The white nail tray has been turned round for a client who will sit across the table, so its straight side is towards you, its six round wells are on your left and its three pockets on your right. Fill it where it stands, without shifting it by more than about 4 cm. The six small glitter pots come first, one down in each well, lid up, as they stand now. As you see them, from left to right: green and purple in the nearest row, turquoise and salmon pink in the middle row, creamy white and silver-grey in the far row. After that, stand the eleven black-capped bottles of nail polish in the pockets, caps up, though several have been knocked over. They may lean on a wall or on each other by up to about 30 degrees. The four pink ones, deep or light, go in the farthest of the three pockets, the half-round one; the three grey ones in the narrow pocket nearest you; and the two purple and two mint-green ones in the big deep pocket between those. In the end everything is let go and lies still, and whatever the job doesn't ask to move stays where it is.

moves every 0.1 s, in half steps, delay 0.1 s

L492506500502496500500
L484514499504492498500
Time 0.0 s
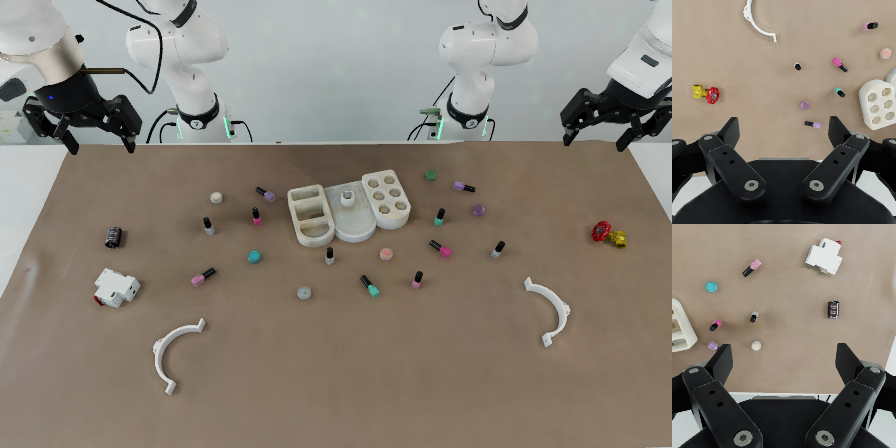C555 R409631375499600505400500495088e404584487 L613632382498600506401497511087e607586494

L468528501510482498462
L452542500514476496462
L438554502518468497465
L428562502522464499481
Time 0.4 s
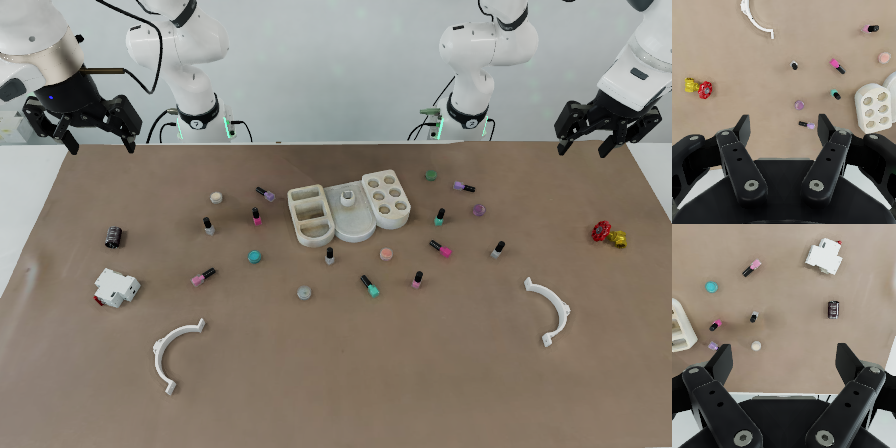C555 R409631375499600505400500495088e404584487 L607637382498599511400498502054e606586491

L440552504518468499495
L438552504518466501500
L436550504520464503500
L442542506518468503500
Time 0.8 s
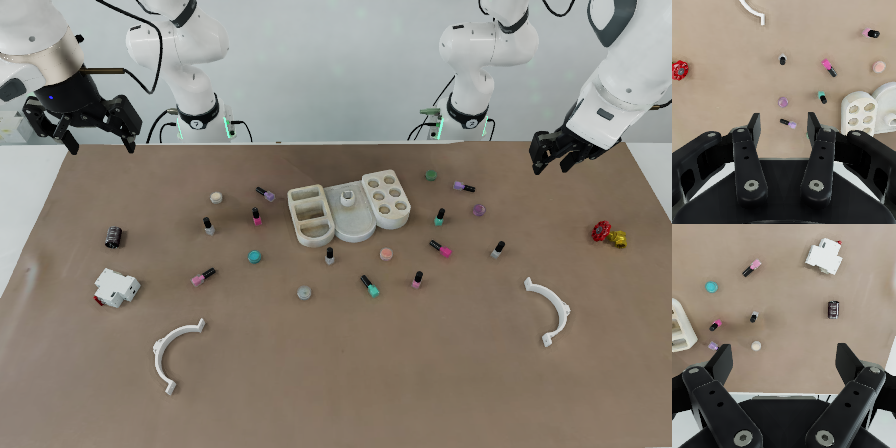C555 R409631375499600505400500495088e404584487 L598646382496598520401499485050e605588486

L438546504518466505500
L432548502520464505500
L440542504518466505500
L436546504518466505500
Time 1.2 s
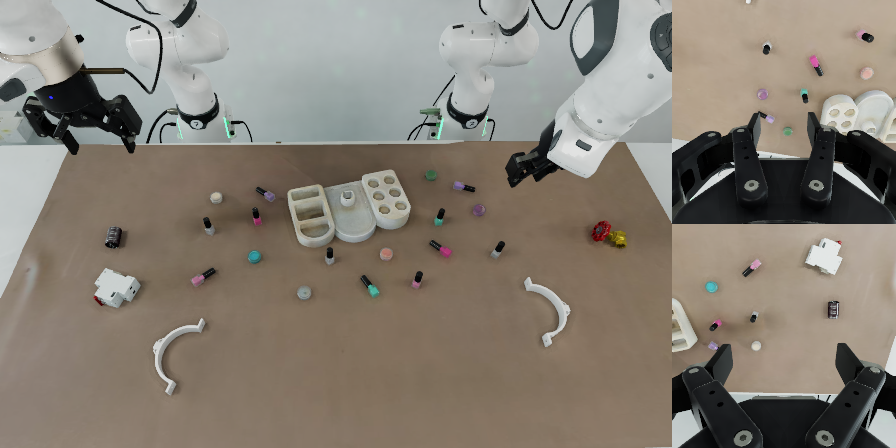C555 R409631375499600505400500495088e404584487 L589654382490596527405499469050e604590481

L432550502518464507500
L438542502516466507500
L436548502516464507500
L432554500516462509500
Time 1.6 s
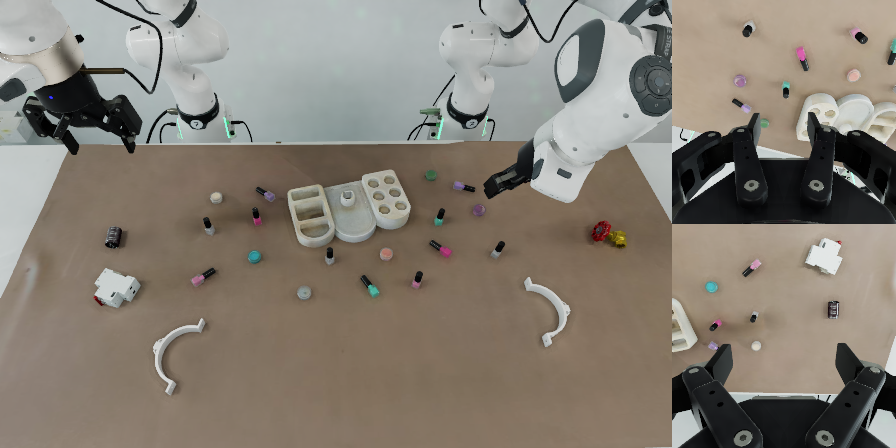C555 R409631375499600505400500495088e404584487 L580661382483593533411500454050e603592477

L438548498514466508500
L434554498514466510500
L430556498514462510500
L438550498512466510500
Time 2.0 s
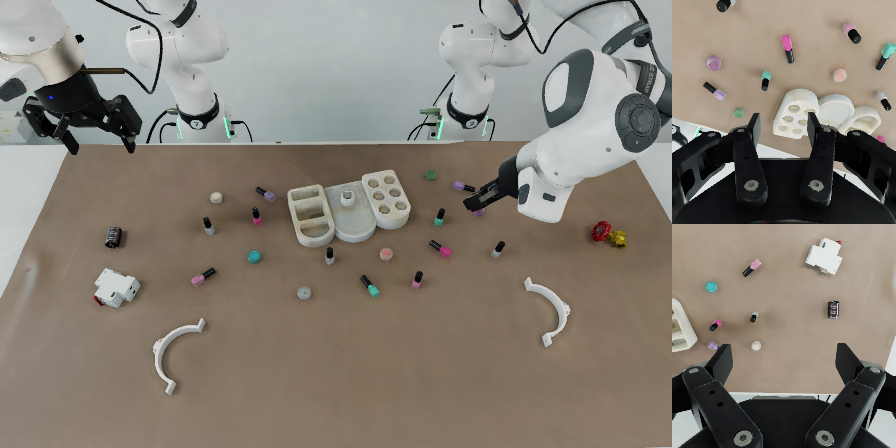C555 R409631375499600505400500495088e404584487 L571668382472589537420500440050e603593474

L434554500512464510500
L430556500512462512500
L438548502510466510500
L434552502512464512500
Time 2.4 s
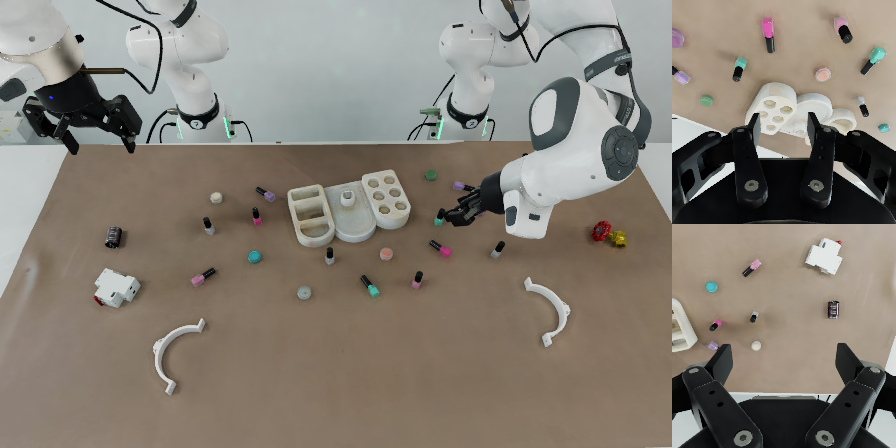C555 R409631375499600505400500495088e404584487 L561677381461585536431500427050e602594472

L430554502512462512500
L438548500510466512500
L436554502510464512500
L434556500510462514500
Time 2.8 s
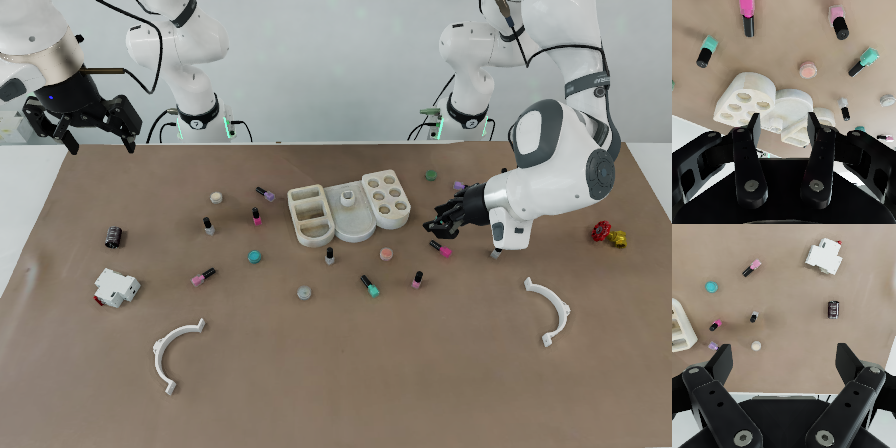C555 R409631375499600505400500495088e404584487 L552684381450580534444500417050e601595471

L442548500508466512500
L442554502508466512500
L440560502508464514500
L452548500506472510500
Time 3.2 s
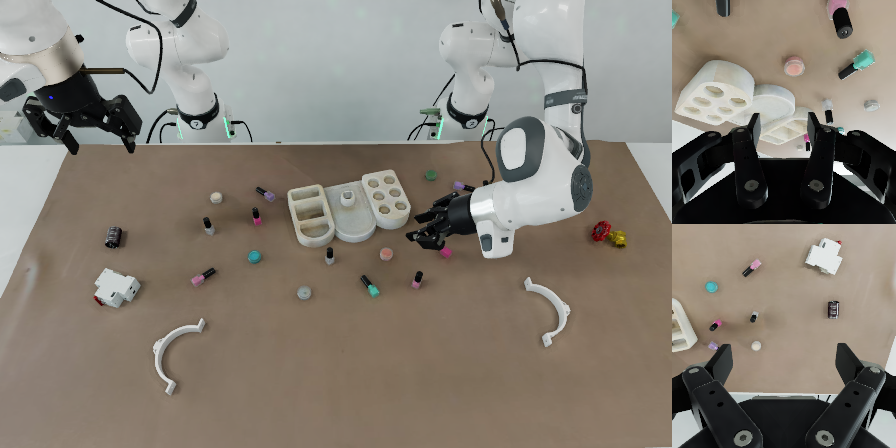C555 R409631375499600505400500495088e404584487 L543692381439574528458499409050e601595471

L454556502506472510500
L458556501506474510500
L464546499504478508500
L472546501504482506500
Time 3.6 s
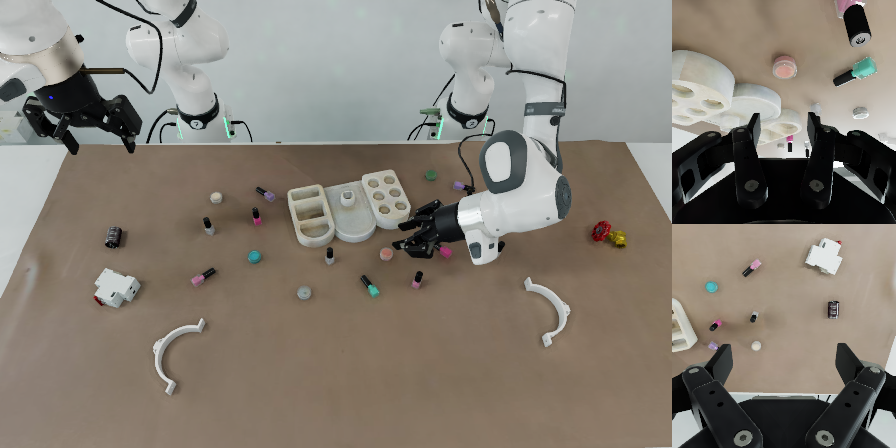C555 R409631375499600505400500495088e404584487 L537701381432570522469500405050e600596470

L478542499502486504500
L482538497500488504500
L486528498498492504500
L490526498498496504500
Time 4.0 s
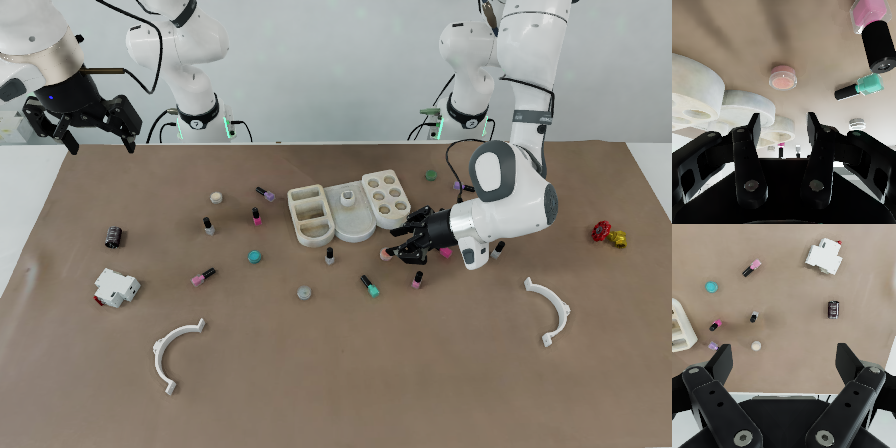C555 R409631375499600505400500495088e404584487 L535707381430569520474502403050e599597468

L492522498
L494522496
L494522496
L494518496
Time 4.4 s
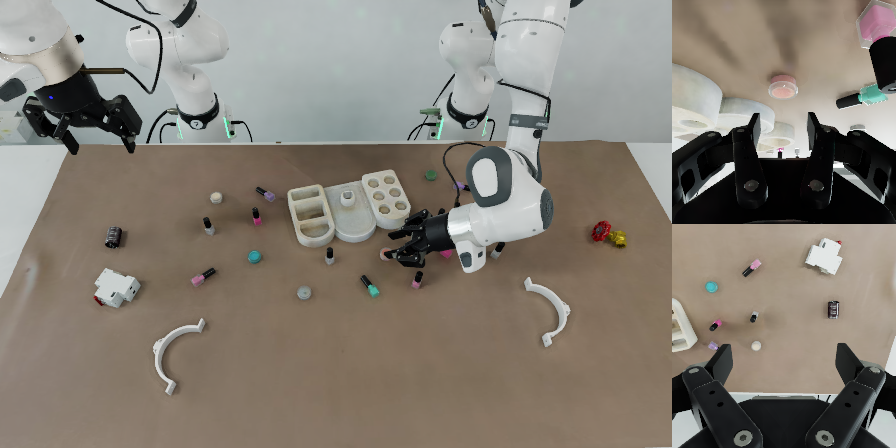C555 R409631375499600505400500495088e404584487 L534710381430569520474502403050e599598466

L494516496
L494518496
L494514496
L494510496
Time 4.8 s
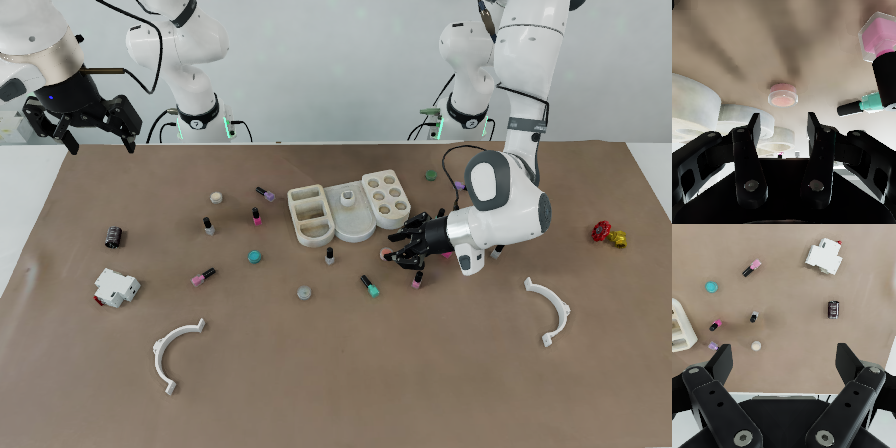C555 R409631375499600505400500495088e404584487 L535712381430568520474502403050e598599465

L492506496
L492502496
L494502498
hold
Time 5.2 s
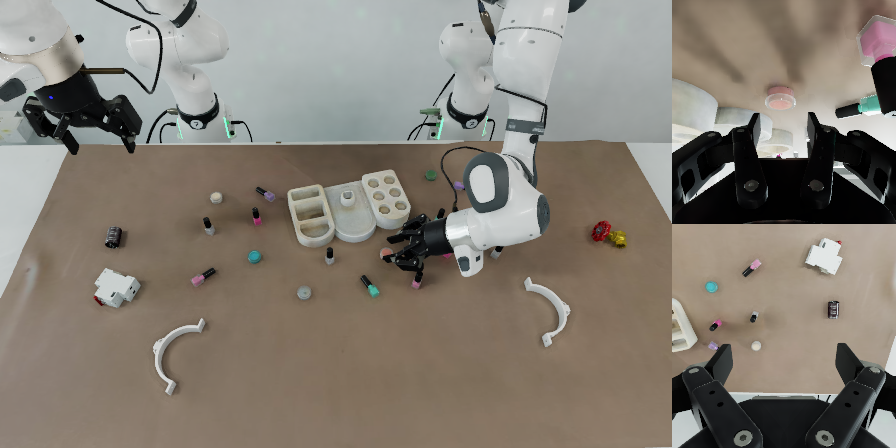C555 R409631375499600505400500495088e404584487 L534713381429568519475501403050e598599465

hold
hold
hold
hold
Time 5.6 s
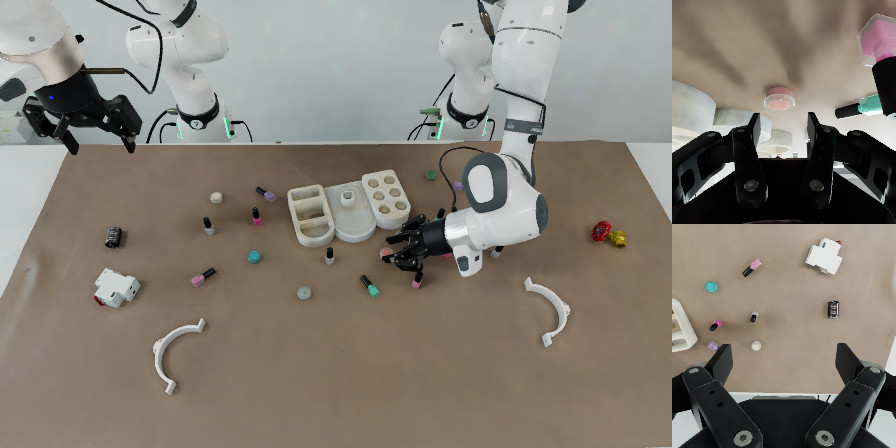C555 R409631375499600505400500495088e404584487 L533713381429568518475500403050e598599465

hold
L498500504
L496502508
L496508508
L498510508
L500514504
L500516502
L500516500
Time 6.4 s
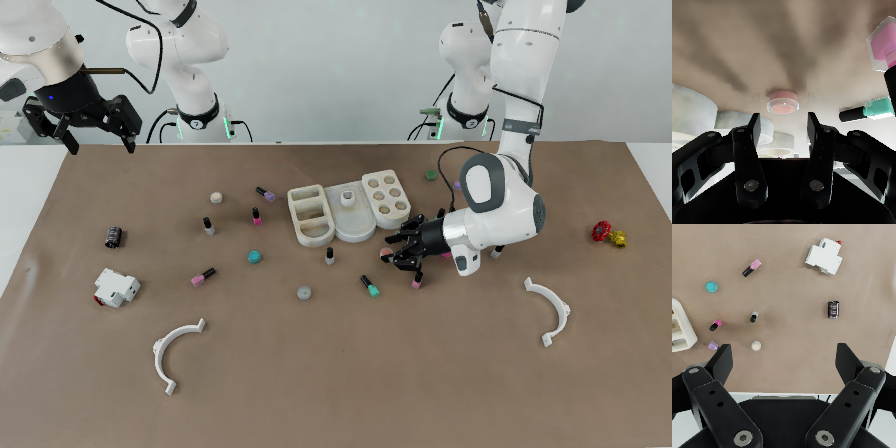C555 R409631375499600505400500495088e404584487 L533715382429568518475500403050e598600465

L498518500
L498520498
L498518498
L498518498
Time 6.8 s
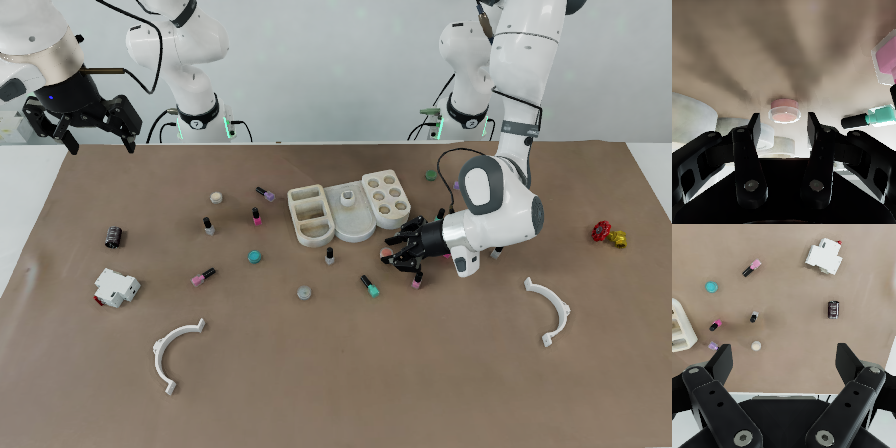C555 R409631375499600505400500495088e404584487 L533717382429568518475500403050e598600464

L498520498
L496516498
L496518498
L496520498
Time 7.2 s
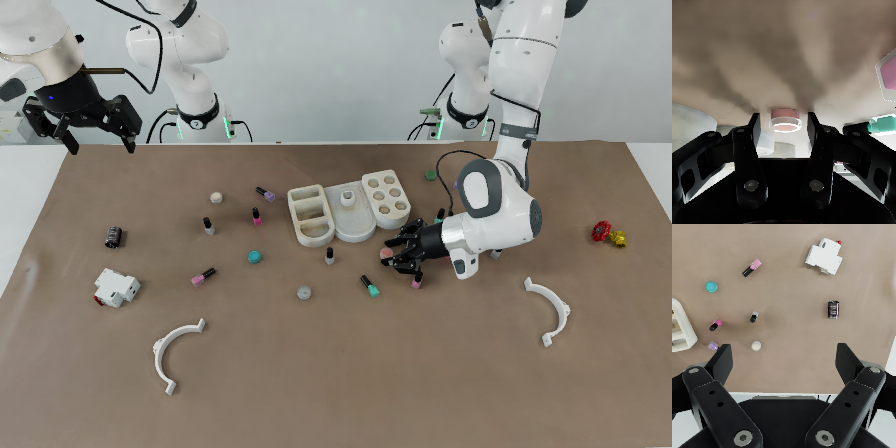C555 R409631375499600505400500495088e404584487 L533719382429568518475500403050e598601463

L498518498
L498524498
L498530498
L498532498
L500538498
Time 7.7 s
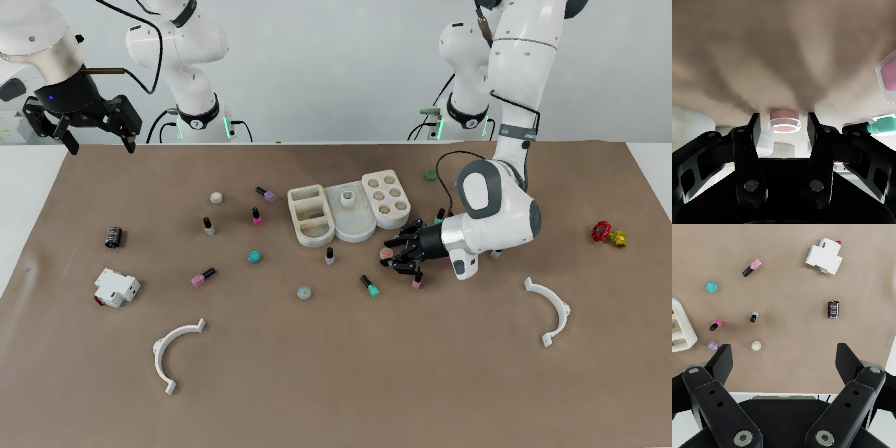C555 R409631375499600505400500495088e404584487 L533719382429568518476500403050e598601463

L500500500500500500500
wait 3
R506510500504504500500 L500492500
R514520502506506500500 L500484500
R530540503512514498469 L500484500
R544558505518520499469 L500484500
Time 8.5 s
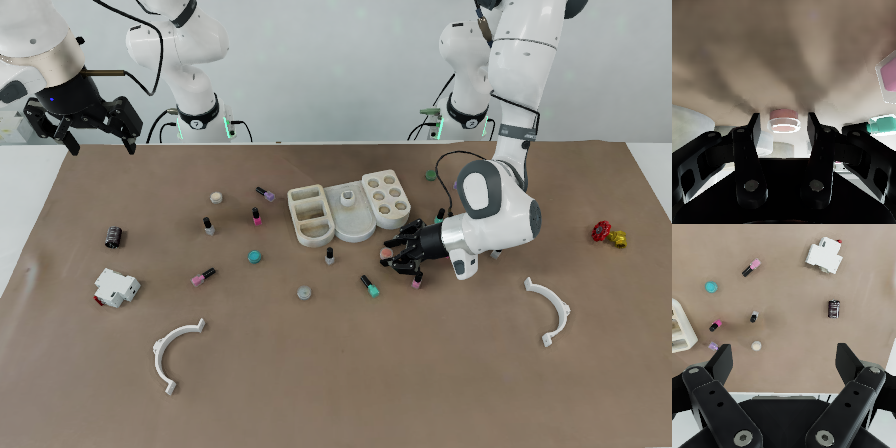C555 R410633375499600507400499497088e404584486 L533719382429568518476500403050e598601463

R558572506524524497469 L500484500500500500460
R564582506528528497484 L500484500500500500460
R560574506526526497500 L500486500502500500460
R560572504524526495500 L502490502502500500468
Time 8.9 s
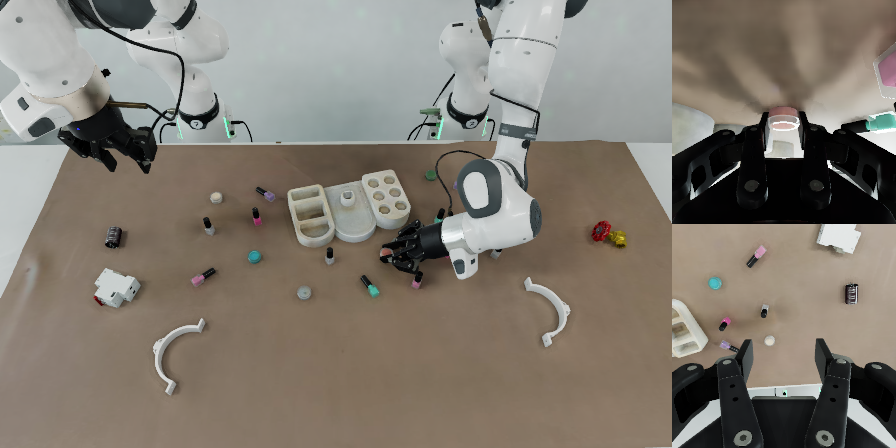C555 R417644376501598519400499509057e406586480 L533718382428568517476499403027e598601463

R562570504524528495500 L502494504502500500473
R560564504524528493500 L502498504504500500473
R562566506526528493500 L502498506504500500473
R562568504526528493500 L502500506
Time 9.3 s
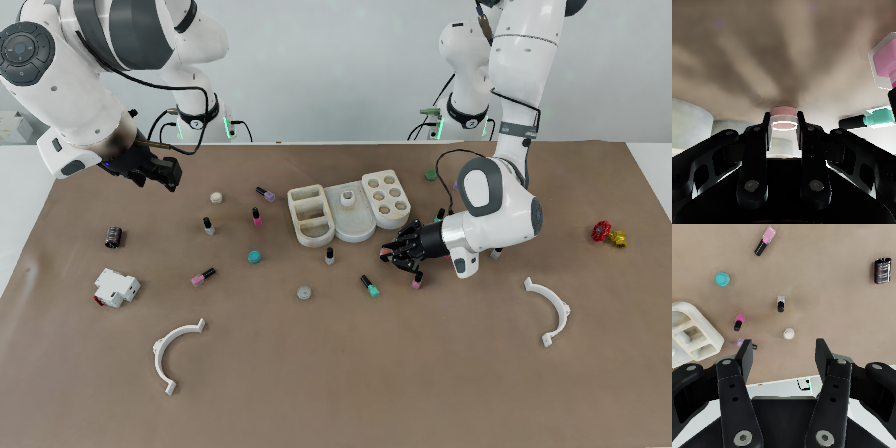C555 R425656377507595530403500522057e407589474 L533717382428568517476499403027e598600464

R562566502524528493500 L504500504
R564568500524528491500 L504492502
R564568502524528489500 L504482500
R562566502524526489500 L504476500
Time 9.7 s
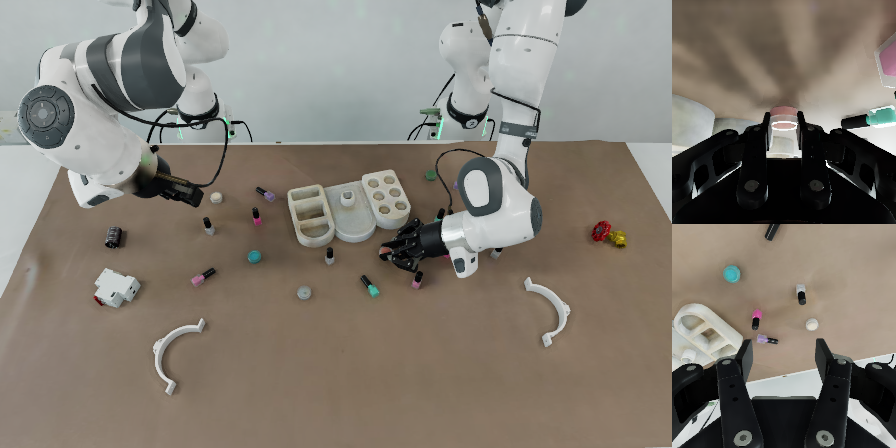C555 R434667378515591539407500535057e409592467 L532717382428567518476500403027e598600464

R562568502524528489500 L506458500
R564570502524528489500 L506444500
R562568500522528489500 L508438500
R562572500522528487500 L507434520498506496490
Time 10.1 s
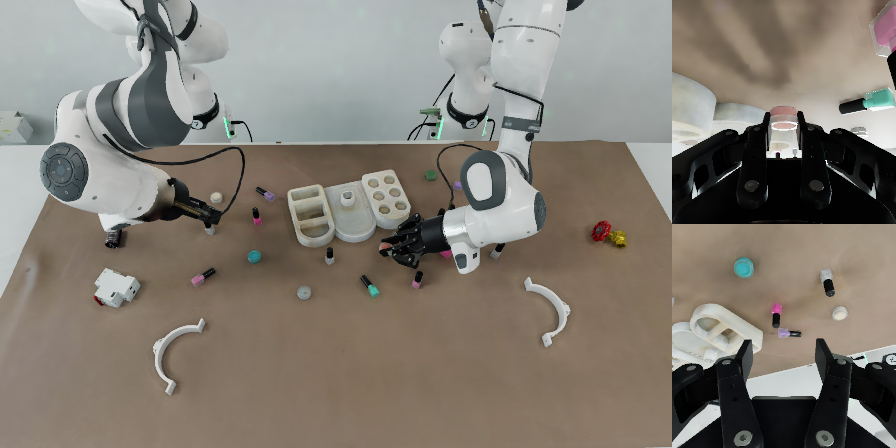C555 R442677379525584548412500547057e410596461 L532710382428567518476500403027e598598467

R562576500520530487500 L507434542498510494490
R556568500518528487500 L504444550498510492490
R552566502516526487500 L504464572496514490490
R550562502516524487500 L499484590496516490490
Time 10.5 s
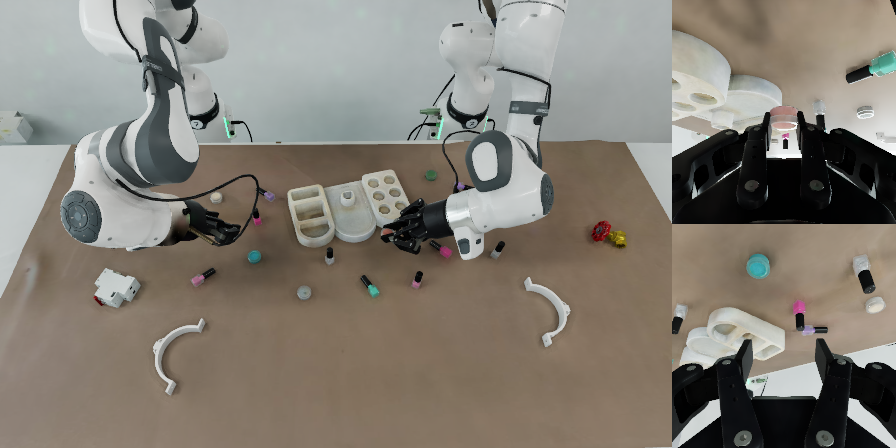C555 R450688379536578552418499558057e411600456 L532700387430568521472500404027e599594474

R548560502514524486500 L495498600496518488490
R544562502512522486500 L494504606494520488490
R540566499512522486500 L494506608492520488490
R532554499510518490500 L497504588492518490490
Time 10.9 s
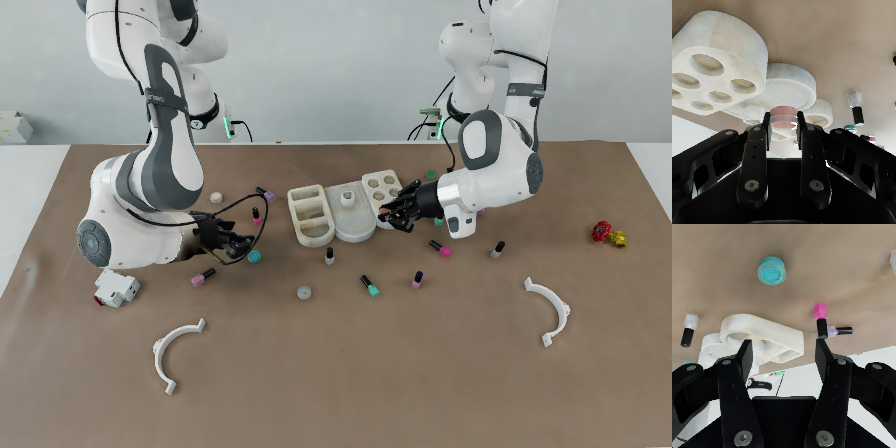C555 R456698380545572553424500565057e412604452 L531700401435571527463502407027e599590482

R524556499508514492500 L499504584490518492490
R518554497504510494500 L501506578488518492490
R514540496502508494500 L502506560488514494490
R512536496500506494500 L502514554488514494490
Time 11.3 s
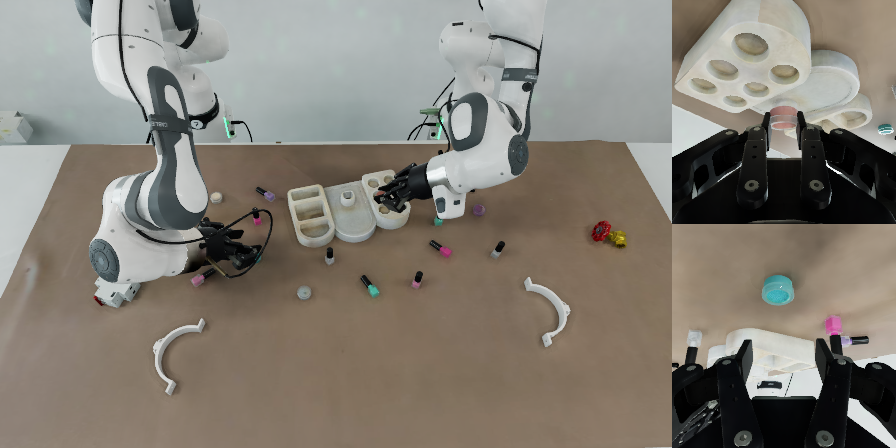C555 R458706380548569554427498568057e412606449 L530700414440573532456503410027e599587489

R510530496500504494500 L502520544488512494490
R508526496500504494500 L501524534488510496490
R508522496498504494500 L501530520490508496490
R508518496498502494500 L502532510490506498490
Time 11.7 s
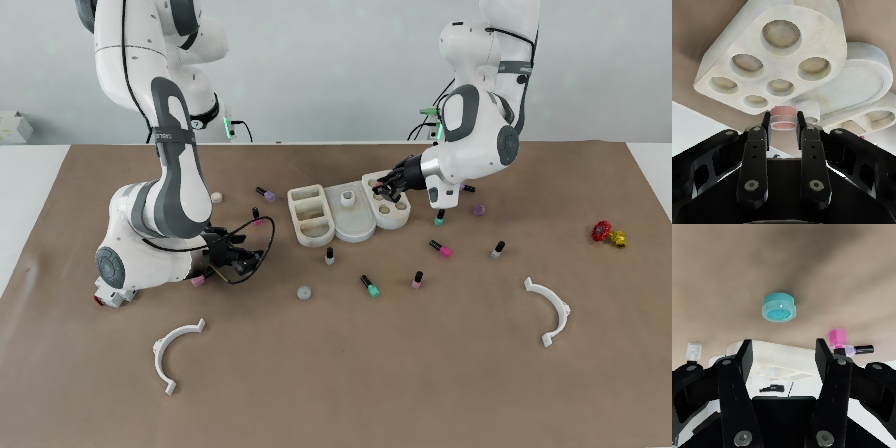C555 R458710380548569554428497569057e412608448 L530702420443575534453504412027e599586492

R508514498498502494500 L502530500490506498490
R508510498498502494500 L500526496490504500490
R506508498498502494500 L498526494492504500490
R506506498498502494500 L496528492492504500490
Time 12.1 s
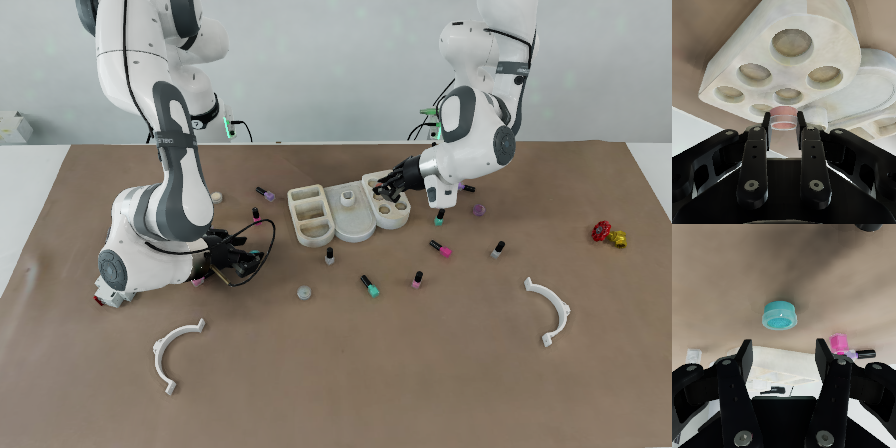C555 R458712380548569554428497569057e412608447 L531704421444576533452503412027e598586493

R506504498498502494500 L494526492492504500490
R506504496498502494500 L492526490492504500490
R506502498498502494500 L490528490492504502490
R504502498 L490526490494504502490
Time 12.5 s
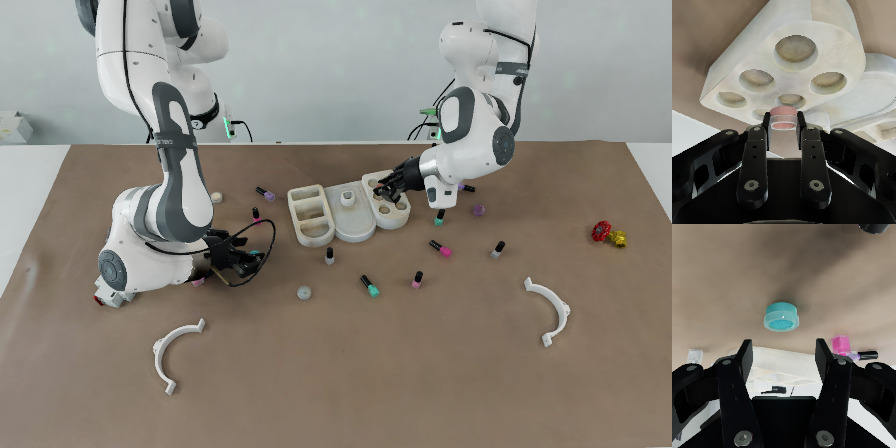C555 R459712380550569553428499570057e412608447 L531706422444576533452503412027e598586493

L490526488494502502490
L490522488494502502490
L490520486494502502490
L490518488494502502490
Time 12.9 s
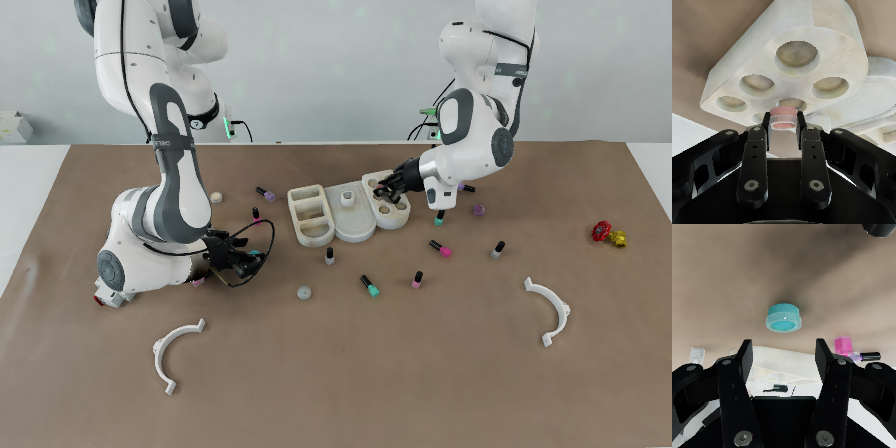C555 R459713380551568552428500570057e412608447 L531707422444576533452503412027e598586492

L490518488494502502490
L490516490
L490510492
L494510494
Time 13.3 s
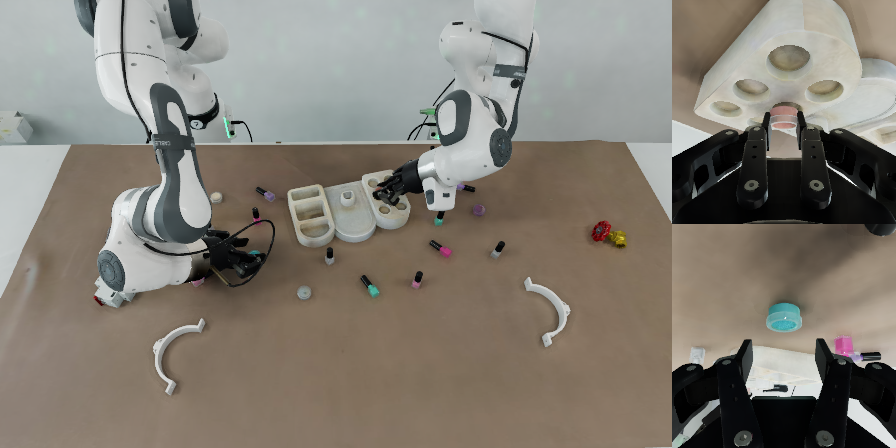C555 R459713380551568552428500570057e412608447 L530708421444577532451500413027e598587491

L496508496
L496508496
L496508496
R498502500 L496508496
R498504498 L496508496
R498508498 L496508496
R498514500 L496508496
R498518500 L496508496
R498522500 L496508496
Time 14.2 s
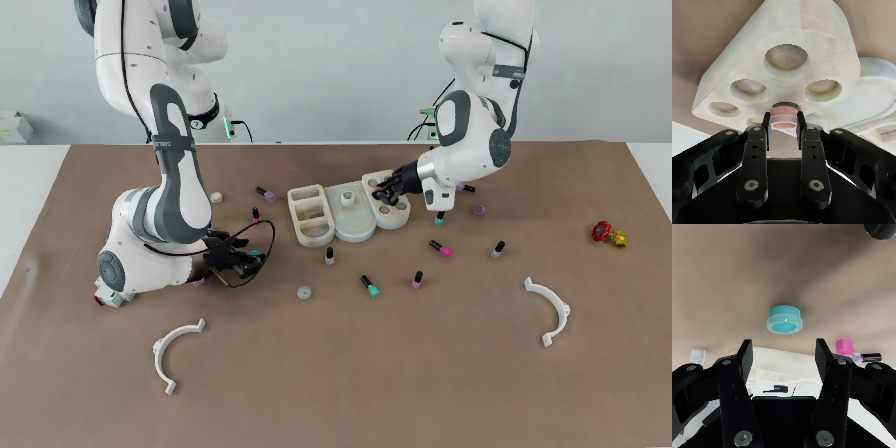C555 R459714379551568552429500570057e412609447 L530708421444577531451500413027e598587491

R498520500 L496508496
R500520500 L496508496
R500520500 L496508496
R500516500 L496508496
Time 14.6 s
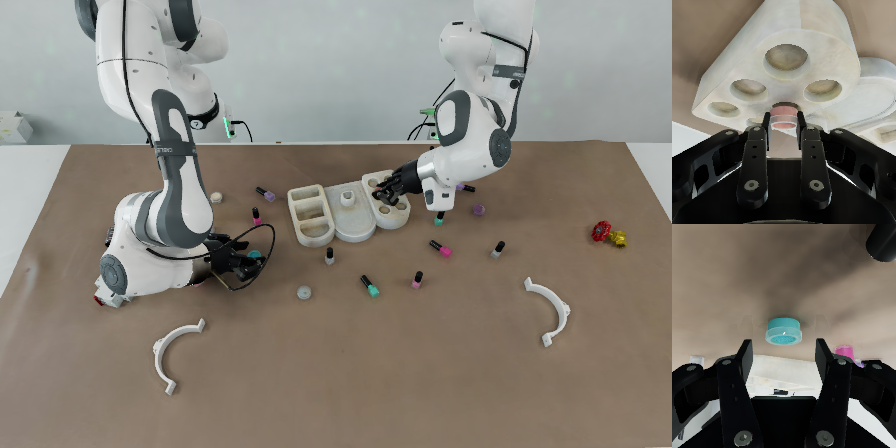C555 R459716379551568552429500570057e412610446 L530708421444577531451500413027e598587491

R500516500 L496508496
R502518500 L496508496
R502516500 L496508496
R502518500 L496508496
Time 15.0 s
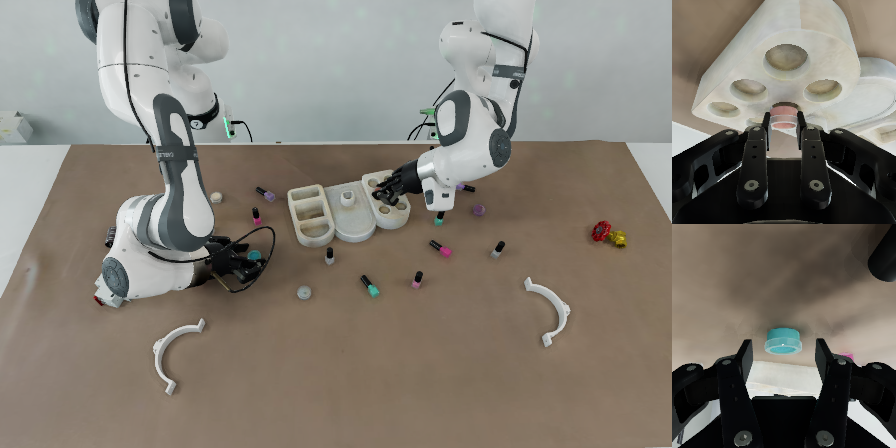C555 R459719379551568552429500570057e412611445 L530708421444577531451500413027e598587491

R502520500 L496508496
R502518500 L496508496
R502518502 L496508496
R502524502 L496508496
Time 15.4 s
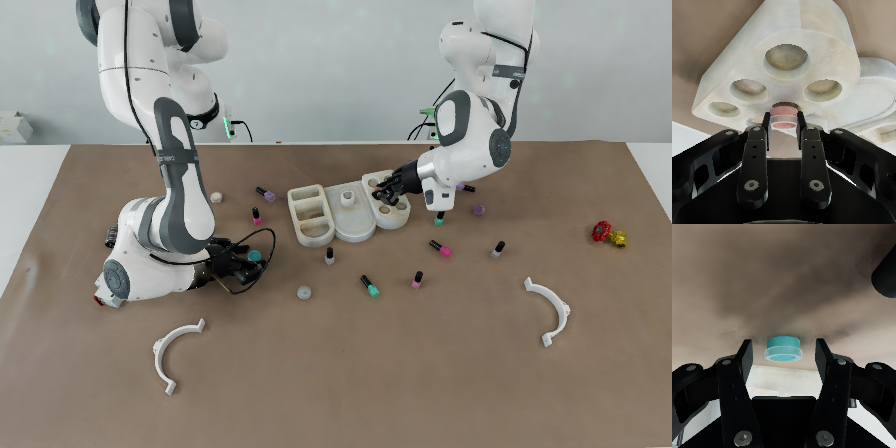C555 R459720379551568552428500570057e412611445 L530708421444577531451500413027e598587491

R502526502 L496508496
R500500500 L496508496
L496508496
L496508496
L496508496
R500492500 L498506498500500500514
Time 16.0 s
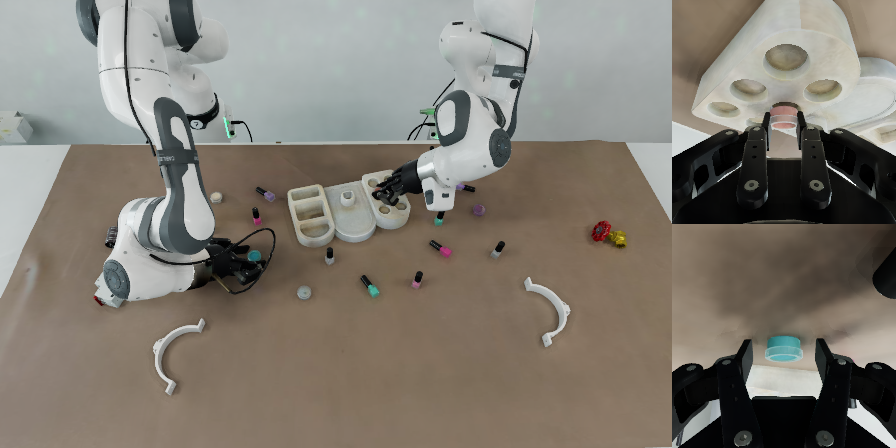C555 R459720379551568552428500570057e412611445 L530708421444577531451500413027e598587491

R500482500 L498504498500500500511
R500482500 L498504498500500500511
R500482500
R500484500500500500460 L500500500
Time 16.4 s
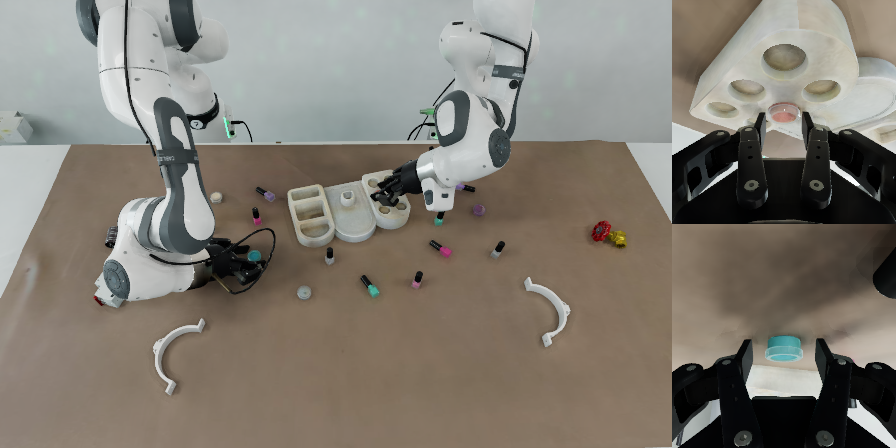C555 R459720379551568552428500570057e412611445 L530708421444577531451500413038e598587491

R500484502500500500460
R500484502502500500460 L500486500
R500488504502500500460 L500472500
R498494504502500502471 L522456499502498502518
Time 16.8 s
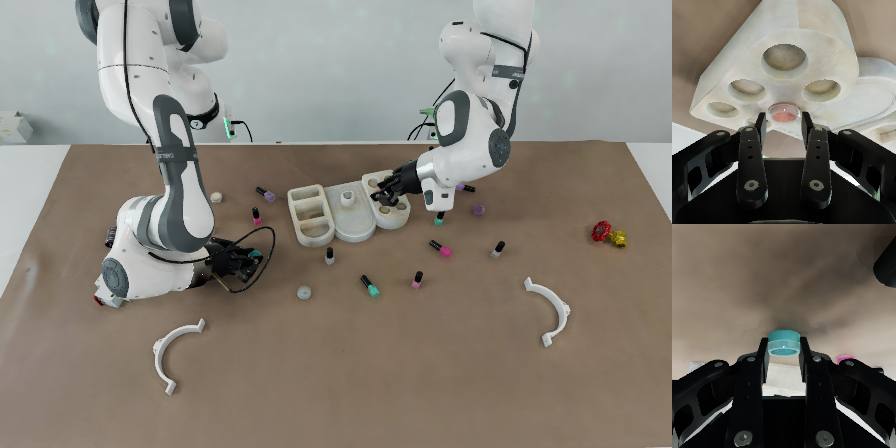C555 R459718379551568552428501569027e412611445 L530708421444577531451500413038e598587491

R498498502502500502473 L542442495502496502518
R498492502502500502473 L572442496504492504517
R498486502502500502473 L594446499504490504500
R498478500 L610456504502490504500
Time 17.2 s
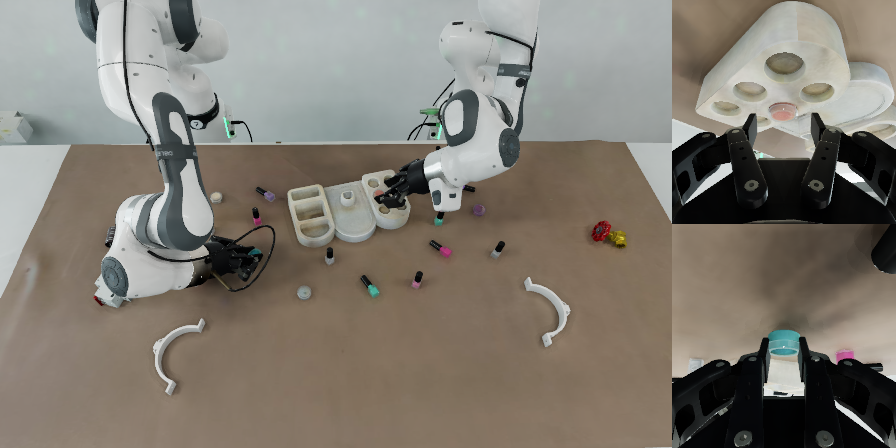C555 R459717380551568553428500570027e412610446 L535705418441575530455500411056e599586492

R498480498 L590466513502494502500
R504470502498502502490 L591470519502494502500
R510462506 L593472521502494502500
R516452511498504502490 L605472520502494502500
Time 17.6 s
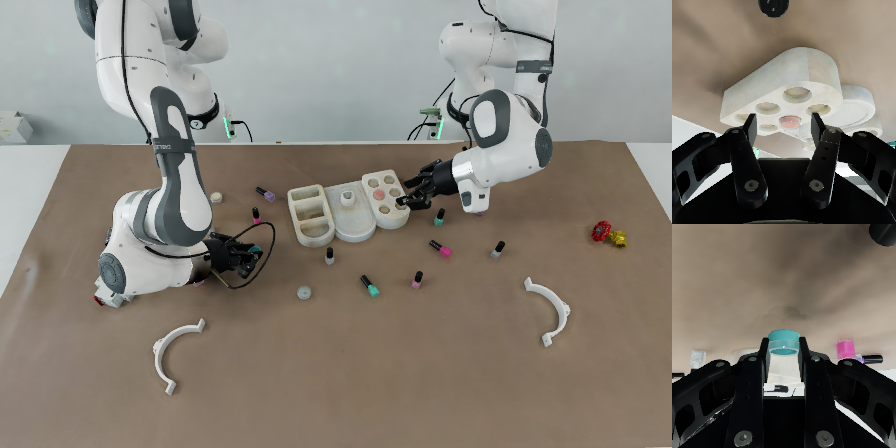C555 R460712379551568552429500570027e412608447 L547704416438574527459499409056e602585494

R516460513 L589472521
R535464525500506502490 L591472521504494502500
R555468536500510502490 L593472521504494502500
R570468546498512502490 L603472520504492502500
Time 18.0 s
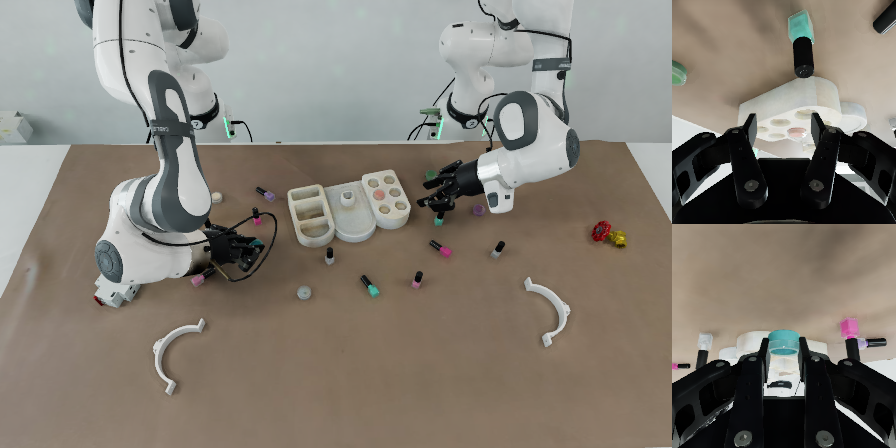C555 R463705380552568551430500572027e412605451 L559704415436572525463500407056e605585495

R559478540496510502490 L587472521502494502500
R563484542496512504490 L587472521502494502500
R569488544496516504490 L587472521502494504500
R578492547496518504490 L595472521502494504500
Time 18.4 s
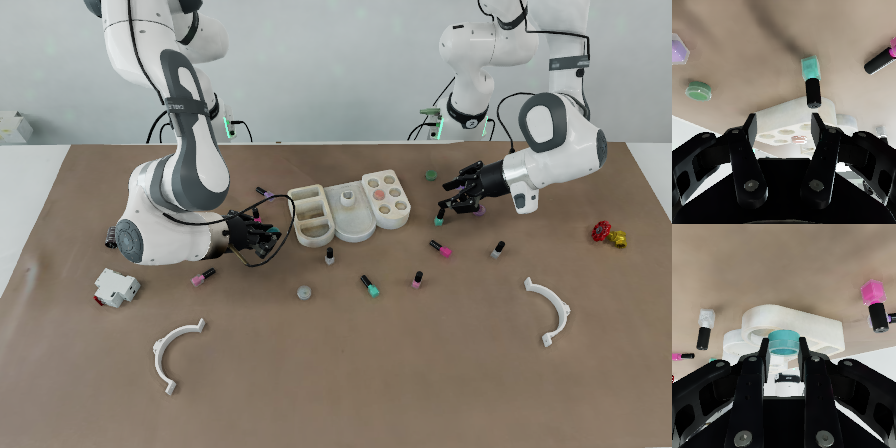C555 R473701385554569548434499575027e414600456 L571704414433571522468499405056e607585495

R563498540496514504490 L579472521502494502500
R563500544494514504490 L575476521504496502500
R567502544494516504490 L571480518504496502500
R574502547494518504490 L577482517504496504500
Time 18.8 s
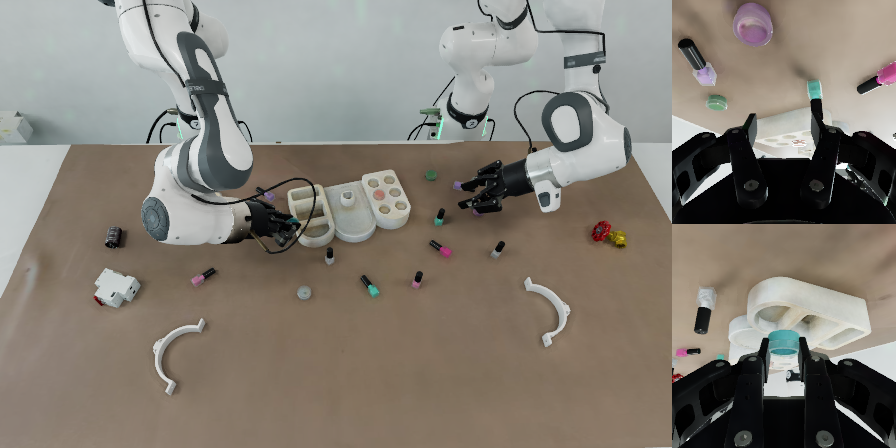C555 R484700391556570544439499579027e416597462 L582704414431570519472499404056e609585495

R559504540496514504490 L565484516
R563504542496514504490 L558498514504498504500
R567504542496516504490 L550512512
R575506545494518504490 L548524512506500502500
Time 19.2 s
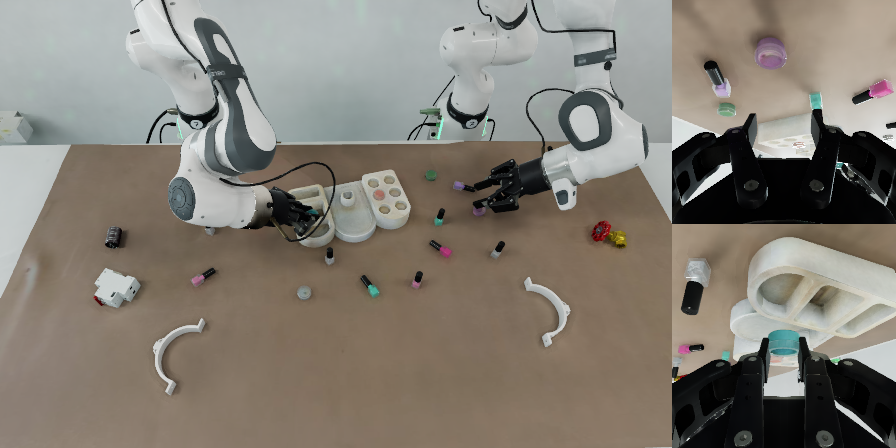C555 R495699396558571540444499583027e418594467 L590704414430569516476498403056e611585494

R559506538494514504490 L540518509
R561506540494514504490 L532522507
R563504540496516504490 L522522503
R573504543496518504490 L518526503
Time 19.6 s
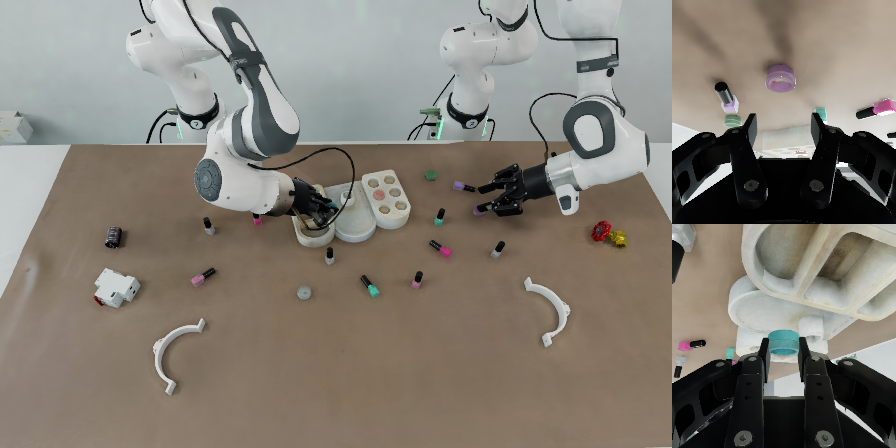C555 R506699402560572536450499586027e420592471 L593710416429568517476500403056e612587490

R557504536496514504490 L514520500
R561506538494514506490 L512518498
R563504538494516506490 L510516496
R573506543494518504490 L508516494
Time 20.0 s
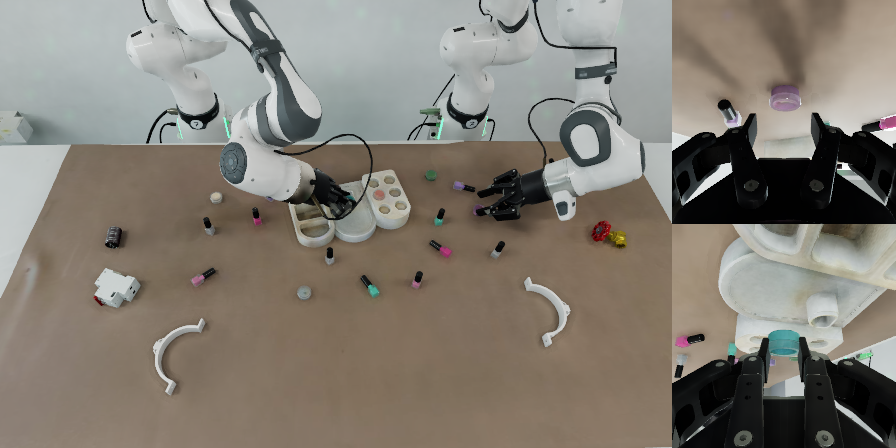C555 R516700407560573531455499590027e422591474 L594715416430569518475501403056e612588487

R578506547496518504490 L506512494
R578508549496518504490 L504510492
R563508540496516504490 L504504492
R563512538496514504490 L502496492
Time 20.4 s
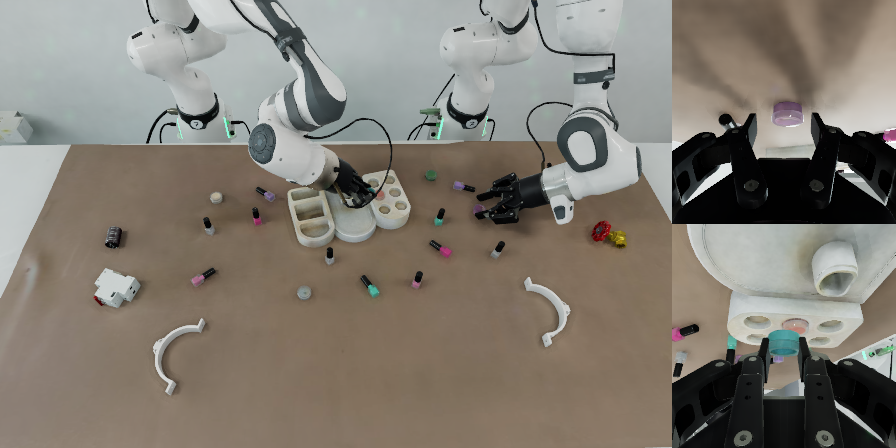C555 R529700414562574526463498593027e425591476 L595719417430569519475501403056e612589485

R561514534496514504490 L502490490
R547514526496512504490 L502488490
R545520522496512504490 L502486490
R541524517496510504490 L502486490
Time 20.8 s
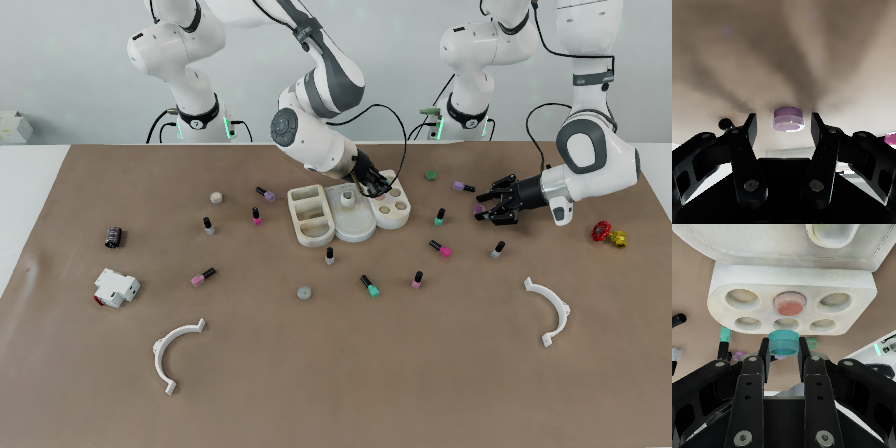C555 R537700419562575522468499595027e428591478 L595719416430569519475501403056e613589484

R538526513496510502490 L502488492
R534532511496508502490 L502490496
R528534507496506502490 L500492500
R524536505498506502490 L500494504
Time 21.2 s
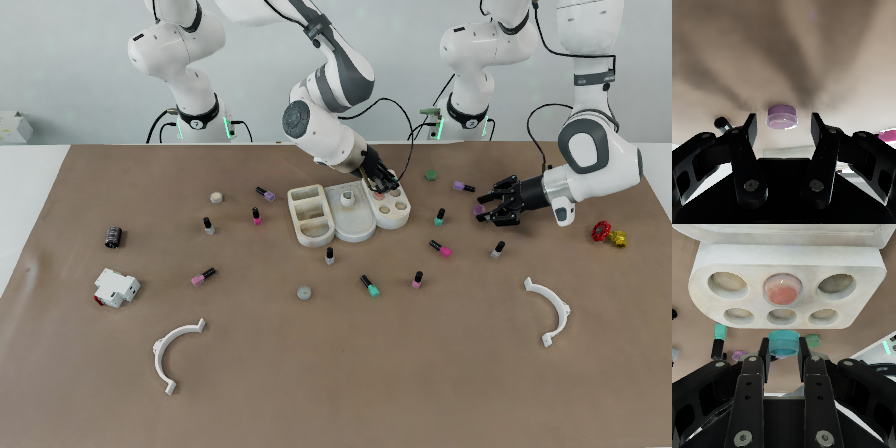C555 R542702422562576520471499596027e430592479 L595718415430569518475500403056e613589484

R520530501 L498494504
R516530497 L498494504
R514530494 L498496502
R512526492
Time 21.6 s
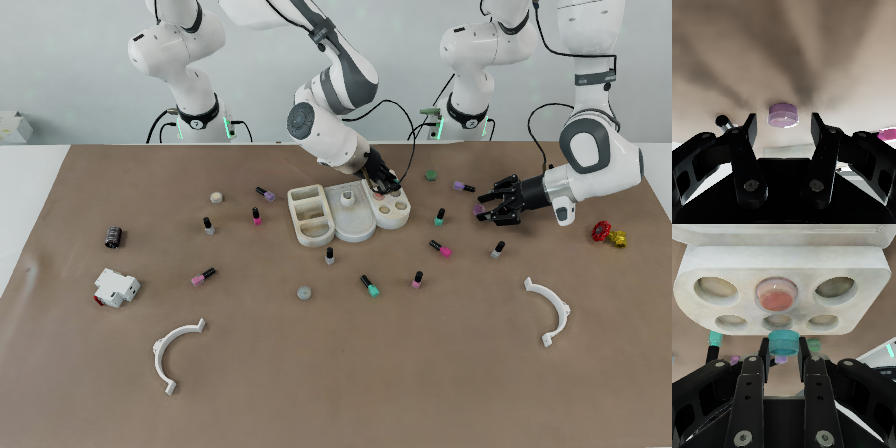C555 R543705423561576519472498596027e431592478 L595718415429568518475500403056e613589484

R514526494
R516524495
R514522494
R514520492
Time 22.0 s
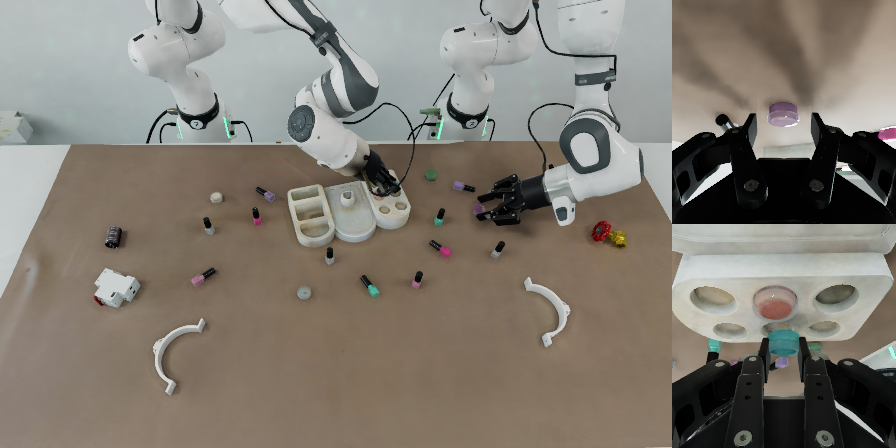C555 R543706423561577519473497596027e431593477 L595718415429568518475500403056e613589484

R512518492494500498490
R512516492494500498490
R512514492494500498490
R512514492494498500490
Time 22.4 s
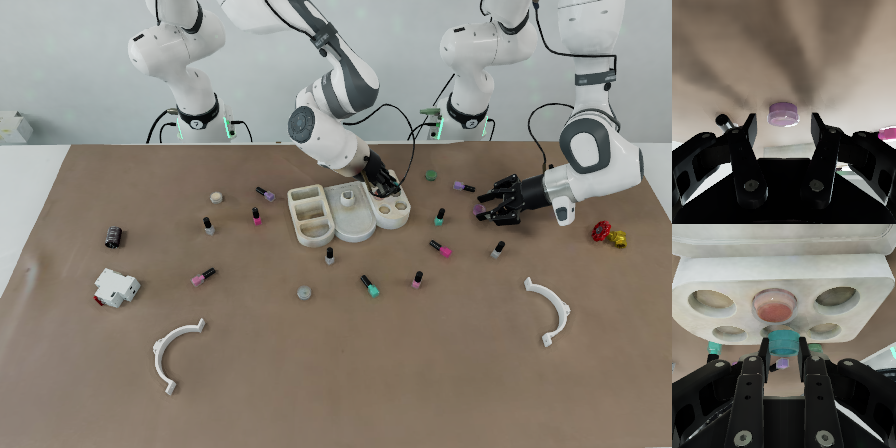C555 R543707423562576519474497596027e432593477 L595718415429568518475500403056e613589484

R512514492494498500490
R512514494494498500490
R510510494
R506508496
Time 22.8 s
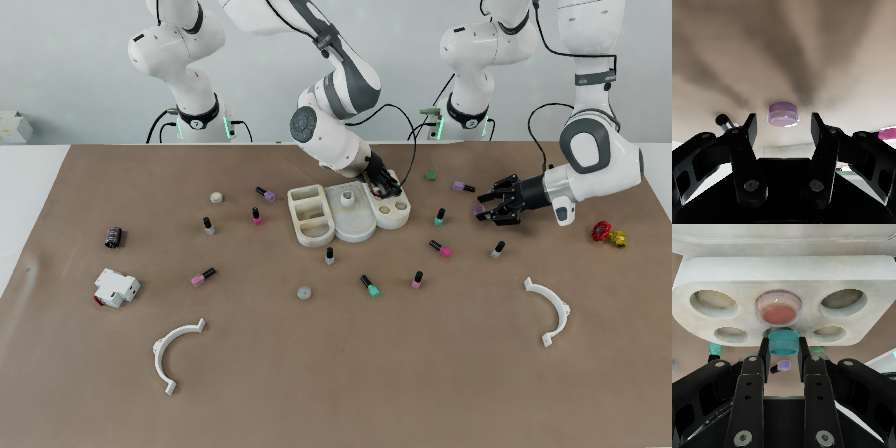C555 R544708422562577517473500596027e433594477 L595718415429568518475500403056e613589484

R502504498
hold
hold
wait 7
R498502500500500500514
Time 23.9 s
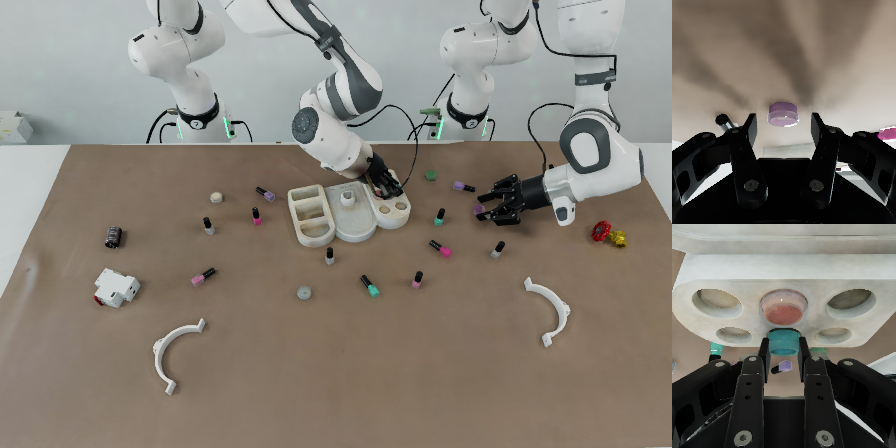C555 R545708422562577517473500596027e433594476 L595718415429568518476500403056e613589484

R500502500500500500511
R500502500500500500511
R500500500500500500508
R500498502
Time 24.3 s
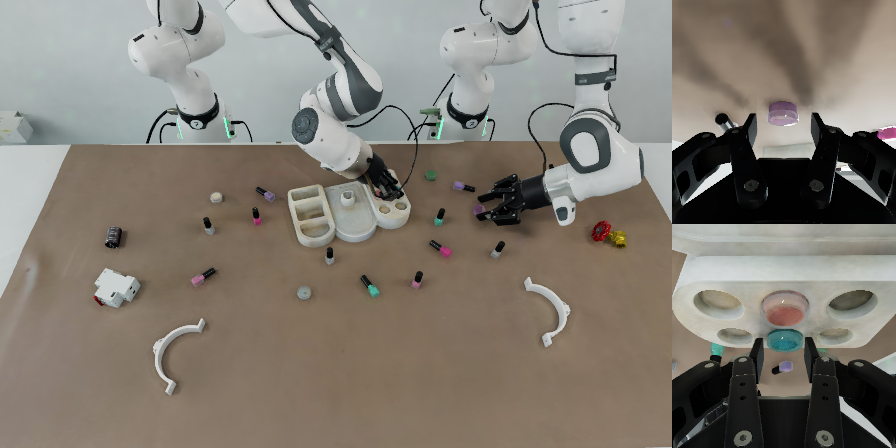C555 R545709422562577517473500596038e433594476 L595717415429568518476500403056e613589484

R500496502
R500482502 L500500502500500500460
R500470502 L500500502500500500460
R486454486500498500519 L500500502500500500460
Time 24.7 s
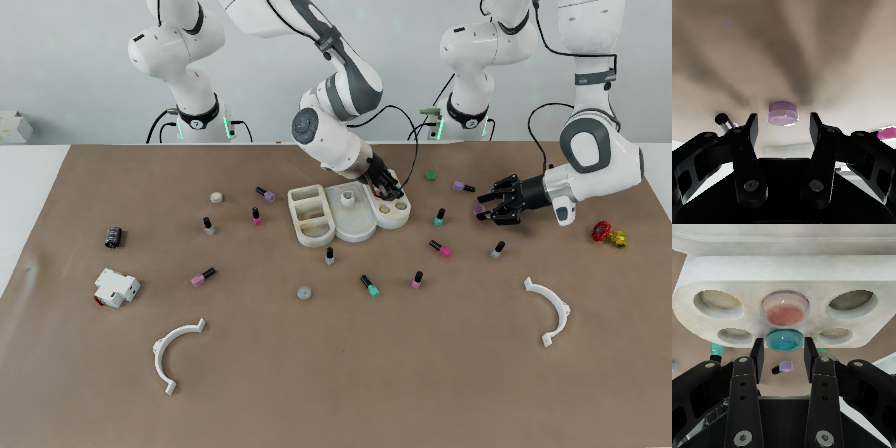C555 R545709422562577517473500596038e433594476 L595717415429568518476500403038e613589484

R475440471500498498519 L500500502500500500461
R456442452502496498519 L500500502500500500473
R438450442502492498508 L500500502500500500473
R428460436502490498500 L500500502500500500473
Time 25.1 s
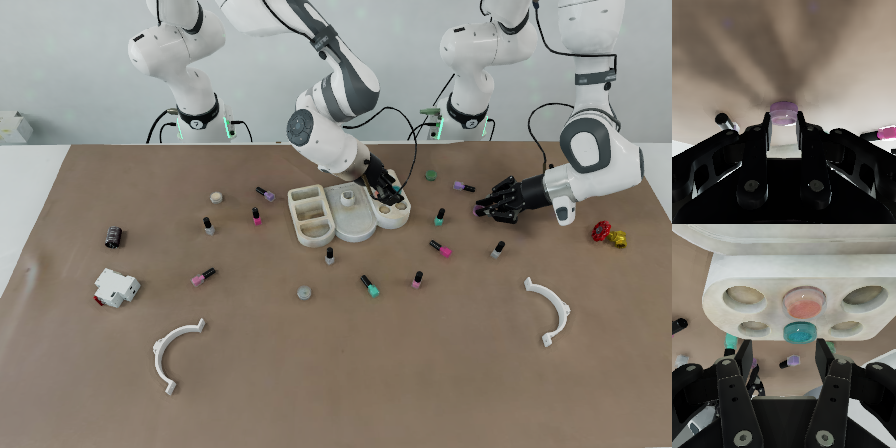C555 R542704415563576517473500596057e431594475 L595717415429568518476500403027e613589484

R424470431502490498500 L500492502
R426474433502490498500 L500484502
R430478434500490498500 L500476502
R452482452500492500500 L500478502
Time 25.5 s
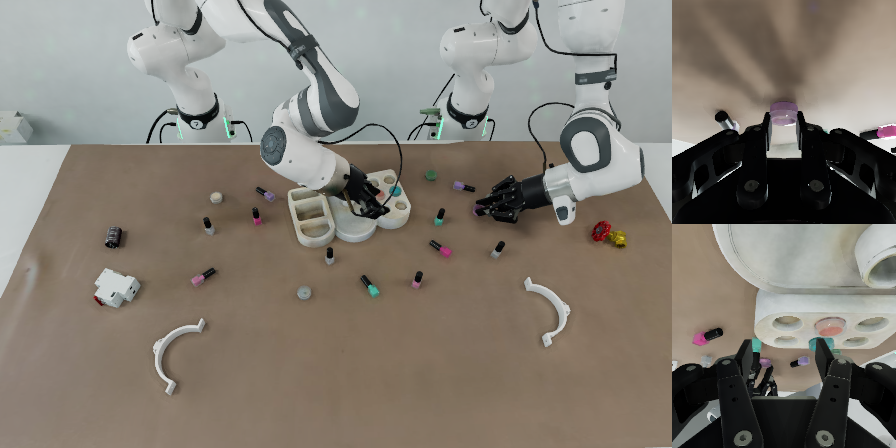C555 R531702404565574519471500596057e428594473 L595716415429568518476500403027e613588485

R454486450502492500500 L496468504
R452490448502490500500 L492458508
R442490436502488500500 L488448510500504498490
R452490446502490500500 L492458512
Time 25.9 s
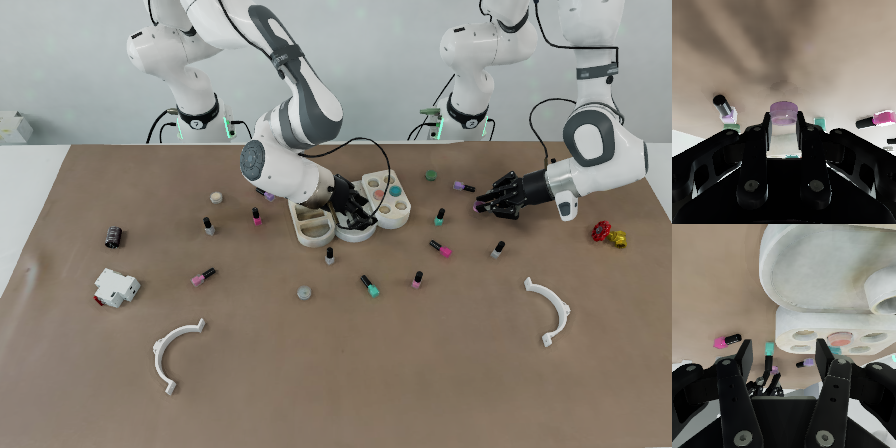C555 R524702396565573521468501595057e426595469 L593710415428567517477500403027e612587489

R450490442502490500500 L471460517498506494490
R448490442502490500500 L453462522498508494490
R442490434504490500500 L435460528500510492490
R452490448504492500500 L449470524500510494490
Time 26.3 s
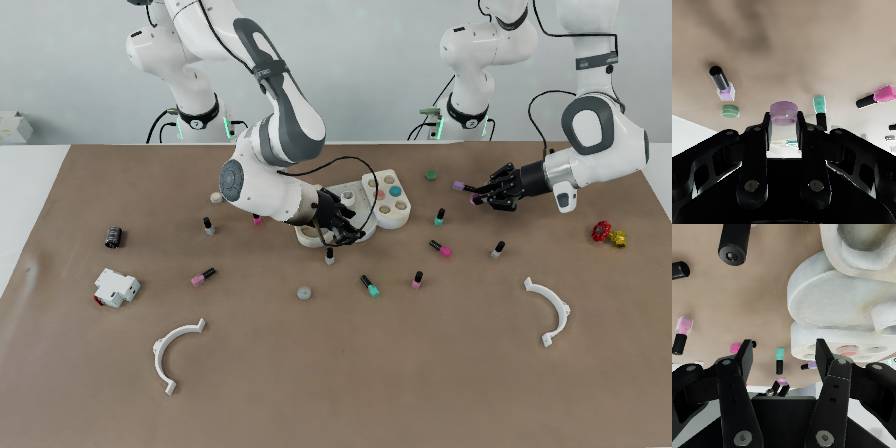C555 R517702387566572523466501594057e425597464 L587704416429568519474500403027e610585495

R450490444504492500500 L443478526498510492490
R446490442502490500500 L437488526498510492490
R440488436502488502500 L425494529498510492490
R450488446502490502500 L439498522498508492490
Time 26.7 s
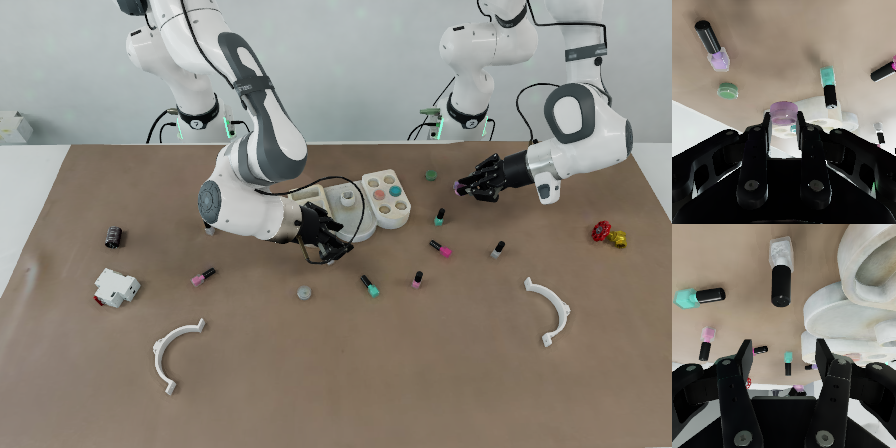C555 R509702378567570525464501593057e424600459 L577699419431569523469501405027e608584500

R450490444504490502500 L435502518496506492490
R448490444504490500500 L429504514494506494490
R442490440504490500500 L417506515494506494490
R450490450502492502500 L432506510494504496490
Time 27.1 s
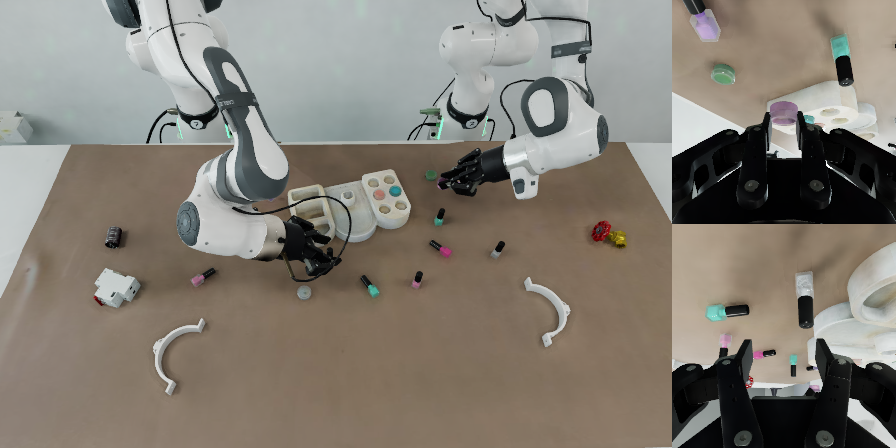C555 R503702370567569527462501592057e422605454 L566699423435571527463502407027e606584503

R450496450502492502500 L430506512494504496490
R452498450504492502500 L426506511494504496490
R448500448504490502500 L418506513494506496490
R448514448504490502500 L409506515492506496490
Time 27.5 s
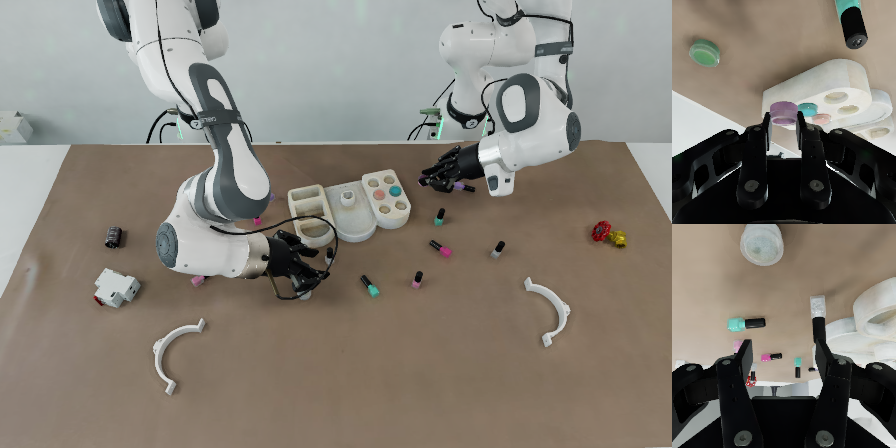C555 R497703362567568528460501592057e421610448 L555699425438573529459502409027e604584504

R450528452504492502500 L405508515492506496490
R459528463502492502500 L424508511494504496490
R473538477502494504500 L426510511494506496490
R480538489502494504500 L428512510494506496490
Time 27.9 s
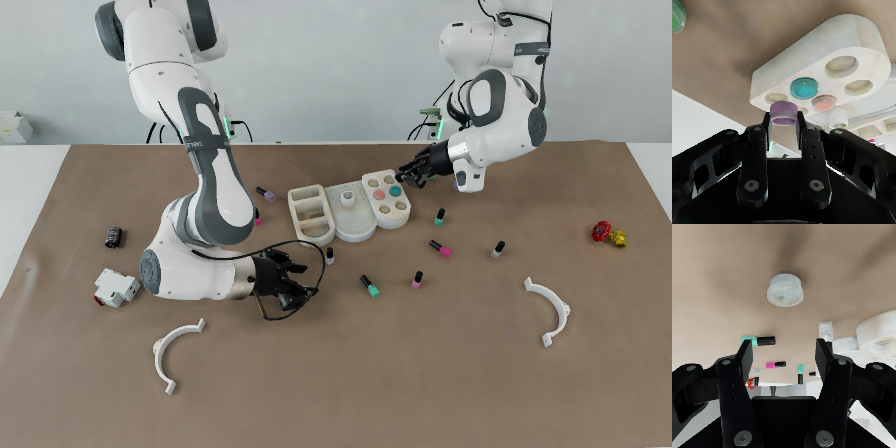C555 R492709356568567530458502591057e420616443 L542700429441575531455502411027e602584505

R486526498502494504500 L442512504494502498490
R486520500502496504500 L444516500496502498490
R488514498 L450520496
R488510496 L456522495498502500490
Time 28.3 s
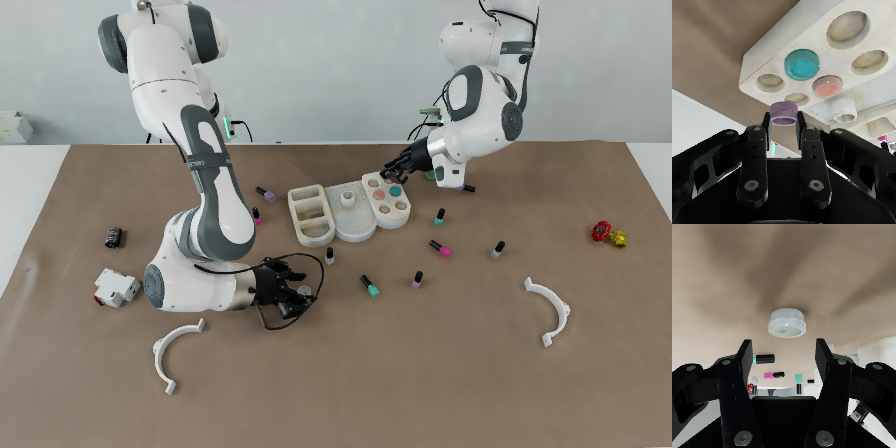C555 R491716356567567532457501590057e420620440 L534700431444576532452501412027e601584505

R488506496 L460528493
R488504494 L466534489
R490500494 L470536487
R490496494 L474534485500500502490
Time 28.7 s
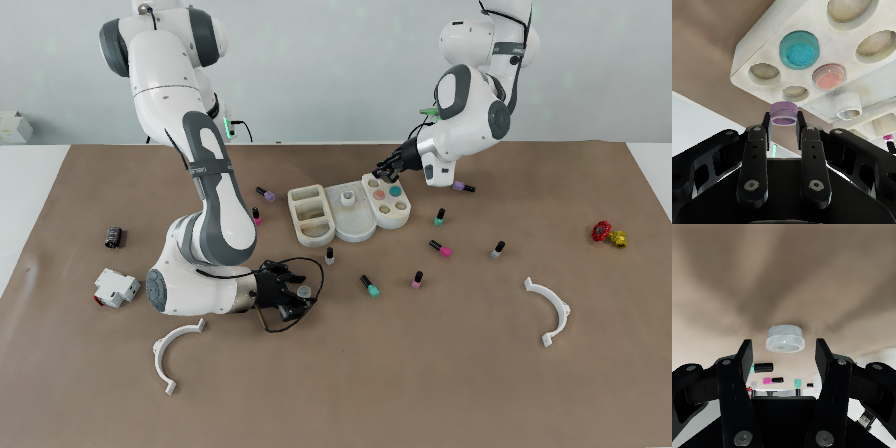C555 R491718356567567532457500590057e420621439 L530702433445577532451501413027e600584505

R490490494 L480532485
R490488494 L483532483
R490486494 L485528481
R490486496 L485528481
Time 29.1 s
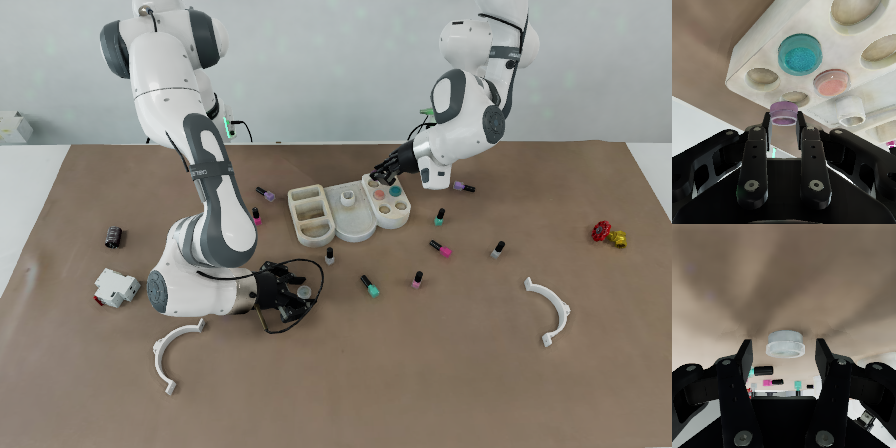C555 R491719356567567532457501590057e420622439 L529705433445577532451502413027e599584503

R490488496 L483528483
R492490500 L485526483
R496492504 L485524483
R500492506 L487520484
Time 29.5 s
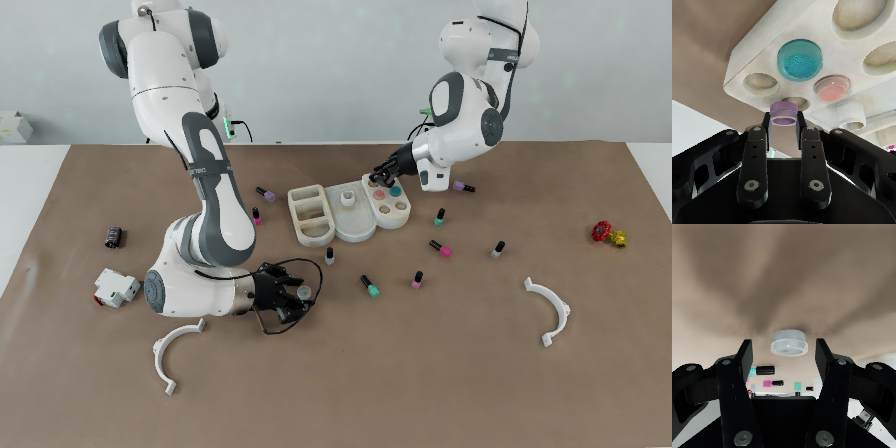C555 R490718355566568531456501590057e420622439 L529706433445577532452502412027e599584502

R502494506 L487520484
R502494506 L487520484
R500496506 L487520484
R498496504 L488520486
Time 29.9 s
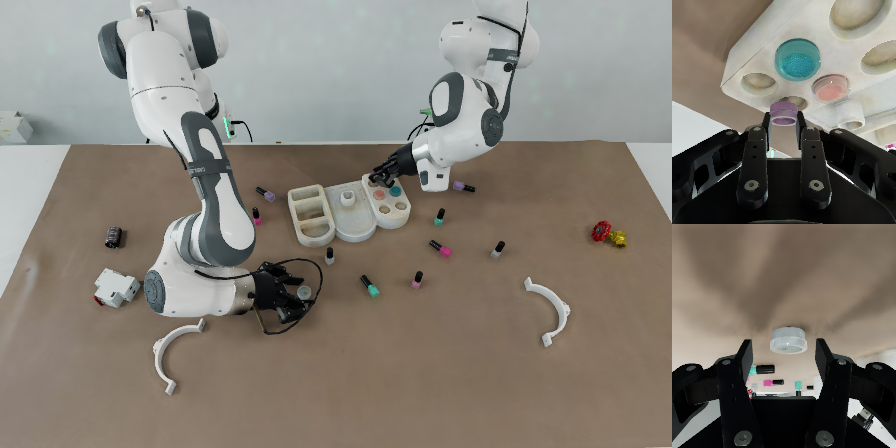C555 R490718355566568532456500590057e419622439 L528706432444577531452501412027e599584501

R498498504 L492520490
R498498502 L496518494
L496506498
L502506502
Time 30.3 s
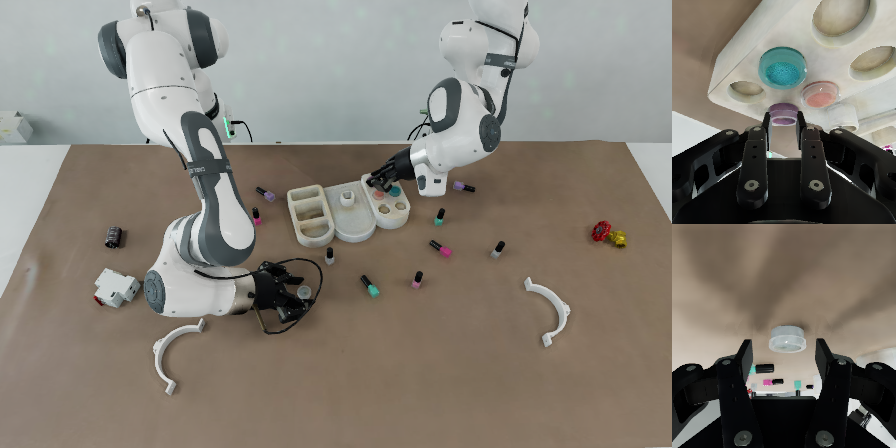C555 R490717355566568532456500590057e419621439 L527708430443576531451499413027e598585498

L502506502
L504506504
L504506504
R498500502500500502460 L502504502500500498514
R498500502500500502460 L502504502500500498511
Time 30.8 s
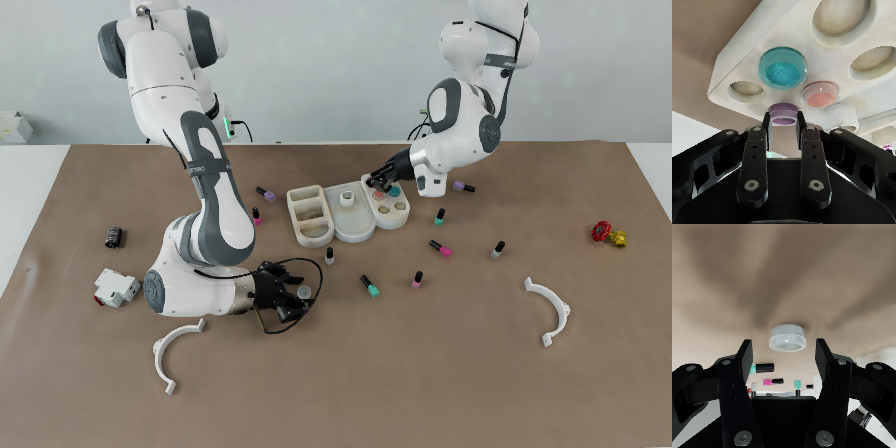C555 R490717355566568532456500590057e419621439 L527708430443576531451499413027e598585498

R500500502500500500460 L502504502500500498511
R500500502500500500460 L502502502
R500500502500500500471 L504500504
R500500502500500500473 L504498504
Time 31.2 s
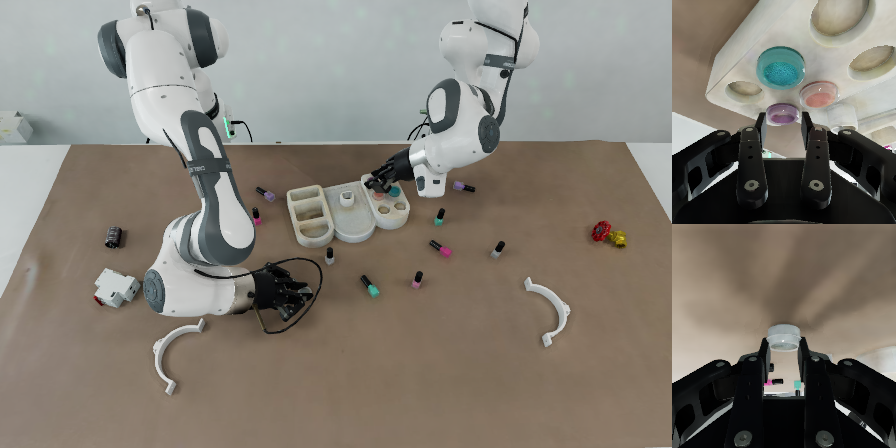C555 R490717355566568532456500590027e419621439 L527708430443576531451499413038e598585498

R500488502500500500473 L504486504
R500474502500500500473 L504472504
R500446502 L512448506500502498519
R500422500 L518422509502504498519
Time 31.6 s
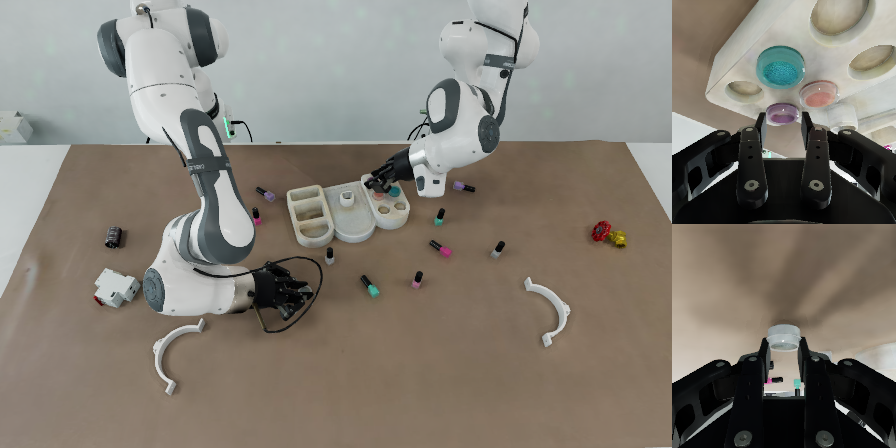C555 R490715355566568532456500590027e419620440 L526708430443576531451499413040e598585498

R508412512500496502490 L549422522502512500517
R515412523498494502490 L581430535504520500505
R523420529498490504490 L607444542504522502500
R540450547498486504490 L616456546504526502500
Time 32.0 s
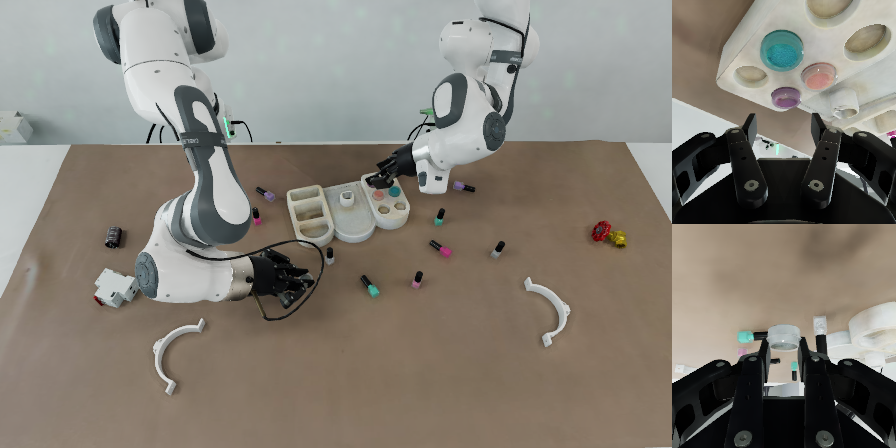C555 R491701357565568534454500589027e419615443 L531702432444575537444499417057e599585500

R554474562498482506490 L620466550504526502500
R566494572498478506490 L618470556504528502500
R552502558498482504490 L594472549504520502500
R552504558498482504490 L590472551504520502500
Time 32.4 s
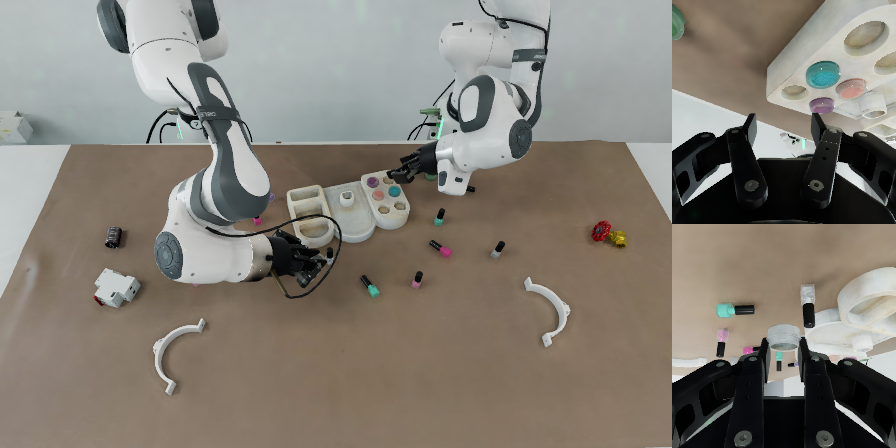C555 R500697367560570540445499584027e422611447 L544701435447572546434499425057e602584500

R550504560496480504490 L594472553504522500500
R556502566496478504490 L602474558504524500500
R546500554496482502490 L586472549502518500500
R548500556494480502490 L581480545502516500500
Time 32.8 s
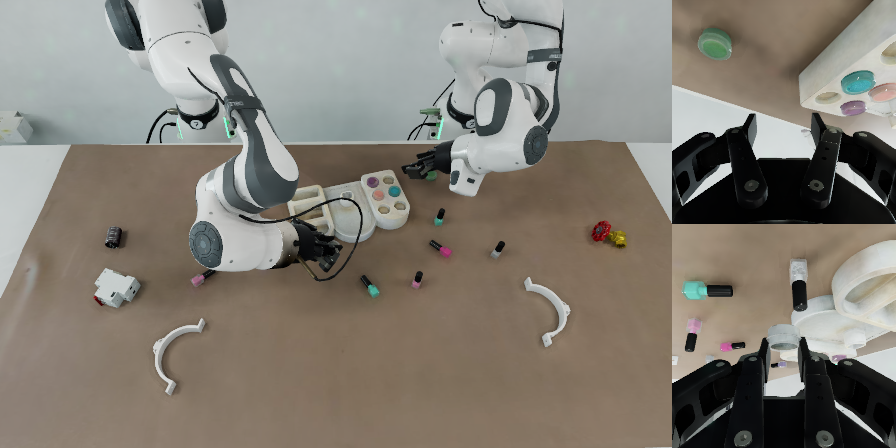C555 R507697376554571545438498578027e425610449 L555701439451570552426499432057e603584500

R550502560494480502490 L578490547502518500500
R556502566494476502490 L582498549504520498500
R546502554494480500490 L571496542504514498500
R550502556494480500490 L557510536504510498500
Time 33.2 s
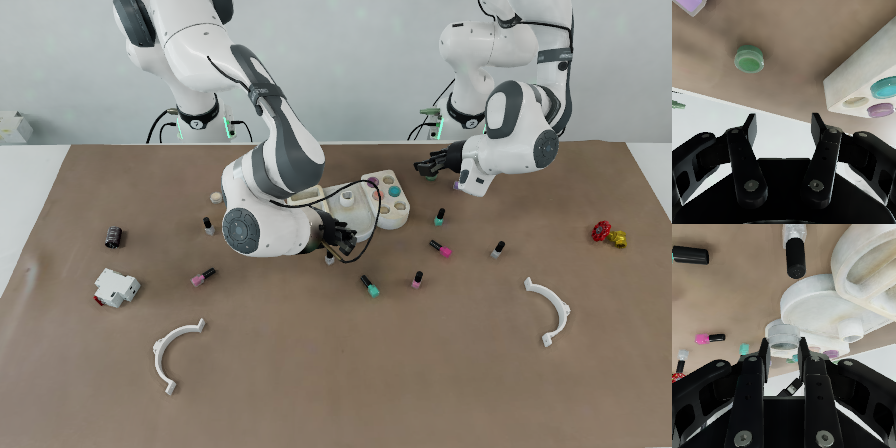C555 R515697385548573549430498572027e428609451 L562702442455569556421498439057e604584499

R550502558494478500490 L545524530504506498500
R556504564492476500490 L539536527506506498500
R562504570492474500490 L535546521504504496500
R566504572492472500490 L531548517
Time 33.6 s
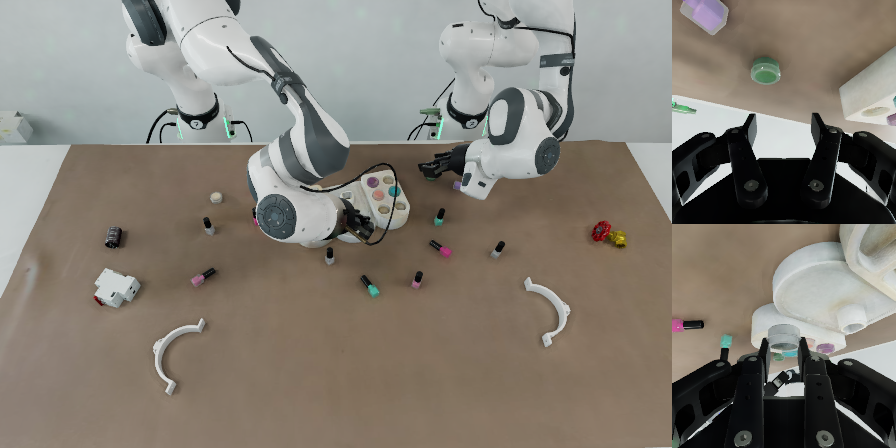C555 R523697395542574553424497564027e432609454 L565708444455568558420498441057e604585496

R554504558492476500490 L530538515
R554508556492476500490 L526532515
R552510550492478498490 L524526513
R543510533494482498490 L522516513
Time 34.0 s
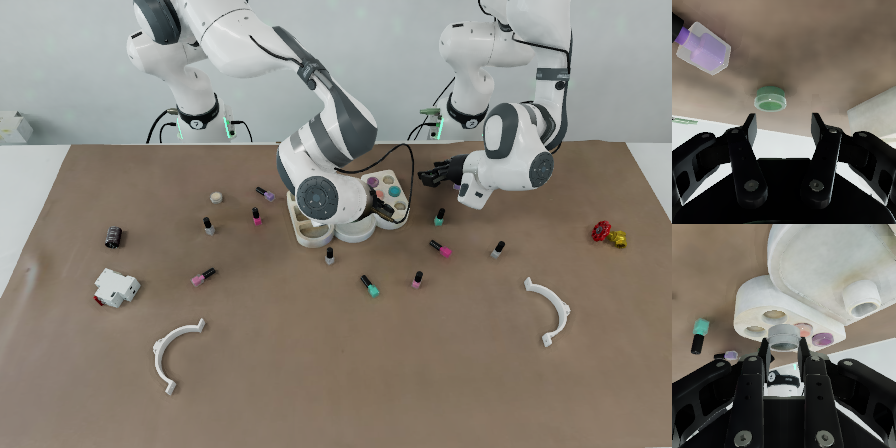C555 R530698406534576556417497555027e435609456 L566715445456568559419499441057e603586491

R537522523494486496490 L520510513
R532534513494488496490 L518506513
R526538505496490496490 L518500513
R524546499496492496490 L518496513
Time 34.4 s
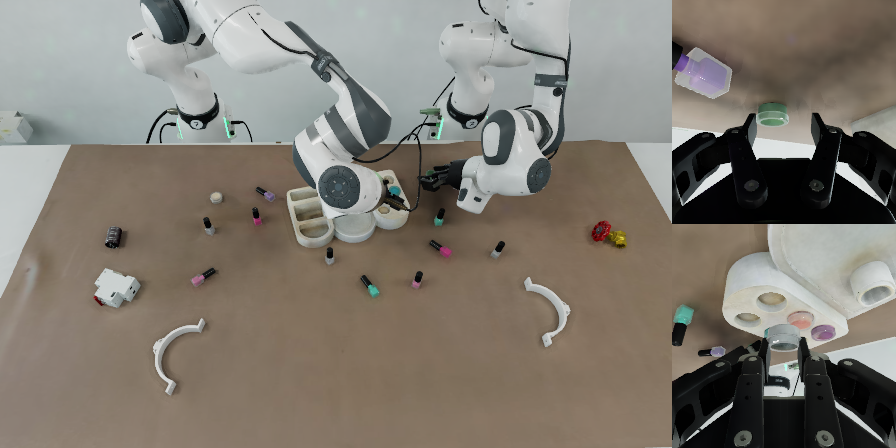C555 R533699411531576557414497551027e438609457 L566718444456568559419499441057e603587488

R520546493496496494490 L516492513
R518544489496496494490 L516490513
R518538489496498494490 L516488513
R518534489496498494490 L516488513
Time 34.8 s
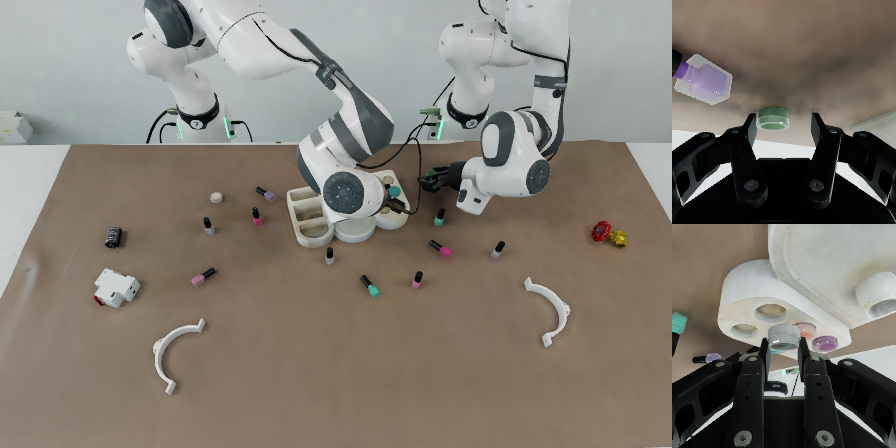C555 R534704411530576557413497550027e439611456 L566719445456568559419499441057e603587487

R518532489496498494490 L516488513
R518528491496498494490 L516488511
R518528493496498494490 L512486508
R518526493496498494490 L508486508
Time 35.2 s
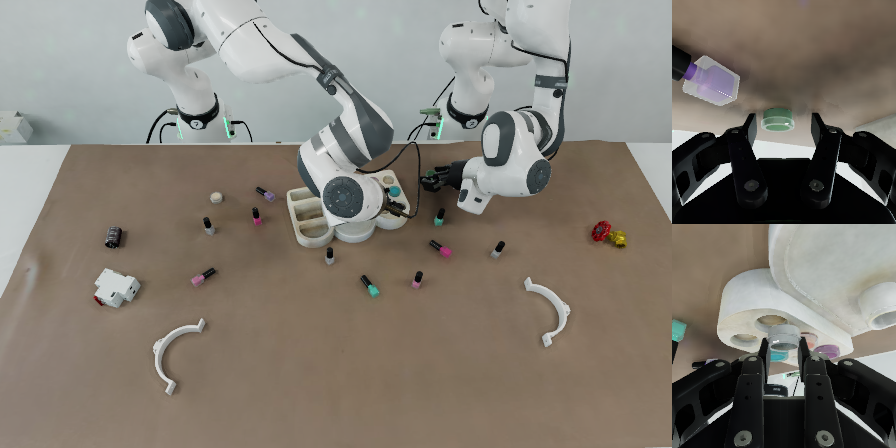C555 R534706411530577557413497550027e439611456 L568719445457568559419500441057e603587488

R518524493496496494490 L504488506
R518522491496496494490 L500490506
R518522491496498494490 L498494504
R518522491496498496490
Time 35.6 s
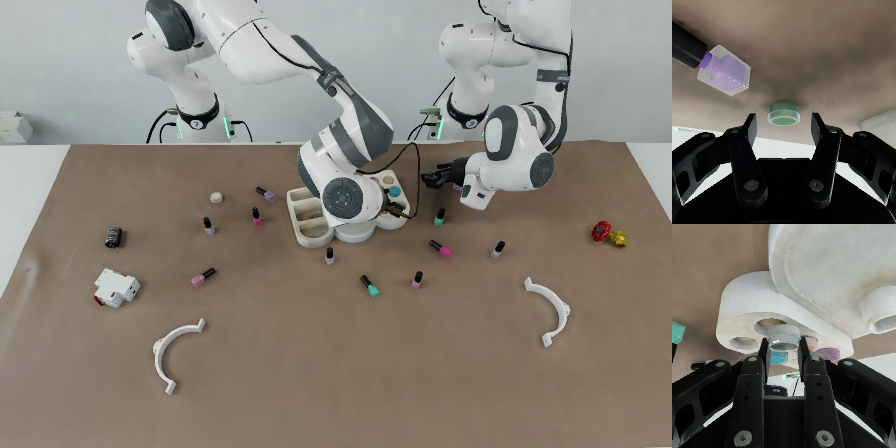C555 R534706411530577557413497550027e439611456 L569717446457569558419499441057e604586491

R518522491496498496490
R518522491496498496490
R518522491496498496490
R518522491 L500502496
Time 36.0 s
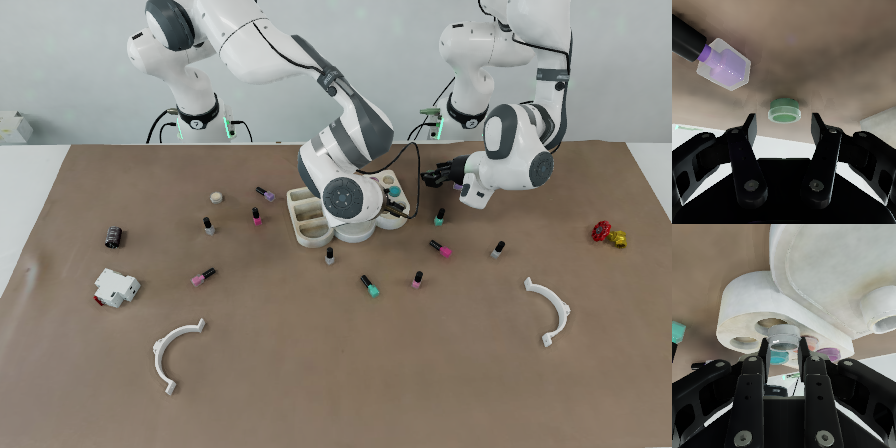C555 R534706411530577557413498549027e439611456 L568717447457569559419500441057e604586491

R514522492 L500502496
R512522492 L500504496
R510522492 L500504496
R510522492 L498504496
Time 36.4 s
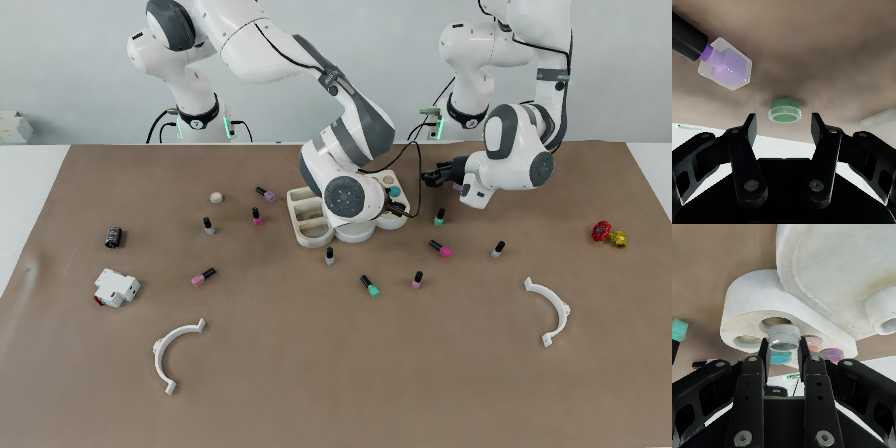C555 R535706411531577556413499549027e439611456 L568717447457569559419500441057e604586491

R508522492 L498502496
R508522492 L498502496
R508522492 L500502496
R508522492 L500502496
R508522492 L500502496
R508522492 L500502496
R508522492
R508522492
R508522492
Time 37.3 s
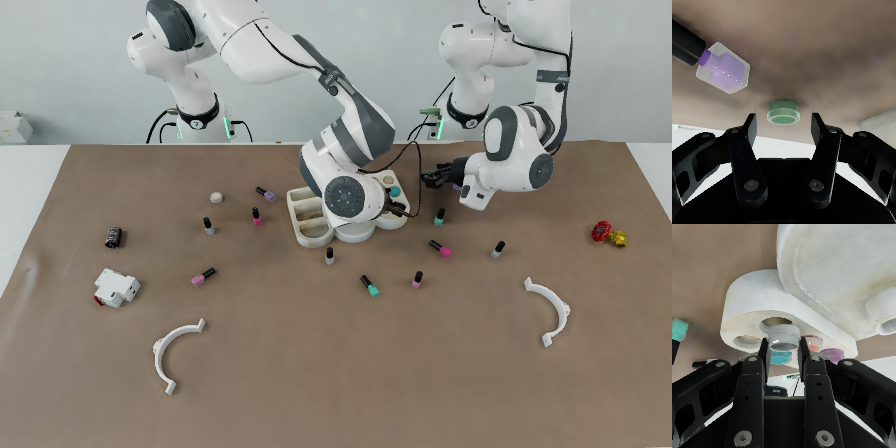C555 R535706411531577556413499549027e439611456 L568717446457568559419500441057e604586490

R508522492
R508522492
R508522492
R504510496
R500498500
R502492498
R504486496
R506486494
R508486492
R508486492
R506486492
R506486492
R506488494
R504488494
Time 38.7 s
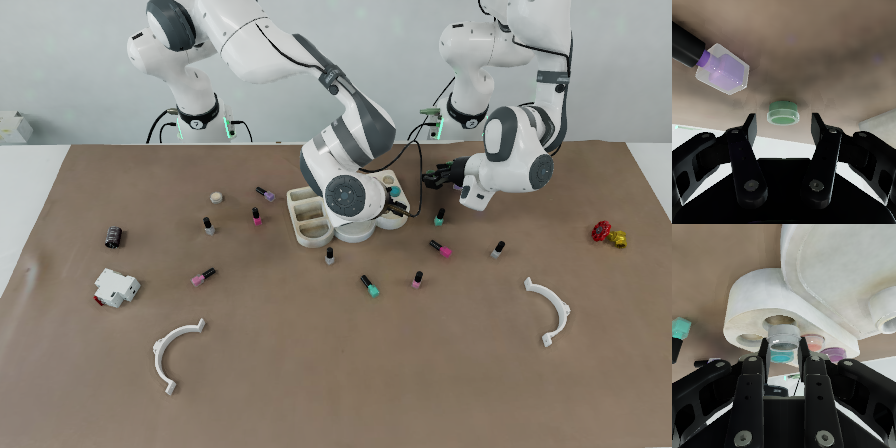C555 R536706410531577555413500549027e439612456 L568717446457568559419500441057e604587490

R502492498
R500496500
hold
hold
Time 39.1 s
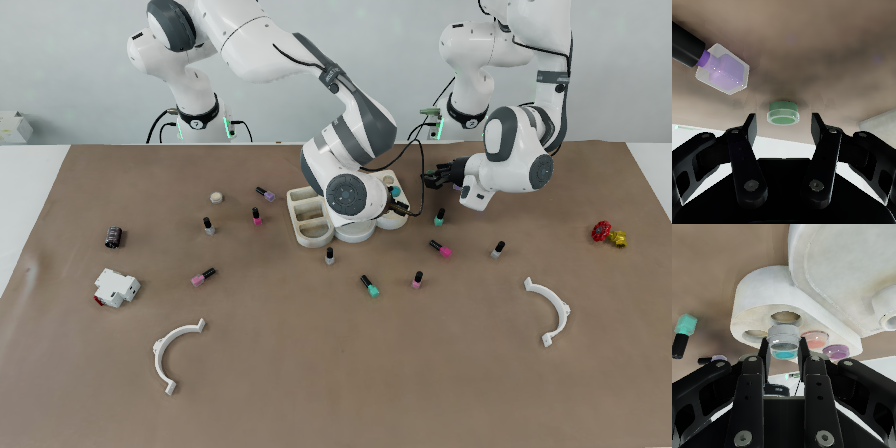C555 R536705410531577555413501549027e440612456 L568717446457568559419500441057e604587490

hold
hold
hold
hold
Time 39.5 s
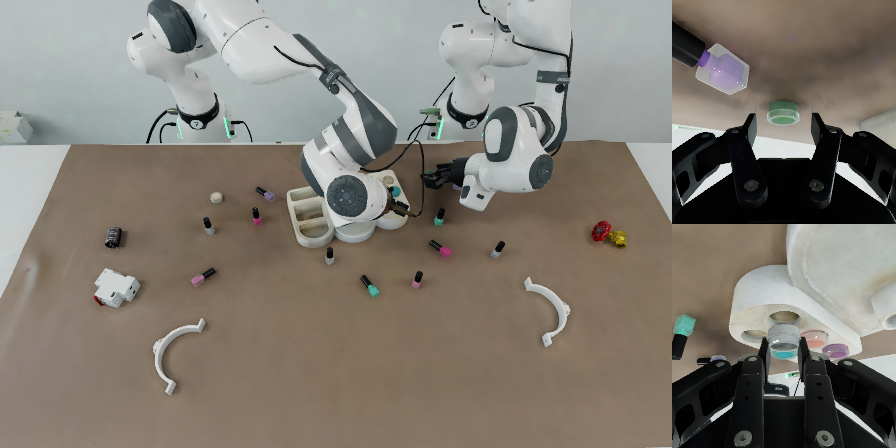C555 R536705410531577556413500549027e440612455 L568717446457568559419500441057e604587490

R498504500
R496510500
R496514500
R496518500
R498518500
R498518498
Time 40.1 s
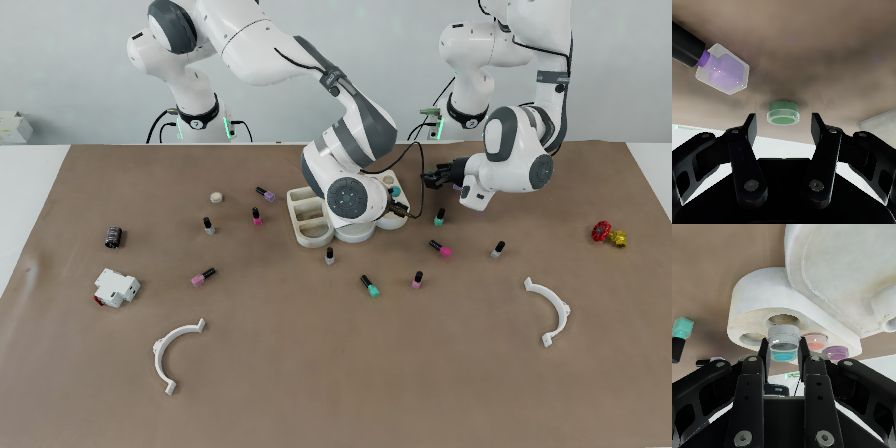C555 R536706410531577557413499549027e440613455 L568717446457568559419500441057e604587490

R500516498
R500516498
R500516498
R500516498
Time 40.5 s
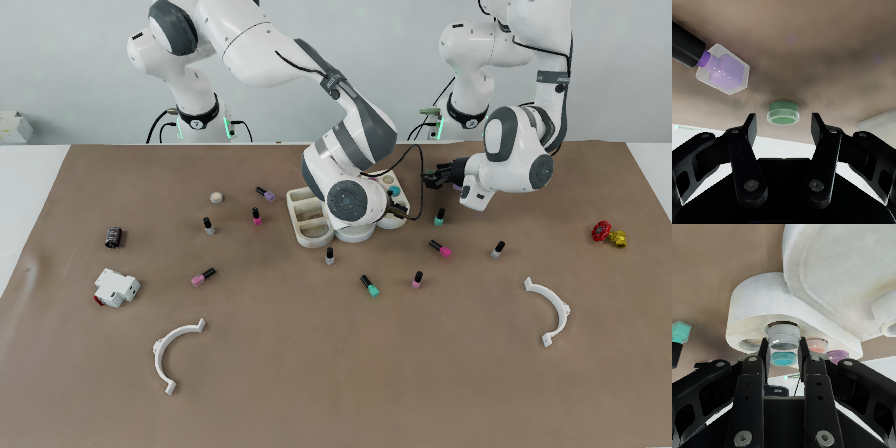C555 R536707410530576557413498549027e440613455 L568717446457568559419500441057e604587490

R500514498
R500512498
R500510498
R500508498
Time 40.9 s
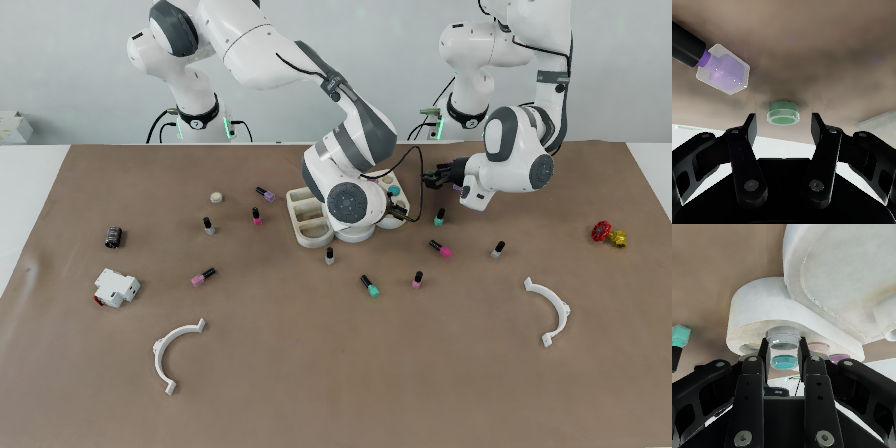C555 R536708410531576557413498549027e440614454 L568717446457568559419500441057e604586490

R500506498
R500506500
R498506500
R498506500
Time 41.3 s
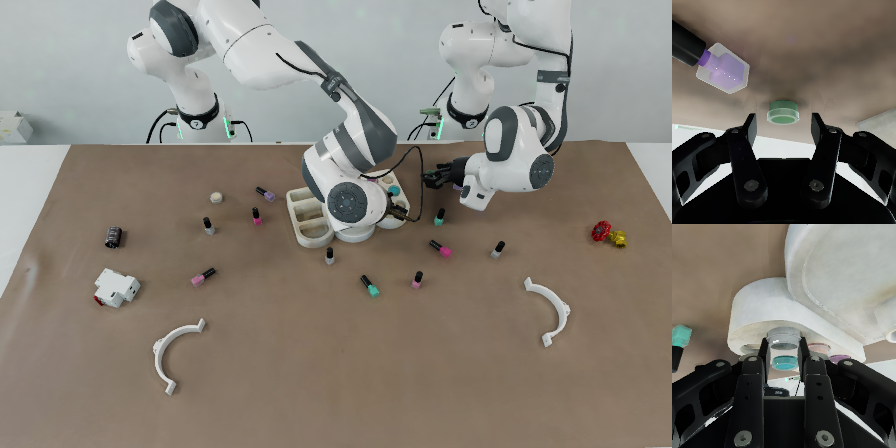C555 R536708410531577557413499549027e440614454 L568717446457568559419500441057e604586490

R498504500500500498514
R498504500500500500511
R498502500500500500511
R498502502500500500508
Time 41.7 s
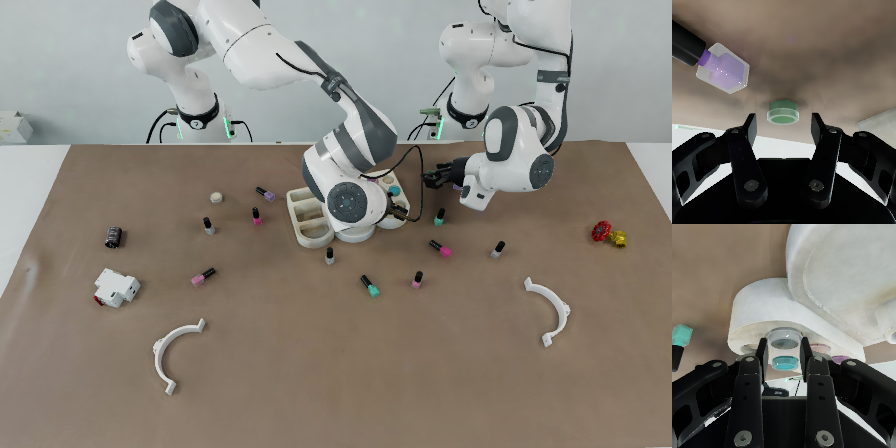C555 R536709410531577556413500549039e440614454 L568717446457568559419500441057e604586490

R498498504
R498498504
R498484504 L500500502500500500460
R498470504 L500500500500500500460
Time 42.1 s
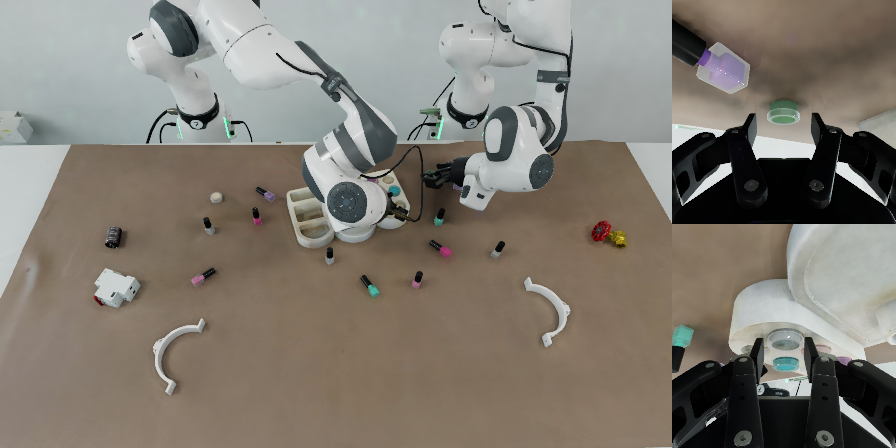C555 R536709410531577556413500549038e440613455 L568717446457568559419500441055e604586490

R486448504496502502519 L500500500500500500460
R474428505492504504519 L500500500500500500461
R444428510484508511519 L498500500500500500473
R415438517475514519508 L498500500500500500473
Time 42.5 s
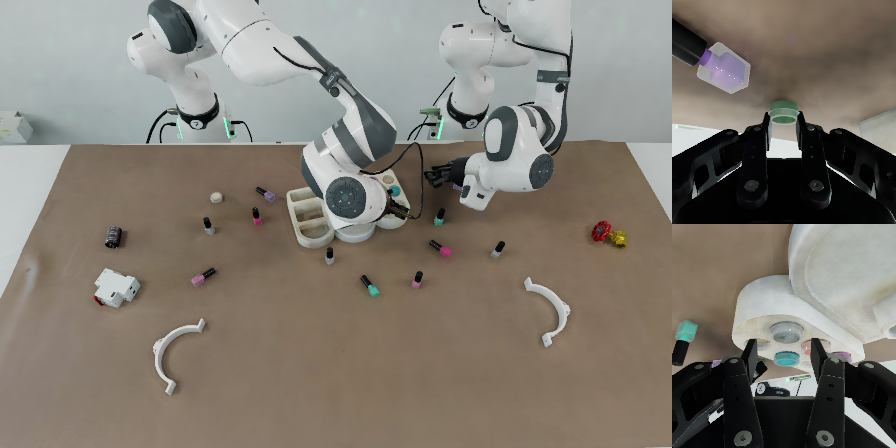C555 R535704408531579553413501549057e438610457 L568717446457568559419500441027e604586490

R415452523477514519500 L498500500500500500473
R405464533475516521500 L498490500
R397472534473518523500 L498480500
R405478531475518521500 L500478500
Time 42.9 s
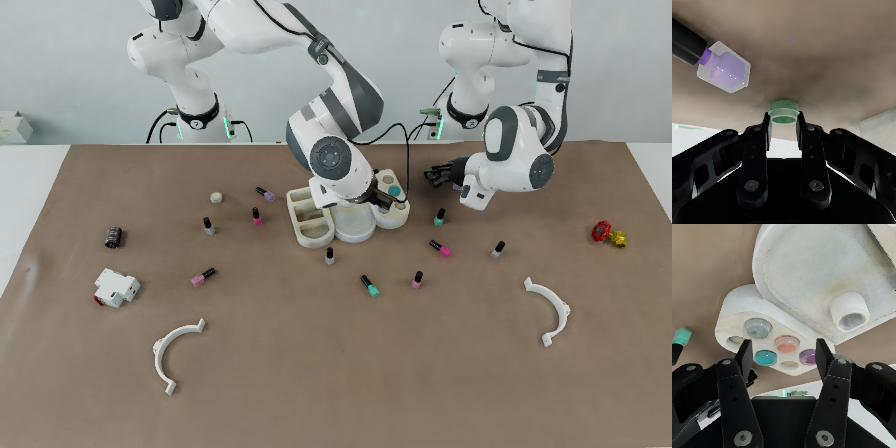C555 R523701409526588539416501554057e433599467 L568717446457568559419500441027e604586491

R401480533475518521500 L500460498
R397480531475520523500 L500444498
R407482529477518521500 L500442498
R405482529475520523500 L480442485498490496490
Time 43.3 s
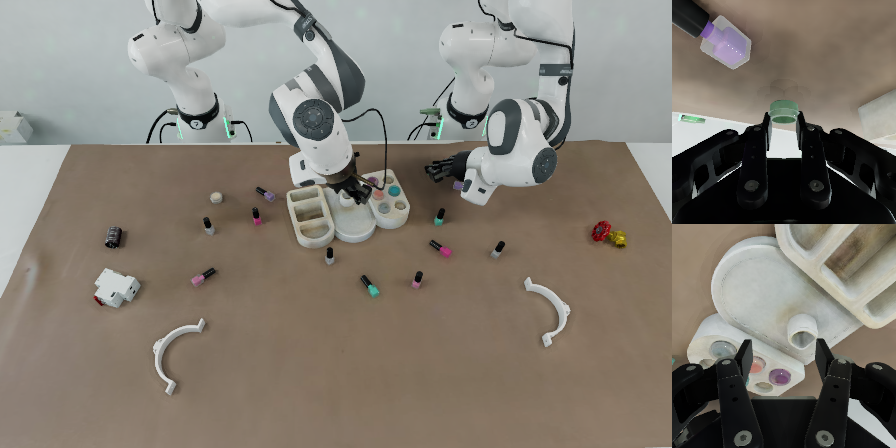C555 R510701410519595525420501559057e426591477 L568711447457568560418499442027e604585496

R401482529473520523500 L459444477496480494490
R411482527477520521500 L451452474496478494490
R407480529477520521500 L427466469496472494490
R401480527475522523500 L411482467496466494490
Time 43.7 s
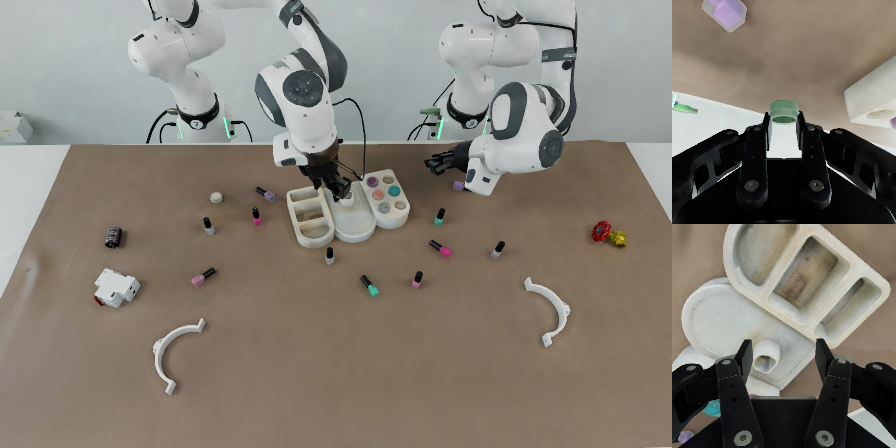C555 R498701412509599511423500564057e420586487 L565703444454570555423500436027e604584502

R411482523477520521500 L413496469496468496490
R409482523475520523500 L415504469496468494490
R403482523475522525500 L419506469496466494490
R413482521477520523500 L427506471496468494490
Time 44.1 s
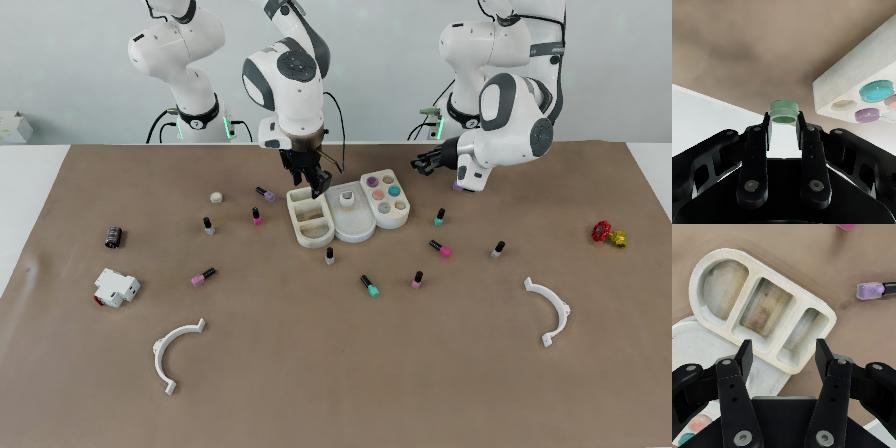C555 R485700414497600498428499570057e414583494 L554702440449573547432500426027e603584505

R411482523477520523500 L429504474496470496490
R407482523475522525500 L431502476496470496490
R413482519475520523500 L439500478496474496490
R405482519475522525500 L443502480496474496490
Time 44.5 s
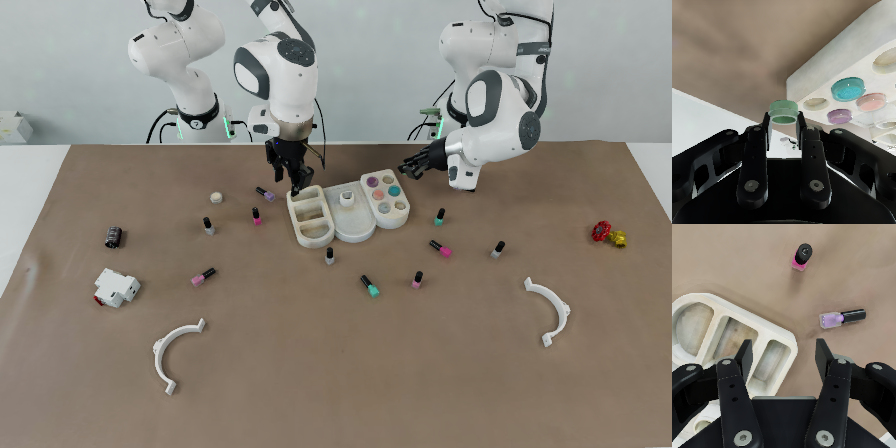C555 R473701416484598488433498574057e409582501 L546703437446575539441500419027e602584506

R397480517475522527500 L445504480496476496490
R403480515477522525500 L451506482498478496490
R397478515475522529500 L457512485498480498490
R391476514475524531500 L462518487500484498490
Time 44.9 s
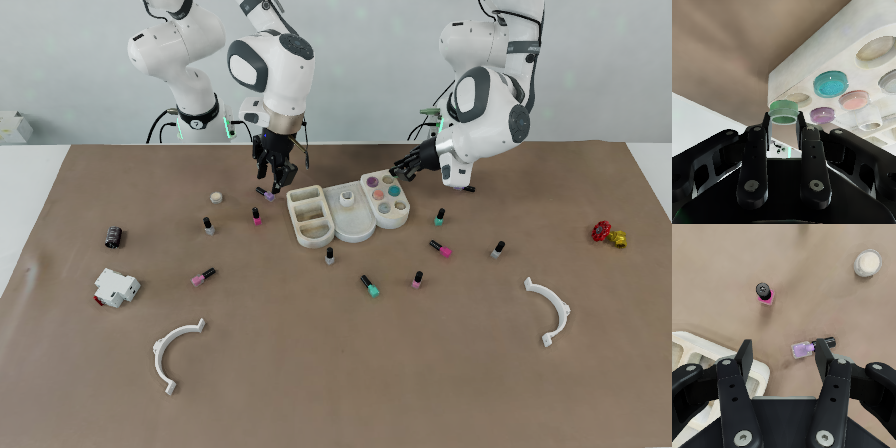C555 R461701417472594479438498578057e406582506 L541703435445576534447500415027e602583507

R400476513475522529500 L468520489500486498490
R398480513475524529500 L474522491502488500490
R392482512473524531500 L476522491502490500490
R406482511477522527500 L478522491502490500490
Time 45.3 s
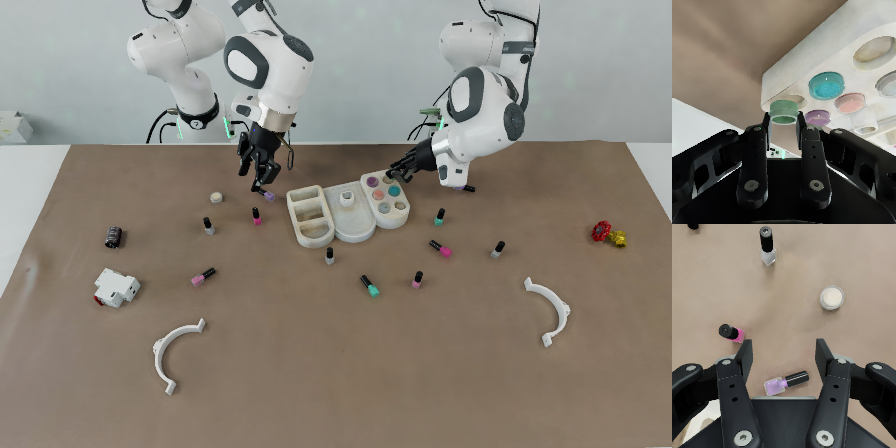C555 R448701419457586473444497583057e405582510 L540705435445577532449499414027e601583507

R404490509477522529500 L476522491502492500490
R400496509475522531500 L474524491502492502490
R420494505479518525500 L472522491502492502490
R426510505479518523500 L474520489502494502490
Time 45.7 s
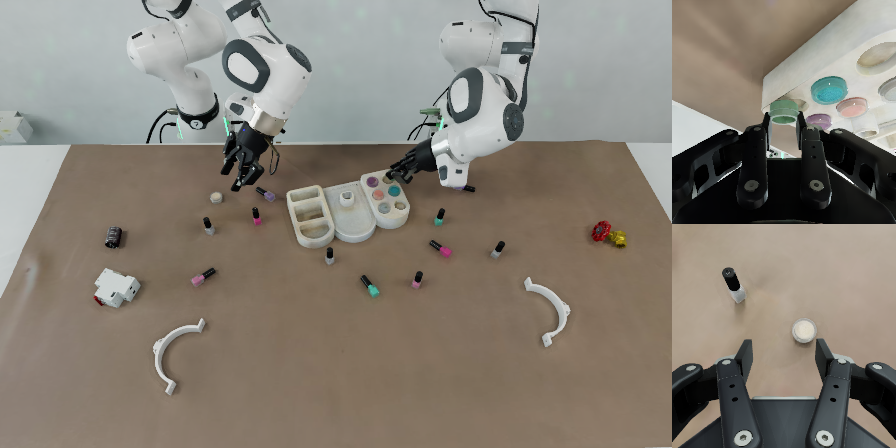C555 R436704421445578470449497586057e405582511 L539706435445577531450499413027e601583507

R434518502481516521500 L476520489502494502490
R444516498483516519500 L476520489
R458526497487514516500 L476520489
R472530493490512512500 L478520489
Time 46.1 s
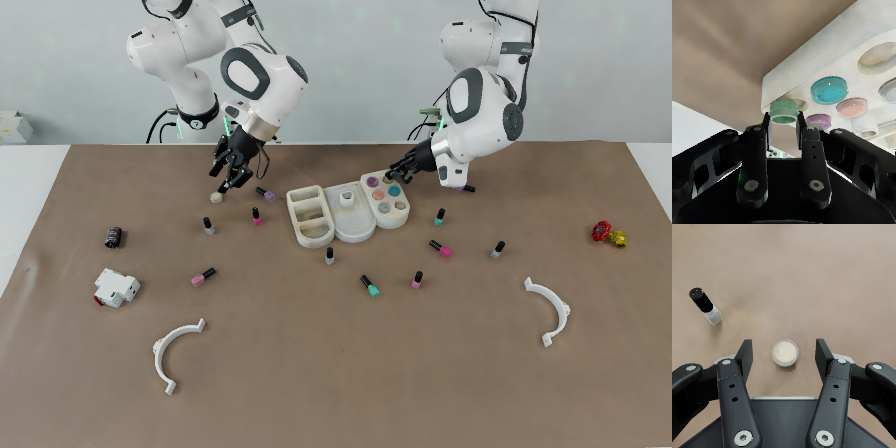C555 R429708423438572468452498588057e407582510 L539706435444577530451499413027e601583507

R478530489490512510500 L480520491
R484522489492510506500 L484520491
R490518488492510504500 L484520493
R492514486492508502500 L486520494
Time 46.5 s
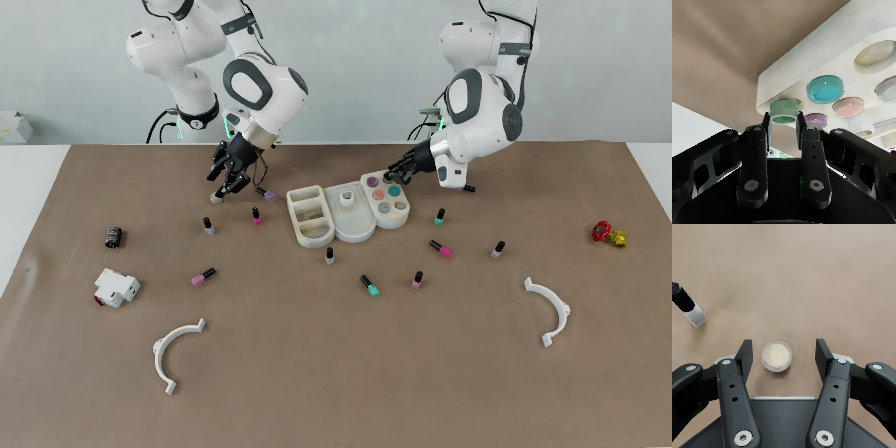C555 R427713424436570469453497588057e410582505 L538706434443577530453499412027e601584506

R495512484492508502500 L490518496
R495512484492508502500 L496516498
R494508486492508502500 L500506496
R494508486492508502500 L502506498
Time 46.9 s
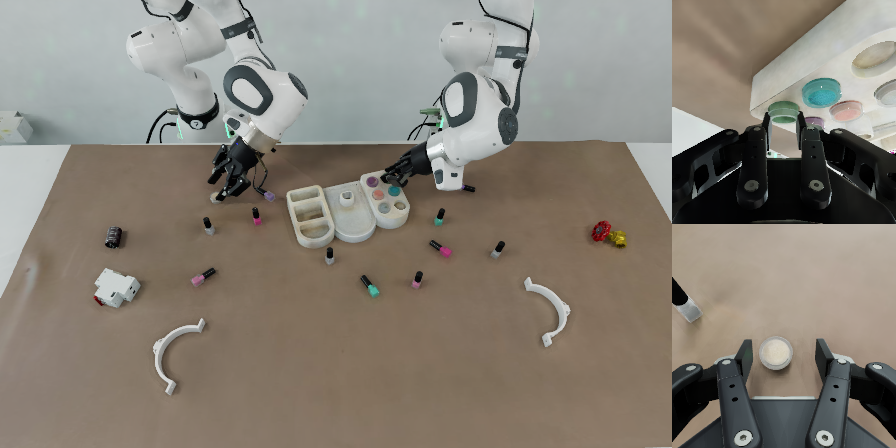C555 R427716424436570469453497588057e411582503 L536708434443577530453499412027e601584505

R497508484490508502500 L502506498
R497506484490508502500 L502506498
R497502484492508502500 L502506498
R494498486492508502500 L502506498
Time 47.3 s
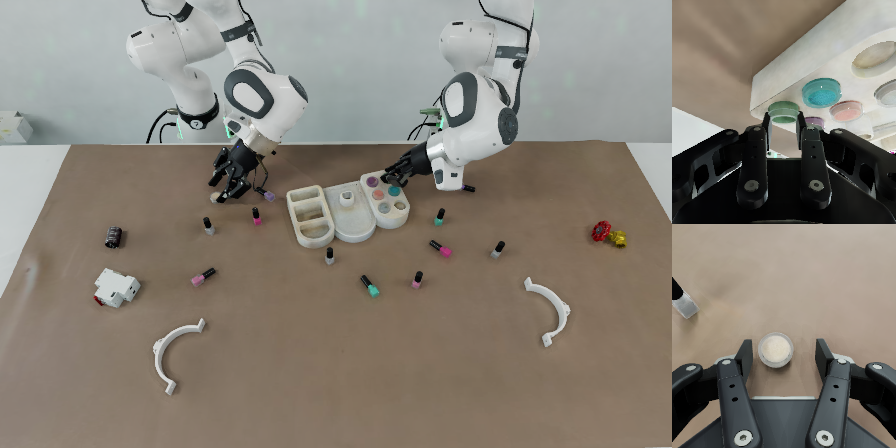C555 R427718424436570469453497588057e412582501 L536708434443577530453499412027e600584505

R495494484492508502500 L502506498
R497492482490508502500 L502506498
R497492482490508502500 L502506498
R497492484492506502500 L502506498
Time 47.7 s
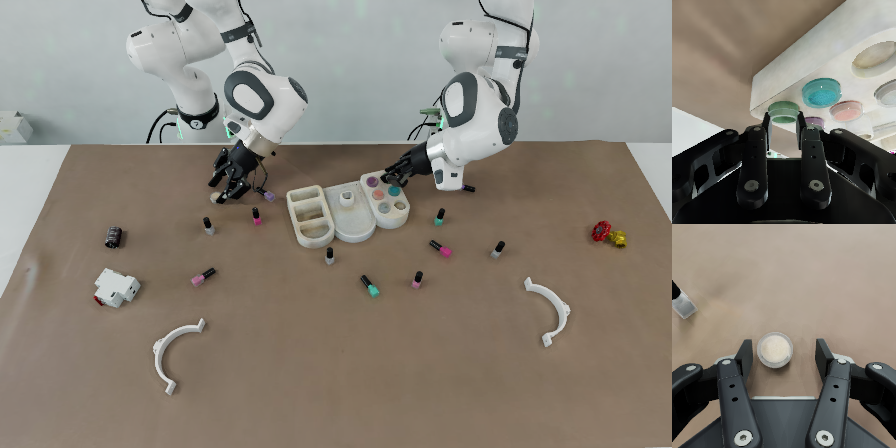C555 R427718423435569468454499589057e412582500 L536708434443577530453499412027e600584505

R498494488496504504500 L502506498
R498494494 L502506498
R500496498 L502506498
L502506498
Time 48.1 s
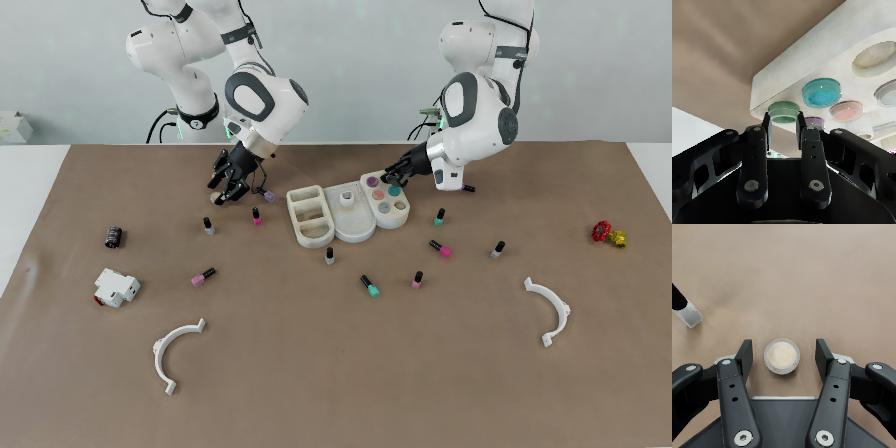C555 R427717422434568468456500590057e413583499 L536708434443577530453499412027e600584505

L502506498
L502506498
L502506498
L502506498
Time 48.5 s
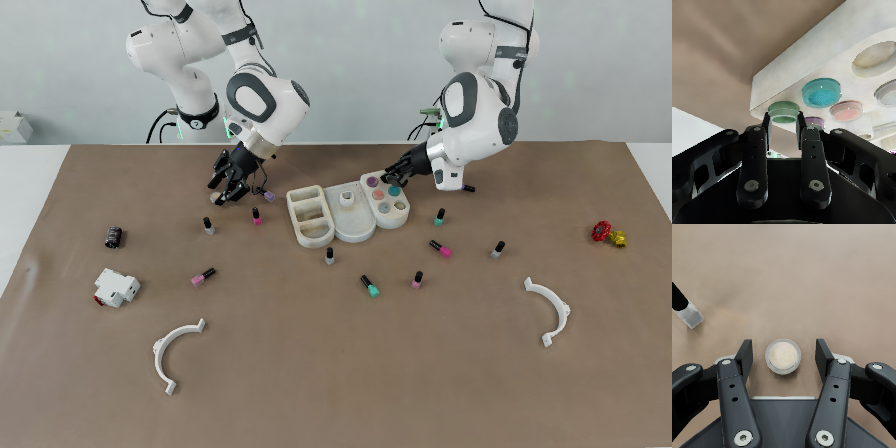C555 R427717422434568468456500590057e413583499 L536708434443577530453499412027e600584505

R500498502500500500460 L502504498502500498514
R500498502500500500460 L500504500502500498511
R500498502500500500460 L500504500502500498511
R500498502500500498460 L502502500
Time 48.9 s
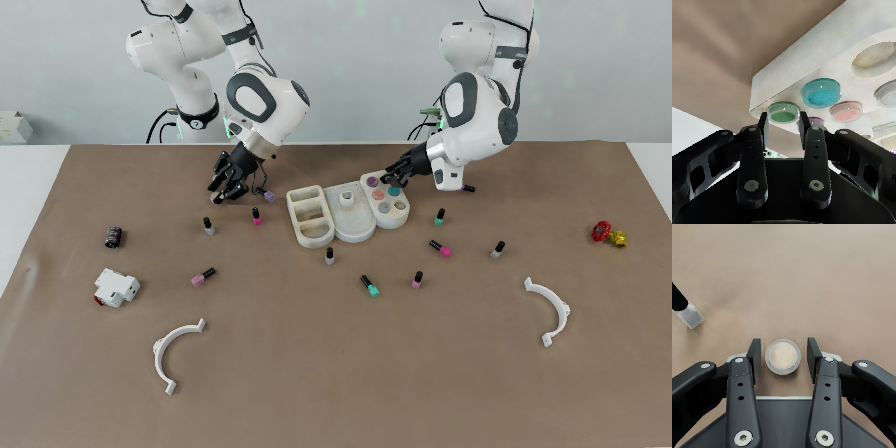C555 R427717422434568468456500590029e413583499 L536708434443577530453499412039e600584505

R500498502500500498471 L502500500
R500498502500500498473 L502498500
R500486502500500498473 L502486500
R500472502500500498473 L502472500
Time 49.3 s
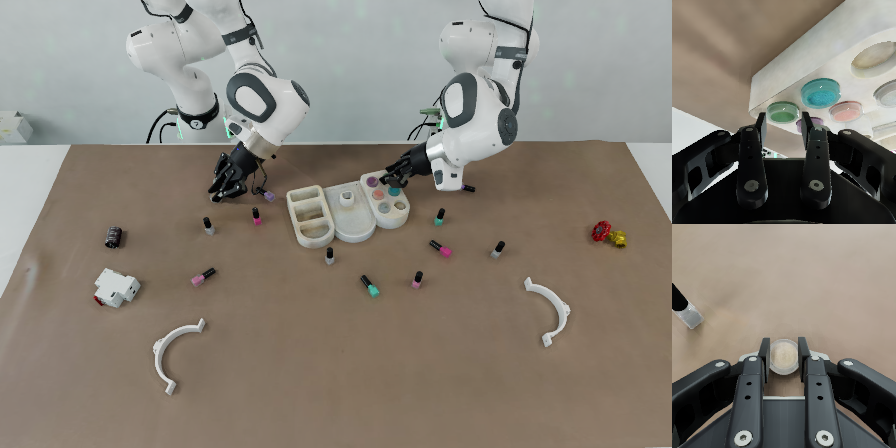C555 R427717422434568468456500590027e413583500 L536708434443576530453499412038e601584504

R506444500 L516458489500504498507
R512416500 L531442477500506498507
R538412501502494498490 L555442462502508498506
R564420502504488496490 L576448449502508500500
R580434505504486496490 L588458441504510500500
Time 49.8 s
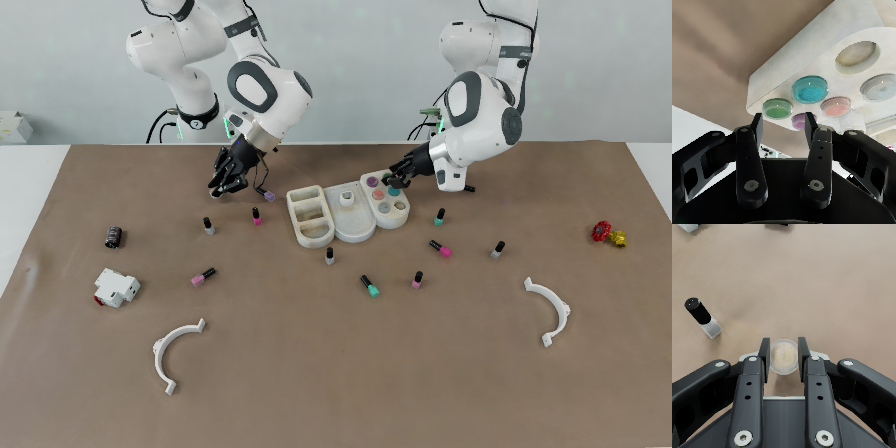C555 R431707419434567466455501589027e411582504 L540704430444577531451499413045e601584503

R590456505506486496490 L592468437504512500500
R594470503506486496490 L590476437504514500500
R596482501508486496490 L588482435504514500500
R574494503510490498490 L570482450504512500500
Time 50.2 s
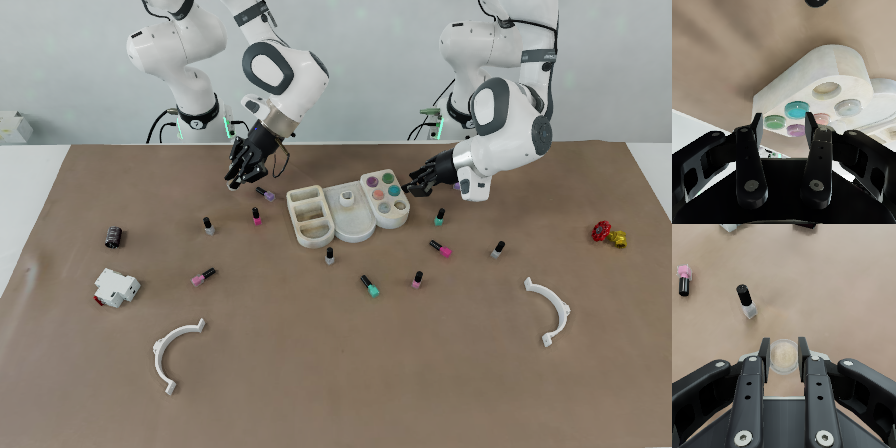C555 R444700419439568459447504585027e411582507 L551703421446577533447499415045e602585498

R576502501512492500490 L572480450504514500500
R582508499512490500490 L576478451502514500500
R596510497512488498490 L586476445502516500500
R580510499510492498490 L576474455502512500500
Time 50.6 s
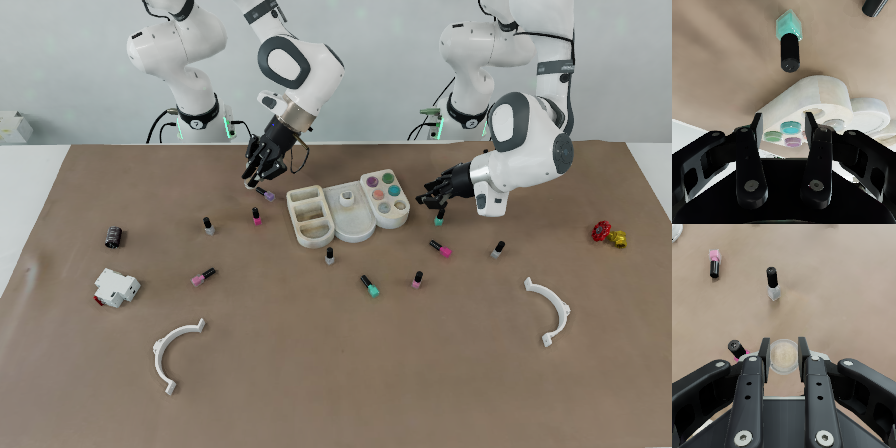C555 R456699418442569456442503581027e414583504 L560703413447577535444499417045e603587490

R582510499510490500490 L580476453504512500500
R584510495510490500490 L582476451504514500500
R596508493510488500490 L590476445504516500500
R578508493508490502490 L578476457502512500500
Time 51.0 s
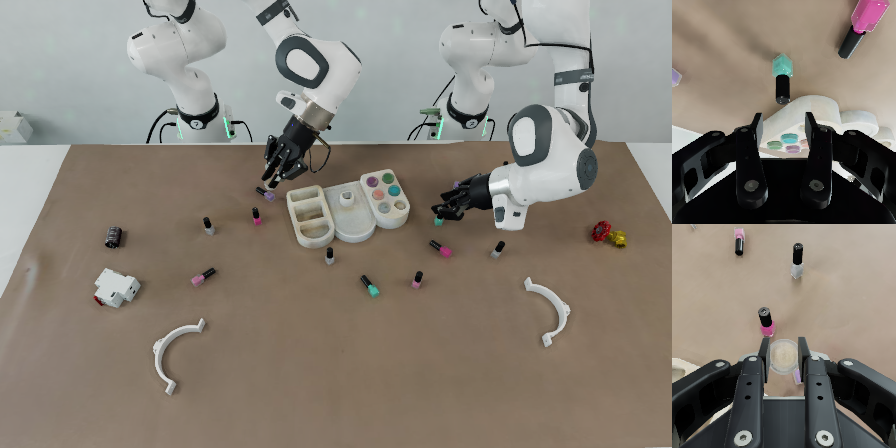C555 R468699418446571454438503578027e418584498 L568703406449577538440499420045e605589483

R580508491508488502490 L580476455504512500500
R584508487508486502490 L580476457504512498500
R597506485506484502490 L588472453504514498500
R579504487506486502490 L575472461502512498500
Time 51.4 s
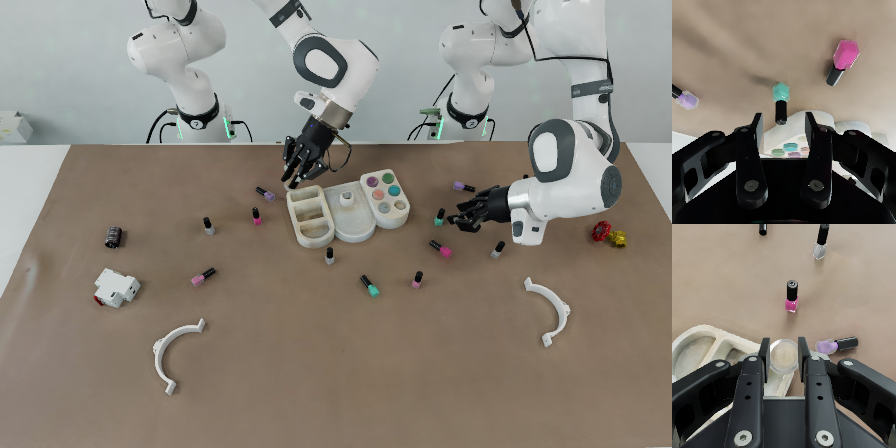C555 R479699417449572453434502575027e423585493 L577704399450577540437499423045e606592476

R583506485506486502490 L575472463502512498500
R585506483506484502490 L575474465502512498500
R595504481506484502490 L579472463504512498500
R579506485506486502490 L569472470504510498500
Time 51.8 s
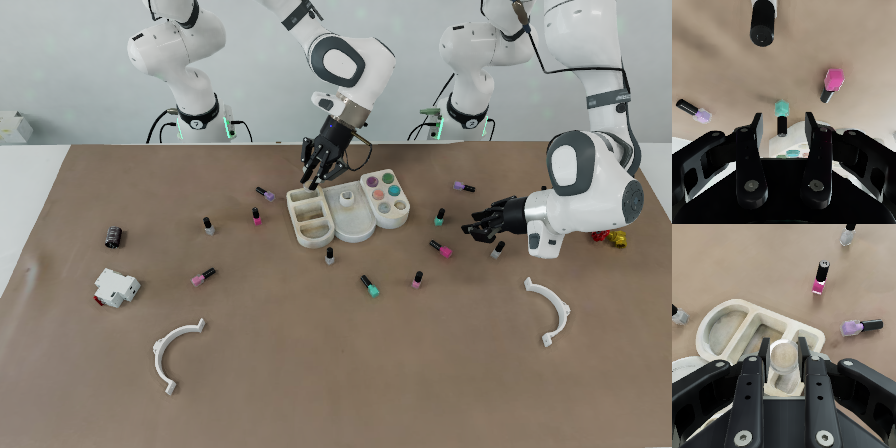C555 R491699416453573450429502570027e427588488 L584704393452577541434498425045e608596470

R583506485506486504490 L569474470504510498500
R589506483504484504490 L569476472504510498500
R599506483504484502490 L571476470504510498500
R580506487504486502490 L563474478504508498500
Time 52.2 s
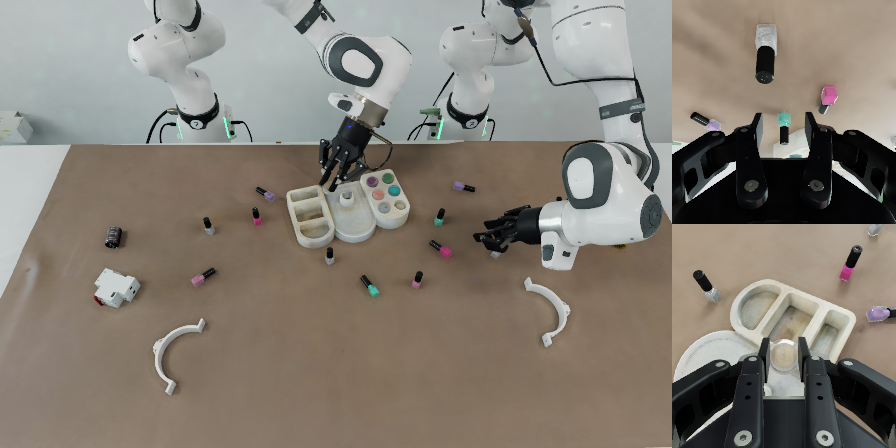C555 R503699415457574448425502566027e432591484 L590705388453577543432499427045e610599465

R583508485506486502490 L561480482502508498500
R587508483506484504490 L559484484502508498500
R597506481506484502490 L559488486502508498500
R605508482506484502490 L552494492504506498500
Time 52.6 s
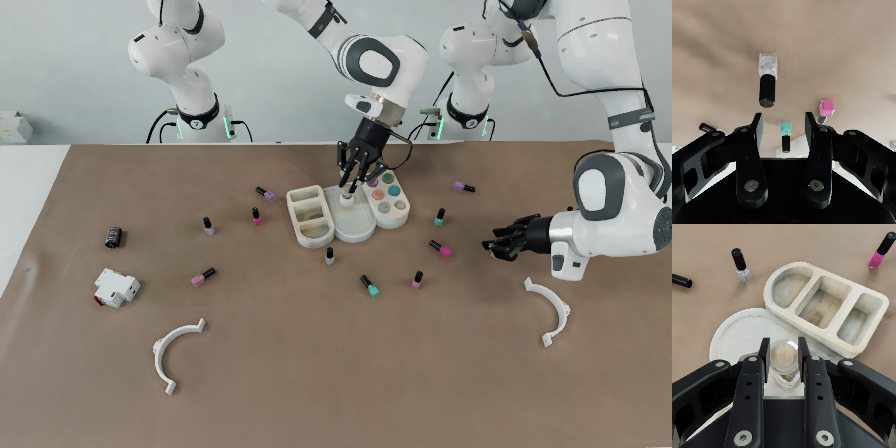C555 R515700414461575446421502561027e438595480 L594707384453577544430498428045e611603461

R609510482506482502490 L544498498504506498500
R593512483504484504490 L538496503504506498500
R593514483504484504490 L534492505504504498500
R589516483504486504490 L534488505
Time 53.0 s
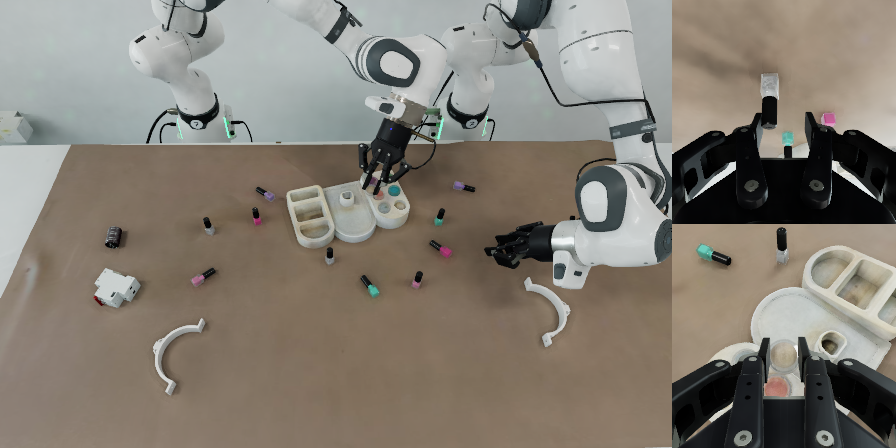C555 R528700413465576444416502555027e445601476 L595711383453576545429499429045e612605458

R571512482504488504490 L534482505
R565516482504490502490 L534476503
R559516482504490502490 L534472501
R553514482502490504490 L534470501
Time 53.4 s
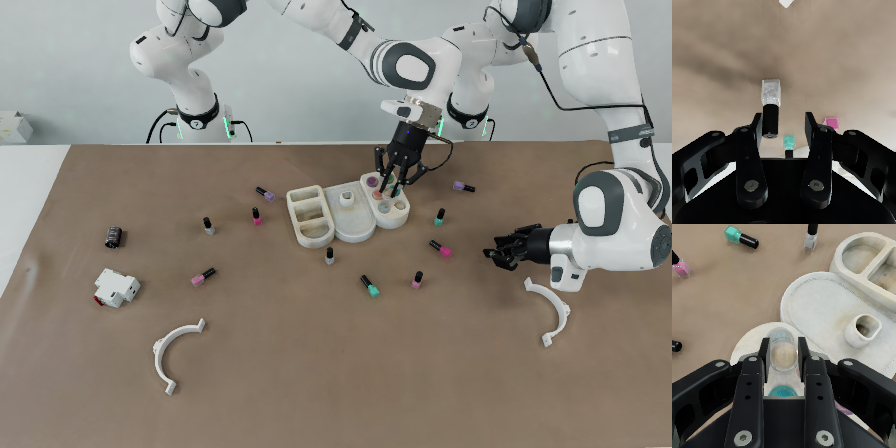C555 R538702412468577444414502551027e450606474 L595712383453576546429499429045e612606457

R543520483502492504490 L534470501
R535522485502492504490 L534472503
R526524487502494504490 L528472505
R520518487500494504490 L518476507
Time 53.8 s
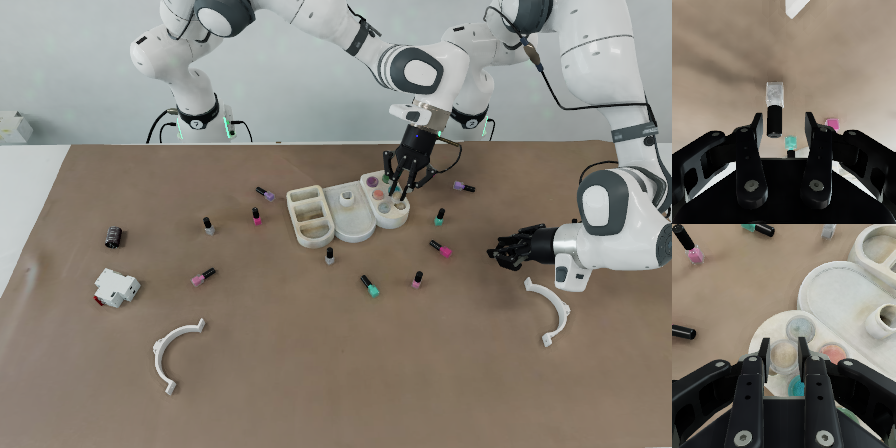C555 R542705412469577444413501549027e453609472 L598711383454576546429499430045e612606457

R514516486500494504490 L508484508
R510516488500494504490 L500490508
R508514488 L496494508
R508516486 L496498506
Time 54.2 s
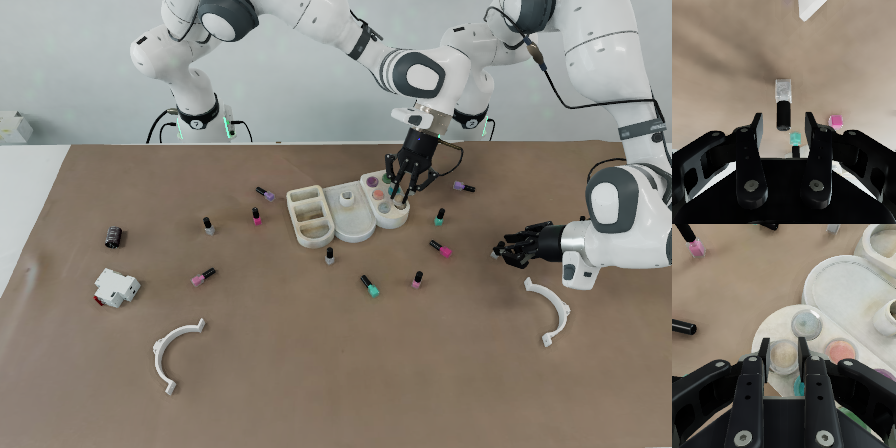C555 R543706411469577444413501549027e454611472 L600709383455576546429500430045e613606457

R506518486 L496500506
R506520486 L496502506
R506522488 L496502506
R506522488 L496502506
R506522488 L496502504
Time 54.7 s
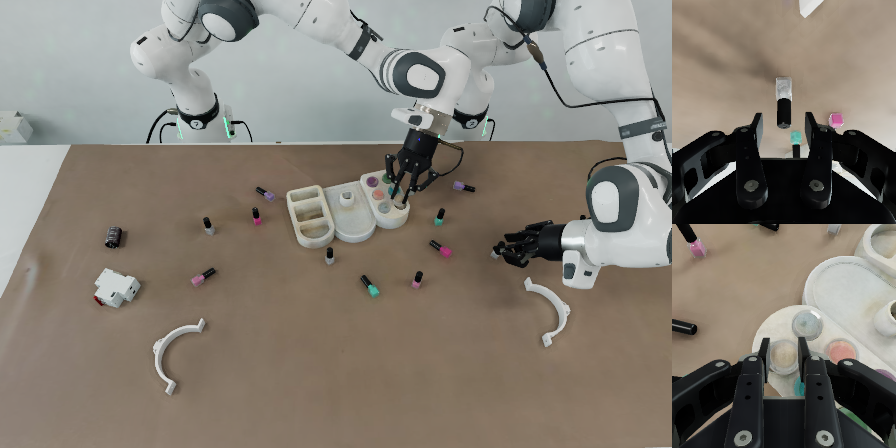C555 R543706411469577444413501549027e454611472 L600709383455576546429500430045e613605458

R506522488
R506522488
R506522490
R506522490 L500502496
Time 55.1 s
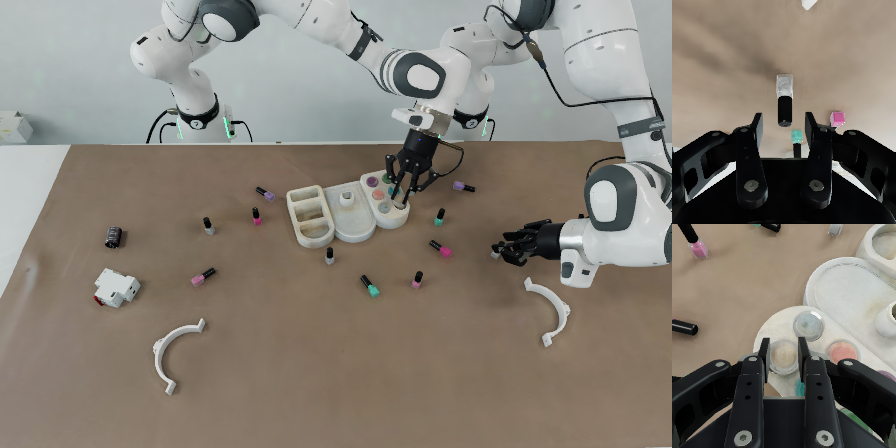C555 R544706411469576443412500548027e455611472 L599708384455576547428500430045e613605458

R504520492 L500502496
R502518496 L500502496
R502514498 L500502496
R504504498 L500502496
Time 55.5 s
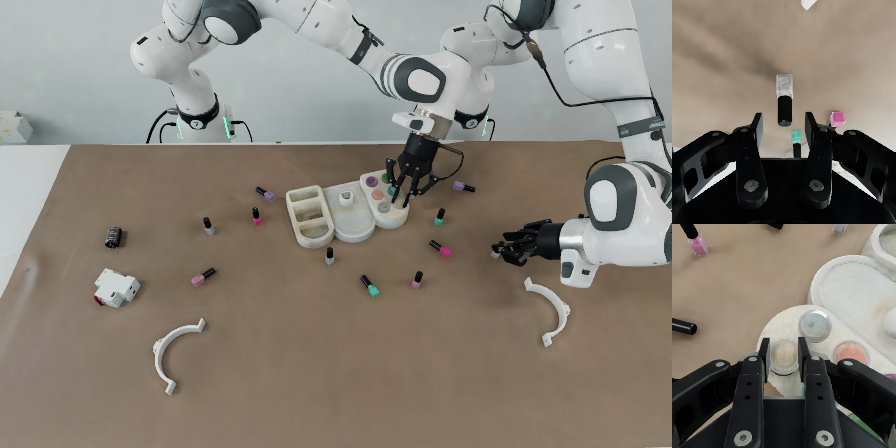C555 R544708410469576443412500547027e456612472 L599708384455576546428500430045e613605458

R504504500
R504504500
R504504500
R502504500
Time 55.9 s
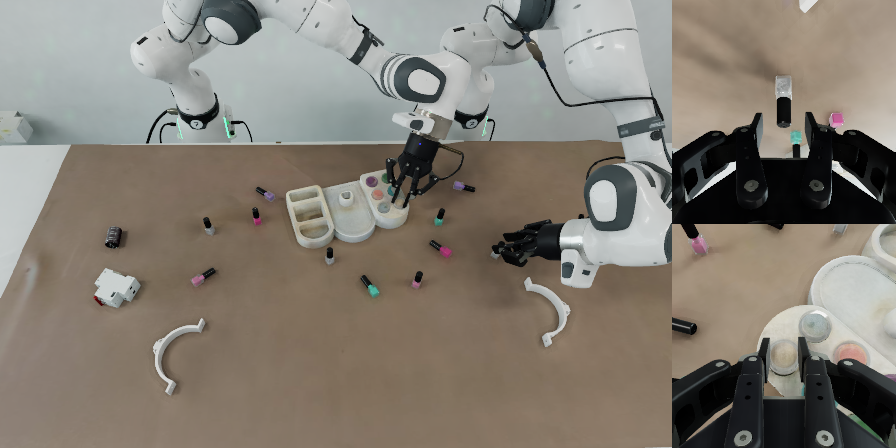C555 R544708410469576443412499547027e456612472 L599709384455576546429500430045e613605458

R502504500502500498514
R500504500502500498511
R500504502502500498511
R500502502502500498508
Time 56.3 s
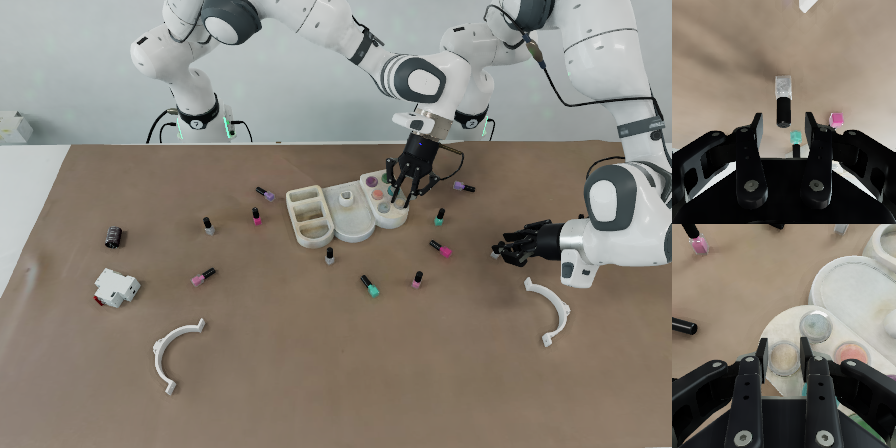C555 R544709409469576443412500547039e456613472 L599709384455576546428500430045e613605458

hold
R498498504
R498484504
R498472504
R490446504
R482420501
R452414500508502496500
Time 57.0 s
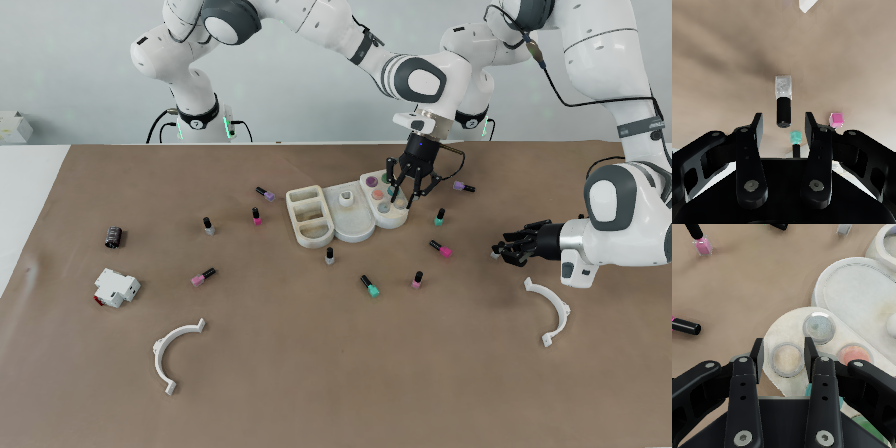C555 R545707409470576443411500546038e454611472 L599709384455576546428500430045e613605458

R420418499510502496500
R392428498512502494500
R378444502512502494500 L500500500500500498460
R370454510514500492500 L500500500500500498460
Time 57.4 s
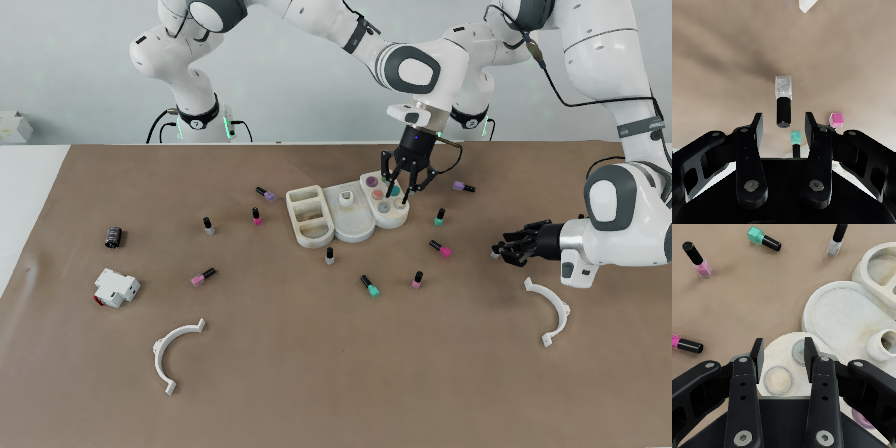C555 R537698405472580447412500547038e447604473 L599709384455576546428500430042e613605458

R367458515514500494500 L500500500500500500460
R393464520510500496500 L502500500500500500473
R393466520508500496500 L502500500500500500486
R393468522508500494500 L502500500500500500486
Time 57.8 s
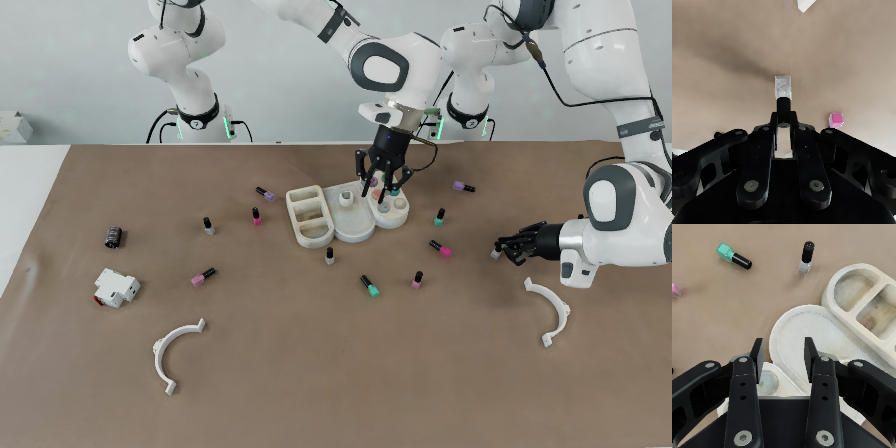C555 R523695403474584453412499547038e436596477 L599709384455576546428500430014e613605458

R385470518510500494500 L502500500500500500486
R399470517508500494500
R395468514508502496500
R391470516508502494500
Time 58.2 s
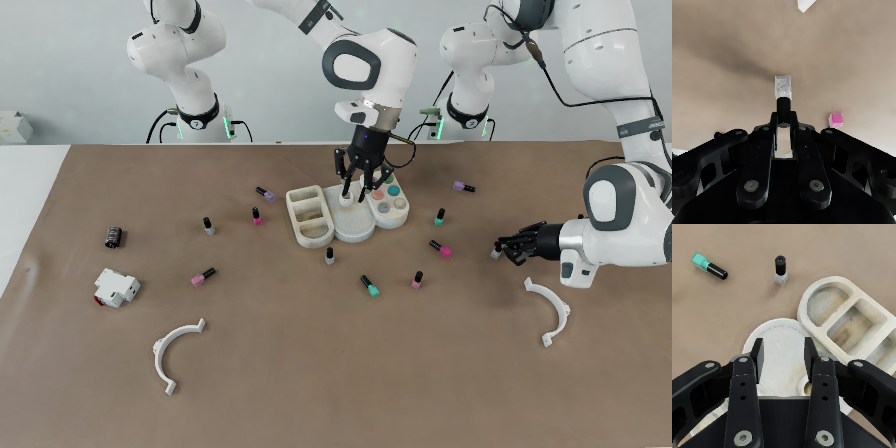C555 R512693402477587457412500547038e428590482 L599709384455576546428500430014e613605458

R383470514510502494500
R399472515508500496500
R395470514506500496500 L502492500
R393472516508502494500 L502484500
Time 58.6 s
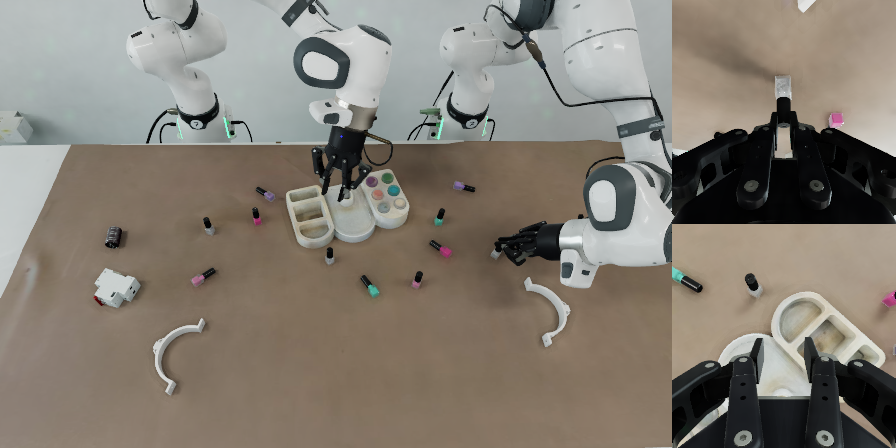C555 R500690401479590462412499547038e422586488 L599709384455576546428500430014e613605458

R385472516510502492500 L502474500
R401476515506502494500 L500474500
R399474515506502494500 L492460504
R397476519508502494500 L482450509502502500490
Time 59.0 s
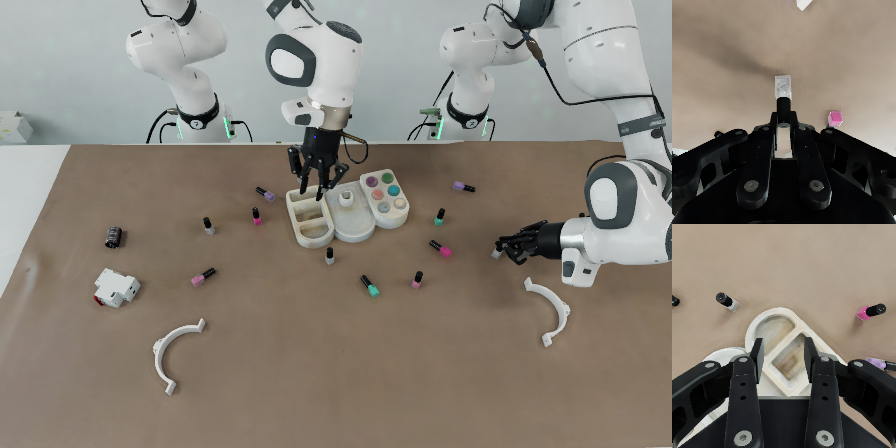C555 R488688399482593467412499547038e416584495 L599707383455577545429499430014e612604459

R389476518510502494500 L474440513
R405478517506502494500 L474446513
R405478517506502494500 L455450520502506500490
R403478519508502492500 L439454526502510500490
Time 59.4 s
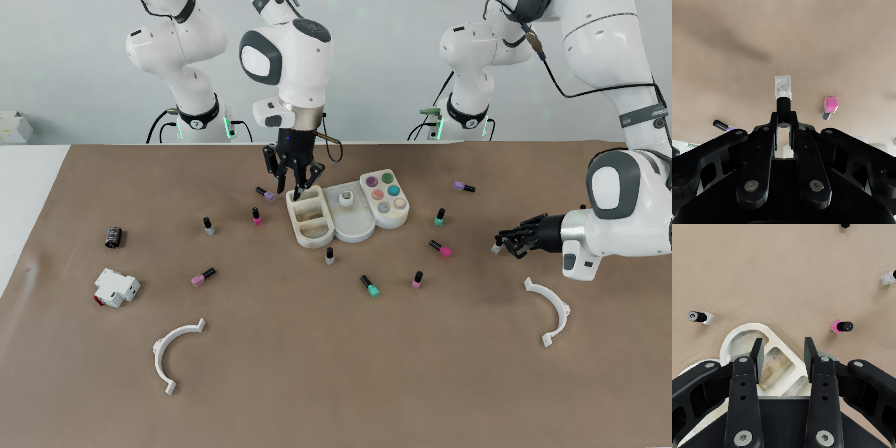C555 R476686398484594472412499547038e412582500 L596700384456577545428499430014e611602461

R393478518510500492500 L423454533504512500490
R409480519508500494500 L435462532504510500490
R409480521508502494500 L431468536504510500490
R411480523508502492500 L429472540504510502490
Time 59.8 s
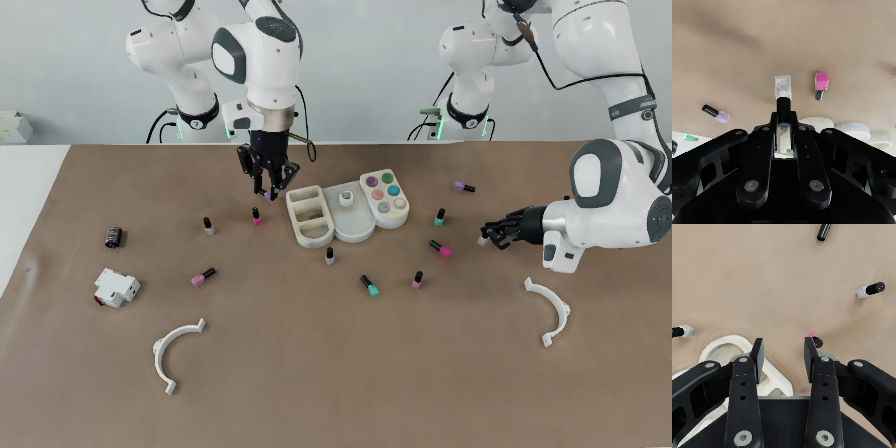C555 R464683396487596476411499546038e408582504 L586696386458578547425500434014e608600464

R405480523510502492500 L418474543504510502490
R419482525508502494500 L433478538502508502490
R425482527508502496500 L427478536502508502490
R431484532510502496500 L423482535500508502490
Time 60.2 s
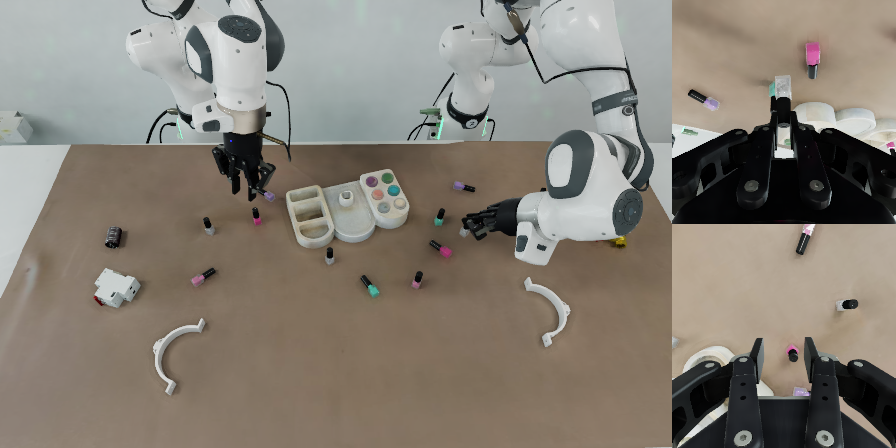C555 R454681394489597480411500546038e405582507 L575694391461577551421501439014e605598467

R427484532510502494500 L411484535500508502490
R439486530510502494500 L425486527
R445486530508502494500 L421488527500506502490
R451486532508502496500 L419490527500506504490
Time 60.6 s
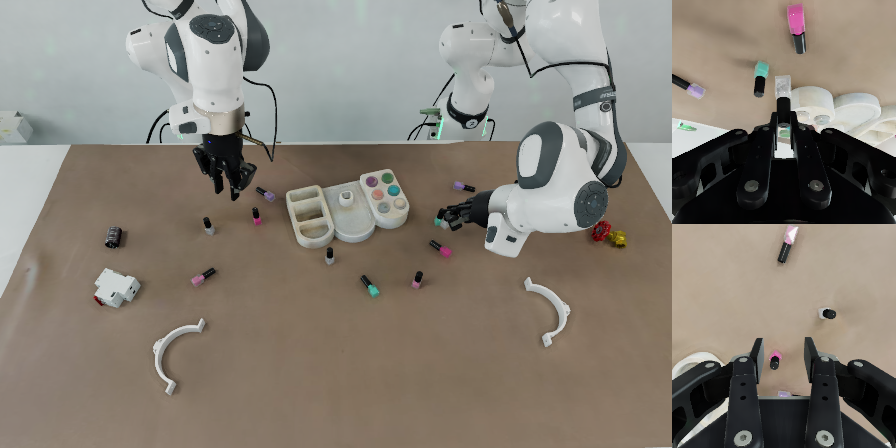C555 R445680393491598483411500547038e404582508 L565693395465577553418502443014e602597469

R453486532508502496500 L409490531500506504490
R461488533506502496500 L423490525
R467488533506502496500 L419490527500504504490
R473488533504502496500 L415488527500504506490
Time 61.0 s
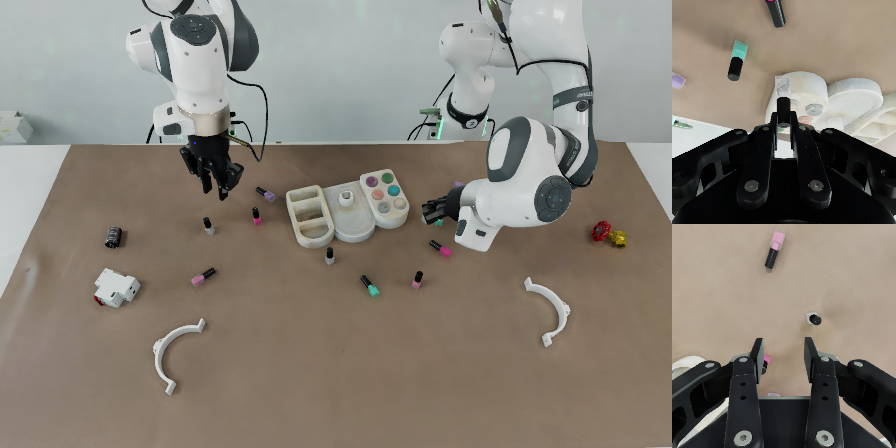C555 R440679393491599485412499547038e403582509 L554693399468578554415502447014e599596470

R475488533506502496500 L405488531500506506490
R479488533504502496500 L419488525500504506490
R483490533504502496500 L415490527502504506490
R489490534 L413490527502504506490
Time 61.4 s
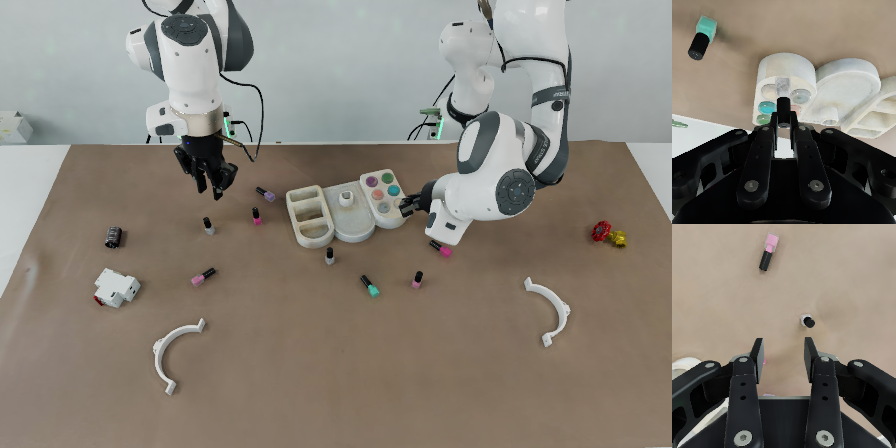C555 R438679393492599486412499547038e402582509 L543693403471578556413502451014e596596470

R491490534 L403490529502504506490
R491492534 L419492521502502506490
R491492534 L415492521502504506490
R491492530 L411492521504504508490
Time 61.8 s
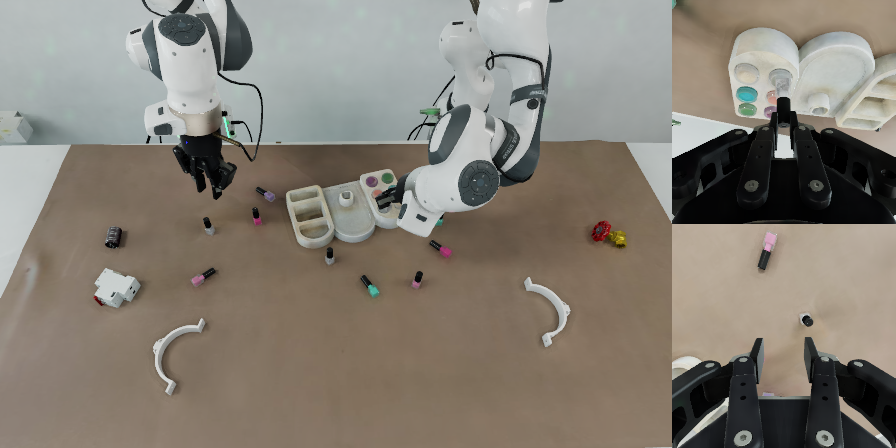C555 R438679394492599488412499547038e402582510 L532692407474578556411502455014e593596471

R493494524 L399492523504506508490
R497498516 L415494515504504506490
R502500508 L410496513504504506490
L404498511504504506490
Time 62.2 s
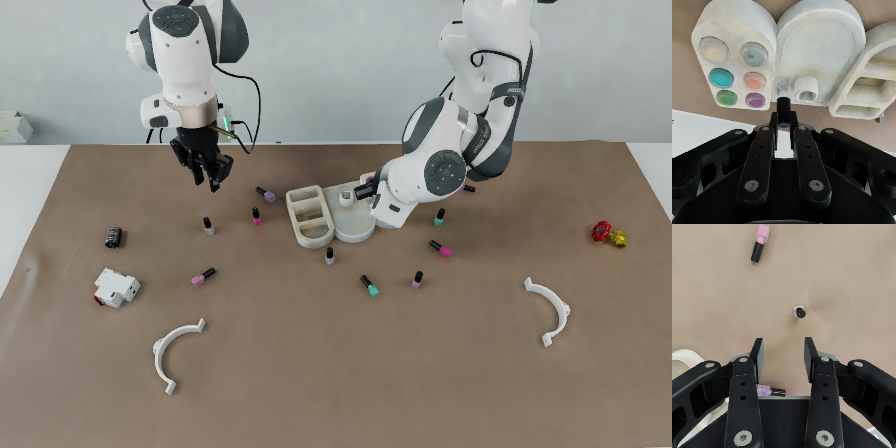C555 R437677398493599488412500547038e401582514 L522692412476579557409502459014e590596472

R502504494 L396498510506506506490
R502502492 L387500514506508506490
R502502492 L383500514506508506490
R502502492 L398502509506506506490
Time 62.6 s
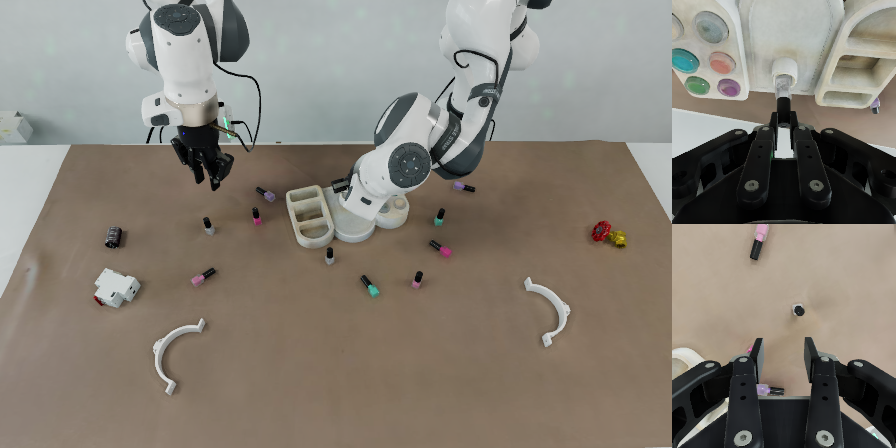C555 R437678398493599488412500547038e401582515 L509692416479579558407502463014e586598470

R502502492 L402502509506506506490
R502502492 L408502507506506506490
R502502492 L422502501506504504490
R502502492 L428504502506504504490
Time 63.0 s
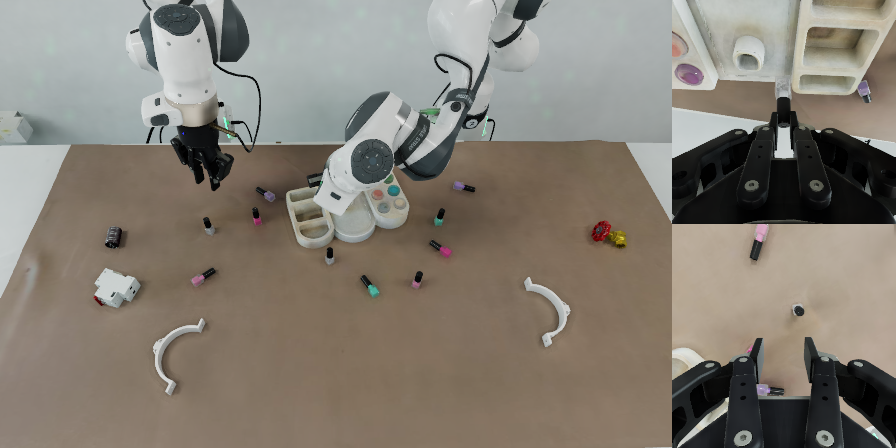C555 R437678398493599488412500547038e401582514 L498692420480578559406501467014e582601468

R502502492 L436504500504504504490
R502500492 L442504498504504504490
R502500494 L452502496
R502500496 L458504495
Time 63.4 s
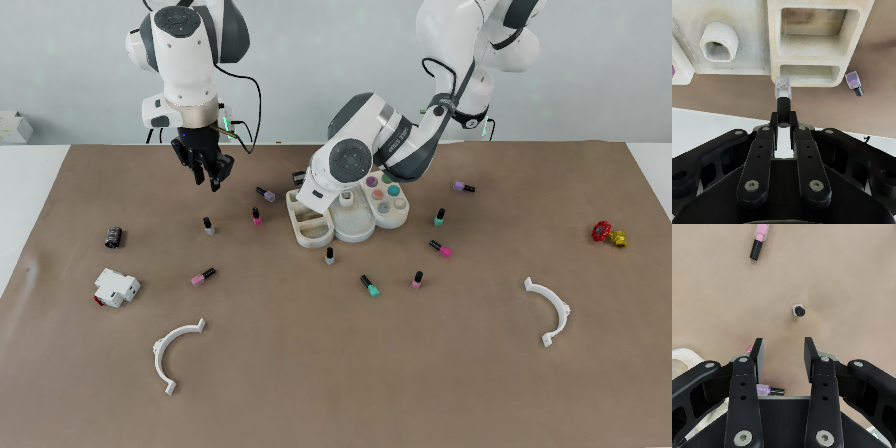C555 R437678397493599488412499547038e401582514 L491693421481578560405500469014e579604466

L462506495
L464506495504502502490
L464508495
L468506493
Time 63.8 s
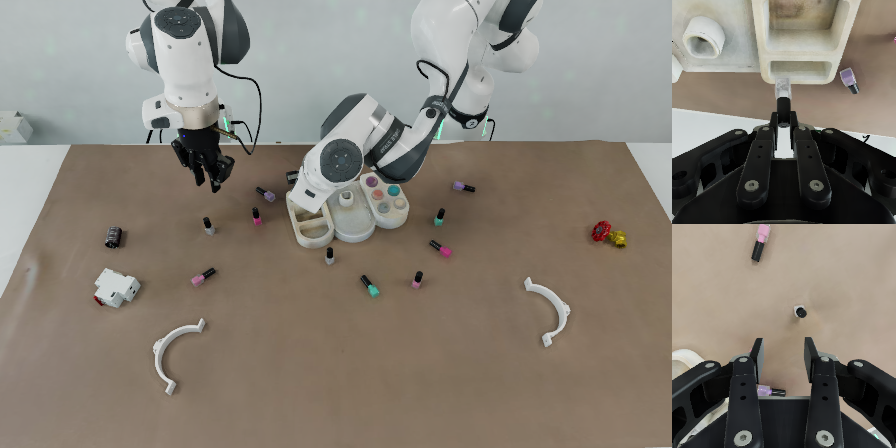C555 R437678397493599488412500547038e401582513 L488694422481578560405500470014e578605466

L472510493
L474514491
L478512491
L480508489
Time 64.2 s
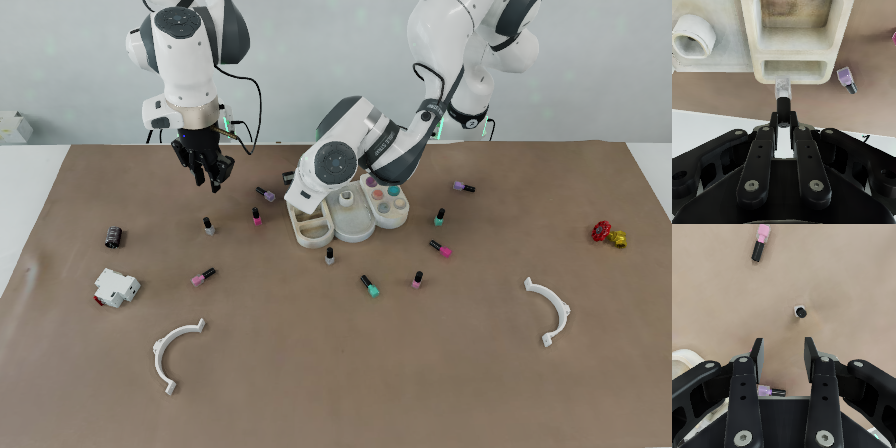C555 R437678397493599488412500547038e401582513 L487695423481577561404500470014e577606465

L480504489
L482502489
L482502489
L482502491
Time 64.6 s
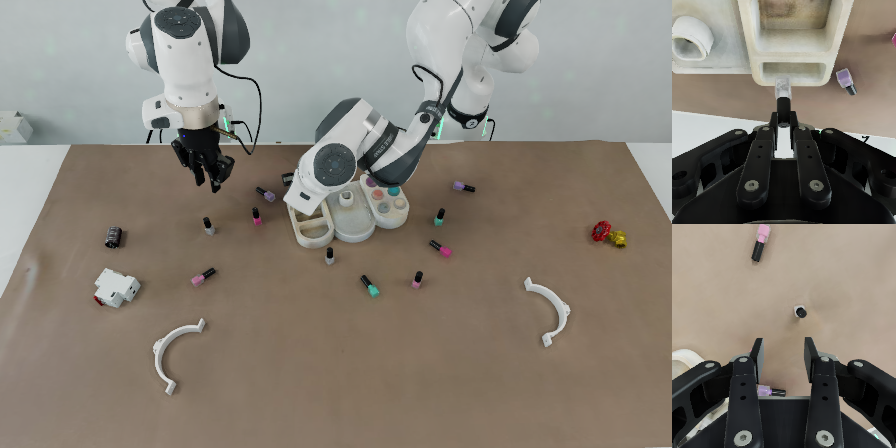C555 R437678397493599488412500547038e401582513 L487695422481577561405500470014e576607464

L484502491
L490502496
L496500498
hold
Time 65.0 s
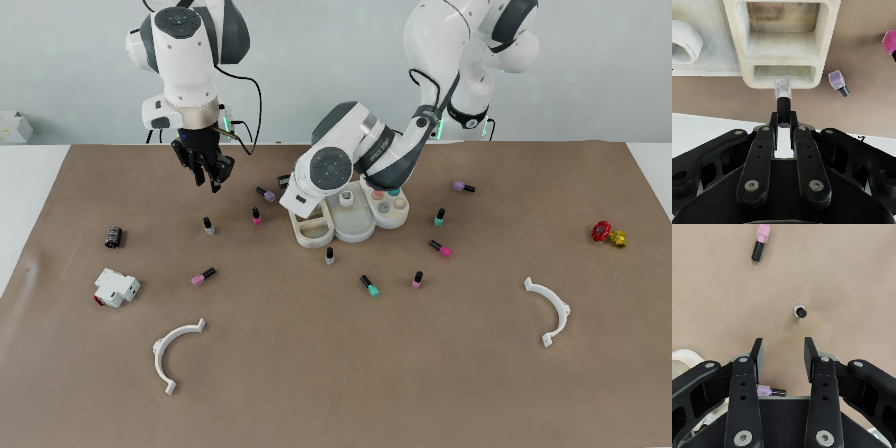C555 R437678397493599488412500547038e401582513 L484696421480577561405499470014e575608463

L506494504
L506494504
L506496504
L506498502
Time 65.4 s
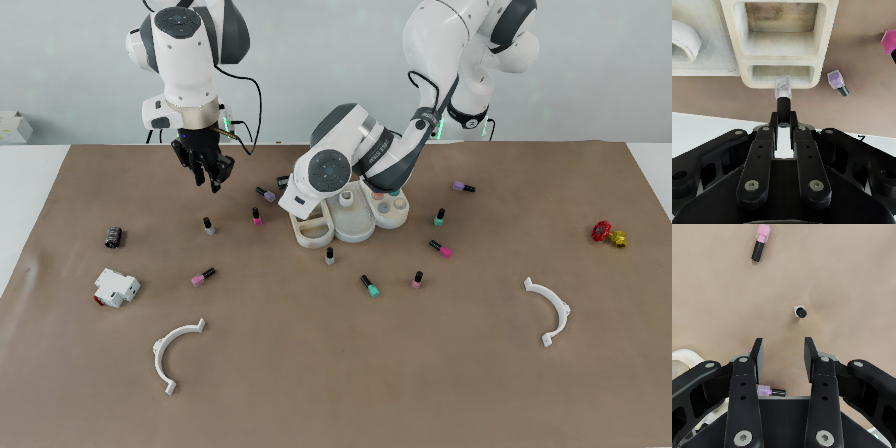C555 R437678397493599488412500547038e401582513 L484696421481576561405500470014e575609462

L504498502
L504498502
L504498502
L504498502
L504498502
L504498502
L504498502
L504498502
L504498502
L504498502
L504500502
L504502502
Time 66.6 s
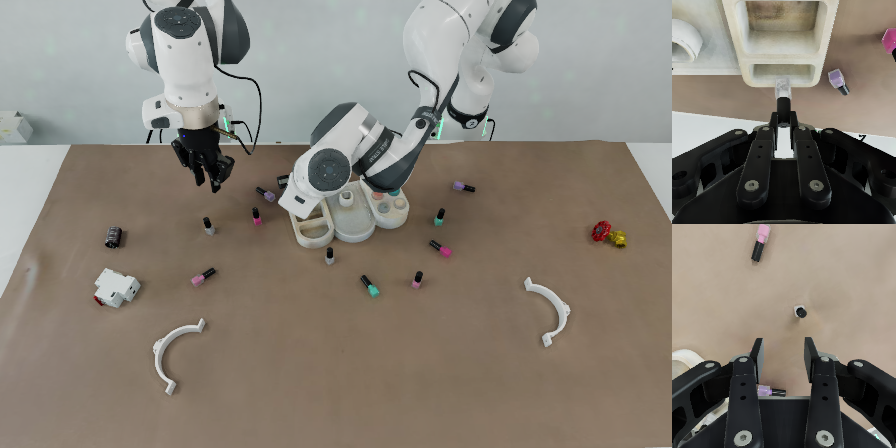C555 R437678397493599488412500548038e401582513 L484696421481577561404500470014e575609463

L504502502
hold
hold
hold
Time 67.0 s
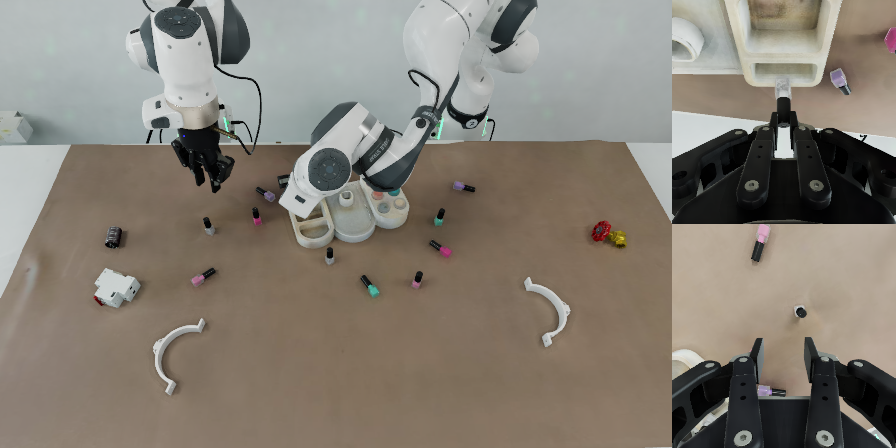C555 R437678397493599488412500548038e401582513 L485696422481577562404500471014e575609463

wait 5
L496502496
L494502494
L494508494
L494514494
L494518494
L494524494
L492528494
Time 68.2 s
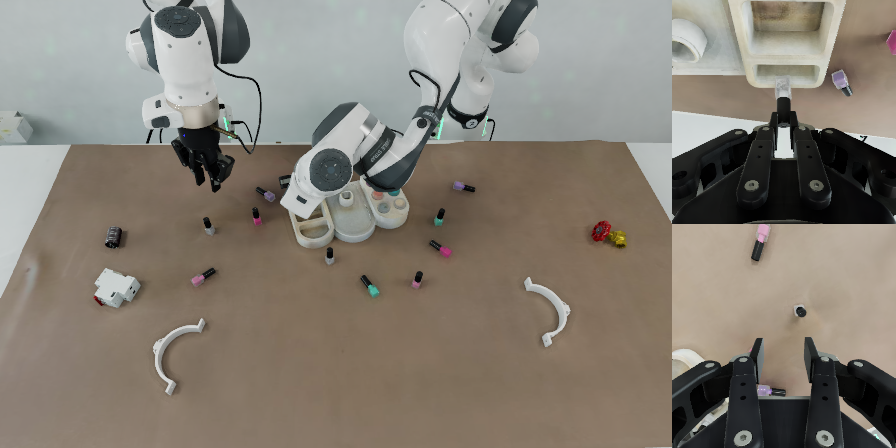C555 R437678397493599488412500547038e401582514 L485696422481577562405501470014e576608463

L492528494
L490530494
L490532492
L490530492
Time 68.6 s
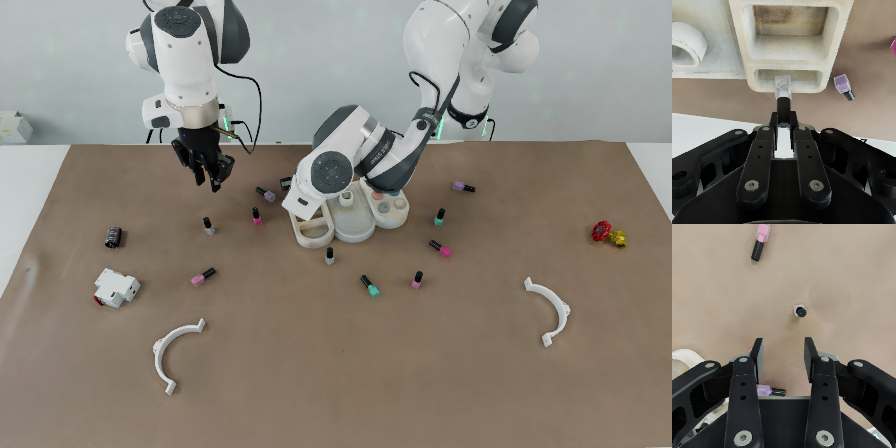C555 R437678397493599488412500548038e401582514 L486698422481577561405501469014e576608463

L490532492
L490534490
L488532490
L488534490
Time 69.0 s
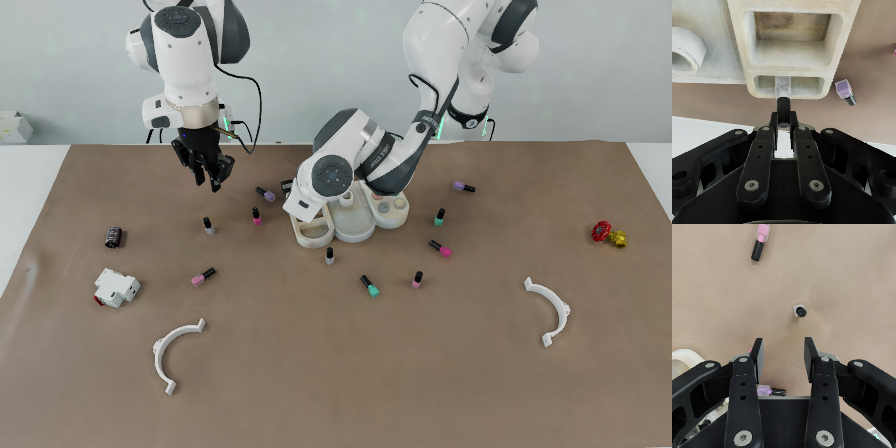C555 R437678397493599488412500548038e401582514 L486701422481577561405502469014e575609462

L488534492
L488534492
L490532492
L490530492
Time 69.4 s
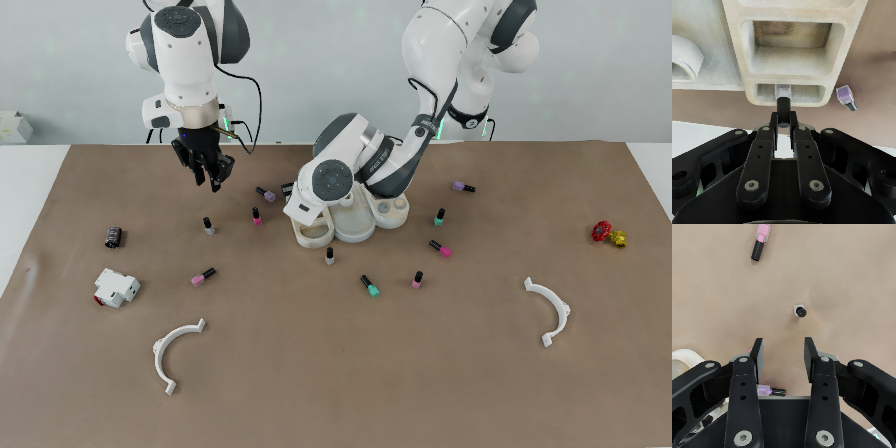C555 R437678397493599488412500548038e401582514 L486703422481577562405502469014e575610462

L490526492
L490522492
L488520492
L488518492
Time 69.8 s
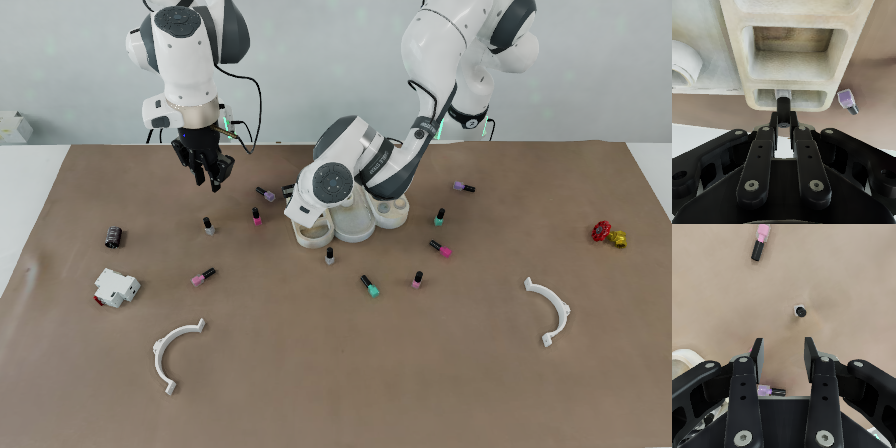C555 R437678397493599488412500548038e401582514 L486705422481577561405501469014e575610461

L488516494
L490510494
L490504496
L492498496
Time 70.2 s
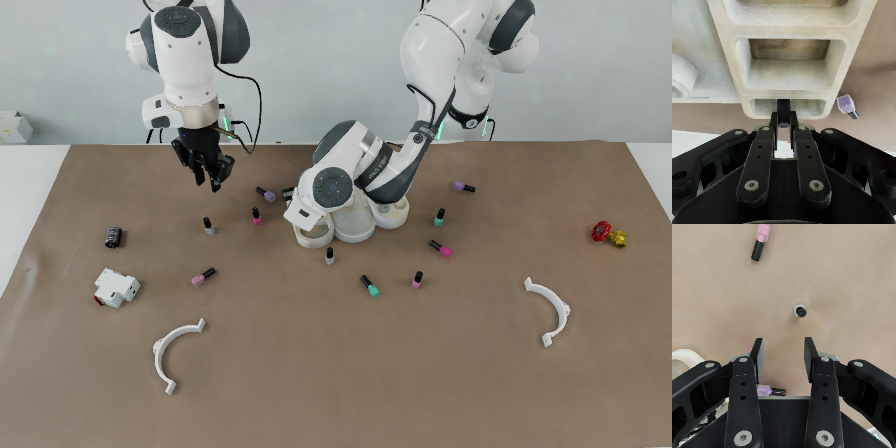C555 R437678397493599488412500548038e401582514 L485707421481576562405500470014e574611461

L494496496
L496496498
hold
hold
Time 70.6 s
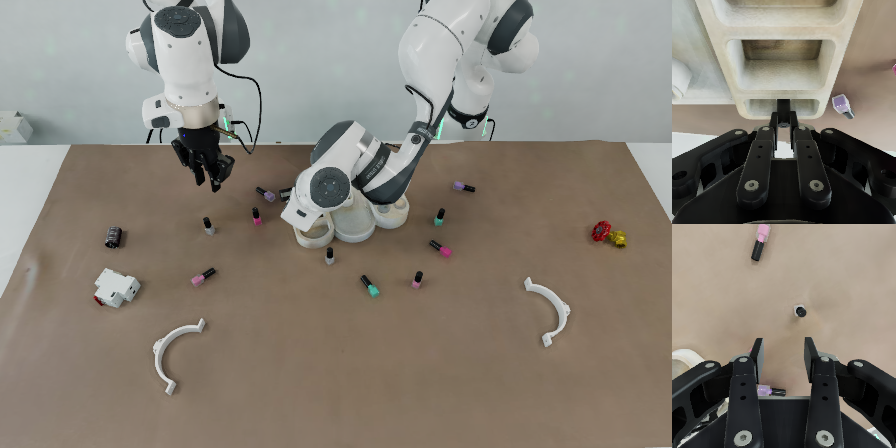C555 R437678397493599488412500548038e401582514 L484707421480577561404499470014e574612460

L504500502
L504498502
L504498502
L504498502
L504498502
L502498502
hold
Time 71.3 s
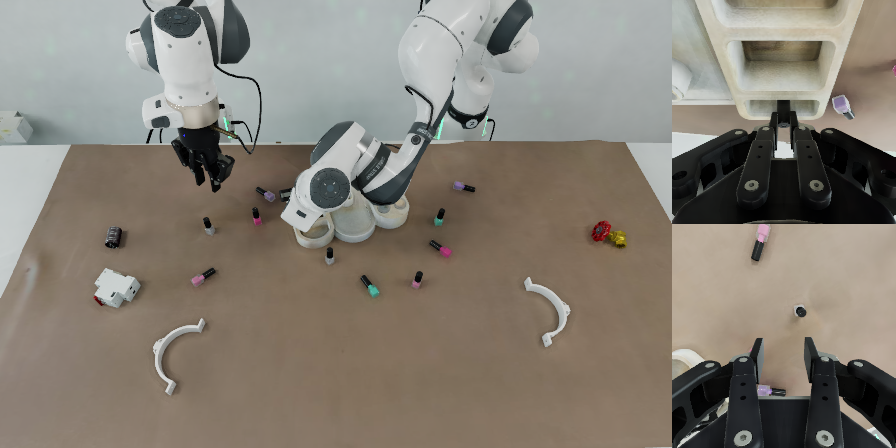C555 R437678397493599488412500548038e401582514 L485707421481577561404500471014e574612460

hold
hold
L500498500500500498516
L500498500500500498516
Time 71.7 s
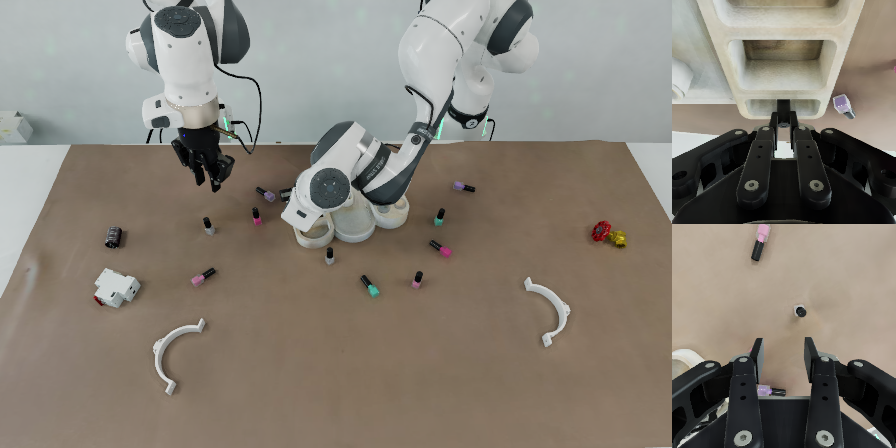C555 R437678397493599488412500548038e401582514 L485707421481577562404500471014e574612460

L500500500500500498516
L500500500500500500506
hold
hold
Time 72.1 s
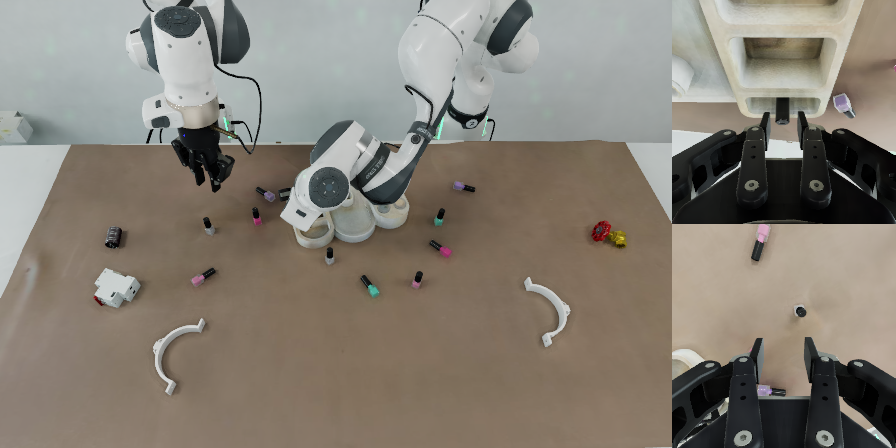C555 R437678397493599488412500548038e401582514 L485706421481577562404500471030e574612460

L500488500
L500474500
L500444500500500500515
L500420502500500500515
L500428502498500500514
L528436507498492502500
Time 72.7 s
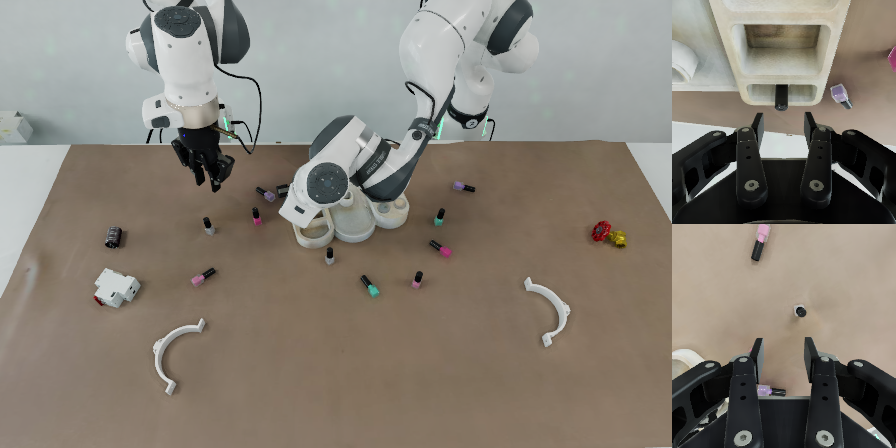C555 R437678397493599488412500548038e401582514 L484699420482576562404501471044e575611461

L558446514500486502500
L581452519502480502500
R508500496 L601460527504474504500
R514500492496502502500 L609468532504472504500
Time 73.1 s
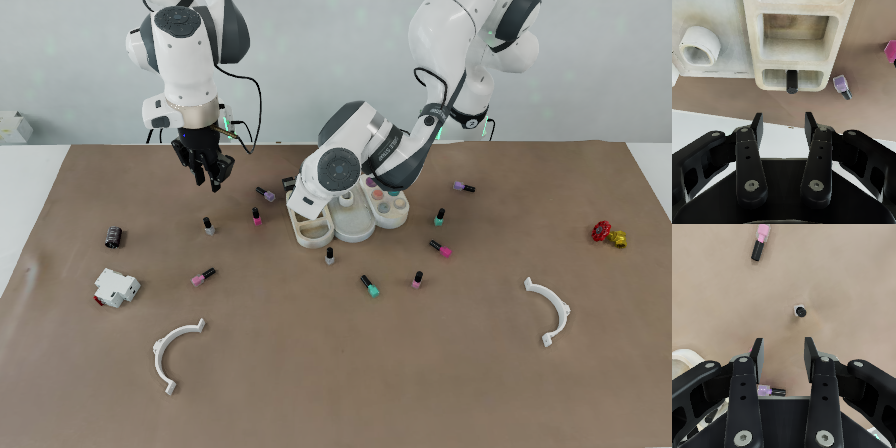C555 R437678397493599488412500548038e401582514 L491693419479577561406502466045e579605465

R522500491496504502500 L611478536502470506500
R520500491496504502500 L585488533500476508500
R532502487494506506507 L583494533498476508500
R543504481492508508507 L585498533498476508500
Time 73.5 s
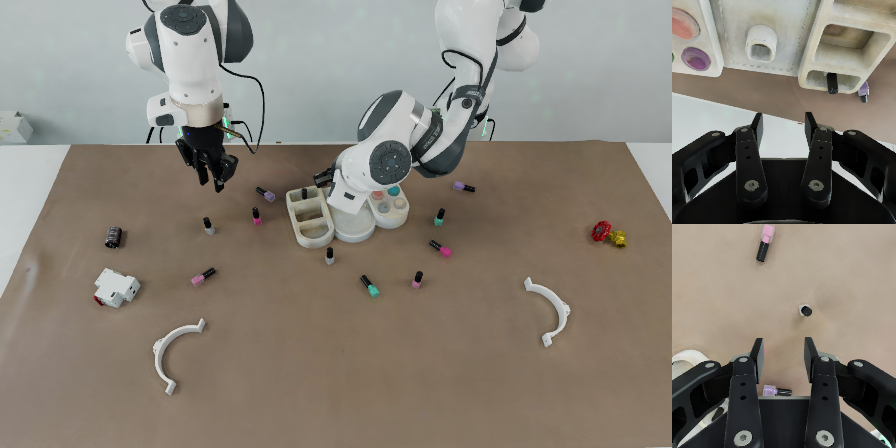C555 R440677397493599485413501549038e402582513 L505690421473576560411504455045e586597472

R555504476490510510507 L593498531498474510500
R549504478492508508500 L577498529496478510500
R559502470492512508500 L581496529496476510500
R567502464490514510500 L583496529496474510500
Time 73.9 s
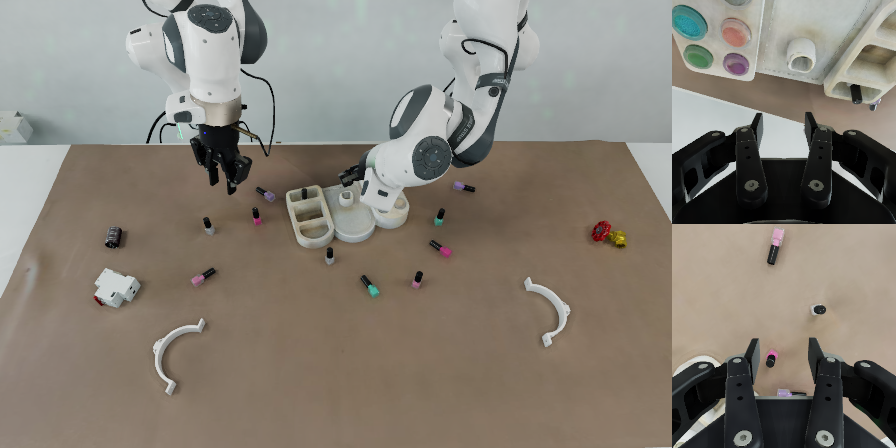C555 R446678395488597480416501554045e404582511 L517690422468575558416505447045e592592479

R581502459486518512500 L593498529496472510500
R571504464490514510500 L577498527496476510500
R575506463490514510500 L579498527494474510500
R577504459490516512500 L581498527494474508500
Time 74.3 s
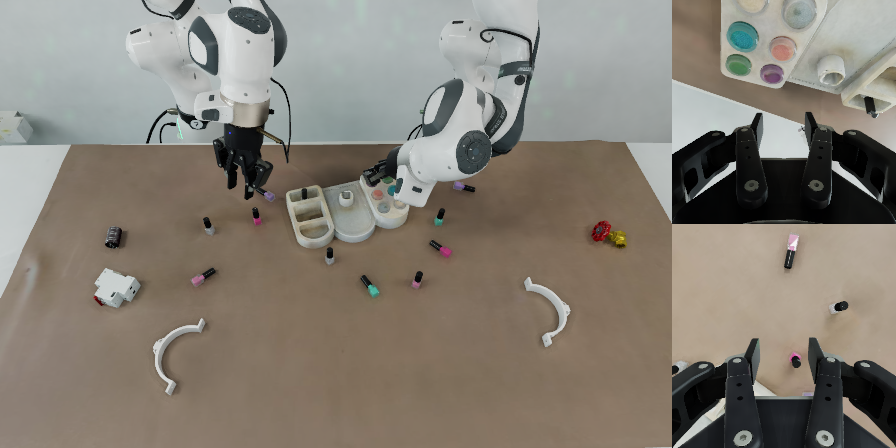C555 R457678392482595474420501560045e408582506 L529690424461574555422505438045e596588487

R586502457488518514500 L589500527494472508500
R573502466492516512500 L573500525494476508500
R577504465492516514500 L575500527494474510500
R577502463491518516500 L577500527494474510500
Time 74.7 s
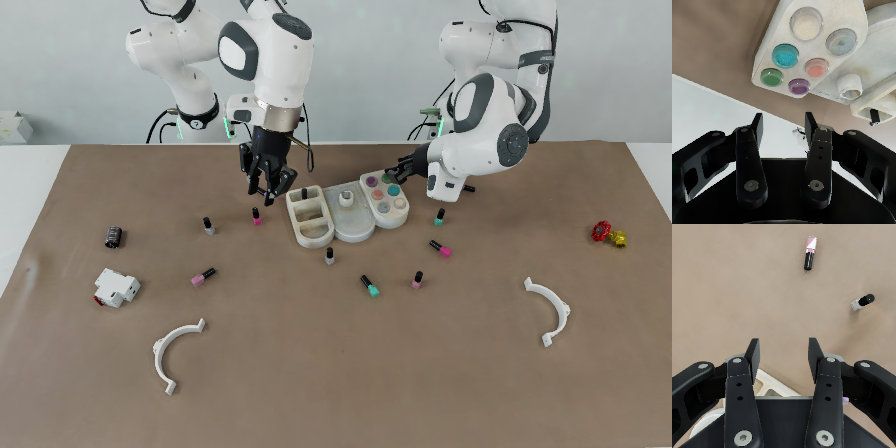C555 R468678388474591468425502566045e413583498 L541690425456574551428505430045e600586493

R585502459489520518500 L587500527492472510500
R575502467494518514500 L571500524492476508500
R579504463494518514500 L573498525492474508500
R579504461494520514500 L575498525492474508500
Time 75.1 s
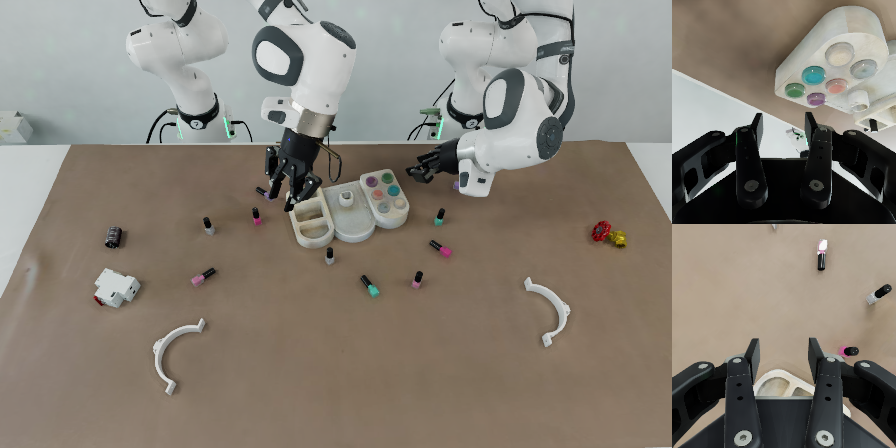C555 R478678384465587465431501572045e419586488 L553690427450573547436505423045e604584499

R588504457491522516500 L583500525492472508500
R575504465494518514500 L569502522492476508500
R573518466496516514500 L573504525492476508500
R569530466496516514500 L577504527492476506500
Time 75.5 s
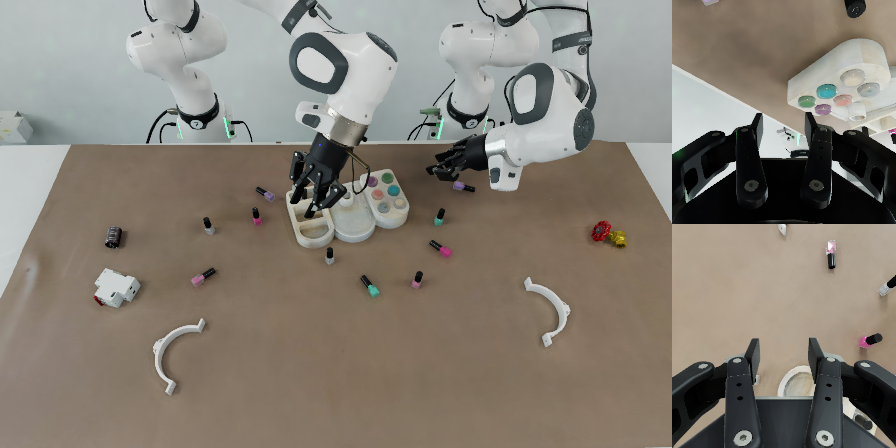C555 R489678381456582463436501577045e427592477 L565690428444572541445504417045e606584505

R571536464494518514500 L587506529492474506500
R557532470496516512500 L571506526492478506500
R543544473498514508500 L573514531492478504500
R529556477500510506500 L575524531492480502500
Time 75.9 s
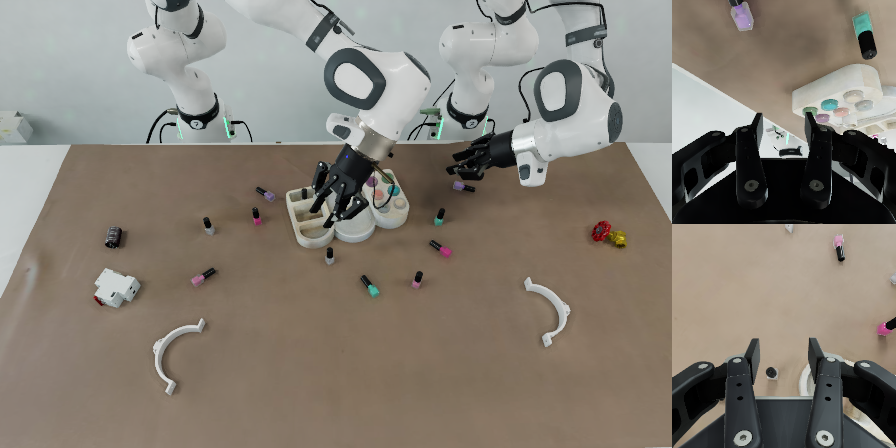C555 R498684378450578462441501581045e436599469 L576690428438571534455503411045e608583508

R519564479500510506500 L585532531492478502500
R509570484502508506500 L583548529492478502500
R504572488502506504500 L579562527490480502500
R502560490 L559562524490484500500
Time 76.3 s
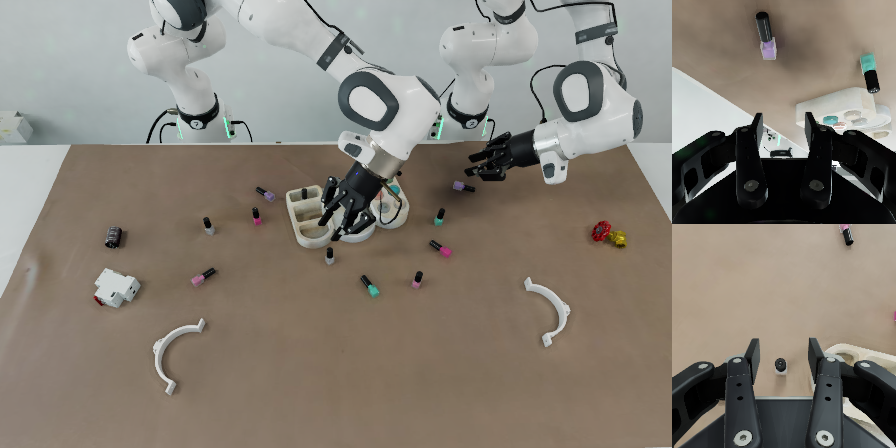C555 R500694377447577464444501583045e440605465 L588695430434570527465503407045e609583509

R500558488 L543576521492488500500
R500554488 L529584517494492500500
R500544490 L520576513496494500500
R498540492 L512572508
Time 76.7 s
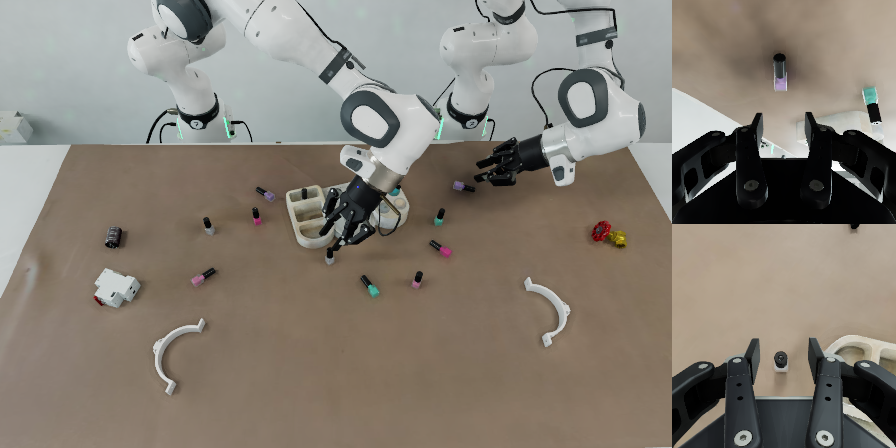C555 R501702376447577464444500583045e442608462 L594704432434571524469502405045e610583507

R498536494 L506564504494496502500
R496532494 L502558502494496504500
R496524494 L498544502494496504500
R494520494 L496540504494496504500
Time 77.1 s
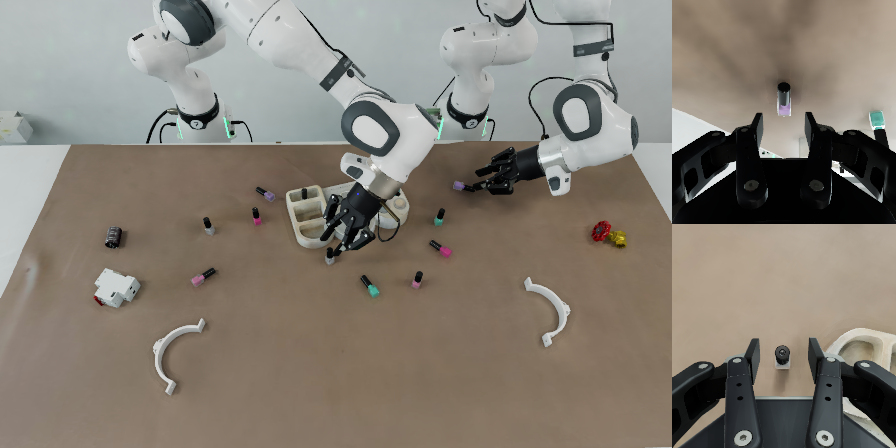C555 R501706376447577464444500583045e443609461 L595711433434571525468503405045e611584501

R494516494 L496534502492496502500
R494516494 L496532502492496502500
R494516496 L494532502492496502500
R494514496 L492528504492496504500
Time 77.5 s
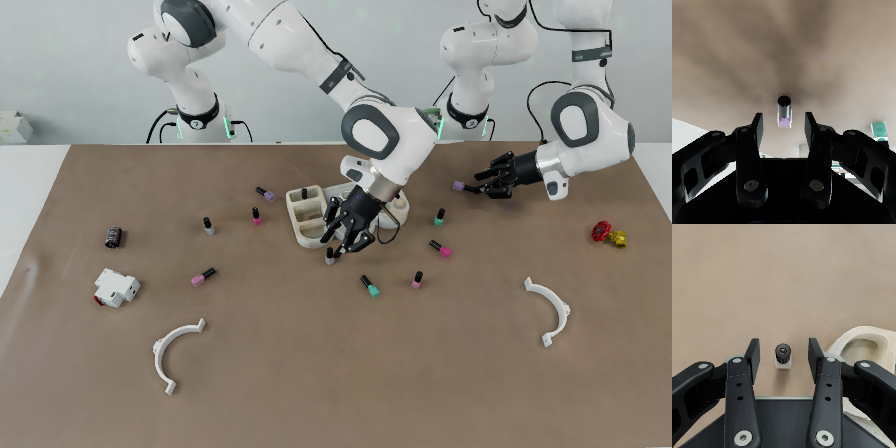C555 R501708376447577464444500583045e444610461 L596714433434571525468503405045e611585498

R494512496 L492530504492496504500
R494508496 L492532504494496502500
R494508496 L492528504494494502500
R494506496 L492524504494496502500
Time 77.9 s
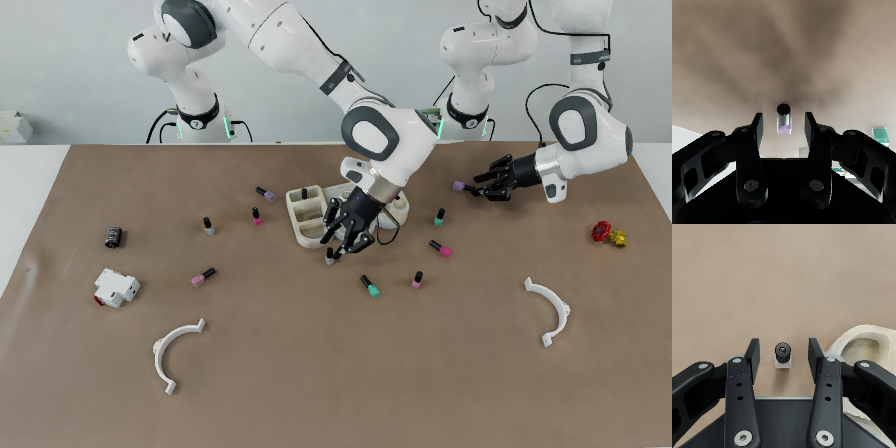C555 R501708376447577464444500583045e444610460 L596717433434571524469503405045e612585497

R496504496 L492518504492496502500
L492514504492496502500
L492512502492496502500
L492512504492496502500
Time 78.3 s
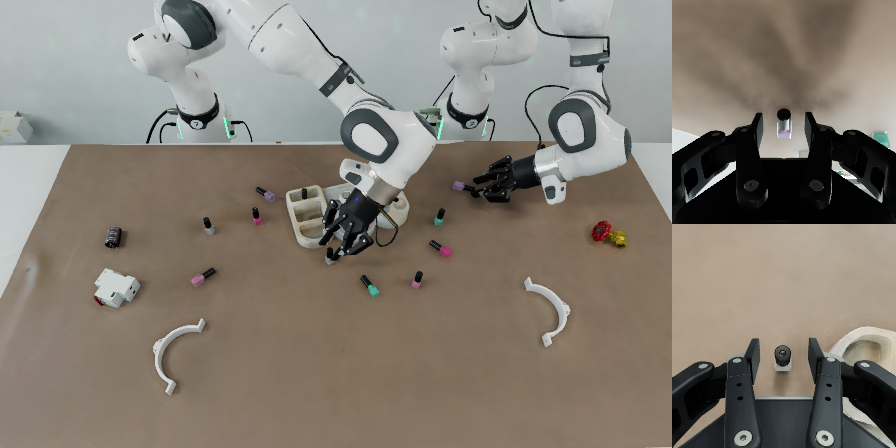C555 R500709376446576464445500583045e444611460 L595718432433571524469502405045e612585496

L492510506494496502500
L496506506
hold
hold
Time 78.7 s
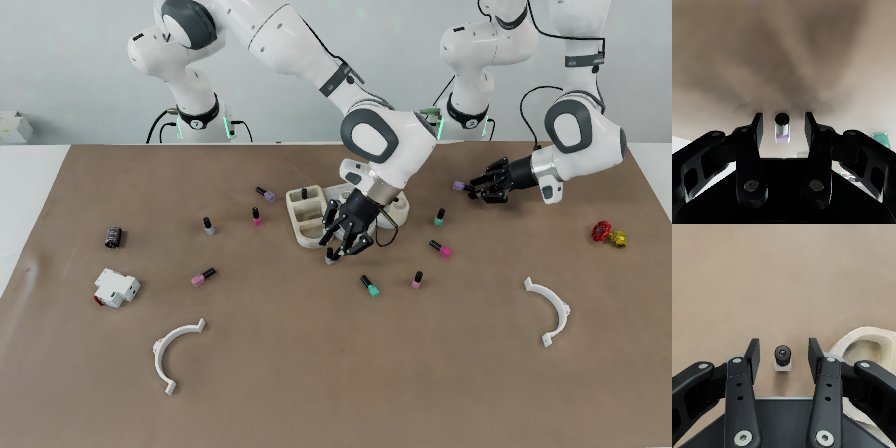C555 R500709376446576464445500583045e444611460 L594719433432570521470500405045e612585496

hold
hold
hold
hold
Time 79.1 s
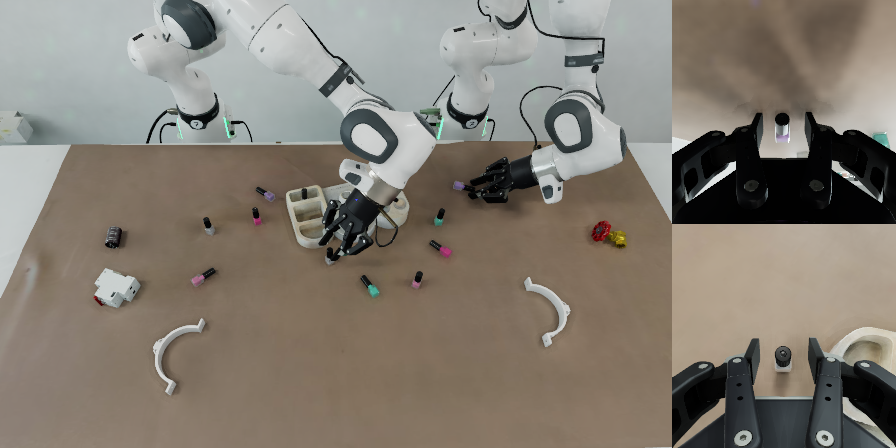C555 R500709375446577464445500583045e444611460 L594719433432571521470500404045e612585496

hold
hold
hold
hold
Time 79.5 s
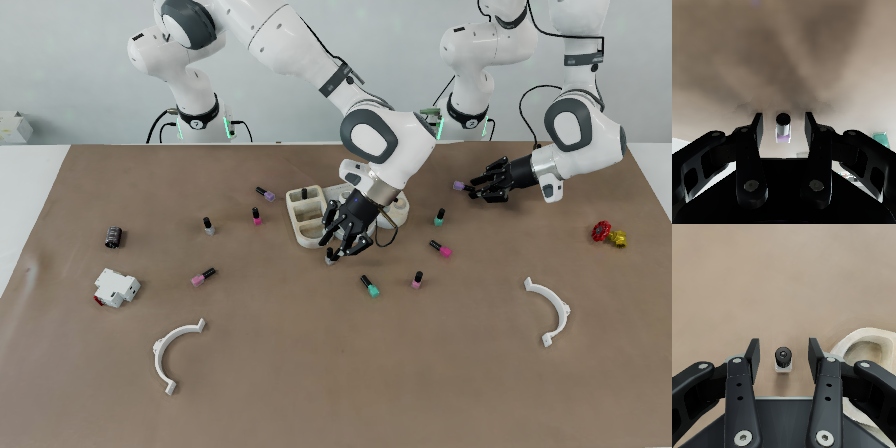C555 R500709375447577464445500583045e444611460 L595719433432571520471499404045e611585497

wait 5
R500500500500500502460
R500500500500500502460
R500500500500500502460
R500500500500500502469
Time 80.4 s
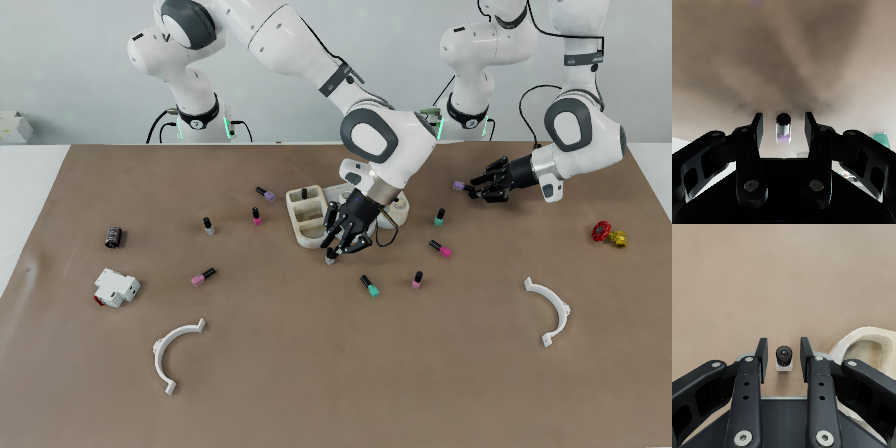C555 R501709375447577464445500583017e444611460 L595719433432571520471499404045e611585497

R500500500500500502483
R500502502500500502486
R500502502500500502486
R500500502500500500486
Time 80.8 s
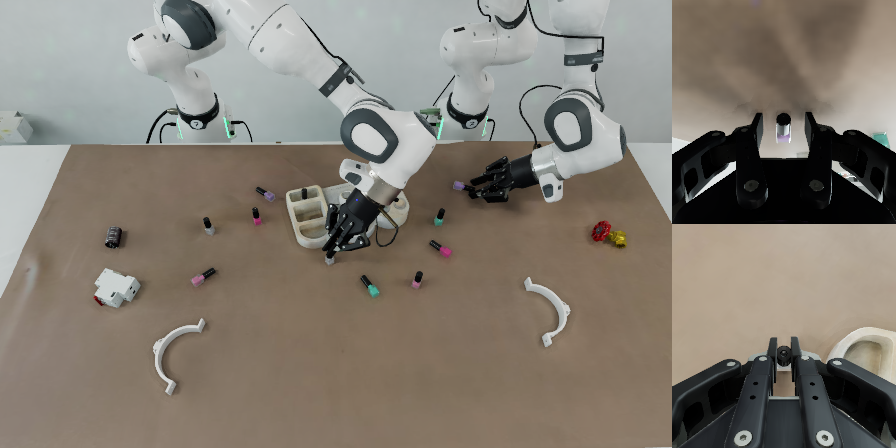C555 R500709375446576464445500583014e444611460 L595719433432571520471499404045e611585497

hold
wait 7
R500488500
R500474500
R498446506
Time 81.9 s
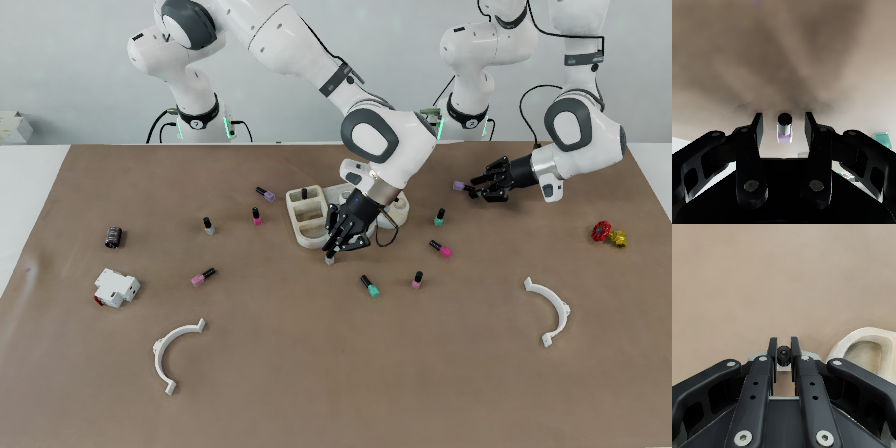C555 R501709375446576464445500583014e444610460 L595719433433571521470500404045e611585497

R494418512502502500490
R477398541502508502490
R462388571504512500490
R451412594504514500490
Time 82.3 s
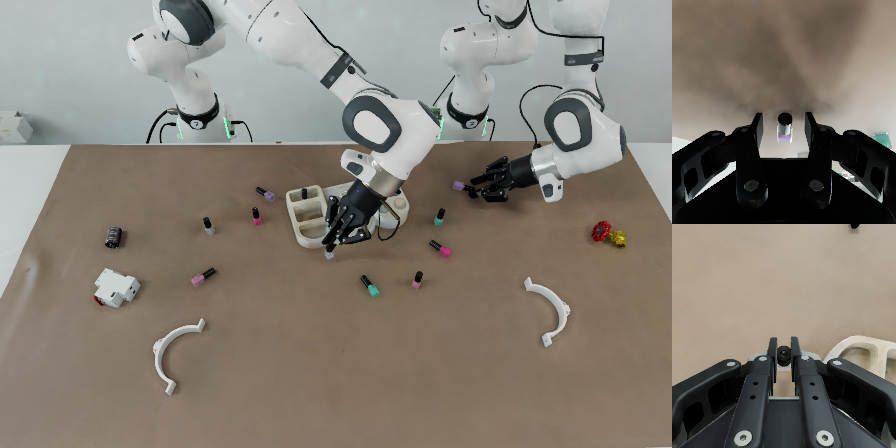C555 R500698377445576465448501585014e442607463 L595719433433571521471500404045e611585497

R440440606504516498490
R434466606502516500490
R428486608502518500490
R428494608502520500490
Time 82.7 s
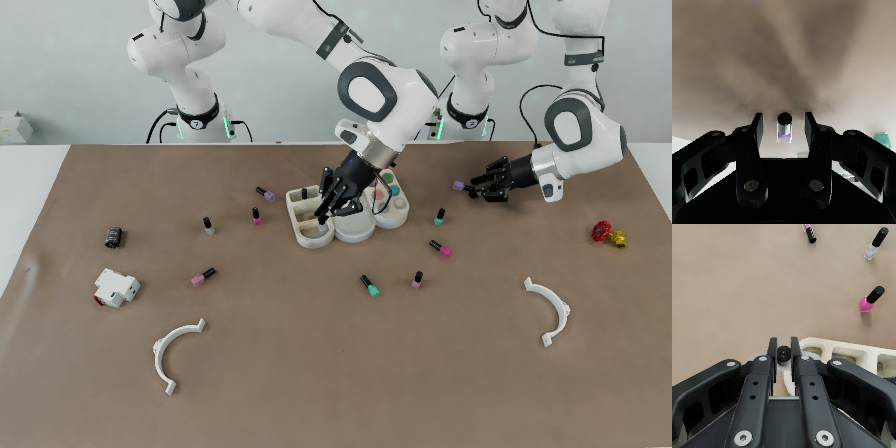C555 R494690389442576470454500589014e437600470 L595719433433571521471500404045e611585497

R437498594500518498490
R437496592500516498490
R441494588500516498490
R449494574500514498490
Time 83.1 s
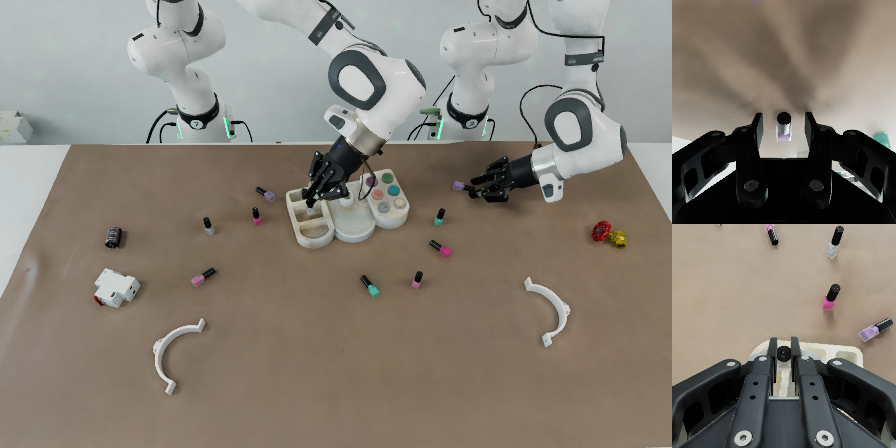C555 R488691401440576475460499592014e434595476 L595719433433571521471500404045e611585497

R454496568500512496490
R456496563500512496490
R460498559502512496490
R466498547500510496490
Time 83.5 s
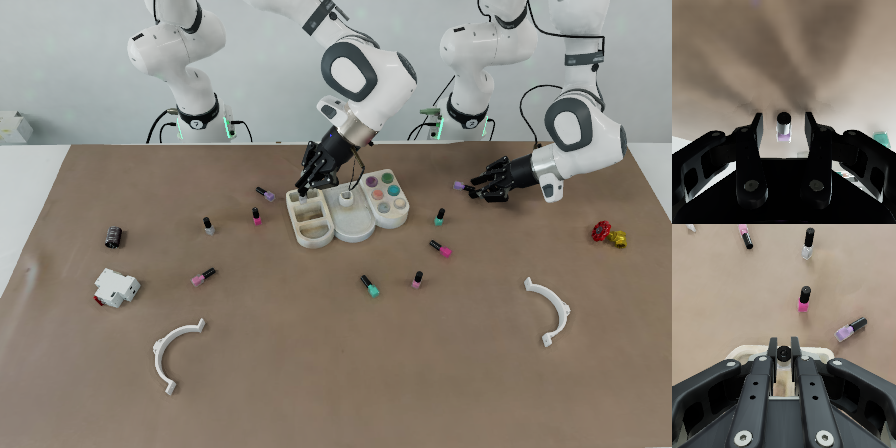C555 R483690408438575477465499594014e431592480 L595719433433571521471500404045e611585497

R471498543500508496490
R473500539500508496490
R475500539502508496490
R475500539502508496490
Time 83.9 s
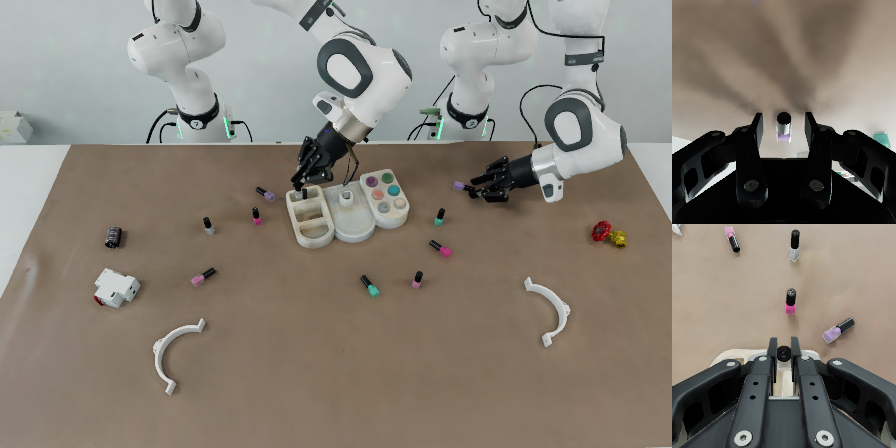C555 R481691411437575479467500594014e430590482 L595719433433571521471500404045e611585497

R479498533502506496490
R479500533500506496490
R479504533500506496490
R481504531500506496490
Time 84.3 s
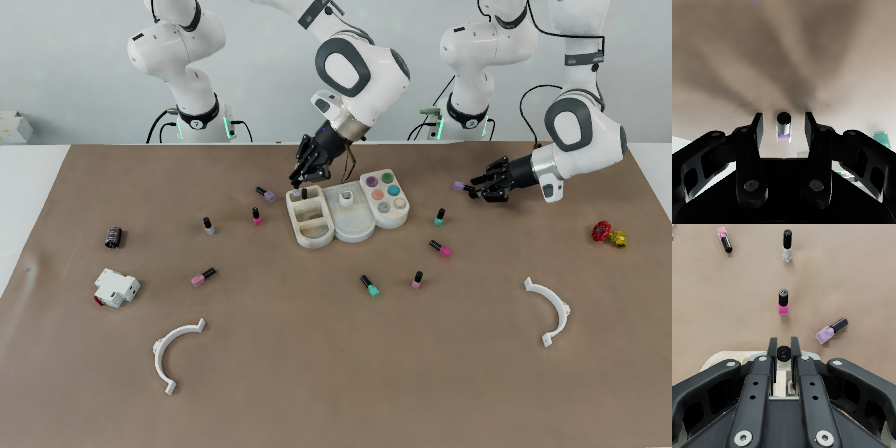C555 R480691413437575479468499595014e429590483 L595719433433571521471500404045e611585497

R483502527500506494490
R485500524500504494490
R487498520500504494490
R487498520500504494490
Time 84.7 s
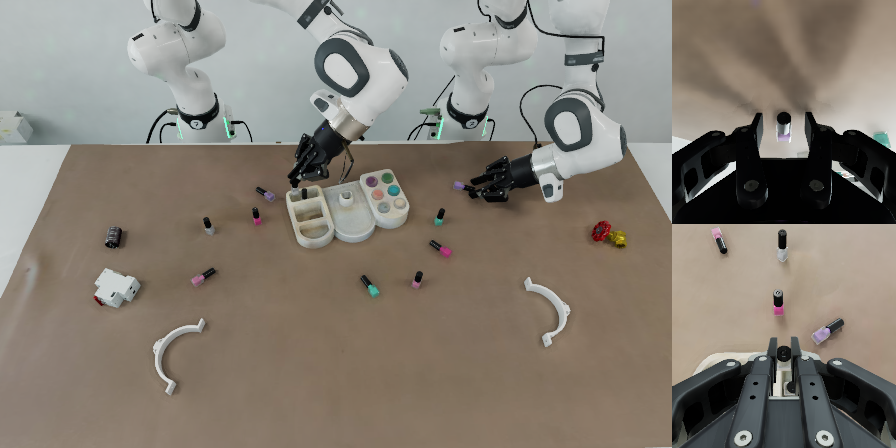C555 R479691414437575480469499595014e428590483 L595719433433571521471500404045e611585497

R489498520500504494490
R489498516
R490498510
R492498504
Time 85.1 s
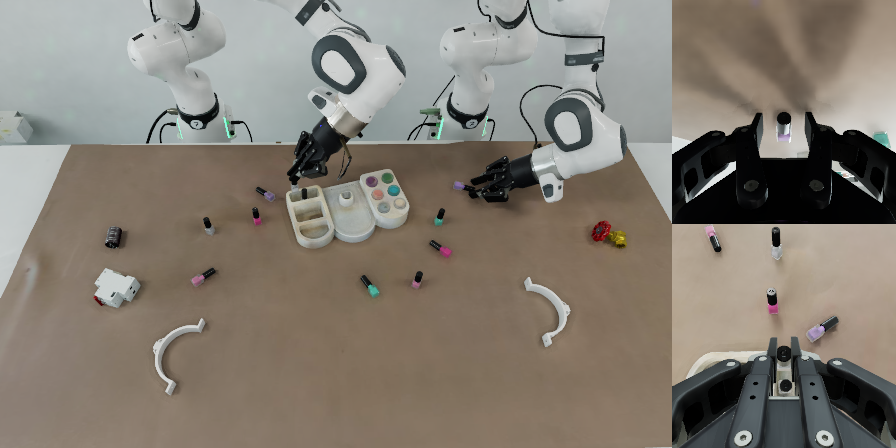C555 R479691416438576480470500595014e427589485 L595719433433571521471500404045e611585497

R494500498
R498502494
R502504494
R504504496
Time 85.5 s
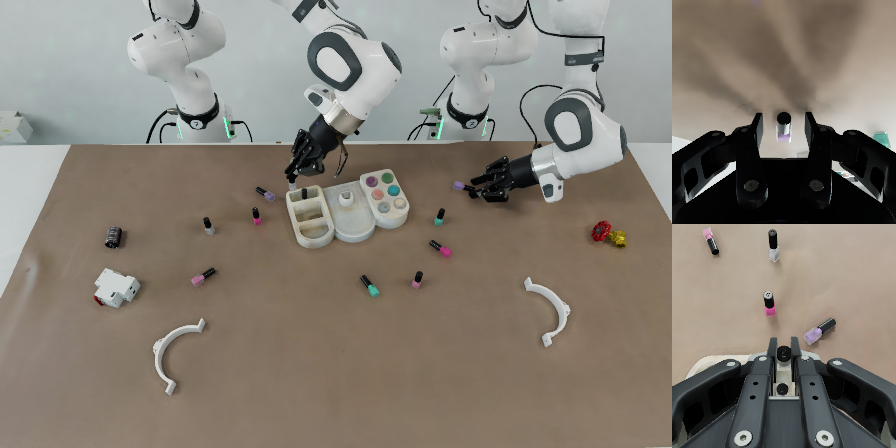C555 R477691416438576480471501596014e426588486 L595719433433571521471500404045e611585497

R504504498
R506504498
R506504498
R504504498
R504504498
R506504498
R506502498
R504500498
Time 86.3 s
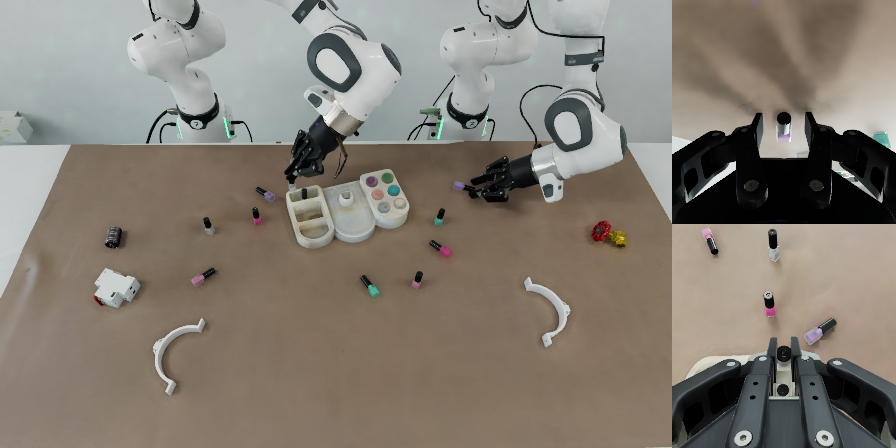C555 R477691416438576481471500596014e426588486 L595719433433571521471500404045e611585497

R504498498
R504496498
R504496498
hold
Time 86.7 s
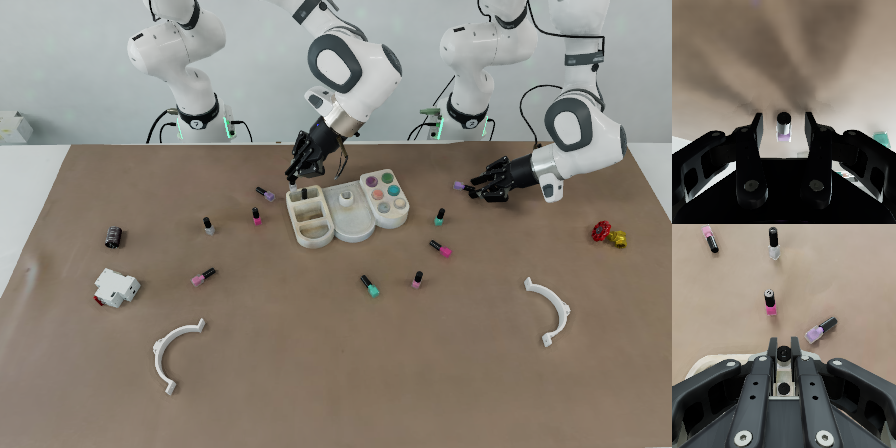C555 R478691416439577481471500596014e427588486 L595719433433571521471500404045e611585497

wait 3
R498498502
R498504502
R498510502
R498516502
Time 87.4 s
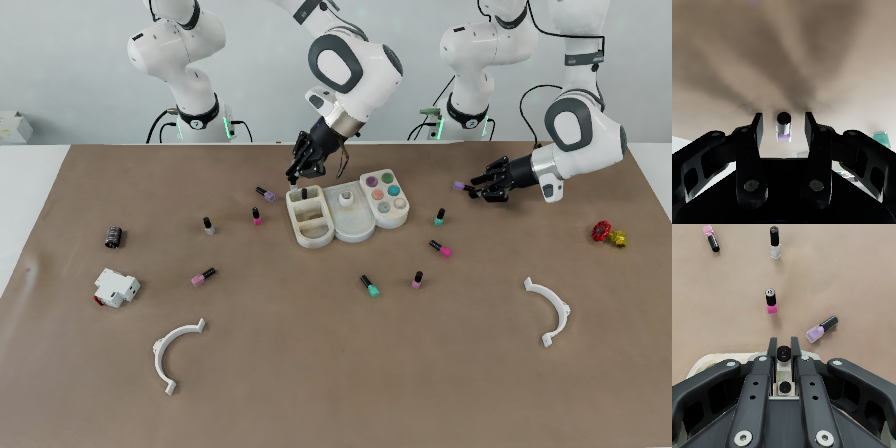C555 R478692416438577481471500596014e427588485 L595719433433571521471500404045e611585497

R500520502
R500522502
R500520500
R502520500
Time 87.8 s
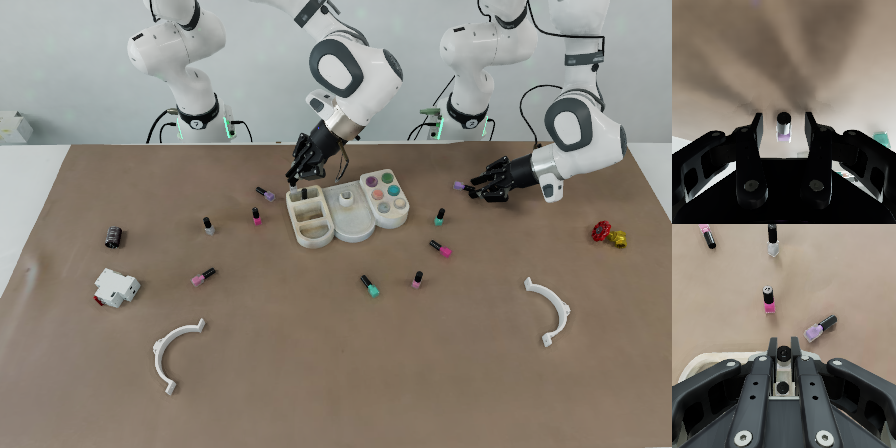C555 R478694416438576482471498596014e428589484 L595719433433571521471500404045e611585497

R504518498
R504514498
R504510498
R502508496
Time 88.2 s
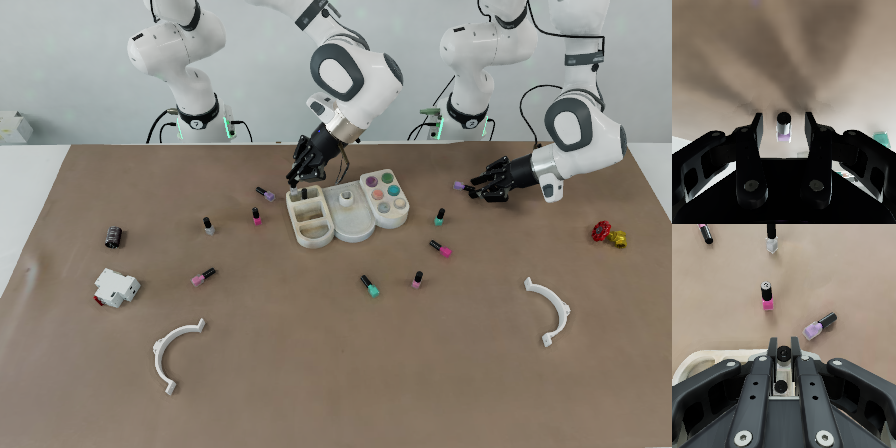C555 R478696417437576483470497595014e428589483 L595719433433571521471500404045e611585497

R502506496
R500504496
R498504498
R496502498
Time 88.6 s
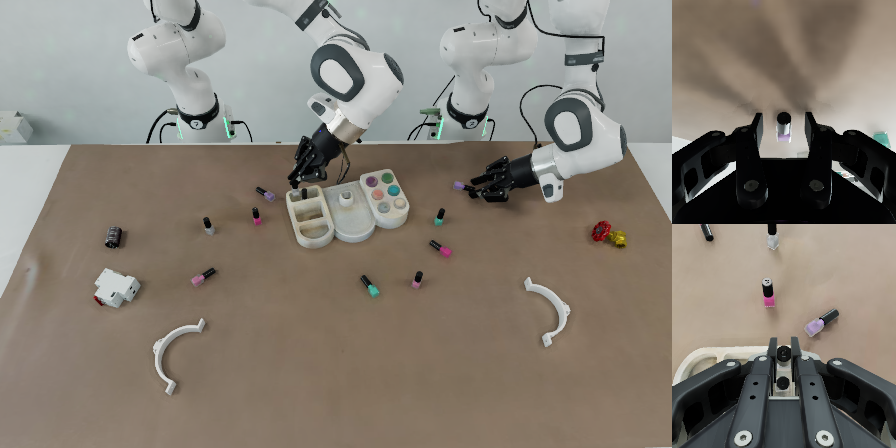C555 R479696417438577482471499596014e428590483 L595719433433571521471500404045e611585497

R494502498
R494500496
R496498498
R496496498
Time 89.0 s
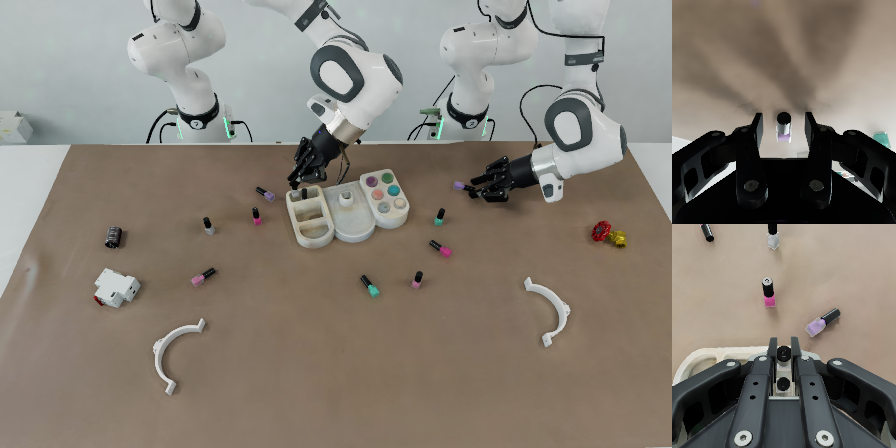C555 R479697416438576481471500596014e428589483 L595719433433571521471500404045e611585497

R498496498
R498496500
R498496500
hold
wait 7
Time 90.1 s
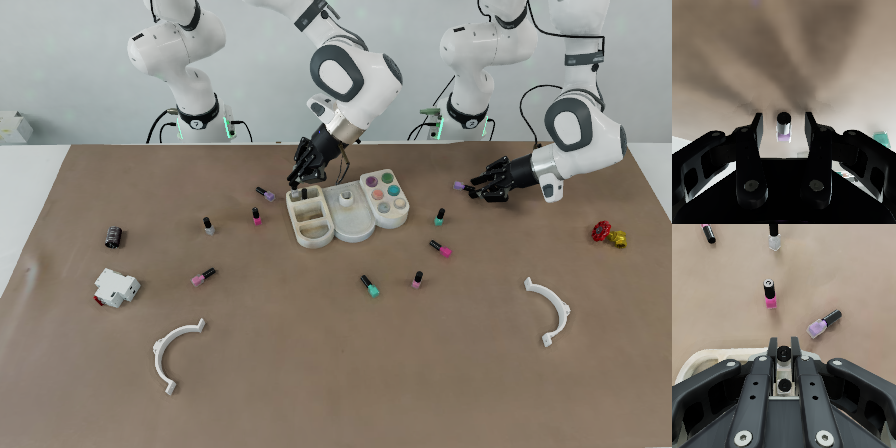C555 R478696416438576481471500596014e428589484 L595719433433571521471500404045e611585497

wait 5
R502506500
R504512498
R506518498
R506522498
R506526498
R506526496
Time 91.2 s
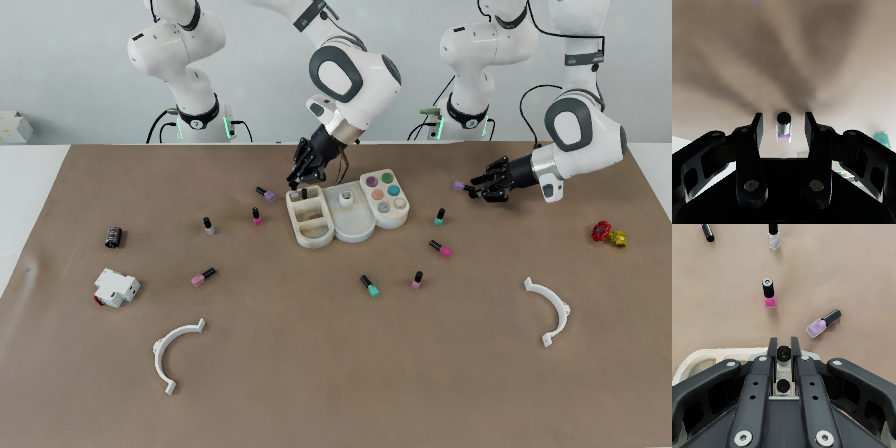C555 R478698417439576481470500595014e428589484 L595719433432571521471500404045e611585497

R506528496
R506530496
R506530494
R506532494
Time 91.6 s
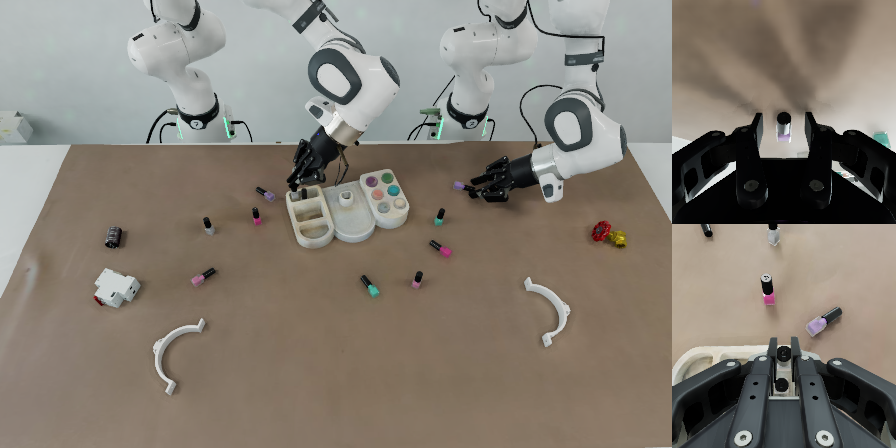C555 R478700417439577481470500595014e428589483 L595719433432571521471500404045e611585497

R506534494
R506534494
R506534494
R508534494
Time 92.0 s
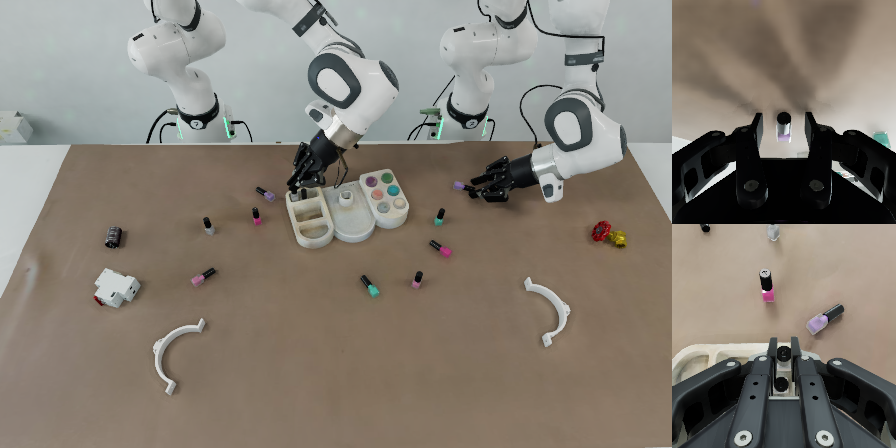C555 R478702417439577481470500595014e429590483 L595719433432571521471500404045e611585497

R508532494
R508530494
R508530494
R508526494
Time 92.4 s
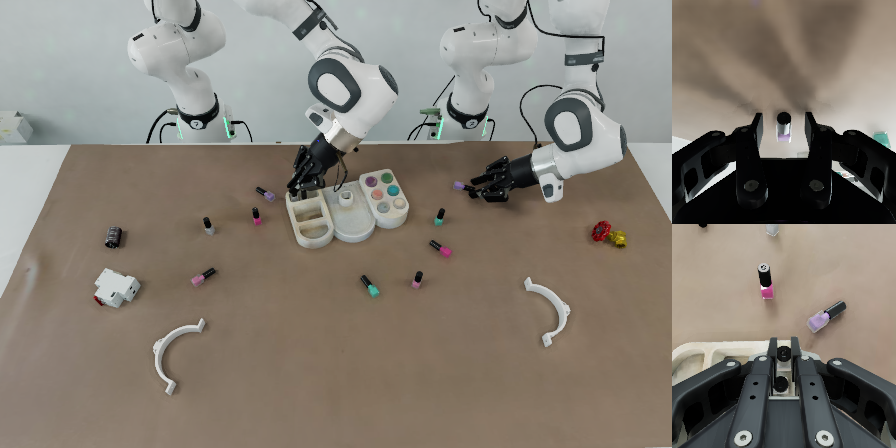C555 R478704417439577481470500595014e429590482 L595719433432571521471500404045e611585497

R508522494
R508518494
R510516494
R510516494
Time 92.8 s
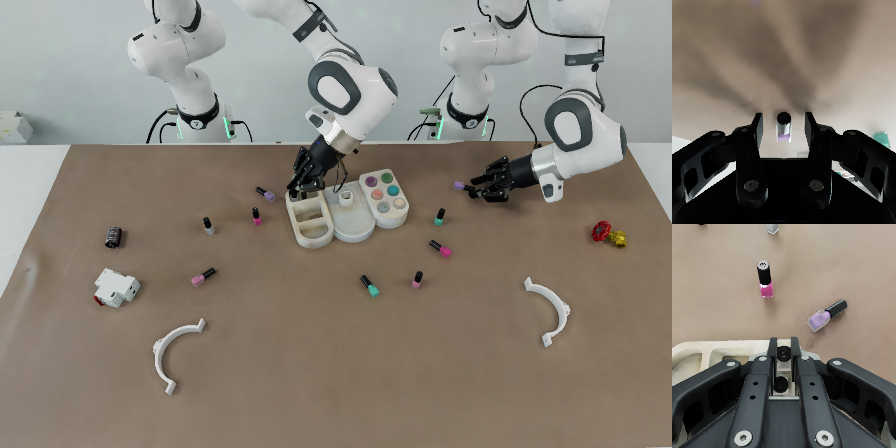C555 R478705417439577481470500595014e430591481 L595719433432571521471500404045e611585497

R510514496
R508510496
R508504494
R508498494
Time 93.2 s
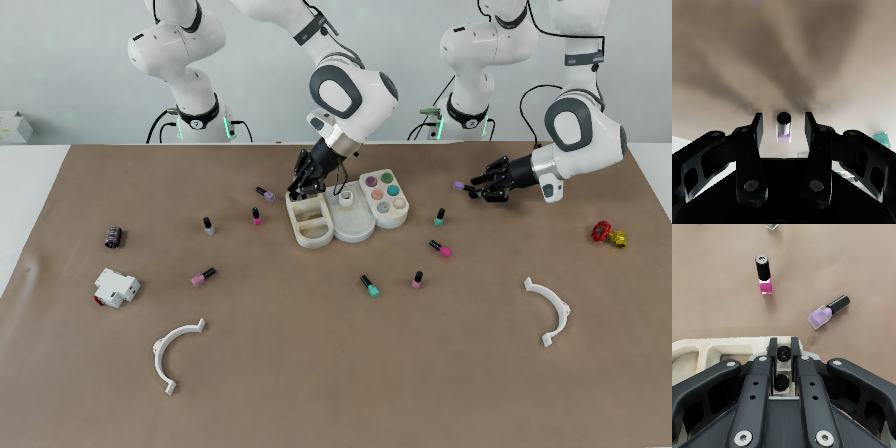C555 R478708417438576481470500595014e431592480 L595719433432571521471500404045e611585497

R504496496
R500496500
R498496502
R496496502
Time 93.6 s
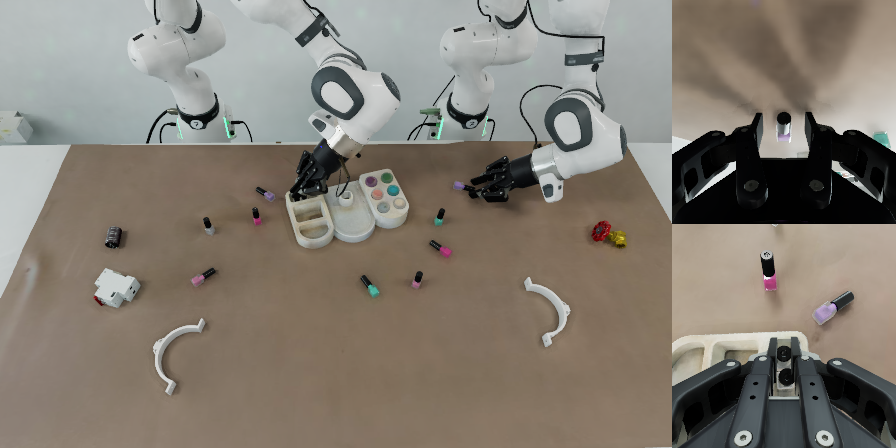C555 R479707416439577481470501596014e431592479 L595719433432571521471500404045e611585497

R496496502
R496496502
R498498502
hold
hold
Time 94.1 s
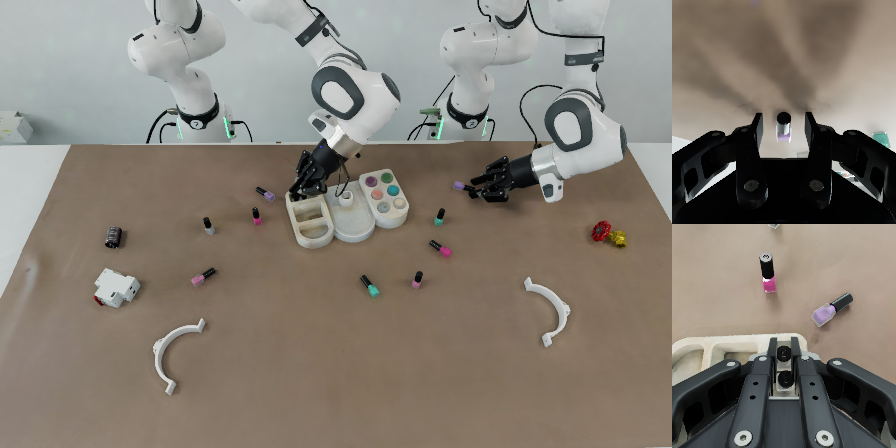C555 R479707416438576481471500596014e431592479 L595719433432571521471500404045e611585497

hold
R500498502502500500516 L500502500500500500460
R500498502502500500516 L500502500500500500460
R500498502502500500516 L500502500500500500460
R500500502502500500510 L500502500500500500473
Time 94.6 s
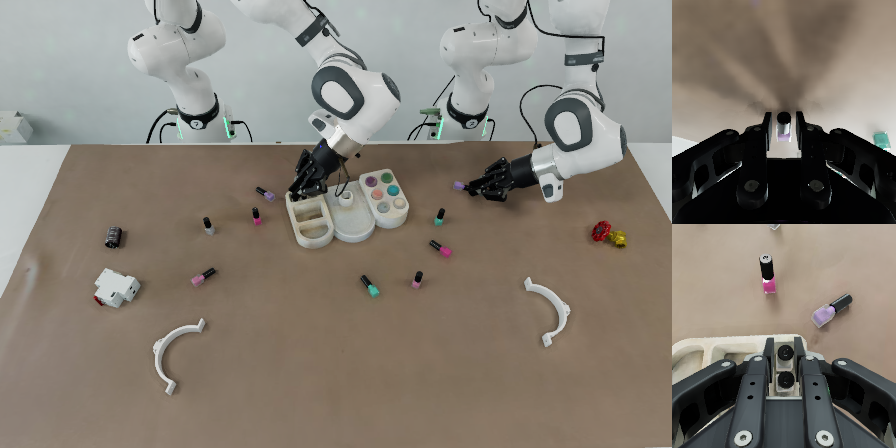C555 R479707416438576481471500596030e431592479 L594719433432571521471500404014e612585497

L500502500500500500486
L500502500500500500486
R500488502 L500488500500500500486
R500474502 L500476500
R496446500502500498500 L500444500
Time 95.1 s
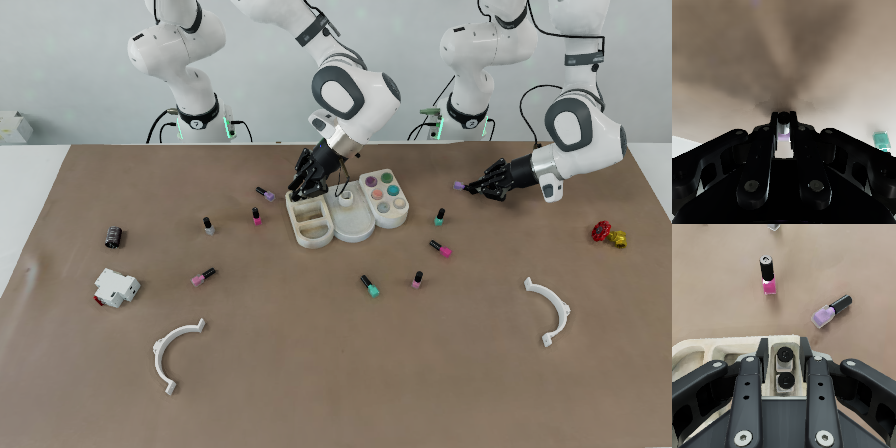C555 R479706416438576481471500596030e431592480 L594719433432571521471500404014e611585497

R490422500502500494500 L500414500
R454410492505500484500 L488378498498504492490
R417406481509500474500 L476354499497508484490
R391420476509500468500 L460370503493514476490
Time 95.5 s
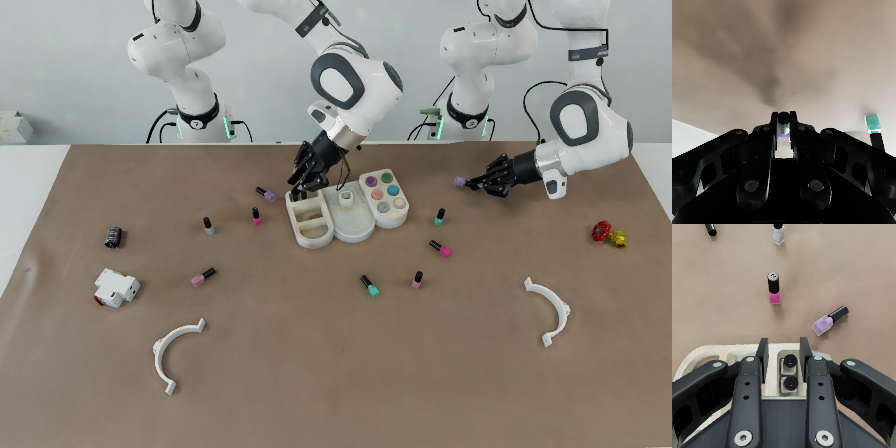C555 R477696413440578483470498595030e426589484 L593708431432570521470500405014e610584503

R383438476507500466500 L446396504489516470490
R386454484505500468500 L438426506489518466490
R416472499503500476500 L456454510491514472490
R424478499503500476500 L462470505489514472490
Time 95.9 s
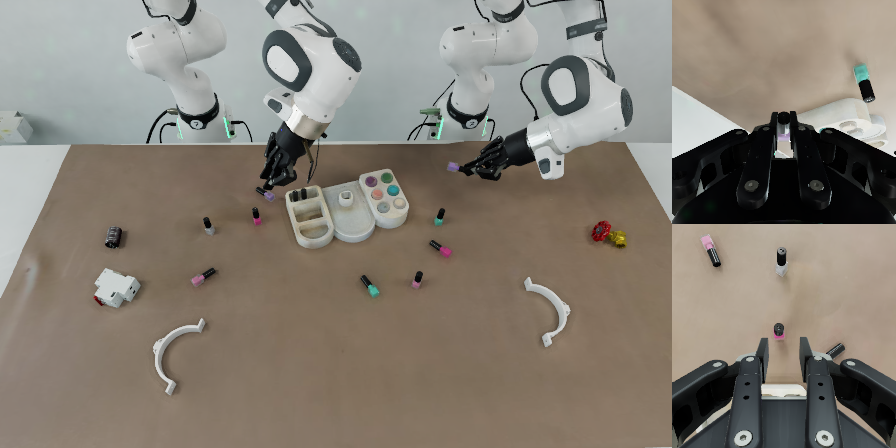C555 R461686407451586487471498596030e416584495 L582695430442578523462499407014e607583516

R426478495503500474500 L464480499487514470490
R418474489505500470500 L458482495487516466490
R430476492503500476500 L466482497489512470490
R426472491503500474500 L462480493485514469490
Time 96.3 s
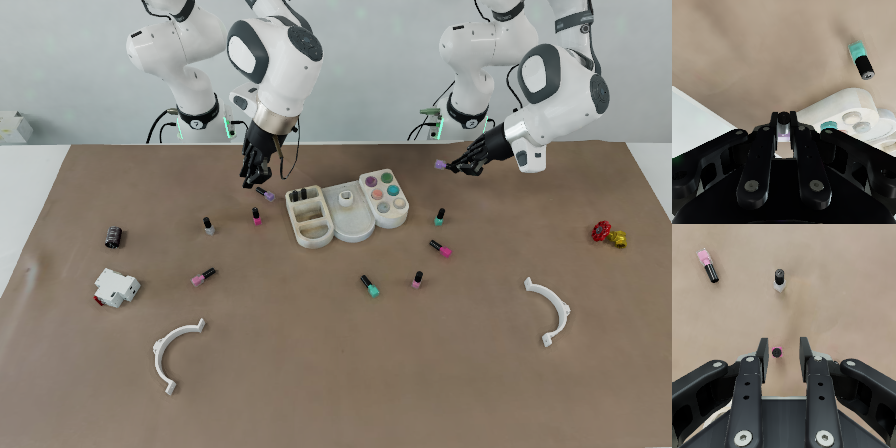C555 R451682404460591490471497596030e409582501 L574694429452585524455500411014e605583520

R428472492503500474500 L460482491483514469490
R422470489503500472500 L454482488481516467490
R416468485503500470500 L440482486477518463490
R416466485503500470500 L433484484475520461490
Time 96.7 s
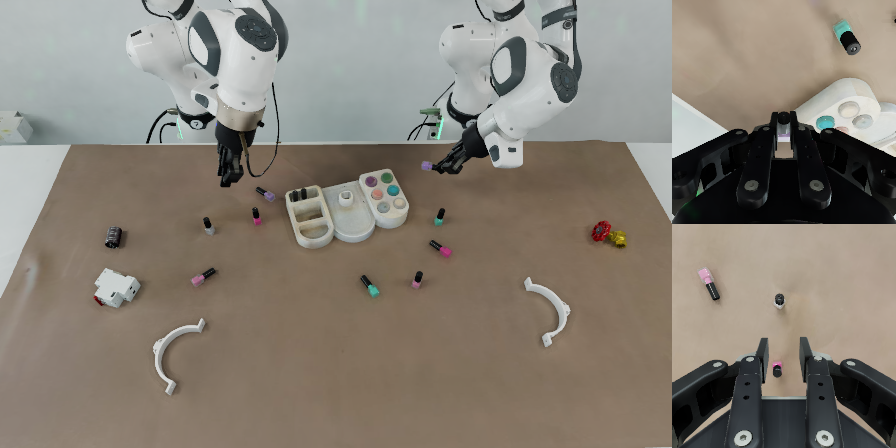C555 R441677401470595494470497595030e405582506 L565693427465591522448500415014e603584521

R434474492501500474500 L446484486477516465490
R446478494501500478500 L445486484475516467490
R456482497499500480500 L443488478473518465490
R466486499499500482500 L453488478477516469490
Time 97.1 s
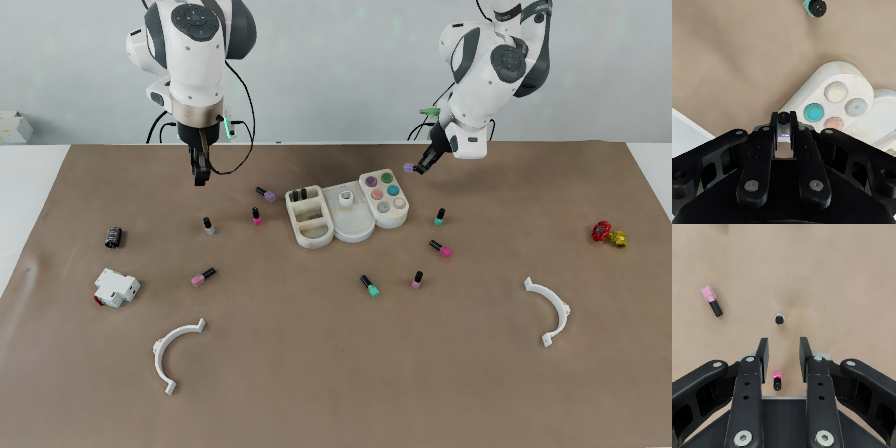C555 R431673398479598496470497595030e401582509 L554693426480597515439500420014e601584522

R472488499499502484500 L441490474475518469490
R478488499498502486500 L433492470473518469490
R484490499496500488500 L443496468477516473490
R490492502496500490500 L433498468475518473490
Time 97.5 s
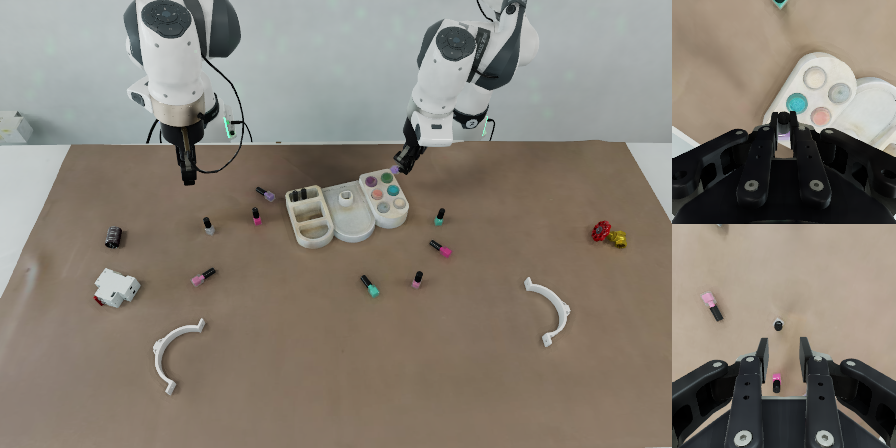C555 R427672397483599498470497595030e400582510 L543692424495600505432500427014e598584521

R496494502496500492500 L427496463473520473490
R498494504496502494500 L437496466477516477490
R500496504496502494500 L427494467475516477490
R500496504496502494500 L423494463471518475490
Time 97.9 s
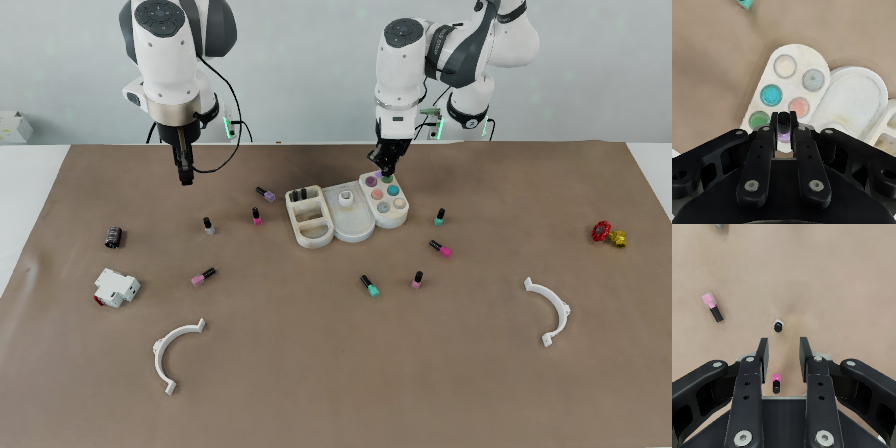C555 R427671397484599498470497595030e400582511 L533692422506600494425500433014e595584516

R498496502496500494500 L433494466475516479490
R498498504 L423494465473518481490
R498502506 L419492461471520479490
R500504506 L431492464473516483490
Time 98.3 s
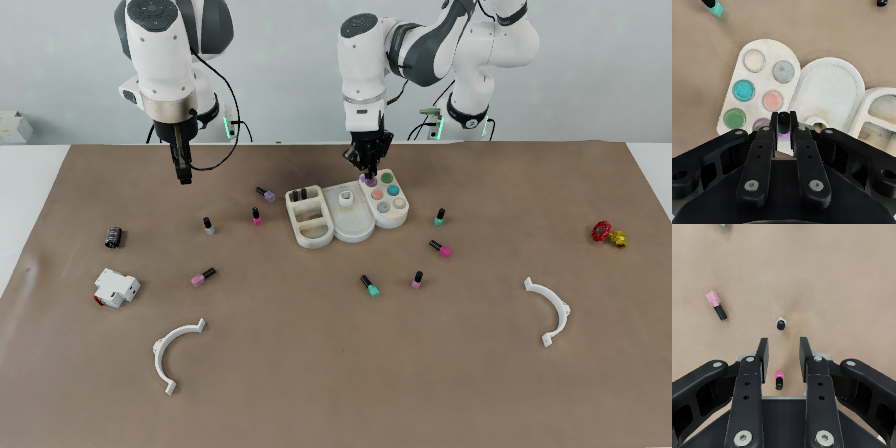C555 R426670397486599496470500596030e399582512 L523692419516597480419501441014e592584510

R500506506 L421492465471516483490
R502504502 L417492463469518483490
L431490466473516483490
L423492469473516483490
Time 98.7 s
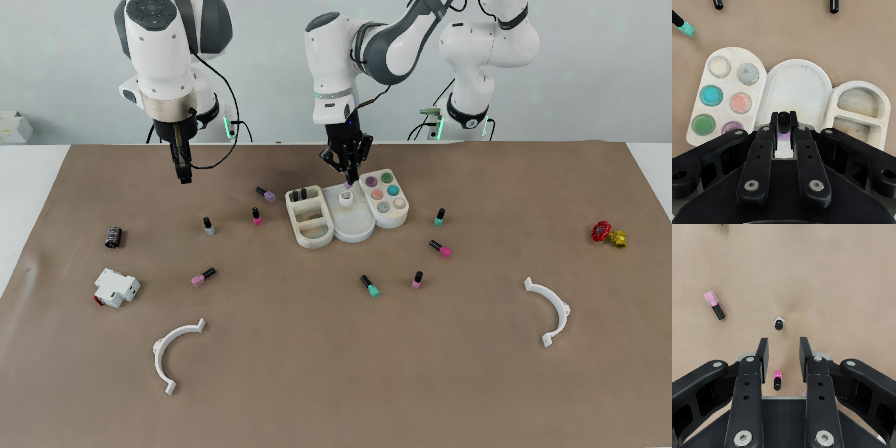C555 R426671398487599496470500595030e399582513 L512692416520591465414500449014e589586501

L417492465469518483490
L433490468472514487490
L427492471472514487490
L425492467470514487490
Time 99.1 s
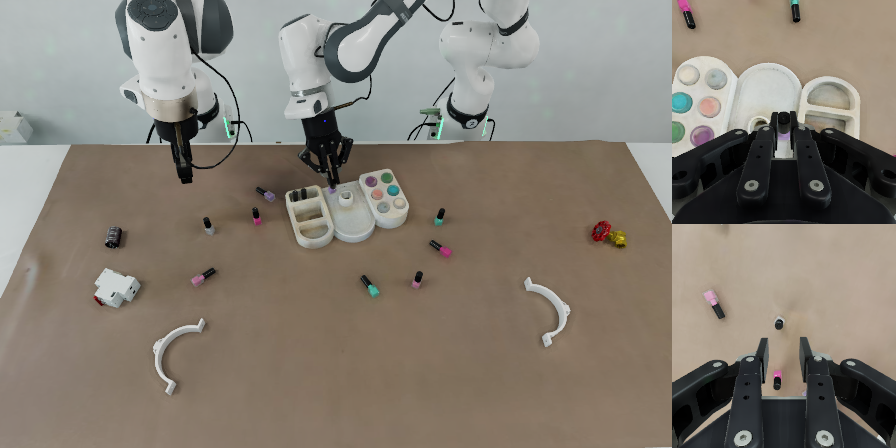C555 R427671398487599496470500595030e399582513 L501693414523585452409501458014e585589492

L421490465466516487490
L421492467468514489490
L441492472476510493490
L451494470478508495490
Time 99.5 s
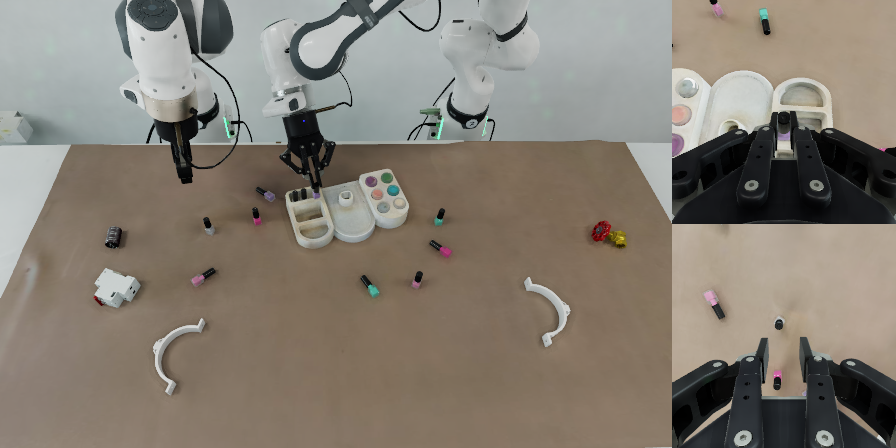C555 R426671398487599496470500595030e399582513 L491695412523577440406502465014e580593484

L459490467478506495490
L465486467478506497490
L469490473482504497490
L475492477484504499490
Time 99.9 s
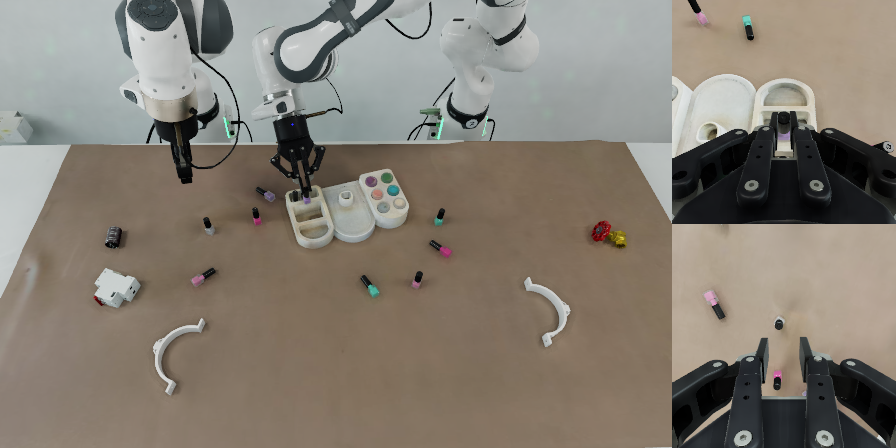C555 R426671398487599496470500595030e399582513 L486697410523573435405502469014e577596480

L479494477484502499490
L483492477484502499490
L487494478486500500490
L489494480488500500490
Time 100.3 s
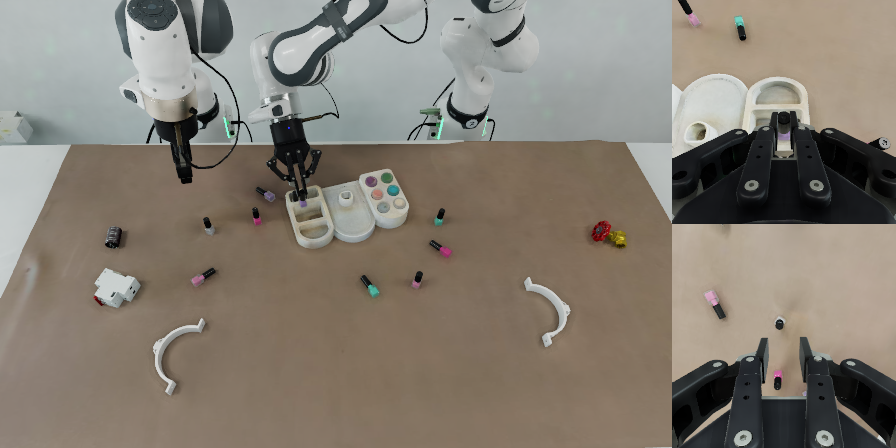C555 R426671398487599496470500595030e399582513 L485699410522571433404502471014e575598478

L491490480490500502490
L491488482490500502490
L491486482490500502490
L491482482490500502490
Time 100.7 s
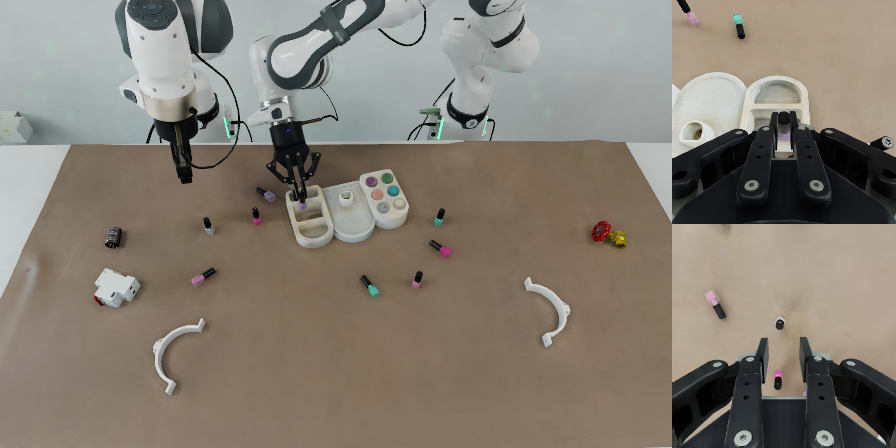C555 R426671398487599496470500595030e399582513 L485701410523571433404503470014e574599478

L491480482490500502490
L491478482490500502490
L493480484490498502490
L496488490494498502490
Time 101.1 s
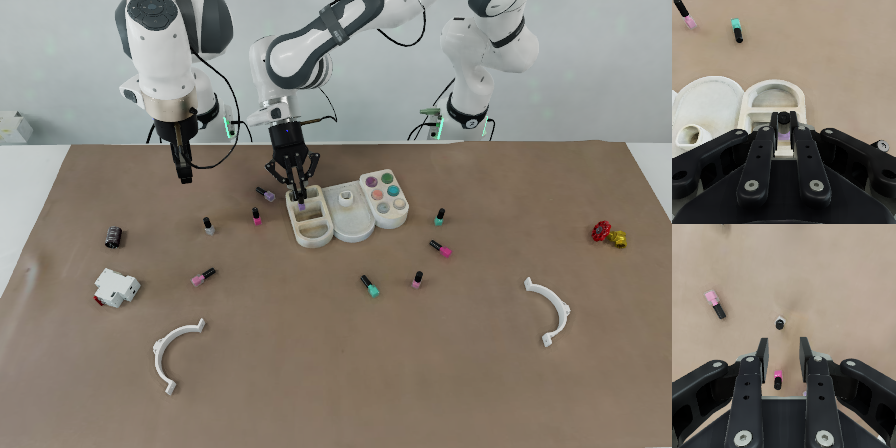C555 R426671398487599496470500595030e399582513 L484699408522569431404501470014e574599477

L498494496
hold
hold
hold
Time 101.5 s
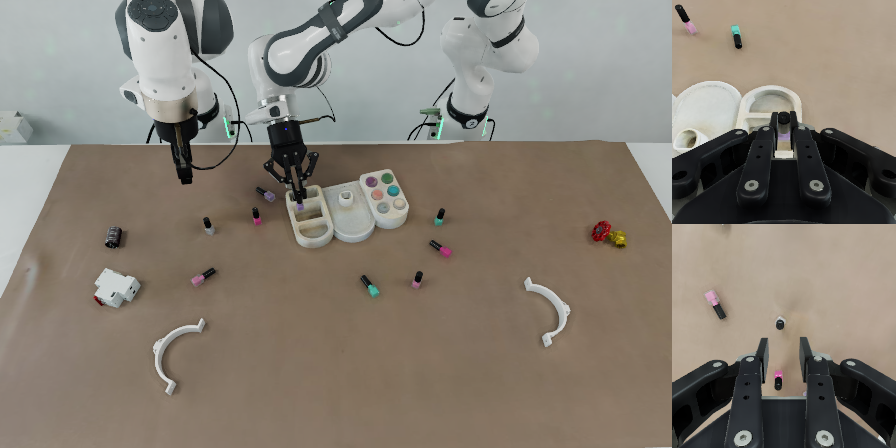C555 R427671397487599496470500595030e399582512 L483698407522568430405500470014e573599477

hold
L500506502500502500490
L500512502
L498516504500504500490
L500520504
L500522506
L502518504
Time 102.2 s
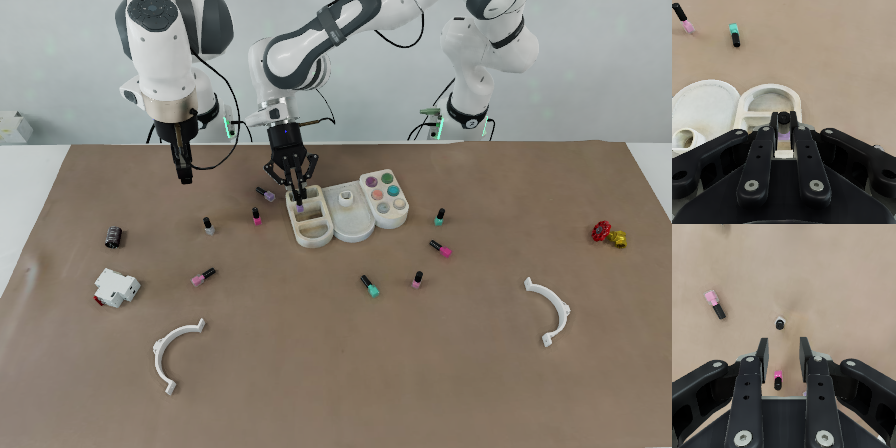C555 R426671398486599496470500595030e399582512 L483700407522568430404500471014e573600476

L502518504
L502518504
L502516504
L502518504
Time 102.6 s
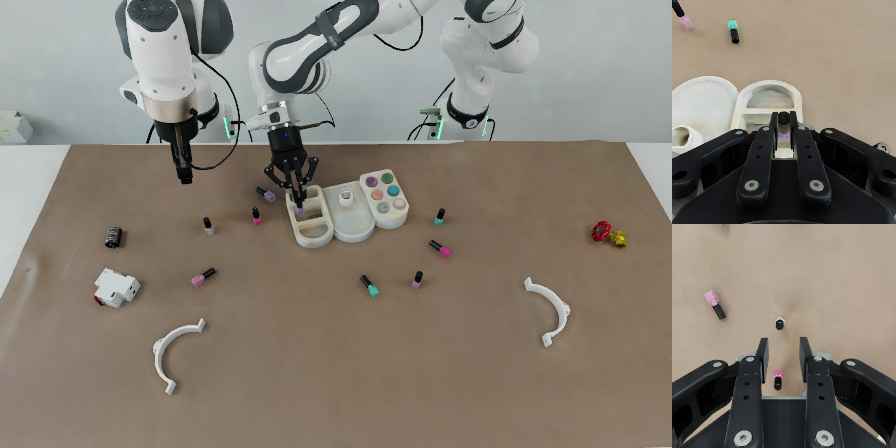C555 R426671398486599496470500595030e399582512 L483702407522568430404501471014e572601476

L502520506
L502518506
L502520506
L502520504
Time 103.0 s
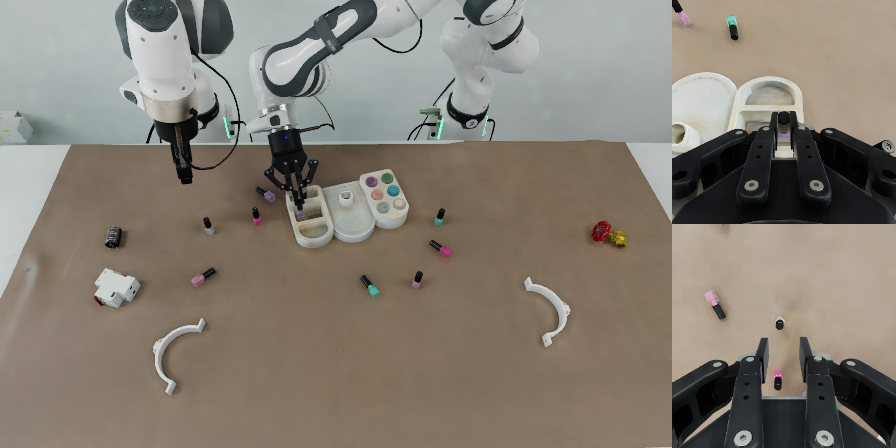C555 R426671398486599496470500595030e399582512 L483705407522567430404501470014e572602475

L502516504
L502516508
L502514512
L500512512
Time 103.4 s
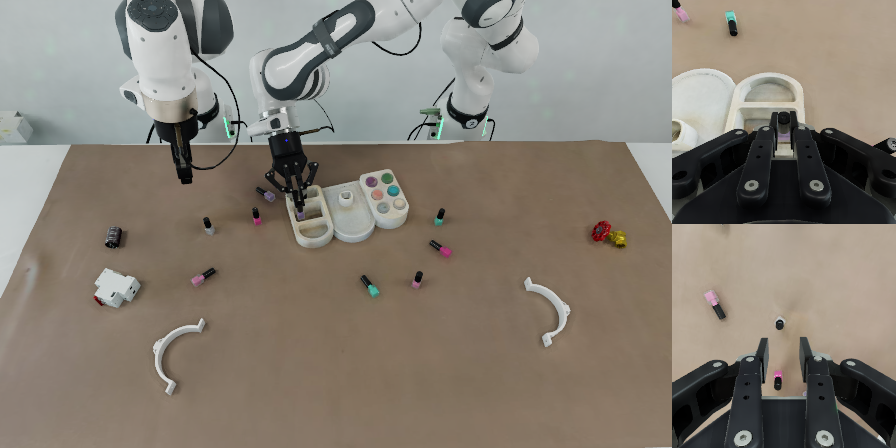C555 R426671398486599496470500595030e399582512 L483707408522568430405501470014e571602474

L502510510
L504506506
L504504506
L504504504
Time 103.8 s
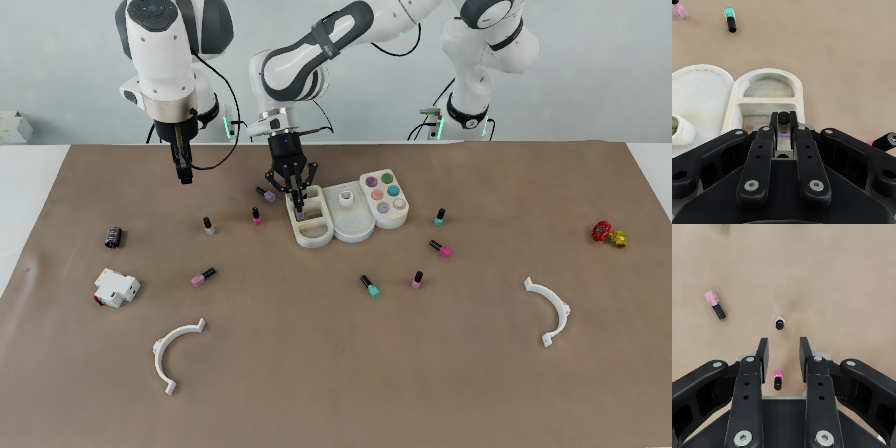C555 R426671398486599496470500595030e399582512 L483707408522568430404501470014e571603474

L504504506
L504504504
L504502504
L504498502
L504496502
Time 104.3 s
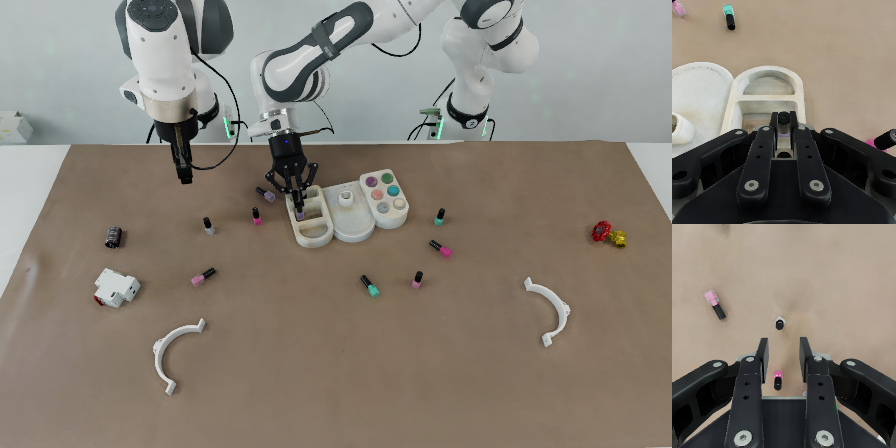C555 R426671398486599496470500595030e399582512 L483708409521568430404500471014e571603474

L504496502
L506496502
L506496502
L506496502
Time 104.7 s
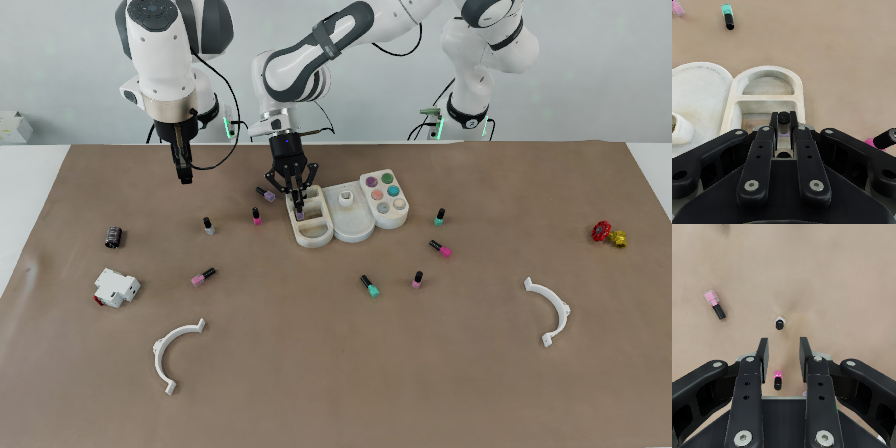C555 R426671398486599496470500595030e399582512 L483708409521568430404500472014e571602474

L504496500
L502496498
L502496498
hold
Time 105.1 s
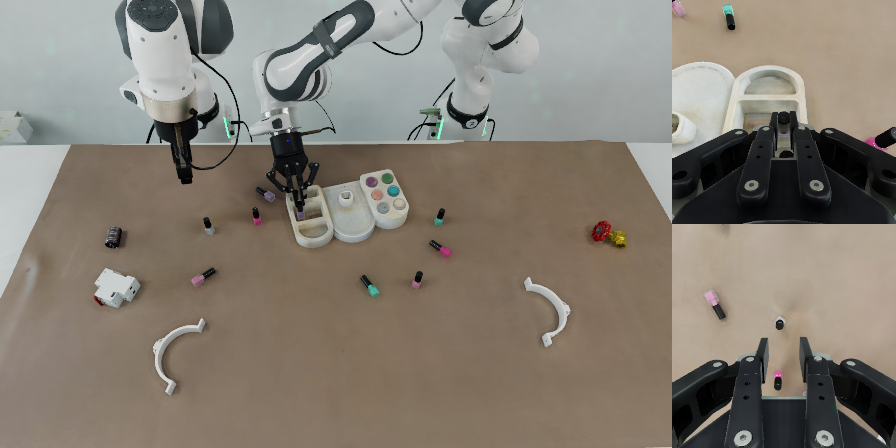C555 R426671398486599496470500595030e399582512 L483708409521568429404500472014e571602475

L500498498500498500516
L500498500500498500516
L500500500502500500516
L500500500502500498507
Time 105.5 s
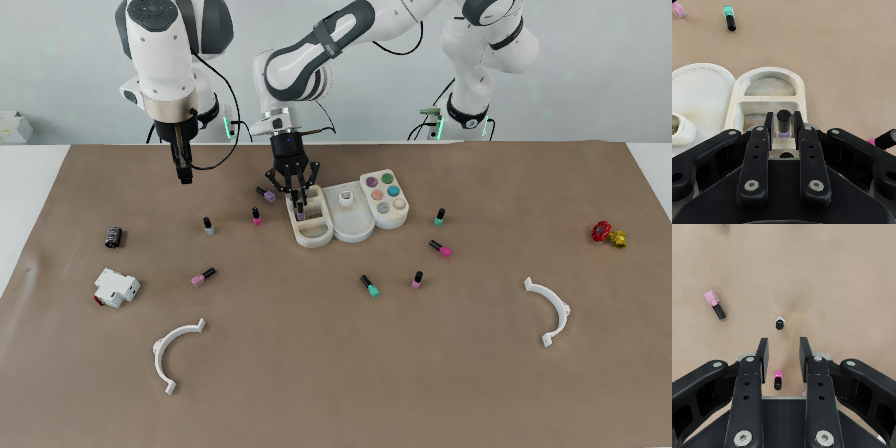C555 R426671398486599496470500595030e399582512 L483708409521568429404500472030e571602475

hold
hold
hold
hold
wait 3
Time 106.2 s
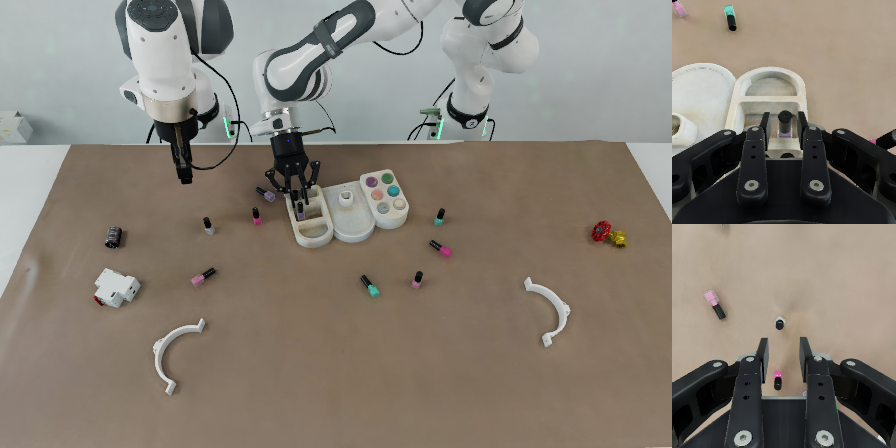C555 R426671398486599496470500595030e399582512 L484708409521568430404500472030e571602475

hold
hold
hold
hold
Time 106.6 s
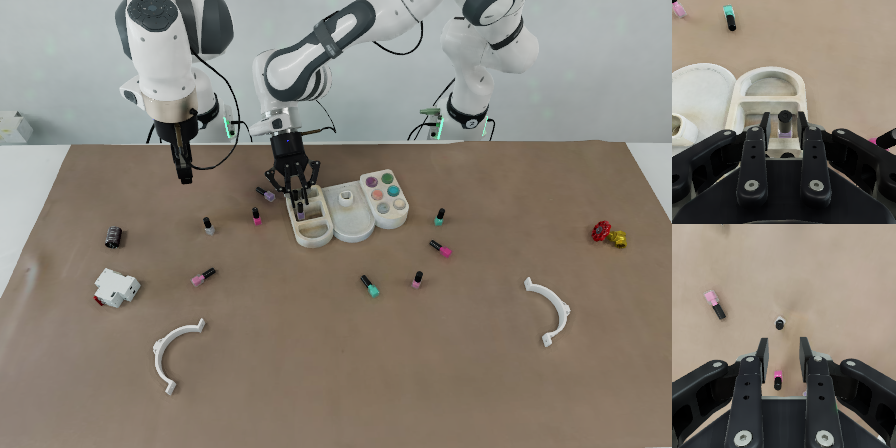C555 R426671398486599496470500595030e399582512 L483708409521568430404501472030e571602475

L500488500
L500476500
L502448500498498500508
L504422498498498500508
L525424477498496500507
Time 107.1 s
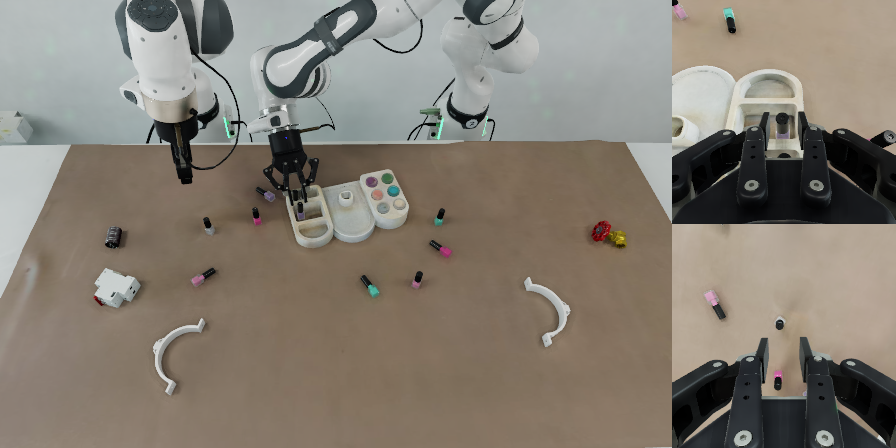C555 R426671398486599496470500595030e399582512 L483703409521569431404501471038e573600476

L544434455498492500500
L558454442498490500500
L566478434500490500500
L566494430502490502500
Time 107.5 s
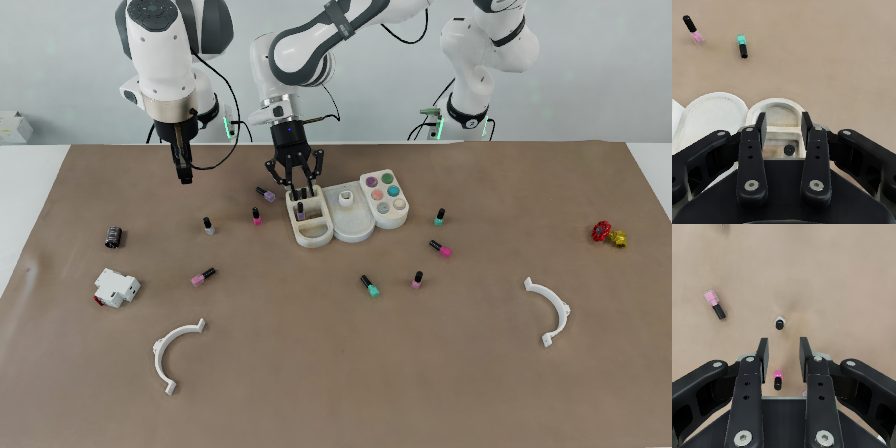C555 R427671398486599496470500595030e399582512 L489694402525568431406501467038e576597478

L566504430502490502500
L550506450500494502500
L548504450500494502500
L550502448500492502500
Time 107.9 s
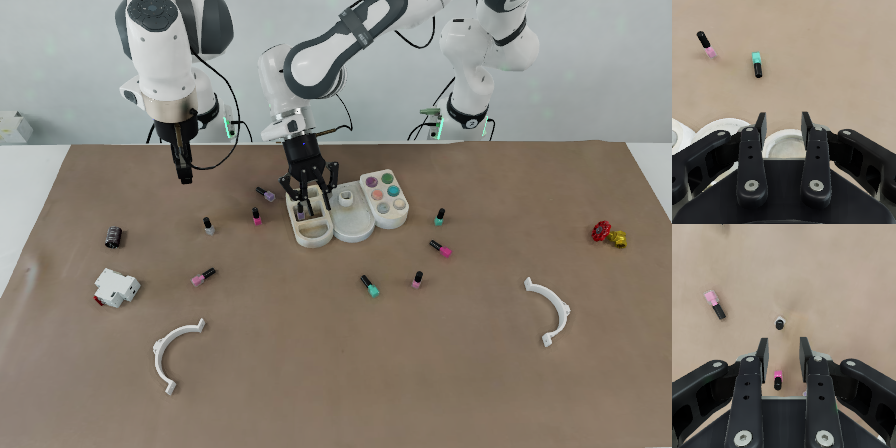C555 R427671398486599496470500595030e399582512 L498694392529569433408501462038e579597477

L558500438500492504500
L544498449500494504500
L546498446500494504500
L548498444500492504500
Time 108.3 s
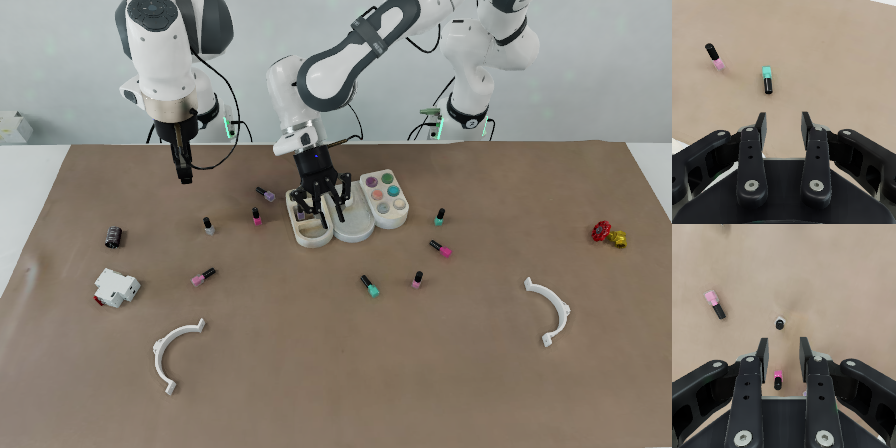C555 R427671398486599496470500595030e399582512 L505694384532569435410501457038e581597475

L554498436502490504500
L542498449502494504500
L542504443502494504500
L544510439500492504500
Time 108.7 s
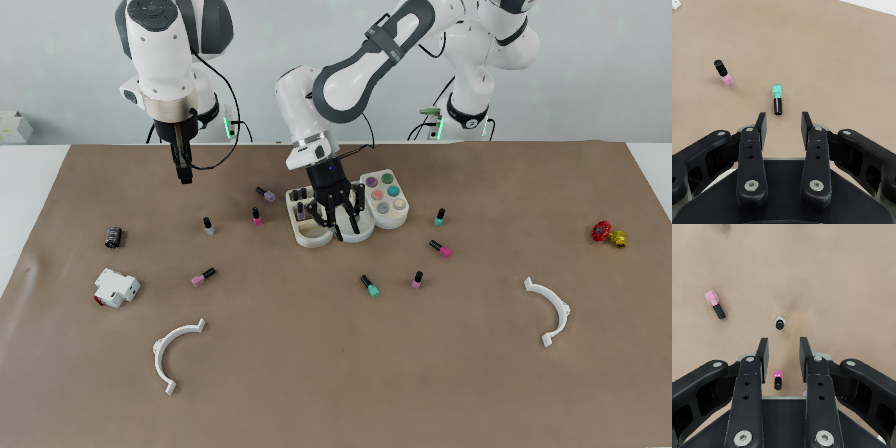C555 R426671398486599496470500595030e399582512 L513694375535570437412501452038e583597474

L546514440500492502500
L540542441502494504500
L532568445502494504500
L515570457
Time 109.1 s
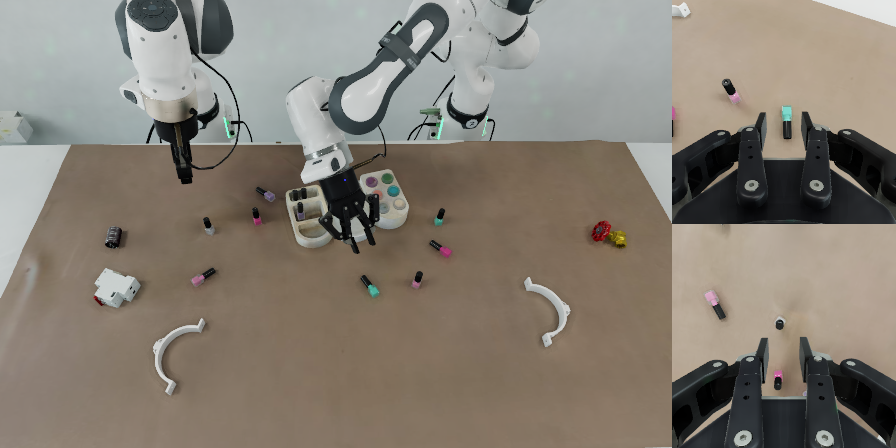C555 R426671398486599496470500595030e399582512 L522695368538570439415501448038e584598471

L503584466
L491586474
L487572480
L485568481494502504500
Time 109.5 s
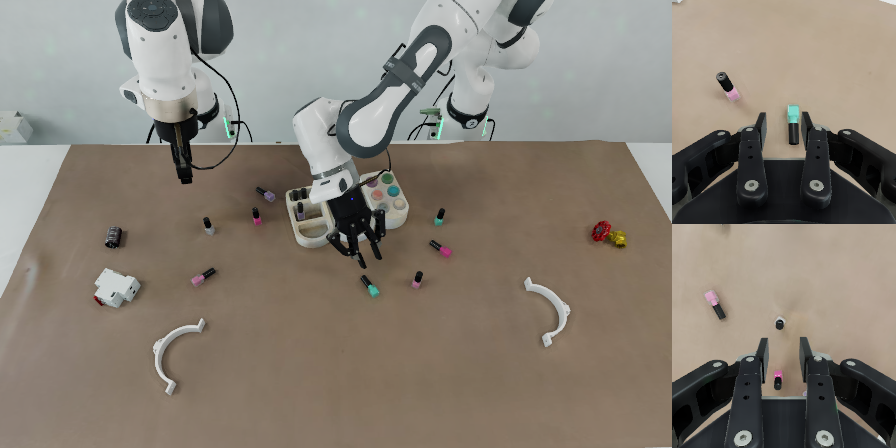C555 R426671398486599496470500595030e399582512 L524705366539572442415503447038e584601467

L485558483494502504500
L485552483494502504500
L485542483494502502500
L483538483492502502500
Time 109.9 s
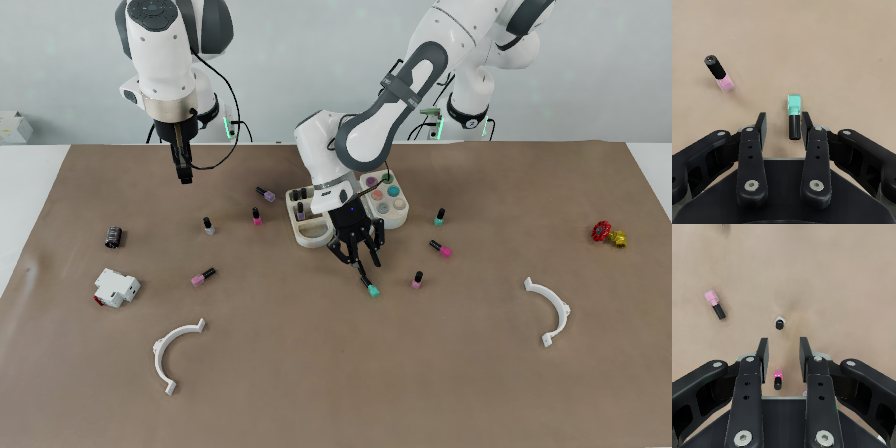C555 R426671398486599496470500595030e399582512 L524712366538572443415503447038e583604464

L483536483492502502500
L482536485492502504500
L484536485492502504500
L484532485492502504500
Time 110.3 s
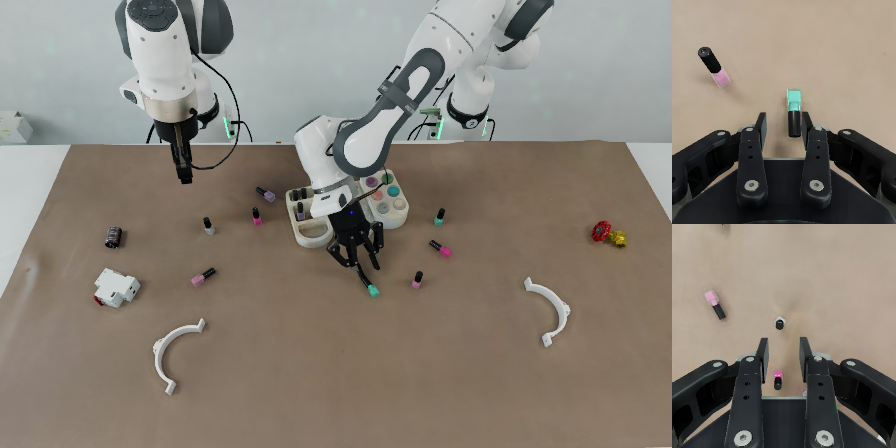C555 R426671398486599496470500595030e399582512 L524714366538572442415503447038e583605463

L486532486494502502500
L484534485494502502500
L484530485492502502500
L484526485492502504500
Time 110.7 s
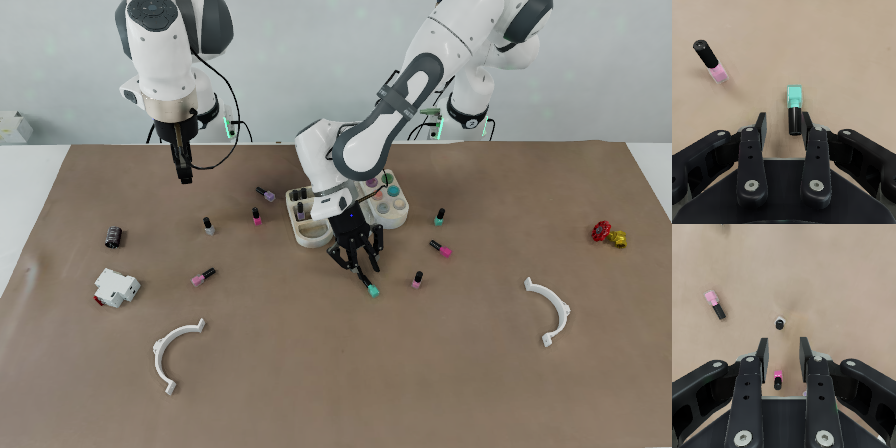C555 R426671398486599496470500595030e399582512 L524717366539572442415503447038e582606462

L484522485492502504500
L484518485494502504500
L484516485494502502500
L484516485494502502500
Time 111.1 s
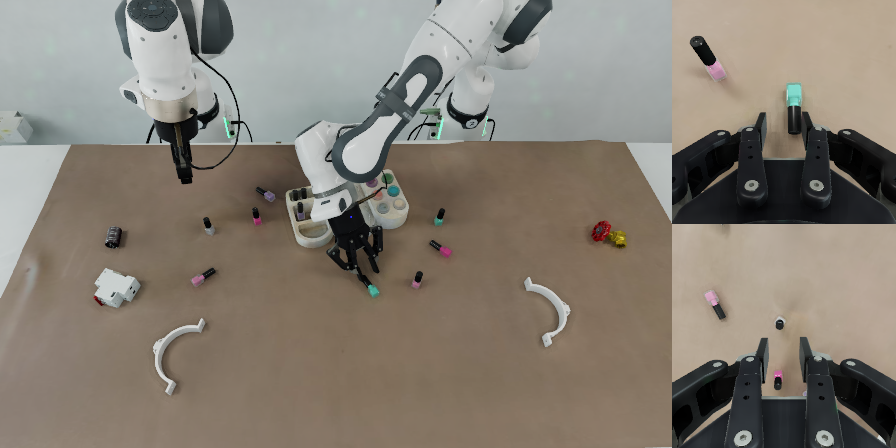C555 R426671398486599496470500595030e399582512 L524717365538572442415502447038e582607461

L486516488494502502500
L490514492
L494508496
hold
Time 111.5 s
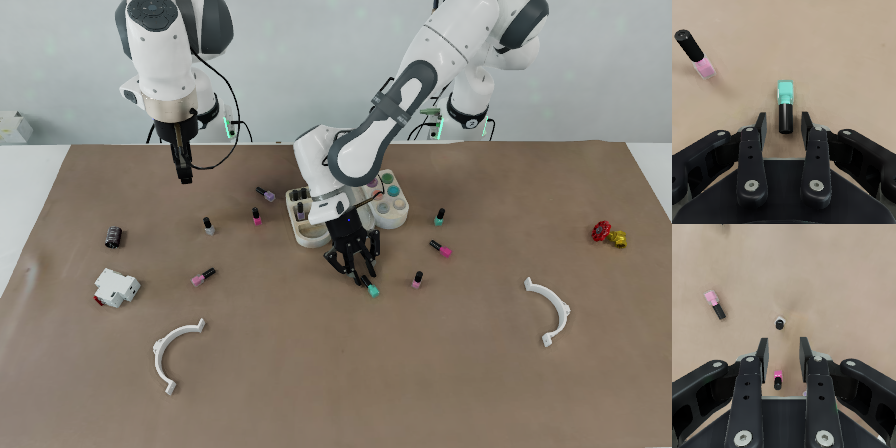C555 R426671398486599496470500595030e399582512 L522719364537570440415500448038e581608461

hold
hold
hold
R500504500500504496500 L504500502500500500462
R500508500502506494500 L504502502500500500462
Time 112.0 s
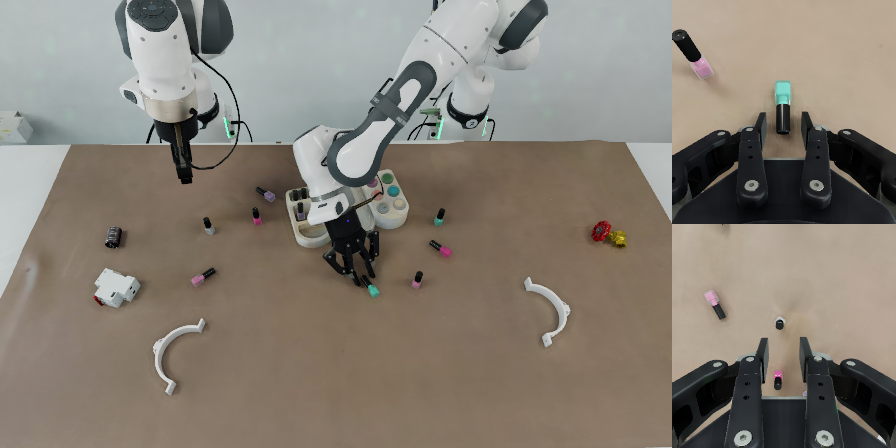C555 R426671398486599496470500596030e399582512 L522719364537570439415500448035e581608460

R502518500504512486500 L504502502500500500464
R502526498505518478500 L504504504502498500480
R502536496507524468500 L504504504502498500486
R502544490505528462500 L504504504502498500486
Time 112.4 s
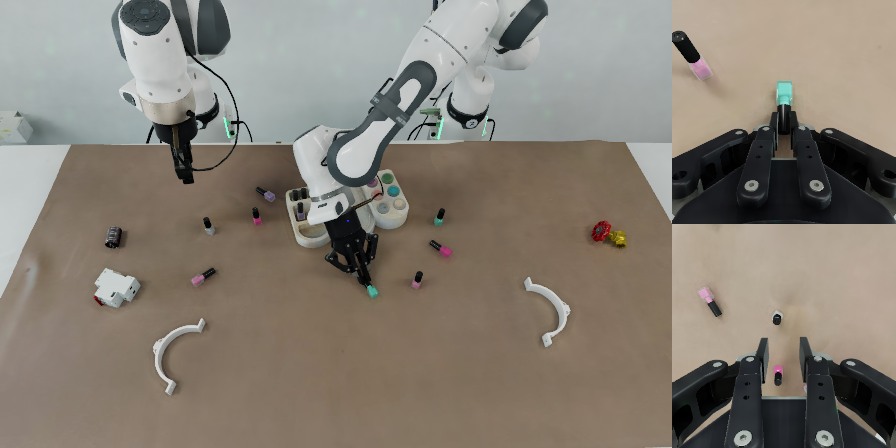C555 R427673399494600500478499597030e399582512 L522719363537570439415500448014e581608460

R504550486503532460515 L504490504502498500486
R505554484503532458515 L504476504
R505556484501532458515 L504446504
R505556482500532456500 L504416504
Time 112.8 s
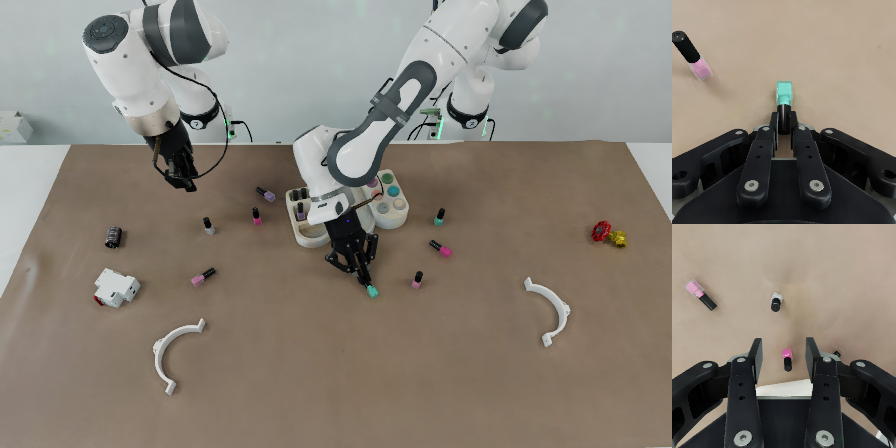C555 R429679399515599502495499600045e397582512 L522719363537570439415500448014e581607461

R501552482497528460500 L500390512508500502490
R499550482495526464500 L497374522514504504490
R499542482495520470500 L497378528516506507490
R501542482493522470500 L493396540526508513490
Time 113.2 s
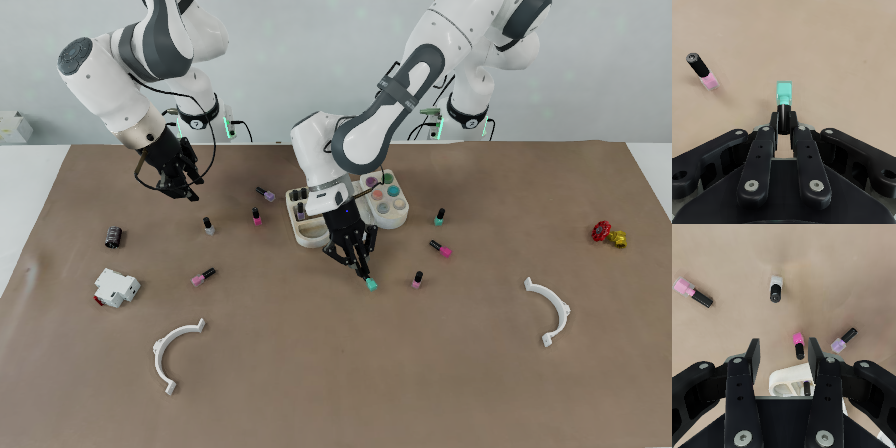C555 R429686399534594498510499599045e395582512 L520706364535574443415499447014e583603465

R501544482491524466500 L486418552535510517490
R501548482489526466500 L480442559543512521490
R498552486489526468500 L478456559545512524490
R498556486489524472500 L474468559545512524490
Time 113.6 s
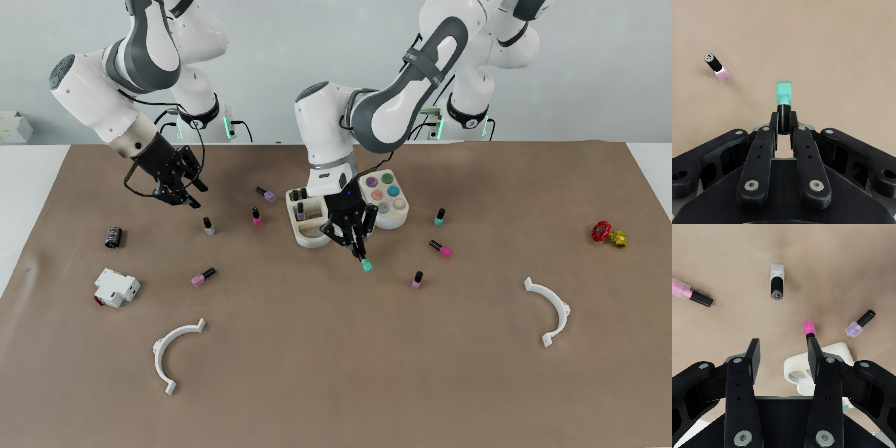C555 R430691398549586489524498597045e394582511 L517697371525587458414500450014e587599470

R500558486489520474500 L470476559545514524490
R499564484491516480500 L466480559545514524490
R495572484490514486500 L466482561547514524490
R493574482494510494500 L466482561547514524490
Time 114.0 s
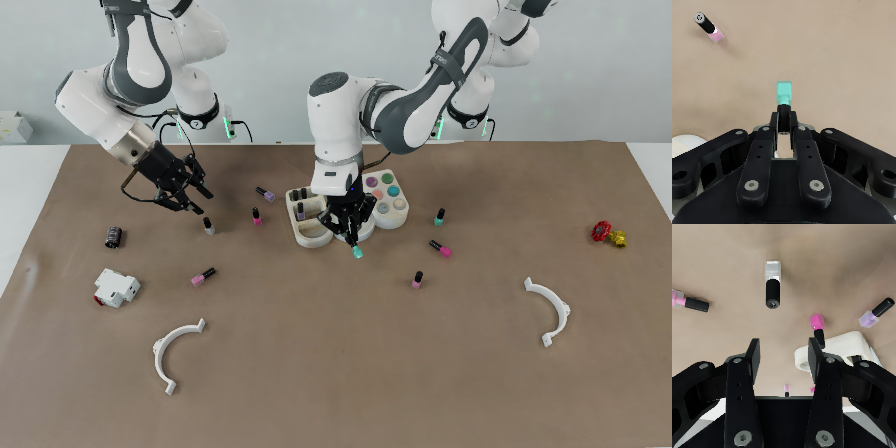C555 R432698398560577480534498594045e393582509 L512696379511597478411500454014e590598470

R491572482496506500500 L464484563549514522490
R489560482 L460488561551514522490
R489550480 L456490561553514524490
R489534480496500504500 L454490560555514524490
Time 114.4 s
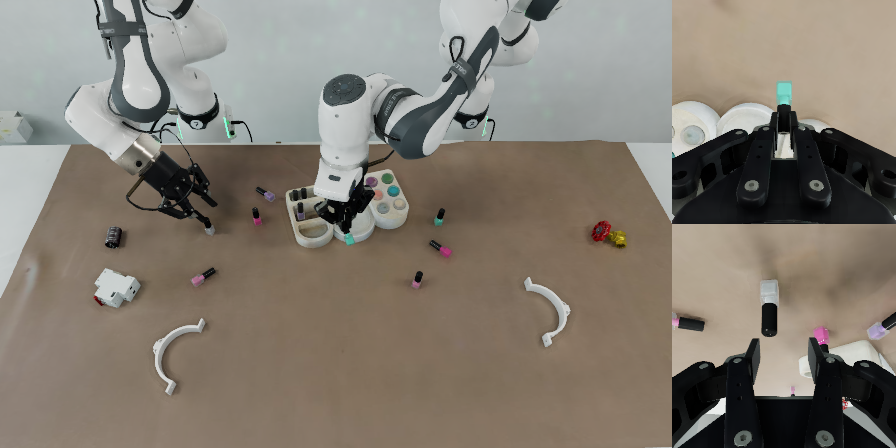C555 R432706399561576479536497593045e394582504 L508696388501600500410501457014e592599467

R489524478496500504500 L454488560555514526490
R489516476494500504500 L452486560555516526490
R489512476494500504500 L452484560555516526490
R489512476494500504500 L452482560555514526490
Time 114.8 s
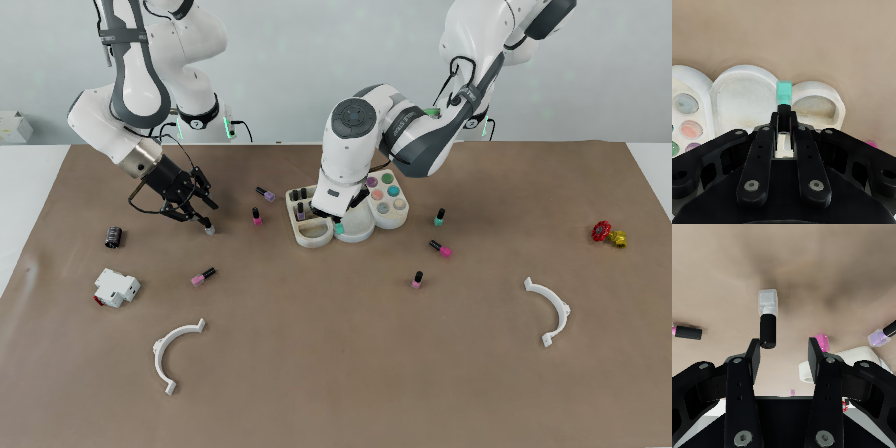C555 R432707399561576478536497593045e395582502 L504697396492597525408502461014e593605460

R489512478496500504500 L452480558555514526490
R491512480 L454478554553514526490
R495510484 L456478553549514526490
R496508488 L458478549545512524490
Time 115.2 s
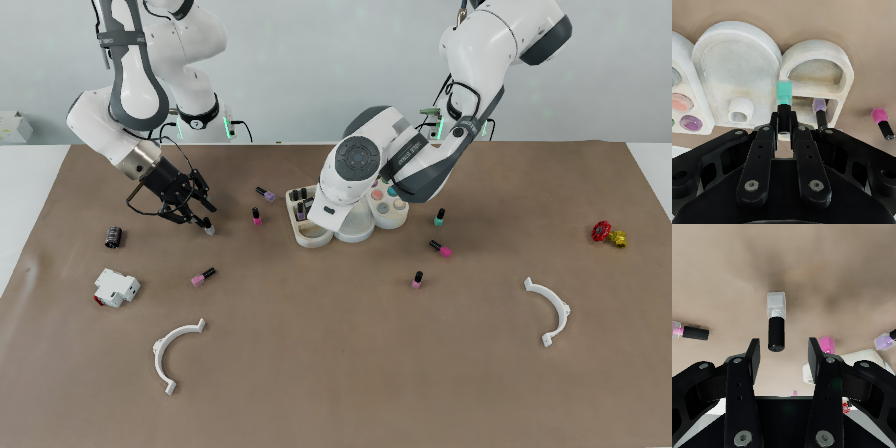C555 R431708397560576477536500593045e395582500 L499698403485587548406503465014e593612452

R498504494 L460478545541512521490
L463476541535512519490
L465476537531510517490
R502494504 L471474529524508515490
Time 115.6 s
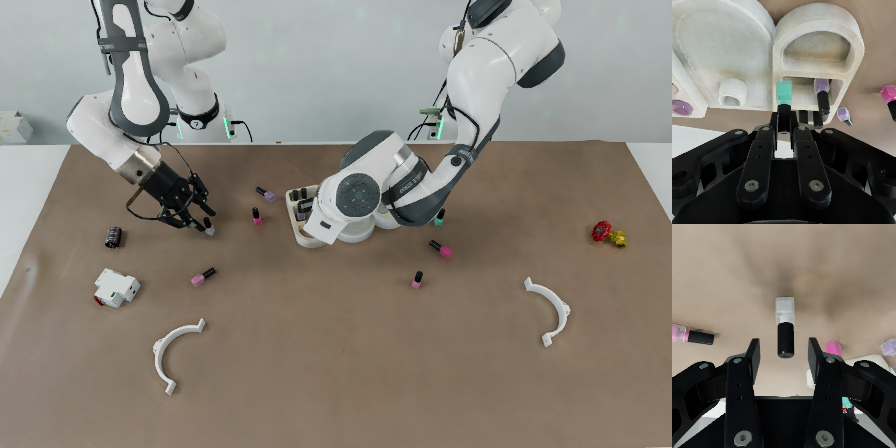C555 R430709395559577477536500593045e396582498 L496699408482577562405503468014e592619447

R502494504 L475474525520508515490
R502494504 L479476523518508513490
R502494504 L481474521516508513490
R502494504 L483478517514508512490
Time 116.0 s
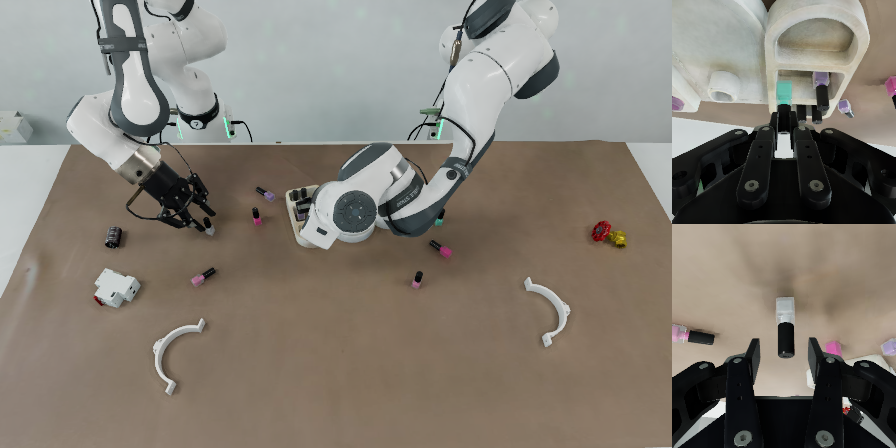C555 R430709395559577477536500593045e396582498 L495700410481572567405504469014e591623445

R502494504 L484482513510508510490
R502494504 L486482512510506510490
R502494504 L488478512508506510490
R502494504 L490474512506506510490
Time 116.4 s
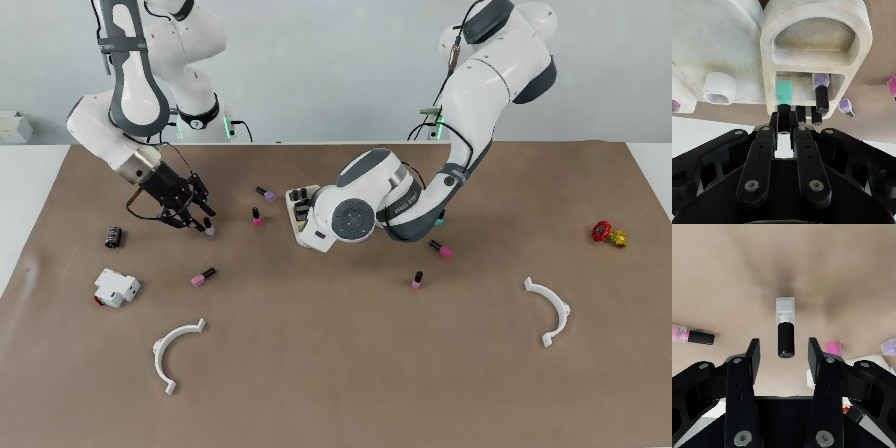C555 R430709395559577477536500593045e396582498 L494702410481570568405503469014e591625444

R502496504 L490472510506506510490
R502496504 L490470510506506508490
R502498506 L490470510506506508490
R500500506 L492474508504506508490
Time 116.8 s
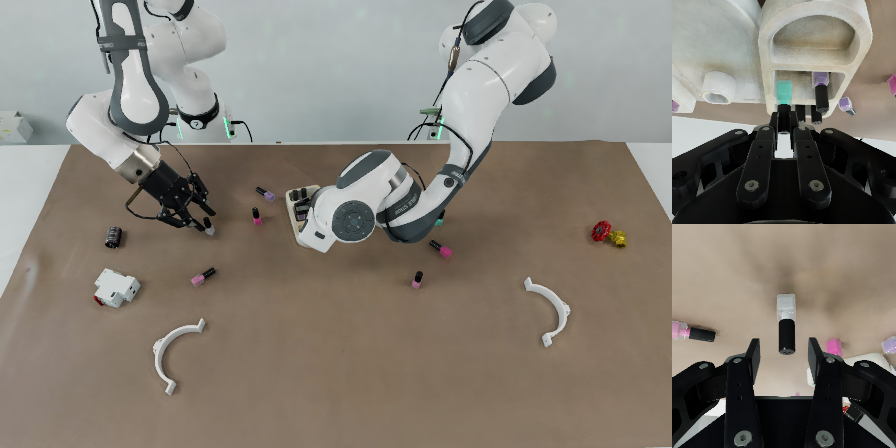C555 R430709395560577477536500593045e396582499 L493700411480569569404502471014e590625444

R500502506 L492484506502504506490
L496492504
hold
hold
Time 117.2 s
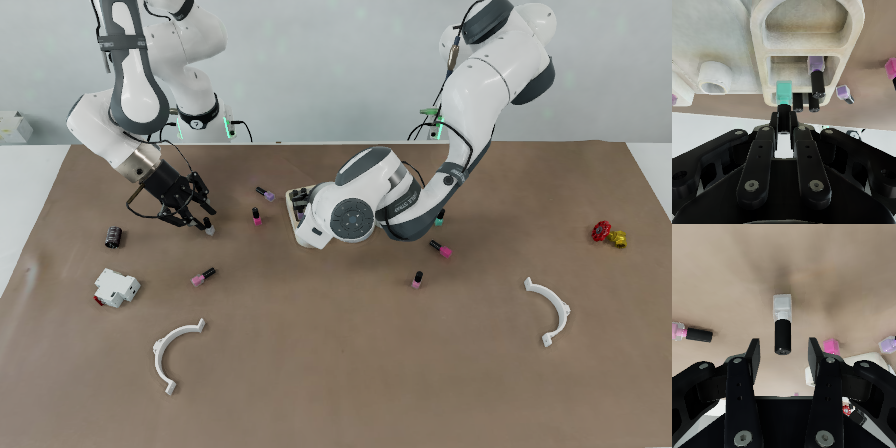C555 R431709396560577477536500593045e396582499 L492698411480568570404500472014e590625444

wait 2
L500508498
L500512496
L500516496
L500520496
L500522494
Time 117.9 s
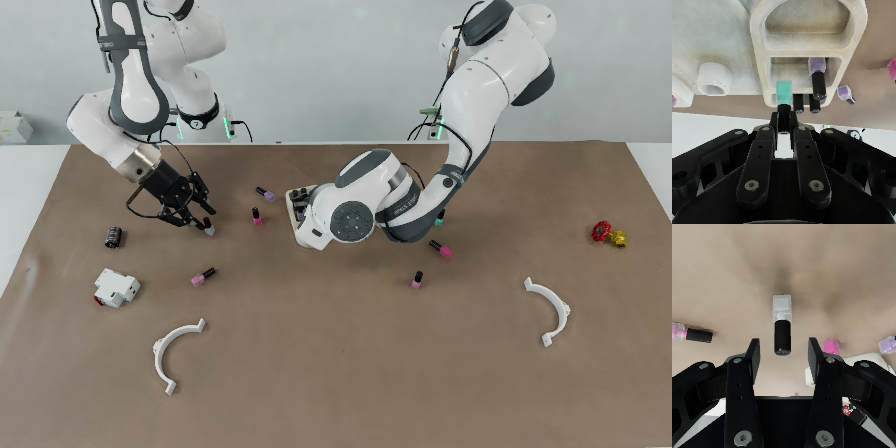C555 R430709396560577477536500593045e396582499 L492699412480567571404500472014e590626443

L500520494
L500522492
L500524492
L500522490
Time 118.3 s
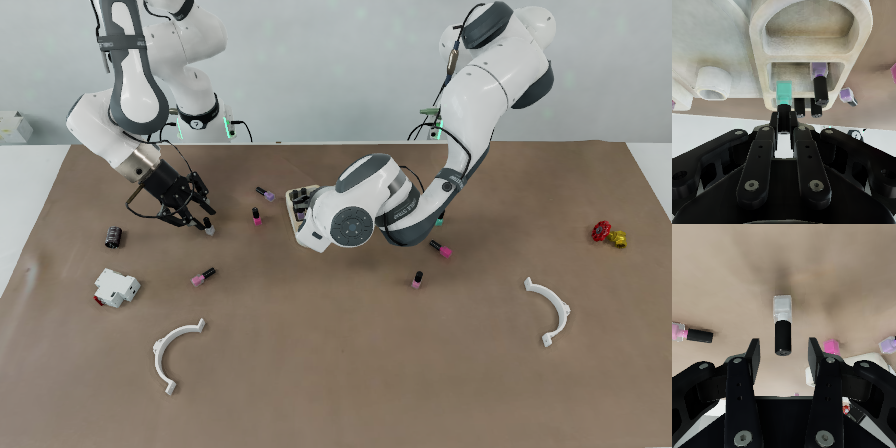C555 R430709396560577477536500593045e396582499 L493701412480566572404500473014e590627443

L498524490
L498528490
L496526490494498498490
L496528492494498498490
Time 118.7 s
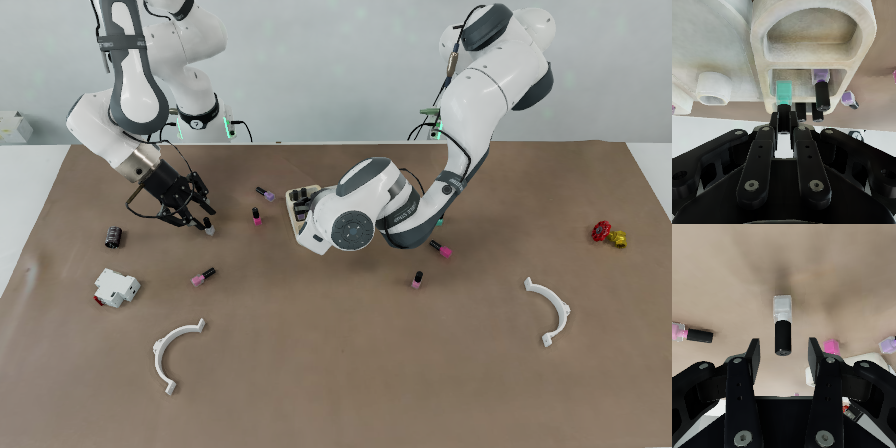C555 R430709396560577477536500593045e396582499 L493703412480566572404500473014e590628442

L498530492494498498490
L498528490494498498490
L498526494494498498490
L498524498492498498490
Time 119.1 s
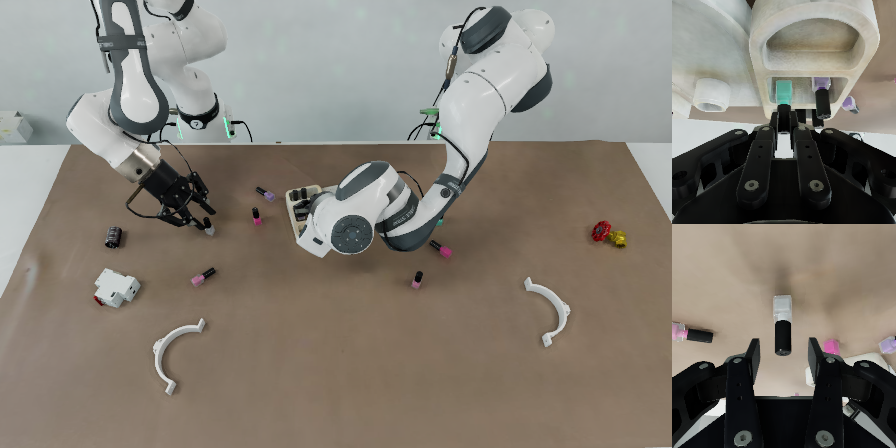C555 R430709396560577477536500593045e396582499 L493705412480565573404501472014e590629442

L498522498492500500490
L500520498492500498490
L502518498492500498490
L502518496492498498490
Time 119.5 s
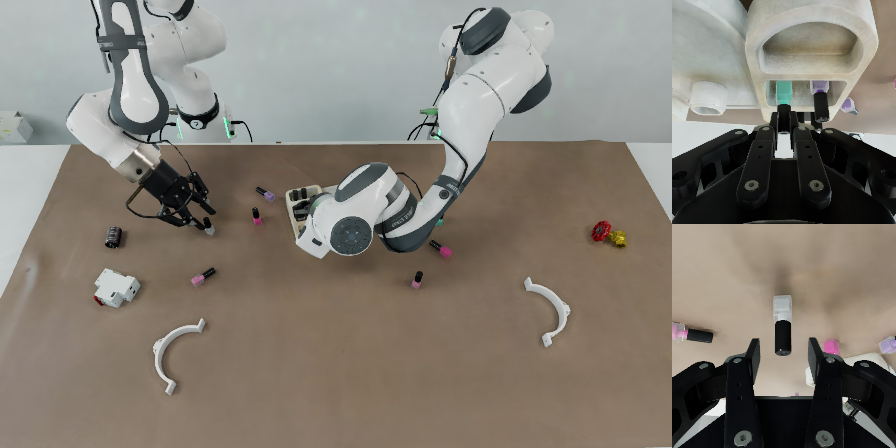C555 R430709396560577477536500593045e396582499 L492705412479565573404500472014e590629442

L504518496492498498490
L504518496492500498490
L506514498494500498490
L508508500494500496490
L508504498494500496490
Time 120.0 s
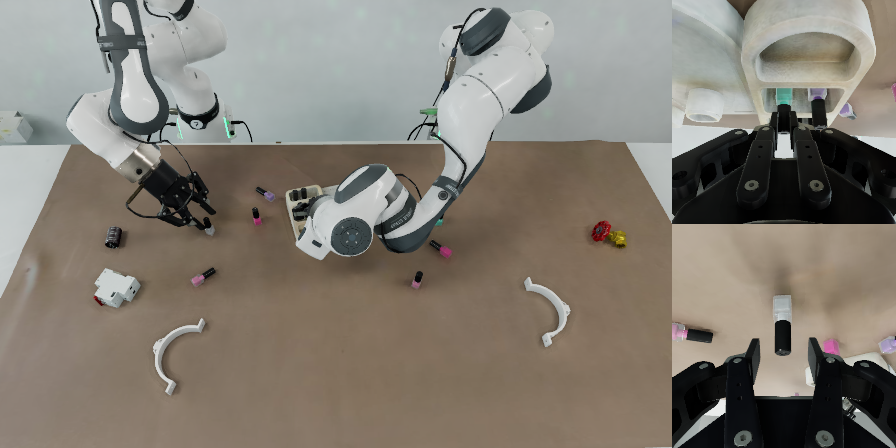C555 R430709396560577477536500593045e396582499 L492708412478566572404500471014e590629442

L508498498
L508496500
L506496500
L504498500
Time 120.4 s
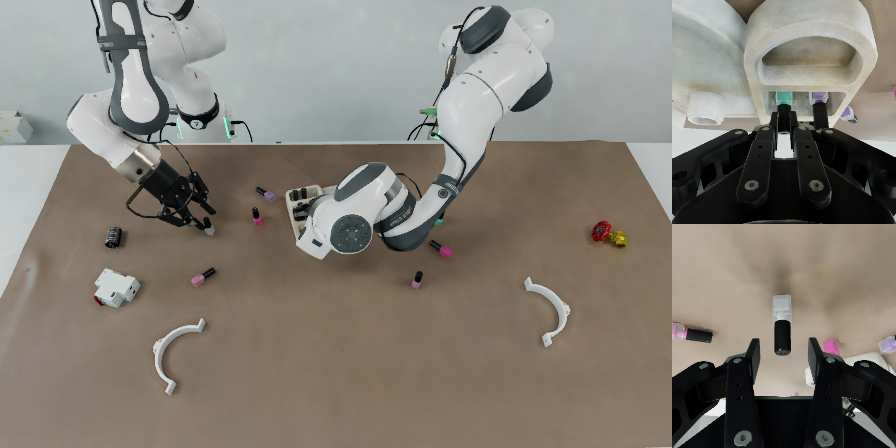C555 R431709396560577477536500593045e396582499 L492708412479568570404500472014e590628442

hold
hold
hold
hold
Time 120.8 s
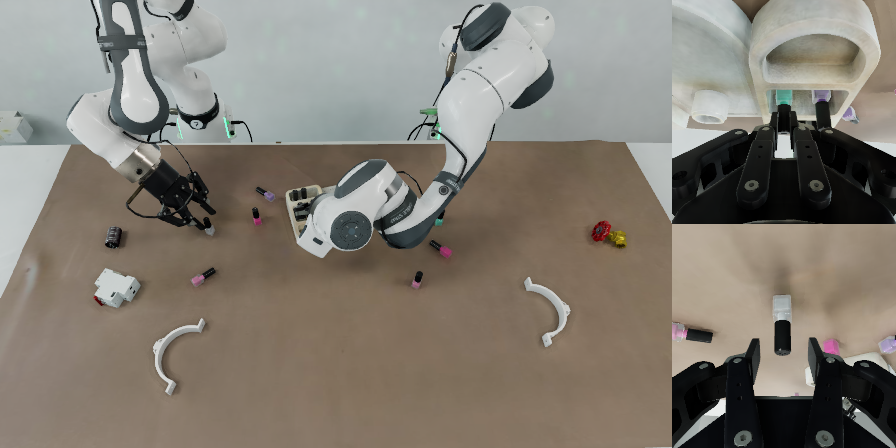C555 R430709396560577477536500593045e396582499 L493708412480569570404501472014e590627443

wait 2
L498500500502500502516
L498500500502500502516
L498500500502500502516
L498500500502500502507
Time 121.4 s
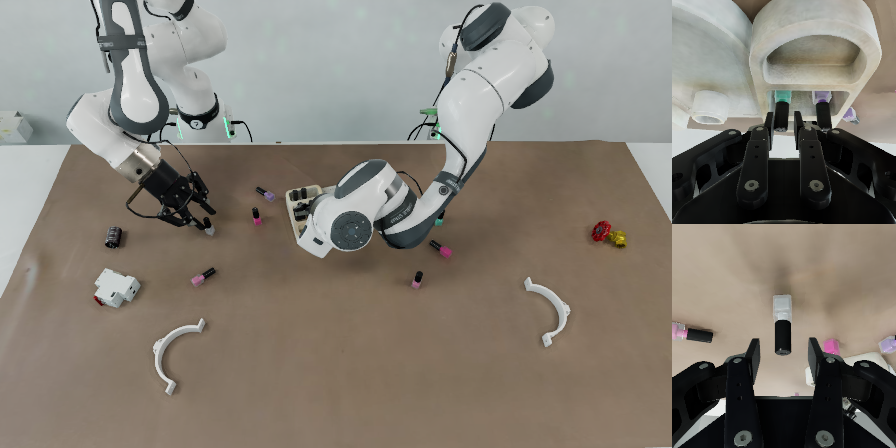C555 R430709396560577477536500593045e396582499 L493708412480569570404501472030e590627443

hold
hold
hold
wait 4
L496496500
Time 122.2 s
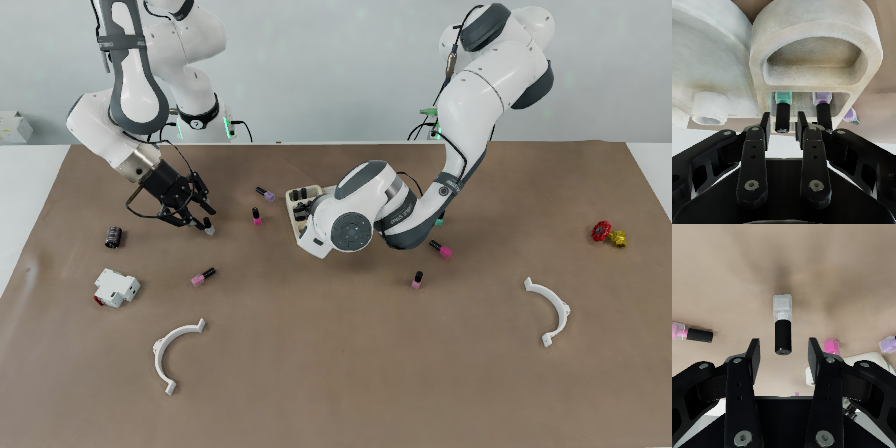C555 R430709396560577477536500593045e396582499 L493708412480568570404501472030e590628442

L496496500
L496494500
L498496498
R500500500500498502460 L498484498
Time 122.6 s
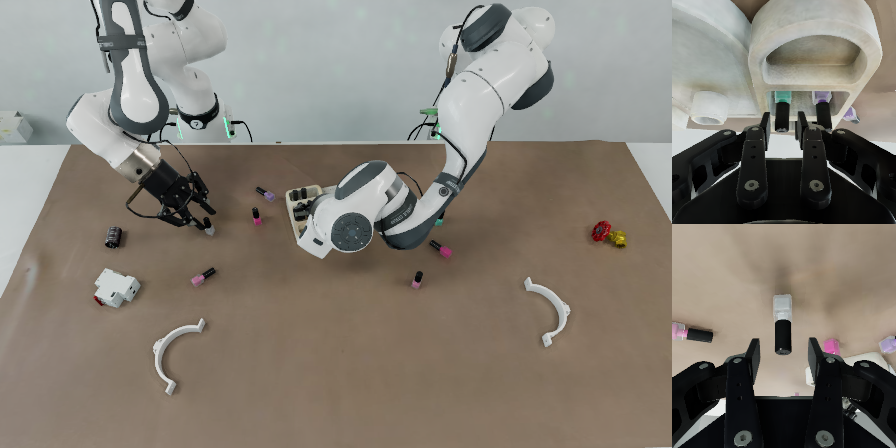C555 R430709396560577477536500593045e396582499 L493708412480568570404500472030e590628442

R500500500500498502460 L498472498
R500500500500500502460 L500446500500500500515
R498502500500500502469 L502422502502500498515
R498502500500500502483 L514402504502500496513
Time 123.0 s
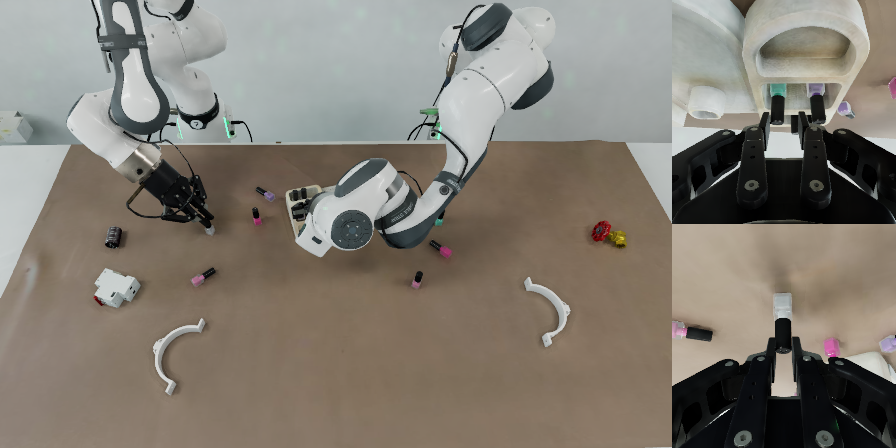C555 R431709396560577477536500593014e396582499 L491704411478568570404498472044e590627443

R496502500500500502486 L526392503500500494500
R496502500500500502486 L532396505498500492500
R498492500500500500486 L558418506498500492500
R498484500 L580442507496500492500
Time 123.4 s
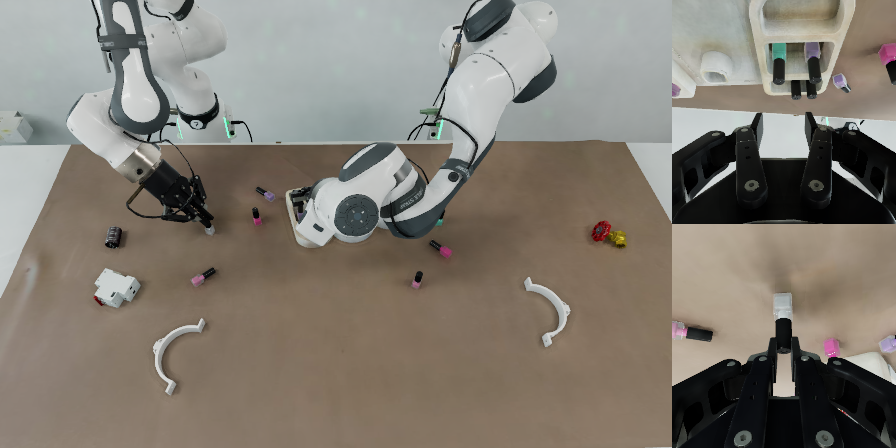C555 R431709396560577477536500593014e396582499 L494690410478568570404497473045e592623445

R500474500 L598460507496500492500
R502474500 L582478513498500492500
R504456502 L587488517498502492500
R506442506 L593494521496504492500
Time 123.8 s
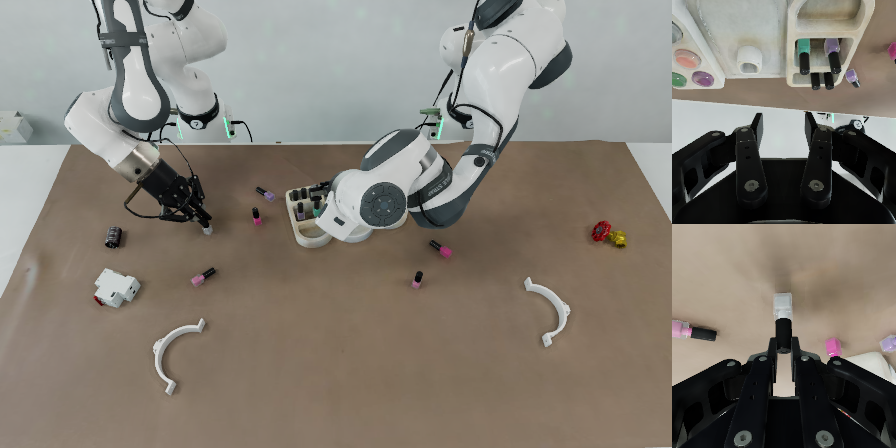C555 R430707395558578478536500593014e395582501 L505686408479569569404498472045e597617448

R508426506 L603496522496504494500
R508436508 L585494523496504494500
R524430515496494494490 L591492521496502494500
R539426523498490496490 L595492521496502492500
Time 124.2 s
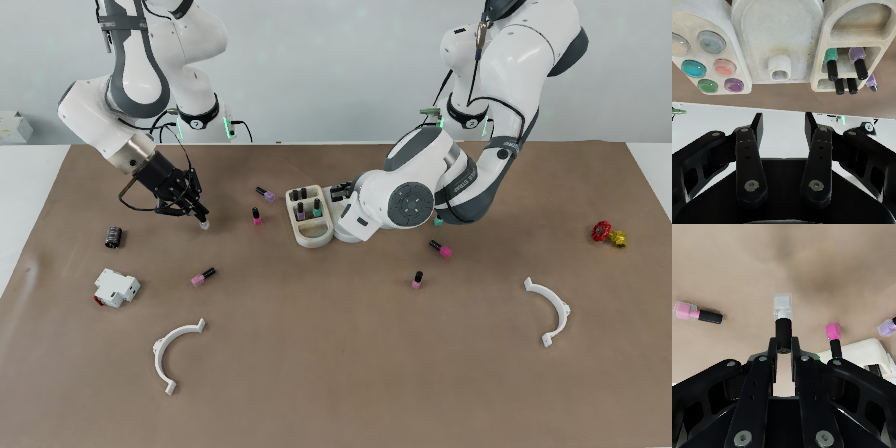C555 R430699395558578477536500593014e393582507 L516686407480570568404497474045e602613451

R551420530500486496490 L605494522494504492500
R543434525498488496490 L587494521496502492500
R555448530498484496490 L591494519496502492500
R567464536498480496490 L595494519494502492500
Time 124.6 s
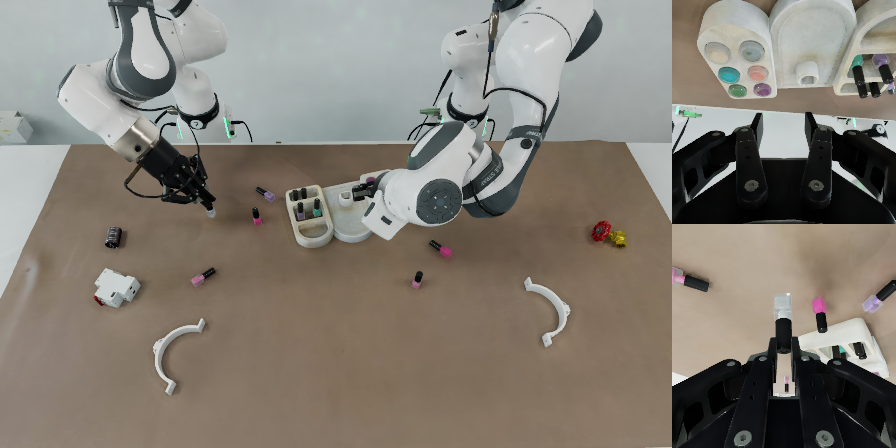C555 R437690397560578481530500595014e392582513 L527686407481571567403498475045e607608454

R583472543500476496490 L603494518494504494500
R571478534500480496490 L589494517494502494500
R577482535500478496490 L593492517494502492500
R583486537500476496490 L597492519494502492500
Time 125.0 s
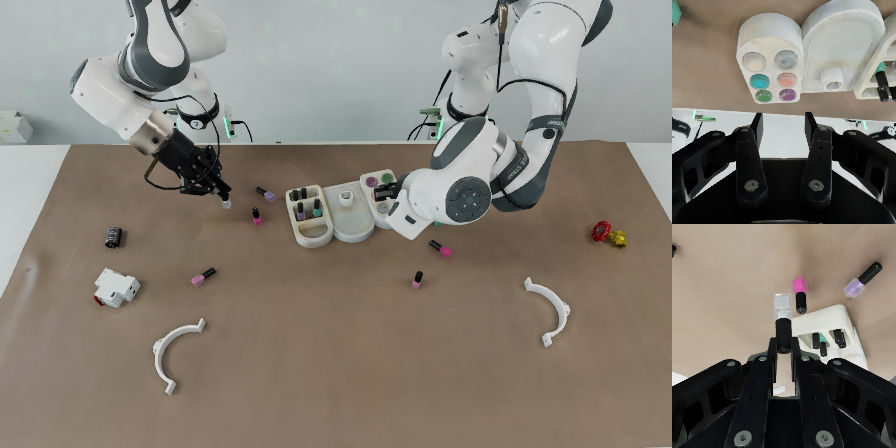C555 R446688402561578487520500598014e392583514 L539686406482573566403497476045e610604458

R593488541500472496490 L605494520494502492500
R579490533500476496490 L589494519496502492500
R581492533500476496490 L593496517494502492500
R585494531500476496490 L593500517494502492500
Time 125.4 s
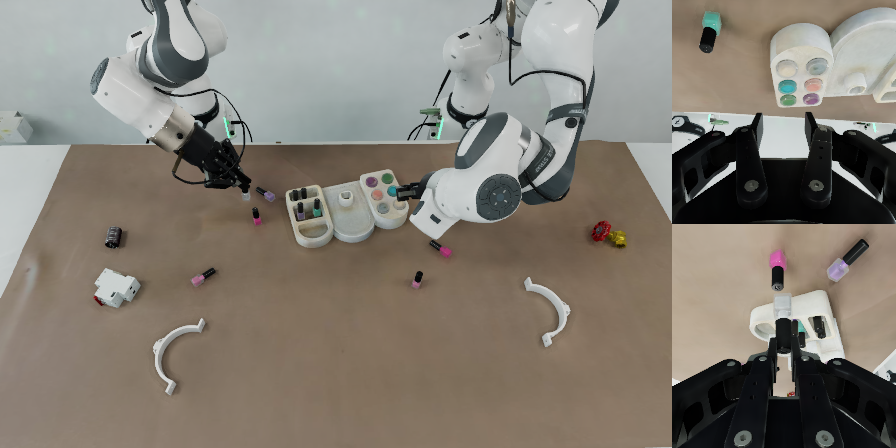C555 R458687407562578495508500600014e393582514 L550686406482574565403497477045e612601462

R595496533500472496490 L603504518494504490500
R603500534500470496490 L603522518494504490500
R607502534500468494490 L599536517494504490500
R593504525500474494490 L581540517494504490500
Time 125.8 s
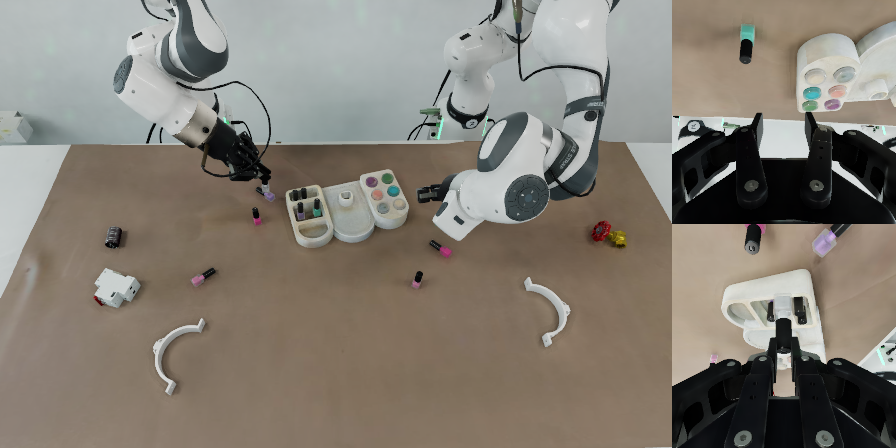C555 R470686413562579503495500600014e394582512 L562689406483574565403497478045e614600465

R593506523500474494490 L558556514494502490500
R591506523500474492490 L540564513492502490500
R577504519500478492490 L528556511492502492500
R572504514502480492490 L522554511494502492500
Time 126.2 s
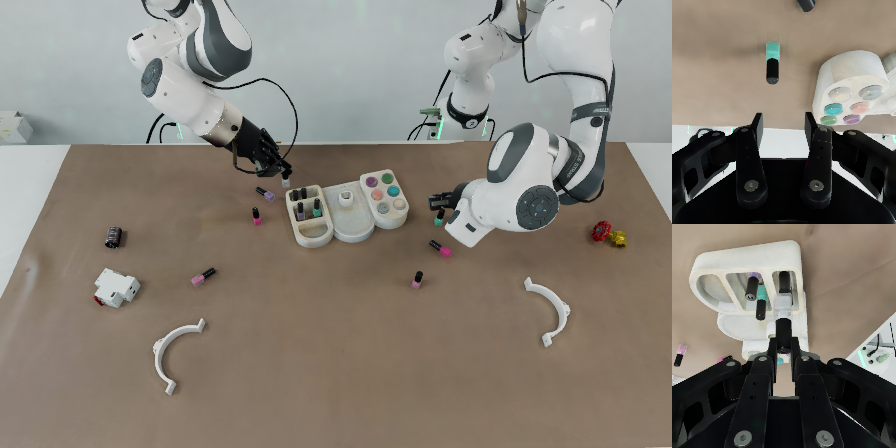C555 R480687418560579510484500599014e397582508 L567697407484575564402498478045e615599465

R564506512502482492490 L520548507496502494500
R560504512502484490490 L520546505496502494500
R550504508500488490490 L518536503496502494500
R546506508500490490490 L516534503496502494500
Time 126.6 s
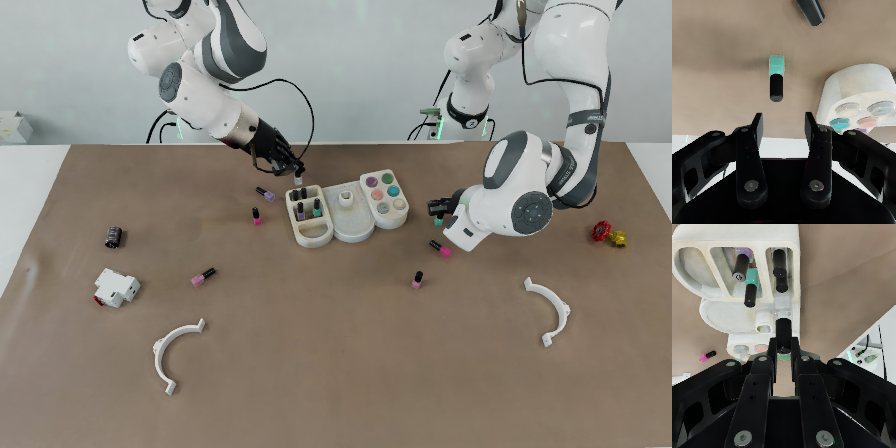C555 R486688420559579515477499597014e400582505 L567702407484575564403498478045e616600465

R542508507500490490490 L514530500496504494500
R540508507500490490490 L514530500496504494500
R540508505500492492490 L514530500498504494500
R534506503500494492490 L514524500498502494500
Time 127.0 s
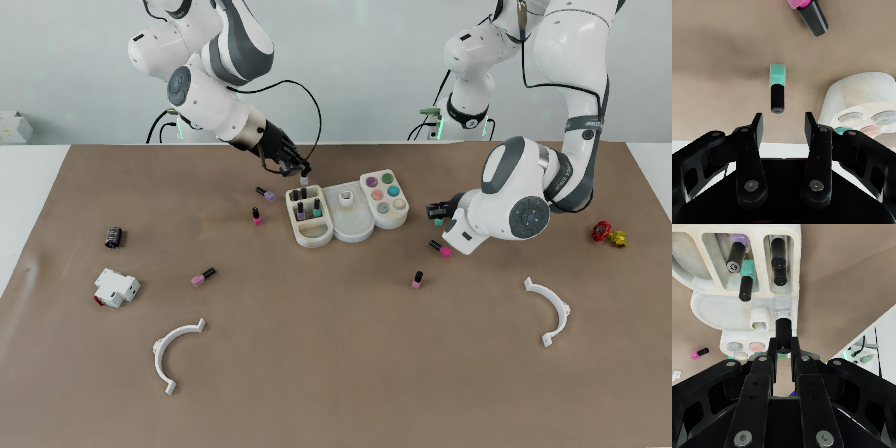C555 R489689421559579516474499597014e402582503 L567705407484575564402498478045e616601464

R530510501500494492490 L514526500498502494500
R526514501500496490490 L514526500496502494500
R524512499500496490490 L514524500496502492500
R522510499500498492490 L512518500496502492500
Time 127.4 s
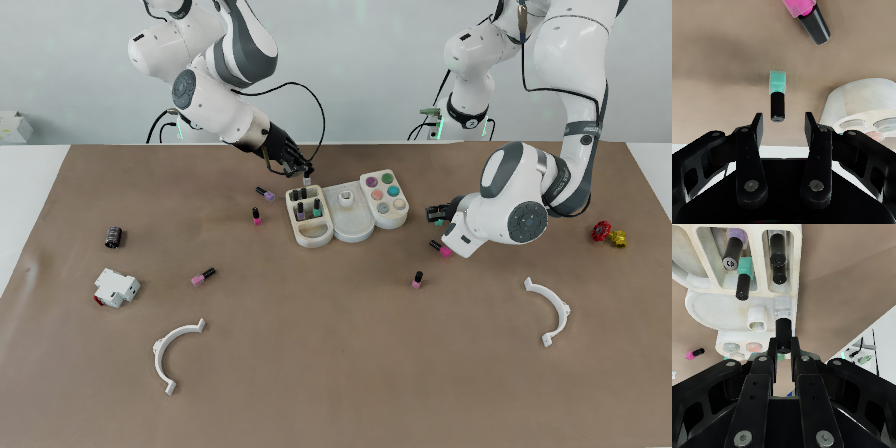C555 R490690421559579518473499596014e403582502 L567708407483575564403497478045e616601463

R520506499500498492490 L514514502496502492500
R522502497498498492490 L514510500496502492500
R522500497498498492490 L514510500496502492500
R522500497498498492490 L514510500496502492500
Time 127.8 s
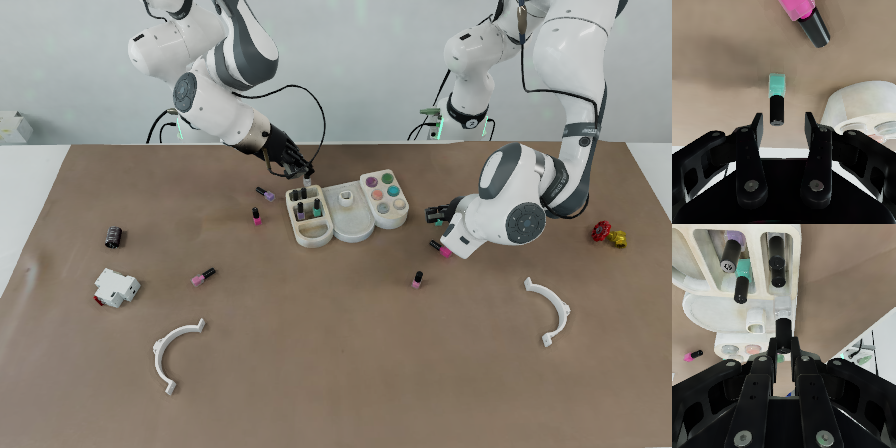C555 R491691421559578518473499596014e403582501 L568708407484576564402498478045e616602462

R518502497498498494490 L512506502498502494500
R510504494 L508502502
R504502494 L506498502
R500500496 L504496502
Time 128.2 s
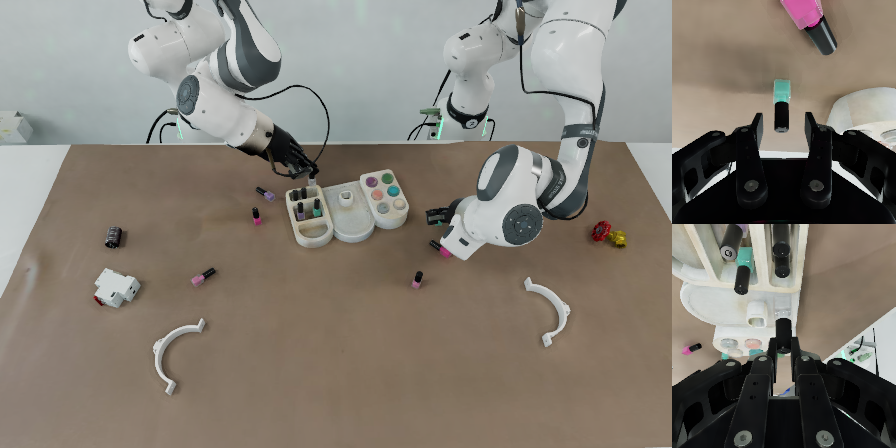C555 R493691421561577518472500596014e404582500 L569710407486576564402500479045e615602462

L504494502
L504494502
L504496502
L502496502
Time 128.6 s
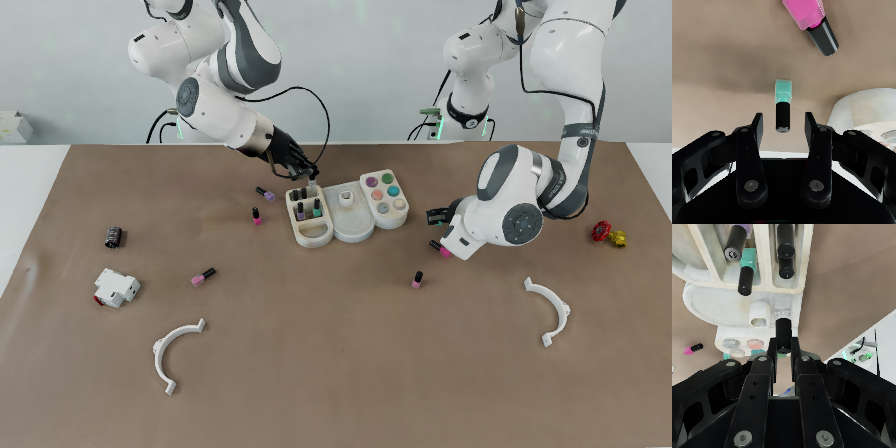C555 R493691421561577518472500596014e404582500 L569710407487576563402500479045e615602462

hold
hold
hold
hold
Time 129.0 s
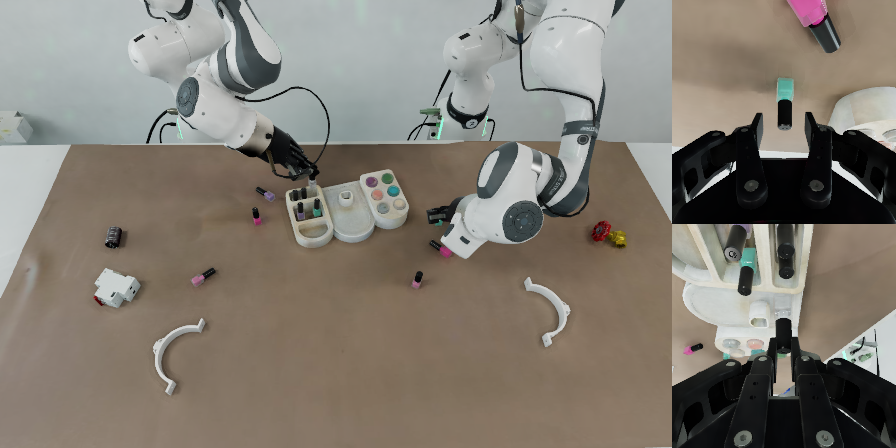C555 R493691421561577518472500596014e404582500 L569709408487577563402501479045e615601463

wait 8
R498504502
R500510504
R500516504
R500516504
R500522502
R500526502
R500530500
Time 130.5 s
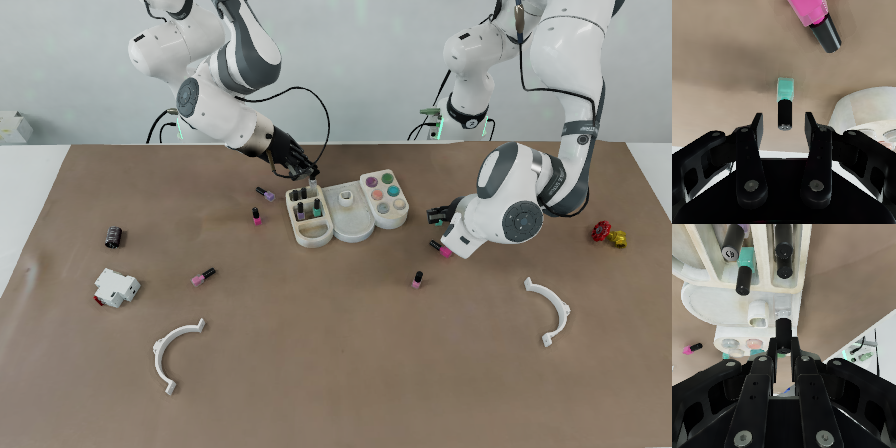C555 R493692421562577518472500596014e404582500 L569709408487577563402501479045e615601463

R496532498
R494532496
R496528496
R498526494
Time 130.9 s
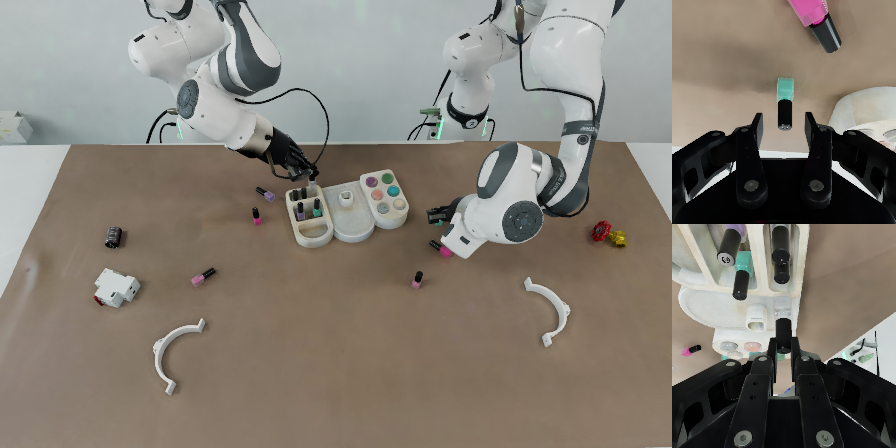C555 R493693422562577518472501596014e404582500 L569709408487577563402501479045e615601463

R498522494
R498520494
R498520494
R498520494
R500518494
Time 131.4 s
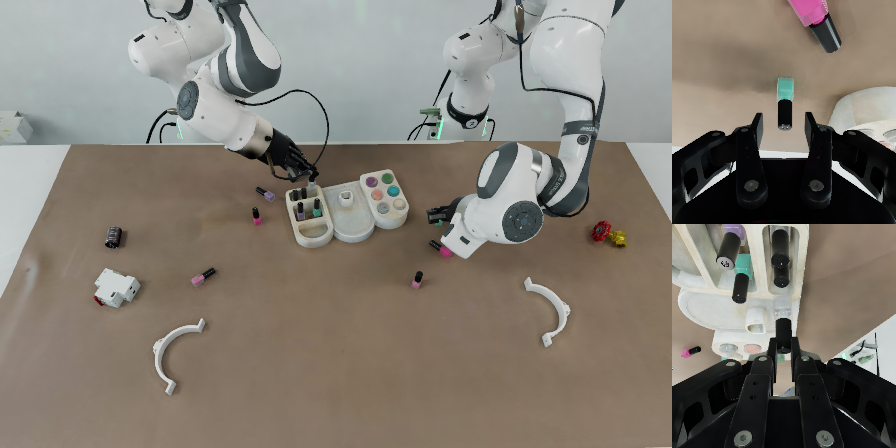C555 R493694422562577518472501596014e405582499 L569709408487577563402501479045e615601463

R500514494
R502506496
R502498496
R504494496
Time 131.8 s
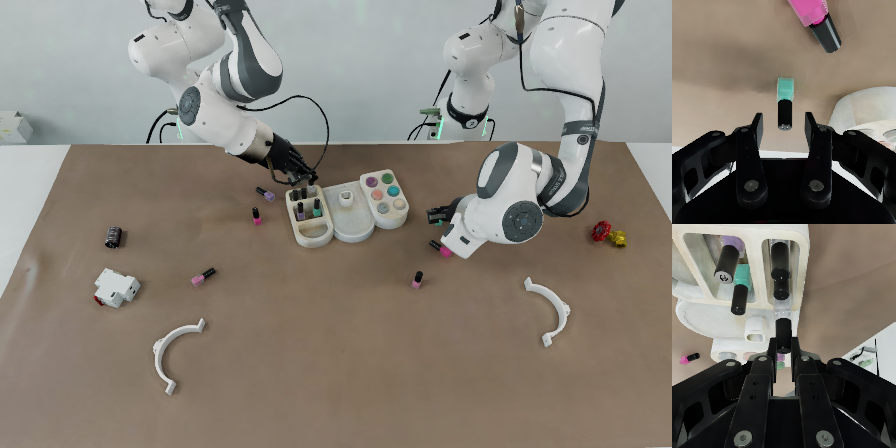C555 R492697421561577518472500596014e406582498 L569709408487577563402501479045e615601463

R504492496
R502494496
R502496498
hold
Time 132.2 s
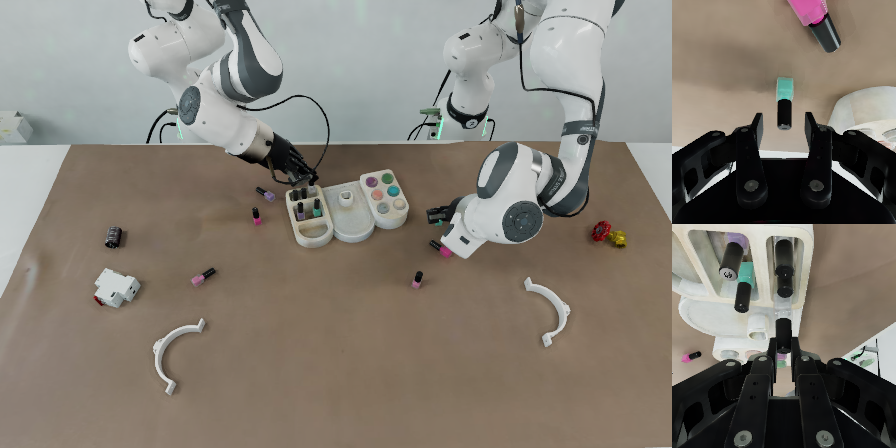C555 R493696421561577517472501596014e406582498 L569709408487577563402500479045e615601463

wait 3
R500506502
R500512502
R500518502
R500522502
R500524500
R500522500
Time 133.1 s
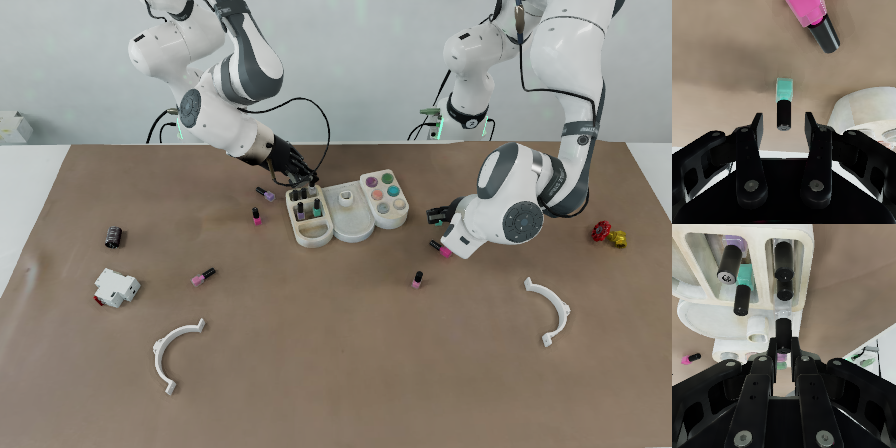C555 R493698421561577518472499596014e407582497 L569709407487576563402500479045e615601463

R500522498
R500522498
R500520498
R500522498
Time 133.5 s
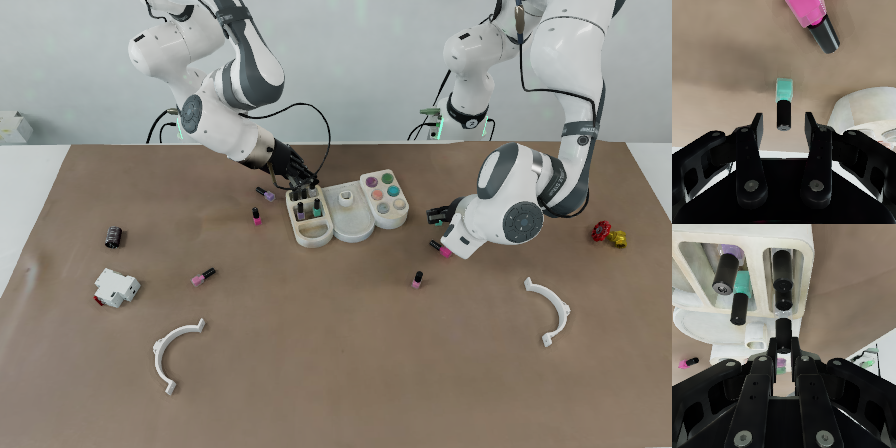C555 R493701421562577519472499596014e408583495 L569709407487576563402500479045e615601463

R500522498
R500522498
R500522498
R500524500
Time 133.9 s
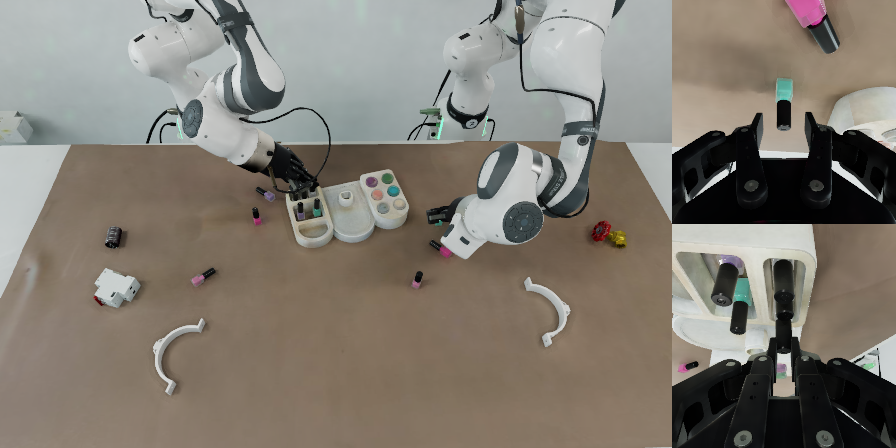C555 R493703421562577519472499596014e409583494 L569709407487576563402500479045e615601463

R500522500
R500520500
R500520502
R500514502
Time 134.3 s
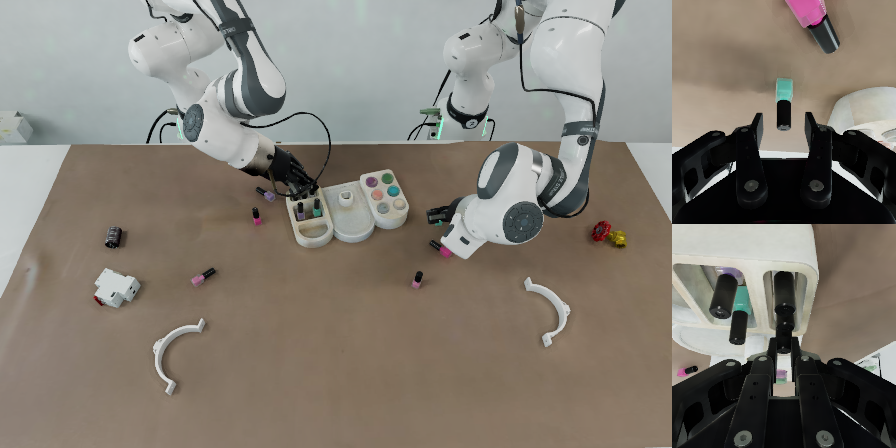C555 R492705421562576519472499596014e410583492 L569709407487576563402500479045e615601463

R500510502
R500508502
R500506502
R502506502
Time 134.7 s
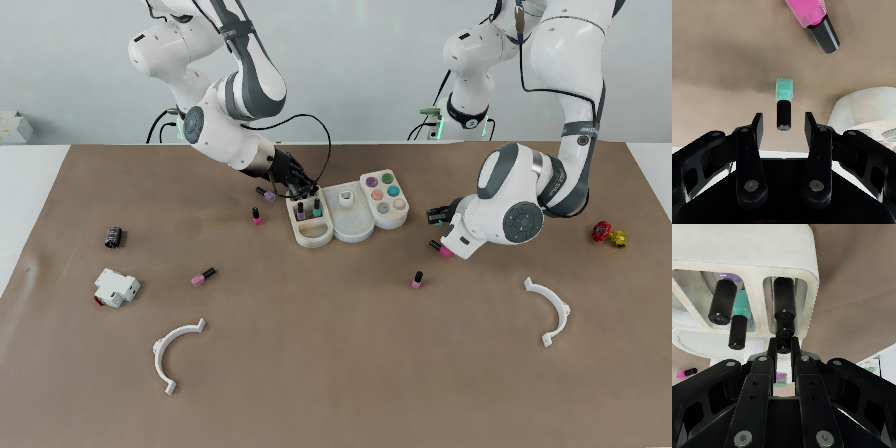C555 R492706421562577519472499596014e411583492 L569709407487576563402500479045e615601463

R500506504
R500504504
R498504504
R498502504
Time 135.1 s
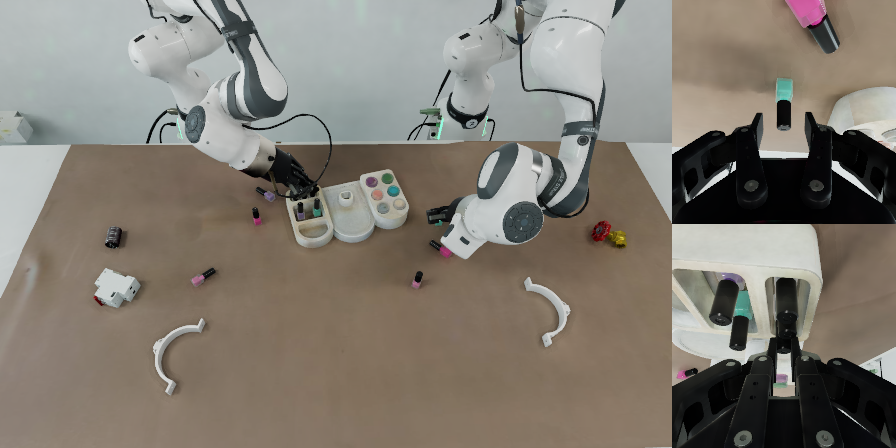C555 R493707421561577518472500596014e411583492 L569709407487576563402500479045e615601463

hold
hold
hold
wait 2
R500496500500502498516 L500500502500500500460
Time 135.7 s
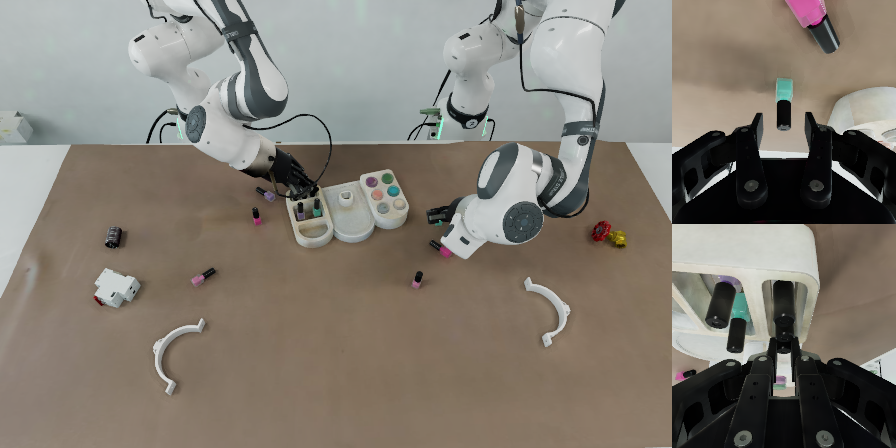C555 R493707421561577518472500596014e411583492 L569709407487576563402500479045e615601463

R500496500500502498516 L500500502500500500460
R498498500500500500516 L500500502500500500460
R498498502500500500510 L500500502500500500473
L500500502500500500485
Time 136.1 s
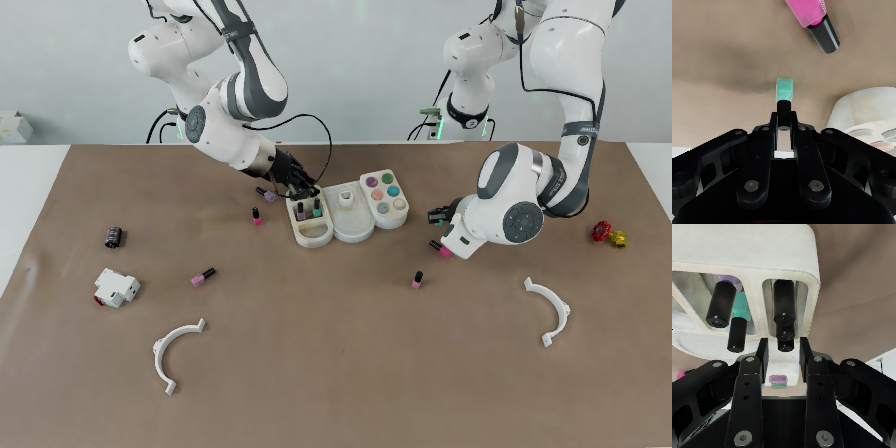C555 R493707421562577518472500596030e411583492 L569709407487576563402500479014e615601463

L500500502500500500485
R498484502 L500486502500500500485
R498472500 L500474502
R494444500 L492446502
R488420500500500502500 L484420499
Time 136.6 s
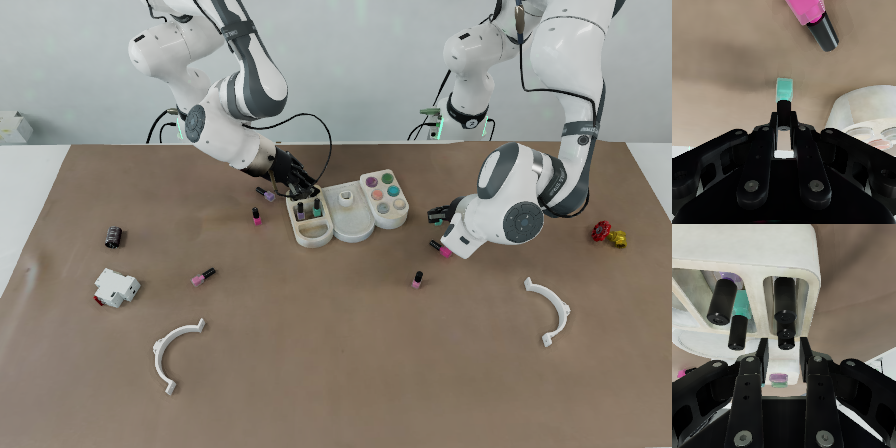C555 R493705420562576517472501596030e410583493 L568708408486576564402500479014e615601463

R460416495502500508500 L462414499
R436420488502500514500 L444416500496498496490
R421430483499500516500 L430426502496496494490
R409442481499500518500 L416444503496496492490
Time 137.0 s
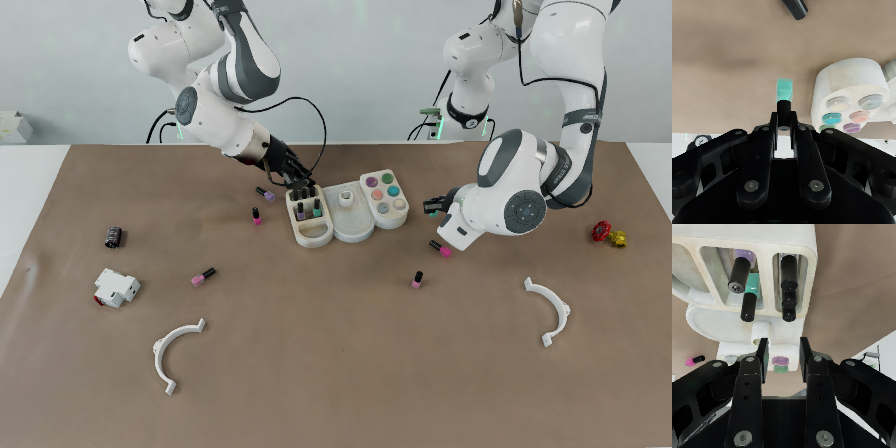C555 R487695418559579515472502596030e405582499 L561697407484575564402497479014e613600464

R405450481499502520500 L410458501498496492490
R403456481501502522500 L406468501498496492490
R424466487501502518500 L428478500500496494490
R424466485501502518500 L426486497500496494490
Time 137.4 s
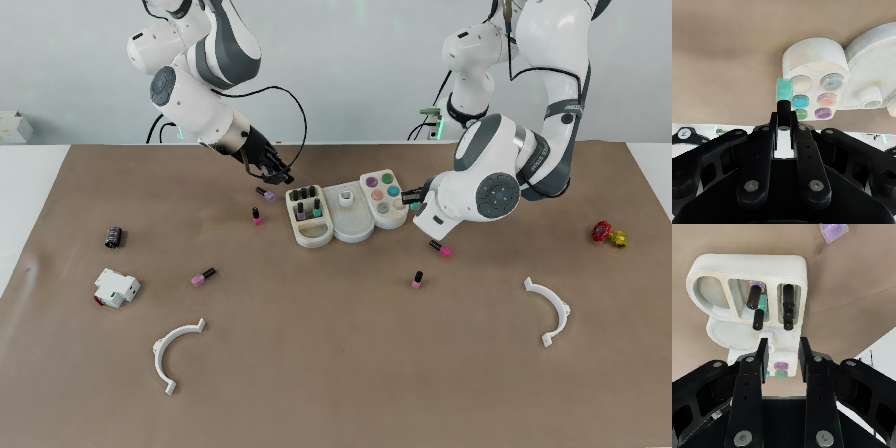C555 R475689415552584513472502596030e400582505 L548691407485577562402498479014e609600464

R419464481501502518500 L418492495502494496490
R409460477501502522500 L406496493502494496490
R423464479501502518500 L420500491502494498490
R421462479501502518500 L414504489502494498490
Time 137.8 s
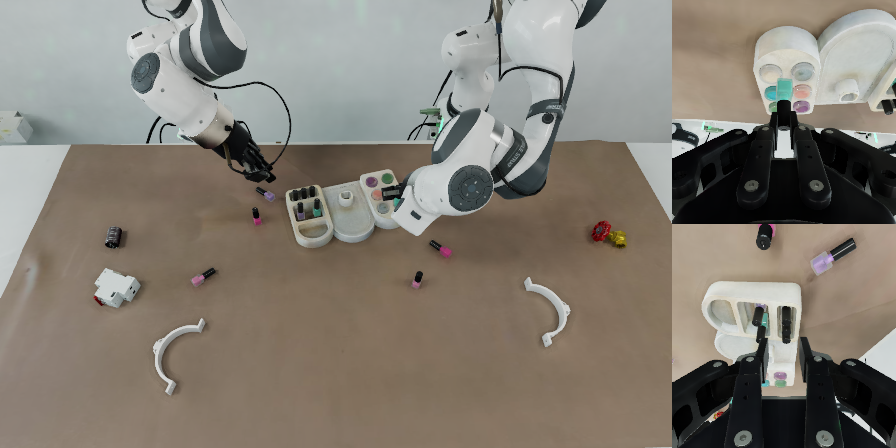C555 R465685412546588512471502596030e398582509 L538690408485577562402499478014e605601462

R417462479499502520500 L408504487502494498490
R405460477499504522500 L396504486500492498490
R421464481501504518500 L412504487500494498490
R417462481501504518500 L410504487500494498490
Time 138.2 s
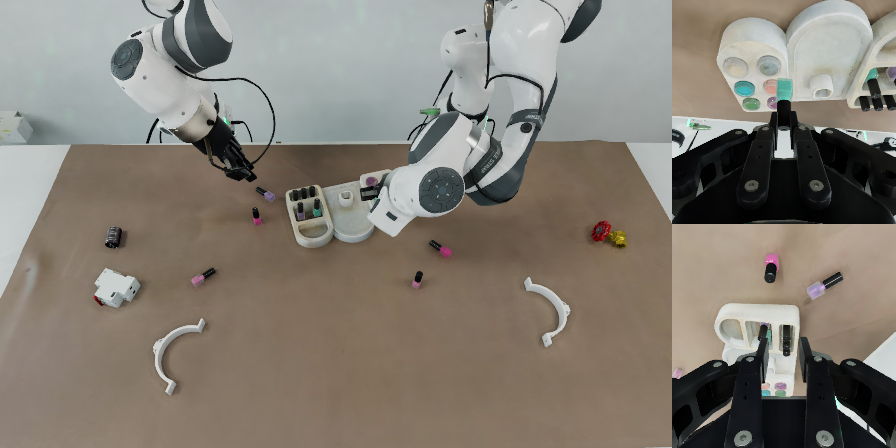C555 R455681409540591510471502596030e397582511 L526689407485576563403499478014e602605458

R411462481499504522500 L410506485500492496490
R401458477499504524500 L402506485498492496490
R419466481499504520500 L420508485498492496490
R417462481501504520500 L420510485498494496490
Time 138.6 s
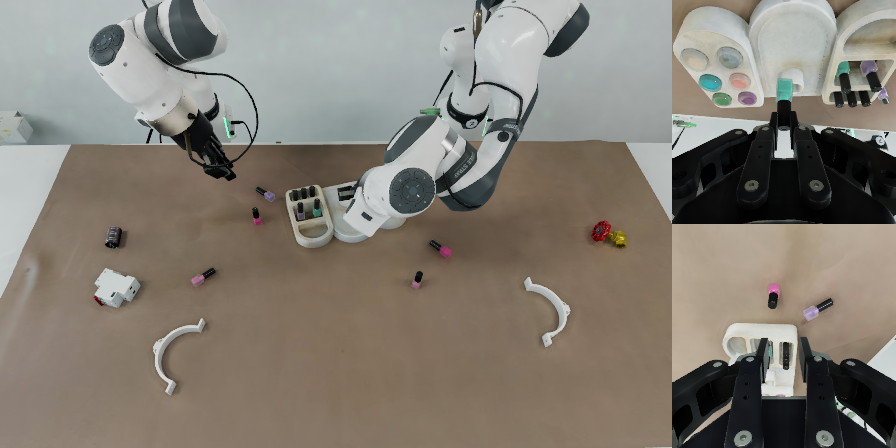C555 R445676406533594508470503595030e396582513 L515689407484576563403499476014e598609454

R411462481499504522500 L419510483498494496490
R405462479499506522500 L417510481496494496490
R399458477499506524500 L409510483496494496490
R401458479499506522500 L410512485496494494490
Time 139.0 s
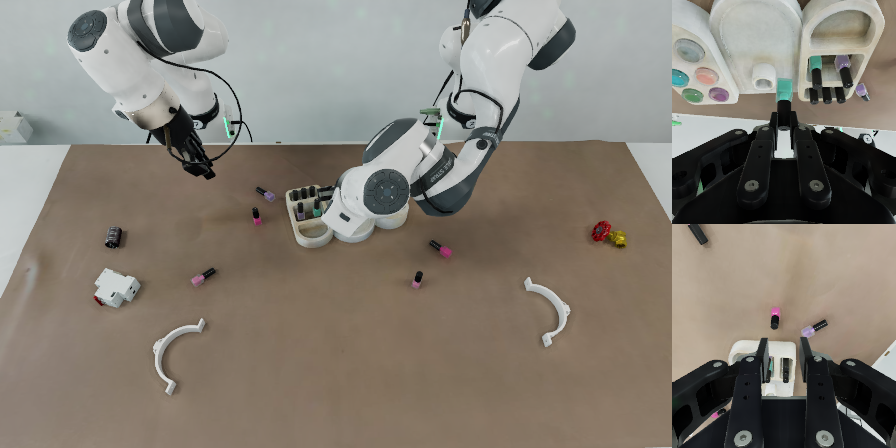C555 R435672402526596506470503595030e396582514 L504689407482575563403498475014e593614451

R417464483501506520500 L425512483496494494490
R426470485501506518500 L435514484496496494490
R434474488501504516500 L445514484496496494490
R438478490501504516500 L453514484496496492490
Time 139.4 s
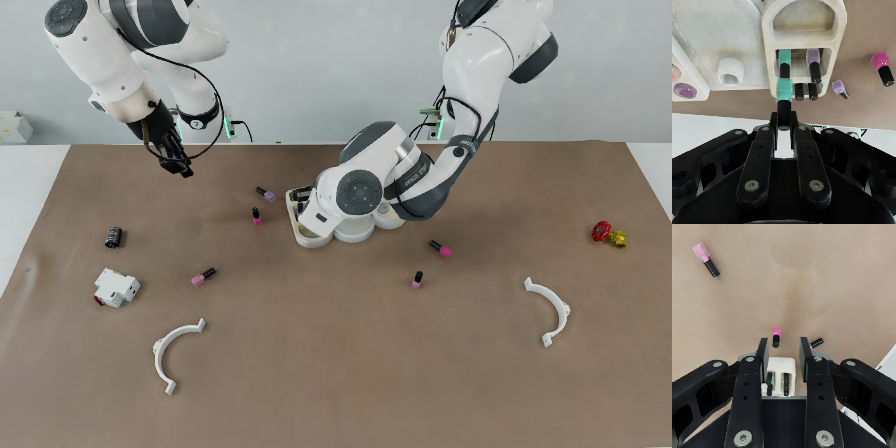C555 R426668400520598504470502595030e396582514 L494689406480575563404497473014e587619449

R448482492502504514500 L466512487496498492490
R454484494504504512500 L470512489496498490490
R458488497504504510500 L476510489496498490490
R458488497504504510500 L476510491496498490490
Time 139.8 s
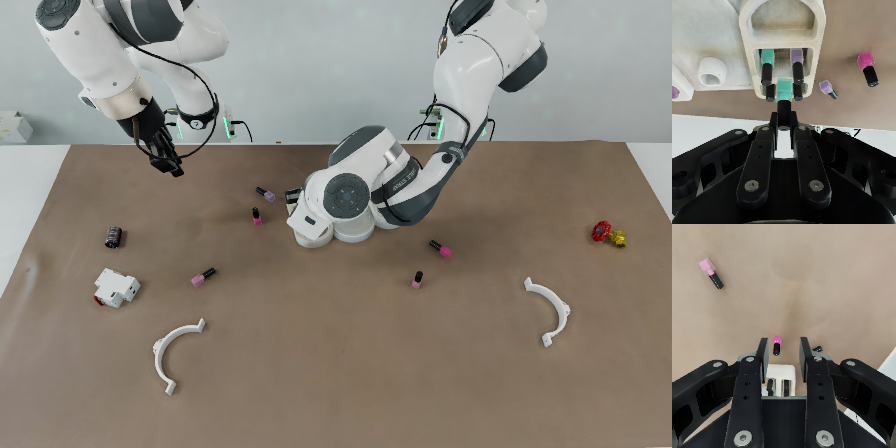C555 R423666399518598503471502596030e396582514 L489690406480575563404497473014e584622447

R458488497504504510500 L476512491494500492490
R462490497504504510500 L480512493494500492490
R466490497504504510500 L480514493494500490490
R468492499504504510500 L482516493496498490490
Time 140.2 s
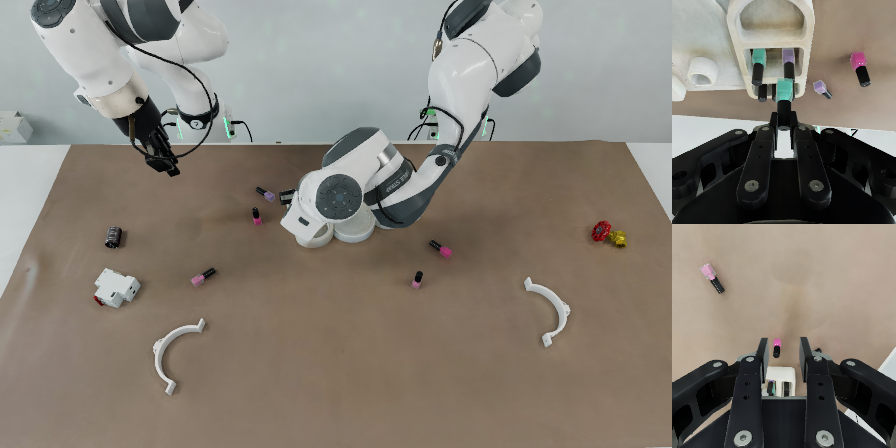C555 R422666399517598503471502596030e396582514 L486690405480575563404497473014e582624447

R470494499504504510500 L486514494496498490490
R470494499504504508500 L490514494496498492490
R470494499504504508500 L494512494496498492490
R476494497504504506500 L496510496494500490490
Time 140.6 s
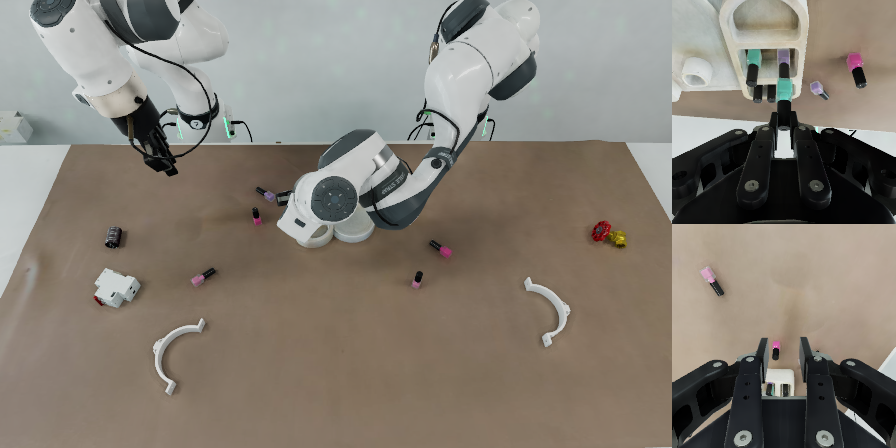C555 R420665399515599503471501596030e396582514 L485691405479574564404497472014e580625447

R484496497502504504500 L496508496494500490490
R494500498 L496508496494500490490
L494508498496500492490
R502504498 L494506498
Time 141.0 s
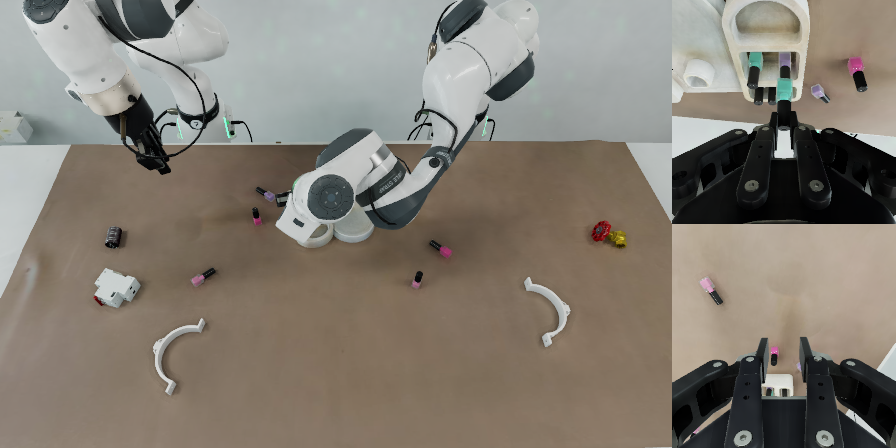C555 R418664399514599504473500596030e396582514 L485691405482576562404500472014e579626447

R502504498 L498504498
R502504498
R502504498
hold
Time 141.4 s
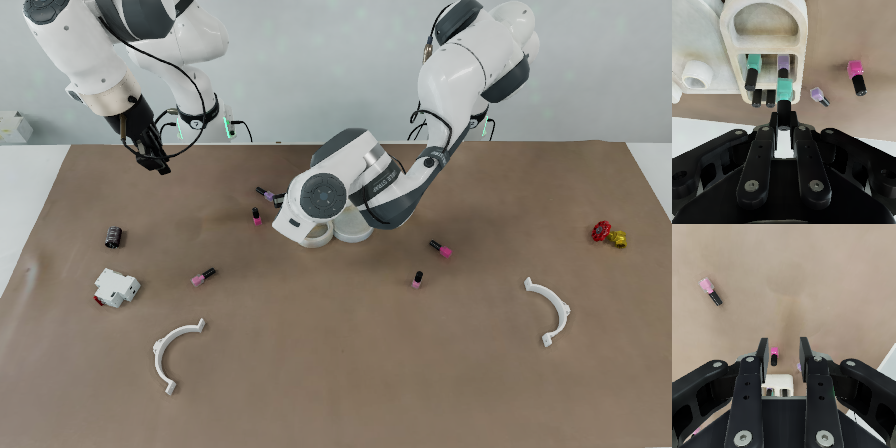C555 R418665399513599504473500596030e396582514 L484692404483577562404501472014e578627447

hold
hold
hold
R502498498
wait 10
L502506502
L502512500
L502518500
L502522500
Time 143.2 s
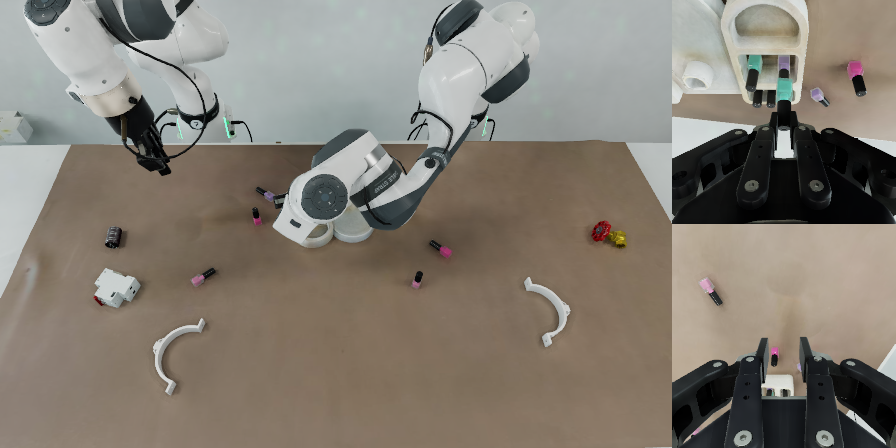C555 R418665398513599504472500596030e396582514 L485692404483576562404501472014e578627446

L500526500
L498528498
L496530496
L494532494
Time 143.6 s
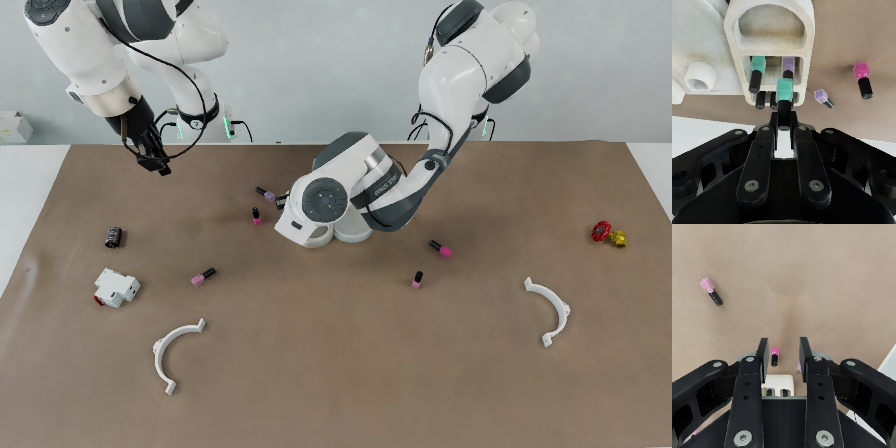C555 R418665398513599504472500596030e396582514 L485694405484576563404502473014e578627446

L494532492
L494532494
L492530496
L492526496496500504490
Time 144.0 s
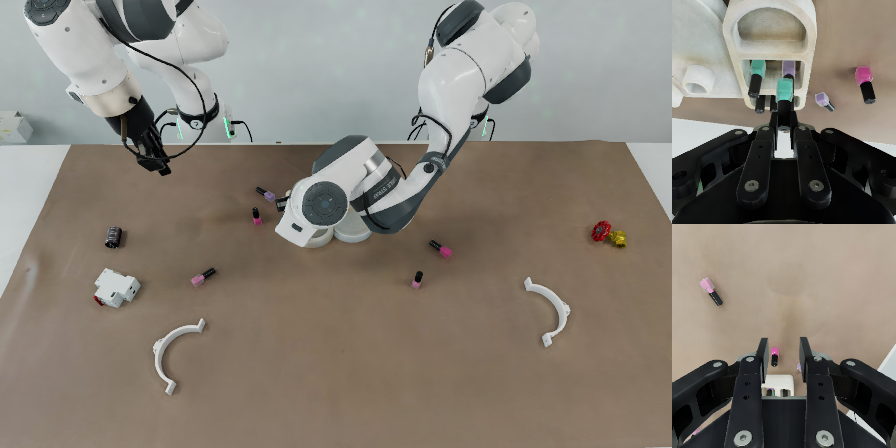C555 R418665398513599504472500596030e396582514 L485696406484576563404502472014e579627446

L492522496496500504490
L494518494496500504490
L496514492
L496514492
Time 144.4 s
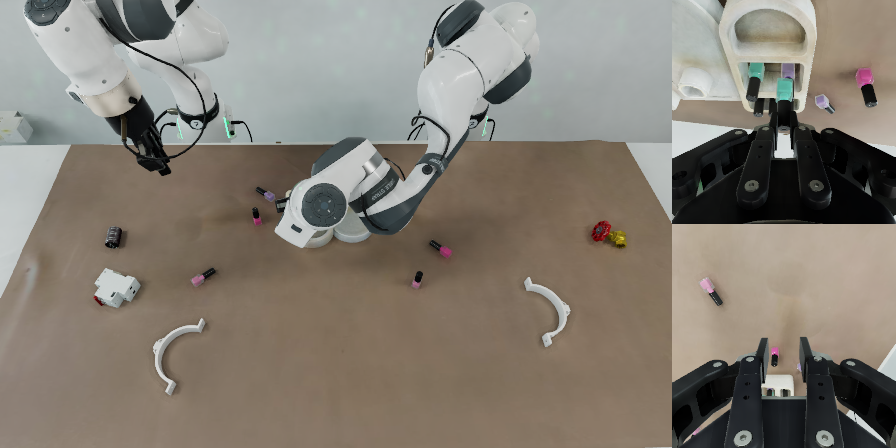C555 R418665398513599504472500596030e396582514 L485697406484576563404502472014e579627446

L496512492
L496512494
L498508498
hold
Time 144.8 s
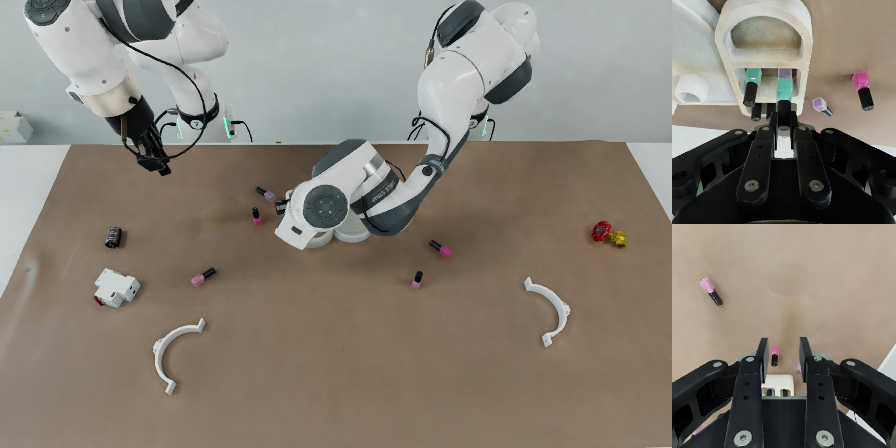C555 R418665398513599504472500596030e396582514 L484699405482576562404500472014e579627446

hold
hold
hold
hold
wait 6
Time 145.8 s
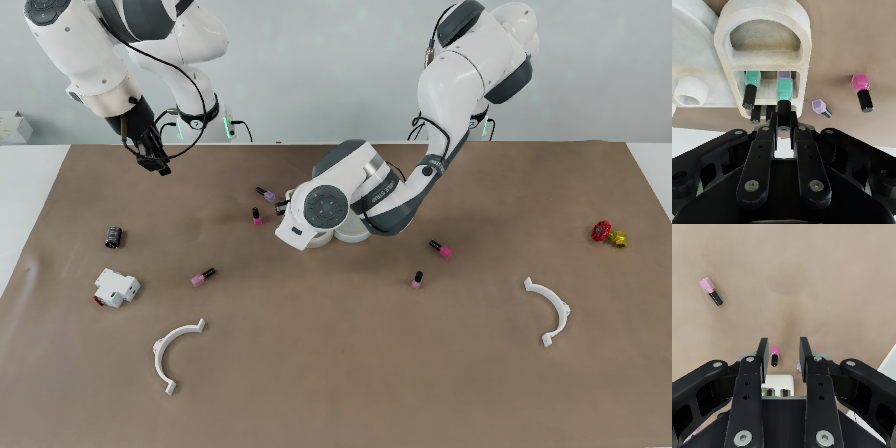C555 R418665398513599504472500596030e396582514 L484699405482577562404500472014e579627446

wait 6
L498504500
L498510498
L498516498
L496520498
L496522500
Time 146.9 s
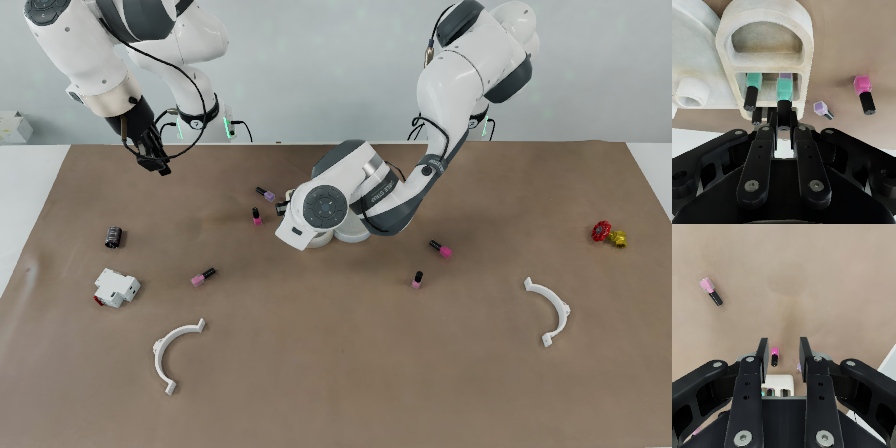C555 R418665398513599504472500596030e396582514 L485700405483577562404501472014e579627446

L494520500
L494522500
L494522498
L494522498
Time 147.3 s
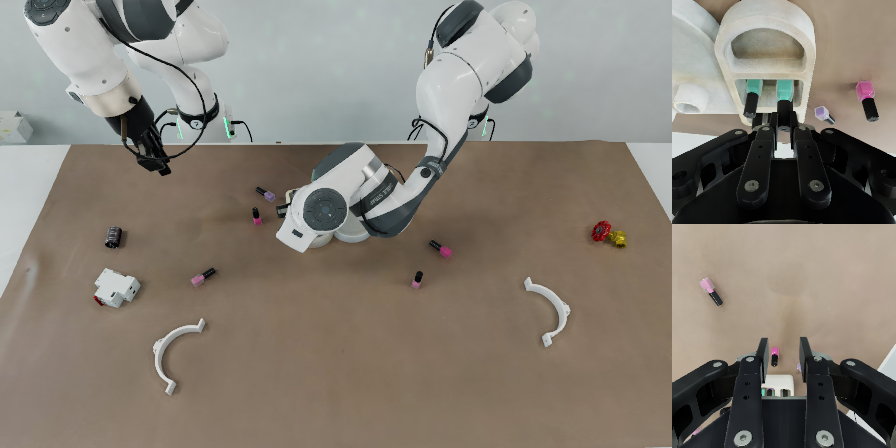C555 R418665398513599504472500596030e396582514 L485702405483577561404501473014e579627446

L492522498
L492524498
L490524498
L492524500
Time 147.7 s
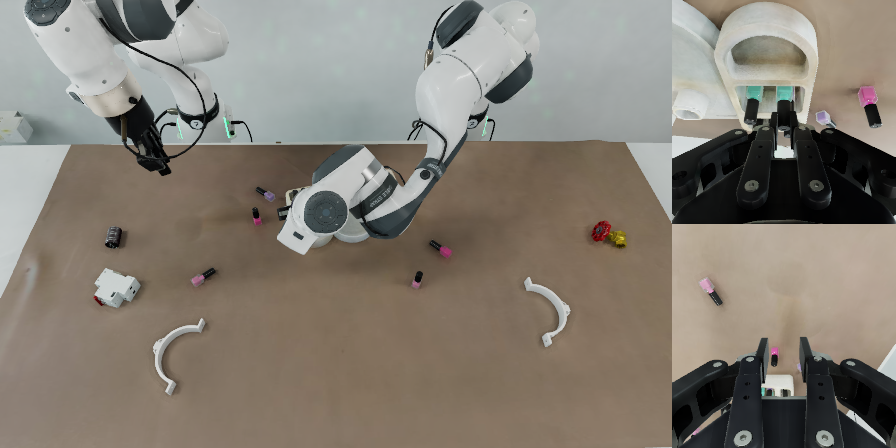C555 R418665398513599504472500596030e396582514 L485704405484577561404501473014e579627446

L492524500
L490520500
L490514498
L490510498
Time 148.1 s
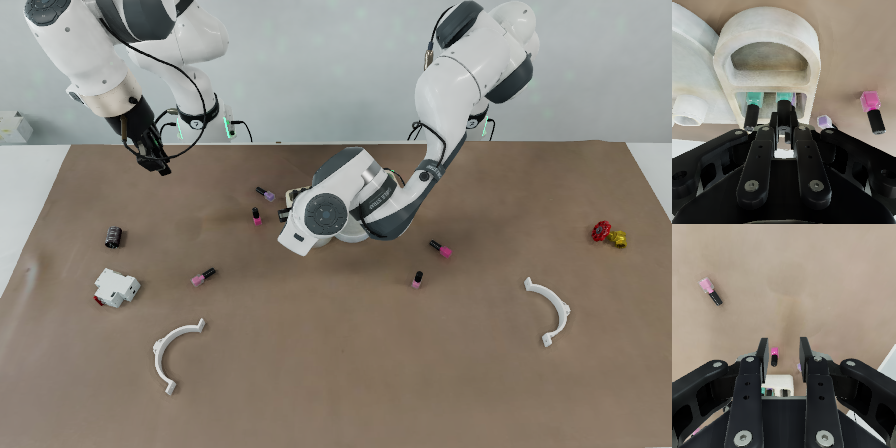C555 R418665398513599504472500596030e396582514 L486706406484577561404501473014e579628446

L490510498
L490510498
L490510498
L490508498
L492506498
L492502498
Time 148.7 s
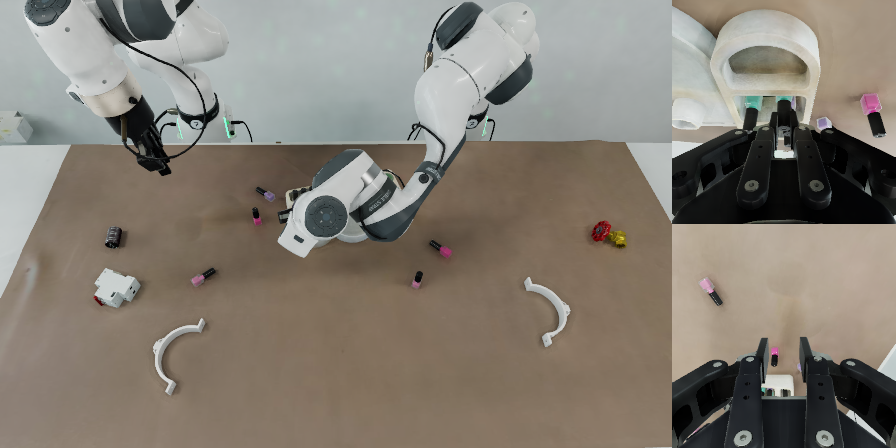C555 R418665398513599504472500596030e396582514 L485708406483577562404501473014e579628446

L492498498
L494498496
L496498496
L500498496
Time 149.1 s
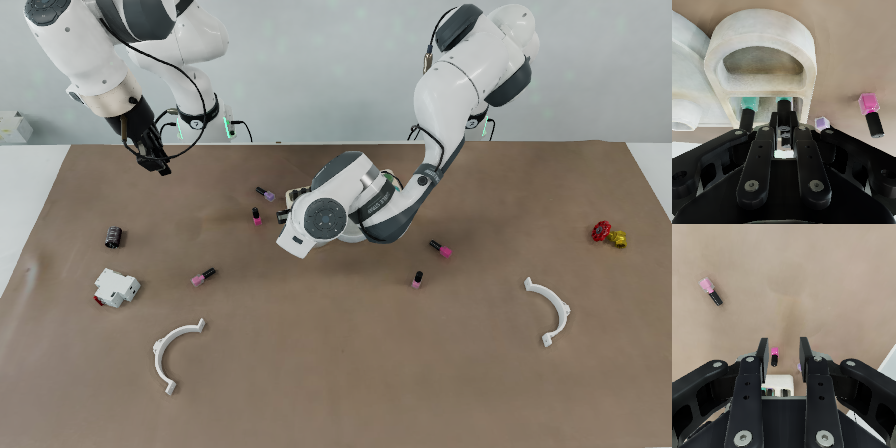C555 R418665398513599504472500596030e396582514 L484708406482577562404500472014e579629445

hold
L504498500
L504498502
L504498502
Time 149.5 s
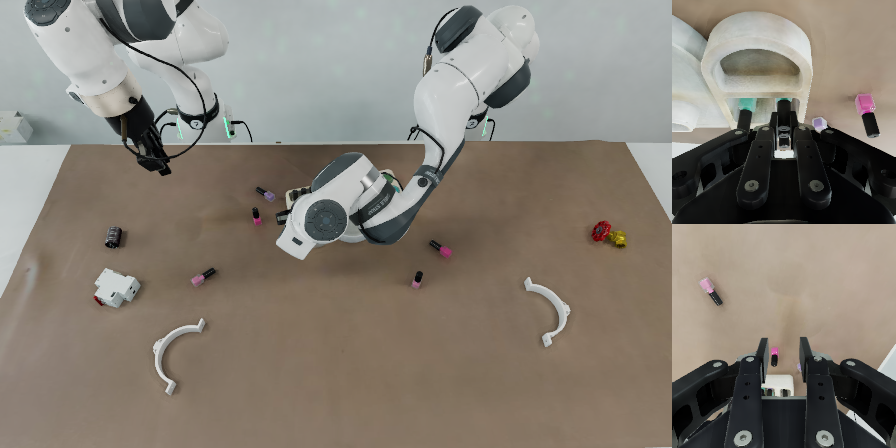C555 R418665398513599504472500596030e396582514 L484708405482576562404500472014e579630445

L504498502
L504498502
L504498502
L504498502
L504498502
L504498500
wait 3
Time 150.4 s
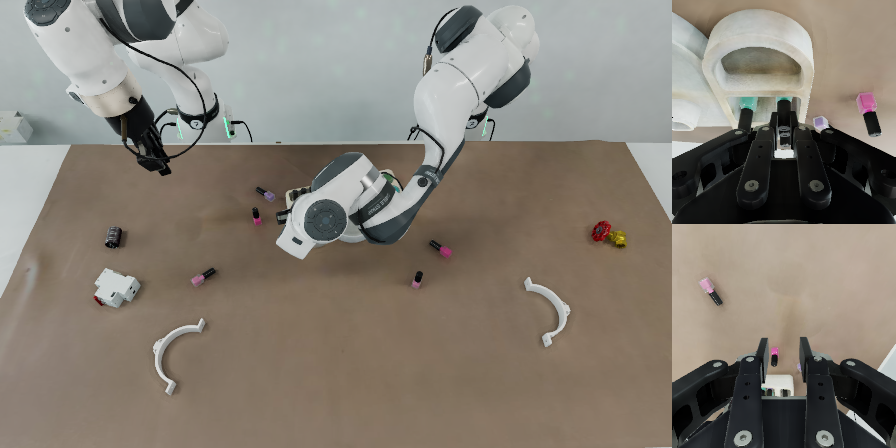C555 R418665398513599504472500596030e396582514 L484707405482576562404500473014e579630445

hold
L502500500500498500515
L502500500500498500515
L502500500500498500515
L502500500500498500507
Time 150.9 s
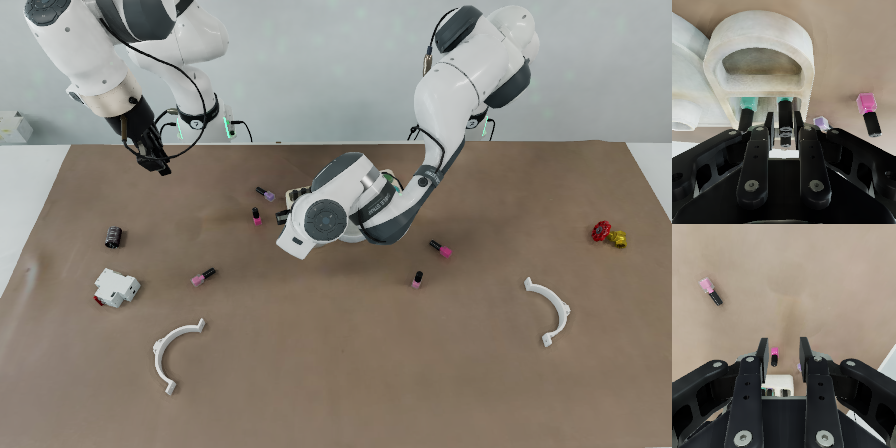C555 R418665398513599504472500596030e396582514 L484707405482576562404500472029e579630445

hold
hold
hold
hold
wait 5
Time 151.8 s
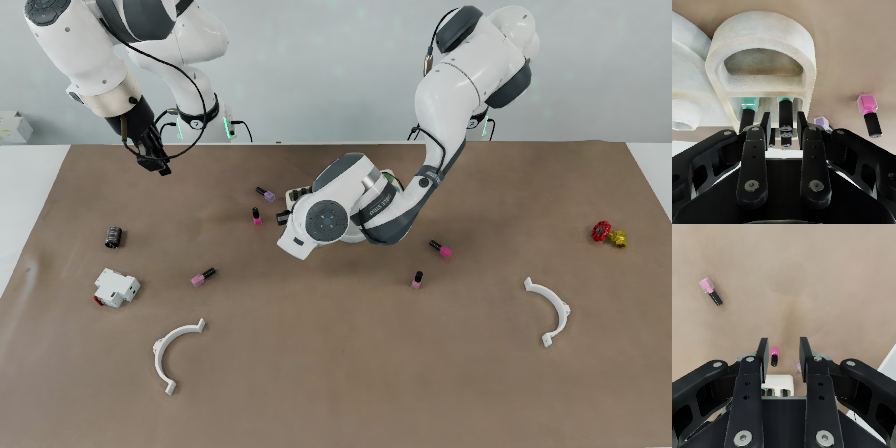C555 R418665398513599504472500596030e396582514 L485708405482576562404500472030e579629445

hold
hold
L498484502
L498470502
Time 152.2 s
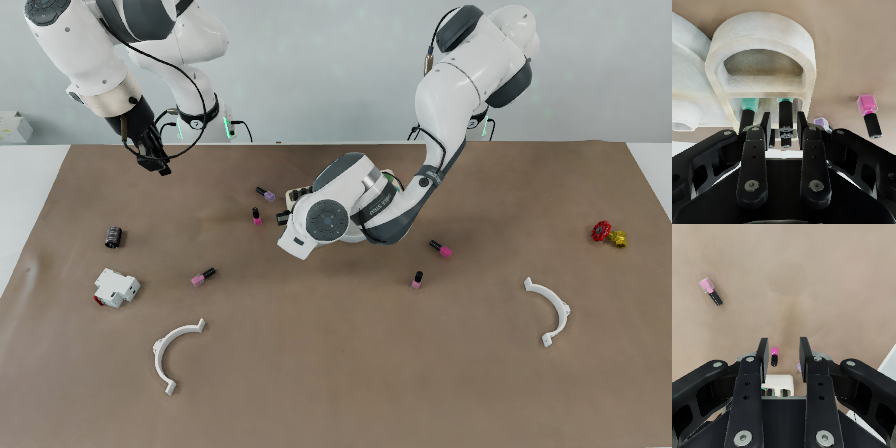C555 R418665398513599504472500596030e396582514 L484707405482576562404500472030e579629445

L494446506494498498515
L490426510488494496515
L481422519476488491513
L475430527466484487500
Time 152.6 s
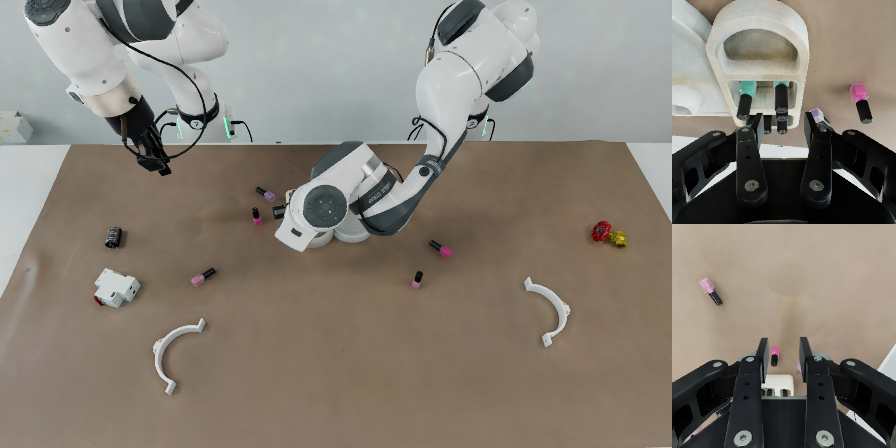C555 R418665398513599504472500596030e396582514 L482699405481580557405500469044e580623449

L475448535461482483500
L477466539457480481500
L477484535453480476500
L479494531451480474500
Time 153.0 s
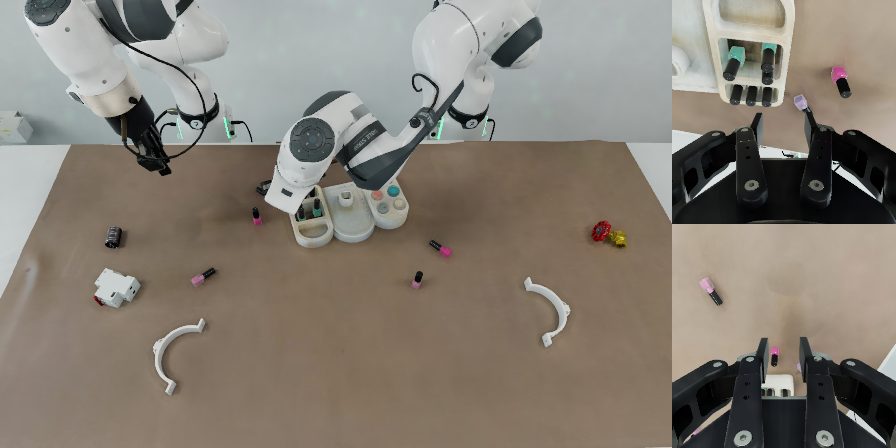C555 R418665398513599504472500596030e396582514 L476692411482590539409499458044e580611459

L477498527451480472500
L475498523453480472500
L473496521453478472500
L469496519455478472500
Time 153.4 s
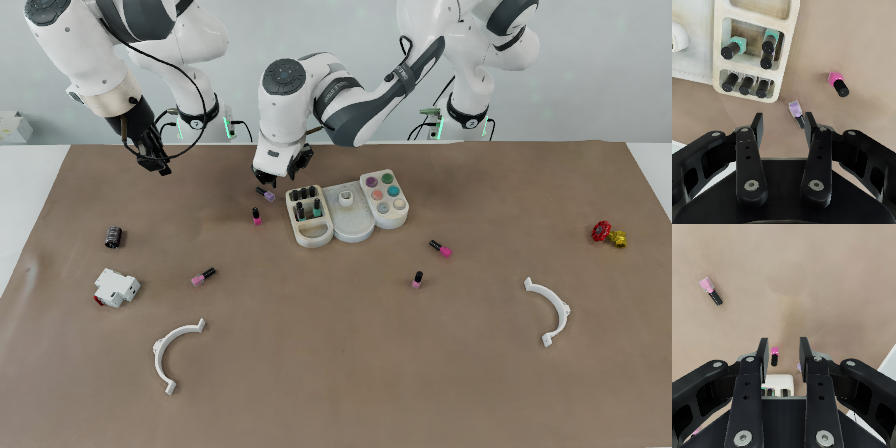C555 R418665398513599504472500596030e396582514 L472692416492598516415501448044e577603469

L467496517455478472500
L463494517457480473500
L461494517457480471500
L461494517459478469500
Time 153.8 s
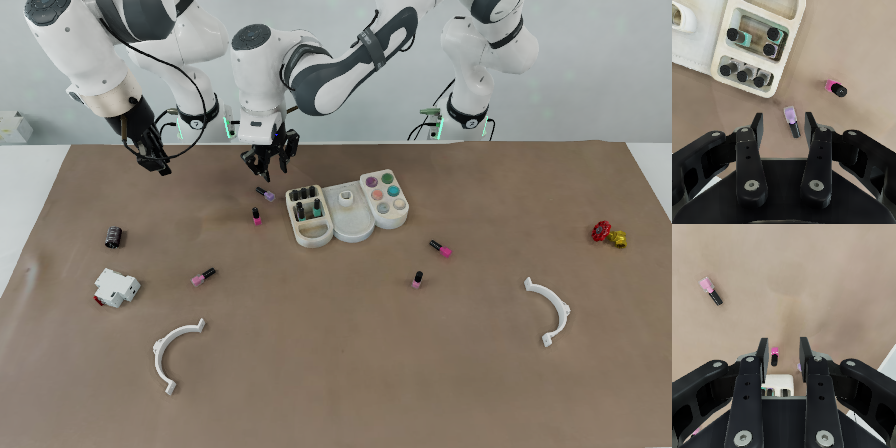C555 R418665398513599504472500596030e396582514 L468693421505600494421500438044e570602476

L459496517461478467500
L451502514463478467500
L446520510465478465500
L442536508467476465500
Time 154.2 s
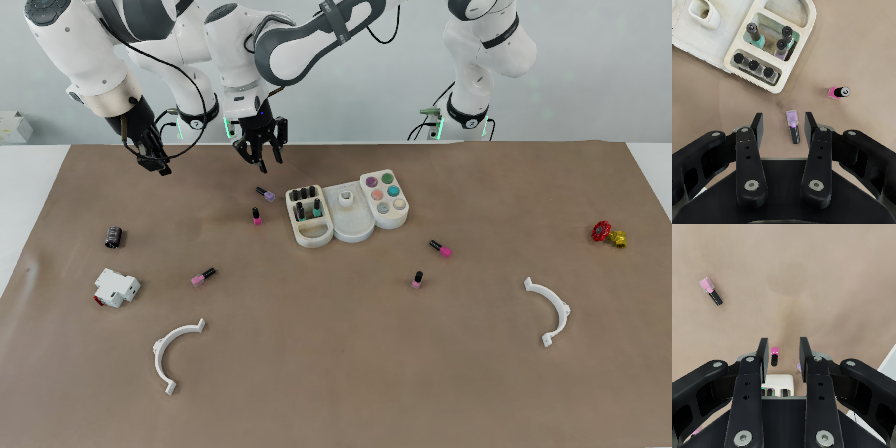C555 R418665398513599504472500596030e396582514 L465692427523594476428499430044e561606480

L440558508471478465500
L440572508473478467500
L448586504477482473500
L454588500481484477500
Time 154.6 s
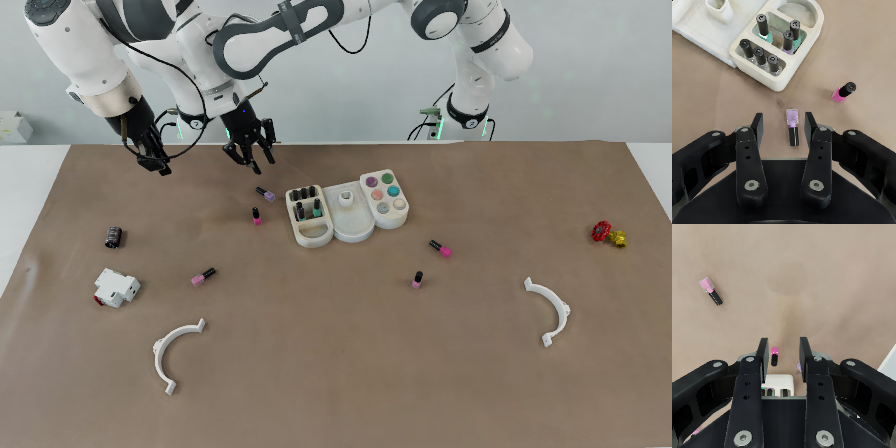C555 R418665398513599504472500596030e396582514 L460700430540585467435500424044e548618482

L466568495487488484500
L474554491490492490500
L480540491492494494500
L484532493494496494500
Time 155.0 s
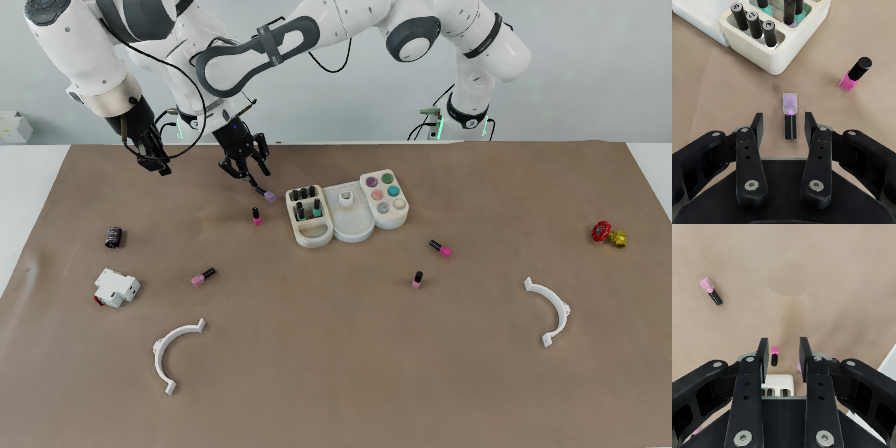C555 R418665398513599504472500596030e396582514 L458712430546582466439501421044e539629483

L486522496494498494500
L486520498492500494500
L486520500492500496500
L488522500492500496500
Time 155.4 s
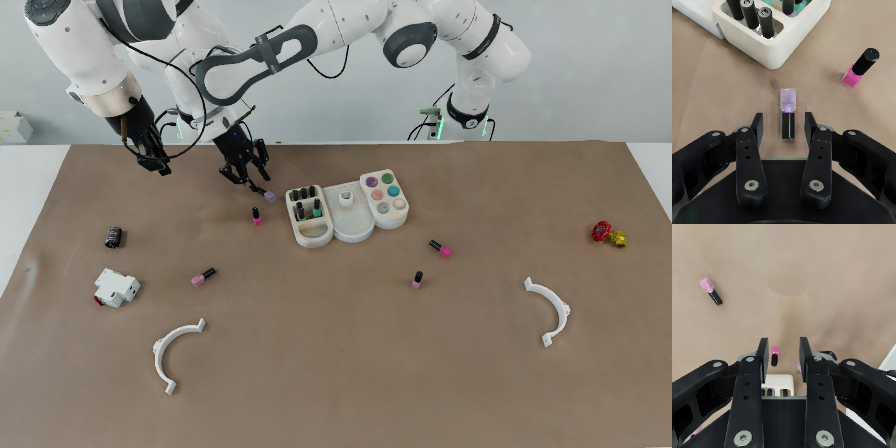C555 R418665398513599504472500596030e396582514 L457715430547582466440502420044e538632483

L486522498494500496500
L486520496494500496500
L486522496494500496500
L484522495492500498500
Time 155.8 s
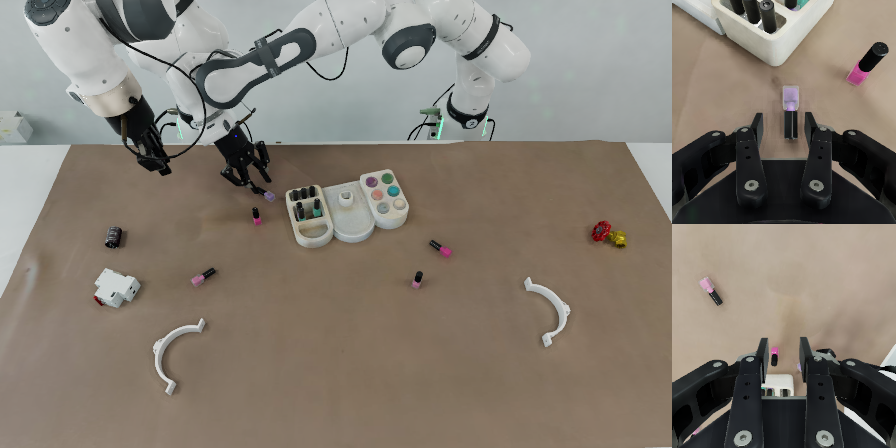C555 R418665398513599504472500596030e396582514 L458717430548581466440502420044e538633483

L482520495492502498500
L480516495492502498500
L482512495494502498500
L482508495494502498500
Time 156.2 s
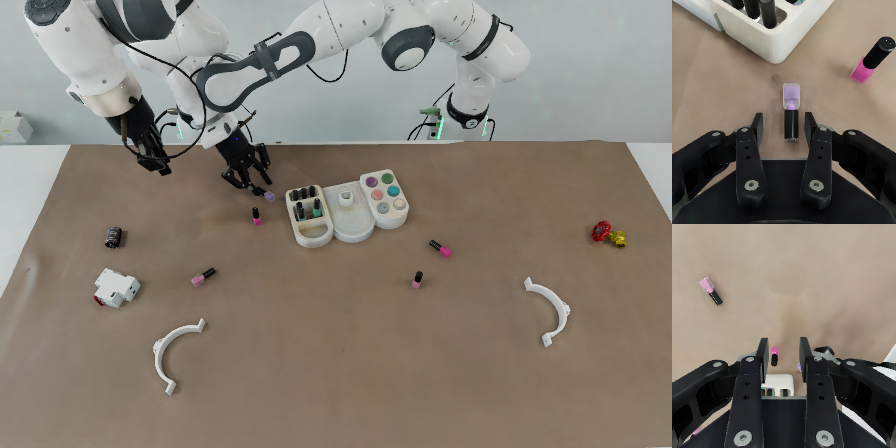C555 R418665398513599504472500596030e396582514 L458719430548581466440502420044e537634483

L480506495494502500500
L480506495494502500500
L480504495494502500500
L482500495
L488500496
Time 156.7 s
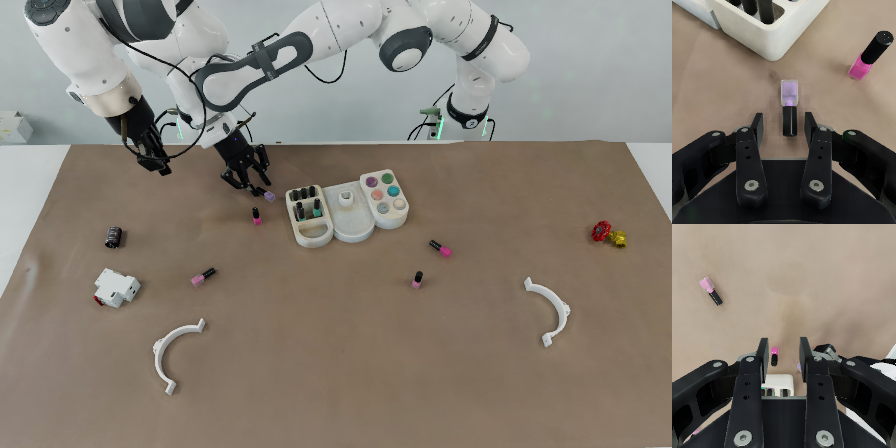C555 R418665398513599504472500596030e396582514 L457719430548579463439501421044e536636484

L492500496
L498500496
hold
hold
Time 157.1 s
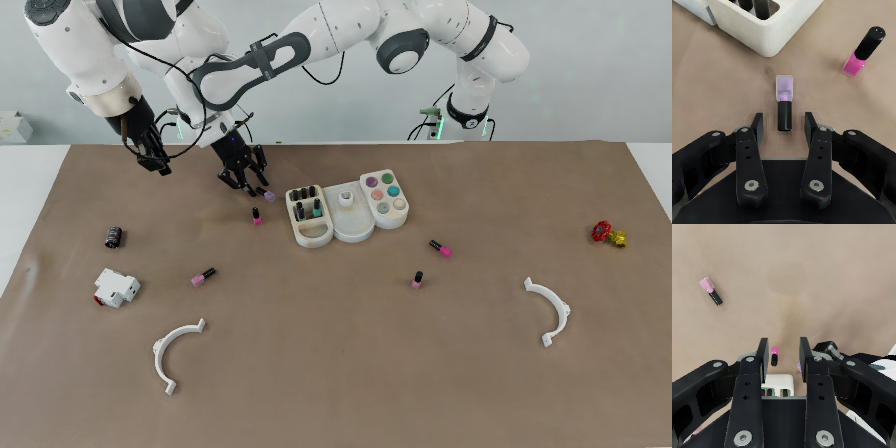C555 R418665398513599504472500596030e396582514 L456720430548579463439500421044e535637484

hold
hold
L502500498502500500460
L502502498502500500460
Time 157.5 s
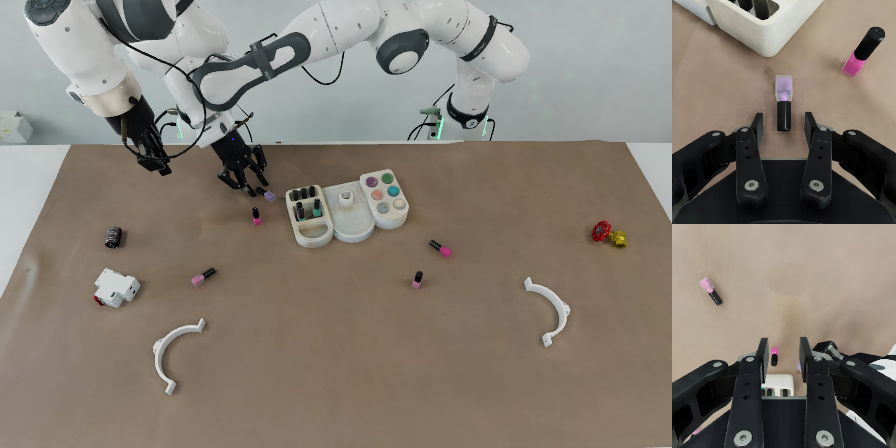C555 R418665398513599504472500596030e396582514 L456719430548579463439500421042e535637484

L502502498502500500460
L502504500502500500473
L500504500502500500486
L500504500502500500486
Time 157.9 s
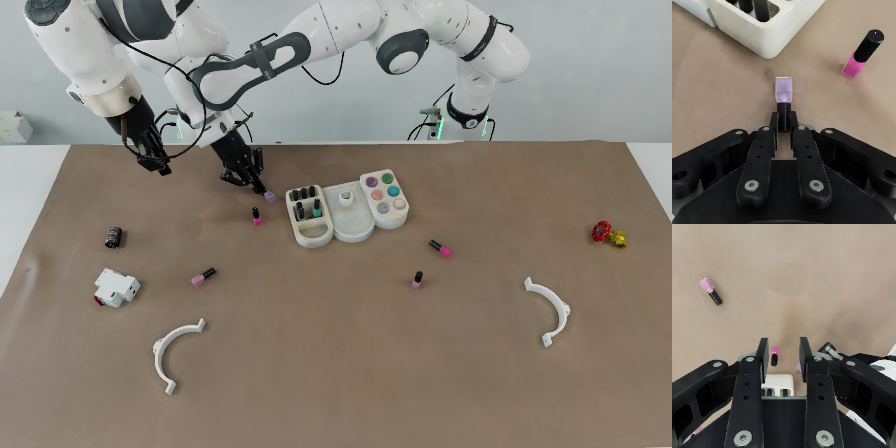C555 R418665398513599504472500596030e396582514 L456719430548579463440500420014e535638484

L500492500502500500486
L500478500
L500448500
L500418502
L506376502504502502490
L512344504506502506490
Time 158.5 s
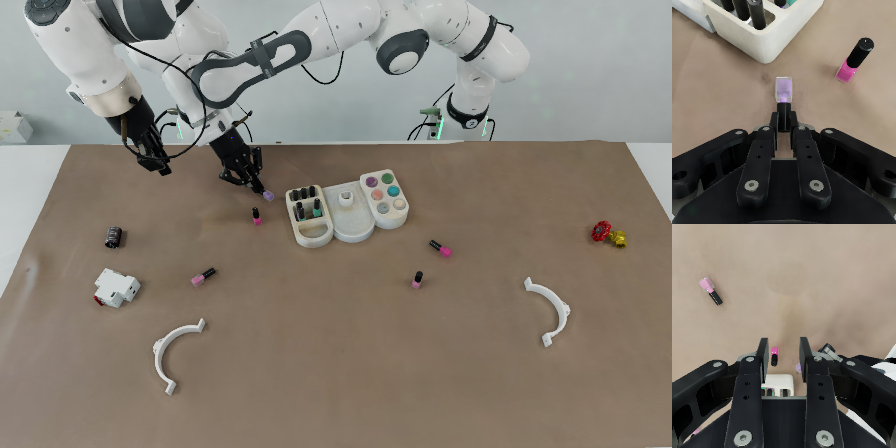C555 R418665398513599504472500596030e396582514 L455714428548580463439500421014e536635484

L524342503515508517490
L540350499525512527490
L556384492531516531490
L570416488533520535490
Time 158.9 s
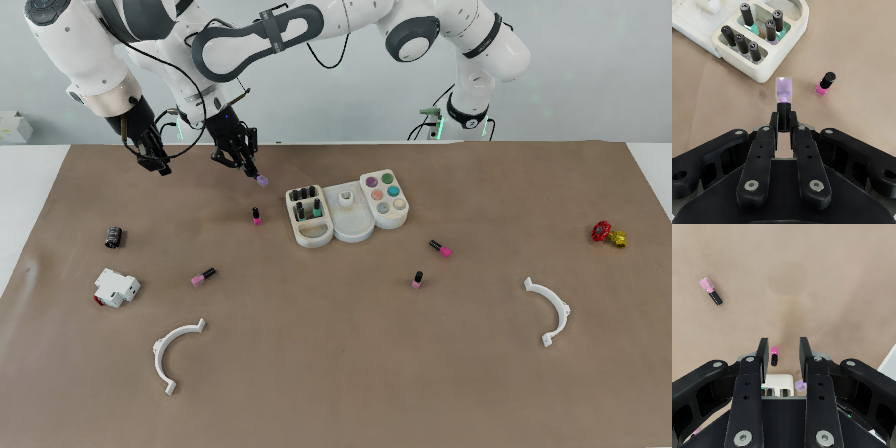C555 R418665398513599504472500596030e396582514 L454695425536588469435499424014e543625482

L580448493535520533490
L582468501535522533490
L582480507533520531490
L578484509533520531490
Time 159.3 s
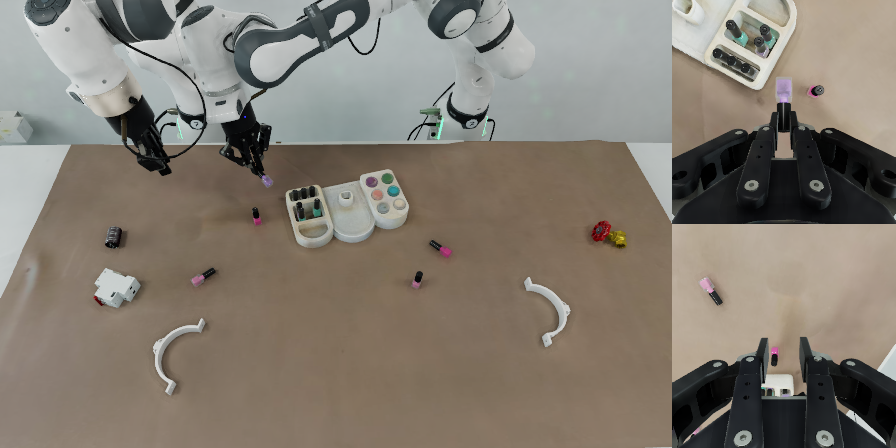C555 R418665398513599504472500596030e396582514 L461689419515598485428500431014e559609477

L574486509533520529490
L572486508533520529490
L568486506535520529490
L564486504535520529490
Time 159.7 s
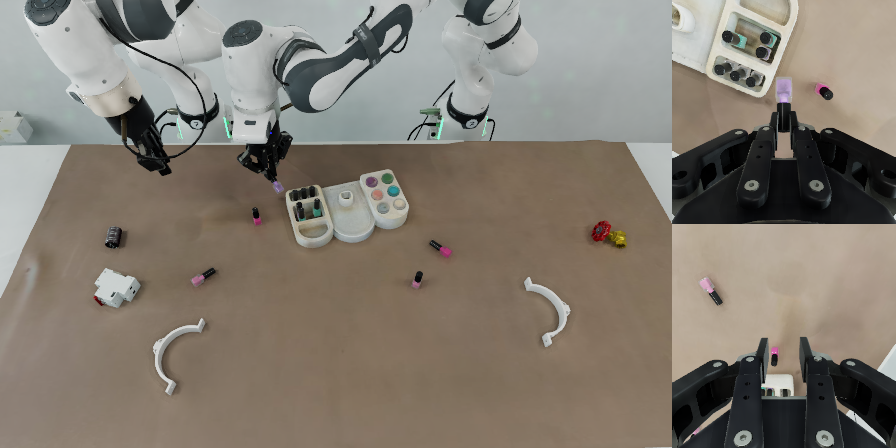C555 R418665398513599504472500596030e396582514 L468689416499600504421501439014e571603474

L562486504537520527490
L558484504537518527490
L556484504539518525490
L554484508541520523490
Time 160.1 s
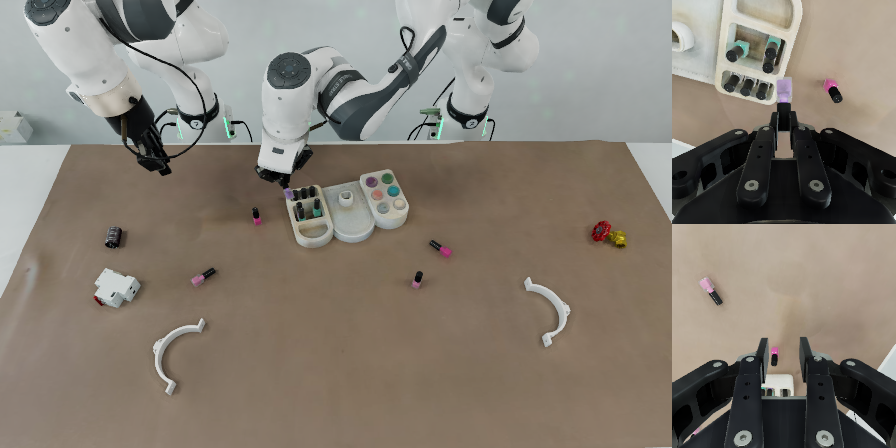C555 R418665398513599504472500596030e396582514 L476689412485596523415500447014e578602470

L550486508543522523490
L540486503545522524490
L532484499547520524490
L528484495547520522490
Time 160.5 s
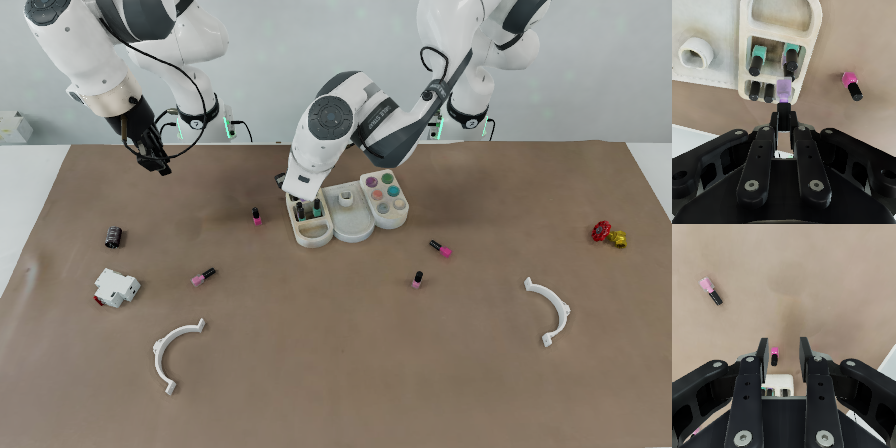C555 R418665398513599504472500596030e396582514 L485689410479587544410500456014e582605463

L522484493547518522490
L518482493545518520490
L514482494541516517490
L510480496538516515490
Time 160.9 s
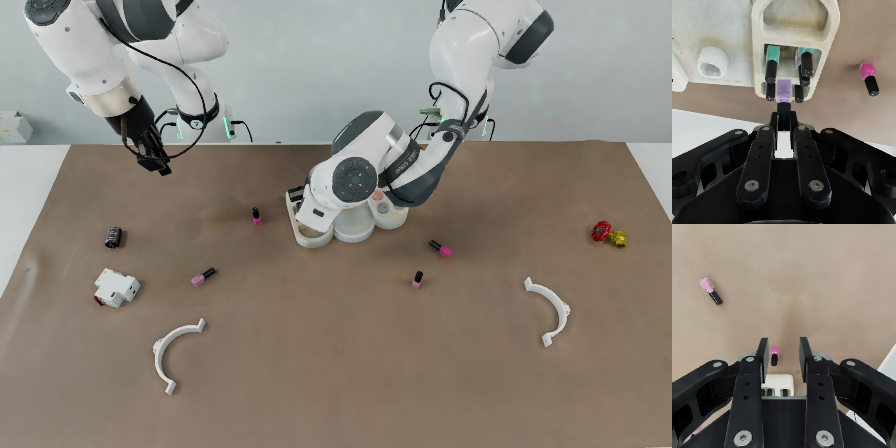C555 R418665398513599504472500596030e396582514 L491690408476574563407501464014e583615453

L508480498534514515490
L506478500530512513490
L500476502522508511490
L500478504518506509490
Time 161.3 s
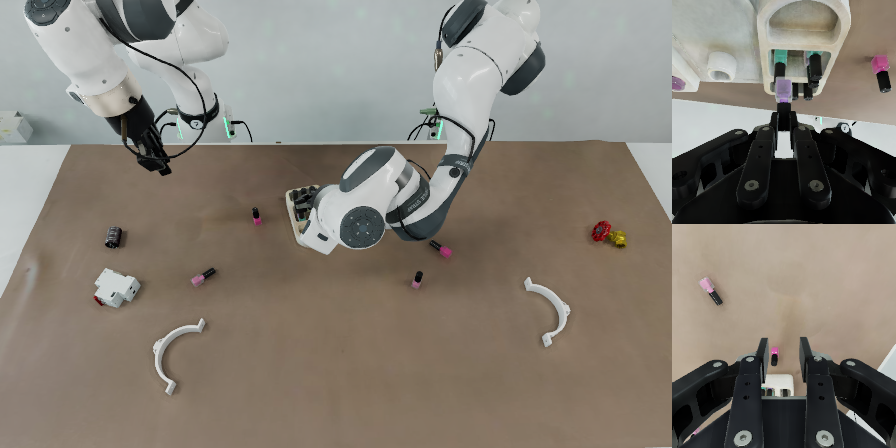C555 R418665398513599504472500596030e396582514 L494692405477564574405501469014e582626446

L500478508516506507490
L500476510514506506490
L498480512510506504490
L494486514508504504490
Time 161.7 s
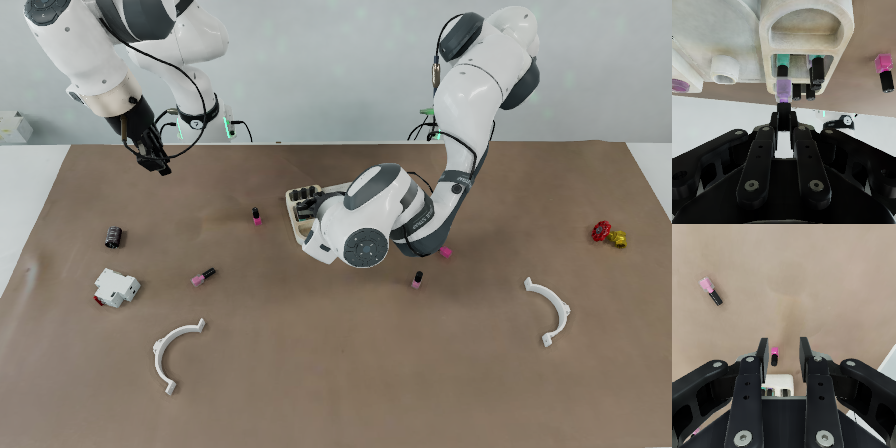C555 R418665398513599504472500596030e396582514 L495693404476559577405501470014e582631443

L491486516506504502490
L491482518506504502490
L491478518504504502490
L493474516
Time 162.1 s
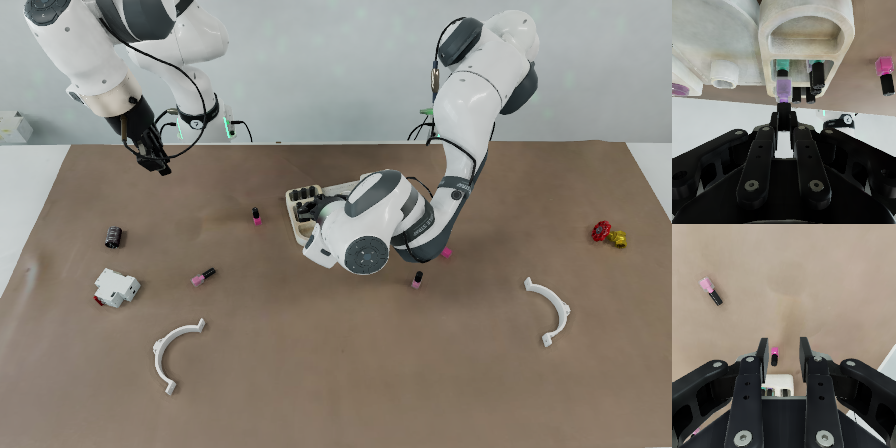C555 R418665398513599504472500596030e396582514 L495694404476558578405500470014e582633442

L493474516
L493474516
L494478514
L496484510
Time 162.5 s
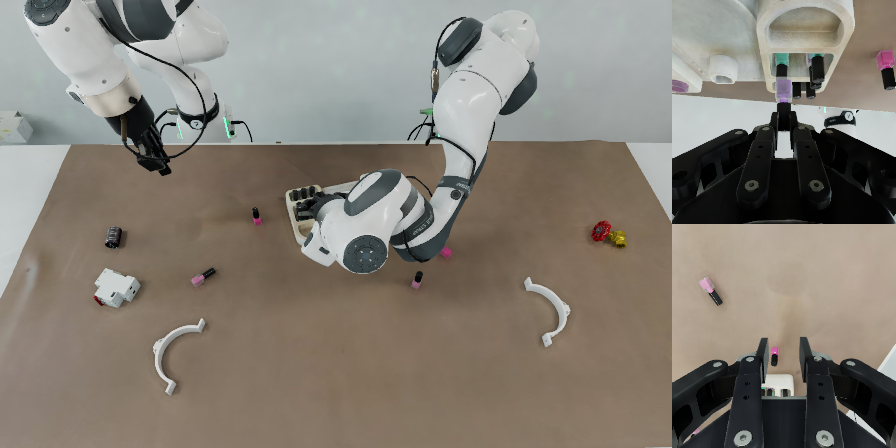C555 R418665398513599504472500596030e396582514 L494692405476557579404499472014e581633442

L498490506
L500496504
hold
hold
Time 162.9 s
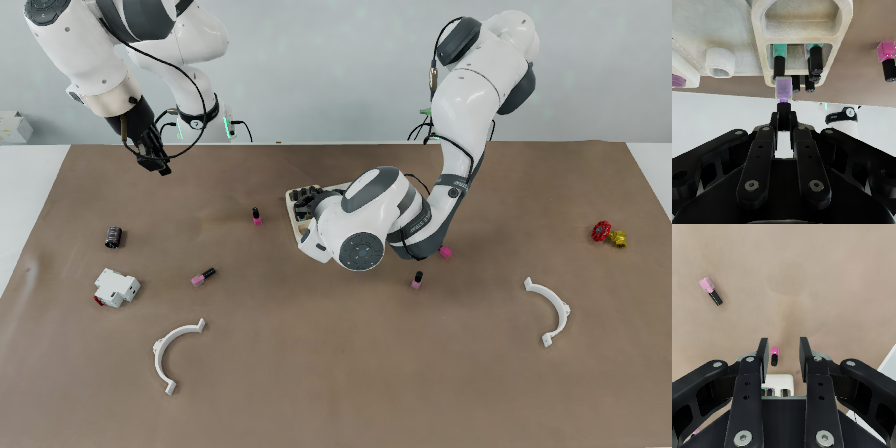C555 R418665398513599504472500596030e396582514 L494691406477557579404499472014e581633443

hold
hold
hold
hold
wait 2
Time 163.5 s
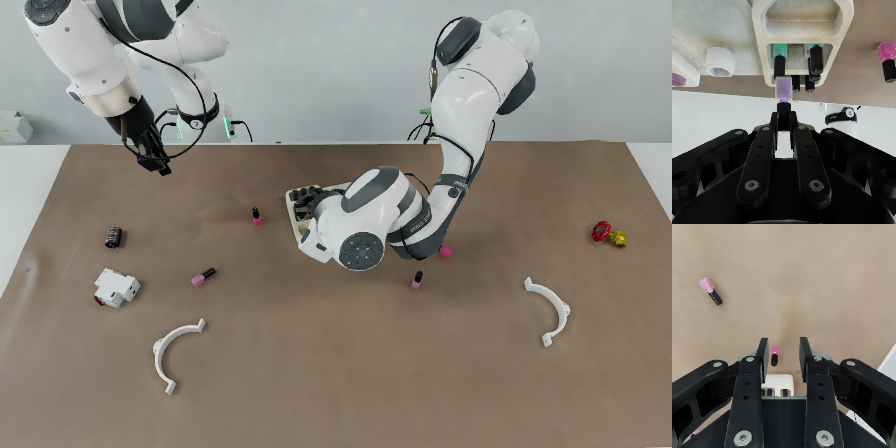C555 R418665398513599504472500596030e396582514 L494691406477557579404500472014e581633443

hold
hold
L502502502
hold
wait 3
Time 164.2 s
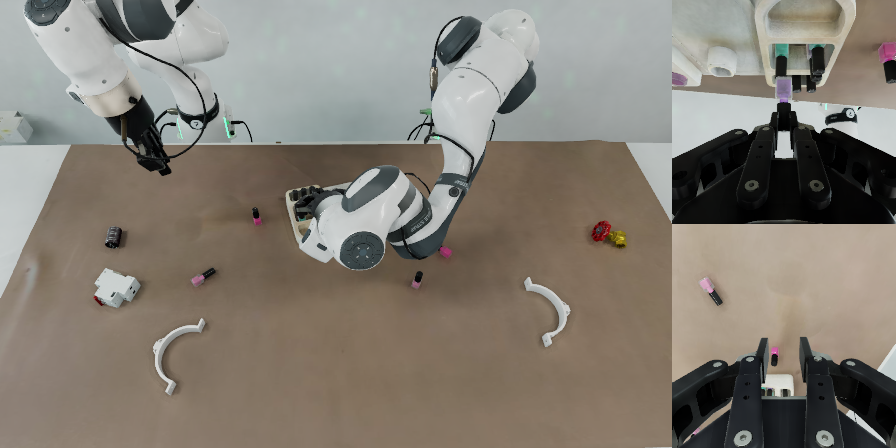C555 R418665398513599504472500596030e396582514 L494691406477557579404500472014e581633443

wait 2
L500506498
L500512498
L500518498
L498522496
L496524496
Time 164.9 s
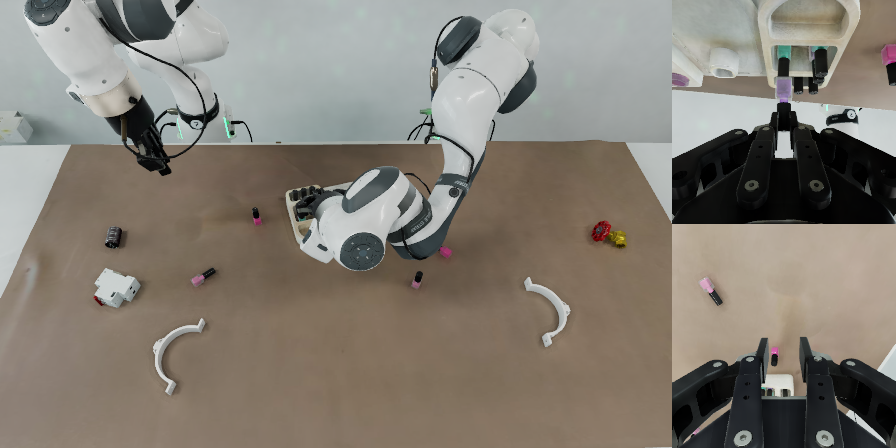C555 R418665398513599504472500596030e396582514 L495692407478557579404502472014e581632443

L494524494
L492526494
L492528494
L492528494
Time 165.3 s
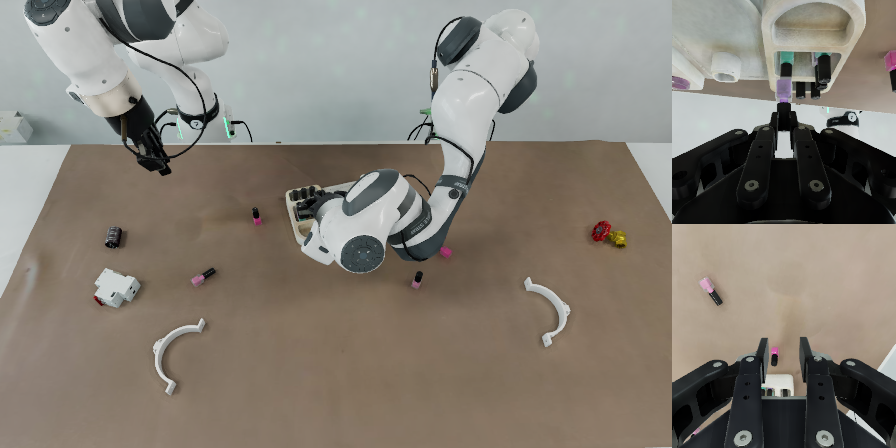C555 R418665398513599504472500596030e396582514 L495694407478557579404502472014e581633443

L490528498
L490526500
L490522500
L490518498
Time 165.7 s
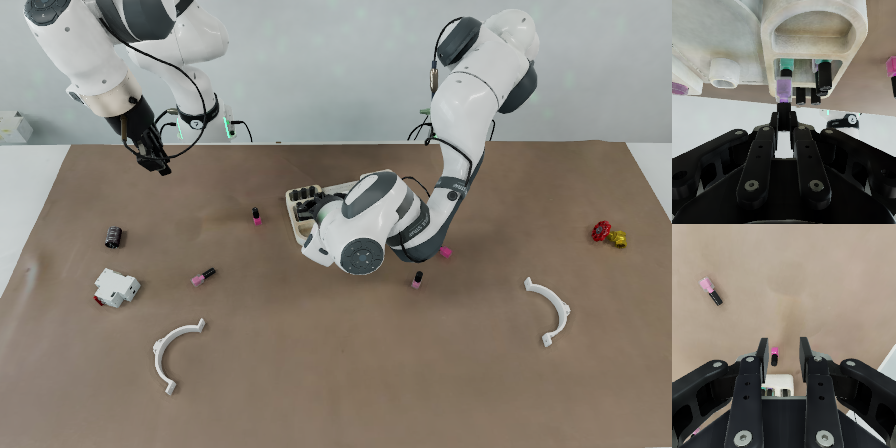C555 R418665398513599504472500596030e396582514 L495697407478557579404503472014e581633443

L492512496
L492510494
L492510494
L492510494
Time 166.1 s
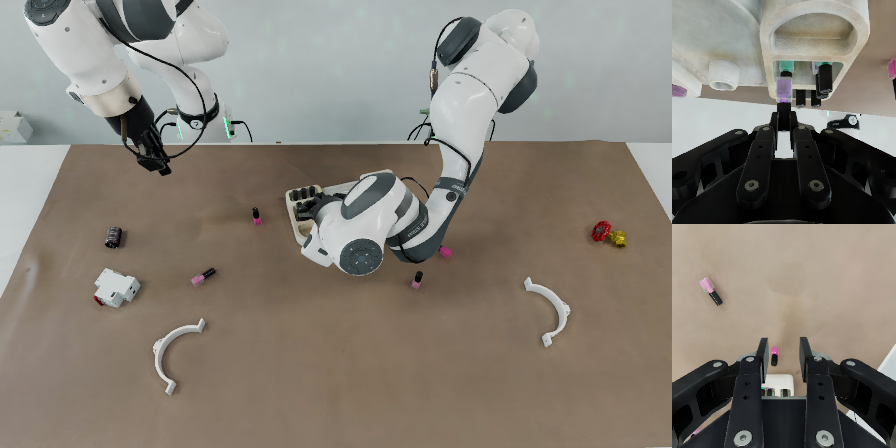C555 R418665398513599504472500596030e396582514 L495697407478557579404502472014e581633443

L494508494
L496506496
L498506498
L498506498
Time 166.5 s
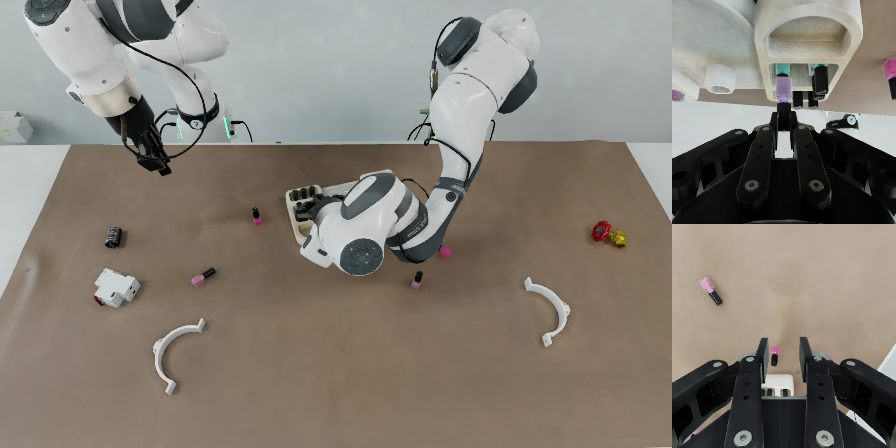C555 R418665398513599504472500596030e396582514 L494698407477557579404500472014e581633443

L498504498
L498504498
hold
hold
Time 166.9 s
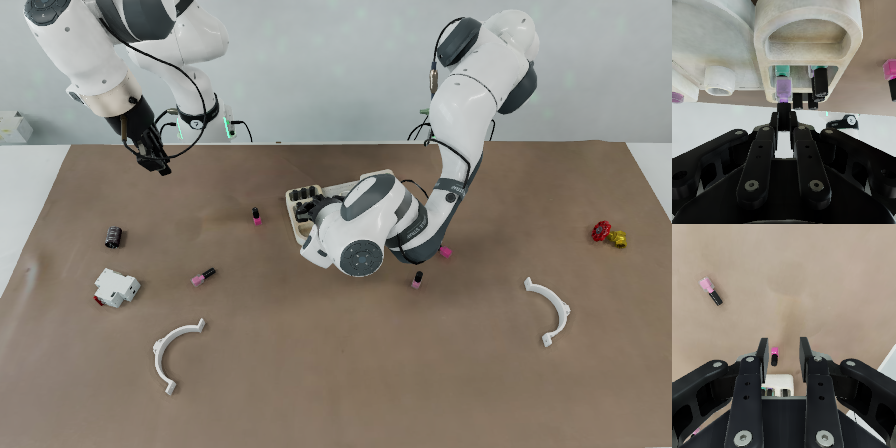C555 R418665398513599504472500596030e396582514 L494698407477557579404500472014e581633442

hold
hold
hold
hold
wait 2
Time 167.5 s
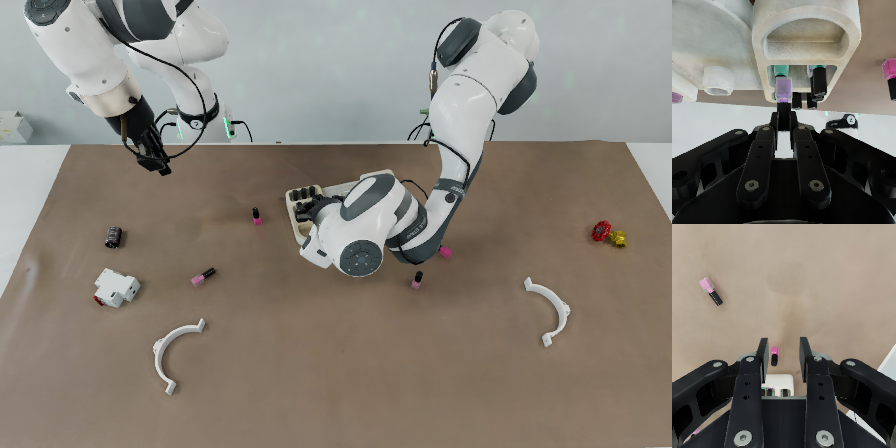C555 R418665398513599504472500596030e396582514 L494698407477557579404500472014e581633442

hold
hold
hold
hold
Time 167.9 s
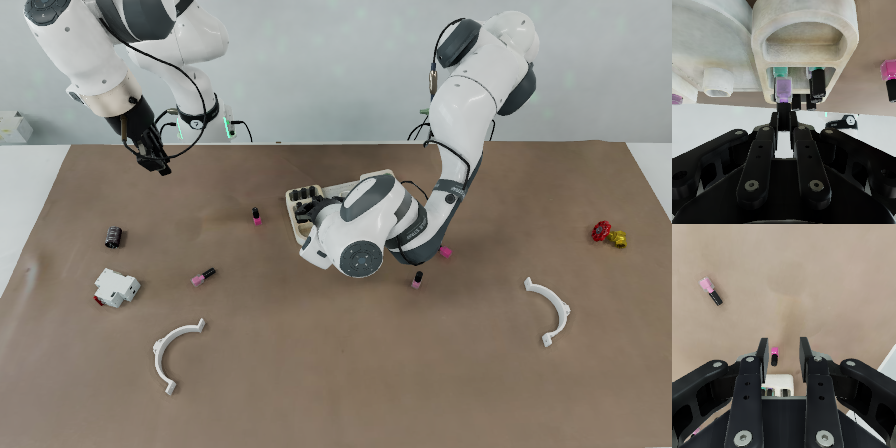C555 R418665398513599504472500596030e396582514 L494699407477557579404500472014e581634442

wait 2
L502504502
L502510502
L502514502
L502518502
L502522502
L500520500
L500522500
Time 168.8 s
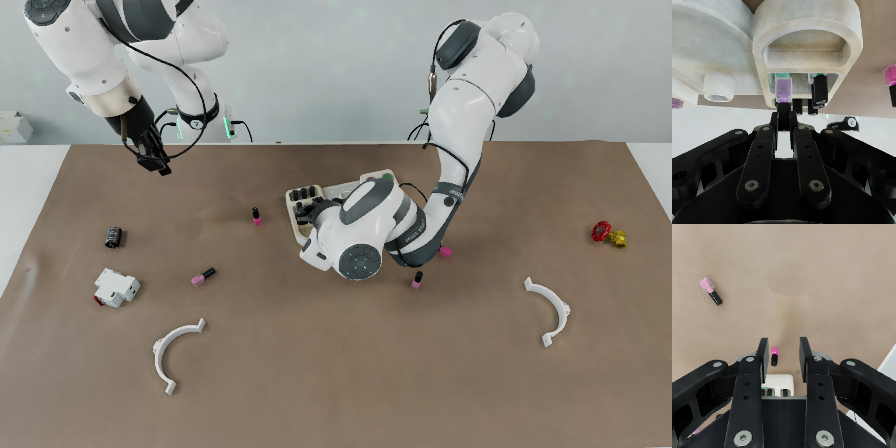C555 R418665398513599504472500596030e396582514 L494701407477556579404501472014e581635442

L498524498
L498522498
L500524498
L500524498
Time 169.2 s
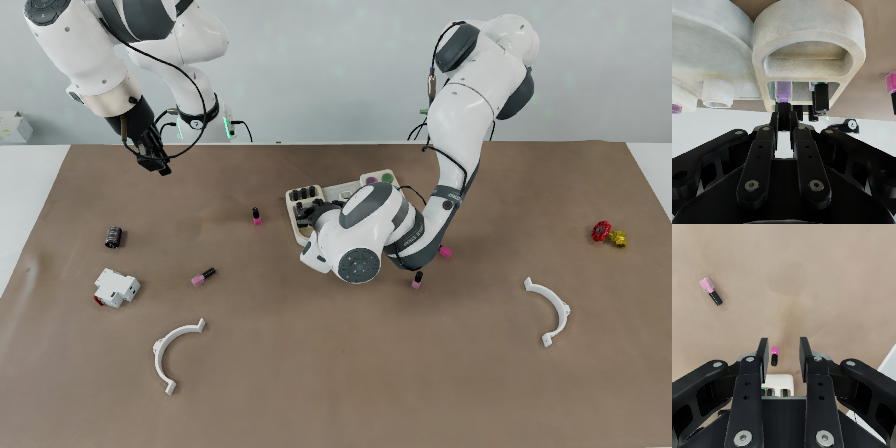C555 R418665398513599504472500596030e396582514 L494703407477556580404501472014e581636441

L500522498
L502522498
L502522500
L504518500
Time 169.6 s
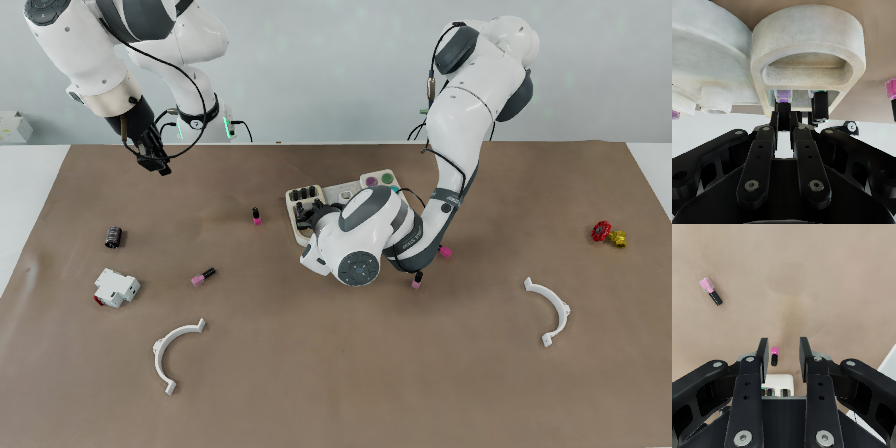C555 R418665398513599504472500596030e396582514 L494705407477556580404501472014e580637441

L504514500
L504512500
L504510500
L504510500
L504510500
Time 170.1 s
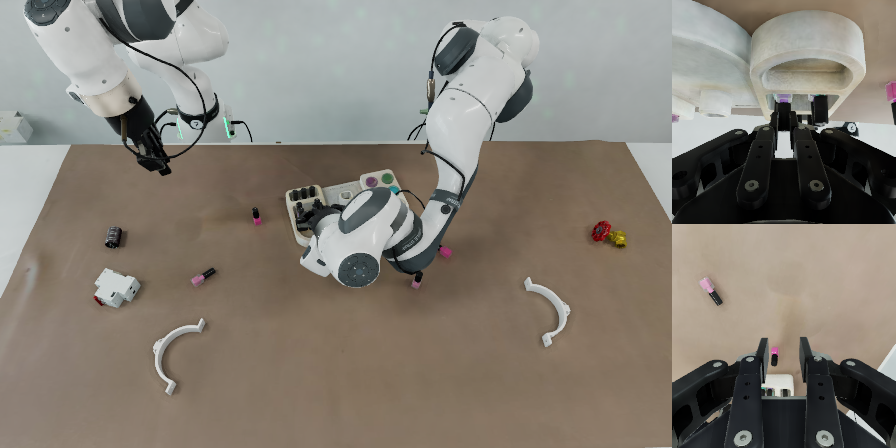C555 R418665398513599504472500596030e396582514 L494706407477556579404501472014e580637441

L504508502
L504504504
L504498504
L504494504
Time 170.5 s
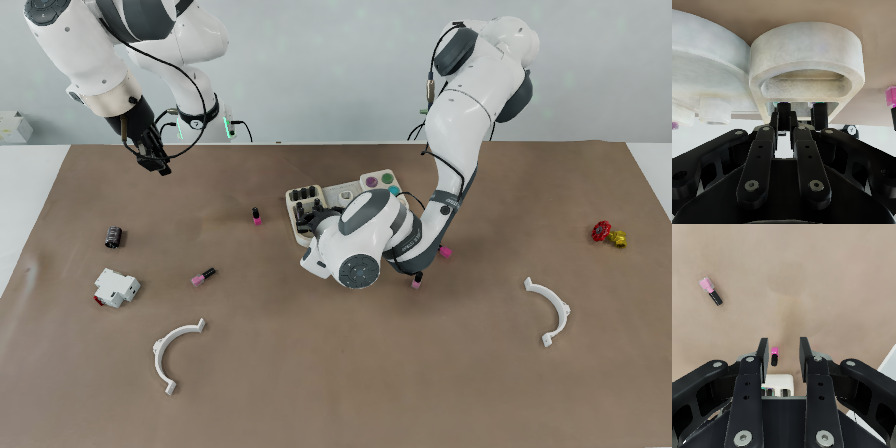C555 R418665398513599504472500596030e396582514 L494708407477557579404500472014e580637441

L504494504
L502494502
L502494502
L500494502
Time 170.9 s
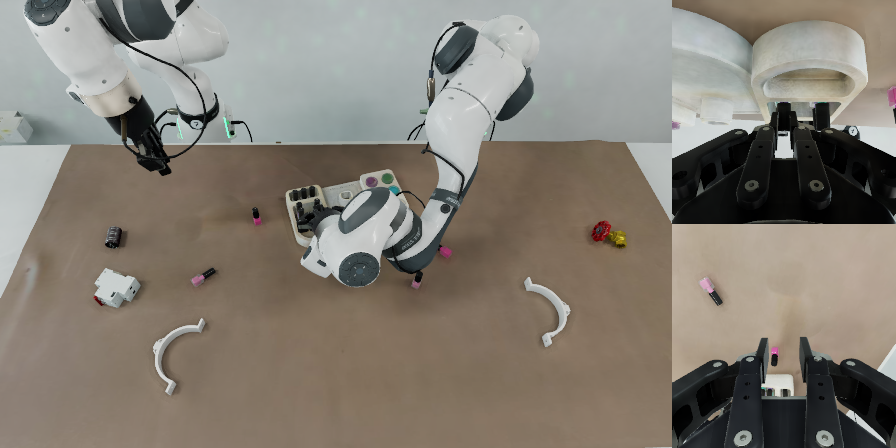C555 R418665398513599504472500596030e396582514 L494707407478557579404500472014e580636441

hold
hold
hold
hold
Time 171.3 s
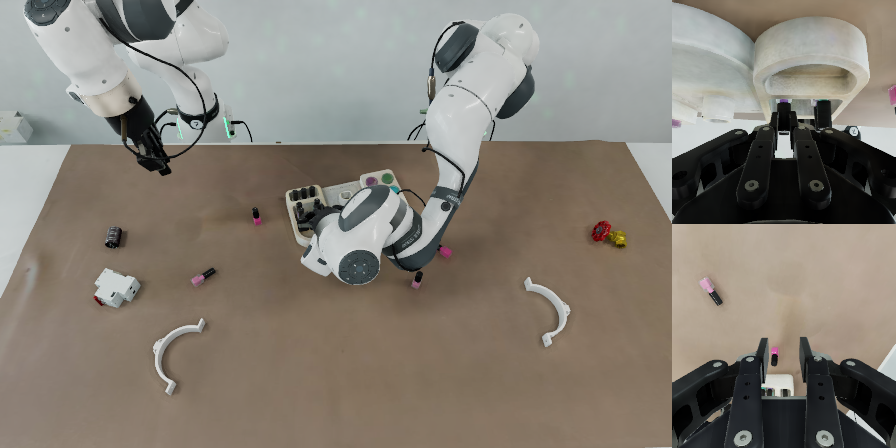C555 R418665398513599504472500596030e396582514 L494707407478558579404500472014e581635442

hold
R510508500502498498500 L498498498502498502516
R518514503502496494500 L498500498502500500516
R538532505504494486515 L500500498502500500516
R558546506507492478515 L500500498502500500507
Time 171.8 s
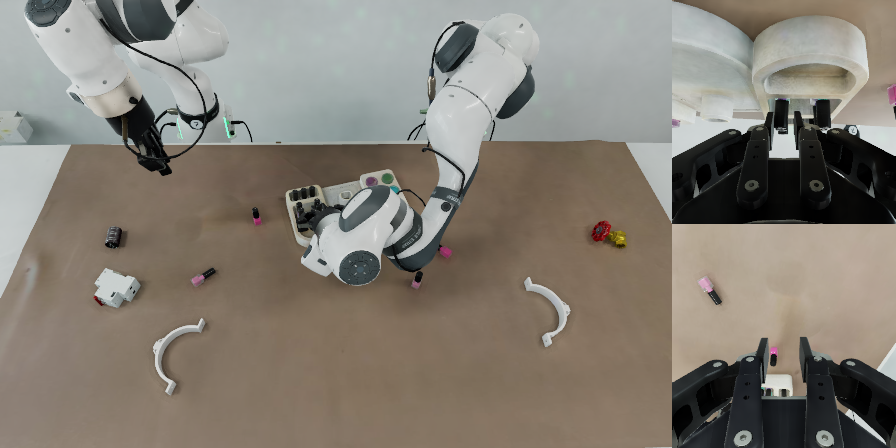C555 R419666399515599505471500596030e396582514 L494707407477557579404500472030e581635442

R574560507509492474515
R582568505511490472500
R578566501511492474500
R578568499511492472500 L500490500
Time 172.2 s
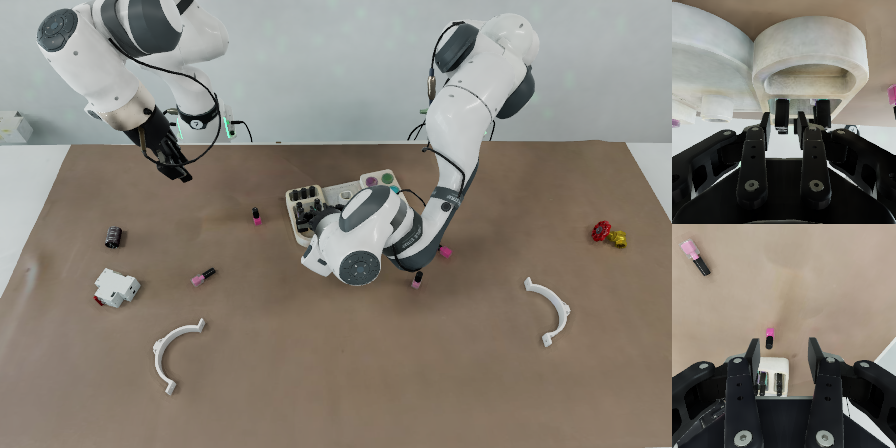C555 R429674402527596510466500594045e396582511 L494707407477557579404500472030e581635442

R578568499511492472500 L500480500
R578568501511490470500 L500472498
R580568501511490470500 L510464490498496498515
R582570501513490470500 L521458483494490498515
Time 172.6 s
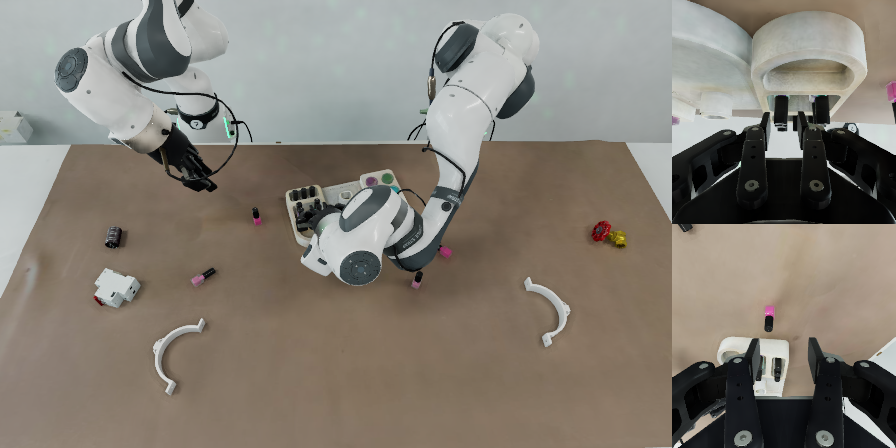C555 R440683403540590517461500592045e398582504 L494705407476557579404499472031e581635442

R572562498511492476500 L527458483492488496513
R570564498511492478500 L547466472486478492500
R572564498511492476500 L563478462482468487500
R560552496511494480500 L559488472484472487500
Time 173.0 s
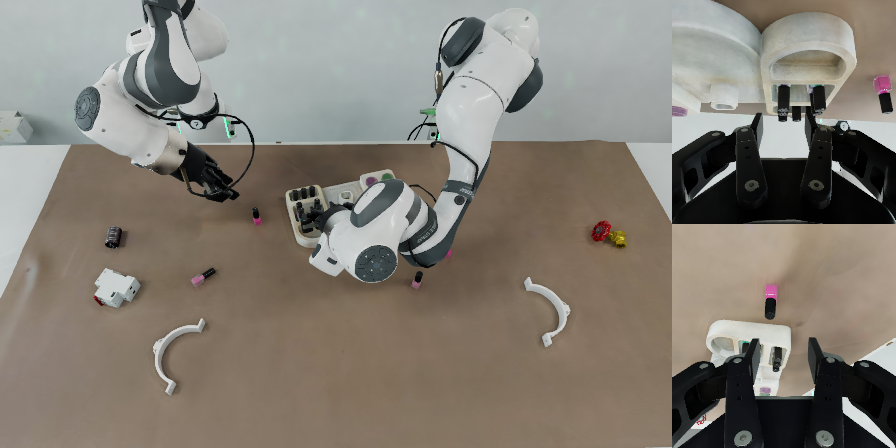C555 R450691405549584523457500590045e401582496 L498701401470561574407498464045e585629443

R550554494509496484500 L571494470482468485500
R546554492508496486500 L575498469481466483500
R540544489506498488500 L563500476482468485500
R532548487504498490500 L569498474483466483500
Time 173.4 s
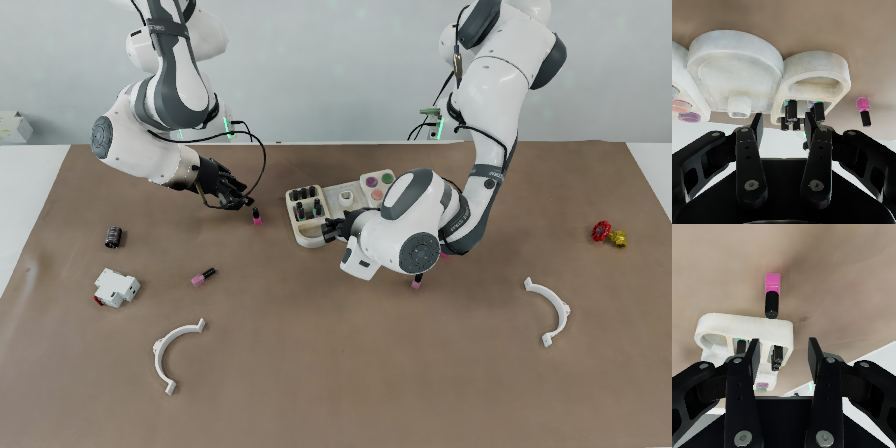C555 R455699407555579528455500589045e405584489 L507700393462568563413498450045e592619447

R525550485502498494500 L573498470483464481500
R521544483 L563498474485468483500
R519542483 L567498472485466481500
R517538485 L569498466483464481500
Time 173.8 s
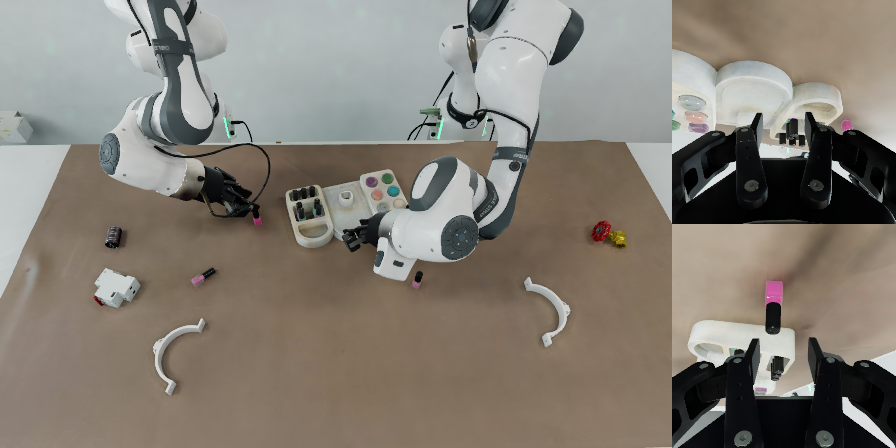C555 R456705407556578529454500589045e407585485 L517700386458575552422499438045e596612452

R517532485 L559498472485468481500
R517528485 L565496470485466481500
R516526487 L569496466485464479500
R516522487 L559496472487468482500
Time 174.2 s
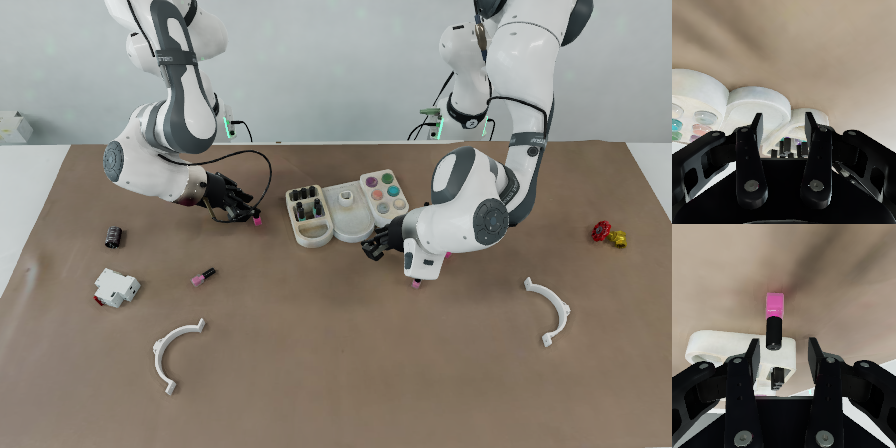C555 R457708407556578529453500589045e408585483 L526701379457581539433500426045e599606457

R516516487 L565494470487466482500
R516512487 L569494464487464480500
R516510487 L557496474489472482500
R516510487 L561496472491472480500
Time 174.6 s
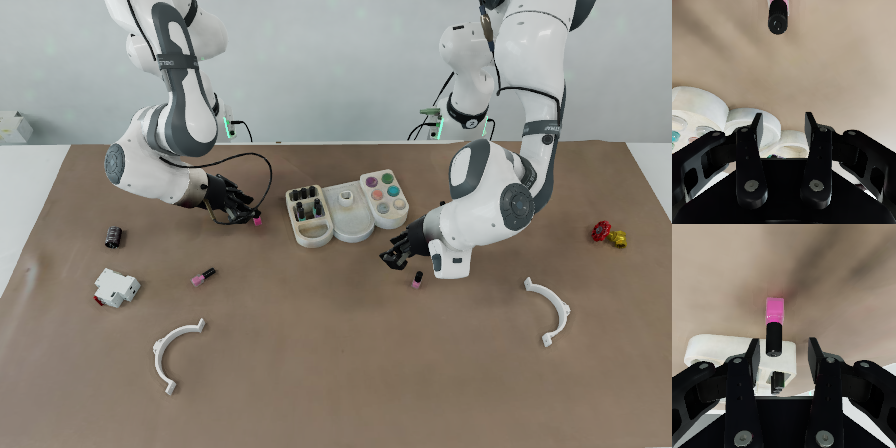C555 R457709407556578530453500589045e408586482 L535701372457586527446500416045e600603460

R516510487 L563498468489470478500
R512510488 L567504464489468476500
R508508490 L567508466489470476500
R502504492 L549506482493480480500
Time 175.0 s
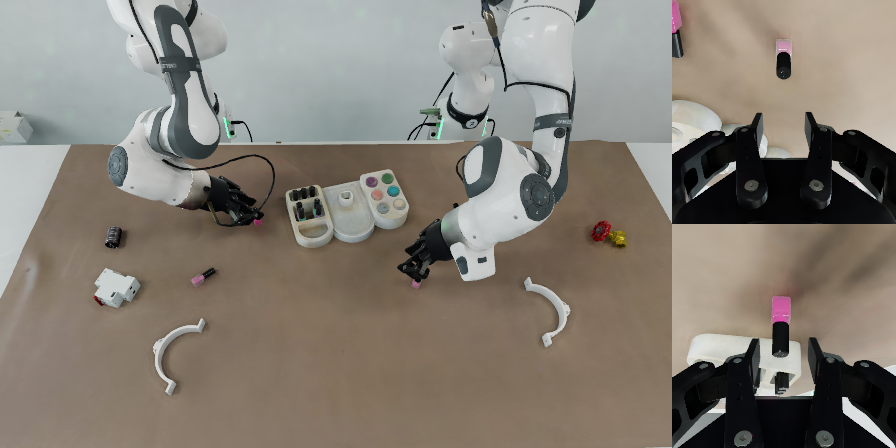C555 R459710405556577529454500589045e409586480 L544701365460590517460500409045e601601462

R498500496 L538516489495484482500
R498496500 L528522493495488484500
R498494502 L524526493495490484500
R500494504 L516528497494494486500
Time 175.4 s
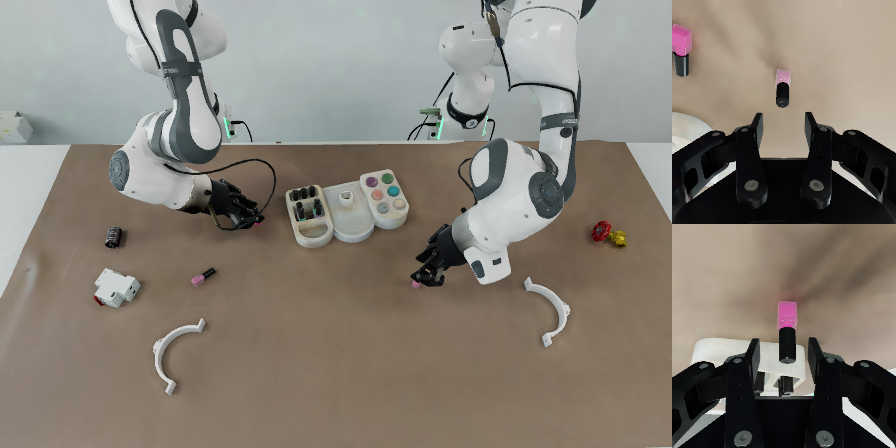C555 R459711404556577529454500589045e410587479 L549704363463592514466501406045e601601462

R500494506 L510526500496496488500
R500494506 L504526502496498490500
R500494506 L500526500496498490500
R500494506 L500522500496500492500
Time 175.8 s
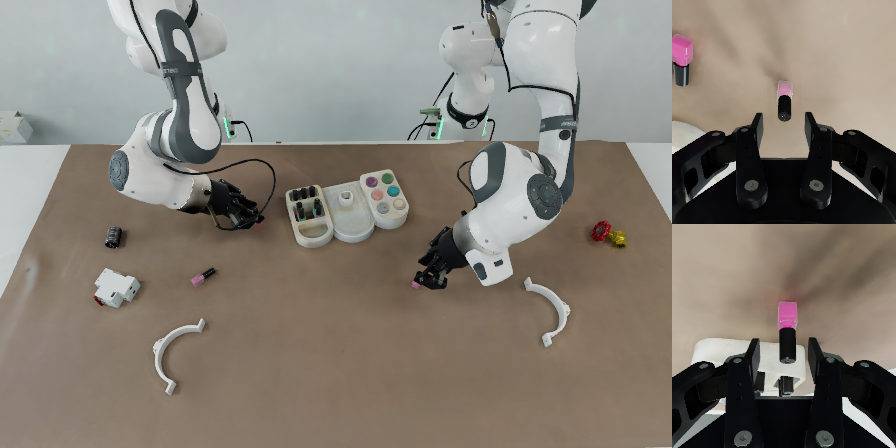C555 R459711404556577529454500589045e410587479 L550707363464593513468501405045e601601462

R500494506 L500524498496500492500
R500494504 L500526498496500492500
R500496504 L500524496496500492500
R500496504 L498520498496502492500
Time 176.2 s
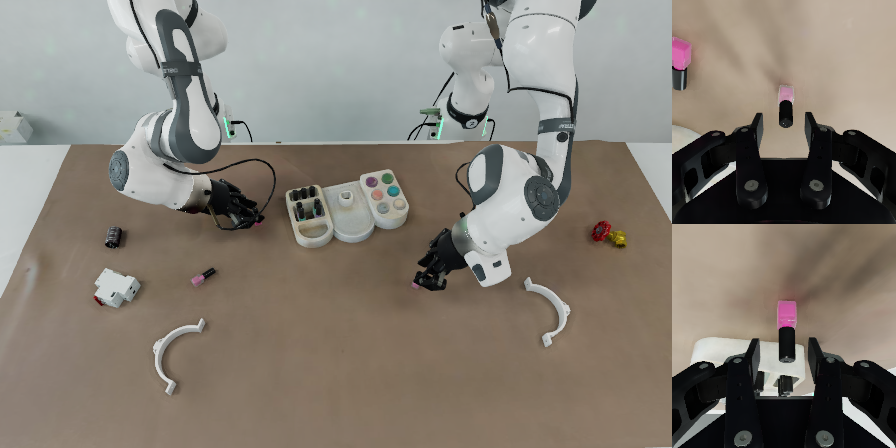C555 R459710404556577530454500589045e410587479 L550709363464593512469501405045e601601462

R500496504 L498514496496502492500
L498510496496502492500
L498508496496502492500
R498502504 L500508496496502492500
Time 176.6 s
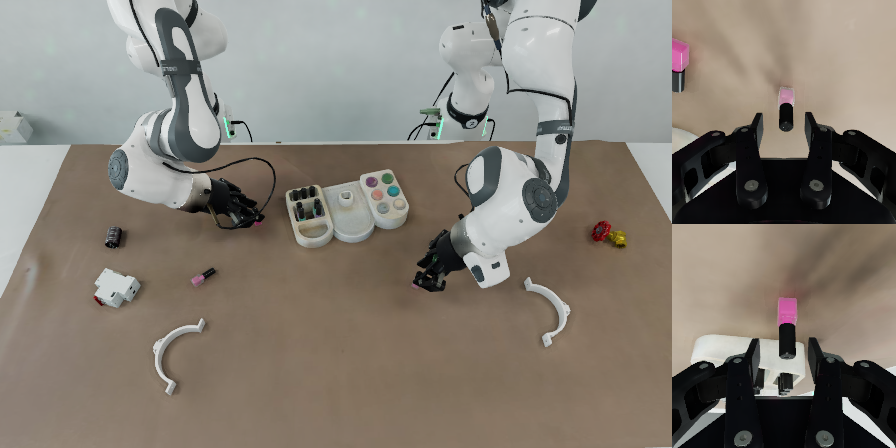C555 R459710404557577529454500589045e410587479 L550710363465593512468500405045e601602462

R498502504 L498508498498500494500
R498502502 L498506498
L500504500
hold
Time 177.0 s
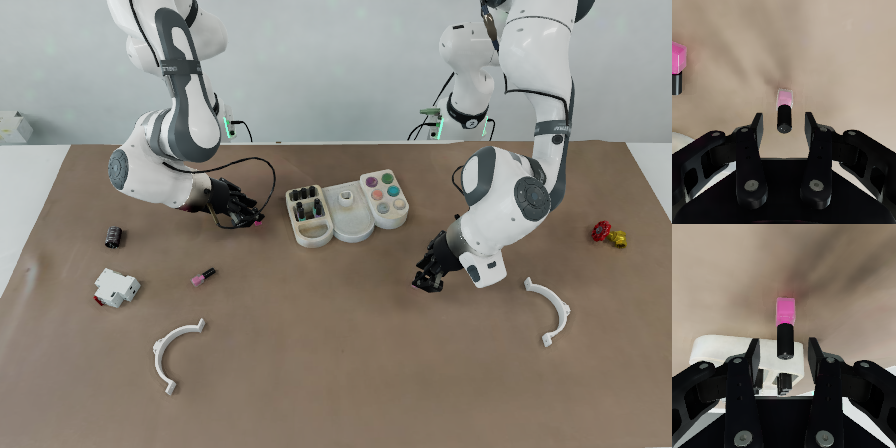C555 R459710405557577530454500589045e410587480 L550711363468594511468500405045e600602462

hold
hold
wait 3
R500502500500500500460
R500502500500500500460
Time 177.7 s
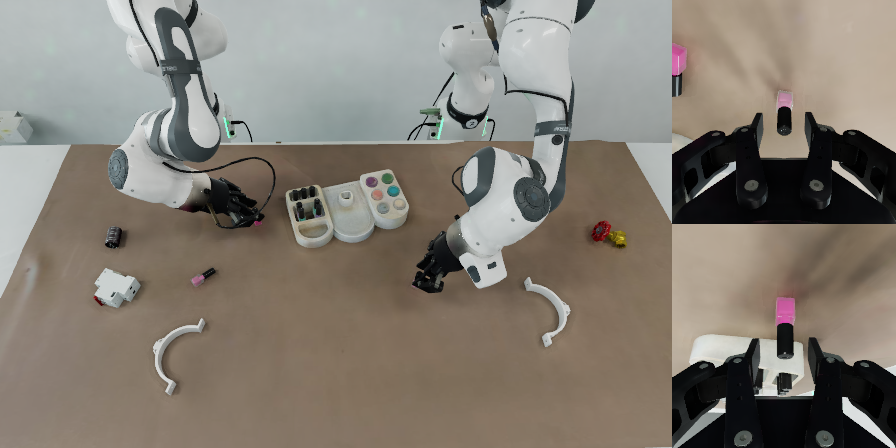C555 R459710405557577530454500589045e410587480 L550711363468594511468501405045e600602462

R500502500500500500460
R500502500500500500469
R500502500500500500483
R500502500500500500486
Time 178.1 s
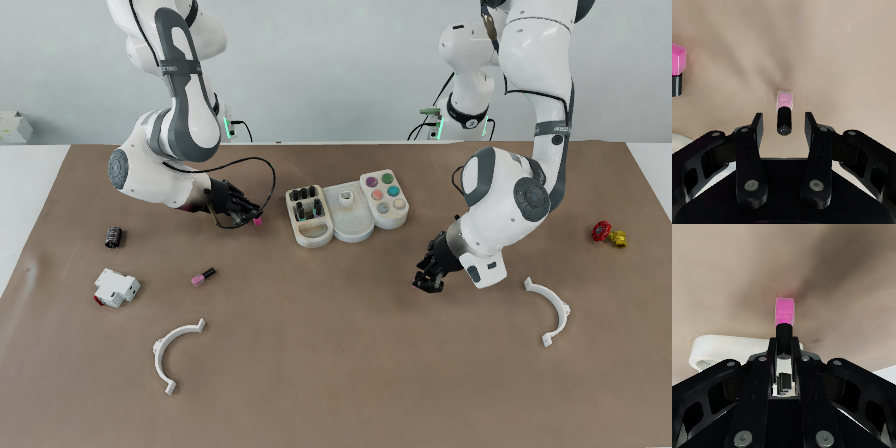C555 R459710405557577530454500589015e409586480 L550711363468594511468501405045e600602462

R500502500500500500486
R500502500500500500486
R500502500
R500502500
R500502500
R500502500
R500500500
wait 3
R500488500
R500474498
R500444498
R500414500
R520386495502504500490
R538370489502508502490
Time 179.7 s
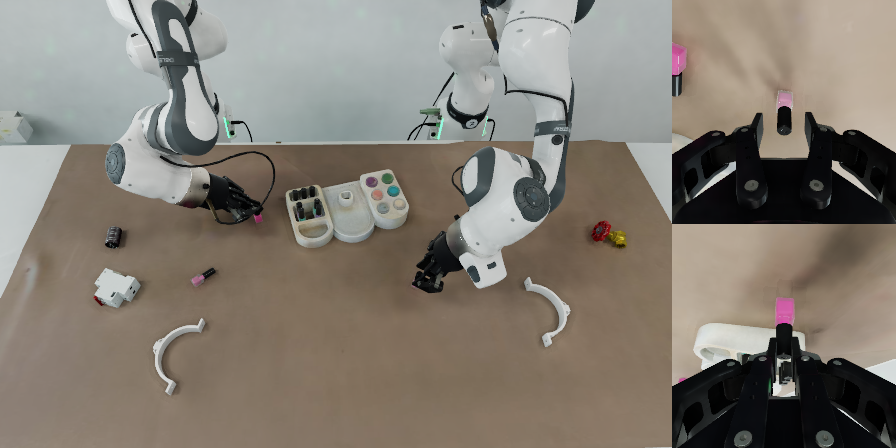C555 R460702405559576528455502589015e408585484 L550711363468594511468501405045e600602462

R561398484504510504490
R579436483504510508490
R591472481504510508490
R599496475504512508490
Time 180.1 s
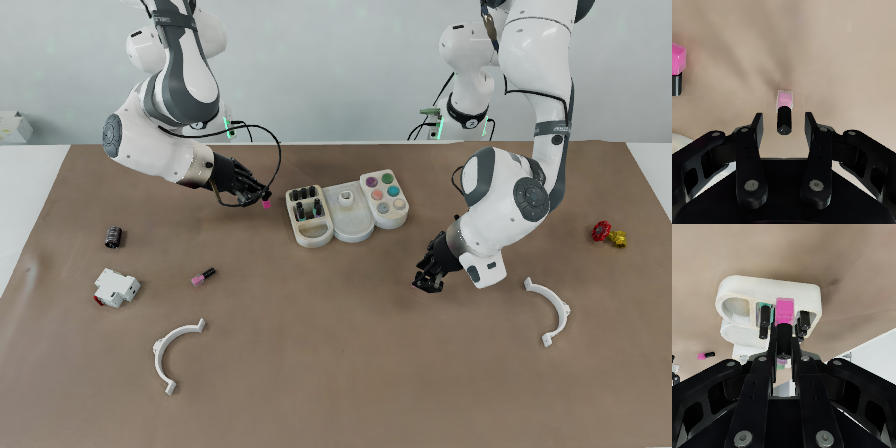C555 R469689403560576525460502592015e406584489 L550711363468594511468501405045e600602462

R603502468502516504490
R589504465504514502490
R589510463504514502490
R585514461504514502490
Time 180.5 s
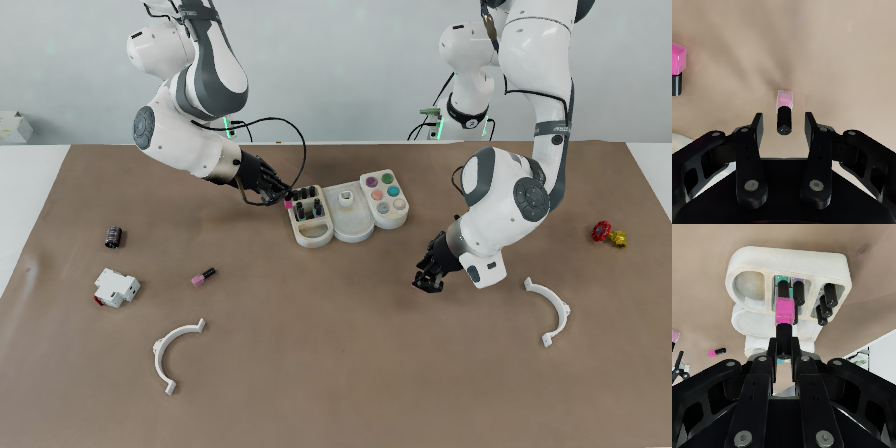C555 R482689401561576521466501594015e409584489 L550711363468594511468501405045e600602462

R573514462504512502490
R561524468504508502490
R549532472504506502490
R541536473502506502490
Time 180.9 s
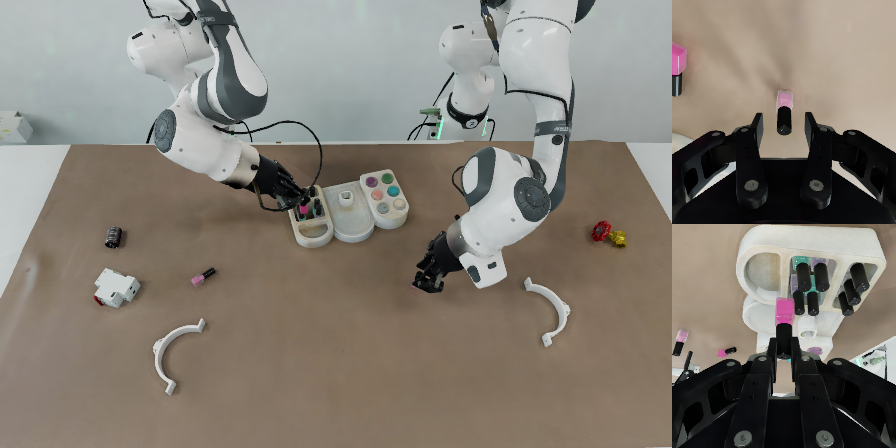C555 R489691399562576519470501595015e412585486 L550711363468594511468501405045e600602462

R533528477
R529526481
R525522483
R523520483
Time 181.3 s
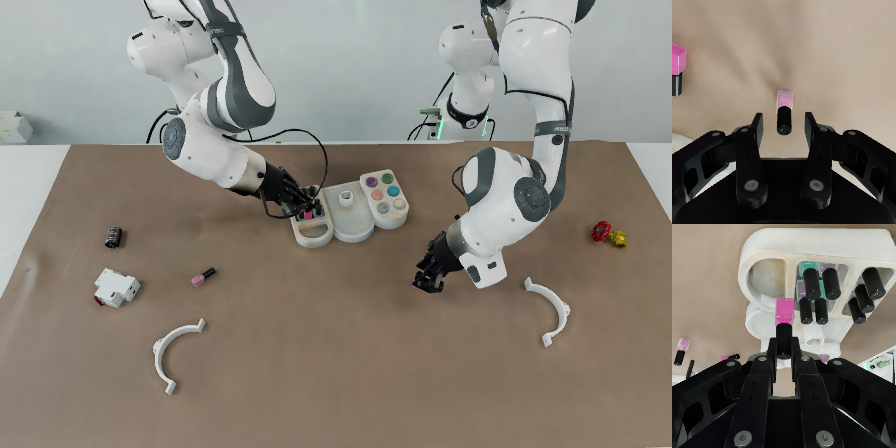C555 R491695398561577518472500596015e414586483 L550711363468594511468501405045e600602462

R521522483
R521520483
R521522485
R521522485
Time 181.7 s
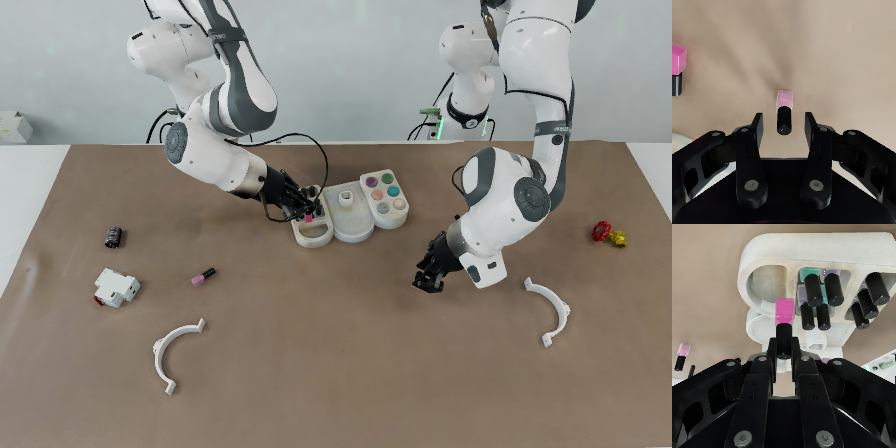C555 R491698398561577518473499596015e415586482 L550711363468594511468501405045e600602462

R521520485
R519514485
R518510487
R518506487
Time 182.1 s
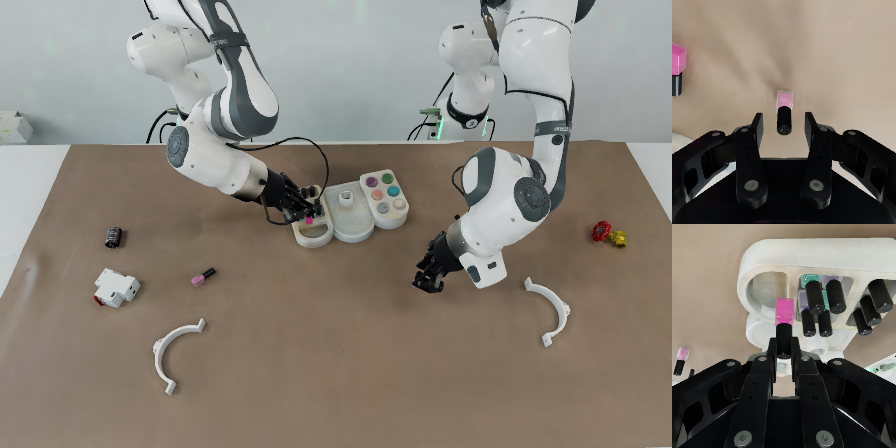C555 R491699398561577518473499596015e415587481 L550711363468594511468501405045e600602462

R518506487
R518506487
R518506487
R514504488
R508504490
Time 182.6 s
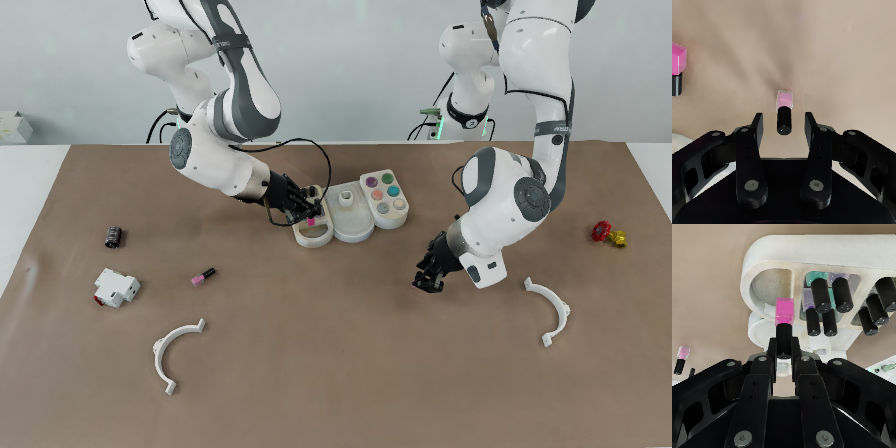C555 R493700397561577518472500596015e416587480 L550711363468594511468501405045e600602462

R502502494
hold
R498496502
R496494504
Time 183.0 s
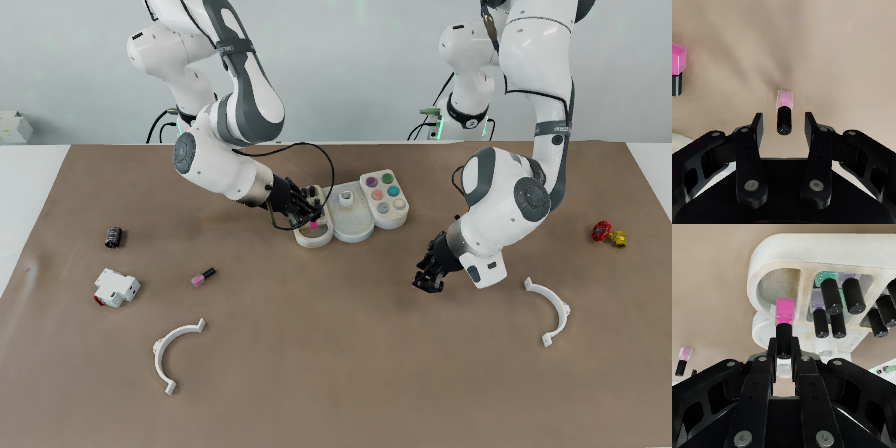C555 R494701396561577518472500596015e417588479 L550711363468594511468501405045e600602462

R496496504
R496496504
R496496504
R496496504
R496496504
R496496504
R496496504
R496496504
R496496504
R496496504
R496498504
R496500506
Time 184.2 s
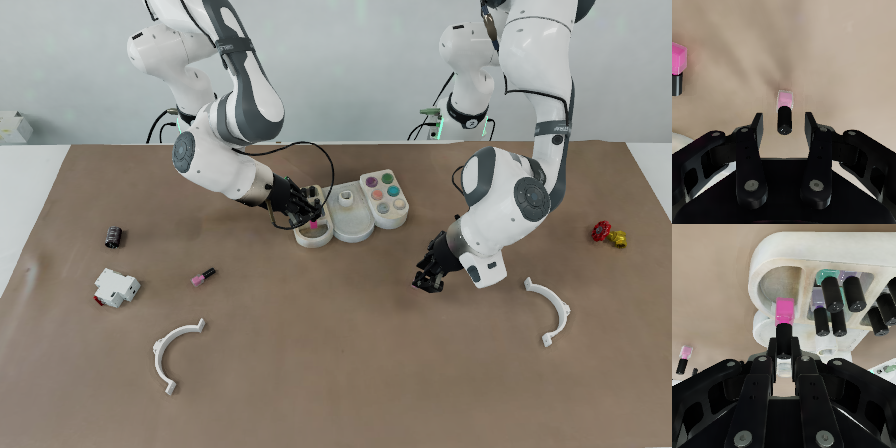C555 R494700396561577518472500596015e417588479 L550711363468594511468501405045e600602462

R498500504
R498500504
hold
hold
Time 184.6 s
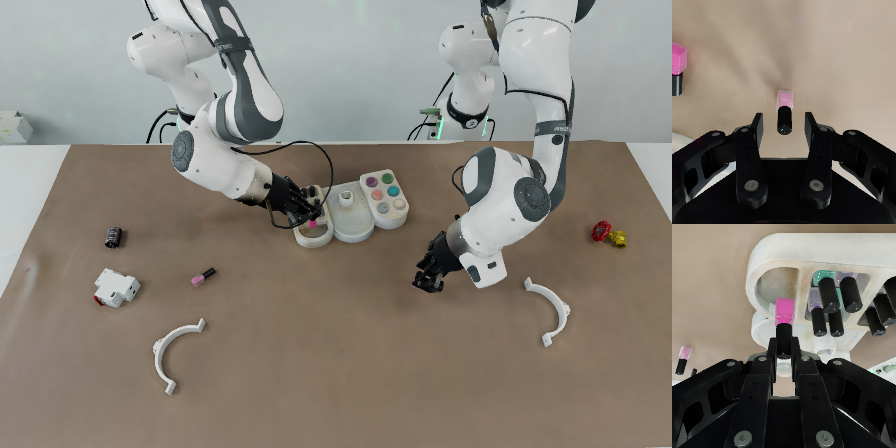C555 R494700396561577518472500596015e417588479 L550711363468594511468501405045e600602462

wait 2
R504502498
R506502496
R506508496
R506514496
R506518496
R506524496
R506528494
R506530492
R504532494
R504532496
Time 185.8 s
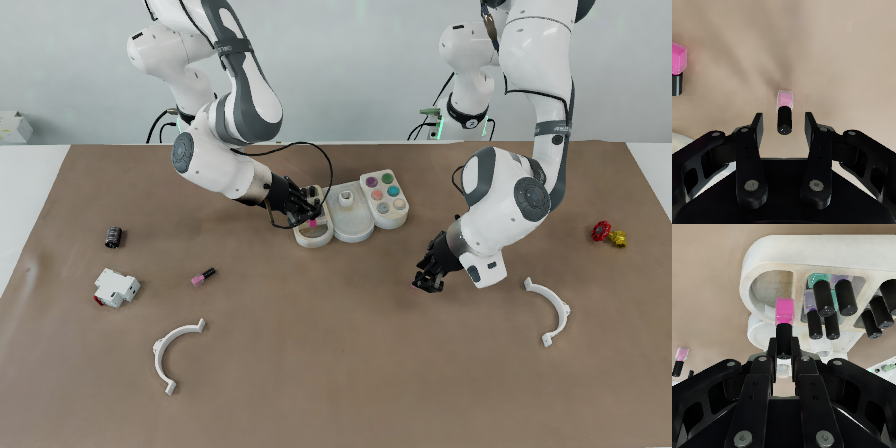C555 R493701397562576519472499596015e417588479 L550711363468594511468501405045e600602462

R504528494
R504526492
R506524488
R506522486
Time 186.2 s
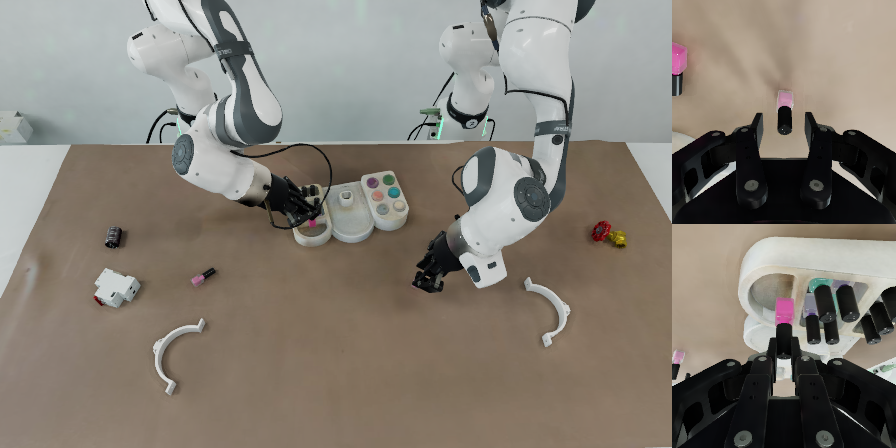C555 R493703398562576519472499596015e417588479 L550711363468594511468501405045e600602462

R506522486
R506522486
R506518488
R508512490
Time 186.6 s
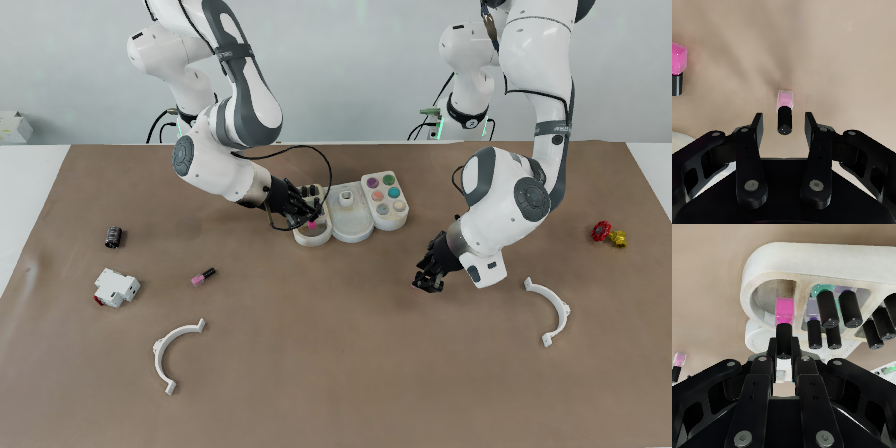C555 R493705398562577518472500596015e417588478 L550711363468594511468501405045e600602462

R510504492
R508498492
R506494494
R502496496
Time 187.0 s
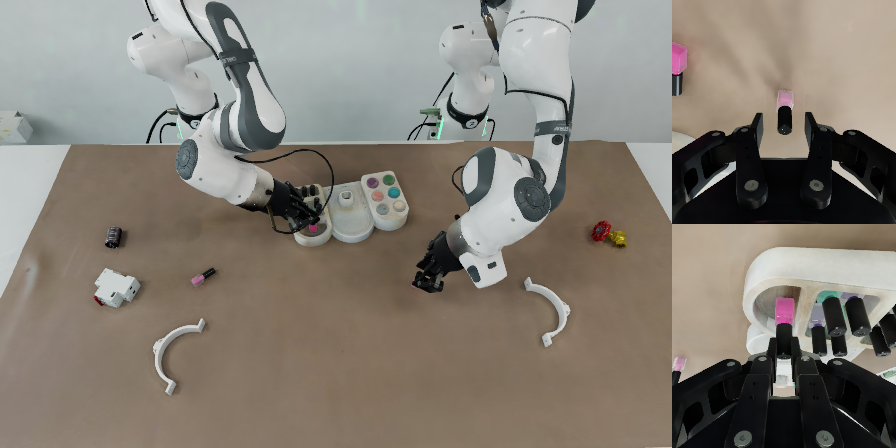C555 R494706397561577518472500596015e418589477 L550711363468594511468501405045e600602462

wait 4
R496500508
R492498512
R492498512
R492498512
R492498512
R492498512
R492498512
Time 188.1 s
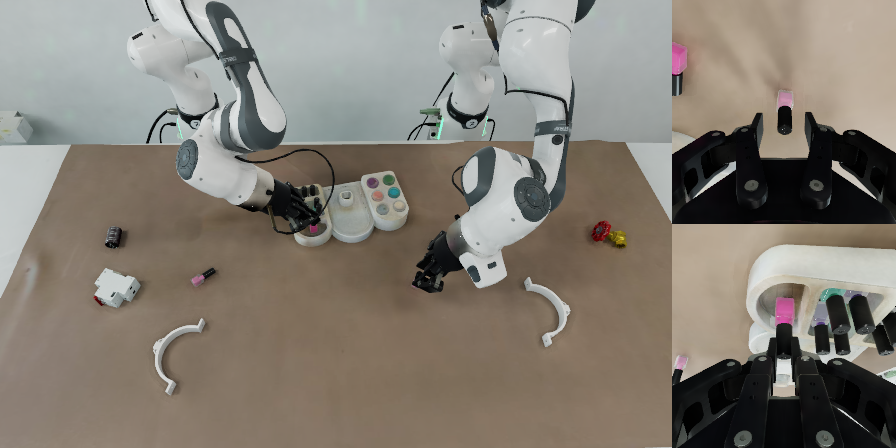C555 R494706397561577518472500596015e418589477 L550711363468594511468501405045e600602462

R494496510
R494494508
R494494508
R496494506
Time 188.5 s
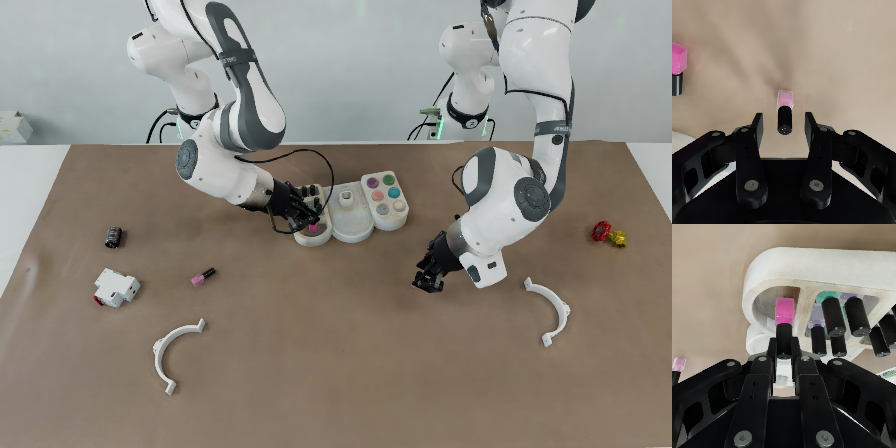C555 R493706398561577518472500596015e418589478 L550711363468594511468501405045e600602462

R498494502
R500496500
hold
hold
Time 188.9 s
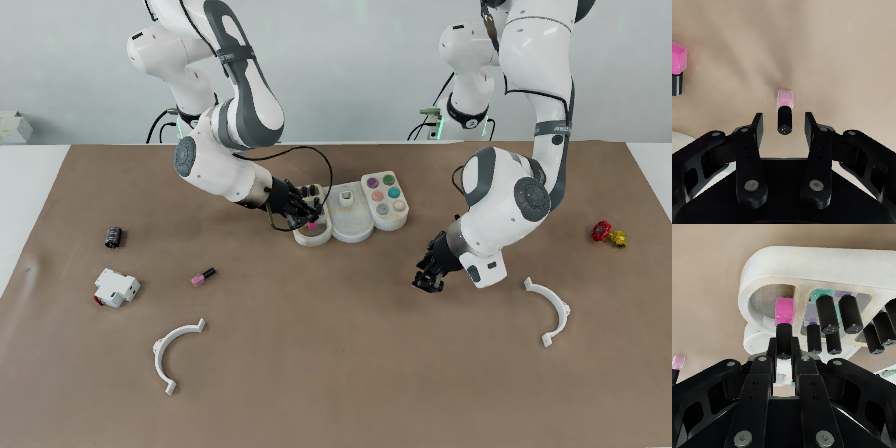C555 R493705398561577518472500596015e418588478 L550711363468594511468501405045e600602462

hold
hold
R500502498500500500516
R500502498500500500516
R500502498500500500516
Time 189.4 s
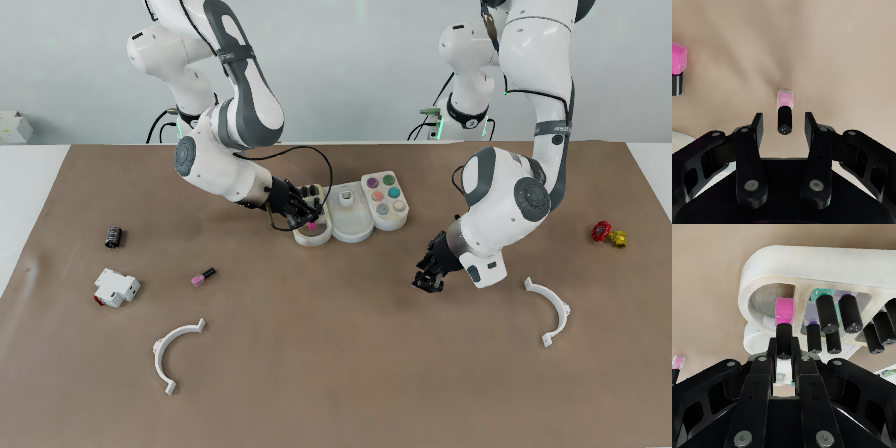C555 R493705398561577518472500596020e417588479 L550711363468594511468501405045e600602462

R500502498500500500510
hold
hold
R500488498 L500500498500500500460
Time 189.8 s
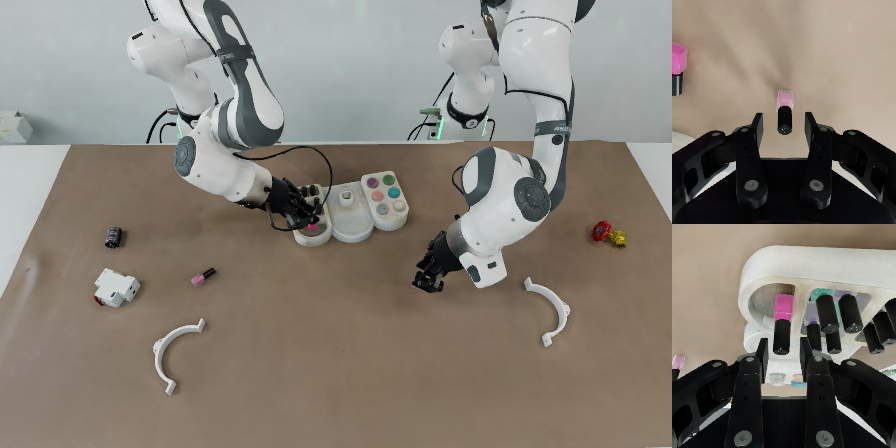C555 R493705398561577518472500596030e417588479 L550711363468594511468501405045e600602462

R498474498 L500500498500500500460
R484460491498494510515 L500500498500500500460
R470446485495488518515 L500500498500500500473
R453446476493482530515 L500500498500500500485
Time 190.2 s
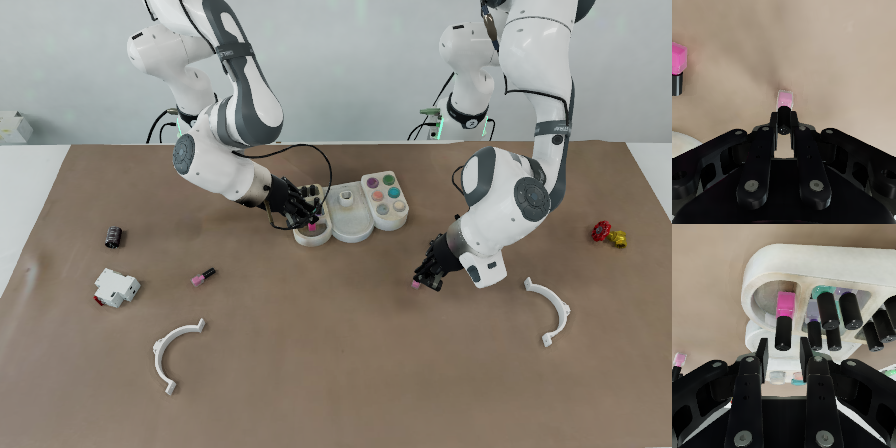C555 R491702397559579518470501595041e417588480 L550711363468594511468501405015e600602462

R441452470489478538500 L500500498500500500485
R433466466487476544500 L500486498500500500485
R429478464484474545500 L500474498
R429486464482474545500 L494444502500502500490
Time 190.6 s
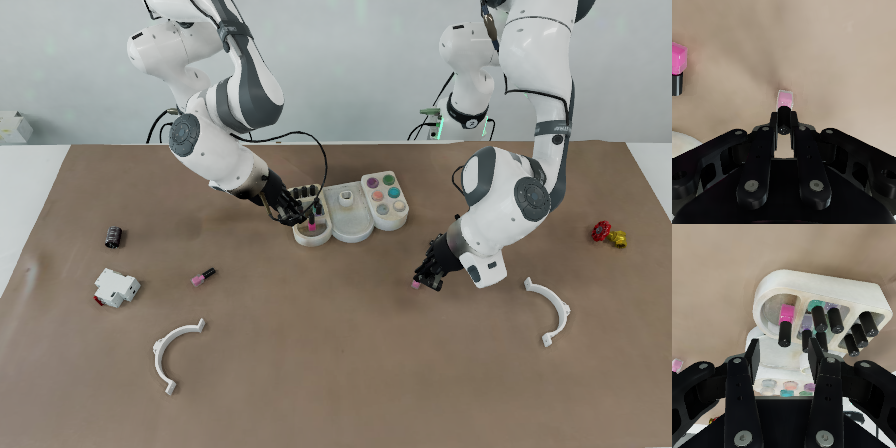C555 R482696393541589518458501591045e415587482 L550710363468594511468500405015e600601463

R429490462480474545500 L490420504500506500490
R449492472487484532500 L490430502
R457492475487486528500 L472432509500512500490
R457494477485486528500 L455438516500518500490
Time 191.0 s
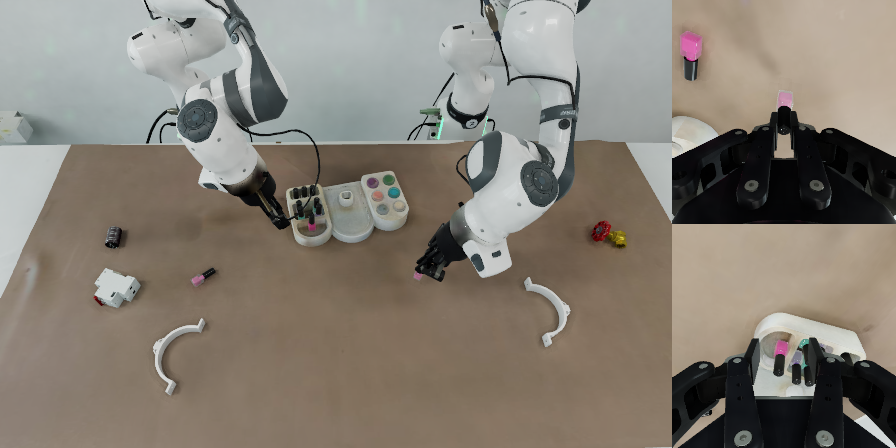C555 R474696389525596514448501585045e415586482 L549700364468594512466500406015e600599466

R453494474483484531500 L441438520500524500490
R451492470481484533500 L427448526500534500490
R451490468477482533500 L421458529498540498490
R457490469477484529500 L429472526498540496490
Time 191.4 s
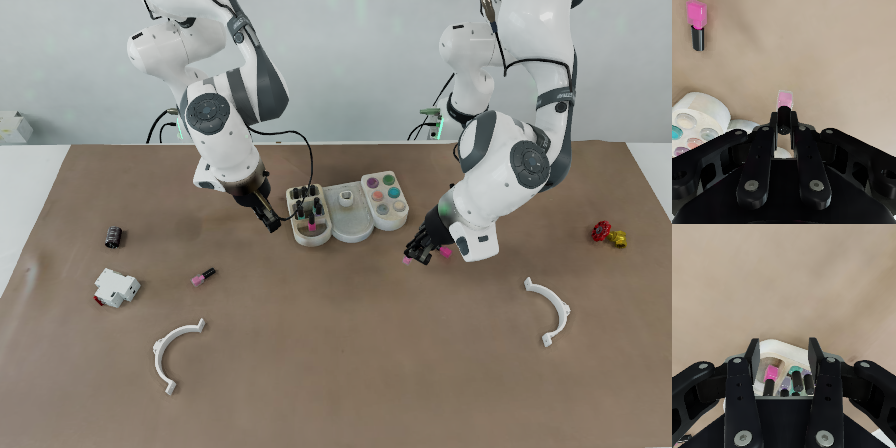C555 R466696386509599508439499579045e415586482 L540691370468593517454500411015e598597468

R455490466475484527500 L427486526496542496490
R451492468473484529500 L425494525496544496490
R453494472475486525500 L435500520498540496490
R453494476473484525500 L429506520498540496490
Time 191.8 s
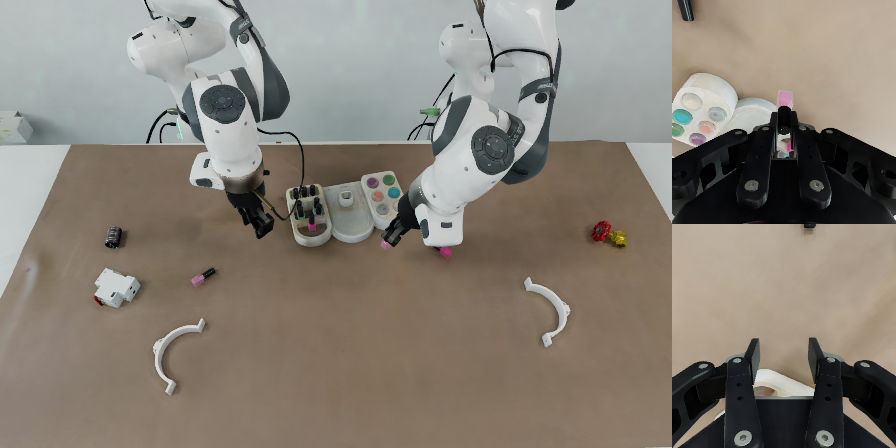C555 R459696381496600498432499573045e414586483 L529687377472593522438500422015e595597468

R449494476471482527500 L423510517498542496490
R455494480473484523500 L430514510498540496490
R453498480471482523500 L424516511498540496490
R451500476469480523500 L420516513498542498490
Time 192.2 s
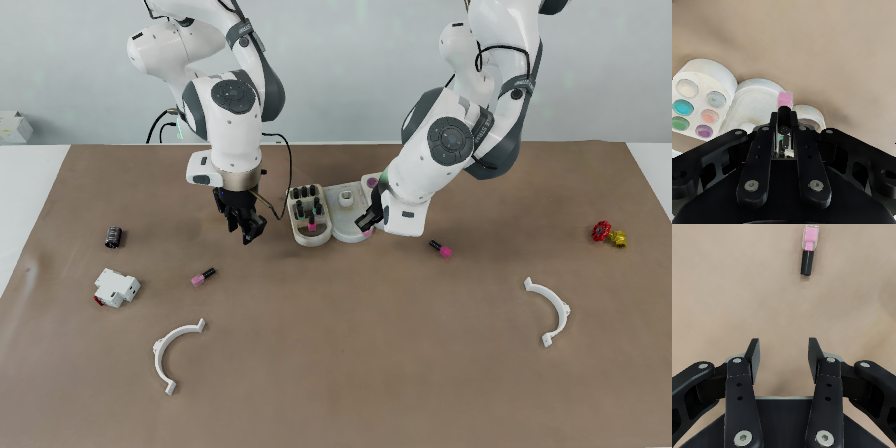C555 R452696377486598486425499567045e413585485 L519687383477594527425500434015e592599467

R457500481471484521500 L432514506498536498490
R455508478469482521500 L428514508498538498490
R451512476467480521500 L426514509498540498490
R447524472463478521500 L424514511498542498490
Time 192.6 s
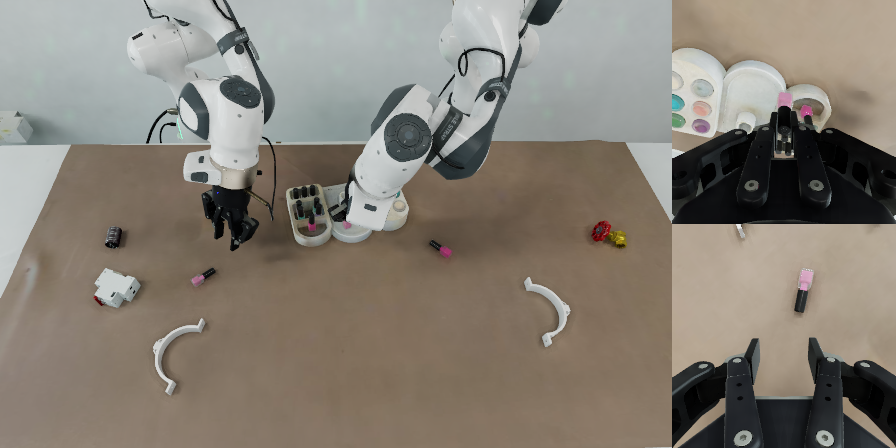C555 R444698373476593471419498559045e412585486 L509687388481593530414500449015e588602465

R447534474463478519500 L422516511498540498490
R453550478467480515500 L428516508498536498490
R463558483474484511500 L438518500498532498490
R478548485482488505500 L456516491498522498490
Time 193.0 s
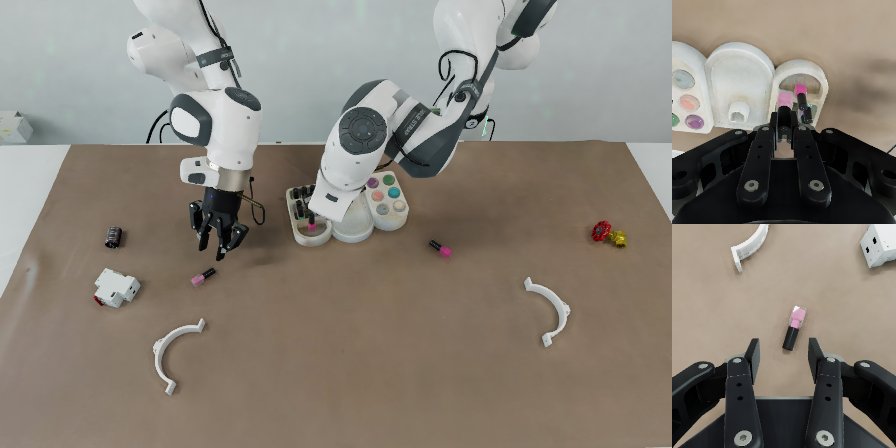C555 R435705370471584453414498550045e411585485 L498687394487593533406500465015e583605462

R492550486488492504500 L466518487498518498490
R501546482490494502500 L472516485498516498490
R503546482492496502500 L476516485496514498490
R505536482494496500500 L478516485496512498490
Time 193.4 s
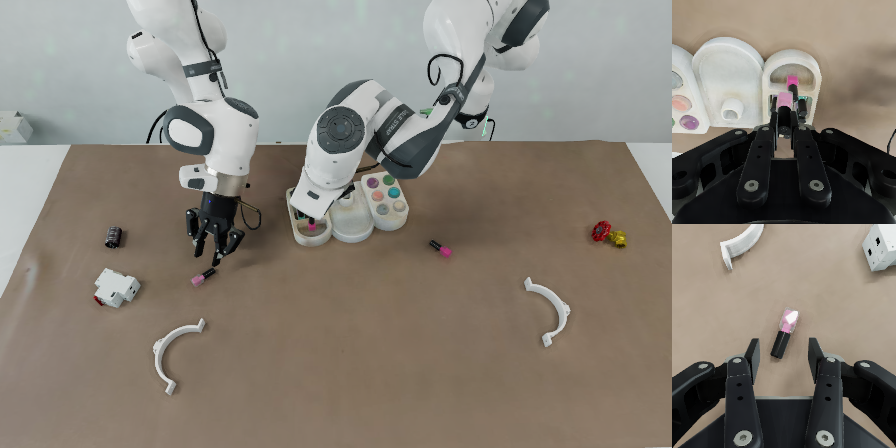C555 R433711370471581449412499548045e411586482 L495687395489593534404500471015e580608461

R505532482 L482516485496510498490
R507526480494498500500 L485518483498508498490
R507524480494498500500 L487518484498508498490
R509524480494498500500 L487520482498508498490
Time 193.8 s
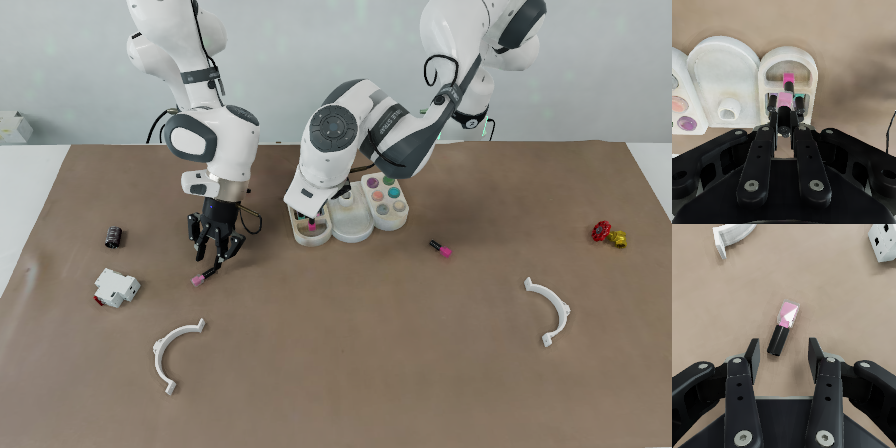C555 R433715370471581449412498548045e413587480 L493688396490593534404499473015e579609460

R509520478 L487518482496508496490
R509520476 L489518482496506496490
R509520476494498498500 L489516482496506498490
R509518474494498498500 L491514482
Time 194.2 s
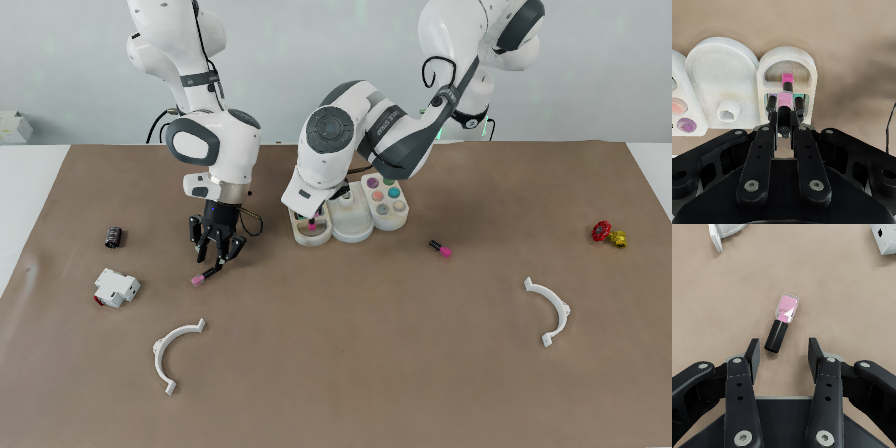C555 R433718371471581449412498548045e413587479 L493688396490593534403499475015e579609460

R509514474 L493514482
R509510474 L491512484
R509506474 L490508488
R509504476 L492502492
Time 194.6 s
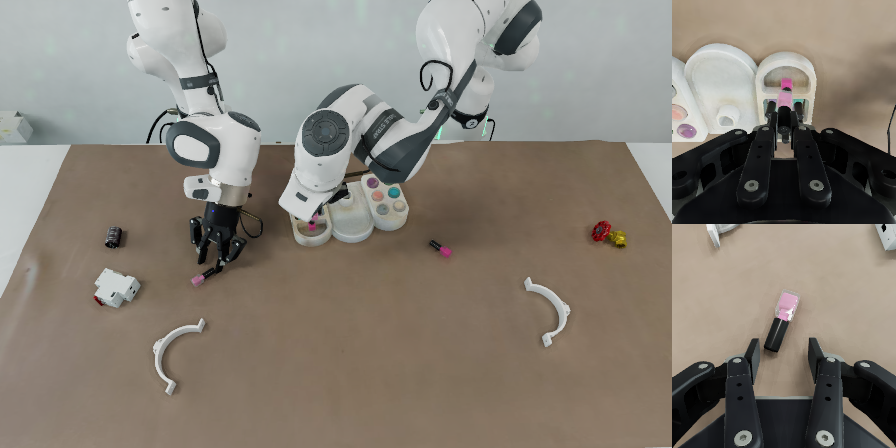C555 R433719370471581448412499547045e414588477 L492690394492594533403500476015e578611459

R507506480 L498498496
R504506486 L500494498
R502504492 L504494500
L504496502
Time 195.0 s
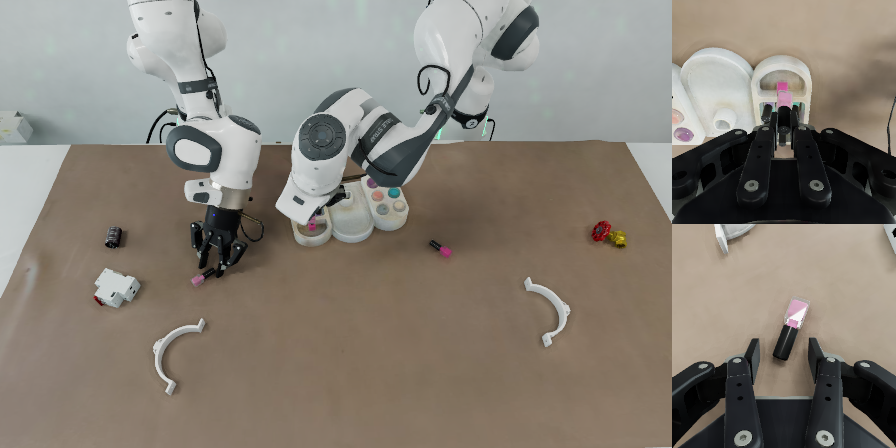C555 R434720367472580447412500547045e415589476 L491690393492594533403500477015e577612458

L504498504
R500498504 L504500504
R500498504 L504500504
R500498504 L504500504
R500498504 L504500504
R500498504 L504500504
R500498504 L504500504
R500498504 L504500504
R500498504 L504500504
R500498504 L504498502
R500498504
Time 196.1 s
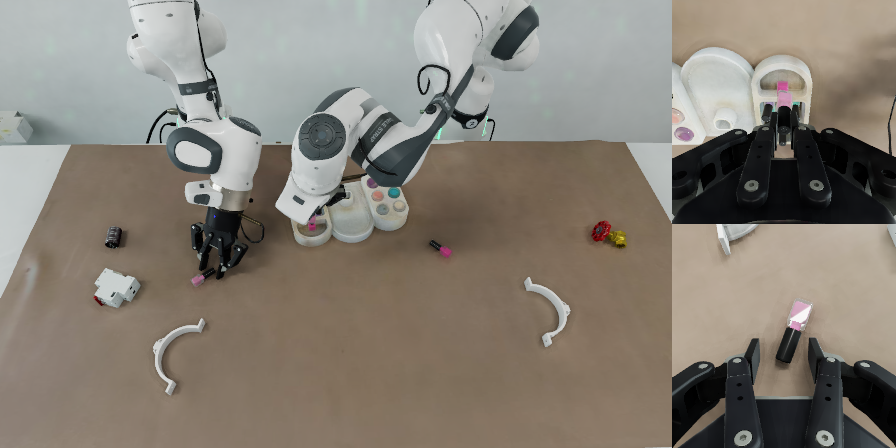C555 R434720367472580447412500547045e415589475 L491690393492594533403500477015e577612458

R500498504
R500498504
R500498504
R500498504
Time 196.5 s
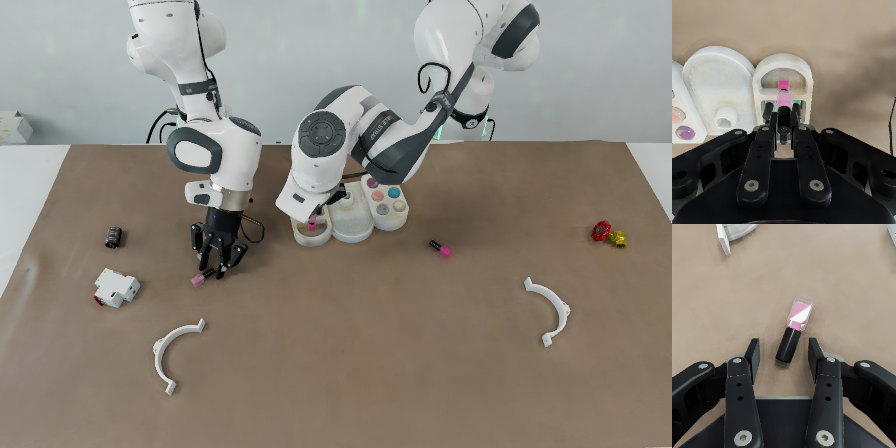C555 R434720367472580447412500547045e415589475 L492690394492594533403500477015e577612458

R500498504
R500498504
R500498504
R500498504
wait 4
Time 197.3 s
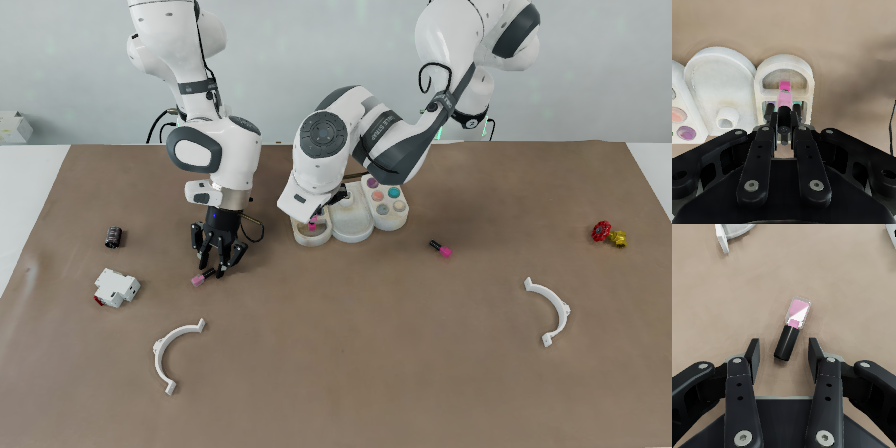C555 R434720368472580447412500547045e415589475 L492690394492594533403500477015e578612458

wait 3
L496508500
L498514502
L498518502
L498520502
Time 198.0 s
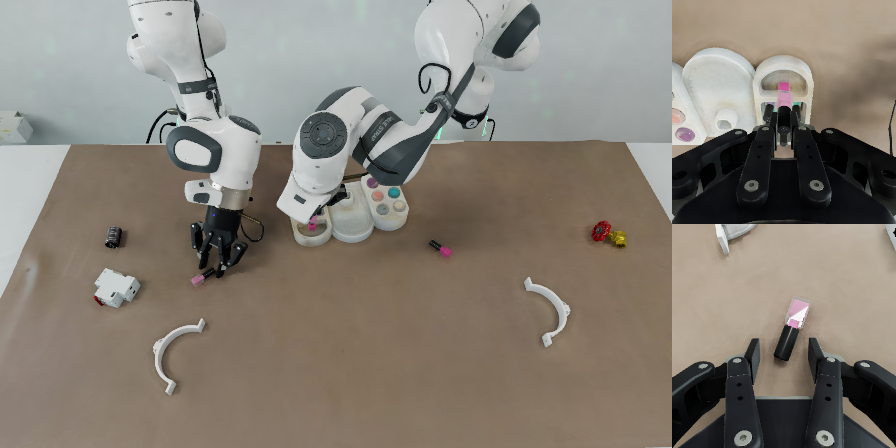C555 R434719368472580447412500547045e415589476 L492691394492594533403500477015e578612458

L498522500
L498520500
L498520500
L496520500
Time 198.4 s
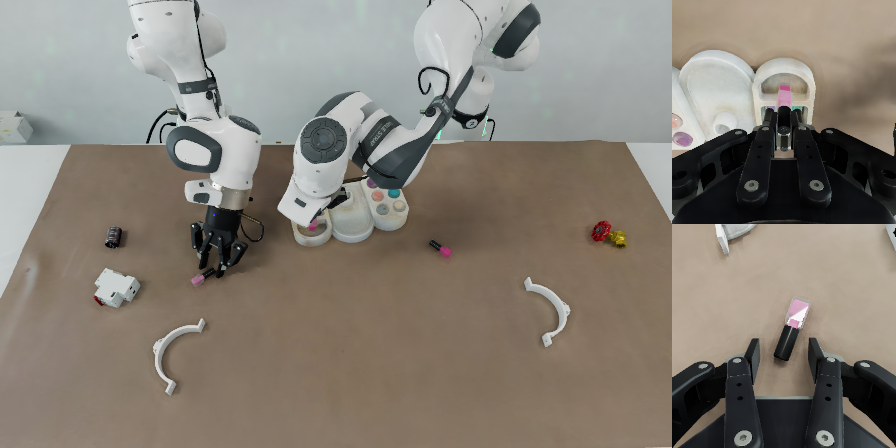C555 R434719368472580447412500547045e415589476 L492694394492594533403500477015e578612458

L496520500
L496520500
L496522498
L496520498
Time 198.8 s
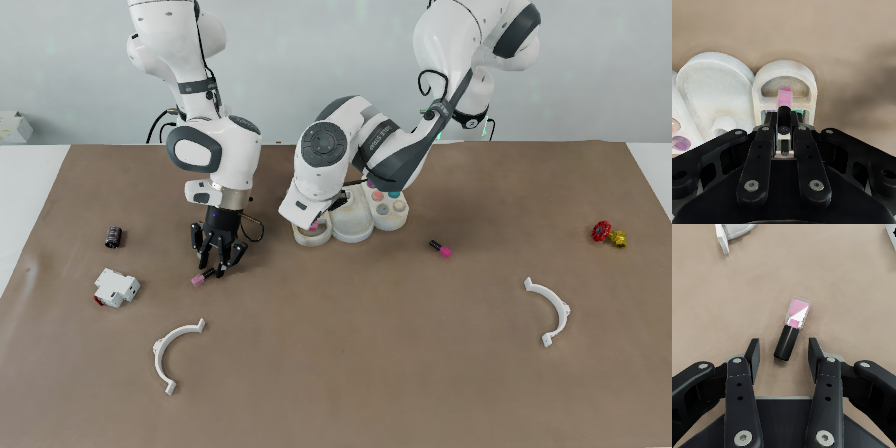C555 R434719368472580447412500547045e415589476 L492696394492594533403500477015e578612458

L494520502
L492520506
L492516506
L492510504
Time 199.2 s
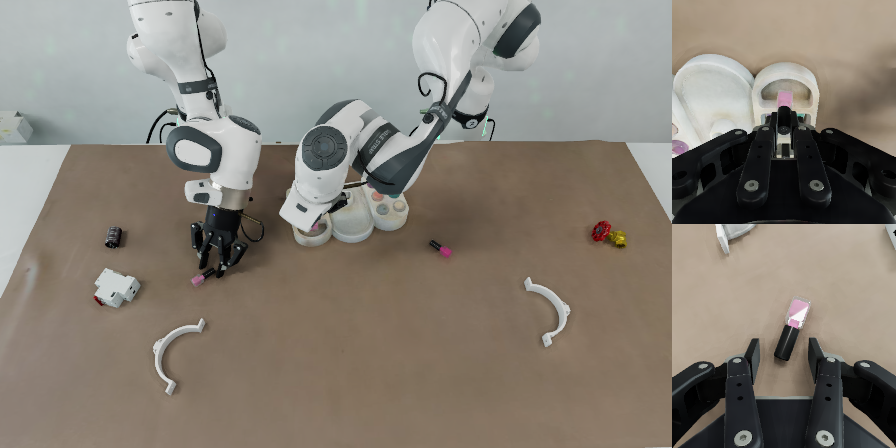C555 R434719368472580447412500547045e415589476 L492698394492594533403500477015e578612458

L492506502
L492502502
L492502502
L492502502
L492502502
L492502502
L492502502
L492502500
L494502500
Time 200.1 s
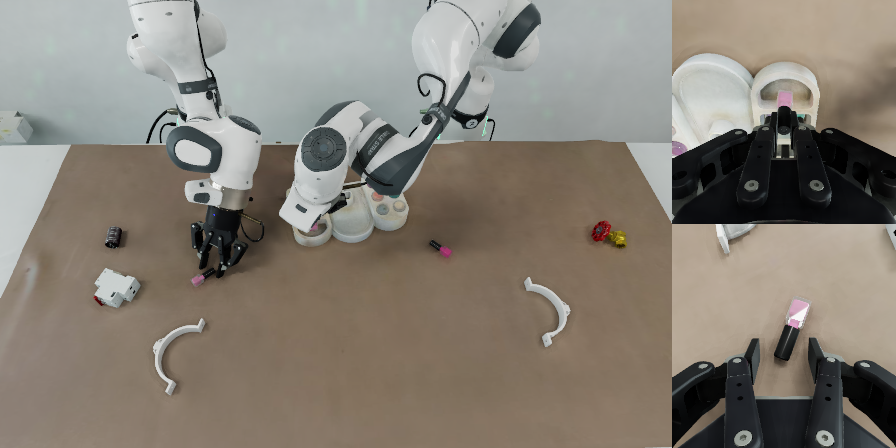C555 R434719368472580447412500547045e415589476 L492699395492594533403500477015e578612458

L496502498
L496502498
L496500498
L496500498
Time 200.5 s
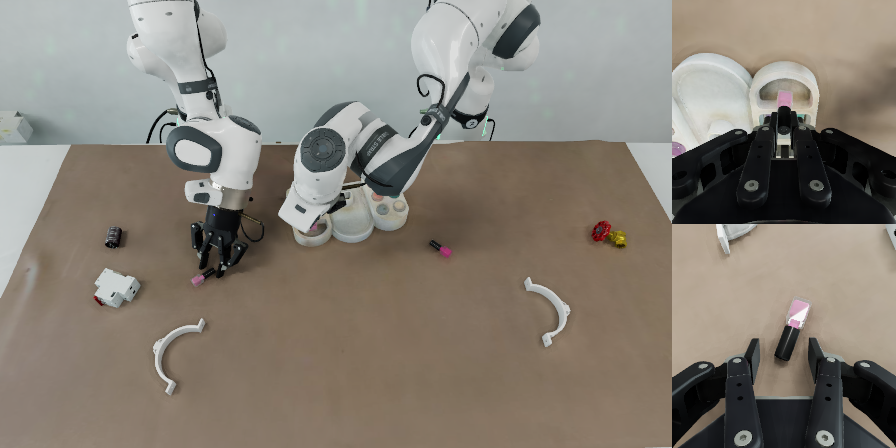C555 R434719368472580447412500547045e415589476 L492699395492594533403500477015e578612458

L496498498
L498498498
L498498498
hold
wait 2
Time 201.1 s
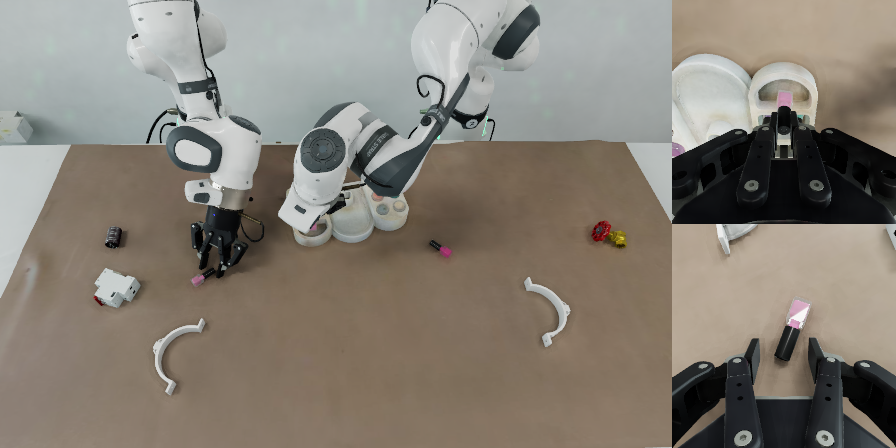C555 R434719368472580447412500547045e415589476 L492699394492594533403500477015e577612458

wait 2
L500504502
L500510502
L500514500
L500518500
L500522498
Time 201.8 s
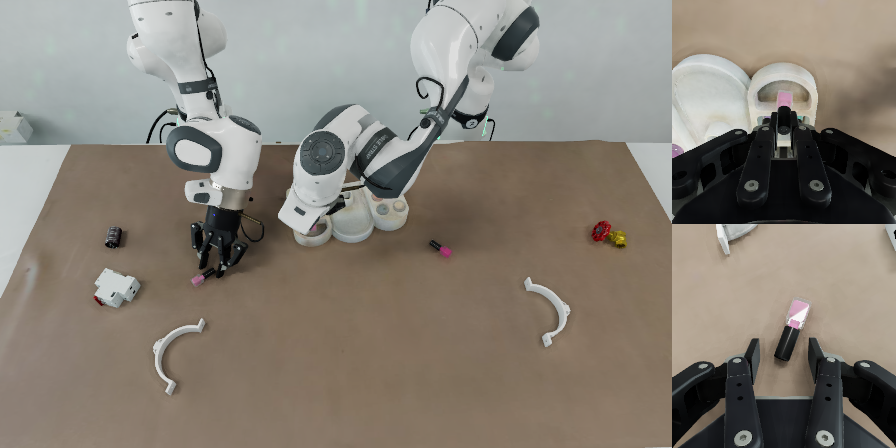C555 R434719368472580447412500547045e415589476 L491701395492594533403500477015e577613457

L500520498
L502520498
L502520498
L504518500
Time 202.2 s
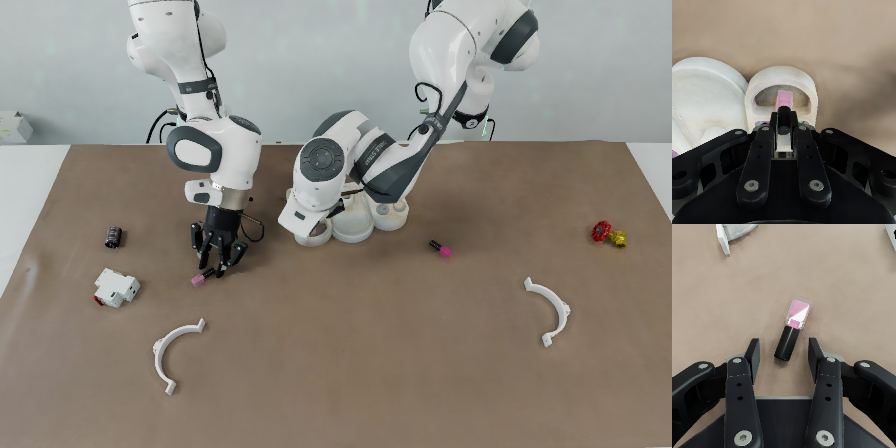C555 R434719368472580447412500547045e415589476 L491703394491594534403500476015e577614456

L506518500
L508518502
L508514502
L508510502
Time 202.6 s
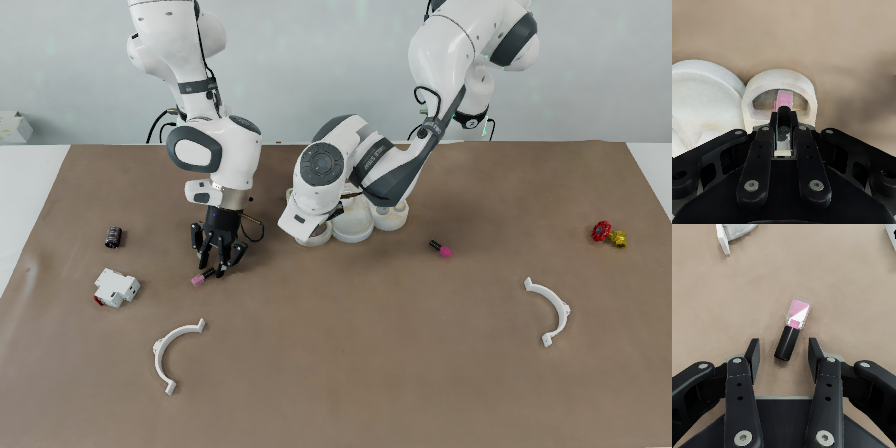C555 R434719368472580447412500547045e415589476 L490705394491594534403499476015e577615456

L510508502
L510506502
L510506502
L510506502
L510504502
L512502502
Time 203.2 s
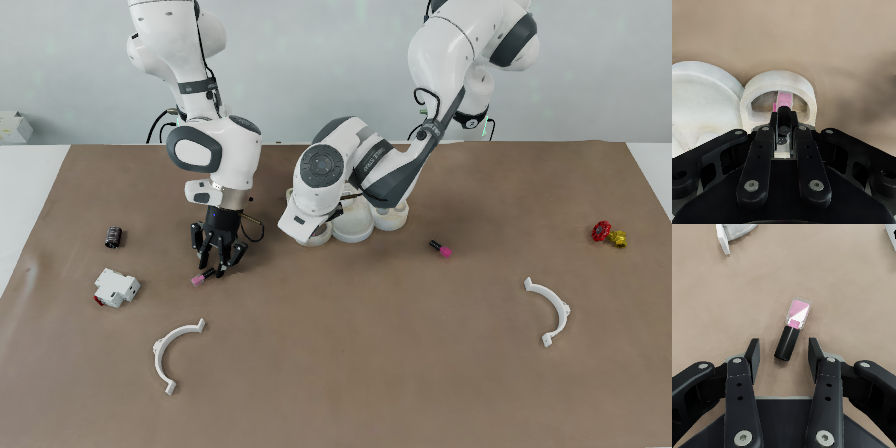C555 R434719368472580447412500547045e415589476 L490706394491594534403499476015e577615456

L510498502
L510496502
L510498502
L508498502
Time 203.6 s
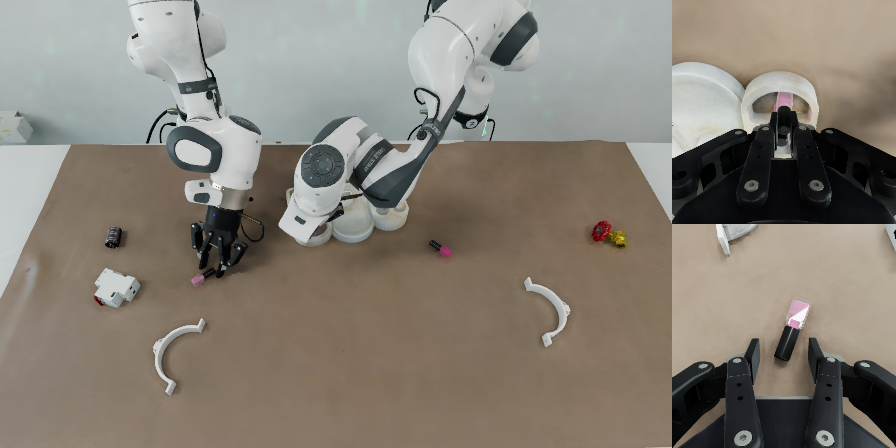C555 R434719368472580447412500547045e415589476 L491706395491594533403499476015e577614456

L504498502
hold
hold
hold
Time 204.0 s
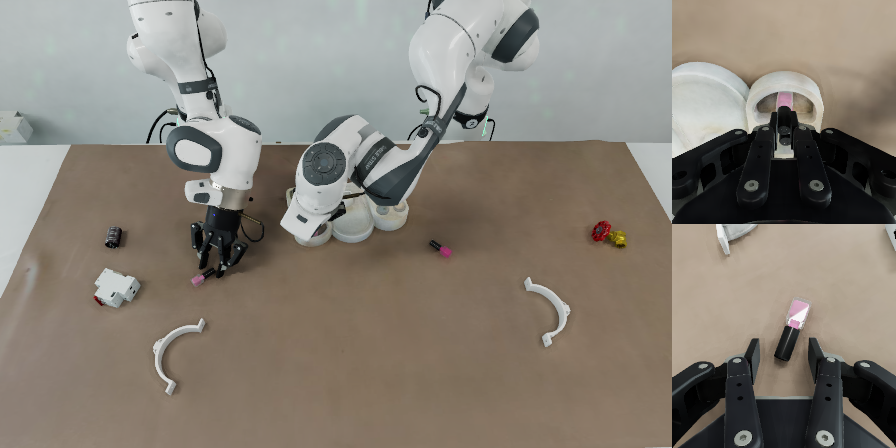C555 R434719368472580447412500547045e415589476 L492706395492594533403500477015e577613457

hold
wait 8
R500502500500500500460 L498498498500500500515
R500502500500500500460 L498498498500500500515
R500502500500500500460 L498498498500500500515
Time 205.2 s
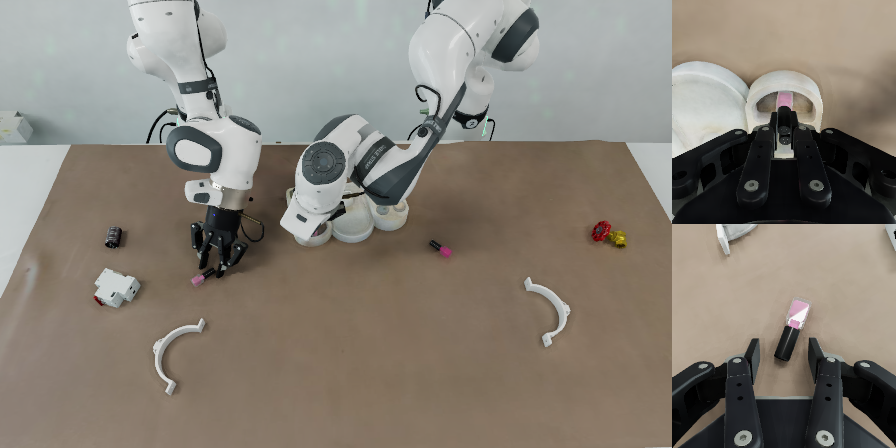C555 R434719368472580447412500547031e415589476 L492706395492594533403500477023e577613457

R500502500500500500469 L498498498500500500507
R500504500500500500483
R500502500500500500486
R500490500500500500486 L500486498
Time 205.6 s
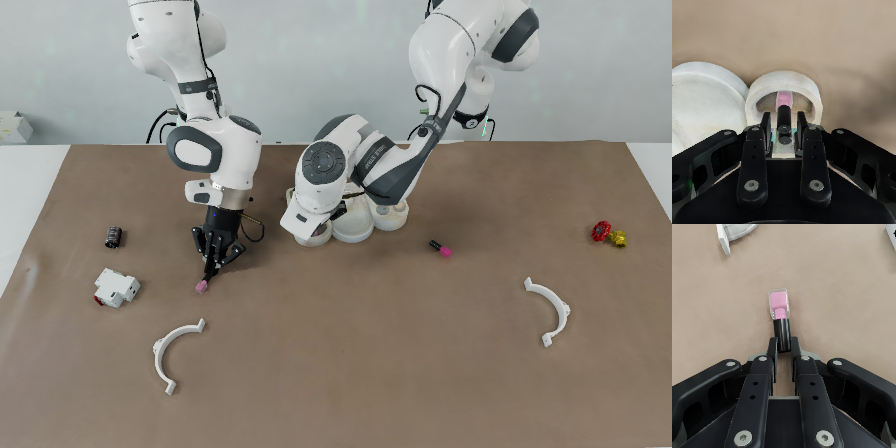C555 R434719367472580447412500547014e415589476 L492706395492594533403500477030e577613457

R500476500500500500486 L500474500
R500446502 L510446500498498498508
R502416502504502498490 L522422503496496496508
R512380512510506494490 L552410504484488491507
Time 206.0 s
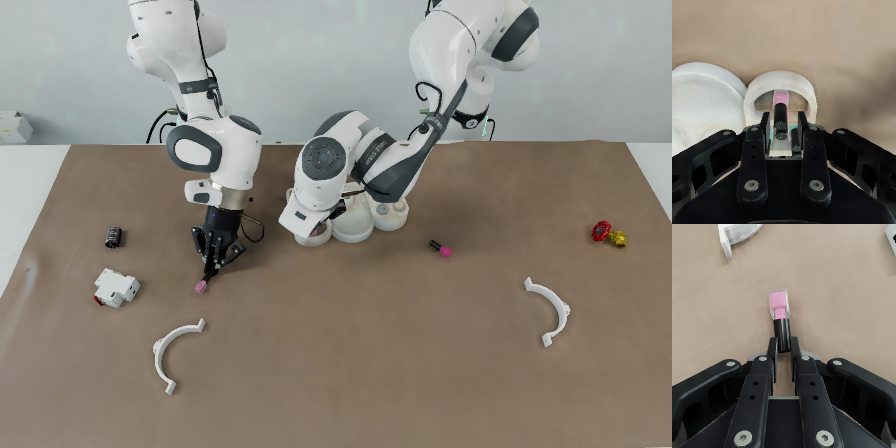C555 R434717366471580447412499547014e414588478 L491701393491595531403498477038e578611459

R521354523518510489490 L582408503472480487500
R531362535525514483490 L608428506465476483500
R539380541529516479490 L622452510461474481500
R531420535525512483490 L605478518468478485500
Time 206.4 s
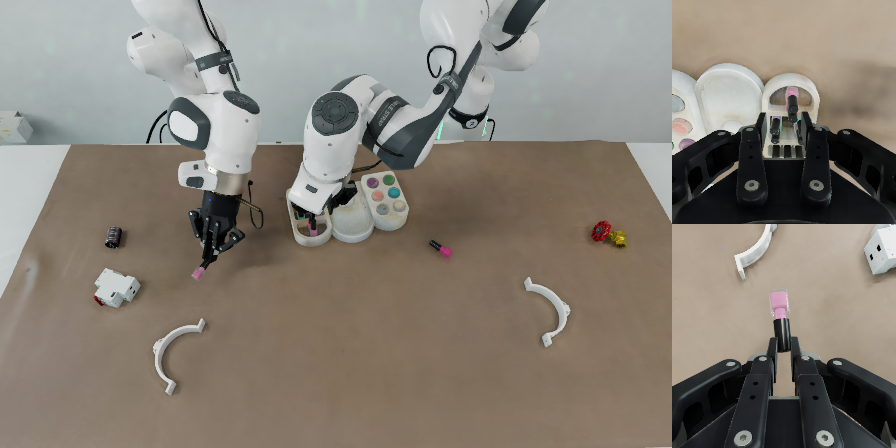C555 R438698369473587459416499554014e411585485 L500688390494599515405499469037e582602468

R533446531527514481490 L605496520468478485500
R535464529529516477490 L610506516467476483500
R529474523523514481490 L590510513472480485500
R533474521525514479490 L596508513470478485500
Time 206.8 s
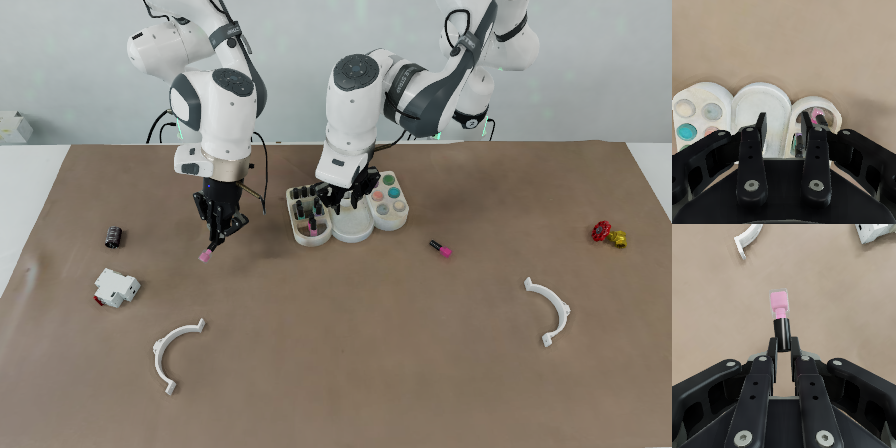C555 R443692373479594474421499561014e409584489 L513686390501600499408500460037e587593480

R539478523527516477490 L602506511467476483500
R533484517523512479490 L586506511472480487500
R538486513523514477490 L592504513470480485500
R542490513525518475490 L600504511469478481500
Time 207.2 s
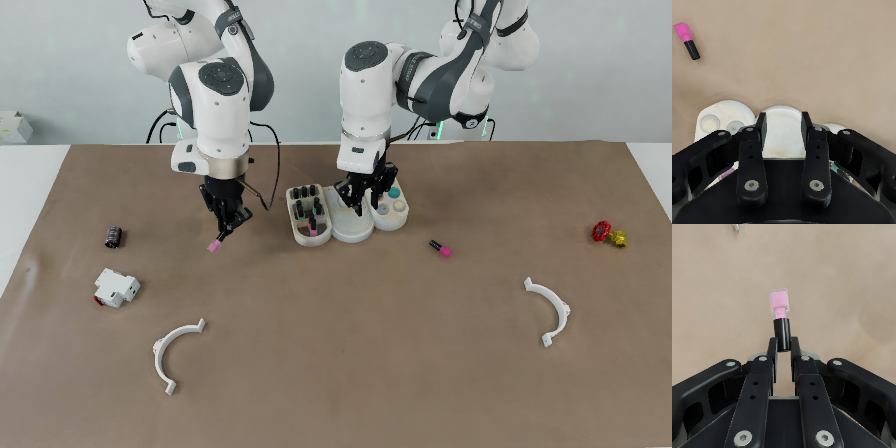C555 R448689377487598486426500567014e410584488 L523686390509599485412500452037e591589489

R534494511523514479490 L584504509472480485500
R536494509523514477490 L588506511473480483500
R538496509525516471490 L596506509469478481500
R528496505519514475490 L582506509474482485500
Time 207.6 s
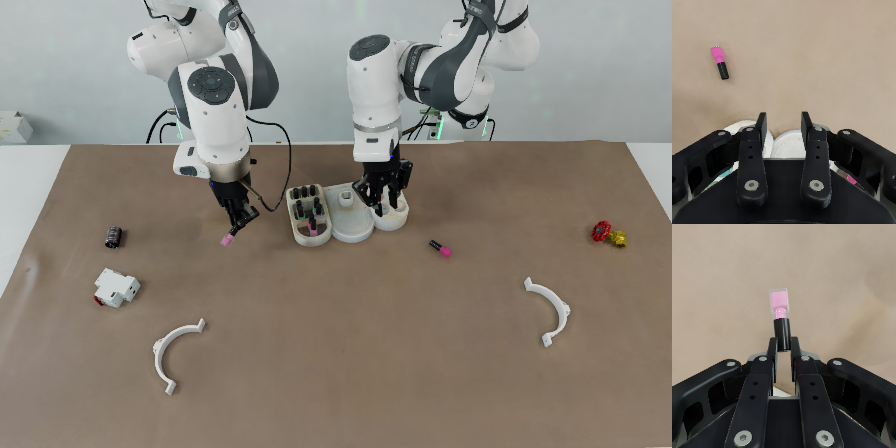C555 R455689381498600500432499573014e412585486 L535686389520594472417502444037e593586495

R526494505519516473490 L586512509473480483500
R530492509521518471490 L594516507471480481500
R524492507519514475490 L582516505475482483500
R526492505517514473490 L582530509475482483500
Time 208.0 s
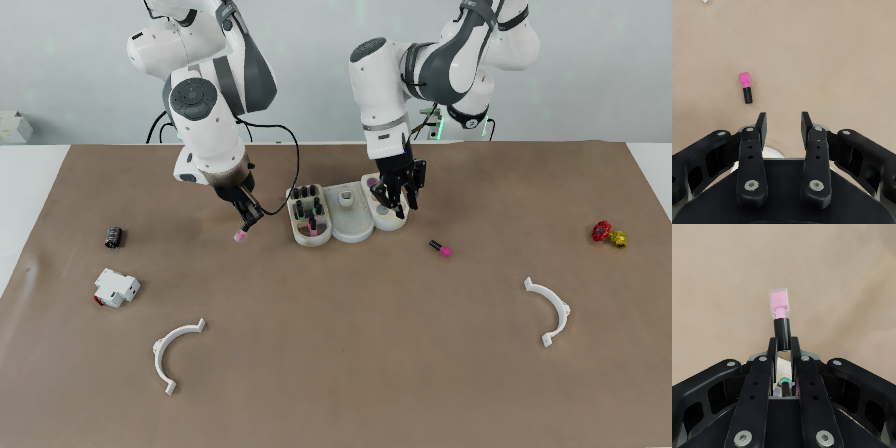C555 R460689384510599510439499579014e412586484 L546688389533587463423502437037e595585498

R530492507519516471490 L584538507475482481500
R526492507517516473490 L576540507477484483500
R526492507517516471490 L570554508480486485500
R530492507515518466490 L564568508482486485500
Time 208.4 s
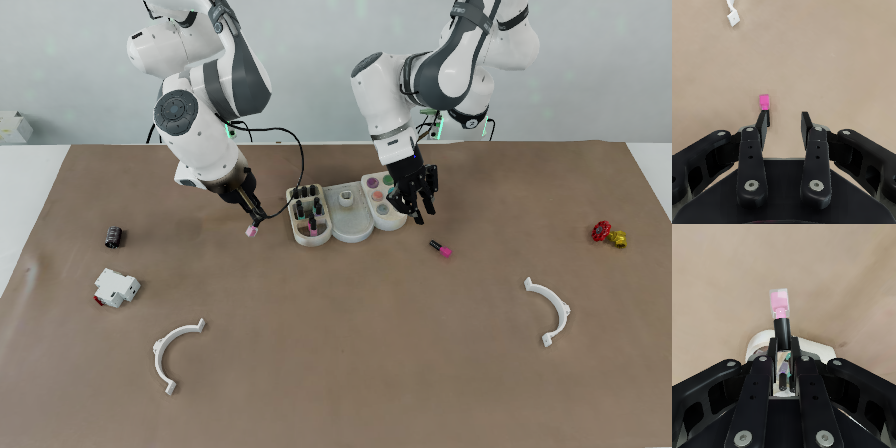C555 R465689386523596517445498584014e413586482 L557693388544578456428501431037e595585498

R526492505513516468490 L552568506484488487500
R528492509515518466490 L540584503488490490500
R534494515517520461490 L532594501492492492500
R537494519517522457490 L522598501494492494500
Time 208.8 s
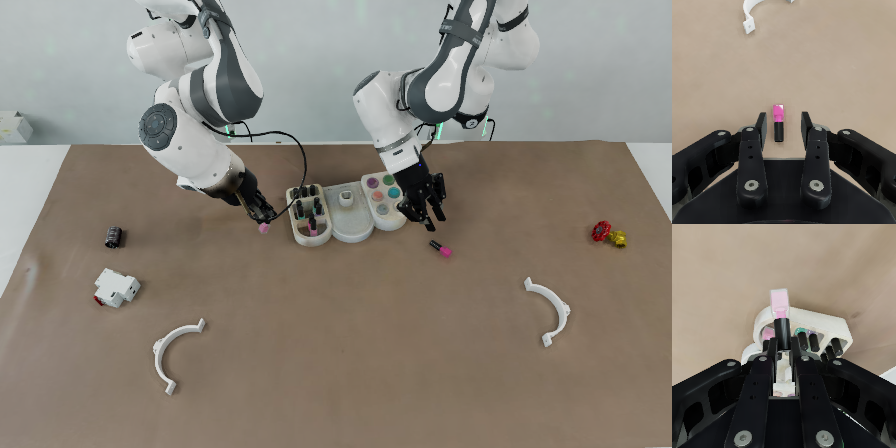C555 R472688388540589523453498588014e413587480 L563702389550572452431500428037e594586495

R535496521517524457490 L516596501498494498500
R519496517511518468490 L510570500
R516496515509516470490 L508558498
R520492515507516468490 L504550494
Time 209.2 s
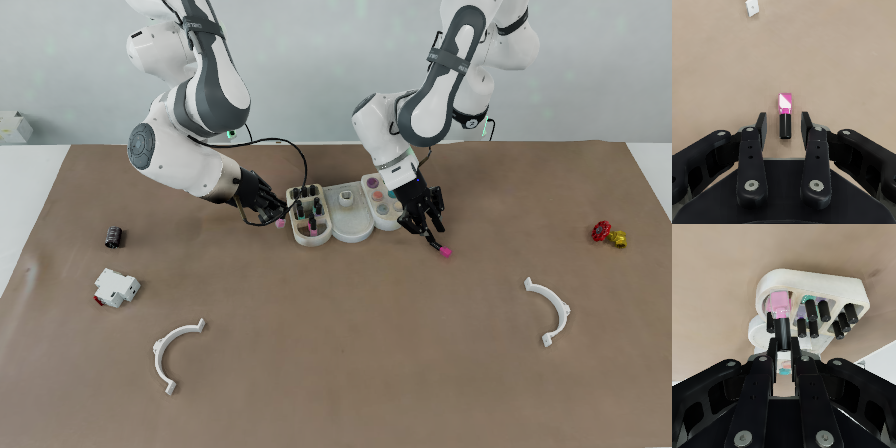C555 R478689391556579525462497592014e413587480 L565713390553571453432501427037e592589488

R514492510505514474490 L502536494
R510494512505514474490 L500536494
R510492510503514474490 L500534494
R506492508501512476490 L500530492
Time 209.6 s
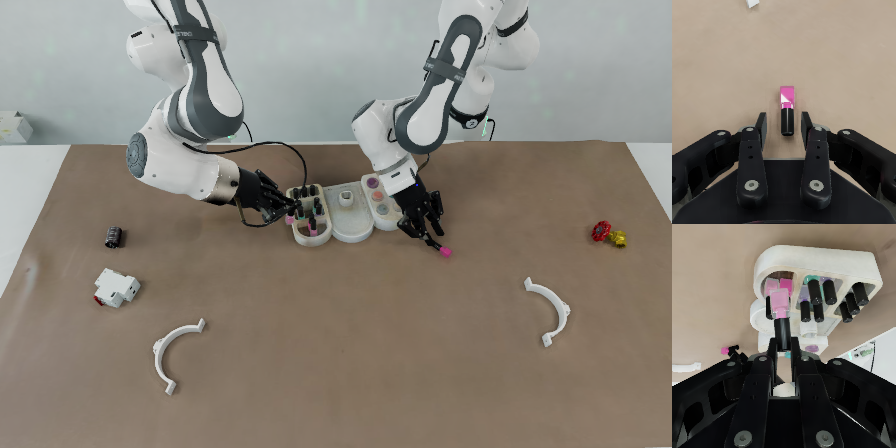C555 R483689393566571525467497594014e412587480 L565716390553570452432501427037e591590485

R504494508501512478490 L500524492
R504492508501512480490 L500520492
R502492506501512482490 L500516492
R502492506501512482490 L500516490
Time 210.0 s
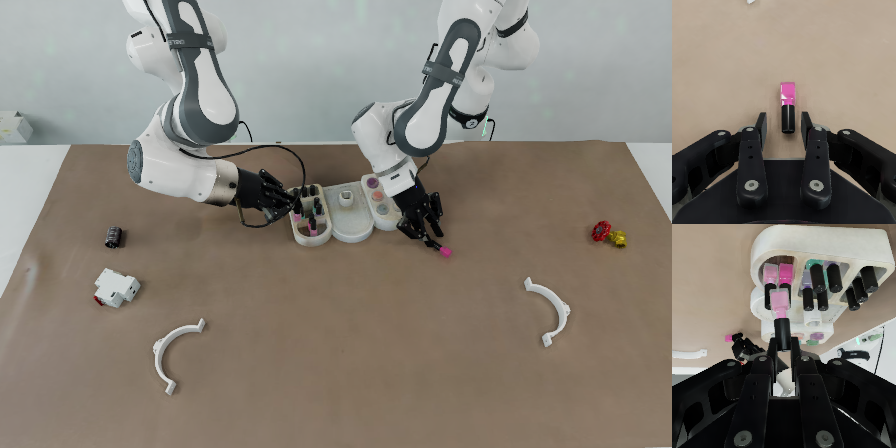C555 R485689395572565524471497596014e412587480 L565717390553570452432501427037e591590484

R502492506499512482490 L500516490
R500494506499510484490 L500516492
R496496504498510486490 L498512496
R492496502496508488490 L496506498
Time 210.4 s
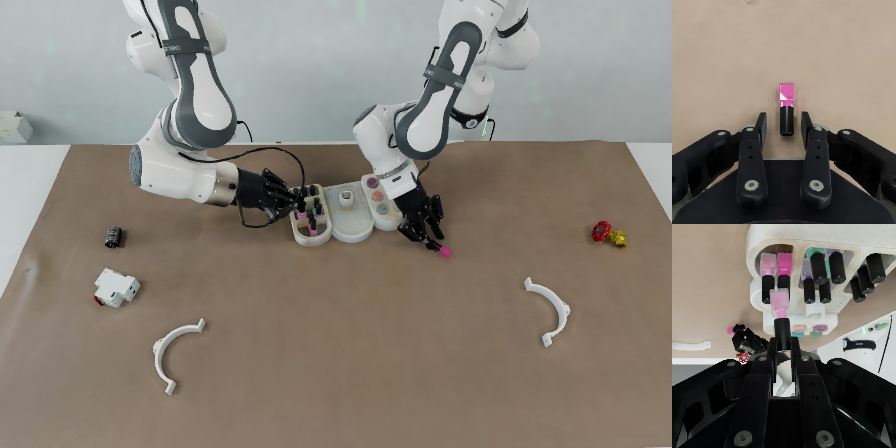C555 R487689396577560523474497596014e412587480 L566719389552571453433500426037e591590483

R490494500496506492490 L496500500
R488492498496506494490
R488492496496506494490
R488490496496506494490
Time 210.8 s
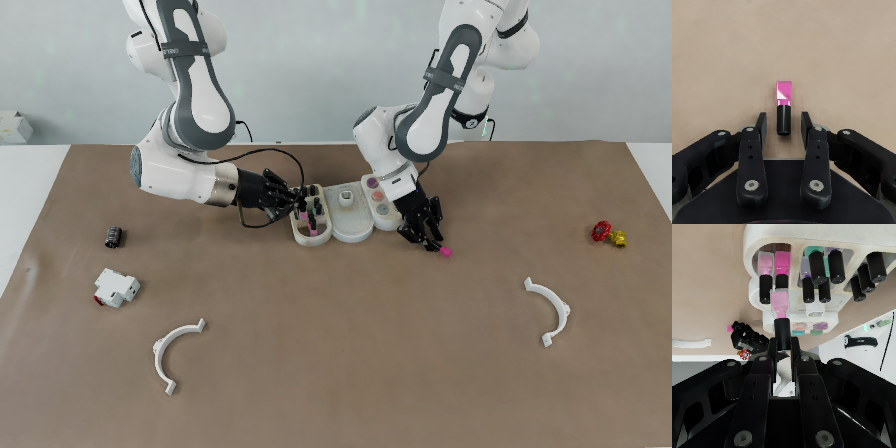C555 R487690396578559523474497597014e412587480 L565719388552571453433500426037e591591482

R488490496496506494490
R490492498496504496490
R492492502
R496492504
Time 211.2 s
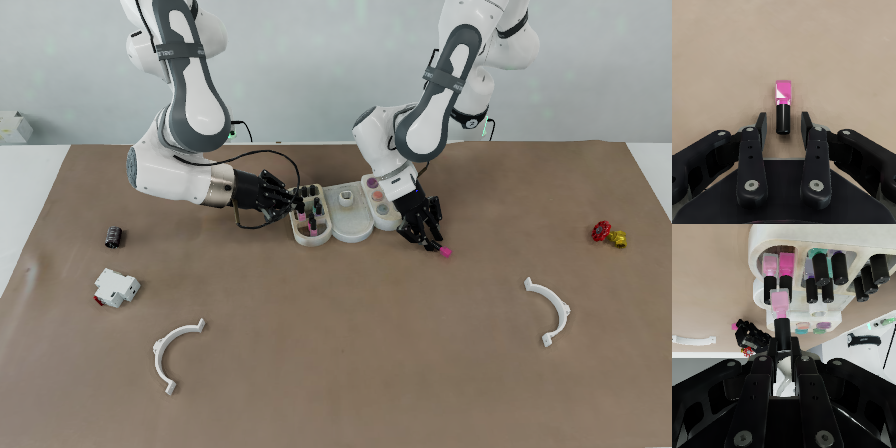C555 R486690395579558520476499597014e412587480 L565719389552571452432500426037e591591482

R500492504
R502494504
hold
hold
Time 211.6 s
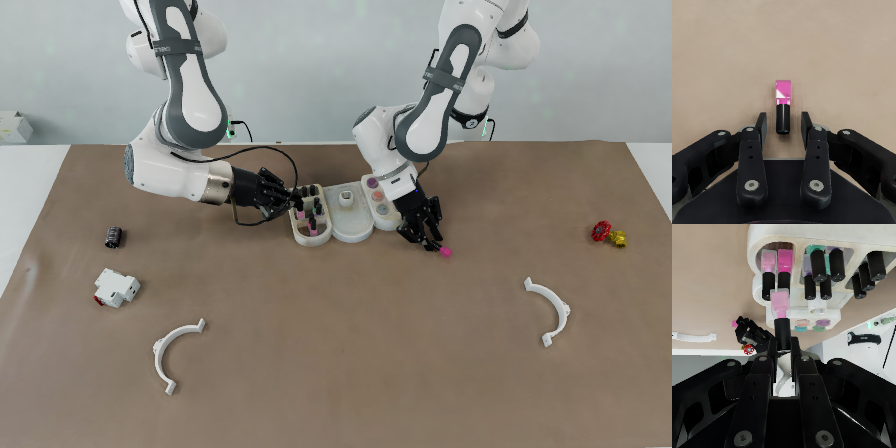C555 R486688396580557520476500597014e411586481 L565719389552571452432500426037e591591482

R502504498
R500504498
R500504498
R500502498
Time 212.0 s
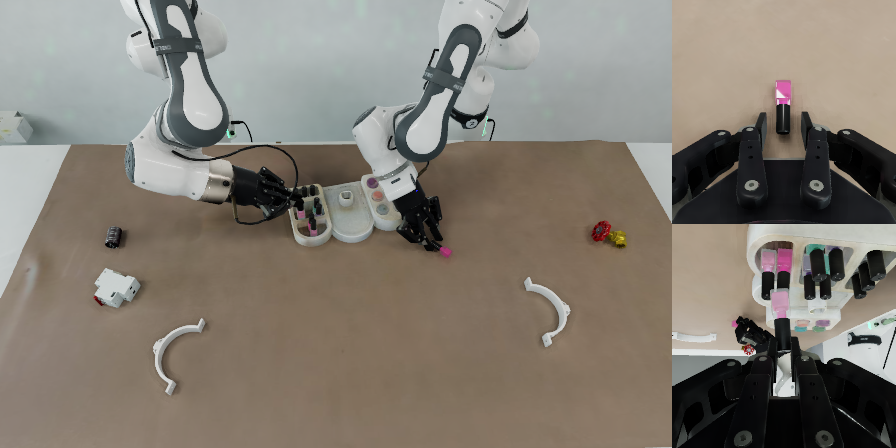C555 R486688396579558520476500597014e411586481 L565719389552571453433500426037e591591482

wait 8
R500508496
R500514496
R500520496
R500524496
R500528496
R500526496
R502526496
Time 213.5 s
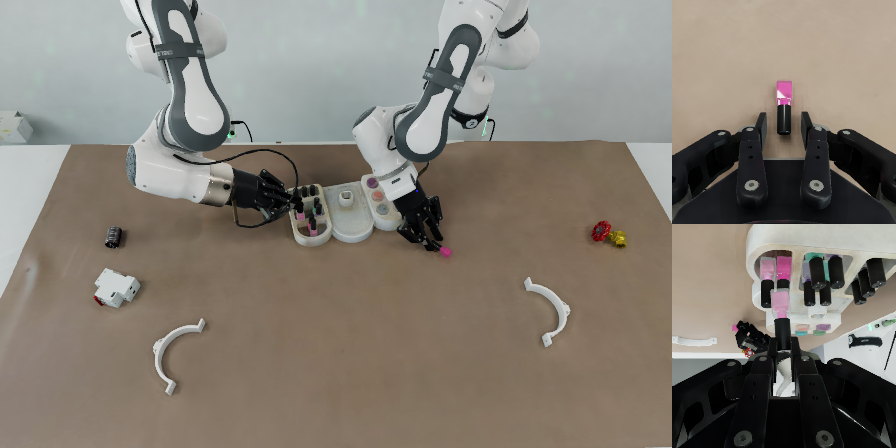C555 R485691396579558520477498597014e412587480 L565719389552571453433500426037e591591482

R502524496
R502522496
R502524498
R502524498
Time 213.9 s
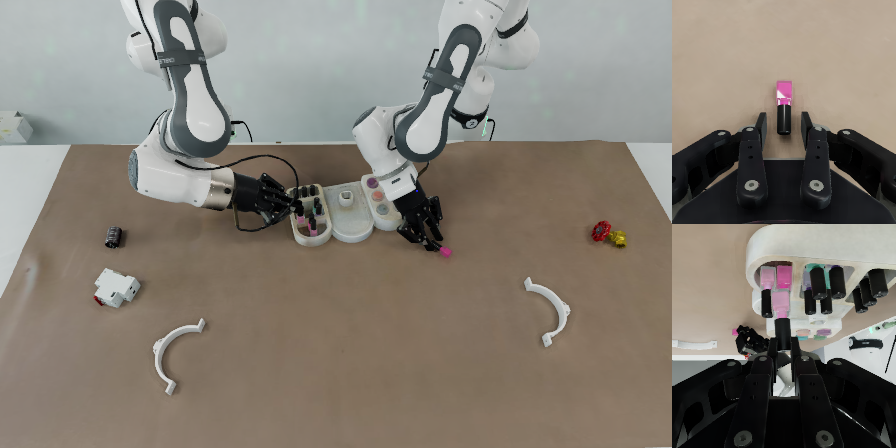C555 R485694396579558520477498597014e412587478 L565719389552571453433500426037e591591483

R502524498
R504522498
R506522500
R506516500
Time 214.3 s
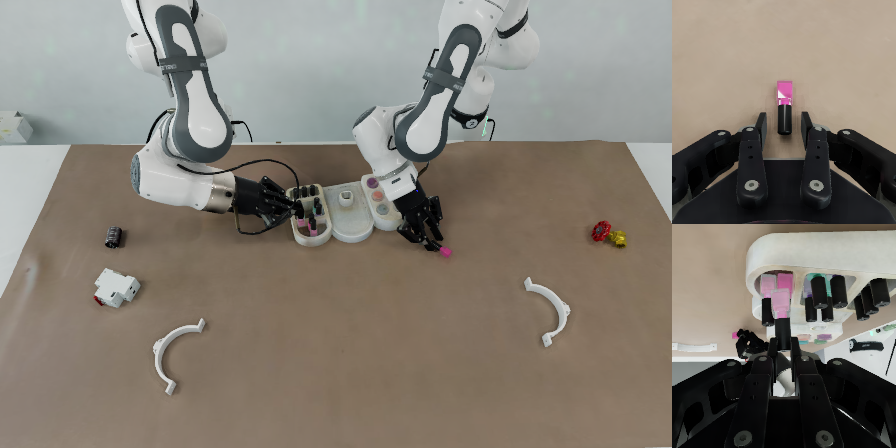C555 R486696396579558520477498597014e413588477 L565719389552571453433500426037e591591483

R504512500
R504508498
R502506498
R502506498
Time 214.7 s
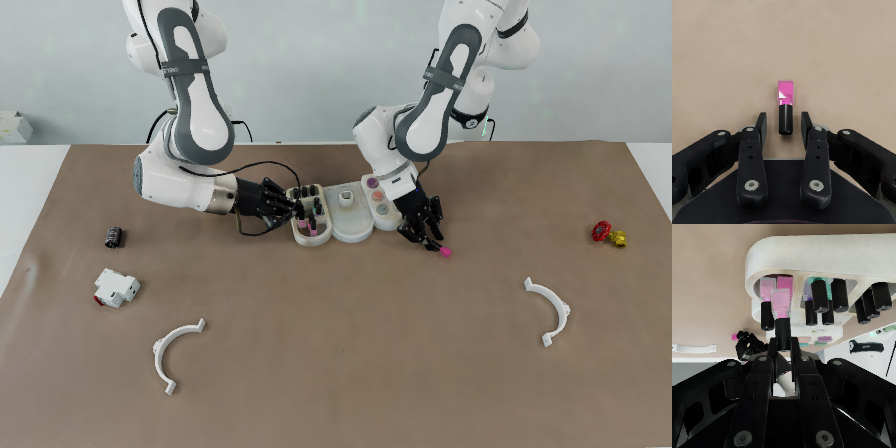C555 R486697396579558520477498597014e413588477 L566719389552571453432500426037e591591483

R502506498
R502506500
hold
hold
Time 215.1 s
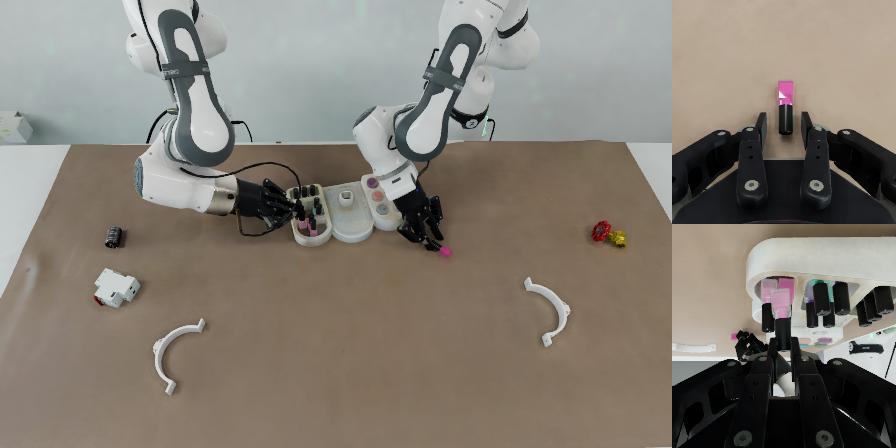C555 R486698396579558520476499597014e414588476 L566719389552571453432500426037e591591483

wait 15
R500504498
R500510498
R500516498
R500522498
R500528498
R500528500
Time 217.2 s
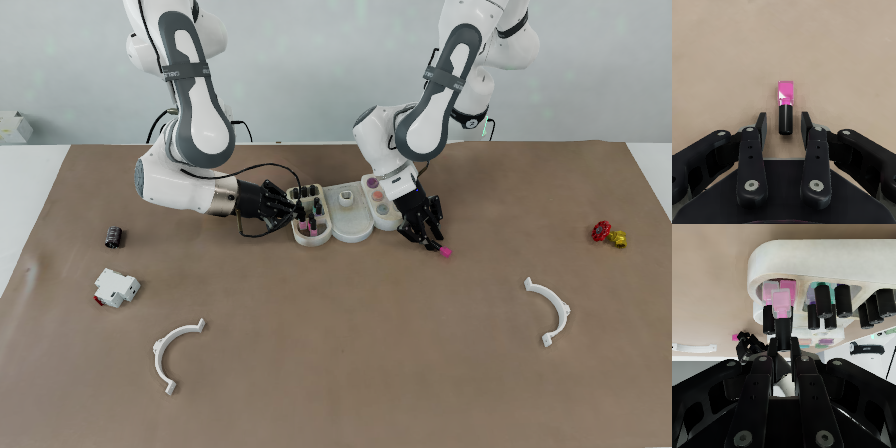C555 R486699395580557519477500597014e414589475 L566719389552571453433500426037e591591483

R500528500
R500528500
R500526500
R500524500
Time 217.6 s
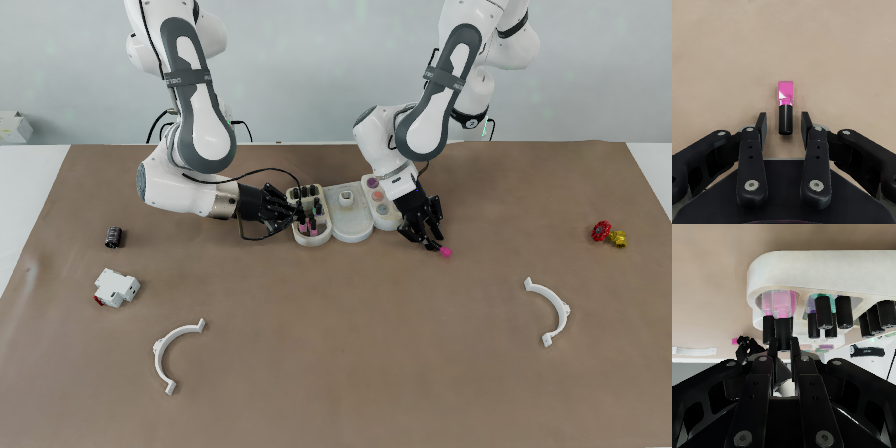C555 R486702396579558519477499597014e415589474 L566719389552571453433500426037e591591483

R502524502
R502520502
R500516502
R500512502
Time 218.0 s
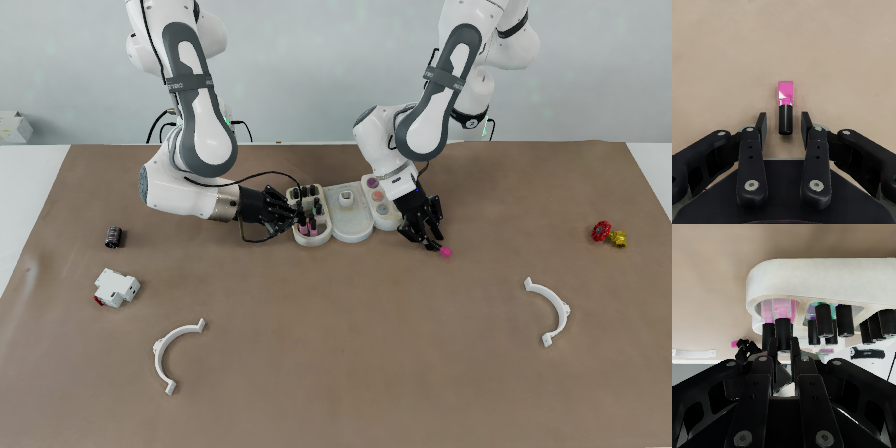C555 R486703396579558519477499597014e415590473 L566719389552571453433500426037e591591483

R500510502
R500508500
R498508502
R498508502
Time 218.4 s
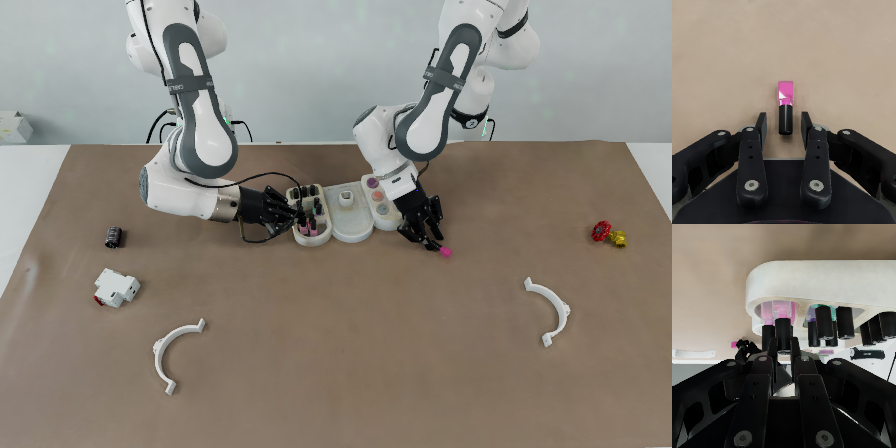C555 R486704396580557519477500597014e415590473 L566719389552571453433500426037e591591483

R498508502
R498508502500500500514 L498502500500500500462
R498508502500500500510 L498504500500500500462
R498508502500500500510 L498504500500500500465
R498506502 L498504500500500500481
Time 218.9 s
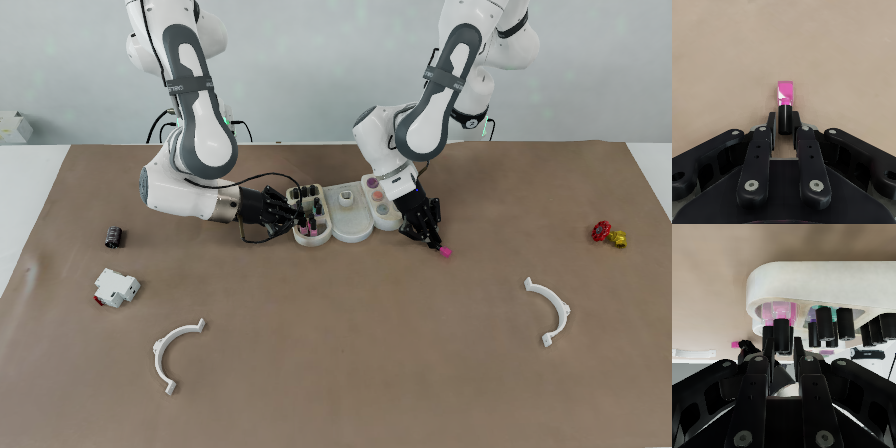C555 R486705396579557520476500597025e415590473 L565719389552571453433500426014e591591483

L498504500500500500486
R502490498 L498504500500500500486
R502472498 L498490500500500500486
R502460498 L498478500
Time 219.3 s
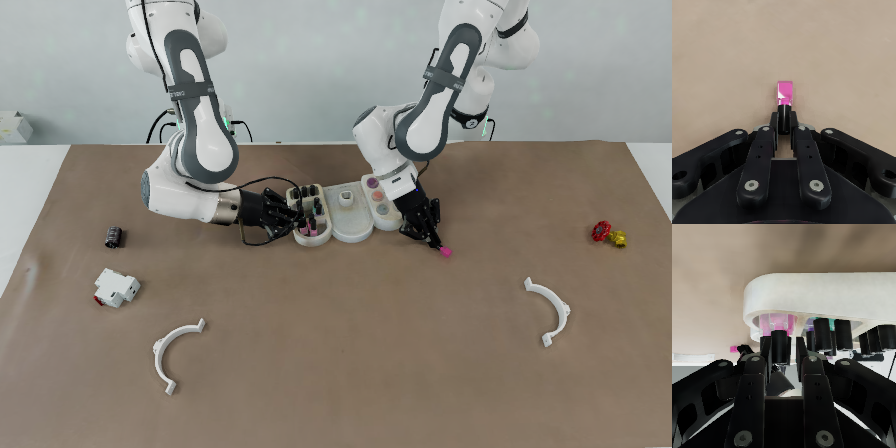C555 R486706396579557520476499597023e416591472 L565719389552571453433500426014e591590483

R490434500498500504506 L500448500
R478412503498500510506 L500418498
R454410506497500520506 L498396498502500500490
R434418512495500530500 L496384500502498500490
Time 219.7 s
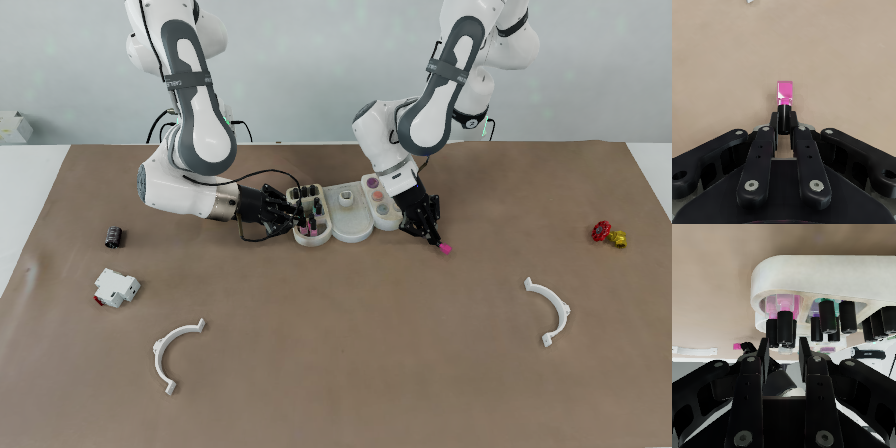C555 R485699394578559519476501597030e413589476 L564713389551573454433499425014e592589488

R421430513495500534500 L496382502504496500490
R407444519495502540500 L484396505510490506490
R397456523493502544500 L472410509516486515490
R409466523495502538500 L472432507518486515490
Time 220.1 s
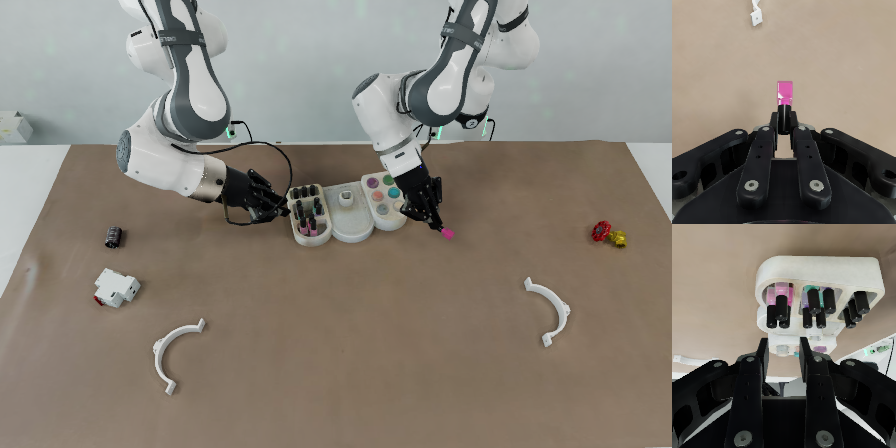C555 R474690394566573516475501597030e409585485 L561697390548577459437498422014e594586496

R407466523493502538500 L466452505519484517490
R401468521493502542500 L462466507521482519490
R409472519493504538500 L466478505519484517490
R407468519493504538500 L460484503519484521490
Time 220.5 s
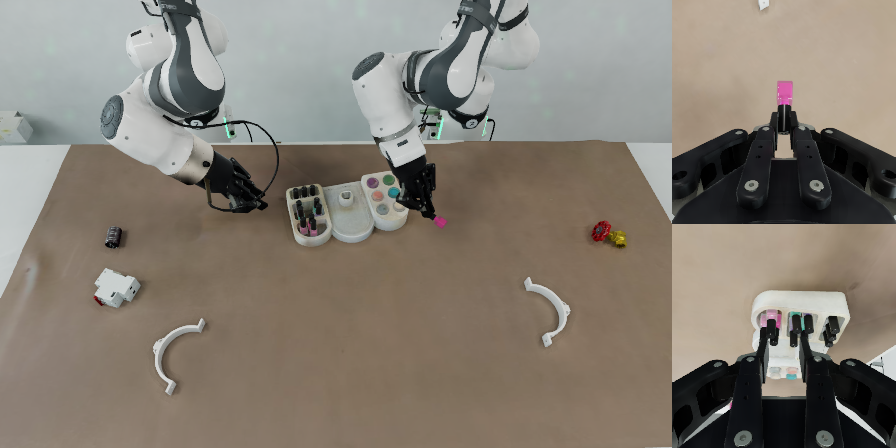C555 R462686394552584513474501597030e405583493 L555690391542586470444498417014e595585498

R403468519491504542500 L454492502521482525490
R417474519493504536500 L464498501519484521490
R421472519493504534500 L460502497521482523490
R419472521493504536500 L454508496523478527490
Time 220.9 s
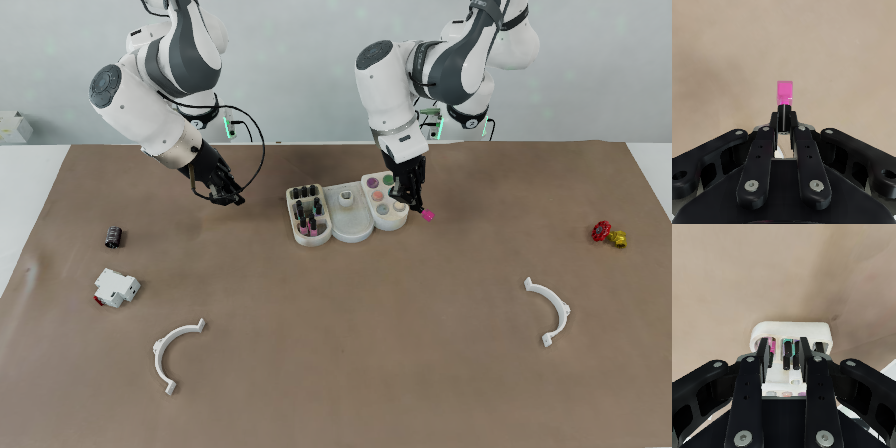C555 R451682394538592509474501597030e402582499 L548687394532593479452497412014e595585498

R419474521495504536500 L444510496525476533490
R425474521495504532500 L442510496525474535490
R439476522497504526500 L440510494523474537490
R447482520497506522500 L442510494521474539490
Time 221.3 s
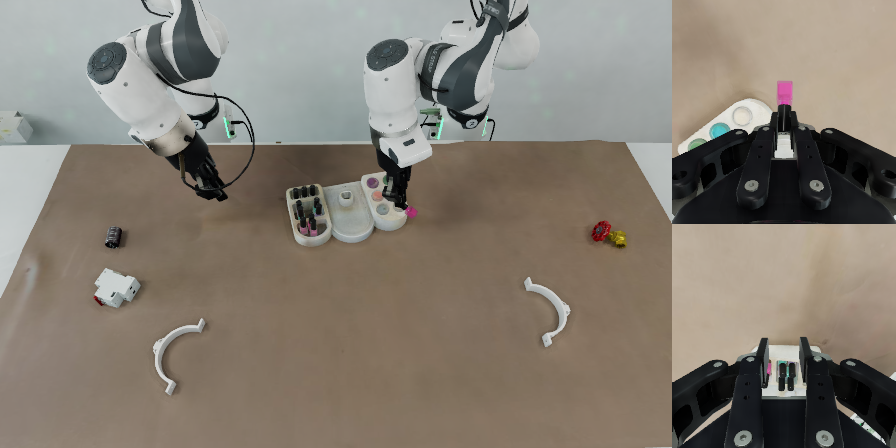C555 R443680395525597506474501597030e401582503 L538687396514599492465498406014e594586495

R461488521497506516500 L440510494519476541490
R469490519500504512500 L440512492515476543490
R475492519500504510500 L440512490513476542490
R477492517500504510500 L440514492511474542490
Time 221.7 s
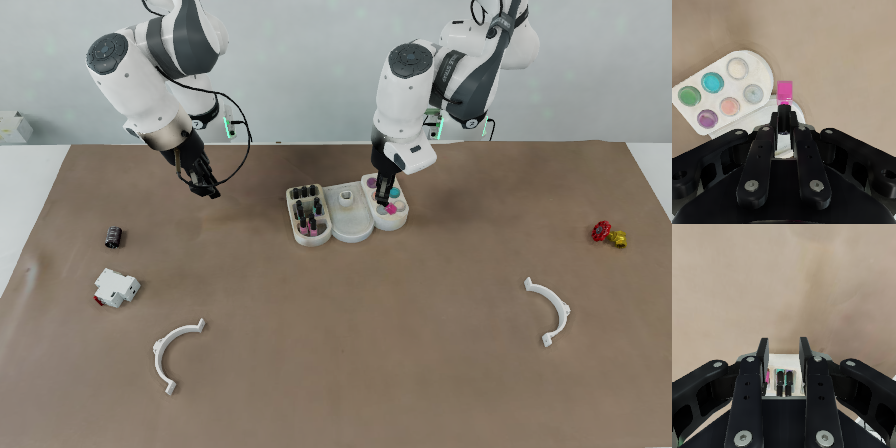C555 R440679395522597505474501597030e401582505 L527686397492600501479499402014e594586494

R477494517500504508500 L442516494509474542490
R477492517500504508500 L446518498507474542490
R481492517500504506500 L448518500505474542490
R490492514 L450516502503474542490
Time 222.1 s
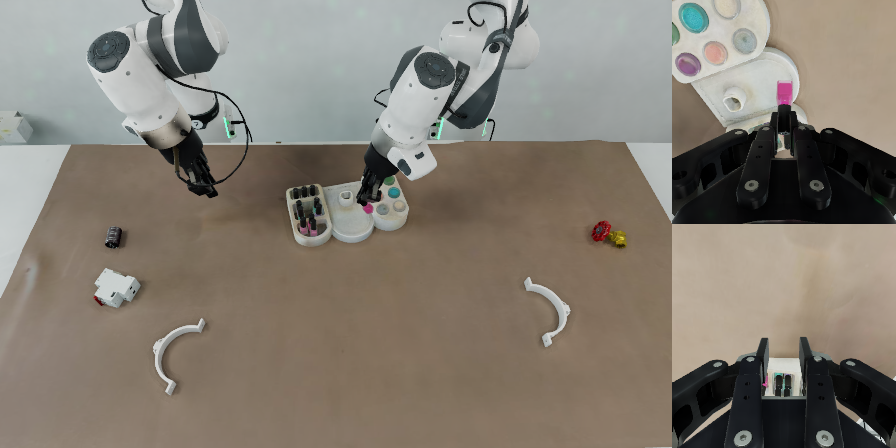C555 R438679396519598505475500597030e400582506 L516687397468595502493500400014e594586493

R496496508 L452514506501474540490
L454510510499474538490
L456508512497476536490
R502504496 L459506515495478532490
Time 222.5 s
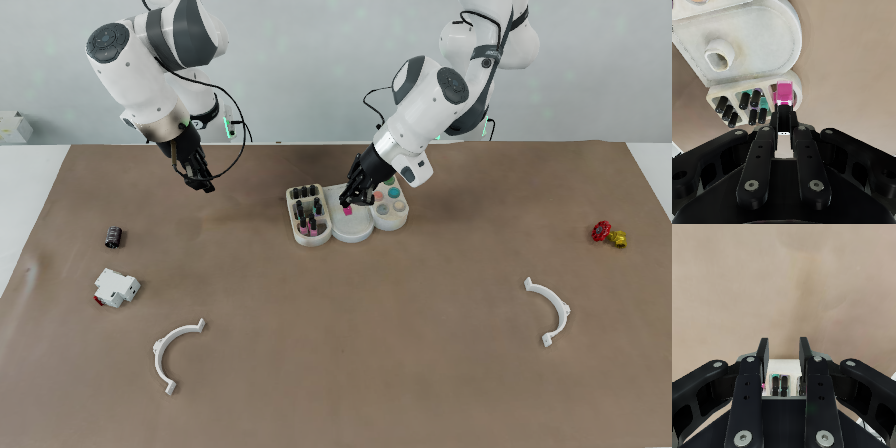C555 R437678398519598504476500597030e399582508 L506688397447585497507501400014e594586494

R502504494 L465504515495480528490
R502502494 L471504515495484524490
R502502494 L484502513495488516490
R502502494 L490502510496490514490
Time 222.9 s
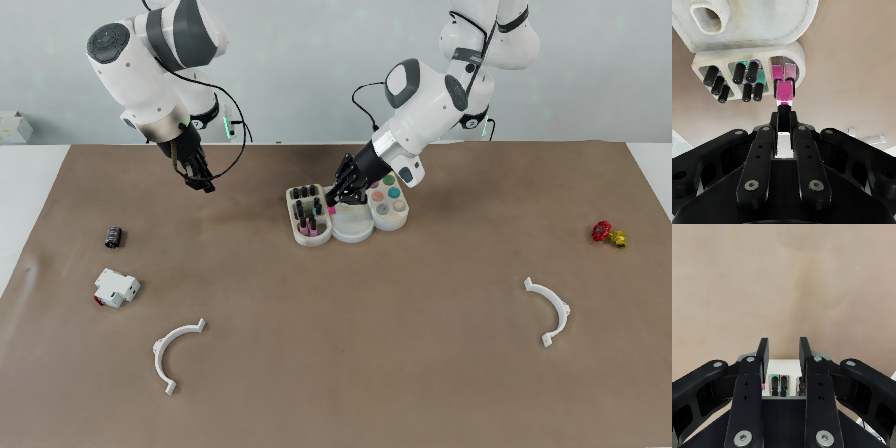C555 R438678398519598504476500597030e399582508 L500688398436576490516501401014e593586494

R502502494 L490502510496492512490
R500502494 L492502510496492510490
R500502494 L490504510496492510490
R500502494 L488504510496492510490
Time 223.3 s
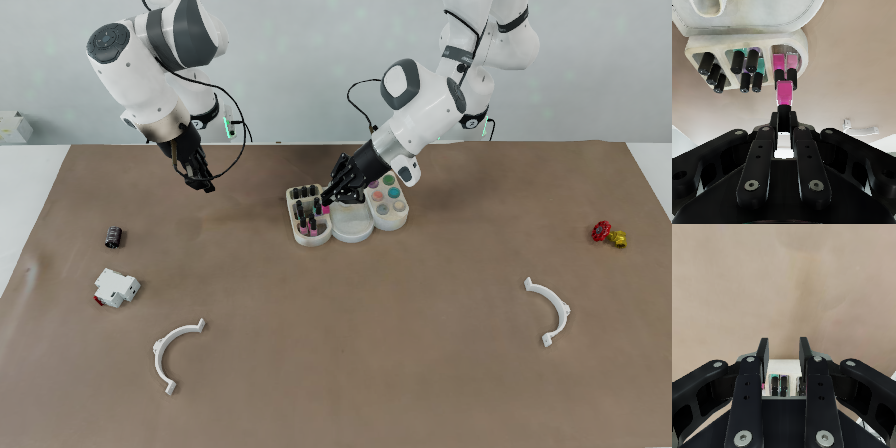C555 R438678398519598504476500597030e399582508 L497688398431571486521501402014e593586495

R500502494 L494504508496496506490
R500502494 L496508508498498504490
R502500494 L498510506498498504490
R502498494 L500510504
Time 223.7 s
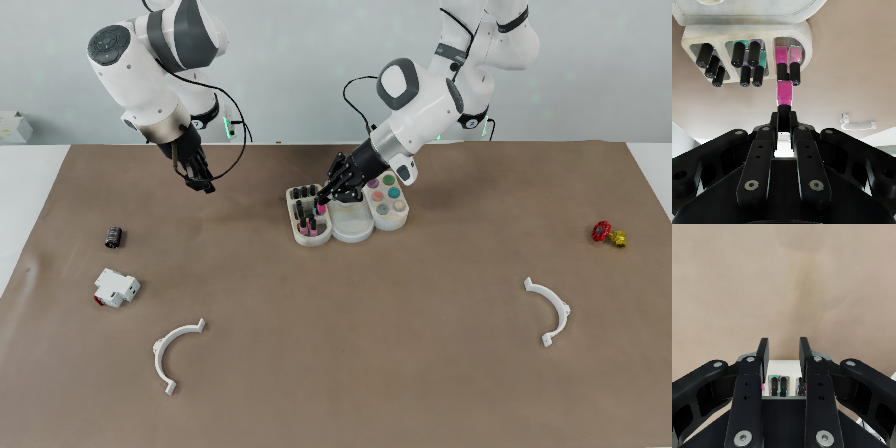C555 R438678398518598505476500597030e399582508 L496688399429568483524501403014e592586495

R500498494 L500510504
R500498496 L500510504
L500508502
L500508502
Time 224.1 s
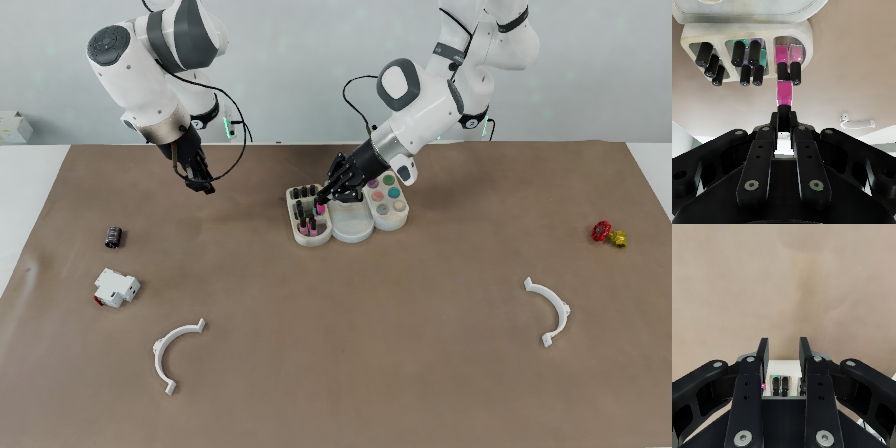C555 R438678397518598505476500597030e400582507 L496688399428568483524501403014e592586495

L500508502
L500508502
L500506502
L500504500
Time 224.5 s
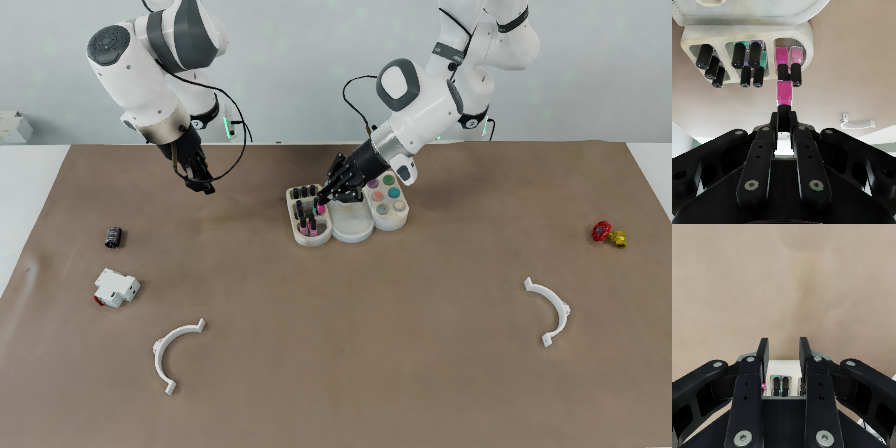C555 R438678397518598504476500597030e400582507 L496689399429568483524500403014e592586495

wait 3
L500508498
L500514498
L502520498
L500522498
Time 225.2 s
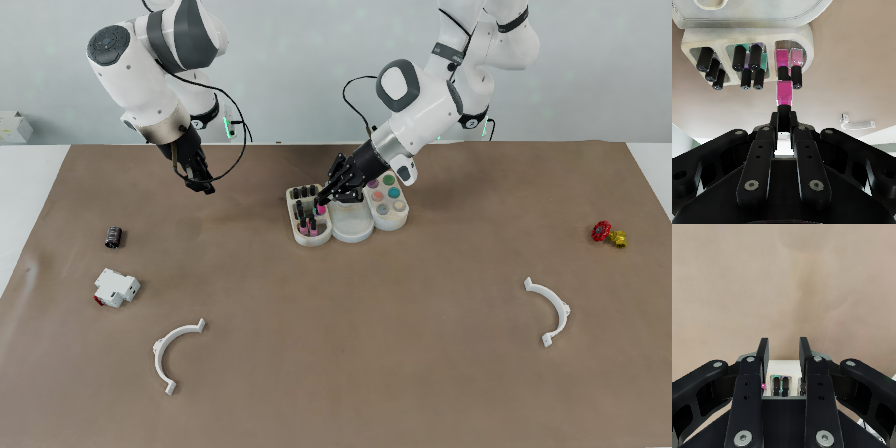C555 R438678397518598504476500597030e400582507 L496690399429568482524500403014e592587495

L500524498
L498520498
L498520498
L496520498
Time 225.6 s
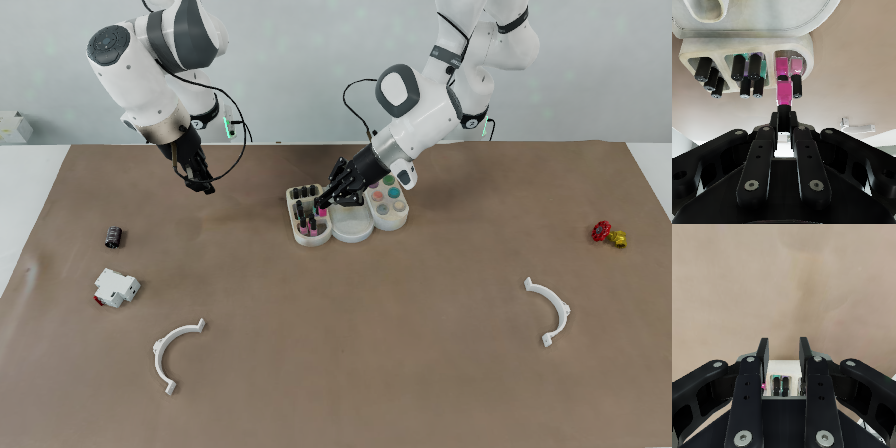C555 R438678397518598504476500597030e400582507 L497693399429568483524500403014e592587493

L496518498
L496518498
L496520496
L496518496
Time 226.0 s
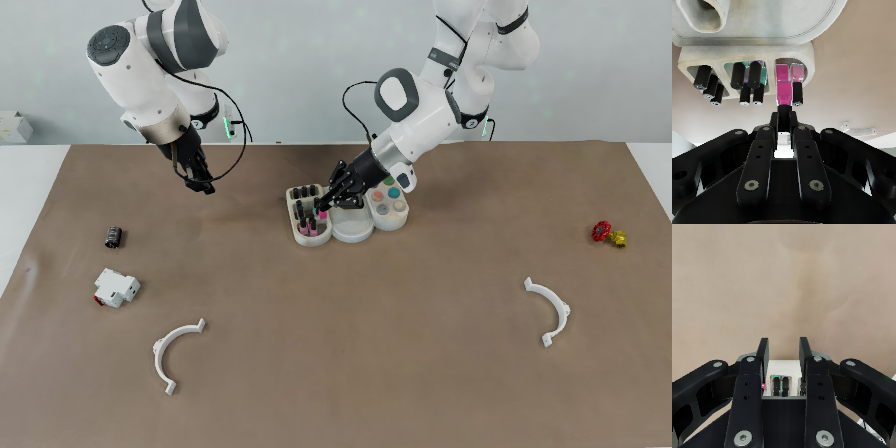C555 R438678397518598504476500597030e400582507 L497696400429568483524500403014e591588492

L494516496
L492514496
L492510494
L492504494
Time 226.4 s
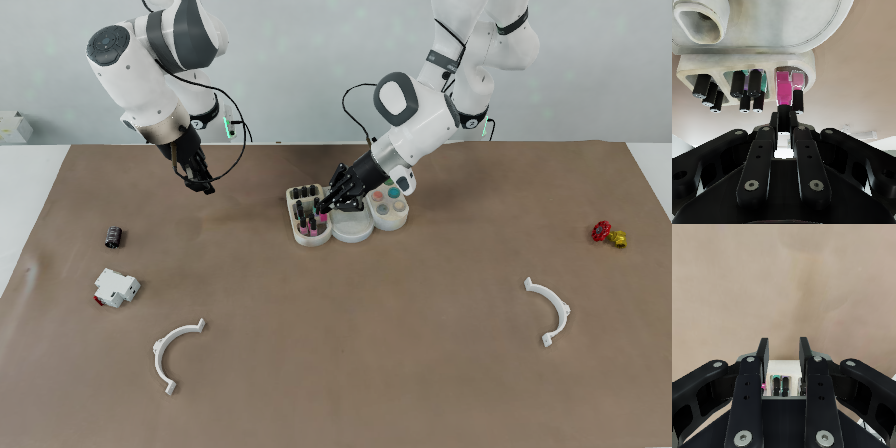C555 R438678397518598504476500597030e400582507 L497698400429568483524500403014e591588491

L492500494
L492498492
L492498492
L492498492
L492498492
L492498494
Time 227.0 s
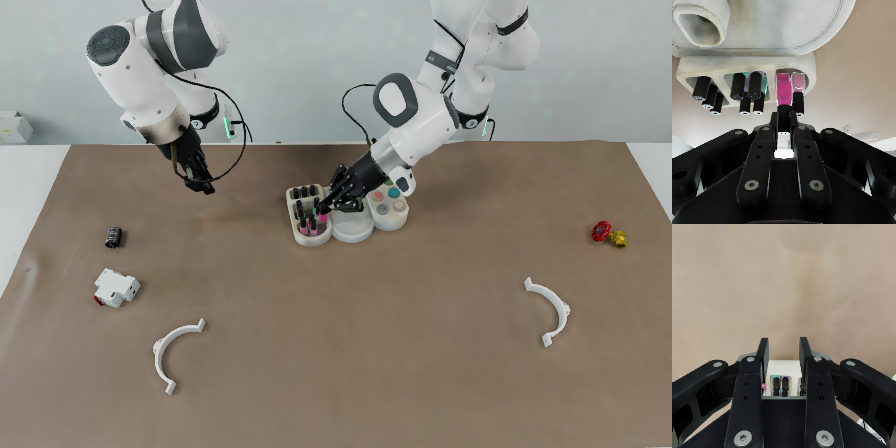C555 R438678397518598504476500597030e400582507 L497698400429568483524500403014e590588490

L494500494
L496500496
hold
hold
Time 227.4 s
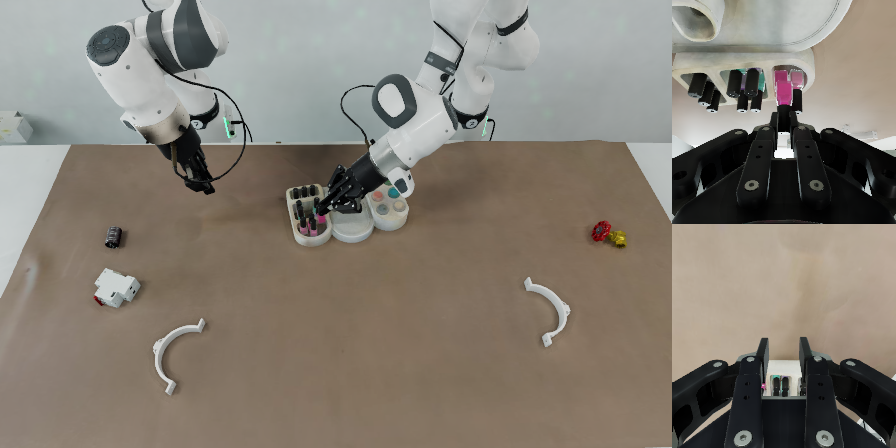C555 R438678397518598504476500597030e400582507 L496698399429568483524500403014e590588489

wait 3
L500506502
L500512502
L500516500
L500520500
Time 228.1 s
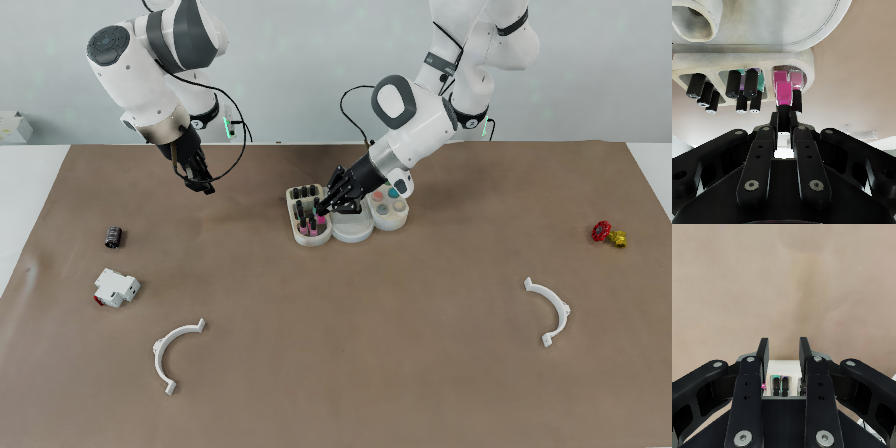C555 R438678397518598505476500597030e400582507 L496699399429568483524500403014e590589488

L500522500
L498520500
L498518498
L498518498
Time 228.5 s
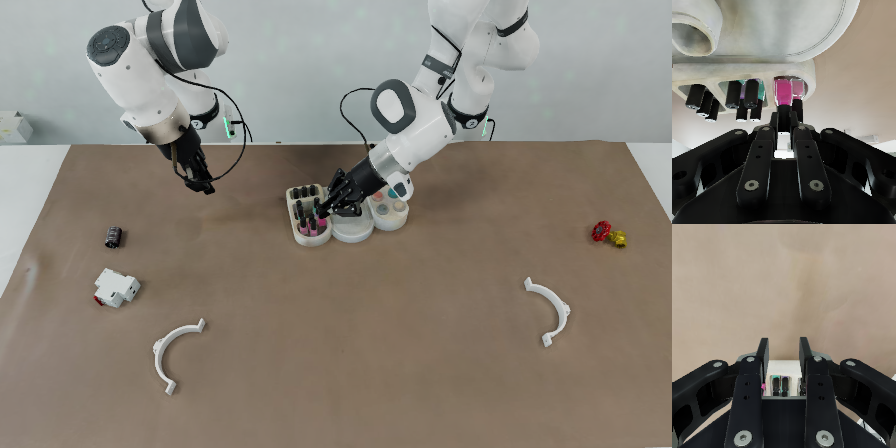C555 R438678397518598505476500597030e400582507 L496702399429568483524500403014e589589487

L498516498
L498514498
L496514500
L496510500
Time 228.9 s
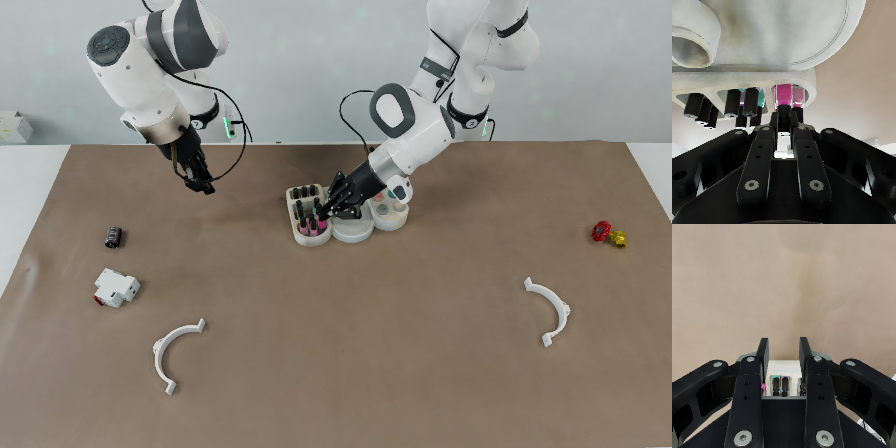C555 R438678397518598505476500597030e400582507 L496704399429568483524500403014e589590486

L496506500
hold
hold
hold
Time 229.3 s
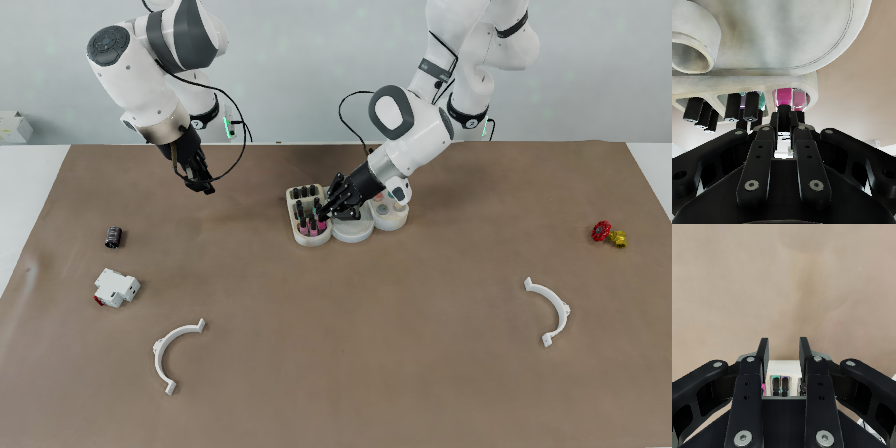C555 R438678397518598505476500597030e400582507 L496705399429568483524500403014e589590485

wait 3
L500500500500500500514
L500500500500500500509
L500500500500500500509
hold
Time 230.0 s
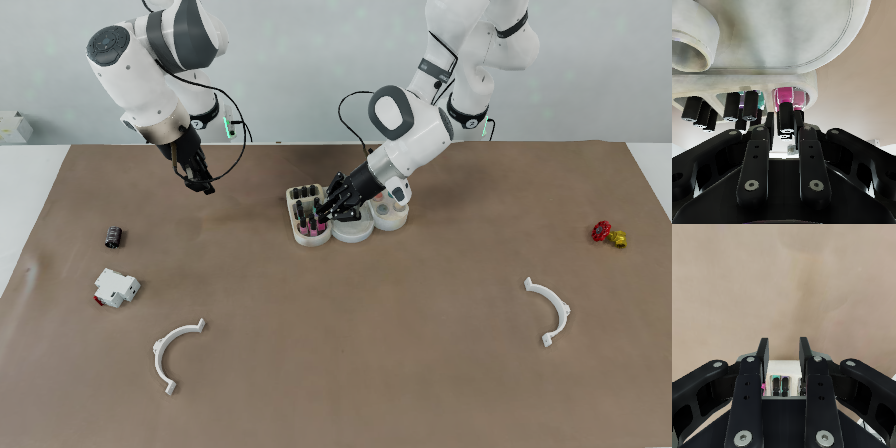C555 R438678397518598505476500597030e400582507 L496705399429568483524500403024e589590485

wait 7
L502500500
hold
hold
hold
L502486500
L502474500
L502444500500500500507
L502420502500500498507
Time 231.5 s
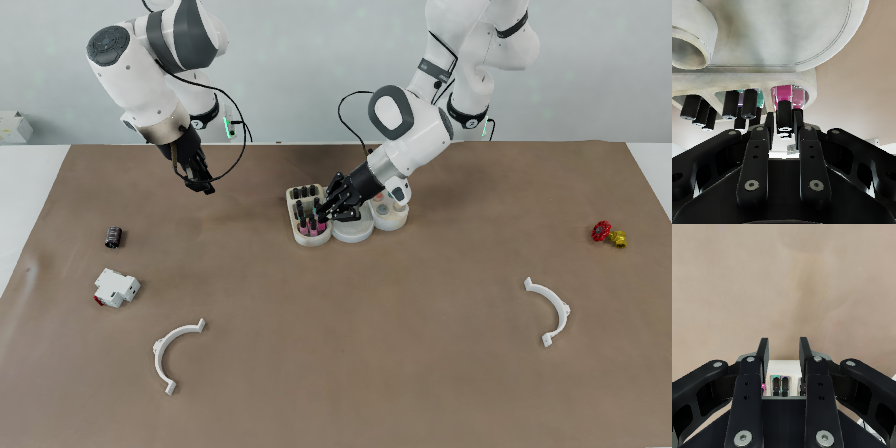C555 R438678397518598505476500597030e400582507 L495704398428568482524500403024e589590486

L516386509502500496506
L530364515504502494500
L561386528506506488500
L593420537509508480500
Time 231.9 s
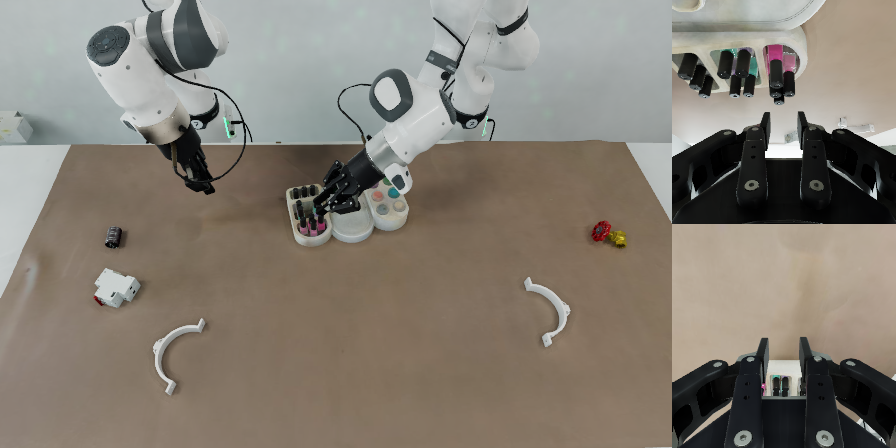C555 R438678397518598505476500597030e400582507 L495688396430569482523498403030e591587492

L619458544511510474500
L601486543511506478500
L603496546511506478500
L604504548509506474500
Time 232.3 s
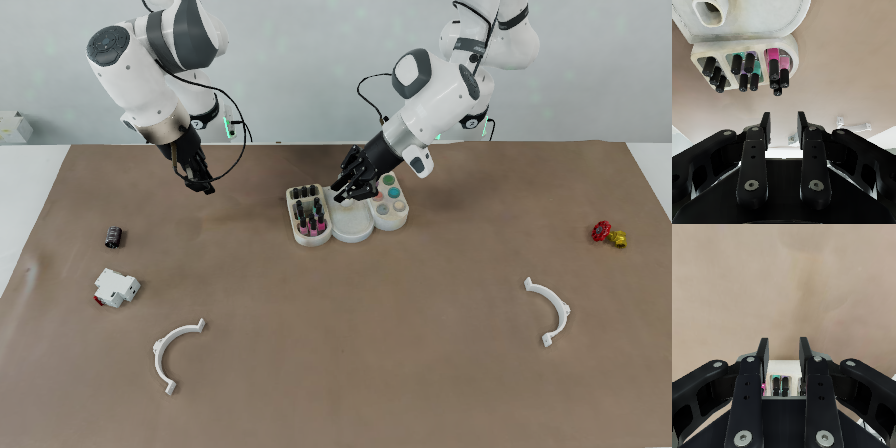C555 R438678397518598505476500597030e400582507 L506682398435575486519498402030e596585501

L616504548511508470500
L599500543509506476500
L605498544509506476500
L611500546509506474500
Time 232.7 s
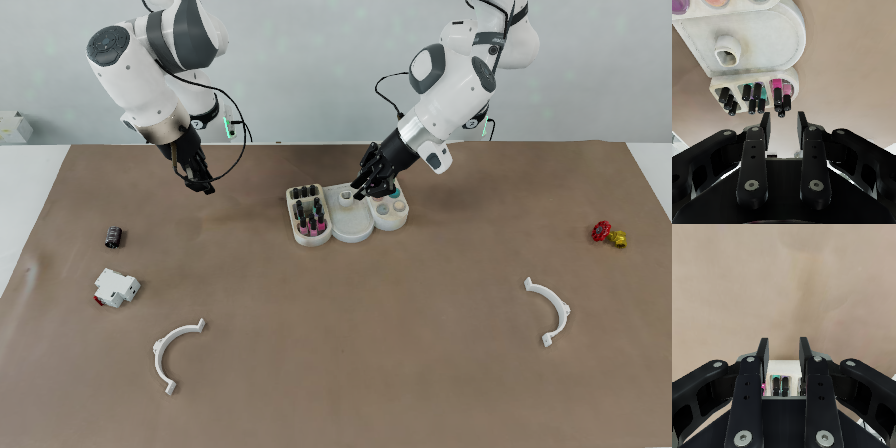C555 R438678397518598505476500597030e400582507 L517683400443581490514498401030e598584506

L620500548509506470500
L601498543509502476500
L605498546509502474500
L610500548507504472500
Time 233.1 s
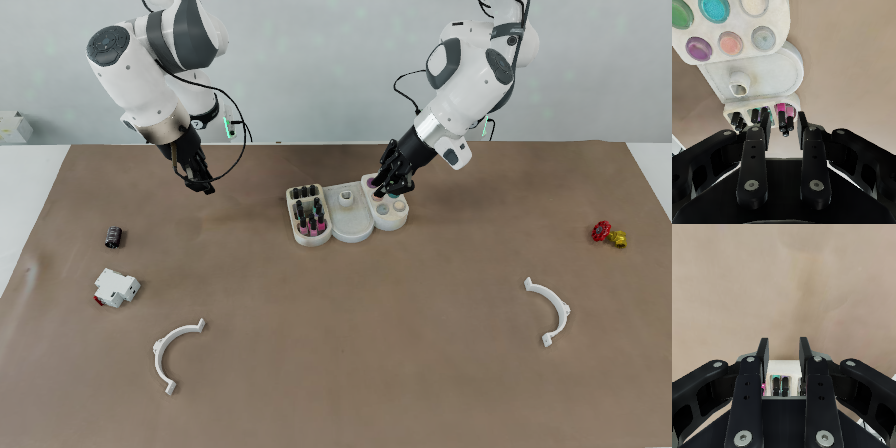C555 R438678397518598505476500597030e400582507 L529683402450587494509498400030e599583510

L622502550507506468500
L603500546507502474500
L606500548507502474500
L612502548507502470500
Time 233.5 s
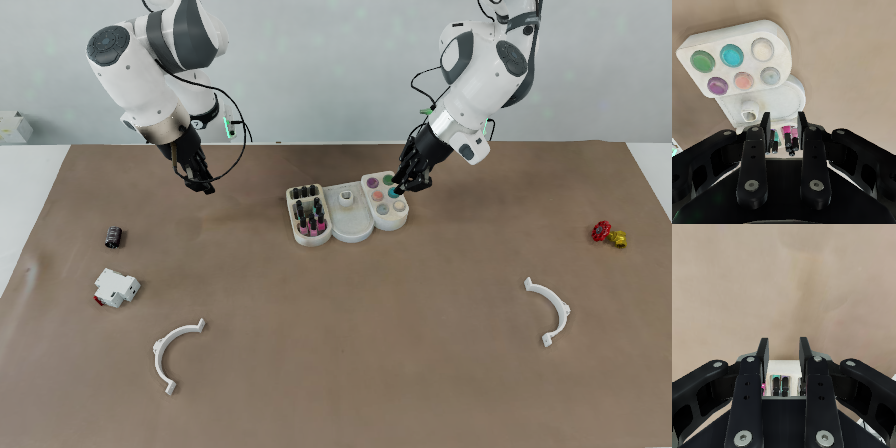C555 R438678397518598505476500597030e400582507 L540683404459591496504498400030e600583514

L618502548505504468500
L618500548505502470500
L608500548505502472500
L598500547505502474500
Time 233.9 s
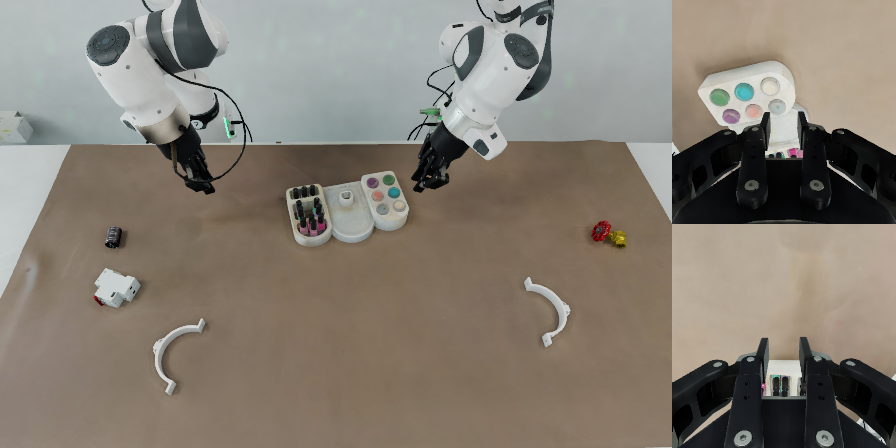C555 R438678397519598504476500597030e400582507 L552683406470595498500499400030e601583517

L583500543505500478500
L575500541503500482500
L571502538503500482500
L569502538503500484500
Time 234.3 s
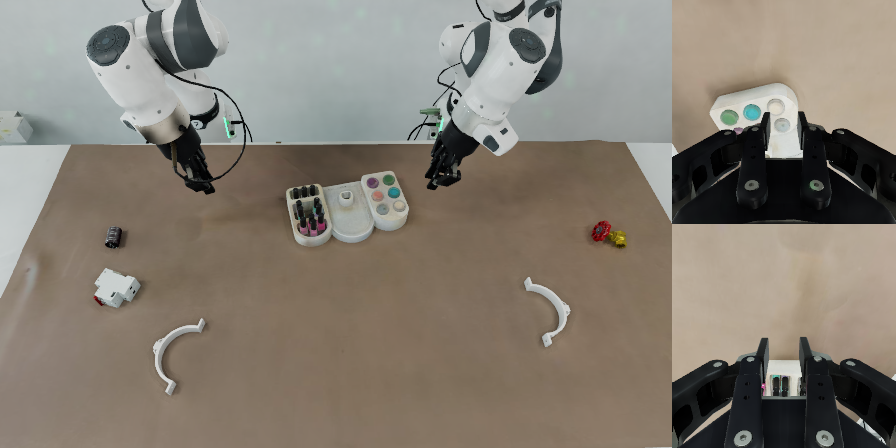C555 R438678397519598504476500597030e400582507 L558683407475597499499499400030e601584519

L565502538505500484500
L563502538505500484500
L557500536502500486500
L553504536502500486500
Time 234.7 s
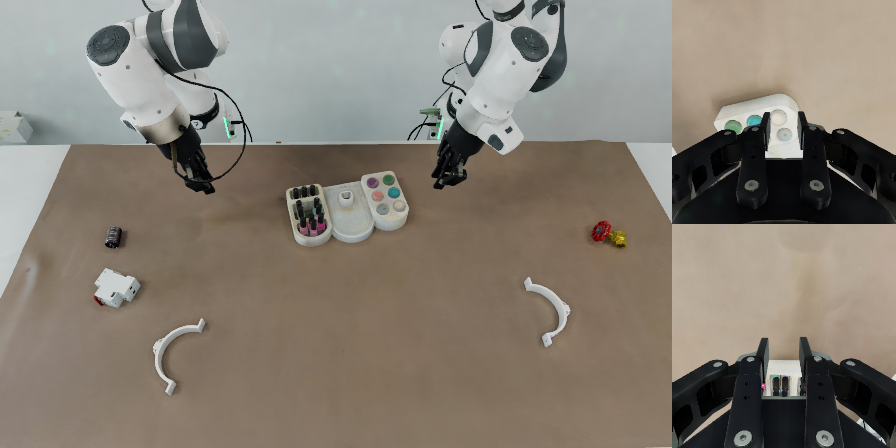C555 R438678397519598504476500597030e400582507 L562684408478598499498499400030e601584520

L553508536502500486500
L551508536502500488500
L549506534502498488500
L545502532502498490500
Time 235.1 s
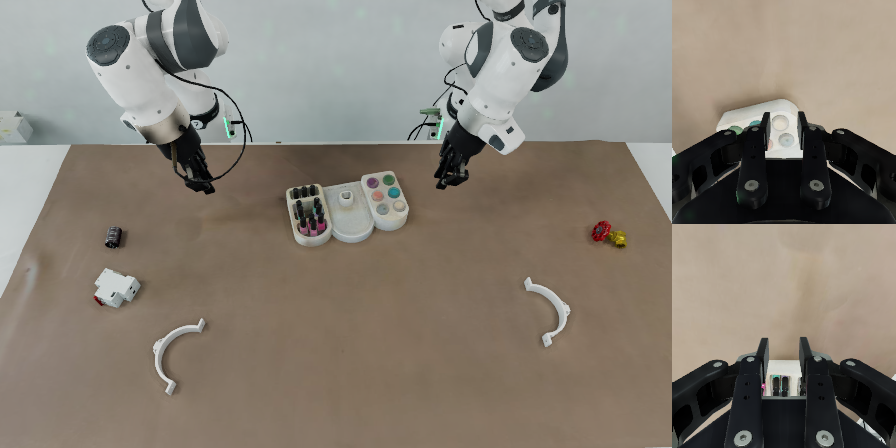C555 R438678397519598504476500597030e400582507 L563685409479598500497499400030e601584521

L543500531502498490500
L541500529502498490500
L541500531502498490500
L535498527500498492500
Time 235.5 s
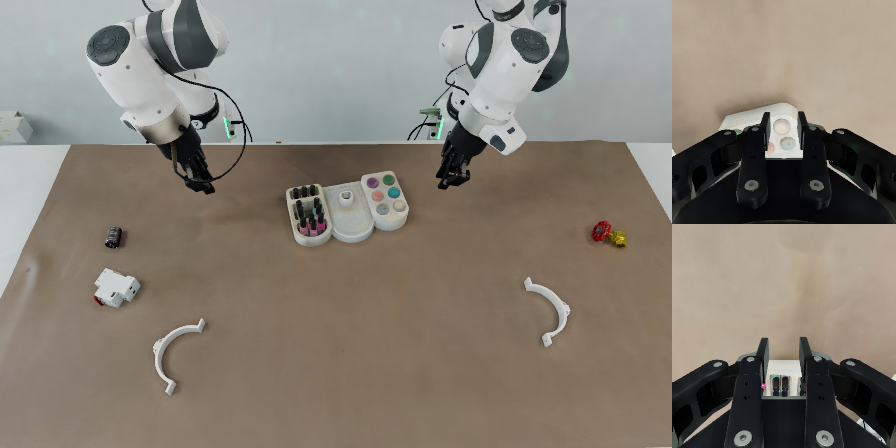C555 R438678397519598504476500597030e400582507 L565686410481598501497500400030e601584522

L523494521
L512494512
L504498506
hold
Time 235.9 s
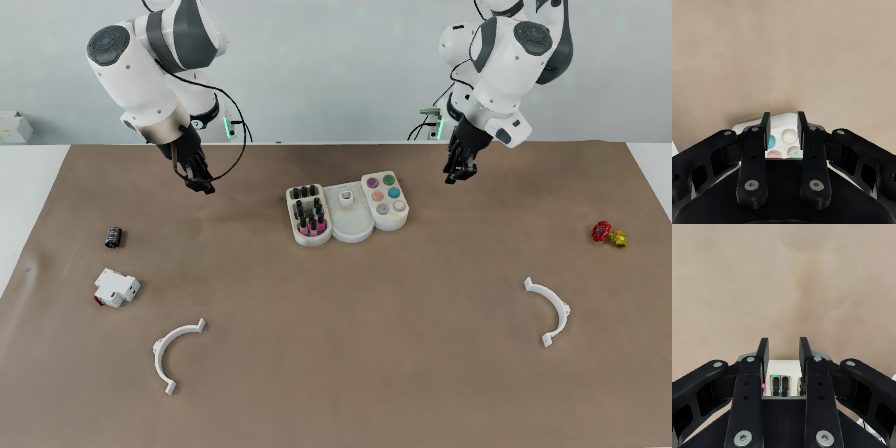C555 R438678397519598504476500597030e400582507 L569685413484599500498499400030e601584526

L496504496
L496504494
L496502492
L496502492
L496502492
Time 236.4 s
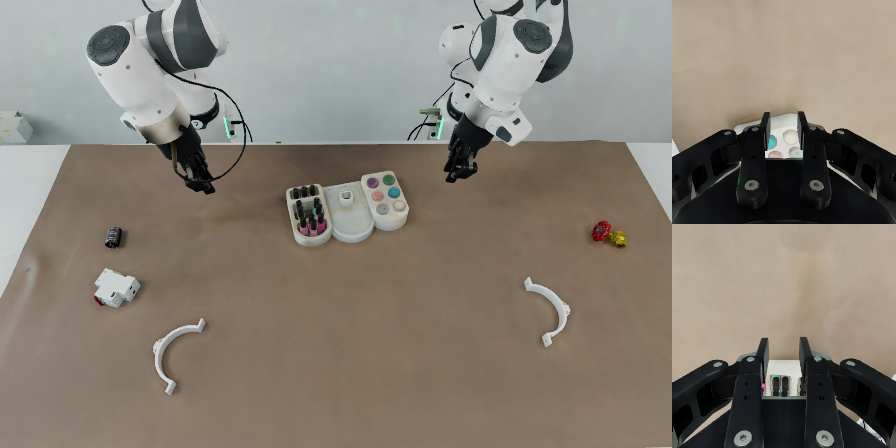C555 R438678397519598504476500597030e400582507 L569685413484599500498499400030e601584527

L496502492
L496502492
L496502492
L494502492
L496500492
L496500494
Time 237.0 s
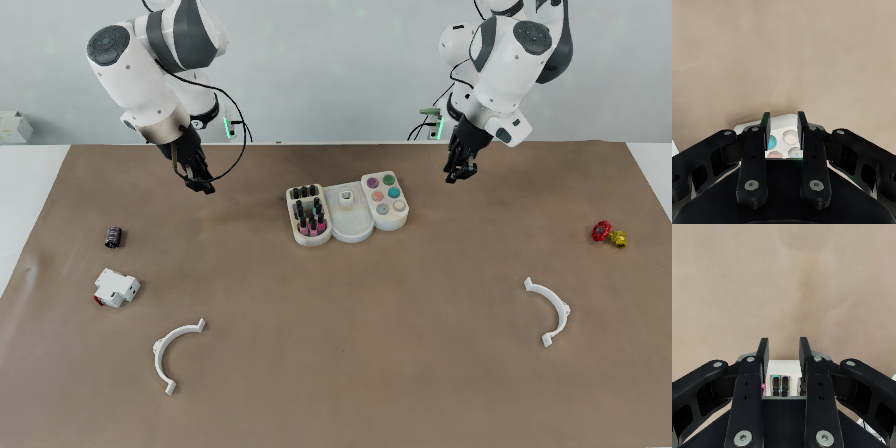C555 R438678397519598504476500597030e400582507 L569685413484599500498500400030e601584526

L496500496
hold
hold
hold
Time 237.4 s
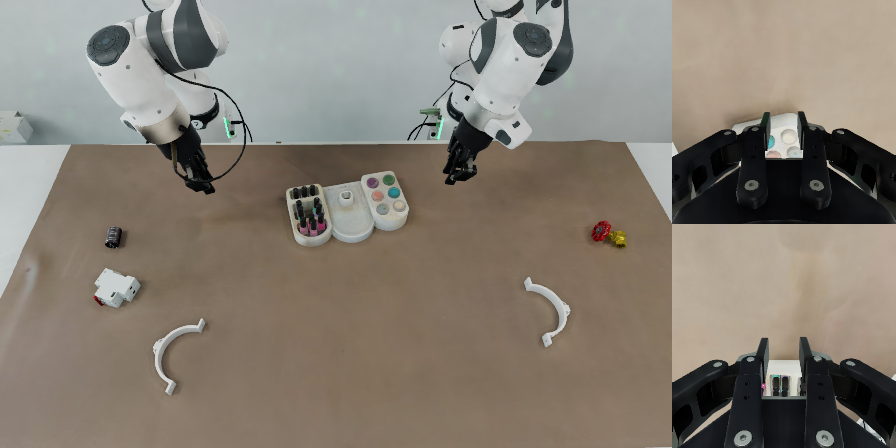C555 R438678397519598504476500597030e400582507 L568685412484599500498500400030e601584525

hold
hold
hold
hold
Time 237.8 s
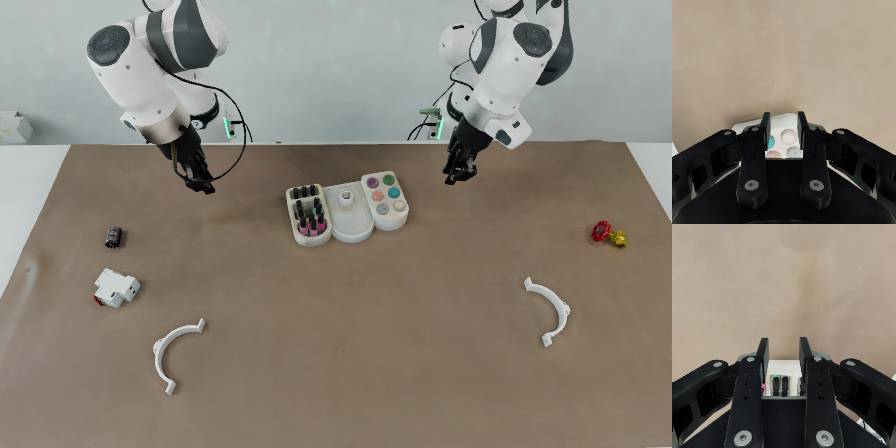C555 R438678397519598504476500597030e400582507 L568685412484599500498500400030e601584525

hold
hold
hold
hold
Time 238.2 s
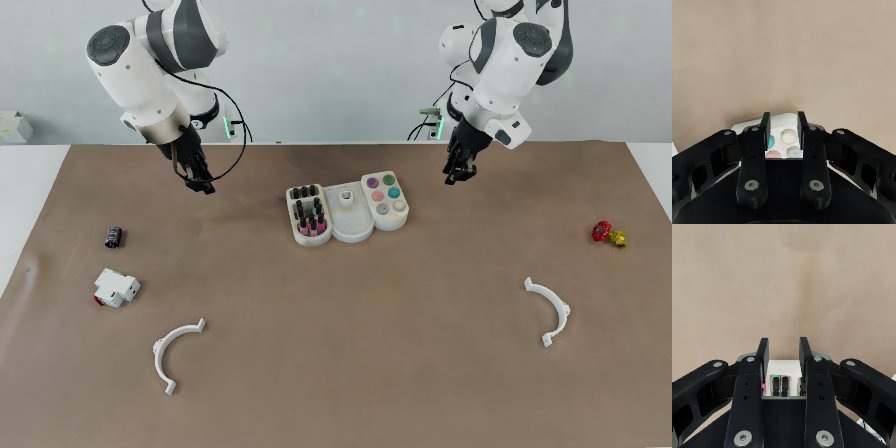C555 R438678397519598504476500597030e400582507 L568685412484599500498500400030e601584525

hold
hold
hold
hold
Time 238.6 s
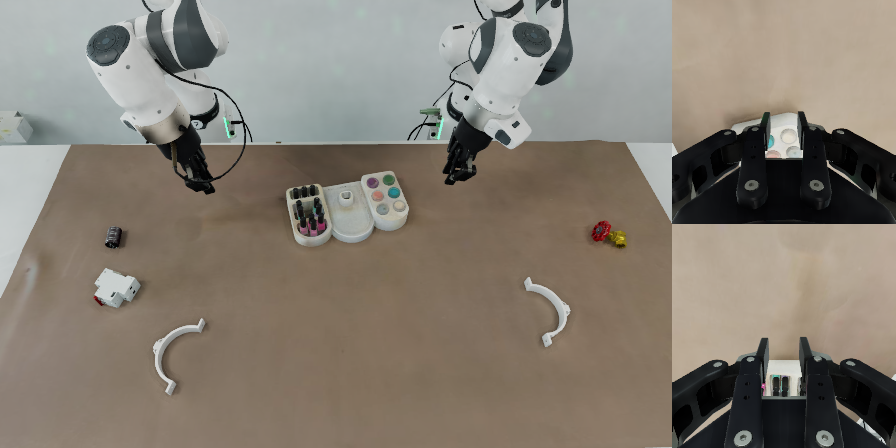C555 R438678397519598504476500597030e400582507 L568685412484599500498500400030e601584525

done
